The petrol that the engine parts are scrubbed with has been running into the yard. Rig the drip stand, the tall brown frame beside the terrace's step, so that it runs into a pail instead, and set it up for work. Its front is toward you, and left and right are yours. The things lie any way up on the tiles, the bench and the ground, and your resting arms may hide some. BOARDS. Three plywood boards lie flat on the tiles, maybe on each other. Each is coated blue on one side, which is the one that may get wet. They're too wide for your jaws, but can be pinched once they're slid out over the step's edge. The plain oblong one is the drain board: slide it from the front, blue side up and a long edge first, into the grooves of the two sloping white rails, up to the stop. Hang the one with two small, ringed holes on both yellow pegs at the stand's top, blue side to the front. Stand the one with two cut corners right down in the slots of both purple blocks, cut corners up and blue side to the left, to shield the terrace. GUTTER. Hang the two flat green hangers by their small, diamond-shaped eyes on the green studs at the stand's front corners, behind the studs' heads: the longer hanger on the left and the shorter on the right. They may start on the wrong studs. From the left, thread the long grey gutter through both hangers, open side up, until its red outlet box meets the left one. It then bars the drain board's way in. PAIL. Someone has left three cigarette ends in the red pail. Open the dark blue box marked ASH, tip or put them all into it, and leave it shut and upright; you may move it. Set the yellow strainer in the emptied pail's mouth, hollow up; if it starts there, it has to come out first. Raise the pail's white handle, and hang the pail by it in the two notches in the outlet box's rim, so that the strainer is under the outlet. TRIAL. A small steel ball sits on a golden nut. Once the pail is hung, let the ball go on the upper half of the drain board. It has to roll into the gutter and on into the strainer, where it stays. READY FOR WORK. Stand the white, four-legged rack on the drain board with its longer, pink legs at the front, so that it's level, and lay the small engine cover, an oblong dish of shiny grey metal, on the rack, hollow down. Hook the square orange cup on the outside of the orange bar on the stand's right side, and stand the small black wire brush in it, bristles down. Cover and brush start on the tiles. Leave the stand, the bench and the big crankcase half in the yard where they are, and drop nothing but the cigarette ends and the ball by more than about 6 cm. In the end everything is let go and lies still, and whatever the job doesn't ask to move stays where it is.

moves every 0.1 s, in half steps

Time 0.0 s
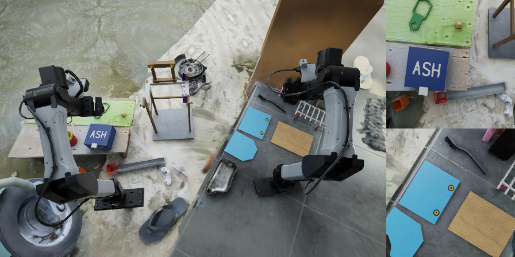C562 R593663376495589545600502507098 L397663361496590544600501507098

R490494507509496501500 L511500501501506498500
R481490514516492505500 L521500502505512496500
R450474522537480512500 L559502501512532490500
R420454525558470518500 L593502497519548486500
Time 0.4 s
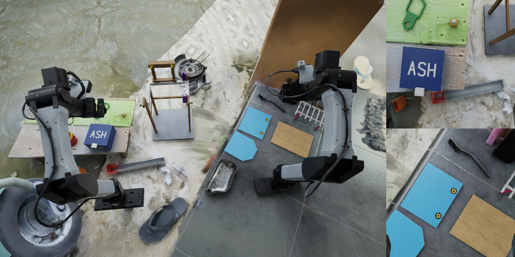C562 R590665377492587549599503511098 L401665360501590544600499501098

R387444507572456524500 L634498486527566479500
R370438494580450528500 L656498477532576475500
R377454479569452527500 L667502472534580475500
R387470474556454525500 L671504473534582473500
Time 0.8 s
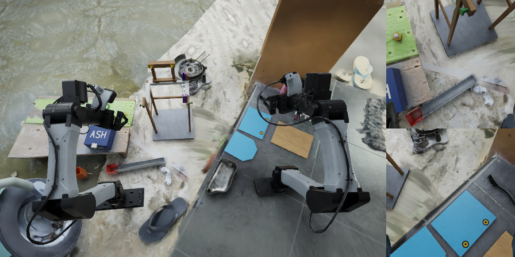C562 R572663372470567567593507535098 L424669354528584547593490463098

R407468484549462523500 L653506472526572477500
R419464494544466522500 L631508470521564479500
R410438498557462529500 L604502478518550482500
R397416498567454536500 L589496483518542484500
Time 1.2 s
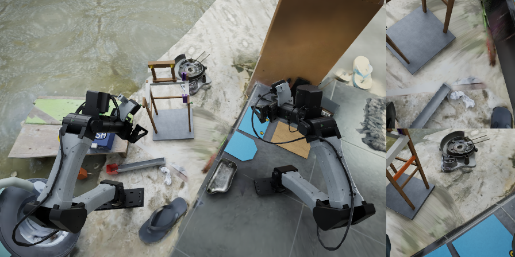C562 R560664369451551571584507554098 L444673348549578539575486435098

R382412482575444540500 L600484492527546479500
R373412468578438543500 L618476495534554473500
R385442460562442538500 L645478483536570468500
R404466458547450532500 L665480472539580465500
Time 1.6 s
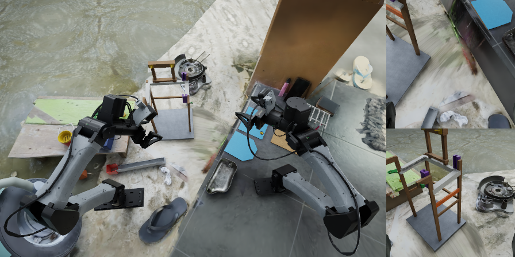C562 R541664364425524562564502577098 L462674345566569530551488415098

R436478469530466522500 L674492459536588466500
R458488477519478513500 L672502454532588467500
R477476486514488510500 L645508455523574474500
R487474491511492509500 L621514457514560479500
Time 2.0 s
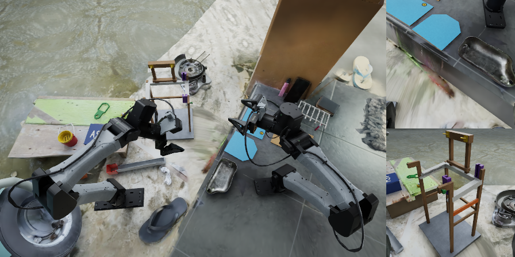C562 R535665361418518555556500583098 L486680337580560504511492401098

R492474494511494507500 L580506469510540484500
R494478494509494508500 L552504480505526488500
R494480494508496506500 L528494489503516491500
R496480493506496506500 L516490491503510491500
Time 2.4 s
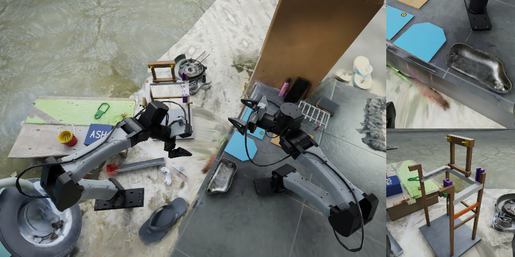C562 R535664361418515554555500584098 L493683335581558495499493400098

R496484495506496505500 L512488492502508493500
R497488497503496503500 L510488493502508493500
R499492496 L510488491502508493500
R499496498 L510488491502508493500
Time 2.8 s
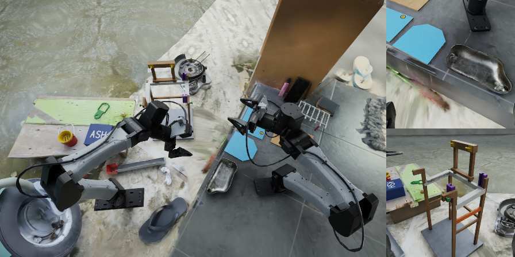C562 R534663361416513553553499585098 L494682334582557495498494400098

L508490493500506494500
L505492496
L504494499
hold
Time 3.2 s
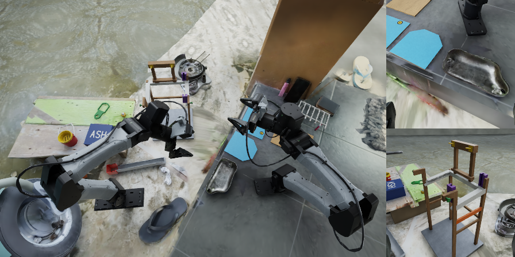C562 R534663361416513553553499585098 L495681333583555493495494400098

hold
hold
R507516502487504498500 L510494505497498497500
R511536503475506493500 L520488511491496492500
R527566506450514488500 L546482528475490480500
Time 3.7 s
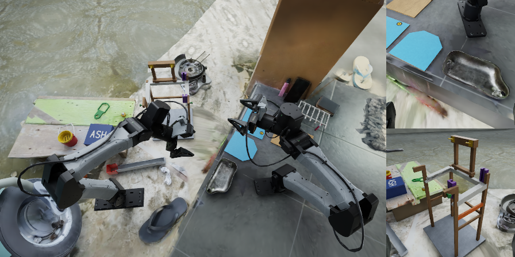C562 R535665361417517553554504584098 L496682334584554492496491400098

R540588509430520484500 L572476543462486470500
R552582520426526483500 L595486565445478465500
R553574523428528482500 L611494581436474461500
R549568523435526484500 L612516591430470463500
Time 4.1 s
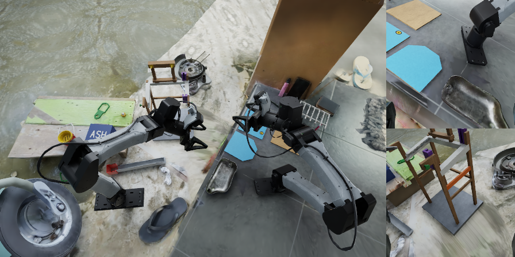C562 R542674365426539555566524571098 L510687344591541488504464407098

R543560516441522487500 L608528594428466463500
R544568507437522486500 L598538595426464464500
R547570502433524485500 L590542596426460464500
R547562509437524486500 L575546601428456462460
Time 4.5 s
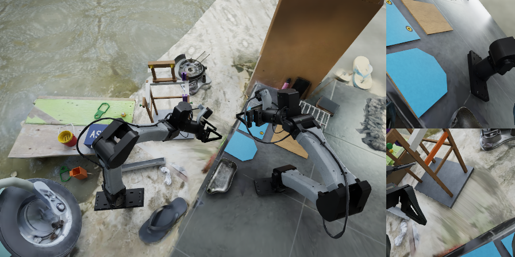C562 R548683369436560548576538553098 L524703357596528491514429431089

R545556518444524488500 L564548608429452461460
R549560508441524485500 L547550611431450460469
R551566497434526483500 L533554613433448460489
R549564502436524484491 L508546615435448457494
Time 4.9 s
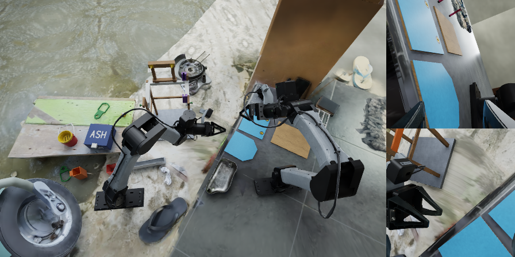C562 R555690373445575536583546531097 L532721369599516504516407466049

R548558513441524487491 L492538617436448455500
R547556504439524485495 L474536613448452461500
R550558491434524483500 L466536607459456469500
R550558491434524483500 L468524581475466479500
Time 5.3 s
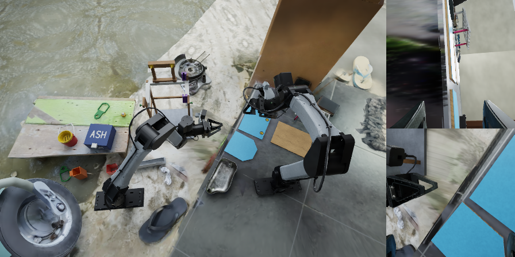C562 R561698378454586520588546507090 L530733382598507520508400495048

R549558497435524484500 L476516558485476486500
R549556495435524484500 L485500538493482490500
R549552489433524485500 L489494531498486492500
R552552478421526482500 L488494529500486494500
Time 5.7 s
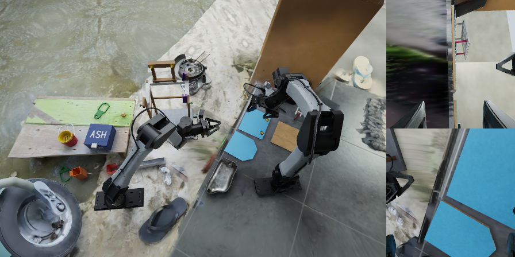C562 R568706383460592501590539483090 L529734384597504524505400500048

R558552470412530479500 L489496526501488496500
R557556480415528482500 L489500526499488498500
R553558490422526484500 L489502524499488498500
R541546496442518488500 L488502522499490498500
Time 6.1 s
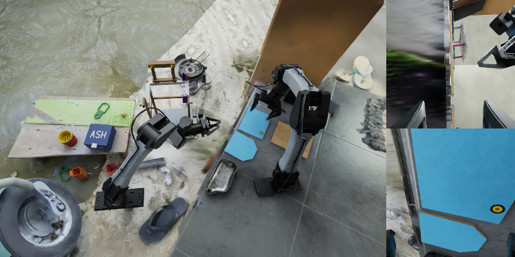C562 R576716389465591477588524460090 L528734386596503526504400500048

R530534495458510494500 L490502516499492498500
R516512478470504497500 L495500510
R510500470476500497500
R505498463476500497500
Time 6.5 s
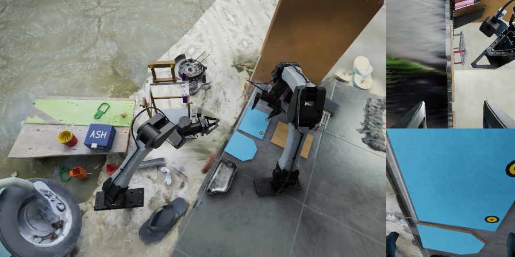C562 R578719391465590472587520455090 L527734388595503530503400500048

R505500463479500498500
R504500465479498498500
R505500467479498498500
R505500469481498500500
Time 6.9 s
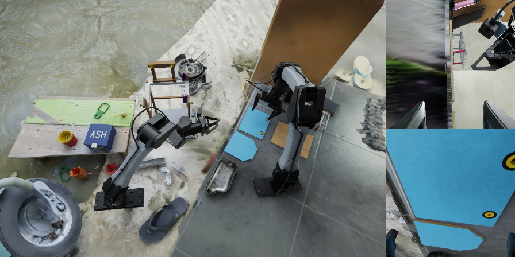C562 R578719390466589469587518455090 L527734388595503530503400500048

R503500474485500500500
R502498480489500499500
R503498489
R500500494
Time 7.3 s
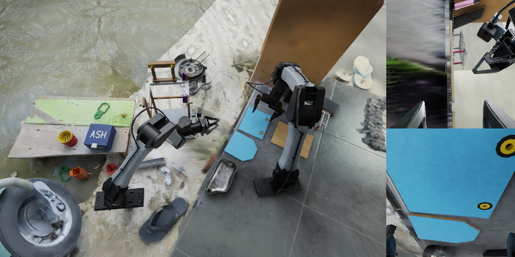C562 R578719387466587464587515454090 L527734388595503530503400500048

hold
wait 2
R504512507506498500500
R508522512511498501500
R517548514513496500500
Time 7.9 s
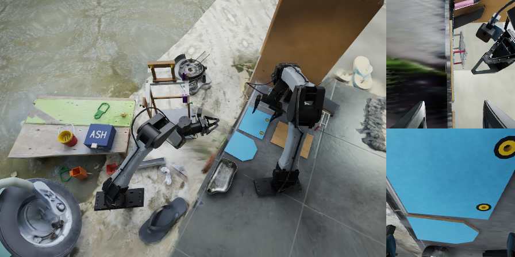C562 R579720387466587464587515454090 L527734388595503530503400500048

R522568512515496500500
R521572500508498500500
R518572490502500501500
R506556494501500502500
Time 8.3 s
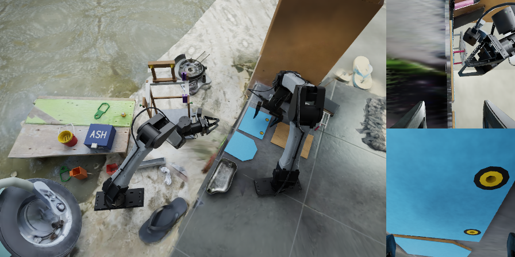C562 R582730384466586463587514453090 L527734388595503530503400500048

R498542499501500502500
R494526506
R490516507504496501500
R491510505
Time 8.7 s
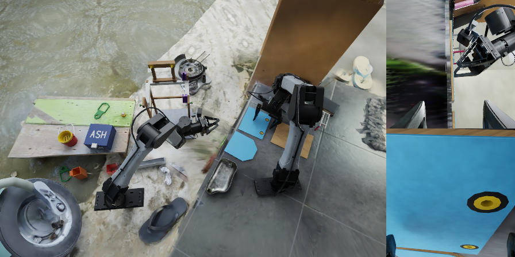C562 R582733384465586463587514452090 L527734388595503530503400500048

R492508502
R492508502
R492508502
R492508502
R492508502
R494506502
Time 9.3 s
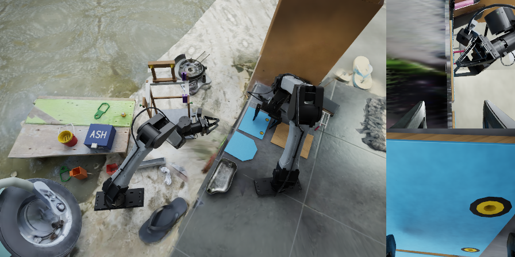C562 R582734384466587464587515453090 L527734388595503530503400500048

R494504500
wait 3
R496502501
R492502502501502502500
R483502507
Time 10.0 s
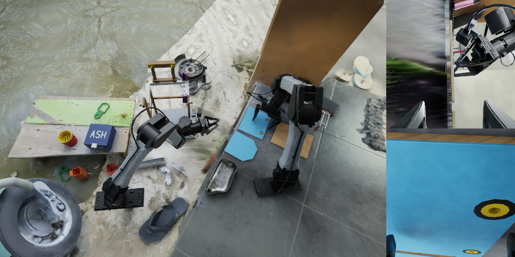C562 R581734384466587464587515453090 L527734388595503530503400500048

R474502512498504501500
R467500516
R463500524
R465500528
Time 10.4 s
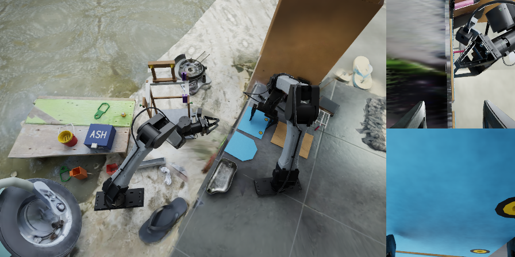C562 R577734385467586462588513454090 L527734388595503530503400500048

R465500530501504504500
R464498532504504505500
R464498532504506505500
R462498533504506505500
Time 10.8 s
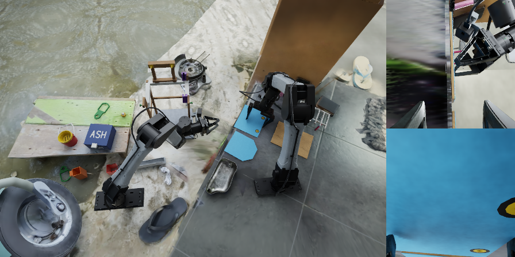C562 R573734387468586461588512454090 L527734388595503530503400500048

R460498533504506505500
R460498533504506505500
R460498533504506505500
R462496533506506505500
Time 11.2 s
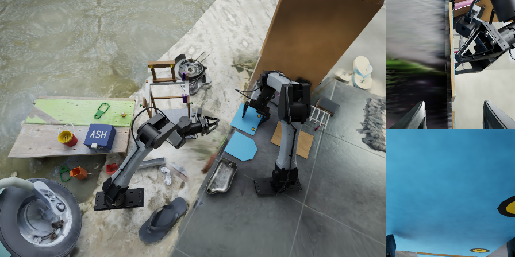C562 R568734390468586461588512454090 L527734388595503530503400500048

R464496532504506505500
R470496530506504505500
R473496529506504505500
R482496524506504505500
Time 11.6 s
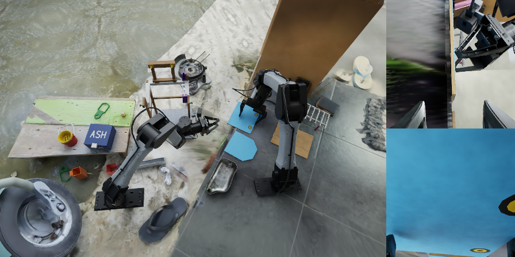C562 R565734392468586461588512455090 L527734388595503530503400500048

R487496521506504505500
R491498519506504505500
R491498519506504505500
R491498519506504505500
R491498519506504505500
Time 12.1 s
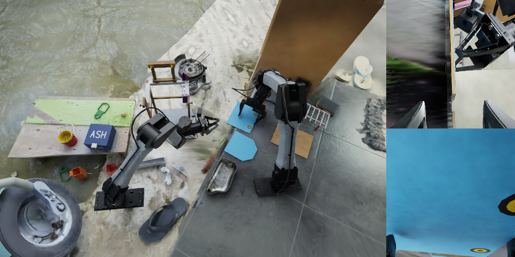C562 R564734392467586461588513454090 L527734388595503530503400500048

R493498517505504503500
R495498512
R498500507
R499500504
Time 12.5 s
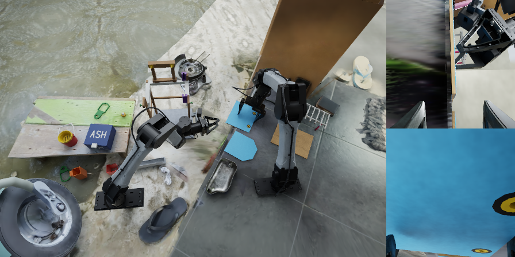C562 R563734394465586463587515453090 L527734388595503530503400500048

hold
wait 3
R507498496500498500500
R512494492500496500500
R519480481496496499500
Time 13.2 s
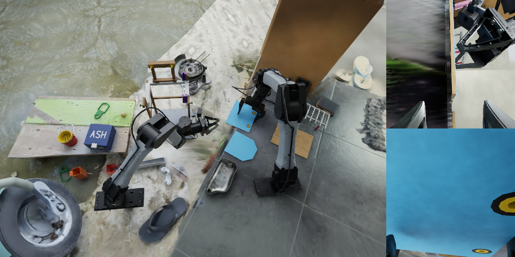C562 R563734394465586464587515453090 L527734388595503530503400500048

R527466471494496500500
R530444468493498498500
R533420463494498495500
R529410487515498489500
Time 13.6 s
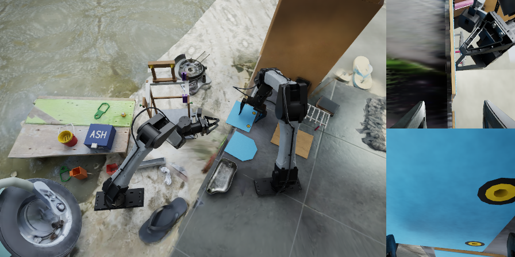C562 R565731393465586462587515454090 L527734388595503530503400500048

R523402514538496482500
R506400519558490472500
R494406514568486462500
R474408497574482456500
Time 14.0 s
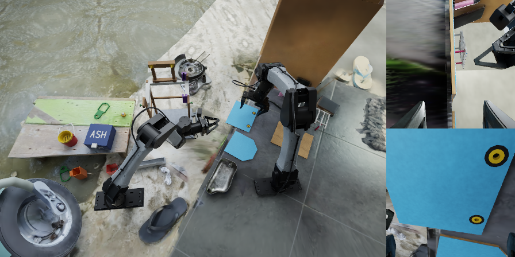C562 R563718395476596485592517465090 L527734388595503530503400500048

R470406497582480454500
R472400498586484453500
R476396505590486453500
R479408498581488463500
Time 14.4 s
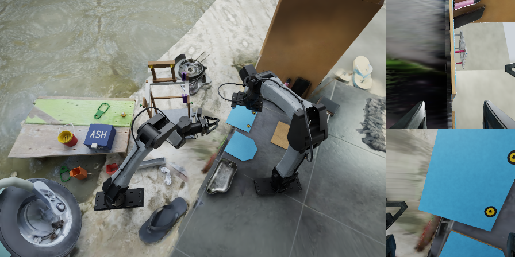C562 R552706390493598521599509488090 L527734388595503530503400500048

R479420487568488471500
R491442486549494481500
R498458488532496488500
R512470498520504492500
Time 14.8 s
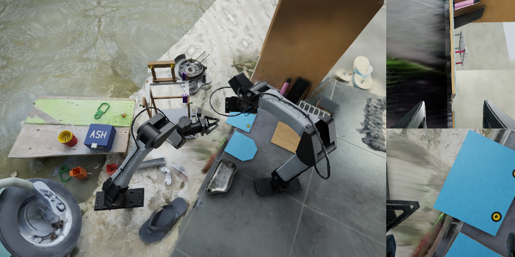C562 R545700386497592539600504499090 L527734388595503530503400500048

R521476502515506493500
R526478504513508496500
R524478503513508496500
R521478502513506496500
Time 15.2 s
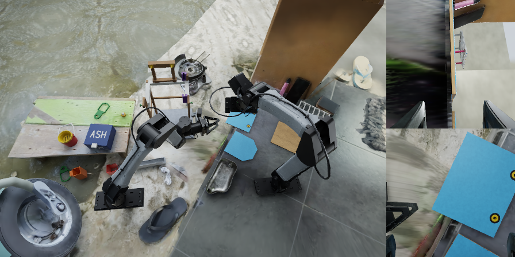C562 R546700386498592540600502499090 L527734388595503530503400500048

R521478502511506496500
R517478501510506499500
R511486503508504498500
R509498501
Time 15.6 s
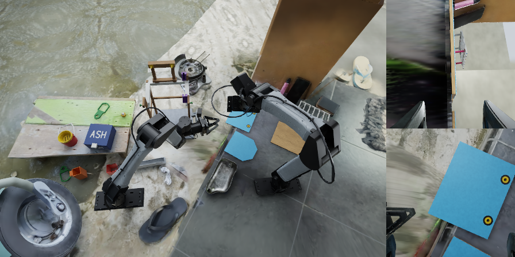C562 R548696386500589545600502497090 L527734388595503530503400500048

R504504501
hold
hold
hold
L505504503499498502500
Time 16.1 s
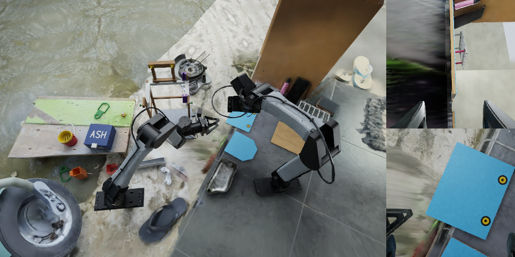C562 R548697386501589545600501496090 L527734388595503530503400500048

L509510508497496503500
L524510516495494504500
L536512520495492504500
L546514515495494504500
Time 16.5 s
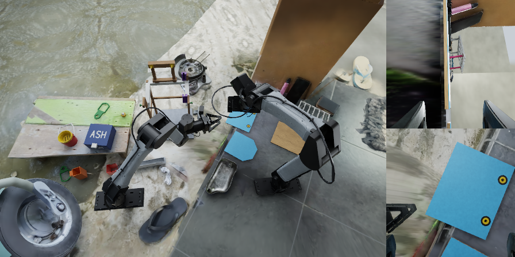C562 R548697386501589545600501496090 L531731391595502531503400499048

L548524506495498504500
L541536504494498506500
L533544507492498507500
L530542508492496507500
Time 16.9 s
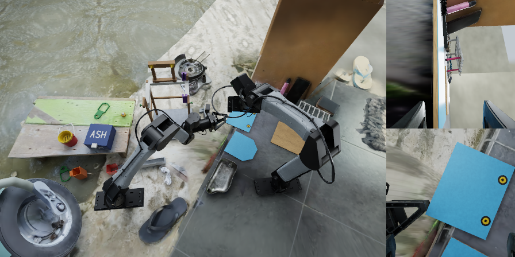C562 R548697386501589545600501496090 L538730393595502531502400498048

L530538508492498507500
L529536506494498506500
L529534506493498504500
L522534504495498504500
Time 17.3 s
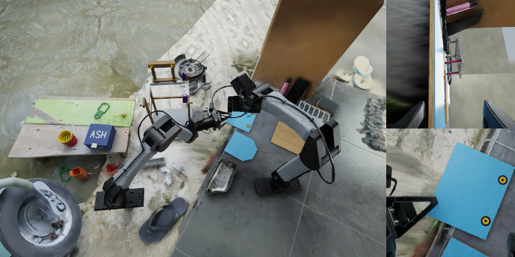C562 R548697386501589545600501496090 L543730395595501531502400498048

L517532501497500503500
L508532498
L503530497
L501530496
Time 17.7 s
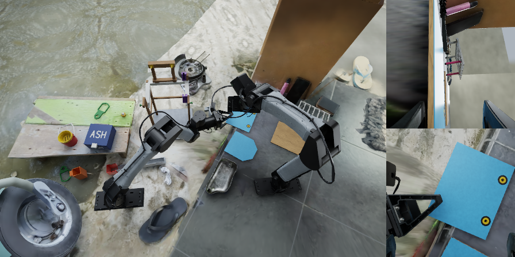C562 R548697386501589545600501496090 L545730395595501531502400498048

L501530496
L501530496
L501528496
L501518496
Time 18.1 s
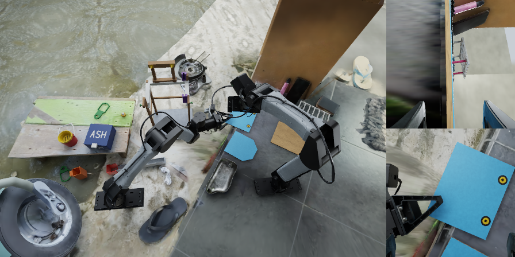C562 R548697386501589545600501496090 L545734394595503531504400500048

L502504499
L501496502
L501494502
L501496502
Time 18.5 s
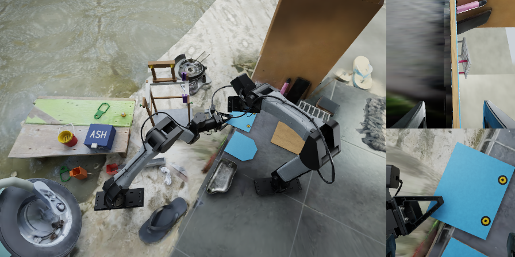C562 R548697386501589545600501496090 L545734394595504531504400500048

hold
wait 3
L500498500500500500460
L500498500500500500460
L500498500500500500472
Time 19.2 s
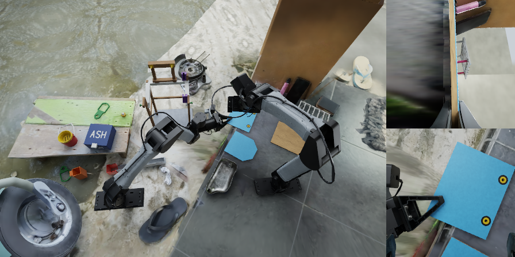C562 R548697386501589545600501496090 L545734394595503531504400500006

L500498500500500500493
hold
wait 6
R495494504503504510500 L496494499
R490490507507508517500 L493486496
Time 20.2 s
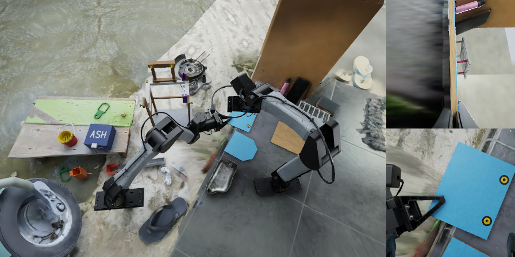C562 R548697386500589545600502496090 L545734394595503531503400500005

R489474512516520537500 L480458504499488496496
R489460512522530552500 L469430509499476490496
R501436498533536565500 L455388518497448482496
R508416491539538572500 L446350527498424471496
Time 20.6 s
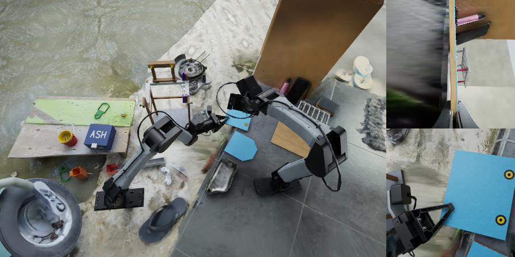C562 R547693386487583554596524485090 L540732394590507544506400505005

R509400476546536574460 L448320508499412463496
R508392470550534575460 L451300490501410456496
R496382466556530575476 L456302472501424449496
R487374464561528577500 L454316466501436448496
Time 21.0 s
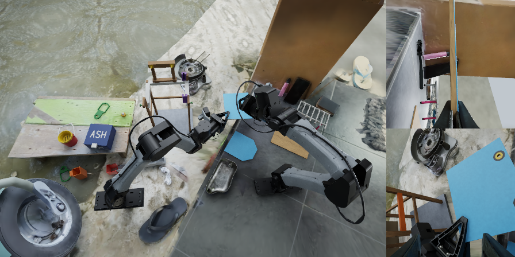C562 R548679379471560575578560482049 L538710389568498573493400505005

R468364470564524579500 L449350478500450452496
R463360474564524581500 L448380487500462458496
R453392475550516566500 L429400501497460461496
R451424469537508552500 L416406505494454460496
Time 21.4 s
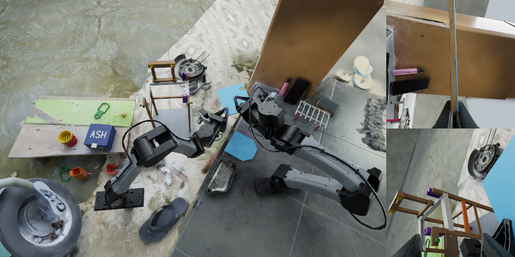C562 R537664372458527587554584499049 L532697386551491586479402503005

R468458476523504533500 L406390495494454460496
R483480484512502519500 L406372481496458459496
R501486496508506512500 L417366473499470463496
R508488500505506509500 L425374473502478466496
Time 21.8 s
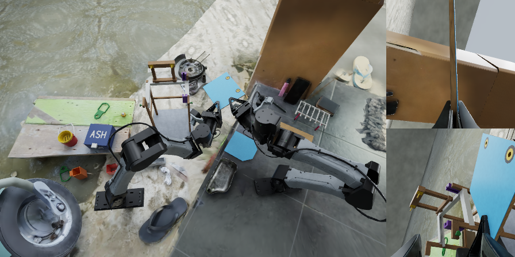C562 R533662369455519587546588505049 L520681384531486594464407498005

R509492501504506507500 L446408481501488477496
R509494501504504505500 L464442486501494483496
R509496501504504505500 L483470491499498490496
R509496501503504503500 L491484490500502494496
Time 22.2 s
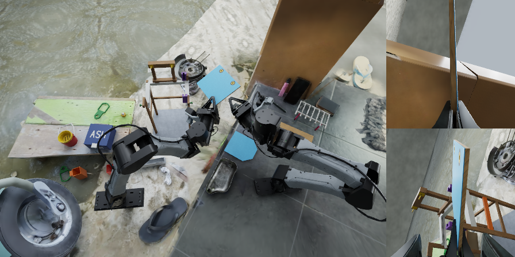C562 R533662369456518588545589505049 L515673383525483595458409495005

R508496500 L493484492500502494496
R506492500 L495482491500502494496
R504494499 L495478491501502491496
L495478491501504491496
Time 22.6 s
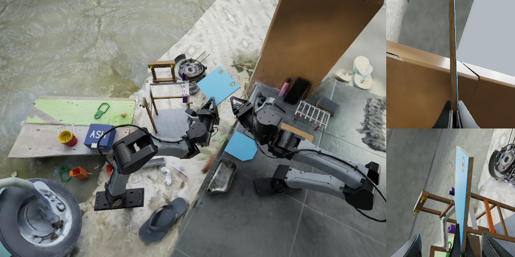C562 R534661369457516589544590505049 L515673382525484596459409495005

L494478494502504493496
L494480495502502493496
L499488498
hold
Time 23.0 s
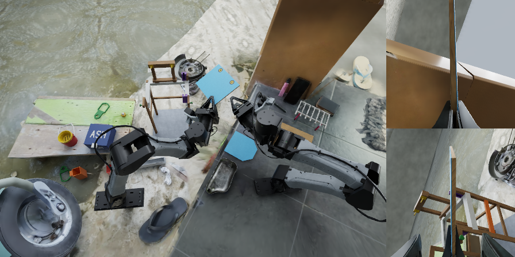C562 R534661369457516589544590505049 L514671382525483595456410495005

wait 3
R493496504502496501500
R486490509504494505500
R475492522504492505500
R469494535503492503500
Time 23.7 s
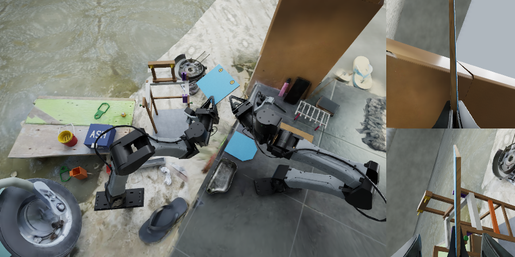C562 R532661371456514589542590506049 L514671381525482595455411495005

R470502547502496499500
R473500548
R477486542504496501500
R478476538507496502500
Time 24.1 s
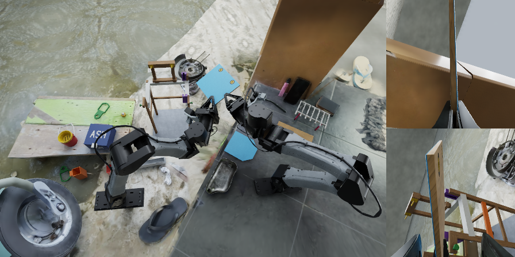C562 R529666378457519588545589503049 L514670381525482595455411495005

R482472529507496502500
R486476523505498503500
R492478515
R493478512
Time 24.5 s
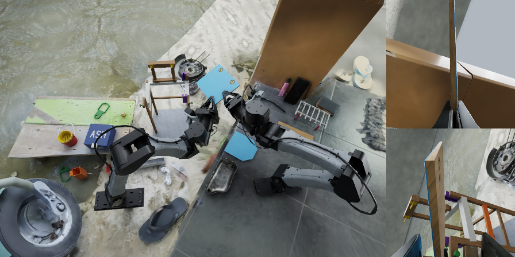C562 R528666380457519588545589503049 L514670381525482595455411495005

R495476510505498503500
R495476510505498503500
R494476508
R494476508
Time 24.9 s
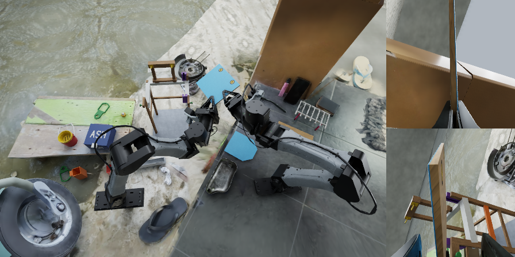C562 R528665381457518588545589504049 L514670381525482595455411495005

R495480506
R497488503
hold
hold
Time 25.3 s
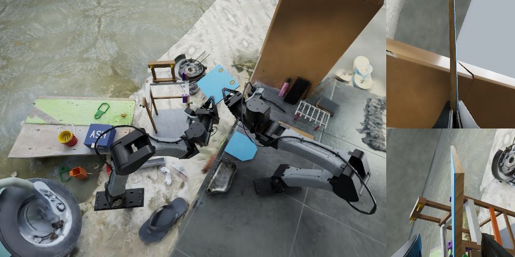C562 R527663381456516588544590506049 L514671381525482595455411495005

hold
hold
hold
R500500500500500500460
R502502499500500500460
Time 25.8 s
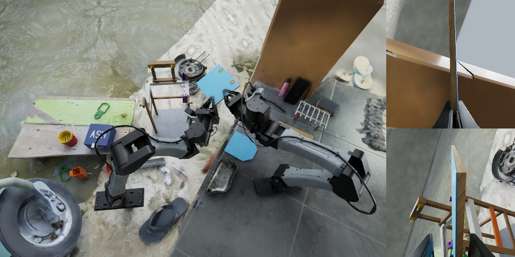C562 R527663381456516588544589506019 L514671381525482595455411495005

R502502499500500500470
R500500500500500500491
R500498500501500502495 L502504501
L502504501
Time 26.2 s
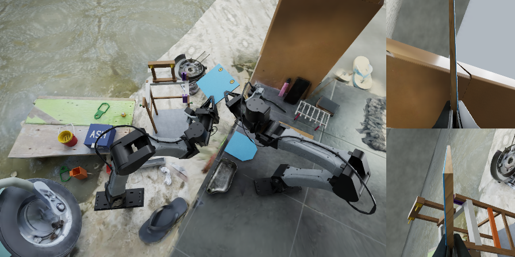C562 R527664381456517588545589506005 L514670381525481595454411494005

L502504501
L502504501
L502504501
L502504499
L502504499
L502504499
L502504499
L502504499
hold
L502504499
L500504500
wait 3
L500504500499500502540
L500504500499500502540
L499498498500500500532
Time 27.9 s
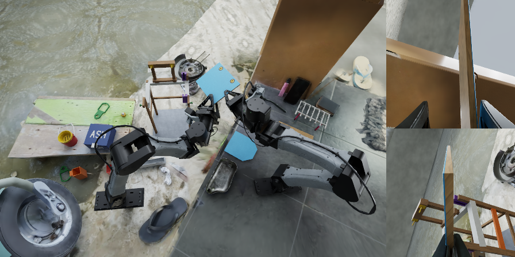C562 R527662382456515589543590506005 L515672382526484595458409496045

R499506498 L496490499503500495507
R499510498 L495488497504500493500
R502510499498500494496 L495488497504500493500
R502510499 L493488498502500493500
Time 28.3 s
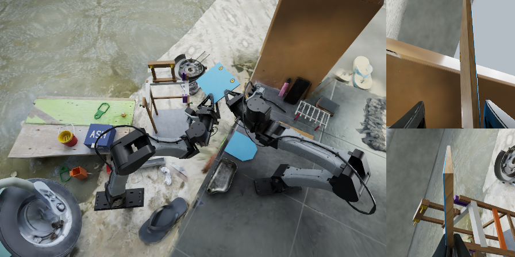C562 R527662382456514589542590506005 L515672382526484595458409496049

R502510499 L496492499502500493500
R499508498 L496494499
R499508498 L496496499
R502506499 L493498496
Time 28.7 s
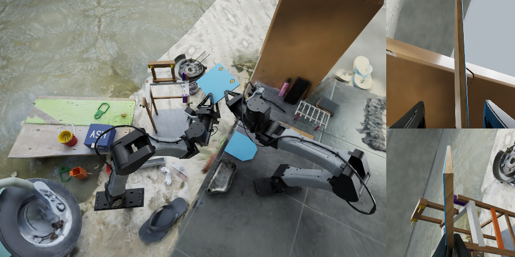C562 R527663382456516589544590506005 L515670381526482595456410495049

R500504500 L489498491499496496500
L485500477
L481498466501494496500
L475498453501494496500
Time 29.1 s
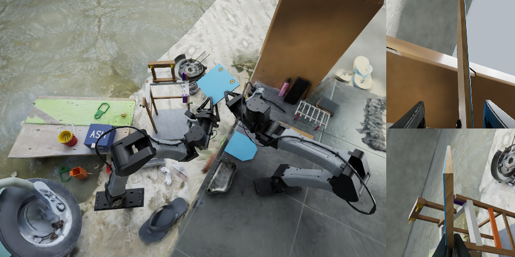C562 R527663382456516588545589506005 L514673378526483595456410496049

L469492447502494493500
L467488447503494495500
L470486451501494496500
L479488465
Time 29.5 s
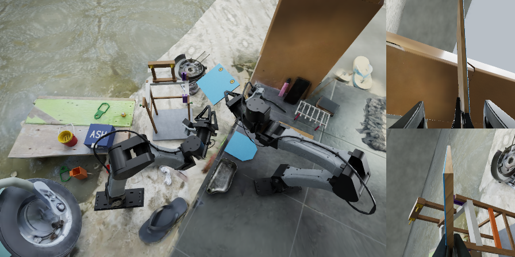C562 R527663382456516588545589506005 L512675369527482595456410496049

L484492474499496498500
R489484499510492497496 L480498489500492513500
R478468496520484496496 L475504499499490530500
R454444493540466488496 L454502508498482555500
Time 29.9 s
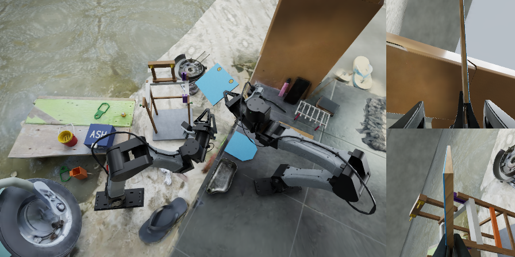C562 R526662381453514587547588511005 L511675366527484595462408495049

R434424489560452484496 L436504511497478580500
R420424493568444477496 L416496513498474589500
R412430493571438474496 L401492518498470590500
R403432496571434472496 L405490519499472578500
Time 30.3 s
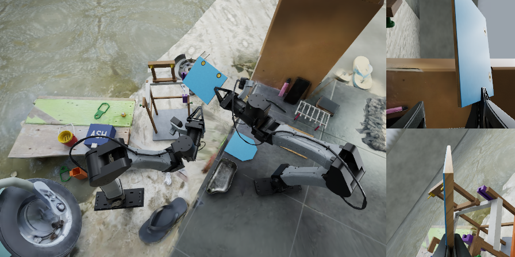C562 R515658382432503574551574544005 L500671366523491597495400492049

R397420498574430475496 L415492516499476565500
R394416501578426480496 L421506516498476576500
R392426504578426482496 L421516516496474589500
R397460513576428481496 L419508514496474581540
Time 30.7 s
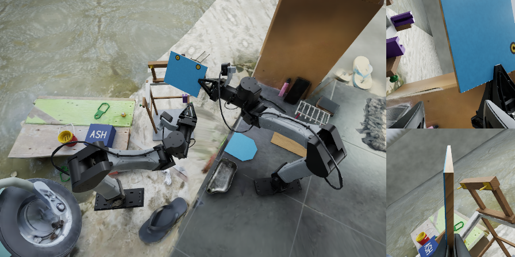C562 R498651388411495546538550578005 L490668368517495599526404491059

R401488520571430480496 L416494513498476568540
R414518533568436481496 L417494511498476570529
R424538540564442484496 L420500512497476578509
R438568544559448486496 L414502512497472591505
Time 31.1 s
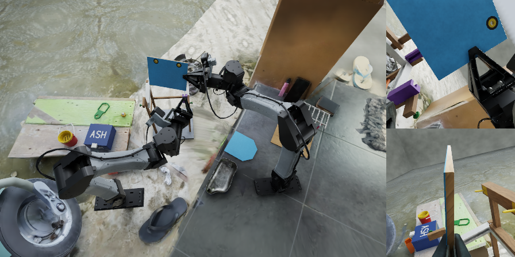C562 R484657397401496516514522596005 L479664369509497600554416493097

R449588545552454486496 L404498513496470602500
R462590547541464490496 L401492512498470589500
R469584549531474491496 L405486510498472574500
R480556537517484495496 L426494506497478551500
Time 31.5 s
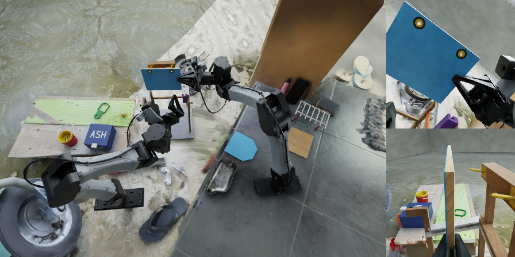C562 R477671406400500498498503600005 L467660371498496600580440499098

R488532529510490497496 L445502504495482533500
R496514514504494499496 L465510502496488520500
R500504508 L474514504495490516500
R502506506 L478512505495490512500
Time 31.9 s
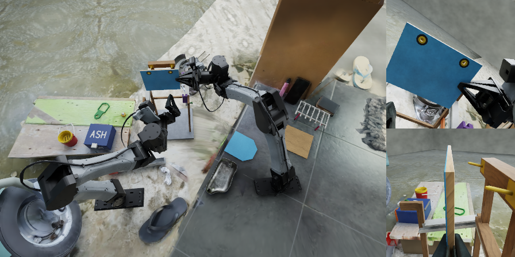C562 R476673408400500495495499600005 L464660371496496600585447502098

R502508506 L480508504497492509500
R500508508 L482508501496492507500
R500508508 L482508501496492507500
R500510508 L484508501495492506500
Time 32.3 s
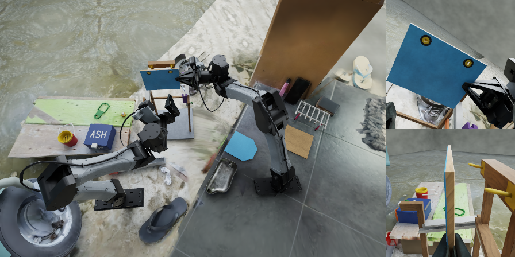C562 R476673408400500495495498600005 L462660371494497600586449504098

R502512506 L488506502497494503500
R501510504 L494504500
R498504501
hold
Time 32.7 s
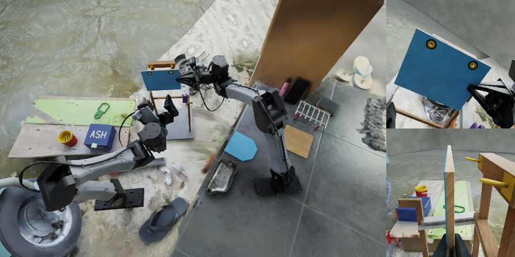C562 R476675409400501495495500600005 L461661371492498600587450506098

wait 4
R500500500
R501500502
R502502508
R504502513
R505504517
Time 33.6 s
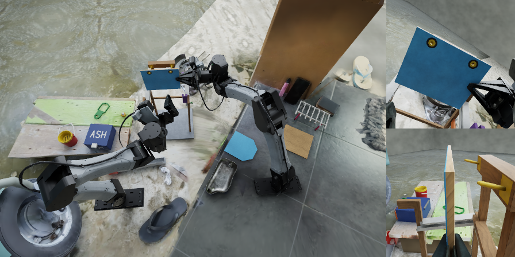C562 R476674410400500495495499600005 L461661371491498600586450506098

R506506521496500501496
R508506519
R507504517
R505500509
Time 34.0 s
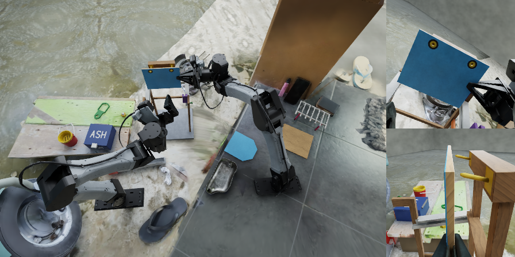C562 R476675413400500495495501600005 L461661371491498600586450506098

R504496505
R503496503
hold
hold
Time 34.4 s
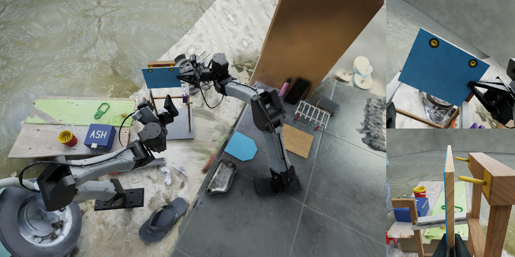C562 R477675413400500494494501600005 L461661371491498600586450506098

hold
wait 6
R500500500
R499500502
R499500504
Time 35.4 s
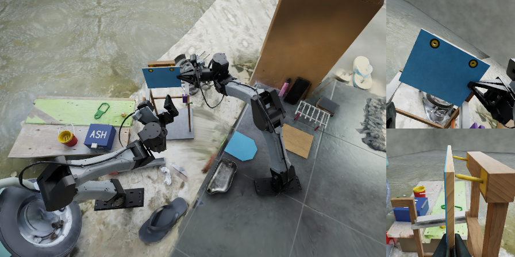C562 R477675413400500495495501600005 L461661371491498600586450506098

R500500508
R500500508
R501500510
R501502510
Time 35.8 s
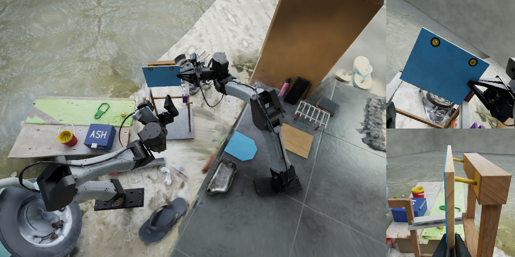C562 R477675415400499494494500600005 L461661371491498600586450506098

R500502508
R500500508
R502500506
R501500504
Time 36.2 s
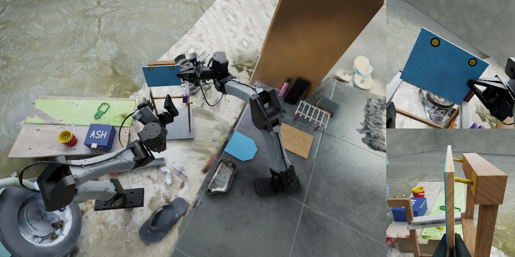C562 R477675415400499494494500600005 L461661371491498600586450506098

hold
hold
hold
R501502504
R502502506
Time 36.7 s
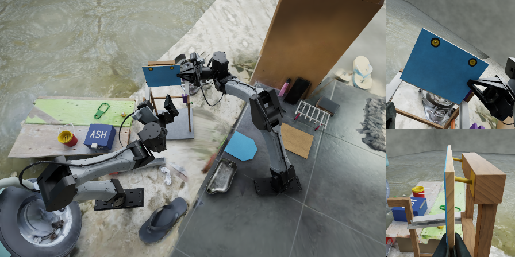C562 R477675416400500494494500600005 L461661371491498600586450506098

R500502508
R499504511
R498504513
R498504515
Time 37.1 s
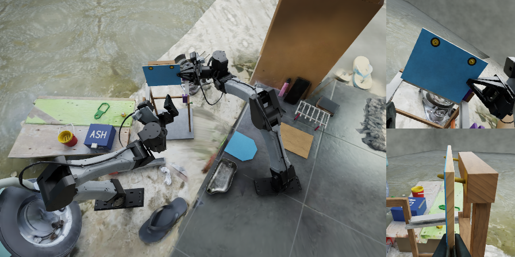C562 R477675417400500494494501600005 L461661371491498600586450506098

R500504513
R499502511
R500502506
R499502504
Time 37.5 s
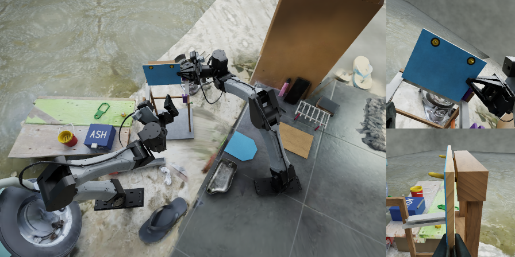C562 R477676418400500494494501600005 L461661371491498600586450506098

hold
hold
R501500502502502501523 L509508501498504501500
R501500502502502501523 L516516504494506500500
R501500502502502501517 L546534507484512496500
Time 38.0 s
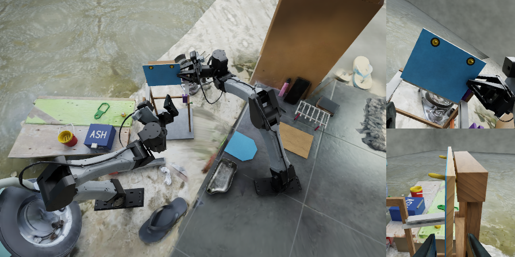C562 R477675419400500494494501600026 L461661371492499600585448506098

L574552509475520495500
R504502501 L619564512467532495500
R510502499502500499500 L644578512461538495500
R520504498 L665576512460544493500
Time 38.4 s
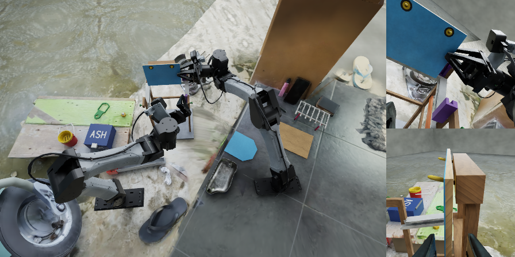C562 R477675419400499494494499600026 L478666374506510599582443501098

R530504497 L672574508463548488500
R539504492500496500500 L675574503466550485500
R546494488 L676574500469552482500
R556480485504496501500 L672580495473556479500
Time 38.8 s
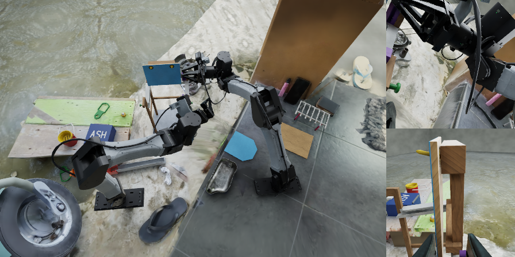C562 R483680422400500497497501600026 L504674376530523592575435491098

R563476481502500499500 L667586493475558479500
R578480476493514496500 L646586493477552480500
R589482471486526494500 L630578496481546481500
R609492452476538489500 L599564497486536481460
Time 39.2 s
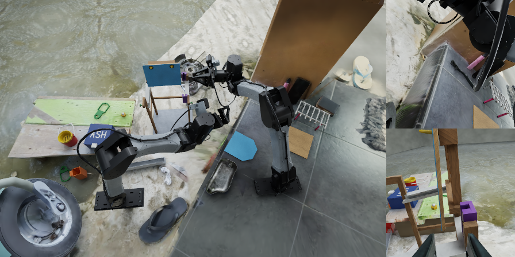C562 R496683419400505505506511599026 L525689376553530579567428483088

R624498439470546484500 L575554498489530485460
R637514427461552481500 L577538491490538474469
R643528421455554476500 L586526488490550459490
R646544416451554475500 L580544494485558450495
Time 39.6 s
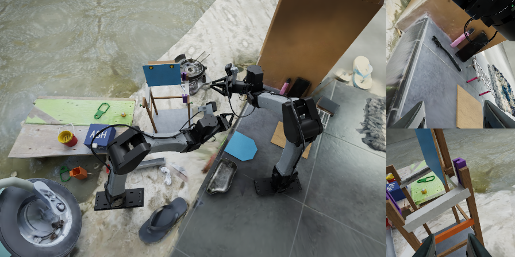C562 R519686408406518530534527590026 L536696374570528566554419477049

R646556411446554475500 L568564496482562447500
R647564405444552473500 L537584503477560446500
R645568399444552473500 L512592507473556447500
R643570393444550473540 L480584508468552445500
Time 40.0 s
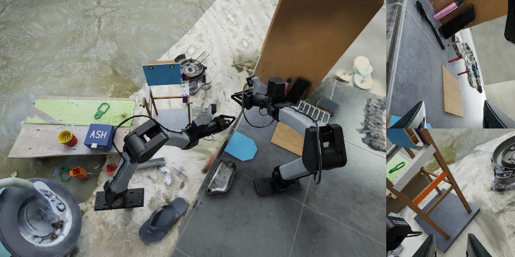C562 R543691396422538550562540567036 L540711378588517544527406480049

R641572388442548474540 L455578510466550444500
R639572386444546473540 L438584517468536456500
R636574383444546475525 L430598524471524467500
R633572382446544475515 L448580516480514481500
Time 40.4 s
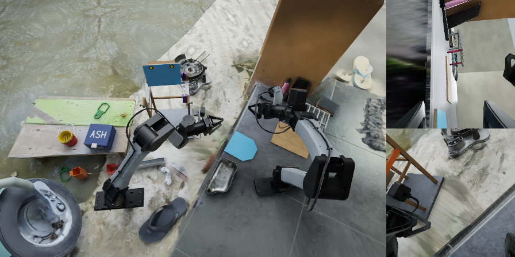C562 R568696384444557560583543536088 L529729385594507532508400497049

R629570383447542477500 L467558510488510489500
R629566387449542476500 L487524500498508492500
R626558392451542475500 L497506497502506493500
R628544398454542474500 L498508494503504497500
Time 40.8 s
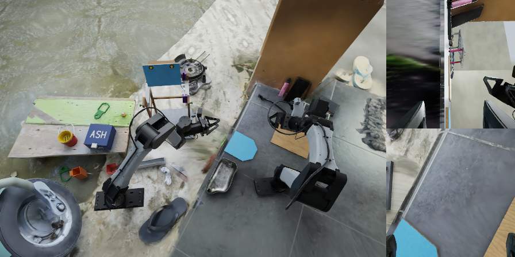C562 R593704370470576557593537499089 L527731386595504530504400500049

R632534405458544473500 L496518495
R634530411461544474500 L494520495
R629534415459544477500 L494520495
R603532427464536484500 L494520495
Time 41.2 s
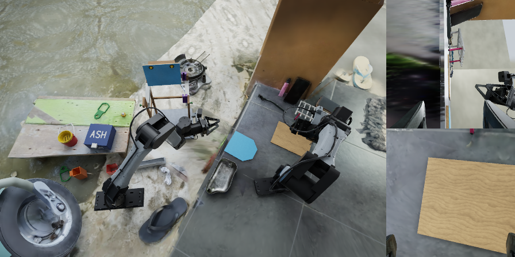C562 R617709359497588547591522465089 L527732386596503529503400500049

R579524438470530490500 L496516499
R545514457480518496500 L496506501
R522508470487508500500
R501504483494500502500
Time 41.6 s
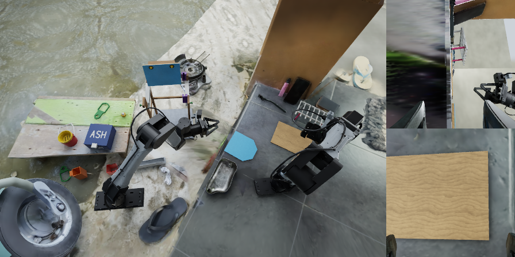C562 R627711353505593538586515451089 L527734386596504529504400500049

R490502488
R487500491
R485500492499496502500
R485500492497496503500
R485500492499496502500
R486500494
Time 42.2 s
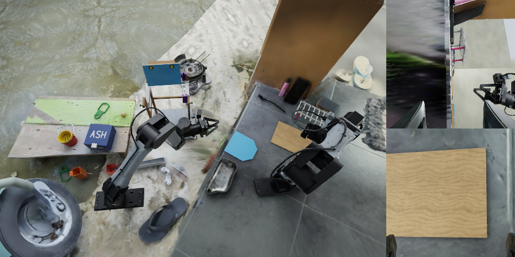C562 R627711352505593537586515451089 L527734386596504529504400500049

R488498495
R491498499
R493500498
R496502499
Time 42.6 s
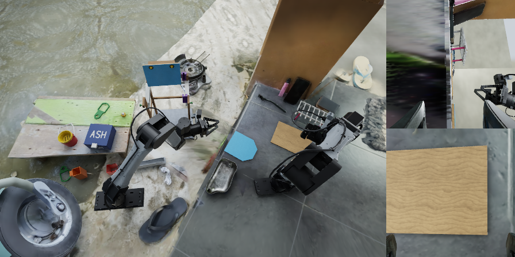C562 R626711352505593536587514452089 L527734386596504529504400500049

R496502501
R496502501
R496502501
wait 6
R511504507501500498500
R519508515505500494500
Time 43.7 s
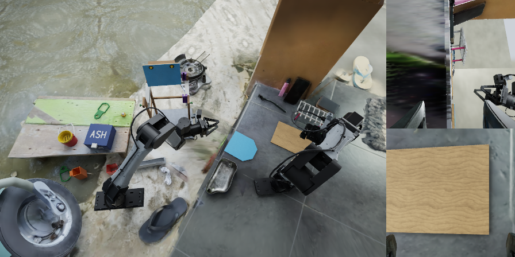C562 R626711352504593537587515452089 L527734386596504529504400500049

R538524530509500489500
R553542542512500486500
R558568545509500487500
R558582545507498489500
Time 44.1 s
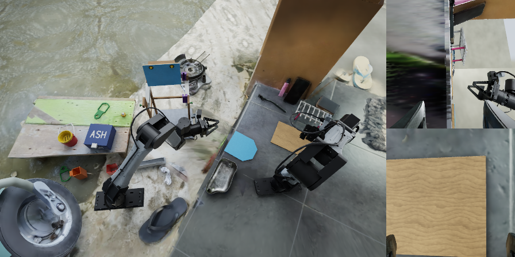C562 R630720355506592539587514453089 L527734386596504529504400500049

R543584533505500494500
R530580522499500498500
R519558515
R514544512501500498500
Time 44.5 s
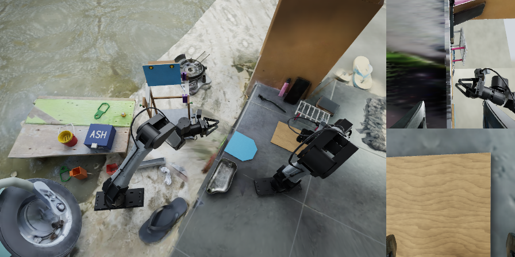C562 R632733357504593537587515452089 L527734386596504529504400500049

R509530510501502498500
R504524507
R498518507498500501500
R494514506
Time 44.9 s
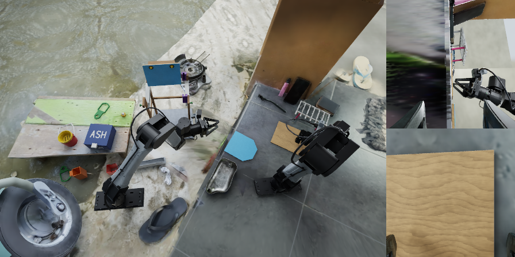C562 R631735357504593537587515452089 L527734386596504529504400500049

R497510505
R501510504
R502508501
R502508501
R502510501
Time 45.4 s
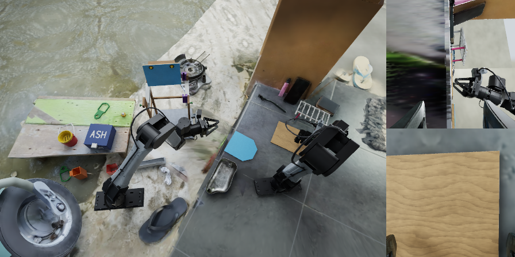C562 R631736358504593537587516453089 L527734386596504529504400500049

R502510501
R502508501
R502504499
hold
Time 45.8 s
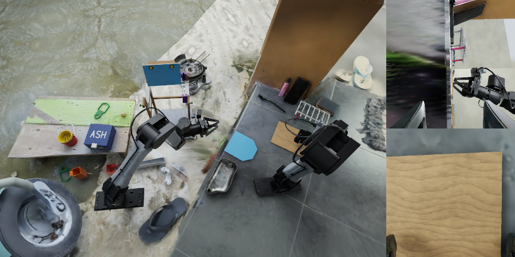C562 R631736358504593537587516453089 L527734386596504529504400500049

hold
hold
hold
hold
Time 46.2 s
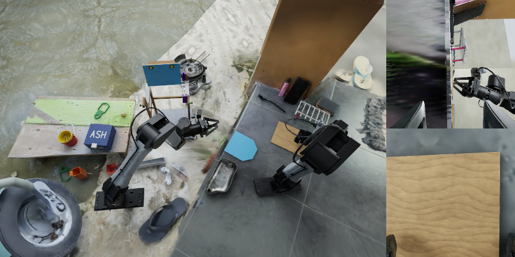C562 R631737358504593537587515452089 L527734386596504529504400500049

R498502501
R499502502500502500500
R490502507500506500500
R481502512501510502500
R464502517501508502500
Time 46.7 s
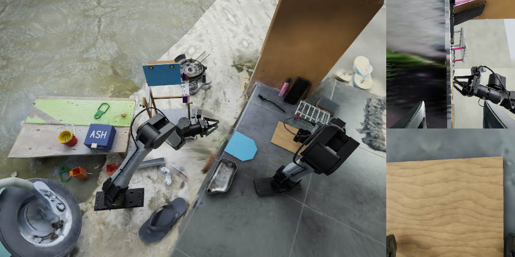C562 R631737360507593536586513451089 L527734386596504529504400500049

R450500522499508504500
R438500523500506506500
R434500522500506508500
R435498520500508508500
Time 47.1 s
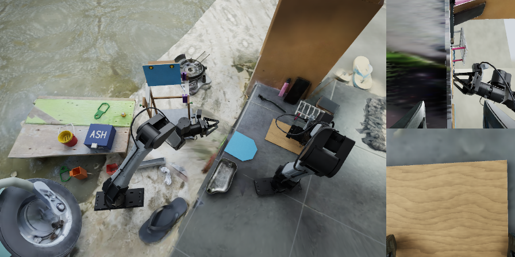C562 R623737365508593536586511451089 L527734386596504529504400500049

R435498520501508510500
R435498520500508508500
R436498522500508508500
R435498520500508508500
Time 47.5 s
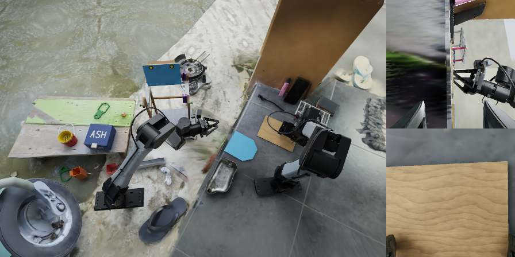C562 R614736370508593536586511451089 L527734386596504529504400500049

R437498519500508508500
R439498519500504508500
R441496520500502508500
R451496517500498508500
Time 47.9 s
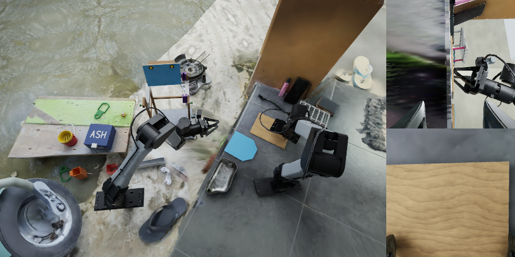C562 R605736373508593536587511451089 L527734386596504529504400500049

R459496515500496508500
R474496510500498508500
R481496506500498508500
R485496505500500508500
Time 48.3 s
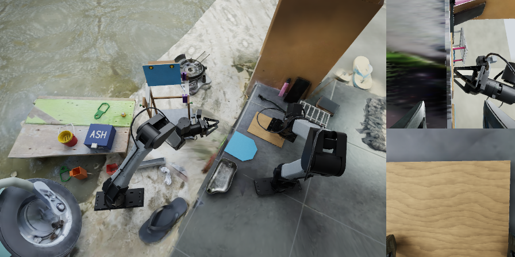C562 R603736374508593536587511452089 L527734386596504529504400500049

R487496504500498508500
R487496504500498508500
R487496504500498508500
R487496504500498506500
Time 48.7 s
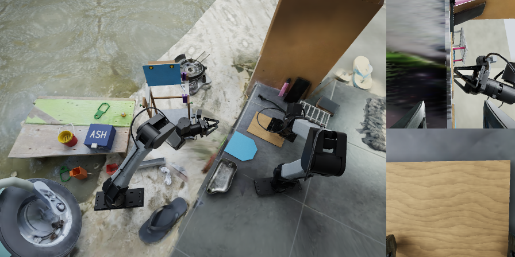C562 R602736374507593536587512452089 L527734386596504529504400500049

R489498504500498506500
R492498502
hold
hold
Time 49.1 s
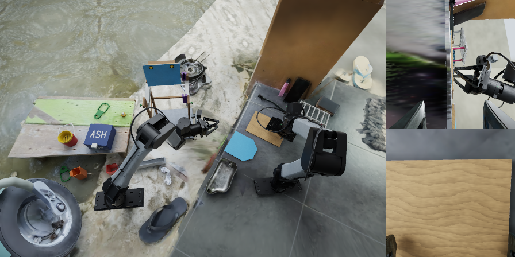C562 R601735375504593536587515452089 L527734386596504529504400500049

hold
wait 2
R501500502499506498500
R499500504499512498500
R486502509499518498500
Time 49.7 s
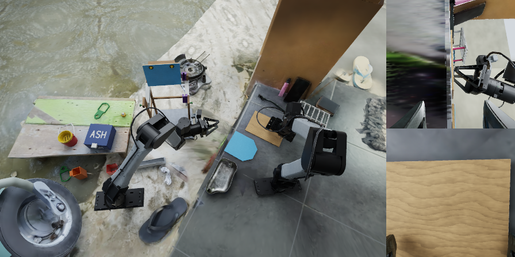C562 R600735375505593536586515450089 L527734386596504529504400500049

R476502511499520498500
R465502515499518498500
R459502517499516498500
R455502522499514498500
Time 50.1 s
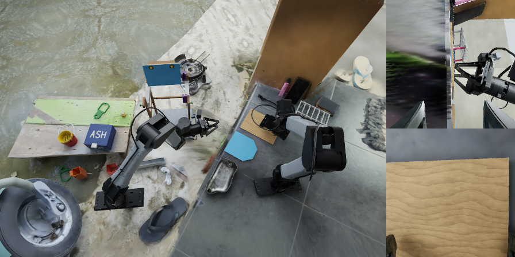C562 R593735378506593536583515447089 L527734386596504529504400500049

R453502525499512498500
R454502527499510498500
R456502526499506498500
R456502528499504498500
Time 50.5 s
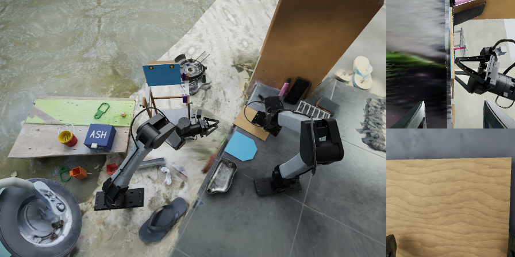C562 R584735383507593536583514447089 L527734386596504529504400500049

R457502530499500498500
R459502529499498498500
R461502529501496498500
R468500525501496498500
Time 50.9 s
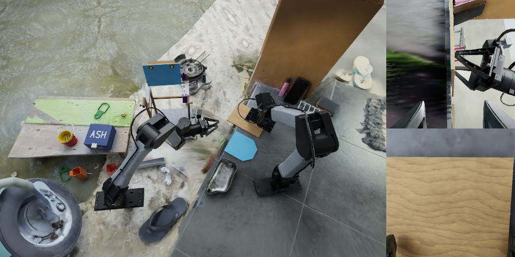C562 R577735388506593535585514449089 L527734386596504529504400500049

R472500523502496499500
R481500520
R485498519504498499500
R491498513
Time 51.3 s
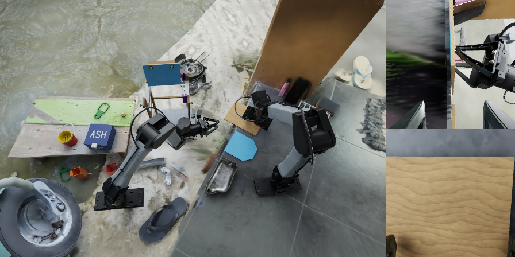C562 R573734390505594535586514451089 L527734386596504529504400500049

R495500510
R499500509
R500500508
R500500508
R500500508
R500500508
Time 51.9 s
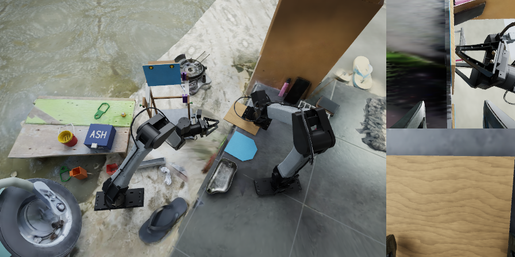C562 R573734390505594535586514451089 L527734386596504529504400500049

R500500508
R500500508
R502500506
R503500503
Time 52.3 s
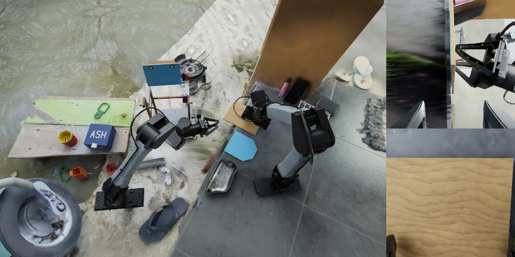C562 R573734391505593536586514451089 L527734386596504529504400500049

hold
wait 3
R506498494498498499500
R509498489
R517490480493498498500
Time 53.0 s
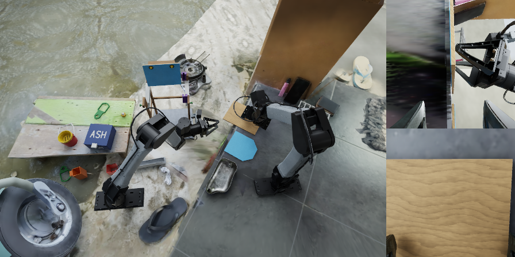C562 R572734391505593537586514452089 L527734386596504529504400500049

R524482470491496497500
R531464459489498497500
R535446450484498495500
R528420460491496492500
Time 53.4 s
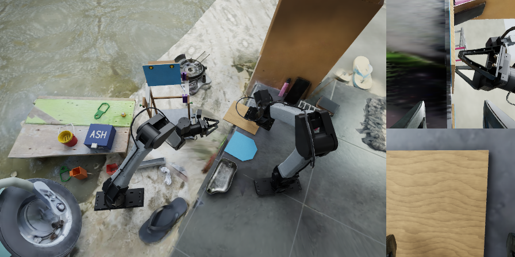C562 R575731387505595531586512451089 L527734386596504529504400500049

R520402475495494489500
R508390477492488480500
R501388470485484471500
R485378471485476465500
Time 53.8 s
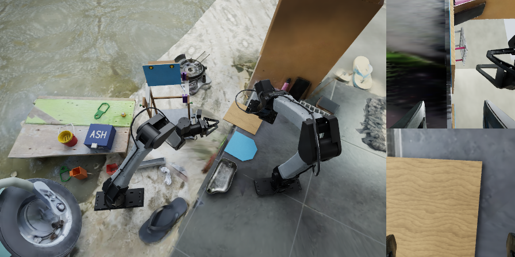C562 R573716388508595531589507456089 L527734386596504529504400500049

R473370475487472464500
R470378490495474470500
R473398500499478475500
R487436498498486480500
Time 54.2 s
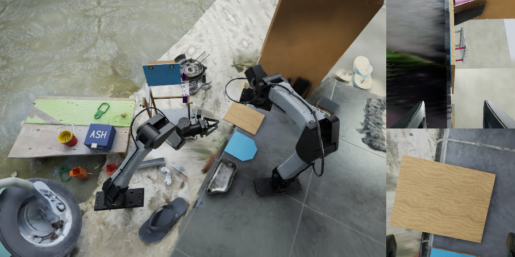C562 R563697391510593535595501469089 L527734386596504529504400500049

R497458497497492484500
R510476491498496486500
R516482491498498488500
R517486488498498488500
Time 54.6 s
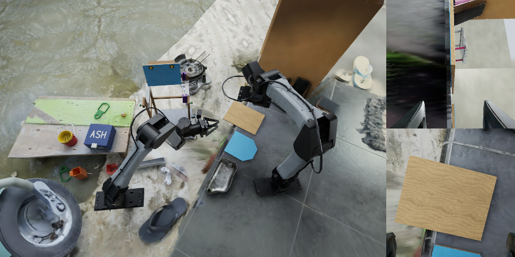C562 R562695392511593535596499471089 L527734386596504529504400500049

R516484491499498490500
R517484493501498489500
R515484493501498489500
R513486494501500491500
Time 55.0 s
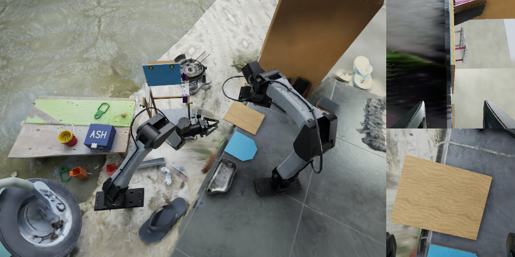C562 R563694391514593534596496472089 L527734386596504529504400500049

R509488495
R505492496
R503494497
R499494498
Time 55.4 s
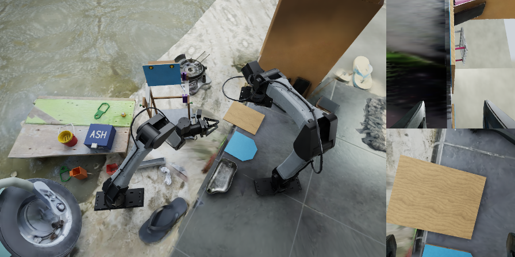C562 R564693391516593534596493472089 L527734386596504529504400500049

R498494501
R498494501
R500494500
R500496500
R500496500
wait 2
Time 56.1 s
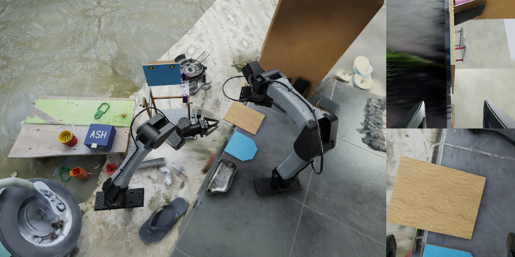C562 R564693391516592534596494472089 L527734386596504529504400500049

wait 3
L506506500496502501500
L511512503495504504500
L526514509493506504500
L538514515495510504500
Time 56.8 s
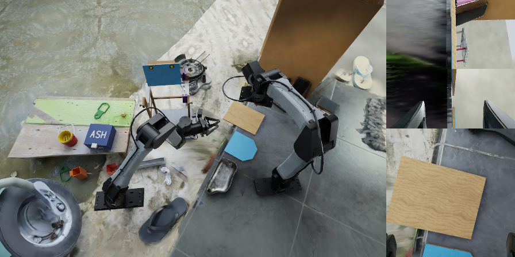C562 R564693391516592535596494472089 L528733387596504528504400501049

L547512517496508501500
L546522515497506503500
L540544507492504507500
L539562498490504509500
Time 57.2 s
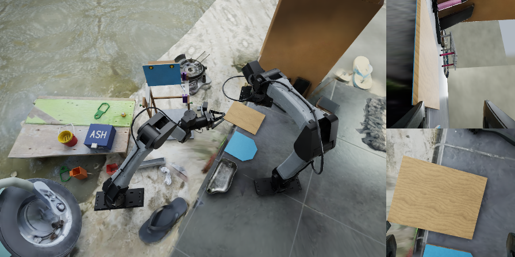C562 R564693391516592535596494472089 L535726392596500527501400496049

L538566495488504510500
L538566495488502510500
L536564495488502510500
L532562496490502509500
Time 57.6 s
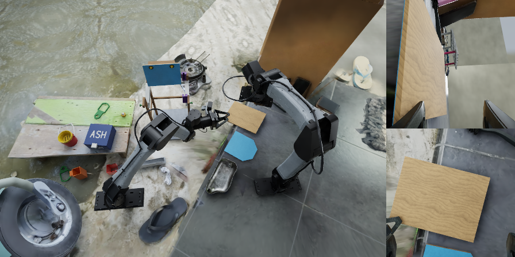C562 R564692391516592535596494472089 L540727393597500525501400497049

L528558496492502507500
L522556495492500507500
L515556493492500507500
L510558493492500507500
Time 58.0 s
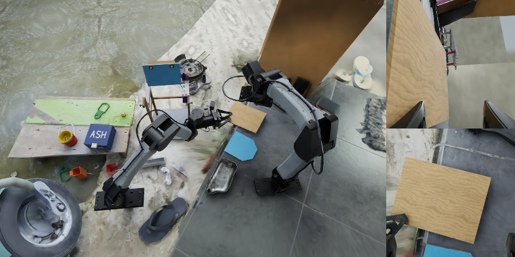C562 R564693391516592535596494472089 L543727393597499524500400496049

L506558494492500507500
L504558493492500507500
L504558493492500507500
L504556493492500507500
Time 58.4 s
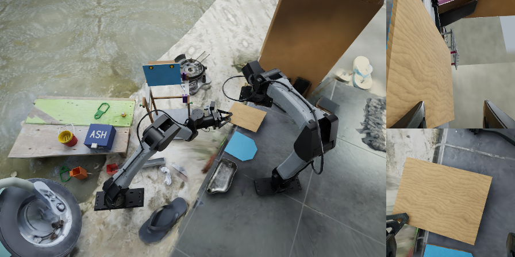C562 R564693391516592535596494472089 L543728393597500524501400497049

L504550493492500507500
L502536493494500506500
L501516498
hold
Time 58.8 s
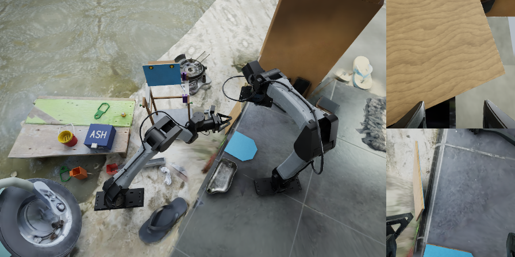C562 R564693391516592535596494472089 L544735392597505524505400501049

L501488502
L501488502
L501488502
L501488502
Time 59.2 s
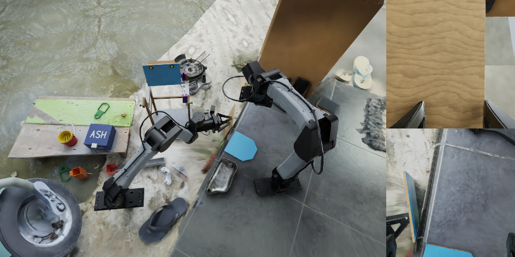C562 R564693391516592535596494472089 L544736392597505524505400501049

L501488502
L501488502
L501488502
L501488502
L501488502
L501488502503500497460
L501488502503500497460
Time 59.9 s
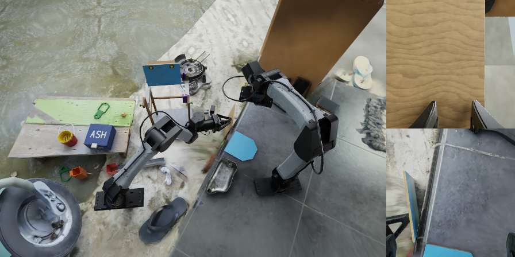C562 R564693391516592535596494472089 L544735392597505524505400501019

L501488502503500497471
L501492502501500498492
L501494502
L500496500
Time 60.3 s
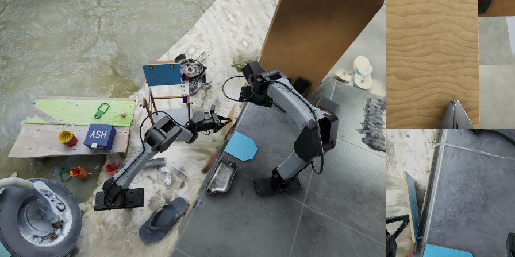C562 R564693391516592535596494472089 L544734392597503524503400500000

hold
hold
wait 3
L500500500500500500540
L498500501500500500540
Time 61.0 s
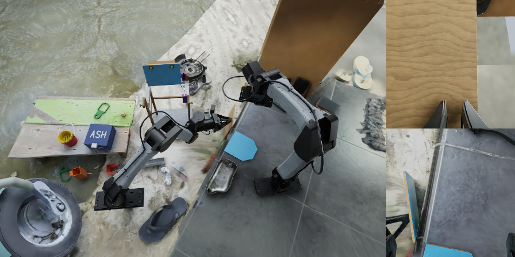C562 R564693391516592535596494472089 L544734392597503524503400500027

L500502500500500500533
L500502500500500500509
L500502500501500502505
hold
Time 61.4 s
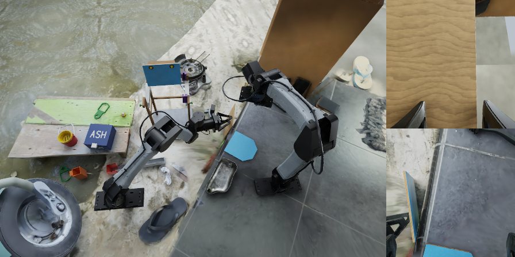C562 R564693391516592535596494472089 L544734392597503524503400500048

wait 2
L493496496502502499500
L486490494503502497500
L469488487505502496500
L455482482507504496500
L443476486507502496500
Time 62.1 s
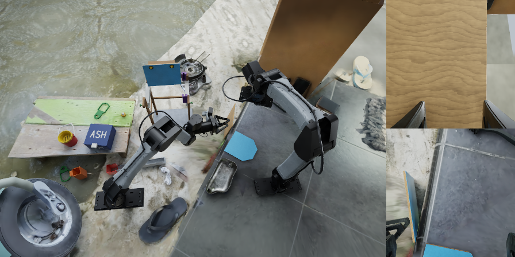C562 R564693391516592535596494472089 L540737389597505524504400501048

L437470492507502496500
L447474497505500496500
L460482498504500499500
L478486496
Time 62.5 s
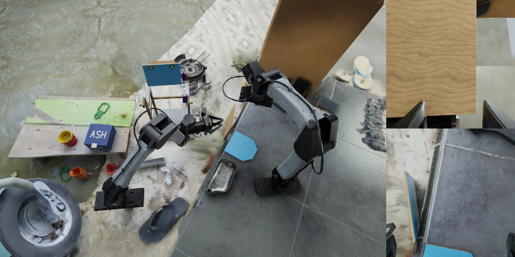C562 R564693391516592535596494472089 L532736389597505525505400502048

L488486495
L493484496
L495484497
L495484497
L496484499
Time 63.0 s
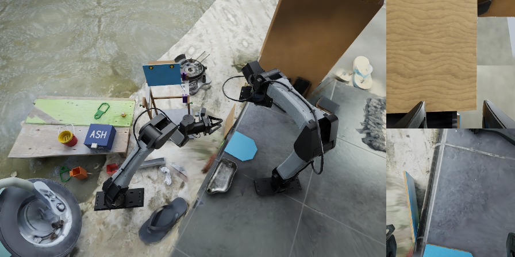C562 R564693391516592535596494472089 L531735388597505525505400502048

L496484499
L496490501
L496496501
hold
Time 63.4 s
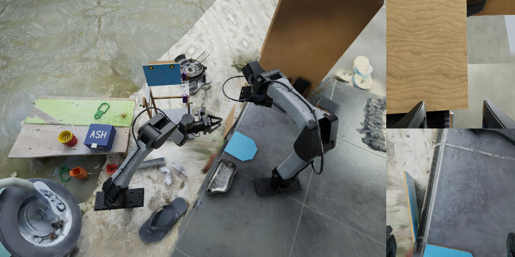C562 R564693391516592535596494472089 L531733388597503524503400500048

L499504498
L499504498
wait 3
R493502511505498503500
R486504521509498508500
R465514544521496514500
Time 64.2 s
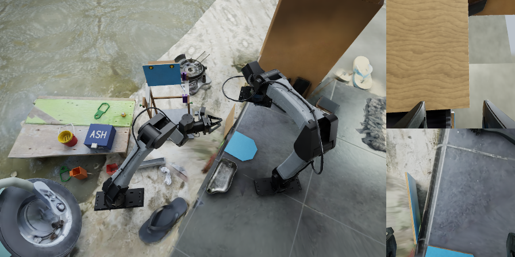C562 R563694392514592536596496472089 L531734388597504524504400500048

R447520566532492522500
R432542579537488526500
R418554588542486529500
R421572577535484525476
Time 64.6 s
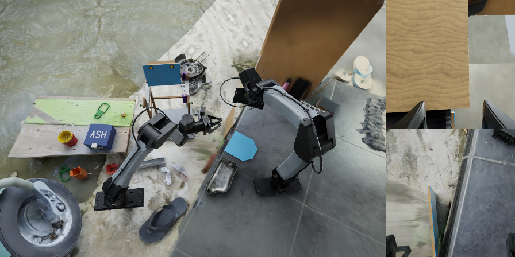C562 R556703399504588548597509476084 L531734388597504524504400500048

R428586564527484521476
R448592549514488512487
R465592536506492506500
R475570535503494503500
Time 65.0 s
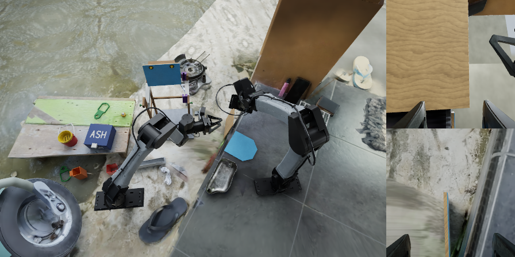C562 R551718403498586551597514480066 L531734388597504524504400500048

R481552533505496503500
R487540527502496501500
R493534519500498500500
R495528512
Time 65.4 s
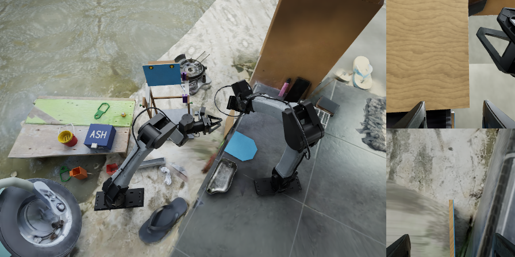C562 R550723406497585552597515481066 L531734388597504524504400500048

R496522507
R496520507
R495518506
R497518505
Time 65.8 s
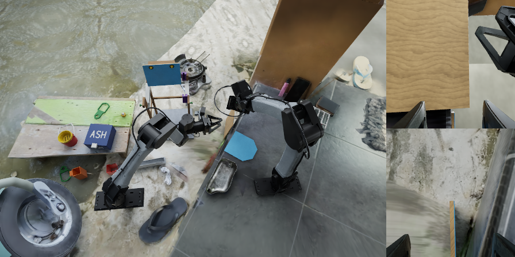C562 R549723406497585552597515481066 L531734388597504524504400500048

R497520505
R497516503
R499510502
hold
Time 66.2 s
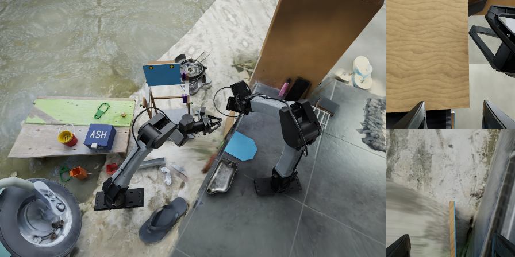C562 R549726406497586551597514482066 L531734388597504524504400500048

hold
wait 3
R499502504
R497504511502500501500
R497512518502500501493
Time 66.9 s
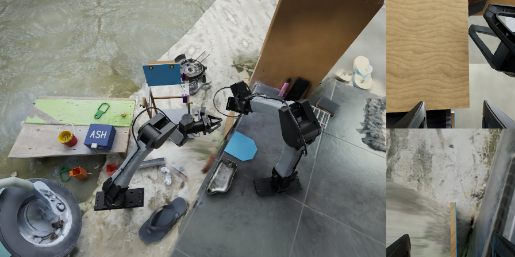C562 R549727407497586551597514482065 L531734388597504524504400500048

R496514522504500501493
R499518523504500501492
R497518526504500501495
R497518526502500501494
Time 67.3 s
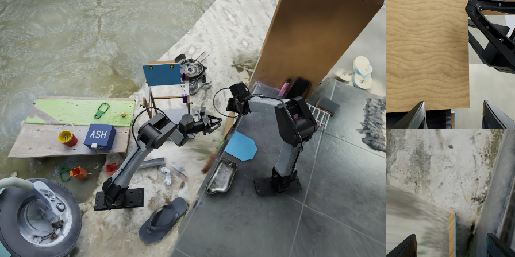C562 R549731409497586551597514482055 L531734388597504524504400500048

R497520526
R497514524
R496506522502500501500
R495494518
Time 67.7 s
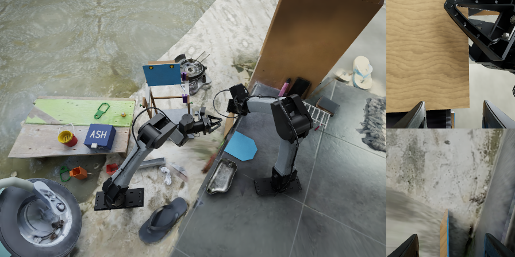C562 R550736410498587550597513482053 L531734388597504524504400500048

R495488516
R494486514
R494486514
R496488514
R496488514
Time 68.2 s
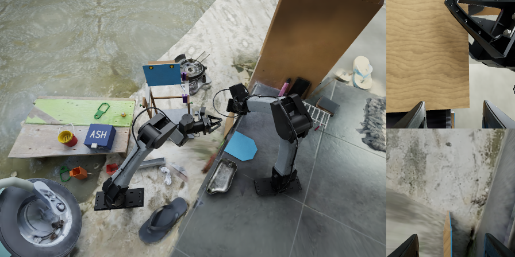C562 R549735411497586550597513482053 L531734388597504524504400500048

R497490509
R497494505
hold
hold
hold
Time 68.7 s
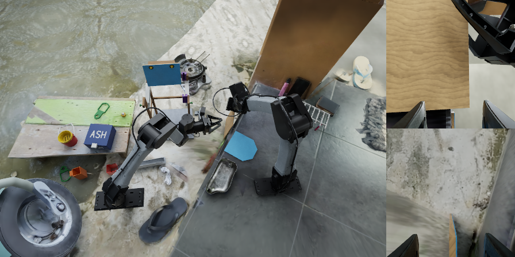C562 R549734412497586551597514482053 L531734388597504524504400500048

R500500500500500500460
R500502500500500500460
R500502500500500500466
R500502500500500500486
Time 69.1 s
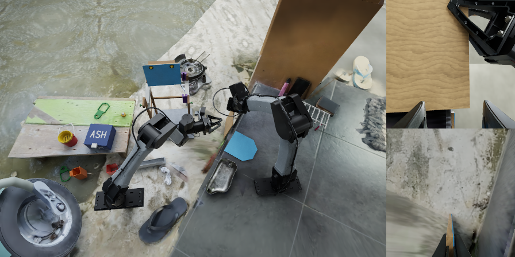C562 R549734412497586551597514482005 L531734388597504524504400500048

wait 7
R502498493498502499496 L499494496506500500500
R503496489495502497496 L498488492515498502500
R500480487491502497496 L491468469537496505500
R499464484488502495496 L487444452557494508500
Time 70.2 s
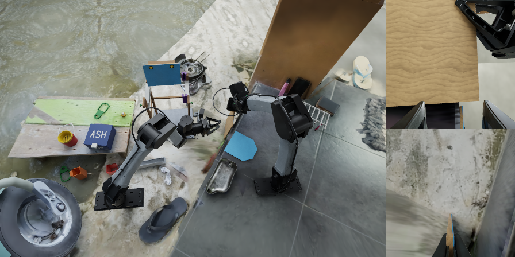C562 R549734412498587550597513482005 L528736385597507525508400495048

R491442486489504497496 L483418426568496511500
R490426486491506499496 L486404408574500511500
R481424472485514505496 L475412405571504514500
R475426460478522509496 L467428412568506517500
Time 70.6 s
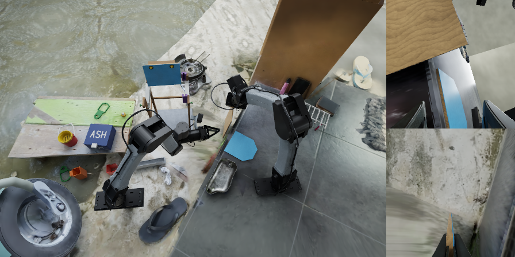C562 R547726412499589545597512478005 L524725369597508524515407467048

R468442428462536518496 L442452434565506522486
R463460400446548523496 L425466448567508528486
R456476384433552527496 L400476460570512531492
R450486379423552530496 L376482471571514533500
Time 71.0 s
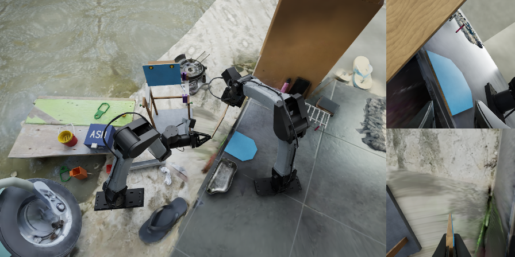C562 R539717405494596528588519457005 L511718360596513523525424440034

R450492386418554532496 L360486472568520531500
R451490389416554534496 L353490464566526530500
R451484394416554534496 L355496457561530527500
R448478399417554536496 L356504454554532525500
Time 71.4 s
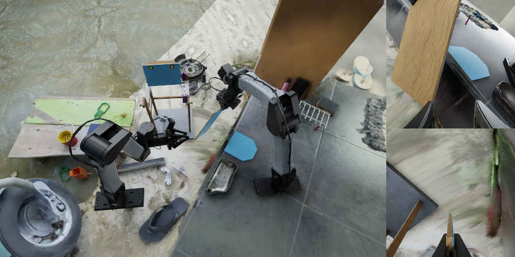C562 R530716395479598499571515432005 L485713358595518525531451418034

R443476404417556536496 L377502467544522520500
R443476409417556536496 L395496480534514515500
R440478414417558538496 L433494487521508508500
R432476421418560540496 L458492494512506505500
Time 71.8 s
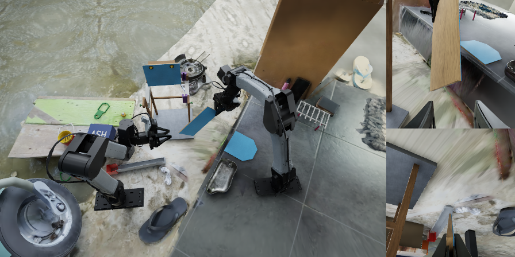C562 R520715387459588477549500413005 L468709359594519528533471410034

R441486418426552531496 L484502488503506503500
R453494416434542522496 L494508487498506501500
R471494425450526513496 L498508488496506501500
R483486436465514509496 L499508490496506499500
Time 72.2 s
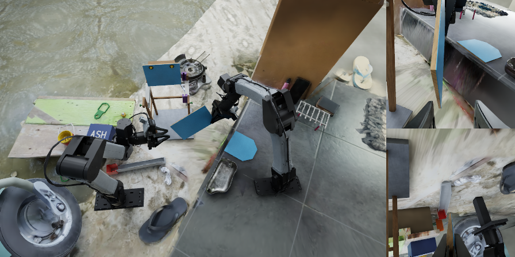C562 R516719378446576464532478408005 L466709358594519528532474409034

R488474454479506506496 L500508492494504500500
R493470462485504507496 L500508492496504499500
R495468470489502505496 L498508494496504499500
R497468470491502505496 L498506494
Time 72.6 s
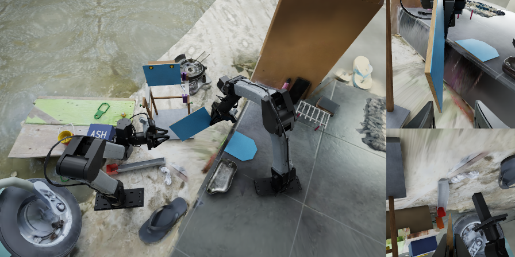C562 R515720377445574462530475408005 L466709358595519526531473409034

R497466470491500505496 L499508496
R497466470491500505496 L501508498
R498468473493500504496 L502506499
R500476479492500502496
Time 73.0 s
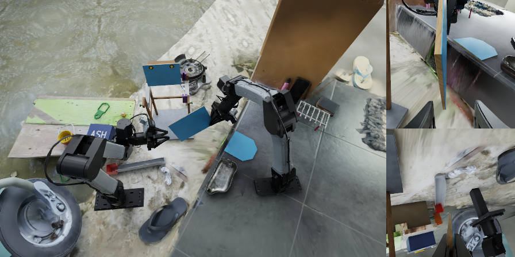C562 R514716374443572461530475408005 L466710357595519526530472409034

R502488487494500500496
R502500493
R501504498
hold
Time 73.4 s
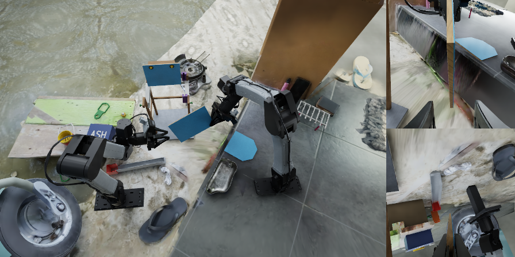C562 R514715373443571459530472409005 L466710357595519526530472409034

R501504502
R499504502
R501504502
R501504502
R501504502
R501504502
R501504502
hold
L503498510501494502500
L506494519502490501500
L515496521502488501500
L525496520504490501500
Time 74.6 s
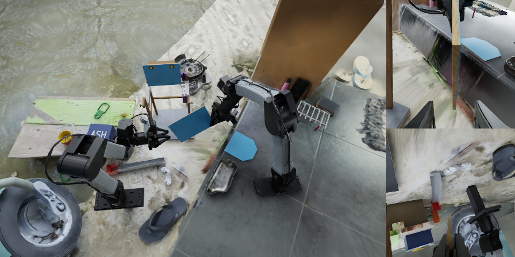C562 R514715373443571459530472409005 L468710358594520528533471410034

L531498518504492501500
L532496517506494500500
L532494522506494498500
L531490526508494498500
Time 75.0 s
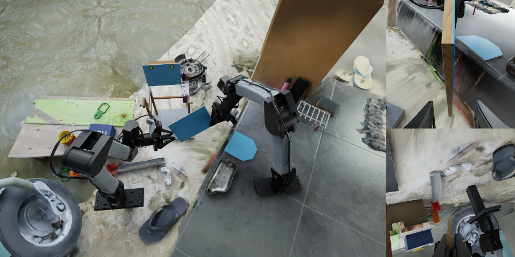C562 R514715373443571459530472409005 L473713358594522527533470411034

L532488528508496498500
L531486526510496497500
L527486521508498498500
L521490514506500498500
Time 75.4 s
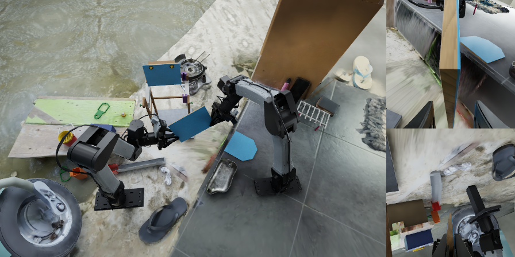C562 R514715373443571459530472409005 L477714359594522527533470410034

L513486515508498498500
L509486514508498498500
L506486513508498498500
L506486513508498498500
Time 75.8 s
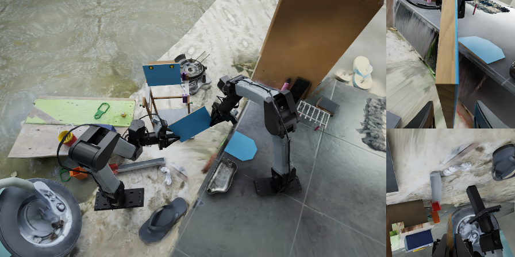C562 R514715373443571459530472409005 L478714359594522527533470410034

L506486513506498498500
L506486513506498498500
L505488511506498498500
L502492506
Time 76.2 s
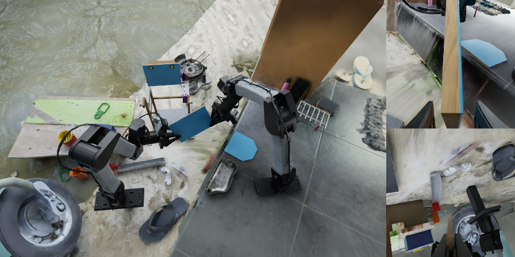C562 R514715373443571459530472409005 L478713361594521528533472410034

L501496502
hold
hold
hold
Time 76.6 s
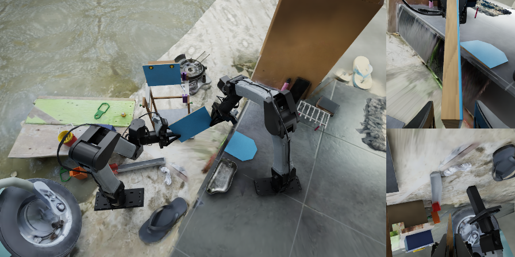C562 R514715373443572459530472409005 L478712361594521528534473410034

L500500500500500500466
L500498500500500500466
L500500500500500500487
hold
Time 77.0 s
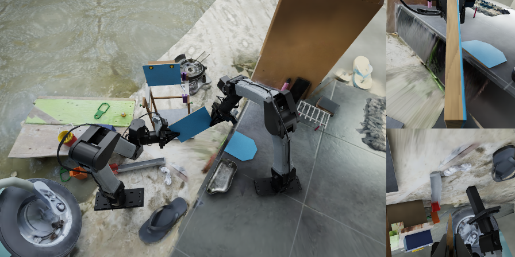C562 R515715373443572459531473409005 L479712361594521528533473410005

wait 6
R500498500500502500530
R502498499498502501530
R510492497498498499521
R517486493495496497500
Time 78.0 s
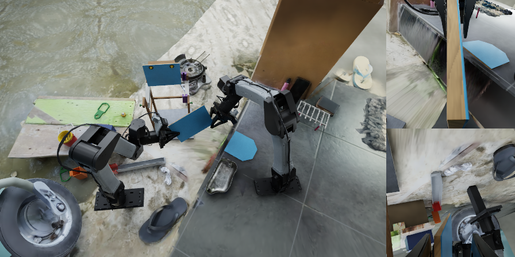C562 R514715373443572460530472409033 L478712361593521529534472410005

R527474494495494497500
R537468497493494498500
R544464505495496497500
R545462509495496497500
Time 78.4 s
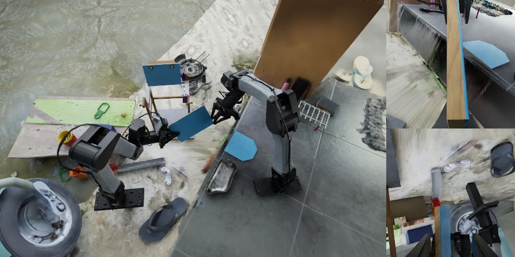C562 R518708376443571460530472409033 L478712361593521529534472410005

R539470511498496499500
R531480511499498498500
R522494512508492500500
R515502514520486502500
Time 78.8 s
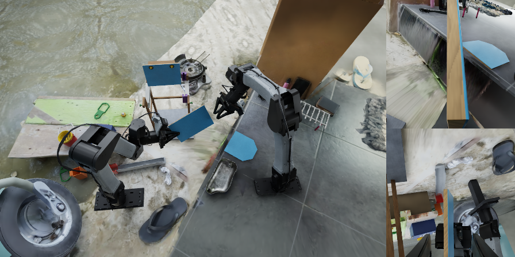C562 R521704379441571462530476408033 L478712361593521529534472410005

R507504523548472506500
R502502533573462513500
R500488527593452517500
R498464521607448522500
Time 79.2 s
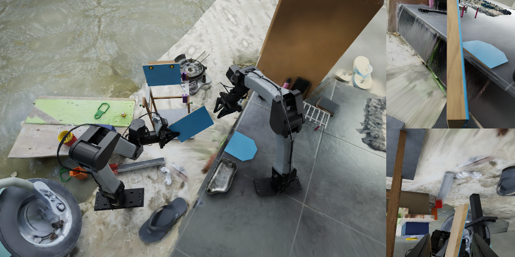C562 R522706382442577473544502410033 L478712361594521529534472410005

R493446512615442521500
R492442509617440521500
R492446502616438517500 L499500498492498500496
R493450498615438515500 L499502496483496499496
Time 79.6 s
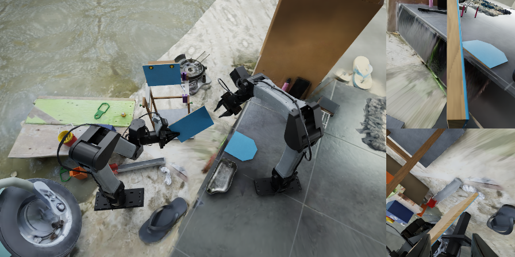C562 R521700379438578495563546437033 L478713361593522528534471410005

R491446492617438512500 L497496490455490497496
R492442488619438512500 L495486485430482496496
R491436484620438509500 L495440478420478491496
R492434481619438507500 L497406476419476487496
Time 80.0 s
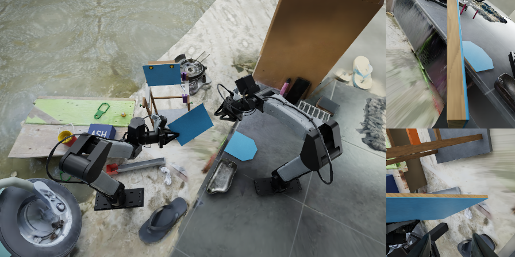C562 R521694372432573512571569486033 L478707358593525527537447423005

R491434478621440505500 L497378482443480484496
R490432474620440503500 L495372485463484482496
R489432470621442500500 L488408483454480485496
R489428470623444500500 L484438482438476490496
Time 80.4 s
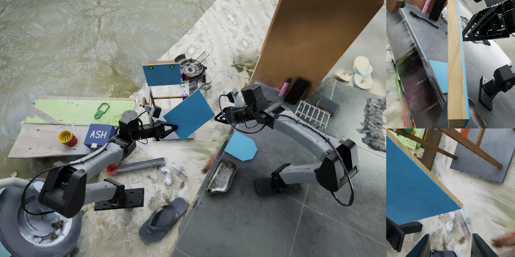C562 R520687364425562523566563541033 L478685355594520529534431436005

R489430470625448499507 L484434474426466485496
R491428469625452499507 L484416467421458482496
R488428468627454499511 L489386451438462475496
R488426466628456501508 L492370446456466472496
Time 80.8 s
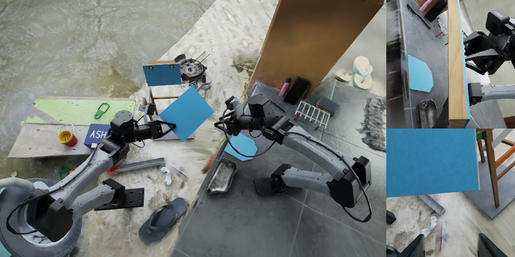C562 R519681356418548531548529582044 L478669347592519534532413462005

R486424467630460502505 L495388449474478477496
R486424469630464502500 L499410456484488482496
R484420469633470503500 L497448478490490488496
R485418471636474506500 L496470493494492494496
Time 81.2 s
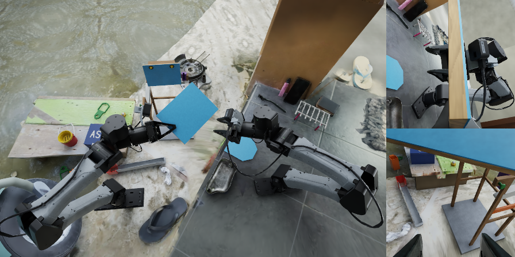C562 R516674349411531533527479594047 L479656339593513534524408469005

R484418469636478508500 L492484502497490497496
R486420467635480511500 L492482507499490496496
R486414467637486517500 L491478505503492495496
R491410469638490520500 L493476504503492495496
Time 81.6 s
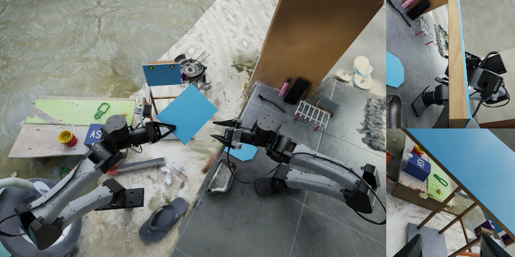C562 R512669342405512529513430571047 L479657339593515535525407472005

R491406471640496528500 L493476504505494494496
R493400471642500534500 L493476504505494494496
R492410467641504536500 L493476504505494496496
R495418464639504537500 L495480504505496496496
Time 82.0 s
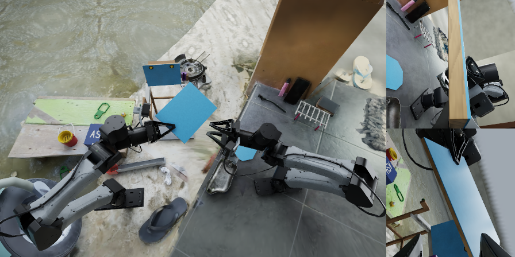C562 R508663339403488523516403520047 L479655339592513537524407471005

R494442468621504532500 L497488503
R495458470606502526500
R498472480577502520500
R499486490552502513500
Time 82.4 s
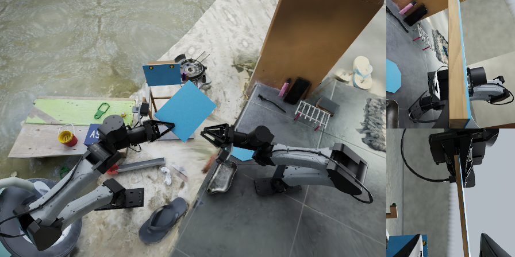C562 R503664337403478513519404481047 L478654339592512537524408470005

R506484492533504513500
R512480492522504512500
R517476493516504512500
R517478495514504510500
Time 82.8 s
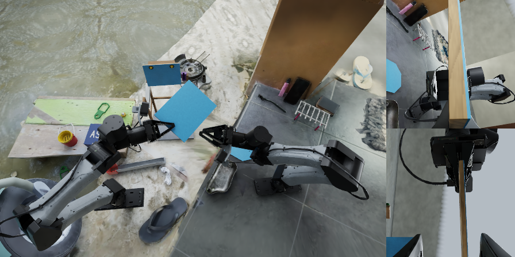C562 R502664337403476511520405475047 L478654339592512537524408470005

R515480493512504511500
R515480493512504511500
R513482496509504510500
R512482498507504508500
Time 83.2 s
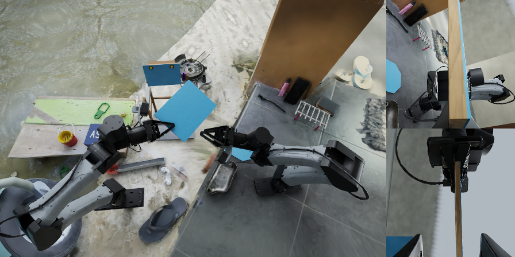C562 R503663336404473510523407471047 L478653339592512537524408470005

R508486500504502505500
R505494503
R501502504 L500504500
R499504504 L500504500
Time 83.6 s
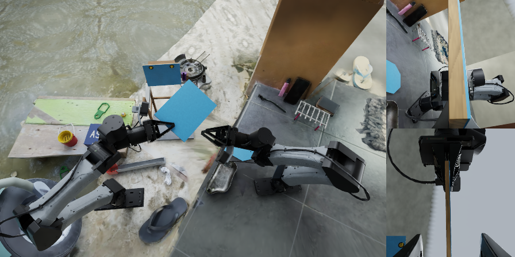C562 R504661336405471510525408469047 L478653339592511538524408470005

R499506502 L500504500
R499506502 L500504500
R499504504 L500504500
R499504502 L500504500
R499504502 L500504500
R499504502 L500504500
R499504502 L500504500
R499504502 L500504500
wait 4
R492500502500502500500
R487500506499504498500
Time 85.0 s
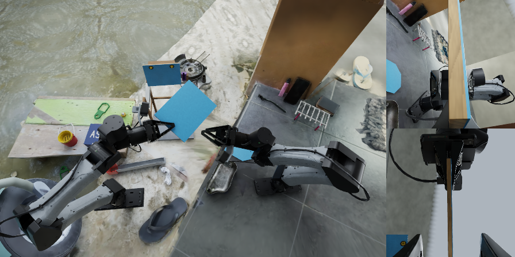C562 R504662337405472511524408470047 L478654339592512537524408470005

R477494507
R467486508
R459476504
R459472502
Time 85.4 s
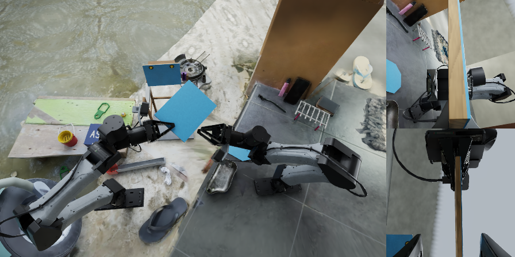C562 R500662338404474513522407471047 L478654339592512537524408470005

R460474500
R463476501
R465478500
R465478500
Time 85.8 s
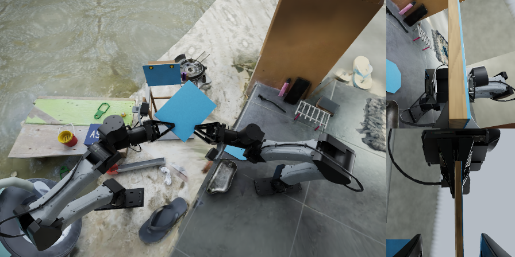C562 R495660339404474513522407471047 L478654339592512537524408470005

R470478497505498503500
R475480495505498503500
R484484495505498503500
R488486493505498503500
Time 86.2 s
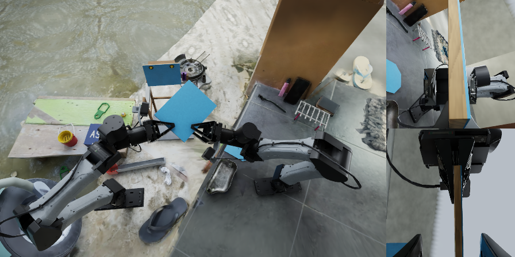C562 R492659339404474513522407471047 L478654339592512537524408470005

R490486495505498503500
R492486494505498503500
R492486494505498503500
R492486494505498503500
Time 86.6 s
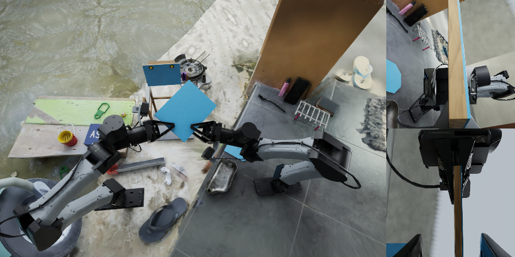C562 R492659339404473513522407471047 L478654339592512537524408470005

R494488494
R496492495
R499498496
hold
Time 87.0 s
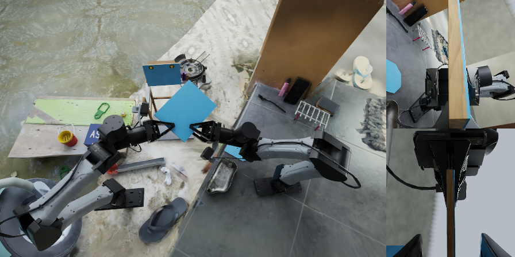C562 R491658339405473512523408469047 L478654339592512537524408470005

hold
hold
R500500500501500502460
R500500500500500500460
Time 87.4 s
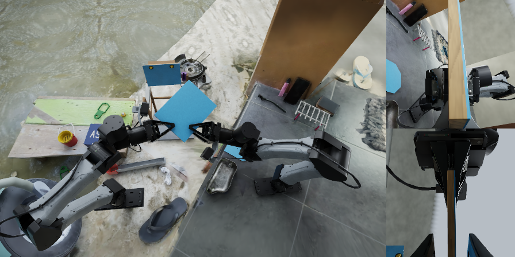C562 R491658339404473512523408469017 L478654339592512538524408470005

R500498500501500502472
R502498499501500502494
R502498499501500502495
hold
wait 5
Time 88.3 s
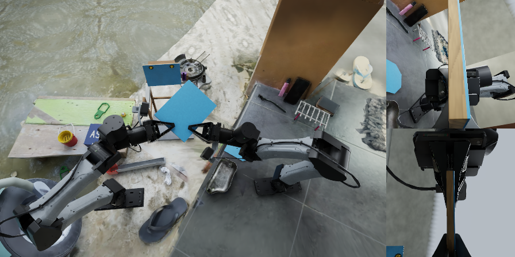C562 R491658338405472512523408469005 L478654339592512538524408470005

L500500500498500501530
L500500500498500501530
L500500500498500501521
hold
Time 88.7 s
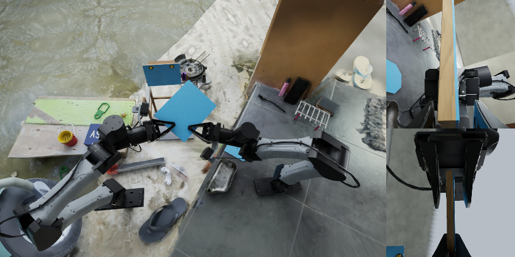C562 R491658339405472512523408469005 L478654339592512538524408470034

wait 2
L496506495496502501500
L492508488495504504500
L481508479495506504500
L470506471495508504500
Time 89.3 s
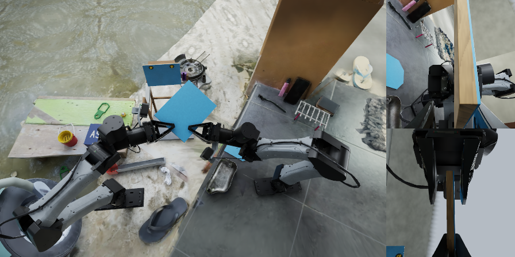C562 R491658339405472512523408469005 L477655338592514537525407472034

L459500469498508501500
L456500465498510501500
L457500469499508502500
L460502471499508502500
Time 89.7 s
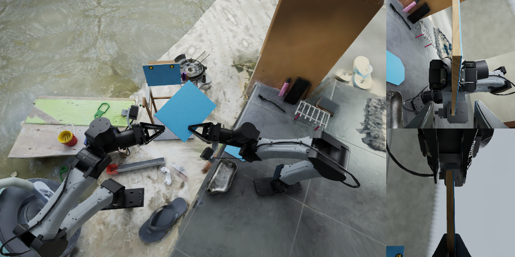C562 R491658339405472512523408469005 L469653335592513537524407472034

L467498481502504501500
L474488489506500498500
R502496512495512506496 L487490491
R501494525492524509496 L495492491
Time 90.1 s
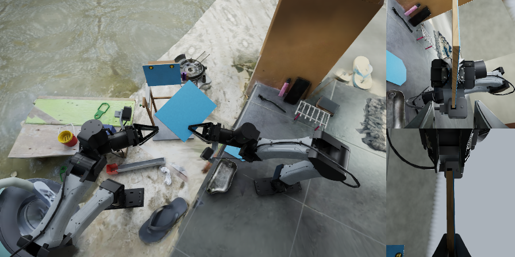C562 R491658339405471513523408469005 L465652335591512539524407472034

R500504542478546517496 L494508495500502508500
R496520556467562521496 L490522503496498516500
R476568551454572514496 L470546530487484533500
R464602547444576507496 L453566558479472548500
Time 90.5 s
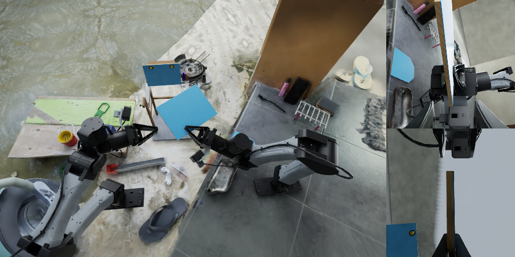C562 R486665340412471539521405477005 L463655337589521541533409476034

R442632537445574492496 L431572594471456563500
R425638536451572484496 L414574616467446571500
R415624543459570481496 L406570623466444573540
R410628548463568474496 L401568620464444574540
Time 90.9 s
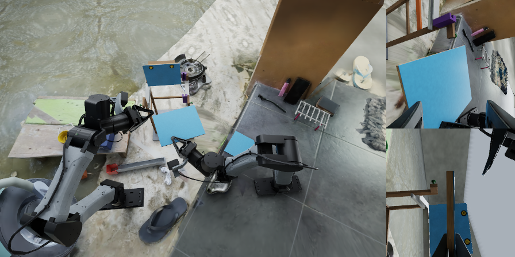C562 R471686342427491568507400494005 L453663357564554555563422503063

R415598549475554480496 L421554604469456562540
R420572546486544488496 L439538588475466549525
R439548540499528496496 L461522556487478533515
R452532536506518500496 L477512534492488521500
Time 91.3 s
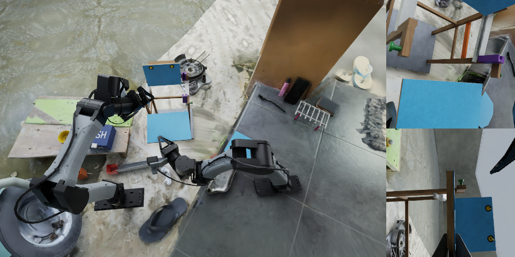C562 R458695347442498581503400499005 L446669372541572555576439523097

R475530533512510498496 L485508513495494512500
R485524534516506499496 L490504503496498507500
R493520538519504500496 L493504498
R493518538519504500496 L495504497
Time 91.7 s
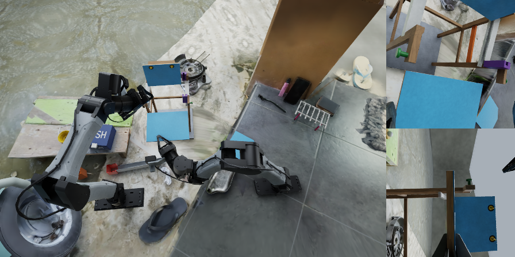C562 R457700351445493583502400493005 L446669373539574555577441525097

R492522530515502500496 L495504497
R490524522510500497496 L496504499
R490518514 L498504499
R486512509
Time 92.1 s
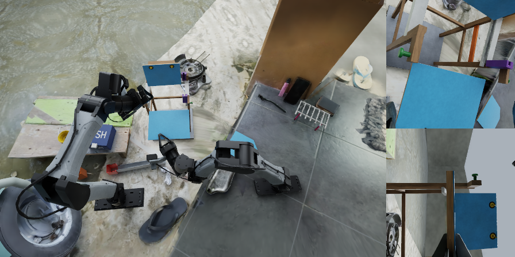C562 R457703354447490584501401489005 L445669373538575554578443525097

R485508507
R487508506
R487512506
R487514506
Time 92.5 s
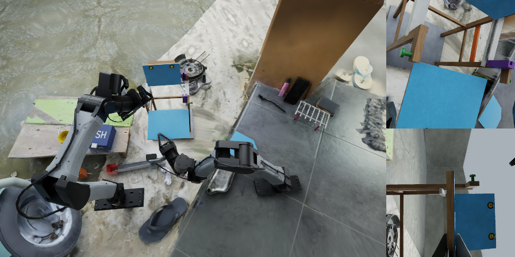C562 R456702354447489584502401488005 L445669373537575554578443525097

R489512505
R495508504
R496502501
hold
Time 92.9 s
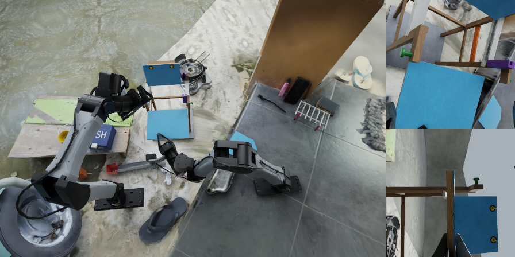C562 R456703355446489583501401487005 L445669373537575554578443525097

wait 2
R500504500
R500504500
R499504502
R499504504
R499504511
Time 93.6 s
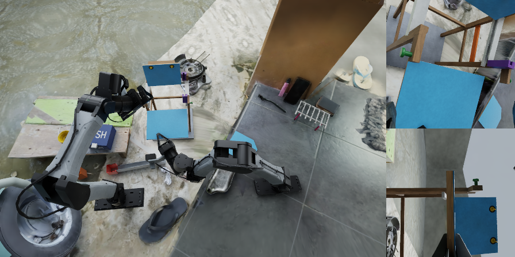C562 R455703355445489583501401487005 L445669373537575554578443525097

R498502515
R498500520
R498500521
R499500517
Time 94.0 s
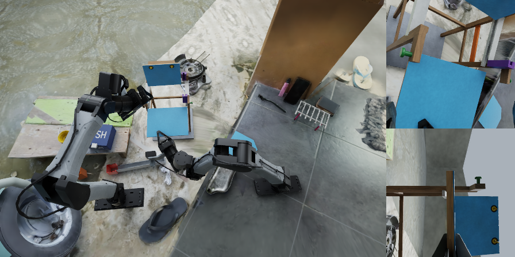C562 R455703358446489584500401487005 L445669373537575554578443525097

R500500513
R497500505
hold
hold
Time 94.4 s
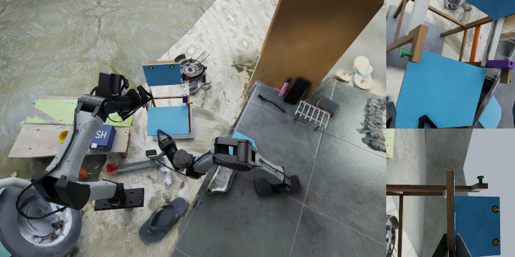C562 R455703360446489583499401487005 L445669373537575554578443525097

hold
hold
hold
R500498500
R499500502
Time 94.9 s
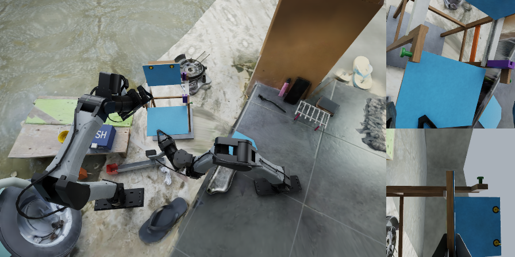C562 R455703360446490583500401487005 L445669373537575554578443525097

R500500506
R499500509
R500502513
R500502515
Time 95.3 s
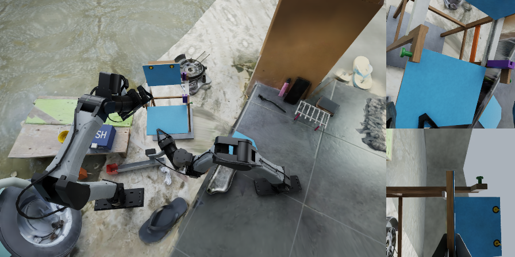C562 R455703361446489583501401488005 L445669373537575554578443525097

R500504515
R500506515
R498506513
R498506513
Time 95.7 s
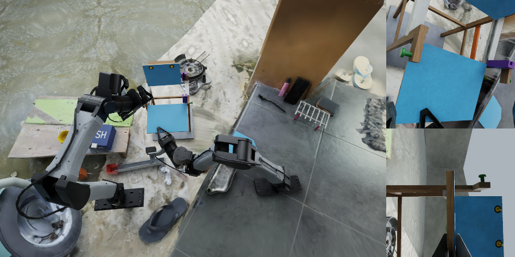C562 R455703363446489583501401488005 L445669373537575554578443525097

R500504513
R500504513
R500504513
R500504513
R500504506
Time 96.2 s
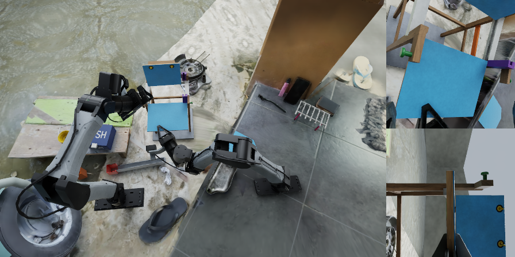C562 R455703365446489583501401488005 L445669373537575554578443525097

R498504499
R499504498
R499504498
R499504498
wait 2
R499504498
hold
R498502501
R497502503
R496502507
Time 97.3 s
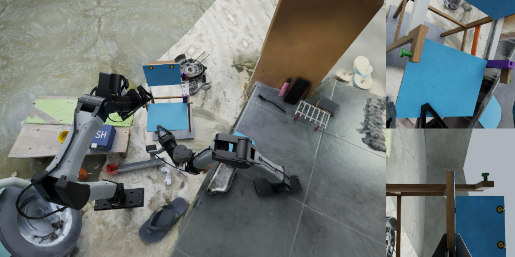C562 R455703365446489583500401487005 L445669373537575554578443525097

R497502509
R495500516499498498496
R494500523
R494498529
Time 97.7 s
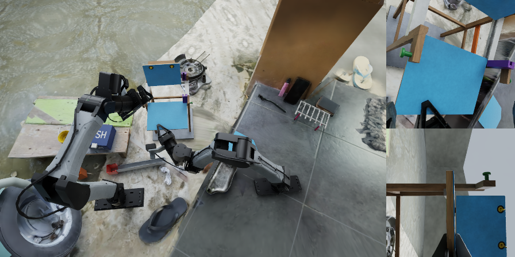C562 R454703367446489584501401487005 L445669373537575554578443525097

R493498533
R492498536499496496496
R491498540499494496496
R491498547499494496496
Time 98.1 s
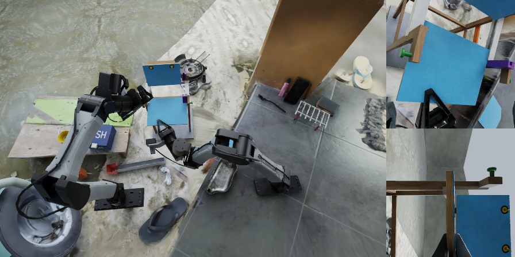C562 R454702373446489584501401488005 L445669373537575554578443525097

R490498549499494496496
R491498551499496496496
R491498551499496496496
R492498549
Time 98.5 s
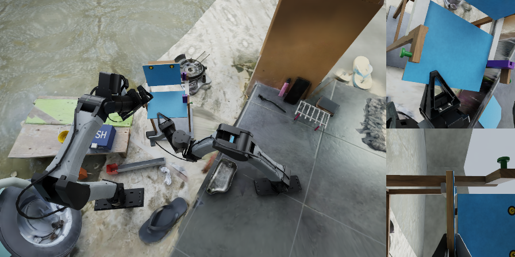C562 R454701382446489584501401488005 L445669373537575554578443525097

R492498549
R495498544499498498496
R495496537
R496498528
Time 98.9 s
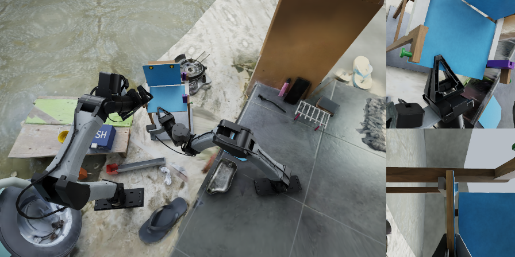C562 R453700389446489584501401488005 L445669373537575554578443525097

R496498522
R498498520
R498498515500500500496
R499498511
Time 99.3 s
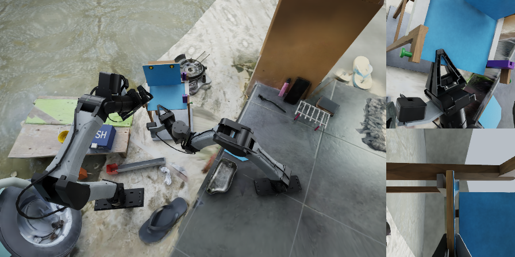C562 R453700391446489583501401488005 L445669373537575554578443525097

R500498506
R500498506
R499500504
R499500504
R499500504
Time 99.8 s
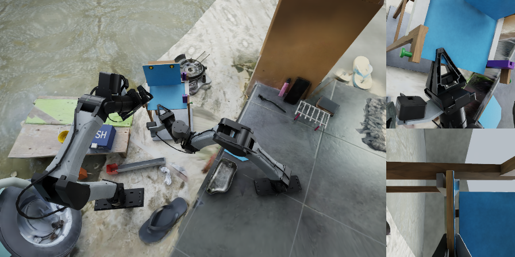C562 R453700391446489584501401488005 L445669373537575554578443525097

hold
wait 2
R500500500500500500540
R498500501500500500540
R501500502500500500540
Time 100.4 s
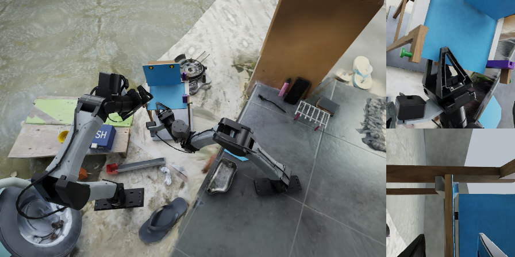C562 R453700392445489583501401488046 L445669373537575554578443525097

R504502501500502500540
R506502500500502500535
R506502498500502500516
R506502498
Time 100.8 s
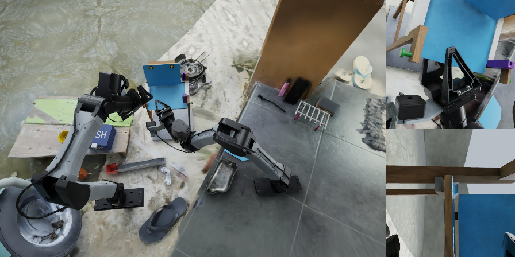C562 R453700392445489583501401488083 L445669373537575554578443525097

R504502501
R504502499
R504502499
R504502499
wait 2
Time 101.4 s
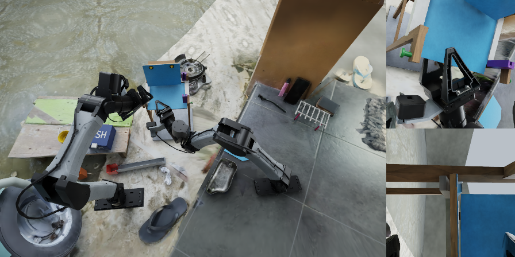C562 R453701392445490583500401488083 L445669373537575554578443525097

R502496499
R507492496
R512488490503502503500
R519488480504502505500 L508496506511510501500
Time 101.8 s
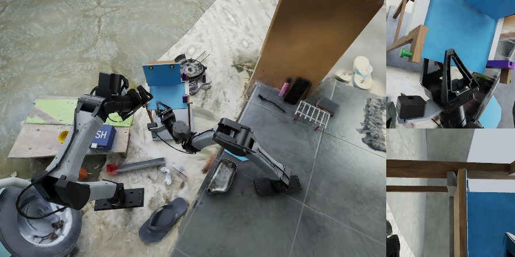C562 R454702391445491583499401488083 L445669373537575555578443525097

R522480470504504507500 L518492511520522502500
R528474460504504507500 L538496514538544507500
R527464450505502509500 L555506508549564510500
R531454444502500512500 L566522497559576513500
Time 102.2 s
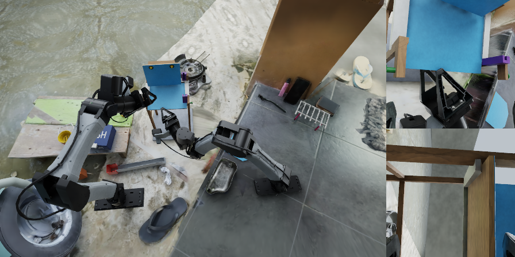C562 R459709386446494584496401490083 L449672376545569557583444503097

R534442446500500515500 L573524492565584516500
R544454451481498514500 L576526489572586516500
R550474453464496513500 L576524489577584514500
R583490458438500511500 L576524487581584513500
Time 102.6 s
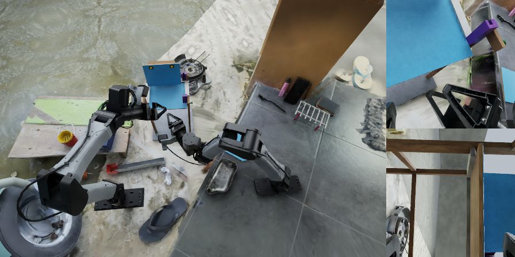C562 R468709378445502584497400501083 L458682374562559553579455458097

R608504463421506508500 L575520485585582512500
R631498462411516511500 L575516485589580510500
R638494460410522513500 L575524485588578508500
R621482471424522517500 L564542483569566508500
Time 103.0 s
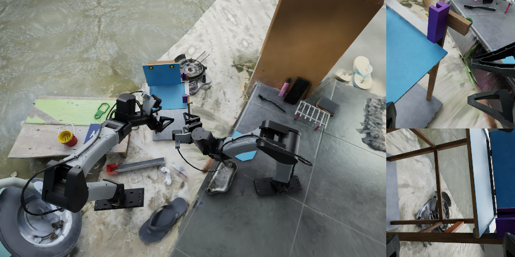C562 R486703372450529582507407537083 L468689372577545545558481421097

R602476477438520517500 L552552480552554505500
R590510472436524509500 L549530481559550503500
R593544461428526503500 L551510482571552499500
R600548457418534506500 L557506482585558497460
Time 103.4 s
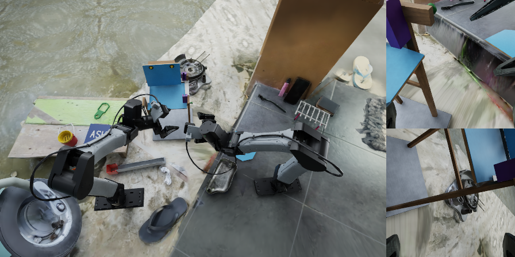C562 R500702369457549576520423561083 L475696371585537537538505408088

R605532455414542512500 L561512479591562497460
R602504458414550520500 L563530472593562497478
R599490455415554524500 L561538467594562494500
R597494454417556523506 L560542463596562492500
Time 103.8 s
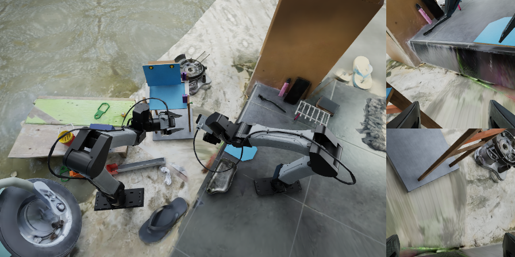C562 R514703366468572562545454577085 L484705369594525524512541410057

R593502448417558521506 L557542462595560490500
R590506447416560519500 L557542462595558488500
R584502447418560519500 L556540464594556486500
R575492458432554517500 L550538472577548485500
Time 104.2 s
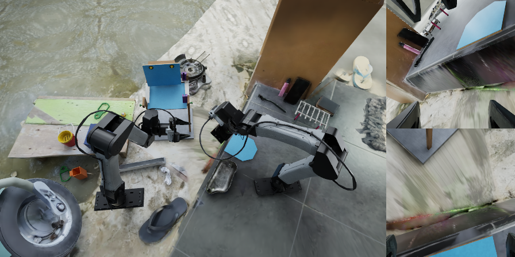C562 R527705363477588541572487568089 L492716366598517506492573432057

R563486468444548515500 L543538476561540488500
R553488463448542514500 L538530474560538486500
R549490456445540513500 L535522470568540481500
R553496446437544513500 L538530467575544477500
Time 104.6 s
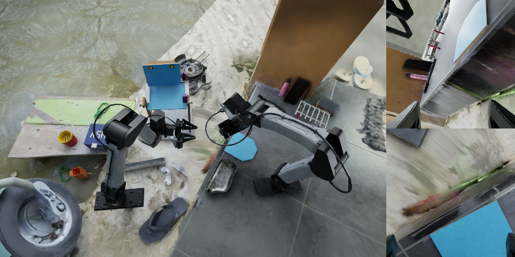C562 R535705362479595525587507549089 L499722365599510493488591459057

R556498443431550513500 L539542465580546475500
R563500445426556510500 L540554467569542479500
R565500447423560509500 L539558469555536483500
R563498447423562509500 L528546475534526489500
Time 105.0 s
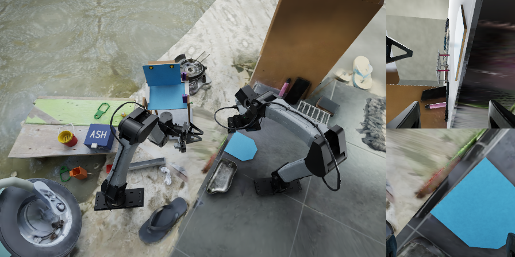C562 R545706360478597502597522514089 L506729364597505478493600493057

R563494447421564509500 L519536480519518494500
R561492448421564509500 L505522482508512498500
R558488451423564509500 L500516485502510499500
R552488457431556508500 L497516484496508501500
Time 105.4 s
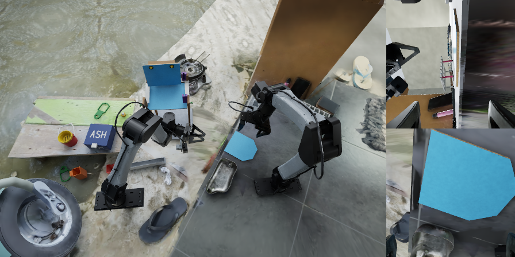C562 R557709358471593479593523471089 L508731364596504474496600501057

R545488463440550508500 L497516484494506502500
R530484470456534507500 L495518485493506504500
R520482475469524507500 L495518485493506504500
R505478475479512506500 L495516485493504504500
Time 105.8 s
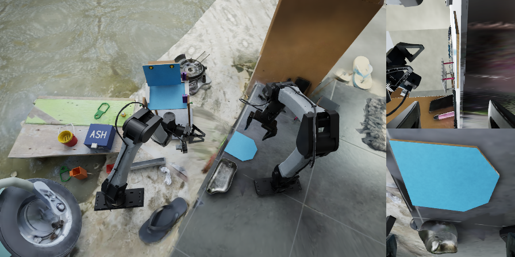C562 R563711358464589471585518450089 L508731363596504473497600502057

R499476475483506507500 L496516489493504504500
R496476474485502505500 L497514490493502504500
R494474475485502505500 L498510492
R494474475487502504500 L499506496
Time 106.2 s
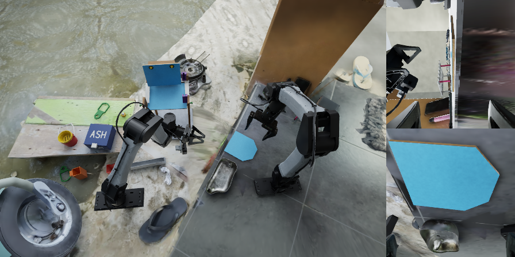C562 R563711358463588470584518449089 L508733362596505471495600499057

R494476475487502504500
R496480474487500504500
R499484475489500504500
R499488482492500502500
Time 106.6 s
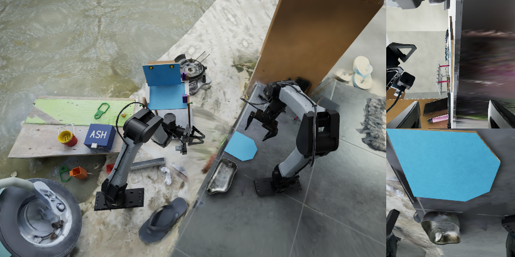C562 R563709356462586467583517447089 L508733362596505471495600499057

R500494487
R500496494
hold
hold
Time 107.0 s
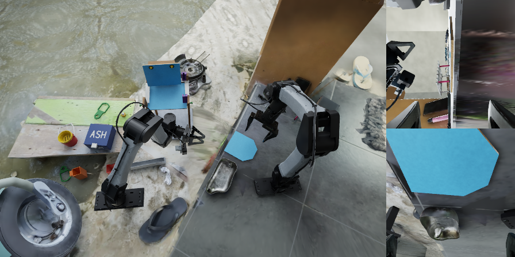C562 R563708355461585465583516447089 L508733362596505471495600499057

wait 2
R500508506504500501500
R499516511508500500500
R496540514513500500500
R494562514517500501500
R492586502515500500500
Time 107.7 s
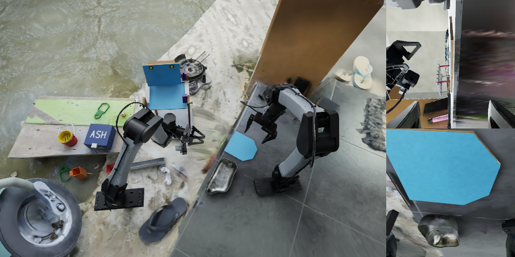C562 R563714355461586467583517447089 L508733362596505471495600499057

R491598497515502500500
R491594486508500500500
R490586480504500499500
R490566488504500499500
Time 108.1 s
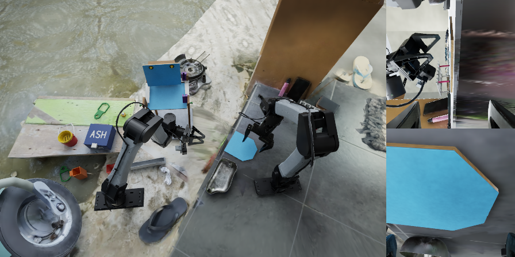C562 R563727349462586467583517448089 L508733362596505471495600499057

R491554490499500498500
R489542499
R489536499496502499500
R489528497
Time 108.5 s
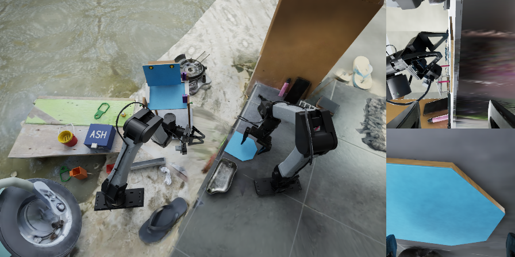C562 R562731349462586467583517448089 L508733362596505471495600499057

R490522495496500499500
R492518494
R494516494
R496516493495500497500
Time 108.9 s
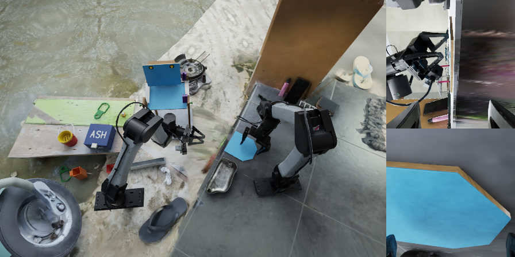C562 R561732349462586468584518448089 L508733362596505471495600499057

R496516493495500497500
R496516493495500497500
R498514494
R501508496
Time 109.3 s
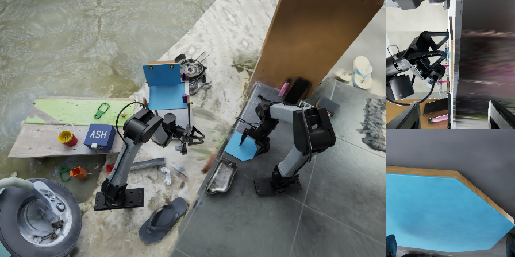C562 R560733348462586466584516448089 L508733362596505471495600499057

hold
hold
hold
R496502501
R495502504500502500500
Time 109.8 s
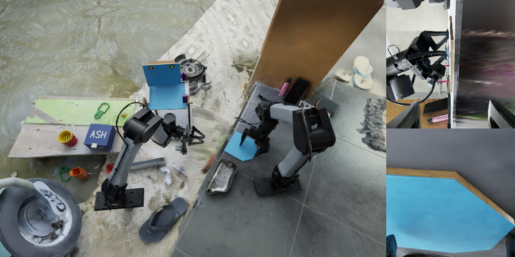C562 R560733348462586466583515447089 L508733362596505471495600499057

R486502510
R479502515498504501500
R471502521
R466500527
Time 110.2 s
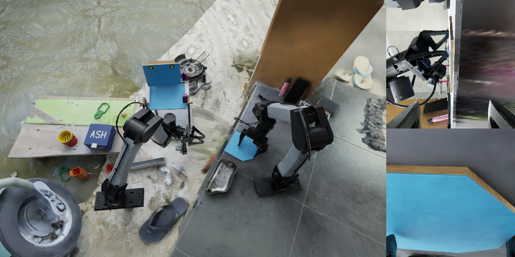C562 R558734348464586463583512446089 L508733362596505471495600499057

R464498534506500505500
R461498537508500506500
R460496541508502506500
R459496544508502506500
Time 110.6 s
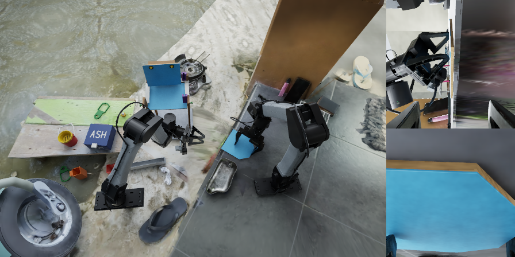C562 R554734350465585462583510446089 L508733362596505471495600499057

R459496544510502505500
R460496541510500505500
R462496539508500506500
R464494538508500506500
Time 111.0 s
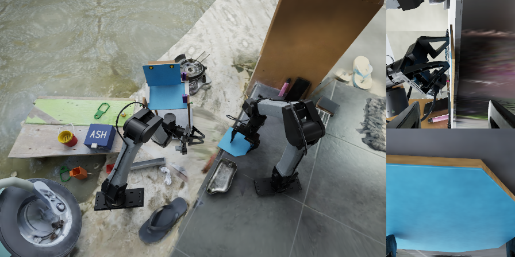C562 R549734353465585462584510446089 L508733362596505471495600499057

R467494537509500508500
R473494535511498507500
R480494529510498505500
R485496526508498506500
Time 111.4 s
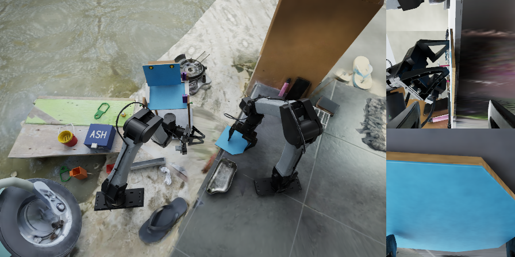C562 R547733355464585463584512447089 L508733362596505471495600499057

R488496522508500506500
R490496522507500504500
R490496522507500504500
R490496522507500504500
R491496519507500504500
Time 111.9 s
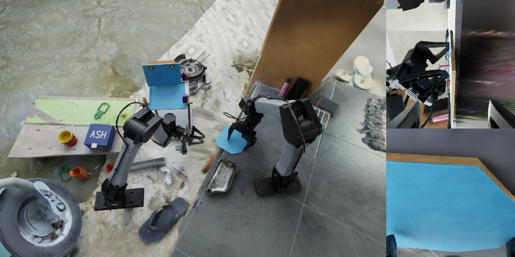C562 R546733356463586464583514447089 L508733362596505471495600499057

R494498514
R498498507
hold
hold
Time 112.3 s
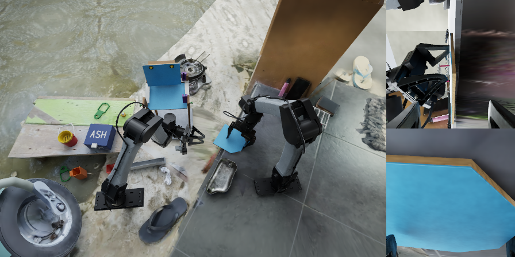C562 R545733358462586466583515447089 L508733362596505471495600499057

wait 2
R506496494498498501500
R513494488498496499500
R520480477495496497500
R529468466491498497500
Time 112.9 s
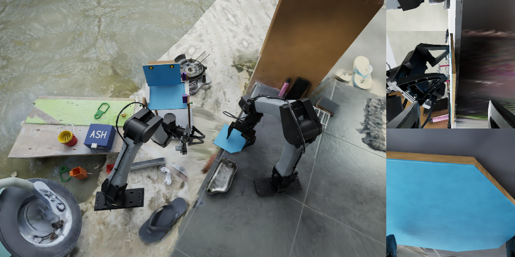C562 R546733357462586465584516448089 L508733362596505471495600499057

R536446460489500493500
R540424459491500490500
R533420479509500483500
R530424503528498475500
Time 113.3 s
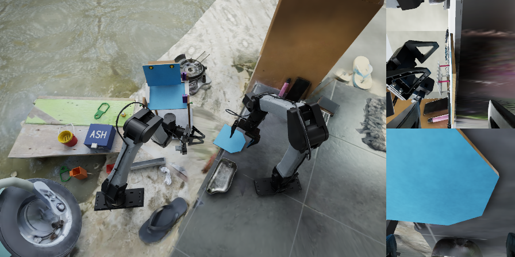C562 R549724356464587467585515449089 L508733362596505471495600499057

R524434511545494461500
R521442513556490449500
R513438509565488445500
R512432517573488444500
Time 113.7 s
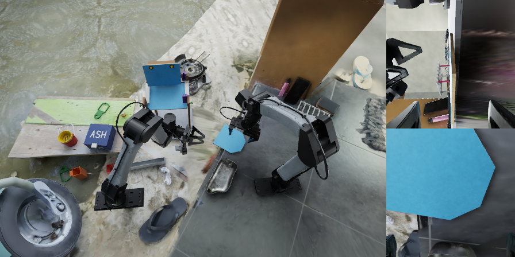C562 R547715356484598491593512464089 L508733362596505471495600499057

R510424524580488446500
R507420531585488449500
R503428522575486458500
R496432514563486468500
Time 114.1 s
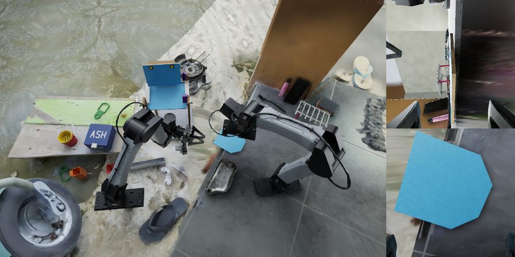C562 R542706356502597525599502483089 L508733362596505471495600499057

R499448509546492480500
R499458504532496488500
R512470507521502494500
R517474509516506497500
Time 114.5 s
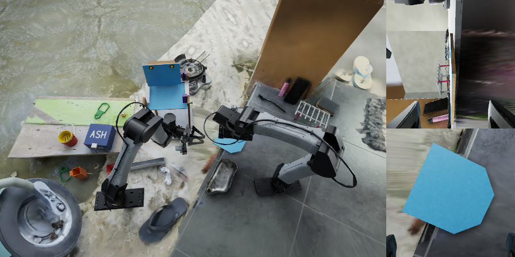C562 R538703356505593536599498490089 L508733362596505471495600499057

R520476511514506498500
R519478509512506498500
R519478507512506498500
R517478507510506499500
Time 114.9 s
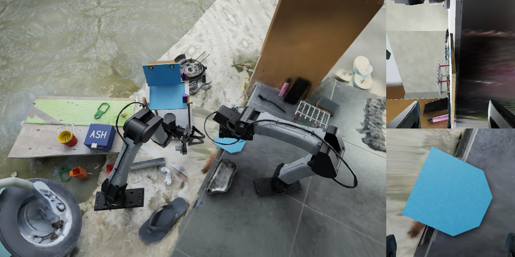C562 R539702356506592538599498489089 L508733362596505471495600499057

R516482505508506500500
R511490503506504498500
R507496502
hold
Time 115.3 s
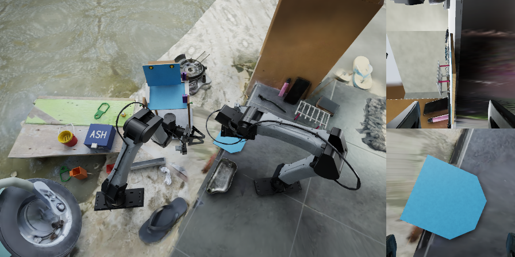C562 R541700357507591541599498487089 L508733362596505471495600499057

hold
hold
hold
L507500502500498500508
L512500507498496501508
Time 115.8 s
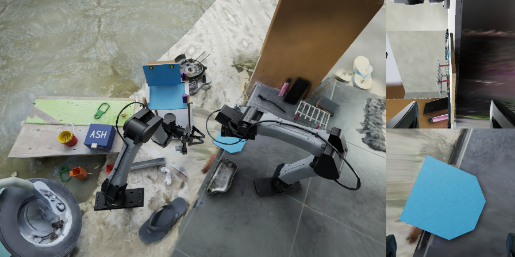C562 R541700357507591541599498487089 L508733362596505472495600499062

L528502510498496501514
L542502514498496499510
L554504519498496499505
L558508518
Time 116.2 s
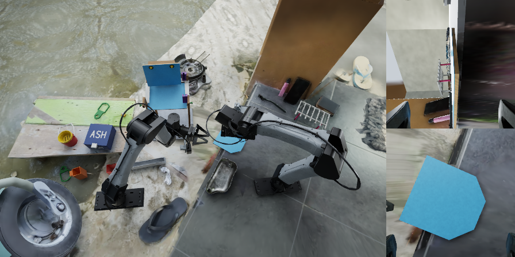C562 R541700357507591541599498487089 L514733363596504472496600499074

L555506515498498499500
L550506512
L544508505
L538510501
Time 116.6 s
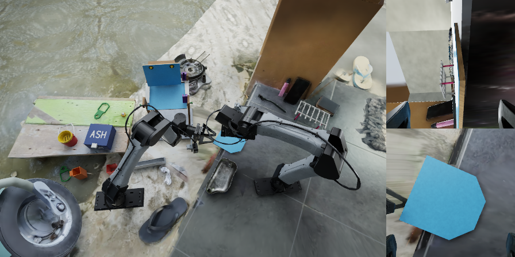C562 R541700357507591541599498487089 L522733363596503471497600501074

L535510498495498504500
L533512498495498504500
L527512498
L520512498497500503500
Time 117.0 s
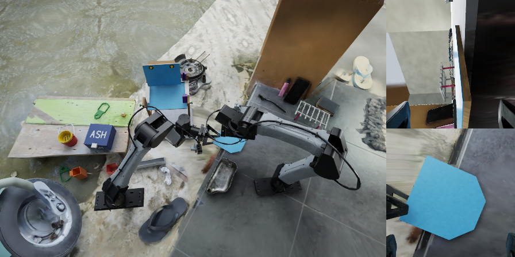C562 R541700357507591541599498487089 L526733362596503471497600501074

L513512500
L509510503
L506510505
L506510505
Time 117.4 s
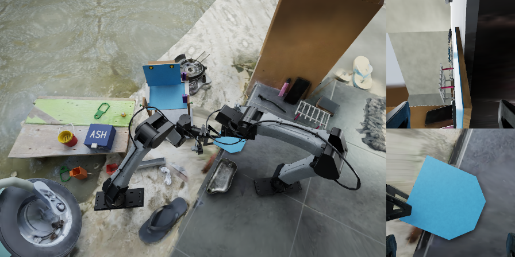C562 R541700357507591541599498487089 L527733362596503471497600501074

L506510505
L503508503
L502506501
hold
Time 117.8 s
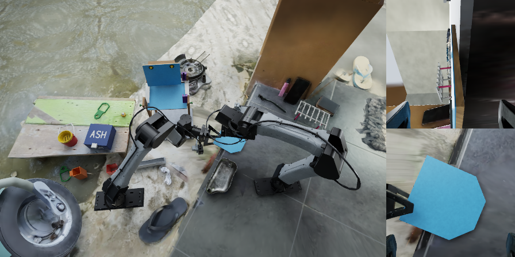C562 R541700357507591541599498487089 L527734362596504471496600500074

hold
hold
hold
hold
L500498500499500498460
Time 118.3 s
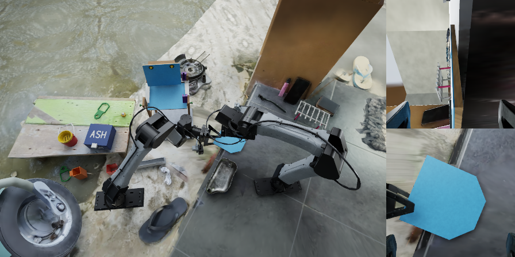C562 R541700357507591541599498487089 L528734362596504471496600500064

L500498500499500498460
L500498500499500498460
L500496500501500498466
L500494500501500498475
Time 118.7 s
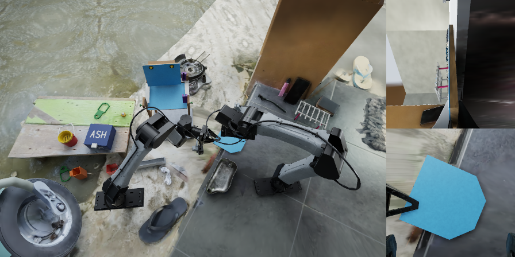C562 R541700357507591541599498487089 L528734362596504471496600499005

L500496500
hold
hold
hold
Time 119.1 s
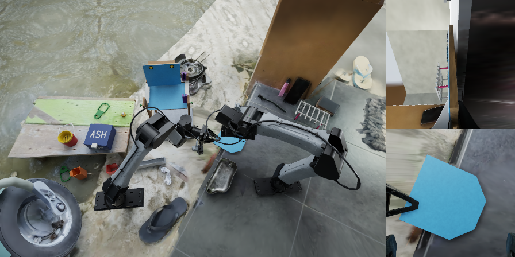C562 R541700357507591541599498487089 L528734362596503471496600499005

hold
hold
hold
hold
R501496496497500503500 L496494499
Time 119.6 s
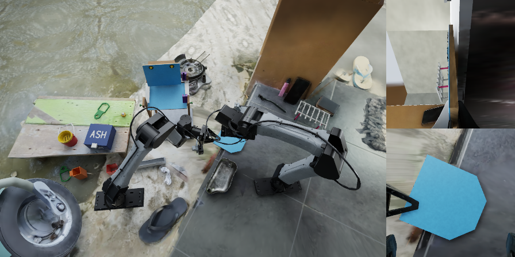C562 R541700357507591541599498487089 L528734362596503471497600499005

R502490493495502506500 L491488499499502502496
R506462486491506517500 L485454513496488499496
R511436480490510528500 L479422527493476496496
R511392482494518548500 L472370544484448490496
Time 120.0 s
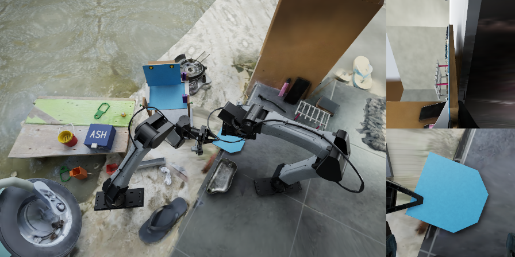C562 R540694355498592538599508485089 L526732362597504476495600494005

R514366483497524557500 L467330564480424483496
R514360490503526558500 L459308557476414476496
R511366496508524552500 L455306543474412470496
R505400496506520540460 L460334512477432472496
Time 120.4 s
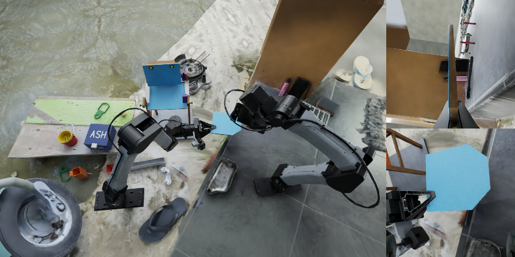C562 R541671355475585545589539476080 L520708366599497514505598482005

R499424496504516532460 L467362489483452472496
R489434499504516528463 L466388506481454472496
R483428505506518527483 L461406524479450471496
R465406515511518530491 L452398536470438463496
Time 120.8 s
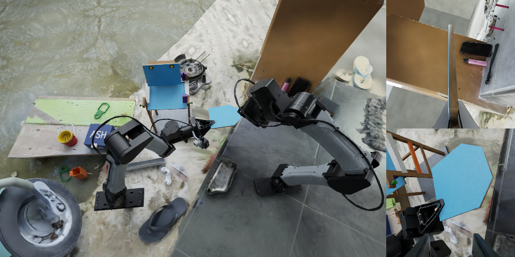C562 R539658355465579551579554471035 L518694365593490536520595475005

R451396523515516527500 L443384538463428455496
R442406530515512521500 L437368526461426447496
R445422532514510517500 L432362519459426441496
R462450526509508510500 L443372505467442447496
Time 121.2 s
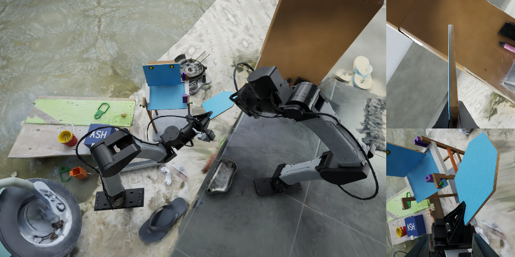C562 R529643358456569557570566474034 L514675365574478564550582471005

R477466520506506506500 L455384495475456453496
R490482514505506503500 L471404494485474465496
R497492509 L481416491494486473496
R499498509 L482438495499490484496
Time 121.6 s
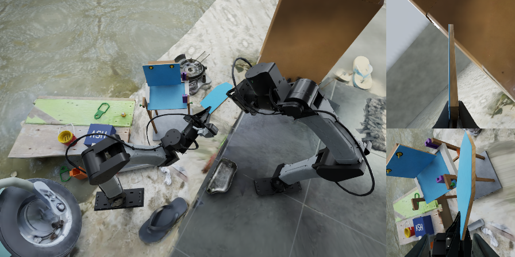C562 R527640359455567559568568474034 L512664364561473574565571472005

R501500510 L483454499501494489496
R501500510 L485460498503496491496
R501498510 L485460498503498491496
R499500509 L486458496505498490496
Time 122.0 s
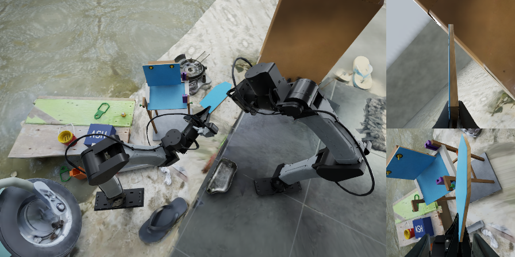C562 R527640360456567559568568474034 L512664364560474576566570472005

R498500507 L486458496506498492496
R499498504 L489462497504498493496
R499496502 L491470499505498494496
R498496501 L496488499
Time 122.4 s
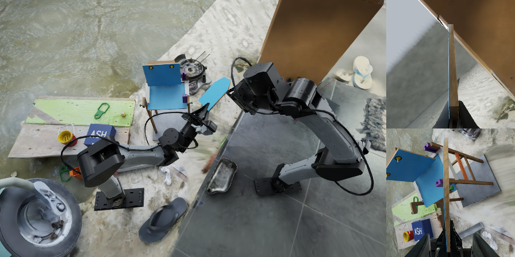C562 R527640360457567560569568474034 L510658363558469575569567474005

hold
L500506500
L500506500
L500506500
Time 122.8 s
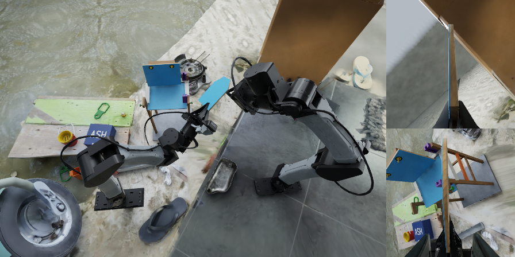C562 R527640360457567560568568473034 L510658363558469575569567474005

L500506500
L500506500
L502506499
L502506499
L500506500
L500506500
R492498507501498502500 L500506500
R481496514504496505500 L500506500
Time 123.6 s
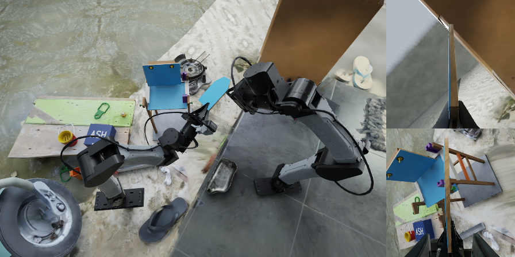C562 R526640361456566561568569474034 L510658363558469575569568475005

R475506522503496503500 L500506500
R475516527 L500506500
R475530529 L500506500
R478540530 L502504499
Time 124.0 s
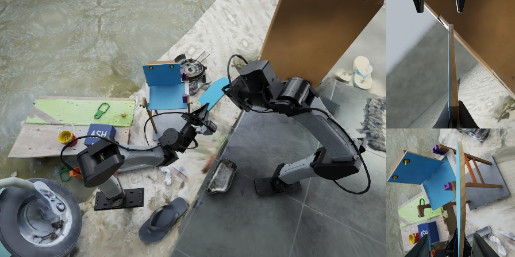C562 R523641364455564562567570475034 L510658363558470576569568475005

R479540525
R480536525
R487532519497496497500
R491532513496496495500
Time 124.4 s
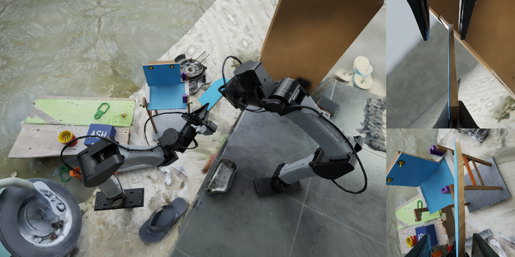C562 R521645368455565562567570475034 L510658363558469575569568475005

R495526506496496495500
R499522502496496495500
R501516502
R501516502
R501516502
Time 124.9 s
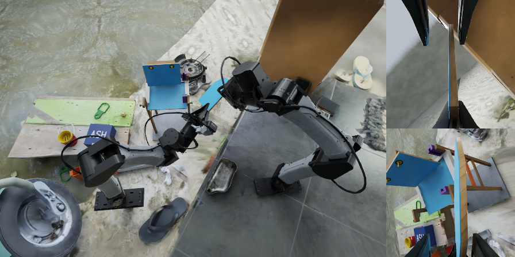C562 R520646368456565561568569475034 L510659363558470575569568474005

R501516502
R500514500
R499512498
R499506498
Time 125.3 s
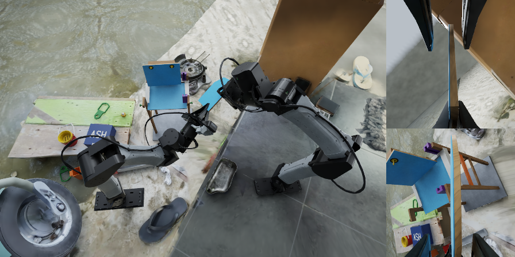C562 R520648368456567560569568475034 L510659363558470576569568474005

hold
hold
hold
R500498500500502500466
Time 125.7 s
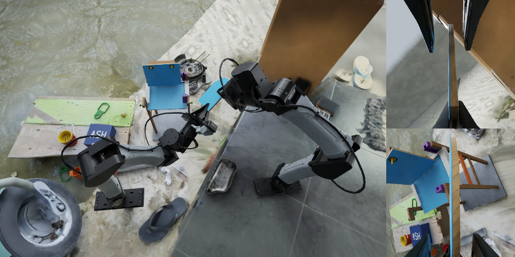C562 R520648368456567560569568475024 L510659363558470576569568474005

R500498500500502500466
R501498502500502500486
hold
hold
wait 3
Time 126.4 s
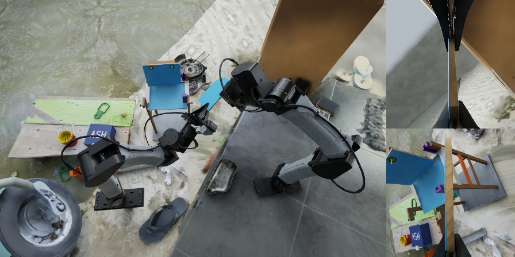C562 R520648368456567559569567475005 L510658363557469576570567475005

hold
hold
L501502502499502502540
L501502502499502502540
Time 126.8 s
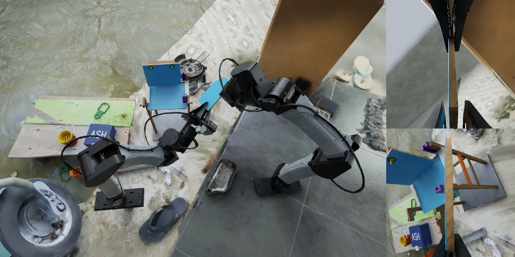C562 R520649368457568559569567474005 L510658363557469576569567475030

L502502501501502502540
R504494499 L500500500500500500517
R504494499 L500498500500500500510
R503494497
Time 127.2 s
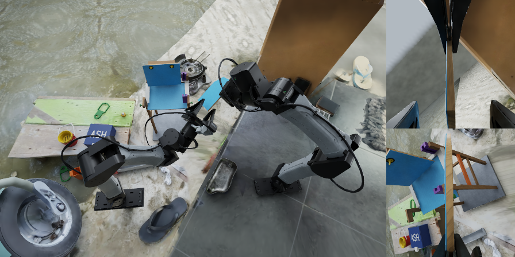C562 R520649369457568559570567474005 L510659363558470576569568474060

R503494497
R503494497
R504494499
R503494497
R501494498
R501496498 L493496496
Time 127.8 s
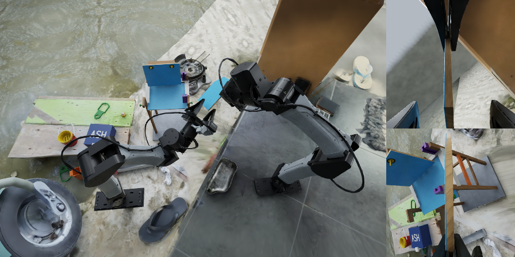C562 R520649368457568560569567474005 L510659363558470576569568474060

L487494491501498496500
L475498479
L462502466503496495500
L455508455503496495500
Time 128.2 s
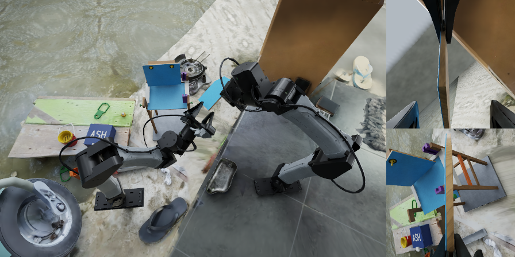C562 R521648368457567560569568474005 L509661360559471575567569473060

L454506451502496493500
L460504460502498493500
L465502469501498496500
R495498512509500495496 L472502484501500498500
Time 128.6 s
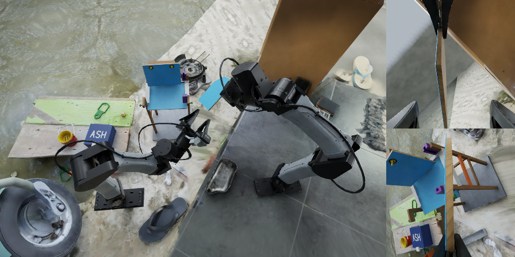C562 R521648368457567560569568474005 L505663354560472575567569473060

R494494523518502490496 L477506492501502502500
R477488549537502476496 L467524502497508511500
R460486569552500463496 L456542507494516523500
R434504577556496449496 L423560522491516532500
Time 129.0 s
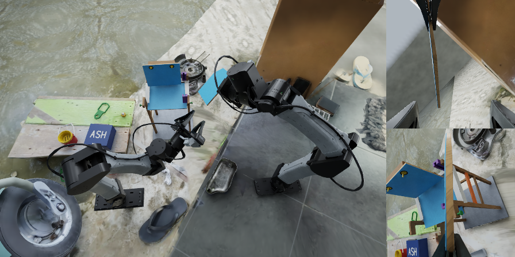C562 R518646374463560571575564485005 L499666356563476574561573471060

R416516580555496441496 L405572525490518535500
R417526565544496447496 L401576526488522537500
R425528550533496457496 L407576524486526538500
R444504551535500458496 L434568524485536540500
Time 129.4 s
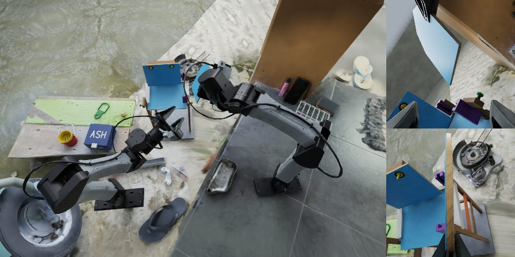C562 R505653383474554580590544500005 L479673364568489573549581467060

R454484556543504455496 L456566522484546543500
R445482567548508445496 L475560535479558546528
R432494573549510435496 L484540549477564549528
R421516568540508440496 L481504573485552538525
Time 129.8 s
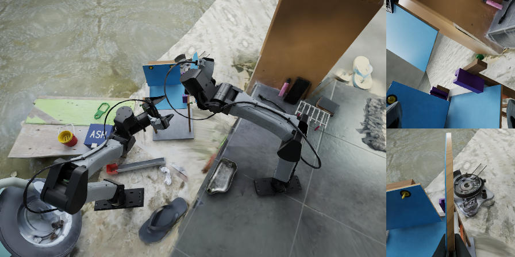C562 R495651392487540591598520505005 L470676377580509560524586455090

R417532557530506447496 L473484583490538528511
R438530538518504463496 L480484563495524516506
R455520524511504480496 L485484546499514509500
R478508511507502489496 L496500516497510505500
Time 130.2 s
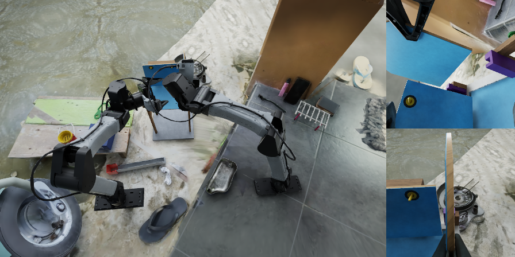C562 R486657399494533594600503505005 L466669389584515552513588454098

R489502505505502494496 L499508504497506503500
R490506503503502495496 L498512499496504501500
R492508500 L498512501
R490510501 L496510501
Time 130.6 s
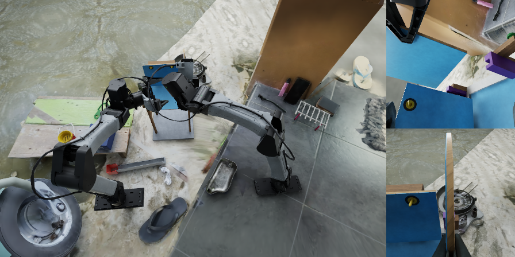C562 R486655399495532595600502504005 L466669389585515550511588454098

R490512501 L497510503
R490514501 L497510503
R492514500 L497506503
R496510501
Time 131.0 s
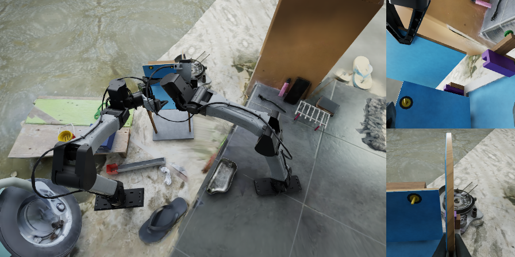C562 R485657399496532595600501504005 L466671389585516549511587452098

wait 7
R501500498501500502496
R499504496
R499510496
R500516492
R499520490
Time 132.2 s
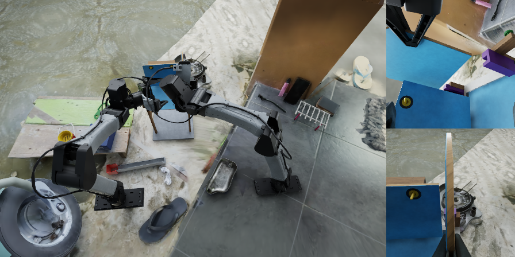C562 R484660399496532595600499504005 L466671390586516549511587452098

R501514489501498502496
R501504491
R504494493
R505492494
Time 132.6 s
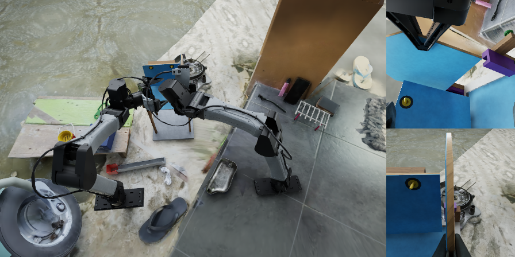C562 R484662398497531595600498504005 L466671390586516549511587452098

R505490494
R505490496
R505490494
R505490494
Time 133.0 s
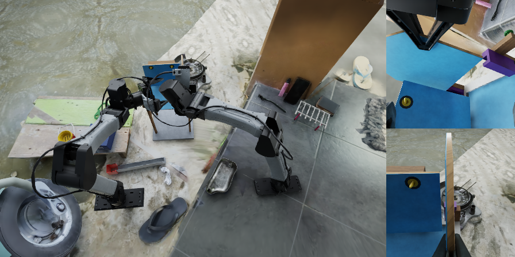C562 R484663398497532595600498504005 L466671390586516549511587452098

R503488497
R504488499
R502490499
R500494500
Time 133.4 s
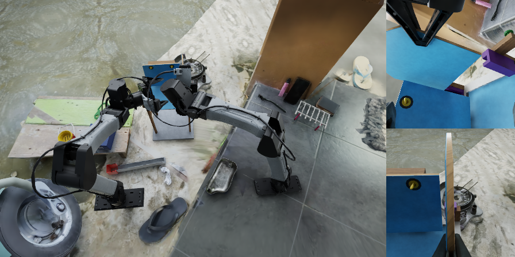C562 R485661397495532595600500505005 L466671390586516549511587452098

hold
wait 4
R498504501
R498506501
R498510501
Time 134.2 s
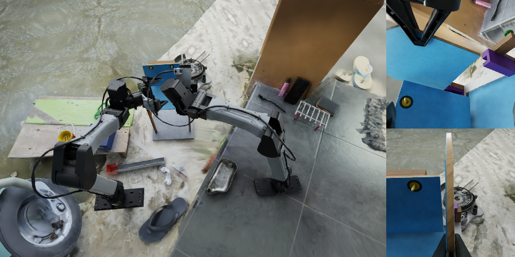C562 R484661397495531595600500505005 L466671390586516549511587452098

R499514502
R499514502
R499512504
R499510504
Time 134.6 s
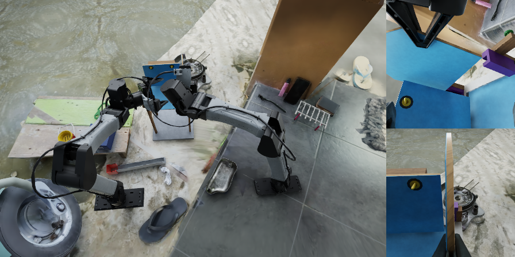C562 R484662397495531595600501505005 L466671390586516549511587452098

R502512506
R501510504
R501508504
R503508503
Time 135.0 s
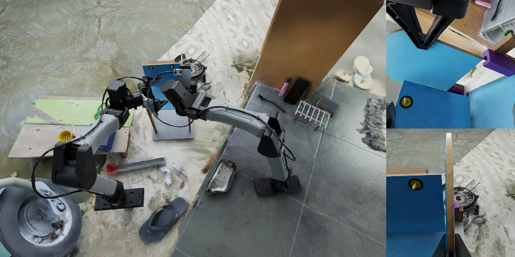C562 R484662398494531595600501506005 L466671390586516549511587452098

R503508503
R503508503
R502508501
R502508501
R502508501
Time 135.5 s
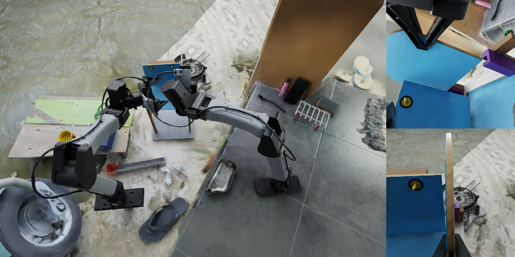C562 R484662398494531595600502506005 L466671390586516549511587452098

R502508501
R502508501
R502508501
R502508499
R502506499
R502508499
R502506499
R502506499
R500506500
R501506502
R500508500
R500510500
R500512500
R500514500
R500516500499502498496
R500516500
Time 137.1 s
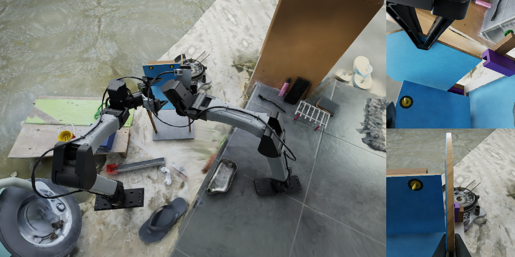C562 R484662398494530595600502506005 L466671390586516549511587452098

R500518500
R500518500501502498496
R500520500
R499520498
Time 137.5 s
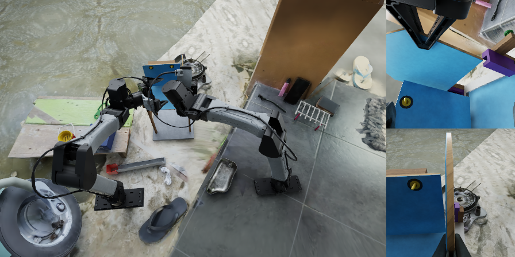C562 R484662398494530595600503506005 L466671390586516549511587452098

R498520499
R498522499
R498522499
R497524497500500494496
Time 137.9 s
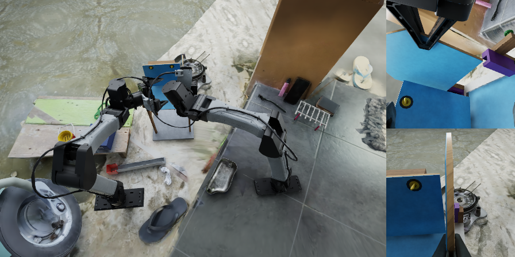C562 R484663398494529596600504505005 L466671390586516549511587452098

R497524497
R497524497500500494496
R497526497500500494496
R497528497500500492496
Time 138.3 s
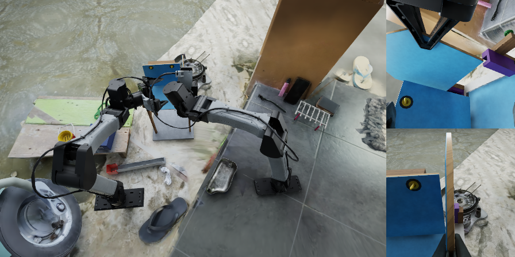C562 R485663398494528596600504505005 L466671390586516549511587452098

R496526495498500492496
R496526495498500492496
R497526497498500492496
R497526497498500492496
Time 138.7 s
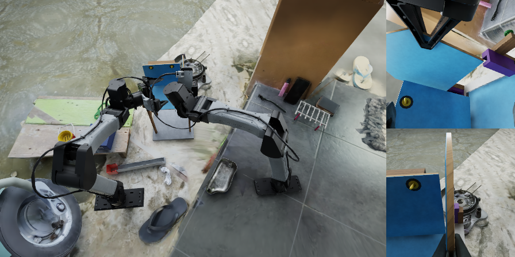C562 R485663398494527596600504506005 L466671390586516549511587452098

R496526495498500492496
R497524497498500492496
R497524497496500493496
R498522499496500493496
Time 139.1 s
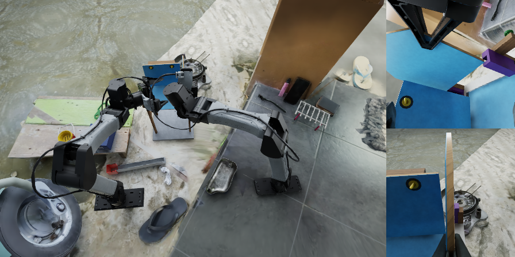C562 R485663397494527596600504505005 L466671390586516549511587452098

R498520499496500493496
R498520499496500493496
R498518499496500493496
R498518499496500493496
R498518499496500495496
R498516501498500494496
R498516501
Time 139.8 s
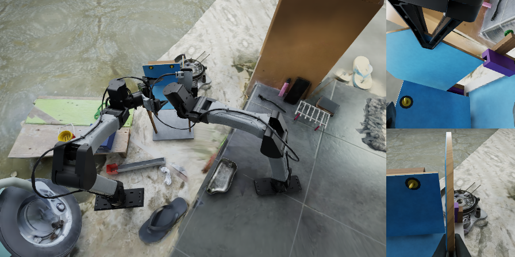C562 R485663397494527596600504505005 L466671390586516549511587452098

R498516501498500494496
R498516501498500494496
R498516501498500494496
R499516502498500494496
R499516502498500494496
R498516501496500493496
R500518500495500491496
R500512500495498491496
R501508502496498493496
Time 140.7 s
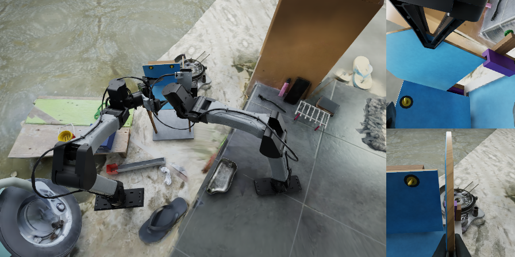C562 R485666397495530595600500505005 L466671390586516549511587452098

R499500502496498495496
R499466504
R504434505505500511496
R504426505505500511496
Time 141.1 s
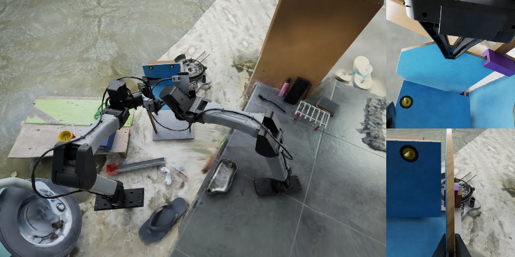C562 R484671397497535594600495505005 L466671390586516549511587452098

R504420505508500512496
R504416505508500512496
R506414505510500512496
R504408505512500513496
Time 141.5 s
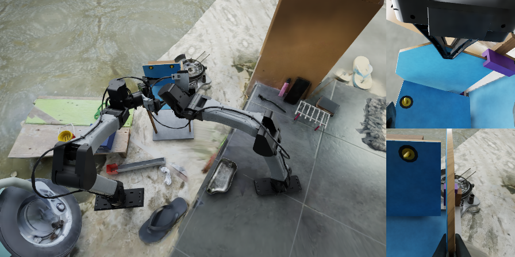C562 R484671398497538592600494505005 L466671390586516549511587452098

R504406505515500514496
R502402506515500516496
R504404505517500516496
R504404505518500518496
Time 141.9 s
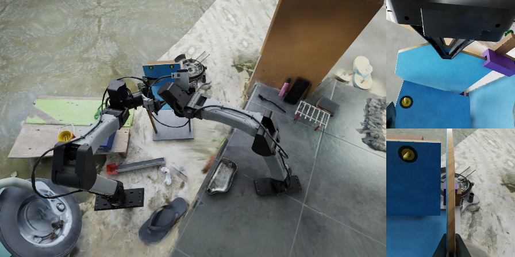C562 R484670398498539592600494505005 L466671390586516549511587452098

R504404505520500517496
R504404505520500517496
R504404505518500518496
R504404505518500518496
R502406506518500518496
R502408506520500517496
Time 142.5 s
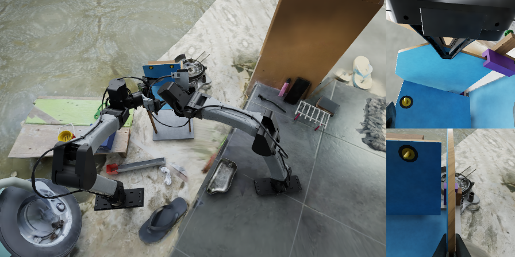C562 R484670398497540592600493506005 L466671390586516549511587452098

R502408506520500517496
R502410506520500517496
R502412506518502518496
R502414506519502519496
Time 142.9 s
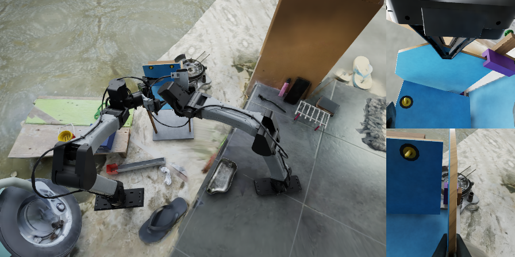C562 R484670398497541591599491507005 L466671390586516549511587452098

R501416504519502519495
R502416506519504521495
R502418506520506523495
R502418508520506523495
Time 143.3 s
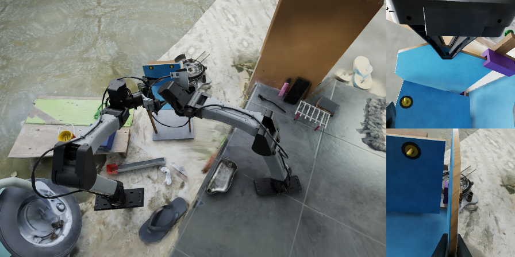C562 R484670398497541591599489509006 L466671390586516549511587452098

R504420507518506526495
R504422507518506526495
R502422508518506526494
R502422506518506526494
R502422506518506526494
R502422506519506528494
R502422508519508528494
R504422507519508528494
R504422507519508528494
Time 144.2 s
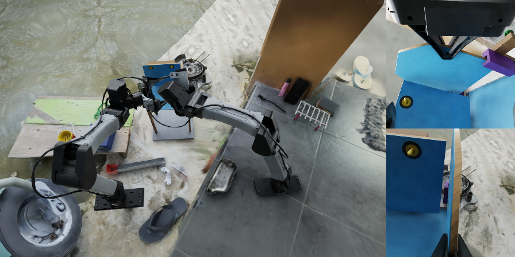C562 R484670398497541591599488509006 L466671390586516549511587452098

R502422508519508528494
R504422507519508528494
R500500500500500500494
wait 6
R502494499
R502494499
R504488499
R504484499
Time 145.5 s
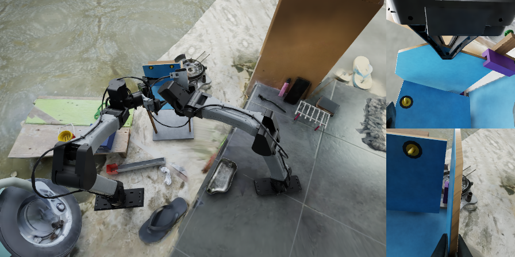C562 R484670398496542591599487510006 L466671390586516549511587452098

R504476499
R506470498502502506494
R508464498504504507494
R508458498507506508494
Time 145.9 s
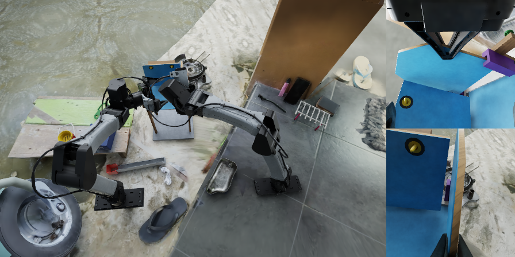C562 R484670398494545589598487513007 L466671390586516549511587452098

R510452497509508510494
R510444497510508512494
R510438497512510513494
R511432496515510514494
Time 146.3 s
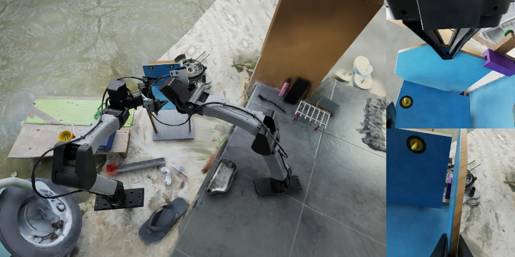C562 R484670398493547588598487515007 L466671390586516549511587452098

R511430496515512516494
R510426497518512518494
R510426497518512518494
R510426497518512518493
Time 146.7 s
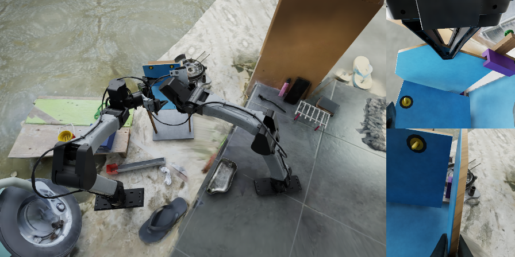C562 R484670397493548588598486515007 L466671390586516549511587452098

R510426497518512518493
R510426497518512518493
R510426497518512518493
R510426497520512519493
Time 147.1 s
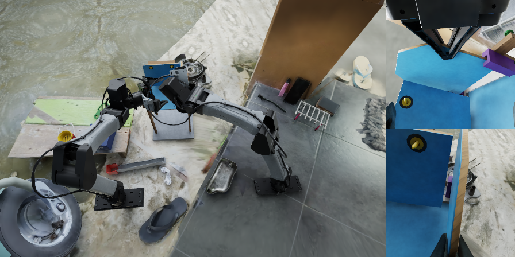C562 R484670397493548587598486515007 L466671390586516549511587452098

R510426497520512519493
R510426497520514519493
R510426497520514519493
R510426497520514519493
R510426497520514519493
R510426497520514519493
R510426497520514519493
R500500500500500500493
hold
R500508500
R501516498
R501526498
R502524499501502504493
R500522500504504507493
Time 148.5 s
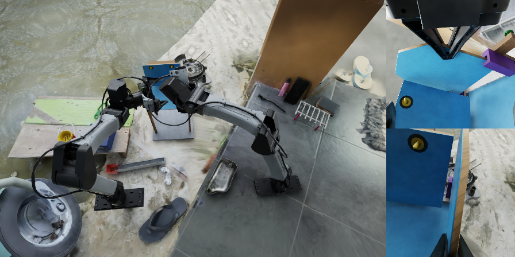C562 R484670397493548588598486516007 L466671390586516549511587452098

R502522499503506510493
R502524499504508511493
R504526499504510513493
R503528497505512517493
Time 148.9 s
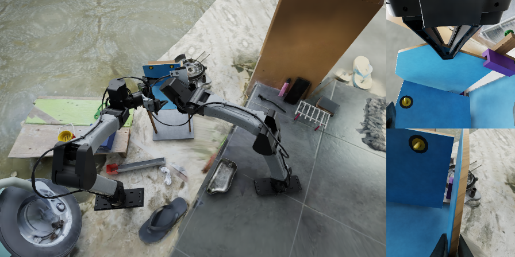C562 R484670397492547588598486517007 L466671390586516549511587452098

R503528497506514519493
R505530496504516520493
R505530496505518522493
R507532496505518524493
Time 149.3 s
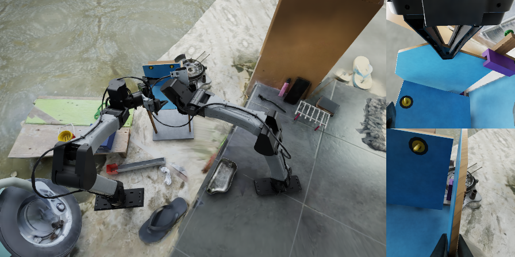C562 R484670397491545589598487516007 L466671390586516549511587452098

R507534496506520525493
R507534496504520528493
R509538495502520527494
R508540493502520527494
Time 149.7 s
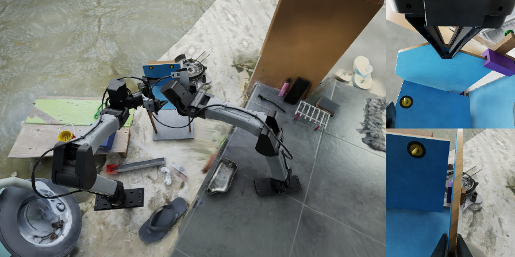C562 R484670397492542590599490513006 L466671390586516549511587452098

R508544493501518525494
R508548493498516521494
R506550494498516520495
R506554494497514518495
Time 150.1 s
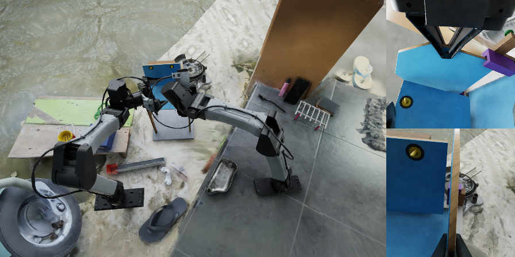C562 R484670397492540591599492512006 L466671390586516549511587452098

R508558493497514518495
R508562493495514516495
R508560491494514514495
R508562491494514514495
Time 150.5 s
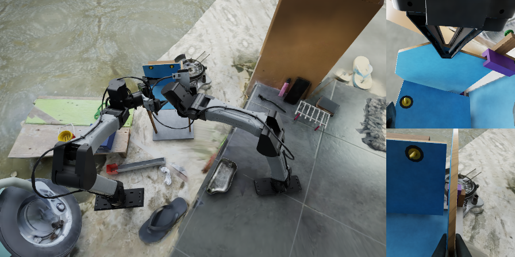C562 R484670397492539592599493511006 L466671390586516549511587452098

R508560493494514514495
R508560493494514514495
R508562491493512512495
R508560493493512512495
R508562493491510511495
R501598496480502498495
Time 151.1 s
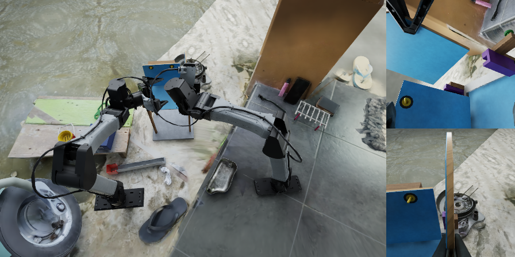C562 R488654397496525597600508502005 L466671390586516549511587452098

R478654496469494487496
R460690500461488476496
R458680498461486476496
R461650497467486481496
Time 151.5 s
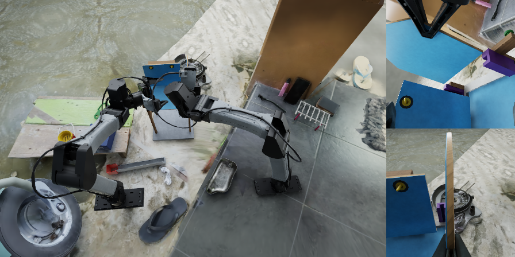C562 R488663397499529596600505500005 L466671390586516549511587452098

R469608495473488487496
R473598494475486487496
R473596494474484485496
R500500500500500500496
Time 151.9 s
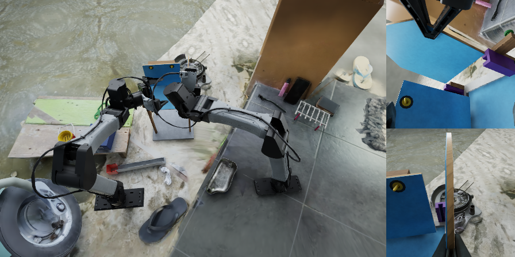C562 R488663397500528596600507498005 L466671390586516549511587452098

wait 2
R496504499
R498502499497498497496
R501500498496498493496
R501490498496496493496
R501478496495496491496
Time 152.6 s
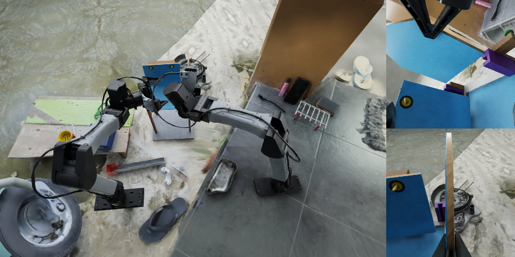C562 R489663397500529596600506498005 L466671390586516549511587452098

R496468495494492487496
R492458494494488487496
R490448495496484489496
R489442493497484490496
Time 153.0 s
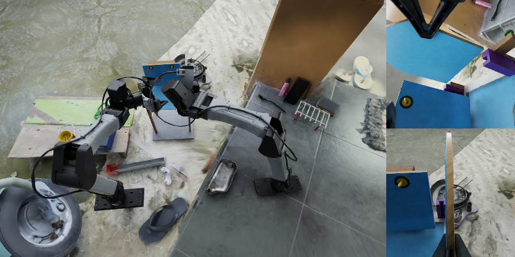C562 R487661396498533594600499502005 L466671390586516549511587452098

R491440497501488498496
R493442498503492503496
R495456497503494503496
R498464499503496503496
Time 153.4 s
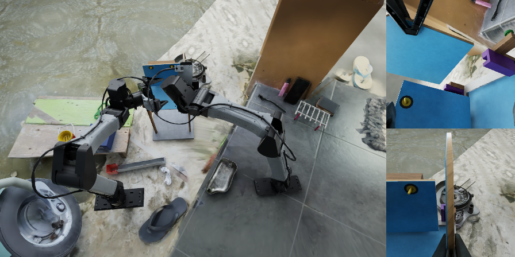C562 R486657396496534594600498505005 L466671390586516549511587452098

R499466498504498505496
R499466498504498505496
R499464498504498507496
R499462498504498507496
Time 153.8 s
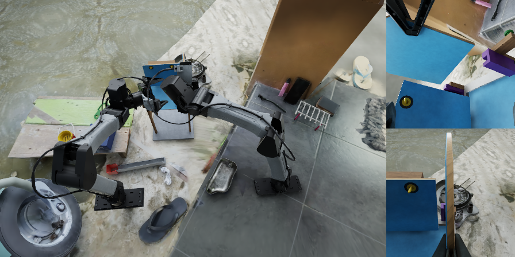C562 R486657396496534594600497506005 L466671390586516549511587452098

R499466498504498507496
R499476498504498505496
R502486499
R502488499
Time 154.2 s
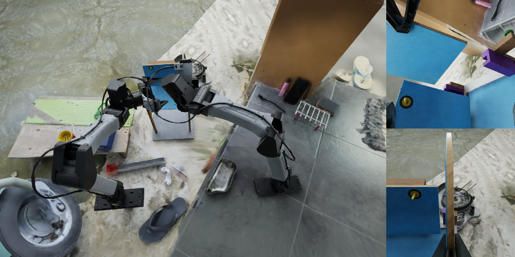C562 R486655396495533594600498507005 L466671390586516549511587452098

R502488499
R502488499
R504490499
R504490499
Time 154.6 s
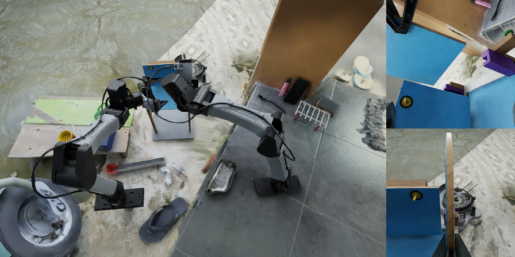C562 R485655396494533594600499507005 L466671390586516549511587452098

R504492499
R505494496
R505494496
R506496498
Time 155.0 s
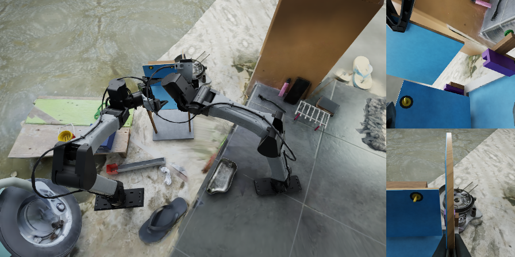C562 R486654396494532594600500507005 L466671390586516549511587452098

R504498499
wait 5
R496504501
R492506502
R489510504501500502496
R485516505
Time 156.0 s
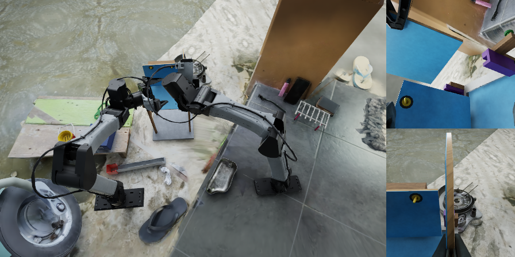C562 R486653396493532595600500507005 L466671390586516549511587452098

R485522505
R485530505
R487534504
R489532505
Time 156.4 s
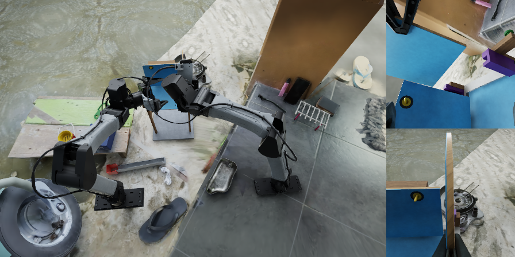C562 R485655397493532595600501507005 L466671390586516549511587452098

R491530505
R490528503
R492524502
R492520502
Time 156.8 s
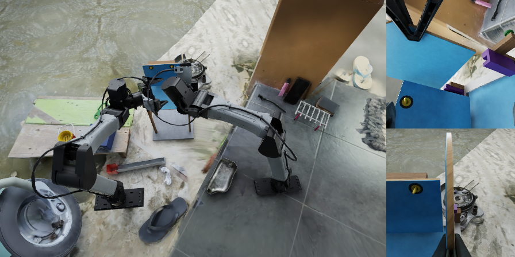C562 R485659397494532594600500507005 L466671390586516549511587452098

R494518502500500500496
R496514501499500498496
R498510501
R498506501
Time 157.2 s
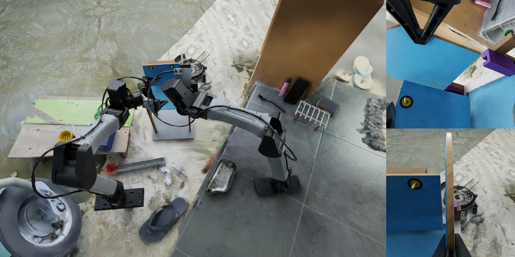C562 R485661397494532594600499507005 L466671390586516549511587452098

R498504501
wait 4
R496500501
R496500501501500502496
R497500503
R497500503502498501496
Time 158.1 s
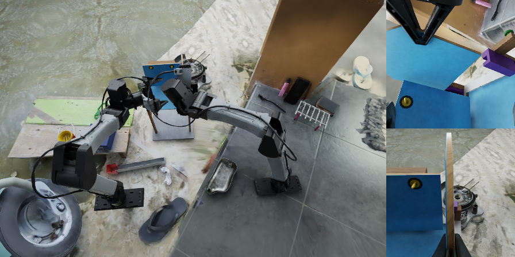C562 R485661397494532594600500507005 L466671390586516549511587452098

R499502502
R501506502
R502504499
R502500499501498498496
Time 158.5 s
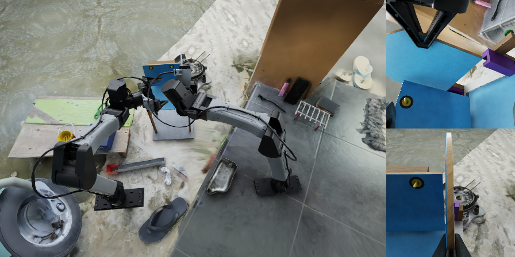C562 R484662397493531595600500507005 L466671390586516549511587452098

hold
R504500499
R506502498
R506502498
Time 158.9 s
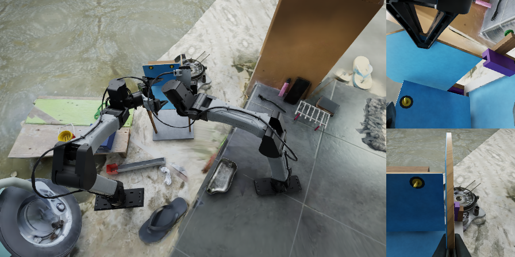C562 R484662397493531595600499508005 L466671390586516549511587452098

R504500499
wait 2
R504500499
R504498499
R506500498
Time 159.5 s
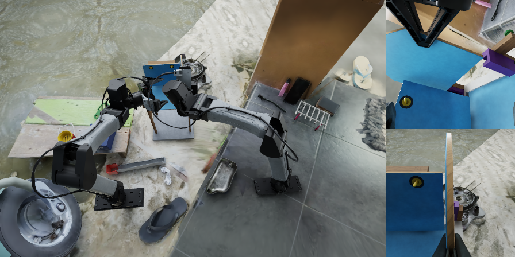C562 R484662397492531595600499508005 L466671390586516549511587452098

R508500498
R508500500
R504500501
hold
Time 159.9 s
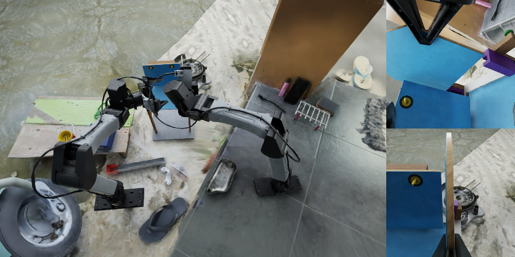C562 R485662396492531595600499509005 L466671390586516549511587452098

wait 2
R503500503
R504500505
R506500505
R506500506
R504498505
R503494503
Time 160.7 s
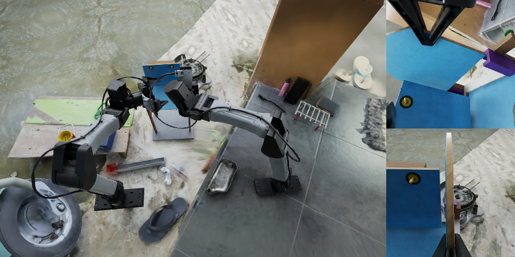C562 R485663397492532594600498509005 L466671390586516549511587452098

R503494503
R503494503
R503494503
R502494501
R502494501
R502496501
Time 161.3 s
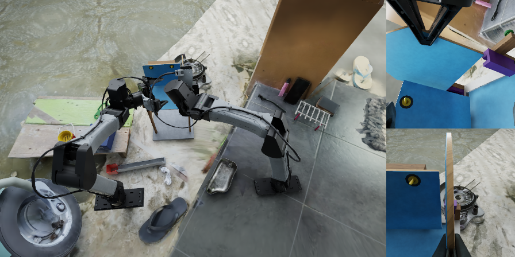C562 R485662397492532595600499509005 L466671390586516549511587452098

hold
hold
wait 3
R498502499502502499496
R498502499
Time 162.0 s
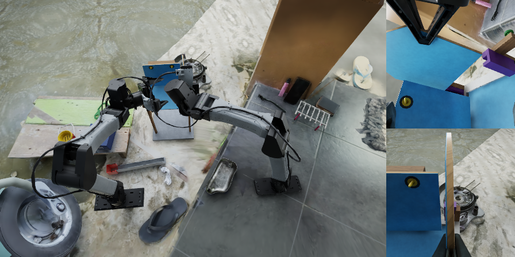C562 R486662397492531595600499509005 L466671390586516549511587452098

R498506499
R500510500
R500512500
R500508500
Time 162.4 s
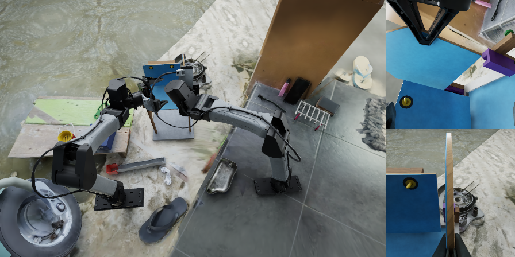C562 R486662398493530595600500507005 L466671390586516549511587452098

R499508498
R499506496
R499506496
R499506496
R499506498
R499506498
R500506500
R500506500
R500506500
R499506498
R499506498
R500506500
R500506500
R502506499
R501506498497500497496
R501506498
R501506498
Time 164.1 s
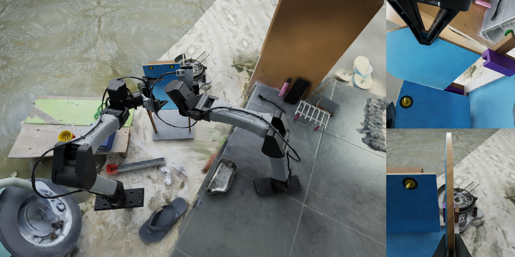C562 R486662398493530595600500507005 L466671390586516549511587452098

R501506498
R499506498
R499504496
R499504496
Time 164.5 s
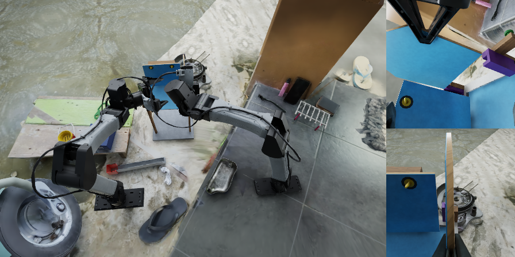C562 R486662398494530595600499507005 L466671390586516549511587452098

R499504496498500499496
R497504497
R497504497
R495504497
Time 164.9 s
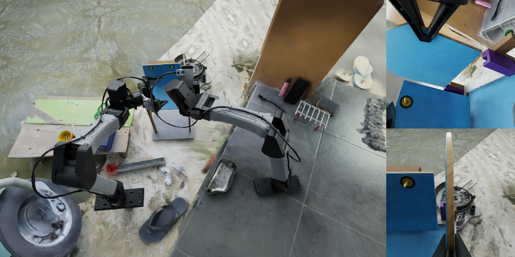C562 R487662397494531595600498507005 L466671390586516549511587452098

R493504498
R493504498
R494504500
R494504500
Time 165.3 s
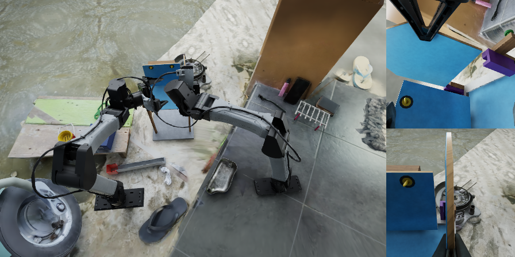C562 R487662397495531595600498507005 L466671390586516549511587452098

R494504500
R494504500
R494502500
R494502500
R494502500
R494502500
R494502502
R494502502
R494502502
R496502501
R496502501
R496502501
R496502501
R496502501
R496502501
hold
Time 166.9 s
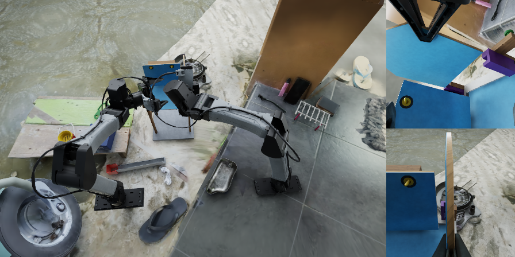C562 R486662397494531595600498506005 L466671390586516549511587452098

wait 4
R500500500
R499502498
R497502497
R497504497500498500496
R494504495
R494504495
R497504497
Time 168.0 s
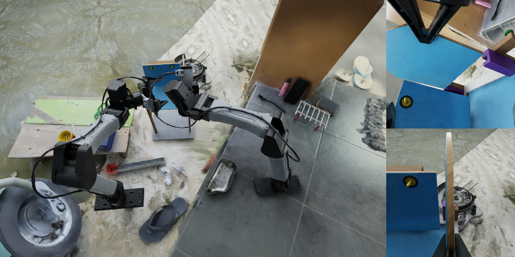C562 R486662397494531595600499507005 L466671390586516549511587452098

R499504496
R499504496
R499504496
R499504496
R501504498
R504496501
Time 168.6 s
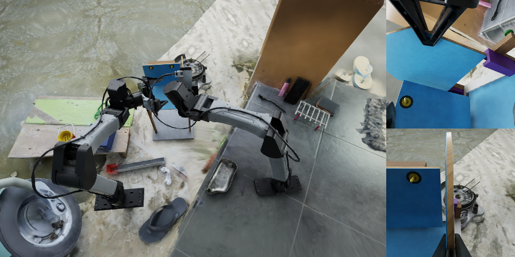C562 R485663396493532595600499508005 L466671390586516549511587452098

R502496499
R502496499
R502496499
R502496499
R502496499
R502496501
hold
R501498504
R501498504
R502498506
R502498506
R502498506
R502498506
R502498506
R502498506
R502498506
R502498506
R501498504
hold
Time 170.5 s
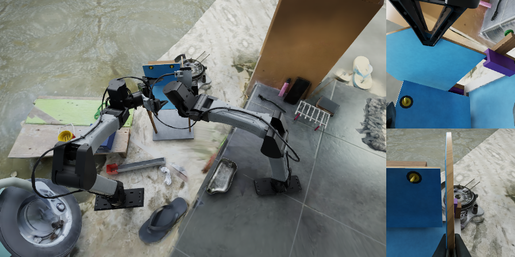C562 R485663397493532595600498508005 L466671390586516549511587452098

hold
R499498502
R497498503
R498498507
R499498509
R500500508
R502500508
R502500508
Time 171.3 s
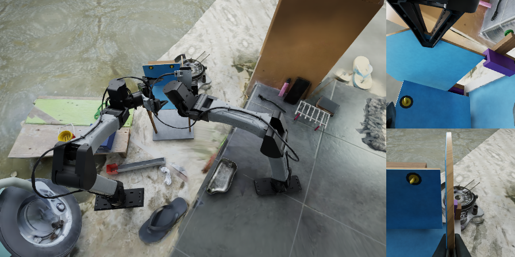C562 R485663397493531595600498508005 L466671390586516549511587452098

R502500506
R501500504
R501500504
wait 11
R501502504
R501504504
R501508504
R501508502
R503512503
R502514501
R502516501
R502518501
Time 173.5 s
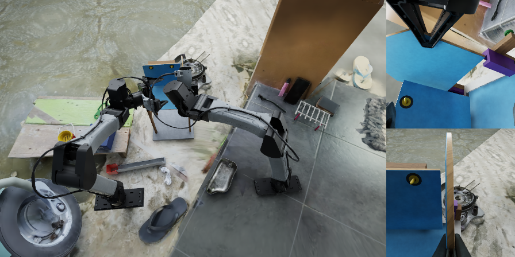C562 R485663397493531595600498508005 L466671390586516549511587452098

R502518501
R502518501
R502518501
R502518501
R502518501
R502518501
R502518501
R502516501
R502516501
R502518501
R502518501
R502518501
R502518501
R504516501
R504516501
R506516500
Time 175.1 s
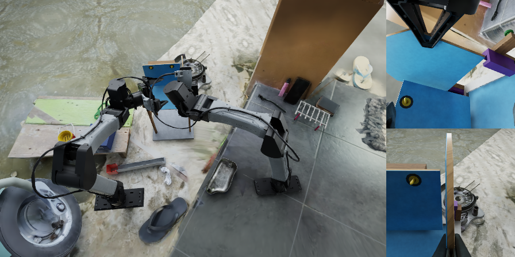C562 R485663397493530595600499508005 L466671390586516549511587452098

R508514500
R506514500
R506514500
R506514500
R506514500
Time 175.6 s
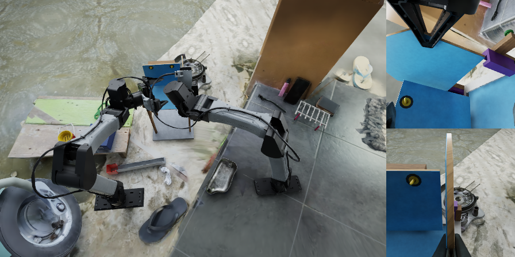C562 R485663397492530595600499508005 L466671390586516549511587452098

R506514500
R506514500
R506514500
R506514500
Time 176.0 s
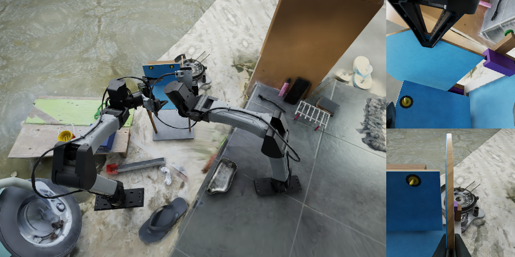C562 R485663397492530595600499508005 L466671390586516549511587452098

R506514500
R506514500
R506514500
R506514500
R506514500
R506514498
R504514499
R503514497
R503514495
R503514495
R503514495
R503514495
R503514495
R503514495
R501514496
R501514498
R501514498496498495496
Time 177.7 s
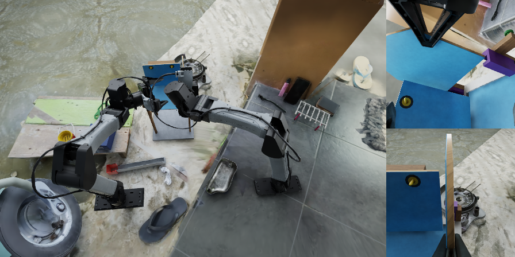C562 R485663397492530595600500508005 L466671390586516549511587452098

R501514498496498495496
R501514496496498495496
R501514496496498493496
R501512498496498493496
R501512498496498493496
R499512496496498493496
R501512496496498493496
R499512498496498495496
R499512498496498495496
R499512496496498495496
R501512498496500493496
R501514498496500493496
R501512498496500493496
R499510498496500495496
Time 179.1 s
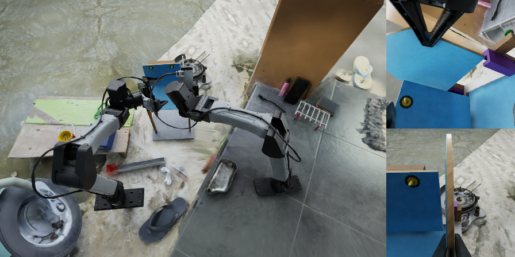C562 R485663397492530595600501508005 L466671390586516549511587452098

R497510497496502495496
R497510497496502493496
R495510497498502492496
R493510496500500492496
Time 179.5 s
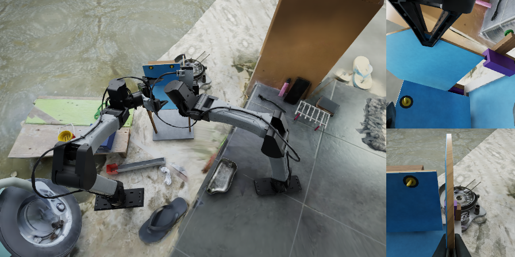C562 R486663398493531595600502507005 L466671390586516549511587452098

R493510496500500492496
R491510497500500492496
R491510497500500492496
R491510497500502492496
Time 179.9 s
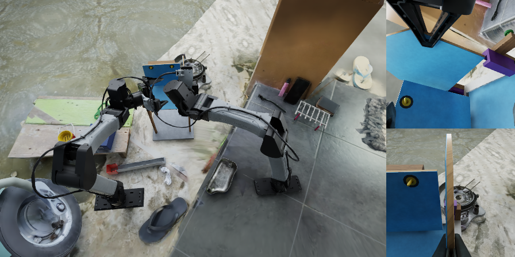C562 R485663398493531595600501507005 L466671390586516549511587452098

R493510498500502494496
R494508500
R498492499
R501468498504500505496
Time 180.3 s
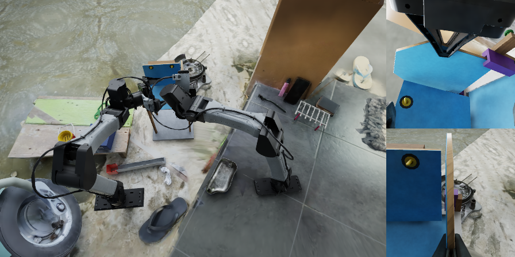C562 R484669398496534594600496506005 L466671390586516549511587452098

R504462499504500507496
R504462499504500507496
R504462499504500507496
R501462498504498507496
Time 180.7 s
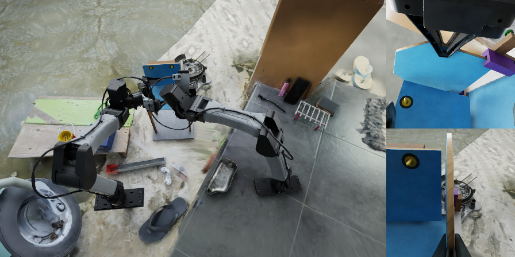C562 R484669398496534594600496506005 L466671390586516549511587452098

R503464497504498507496
R504464499504500507496
R504466499504500507496
R504466499506500506496
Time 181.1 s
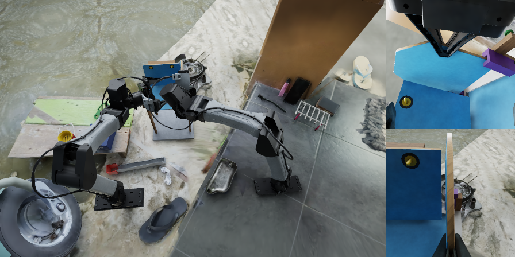C562 R484669398496535594600496506005 L466671390586516549511587452098

R504466499506500506496
R504468499506500506496
R504468501506500506496
R504468499506500506496
R504468499506500506496
R504470499506500506496
R504470501506500506496
R504470501506500506496
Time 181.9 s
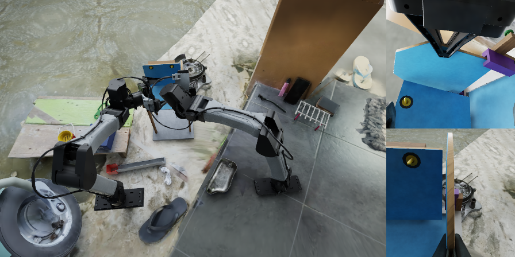C562 R484669398495535594600495507005 L466671390586516549511587452098

R504472501506502506496
R504472499505502509496
R504472501505502509496
R504474501504502507496
R504474501504502507496
R504474499504502507496
R504474501504502507496
R504476501504502507496
R504476501504502507496
R502476499504502507496
R504476499504502507496
R504478501504502507496
R504478501504502507496
R504478501504502507496
R502478501504502507496
R502480501504502507496
R502480501504502505496
R502480499504502505496
R502480501504502505496
R502480501504502505496
R502480501504502505496
R502482501504502505496
R501484502504502507496
R498486501504502507496
R498496501504500507496
R498506499504500505496
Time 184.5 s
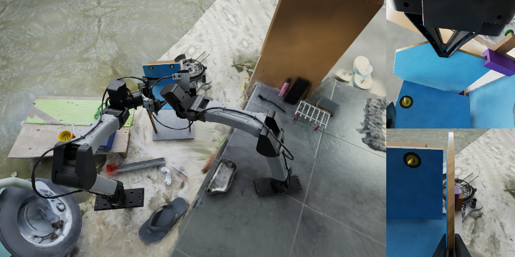C562 R484669398494535593600496508005 L466671390586516549511587452098

R498512499506500505496
R496518499
R491548499
R464658507480494470496
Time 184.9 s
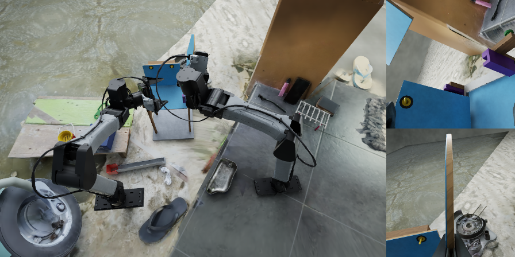C562 R494635395494512599597525503005 L466671390586516549511587452098

R424760519464488444496
R403806524456482430496
R402808522456482430496
R402804522456482432496
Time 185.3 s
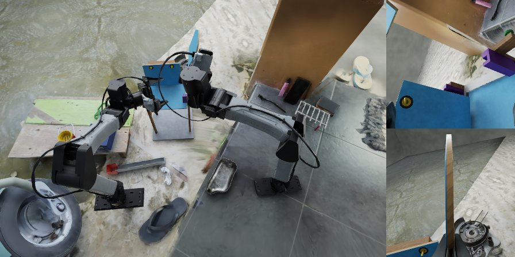C562 R495633395496509600596528501005 L466671390586516549511587452098

R404800521456482432496
R403798519456480432496
R405798519458480431496
R405798519458480431496
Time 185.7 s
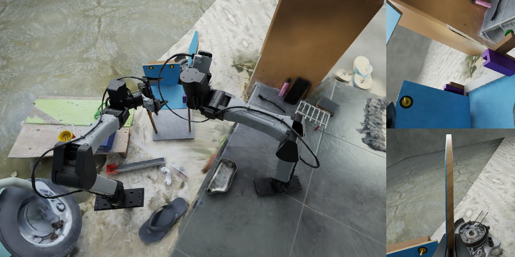C562 R495635395497508600596528501005 L466671390586516549511587452098

R407792518459480433496
R409784517459480435496
R411782517460480437496
R410782515459480435496
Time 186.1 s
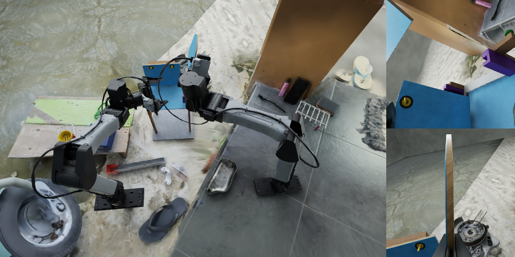C562 R494639395497509600597525501005 L466671390586516549511587452098

R414770514460480439496
R423742515465482446496
R433722514468484449496
R435714514468484451496
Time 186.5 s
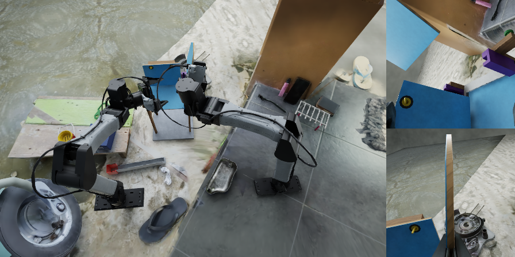C562 R492646395496511599598521502005 L466671390586516549511587452098

R437710513468484451496
R437708513468486451496
R437706513468486451496
R437704513468486451496
R437704513468486451496
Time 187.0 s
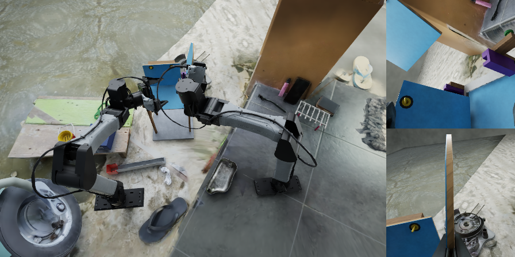C562 R492647395495512599598521502005 L466671390586516549511587452098

R438704515468486451496
R441700514468486451496
R451680511472488456496
R465642509479492465496
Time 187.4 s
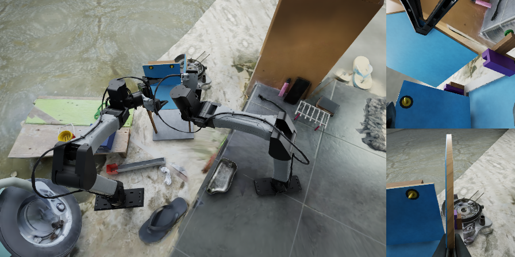C562 R487662395492521597599510506005 L466671390586516549511587452098

R477598507485496473496
R487568506490500480496
R491554505493500483496
R493538504494498487496
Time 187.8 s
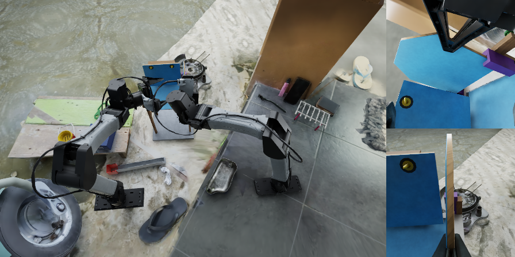C562 R485671396493525597600504506005 L466671390585516549511587452098

R496518501497498490496
R498504501
hold
hold
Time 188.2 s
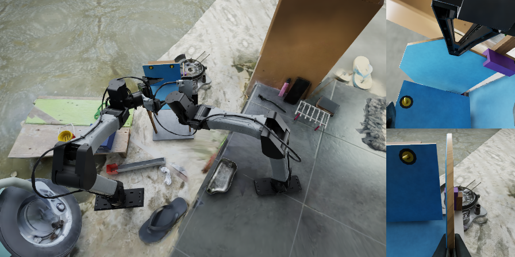C562 R485672396493526596600502506005 L466671390585516549511587452098

R500502500
R498502501500500500496
R499506502
R499510502
R499514502
R499518502
R498518501
R499518502
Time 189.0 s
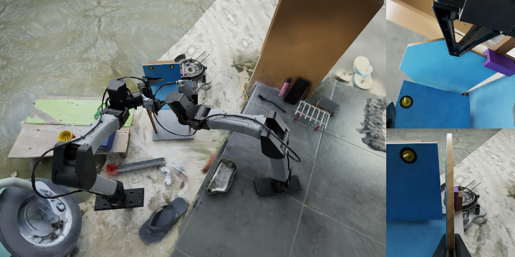C562 R485673396493526596600500507005 L466671390585516549511587452098

R501516502
R500510500
R501506502
R500506500
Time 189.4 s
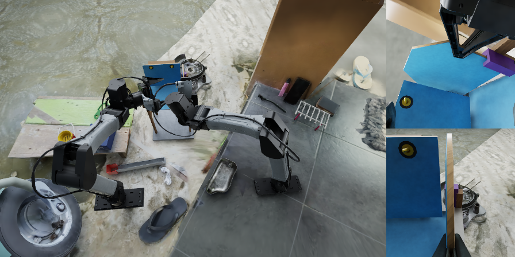C562 R485674396494527596600500507005 L466671390585516549511587452098

R500504500
hold
hold
hold
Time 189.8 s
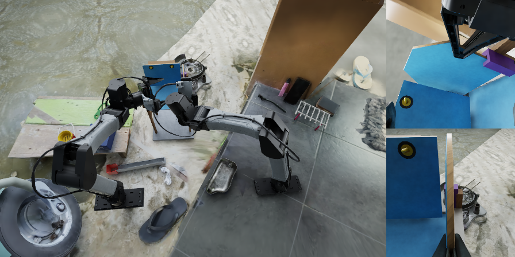C562 R485674396494526596600501506005 L466671390585516549511587452098

R500502500500500500534 L492506500494494500500
R500502500499500498534 L484510501489488499500
R502498499500500500524 L452532494474470497500
R502486501 L423550488461454495500
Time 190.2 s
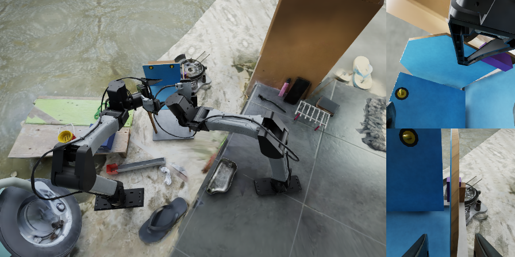C562 R484677396492528596600499508038 L463673389582519554515584448098

R506482498503504503500 L390568475452440494500
R508482493503506503500 L372576470448432493500
R511480482503506503500 L359586478447428491500
R512478471503506503500 L356592488449428491500
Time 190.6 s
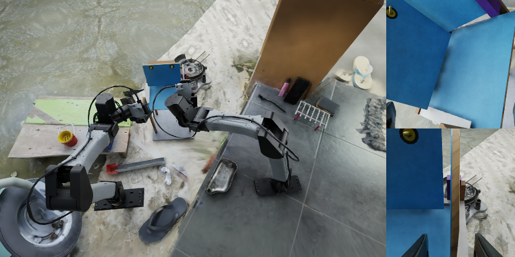C562 R484678395492529596600499508038 L443683385562531572536570439098

R515474460503506503500 L358602506448430489491
R520466456503508503500 L360608516448434489491
R525454453506508505500 L365612529446438489480
R529442451506508506500 L367620537444442488485
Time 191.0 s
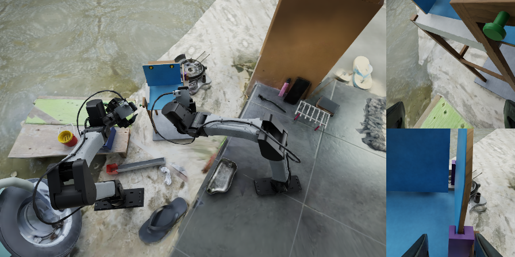C562 R483680388492531595599496509038 L421700388537549579561551439079

R526436456507508510500 L370616540441448487492
R520438464507506510500 L371598544443450486500
R519446481507506510500 L374586541440456483500
R520452492507506508500 L378584531433460481500
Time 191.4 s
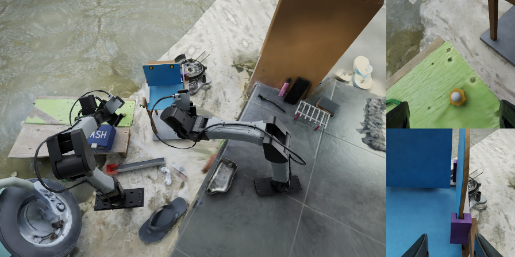C562 R483677383491530595599497510038 L400716396523569568579528445075

R522452497507508508500 L379572522432466477500
R522452497507508510500 L383562513431468473500
R522450497507508510500 L389540519447474478500
R520450498509506510500 L395524526461478483500
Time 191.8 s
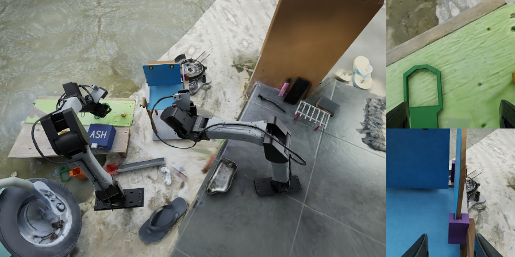C562 R484676383492530595600497509038 L377722406519582553589508455075

R516454499507506508500 L429514520476486491500
R510470499506504506500 L453510517486490494500
R502490499 L485512498488496495500
L496514495490498495500
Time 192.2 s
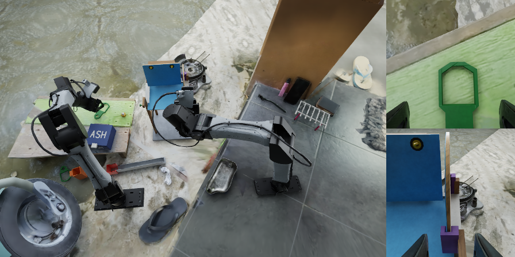C562 R486671383494526596600500506038 L369721410518584551591505459075

R496502499 L501516489493498496500
R496504499 L500514492493498496500
R496504501 L500514492493498496500
R496504501 L500514492493498498500
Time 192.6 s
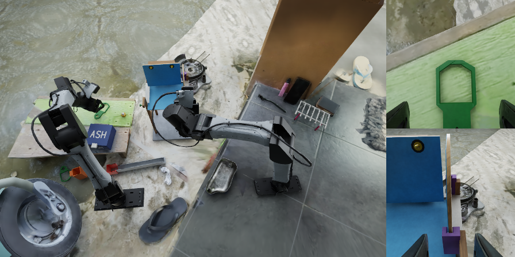C562 R486670383493526596600501507038 L369722410518585549591504460075

R498506501 L498512494
R498506501 L497506497
R498506501 L498502499
R498506501
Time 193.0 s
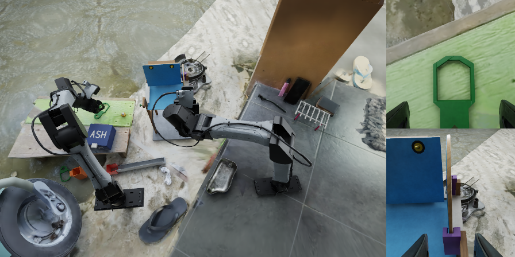C562 R486670383493526596600502507038 L369723409519586548592502460075

R498506501
R498506501
R498506501
R498506501 L499504504
R498506501 L500508508
R498506501 L503520516499498498500
R498506501 L507532523497498497500
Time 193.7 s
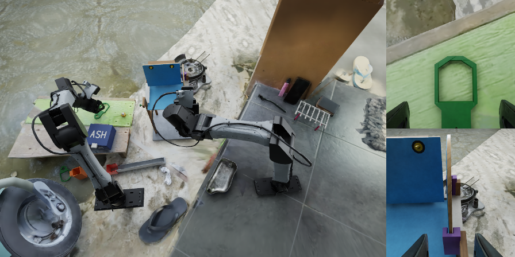C562 R486670383493526596600501507038 L369725410519586547592501461075

R498506501 L514542531
R498506501 L517546536497500497500
R498506501 L522540537
R498506501 L522532539
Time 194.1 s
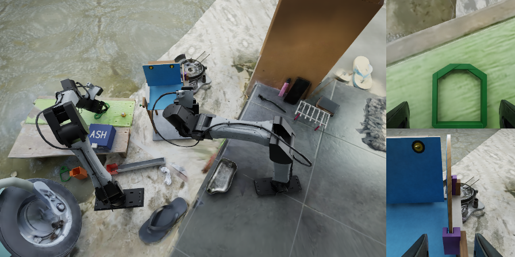C562 R486670383493526596600501507038 L370733413520588544593497462075

R500506500 L518524532502504501500
R500504500 L515518527505504503500
L511512522505504503500
L513510515
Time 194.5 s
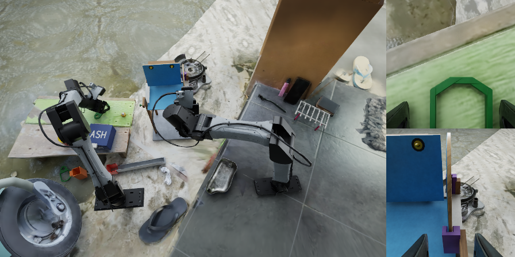C562 R486671383493526596600501507038 L370736416520587544592498462075

L514510512
L514508510
L515508508
L515508508
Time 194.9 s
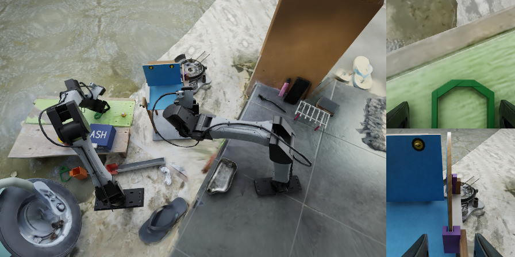C562 R486671383493526596600501507038 L370736416520587545592498462075

L515508508
L514508504
L509508501
L505508496
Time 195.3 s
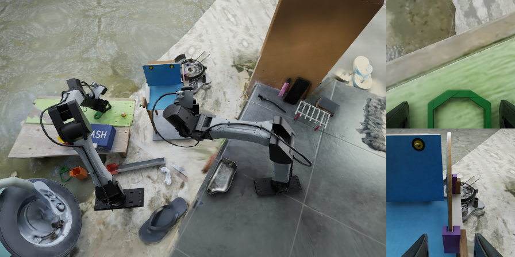C562 R486671383493526596600501507038 L372736418520587546592500460075

L503508495
L502508493
L502508493
L502508493
L502506493
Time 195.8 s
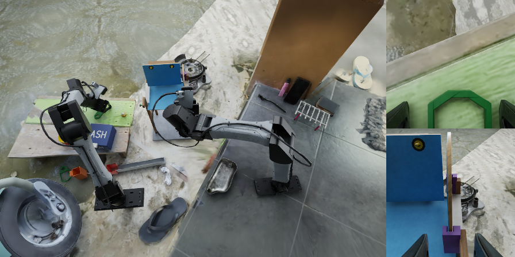C562 R486671383493526596600501507038 L372736418520586546592500460075

L500506494
L500506494
L500506494
L502506493
L500506494495500497468
L500506494495500497468
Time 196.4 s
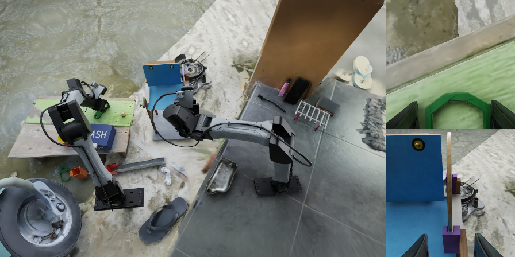C562 R486671383493526596600501507038 L371736418519586547592501460055

L504506493495500497483
L506504492495500497493
L506504492495500497493
L506504492495500497493
L506504492
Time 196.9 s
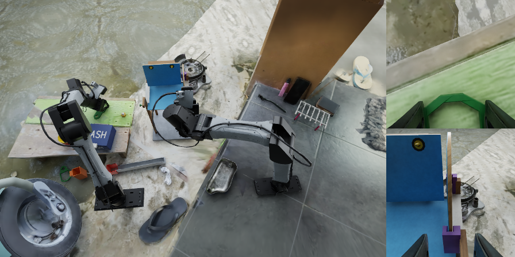C562 R486671383493526596600501507038 L371736418519586547592501461050

L504504493
L505504494
L505504494
L503504495
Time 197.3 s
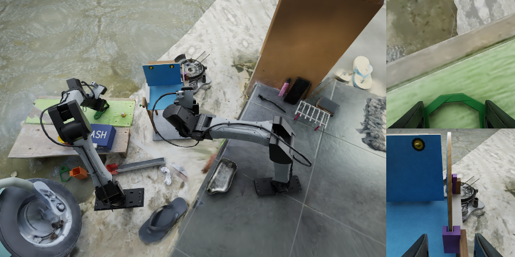C562 R486671383493526596600501507038 L371736418519587546592500461050

L503504495
L503504497
L503504495
L503504497
L503504497
L503504497
L503504497
L503504497
L505498490495500497490
L507494483493500496490
L507476475489492493490
L508460470485484492490
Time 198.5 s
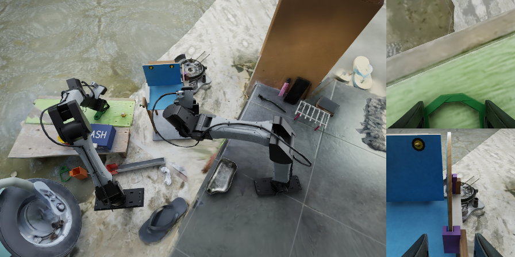C562 R486671383493526596600501507038 L372736417521588543592497462050

L515446462477462486490
L522430456471442482490
L539420450465426481490
L550410451465418481490
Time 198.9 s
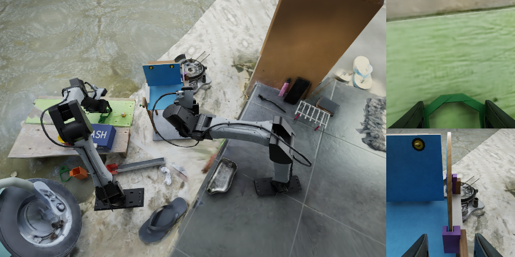C562 R486671383493526596600501507038 L380735406524594525597478489050

L553394461470416484490
L550380472475414487490
L548376466474410485490
L552374463472410484490
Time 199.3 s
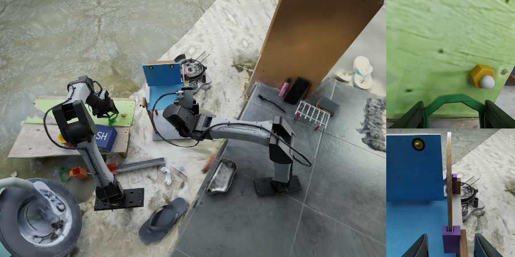C562 R486671383493526596600501507038 L392727396528596508589471535050

L548374479479410486490
L551378489481412485490
L553382494485412484490
L556384498486412481490
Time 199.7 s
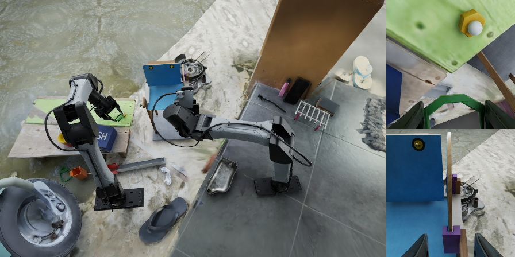C562 R486671383493526596600501507038 L402718387536593495564480574050

L559392501486410481490
L562398504486410481490
L566410509485410479490
L567422509483410478490
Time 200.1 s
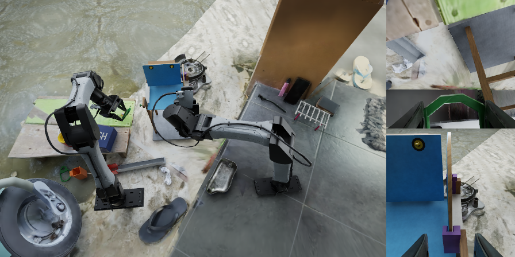C562 R486671383493526596600501507038 L412710383546589493525495597050

L558438505488424481490
L552446505493438485490
L533450513506460494490
L521452521518478499490
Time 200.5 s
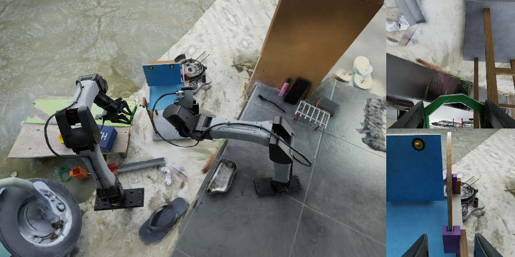C562 R486671383493526596600501507038 L421709378554584490498514599050

L506456532528488502490
L498458536532494503490
L495458539535496504490
L494458542535498504504
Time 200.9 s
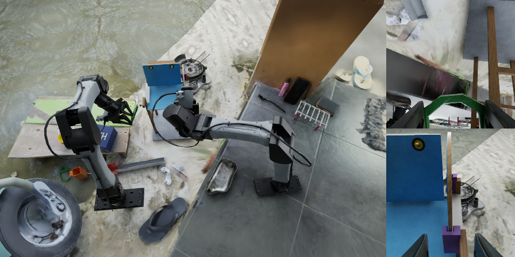C562 R486671383493526596600501507038 L422708377555583490495516599050

L495458539535498504490
L493456540535498504493
L495460537533500505493
L494472529526500503493
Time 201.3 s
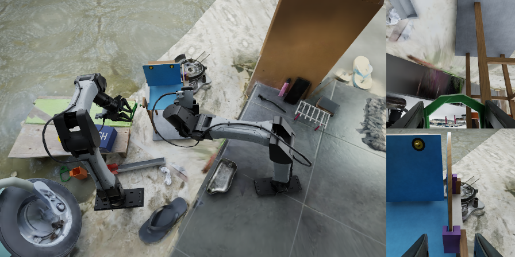C562 R486671383493526596600501507038 L422704379554584498494506600050

L494486523515500502490
L496496516509500501490
L499500509
L498500507
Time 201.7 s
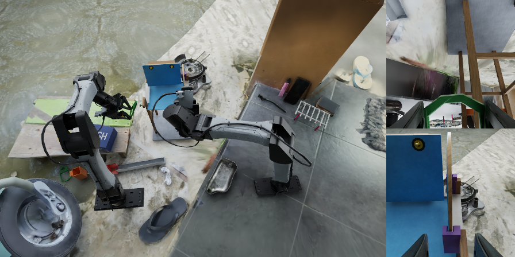C562 R486671383493526596600501507038 L421703382553585503494501600050

hold
hold
hold
hold
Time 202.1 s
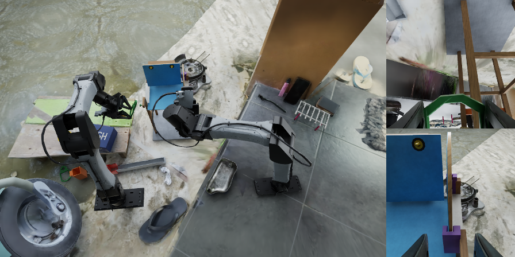C562 R486671383493526596600501507038 L421703382553585503494500600050

hold
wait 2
R491498499502498493500 L501502498498500501504
R483496499506496486500 L501502498498500501490
R456498495515488466500 L499502498498500501493
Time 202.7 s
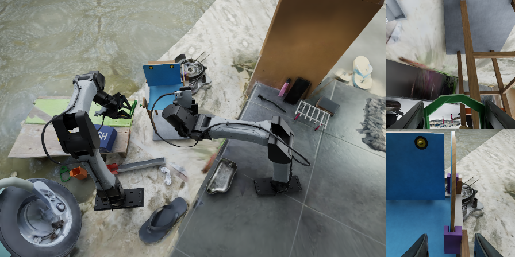C562 R484672383493526596600496509038 L421703382553585503494500600050

R431500488523482451500 L499502498498500501493
R408518478526476442500 L499502498498500501493
R395530472526474435500
R408534472523478445540
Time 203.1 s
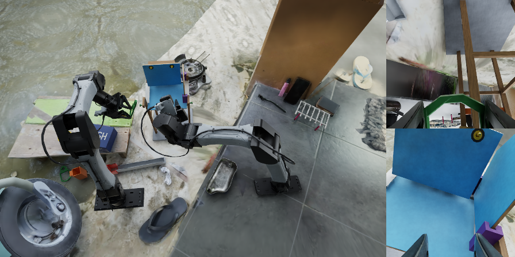C562 R470680380486521597591464521047 L421703382553585503494500600050

R423530475518484457540
R433512481521484458540
R435498484524484455521
R419508481527478444512
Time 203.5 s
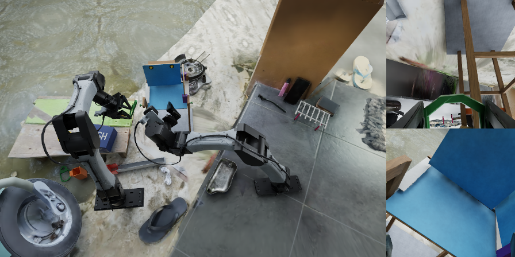C562 R458686377480517597576440526096 L421703382553585503494500600050

R402524474528472433500
R401538470524474440500
R407546468520476450500
R434528474514482471500
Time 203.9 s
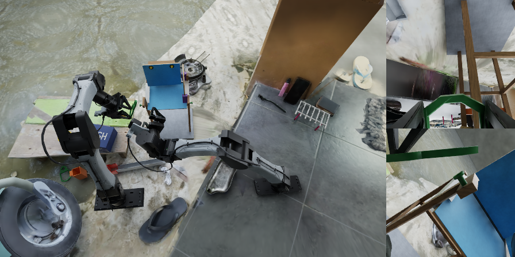C562 R444695373474514595550418526097 L421703382553585503494500600050

R455510484509488487500
R476490491504494501500
R484480496502496508500
R490484495502496508500
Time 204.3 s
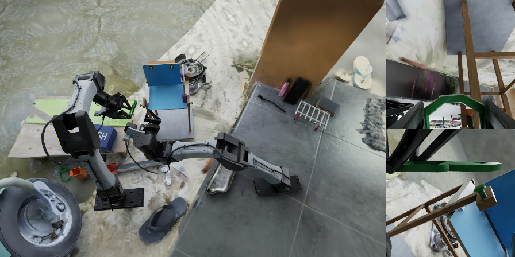C562 R441696372472513595545415526097 L421703382553585503494500600050

R492492494502496506500
R492494494502498506500
R492496494500498506500
R492496494
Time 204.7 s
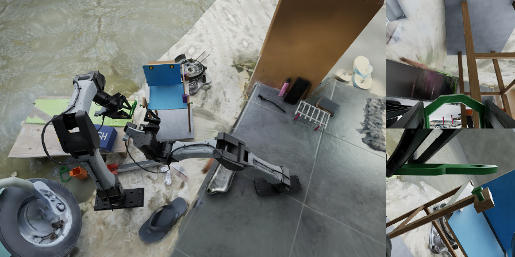C562 R441695372471513595546415525097 L421703382553585503494501600050

R494498495
R495498497
hold
hold
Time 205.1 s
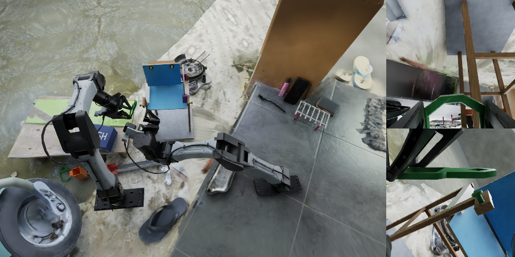C562 R440695371470512595547416526097 L421703382553585503494501600050

hold
hold
hold
L502500499
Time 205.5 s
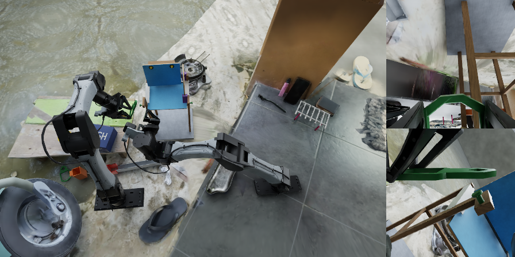C562 R440695371470512595548416526097 L421703382553585503494501600050

L504500501
L508502500499502498490
L513504500499502496490
L516506499
L518506499498504494490
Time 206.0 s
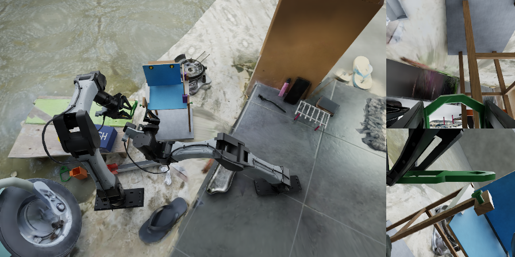C562 R440695371470512595548416526097 L422703382553585502494501600050

L518506499498504494490
L516506497498504494504
L514504498
L512500498501502496490
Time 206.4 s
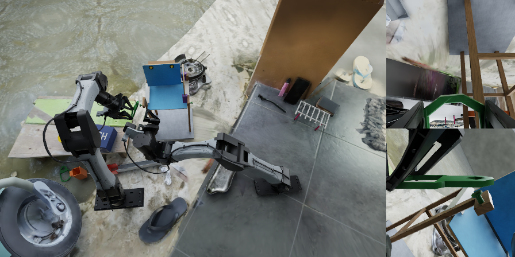C562 R440695371470512595548416526097 L423704382553585501495502600050

L512500498
L512500498
L510500499501502496504
L508500498501500496490
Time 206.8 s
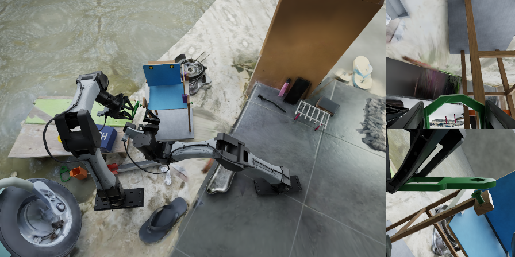C562 R440695371470512595548416526097 L424704382554584500496502600050

L506502498501500496493
L504502499501500498493
L502500499502500499493
hold
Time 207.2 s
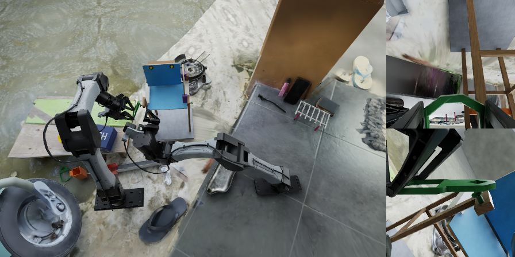C562 R440695371470512595548416526097 L424705381555584500496503600050

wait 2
L500496500
L500496500
L500496500
L502496501
L505498503
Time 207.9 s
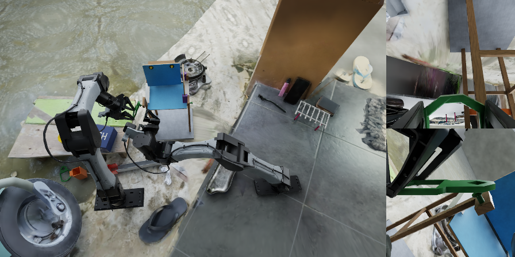C562 R440695371470512595548416526097 L425705382555584500496502600050

L507500502
L505502503
L504502501
L502502501
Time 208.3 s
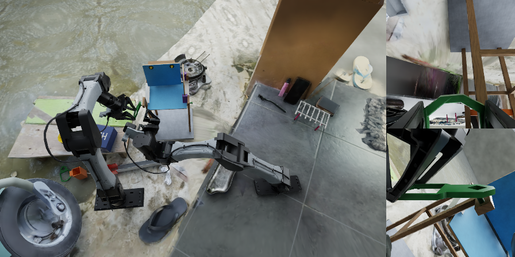C562 R440695371470512595548416526097 L426706382555584500497502600050

L502504501
L501504502
L501504502502498499490
L499504504
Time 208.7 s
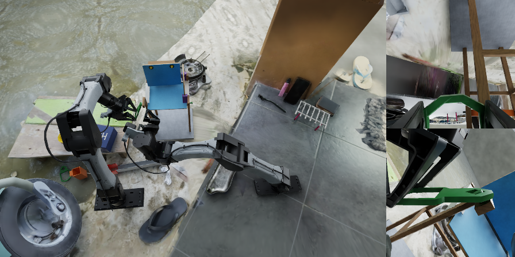C562 R440695371470512595548416526097 L427707381556583500497503600050

L501504504504498499490
L501504504502498499504
L501504504502498499500
L501502502502498499490
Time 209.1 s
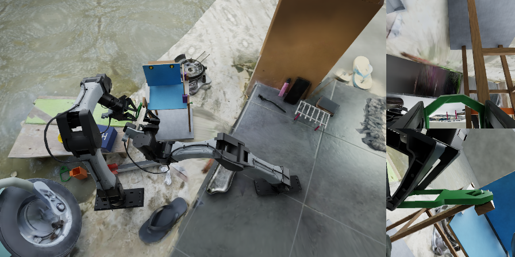C562 R440695371470512595548416526097 L427707382557582501497502600050

L501504502501498498490
L502504501
L502504501499500496504
L502504501
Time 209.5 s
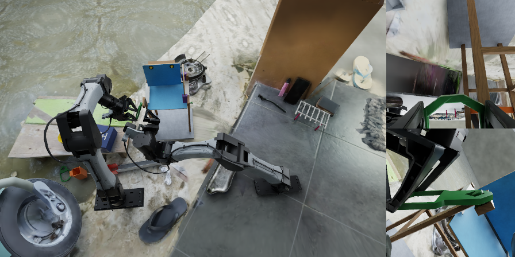C562 R440695371470512595548416526097 L428707382558581501496501600050

L502504501501500496490
L504504501
L506504500500500494490
L504504501499500496504
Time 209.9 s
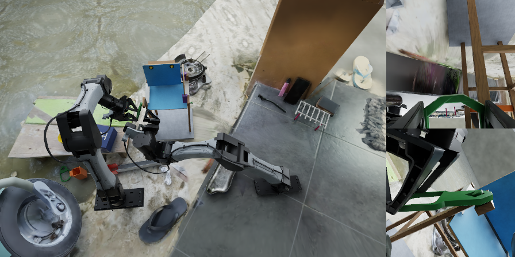C562 R440695371470512595548416526097 L428707382560580501496501600050

L502506499
L502504499499500496490
L502504499
L502504499
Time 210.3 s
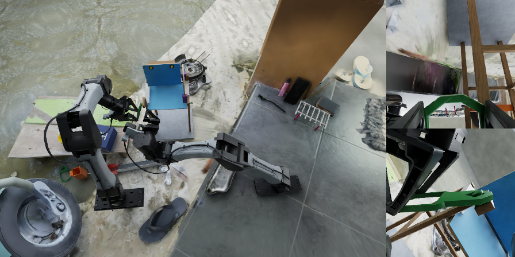C562 R440695371470512595548416526097 L428708382560580502496501600050

L502504499498500499504
L500504500
L500504500498500499490
L500504500
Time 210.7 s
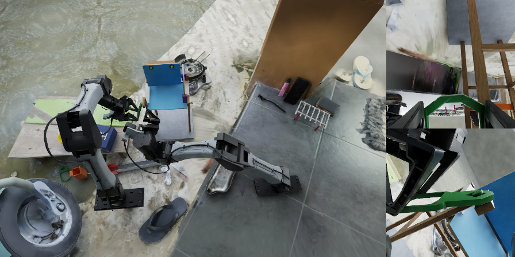C562 R440695371470512595548416526097 L429707382561579502496501600050

L499504498
L498506499498500501504
L498506499
L498504499498500501490
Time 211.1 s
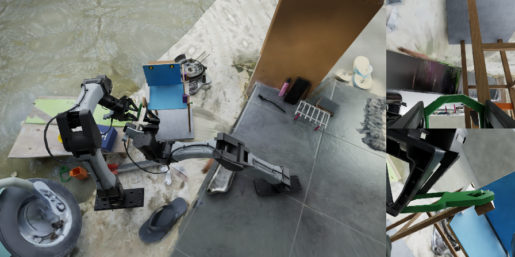C562 R440695371470512595548416526097 L429707382561579502496501600050

L499504498
L499504498
L498504499498500501504
L498504499
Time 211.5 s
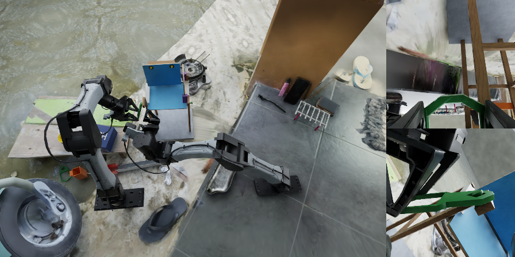C562 R440695371470512595548416526097 L429708382561579501496501600050

L498504499498500501490
hold
hold
L498500499501500502504
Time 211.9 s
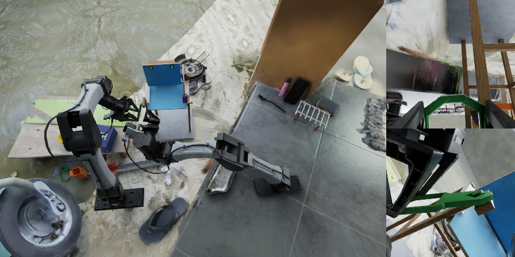C562 R440695371470512595548416526097 L429708382562579501496502600050

L502500501501500498500
L507498502503500495490
L509498501501500491490
L513498502502502487490
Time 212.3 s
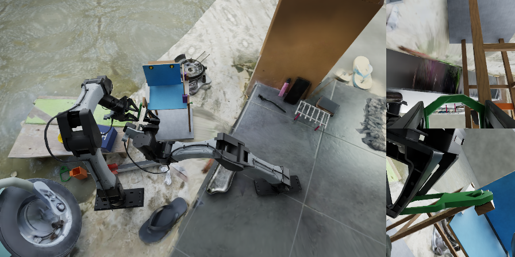C562 R440695371470512595548416526097 L429708382562578501496502600050

L515498502504502484504
L518498503503500482500
L518498503502500480490
L518498503504500480490
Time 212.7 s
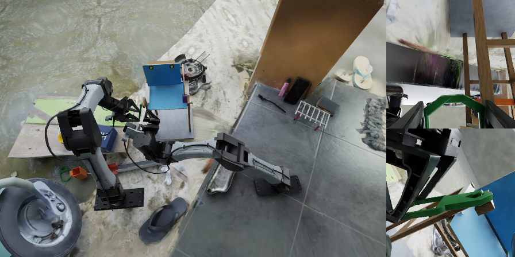C562 R440695371470512595548416526097 L431708382567574500497503600050

L518496505506500479490
L518496505507500481504
L516494505507500481500
L516494505507500481490
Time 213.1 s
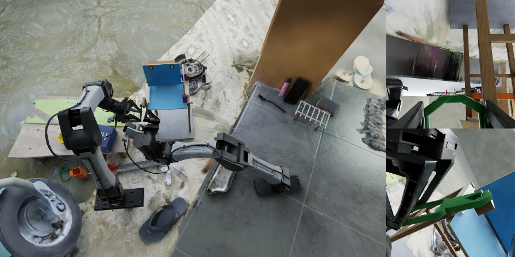C562 R440695371470512595548416526097 L432709381572569501496503600050

L516494505507500481490
L516494505507500481490
L514496504504500484504
L509498503503500489500
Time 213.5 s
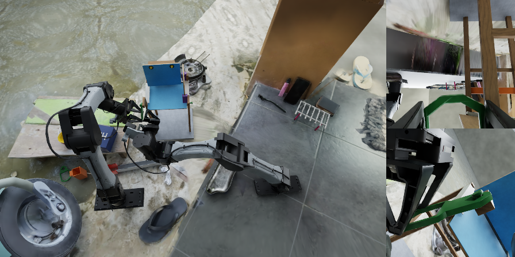C562 R440695371470512595548416526097 L434709382576565501497502600050

L507498502503500491490
L505496503502500493490
L505496503
L502496501503500495504
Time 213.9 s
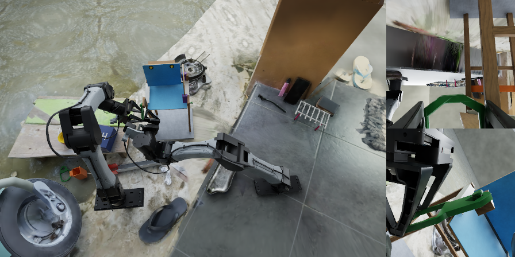C562 R440695371470512595548416526097 L434709382577563501497502600050

L502496501
L502496501501498498490
L502496501
L501496502
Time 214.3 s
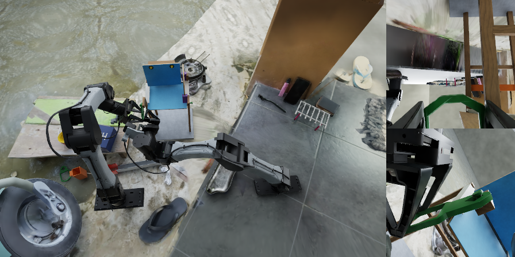C562 R440695371470512595548416526097 L435710382578563501497502600050

L501496502502500499504
hold
L500496500502500499490
hold
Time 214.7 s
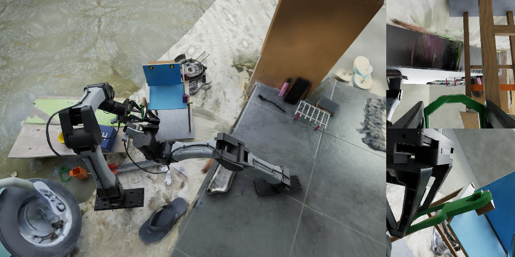C562 R440695371470512595548416526097 L435710382578562501497502600050

L501496502502500499504
L500496500502500499522
L500496500502500499522
L500496500500500500514
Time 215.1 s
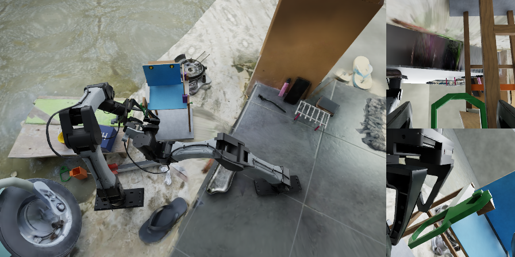C562 R440695371470512595548416526097 L435710382578562501497502600071

L499496502
L499496502
hold
hold
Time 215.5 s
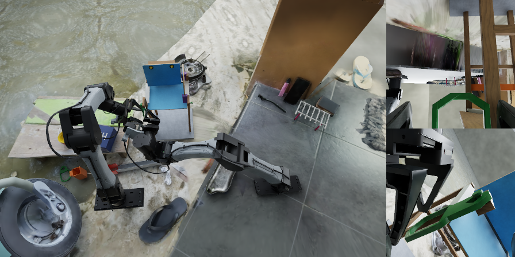C562 R440695371470512595548416526097 L435710382578562501497502600071

hold
L497494497
L496492493498502501500
L489488493
L483482493
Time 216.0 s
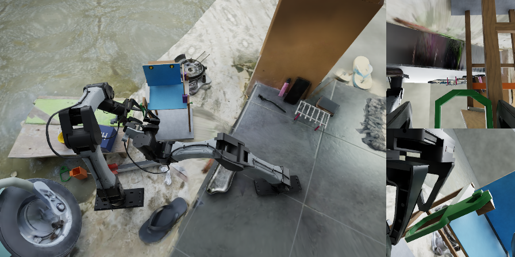C562 R440695371470512595548416526097 L434708381579562501497502600071

L477482494
L475482493
L474480491
L473480487494502502500
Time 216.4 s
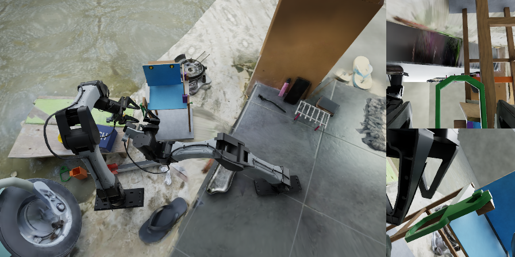C562 R440695371470512595548416526097 L430705381579561502497501600071

L465480488497504503500
L455482489500506506500
L427494501519506515500
L402506515536506522500
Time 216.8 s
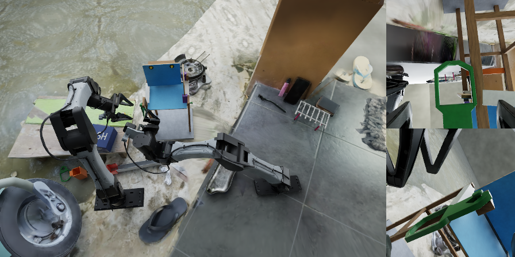C562 R440695371470512595548416526097 L422700382578563507497493600071

L373512508542502533500
L352510501546500540500
L338506483536494550500
L330502464525488553500
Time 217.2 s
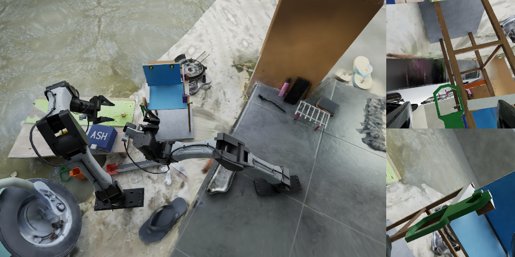C562 R440695371470512595548416526097 L399701382567571523493475597071

L331504447506484555500
L331510439494480554500
L334514430480478552500
L334514423473474550500
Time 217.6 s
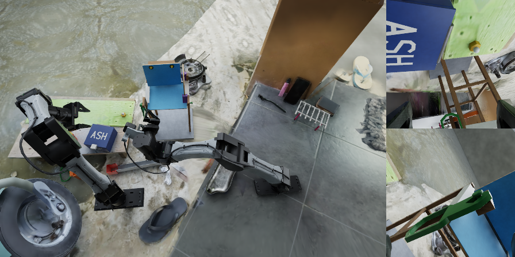C562 R440695371470512595548416526097 L373701373545584531485474595071

L339522411463472545493
L343534404455470539493
L351552395449468532462
L355566390443468526466
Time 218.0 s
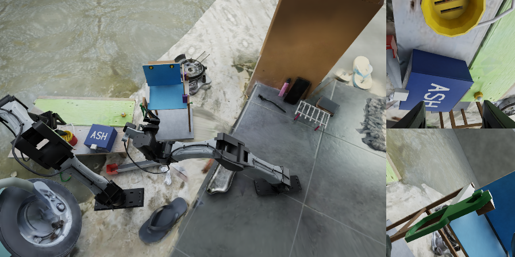C562 R440695371470512595548416526097 L349703359525594522472485595039

L365576387444470521483
L368580390447472518500
L383596392452476513500
L392608395454480508500
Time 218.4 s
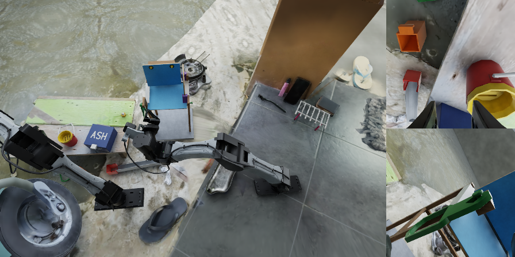C562 R440695371470512595548416526097 L330716344519598504459504591031

L411628408465488500500
L420640422475494499500
L443650430483502493500
L459652433488506489500
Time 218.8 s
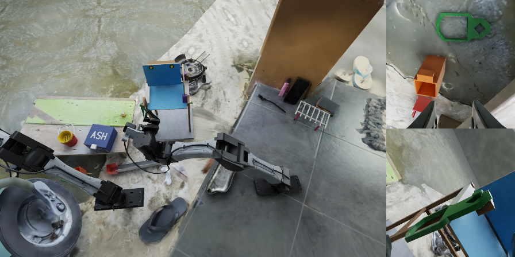C562 R440695371470512595548416526097 L322737332526596495454517587031

L477636440490506488500
L489622445490504488500
L494586460491504492500
L497562470490504495500
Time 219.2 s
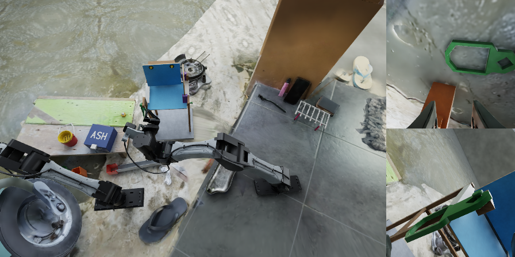C562 R440695371470512595548416526097 L321753325535594494455522587031

L496538480491504499500
L493524485492504502500
L490516486492504502500
L491516486492502502500
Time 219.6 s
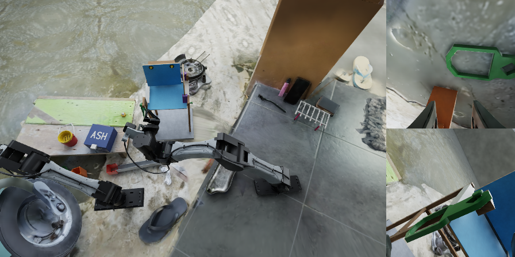C562 R440695371470512595548416526097 L321755325535593494456522587031

L493516485490502503500
L499518484490502501500
L500518485492502500500
L500514487494502500500
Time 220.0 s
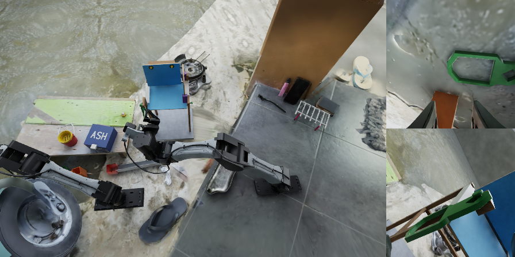C562 R440695371470512595548416526097 L320756323534594492457524587031

L501510491
L501502496
hold
hold
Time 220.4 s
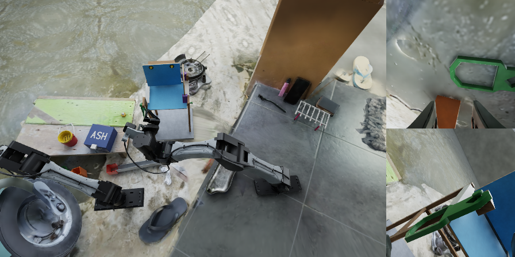C562 R440695371470512595548416526097 L320757323534594490457525587031

hold
hold
hold
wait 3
L495506504503500503500
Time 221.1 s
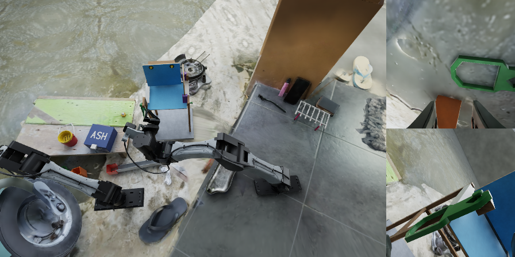C562 R440695371470512595548416526097 L320757322534593490457525587031

L490514507504500507500
L492528507505502509500
L492538509505502511500
L500544506505504511500
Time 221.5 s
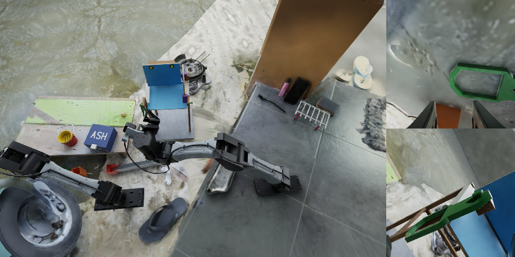C562 R440695371470512595548416526097 L322762322533594490457524587031

L504548507507504510500
L508542506504504507500
L509534508504502505500
L503526510504502505500
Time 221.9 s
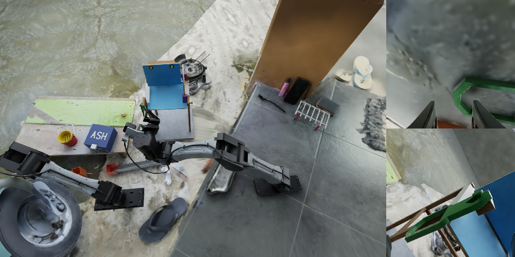C562 R440695371470512595548416526097 L325769321533594490458523588031

L504524507
L504518507
L504514507502502499500
L502510508
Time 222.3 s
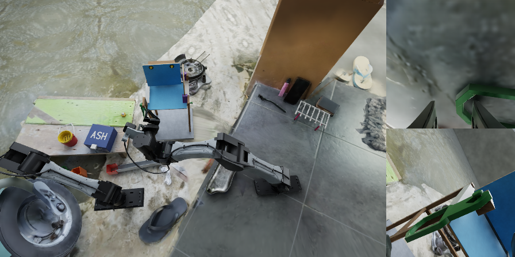C562 R440695371470512595548416526097 L326771321532594491458523588031

L500508508
L500508508
L500508508
L500508508
L500508508
L500508506
L500508506
L500508506
L500508506
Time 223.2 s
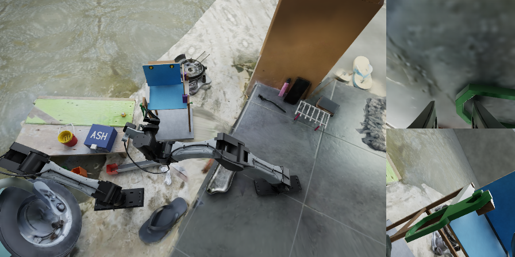C562 R440695371470512595548416526097 L326771321533594490459524588031

L500508506
L499508504
L499508504
L499508504
L499508504
L499508504
L499508504
L499508504501500502469
L499508504501500502469
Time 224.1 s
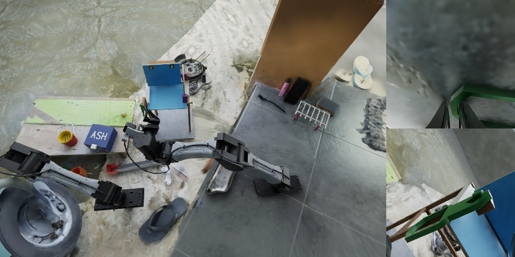C562 R440695371470512595548416526097 L326772321532594491459522588009

L502504499500500500489
L502502499500500500495
L502502499500500500495
L502502499500500500495
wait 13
R501492491501496502500 L508486493496500495495
R505482482499494504500 L515470489491498490495
R516456451497488509500 L507428475474498491495
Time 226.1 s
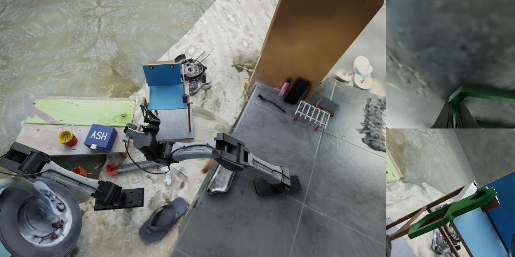C562 R441697371470514595545415527097 L326771321533594490459524588006

R525420423494482514500 L498386459457496490495
R541364389492474523500 L469352468454498501495
R552322369493470531500 L451336477457498509495
R564312359493468531500 L454364500480500510495
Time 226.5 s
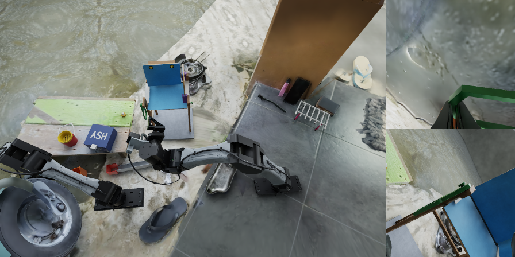C562 R447684354458515590545418534097 L318757322528593477458534584006

R570326359492468528500 L462394518500502506495
R570350361492468521500 L491434511515510493495
R572368365490470516500 L508456506524520484495
R570378372492472515500 L516454472512546478495
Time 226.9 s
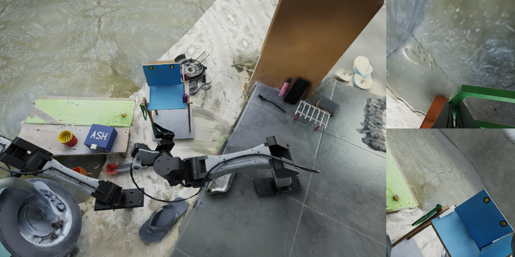C562 R456657330441510580549426545097 L314750326526595481464527589006

R569382383492474515500 L512440442496568480495
R559408413494482514500 L502414437489582491495
R549428441494492514500 L493390444486588502495
R527474485497506509500 L504364465492582507495
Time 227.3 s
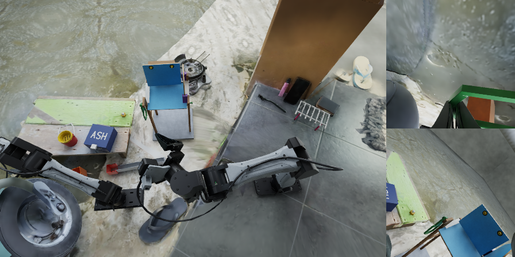C562 R462645314432508573548430553097 L317747319526592471501530595006

R512508517497518505500 L504344486500574515495
R493558552501530498500 L522338516511574515495
R474606571503538491500 L541344531519576513495
R459652592507544481500 L578338549528578510495
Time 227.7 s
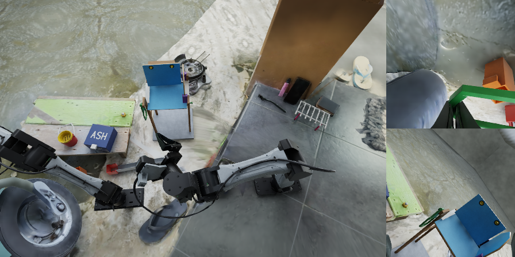C562 R459654320442509581552428545097 L323729322512594469535525590006

R457674599507546475500 L603330563538578507495
R460656588508536477500 L627324578548574506495
R462626574507528481500 L640324587554570506495
R467564550504508493500 L655334584554568504495
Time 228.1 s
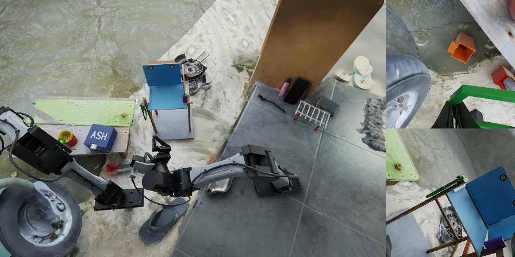C562 R452684334459514590543416533097 L341705336498599489566509574006

R471518530502492499500 L665344581553566503495
R487478506498474501500 L668352576552564505495
R498464488495460497500 L668358572552562507495
R525450465487436485494 L668362564550560514495
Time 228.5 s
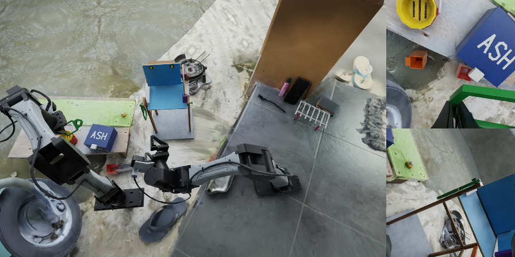C562 R451689335450519585533414538096 L365685352495599515589497546006

R540420448478416482494 L664362558552558520495
R580398442467402481484 L671358573568550511495
R613398438461394476488 L674350589587542498495
R628410461466406483493 L677356599604532470495
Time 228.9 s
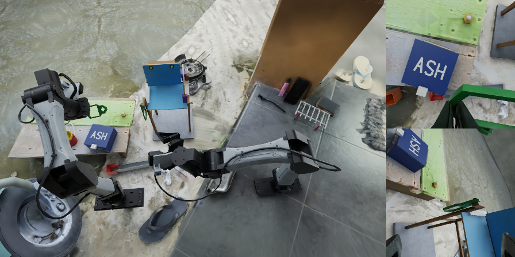C562 R465671331422533554507420560081 L394669365502590543599491515006

R626422476470420490500 L679362598611526447495
R604462472470420490500 L662408563591522435495
R586496459471414486500 L642432540574522433495
R579520459469404487500 L630430521564526434495
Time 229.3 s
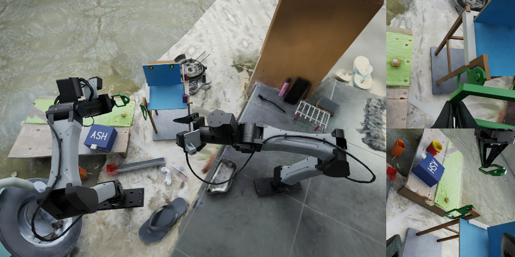C562 R481659335410538522487429569080 L419667373531567567592461497006

R585528463467396489500 L623416512561530433495
R590532500467412493500 L637388496567544425495
R589528525468428497500 L648372478569556418495
R560516538475456501500 L660378443565572417495
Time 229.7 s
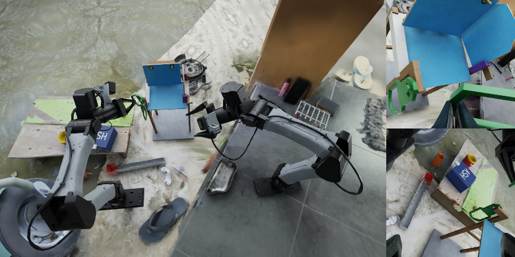C562 R494665346411544490463441572080 L440667373563538567569432474006

R534508544482476503500 L662386413561584419495
R518498511489484504500 L648408390550586430495
R508488491493486504500 L631424376546586440495
R506486479493486504500 L613450398540568454495
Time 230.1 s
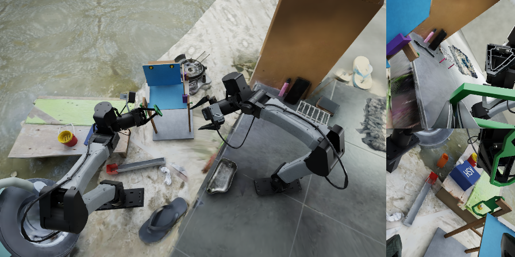C562 R496666352411543484460444573080 L464667361592506539527418449006

R507488481495490504500 L594476425536550466495
R505492484495492504500 L582496454530530474495
R506494486494494502500 L572500476528514481495
R505494488494494502500 L556500485523508485495
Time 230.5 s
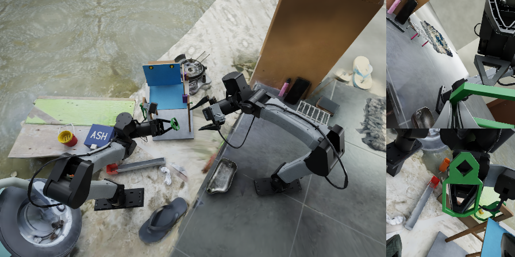C562 R496666351411542481459445572080 L480679354598500518509416447006

R506496492 L543498489516504491495
R503494495 L518478497518500490495
R501494498 L504460499520496490495
R500496500 L494450502522494489495
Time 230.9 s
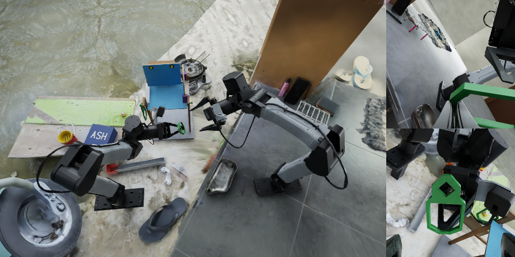C562 R497665350411541479458446573080 L485684353599500515508415448006

L494450500520496490495
L493452498518496490495
L493454498518496490495
L493458498516496491495
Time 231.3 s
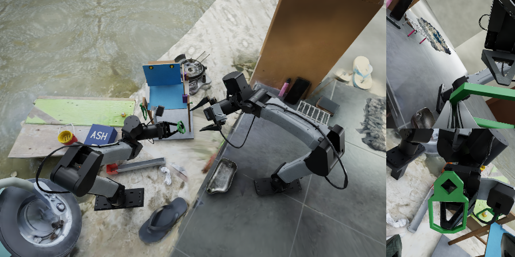C562 R497665350411541479458446573080 L484681353599497516507417445006

L495466497512498492495
L496480499507498496495
L498494501
hold
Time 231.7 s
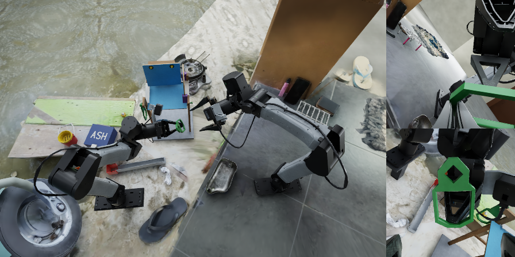C562 R497665350411541479458446573080 L484677353598494517505420441006

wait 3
R497502505503506497500
R493508511504510493500
R484512509507514488500
R478514509508518485500
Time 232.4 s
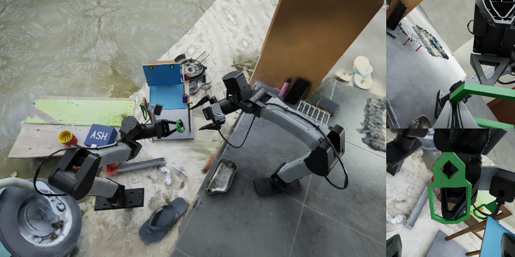C562 R496665351411543483459445572080 L484677353598494517505420441006

R471518501507516481500
R468522499506518479500
R468524504506518479500
R468532504506520477500
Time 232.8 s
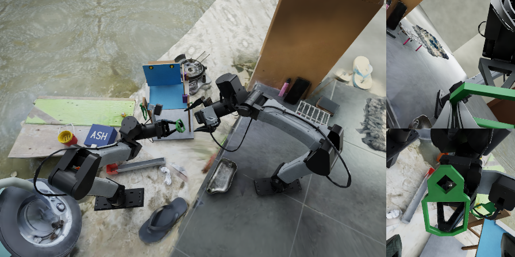C562 R491665349414549489459443571080 L484677353598494517505420441006

R465532502504518480500
R463528501503514482500
R463524501503510489500
R465524500501508491500
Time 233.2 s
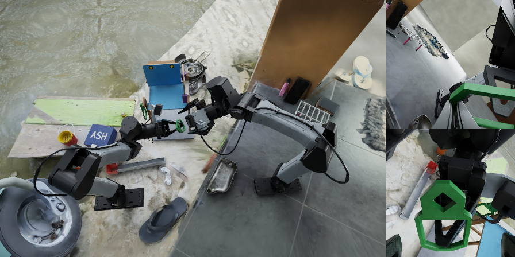C562 R486666348416554494457443570080 L484678353598494517505419441006

R473528500500506492500
R477526501498504494500
R482520503499504496500
R487514504
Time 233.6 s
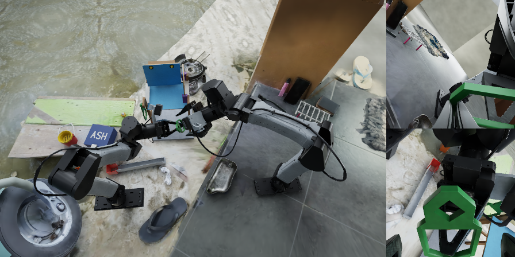C562 R484669347418557493456445571080 L484678353598494517505419441006

R489512504
R489510504
R489510504
R489510504
R490510503
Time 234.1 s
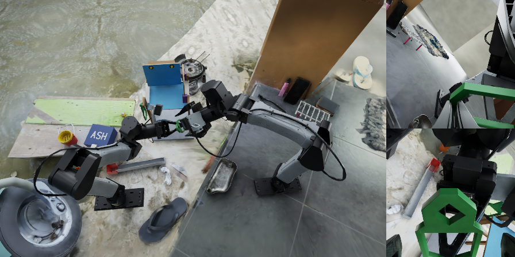C562 R483670347418557494456445571080 L484678353598494517505419441006

R495506504
R497504503
hold
hold
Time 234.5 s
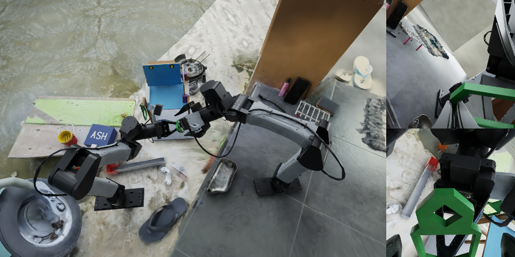C562 R483670348418557495457444571080 L484678353598494517505419441006

hold
hold
R501502498499500498460
R501502498500500500460
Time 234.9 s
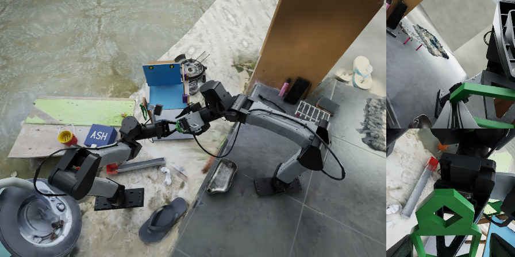C562 R483670347418557495457445571056 L484678353598494518506419441006

R501502498500500500477
R500500500500500500490
R500500500500500500490
R500500500500500500490
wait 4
L500500500500500500524
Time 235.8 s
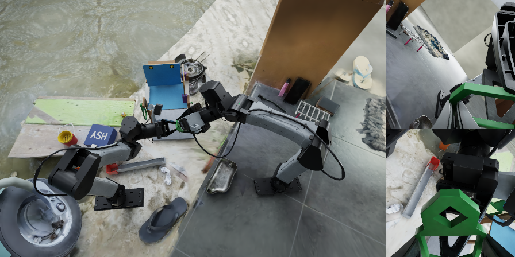C562 R483670347418557495457445572049 L484678353598494518506419441008

L500500500500500500524
L500500500500500500518
hold
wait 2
L494500495500504500500
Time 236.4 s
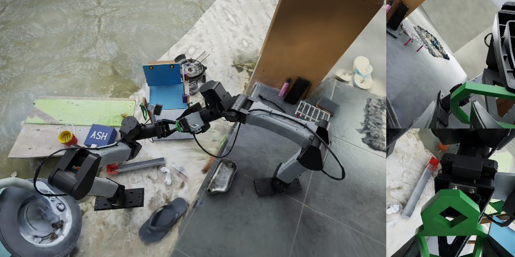C562 R482670347418557495457445571049 L484678353598494518506419441028

L491500490500506500500
L476502482500510500500
L459500481500508500500
L447498485
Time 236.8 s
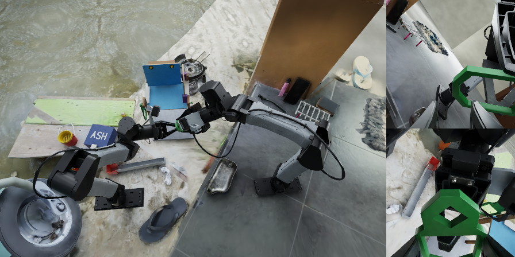C562 R482670347418557495457445571049 L480679351599495515505419442028

L445492485504502499500
L456494493502500499500
L466496498502496499500
R505504503496502499490 L481498500
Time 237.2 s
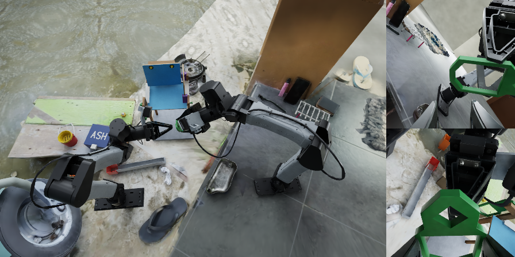C562 R482670347418557495457445571049 L473679351598495517506420441028

R507506504491502499490 L489500499
R522516518479508494490 L496498499
R534524529468512491490 L496496501
R553538557454524487490 L496496501
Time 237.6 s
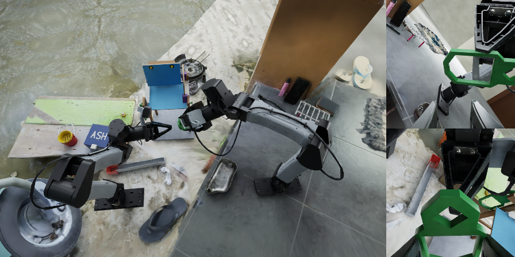C562 R486672351419559495460452578049 L473679351598495517506419441028

R562546573447530483490 L496496501
R565554591443536484490 L496496501
R564554600443538484490 L496498501
R552552601448538487490
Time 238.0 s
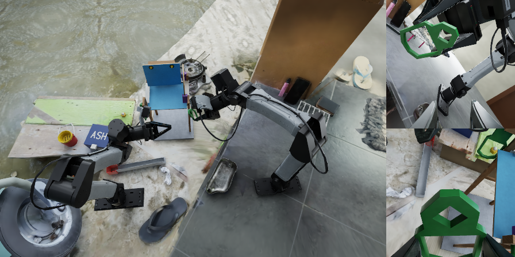C562 R496682369425566497477477595049 L472679351598495518506419442028

R543552598452536487490
R530546579462528491490
R522540564469522495490
R512522540479512498490
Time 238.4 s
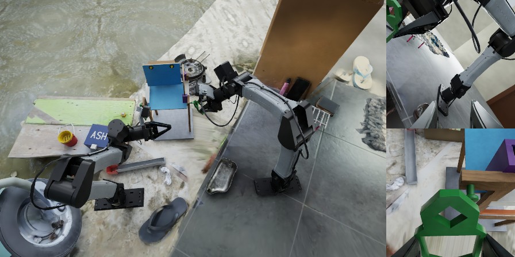C562 R501692383429571498493495600049 L472678351598494517506419441028

R505508524486506502490
R500494508491502505490
R500490500494500506490
R499488498495498506490
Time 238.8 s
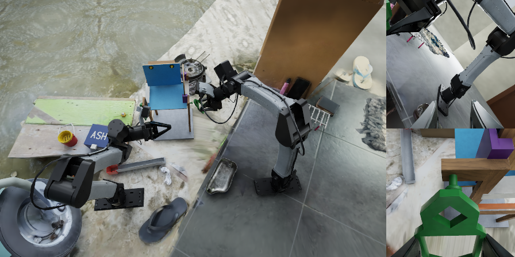C562 R502693385430571498495498600049 L472678351598494517506419441028

R500490500495498506490
R500490500495498506490
R500490500495498504490
R500492500
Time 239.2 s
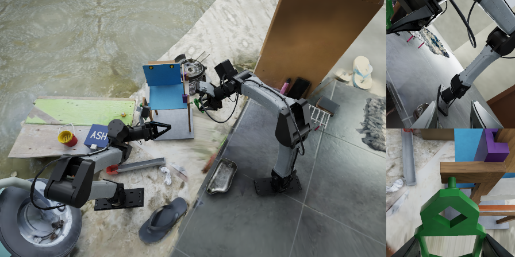C562 R502692386428570497495499600049 L472678351598494517506419441028

R501496498
R501502496
R501502498
hold
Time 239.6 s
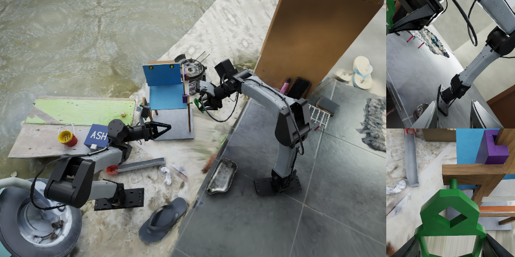C562 R502692385428570495495501600049 L472678351598494517506419441028

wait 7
R499502502
R497504503501502498490
R492506502
R489508504501502496490
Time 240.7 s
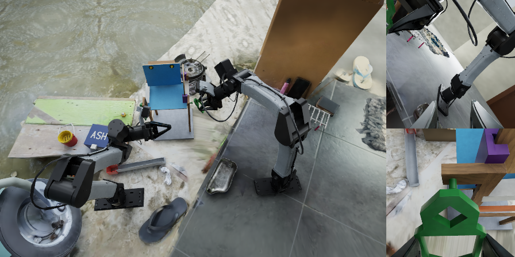C562 R502692386428570495495501600049 L472678351598494517506419441028

R487508504
R485506505
R489506499
R491506499
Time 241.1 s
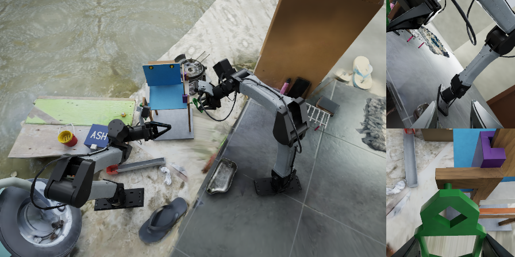C562 R500692386429570495495501600049 L472678351598494517506419441028

R494504500
R496504499
R496504499
R496504499
R496504499
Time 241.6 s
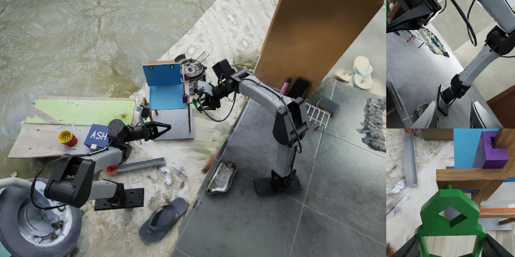C562 R500693386429571496495501600049 L472678351598494517506419441028

R496502501
hold
hold
hold
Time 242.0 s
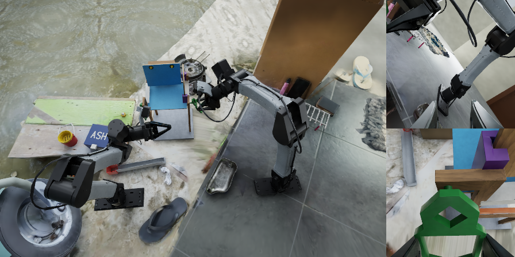C562 R500693386430571497496501600049 L472678351598494517506419441028

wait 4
R498502499
R496502499
R491504499
R491504499
R492504500
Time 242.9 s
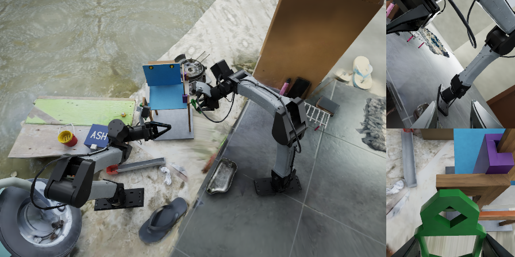C562 R498694386430571496496501600049 L472678351598494517506419441028

R494504502501500502490
R496506501
R496510501
R498512499
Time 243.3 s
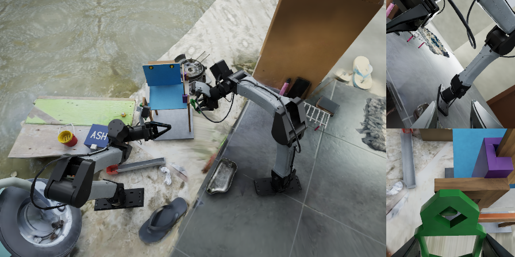C562 R498694386429571497496500600049 L472678351598494517506419441028

R498514499
R496516499
R496514499499498502490
R498514499
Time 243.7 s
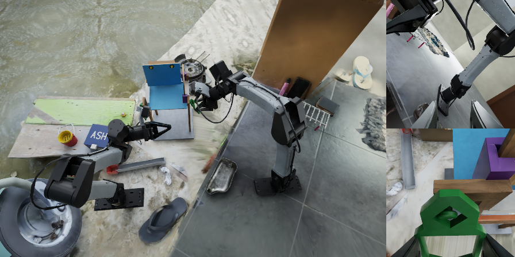C562 R497694386429570497495500600049 L472678351598494517506419441028

R499512498
R499510496
R499510496497500505490
R499510496
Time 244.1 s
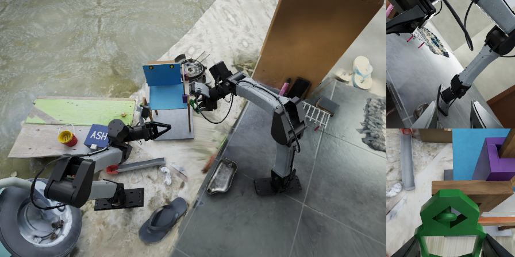C562 R497695386428569496495500600049 L472678351598494517506419441028

R499508496
R501508496
R501508498500502500490
R501508498
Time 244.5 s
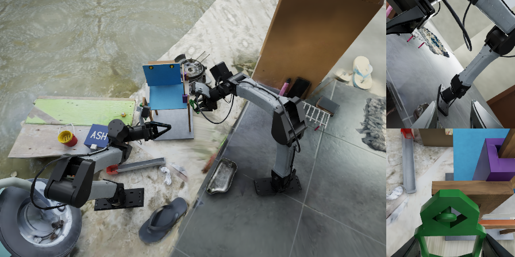C562 R496695386426567496494500600049 L472678351598494517506419441028

R499508496
R499508498500502500490
R499508496
R499508496
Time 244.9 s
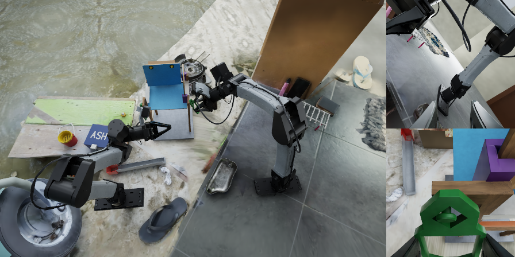C562 R496695386425566496495500600049 L472678351598494517506419441028

R499508496498502499490
R499508496498502501490
R497508497
R497508497
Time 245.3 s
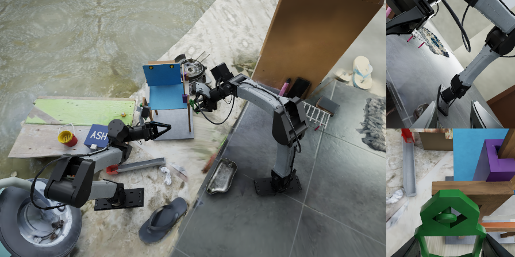C562 R496695386424565495495501600049 L472678351598494517506419441028

R499508496
R499510496
R499510496
R499510496
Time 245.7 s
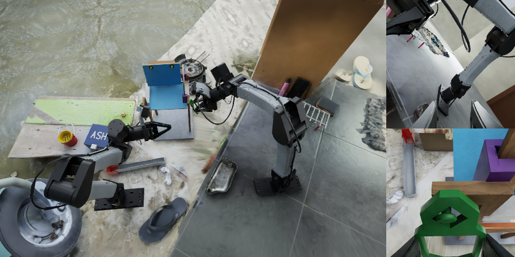C562 R496695386424565495495501600049 L472678351598494517506419441028

R501510496
R501508496
R501510496
R501508496
R501510496
R501510496
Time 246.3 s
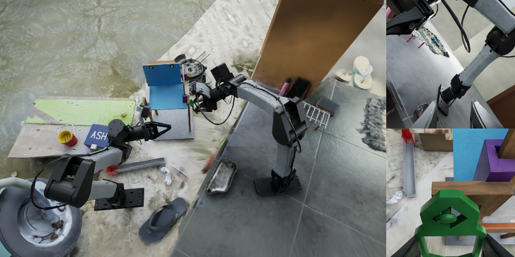C562 R496695386424564496495500600049 L472678351598494517506419441028

R501508496
R501508496
R501508496
R501508496
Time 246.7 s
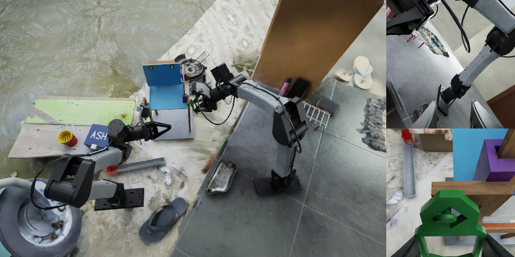C562 R496695386423564496495501600049 L472678351598494517506419441028

R501508496
R497504497500500500490
R495500497501498504490
R493500498
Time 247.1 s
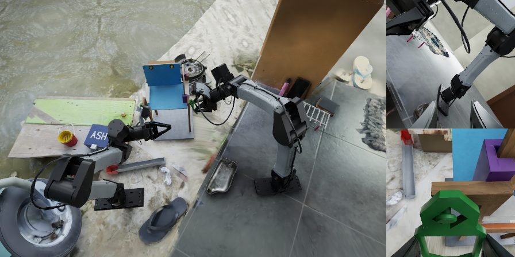C562 R496695386423564496496500600049 L472678351598494517506419441028

R493500498500498506490
R494502500500498508490
R494502500499498509490
R493500498499498511490
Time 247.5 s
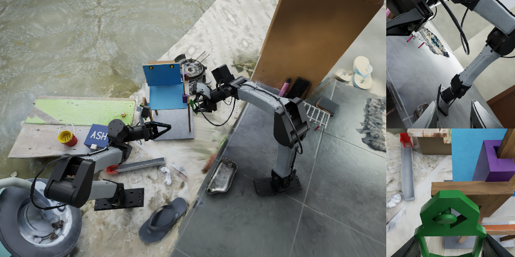C562 R496696386422562497496500600049 L472678351598494517506419441028

R493500498499498511490
R494500500499496511490
R494500500499496509490
R493500498497496509490
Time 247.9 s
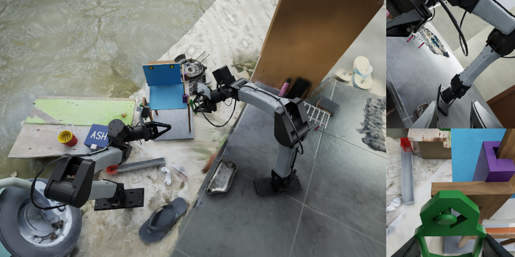C562 R495696386420559497496500600049 L472678351598494517506419441028

R493500498497496511490
R493500498499496511490
R494498500499496511490
R494498500499498511490
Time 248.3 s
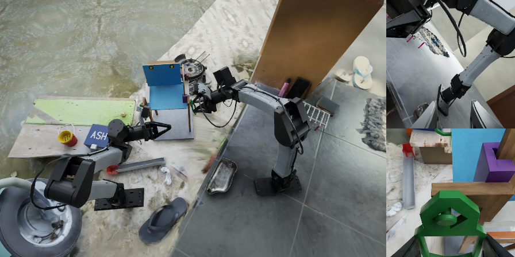C562 R495696386417556496496500600049 L472678351598494517506419441028

R494498500499498509490
R494498500499498509490
R496498499500498508490
R496498499501498510490
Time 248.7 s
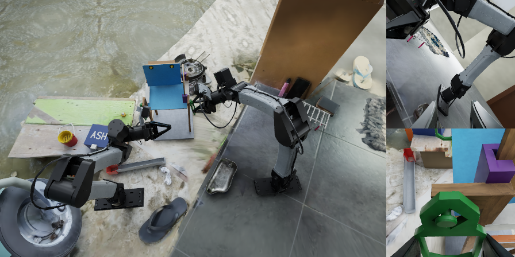C562 R494696386415552496496500600049 L472678351598494517506419441028

R496496499500498508490
R496496499499498509490
R498496499499498509490
R496496499499498509490
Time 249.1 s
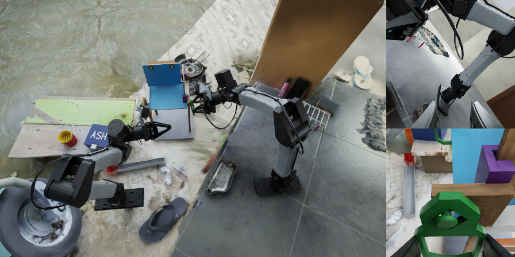C562 R494696386413549496496501600049 L472678351598494517506419441028

R498496501500498508490
R498496501500498508490
R498496501500498508490
R498494501500498508490
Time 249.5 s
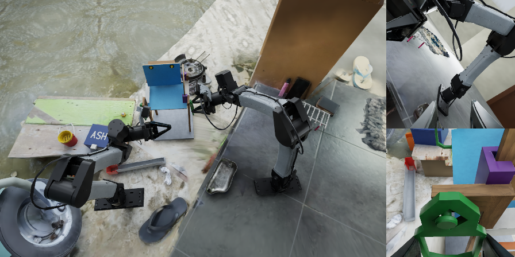C562 R493696386411546496495501600049 L472678351598494517506419441028

R498494501500498508490
R498494501500498506490
R498494501500498506490
R500498500
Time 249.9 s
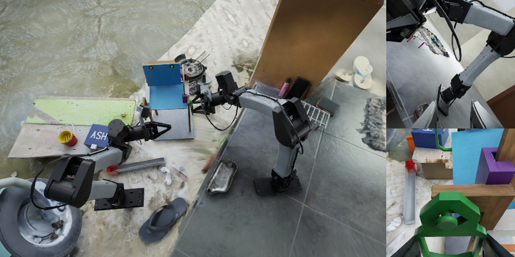C562 R493697386410544496496501600049 L472678351598494517506419441028

R501500498
hold
hold
R503500497
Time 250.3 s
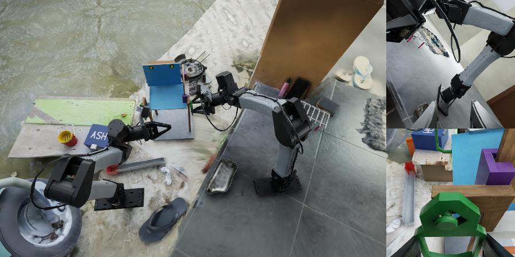C562 R493697386410543496495500600049 L472678351598494517506419441028

R504500499
R504500499
R504500499
R503500497
R503500497
R503500497
hold
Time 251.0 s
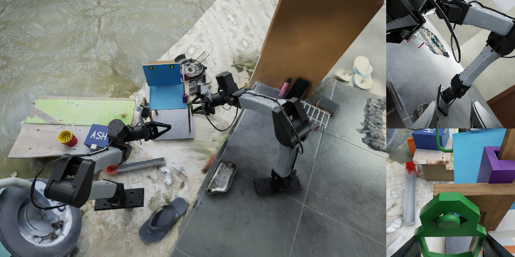C562 R493697386410543495495501600049 L472678351598494517506419441028

hold
R502496501
R502496501
R502498501498500501522 L493510504486494502500
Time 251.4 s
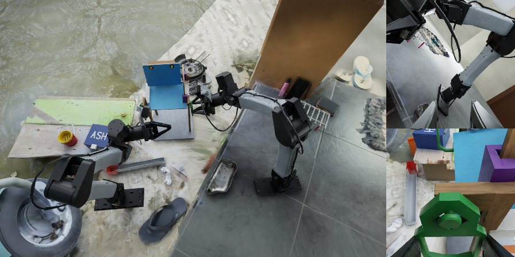C562 R493697385410543495495501600052 L472679351598495518506419442028

R502496501498500501522 L486522510473486502500
R501496502501500502516 L465544509447472506500
R499492504 L445560506428458510500
R502492501501498504500 L425560494423450509500
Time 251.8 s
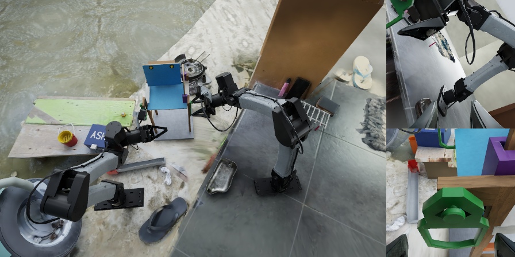C562 R493698385410544494495503600070 L466683351595502530515409461028

R508490498501496504500 L416560484425446508500
R517486495 L412572473423448509500
R528482496 L414580466423450507500
R539476497501496502500 L414592457423454507500
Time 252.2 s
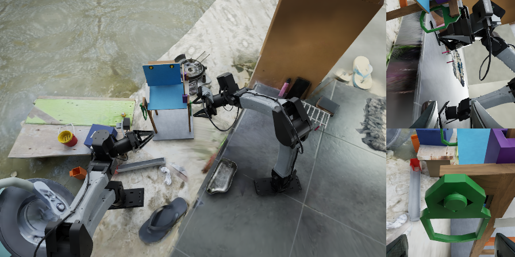C562 R496699385411544493494504600070 L452687347583516553524403491028

R542466495 L415596449422456505500
R546454492503496503500 L413594443430458509500
R546446492504496505500 L414588438438462511500
R539446498506498506500 L404580446446460515540
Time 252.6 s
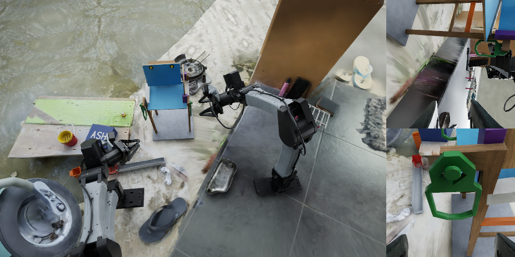C562 R503697385411545492494506600070 L434701343562539568525408530038

R529448506509500508500 L395580453451456517540
R516454505509500508500 L383588460448452516520
R506458500508498506500 L371594468448448516500
R502460499508498506500 L360602474449448518500
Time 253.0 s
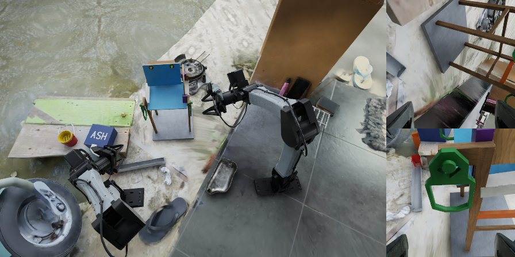C562 R505696386411545493495505600070 L413716338537561570511423562068

R502460499508498506500 L353606476450448520500
R500458500509498508500 L351612479450448522500
R500458500509498508500 L351620479453446523500
R499462502508500506500 L367624474453448517500
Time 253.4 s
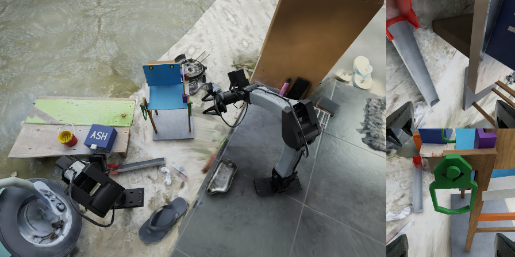C562 R505693385410544493494504600070 L394736334520581555493445583068

R499472504506500505500 L376624471451448511500
R499488504 L408606474458458505500
L437590478464468498500
R500506500 L453556489477480501500
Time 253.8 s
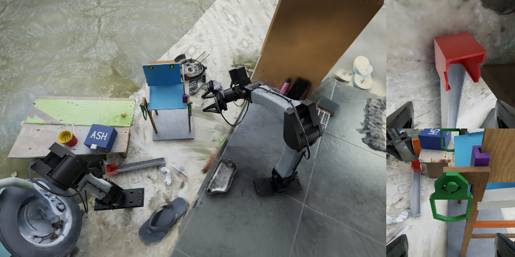C562 R505690386410542494494501600070 L386754328517591537476467591068

R500506500 L465534496485486500500
R500506500 L475512499492492502500
R500506500 L485504498494494502500
R500506500 L491500497496494499500
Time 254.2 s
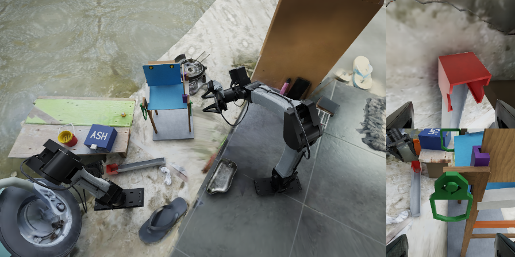C562 R505690386410542494494501600070 L383757329515593535474469592068

R500506500 L495500497496494499500
R500506500 L495500497496494499500
R500506500 L497500497496496499500
R500506500
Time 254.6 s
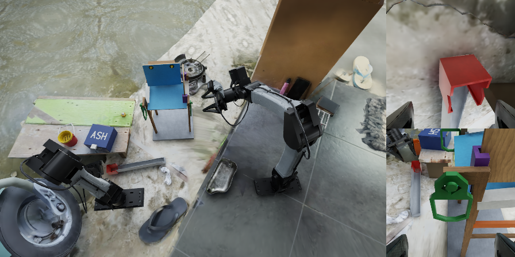C562 R505690386410542494494501600070 L382757328514593534473470591068

R500506500
R500506500
R500506500 L506500498
R500506500 L504500499
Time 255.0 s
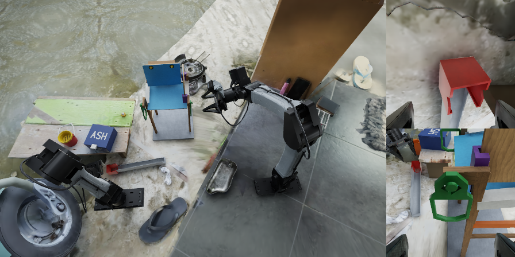C562 R505690386410542494494501600070 L382757328514593534472471591068

R500506500
R500506500
R500506500
R500504500 L494502508507502502500
R500504500 L486502517512502507500
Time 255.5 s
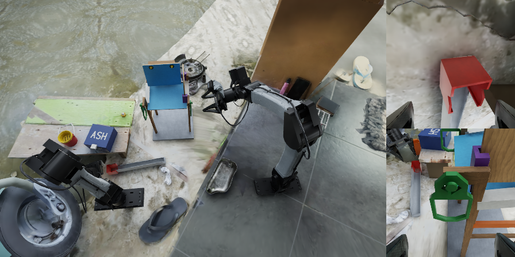C562 R505690386410542494494501600070 L382757328514593533472471592068

R500504500 L487506521517504509500
R500504500 L489510524522504510500
R500504500 L499514517521502508500
R500504500 L507518510520502502500
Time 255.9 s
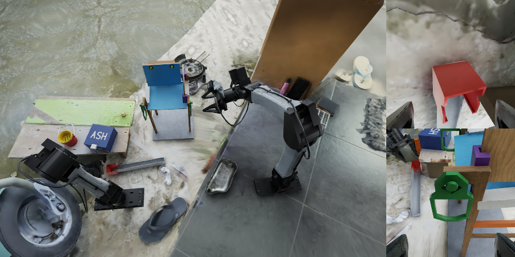C562 R505690386410542494494501600070 L381759330512591539473465590068

L509516508515500502500
L507514508513500502500
L505512509511500503500
L505512509509500501500
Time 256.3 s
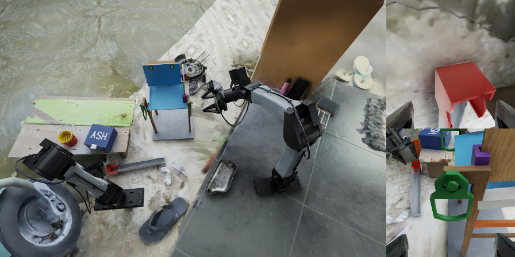C562 R505690386410542494494501600070 L382762330512590542472463589068

L504510511509500501500
L504510511507500502500
L506510513506500500500
L508510512506500500500
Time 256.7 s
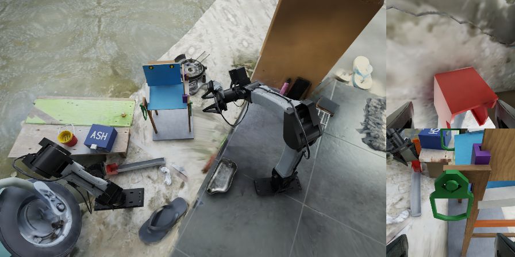C562 R505691386410543494494501600070 L382764331511590542472462588068

L508510512506502500500
L508510512506502500500
L508512512506502500500
L509512514
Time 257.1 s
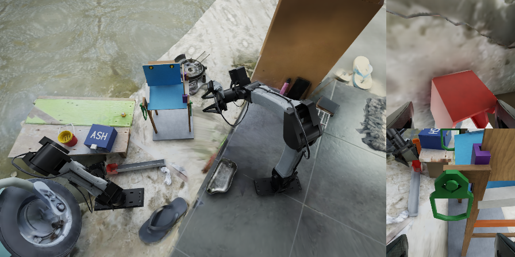C562 R505691386410543494494501600070 L381765332510589544473460587068

L511514509
L512516507
L515518502
L516520499
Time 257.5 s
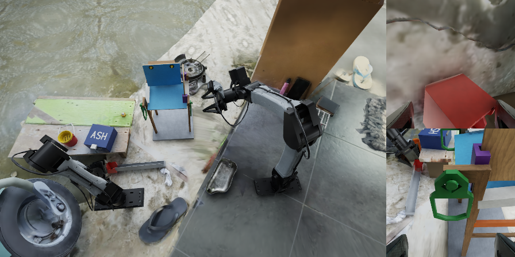C562 R505691386410543494494501600070 L381766336509587548474456586068

L519522494494498495500
L520524492494498494500
L522524489492498494500
L525526486491498492500
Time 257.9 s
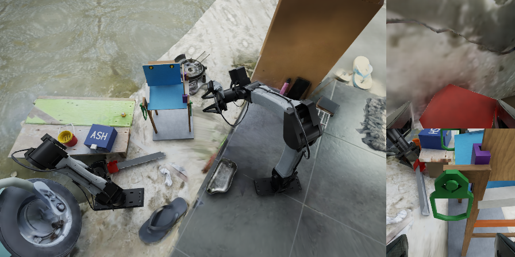C562 R505691386410543494494501600070 L382769336510588547473457586068

L520522492493500496500
L514518498
L511514501498502499500
L510512499
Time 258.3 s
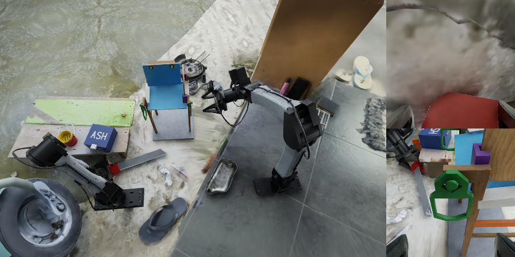C562 R505691386410543494494501600070 L384771335512589545472460587068

L510512499
L510512499
L510512497
L510512497
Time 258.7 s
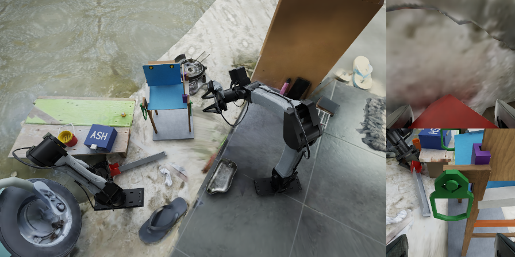C562 R505691386410543494494501600070 L384771336512589545471460587068

L510512497
L510512497
L510512497
L510510497
L510512497
L510512497
L510512497
L510512497
L510512497
L518508490497506497500
L524506482494508494500
L526494475493508492500
L527484471493508492500
L524472468493506492500
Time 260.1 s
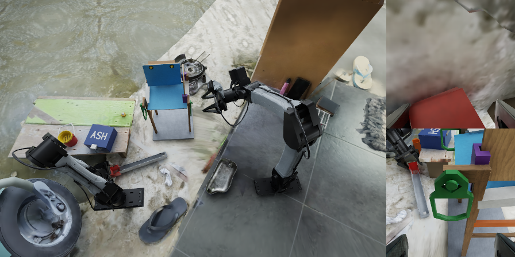C562 R505691386410543494494501600070 L385770334515589542472463588068

L512462471
L508462472
L514464471
L516468470498504494500
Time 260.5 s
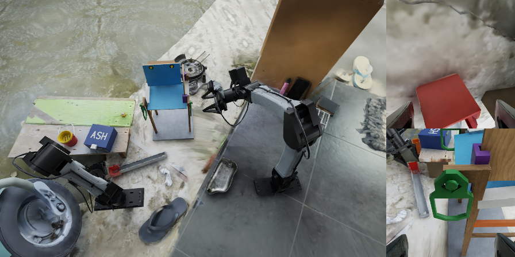C562 R505691386410543494494501600070 L383764331514589542472462588068

L515468474501502496500
L507474483502502499500
L500478492505500503500
L501486496
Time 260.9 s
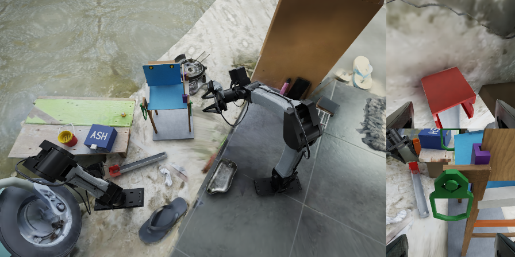C562 R505691386410543494494501600070 L382760329513590543472462588068

L503492497
L506496498
L506496500
L504496501
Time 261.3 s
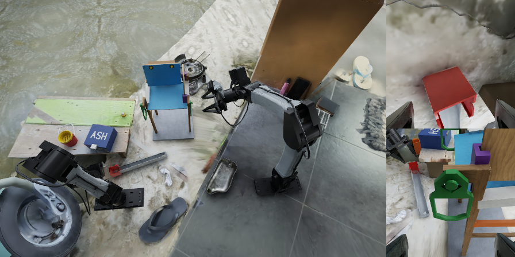C562 R505691386410543494494501600070 L382760329513590543472462588068

L504496501
L504496501
L505496503
L503498503
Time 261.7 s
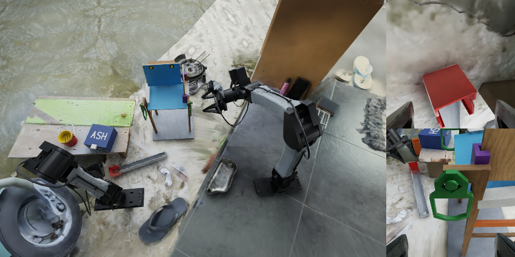C562 R505691386410543494494501600070 L383759329513589544472461588068

hold
hold
hold
L507500489488488493500
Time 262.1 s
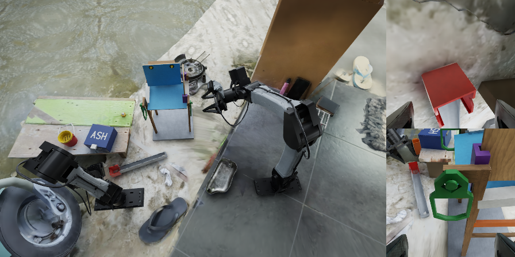C562 R505691386410543494494501600070 L383759329513589544472461587068

L516502478477474486500
L523496474468468485500
L534494473462466485500
L527490485472478492500
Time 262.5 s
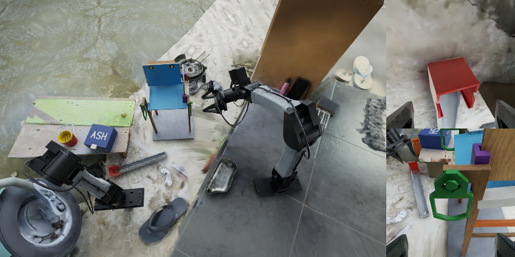C562 R505691386410543494494501600070 L385757328512592537462470587068

L516490497483490499500
L508498493487494500500
L506502492489496499500
L503504489491494497500
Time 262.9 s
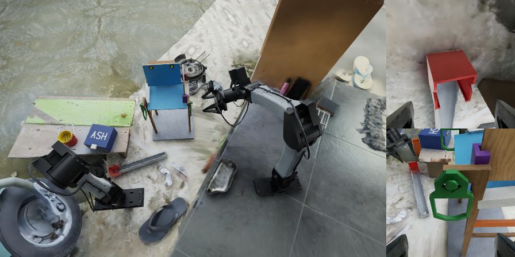C562 R505691386410543494494501600070 L387756329512593535460472587068

L501504489491496499500
L501504491492496500500
L500504492492498500500
L500502494494498500500
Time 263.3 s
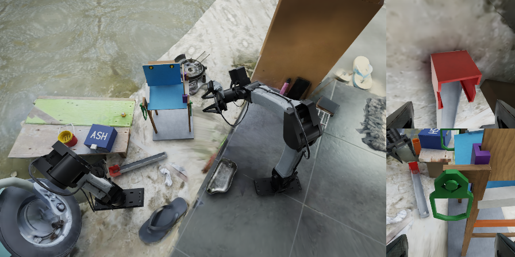C562 R505691386410543494494501600070 L387756328512594533459475587068

L499502496
hold
hold
hold
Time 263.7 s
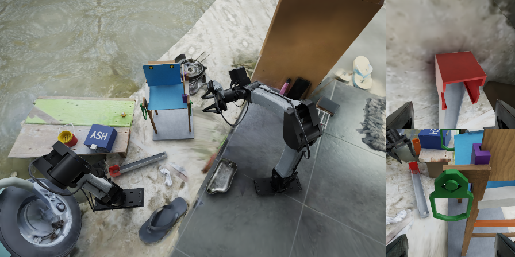C562 R505691386410543494494501600070 L387756327512594531458476588068

L497498503
hold
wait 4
L492504507504500505500
L481508514505500509500
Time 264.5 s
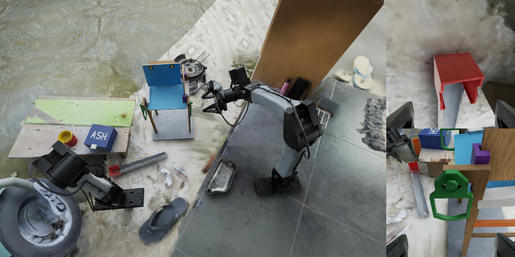C562 R505691386410543494494501600070 L387756328512594532458476588068

L486518515504502507500
L492526515502502506500
L497526511
L497524511501500504500
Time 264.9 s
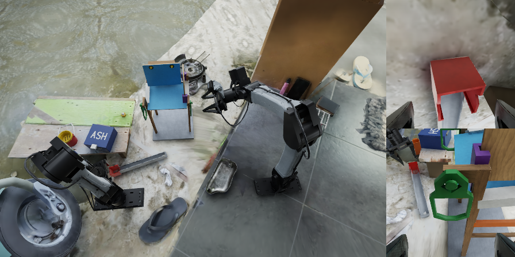C562 R505691386410543494494501600070 L387760329512594531460476588068

L497522509
L500522506
L500520506
L498520507
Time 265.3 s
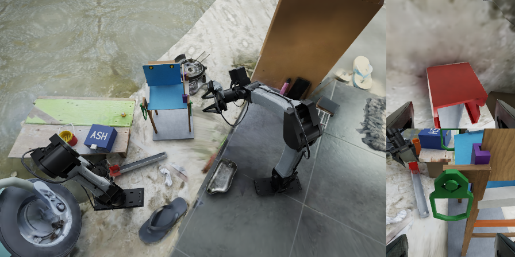C562 R505691386410543494494501600070 L387763331512594531460476588068

L500520506
L501520504
L501520504
L501520504
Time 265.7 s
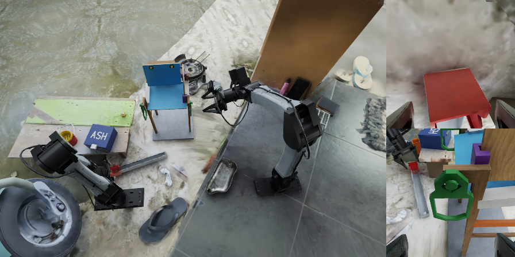C562 R505691386410543494494501600070 L387765332512594531460475588068

L502520506
L502520506
L502520506
L500520506
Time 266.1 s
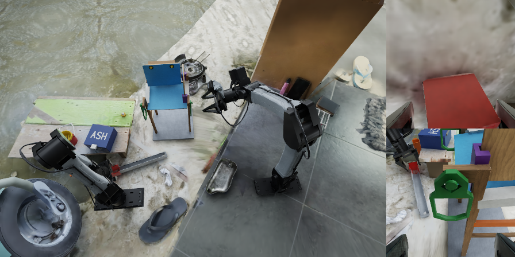C562 R505691386410543494494501600070 L388768332512594531460476589068

L500520506
L500520506
L502518501500500500500
L504514499
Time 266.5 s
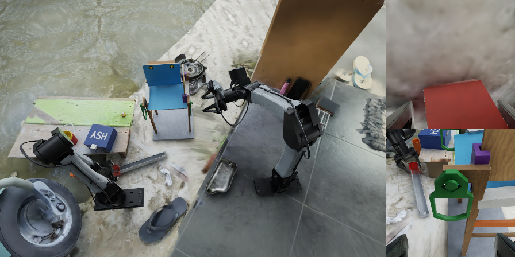C562 R505691386410543494494501600070 L389771333513594530460477589068

L502508499
L504506499
L503504497
L505504496
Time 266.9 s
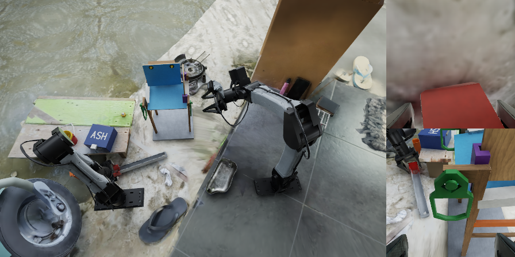C562 R505691386410543494494501600070 L388772333512594531461476589068

L505504494
L505504494
L506504494
L505502494
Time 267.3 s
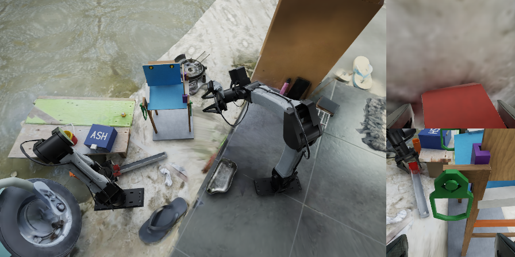C562 R505691386410543494494501600070 L389772333512594531461476589068

L503502497
hold
hold
hold
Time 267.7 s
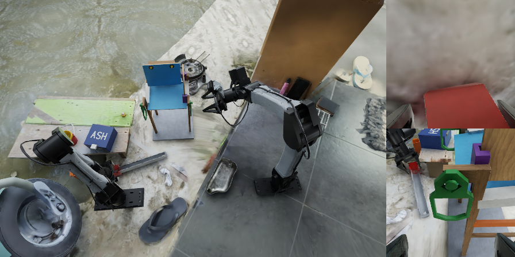C562 R505691386410543494494501600070 L389772333512594531460476589068

hold
L501500498499500498465
L502500499499500498465
L502500499499500498482
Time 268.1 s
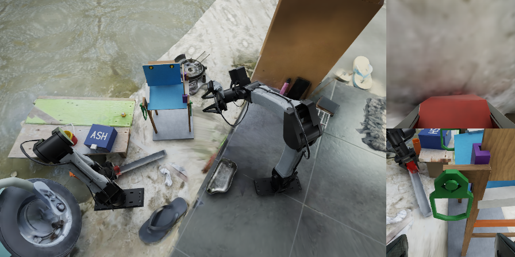C562 R505691386410543494494501600070 L388772332511595530460476589044

L501498502499502498490
L501498502499502498490
L501498502499500498490
hold
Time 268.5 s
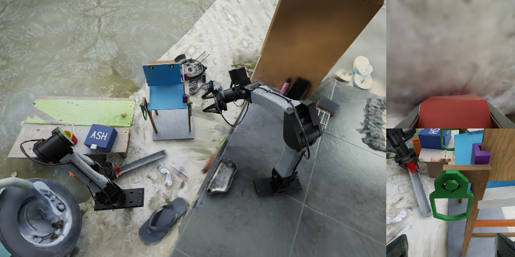C562 R505691386410543494494501600070 L388772332512595530460477589044

hold
hold
hold
L499498502
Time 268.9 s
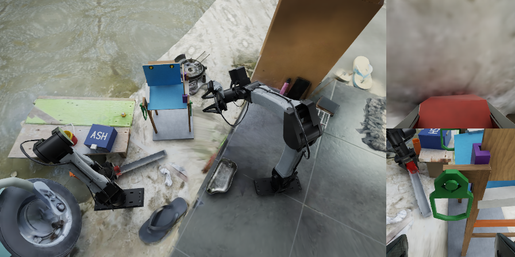C562 R505691386410543494494501600070 L389772332512595529460478589044

L499498502
L497498503
L497498503
L499498502
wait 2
R499490504515498508500 L508494493499502496490
R497480511529496514500 L518490484493502492490
R506468505555494529500 L526476475492504488490
R512450498579490541500 L532464469490504486490
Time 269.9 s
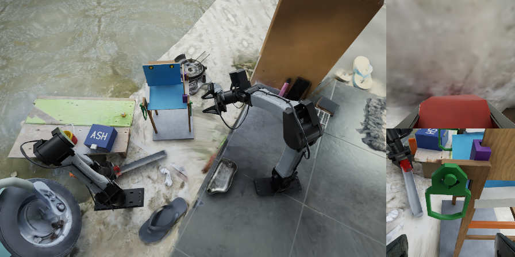C562 R506694386408539498494491599070 L389770332513595528461479590044

R532446475593488545527 L546444459487512479490
R541436462603486548527 L561430446485518471490
R547440450608486546515 L562408441486524467490
R548448445610486544500 L556392445489530464490
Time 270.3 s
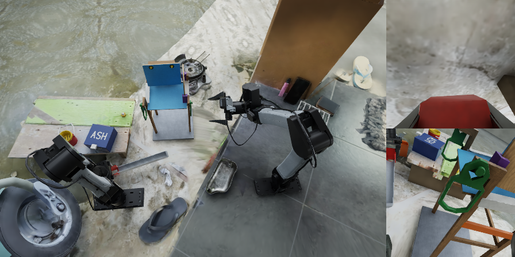C562 R513696379402521506495454589097 L392757328520595526467482592044

R546454446610488539500 L541376456494532468490
R546456446610488537500 L534368462498534471490
R544468451593492530500 L521374473497528476490
R540488459574494521500 L506382486498522480490
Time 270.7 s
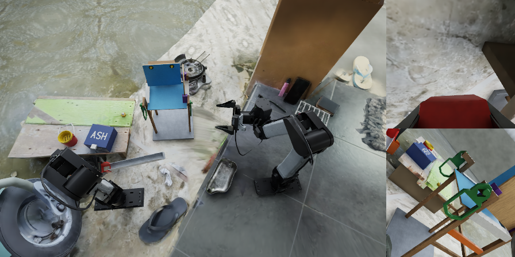C562 R521696372400504508502423564097 L388737327526593526478480595044

R529508472543498512500 L486400502494514481490
R520514483522500504500 L469412516490508482490
R512504492513500502500 L456424532486506481490
R507498496509500501500 L448436543481504479490
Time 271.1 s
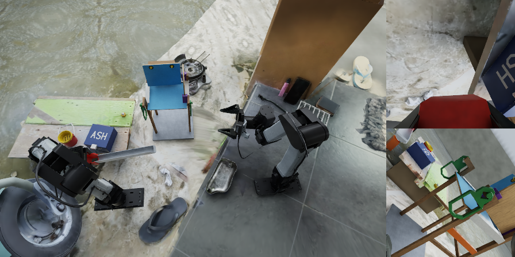C562 R524699369400501507504417555097 L379722333530593524482481597044

R504498499507500502500 L443450561478502484490
L442460576477502486490
L455472591471502488490
L465480598467502487490
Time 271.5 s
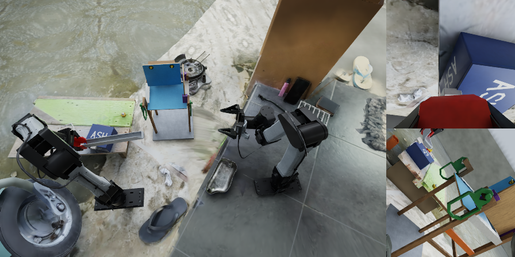C562 R524699369400500507504416553097 L366715350533593517486487598044

L481488602465506488490
L489492600465508488490
L490500591470508492490
L487506581475506495490
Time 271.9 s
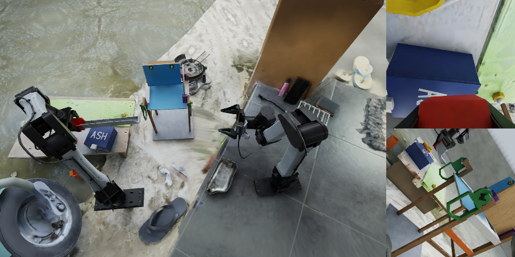C562 R524698369400500507504415553097 L361713373533594508493494600044

L489510554482504497490
L490512535487502500490
L499512504487500498490
L501512491486498496490
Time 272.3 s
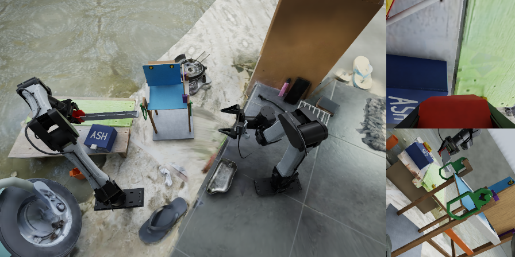C562 R524698369400500507504415553097 L358712381532595507495495600044

L504514486488498495490
L505518488488498495490
L505518488488498495490
L505518488488498495490
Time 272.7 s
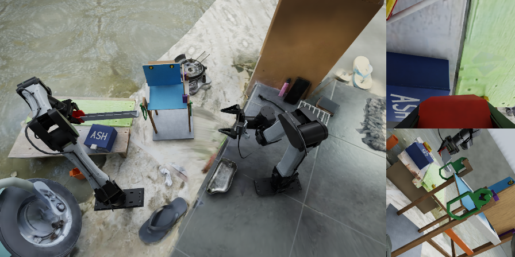C562 R524698369400500507504415553097 L358713380533594505495497600044

L503516491491500497490
L503510495493500498490
L501500498
L501496498
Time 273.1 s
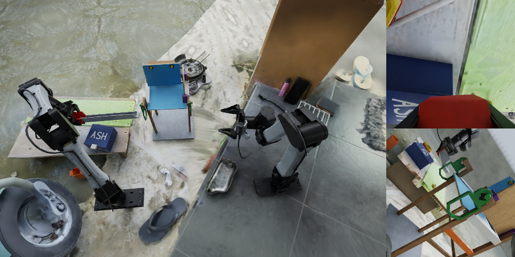C562 R524698369400500507504415553097 L358715380533594503494499600044

L505496496
L506498494
L506500494
L506500494
L506500494
L506500494
L506500494
L505500496499500498490
L506502500502498499490
L508504500
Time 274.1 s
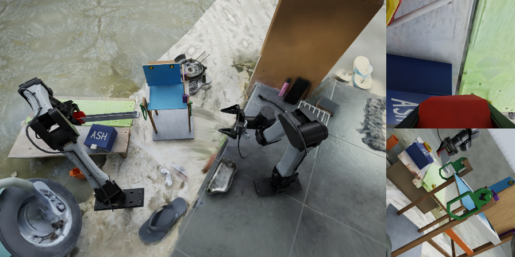C562 R524698369400500507504415553097 L358715379534594502494500600044

L511506501
L511500507507498502490
L508496512511498503490
L503490518516498505490
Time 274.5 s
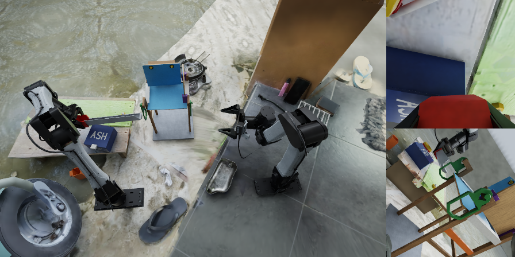C562 R524698369400500507504415553097 L362719376538592496494507600044

L499484525519498509490
L497480532524498511490
L497482537526498511490
L494482535526498511490
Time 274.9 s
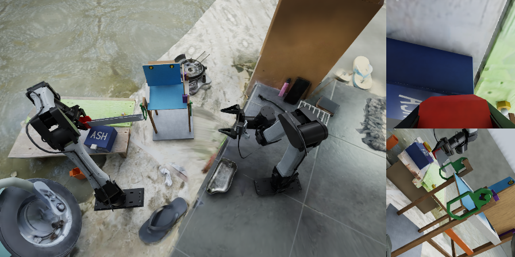C562 R524698369400500507504415553097 L365719375540592494494509599044

L491484532524498511490
L487484533524498511490
L485482534525498513490
L484480536525498513490
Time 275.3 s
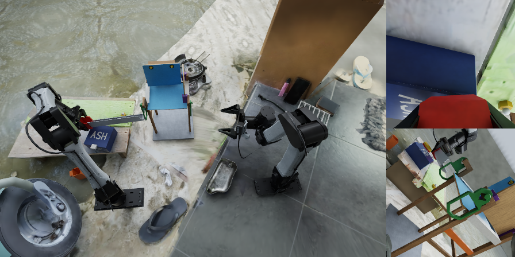C562 R524698369400500507504415553097 L366720375540591494494509599044

L481480535525498513490
L482480537525498513490
L481480535525498513490
L481482533522498512490
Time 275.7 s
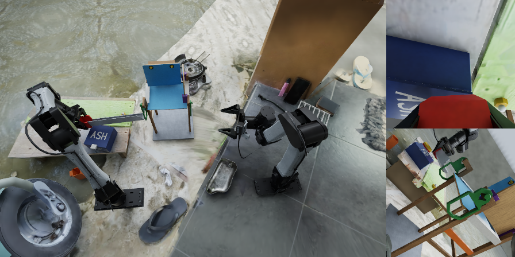C562 R524698369400500507504415553097 L366718376538592499493504600044

L484490528517500509490
L486502521511500507490
L490508514506500505490
L494506508
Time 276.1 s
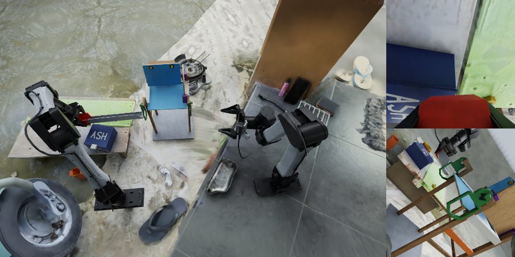C562 R524698369400500507504415553097 L364717379535594505493498600044

L497506503
L500504500
L501504498
L501504498
L501504498
L501504498
L501504498
L501504498
L501504498
L501504498
L502504499
L504504501
L508504500
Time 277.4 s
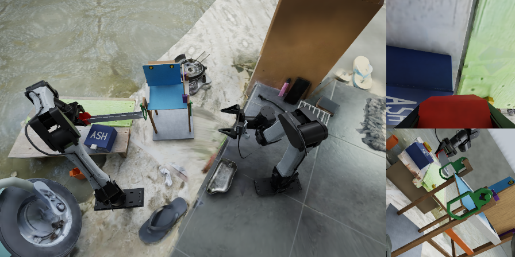C562 R524698369400500507504415553097 L364717380534594505493497600044

L511504501
L513506500
L513502502
L513500502
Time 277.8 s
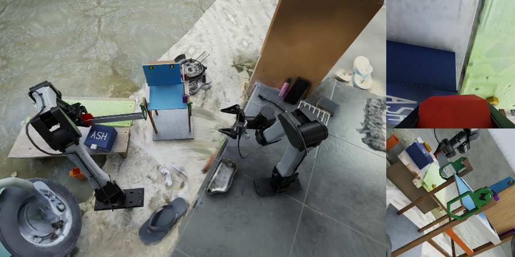C562 R524699369400500507504415553097 L367719379536593502494500600044

L512494505
L511488507507498504490
L509482510510498505490
L508480512511498507490
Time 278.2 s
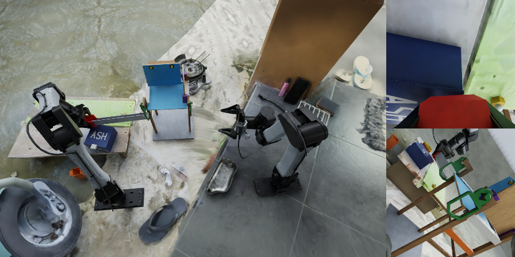C562 R524699369400500507504415553097 L370720378538592501493502600044

L509478514511498507490
L510480512509500508490
L512482511509500508490
L512484511509500508490
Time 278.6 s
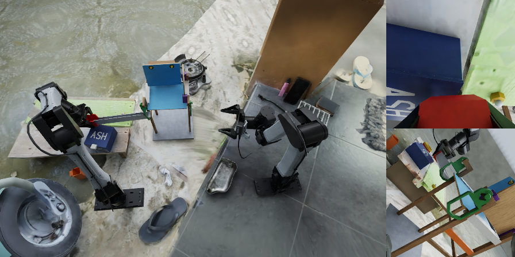C562 R524699369400500507504415553097 L373719379538592502493501600044

L512486511509500508490
L505484509507500508490
L500484508507500508490
L496484507507500508490
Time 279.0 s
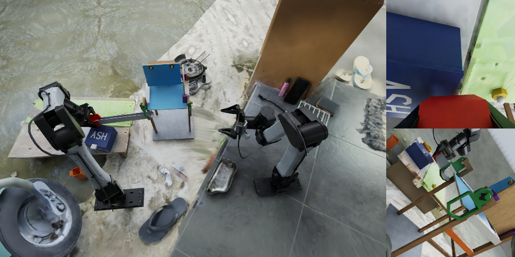C562 R524699369400500507504415553097 L376720379539592501493501600044

L494484506507500508490
L492484507507500508490
L490484507507502508490
L490484507507502508490
L491486505507502508490
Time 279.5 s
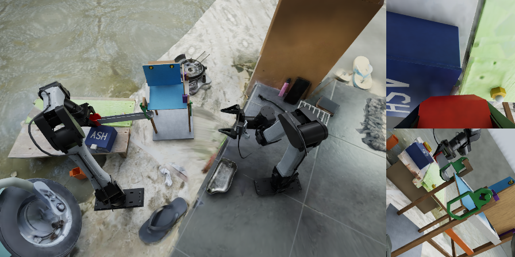C562 R524699369400500507504415553097 L375719379537593503493500600044

L493488504506500506490
L496494501
hold
L501504498
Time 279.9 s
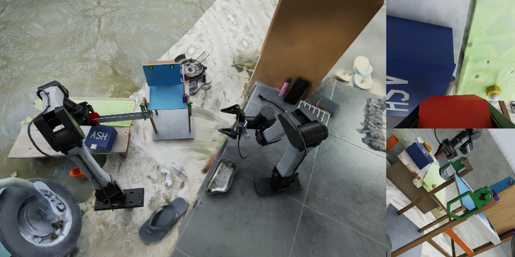C562 R524699369400500507504415553097 L374717380534594505493497600044

L501504498
L500504500
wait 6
L505502503
L508502506500498500490
L516502505
L527500506
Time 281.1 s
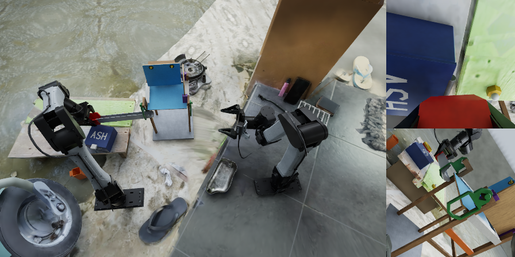C562 R524699369400500507504415553097 L376718380536593504493498600044

L538498507502498501490
L539490511505498503490
L543484512506496505490
L548484513506496505490
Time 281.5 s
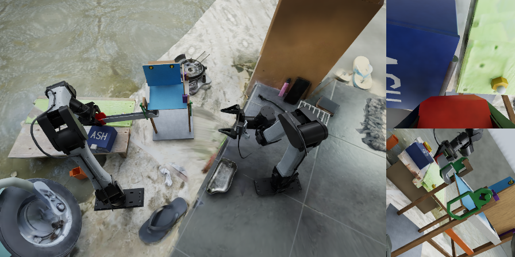C562 R524699369400500507504415553097 L383718380536593504493499600044

L555484510505496503490
L557486510505496503490
L558486512505496503490
L558486512505496503490
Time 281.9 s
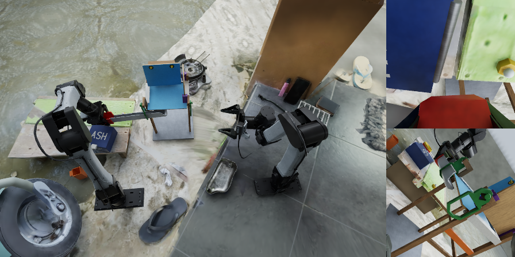C562 R524699369400500507504415553097 L393717381536593504493499600044

L558486512505496503490
L559486509504496501490
L557486510504494501490
L559486509504494501490
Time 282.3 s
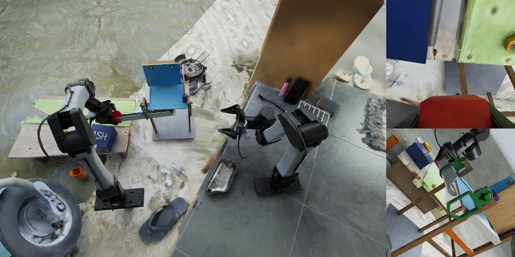C562 R524699369400500507504415553097 L403716381535593504493499600044

L557486508
L555486508504496501490
L547488509
L542488508
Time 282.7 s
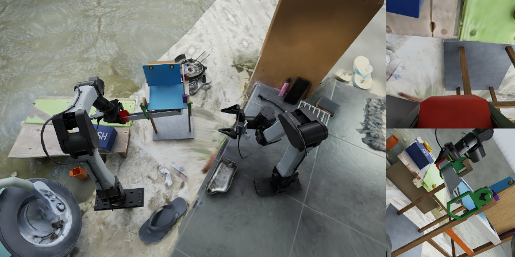C562 R524699369400500507504415553097 L411715382535594504493499600044

L535490506504498501490
L531490507
L525492505504500501490
L522492504
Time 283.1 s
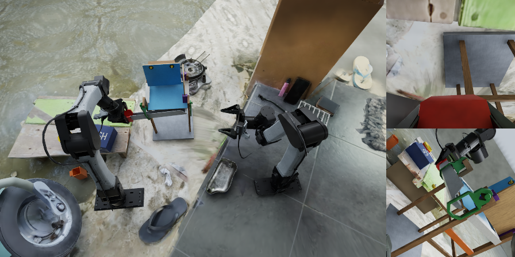C562 R524699369400500507504415553097 L416714382535594504493499600044

L516494504
L511494503
L509494501
L507494502
L507494502
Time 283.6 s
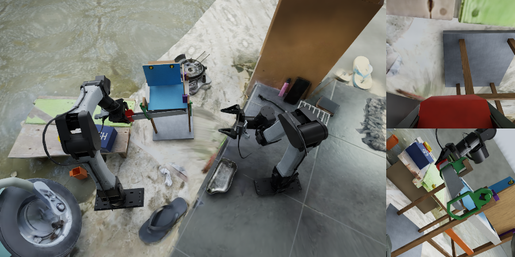C562 R524699369400500507504415553097 L417714382535594504492499600044

L507494502
L505496503
L503496503
L501496502
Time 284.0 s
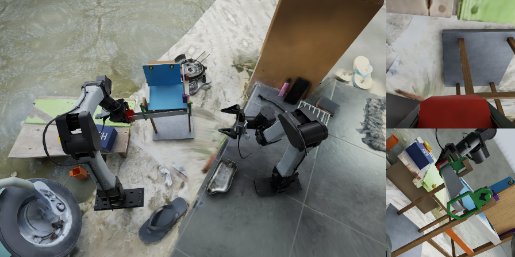C562 R524699369400500507504415553097 L417714382535594505493498600044

L501496502
L500496500
L500496500
hold
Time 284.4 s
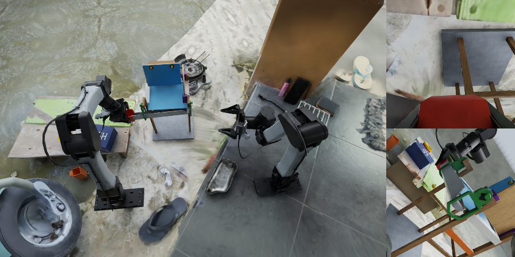C562 R524699369400500507504415553097 L417714382534594505493497600044

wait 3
L499500498498502501490
L500500494494502502490
L500500494494502502490
L502500493493502504490
L504500499493502504490
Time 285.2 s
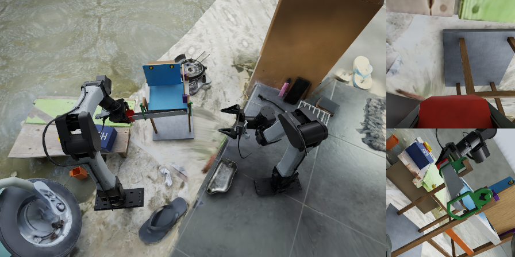C562 R524699369400500507504415553097 L418714381534594504493498600044

L505500503495502504490
L503500503
hold
hold
hold
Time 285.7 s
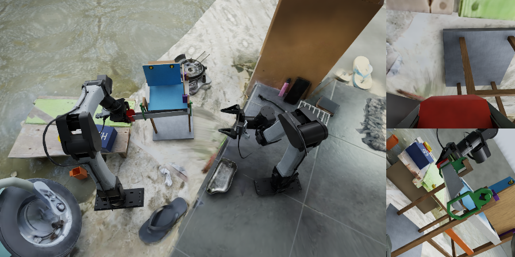C562 R524699369400500507504415553097 L418713382534594504494498600044

L501504502
L501504502
L501508502
L500510500
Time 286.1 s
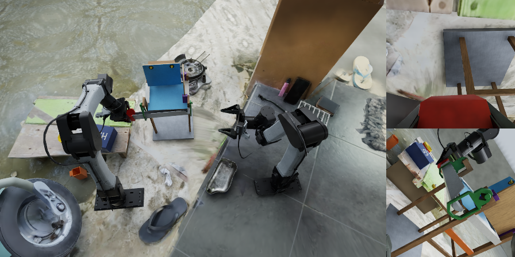C562 R524699369400500507504415553097 L418713382533594503494499600044

L499506498
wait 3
L502500501
L502500501
L509500501
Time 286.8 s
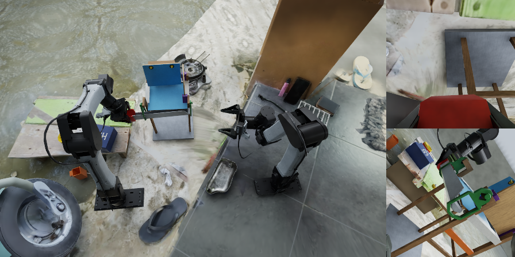C562 R524699369400500507504415553097 L419714382533594502494500600044

L513500502
L518500503
L518500505
L519500507
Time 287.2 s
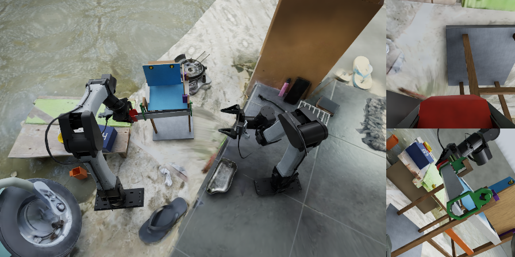C562 R524699369400500507504415553097 L421714382533594501494501600044

L521498506
L523498508
L523498508
L523498508
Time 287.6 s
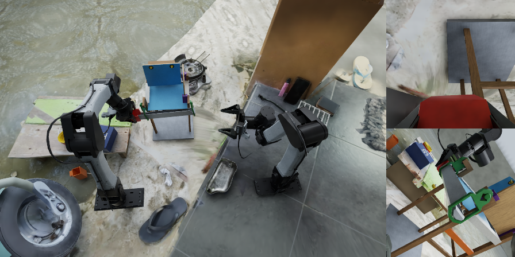C562 R524699369400500507504415553097 L425713382533594501494501600044

L523498508
L521500506
L519500507
L517500507
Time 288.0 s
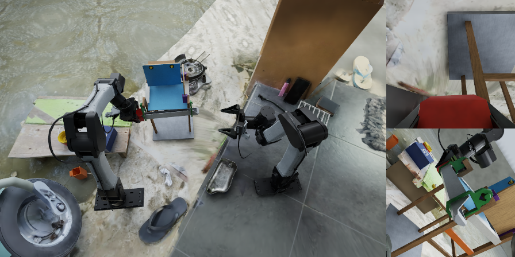C562 R524699369400500507504415553097 L429713382534594500494502600044

L515498508
L515498508
L515498508
L512498507
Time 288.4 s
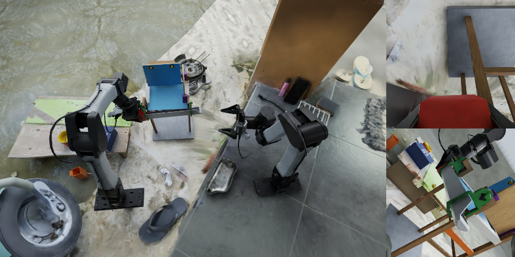C562 R524699369400500507504415553097 L432713382534594500494502600044

L510500505
L504500505
L502502506
L502502506
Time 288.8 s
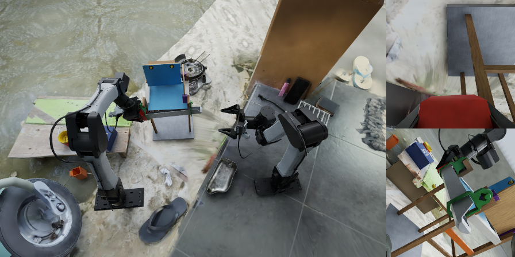C562 R524699369400500507504415553097 L433712382534594500493502600044

L502502506
L502502506
L501502504
hold
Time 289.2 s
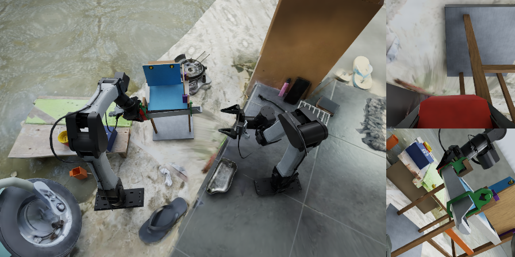C562 R524699369400500507504415553097 L433712383533594501493501600044

hold
hold
hold
hold
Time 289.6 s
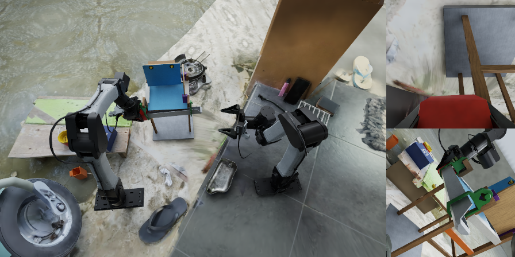C562 R524699369400500507504415553097 L433712383533595502493500600044

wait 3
L500502500499502498490
L501502502502502499490
L498502501
L496502501504502499490
L494502502
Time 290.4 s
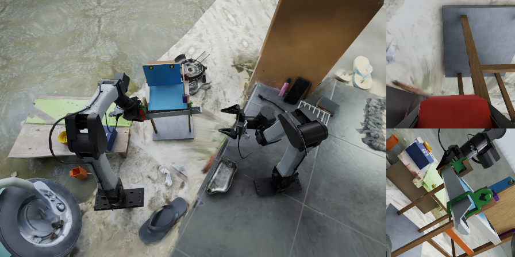C562 R524699369400500507504415553097 L433712383533594503493499600044

L492502502504502499490
L492502500
L489504497
L491504497
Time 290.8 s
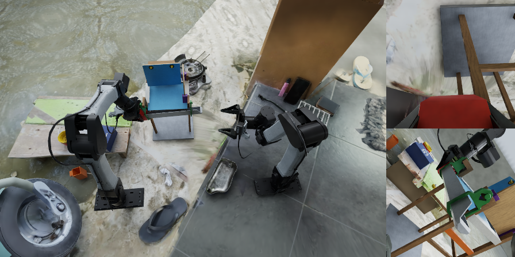C562 R524699369400500507504415553097 L433712383533594505494497600044

L491504499
L489502499
L489504499
L489504499
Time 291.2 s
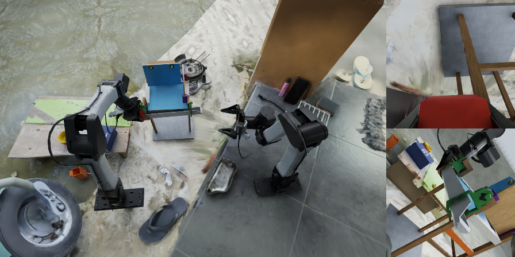C562 R524699369400500507504415553097 L433712383533594506495496600044

L491504499
L493502498
L493502498
L495502497
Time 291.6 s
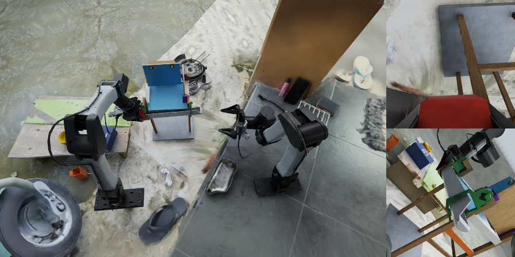C562 R524699369400500507504415553097 L433712383533594506495496600044

L495502497
hold
hold
hold
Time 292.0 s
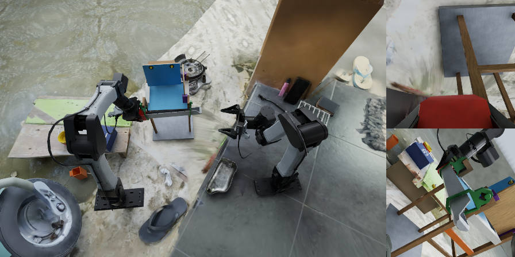C562 R524699369400500507504415553097 L432713383533594506495496600044

hold
hold
L501500498498500501526
L501500498498500501526
L500500500500500500517
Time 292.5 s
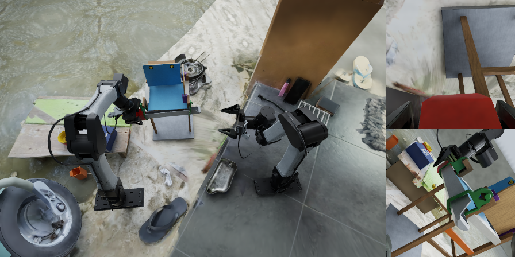C562 R524699369400500507504415553097 L432713382533594504495498600069

L501496504
L501494504
L501494504
L501494504
L501494504
L499490498500500500500
L498486492498500501500
L493476492
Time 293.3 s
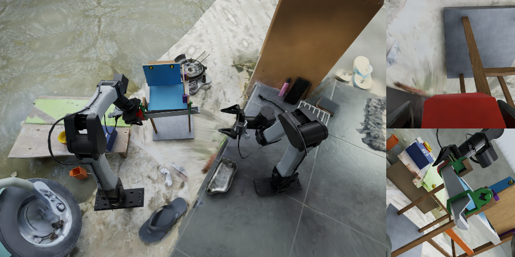C562 R524699369400500507504415553097 L432713382533594503495499600069

L491466492
L486454496
L483448499
L482444497
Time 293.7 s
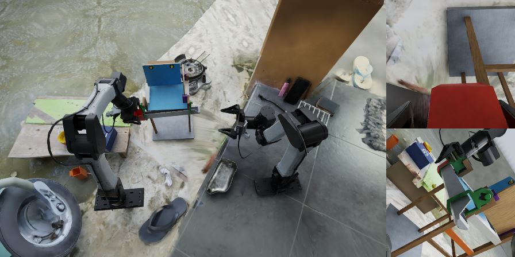C562 R524699369400500507504415553097 L431710381533594502495500600069

L484444495
L485444492
L484442490
L484440488500500500500
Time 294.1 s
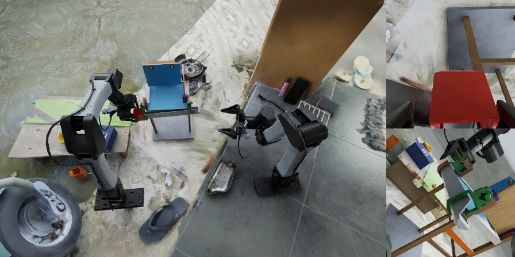C562 R524699369400500507504415553097 L429704381533594501495500600069

L483436486
L477438486501502504500
L471442488502502508500
L452462494509502522500
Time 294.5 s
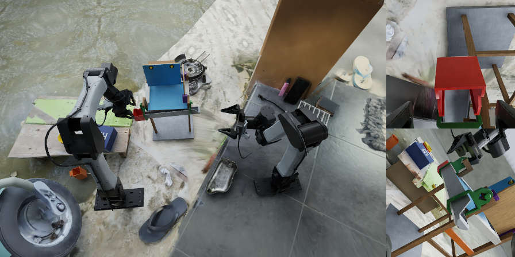C562 R524699369400500507504415553097 L426697381532595502495499600069

L434478502516502537500
L408506493517504562500
L386526485520504580500
L377546467517506591492
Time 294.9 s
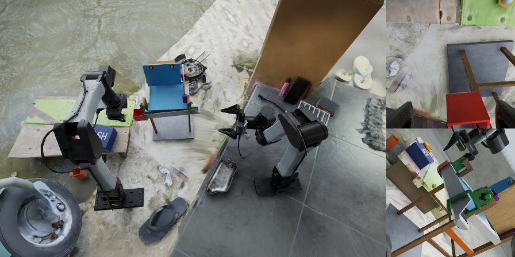C562 R524699369400500507504415553097 L414701377507600505499495600067

L376550458519506597492
L404548452513508582487
L427542451508510567491
L451526469507508544495
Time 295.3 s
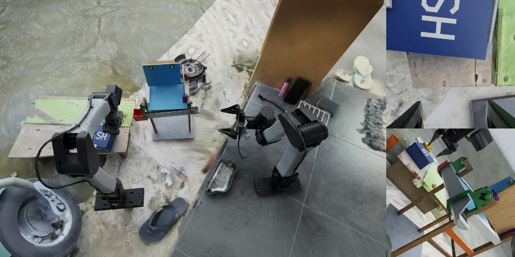C562 R524699369400500507504415553097 L402712364472596503506498600053

L468514478504506528500
L480498498507504517500
L487490506508502512500
L492488509507502510500
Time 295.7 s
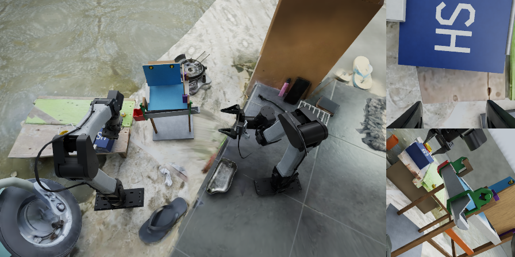C562 R524699369400500507504415553097 L400714362466594504507499600053

L494488506507502508500
L494488506506502506500
L493488504506502506500
L495490504504502507500
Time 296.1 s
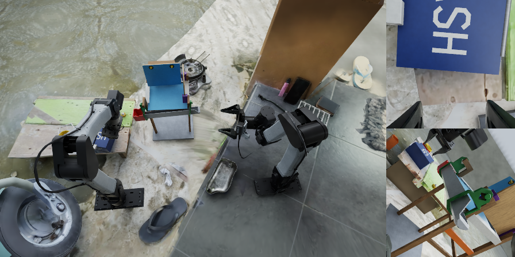C562 R524699369400500507504415553097 L400713362465593506508497600053

L496494501
hold
hold
hold
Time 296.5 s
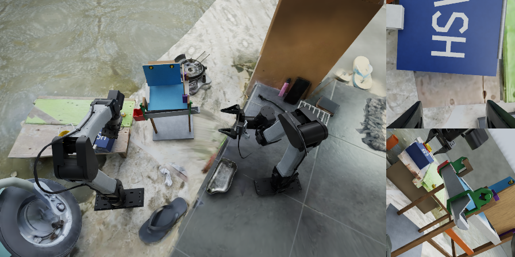C562 R524699369400500507504415553097 L399713362463593507508496600053

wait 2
L498492492496500501500
L495486485492500502500
L487454471484500509500
L479424460477502515500
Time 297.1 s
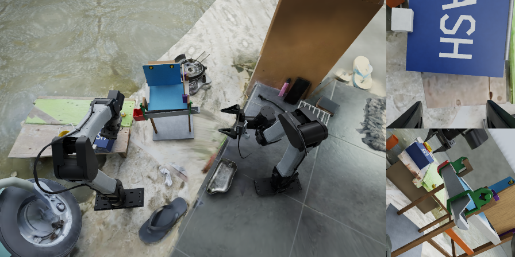C562 R524699369400500507504415553097 L398711360461592503509500600053

L477382472481502519515
L474360477483504520515
L481366491493502517531
L486386502496502514523
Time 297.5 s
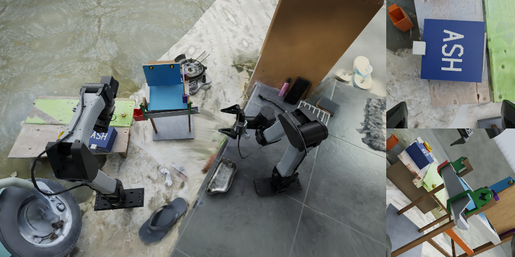C562 R524699369400500507504415553097 L395689362454588505510499600084

L493428504497502509512
L498460507495502506500
L498490501492500502500
L500498500492500502500
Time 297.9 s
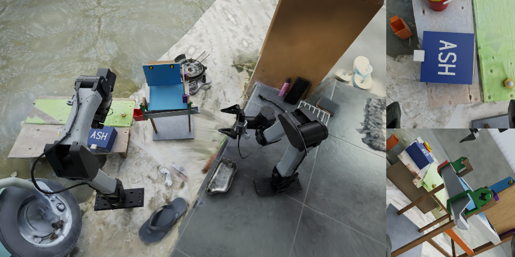C562 R524699369400500507504415553097 L395682363451587507510497599090

L500502500492500502500
L499500502494500502500
hold
hold
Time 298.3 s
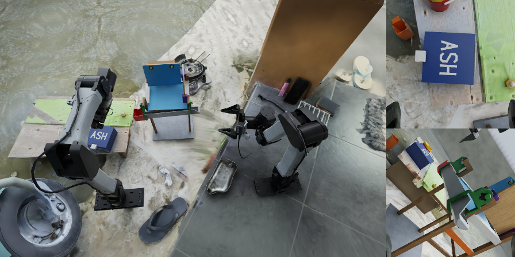C562 R524699369400500507504415553097 L395682363451587506510499599090

hold
hold
hold
hold
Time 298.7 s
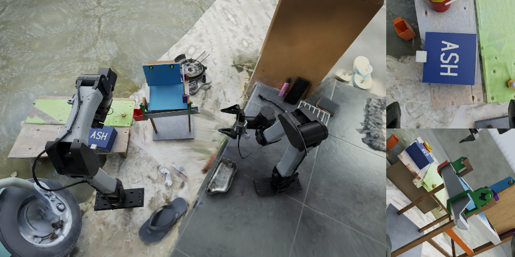C562 R524699369400500507504415553097 L395682364451587505510500599090

hold
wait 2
L500508508500506494500
L501514516503510489500
L489534533503522474500
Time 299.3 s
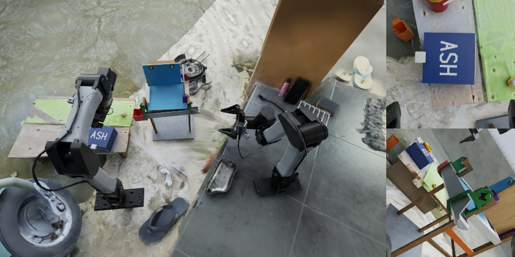C562 R524699369400500507504415553097 L394682365452588506514501599090

L478554544504528459500
L448580535500530446500
L432592529500530439500
L418602519497526436475
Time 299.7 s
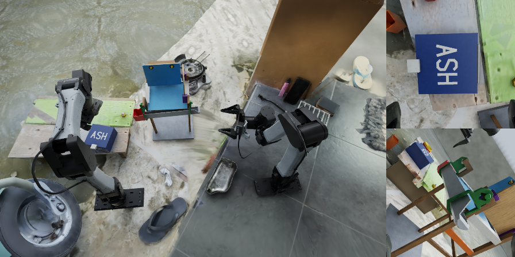C562 R524699369400500507504415553097 L382692365474596504518501598084

L415606516497522436475
L422596513500516446474
L429578515503508455487
L451542523510504472493
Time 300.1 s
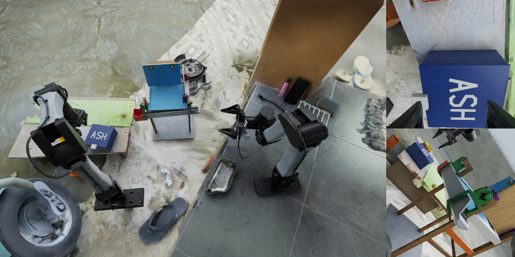C562 R524699369400500507504415553097 L366709364499600497519503598053

L466520525514500483500
L487506521512502490500
L495500518510502493500
L499500517511500495500
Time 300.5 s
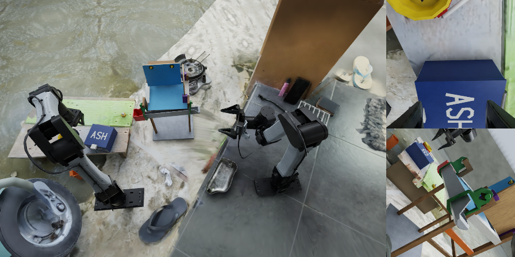C562 R524699369400500507504415553097 L363710365503600499519501598053

L502502512509500495500
L501502510508498493500
L501502510509498495500
L500502508507498496500
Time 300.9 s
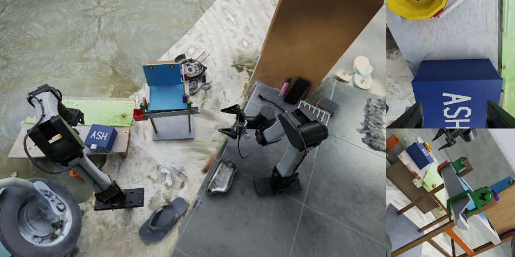C562 R524699369400500507504415553097 L363710366504600501519499598053

L500502506
L501502504
hold
hold
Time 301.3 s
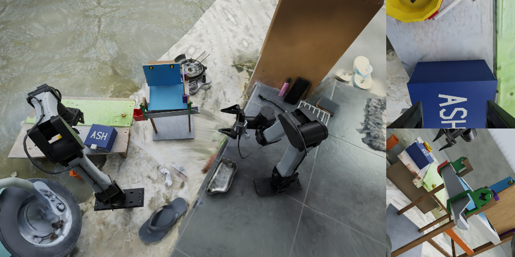C562 R524699369400500507504415553097 L363710367504600503519497598053

L501502498
L501502496
L501502496
L501502496
L501502498
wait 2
L502496499499500502500
L504492499500502506500
L512476498501504516500
L521458500502506527500
L540422500507512542500
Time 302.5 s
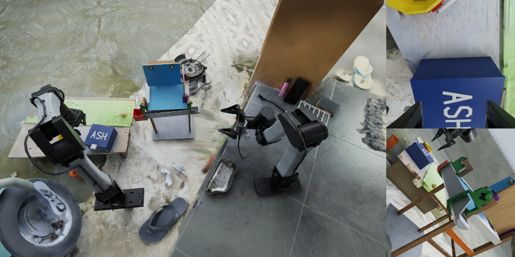C562 R524699369400500507504415553097 L366710366500600500522500598053

L554394504510516553500
L566382503513518557523
L567384500515518556523
L560406498512516545527
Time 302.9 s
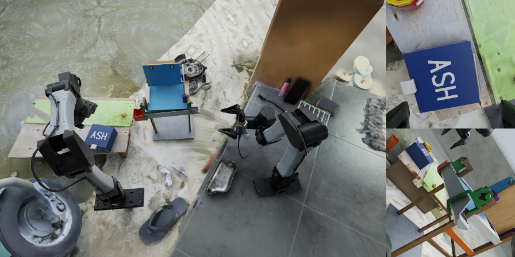C562 R524699369400500507504415553097 L379693369477597511536498593079

L551424497511514534515
L531448499510508524508
L519458500509506516500
L504466499508500512500
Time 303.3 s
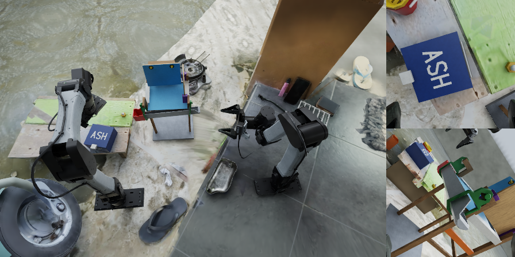C562 R524699369400500507504415553097 L386688369470594515543500590090

L499472498507500510500
L498474499507498508500
L498474499507498508500
L498474499507498508500
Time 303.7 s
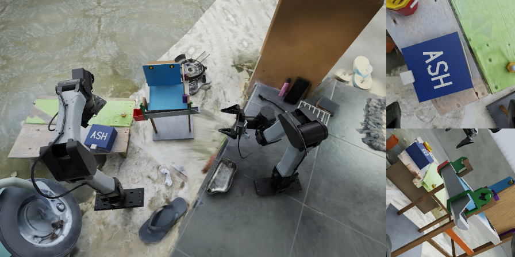C562 R524699369400500507504415553097 L386688369469594515543500590090

L498474499507498508500
L498476499506500506500
L498480501506500505500
L499486502
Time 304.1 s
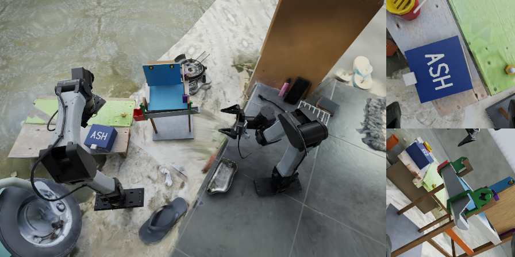C562 R524699369400500507504415553097 L386685368466593517543499590090

L499494502
hold
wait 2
L499502511505514503500
L498502521509526503500
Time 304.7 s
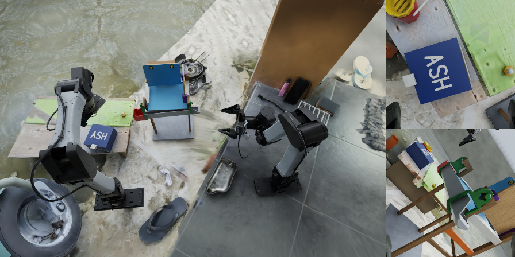C562 R524699369400500507504415553097 L385684369465592519545498589090

L496512522515556508500
L497522518518580511500
L493542492518596511500
L493550477521604513500
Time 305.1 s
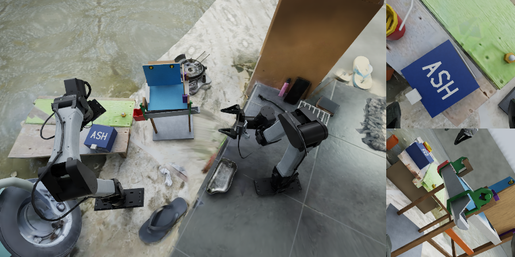C562 R524699369400500507504415553097 L384689364471589534571496571090

L491556465518588511462
L491556463515572508462
L499544484517574509480
L505536496520582511500
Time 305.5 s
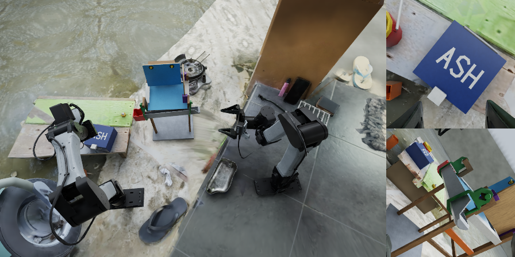C562 R524699369400500507504415553097 L381698354480587545589497545052

L511536496522592512500
L512538490525598513500
L508546477524596516500
L503548470524594516500
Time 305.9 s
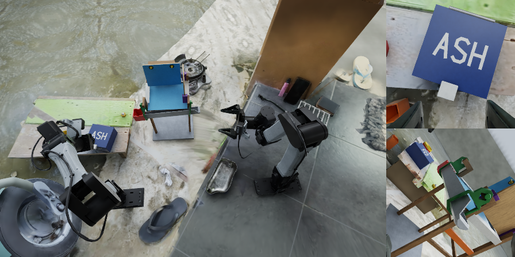C562 R524699369400500507504415553097 L379705347495584554599499511052

L499548471522580510500
L498548471518566505500
L504542480513544496500
L506532486512524490500
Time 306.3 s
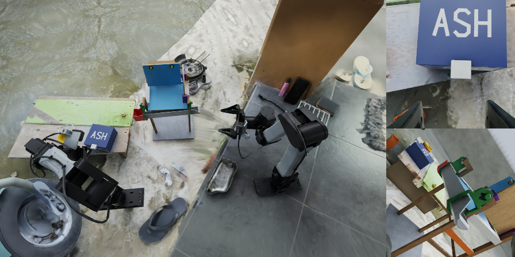C562 R524699369400500507504415553097 L374712340504583556599503487052

L512518498512514490500
L518512503511510488500
L521510508511508488500
L521510508511506488500
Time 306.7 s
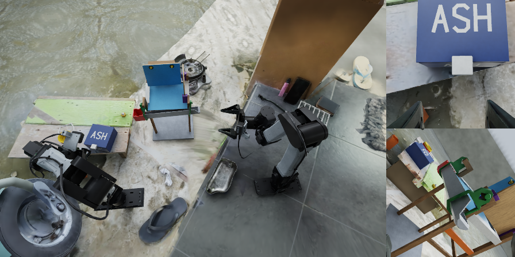C562 R524699369400500507504415553097 L374712340506582557599504484052

L519510507510504486500
L519510507509504487500
L514506506509504489500
L511502507506504494500
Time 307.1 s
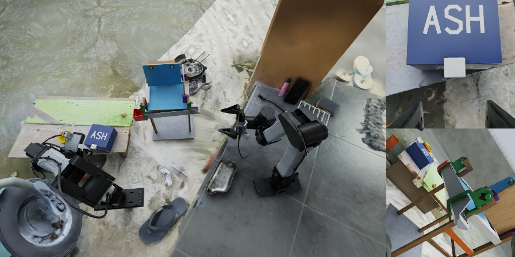C562 R524699369400500507504415553097 L376714340510580558599500483052

L506498505505502496500
L503498503
hold
hold
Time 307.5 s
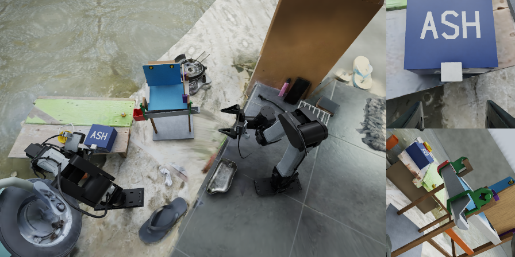C562 R524699369400500507504415553097 L376713340512579560598499482052

hold
hold
L491504505499496504500
L483508512500494506500
L480518525500494508500
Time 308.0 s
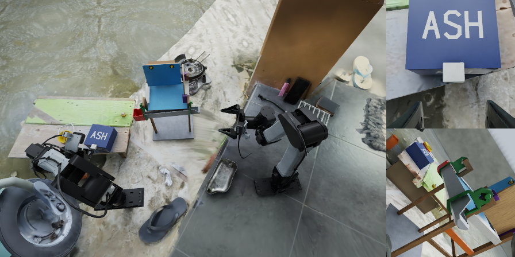C562 R524699369400500507504415553097 L376714341511579561599500483052

L479524534501492510500
L490534535498496507500
L495536531496496507500
L495530525495498506500
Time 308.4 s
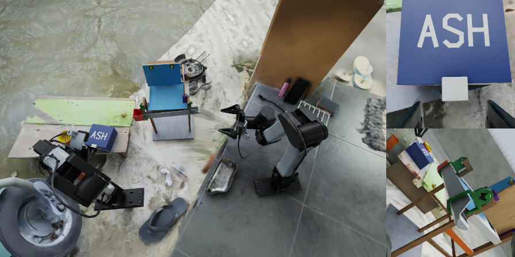C562 R524699369400500507504415553097 L377720346512579561598499482052

L496526520495498506500
L490518516497496505494
L491516513498496507494
L494514508495498506500
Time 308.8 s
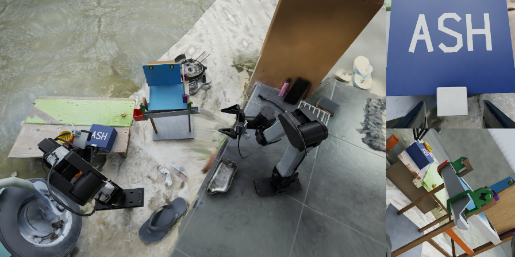C562 R524699369400500507504415553097 L378723348512579560598499482047

L496512507495498506500
L493508504495498504500
L492506502495498506500
L492504500495498506500
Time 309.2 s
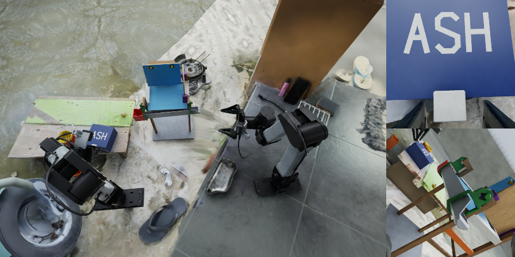C562 R524699369400500507504415553097 L378724348513579560598498481047

L492502502497498505500
L492502502497498505500
L492502502497498505500
L494502500
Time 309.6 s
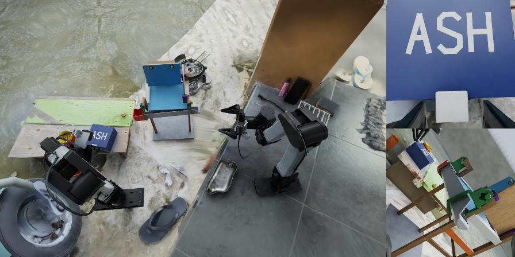C562 R524699369400500507504415553097 L378724348511580559598500482047

L494500500
L496500499
hold
hold
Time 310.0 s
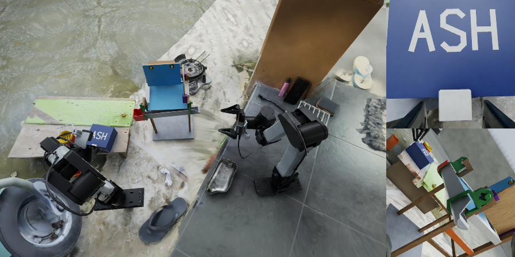C562 R524699369400500507504415553097 L377724348510580559598500482047

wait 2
L501498502500500500495
L501498502500500500495
L501498502500500500495
L498498501500500500495
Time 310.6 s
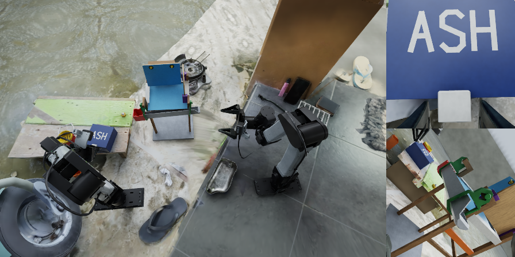C562 R524699369400500507504415553097 L377724348510580558598500482040

L498498501500500500495
L498498501500500500495
L498498501500500500495
L498498501500500500495
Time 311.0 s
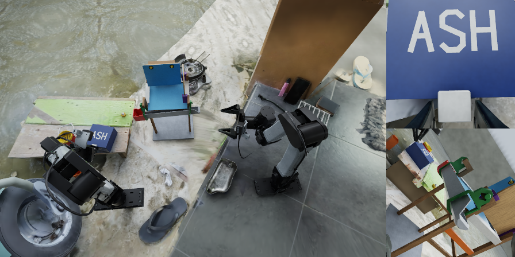C562 R524699369400500507504415553097 L377724348510580558598500482033

L498498501500500500495
L498498501500500500495
L498498501500500500495
L498498501500500500495
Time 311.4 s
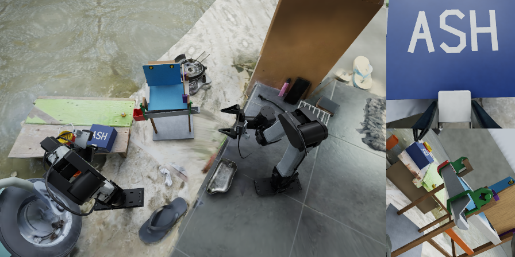C562 R524699369400500507504415553097 L377724348511580558598500482026

L500498500500500500495
L498498501501500502495
L498498501501500502495
L498498501501500502495
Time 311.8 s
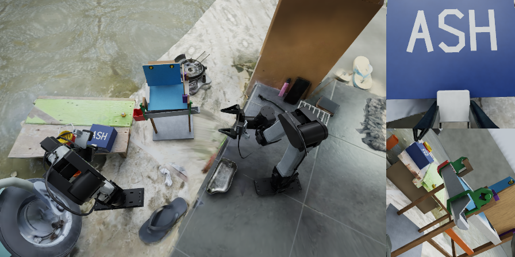C562 R524699369400500507504415553097 L378725348511581558598500482024

L498498501501500502509
hold
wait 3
L499498498498500501500
L503496497498498499500
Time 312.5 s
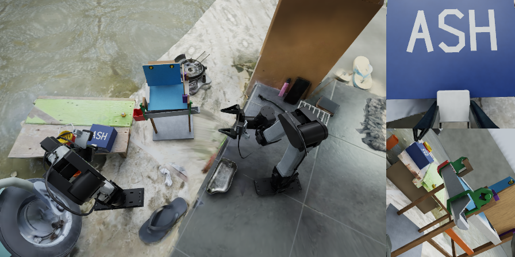C562 R524699369400500507504415553097 L378724348511581558598500482024

L503490497
L505486496495498497500
L505478496495498497500
L505476496493498498500
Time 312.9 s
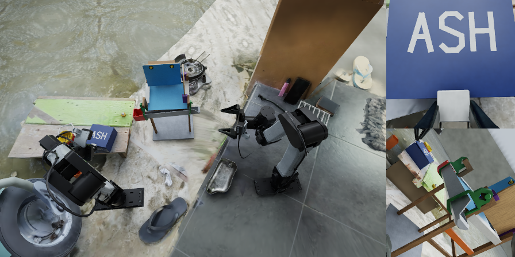C562 R524699369400500507504415553097 L378722348511582557598499482024

L508472498493498498500
L508470498493498496500
L508466500493496496500
L509464501493496496500
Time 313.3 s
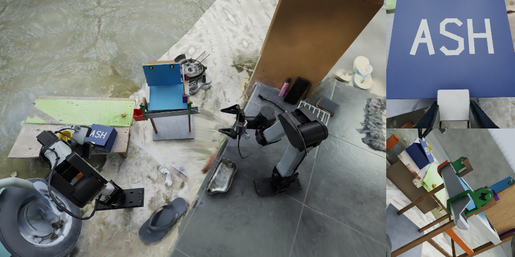C562 R524699369400500507504415553097 L378718349510584554598499482024

L510458505488494495500
L511454509486492496500
L510444520486492496500
L511442528489492497500
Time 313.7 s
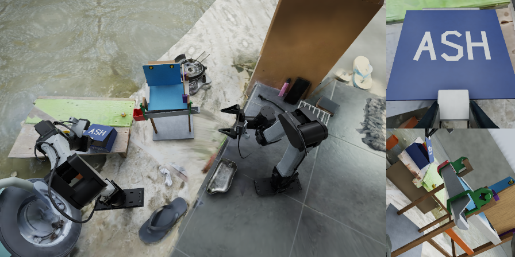C562 R524699369400500507504415553097 L378709352509586550598500483024

L510442541489492497500
L510452545486490496500
L507462550484490496500
L506468555487490498500
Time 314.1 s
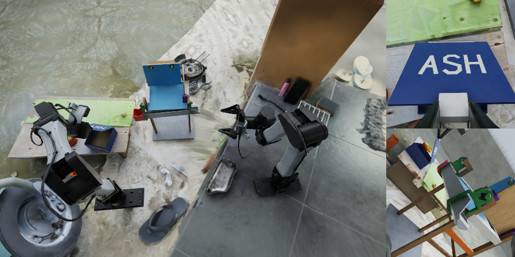C562 R524699369400500507504415553097 L380699361508588546598500483024

L506474561487492498500
L507480565487492500500
L507488569487492500500
L507494569490494501500
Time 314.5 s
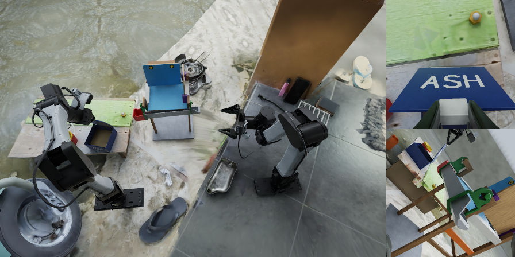C562 R524699369400500507504415553097 L382694373507591541598500482024

L505502565490494501500
L506508559492496500500
L503514551492496500500
L504516547492496500500
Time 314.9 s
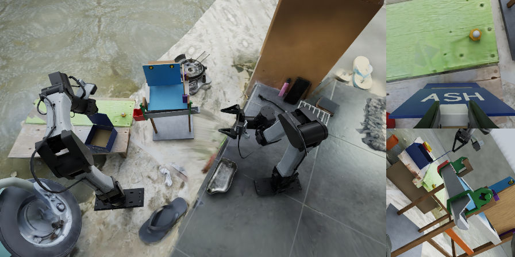C562 R524699369400500507504415553097 L384694382507592538598500482024

L502518539494496500500
L500518535494498502500
L500518527
L499516525
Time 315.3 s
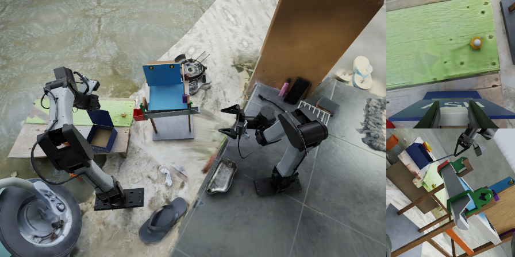C562 R524699369400500507504415553097 L385694387506593537598501482024

L500514519
L498514513
L497512509498500499540
L497512509498500499540
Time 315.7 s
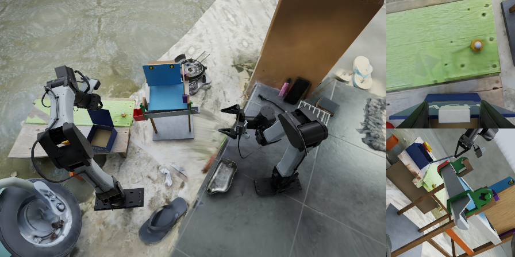C562 R524699369400500507504415553097 L385694389506593537598501482053

L498512507498500499522
L499516504
L499514502
L501510502
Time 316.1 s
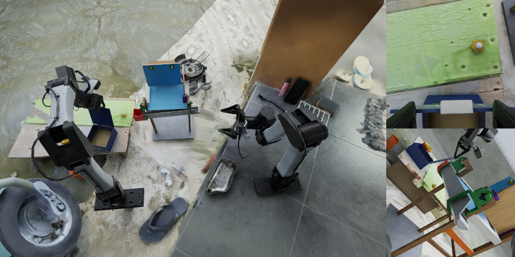C562 R524699369400500507504415553097 L385696389506593535598500482064

L500504500
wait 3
L503498491498500499500
L507494483493500498500
L508476477491500497500
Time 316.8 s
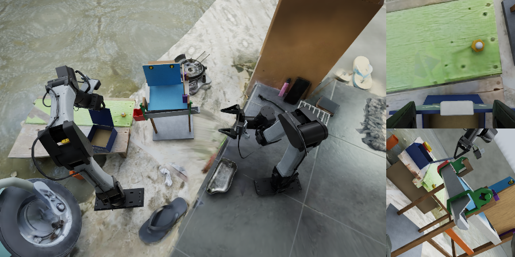C562 R524699369400500507504415553097 L385696389506594535598500482064

L510458470490500495500
L497444484499498498500
L489444493506496500500
L471466494513490502500
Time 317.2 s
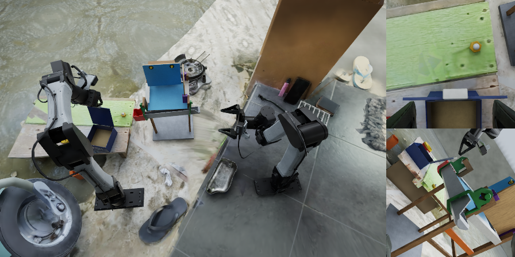C562 R524699369400500507504415553097 L384688389505593537598501483064

L450478492520482504500
L425502473526470504500
L411514454531464505500
L397528435533458505500
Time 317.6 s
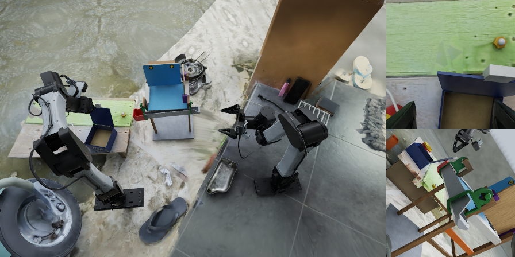C562 R524699369400500507504415553097 L373694382498591542600503499064

L389534432535454506500
L388540430533454505495
L393542430531456505495
L414536437525464505495
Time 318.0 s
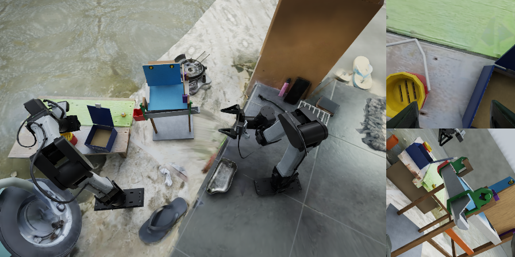C562 R524699369400500507504415553097 L355706366486587547596502526059

L433534439518468503495
L460516458513480502495
L479506473511488501495
L493492490511496503495
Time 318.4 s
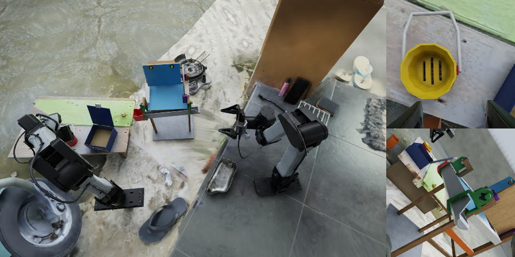C562 R524699369400500507504415553097 L348712358480586547592500538052

L499486498509498501495
L502484501509500501495
L502482501509500501495
L502482501507500502495
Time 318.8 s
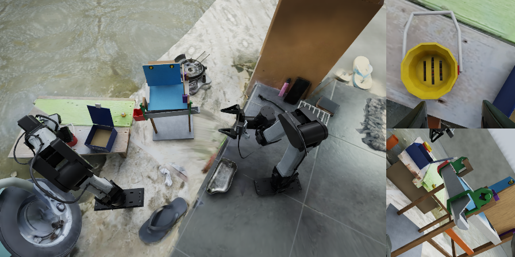C562 R524699369400500507504415553097 L348712358480586548592500538045

L502484499507500502495
L502488499507500502495
L502494499504500501495
L502500499502500499495
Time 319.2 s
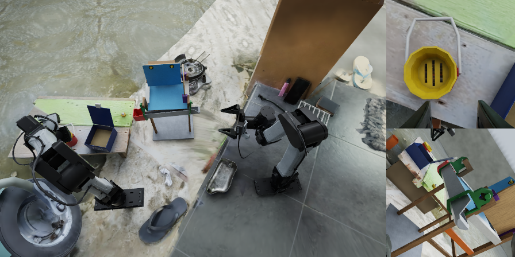C562 R524699369400500507504415553097 L348710358479584550592500538038

hold
hold
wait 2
L493504504501498502500
L486506510
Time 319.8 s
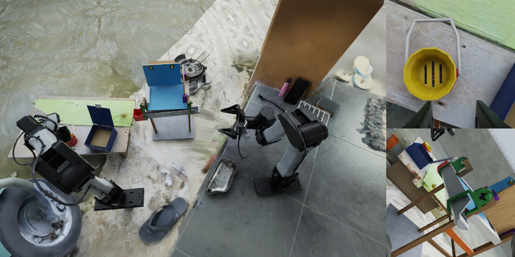C562 R524699369400500507504415553097 L348710358479583551592500539036

L482520522501496504500
L478536532
L482554537496498499500
L486564536493500498500
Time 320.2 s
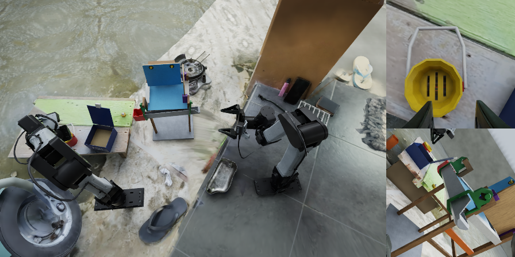C562 R524699369400500507504415553097 L346714362478583552592499540036

L491558532493500498500
L492552528
L495542518494500500500
L499538511493500498500
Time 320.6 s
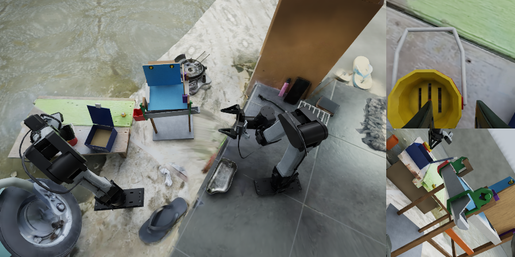C562 R524699369400500507504415553097 L345720365480583551592498540036

L502530506493500498500
L501524504493500498500
L503520503494500500500
L503520503494502500500
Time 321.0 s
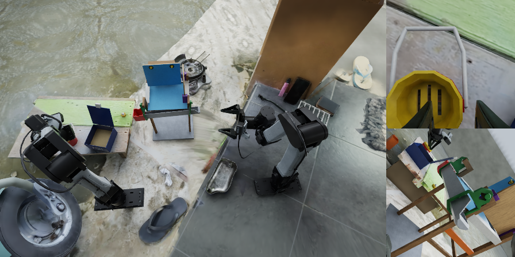C562 R524699369400500507504415553097 L345721366480584551592498540036

L503520503494502500500
L502520501491502499500
L502518501494500500500
L500508500
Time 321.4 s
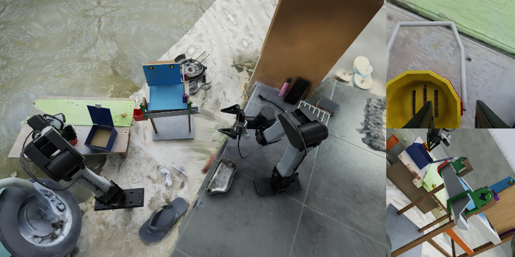C562 R524699369400500507504415553097 L345724366481585549592498539036

hold
hold
hold
hold
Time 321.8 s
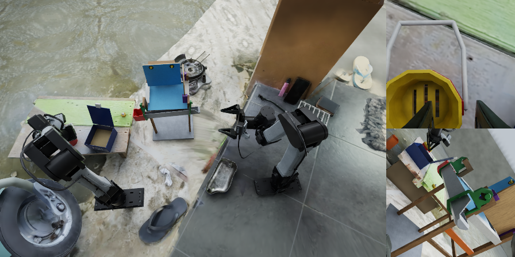C562 R524699369400500507504415553097 L345724366480585548592499540036

hold
L501498502500500500464
L501498502500502500464
L500498500500500500486
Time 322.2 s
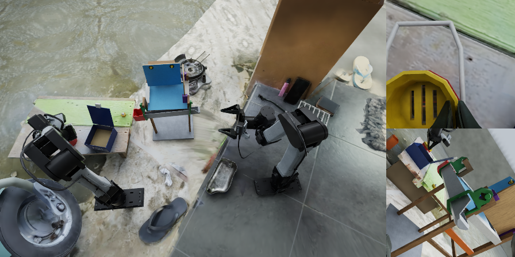C562 R524699369400500507504415553097 L345724366480585548592499540007

L500498500500500500494
L500498500500500500494
L500498500500500500494
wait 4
L505496494497500497494
L510494491494500494494
L513478488494500494494
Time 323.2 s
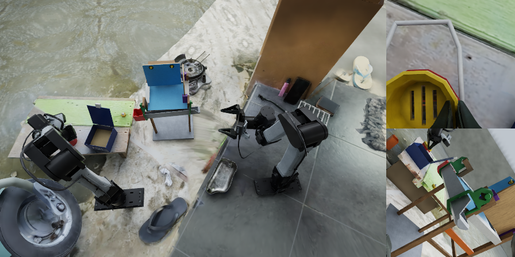C562 R524699369400500507504415553097 L346723365481586547592498540007

L513462488494500494494
L508446493497500497494
L501430498502500501494
L497432503506500505494
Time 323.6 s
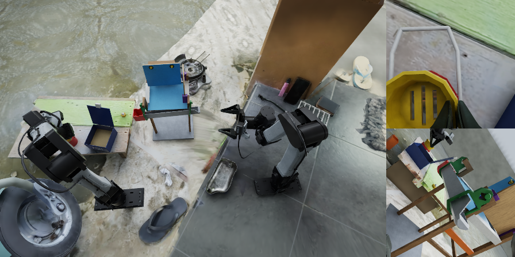C562 R524699369400500507504415553097 L346717365483587546592497540007

L494440506506500506494
L495460506506500505494
L497474503
L498480501
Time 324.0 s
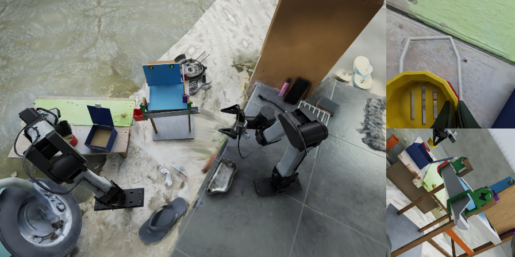C562 R524699369400500507504415553097 L345714366482586547592498540007

L498480501
L499480502
L497478503
L497480503
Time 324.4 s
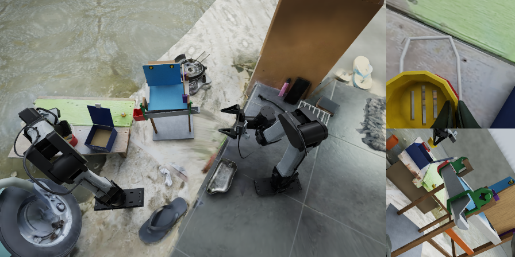C562 R524699369400500507504415553097 L345713366481586547592498540007

L497484503
L499492502
hold
hold
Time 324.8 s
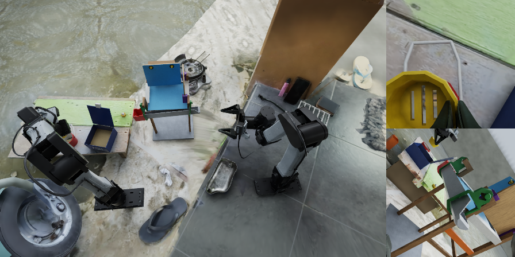C562 R524699369400500507504415553097 L345711366480585548592499540007

hold
L502502508500508500494
L503502516498516501494
L502506539496536501494
L500516561491554499494
L493536592489568497494
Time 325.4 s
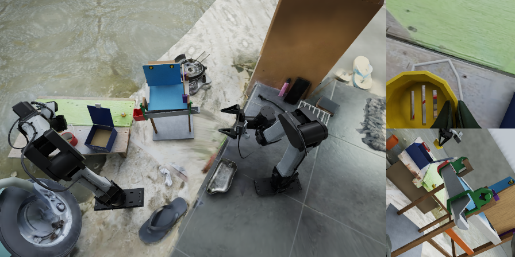C562 R524699369400500507504415553097 L342708373485584551597502525007

L490548610489574497494
L487566615491574497494
L488578610492572494494
L491590593493560492494
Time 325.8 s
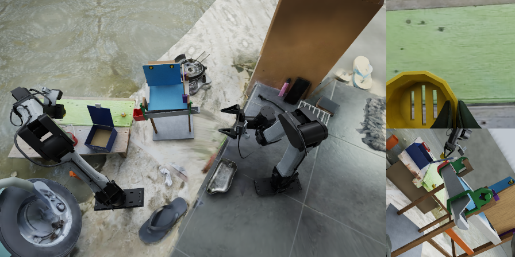C562 R524699369400500507504415553097 L335713394501585553599505491007

L494596575493546490494
L500582548493530492494
L502562533496520493494
L510544514496512493494
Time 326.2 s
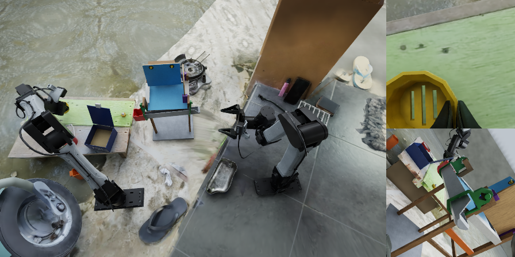C562 R524699369400500507504415553097 L331721403508585552597505477007

L512532507496508493494
L516534499495506491494
L516538499495506491494
L516540499495504491494
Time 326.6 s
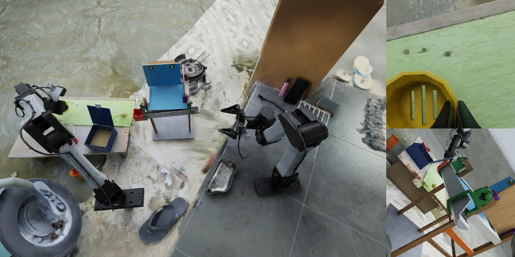C562 R524699369400500507504415553097 L331720404508585552597505476007

L516540499495504491494
L514538498493504492494
L511530496496502493494
L507516496
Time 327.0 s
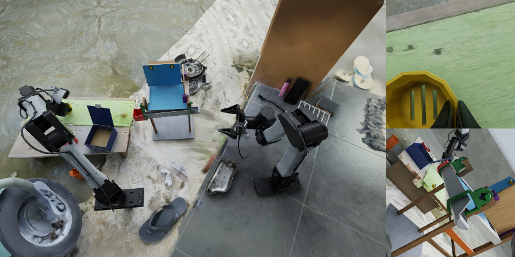C562 R524699369400500507504415553097 L333726404512586550597501474007

hold
hold
hold
L498496499
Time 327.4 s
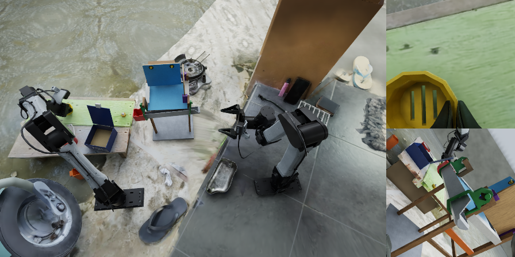C562 R524699369400500507504415553097 L333726403513586550597500474007

L498492501
L496492501
L496492501
L496490501
L496490501
L496490501
L495494506
L492498509504500505494
L492506509
L493516504
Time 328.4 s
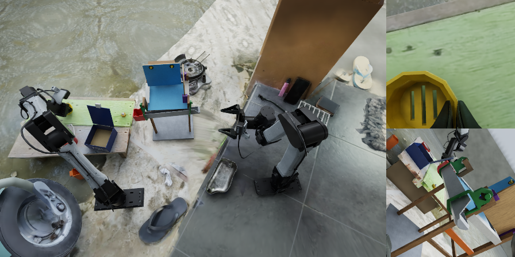C562 R524699369400500507504415553097 L333727404512585551597501474007

L498522501
L499522498500500500494
L498514501
L498510501500500500494
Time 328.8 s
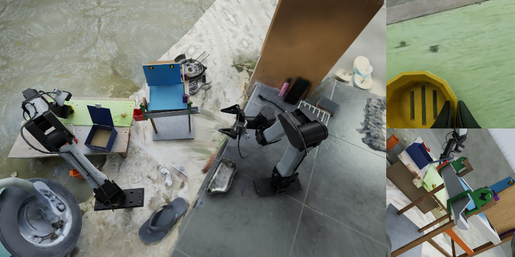C562 R524699369400500507504415553097 L333730404513585550597501474007

L500508500
L500506500
L500506500
L500506500
L500506500
L500506500
L500506500
L500506500
L500504500
L500504500
L500504500
L500506500
L500504500
L500504500498500501528
L500504500498500501528
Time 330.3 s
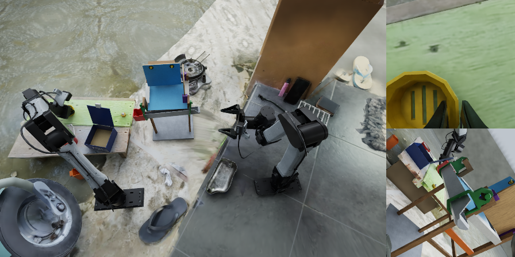C562 R524699369400500507504415553097 L333730404512585551597501474023

L500504500498500501520
L498504499
L498504499
hold
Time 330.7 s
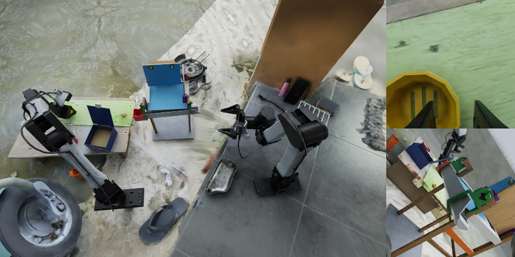C562 R524699369400500507504415553097 L333731404513585550597501474033

hold
hold
L502496493498500499500
L504492486497502497500
L505480475
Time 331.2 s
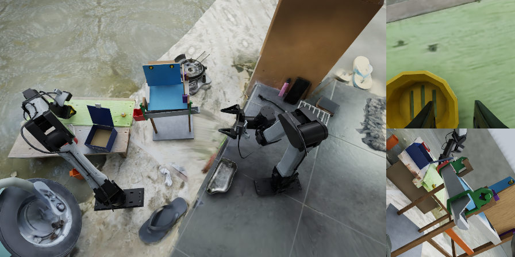C562 R524699369400500507504415553097 L334731403513586550596500473033

L505466469495502497500
L504448459496496493500
L501428449495492489500
L499412442492476480500
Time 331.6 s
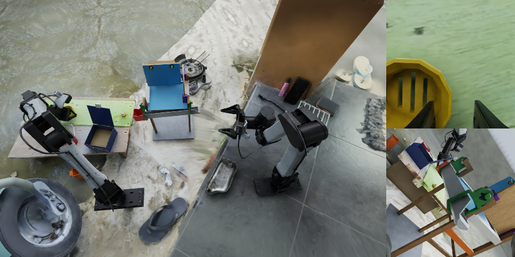C562 R524699369400500507504415553097 L335730398518588545596494474033

L501402441489462470500
L508408439485446457500
L516420436480436448500
L517432434476430442500
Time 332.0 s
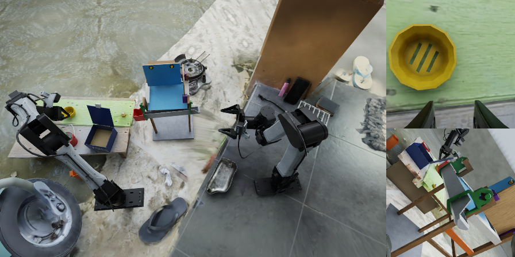C562 R524699369400500507504415553097 L333721391522588542597476499033

L516438435474426441500
L512444436474424441500
L514458437473422439500
L514474437470422436500
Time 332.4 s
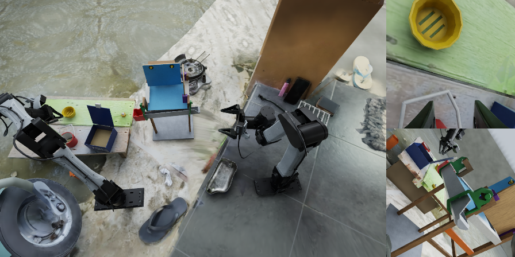C562 R524699369400500507504415553097 L332714383528587541582456536033

L513480440470420436500
L510482445471420438500
L512488444471420438500
L509492449474428443540
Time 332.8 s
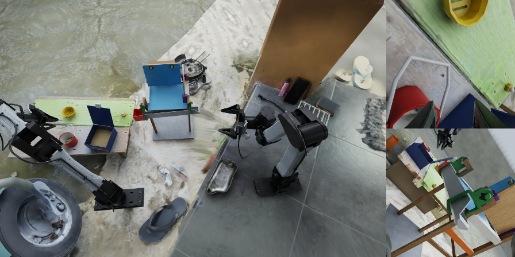C562 R524699369400500507504415553097 L331711375534584542550446567043

L508496451478438448540
L512498457479442452535
L517500461479444452515
L520500463477438446508
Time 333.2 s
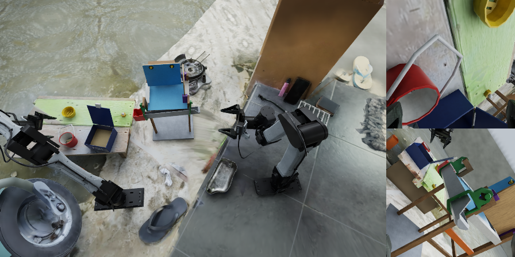C562 R524699369400500507504415553097 L330713369539581544518446583087

L516492464479432444500
L512488459477426440500
L512486457477424438500
L512482459477424438500
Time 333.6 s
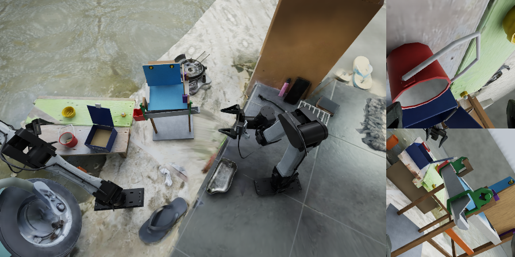C562 R524699369400500507504415553097 L330717363546574549475458587087

L512480463477424438500
L511478467479424439500
L507478469479424439500
L508480470484434446500
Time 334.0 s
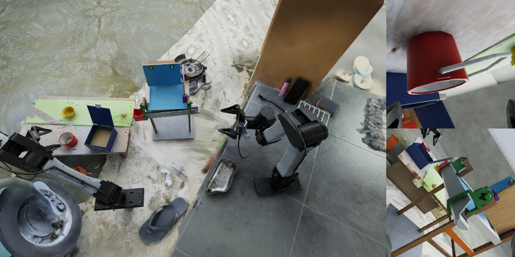C562 R524699369400500507504415553097 L331719358548567557436483575087

L508482470486444454500
L509480476490462467500
L511476482494476479500
L511470488498486488500
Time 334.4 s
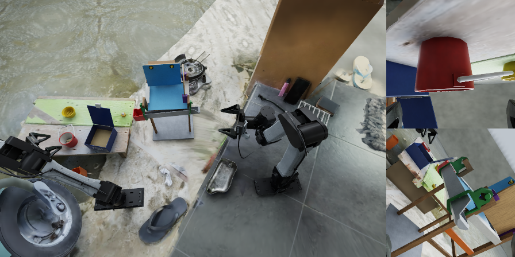C562 R524699369400500507504415553097 L331721355548563561423497563087

L512470492500490492500
L512468492500492494500
L510468493501492496500
L512468492501494496500
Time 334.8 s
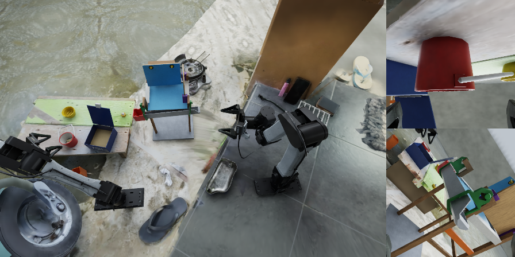C562 R524699369400500507504415553097 L331721355548562562422499562087

L512468492501494496500
L508472493
L507482496
L510496497498498494500
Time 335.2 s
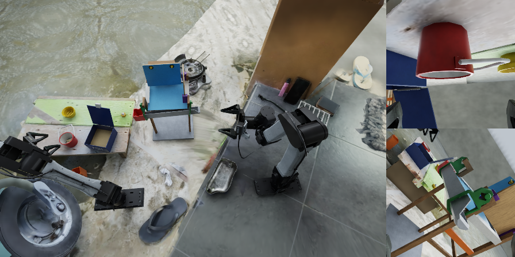C562 R524699369400500507504415553097 L331717354546562564420497560087

L510502497498500494500
L506504498
hold
hold
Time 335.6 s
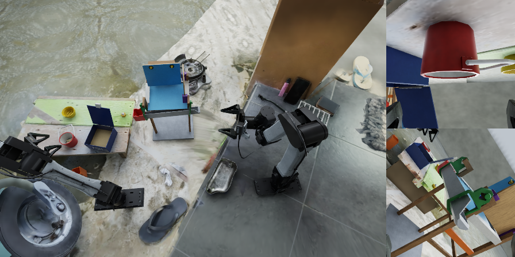C562 R524699369400500507504415553097 L332717354547561563420500560087

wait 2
L494504506501498504500
L490508509502498506500
L495514516504496507500
L500520521504494507500
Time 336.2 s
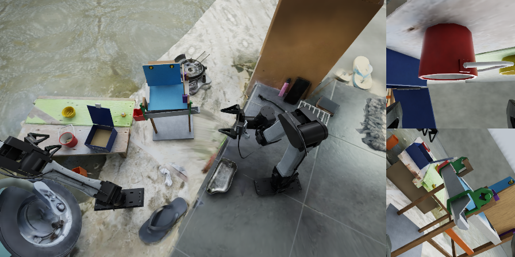C562 R524699369400500507504415553097 L332719354546561564419500559087

L507522523504494507500
L508516525505496509500
L511510524504498507500
L515506521504502505500
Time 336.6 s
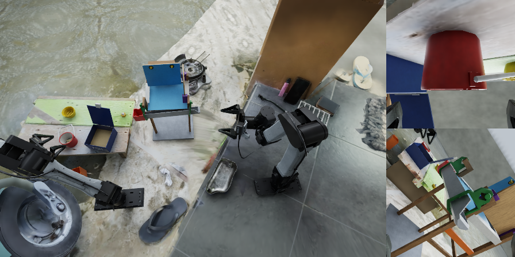C562 R524699369400500507504415553097 L335722355545561565418500557087

L509504514
L504502511
L499500511502500506500
L499498511502500506500
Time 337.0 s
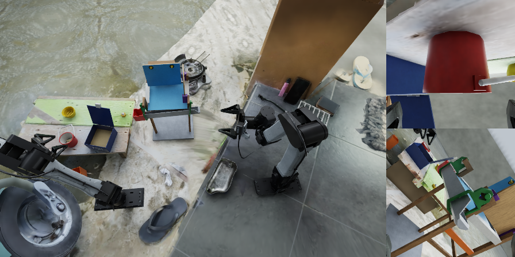C562 R524699369400500507504415553097 L336722356546561565418501557087

L499498511502500506500
L499498511502502506500
L500498508
L500500506
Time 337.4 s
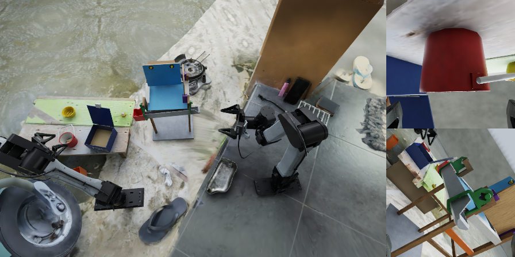C562 R524699369400500507504415553097 L336722357545561565418499557087

hold
hold
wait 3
L499502502
L497504505501498502500
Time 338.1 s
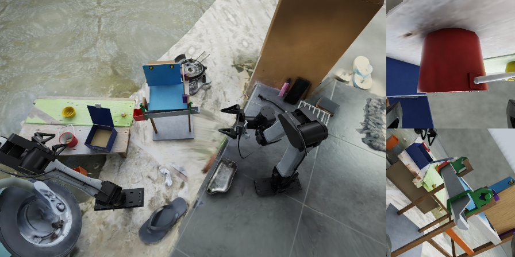C562 R524699369400500507504415553097 L336722357544561565418498557087

L499508511
L502512514
L503514518
L506514519
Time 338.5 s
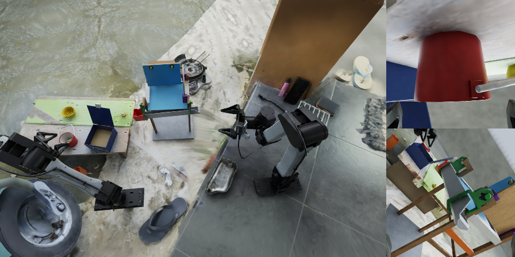C562 R524699369400500507504415553097 L337724359544562565418498557087

L505514517
L503514518
L503512518
L505512517
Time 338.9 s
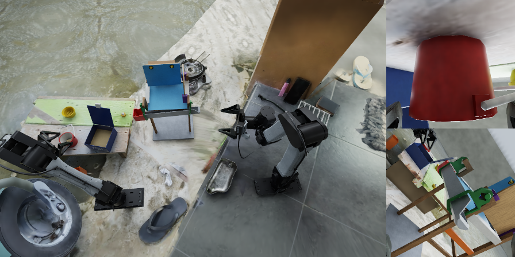C562 R524699369400500507504415553097 L339726361544562565418498557087

L506510513502500499500
L505506509
L501504504
L501504502
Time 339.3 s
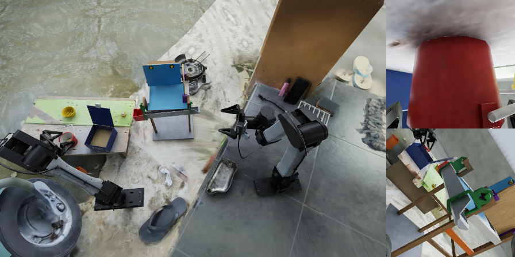C562 R524699369400500507504415553097 L340727362544561565418498557087

hold
hold
hold
L499500502500500500467
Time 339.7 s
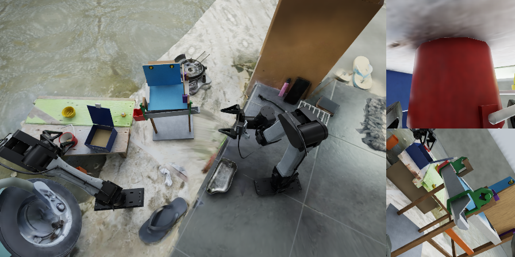C562 R524699369400500507504415553097 L340727362544561566418498557080

L499500502500500500467
L500502500500500500482
L500502500500500500489
L499502498500500500489
L499502498500500500489
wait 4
L505494494497502497490
L510486491496502495490
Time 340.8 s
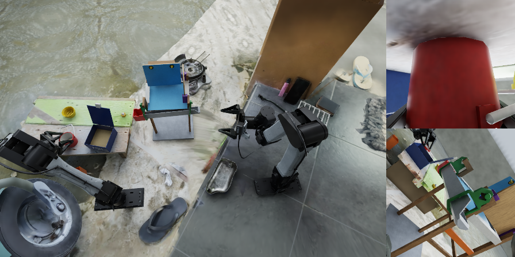C562 R524699369400500507504415553097 L340727363544561566418498557066

L504466493502500499490
L493448496509500508490
L477420513528496531490
L465400530546492553490
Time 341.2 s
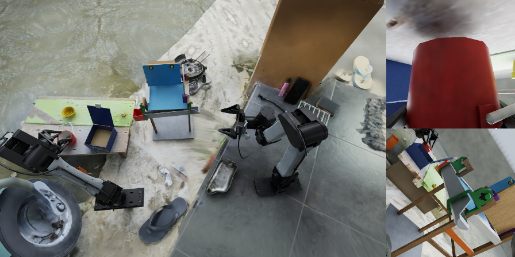C562 R524699369400500507504415553097 L341721363541560569418491557066

L486392529558492568490
L505392530565494576490
L528404523564500579490
L536412522563502583490
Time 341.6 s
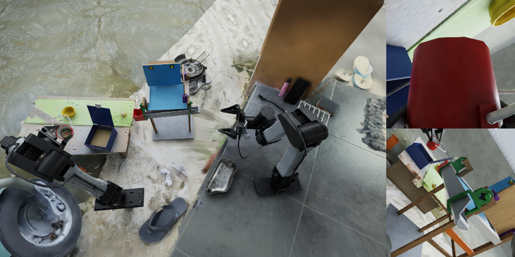C562 R524699369400500507504415553097 L348709363521551584425453547066

L540422528560504586490
L540426529558504587490
L537426539554504588490
L534424544555502590490
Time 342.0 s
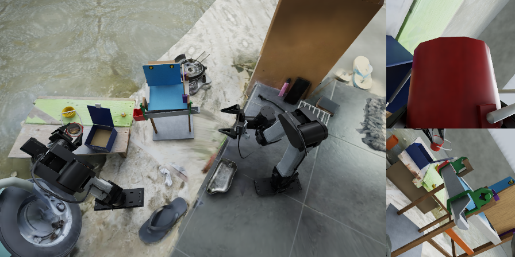C562 R524699369400500507504415553097 L362705365510536593447423535066

L539440545547504578490
L541456540539504567490
L532472530527502546490
L525484521518502530490
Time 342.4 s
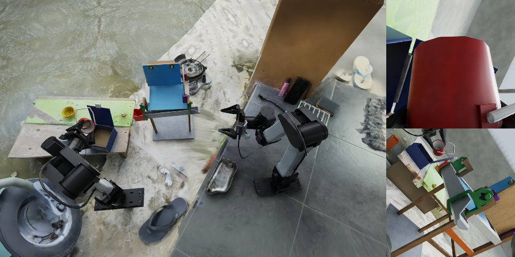C562 R524699369400500507504415553097 L374706369510527596465411529066

L501476516516498524490
L487470512513496521490
L479468513512494519490
L480472510512494517490
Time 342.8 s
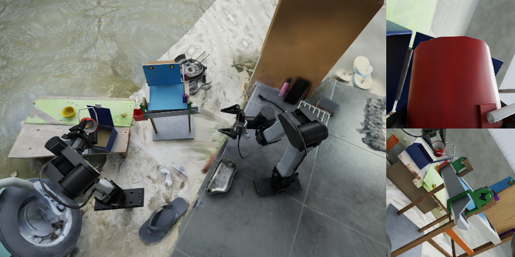C562 R524699369400500507504415553097 L376706369511526596468410528066

L480472510512494517490
L480472510512496517490
L484476509509496516490
L488482508508498512490
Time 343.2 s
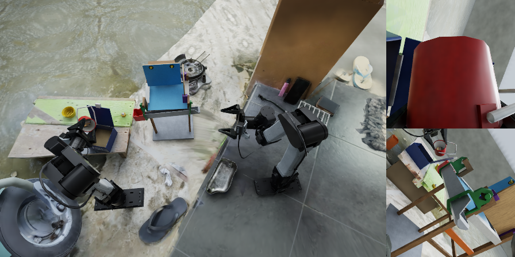C562 R524699369400500507504415553097 L374704370508524597471408525066

L492486507505498509490
L493490504504500507490
L497496503
L499498502
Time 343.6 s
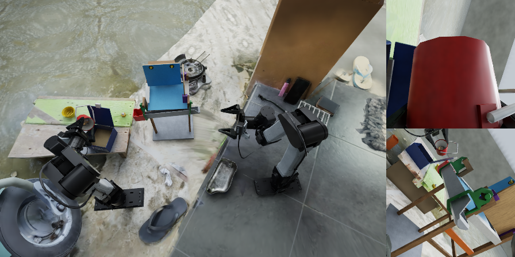C562 R524699369400500507504415553097 L373703370507522597474406523066

hold
hold
hold
hold
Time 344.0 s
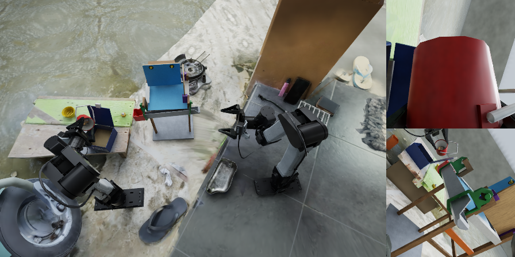C562 R524699369400500507504415553097 L373703370507522597475406523066

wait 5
L502496499503504510490
L502490501508506519490
L504492501511510530490
L508492498514512538490
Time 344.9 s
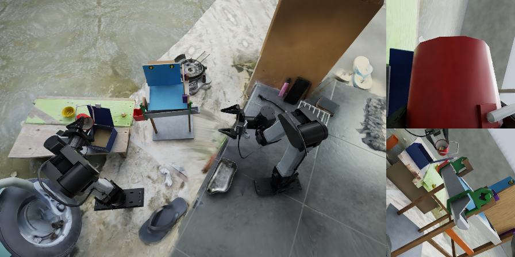C562 R524699369400500507504415553097 L373702371507520598483404521066

L513498494513516544490
L518504490514516546490
L523516487513520548490
L526526482510522551490
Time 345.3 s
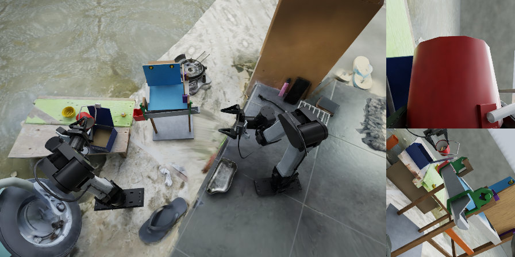C562 R524699369400500507504415553097 L375703371511516598506401515066

L524524482511522555490
L523522480511522557490
L521518481512522559490
L517514480514520560490
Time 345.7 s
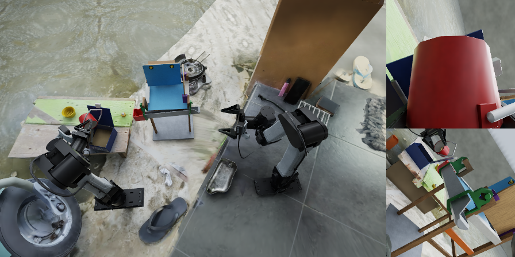C562 R524699369400500507504415553097 L377705370517515597534406508066

L517512480514518560490
L517514480516518560490
L519510480518516559490
L517510480518516559490
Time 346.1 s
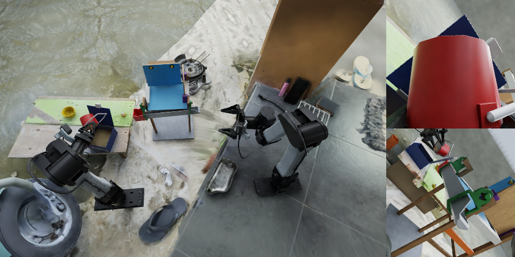C562 R524699369400500507504415553097 L378706369521513597560420497066

L516508478521514561490
L514506479521514561490
L516508478522514558490
L516508478521514556490
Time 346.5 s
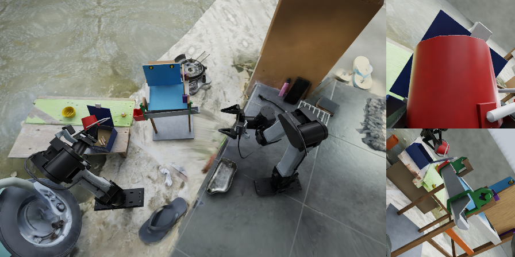C562 R524699369400500507504415553097 L379707368524510597580442486066

L517508480521514554490
L515506481522514552490
L515506481523514554490
L514508479523514554490
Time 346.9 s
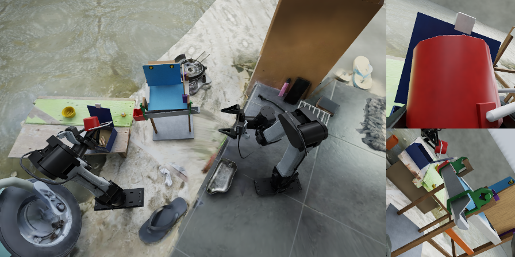C562 R524699369400500507504415553097 L380708367528506596591467475066

L513508479519512549490
L511512482517512541490
L506514486510508524490
L502516487504504511490
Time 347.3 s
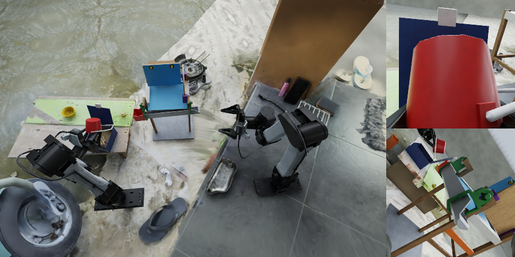C562 R524699369400500507504415553097 L381709365532505595594487469066

L501508489
L501504489
L501506491
L501506491
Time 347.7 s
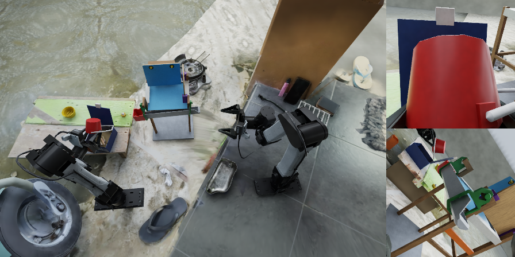C562 R524699369400500507504415553097 L380709365532505594594491468066

L501506491
L502506493498500494490
L505506494498500494490
L505506496
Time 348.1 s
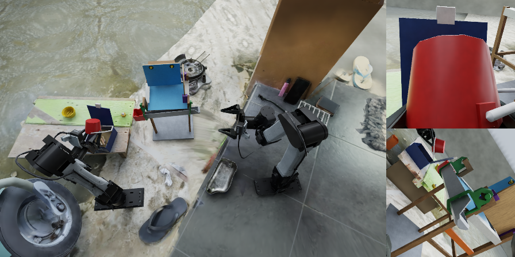C562 R524699369400500507504415553097 L380710365532505595594490468066

L505502496
L503500497
hold
hold
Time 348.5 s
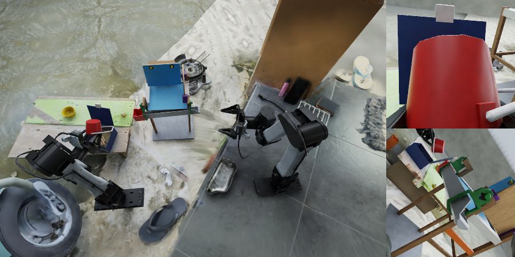C562 R524699369400500507504415553097 L381710364532505595594488468066

hold
hold
L496508499494500495490
L491514499489498493490
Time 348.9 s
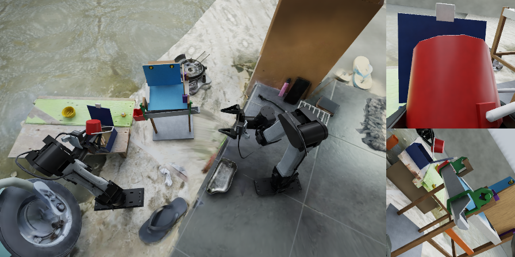C562 R524699369400500507504415553097 L381711364532505595594486469066

L472508498485494492490
L454496501484492496490
L421474508482482510490
L403466511481476519490
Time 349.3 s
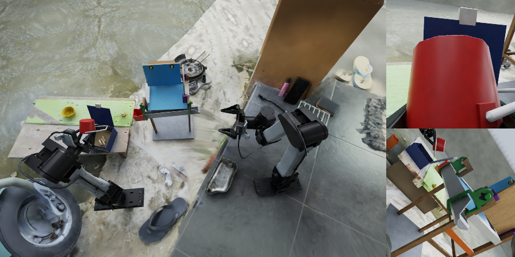C562 R524699369400500507504415553097 L372707365527510596596488475066

L382462519470468532490
L372466527460462540490
L386466537459466544490
L405464544460474546490
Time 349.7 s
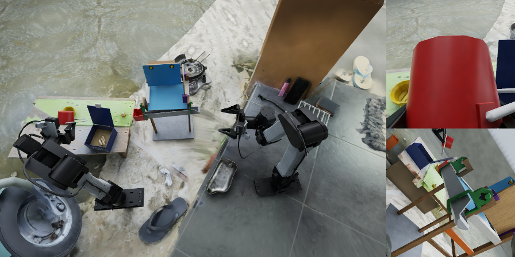C562 R524699369400500507504415553097 L351697370506526596599509492066

L434482545458482540490
L451492546455486539490
L457524536441486541490
L457550530426486546490
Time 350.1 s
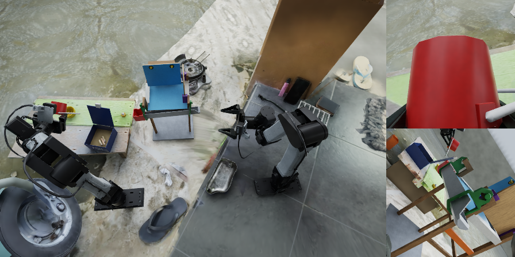C562 R524699369400500507504415553097 L343694379492544590595529494066

L461552537418492552490
L465544542415500557490
L474536546416508559490
L481532541416512561490
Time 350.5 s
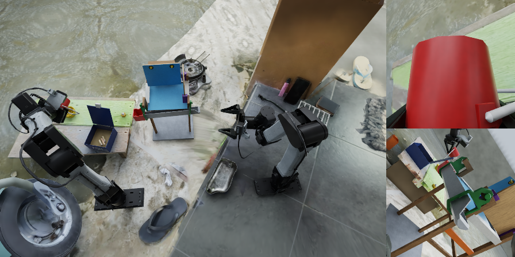C562 R524699369400500507504415553097 L339699390479569570584550477066

L494526542428514553490
L503518543443516545490
L499520523441514541490
L494522506438514542490
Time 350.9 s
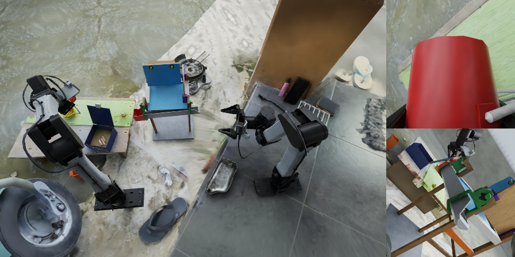C562 R524699369400500507504415553097 L339702399468580551568557454066

L496526499429516549490
L502530501424522553490
L511530509421528556490
L517528516419530556490
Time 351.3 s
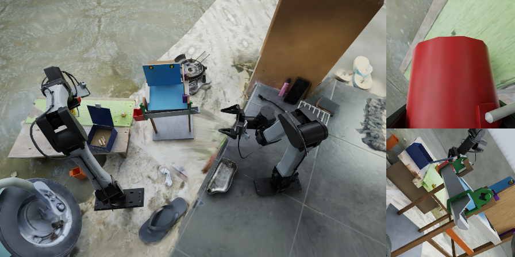C562 R524699369400500507504415553097 L341708403454584530547552428066

L519524513420532558490
L519520509421532562490
L525520501421532564490
L528518496423530563490
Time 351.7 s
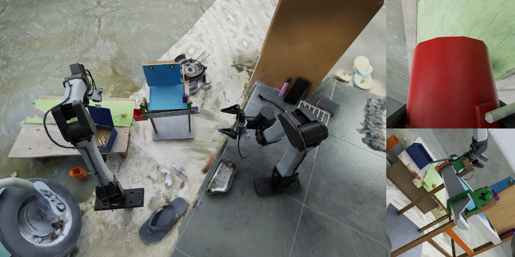C562 R524699369400500507504415553097 L347715408437577513519532407066

L534522494432528557490
L539524490439526548490
L531522486454518533490
L523522485465512523490
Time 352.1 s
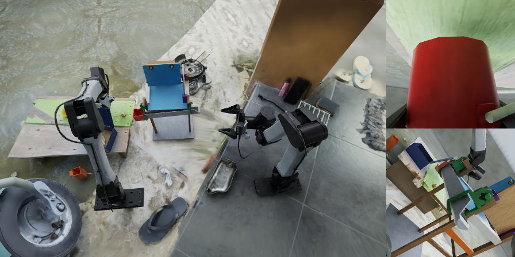C562 R524699369400500507504415553097 L354720409426567506501511401066

L510512484476504516490
L502504485483502514490
L498498486485500513490
L498498486486500510490
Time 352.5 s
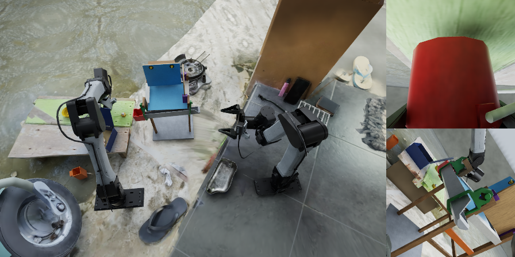C562 R524699369400500507504415553097 L355721409425566506500508400066

L498496486486500510490
L500498485486500510490
L498500486488500508490
L500502487489500505490
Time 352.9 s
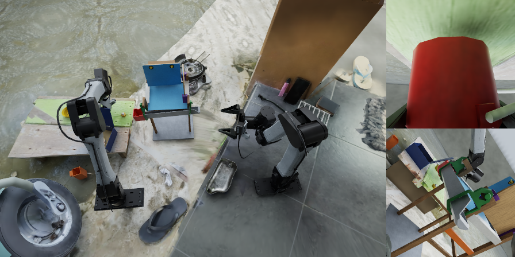C562 R524699369400500507504415553097 L354721408423564503500505400066

L504500493492500502490
L503500497
hold
L501496504
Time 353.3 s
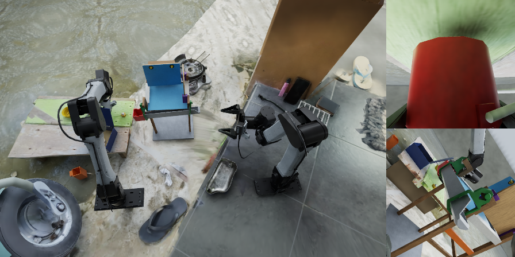C562 R524699369400500507504415553097 L355722406422563501500501400066

L499494504
L500494506
L500494506
L499494504
L501496502
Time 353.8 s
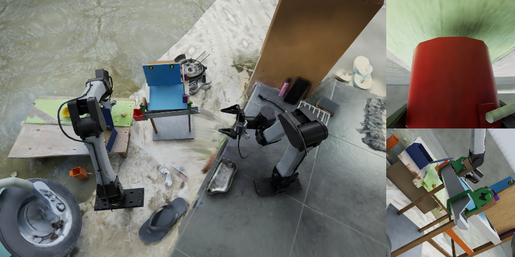C562 R524699369400500507504415553097 L355721407422563501500501400066

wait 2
L499502504504500501490
L498506507
L498516507
L499526504
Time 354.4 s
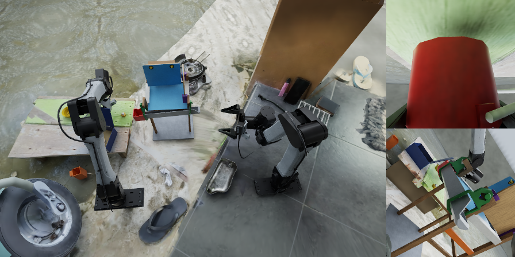C562 R524699369400500507504415553097 L354721407422563502500503400066

L501534502
L501542498
L502542493496500499490
L501536491
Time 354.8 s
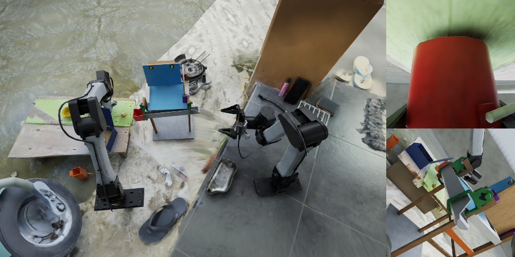C562 R524699369400500507504415553097 L354724408422563502500503400066

L502526493
L502520493
L503516495
L502516493
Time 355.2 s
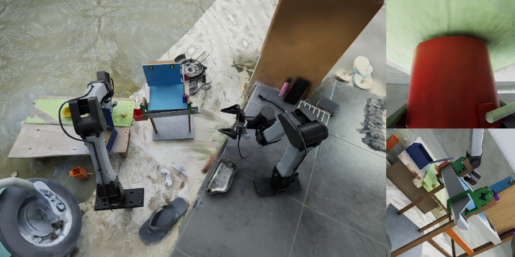C562 R524699369400500507504415553097 L354725408422563502500503400066

L502518493
L501514496
L501510498
L501510498
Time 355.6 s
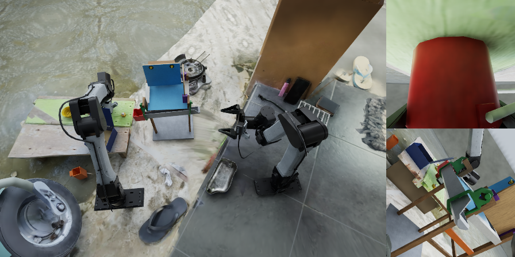C562 R524699369400500507504415553097 L355726407422562502500503400066

L501510498
L499510498
L499510498
L501510498
L502510499
L502510499
L502510499
L504510499
L504510499499502496514
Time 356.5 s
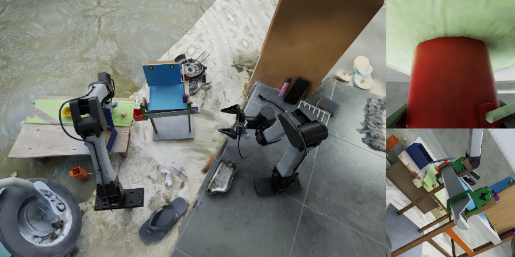C562 R524699369400500507504415553097 L355726407421562502499503400067

L504508499499500496512
L502506499498500499509
L499496502
L499492504
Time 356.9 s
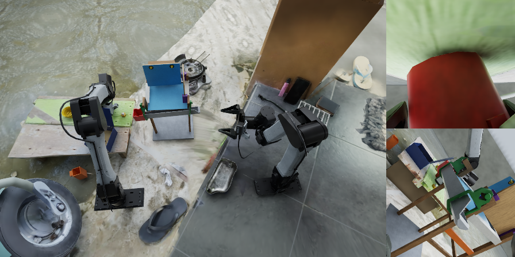C562 R524699369400500507504415553097 L355728406422562501499500400078

L500490506
L499490504
L501490504
L503488503
L505488503
L503486503
L503486503
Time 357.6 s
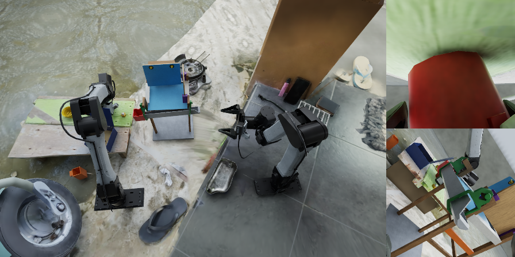C562 R524699369400500507504415553097 L355728407422563501500501400078

L503488503
L502488501
L501490498
L501490498
L501490498
L501490498
L502490499
L500490500
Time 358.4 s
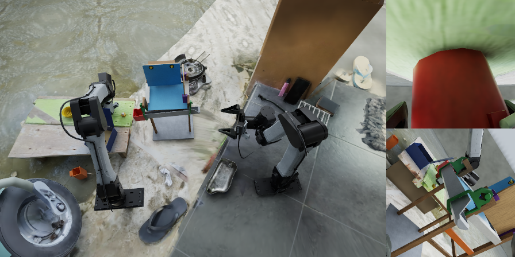C562 R524699369400500507504415553097 L356727407423563502500502400078

L500490500
L498490499
L498492499
L496490499
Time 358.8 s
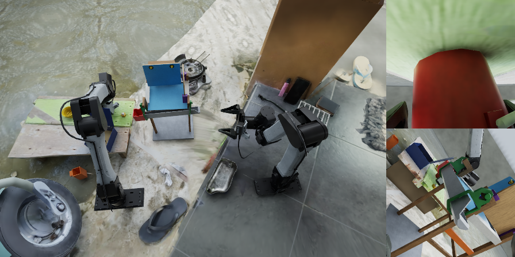C562 R524699369400500507504415553097 L356727407422563501500502400078

L496492499
L498492501
L498494501
L498494501
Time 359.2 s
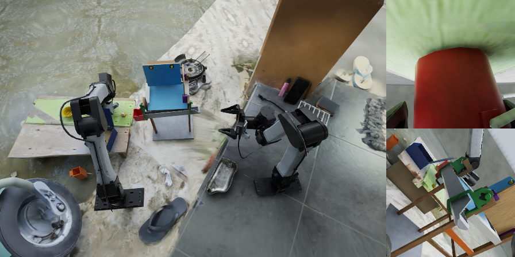C562 R524699369400500507504415553097 L356727407422562501500502400078

L501496502
L500496500
L500496500
L500496500
L500496500
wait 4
L505494494499500498500
L511492488498498499500
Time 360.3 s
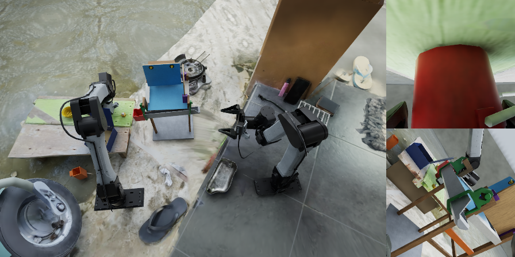C562 R524699369400500507504415553097 L356726407422562501500502400078

L525484486
L537478484495496497500
L547470490499498496500
L547460498503498497500
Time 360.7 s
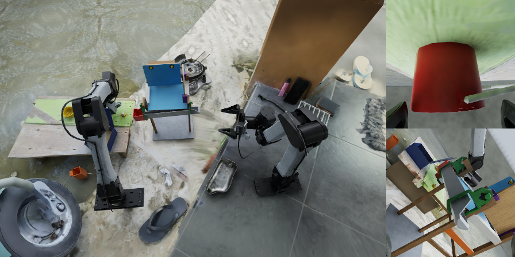C562 R524699369400500507504415553097 L361723406423563500500500400078

L536456520520498490500
L526456544536498483500
L504456561556496470500
L489456574570494462500
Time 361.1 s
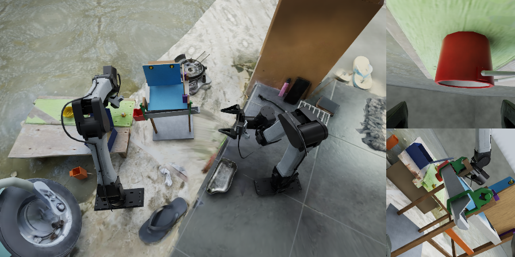C562 R524699369400500507504415553097 L366717411428568510501516401078

L466446580583490456500
L449438580590486452500
L450438568585486451500
L457444557577488451500
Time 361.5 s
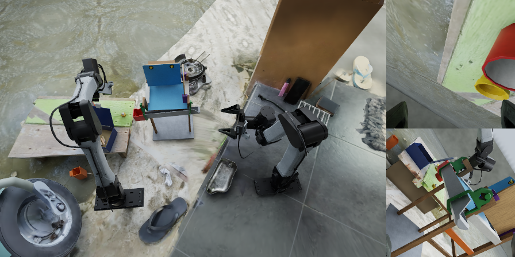C562 R524699369400500507504415553097 L358708419440574532516550415078

L474456531562492450500
L484468509551494449500
L485472486538494453500
L484470476529494460500
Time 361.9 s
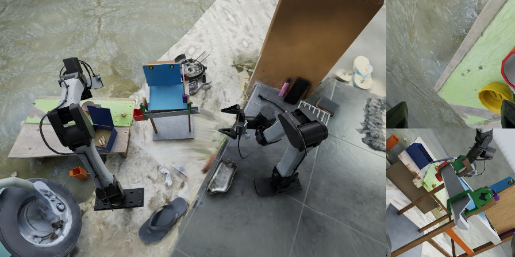C562 R524699369400500507504415553097 L353701417453576545533562429078

L504476459519496452500
L527492437510498443500
L544498399497494434491
L552500369487490429491
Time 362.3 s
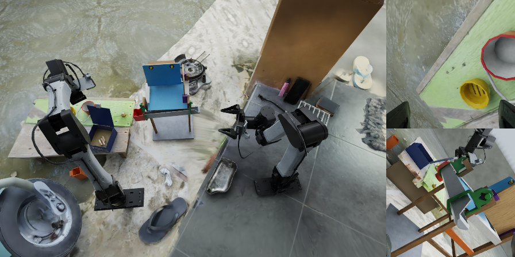C562 R524699369400500507504415553097 L354696406470583546551555434072

L565496350480488427488
L579494342475488426493
L592494350480488427500
L600492361483486426500
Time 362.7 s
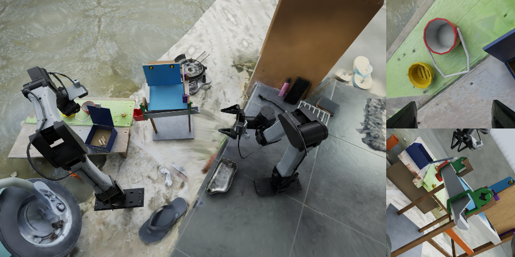C562 R524699369400500507504415553097 L362691383492592537569532435063

L608492375491482430500
L612492386496482432500
L603498406498484444500
L586498426499488454500
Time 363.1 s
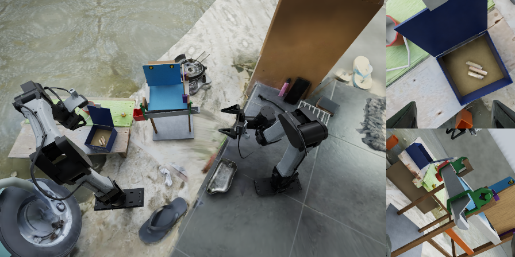C562 R524699369400500507504415553097 L376688364512593535580511441063

L559504455500492466500
L538508474501494475500
L522510489500496481500
L512510498502496485500
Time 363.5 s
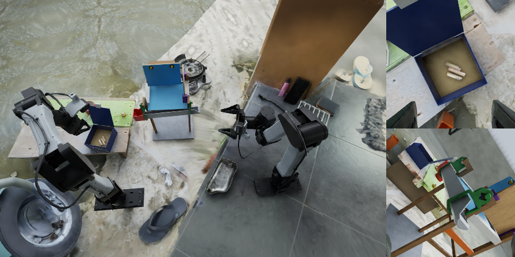C562 R524699369400500507504415553097 L381687359518592535582506443063

L509508501502498487500
L509508503502498487500
L507506504503498489500
L507506504503498489500
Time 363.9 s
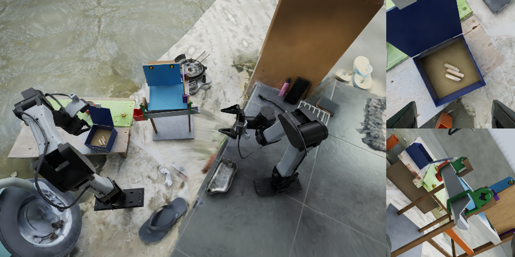C562 R524699369400500507504415553097 L381687359519592535583504444063

L507506502501498491500
L505504503500500494500
L503504503
L501504502
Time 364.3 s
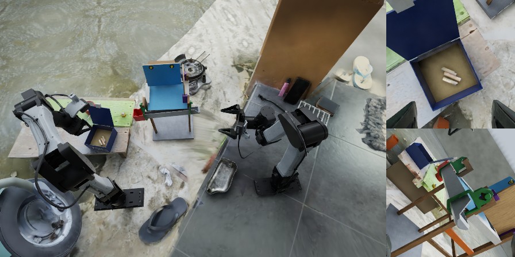C562 R524699369400500507504415553097 L382687359522591536583502444063

L498504501
L498504501
L498504501
L498504501
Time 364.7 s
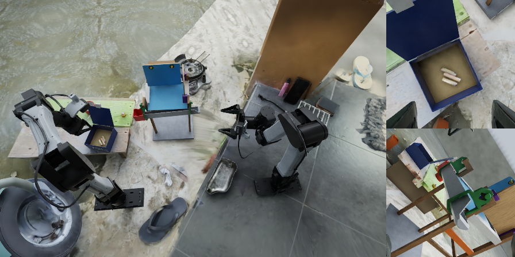C562 R524699369400500507504415553097 L382688359522591536583502444063

hold
hold
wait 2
L494500508498488501500
L489500518496478501500
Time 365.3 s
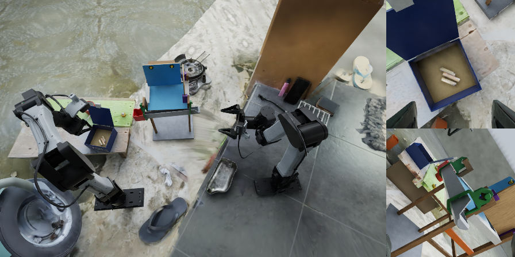C562 R524699369400500507504415553097 L382688359523591536584500446063

L482498550490452503500
L475496577487432504500
L486488611492432509500
L495486627497438509500
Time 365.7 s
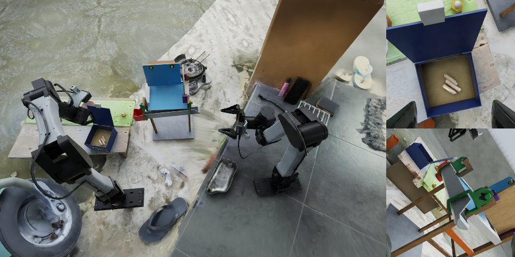C562 R524699369400500507504415553097 L382689371515593532595496468063

L502490623505454511500
L502496615512468511500
L497512587512478511500
L493520571512486511500
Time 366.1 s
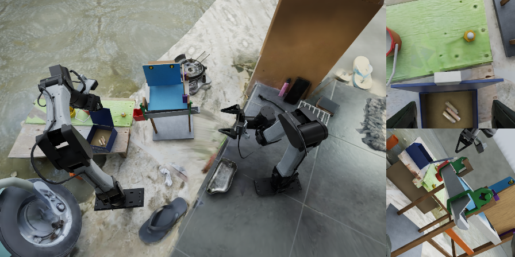C562 R524699369400500507504415553097 L385691385509594534598497480063

L492528550509492510494
L494534535507494508494
L496534520502496506500
L498528513500498506500
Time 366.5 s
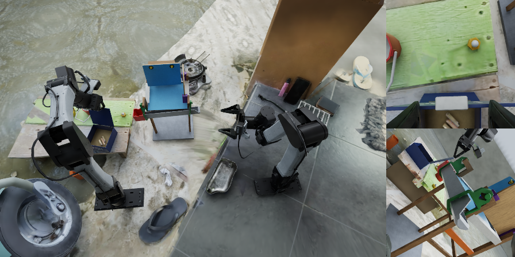C562 R524699369400500507504415553097 L385696388508594534598498482057

L496516514502500506500
L495510512502500506500
L495510512502500506500
L497510511502500506500
L497510511502500506500
L495510512502500506500
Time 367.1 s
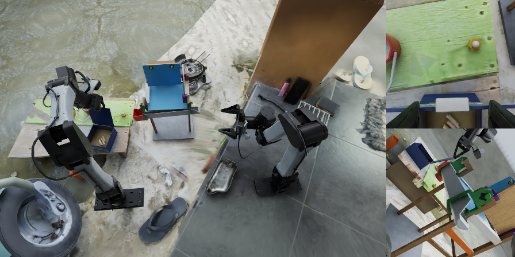C562 R524699369400500507504415553097 L385696389508594535598498482057

L497510511502500506500
L496508507
L495508506
L496506501
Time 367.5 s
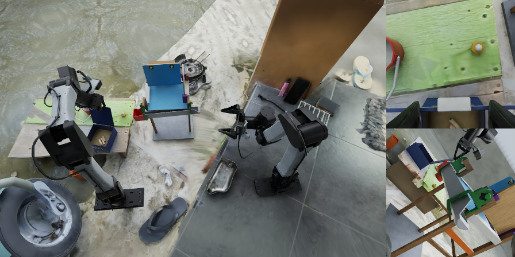C562 R524699369400500507504415553097 L385697390506593536598501482057

L498506499
L499504496
L501504496
L501504496
L501504496
L501504496
L501504496
L501504496
L501504496
L501502496
L501502496498500499495
L501502498498500499495
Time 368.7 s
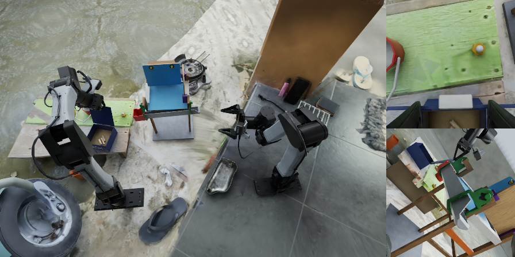C562 R524699369400500507504415553097 L385697390506593536598501482054

L501502498498500501495
L501500498498500501495
L501498498498500501495
L501498498500500500495
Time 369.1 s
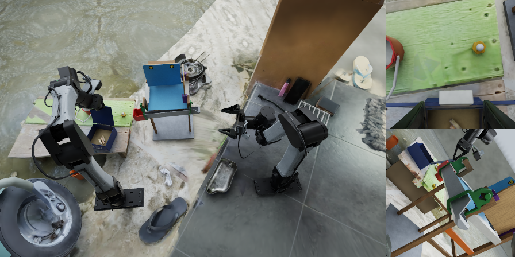C562 R524699369400500507504415553097 L385698390506593535598501482047

L502496499500500500495
L500496500500500500495
L500496500500500500495
L501496502502500499495
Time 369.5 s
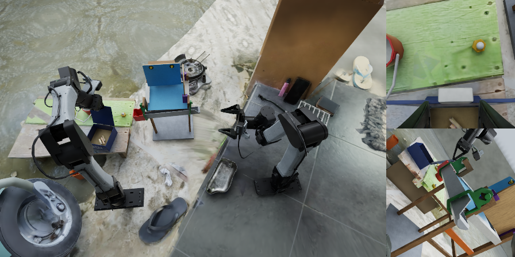C562 R524699369400500507504415553097 L385698390505594534598501482040

L501496502502500499495
L501496502502500499495
L501496502502500499495
L501496502502500499495
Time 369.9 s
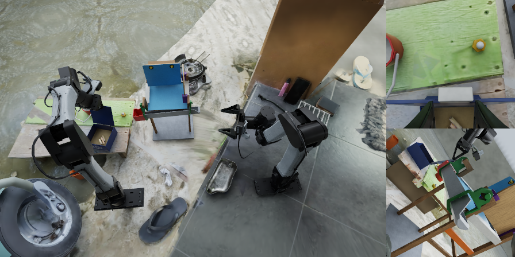C562 R524699369400500507504415553097 L385698390505594534598501482033

L501496504502500499495
L501496504502500499495
L501496502502500499495
L501496502502500499495
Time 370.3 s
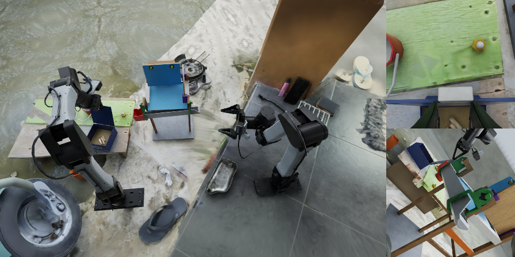C562 R524699369400500507504415553097 L385698389506594534598501482026

L501496502502500499495
L499496504502500501495
L499496504502500501495
L497494505502500501495
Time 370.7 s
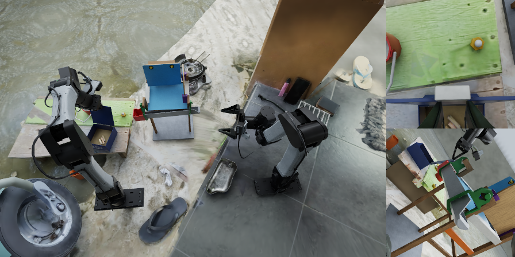C562 R524699369400500507504415553097 L385698389506594533598500482019

L496494507504500501495
L497494509505500503495
L497494509505500503495
L495492510505500503495
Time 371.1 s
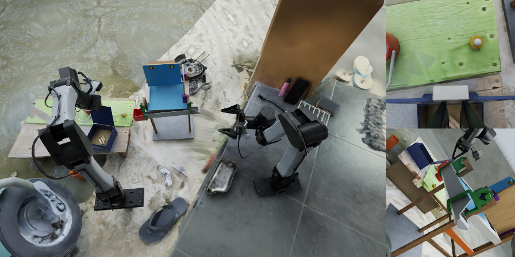C562 R524699369400500507504415553097 L386698389507594533598499482012

L495494510505500503495
L495494510505500503495
L497494509505500503495
L498494507
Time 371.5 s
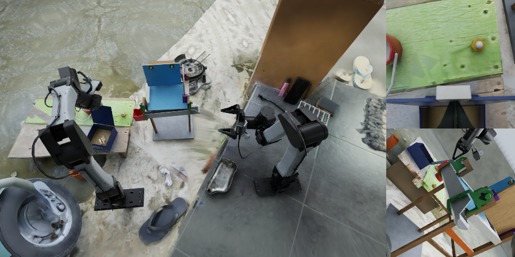C562 R524699369400500507504415553097 L385698389506594534598500482000

L499496502
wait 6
L501498498
L501496496
L501496489
L500494485
L499494482
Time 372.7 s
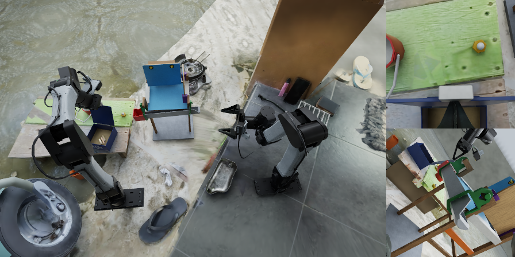C562 R524699369400500507504415553097 L385698390505594535598501483000

L499492477
L503492474498502499520
L501490470495500497520
L502488472495500497540
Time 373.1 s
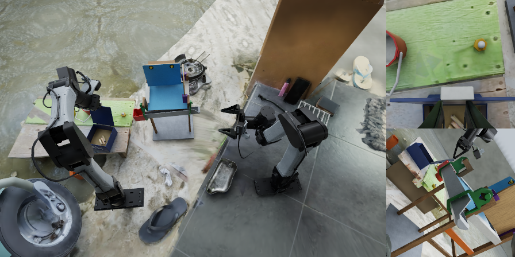C562 R524699369400500507504415553097 L384697389504593535599502483026

L505484475494502495537
L505480482497502497523
L505480484497502497505
L507484483
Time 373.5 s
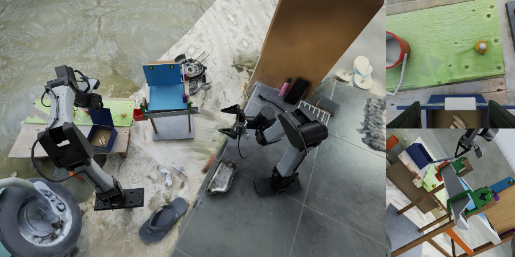C562 R524699369400500507504415553097 L384694389503593537599503483056

L508490479494502495500
L508494479494502495500
L508496477494502495500
L508496477494502495500
L508496477494502495500
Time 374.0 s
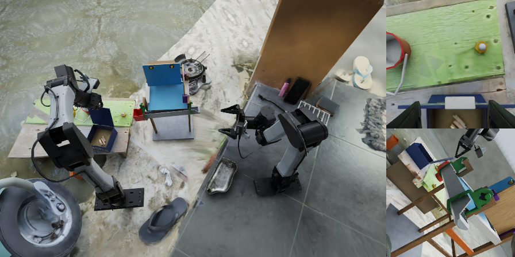C562 R524699369400500507504415553097 L384694389504593537598503483056

L508496479494502495500
L505496484
L501496491
L501498496
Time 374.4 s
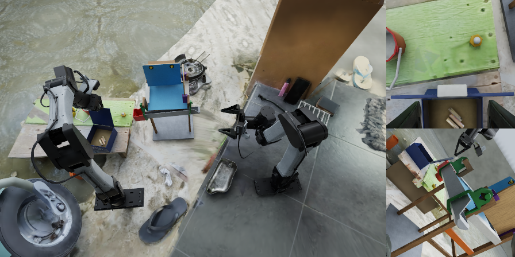C562 R524699369400500507504415553097 L385694386506594535598501482056

hold
hold
L499498502
L499498502
L499498502
L499498502
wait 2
L500500506
L499502509500498500500
L498504520
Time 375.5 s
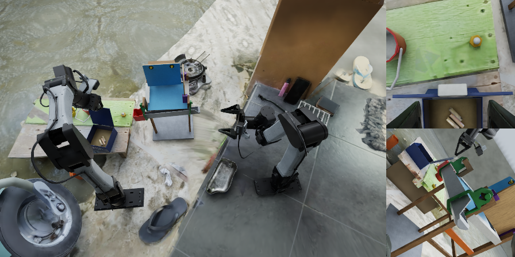C562 R524699369400500507504415553097 L385693387506593535598501482056

L497512526
L501524525498498499490
L505540522495498497490
L504546513493498496494
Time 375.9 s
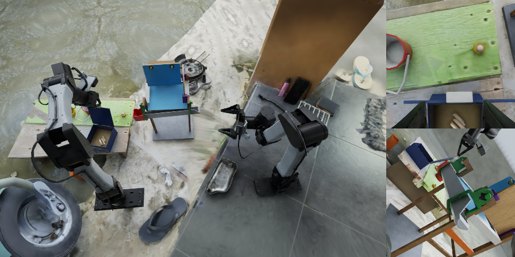C562 R524699369400500507504415553097 L384691389504592538598503483047

L505548509491500497500
L508548506489500497500
L507548504489500497500
L507546504489500497500
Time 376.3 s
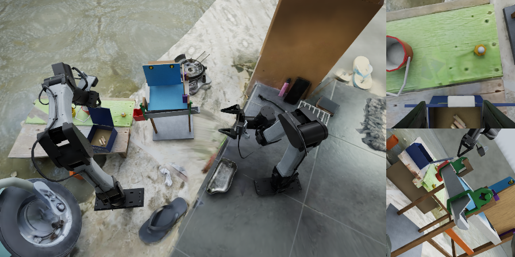C562 R524699369400500507504415553097 L384691390504592539598503483046

L507544504489500497500
L507544502489500497500
L507544502489500497500
L506538500491500497500
L502522499
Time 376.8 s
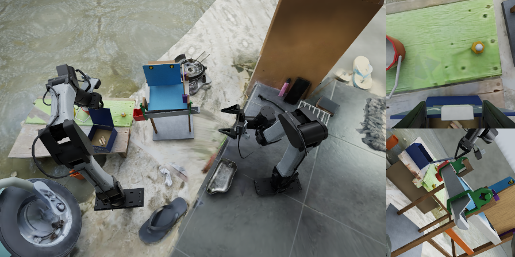C562 R524699369400500507504415553097 L385696390506594534598500482046

L500506500
hold
hold
L500500500501500502495
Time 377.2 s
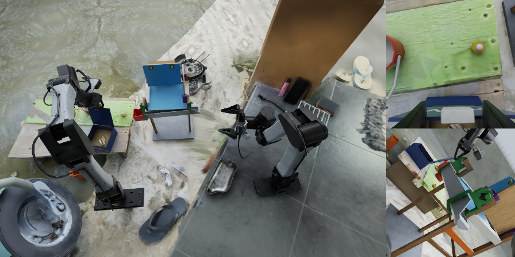C562 R524699369400500507504415553097 L385697390506594534598500483045

L499500498501500502495
L499500498500500500495
L499498498500500500495
L499496498500500500495
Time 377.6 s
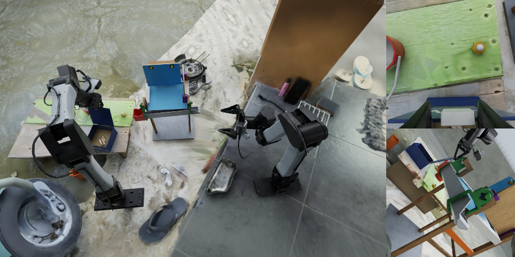C562 R524699369400500507504415553097 L385697391506594534598500482038

L499498498500500500495
L499496498500500500495
L499498498500500500495
L499498498500500500495
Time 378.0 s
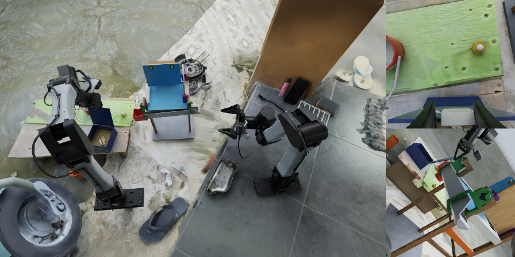C562 R524699369400500507504415553097 L385697391506594534598500482031

L499498498500500500495
L499498498500500500495
L499498498500500500495
L500496500500500500495
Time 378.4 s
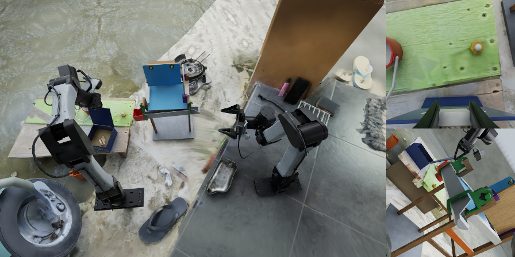C562 R524699369400500507504415553097 L385697390507594534598500482024

L498496499501500502495
L498496499501500502495
L498496499501500502495
L498496501501500502509
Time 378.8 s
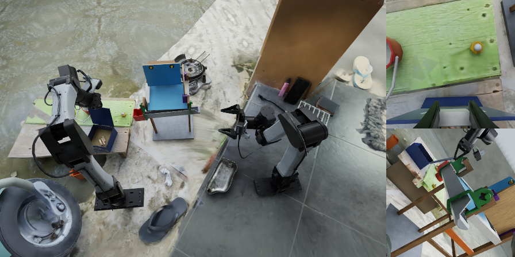C562 R524699369400500507504415553097 L385697390507594534598500482024

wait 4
L499496498
L498494494504502499500
L497490484
L496488474506502500500
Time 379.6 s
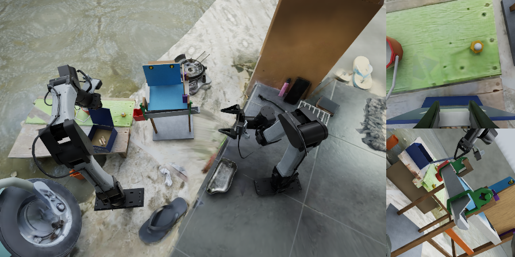C562 R524699369400500507504415553097 L385697390506594534598500481024

L493486462508502500500
L492484459510502499500
L490488455512504498500
L490490453516508497500
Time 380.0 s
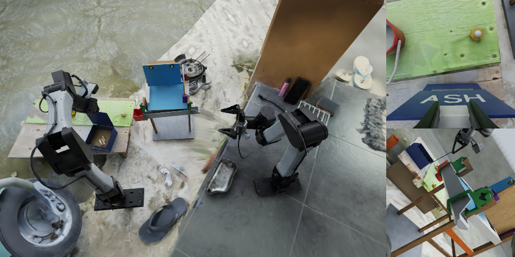C562 R524699369400500507504415553097 L384695382506593537598501482024

L487496445518508497500
L487500443518508499500
L486510441520508498500
L484516442521508500500
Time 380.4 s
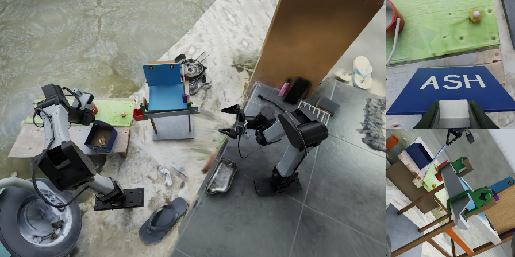C562 R524699369400500507504415553097 L382696370507591542598501481024

L484524446523508499500
L483530451521508502500
L483538459523508501500
L482544462524508503500
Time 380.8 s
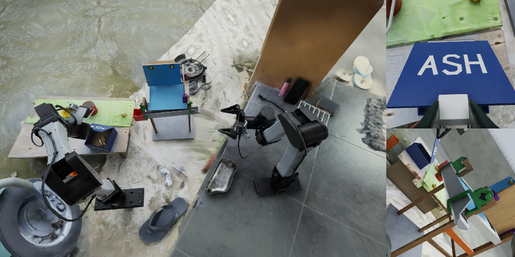C562 R524699369400500507504415553097 L380702359508587548598501481024

L480552469522506504500
L480556475523506506500
L482554482520504504500
L484552488518504503500
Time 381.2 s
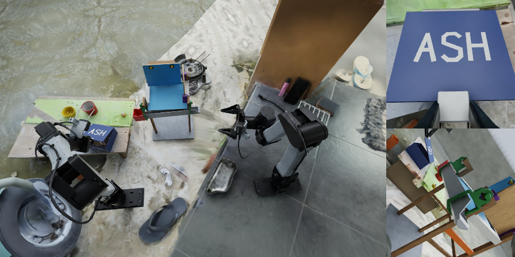C562 R524699369400500507504415553097 L378712351509585552598501482024

L487542498516502504500
L489538499515502502500
L490534503513502502500
L491530505513502500500
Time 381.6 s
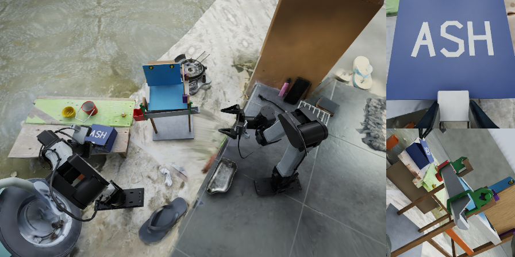C562 R524699369400500507504415553097 L378718349509583555598501483024

L493530504509502501500
L493530504508502500500
L497528503506502498500
L500526500
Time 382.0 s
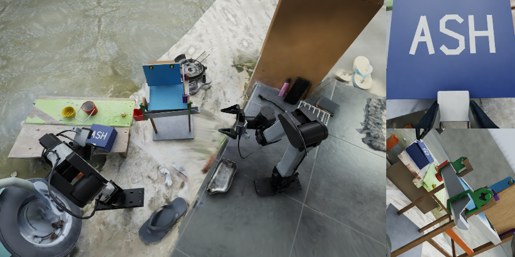C562 R524699369400500507504415553097 L378722348509582556598501482024

L500518500
L501514502
L501512502503500497520
L501510502503500497520
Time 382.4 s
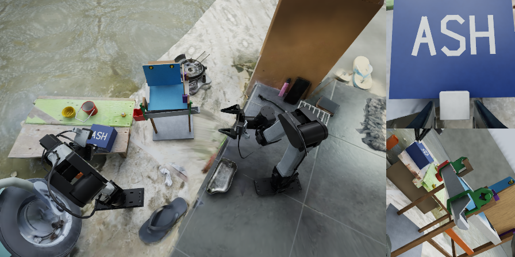C562 R524699369400500507504415553097 L377722348509582557598502482038

L502512501503500497512
L504512499
L506510500
L504506501
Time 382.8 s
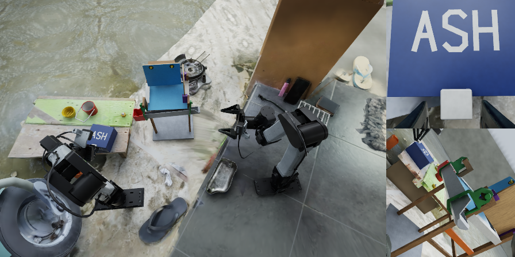C562 R524699369400500507504415553097 L377724348508582557599502483044

L505500503
L505498503
L505498503
hold
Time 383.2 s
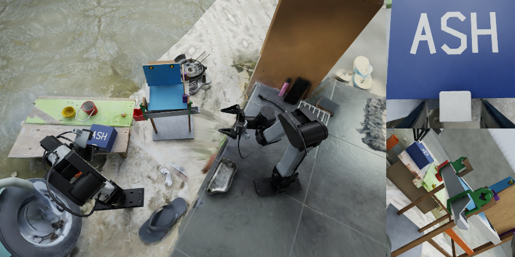C562 R524699369400500507504415553097 L377724348509581558598501483044

hold
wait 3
L508498491497502497500
L516496483494504494500
L513484475493502492500
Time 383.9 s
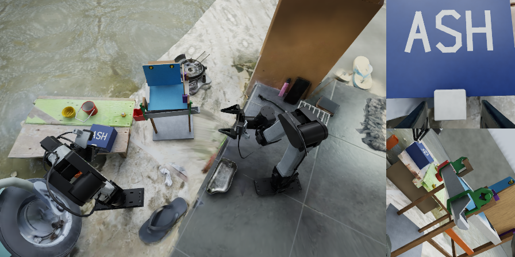C562 R524699369400500507504415553097 L379724347512581557598499482044

L508470470496500493500
L479452487500490500500
L456440507504480507500
L431442536502464506500
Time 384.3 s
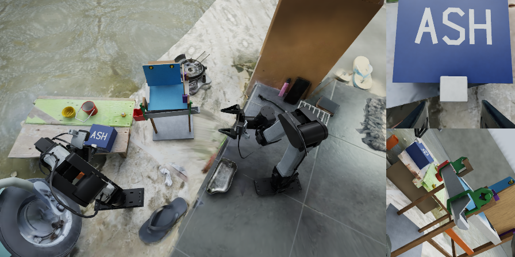C562 R524699369400500507504415553097 L376719346510581557599497487044

L416450553499448502500
L397456582494436502500
L387464602494430502500
L378472615493426504540
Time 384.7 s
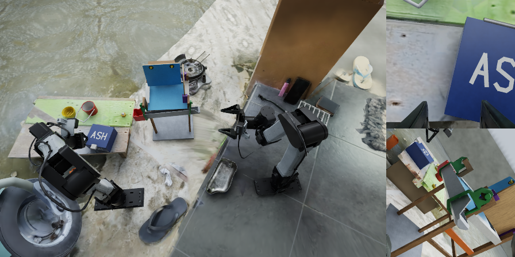C562 R524699369400500507504415553097 L364715358498583555599496511054

L373478616494422506540
L374486616494418506524
L378494613493416504505
L383498609493418504500
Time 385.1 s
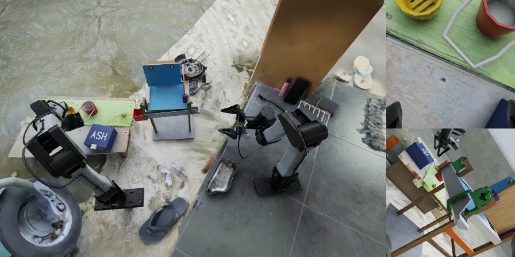C562 R524699369400500507504415553097 L348716378482587547590496543088

L388500605495420504500
L407500593497434505500
L425498584497448505500
L447496558498466507500
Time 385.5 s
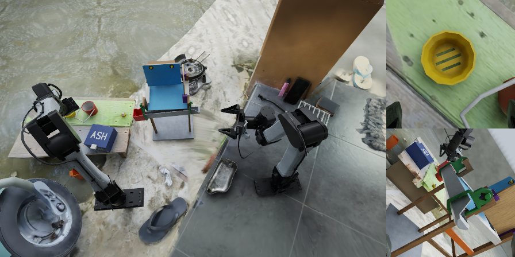C562 R524699369400500507504415553097 L334718396470587540576496565088

L460490541500478508500
L477490515498486507500
L483490507498490507500
L487492504496492507500
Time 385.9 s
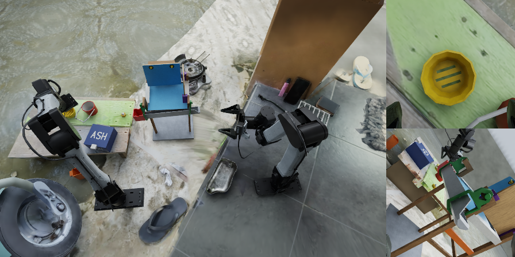C562 R524699369400500507504415553097 L332717399468586540573495568088

L489494504496492507500
L489492504496492507500
L489492504498492507500
L491494505498494507500
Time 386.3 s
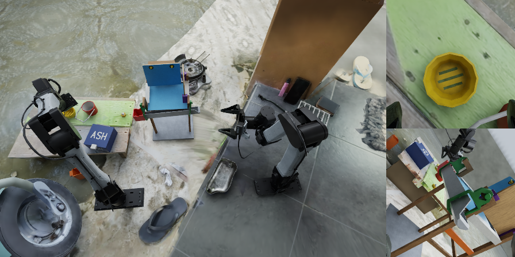C562 R524699369400500507504415553097 L331717400466586538572497570088

L494496502
L496500501
L498500499
hold
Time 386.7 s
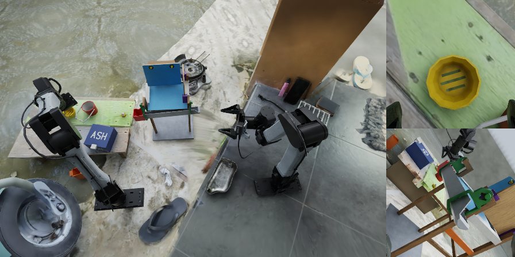C562 R524699369400500507504415553097 L331717400464586537571499571088

hold
hold
L497498497502494499500
L494498494502488499500
L490498480504472499500
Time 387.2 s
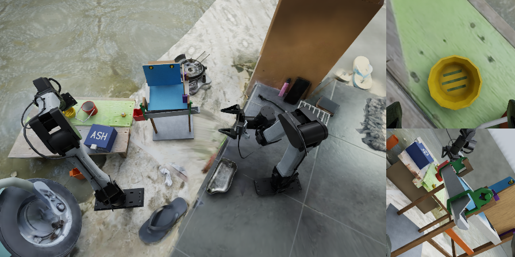C562 R524699369400500507504415553097 L330717399463586536568499573088

L488500468506458498500
L497502461504458499495
L504504457502464499495
L507490469502476501495
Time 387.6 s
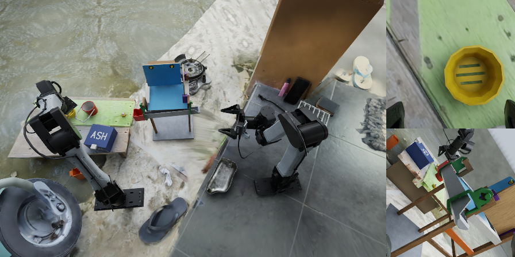C562 R524699369400500507504415553097 L330721394459587527554499584083

L505474482505486503495
L502464493508492506495
L503464495508496506495
L505468494506498505495
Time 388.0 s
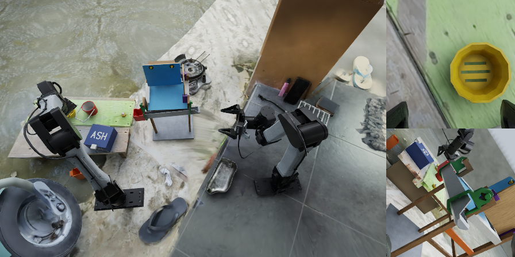C562 R524699369400500507504415553097 L330721393458587526550499586076

L503470495506500505495
L503470495506500505495
L501472498506500505495
L500480500503500503495
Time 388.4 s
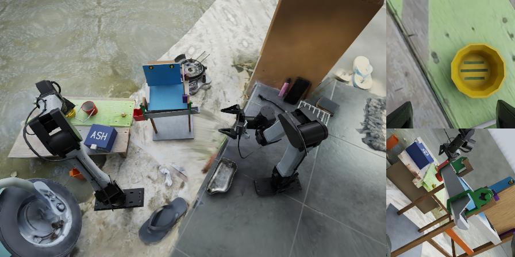C562 R524699369400500507504415553097 L330717393457586527550498587069

L498494501501500502495
L500506500500500500495
L500506500500500500495
L500506500500500500495
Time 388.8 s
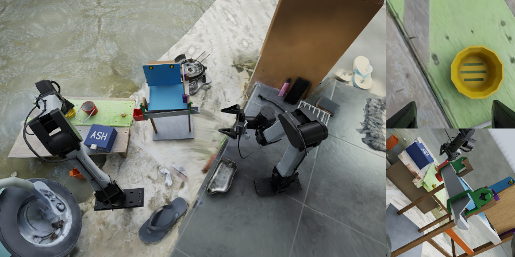C562 R524699369400500507504415553097 L330717393456586528550498587062

L500504500500500500495
L500502500500500500495
L500502500500500500495
L500502500499500498495
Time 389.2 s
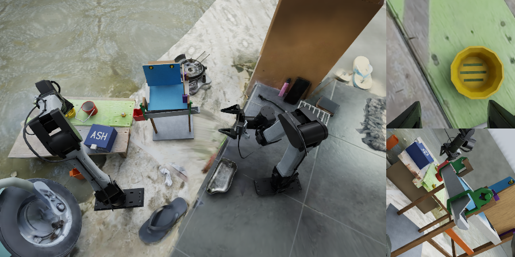C562 R524699369400500507504415553097 L330717393456585528550497587055

L500502500499500498495
L502502499498500499495
L502502499498500499495
L500502500498500499495
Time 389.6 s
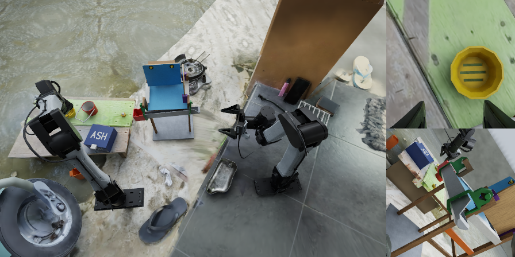C562 R524699369400500507504415553097 L330717393456585528550497587047

L500502500500500500495
L500502500500500500495
L500502500500500500495
L500502500500500500495
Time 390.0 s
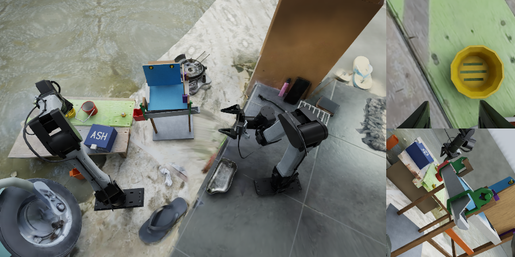C562 R524699369400500507504415553097 L330717393456586528550498587040

L500502500500500500495
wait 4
L495506506
L490508509502500501500
L480524517
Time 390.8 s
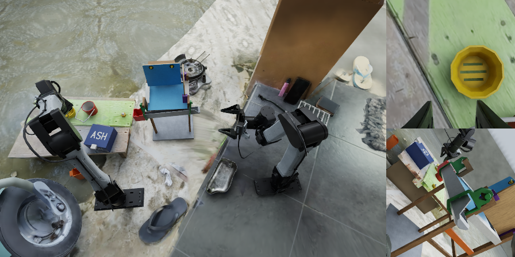C562 R524699369400500507504415553097 L330717393456585528550497587037

L472540523
L466556525
L466560525500502500500
L467550521
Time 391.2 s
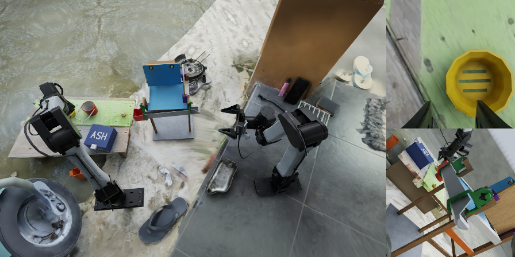C562 R524699369400500507504415553097 L328726396457586527550498587037

L464536519
L468526512502500501500
L473520508
L479514506
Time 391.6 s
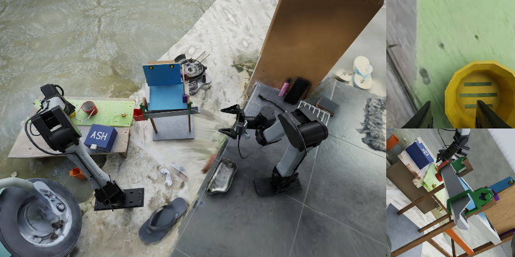C562 R524699369400500507504415553097 L325730397457586527550498587037

L484512503
L484508503
L484508503
L486508502
L486508502
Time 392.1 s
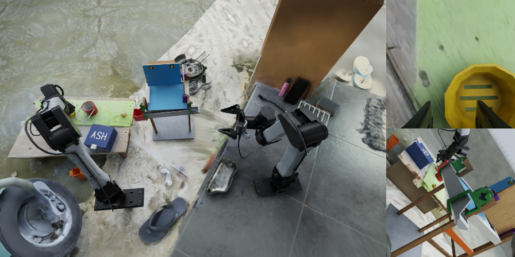C562 R524699369400500507504415553097 L325730397456586527550498587037

L488508502
L494506502
hold
hold
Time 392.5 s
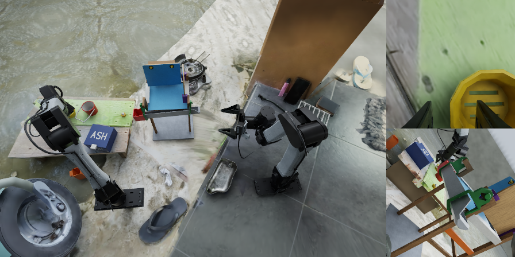C562 R524699369400500507504415553097 L323731397456586527550498587037

hold
hold
hold
L500498500500500500464
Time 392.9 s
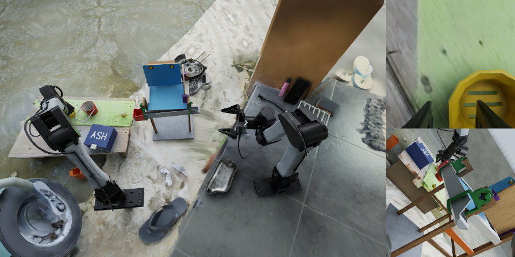C562 R524699369400500507504415553097 L323731398457586527550498587026

L500498500500500500464
L500500500498500501486
L502500499498500501494
L502500499498500501494
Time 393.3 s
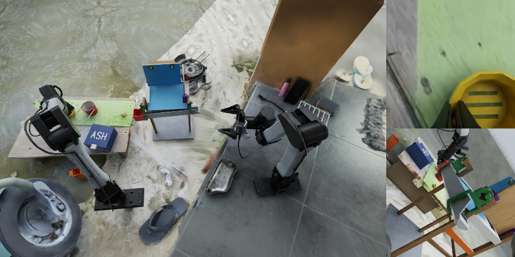C562 R524699369400500507504415553097 L323731398456586528550498586007

L501502498498500499494
hold
hold
L503504497
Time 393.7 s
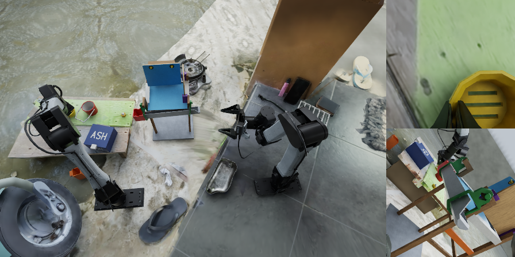C562 R524699369400500507504415553097 L323731398457586528550498586007

L503504497
hold
hold
hold
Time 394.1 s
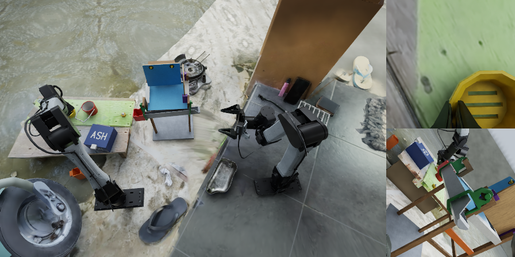C562 R524699369400500507504415553097 L323731398457586527550498586007

L503496495
L507494489498500499494
L514476483495494497494
L521460475493488496494
L533434465491470497494
L545410461492452500494
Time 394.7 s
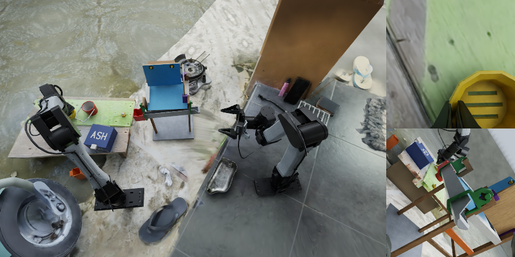C562 R524699369400500507504415553097 L326730395458589519544501590007

L563386474495446506494
L575370485501442510494
L576378496505444511494
L576394496509444508494
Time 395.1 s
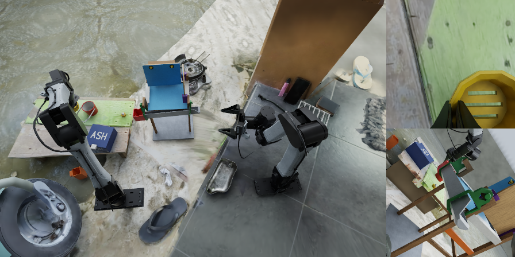C562 R524699369400500507504415553097 L337715398452587509524502597007

L574430488509442503494
L576460481508438500494
L573494480503448497494
L569516485499460496494
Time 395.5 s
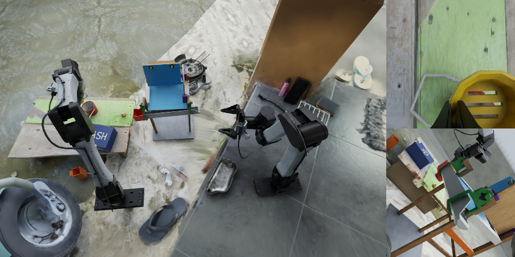C562 R524699369400500507504415553097 L349708401451587504501496600007

L548524485495474497494
L530518489494484500494
L509504489497488503494
L501496489497492505494
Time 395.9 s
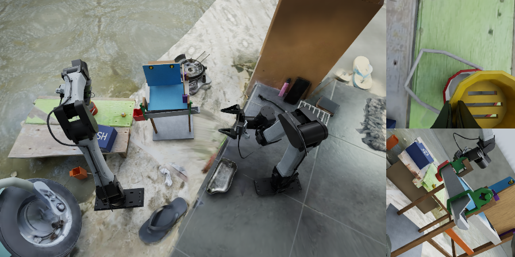C562 R524699369400500507504415553097 L355711402453588501495496600007

L496494487497494505494
L495496485495494504494
L495496485495496504494
L496496487495496504494
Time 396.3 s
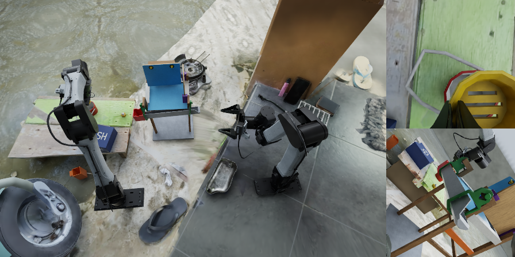C562 R524699369400500507504415553097 L355711401452588500494496600007

L496498489497496503494
L497498490
L498498494
hold
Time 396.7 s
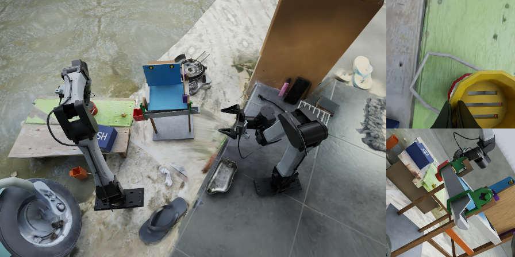C562 R524699369400500507504415553097 L354710400451587499492497600007

hold
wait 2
L501504502502500501494
L499508504502498501494
L501516504502496501494
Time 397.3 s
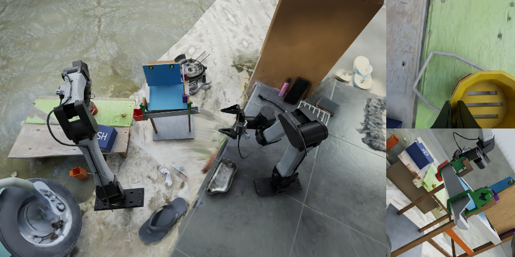C562 R524699369400500507504415553097 L355711400451587497492499600007

L500520506504494501494
L502526501502496501494
L504528499498498501494
L504520501
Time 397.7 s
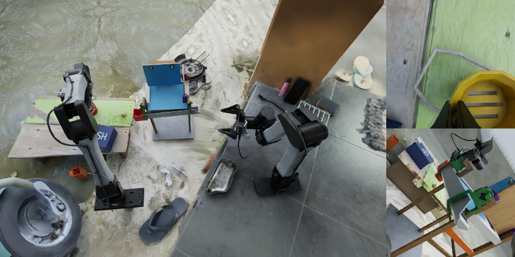C562 R524699369400500507504415553097 L355714398451587495489499599007

L502508508
L502508508
L502508508
L502508508
L502508508
L502508508
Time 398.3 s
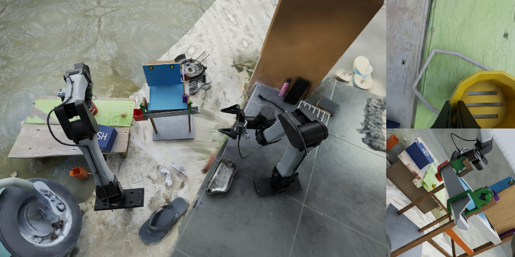C562 R524699369400500507504415553097 L355714399451587496489499599007

L501508504
L501508502
L500506500
hold
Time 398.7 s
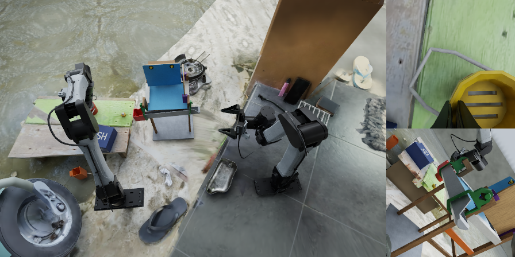C562 R524699369400500507504415553097 L355715400451587496490498599007

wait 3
L500502500
L499504504502500499494
L497510505
L498516507
L499522504
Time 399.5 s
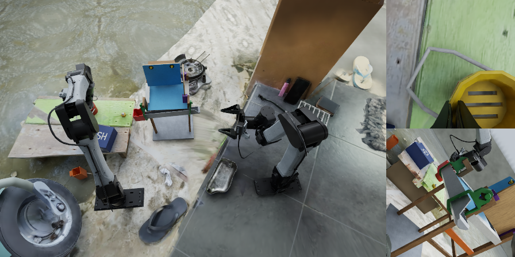C562 R524699369400500507504415553097 L355717400451587496490498599007

L499526504
L499524502
L499522504
L501518502
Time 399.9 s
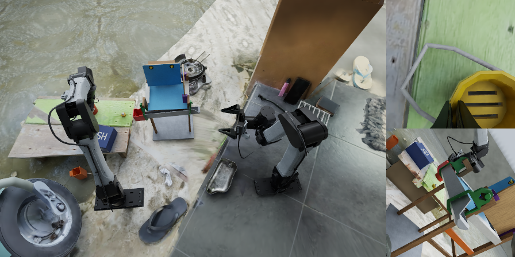C562 R524699369400500507504415553097 L355721400451587496490498599007

L499514498
L499508498
hold
hold
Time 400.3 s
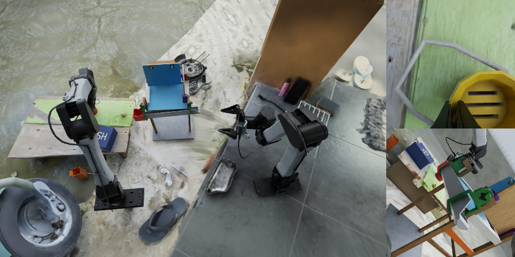C562 R524699369400500507504415553097 L355723400450587497490498599007

L501496498
L501496496
L501496498
L501496498
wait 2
L502496499
L502496499
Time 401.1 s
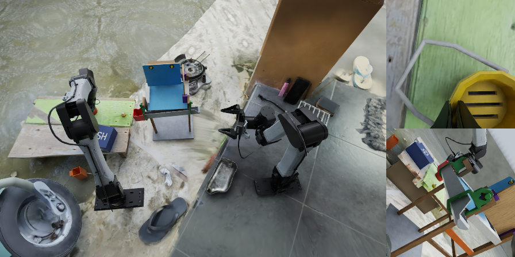C562 R524699369400500507504415553097 L355723400450587497490498599007

L502496501
L502496501
L502496501499500498526
L500496500499500498526
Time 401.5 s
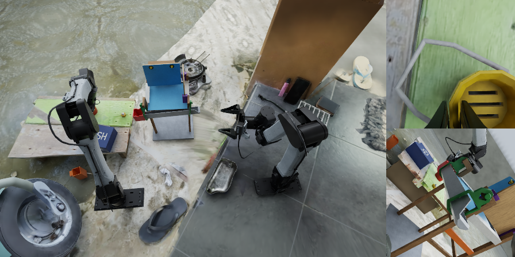C562 R524699369400500507504415553097 L355723400450587497490498599022

L501496502499500498519
L499496504
L499494504
L498496507
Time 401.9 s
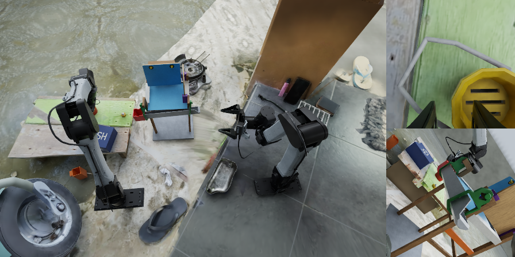C562 R524699369400500507504415553097 L355723399451587496490498599031

L497498505
hold
L505498494496500501500
L509494489494498500500
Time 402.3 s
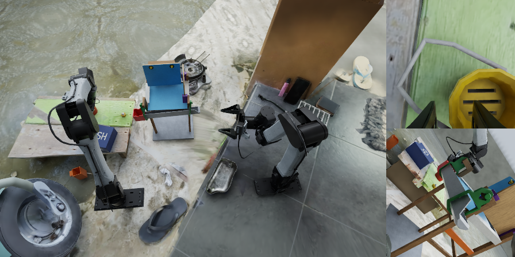C562 R524699369400500507504415553097 L355722399451587496490498599031

L518480484493498498500
L524466484493496498500
L533454498499500498500
L535444512508504498500
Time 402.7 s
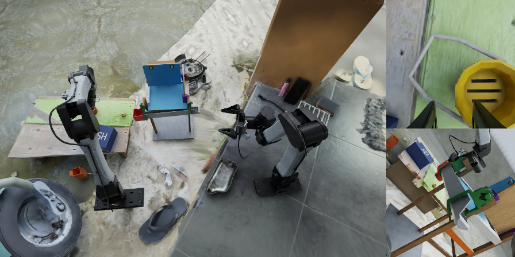C562 R524699369400500507504415553097 L358718399452588495490501599031

L526444542529518493500
L515442569549530489500
L499440565568544483500
L487444559580552480500
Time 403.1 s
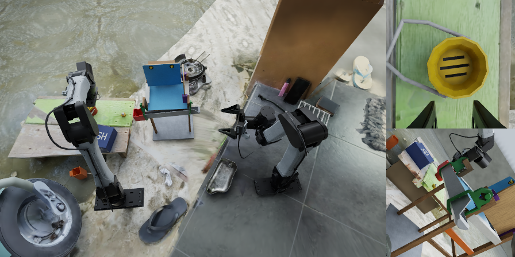C562 R524699369400500507504415553097 L363713404461590516502483599031

L469456522585558478495
L461458508590560481495
L469466487594564486500
L476464478597568489500
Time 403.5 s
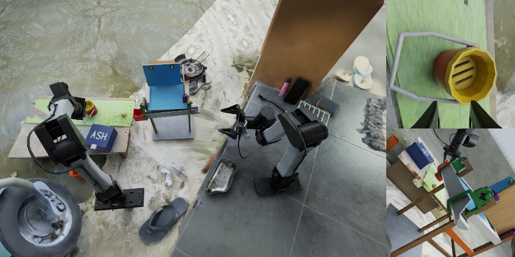C562 R524699369400500507504415553097 L356715394482583552514450585027

L480470470598568491500
L481472466599568495500
L476490463582554496500
L473512458565540495500
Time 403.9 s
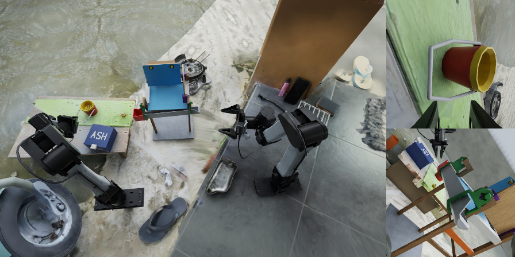C562 R524699369400500507504415553097 L349718383503559581520421558027

L479526471542526495500
L487532477526514496500
L498510492517512501500
L502496501514510506500
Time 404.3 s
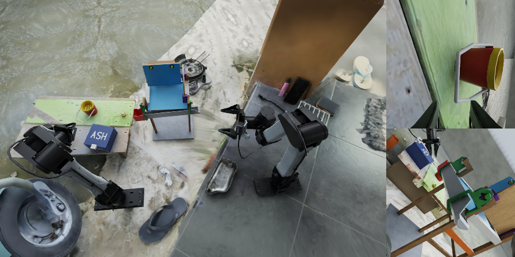C562 R524699369400500507504415553097 L346724379510551585517415549027

L503492503512508507500
L501494502512506505500
L501496502510504505500
L500496500510504505500
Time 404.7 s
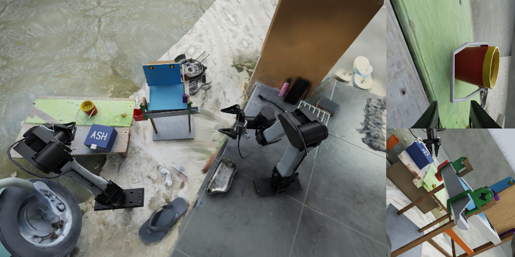C562 R524699369400500507504415553097 L346723379510549587519414546027

L502500499507504504500
hold
hold
hold
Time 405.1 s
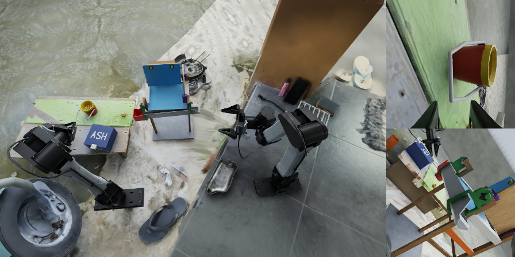C562 R524699369400500507504415553097 L346723379511546588521413544027

hold
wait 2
L497502503498498501500
L492504509498496501500
L490512522497494503500
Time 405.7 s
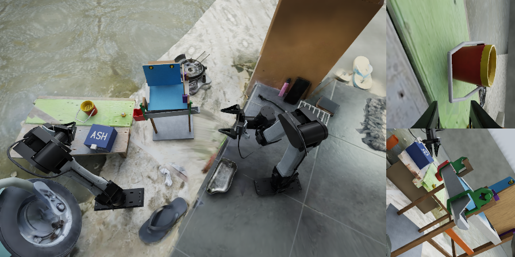C562 R524699369400500507504415553097 L346723379511546588521412543027

L490518535497492503500
L495522545497494503500
L501522552497498503500
L498514547497498503491
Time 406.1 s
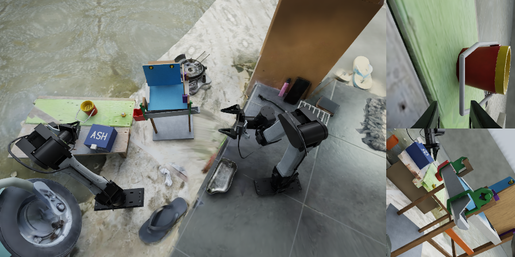C562 R524699369400500507504415553097 L348729384512548587520413545025

L490504543499496504491
L487496533499496504495
L487496527499496504500
L490496522
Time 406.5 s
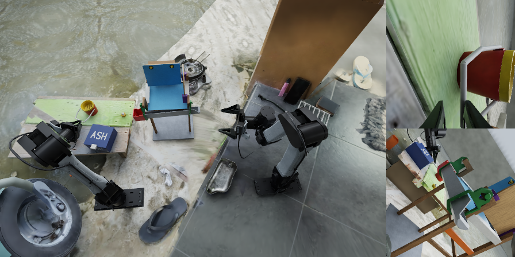C562 R524699369400500507504415553097 L348730387512548587521413545018

L493496519
L493496517
L493498517
L494498514
L494498514
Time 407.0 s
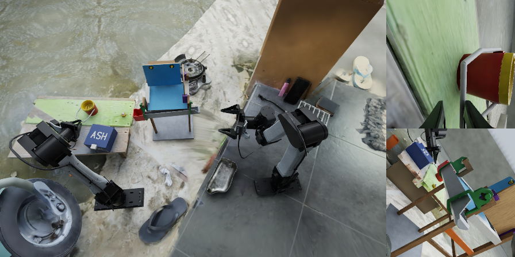C562 R524699369400500507504415553097 L347730388511548587521413545018

L495498512
L494498506
L494498502
L496498499
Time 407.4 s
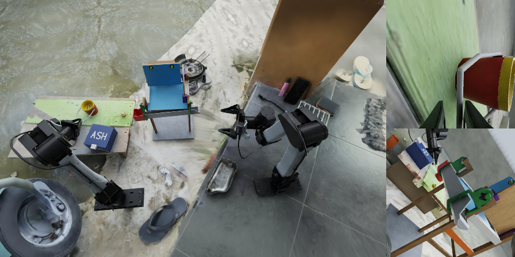C562 R524699369400500507504415553097 L347730389510549587521414546018

hold
hold
hold
L500498500500500500482
L502498499500500500482
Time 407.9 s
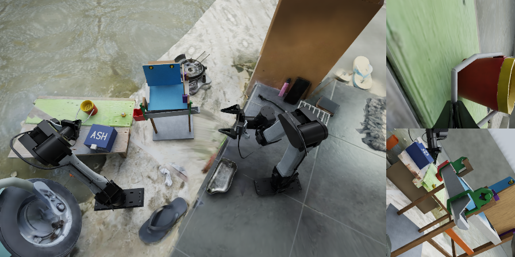C562 R524699369400500507504415553097 L347730389510549587521414546005

L502500499500500500495
L499500498
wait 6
L505508494494500500497
L507516488485500500497
L506514486477498501497
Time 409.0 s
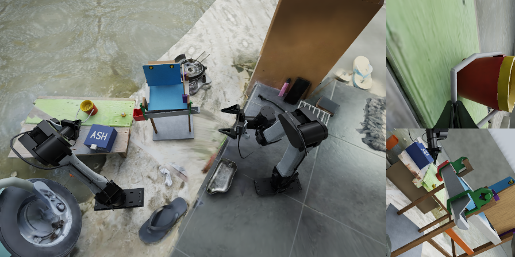C562 R524699369400500507504415553097 L347730389510550586522414547004

L504512480470496503497
L506508477464496507497
L507506475461496508497
L506504473459494508497
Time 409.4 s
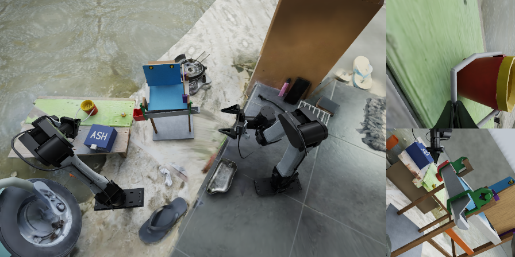C562 R524699369400500507504415553097 L347728389508558581526421555004

L506502473457494509497
L506500471455494510497
L506500471453494510497
L505498469452494513497
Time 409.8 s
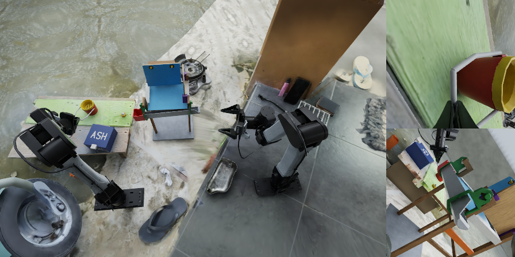C562 R524699369400500507504415553097 L347724390504570571530431566004

L507498469450494513497
L507498467448494514497
L507496467448494516497
L507496469446494516497
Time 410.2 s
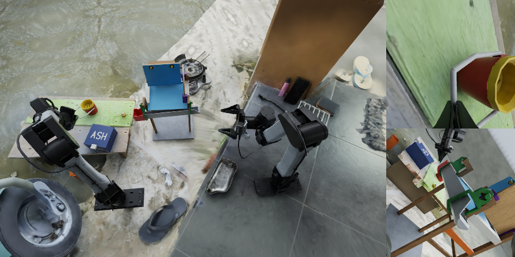C562 R524699369400500507504415553097 L347721390498581558534446577004

L509496468446494516497
L507494469446494516497
L508496470448494516497
L507498475450494513497
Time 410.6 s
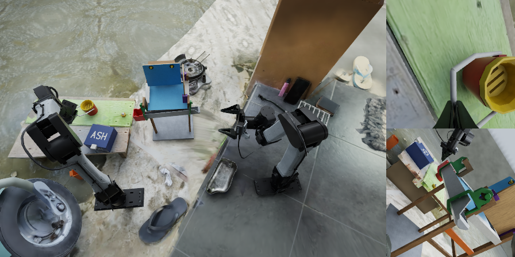C562 R524699369400500507504415553097 L348716391489591541538466586004

L508496477450496513497
L508496477450496513497
L509496476452494513497
L509496476454494512497
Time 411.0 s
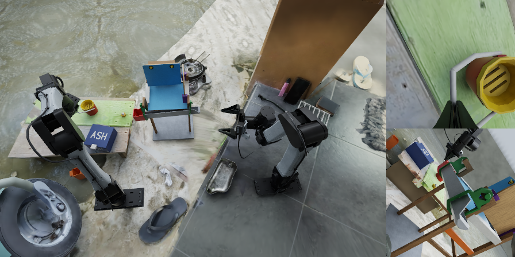C562 R524699369400500507504415553097 L349713393482595524541485590004

L511498476454494512497
L511498480457494511497
L510498484459494510497
L507500496471496509497
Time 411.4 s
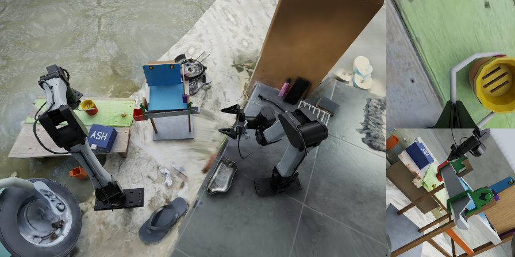C562 R524699369400500507504415553097 L350710396476596510541500591004

L504502507483498507497
L502506499489498505497
L501508496492498502497
L500508492492498502497
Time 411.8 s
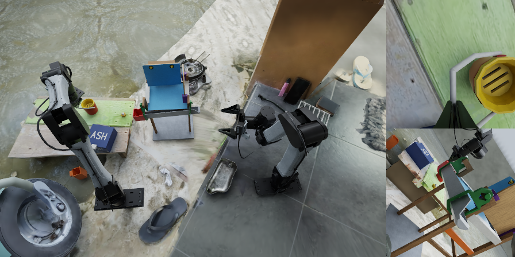C562 R524699369400500507504415553097 L350710397474596508541504591004

L500510492492498502497
L500510492492498502497
L500508492492498502497
L500508494494498502497
L501508496
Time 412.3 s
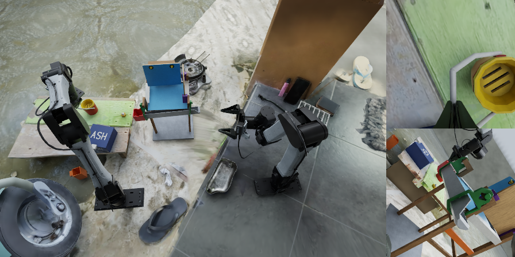C562 R524699369400500507504415553097 L350710397473596506541506591004

L501508496
L501508496
L499508496
L499508496
L499508496
L499508496
L499508498
L499508498
L499508498
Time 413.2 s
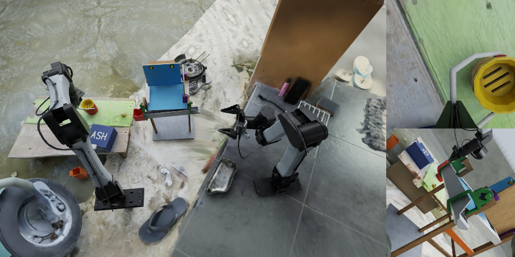C562 R524699369400500507504415553097 L350710396472596506541506591004

L499508498498500499521
L501508498498500499521
L502502499499500498515
L502480499
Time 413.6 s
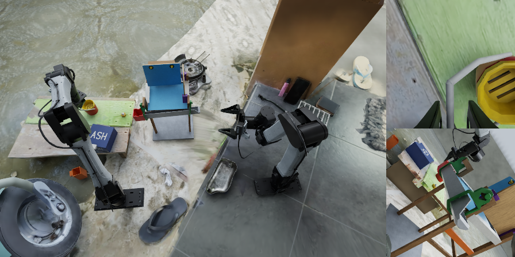C562 R524699369400500507504415553097 L350715396474597502541509591024

L501470502507500502500
L501472502507500502500
L501468525523502499500
L500464546538506495500
L503456566564510484500
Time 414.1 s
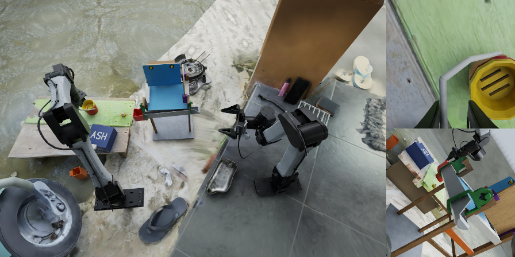C562 R524699369400500507504415553097 L351713398476597509541502591024

L500452582587514476500
L497448564598514470500
L494440554605514468500
L495432545610516468500
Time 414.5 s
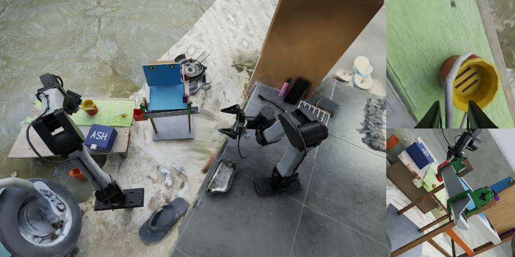C562 R524699369400500507504415553097 L352712399492590544538462585024

L495422545614518469500
L495438533599514474500
L495454516581510477500
L497472505554506485500
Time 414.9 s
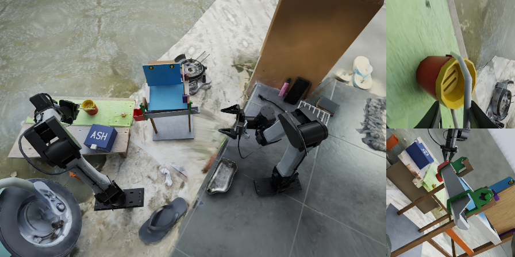C562 R524699369400500507504415553097 L351713397504568573526429565024

L499482498535504491500
L500472506525506499500
L500464513521506502500
L496460514518506505500
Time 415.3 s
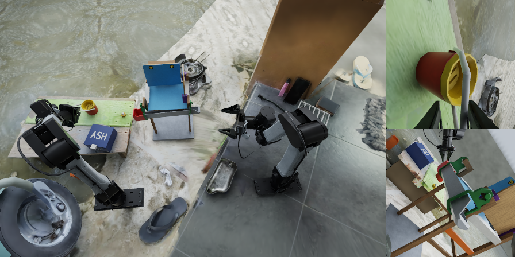C562 R524699369400500507504415553097 L351714396507564577522424561024

L495464512516506505500
L497468509514506506500
L495468510514504506500
L496472507512504505500
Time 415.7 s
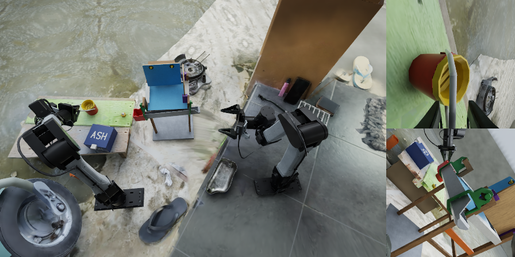C562 R524699369400500507504415553097 L351712397507560579524422558024

L497482505509504503500
L499494502
hold
L502504499
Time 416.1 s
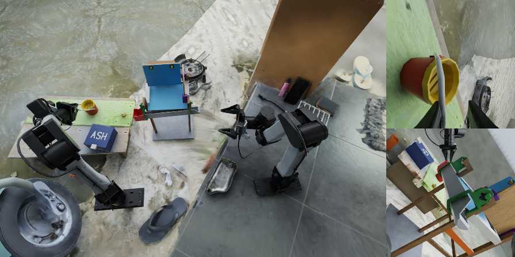C562 R524699369400500507504415553097 L351709397508557581525420554024

L502506499
L502506499
L502506499
L502506499
L500504500
L500504500
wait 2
L500504500498498501476
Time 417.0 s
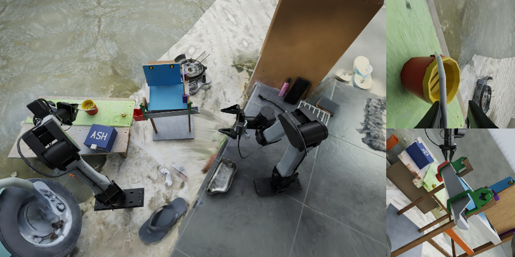C562 R524699369400500507504415553097 L351709397508558581526420554016

L500504500498498501476
L500504500498498501493
hold
hold
hold
L498504499
L498502499
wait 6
L500512492490498501497
L502522487479496500497
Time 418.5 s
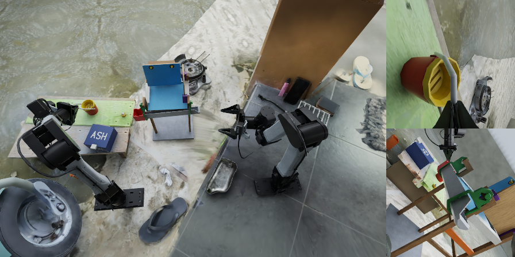C562 R524699369400500507504415553097 L351709397507558581525420554004

L503522489470496505497
L505522488462494507497
L505522490457494509497
L506522492453494510497
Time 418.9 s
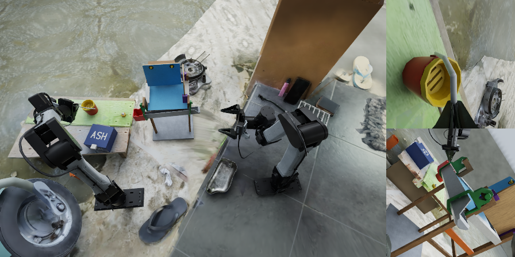C562 R524699369400500507504415553097 L352708399503567575529428563004

L506522492451496511497
L506524492451498511497
L509524495452498508497
L509524495453498510497
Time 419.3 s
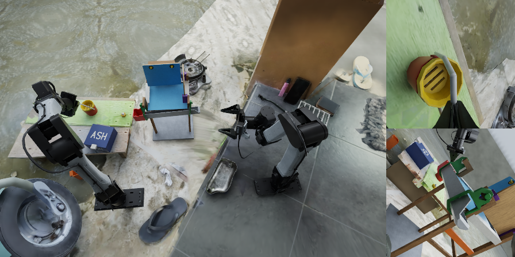C562 R524699369400500507504415553097 L353706402496579561532443575004

L508526493453500510497
L508526493453500510497
L510524497455500510497
L510522499457500509497
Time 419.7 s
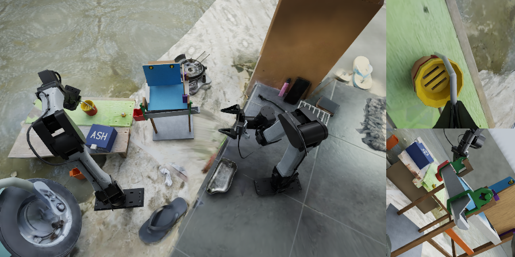C562 R524699369400500507504415553097 L354706405490587548536458584004

L507518508471502507497
L505512517482504503497
L504514511490504501497
L503514510494504500497
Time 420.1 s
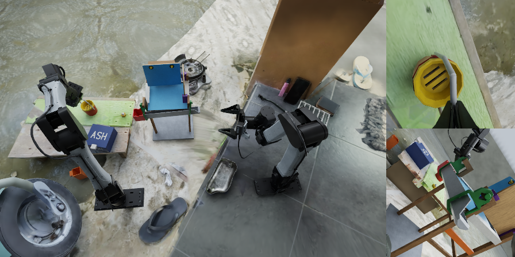C562 R524699369400500507504415553097 L355705406487590541537466586004

L502514508496504499497
L502514508496504499497
L502514508
L502514508
L502514506
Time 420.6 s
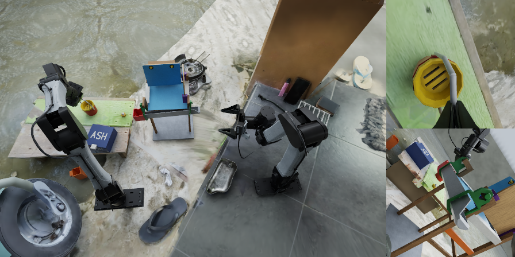C562 R524699369400500507504415553097 L355705407487591540538467587004

L502514506
L501514504
L501514504
L501514504
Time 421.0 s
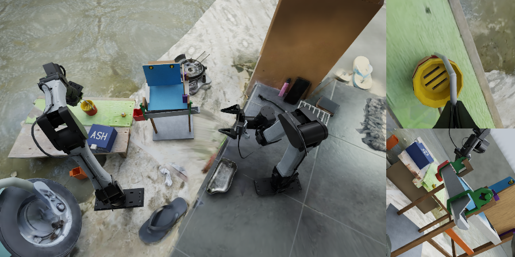C562 R524699369400500507504415553097 L355705407487591539539468586004

L501512504
L503512503
L501512504
L502512501
L502512501
L502512501
L505510494496500495497
L511506488492500494497
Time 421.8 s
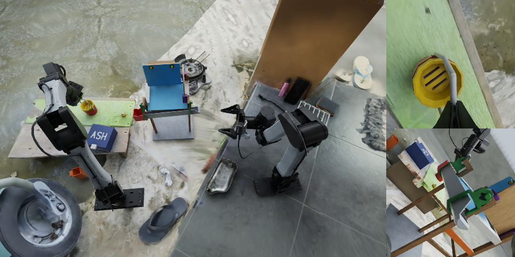C562 R524699369400500507504415553097 L355705407487591539539468586004

L517490486490506495497
L524474484490510495497
L554458473486526496497
L583442462484540495497
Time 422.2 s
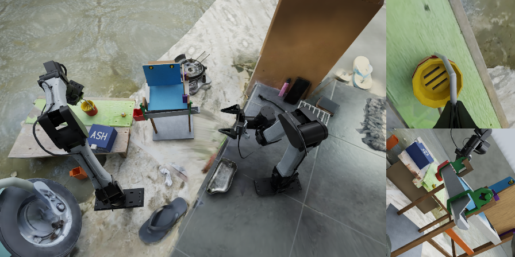C562 R524699369400500507504415553097 L357705407490593535545473585004

L618418462487560498497
L638396466496572501497
L650386471507580504497
L656374469519582507497
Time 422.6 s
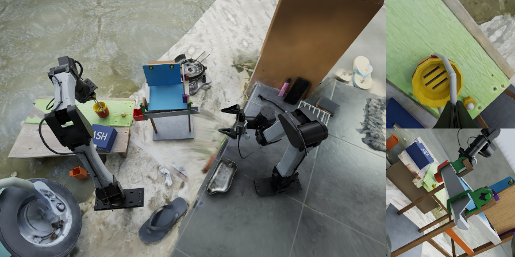C562 R524699369400500507504415553097 L377701405501596529572479566004

L649392454524580509497
L643424440520576511497
L626464426515572514497
L611486426514566517497
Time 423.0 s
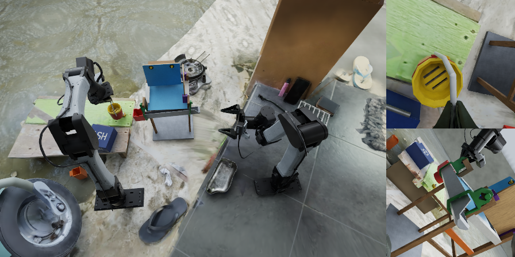C562 R524699369400500507504415553097 L400698396509596528593482532004

L596496423510556514497
L581496423509544510497
L554482444512528505497
L532474461511516503497
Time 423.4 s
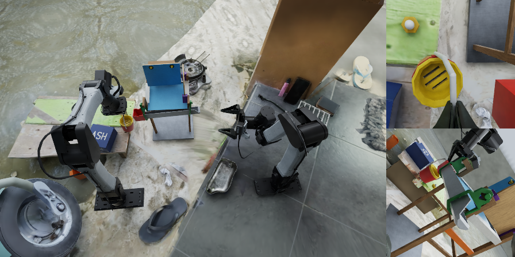C562 R524699369400500507504415553097 L414705384512597521599485509004

L513462481515506502497
L503458491515502502497
L501456491515500500497
L502454493515500500497
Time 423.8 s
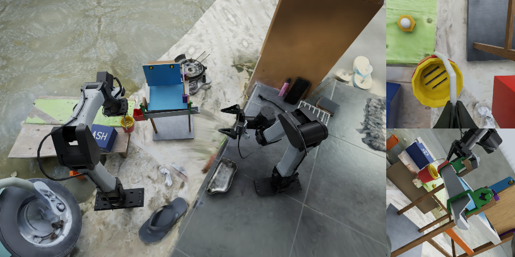C562 R524699369400500507504415553097 L415705383512597522599487506004

L501454491512500498497
L503454491512500498497
L503458489512500498497
L501468491508498500497
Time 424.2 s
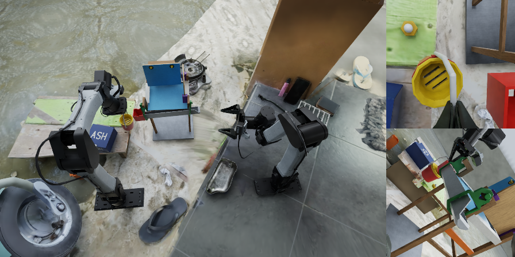C562 R524699369400500507504415553097 L415701383511596527599487506004

L501484491
L500500494
L501506496
L499506498
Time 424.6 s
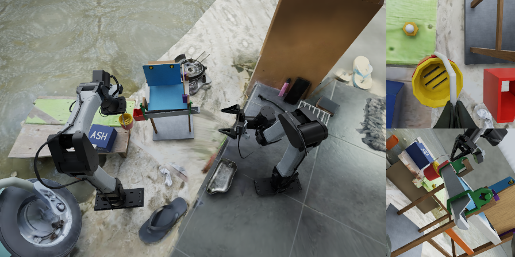C562 R524699369400500507504415553097 L415699382511595528599487505004

L500506500
L500506500
L500504500
hold
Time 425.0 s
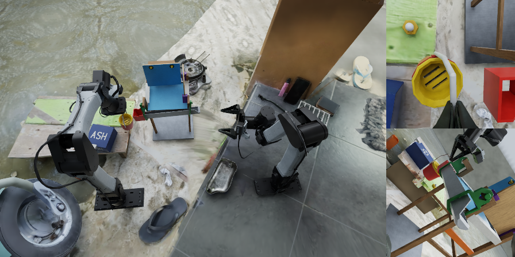C562 R524699369400500507504415553097 L415699382511595528599486506004

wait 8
L500502500499498502497
L506502500497498505497
L511502501498498507497
L515500500498498507497
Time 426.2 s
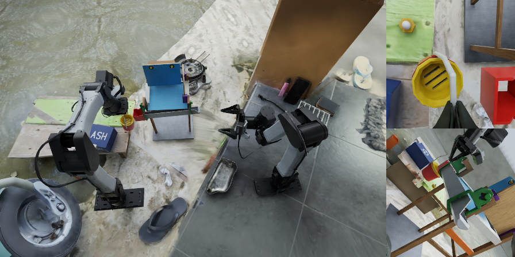C562 R524699369400500507504415553097 L417700382510596526599488506004

L515496502500500506497
L513494502
L509492503501500504497
L503492503
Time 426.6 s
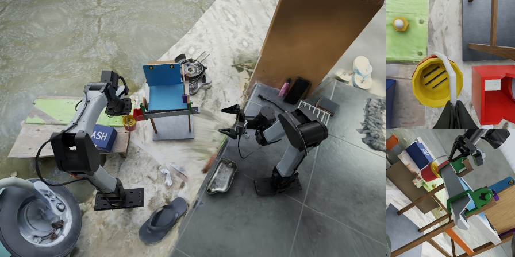C562 R524699369400500507504415553097 L420700381509596525599490505004

L499492504
L497492505
L497490505
L497490505
L497492505
L497492505
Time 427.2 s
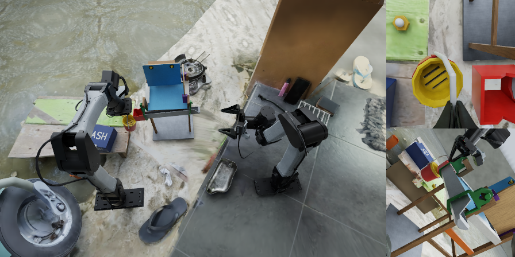C562 R524699369400500507504415553097 L419700381508596525599491505004

L498492507
L499492504
L499496502
hold
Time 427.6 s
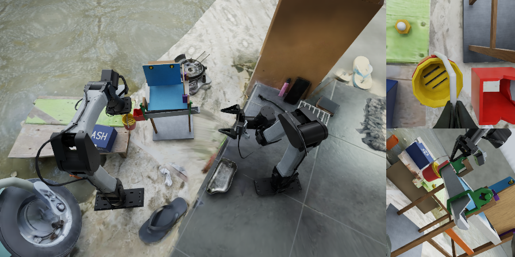C562 R524699369400500507504415553097 L419699382507596527599491505004

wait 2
L502500499
L504500501500498500497
L513500500
L521498500
L528498502
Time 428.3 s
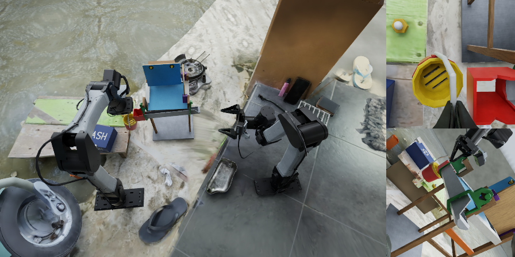C562 R524699369400500507504415553097 L421699382507596526599491506004

L530496501
L528496504
L528496504
L528496504
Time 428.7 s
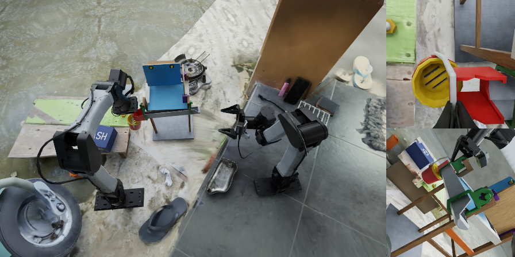C562 R524699369400500507504415553097 L426699382507596526599491505004

L528496504499498498497
L525498505501500496497
L521500506500502494497
L516502504501502491497
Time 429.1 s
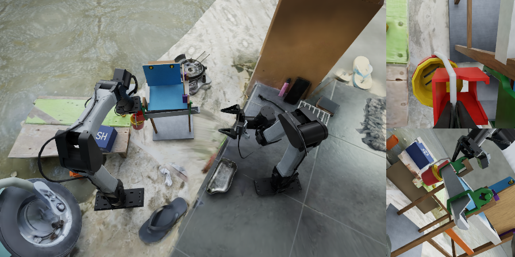C562 R524699369400500507504415553097 L429699382508596526599490505004

L514504504501502491497
L512504505501502489497
L512506505503500489497
L509508503503500489497
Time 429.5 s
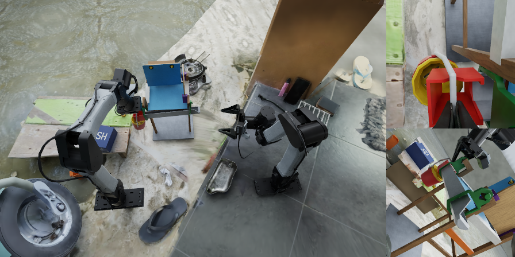C562 R524699369400500507504415553097 L431699383510596526599488505004

L509510503503502489497
L506512500500502487497
L504510501502500487497
L502510501502500487497
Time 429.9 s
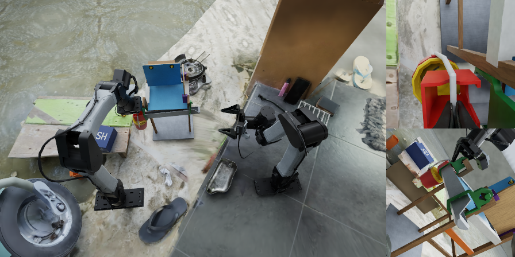C562 R524699369400500507504415553097 L431700383514595526599484505004

L504510501502500487497
L504508501502502487497
L504506501503502489497
L502508499503502491497
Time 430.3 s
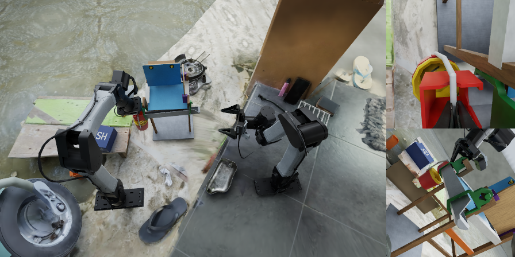C562 R524699369400500507504415553097 L432701383517595526598481505004

L501508498501500491497
L499506498502500493497
L499502498502500493497
L501500498503502495497
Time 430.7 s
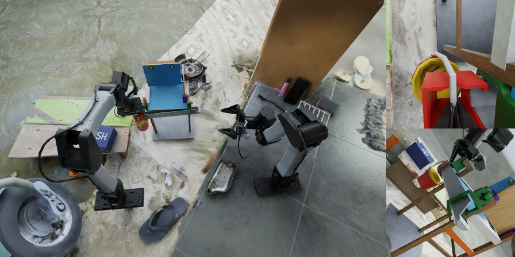C562 R524699369400500507504415553097 L431702383518595526598480506004

L501500498503502495497
L501500498503502495497
L501500498503502495514
L501500498503502495513
L501500498501502498510
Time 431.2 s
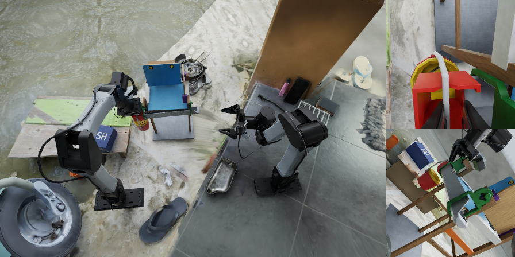C562 R524699369400500507504415553097 L432703383520594526597478505016

hold
L499496498
L499496498
hold
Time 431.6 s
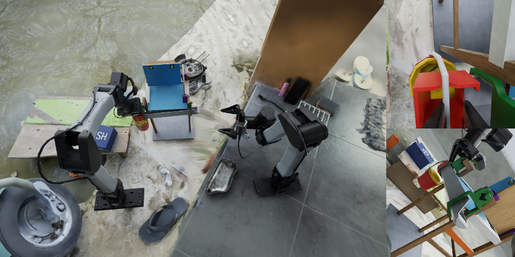C562 R524699369400500507504415553097 L432702383520594527597478505016

hold
L498498492
L496496487494500502500
L495486483
L492478480494500500500
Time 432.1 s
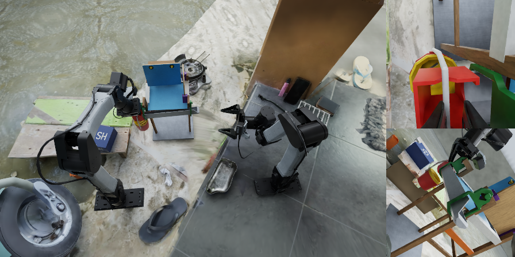C562 R524699369400500507504415553097 L431702381520595526597478505016

L490464480
L490452480496500501500
L488446481497504503500
L488446481497506503500
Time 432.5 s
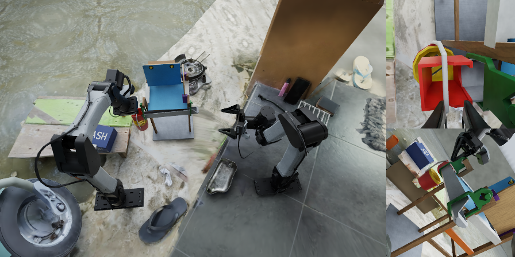C562 R524699369400500507504415553097 L430696380520595525597478504016

L476460491496516507500
L469472501498524513500
L449502518492544523500
L430534532485558534500
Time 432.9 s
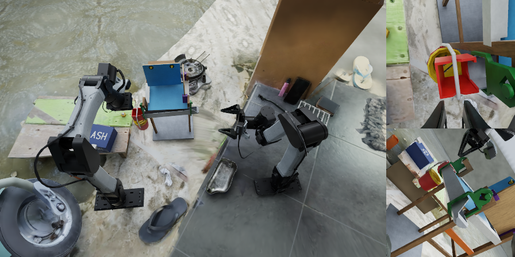C562 R524699369400500507504415553097 L424690382519595526598483491016

L411574557479566540500
L399596573475568541500
L401610574476564537515
L408616568476560532515
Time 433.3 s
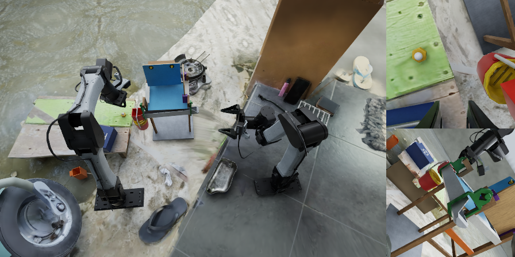C562 R524699369400500507504415553097 L410704394508599512593497464027

L429608547477548526513
L443596538479538519505
L464568526485524513500
L476548516488514510500
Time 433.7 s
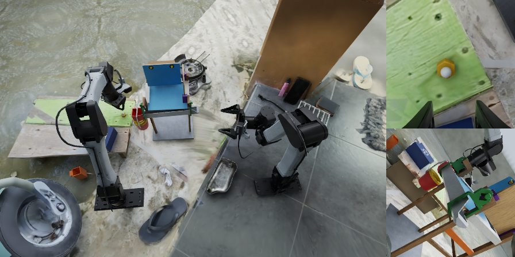C562 R524699369400500507504415553097 L402718400502600503586500448035

L485528507492506507500
L489518505493502504500
L492516502493500504500
L493520498492500502500
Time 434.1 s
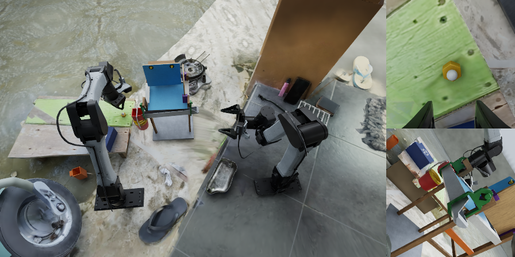C562 R524699369400500507504415553097 L401718401501600504584501447035

L494522495490500503500
L494522495490500503500
L494518495492500502500
L496510493494500502500
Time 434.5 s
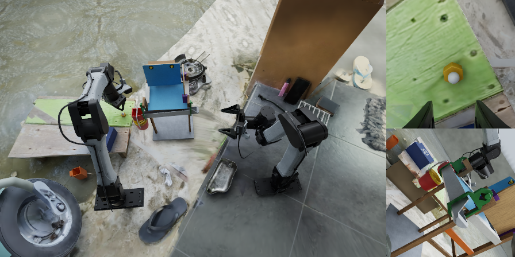C562 R524699369400500507504415553097 L401721401500600502584501446035

L498500494
L499498496
hold
hold
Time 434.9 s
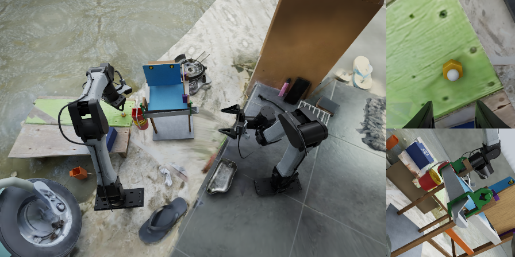C562 R524699369400500507504415553097 L400720401500600500584500446035

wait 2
L500506506502500501500
L500510513506500500500
L499526517508500500500
L500542519508500500500
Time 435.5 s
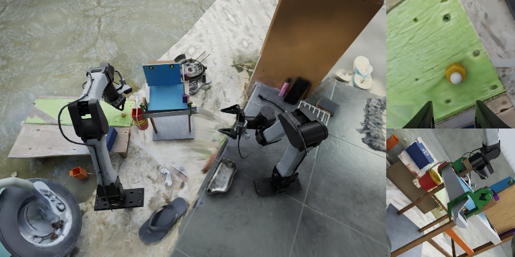C562 R524699369400500507504415553097 L400721402500600502584502446035

L500556508
L501562502500500500500
L502560499
L502552501
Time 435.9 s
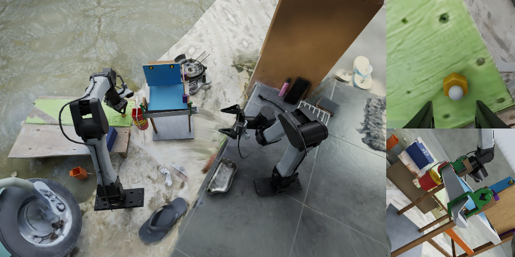C562 R524699369400500507504415553097 L400729401500600501584501446035

L501542498498500499500
L503532495
L503524495
L503518495
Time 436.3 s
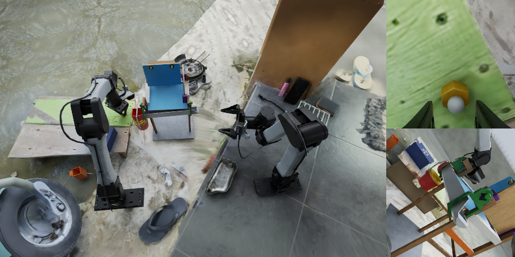C562 R524699369400500507504415553097 L400732401500600501584501446035

L501514498
L501512498
L501508498
L502504499
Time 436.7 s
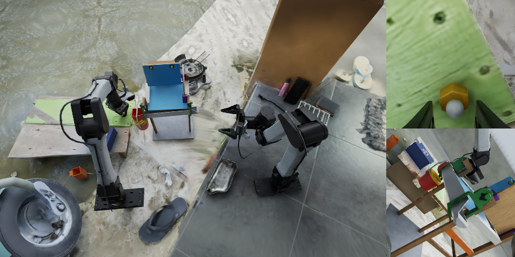C562 R524699369400500507504415553097 L400734401500600501584501446035

hold
hold
hold
hold
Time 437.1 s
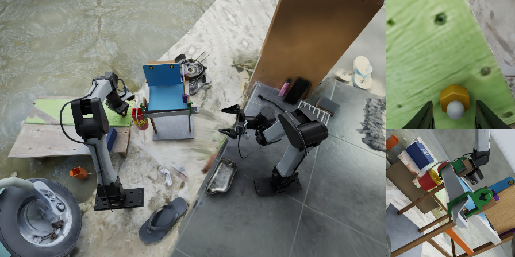C562 R524699369400500507504415553097 L400734401500600501584501446035

L502500499500500500471
L502500499500500500471
L502500499500500500486
L502500499500500500494
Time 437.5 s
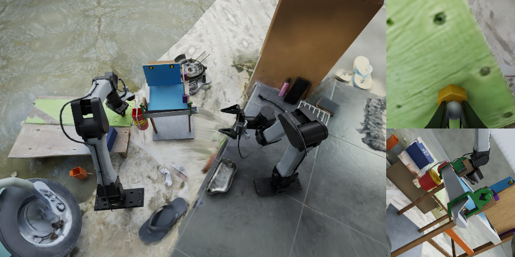C562 R524699369400500507504415553097 L400734401500600501584501446013

L502500499500500500494
L502500499500500500494
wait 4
R500494506488508502500 L501492491496500499490
R499490511478516503500 L503484482491500499490
R497488509449532505500 L510458486496498495490
R495486510425546508500 L518432490501496491490
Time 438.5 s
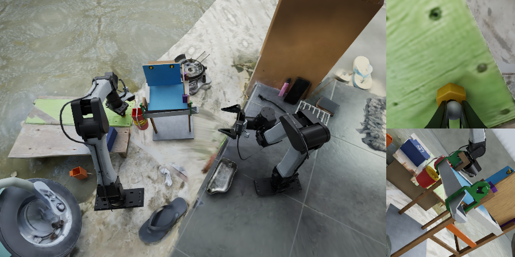C562 R524697369401500515509423563097 L401734399501600498584499446013

R489484491413554508500 L538394509521492485490
R490488482408558507500 L556354527540486479490
R492472467430544509500 L577316533558480476490
R493462462449532511500 L594306528565478474490
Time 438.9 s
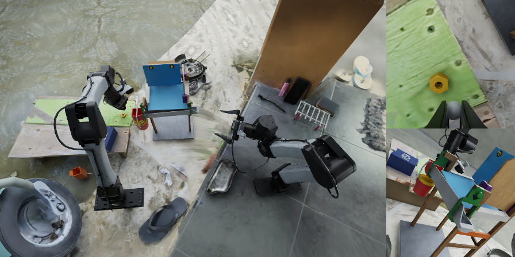C562 R520688361405501531526446580097 L407716400508599514588500452013

R505498488441544506500 L605310535575470473490
R514534510424558498500 L607316549584460472490
R519526509416568501500 L608332551584458474490
R521500500418572506500 L609340550586458474490
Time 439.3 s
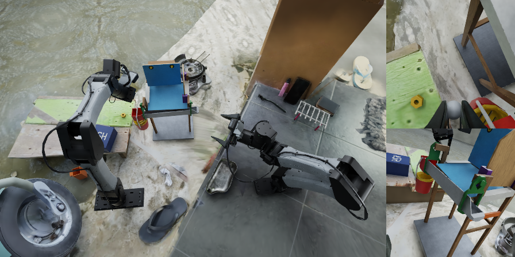C562 R518687355413511547543473586097 L426694402514587547594504465013

R505442475438554517500 L601360555584454474490
R493412464455538524500 L592370562586448474490
R491426469472522519500 L585398566584444472490
R490442474484510515500 L584418564580444469490
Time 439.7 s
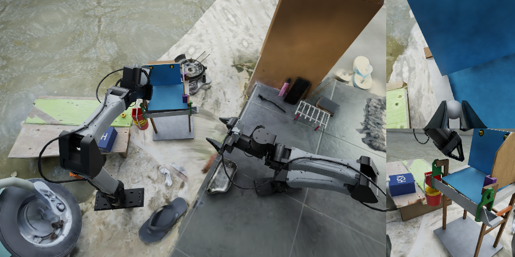C562 R514674345416513553553495584097 L445686406510568573598505482013

R500466494492508509500 L582454548565458474490
R505472503496508507500 L580476536552470478490
R506474505500506506500 L557500530537480484490
R503470503500504508500 L537516526524486489490
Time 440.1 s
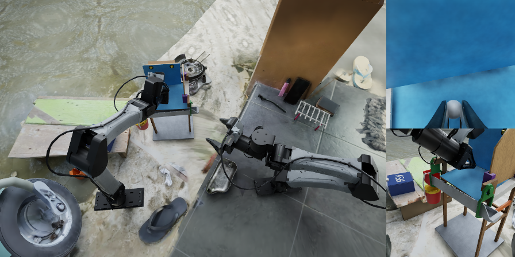C562 R514674345418515555556497583097 L459692408507555583600501491013

R502468501503504510500 L513510521519488492490
R500466500503502510500 L500502521517490493490
R502470499503502510500 L496492516515492495490
R502476501502502508500 L496496514511492496490
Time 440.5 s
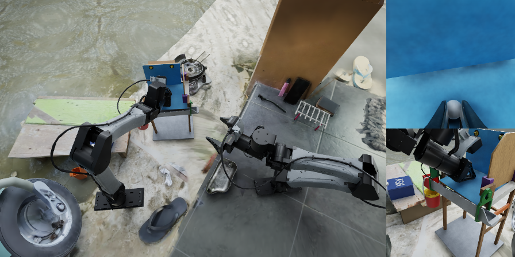C562 R514672345418513556557498582097 L459696408506553585600500493013

R500486500 L497496511508494498490
R498492501 L497496509506494498490
R498494501 L499496509506494498490
L499496509506494498490
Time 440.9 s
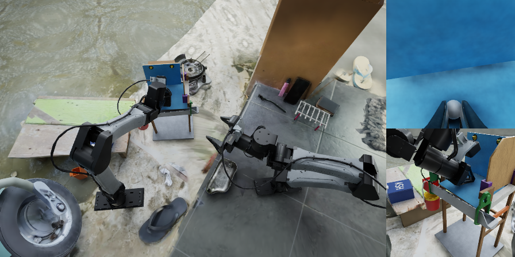C562 R514670345419512557557499582097 L459696409506552585600500493013

L499496509506494498490
L497496509506494500490
L498496507504496501490
L497496505
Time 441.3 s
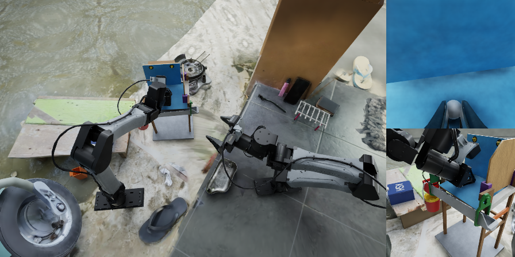C562 R514670345418511557557499582097 L459696410504550586600500495013

L499498502
L498498501
hold
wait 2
L500498500500500500520
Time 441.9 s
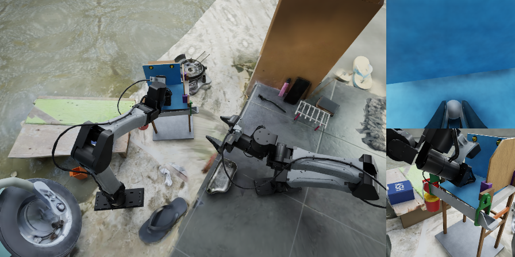C562 R514670345418511557557499582097 L459696410504550587600500496014

L500498500500500500520
L500498500500500500516
hold
hold
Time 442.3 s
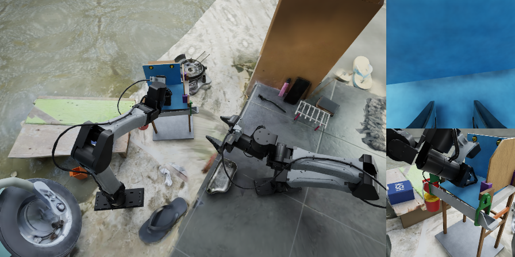C562 R514670345418511557557499582097 L459695410504550587600500496032

hold
hold
hold
L500498492
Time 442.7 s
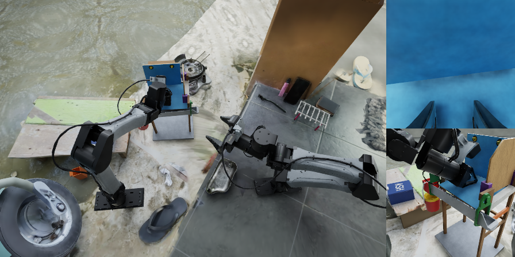C562 R514670345418511557557499582097 L459695410503550587600500496032

L495498485496498501500
L493490464
L489484445492496502500
L492470431494498502500
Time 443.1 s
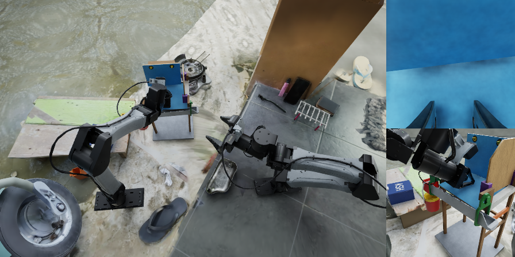C562 R514670345418511557557499582097 L458696406502552585600501497032

L493456431500500500500
L499450448505500496500
L502452464507500496500
L500466481507500496500
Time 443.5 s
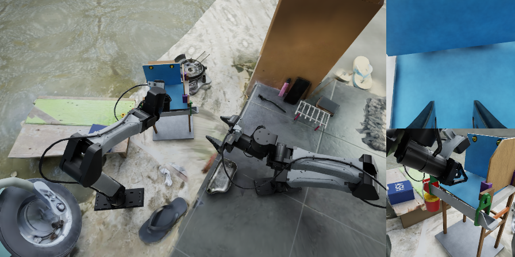C562 R514670345418511557557499582097 L458691398503552586600501496032

L498478488
L498480492
L498476494
L498474494505500496500
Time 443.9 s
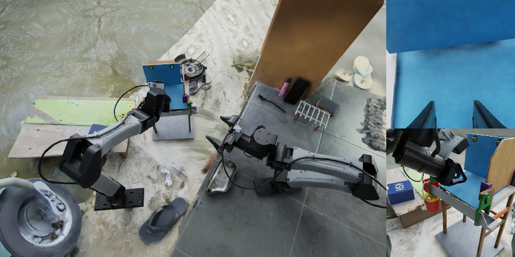C562 R514670345418511557557499582097 L458690398503552586600501496032

L501476496
L501486498
L502496499
hold
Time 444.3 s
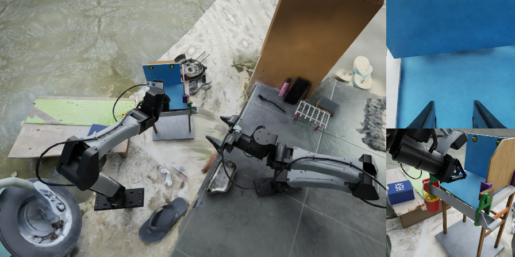C562 R514670345418511557557499582097 L458688397504550587600500496032

hold
R508504506495504504500 L489506491495496504500
R514508512489508505500 L478510482489490505500
R537524533474522516500 L450508453479478513500
R560538553461536522500 L425500427470468518500
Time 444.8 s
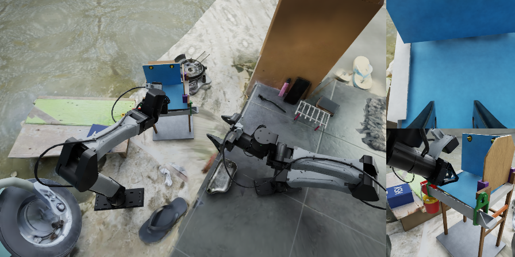C562 R516670348421510560561507579097 L454690393497556583600504501032

R591560572451550532500 L415468413472462513500
R611580583444556536500 L412440410477460507500
R626592585443560540500 L425434427485466500500
R630592583445562544500 L439440443491472497500
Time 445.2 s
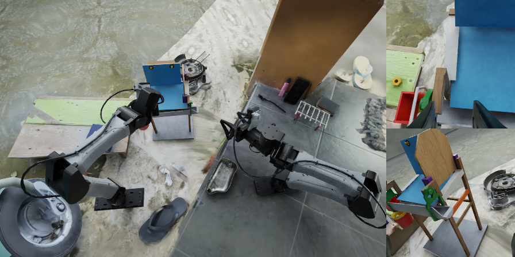C562 R534677362441513579577536552097 L444680382483562577598505517032

R634588574450560549500 L440474447485474498500
R634584568454560554500 L435498445479474500500
R637578558461558558500 L419516433471468494500
R637572552469558562500 L402518426467462489500
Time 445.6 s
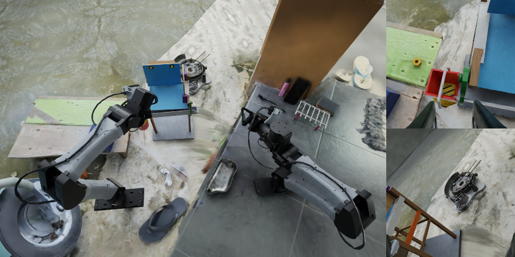C562 R559688375471519594576564511097 L435679373475569568595505530032

R644564546478558565460 L389520425471458480500
R645552541488558569460 L390522429473460475500
R646546533498560570464 L397528437478464477495
R644544527503560570484 L410542446480468481495
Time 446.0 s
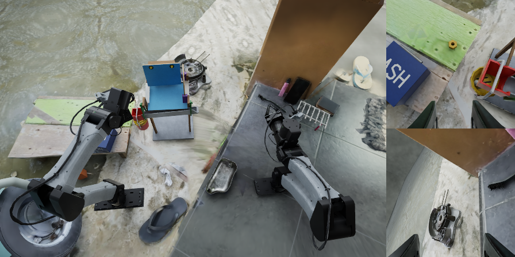C562 R586696382503522597550584479048 L416679364468577556586498551029

R647544516510560568492 L434550455478476484500
R651538508516562566500 L450550465480482483500
R647542497520564565500 L451554471483486478500
R643544490521564563500 L445560471484486474500
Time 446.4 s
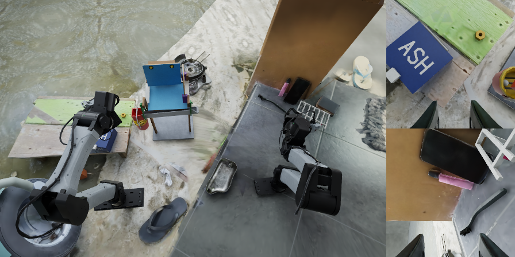C562 R613707384532529590510594466044 L404686359467583545577496564027

R619550480516558552500 L424572469485478471500
R603554475508550541500 L407580470488472468500
R568538481506534525500 L392590468490466467500
R546522488505522515500 L386594470493464469500
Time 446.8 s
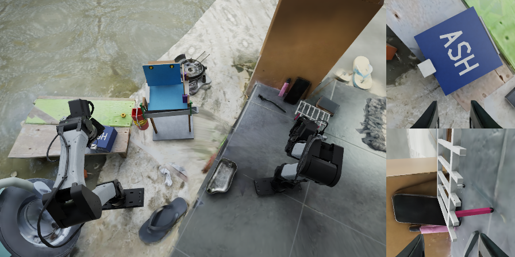C562 R628718380547538580481592467044 L385698350470591530557492582027

R524502497506510505500 L385600474493462469500
R514496498504506501500 L384606475495462470500
R505496496 L384610471497460470500
R503500495 L386612468497458470500
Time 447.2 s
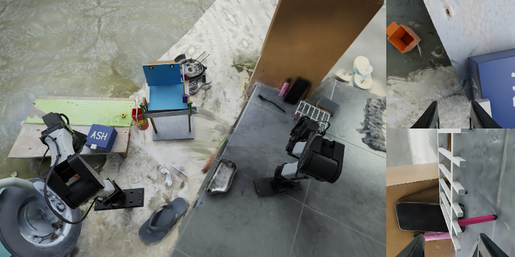C562 R630717380549537579479593469044 L365715342478596516530491595027

R503502495 L393612466497458470500
R503502495 L401612463497458470500
R501502496 L413592470499464475500
R501504496 L422574476500468481500
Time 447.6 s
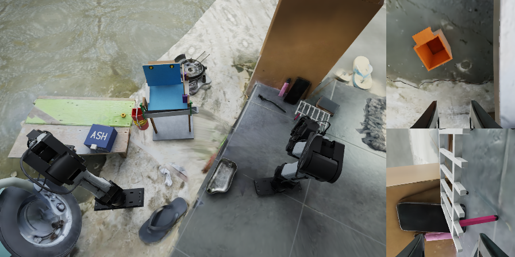C562 R630717380549537579479593470044 L350733333491600505505495600027

R501504496 L446550487502480487500
R501506496 L466534492503486489500
R499506496 L485518498503494491500
R499506496 L494510502504496493500
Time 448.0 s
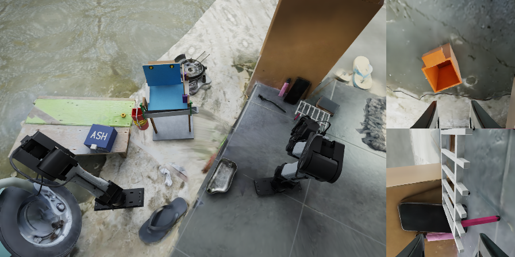C562 R630716380549536579479593471044 L345738331494600504498496600027

R498508494 L499508502504498493500
R499508496 L500510500502498493500
R499506496 L500510500502498493500
L500510500502498493500
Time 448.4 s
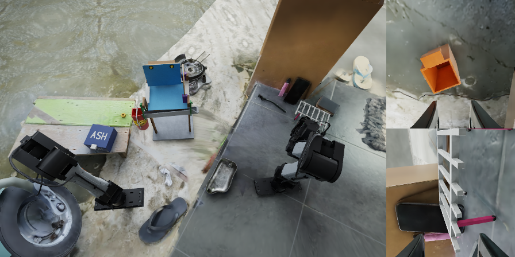C562 R630717380549537579479593470044 L344738331494600505497495600027

L500508500502498493500
L502504499
hold
hold
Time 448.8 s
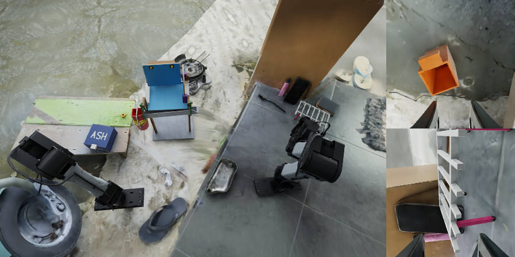C562 R630717380549537579479593470044 L344739332496600506496494600027

hold
hold
R502490506506500498500 L496506501501500502500
R505482509509500495500 L491512505501500504500
R506484513511500495500 L488526508504500505500
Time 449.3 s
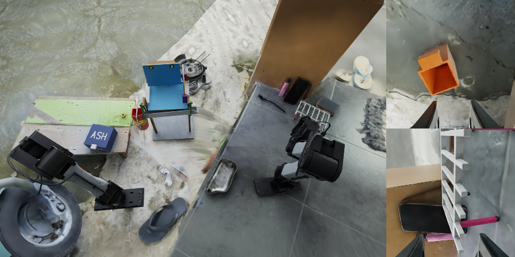C562 R630716380550535579480594472044 L344740332496600506496494600027

R509490514509500495500 L486538510504500507500
R509496516510500497500 L490552509504500505500
R510496518510500497500 L497562505
R512494519511500495500 L505560503500500500500
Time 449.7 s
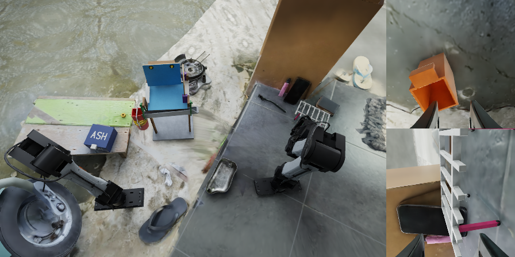C562 R631719382550534580480594473044 L343747333496600507496493600027

R513490521513500494500 L509554501499500498500
R515490523511500495500 L507542502
R515490523511500495500 L505536503
R518492526509500495495 L507534502
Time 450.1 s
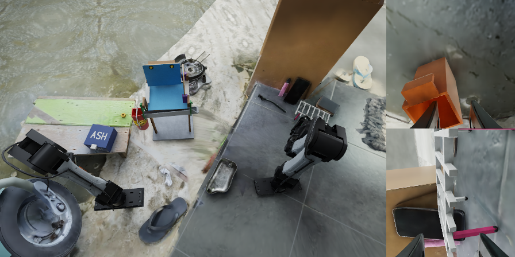C562 R632721383551533580480595474043 L343753333497600506496493600027

R518500530506500498495 L507532502
R521500533 L513528500499500498500
R521500535 L514524498
R523500535 L514516498
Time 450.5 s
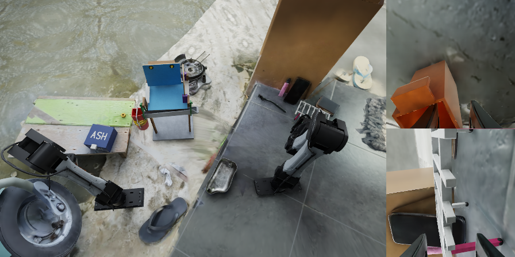C562 R635723387551532580480595474040 L343756333497600506496493600027

R521502535 L512512498
R518500530 L512510498
R515498527 L512510498
R510496518 L512510498
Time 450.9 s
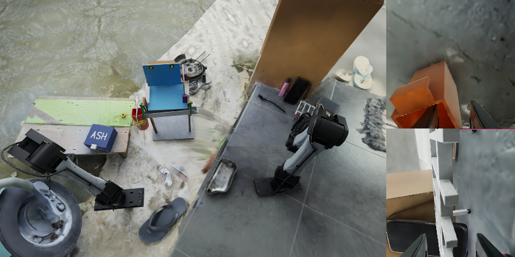C562 R637724390552532580480595475040 L343756333497600507496493600027

R506494513 L512510498
R503496510 L512508498
R503496510 L506504498
R503498510
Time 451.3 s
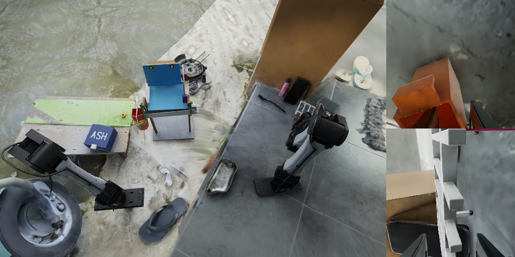C562 R638724391552531580481595476040 L344758332498600506496494600027

R503498510
R501498510
R500496506
R499498504
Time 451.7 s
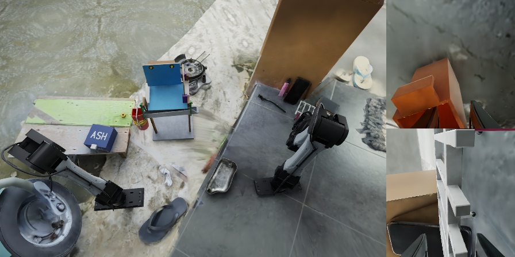C562 R638724392552530580481595476040 L344758332497600506496493600027

hold
hold
hold
hold
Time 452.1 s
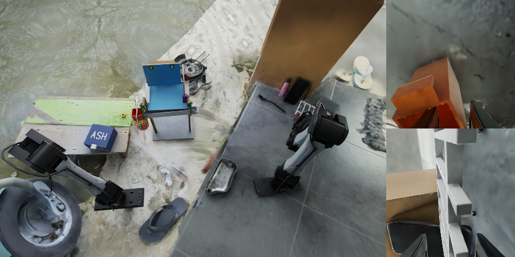C562 R638724392551530580481595476040 L344758332498600506496493600027

R500500500498500501460 L501500502498500501473
R500500500498500501460 L500500500498500501473
R499500498498500501483 L500500500500500500491
R498508494496500501492 L500498500
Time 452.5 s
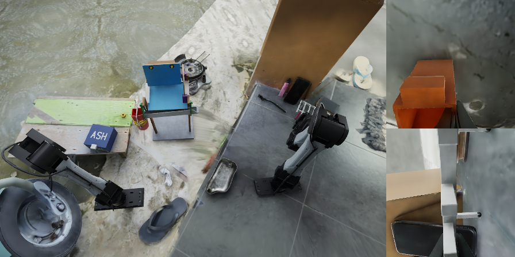C562 R639722393551529581482596478008 L344757332497600506496494600003

R496510493494500502492
R496510493496500501492
R496510493
R496510495
R496508495
R496508495
R496508495
R497510497
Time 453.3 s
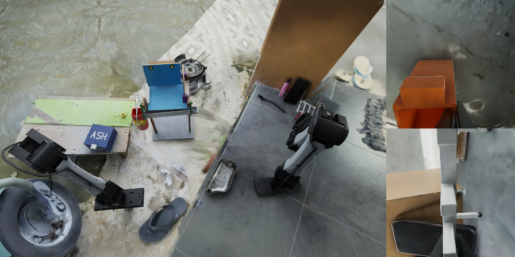C562 R638722392551529581482596478008 L344757332497600506496494600003

R497510497
R499508498
R498508499
R498508499
R499508498
R499508498
R498508499
R499508498
R499508498
R499508498
R496516495491500505492 L506492494497498497498
R495522491486500509493 L515484489496500493498
R493506490486500509492 L519462486495500491498
R490494488485500507493 L526440482494500487498
R483458491498500499493 L519412486496500493498
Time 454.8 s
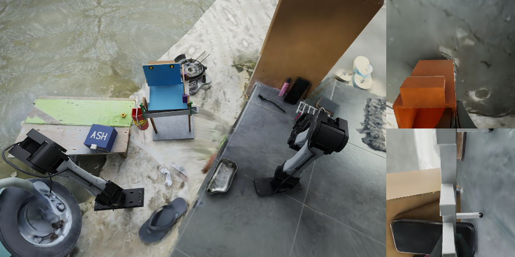C562 R638721391551534579479594473008 L348754330502600503496497600003

R475426495509500489493 L504394493
R450406492517498480493 L502394501502502501498
R432386496525496473493 L509402501502502501498
R412368493532494467493 L550416499502508493498
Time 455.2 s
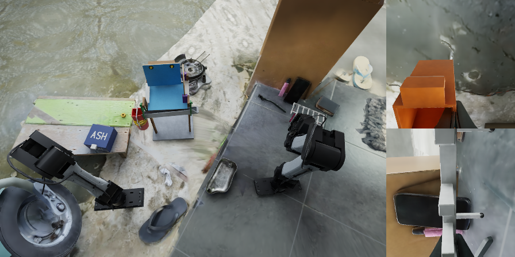C562 R626715387547534582485594469008 L349741331501600504496496600003

R403358490537494464493 L587424498500512485498
R395350486541496464493 L629420498498516480498
R397346484544500466493 L660422491496518472498
R396338482548500473493 L672420489497514470498
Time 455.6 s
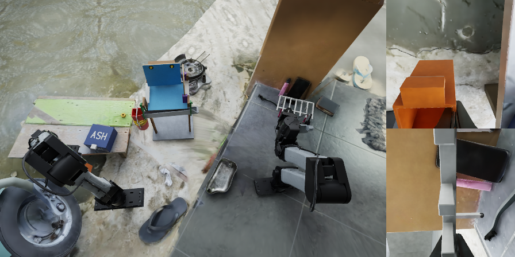C562 R603700386538516591506598481008 L366729333508600504507495600003

R393334478552500478493 L670418490499510471498
R388332476552500486493 L651422500508506472498
R382324478552498492493 L633426511513504473498
R381318480553496503493 L606434539521498466498
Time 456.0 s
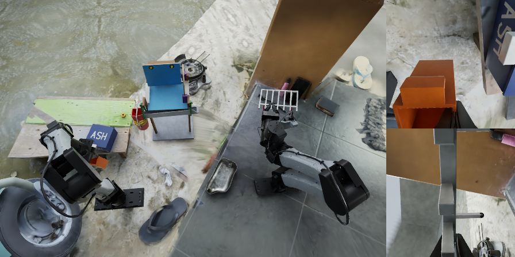C562 R578685384525500597523597495008 L387718336518598509514488598003

R380324478551496509493 L590438562529498458498
R376340477543494512493 L560444574528494460498
R370352477538492514493 L539448580527496465498
R368358480532490517493 L523464560517496474498
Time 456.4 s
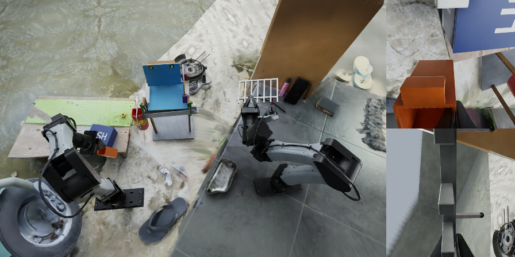C562 R551671382512488598531595508008 L396712345534592520510475596003

R366368480529490520493 L514474540510498484498
R363378481525488521493 L507478523508498491498
R356388481521488521493 L503480516507500496498
R354398482517488522493 L500482513505498496498
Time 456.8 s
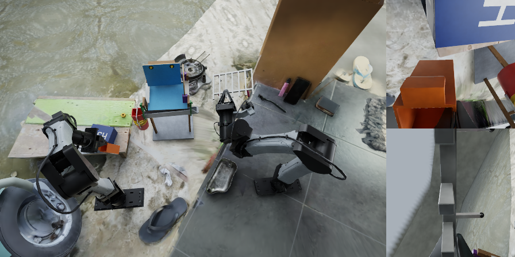C562 R524659381502482598532593517008 L397712348538590521509473596003

R352404483513486523493 L499482511505500496498
R351414485510486524493 L499482511
R348422488505486524493 L500484506
R342434490501488523493 L504492501
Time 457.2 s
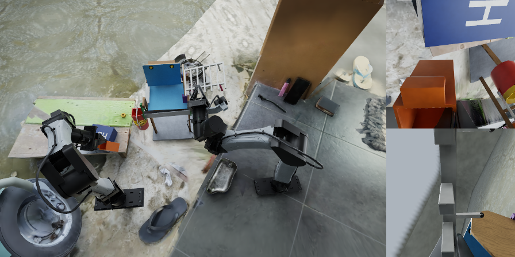C562 R496650379494480598527594521008 L397710350539589524508471595003

R338448491498488521493 L503498497
R339468495493488525493
R343482498489490526493
R360500501485492532493
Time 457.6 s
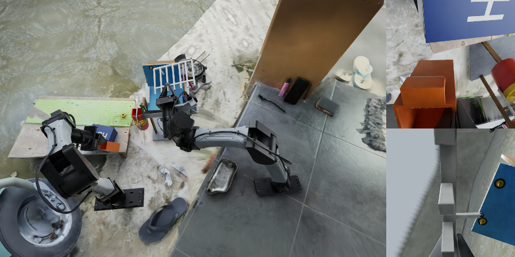C562 R468648380490484598522596518008 L397710349540589523508471595003

R377510502483494534493
R411518504484496536493
R435518505486498538493
R462528507486500536493
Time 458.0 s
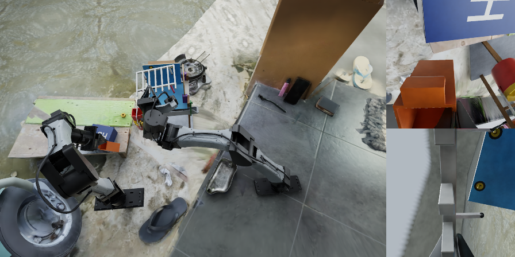C562 R452654381489492599515598510008 L397710349540589523509471595003

R478534509486502536493
R495550512484504536493
R505560517483506539493
R519560519485506532493
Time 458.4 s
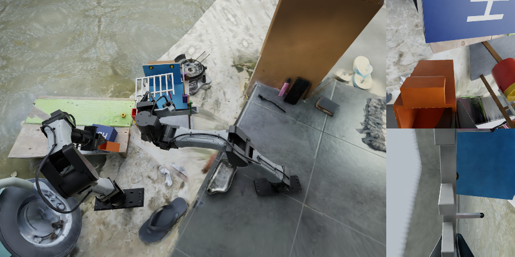C562 R450665382489500599509600501008 L397710349540589523509471595003

R528564523487508525493
R530538524492508521493
R527494519497508526493
R516456510503504530493
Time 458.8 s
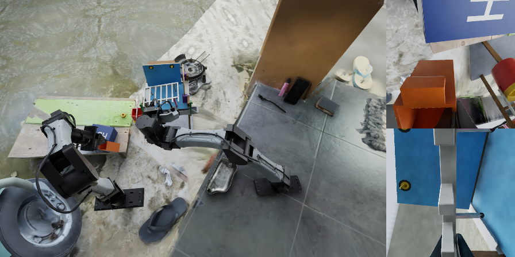C562 R454680385493508599515599493008 L397710349540589523509471595003

R509442503506502532493
R506438500507502531493
R504432501507502531493
R504430501508502533493
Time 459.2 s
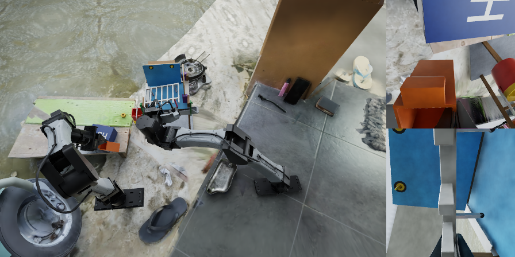C562 R454682385493509599515599492008 L397710349540589523509471595003

R504430501508502533493
R504430501507502531493
R504436501506502527493
R504446501505502524493
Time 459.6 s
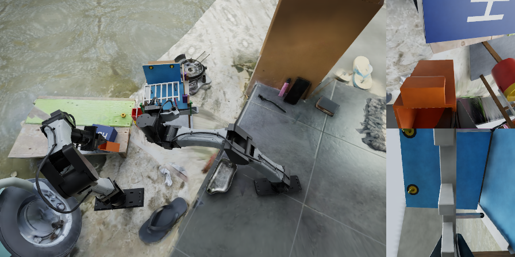C562 R454676385493507600506600494008 L397710349540589523509471595003

R502466501505502515493
R502488501502502508493
R501506502
R501510502
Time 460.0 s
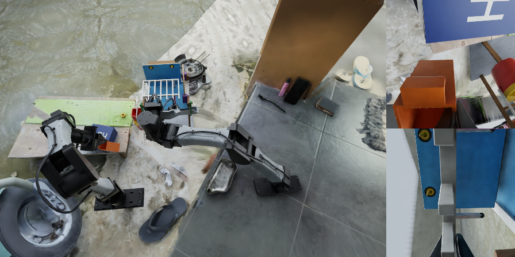C562 R455671385493504600499600496008 L397710349540589523509471595003

R501512502
R498512501
R498512501
R499512502
R498512501
R498510501
R498510501
R495508504501498498493
R492504509502496501493
R493510517504494501493
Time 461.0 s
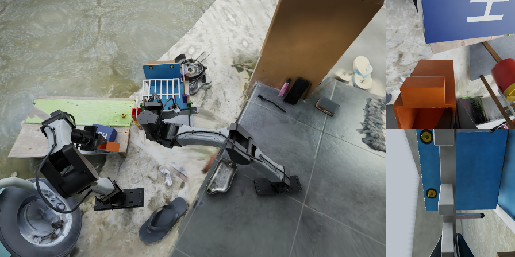C562 R455670386494504600498600496008 L397710349540589523509471595003

R491516526505492503493
R489530533506490500493
R488542535505488496493
R487554533505490494493
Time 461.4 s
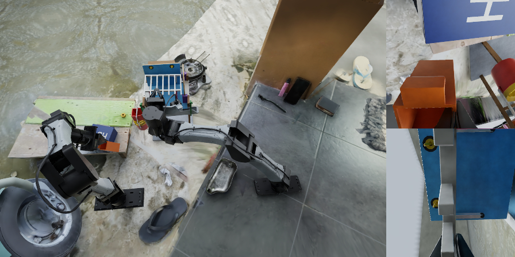C562 R457670392494500600495600499008 L397710349540589523509471595003

R486564529502490493493
R486570521500492492493
R486572515500492492493
R484566509500492492493
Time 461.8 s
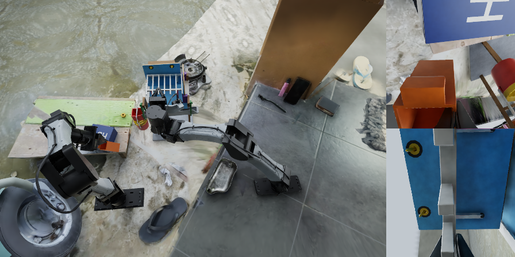C562 R457675395493500600496600500008 L397710349540589523509471595003

R485564507500492494493
R487560504500492492493
R487556504497494490493
R486550502497494490493
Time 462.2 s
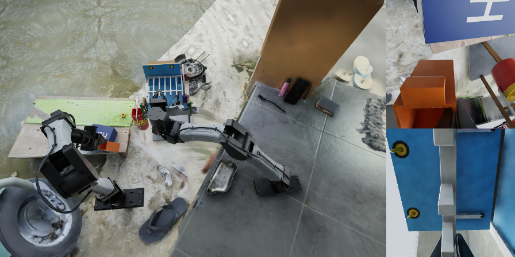C562 R457678396493500600497600500008 L397710349540589523509471595003

R487544500498494492493
R487540500498494492493
R487538500498494492493
R487538500498494492493
R487538500498494492493
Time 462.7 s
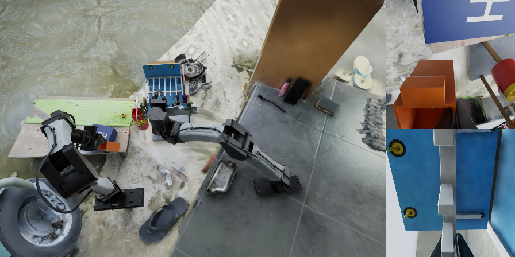C562 R457680396492500600497600500008 L397710349540589523509471595003

R489536499498494494493
R492528500499496496493
R496514499
R496512499
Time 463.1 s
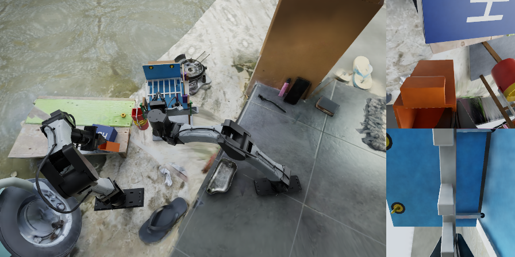C562 R456683396490501600500600499008 L397710349540589523509471595003

R500506500
hold
hold
R500502500500500500534
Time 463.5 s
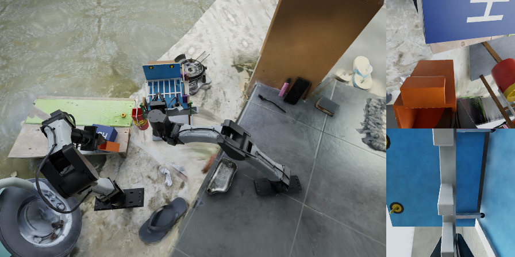C562 R456683396490501600500600499012 L397710349540589523509471595003

R500502500500500500534
R500502500499500498525
hold
hold
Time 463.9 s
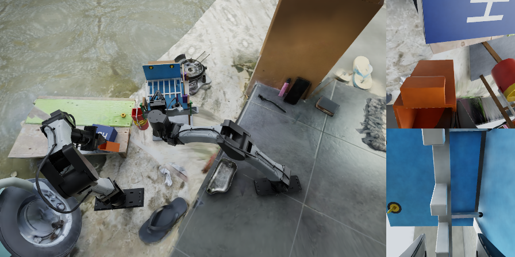C562 R456684396490501599500600499040 L397710349540589523509471595003

hold
R502496499
R502496499
R501496498
R503496495
R502496493
R501496491
R501494491
R502492493
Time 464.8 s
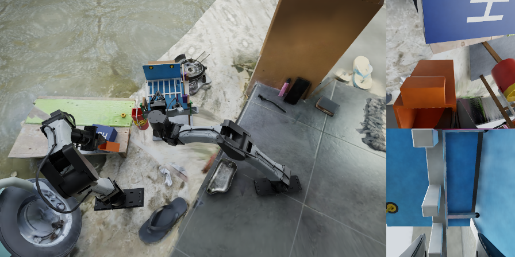C562 R456685396490501599501600499040 L397710349540589523509471595003

R500490494
R501486496
R501486496
R501486496
R501486496
R501486498
R501488498
R501488498
R501488498
R501488498
R501488498
R501488498
R501488498
R502490499
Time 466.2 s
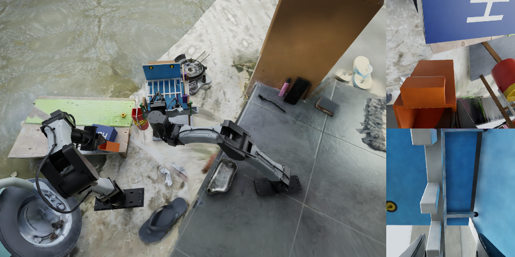C562 R456685396490501599501600499040 L397710349540589523509471595003

R502490499
R502494499
R502496499
hold
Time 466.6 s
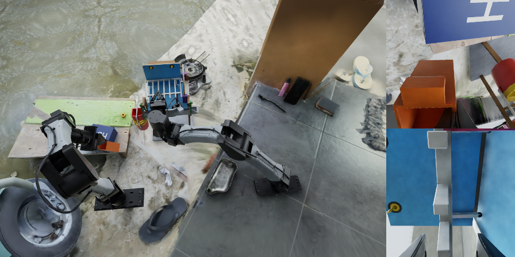C562 R456684396490501599501600499040 L397710349540589523509471595003

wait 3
R503500495501500502500
R503500491501502502500
R506498479 L507500504501496502498
R505498469 L512500507499494502498
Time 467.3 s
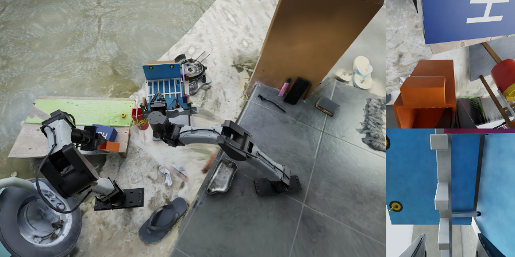C562 R457684394491501600501600499040 L397710350539589524508471595003

R507498460 L540500515499492502498
R507498456 L567502521497490503498
R509498453 L610502523499496504498
R510498451501502502500 L635504524497498505498
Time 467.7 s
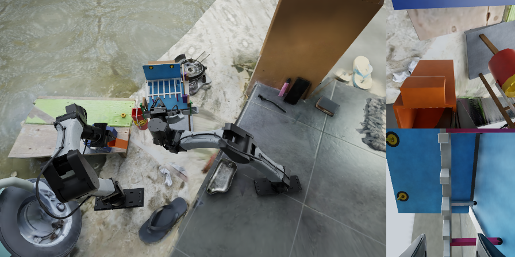C562 R457684386490501599501600499040 L410709353537590522511472595003

R511500455501492489500 L655506521499504504498
R511502461501482477500 L660506522499504504498
R529508472501468456500 L663506519499506504498
R541510483503458441500 L663506519499508504498
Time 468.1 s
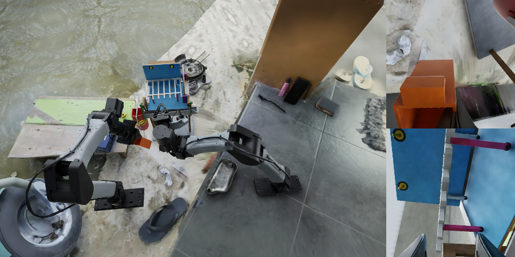C562 R462685379482504598517598499040 L438710354537592514526475593003

R559514482504450430500 L658506518499510504498
R566512482507446427500 L656502523499512504498
R567516473511440428500 L639498522503512503498
R560520463516436428500 L622498517503514503498
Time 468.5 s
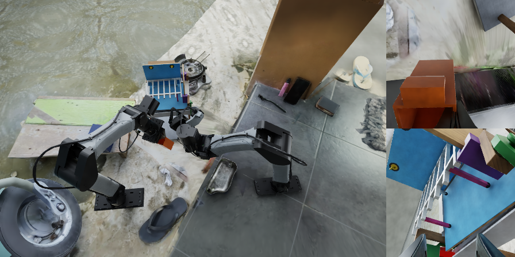C562 R477686374461513591550586509041 L464711355536593507539478590003

R543520443524432434500 L583498510502508501498
R529514430530428441500 L553498509502506501498
R518516428533434452500 L525498505
R512514429536442462500 L512500505
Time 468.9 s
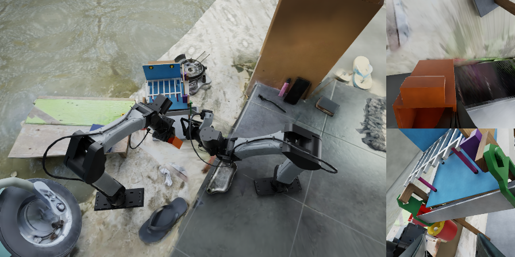C562 R486688364439519577566565537041 L472711357536593506542478588003

R500516439535452470523 L507500502
R492518446535458477523 L506500500
R478514450545458476513 L506500500
R470510444556456472500 L506500500
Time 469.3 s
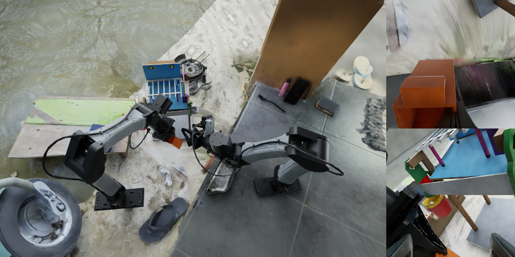C562 R488692356427518567566546560063 L472711357536593506542478588003

R465532442562452462500 L506500500
R466562444565452453500 L505500503
R471598454563456441500 L503500503
R477614465561460433500
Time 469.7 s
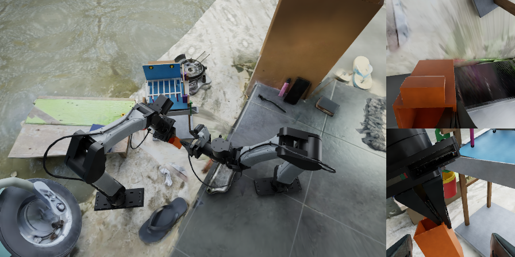C562 R485701349419520555557509582063 L473712357536593506542478588003

R481600479551466442500
R484586488540472452500
R488566493526482469500
R491550497513488481500
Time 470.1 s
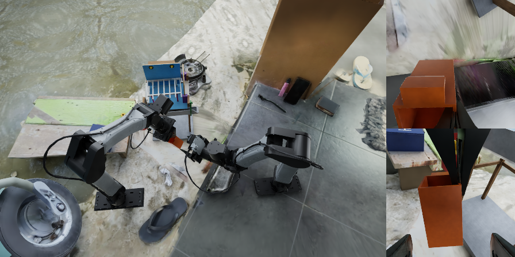C562 R484712347419530550545480587063 L473711357536593507542478588003

R491532499506492492500
R492522500
R492518500
R492518500
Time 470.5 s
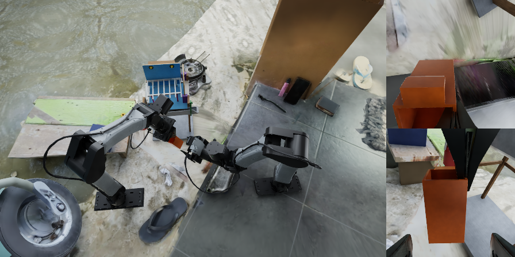C562 R484713347418531549543476587063 L473711357536593507542478588003

R492518500
R492518500
R494514500
R494504502
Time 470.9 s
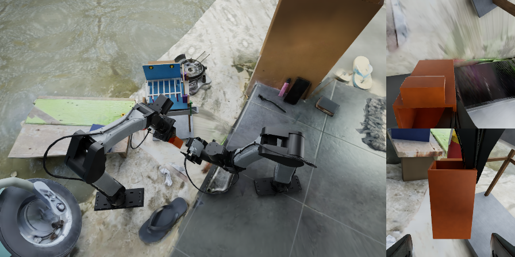C562 R484716346418532547541476588063 L473711357536593507542478588003

R497496503
R497496505
R499498502
hold
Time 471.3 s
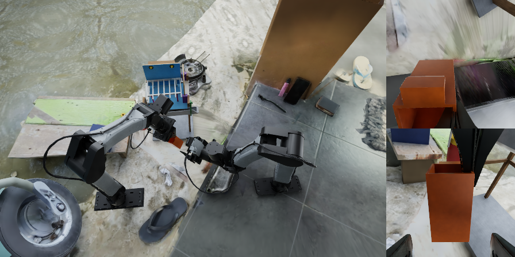C562 R483716347417531547542477588063 L473711357536593507542478588003

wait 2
R492502502
R487504506
R476508511
R470510518
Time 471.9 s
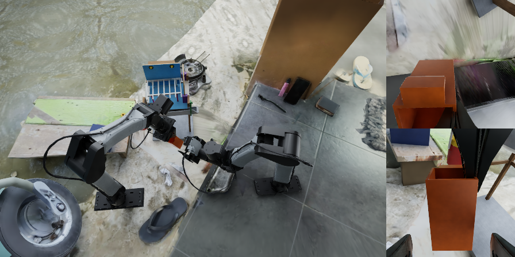C562 R480716348417531547542477588063 L473711357536593507542478588003

R467514521
R469514520
R472514517
R474514516
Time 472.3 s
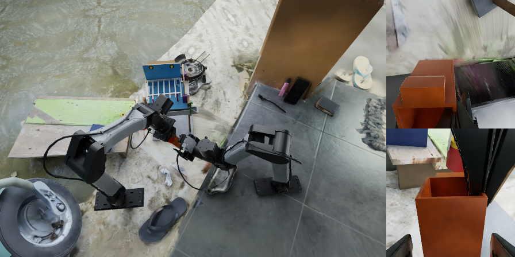C562 R475718351417530548542478588063 L473711357536593507542478588003

R479512513
R483510512
R492508507
R497508503
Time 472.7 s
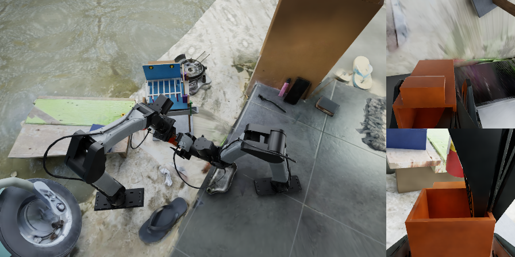C562 R472719353417530548543478588063 L473711357536593507542478588003

R502510501
R504510501
R504510501
R504510499
R504508499
R504508499
R504508499
R502508499
R502506499
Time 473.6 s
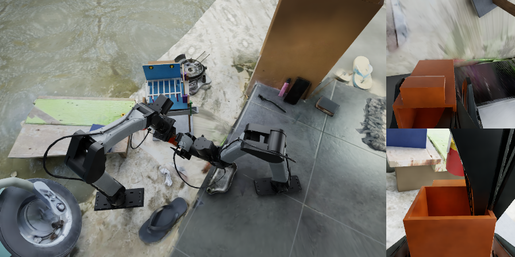C562 R472719353417531547542478588063 L473711357536593507542478588003

R502506499
hold
hold
hold
R502500499500502500465
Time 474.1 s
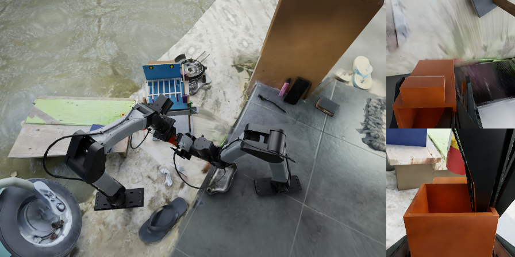C562 R472720353417531547542477588056 L473711357536593507542478588003

R502500499500502500465
R502500499500502500481
R501500498500500500490
R499500498500500500490
R499500498500500500490
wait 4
L500500500500500500518
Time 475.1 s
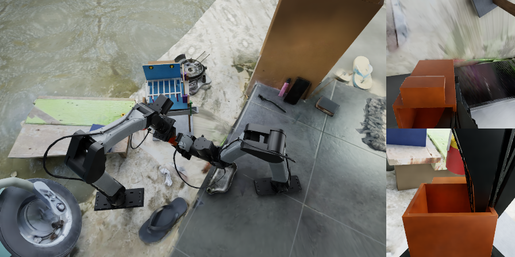C562 R472720353418531547542477588040 L473711357536593507542478588005

L500500500500500500518
L500500500500500500514
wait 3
L494496494498500501500
L488492487495502504500
L480478483493502504500
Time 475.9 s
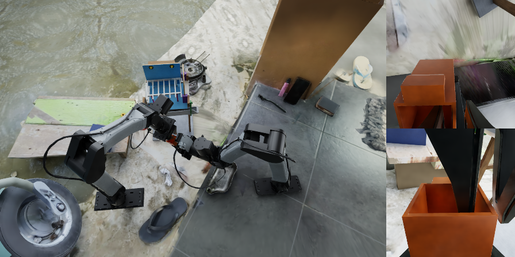C562 R472720353418532547542477588040 L473711356535593506543478588020

L473462479493502504500
L474448485497502503500
L472438490500500500500
L479444498503498497500
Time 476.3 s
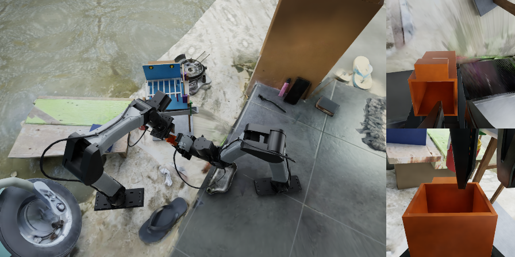C562 R472720353418532547542477588040 L471705356535594506543479588020

L482454501505498496500
R503496503501498502490 L487472506511506501500
R507494504499496504490 L491482511518514505500
R525494513500490506490 L496484520534530515500
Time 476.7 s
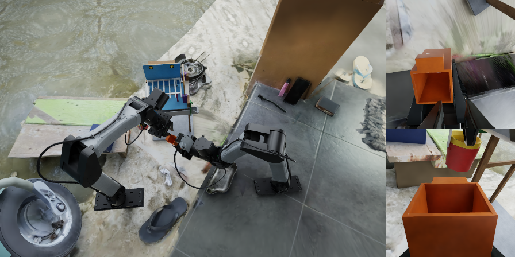C562 R473721353418532547542478588040 L470702357534594508546476585020

R543492524501486510490 L502482529550544520500
R569494542502478512490 L516480531562556525500
R584492548501472516490 L521478529569562527500
R588486548496456522490 L521484527570564531500
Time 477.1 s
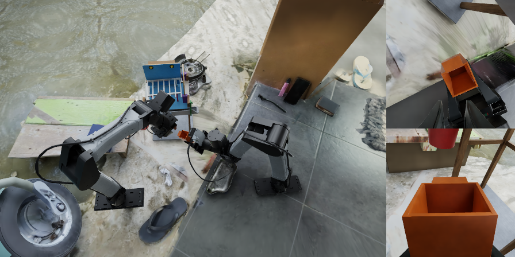C562 R488726363416534543539481590040 L473700359529593524570462561020

R584484543492444528490 L519486528569564535500
R575484552487440531490 L520484531571562539500
R571492556480438531490 L523480533573560540500
R550484568481442533490 L522478531574558544500
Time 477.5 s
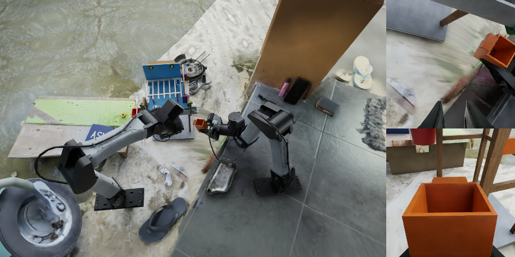C562 R504728380407525527527495596040 L478700360525587542591464521020

R533472580483448534490 L523474533575556546500
R501464577485448532490 L525470534575554548500
R481462575482448529490 L525468534575550548500
R462464568488454522490 L525466534576548550500
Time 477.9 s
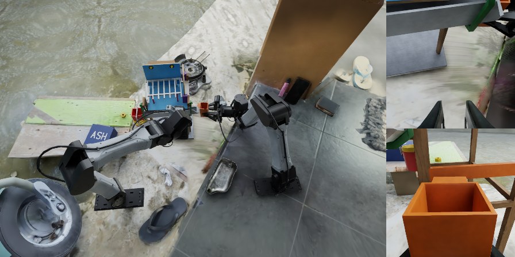C562 R505722400401507509509499600040 L484700361522577560597486483020

R459470565491462519490 L527464534577544552500
R470486545493472511490 L525470526567536547540
R481496533495482506490 L524482516555528542540
R493500512496490501490 L521478521555522542540
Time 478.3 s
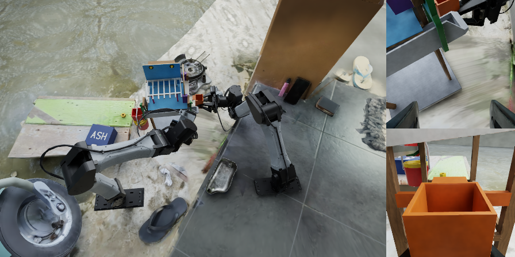C562 R499719409400500497497498600040 L488697362522562575591515461064

R499500504496494499490 L519476528558520545539
R502502501494494500490 L521472529563518554529
R502502501494496500490 L526466530567516561510
R501502502496496499490 L530468524569512567500
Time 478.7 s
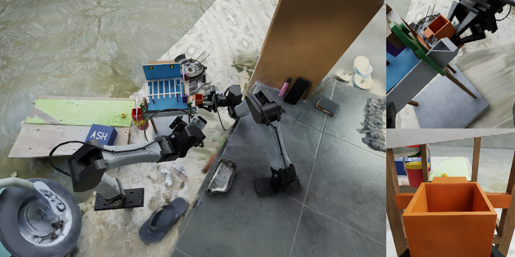C562 R499719409400500496496498600040 L493696365519546587576549458098

L527470521568508571500
R501502504 L524472518563502575500
R503504503 L524470516561496577500
R502506501 L525480513550494566500
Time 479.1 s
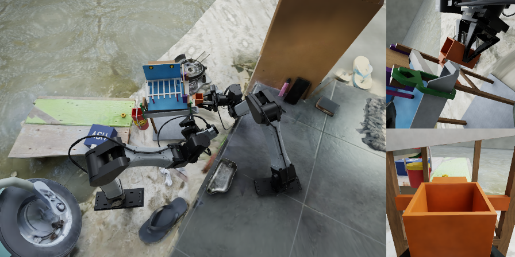C562 R500718409400499495495498600040 L500697367512525596546585472098

R500506500 L526490509540492557500
R498504499 L518496505526494536500
L516496504516494518500
L509486503511496503500
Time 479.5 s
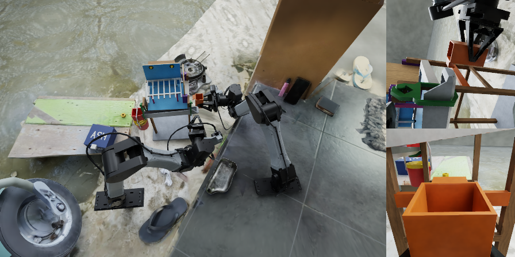C562 R500719409400500495495500600040 L502700367507517598524595482098

L507482504509496495500
L503484503506496494500
L503488503506496492500
L502490501504496493500
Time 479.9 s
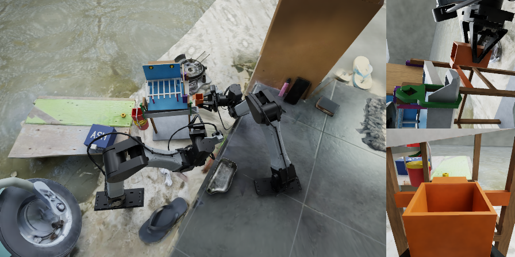C562 R500719409400500495495500600040 L503699368507516599523596483098

L502490501504496493500
L502492501504498493500
L502494501503498495500
hold
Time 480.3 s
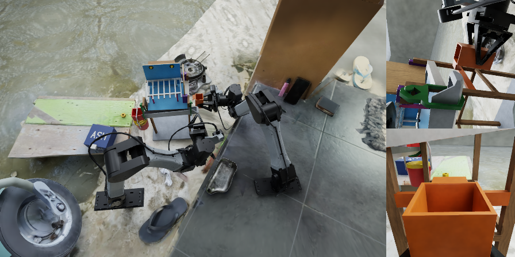C562 R500719409400500495495500600040 L503698368506514599526595485098

hold
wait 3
R497500503
R493502504499502498490
R484502503
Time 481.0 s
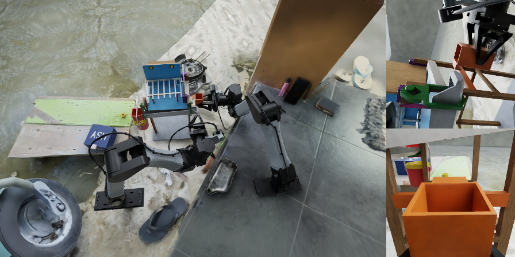C562 R500719410400500495495500600040 L503698368505513599527595486098

R477504501
R470500499
R466498498
R472502498
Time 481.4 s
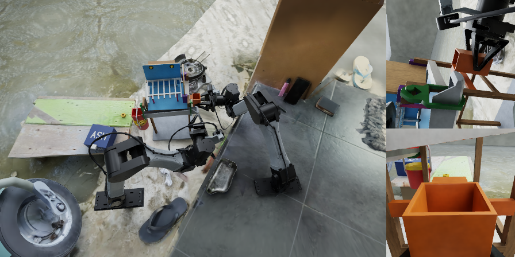C562 R496718409400500494494500600040 L503698368505513599527595486098

R479506500502502499490
R486510502
R488510502
R492508500
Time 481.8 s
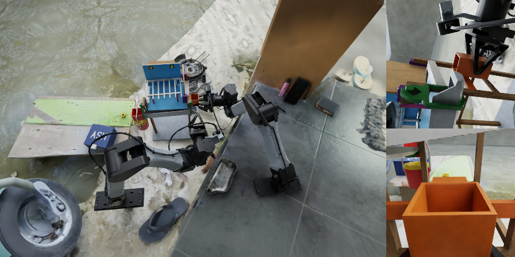C562 R494719409400501494494500600040 L503698368505513599527595486098

R492504500
R494502500
R494502502
R494502500
R494502500
R496502499
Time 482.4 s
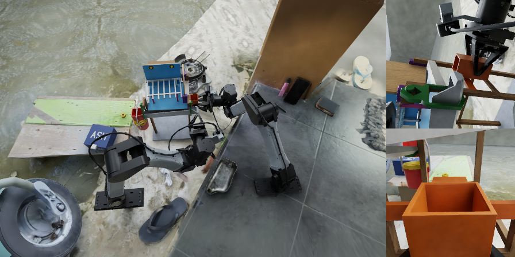C562 R493719409400501495495499600040 L503698368505513599526595486098

hold
hold
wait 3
R500502500
R500508500
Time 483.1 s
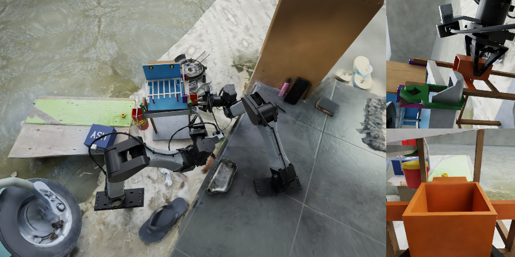C562 R493720409400501495495499600040 L503698368505514599526595486098

R500512500
R500516500
R500514500
R500510500
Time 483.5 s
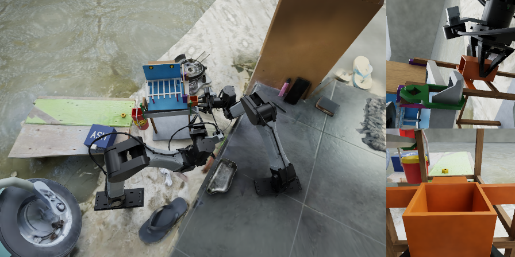C562 R493723409400502495495501600040 L503698368505514599526595486098

R499506502
R498500501
hold
hold
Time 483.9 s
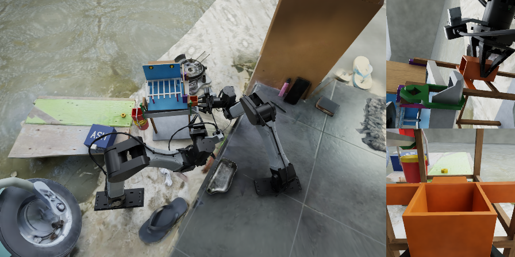C562 R493724409400501495495500600040 L503698368505514599526595486098

hold
R501500498502498501540
R501500498500498500540
R501500498500498500532
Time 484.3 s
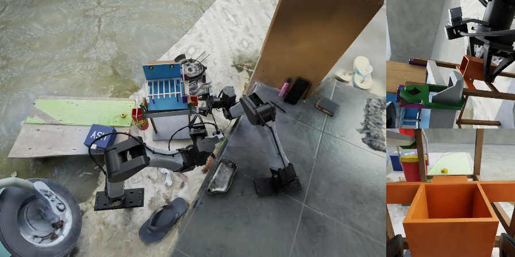C562 R493724409400501495495500600079 L503698368505514599526595486098

R499498498500498500508
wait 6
R506498498
R511498496502498501500
R526498496
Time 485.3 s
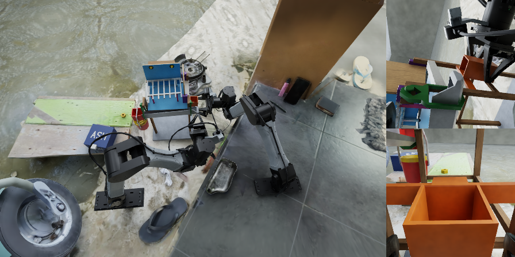C562 R493724409400501495495499600085 L503698368505514599526595485098

R538498495
R551502495500496500500
R562500498
R573488501494502500500
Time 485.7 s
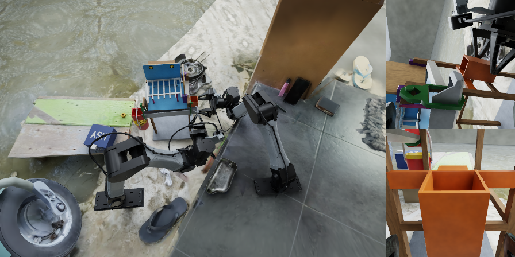C562 R499725409400501494494500600085 L503698368506514599526595485098

R582480500485506500500
R604468504465518500500
R621446511450530501500
R638432506435540501500
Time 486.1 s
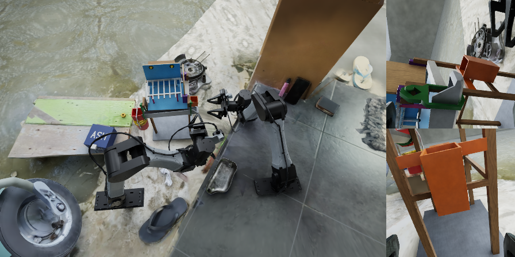C562 R516727409400503504505522597085 L503698368506514599526595485098

R645430502425546502500
R641442496418548504500
R636460494410550507500
R631476491406552508500
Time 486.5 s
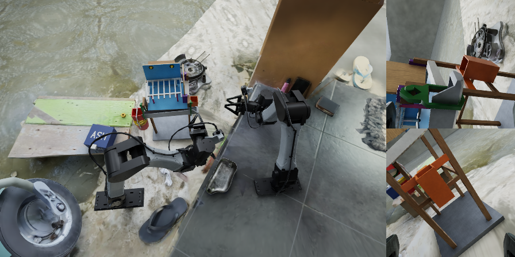C562 R539719408404508528527557577085 L503698368506514599526595485098

R627486486403552511500
R615486488416548513500
R605484489427544514500
R586490486435540514500
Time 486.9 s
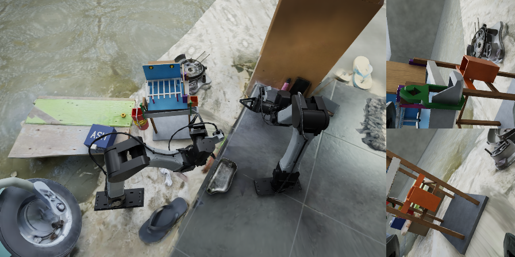C562 R558716408413517546539582542085 L503698368506514599526595485098

R573494484441536514500
R569508479430538517500
R573520478419542521500
R583522477413550523460
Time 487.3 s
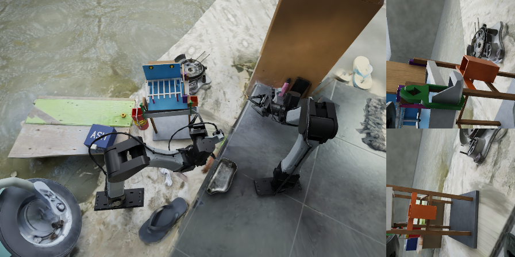C562 R569716406421527555536593505076 L503698368506514599526595485098

R587518477411554525460
R588512481414556526470
R587508484416558528491
R583508483416560528495
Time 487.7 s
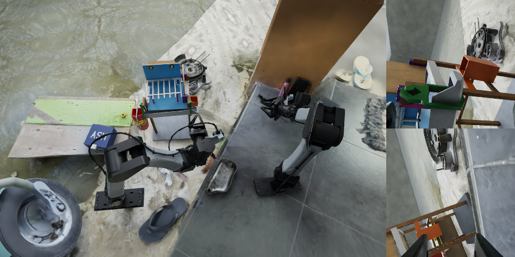C562 R583719405433543561520589459038 L503698368506514599526595485098

R578512480415560528500
R575510479415562530500
R575510477417562530500
R573514471415564530500
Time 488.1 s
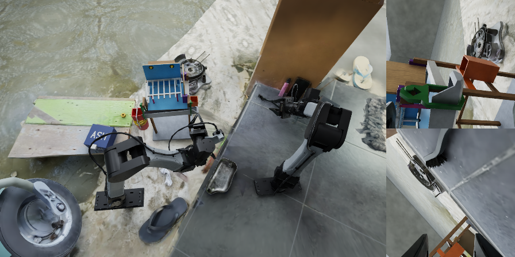C562 R595720406445558560493568427038 L503698368506514599526595485098

R568520469413564529500
R567528465409564530500
R564534462407564531500
R564532455405566531500
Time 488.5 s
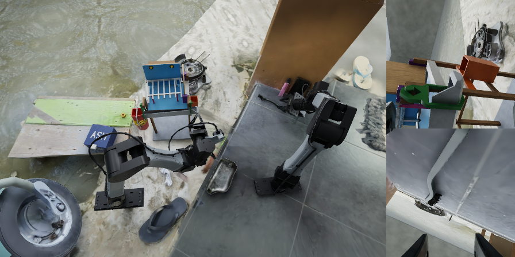C562 R607721406454573550462535414038 L503698368506514599526595485098

R561526452404566529500
R558518463420558525500
R554510473435548520500
R540508481456534513500
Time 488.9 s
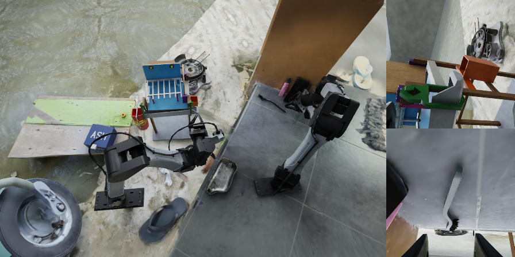C562 R618722408459583538439506421038 L503698368506514599526595485098

R530504489471522509500
R513506481479514506500
R506504479485508505500
R501506475487506504500
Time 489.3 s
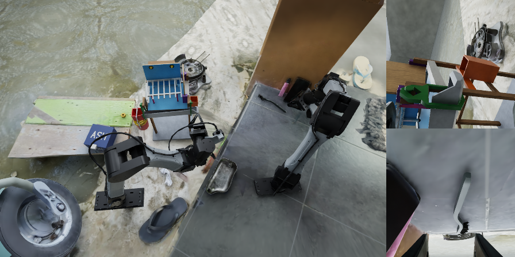C562 R621722409459584536435501424038 L503698368506514599526595485098

R501504477489506504500
R502504479489506504500
R502504479489504504500
R500504481490504503500
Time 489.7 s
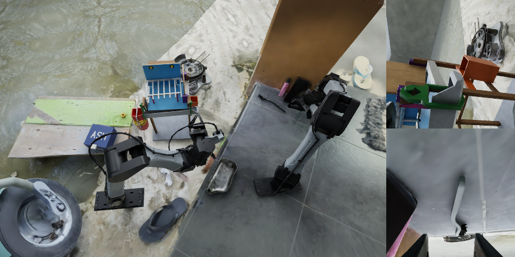C562 R621722408459585534433498425038 L503698368506514599526595485098

R500502487494502502500
R500500494
hold
hold
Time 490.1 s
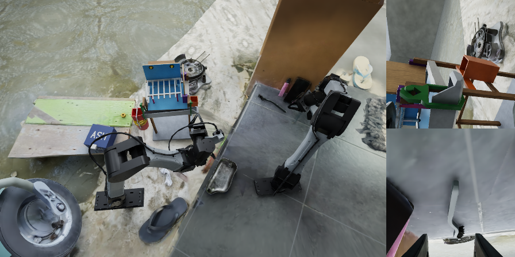C562 R621723406459585532433496426038 L503698368506514599526595485098

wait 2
R500504508504502499500
R501508516506502498500
R497522524508502498500
R490538528508502498500
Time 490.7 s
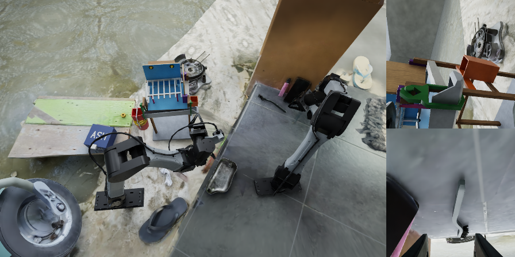C562 R622723408460585535432498427038 L503698368506514599526595485098

R478554524504502501500
R469564520501500502500
R465558517
R469550516501498502500
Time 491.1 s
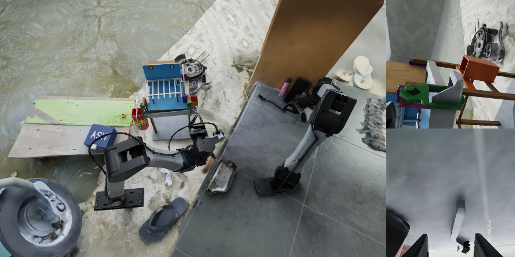C562 R618731409459585534431496428038 L503698368506514599526595485098

R477540515
R481534514
R482530510498498501500
R480526504
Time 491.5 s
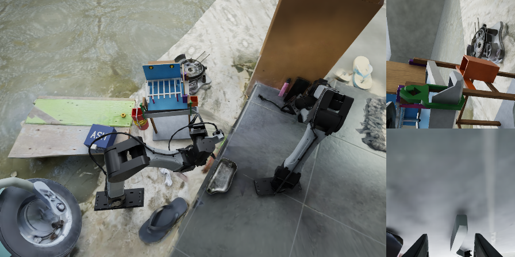C562 R616735410459585534431496428038 L503698368506514599526595485098

R484520503
R488514502
R490512501
R489512499
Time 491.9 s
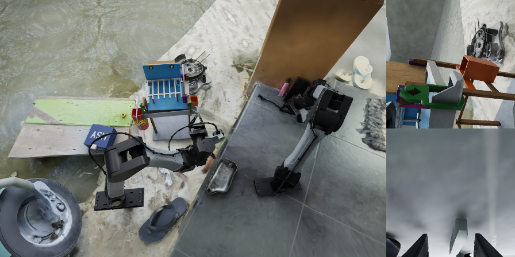C562 R616736411459585533431495428038 L503698368506514599526595485098

R489512499
R489512499
R490512501
R494508500
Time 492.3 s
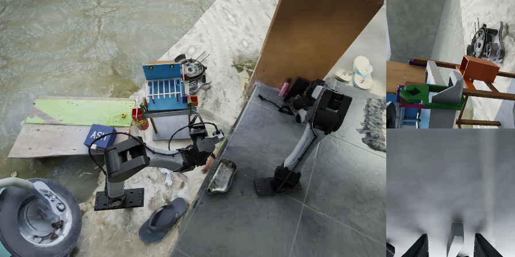C562 R615737411459585533432495427038 L503698368506514599526595485098

R496504501
hold
R499504498
R499504498
R499504498
hold
R499504498
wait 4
R499502498498498501462
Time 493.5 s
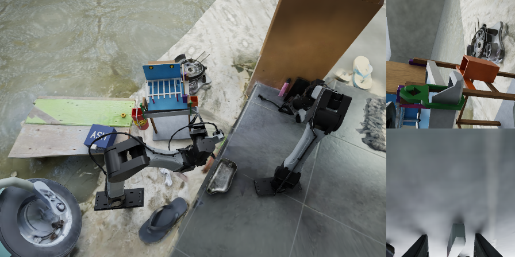C562 R615737411459585534432496427027 L503698368506514599526595485098

R499502498498498501462
R498502494499498502484
R498502494498498501493
R498502494498498501493
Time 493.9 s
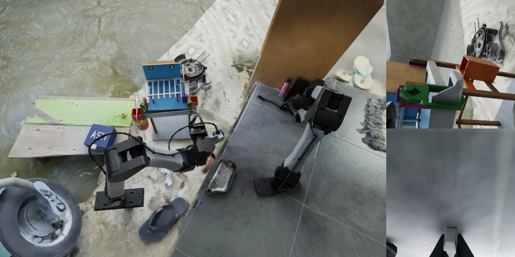C562 R615737412459585534432497427008 L503698368506514599526595485098

R498502494498500501493
R498502494
R499502496
R499502496
R499502496
R499502496
R499502496
R499502496
R499502496
R499502496
R499500496
R499500496
hold
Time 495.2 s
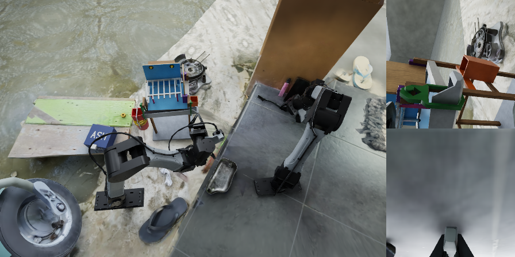C562 R614737412459584534432496427008 L503698368506514599526595485098

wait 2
R497494490496498501493
R495488483493498504493
R495466485498492501493
R498446492507486496493
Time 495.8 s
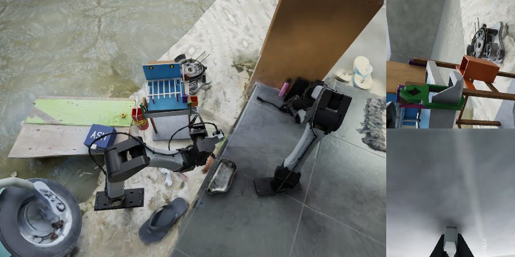C562 R613737409456584530434491426008 L503698368506514599526595485098

R495426510529468485493
R493406531551454474493
R477390541568440469493
R457380545579430465493
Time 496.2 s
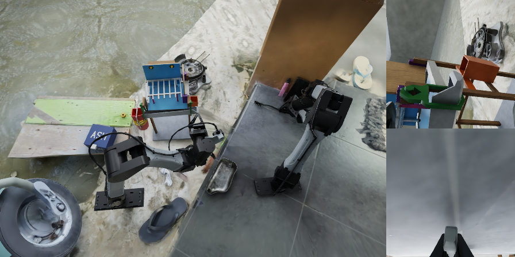C562 R609733406455585528450502413008 L503698368506514599526595485098

R441378547584422468493
R434378550589420469493
R432378550589418471493
R427374549592418472493
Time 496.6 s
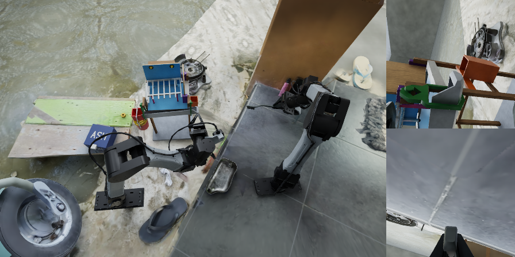C562 R598724406451581532487529405008 L503698368506514599526595485098

R424368553594418473493
R419366550595418475493
R414364547595418477493
R412362546596418479493
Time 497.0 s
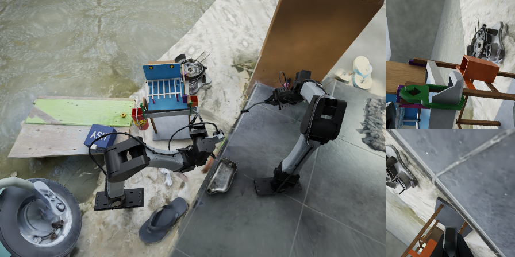C562 R585715407444576534526555421008 L503698368506514599526595485098

R407358545599418480493
R405352546601418482493
R401344547604418483493
R396338544607418486493
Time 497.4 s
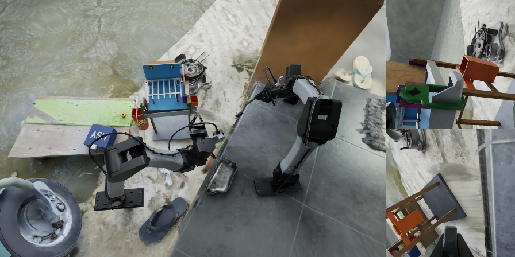C562 R570707409436570531556571457008 L503698368506514599526595485098

R392338535605418489493
R389340528604418491493
R386340523605418493493
R384344517604418497493
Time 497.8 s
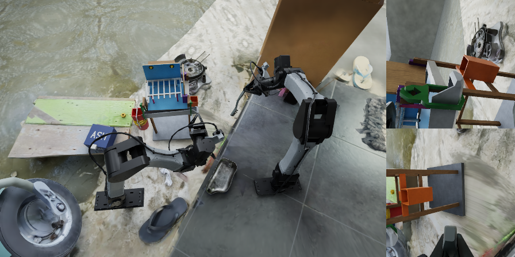C562 R554695411428564527568573508007 L503698368506514599526595485098

R380354510602418500493
R378366504599418501493
R375382496597420502493
R374392491595420504493
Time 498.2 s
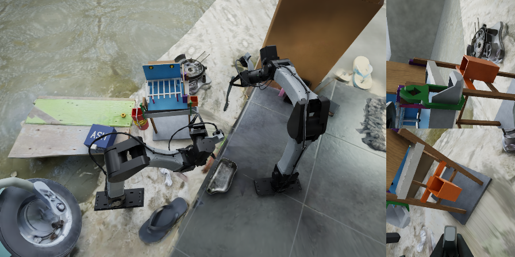C562 R535684410421558518556559558007 L503698368506514599526595485098

R373396480594422507493
R370396477595422511493
R369400469596422514493
R367406463595422517493
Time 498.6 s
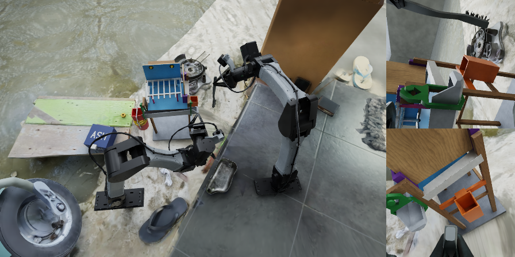C562 R515679405417555505527533590007 L503698368506514599526595485098

R379414460581432519493
R392418460569442521493
R420422470553460522493
R445422483540472521493
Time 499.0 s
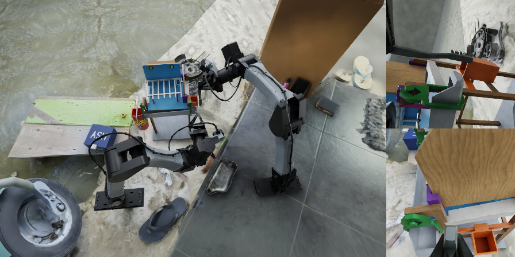C562 R500677398416554494501512599007 L503698368506514599526595485098

R468424497532484522493
R478424505525490521493
R485428505523492520493
R485428507523492520493
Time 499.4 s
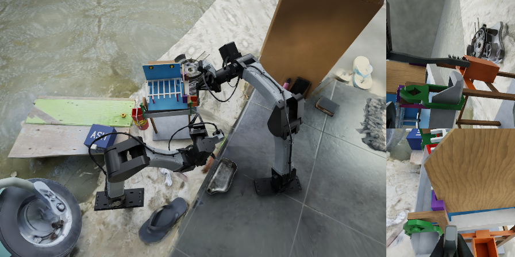C562 R499677397416554493498509600007 L503698368506514599526595485098

R485428507523492520493
R485430507521494521493
R487438504519494519493
R490452503515496516493
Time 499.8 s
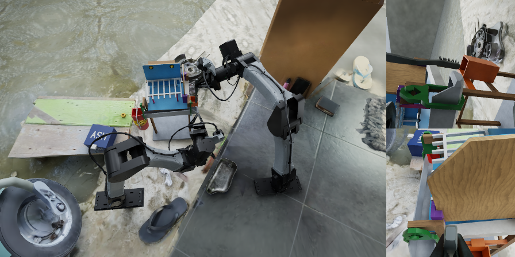C562 R497673398414551494496505600007 L503698368506514599526595485098

R494460502512498511493
R498466501511498507493
R501472498507500504493
R503480497
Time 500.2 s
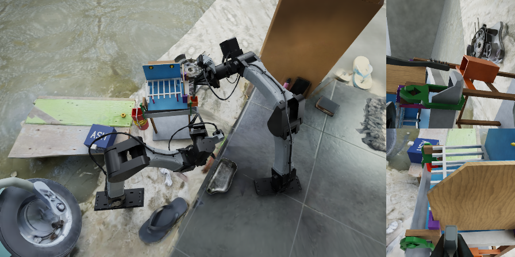C562 R496669399412547495494500600007 L503698368506514599526595485098

R503490497
R503496497
hold
R502506499
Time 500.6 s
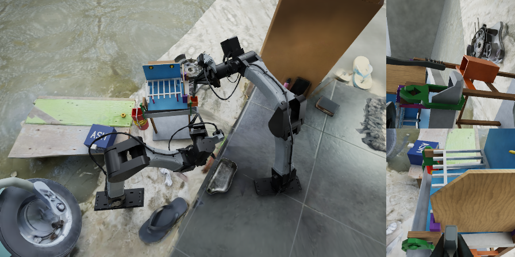C562 R496667399412547496494499600007 L503698368506514599526595485098

R502506499
R502506499
R502506499
R502506499
R502506499
R502506499
R500508500
R500506500
R501504502
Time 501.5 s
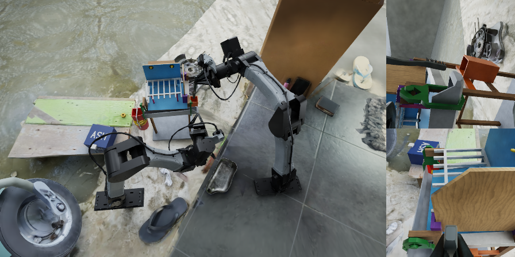C562 R497668398412547495494499600007 L503698368506514599526595485098

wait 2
R499506504502500499493
R497508509504500501493
R495522512
R494534514
R496542514
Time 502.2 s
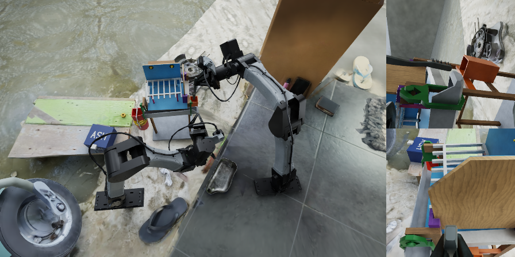C562 R496671399412547495494500600007 L503698368506514599526595485098

R496542516506500498493
R496536514504500499493
R497528511504500499493
R497522509
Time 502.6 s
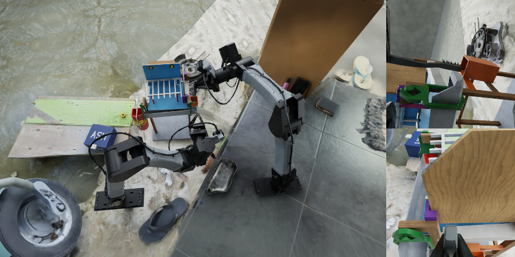C562 R496676399413548495494500600007 L503698368506514599526595485098

R499518509
R497510509
R496510507
R498510507
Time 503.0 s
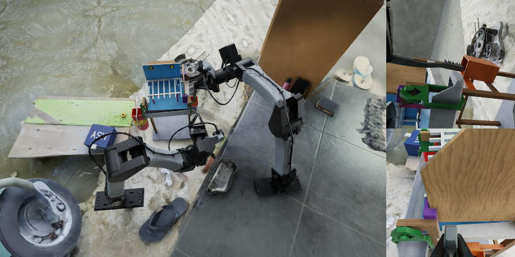C562 R496677399413548495494500600007 L503698368506514599526595485098

R498510507
R498508507
R497508505
R499508504
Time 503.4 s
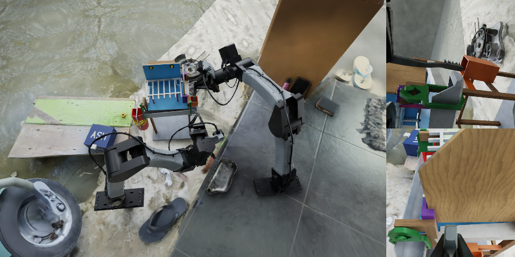C562 R496677400412548496494498600007 L503698368506514599526595485098

R499508504
R499508502
R498508501
R499508502
R499508502
R499508502
R498506501
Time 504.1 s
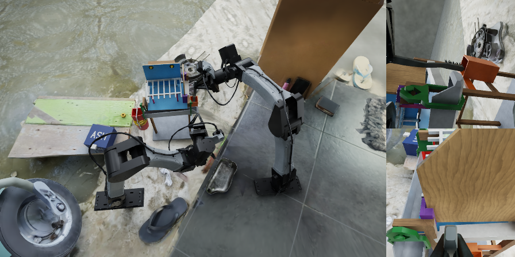C562 R496677400413548496494499600007 L503698368506514599526595485098

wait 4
R501502502
R499506504
R498512507
R497518509
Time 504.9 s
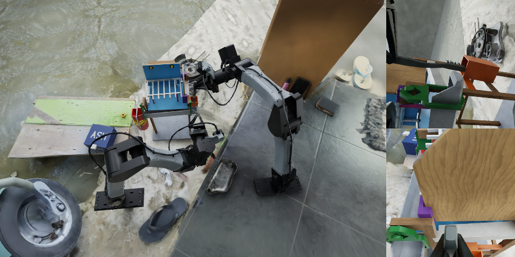C562 R496678400413548496494499600007 L503698368506514599526595485098

R497524509
R497532509
R498540507
R499538504
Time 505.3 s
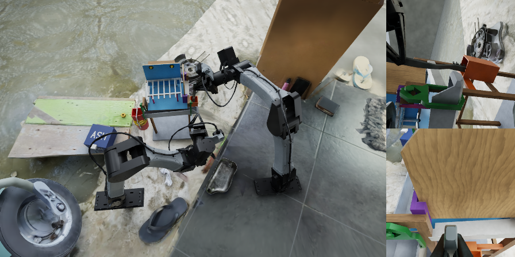C562 R495682401413549495494499600007 L503698368506514599526595485098

R501526502
R501516502500500500493
R500510500
R500506500
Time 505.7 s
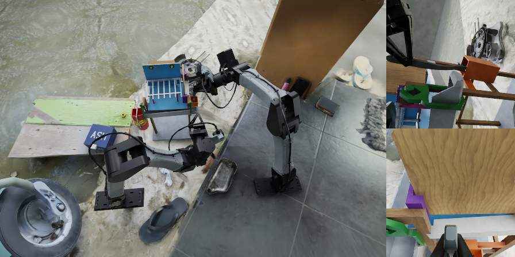C562 R495685401413549495494499600007 L503698368506514599526595485098

R500506500
R502506499
R502506499
R502506499
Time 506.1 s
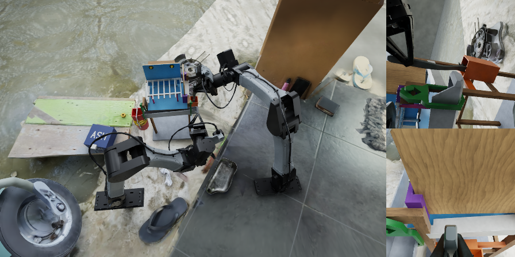C562 R495685401413549495494499600007 L503698368506514599526595485098

hold
hold
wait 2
R499504502502500501493
R498506507505498503493
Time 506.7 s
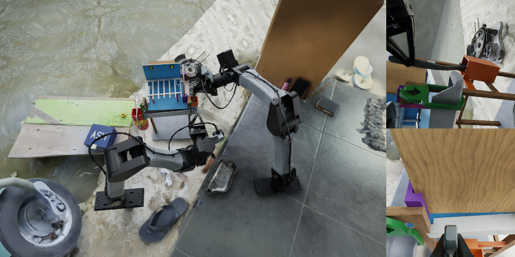C562 R495686401413549495494499600007 L503698368506514599526595485098

R497516509
R497522511
R500532513
R500536513
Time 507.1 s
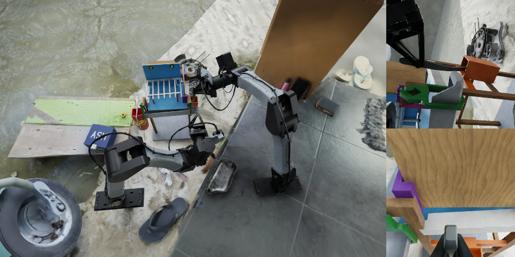C562 R495691403413549495494499600007 L503698368506514599526595485098

R500536513
R499532511
R500526506501500502493
R502522501498500501493
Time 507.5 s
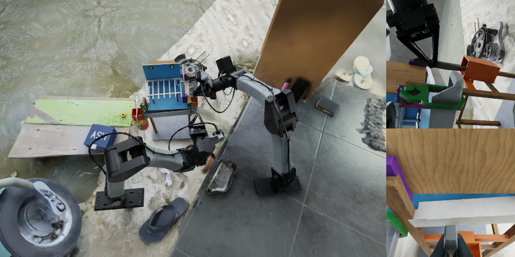C562 R495696404413548495494498600007 L503698368506514599526595485098

R502518499
R500516500
R500516500
R500516500
R500516500
R500516500
R501516502
R501516502
R502516501
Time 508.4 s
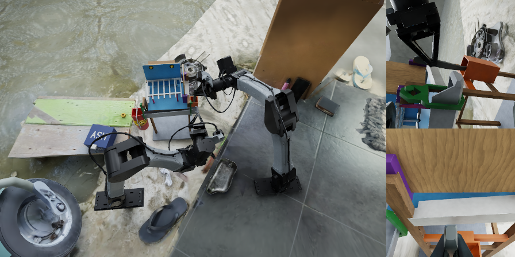C562 R496696404412547495494498600007 L503698368506514599526595485098

R502516501
R502514501
R500514500
R502514499
R502514499
R502514499
R502514499
R502514499
R502514499
R502514499
R502514499496502495520 L489506497496498499500
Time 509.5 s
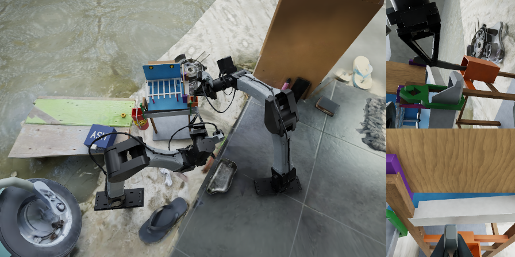C562 R496696404412547495494498600009 L503698368506514599526595485098

R502514501496502495520 L478514496491494497500
R502512501498502494516 L443518492481486491500
R498488494 L410516488473478485500
R501466489502494506500 L376492484467472475500
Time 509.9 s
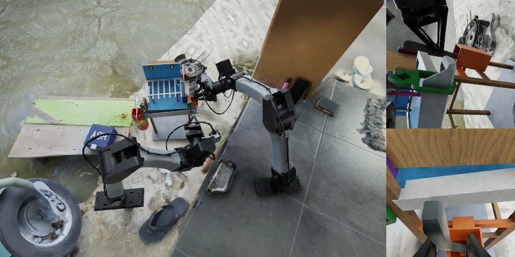C562 R497702405415552496496501600026 L497699366501522598532592479098

R507462488502494506500 L350480483463466469500
R517456486502494506500 L335478481458462465500
R526448490502494508500 L330482477453460464500
R534438489503494510500 L330482472449462463500
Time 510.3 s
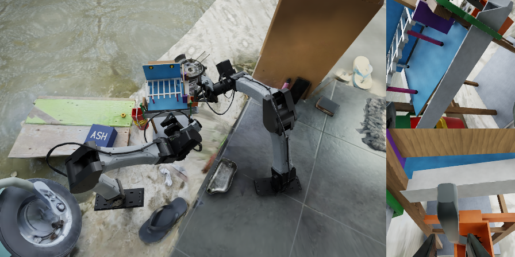C562 R499704403416554494495504600026 L475691365491539592556578472098

R543428491504494511500 L334472471448462461500
R549418489505492511500 L340462470447464458500
R547414483509490510500 L347460465447468456500
R542422466512482507500 L354464461444472454500
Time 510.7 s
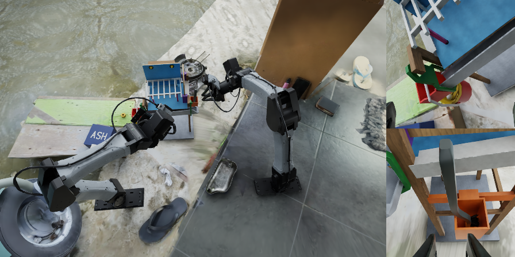C562 R506702403417555492494505600026 L449682364485560578579554473098

R537432451516476504500 L363468456444476452500
R536454418520462496500 L371468454444480452500
R536470391522450491500 L380466449445484450500
R539488367523442485500 L384462448447484451500
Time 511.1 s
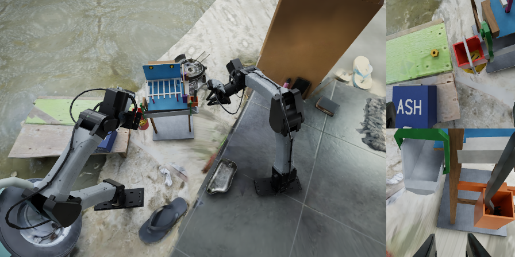C562 R512701394422560482477499597026 L423672363489578561596525485098

R541504354522438476500 L388458449452482452500
R537514342521434473500 L398462467462480459500
R537518342520434471500 L404468481473478466500
R540520345520434471500 L436480488483486478500
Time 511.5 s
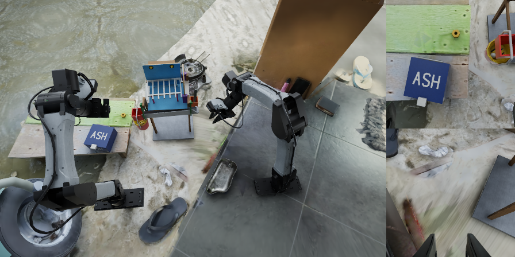C562 R517708371441573465446497584026 L400663362492587549600506505098

R544520351520436471500 L460482491491492486500
R541520354518440471500 L490492488493500492500
R540520358516444472500 L503496489496504493500
R533512375512452478500 L505500488496504495500
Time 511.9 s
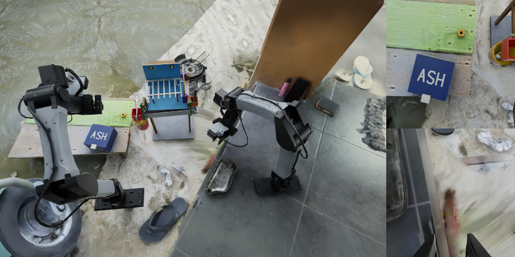C562 R521714347467583455421502562026 L397661362494588547600503508098

R528506393507462483500 L505502488497504497500
R521494426503474491500 L503502491
R516488449501484496500 L503500491
R511482474500494500500 L503500491
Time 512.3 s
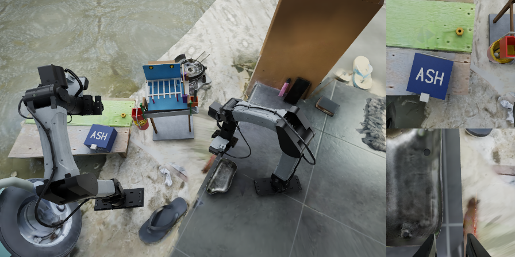C562 R523717335480586453413507549026 L397661362495588547600502507098

R509480483 L502500493
R507478488 L501498496
R505476490
R503476491
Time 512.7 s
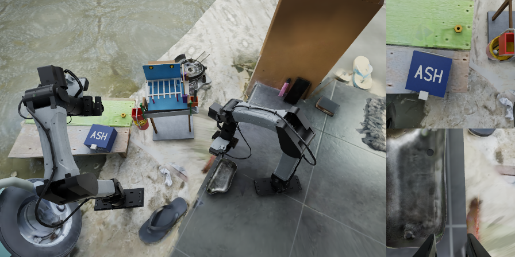C562 R524717335480586453413507549026 L397662361496589546600501506098

R503476491 L500496500
R503478491 L500496500
R503486491
R502492493
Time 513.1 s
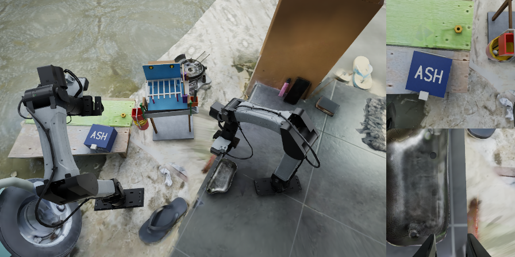C562 R525715334480586453413506549026 L397661361496589546600502506098

R499496496
R497498497
R496498499
R496498499
R496498501
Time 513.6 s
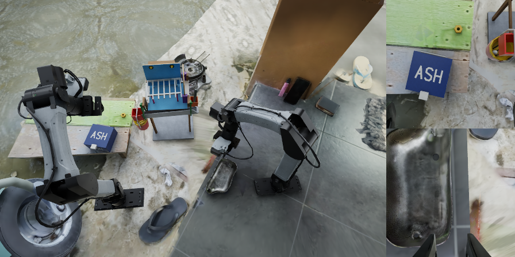C562 R525715334480586452413507549026 L397661361496589546600502506098

R496498501
hold
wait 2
R490502501502502501500
R481506500503506503500
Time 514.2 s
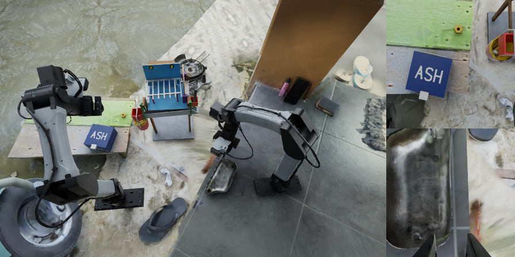C562 R524714333480585452413507549026 L398661361496589546600502506098

R468512485504510505506
R458520473504512505506
R459528454501512504506
R456532446501510504500
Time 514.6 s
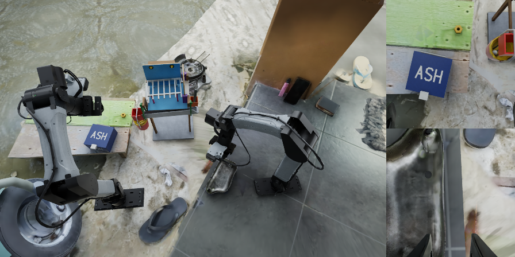C562 R519717327478586453414505550033 L398661361496589546600502506098

R465532446501508504500
R470532451501504504500
R477530465
R481530479501504504500
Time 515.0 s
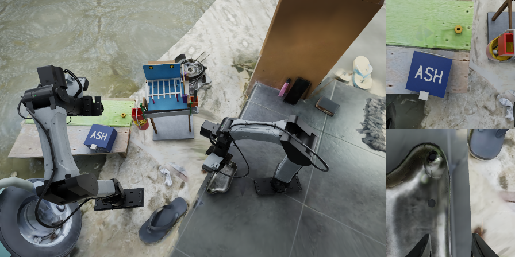C562 R516721318479586453413506550033 L398661361496589546600502506098

R484530488
R486530490
R488532489
R490532488
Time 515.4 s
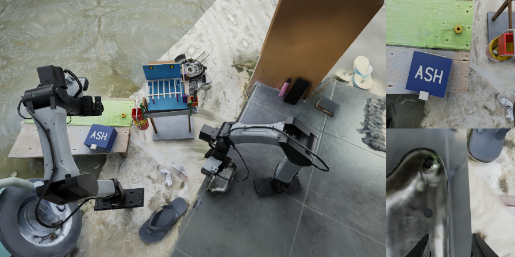C562 R515724316477586454414504550033 L398661361496589546600502506098

R495530489499500498500
R499528490
R502526493
R505524496
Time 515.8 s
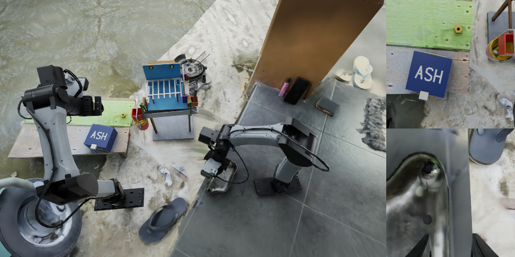C562 R514725315477586454413504550033 L398661361496589546600502506098

R504522499
R502522499
R502520499
R502520499
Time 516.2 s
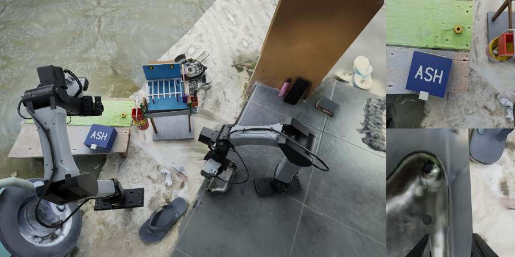C562 R514726315477586454413504550033 L398661361496589546600502506098

R504518499
R502512499
R500506500
hold
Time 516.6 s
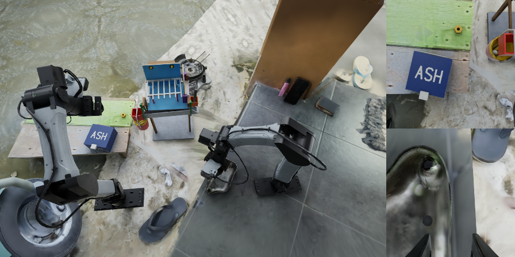C562 R515728315478586453414505550033 L398661361496589546600502506098

hold
hold
hold
R502500499499500498466
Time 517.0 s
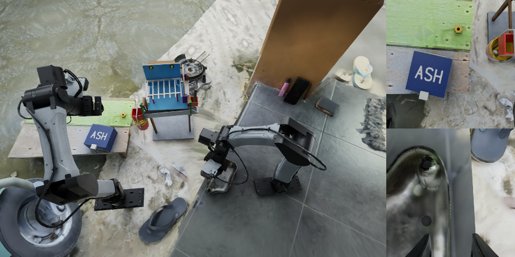C562 R515728315478586453414505550024 L398661361496589546600502506098

R502500499499500498466
R502500499499500498486
hold
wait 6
R508494498499500496498 L506494505506500500500
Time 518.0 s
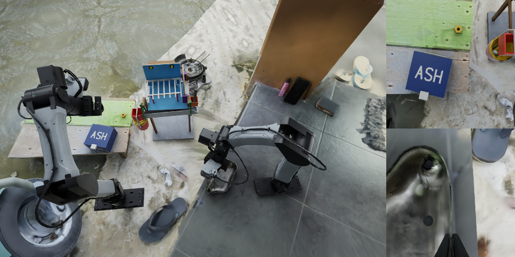C562 R515728315478585453414506551003 L397661361496588546600502506098

R517486495496498493498 L509488508511500503500
R509460495491508497498 L528472504529498506500
R498434499486518502498 L550462499542498508500
R466398511479538521498 L582456481557498503500
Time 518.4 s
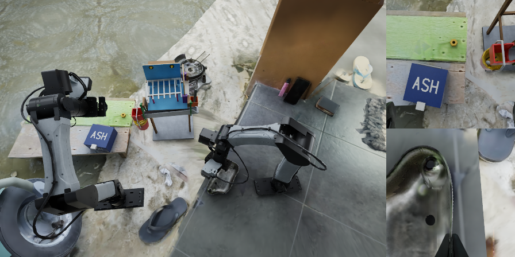C562 R516726314480585451416511553002 L404657360495580560600504503098

R430360524476558543498 L598446472570496497500
R423336530471570557498 L605446466573498486500
R427328527466572561498 L601446467572498476500
R446326523458568561498 L597454475563502466500
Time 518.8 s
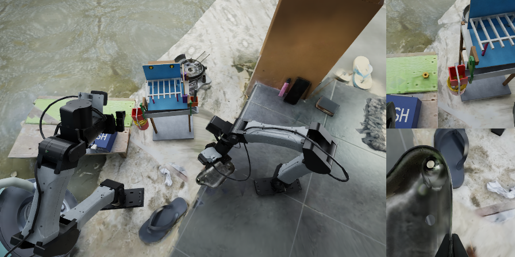C562 R508706318447571455437502578002 L426648349509553585599499490098

R455322524452564563498 L595460475555506460500
R464304532450560568498 L585476482537508464500
R472286538449556574498 L574484482528510468500
R482272543449552580498 L560458490530502453500
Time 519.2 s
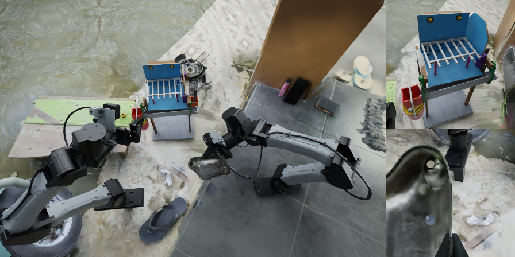C562 R504684322417544466466509594002 L443645343531533589595486472098

R493264544450548582498 L557436495536498439500
R503268549451544584498 L581422479534510419500
R513270555449542585498 L603416462530524407500
R518296553451536580498 L611424447520536400500
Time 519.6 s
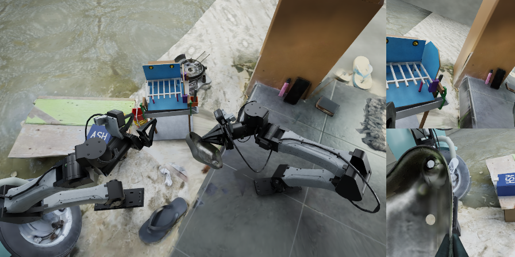C562 R502660330402509481484529594002 L459637337550505586581461456098

R522318552456534576498 L608426444512540396500
R522348544464528567498 L598430443504542396500
R521372540468524560498 L596434443498546398500
R525368547462522566498 L592462453494542420500
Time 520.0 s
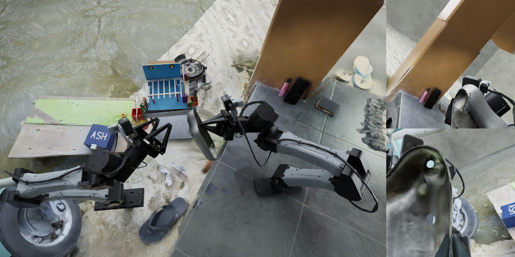C562 R501647336401485494487548587002 L475631329562478575546432442098

R529358554452522575498 L590486458494538441500
R527358561444520582499 L570506468496528468500
R527362561438516586499 L555520475498520486500
R517386555446512575499 L532520482499514496500
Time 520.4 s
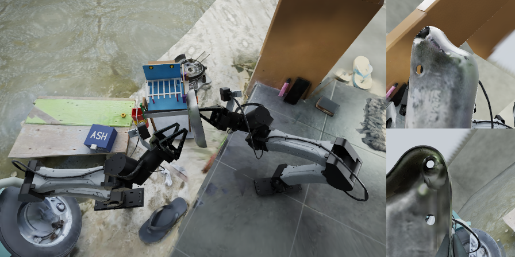C562 R497640346407465511481571568002 L487632325567471569529425440098

R512400546455510566499 L517512486501510498500
R517404528475508554498 L512514490502508499500
R521408513491508545498 L514518491501506504500
R532408503503508539499 L514522491502506506500
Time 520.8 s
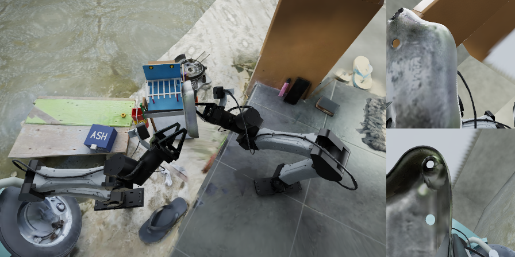C562 R492639351411459520475580554002 L487631325566469568526424440098

R537412497509508535499 L516522491502506506500
R539416497510508533499 L514520491502506506500
R539420497511508530498 L511512495501504504500
R536422495511508528499 L505504496
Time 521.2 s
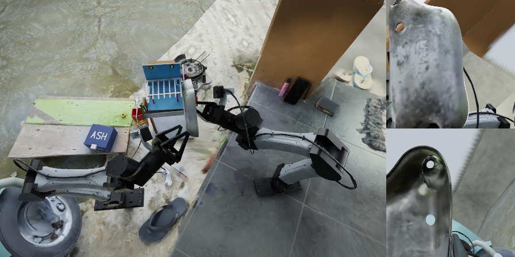C562 R493638351412457521473580553002 L488633324569470566526425439098

R536424495511508528499
R534430494510508526499
R529444493510504520499
R522460491509502514499
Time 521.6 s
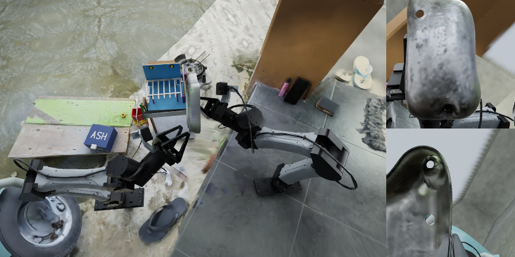C562 R495631351417449522468576557002 L488633324569470566526425439098

R516474491505500509499
R511486495
R504498499
R498506501
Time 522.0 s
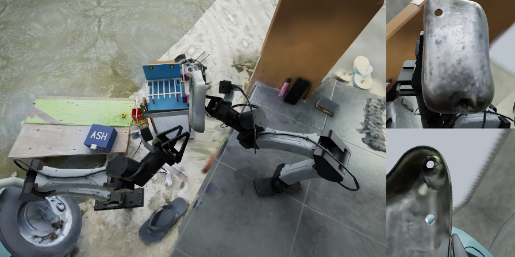C562 R497628350420444521465573558002 L488634324569470566526425439098

R495510504
R497510503
R497510503
R494510502
R494508502
R496508501
R496508501
R496508501
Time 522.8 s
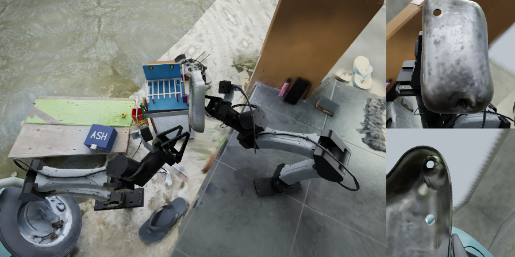C562 R497628350419445521465574558002 L488634324569470566526425439098

R496506501
R498504501
R498504499
R498504499
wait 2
L504498499499504498500
L507496496498510494500
L510492499499514490500
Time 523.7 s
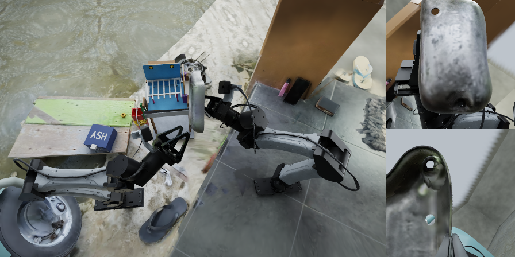C562 R497628350419445521465574558002 L489633323570470565524425439098

L512488498498520486500
L509488508498516486500
L507486510498516486500
L505490511499510490500
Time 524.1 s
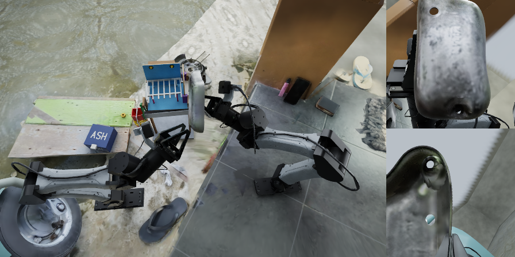C562 R497628350419445521465574558002 L490633325571467562517423439098

L502496514500506494500
L502496508
L501496504
L500494500
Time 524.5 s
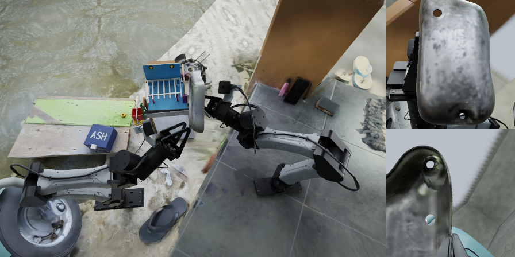C562 R497628350419445521465574558002 L490633326571466561516423439098

L500494500
L500496500
L498496501
L498496501
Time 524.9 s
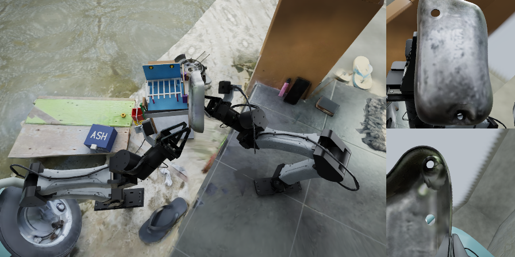C562 R497628350419446521465574558002 L490632326572466561515423439098

hold
hold
hold
L502496501
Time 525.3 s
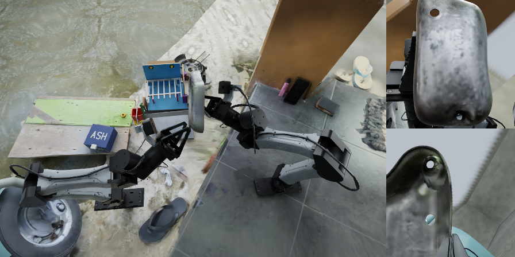C562 R497628350419446521466574558002 L490632326572466560514423438098

L507494502500502500500
L513490509
L521486513
L524478518
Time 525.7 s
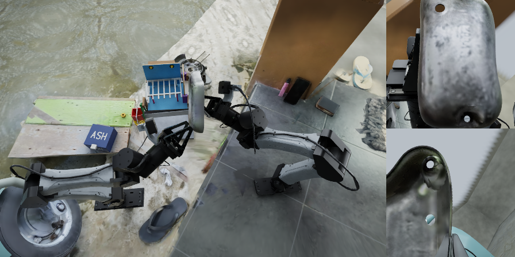C562 R497629350419446521466574558002 L492634328573467560516422439098

L526468517
L522464518
L524466518
L524466516
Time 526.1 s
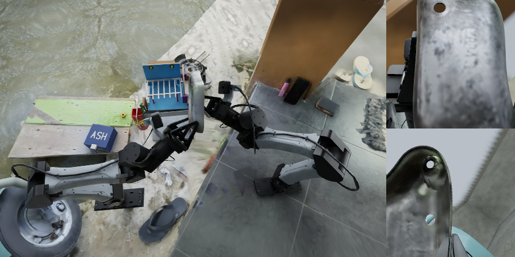C562 R497629350419446521466574558002 L497632332573468560516422439098

L522466516
L517468514501500496500
L512470513
L506474506
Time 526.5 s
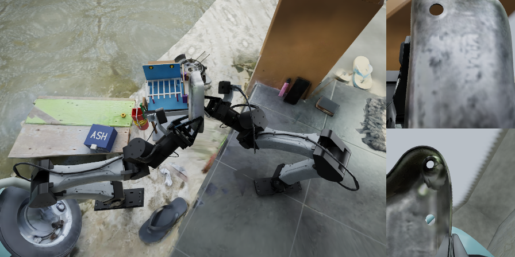C562 R497629351419446521466574558002 L499630334573467560515422439098

L503478503
L501480502
L501480502
L501480502
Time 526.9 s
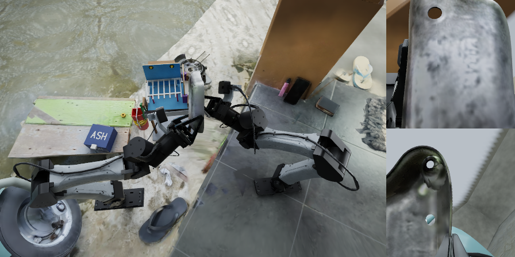C562 R497629350419446521466574558002 L499629334573467560514422439098

L502484501
L502494501
hold
L502504501
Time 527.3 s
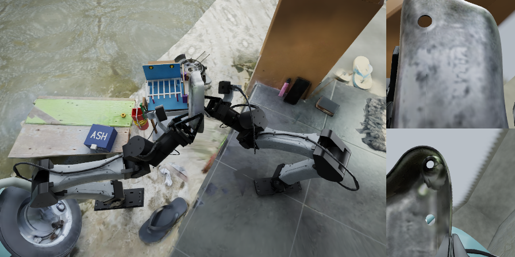C562 R497629350419446521466574558002 L499627334572465560514422439098

L500504500
hold
hold
hold
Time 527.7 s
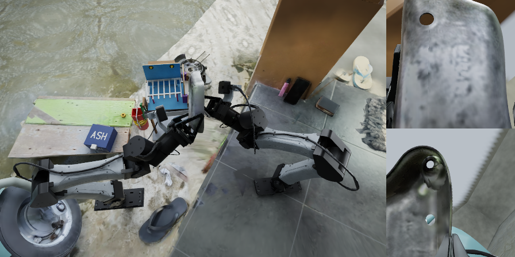C562 R497629350419446521466574558002 L500628335573466560514422439098

hold
L500500500500498500477
L500500500502498499477
L500498500502498499488
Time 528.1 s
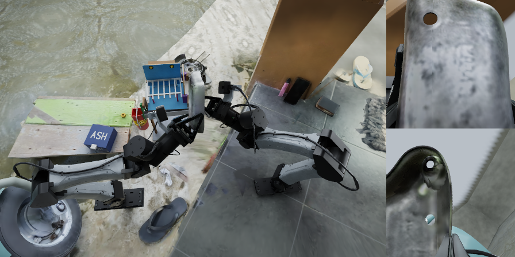C562 R497628350419445521465574558002 L500628335573467560515422439086

L499498498501498498490
L498498499501498498490
L498498501501498498490
hold
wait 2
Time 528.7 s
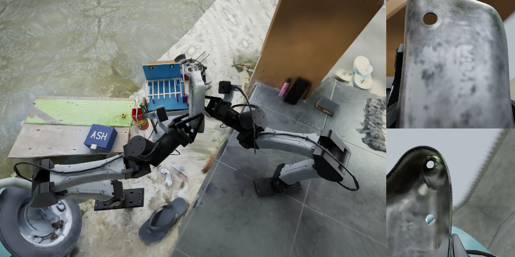C562 R497628350419445521465574558002 L500628335572466560515422439086

hold
hold
hold
hold
hold
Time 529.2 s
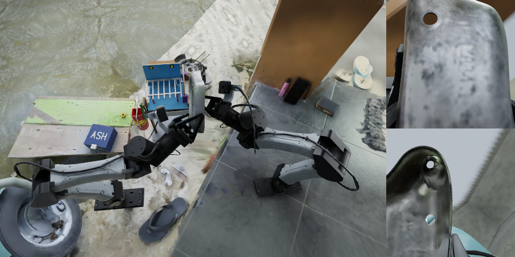C562 R497628350419445521465573558002 L500628335572466560515423438086

hold
hold
hold
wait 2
R501500502500500500524
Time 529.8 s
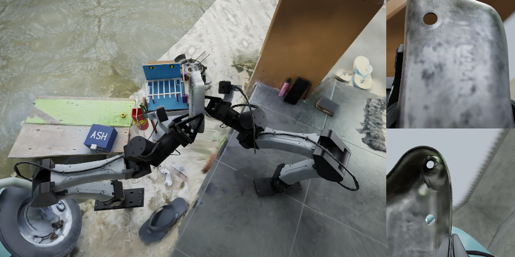C562 R497628350419445521465573558005 L500628335572466560515423439086

R501500502500500500524
R500500500500500500517
R500500500
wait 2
R506502498
R511502495501498502500
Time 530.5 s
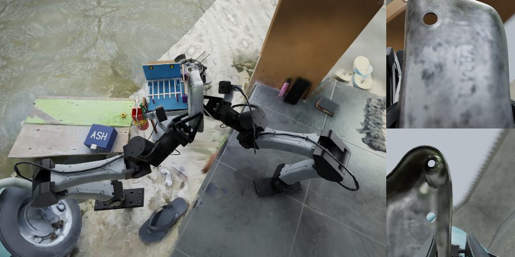C562 R497629350419445521465574558024 L499627335571465561514422439086

R526510488
R538516482
R552516478506498505500
R558508478506498506500
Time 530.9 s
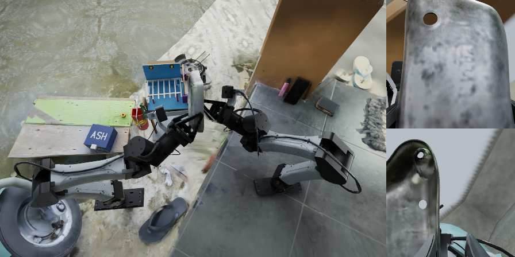C562 R501634350418448523467576556024 L499628335571465561515422439086

R549506483506500506500
R537504484506500505500
R517510493511506495500 L506514498503506516490
R500520500514514483500 L513530500505510530490
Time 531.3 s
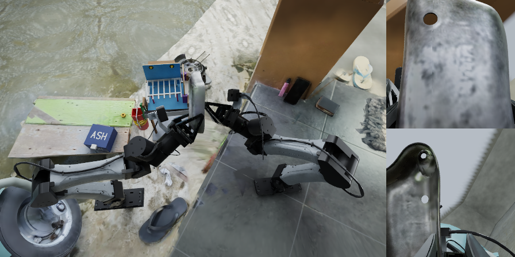C562 R505637349418448524469576557024 L500629335573468560516423438086

R486542510522528462500 L507550510511518557490
R474564518529542443500 L498562521520524578490
R475562514536548439500 L464538547528520585490
R475550506538550438500 L437510555534520584490
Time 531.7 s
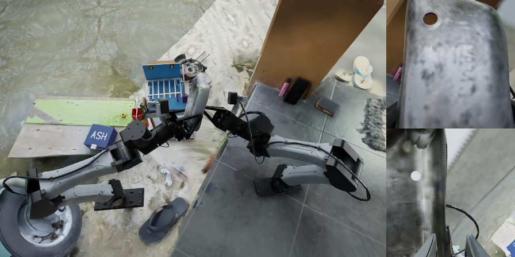C562 R502646350412466533497573569024 L496636343583491555538437432086

R480526498537540451500 L417498563540518582490
R488500493534534462500 L413500558542520583490
R493510511535542458500 L416528553542524588490
R497524524537552449500 L420552552538526591490
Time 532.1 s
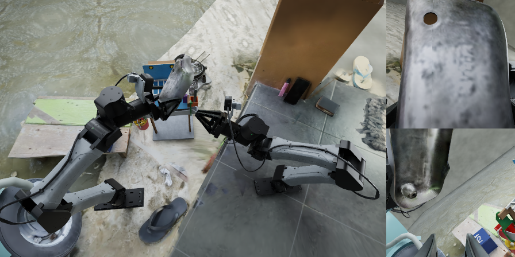C562 R498650348412480542524559577024 L478633357583513555556471422086

R496530526541558442540 L419584550533530593490
R494528523544560438540 L416596547529534594490
R488526516543560437540 L418602540524542587490
R486528515543560437535 L419606535521546581490
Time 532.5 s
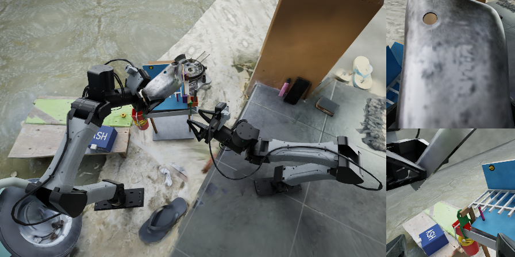C562 R494655348420495560556531577081 L462646369575543549552506415086

R480526508535548445525 L425608534509546570490
R478518503528538456509 L430608536502544560490
R490512509529540458500 L452594534485542540490
R500508515531546457500 L469586528470538524490
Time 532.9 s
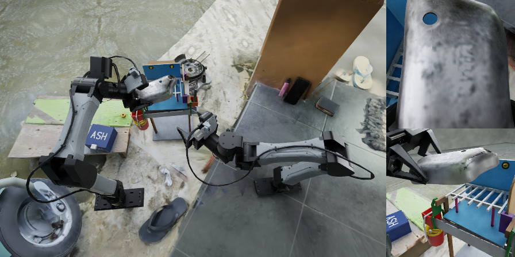C562 R489661347432504573573503568097 L451662378567565535533516407086

R503510516535552450500 L489566539465532509490
R498514513535556445500 L498554547465524500490
R484516503533546450500 L501536546474516496490
R475518495526536456500 L503522537484508495490
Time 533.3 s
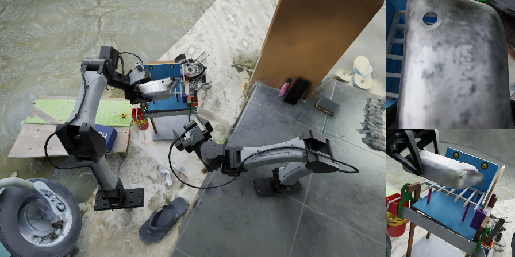C562 R486667348450507586582471550097 L450671389566572519523505403085

R477510494519524473500 L502506514488506493490
R479498494511514488500 L502496499491504492490
R491488497506508498500 L503496495491502492490
R496480499504504505500 L502502493489502493490
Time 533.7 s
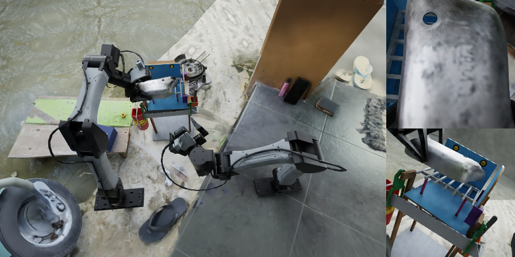C562 R483670347456507590580458542097 L450671390567572518522505402085

R498478499502504508500 L502502493491500492490
R497480497502502508500 L503502495491500492490
R497482497502502506500 L503504497492500494490
R495484497500500506500 L503506497493500496490
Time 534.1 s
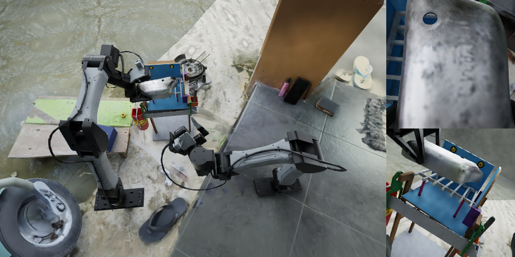C562 R483669347457506590581459541097 L450671390569571516521501402085

R495486497 L502504499
R498492499
L500496500
hold
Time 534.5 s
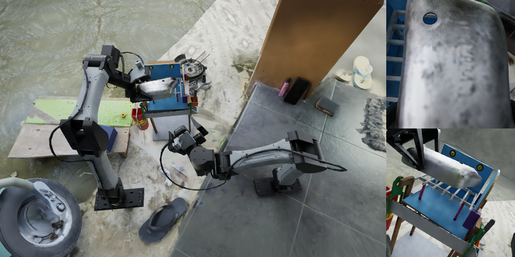C562 R483668347457505590582460541097 L450672390569571515521500402085

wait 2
L498502507
L497506511501496502490
L497514524497494505490
L498524534496492507490
L500530546497492509490
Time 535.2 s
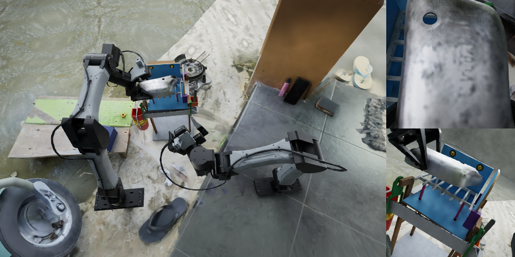C562 R483668347457505590582460541097 L450672392569571515523498403085

L501536546497492509490
L502534541501494510490
L502532535503496510490
L504526526505498509490
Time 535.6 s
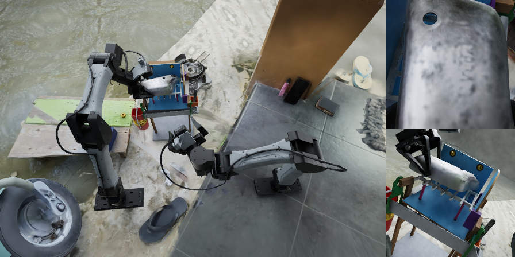C562 R483668347457505590582461541097 L450677397568572515526496403085

L505526522504498507490
L505524515502500508490
L505526509500500506490
L504526505498500507490
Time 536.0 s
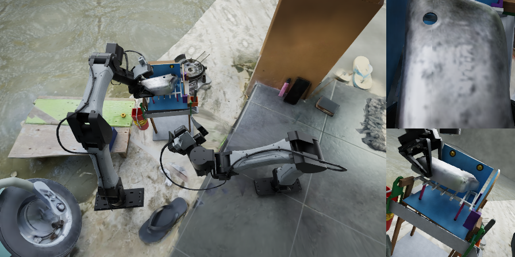C562 R483668347457505590582461541097 L450677399568572517526498404085

L503524503498500507490
L503524503498500507490
L503524503498500507490
L505524503498500507490
L503524503498500507490
L502520501498500507490
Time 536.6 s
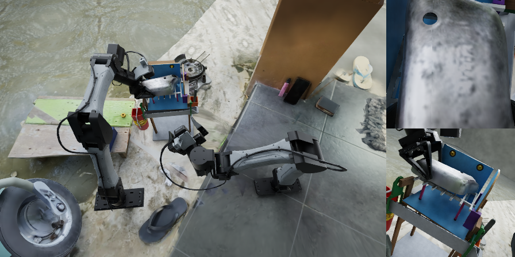C562 R483668347457505590582460541097 L450679399567573516526498403085

L501514502
L499508502
hold
hold
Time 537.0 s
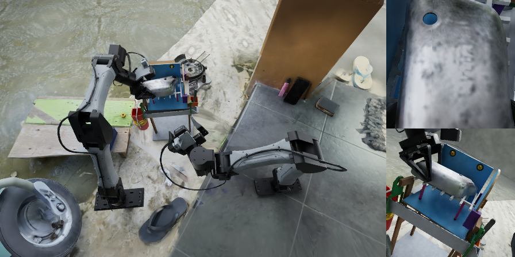C562 R483668347457505590582460542097 L450680399565574516526498404085

hold
hold
L502498499500500500514
L500498500500500500514
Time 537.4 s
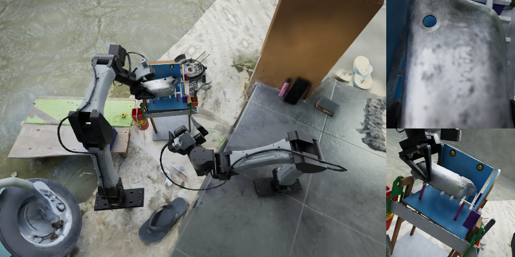C562 R483668347457505590582460542097 L450680400565574516526498404093

L500498500500500500510
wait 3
L499498498
L499498496
L496496495
L496494495
L494494495
L495492497
L495492497
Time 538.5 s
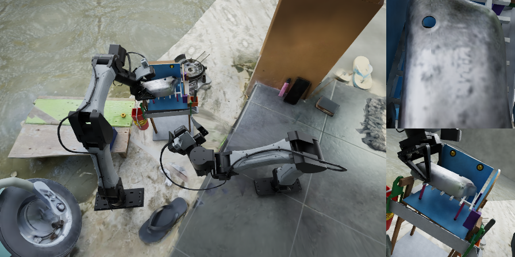C562 R483668347457505590582460542097 L450680399565574516526498404098

L495492497
L495496497
L495498497
hold
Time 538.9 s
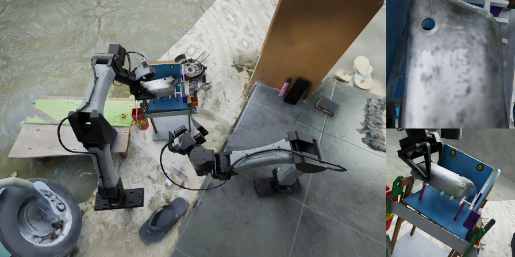C562 R483668347457505590582460542097 L450680399565574516526498404098

hold
hold
hold
hold
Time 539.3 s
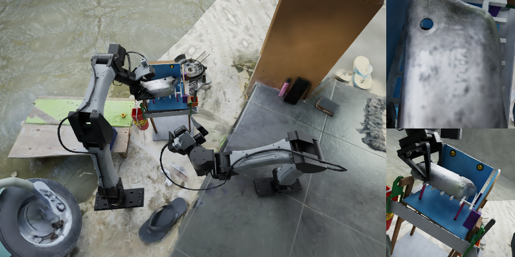C562 R483668347457505590582460542097 L450680399565574516526498403098

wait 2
L496498495498500499500
L494496487496502499500
L489488485
L485482484
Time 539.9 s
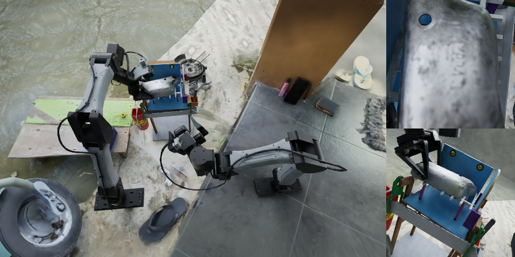C562 R483668347457505590582460542097 L449678398565575515526497403098

L481476485
L479474486
L480474489502504499500
L481474491506504500500
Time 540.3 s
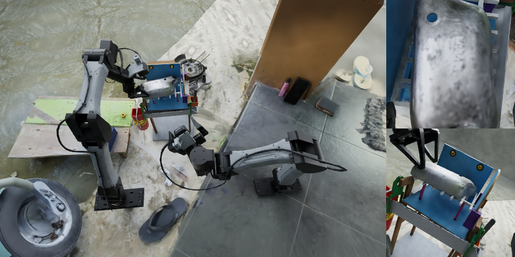C562 R483668347457505590582460542097 L445674398565575517526500403098

L476462491528512504500
L470448490550518508500
L463428453569524512500
L459404421584528516500
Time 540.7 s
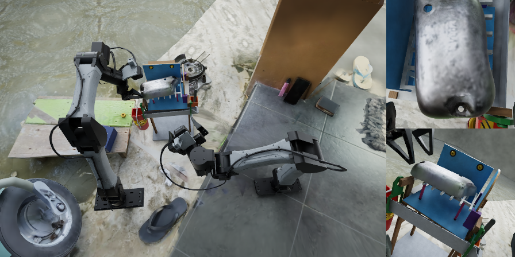C562 R483668347457505590582460542097 L439671394563573524518516403098

L457396400595530523500
L457404400601530528500
L465440400595530531500
L471468398590528535500
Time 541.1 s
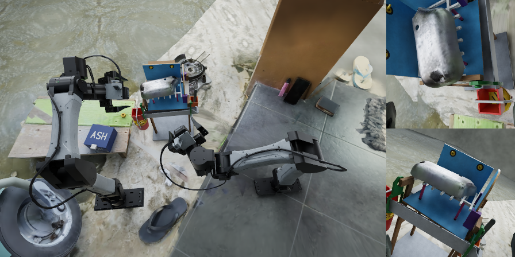C562 R483668347457505590582460542097 L431659374559565548502558419098

L481492403575522532500
L487500410562516525500
L493502437543510516500
L495504462526504511500
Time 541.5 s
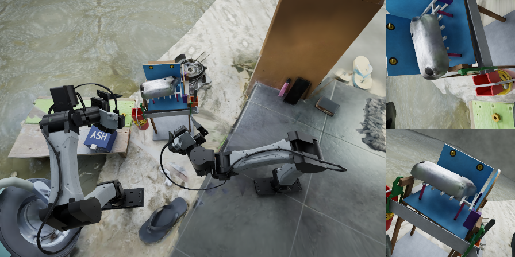C562 R483668347457505590582460542097 L428660359555557561490577437098

L498502488516504505500
L499504498509502501500
L502502499506502500500
L502500499506500500500
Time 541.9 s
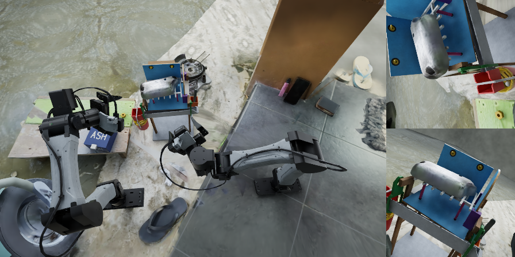C562 R483668347457505590582460542097 L428660358554556562488579440098

hold
R494502502502502499500 L502506499501500498500
R490502501 L501510502495500497500
R470512505506504494500 L497530511479498492500
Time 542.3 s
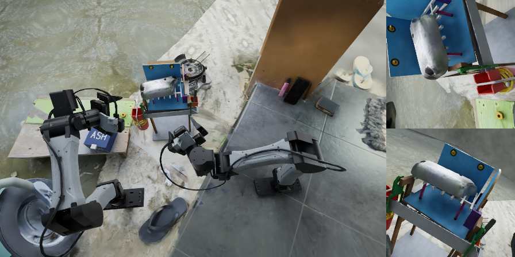C562 R482669347457505590581459541097 L428661359555556562488579439098

R452520508509506489500 L493552519463496488500
R424536513513508481500 L487578531442494482500
R409548517514510477500 L481588541431492479500
R396560523515512473500 L479596546424492477500
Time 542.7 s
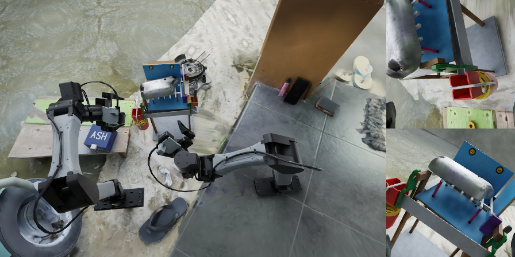C562 R469677347458506591576447538097 L425675366559567545495558419098

R391568525516514470500 L480598544420492477500
R394568528516514470500 L481592539420492477471
R399568531516516472500 L483588539420492477471
R418556527513514479500 L485578534431492479476
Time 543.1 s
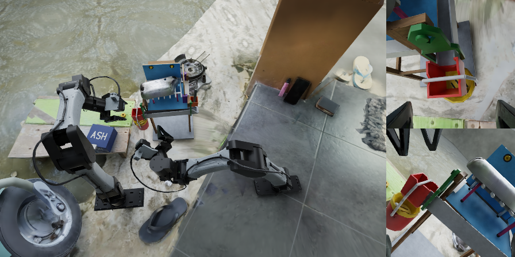C562 R449691349462505592567433532097 L421692377566573519502524403067

R432544525509512487500 L487566531443494484491
R460526521506510494500 L491542519461496489495
R476514518504508499500 L495522510472496492500
R493510517502508499500 L501506496482496495500
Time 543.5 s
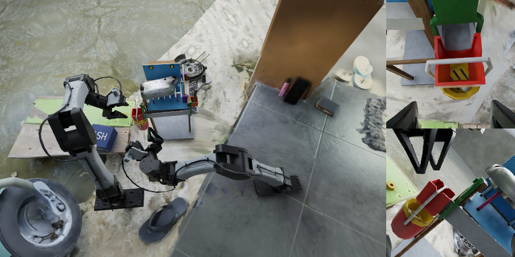C562 R441695350463504593565430529097 L419700383569572509504508400061

R501508516502508499500 L503496489484498496500
R503508516502508499500 L504496486486498496500
R505510515502508499500 L504496486486498496500
R505510515500508500500 L504500486486498496500
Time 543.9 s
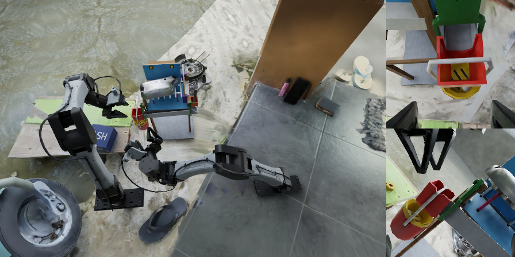C562 R441695350464504593565430528097 L419700383569572508505507400061

R504508513500506500500 L504500486486498496500
R504506511 L503500489489498497500
R502504508 L501500491493498498500
L501498496
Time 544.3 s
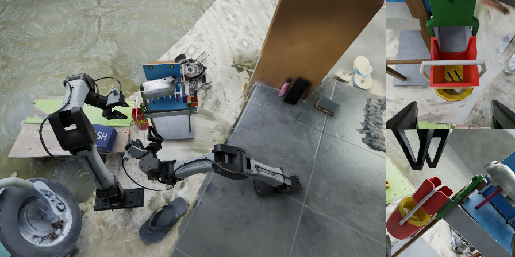C562 R441696352467504594566429526097 L419700382570571505506502400061

hold
hold
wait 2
L502504508504500499500
L507508517508500498500
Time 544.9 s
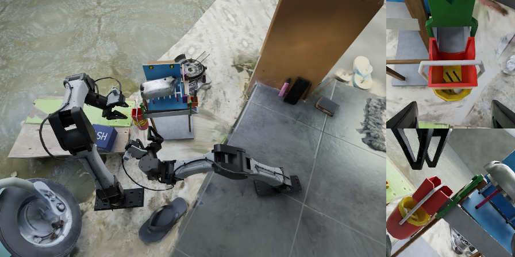C562 R441696352467503594566429526097 L419700382570571505506501400061

L515516514508500498500
L522524512505500496500
L526530504
L528528504
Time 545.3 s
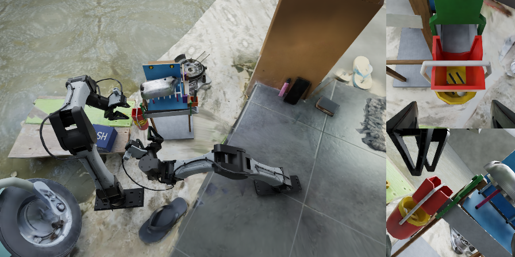C562 R441696352467503594566429526097 L420703383571570506508501400061

L526522504
L525516507
L525514505
L524512503504504501500
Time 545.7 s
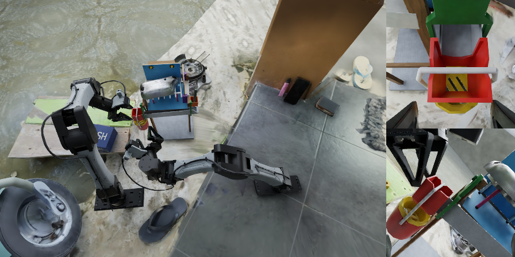C562 R441696352467503594566429526097 L423706383571570506507501400061

L523508499
L520504498504504499500
L516504497
L514502498504504499495
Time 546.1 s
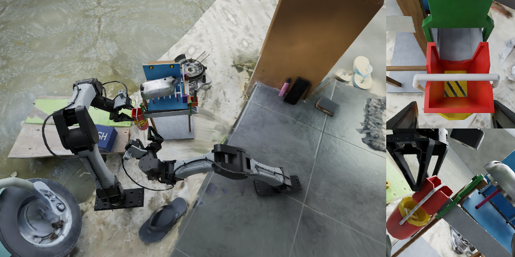C562 R441696352467503594566430526097 L424707383572570505507500400060

L512502498
L512502498
L512502498
L512502498
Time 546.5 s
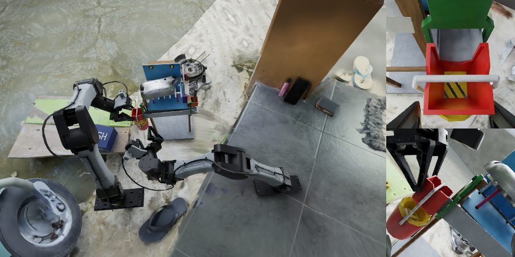C562 R441696352467503594566430526097 L425707383572569505506500400056

L510500499
L506498500
L502496501
L500494500
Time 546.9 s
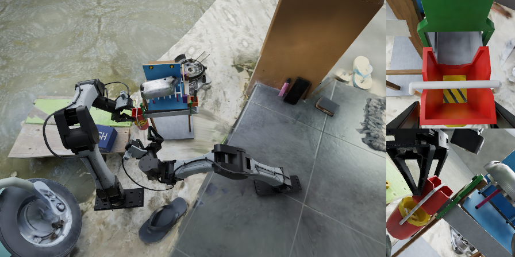C562 R441696352467503594566430526097 L426708383572569505506501400056

L500494500
L499492498
L499494498
L499496498
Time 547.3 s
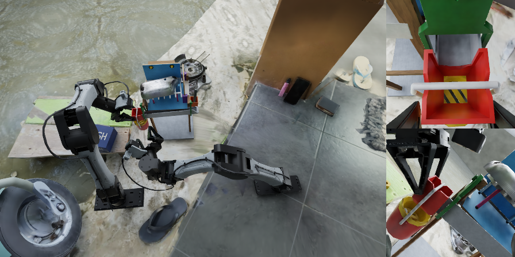C562 R441696352467503594566430526097 L426707383572569505505502400056

hold
hold
hold
L500502500498500501482
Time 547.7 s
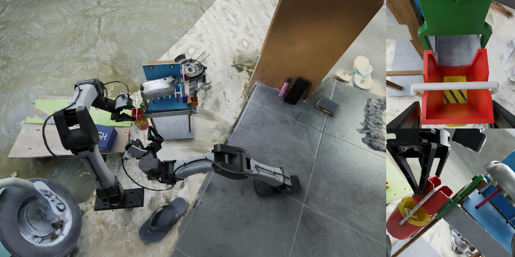C562 R441696352467503594566430526097 L426707383572569505505502400052

L500500500498500501482
L500500500498498501491
L500500500500498500494
L500500500500500500494
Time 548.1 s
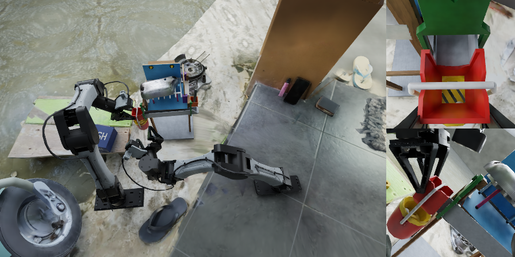C562 R441696352467503594566430526097 L426707383572569505505502400044

L500500500500500500495
L500500500500500500505
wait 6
L502498501
L505496503
L509496503
L511496503
L511496503
L511496501
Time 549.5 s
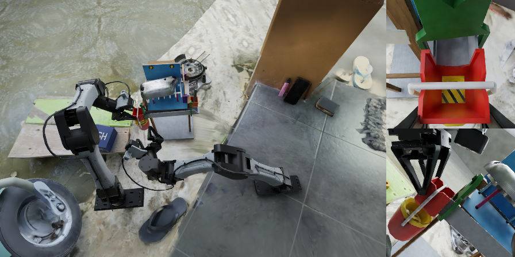C562 R441696352467503594566430526097 L427707383572569505505502400044

L509496501
L505496503
L505496503
L504496501
L505496503
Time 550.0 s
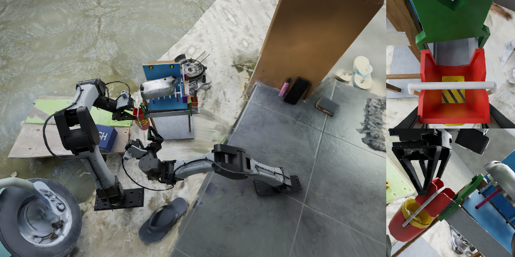C562 R441696352467503594566430526097 L427707383572569505505501400044

L505496503
L505498503
L504498501
L504498501
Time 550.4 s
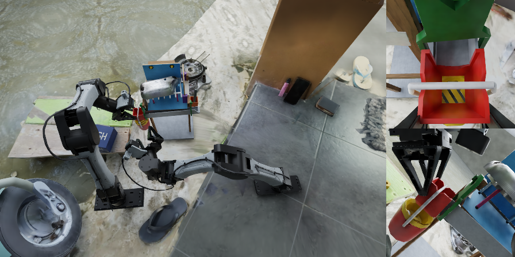C562 R441696352467503594566430526097 L427707383572569505506501400044

L504498501
L504498501
L504498501
L504498501
L504498501
L505498503
L509496501
L511496501
L511496501
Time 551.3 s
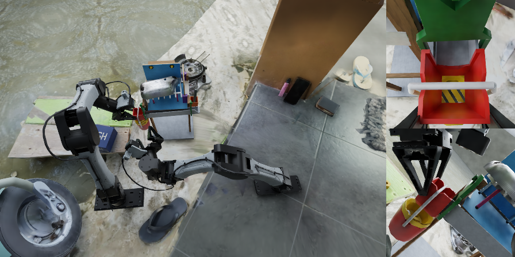C562 R441696352467503594566430526097 L427707383571570505506502400044

L513494502
L515494502
L517494501
L515494502
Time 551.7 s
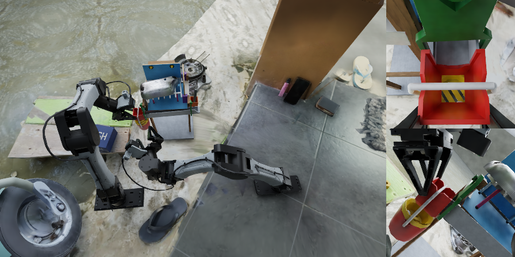C562 R441696352467503594566430526097 L427707383570571505506501400044

L515496502503502495500
L513496502503502495500
L513498502502502493500
L513498502502502493500
L513500502502502493500
L513500502502502493500
L513500502500502494500
L513500502500502494500
L513500502500502494500
L513500502500502494500
L513500502500502494500
L511500501500502494500
L511500503500502494500
L513500502500502494500
L513500502500502494500
L513500502500502494500
L513500502500502494500
L513500502500502494500
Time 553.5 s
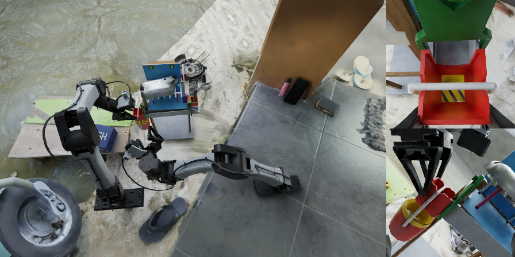C562 R441696352467503594566429526097 L427707382570571506506502400044

L511500501500504494514
L510500499500504494500
L502502499501502496506
L484504501
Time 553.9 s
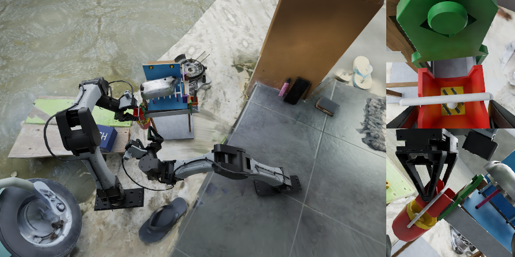C562 R441696352467503594566429526097 L430706382571570504503503400056

L482504501
L480506502
L480506502498496499500
L480506502496494499500
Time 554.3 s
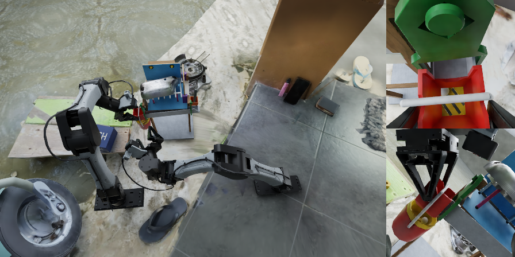C562 R441696352467503594566429526097 L430706382572570505502504400055

L478502496493496498500
L477500492493496498500
L470494490493496498500
L464488492491496499500
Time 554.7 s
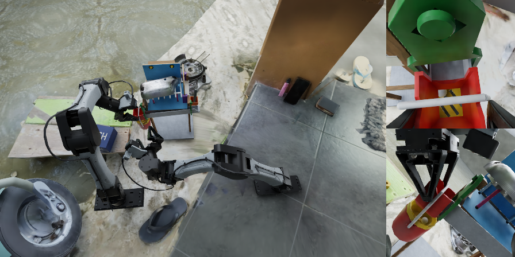C562 R441696352467503594566429526097 L430705382572569504501504400055

L458482494492496500500
L452482494492494500500
L448488493490490501500
L446492494488488502500
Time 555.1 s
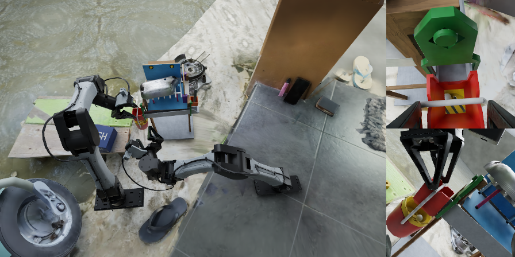C562 R441696352467503594566429526097 L428700382574568505502506400055

L442490509489472504507
L439486525490456503507
L439478525491442505509
L439468519493434504506
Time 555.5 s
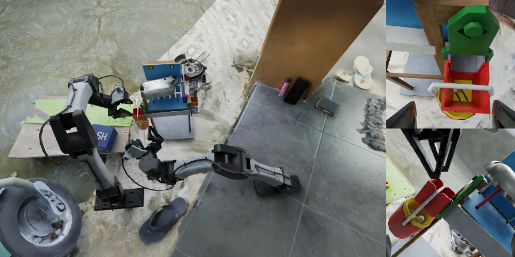C562 R441696352467503594566429526097 L425696385573567516518504402065

L444466507493436504507
L446470502493438504500
L451486498493454504500
L456498493494466506500
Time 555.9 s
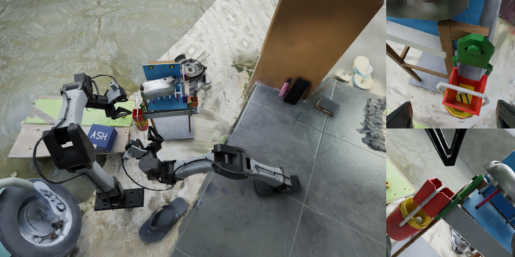C562 R441696352467503594566429526097 L424689383569566531538503408070

L456510499494476508500
L456518501492482509500
L456518505494484508500
L456520505495486510500
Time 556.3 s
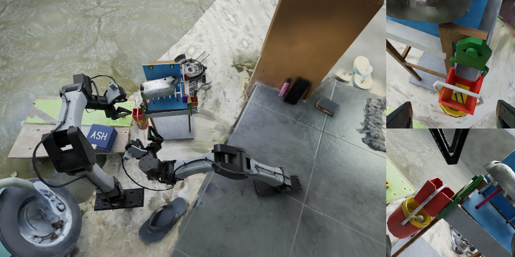C562 R441696352467503594566429526097 L424688382568566532541502409070

L456520505495486510500
L455520503495486510500
L461520503495488510500
L475516501494492508500
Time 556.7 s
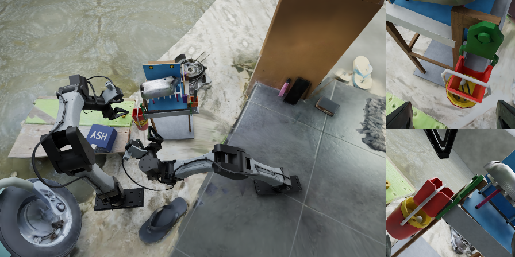C562 R441696352467503594566429526097 L419689383565568535545503411070

L487512500495496506500
L494508500
L498506501
hold
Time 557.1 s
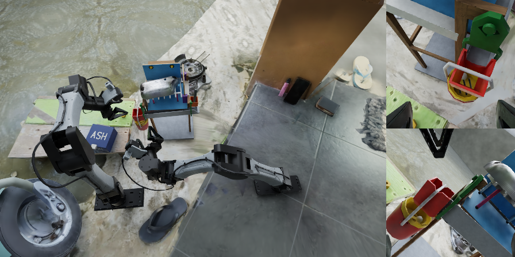C562 R441696352467503594566429526097 L418690383563570535546503412070

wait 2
R504496499498498507500
R510494497495496512500
R530482495491490524500
R552466492485484534500
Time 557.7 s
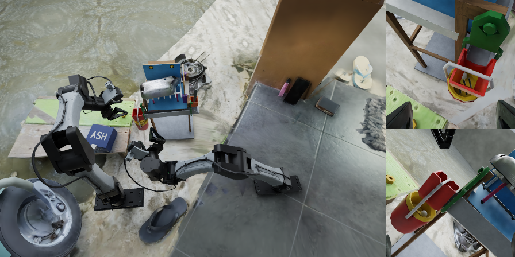C562 R444700352464506593565430530097 L418691383563570535547502412070

R589434491481480546500
R610404491477476555500
R632398493474476558500
R639408495473474556500
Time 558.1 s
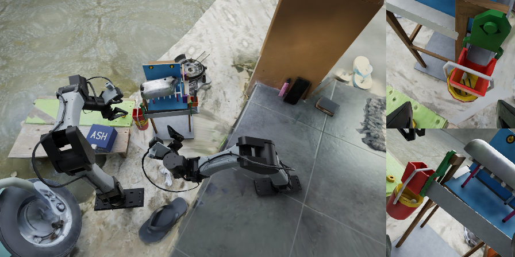C562 R463691350453510588572446544097 L418691383563570535547502412070

R642428492472474551500
R641444490472472544500
R640454486470472538500
R641464484468470533500
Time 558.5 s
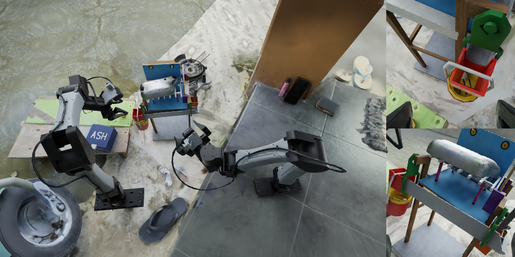C562 R489681350442510581575469558097 L418691383563570535547502412070

R639476482467470529500
R635488482467470523500
R617486487475478522500
R601482490484484522500
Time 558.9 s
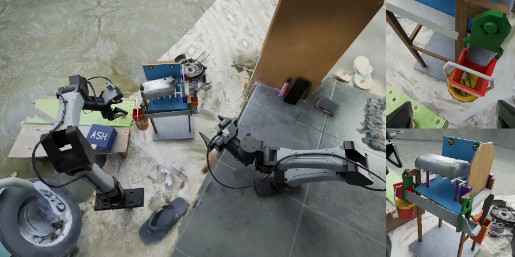C562 R512671349432506573573491568097 L418691383563570535547502412070

R569490493490490516500
R546498499495496510500
R518512499
R506520498
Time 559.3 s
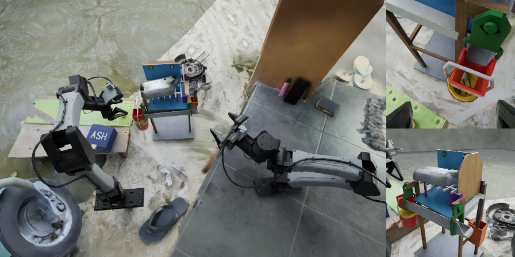C562 R520667349431502572572499569097 L418691383563570535547502412070

R502522499
R502518499
R504516501
R504516501
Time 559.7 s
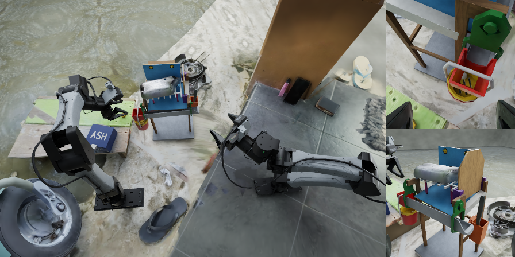C562 R520668349431503572572499570097 L418691383563570535547502412070

R504512501
R502504499
hold
hold
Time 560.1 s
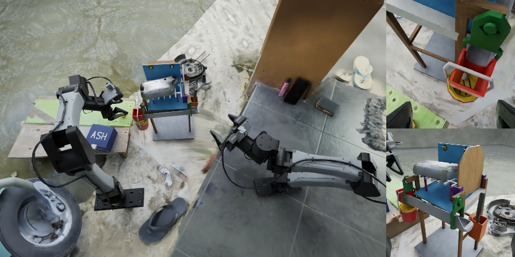C562 R520669349430504572572498570097 L418691383563569535547502412070

hold
hold
hold
hold
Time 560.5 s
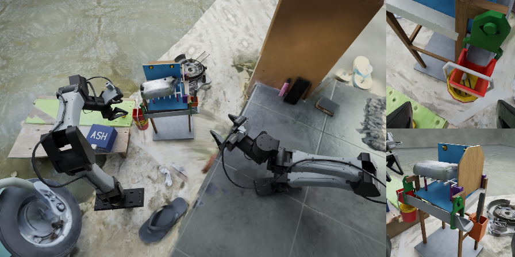C562 R520669349430504572572498570097 L418691383563569535547502412070

hold
hold
hold
hold
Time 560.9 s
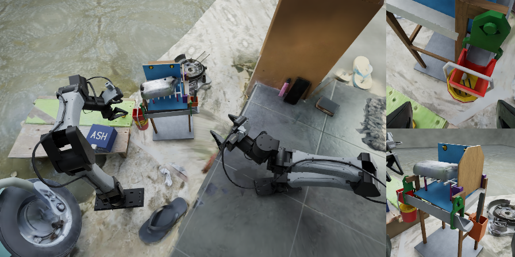C562 R520669349430504572572498570097 L418691383563569535547502412070

hold
hold
hold
hold
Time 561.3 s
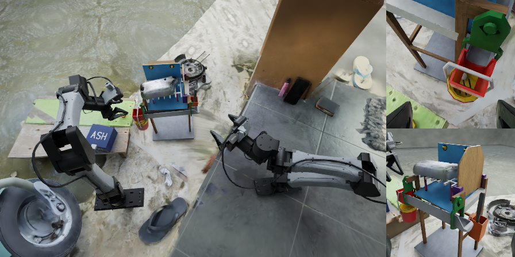C562 R520669349430504572572498570097 L418691383563569535547502412070

done
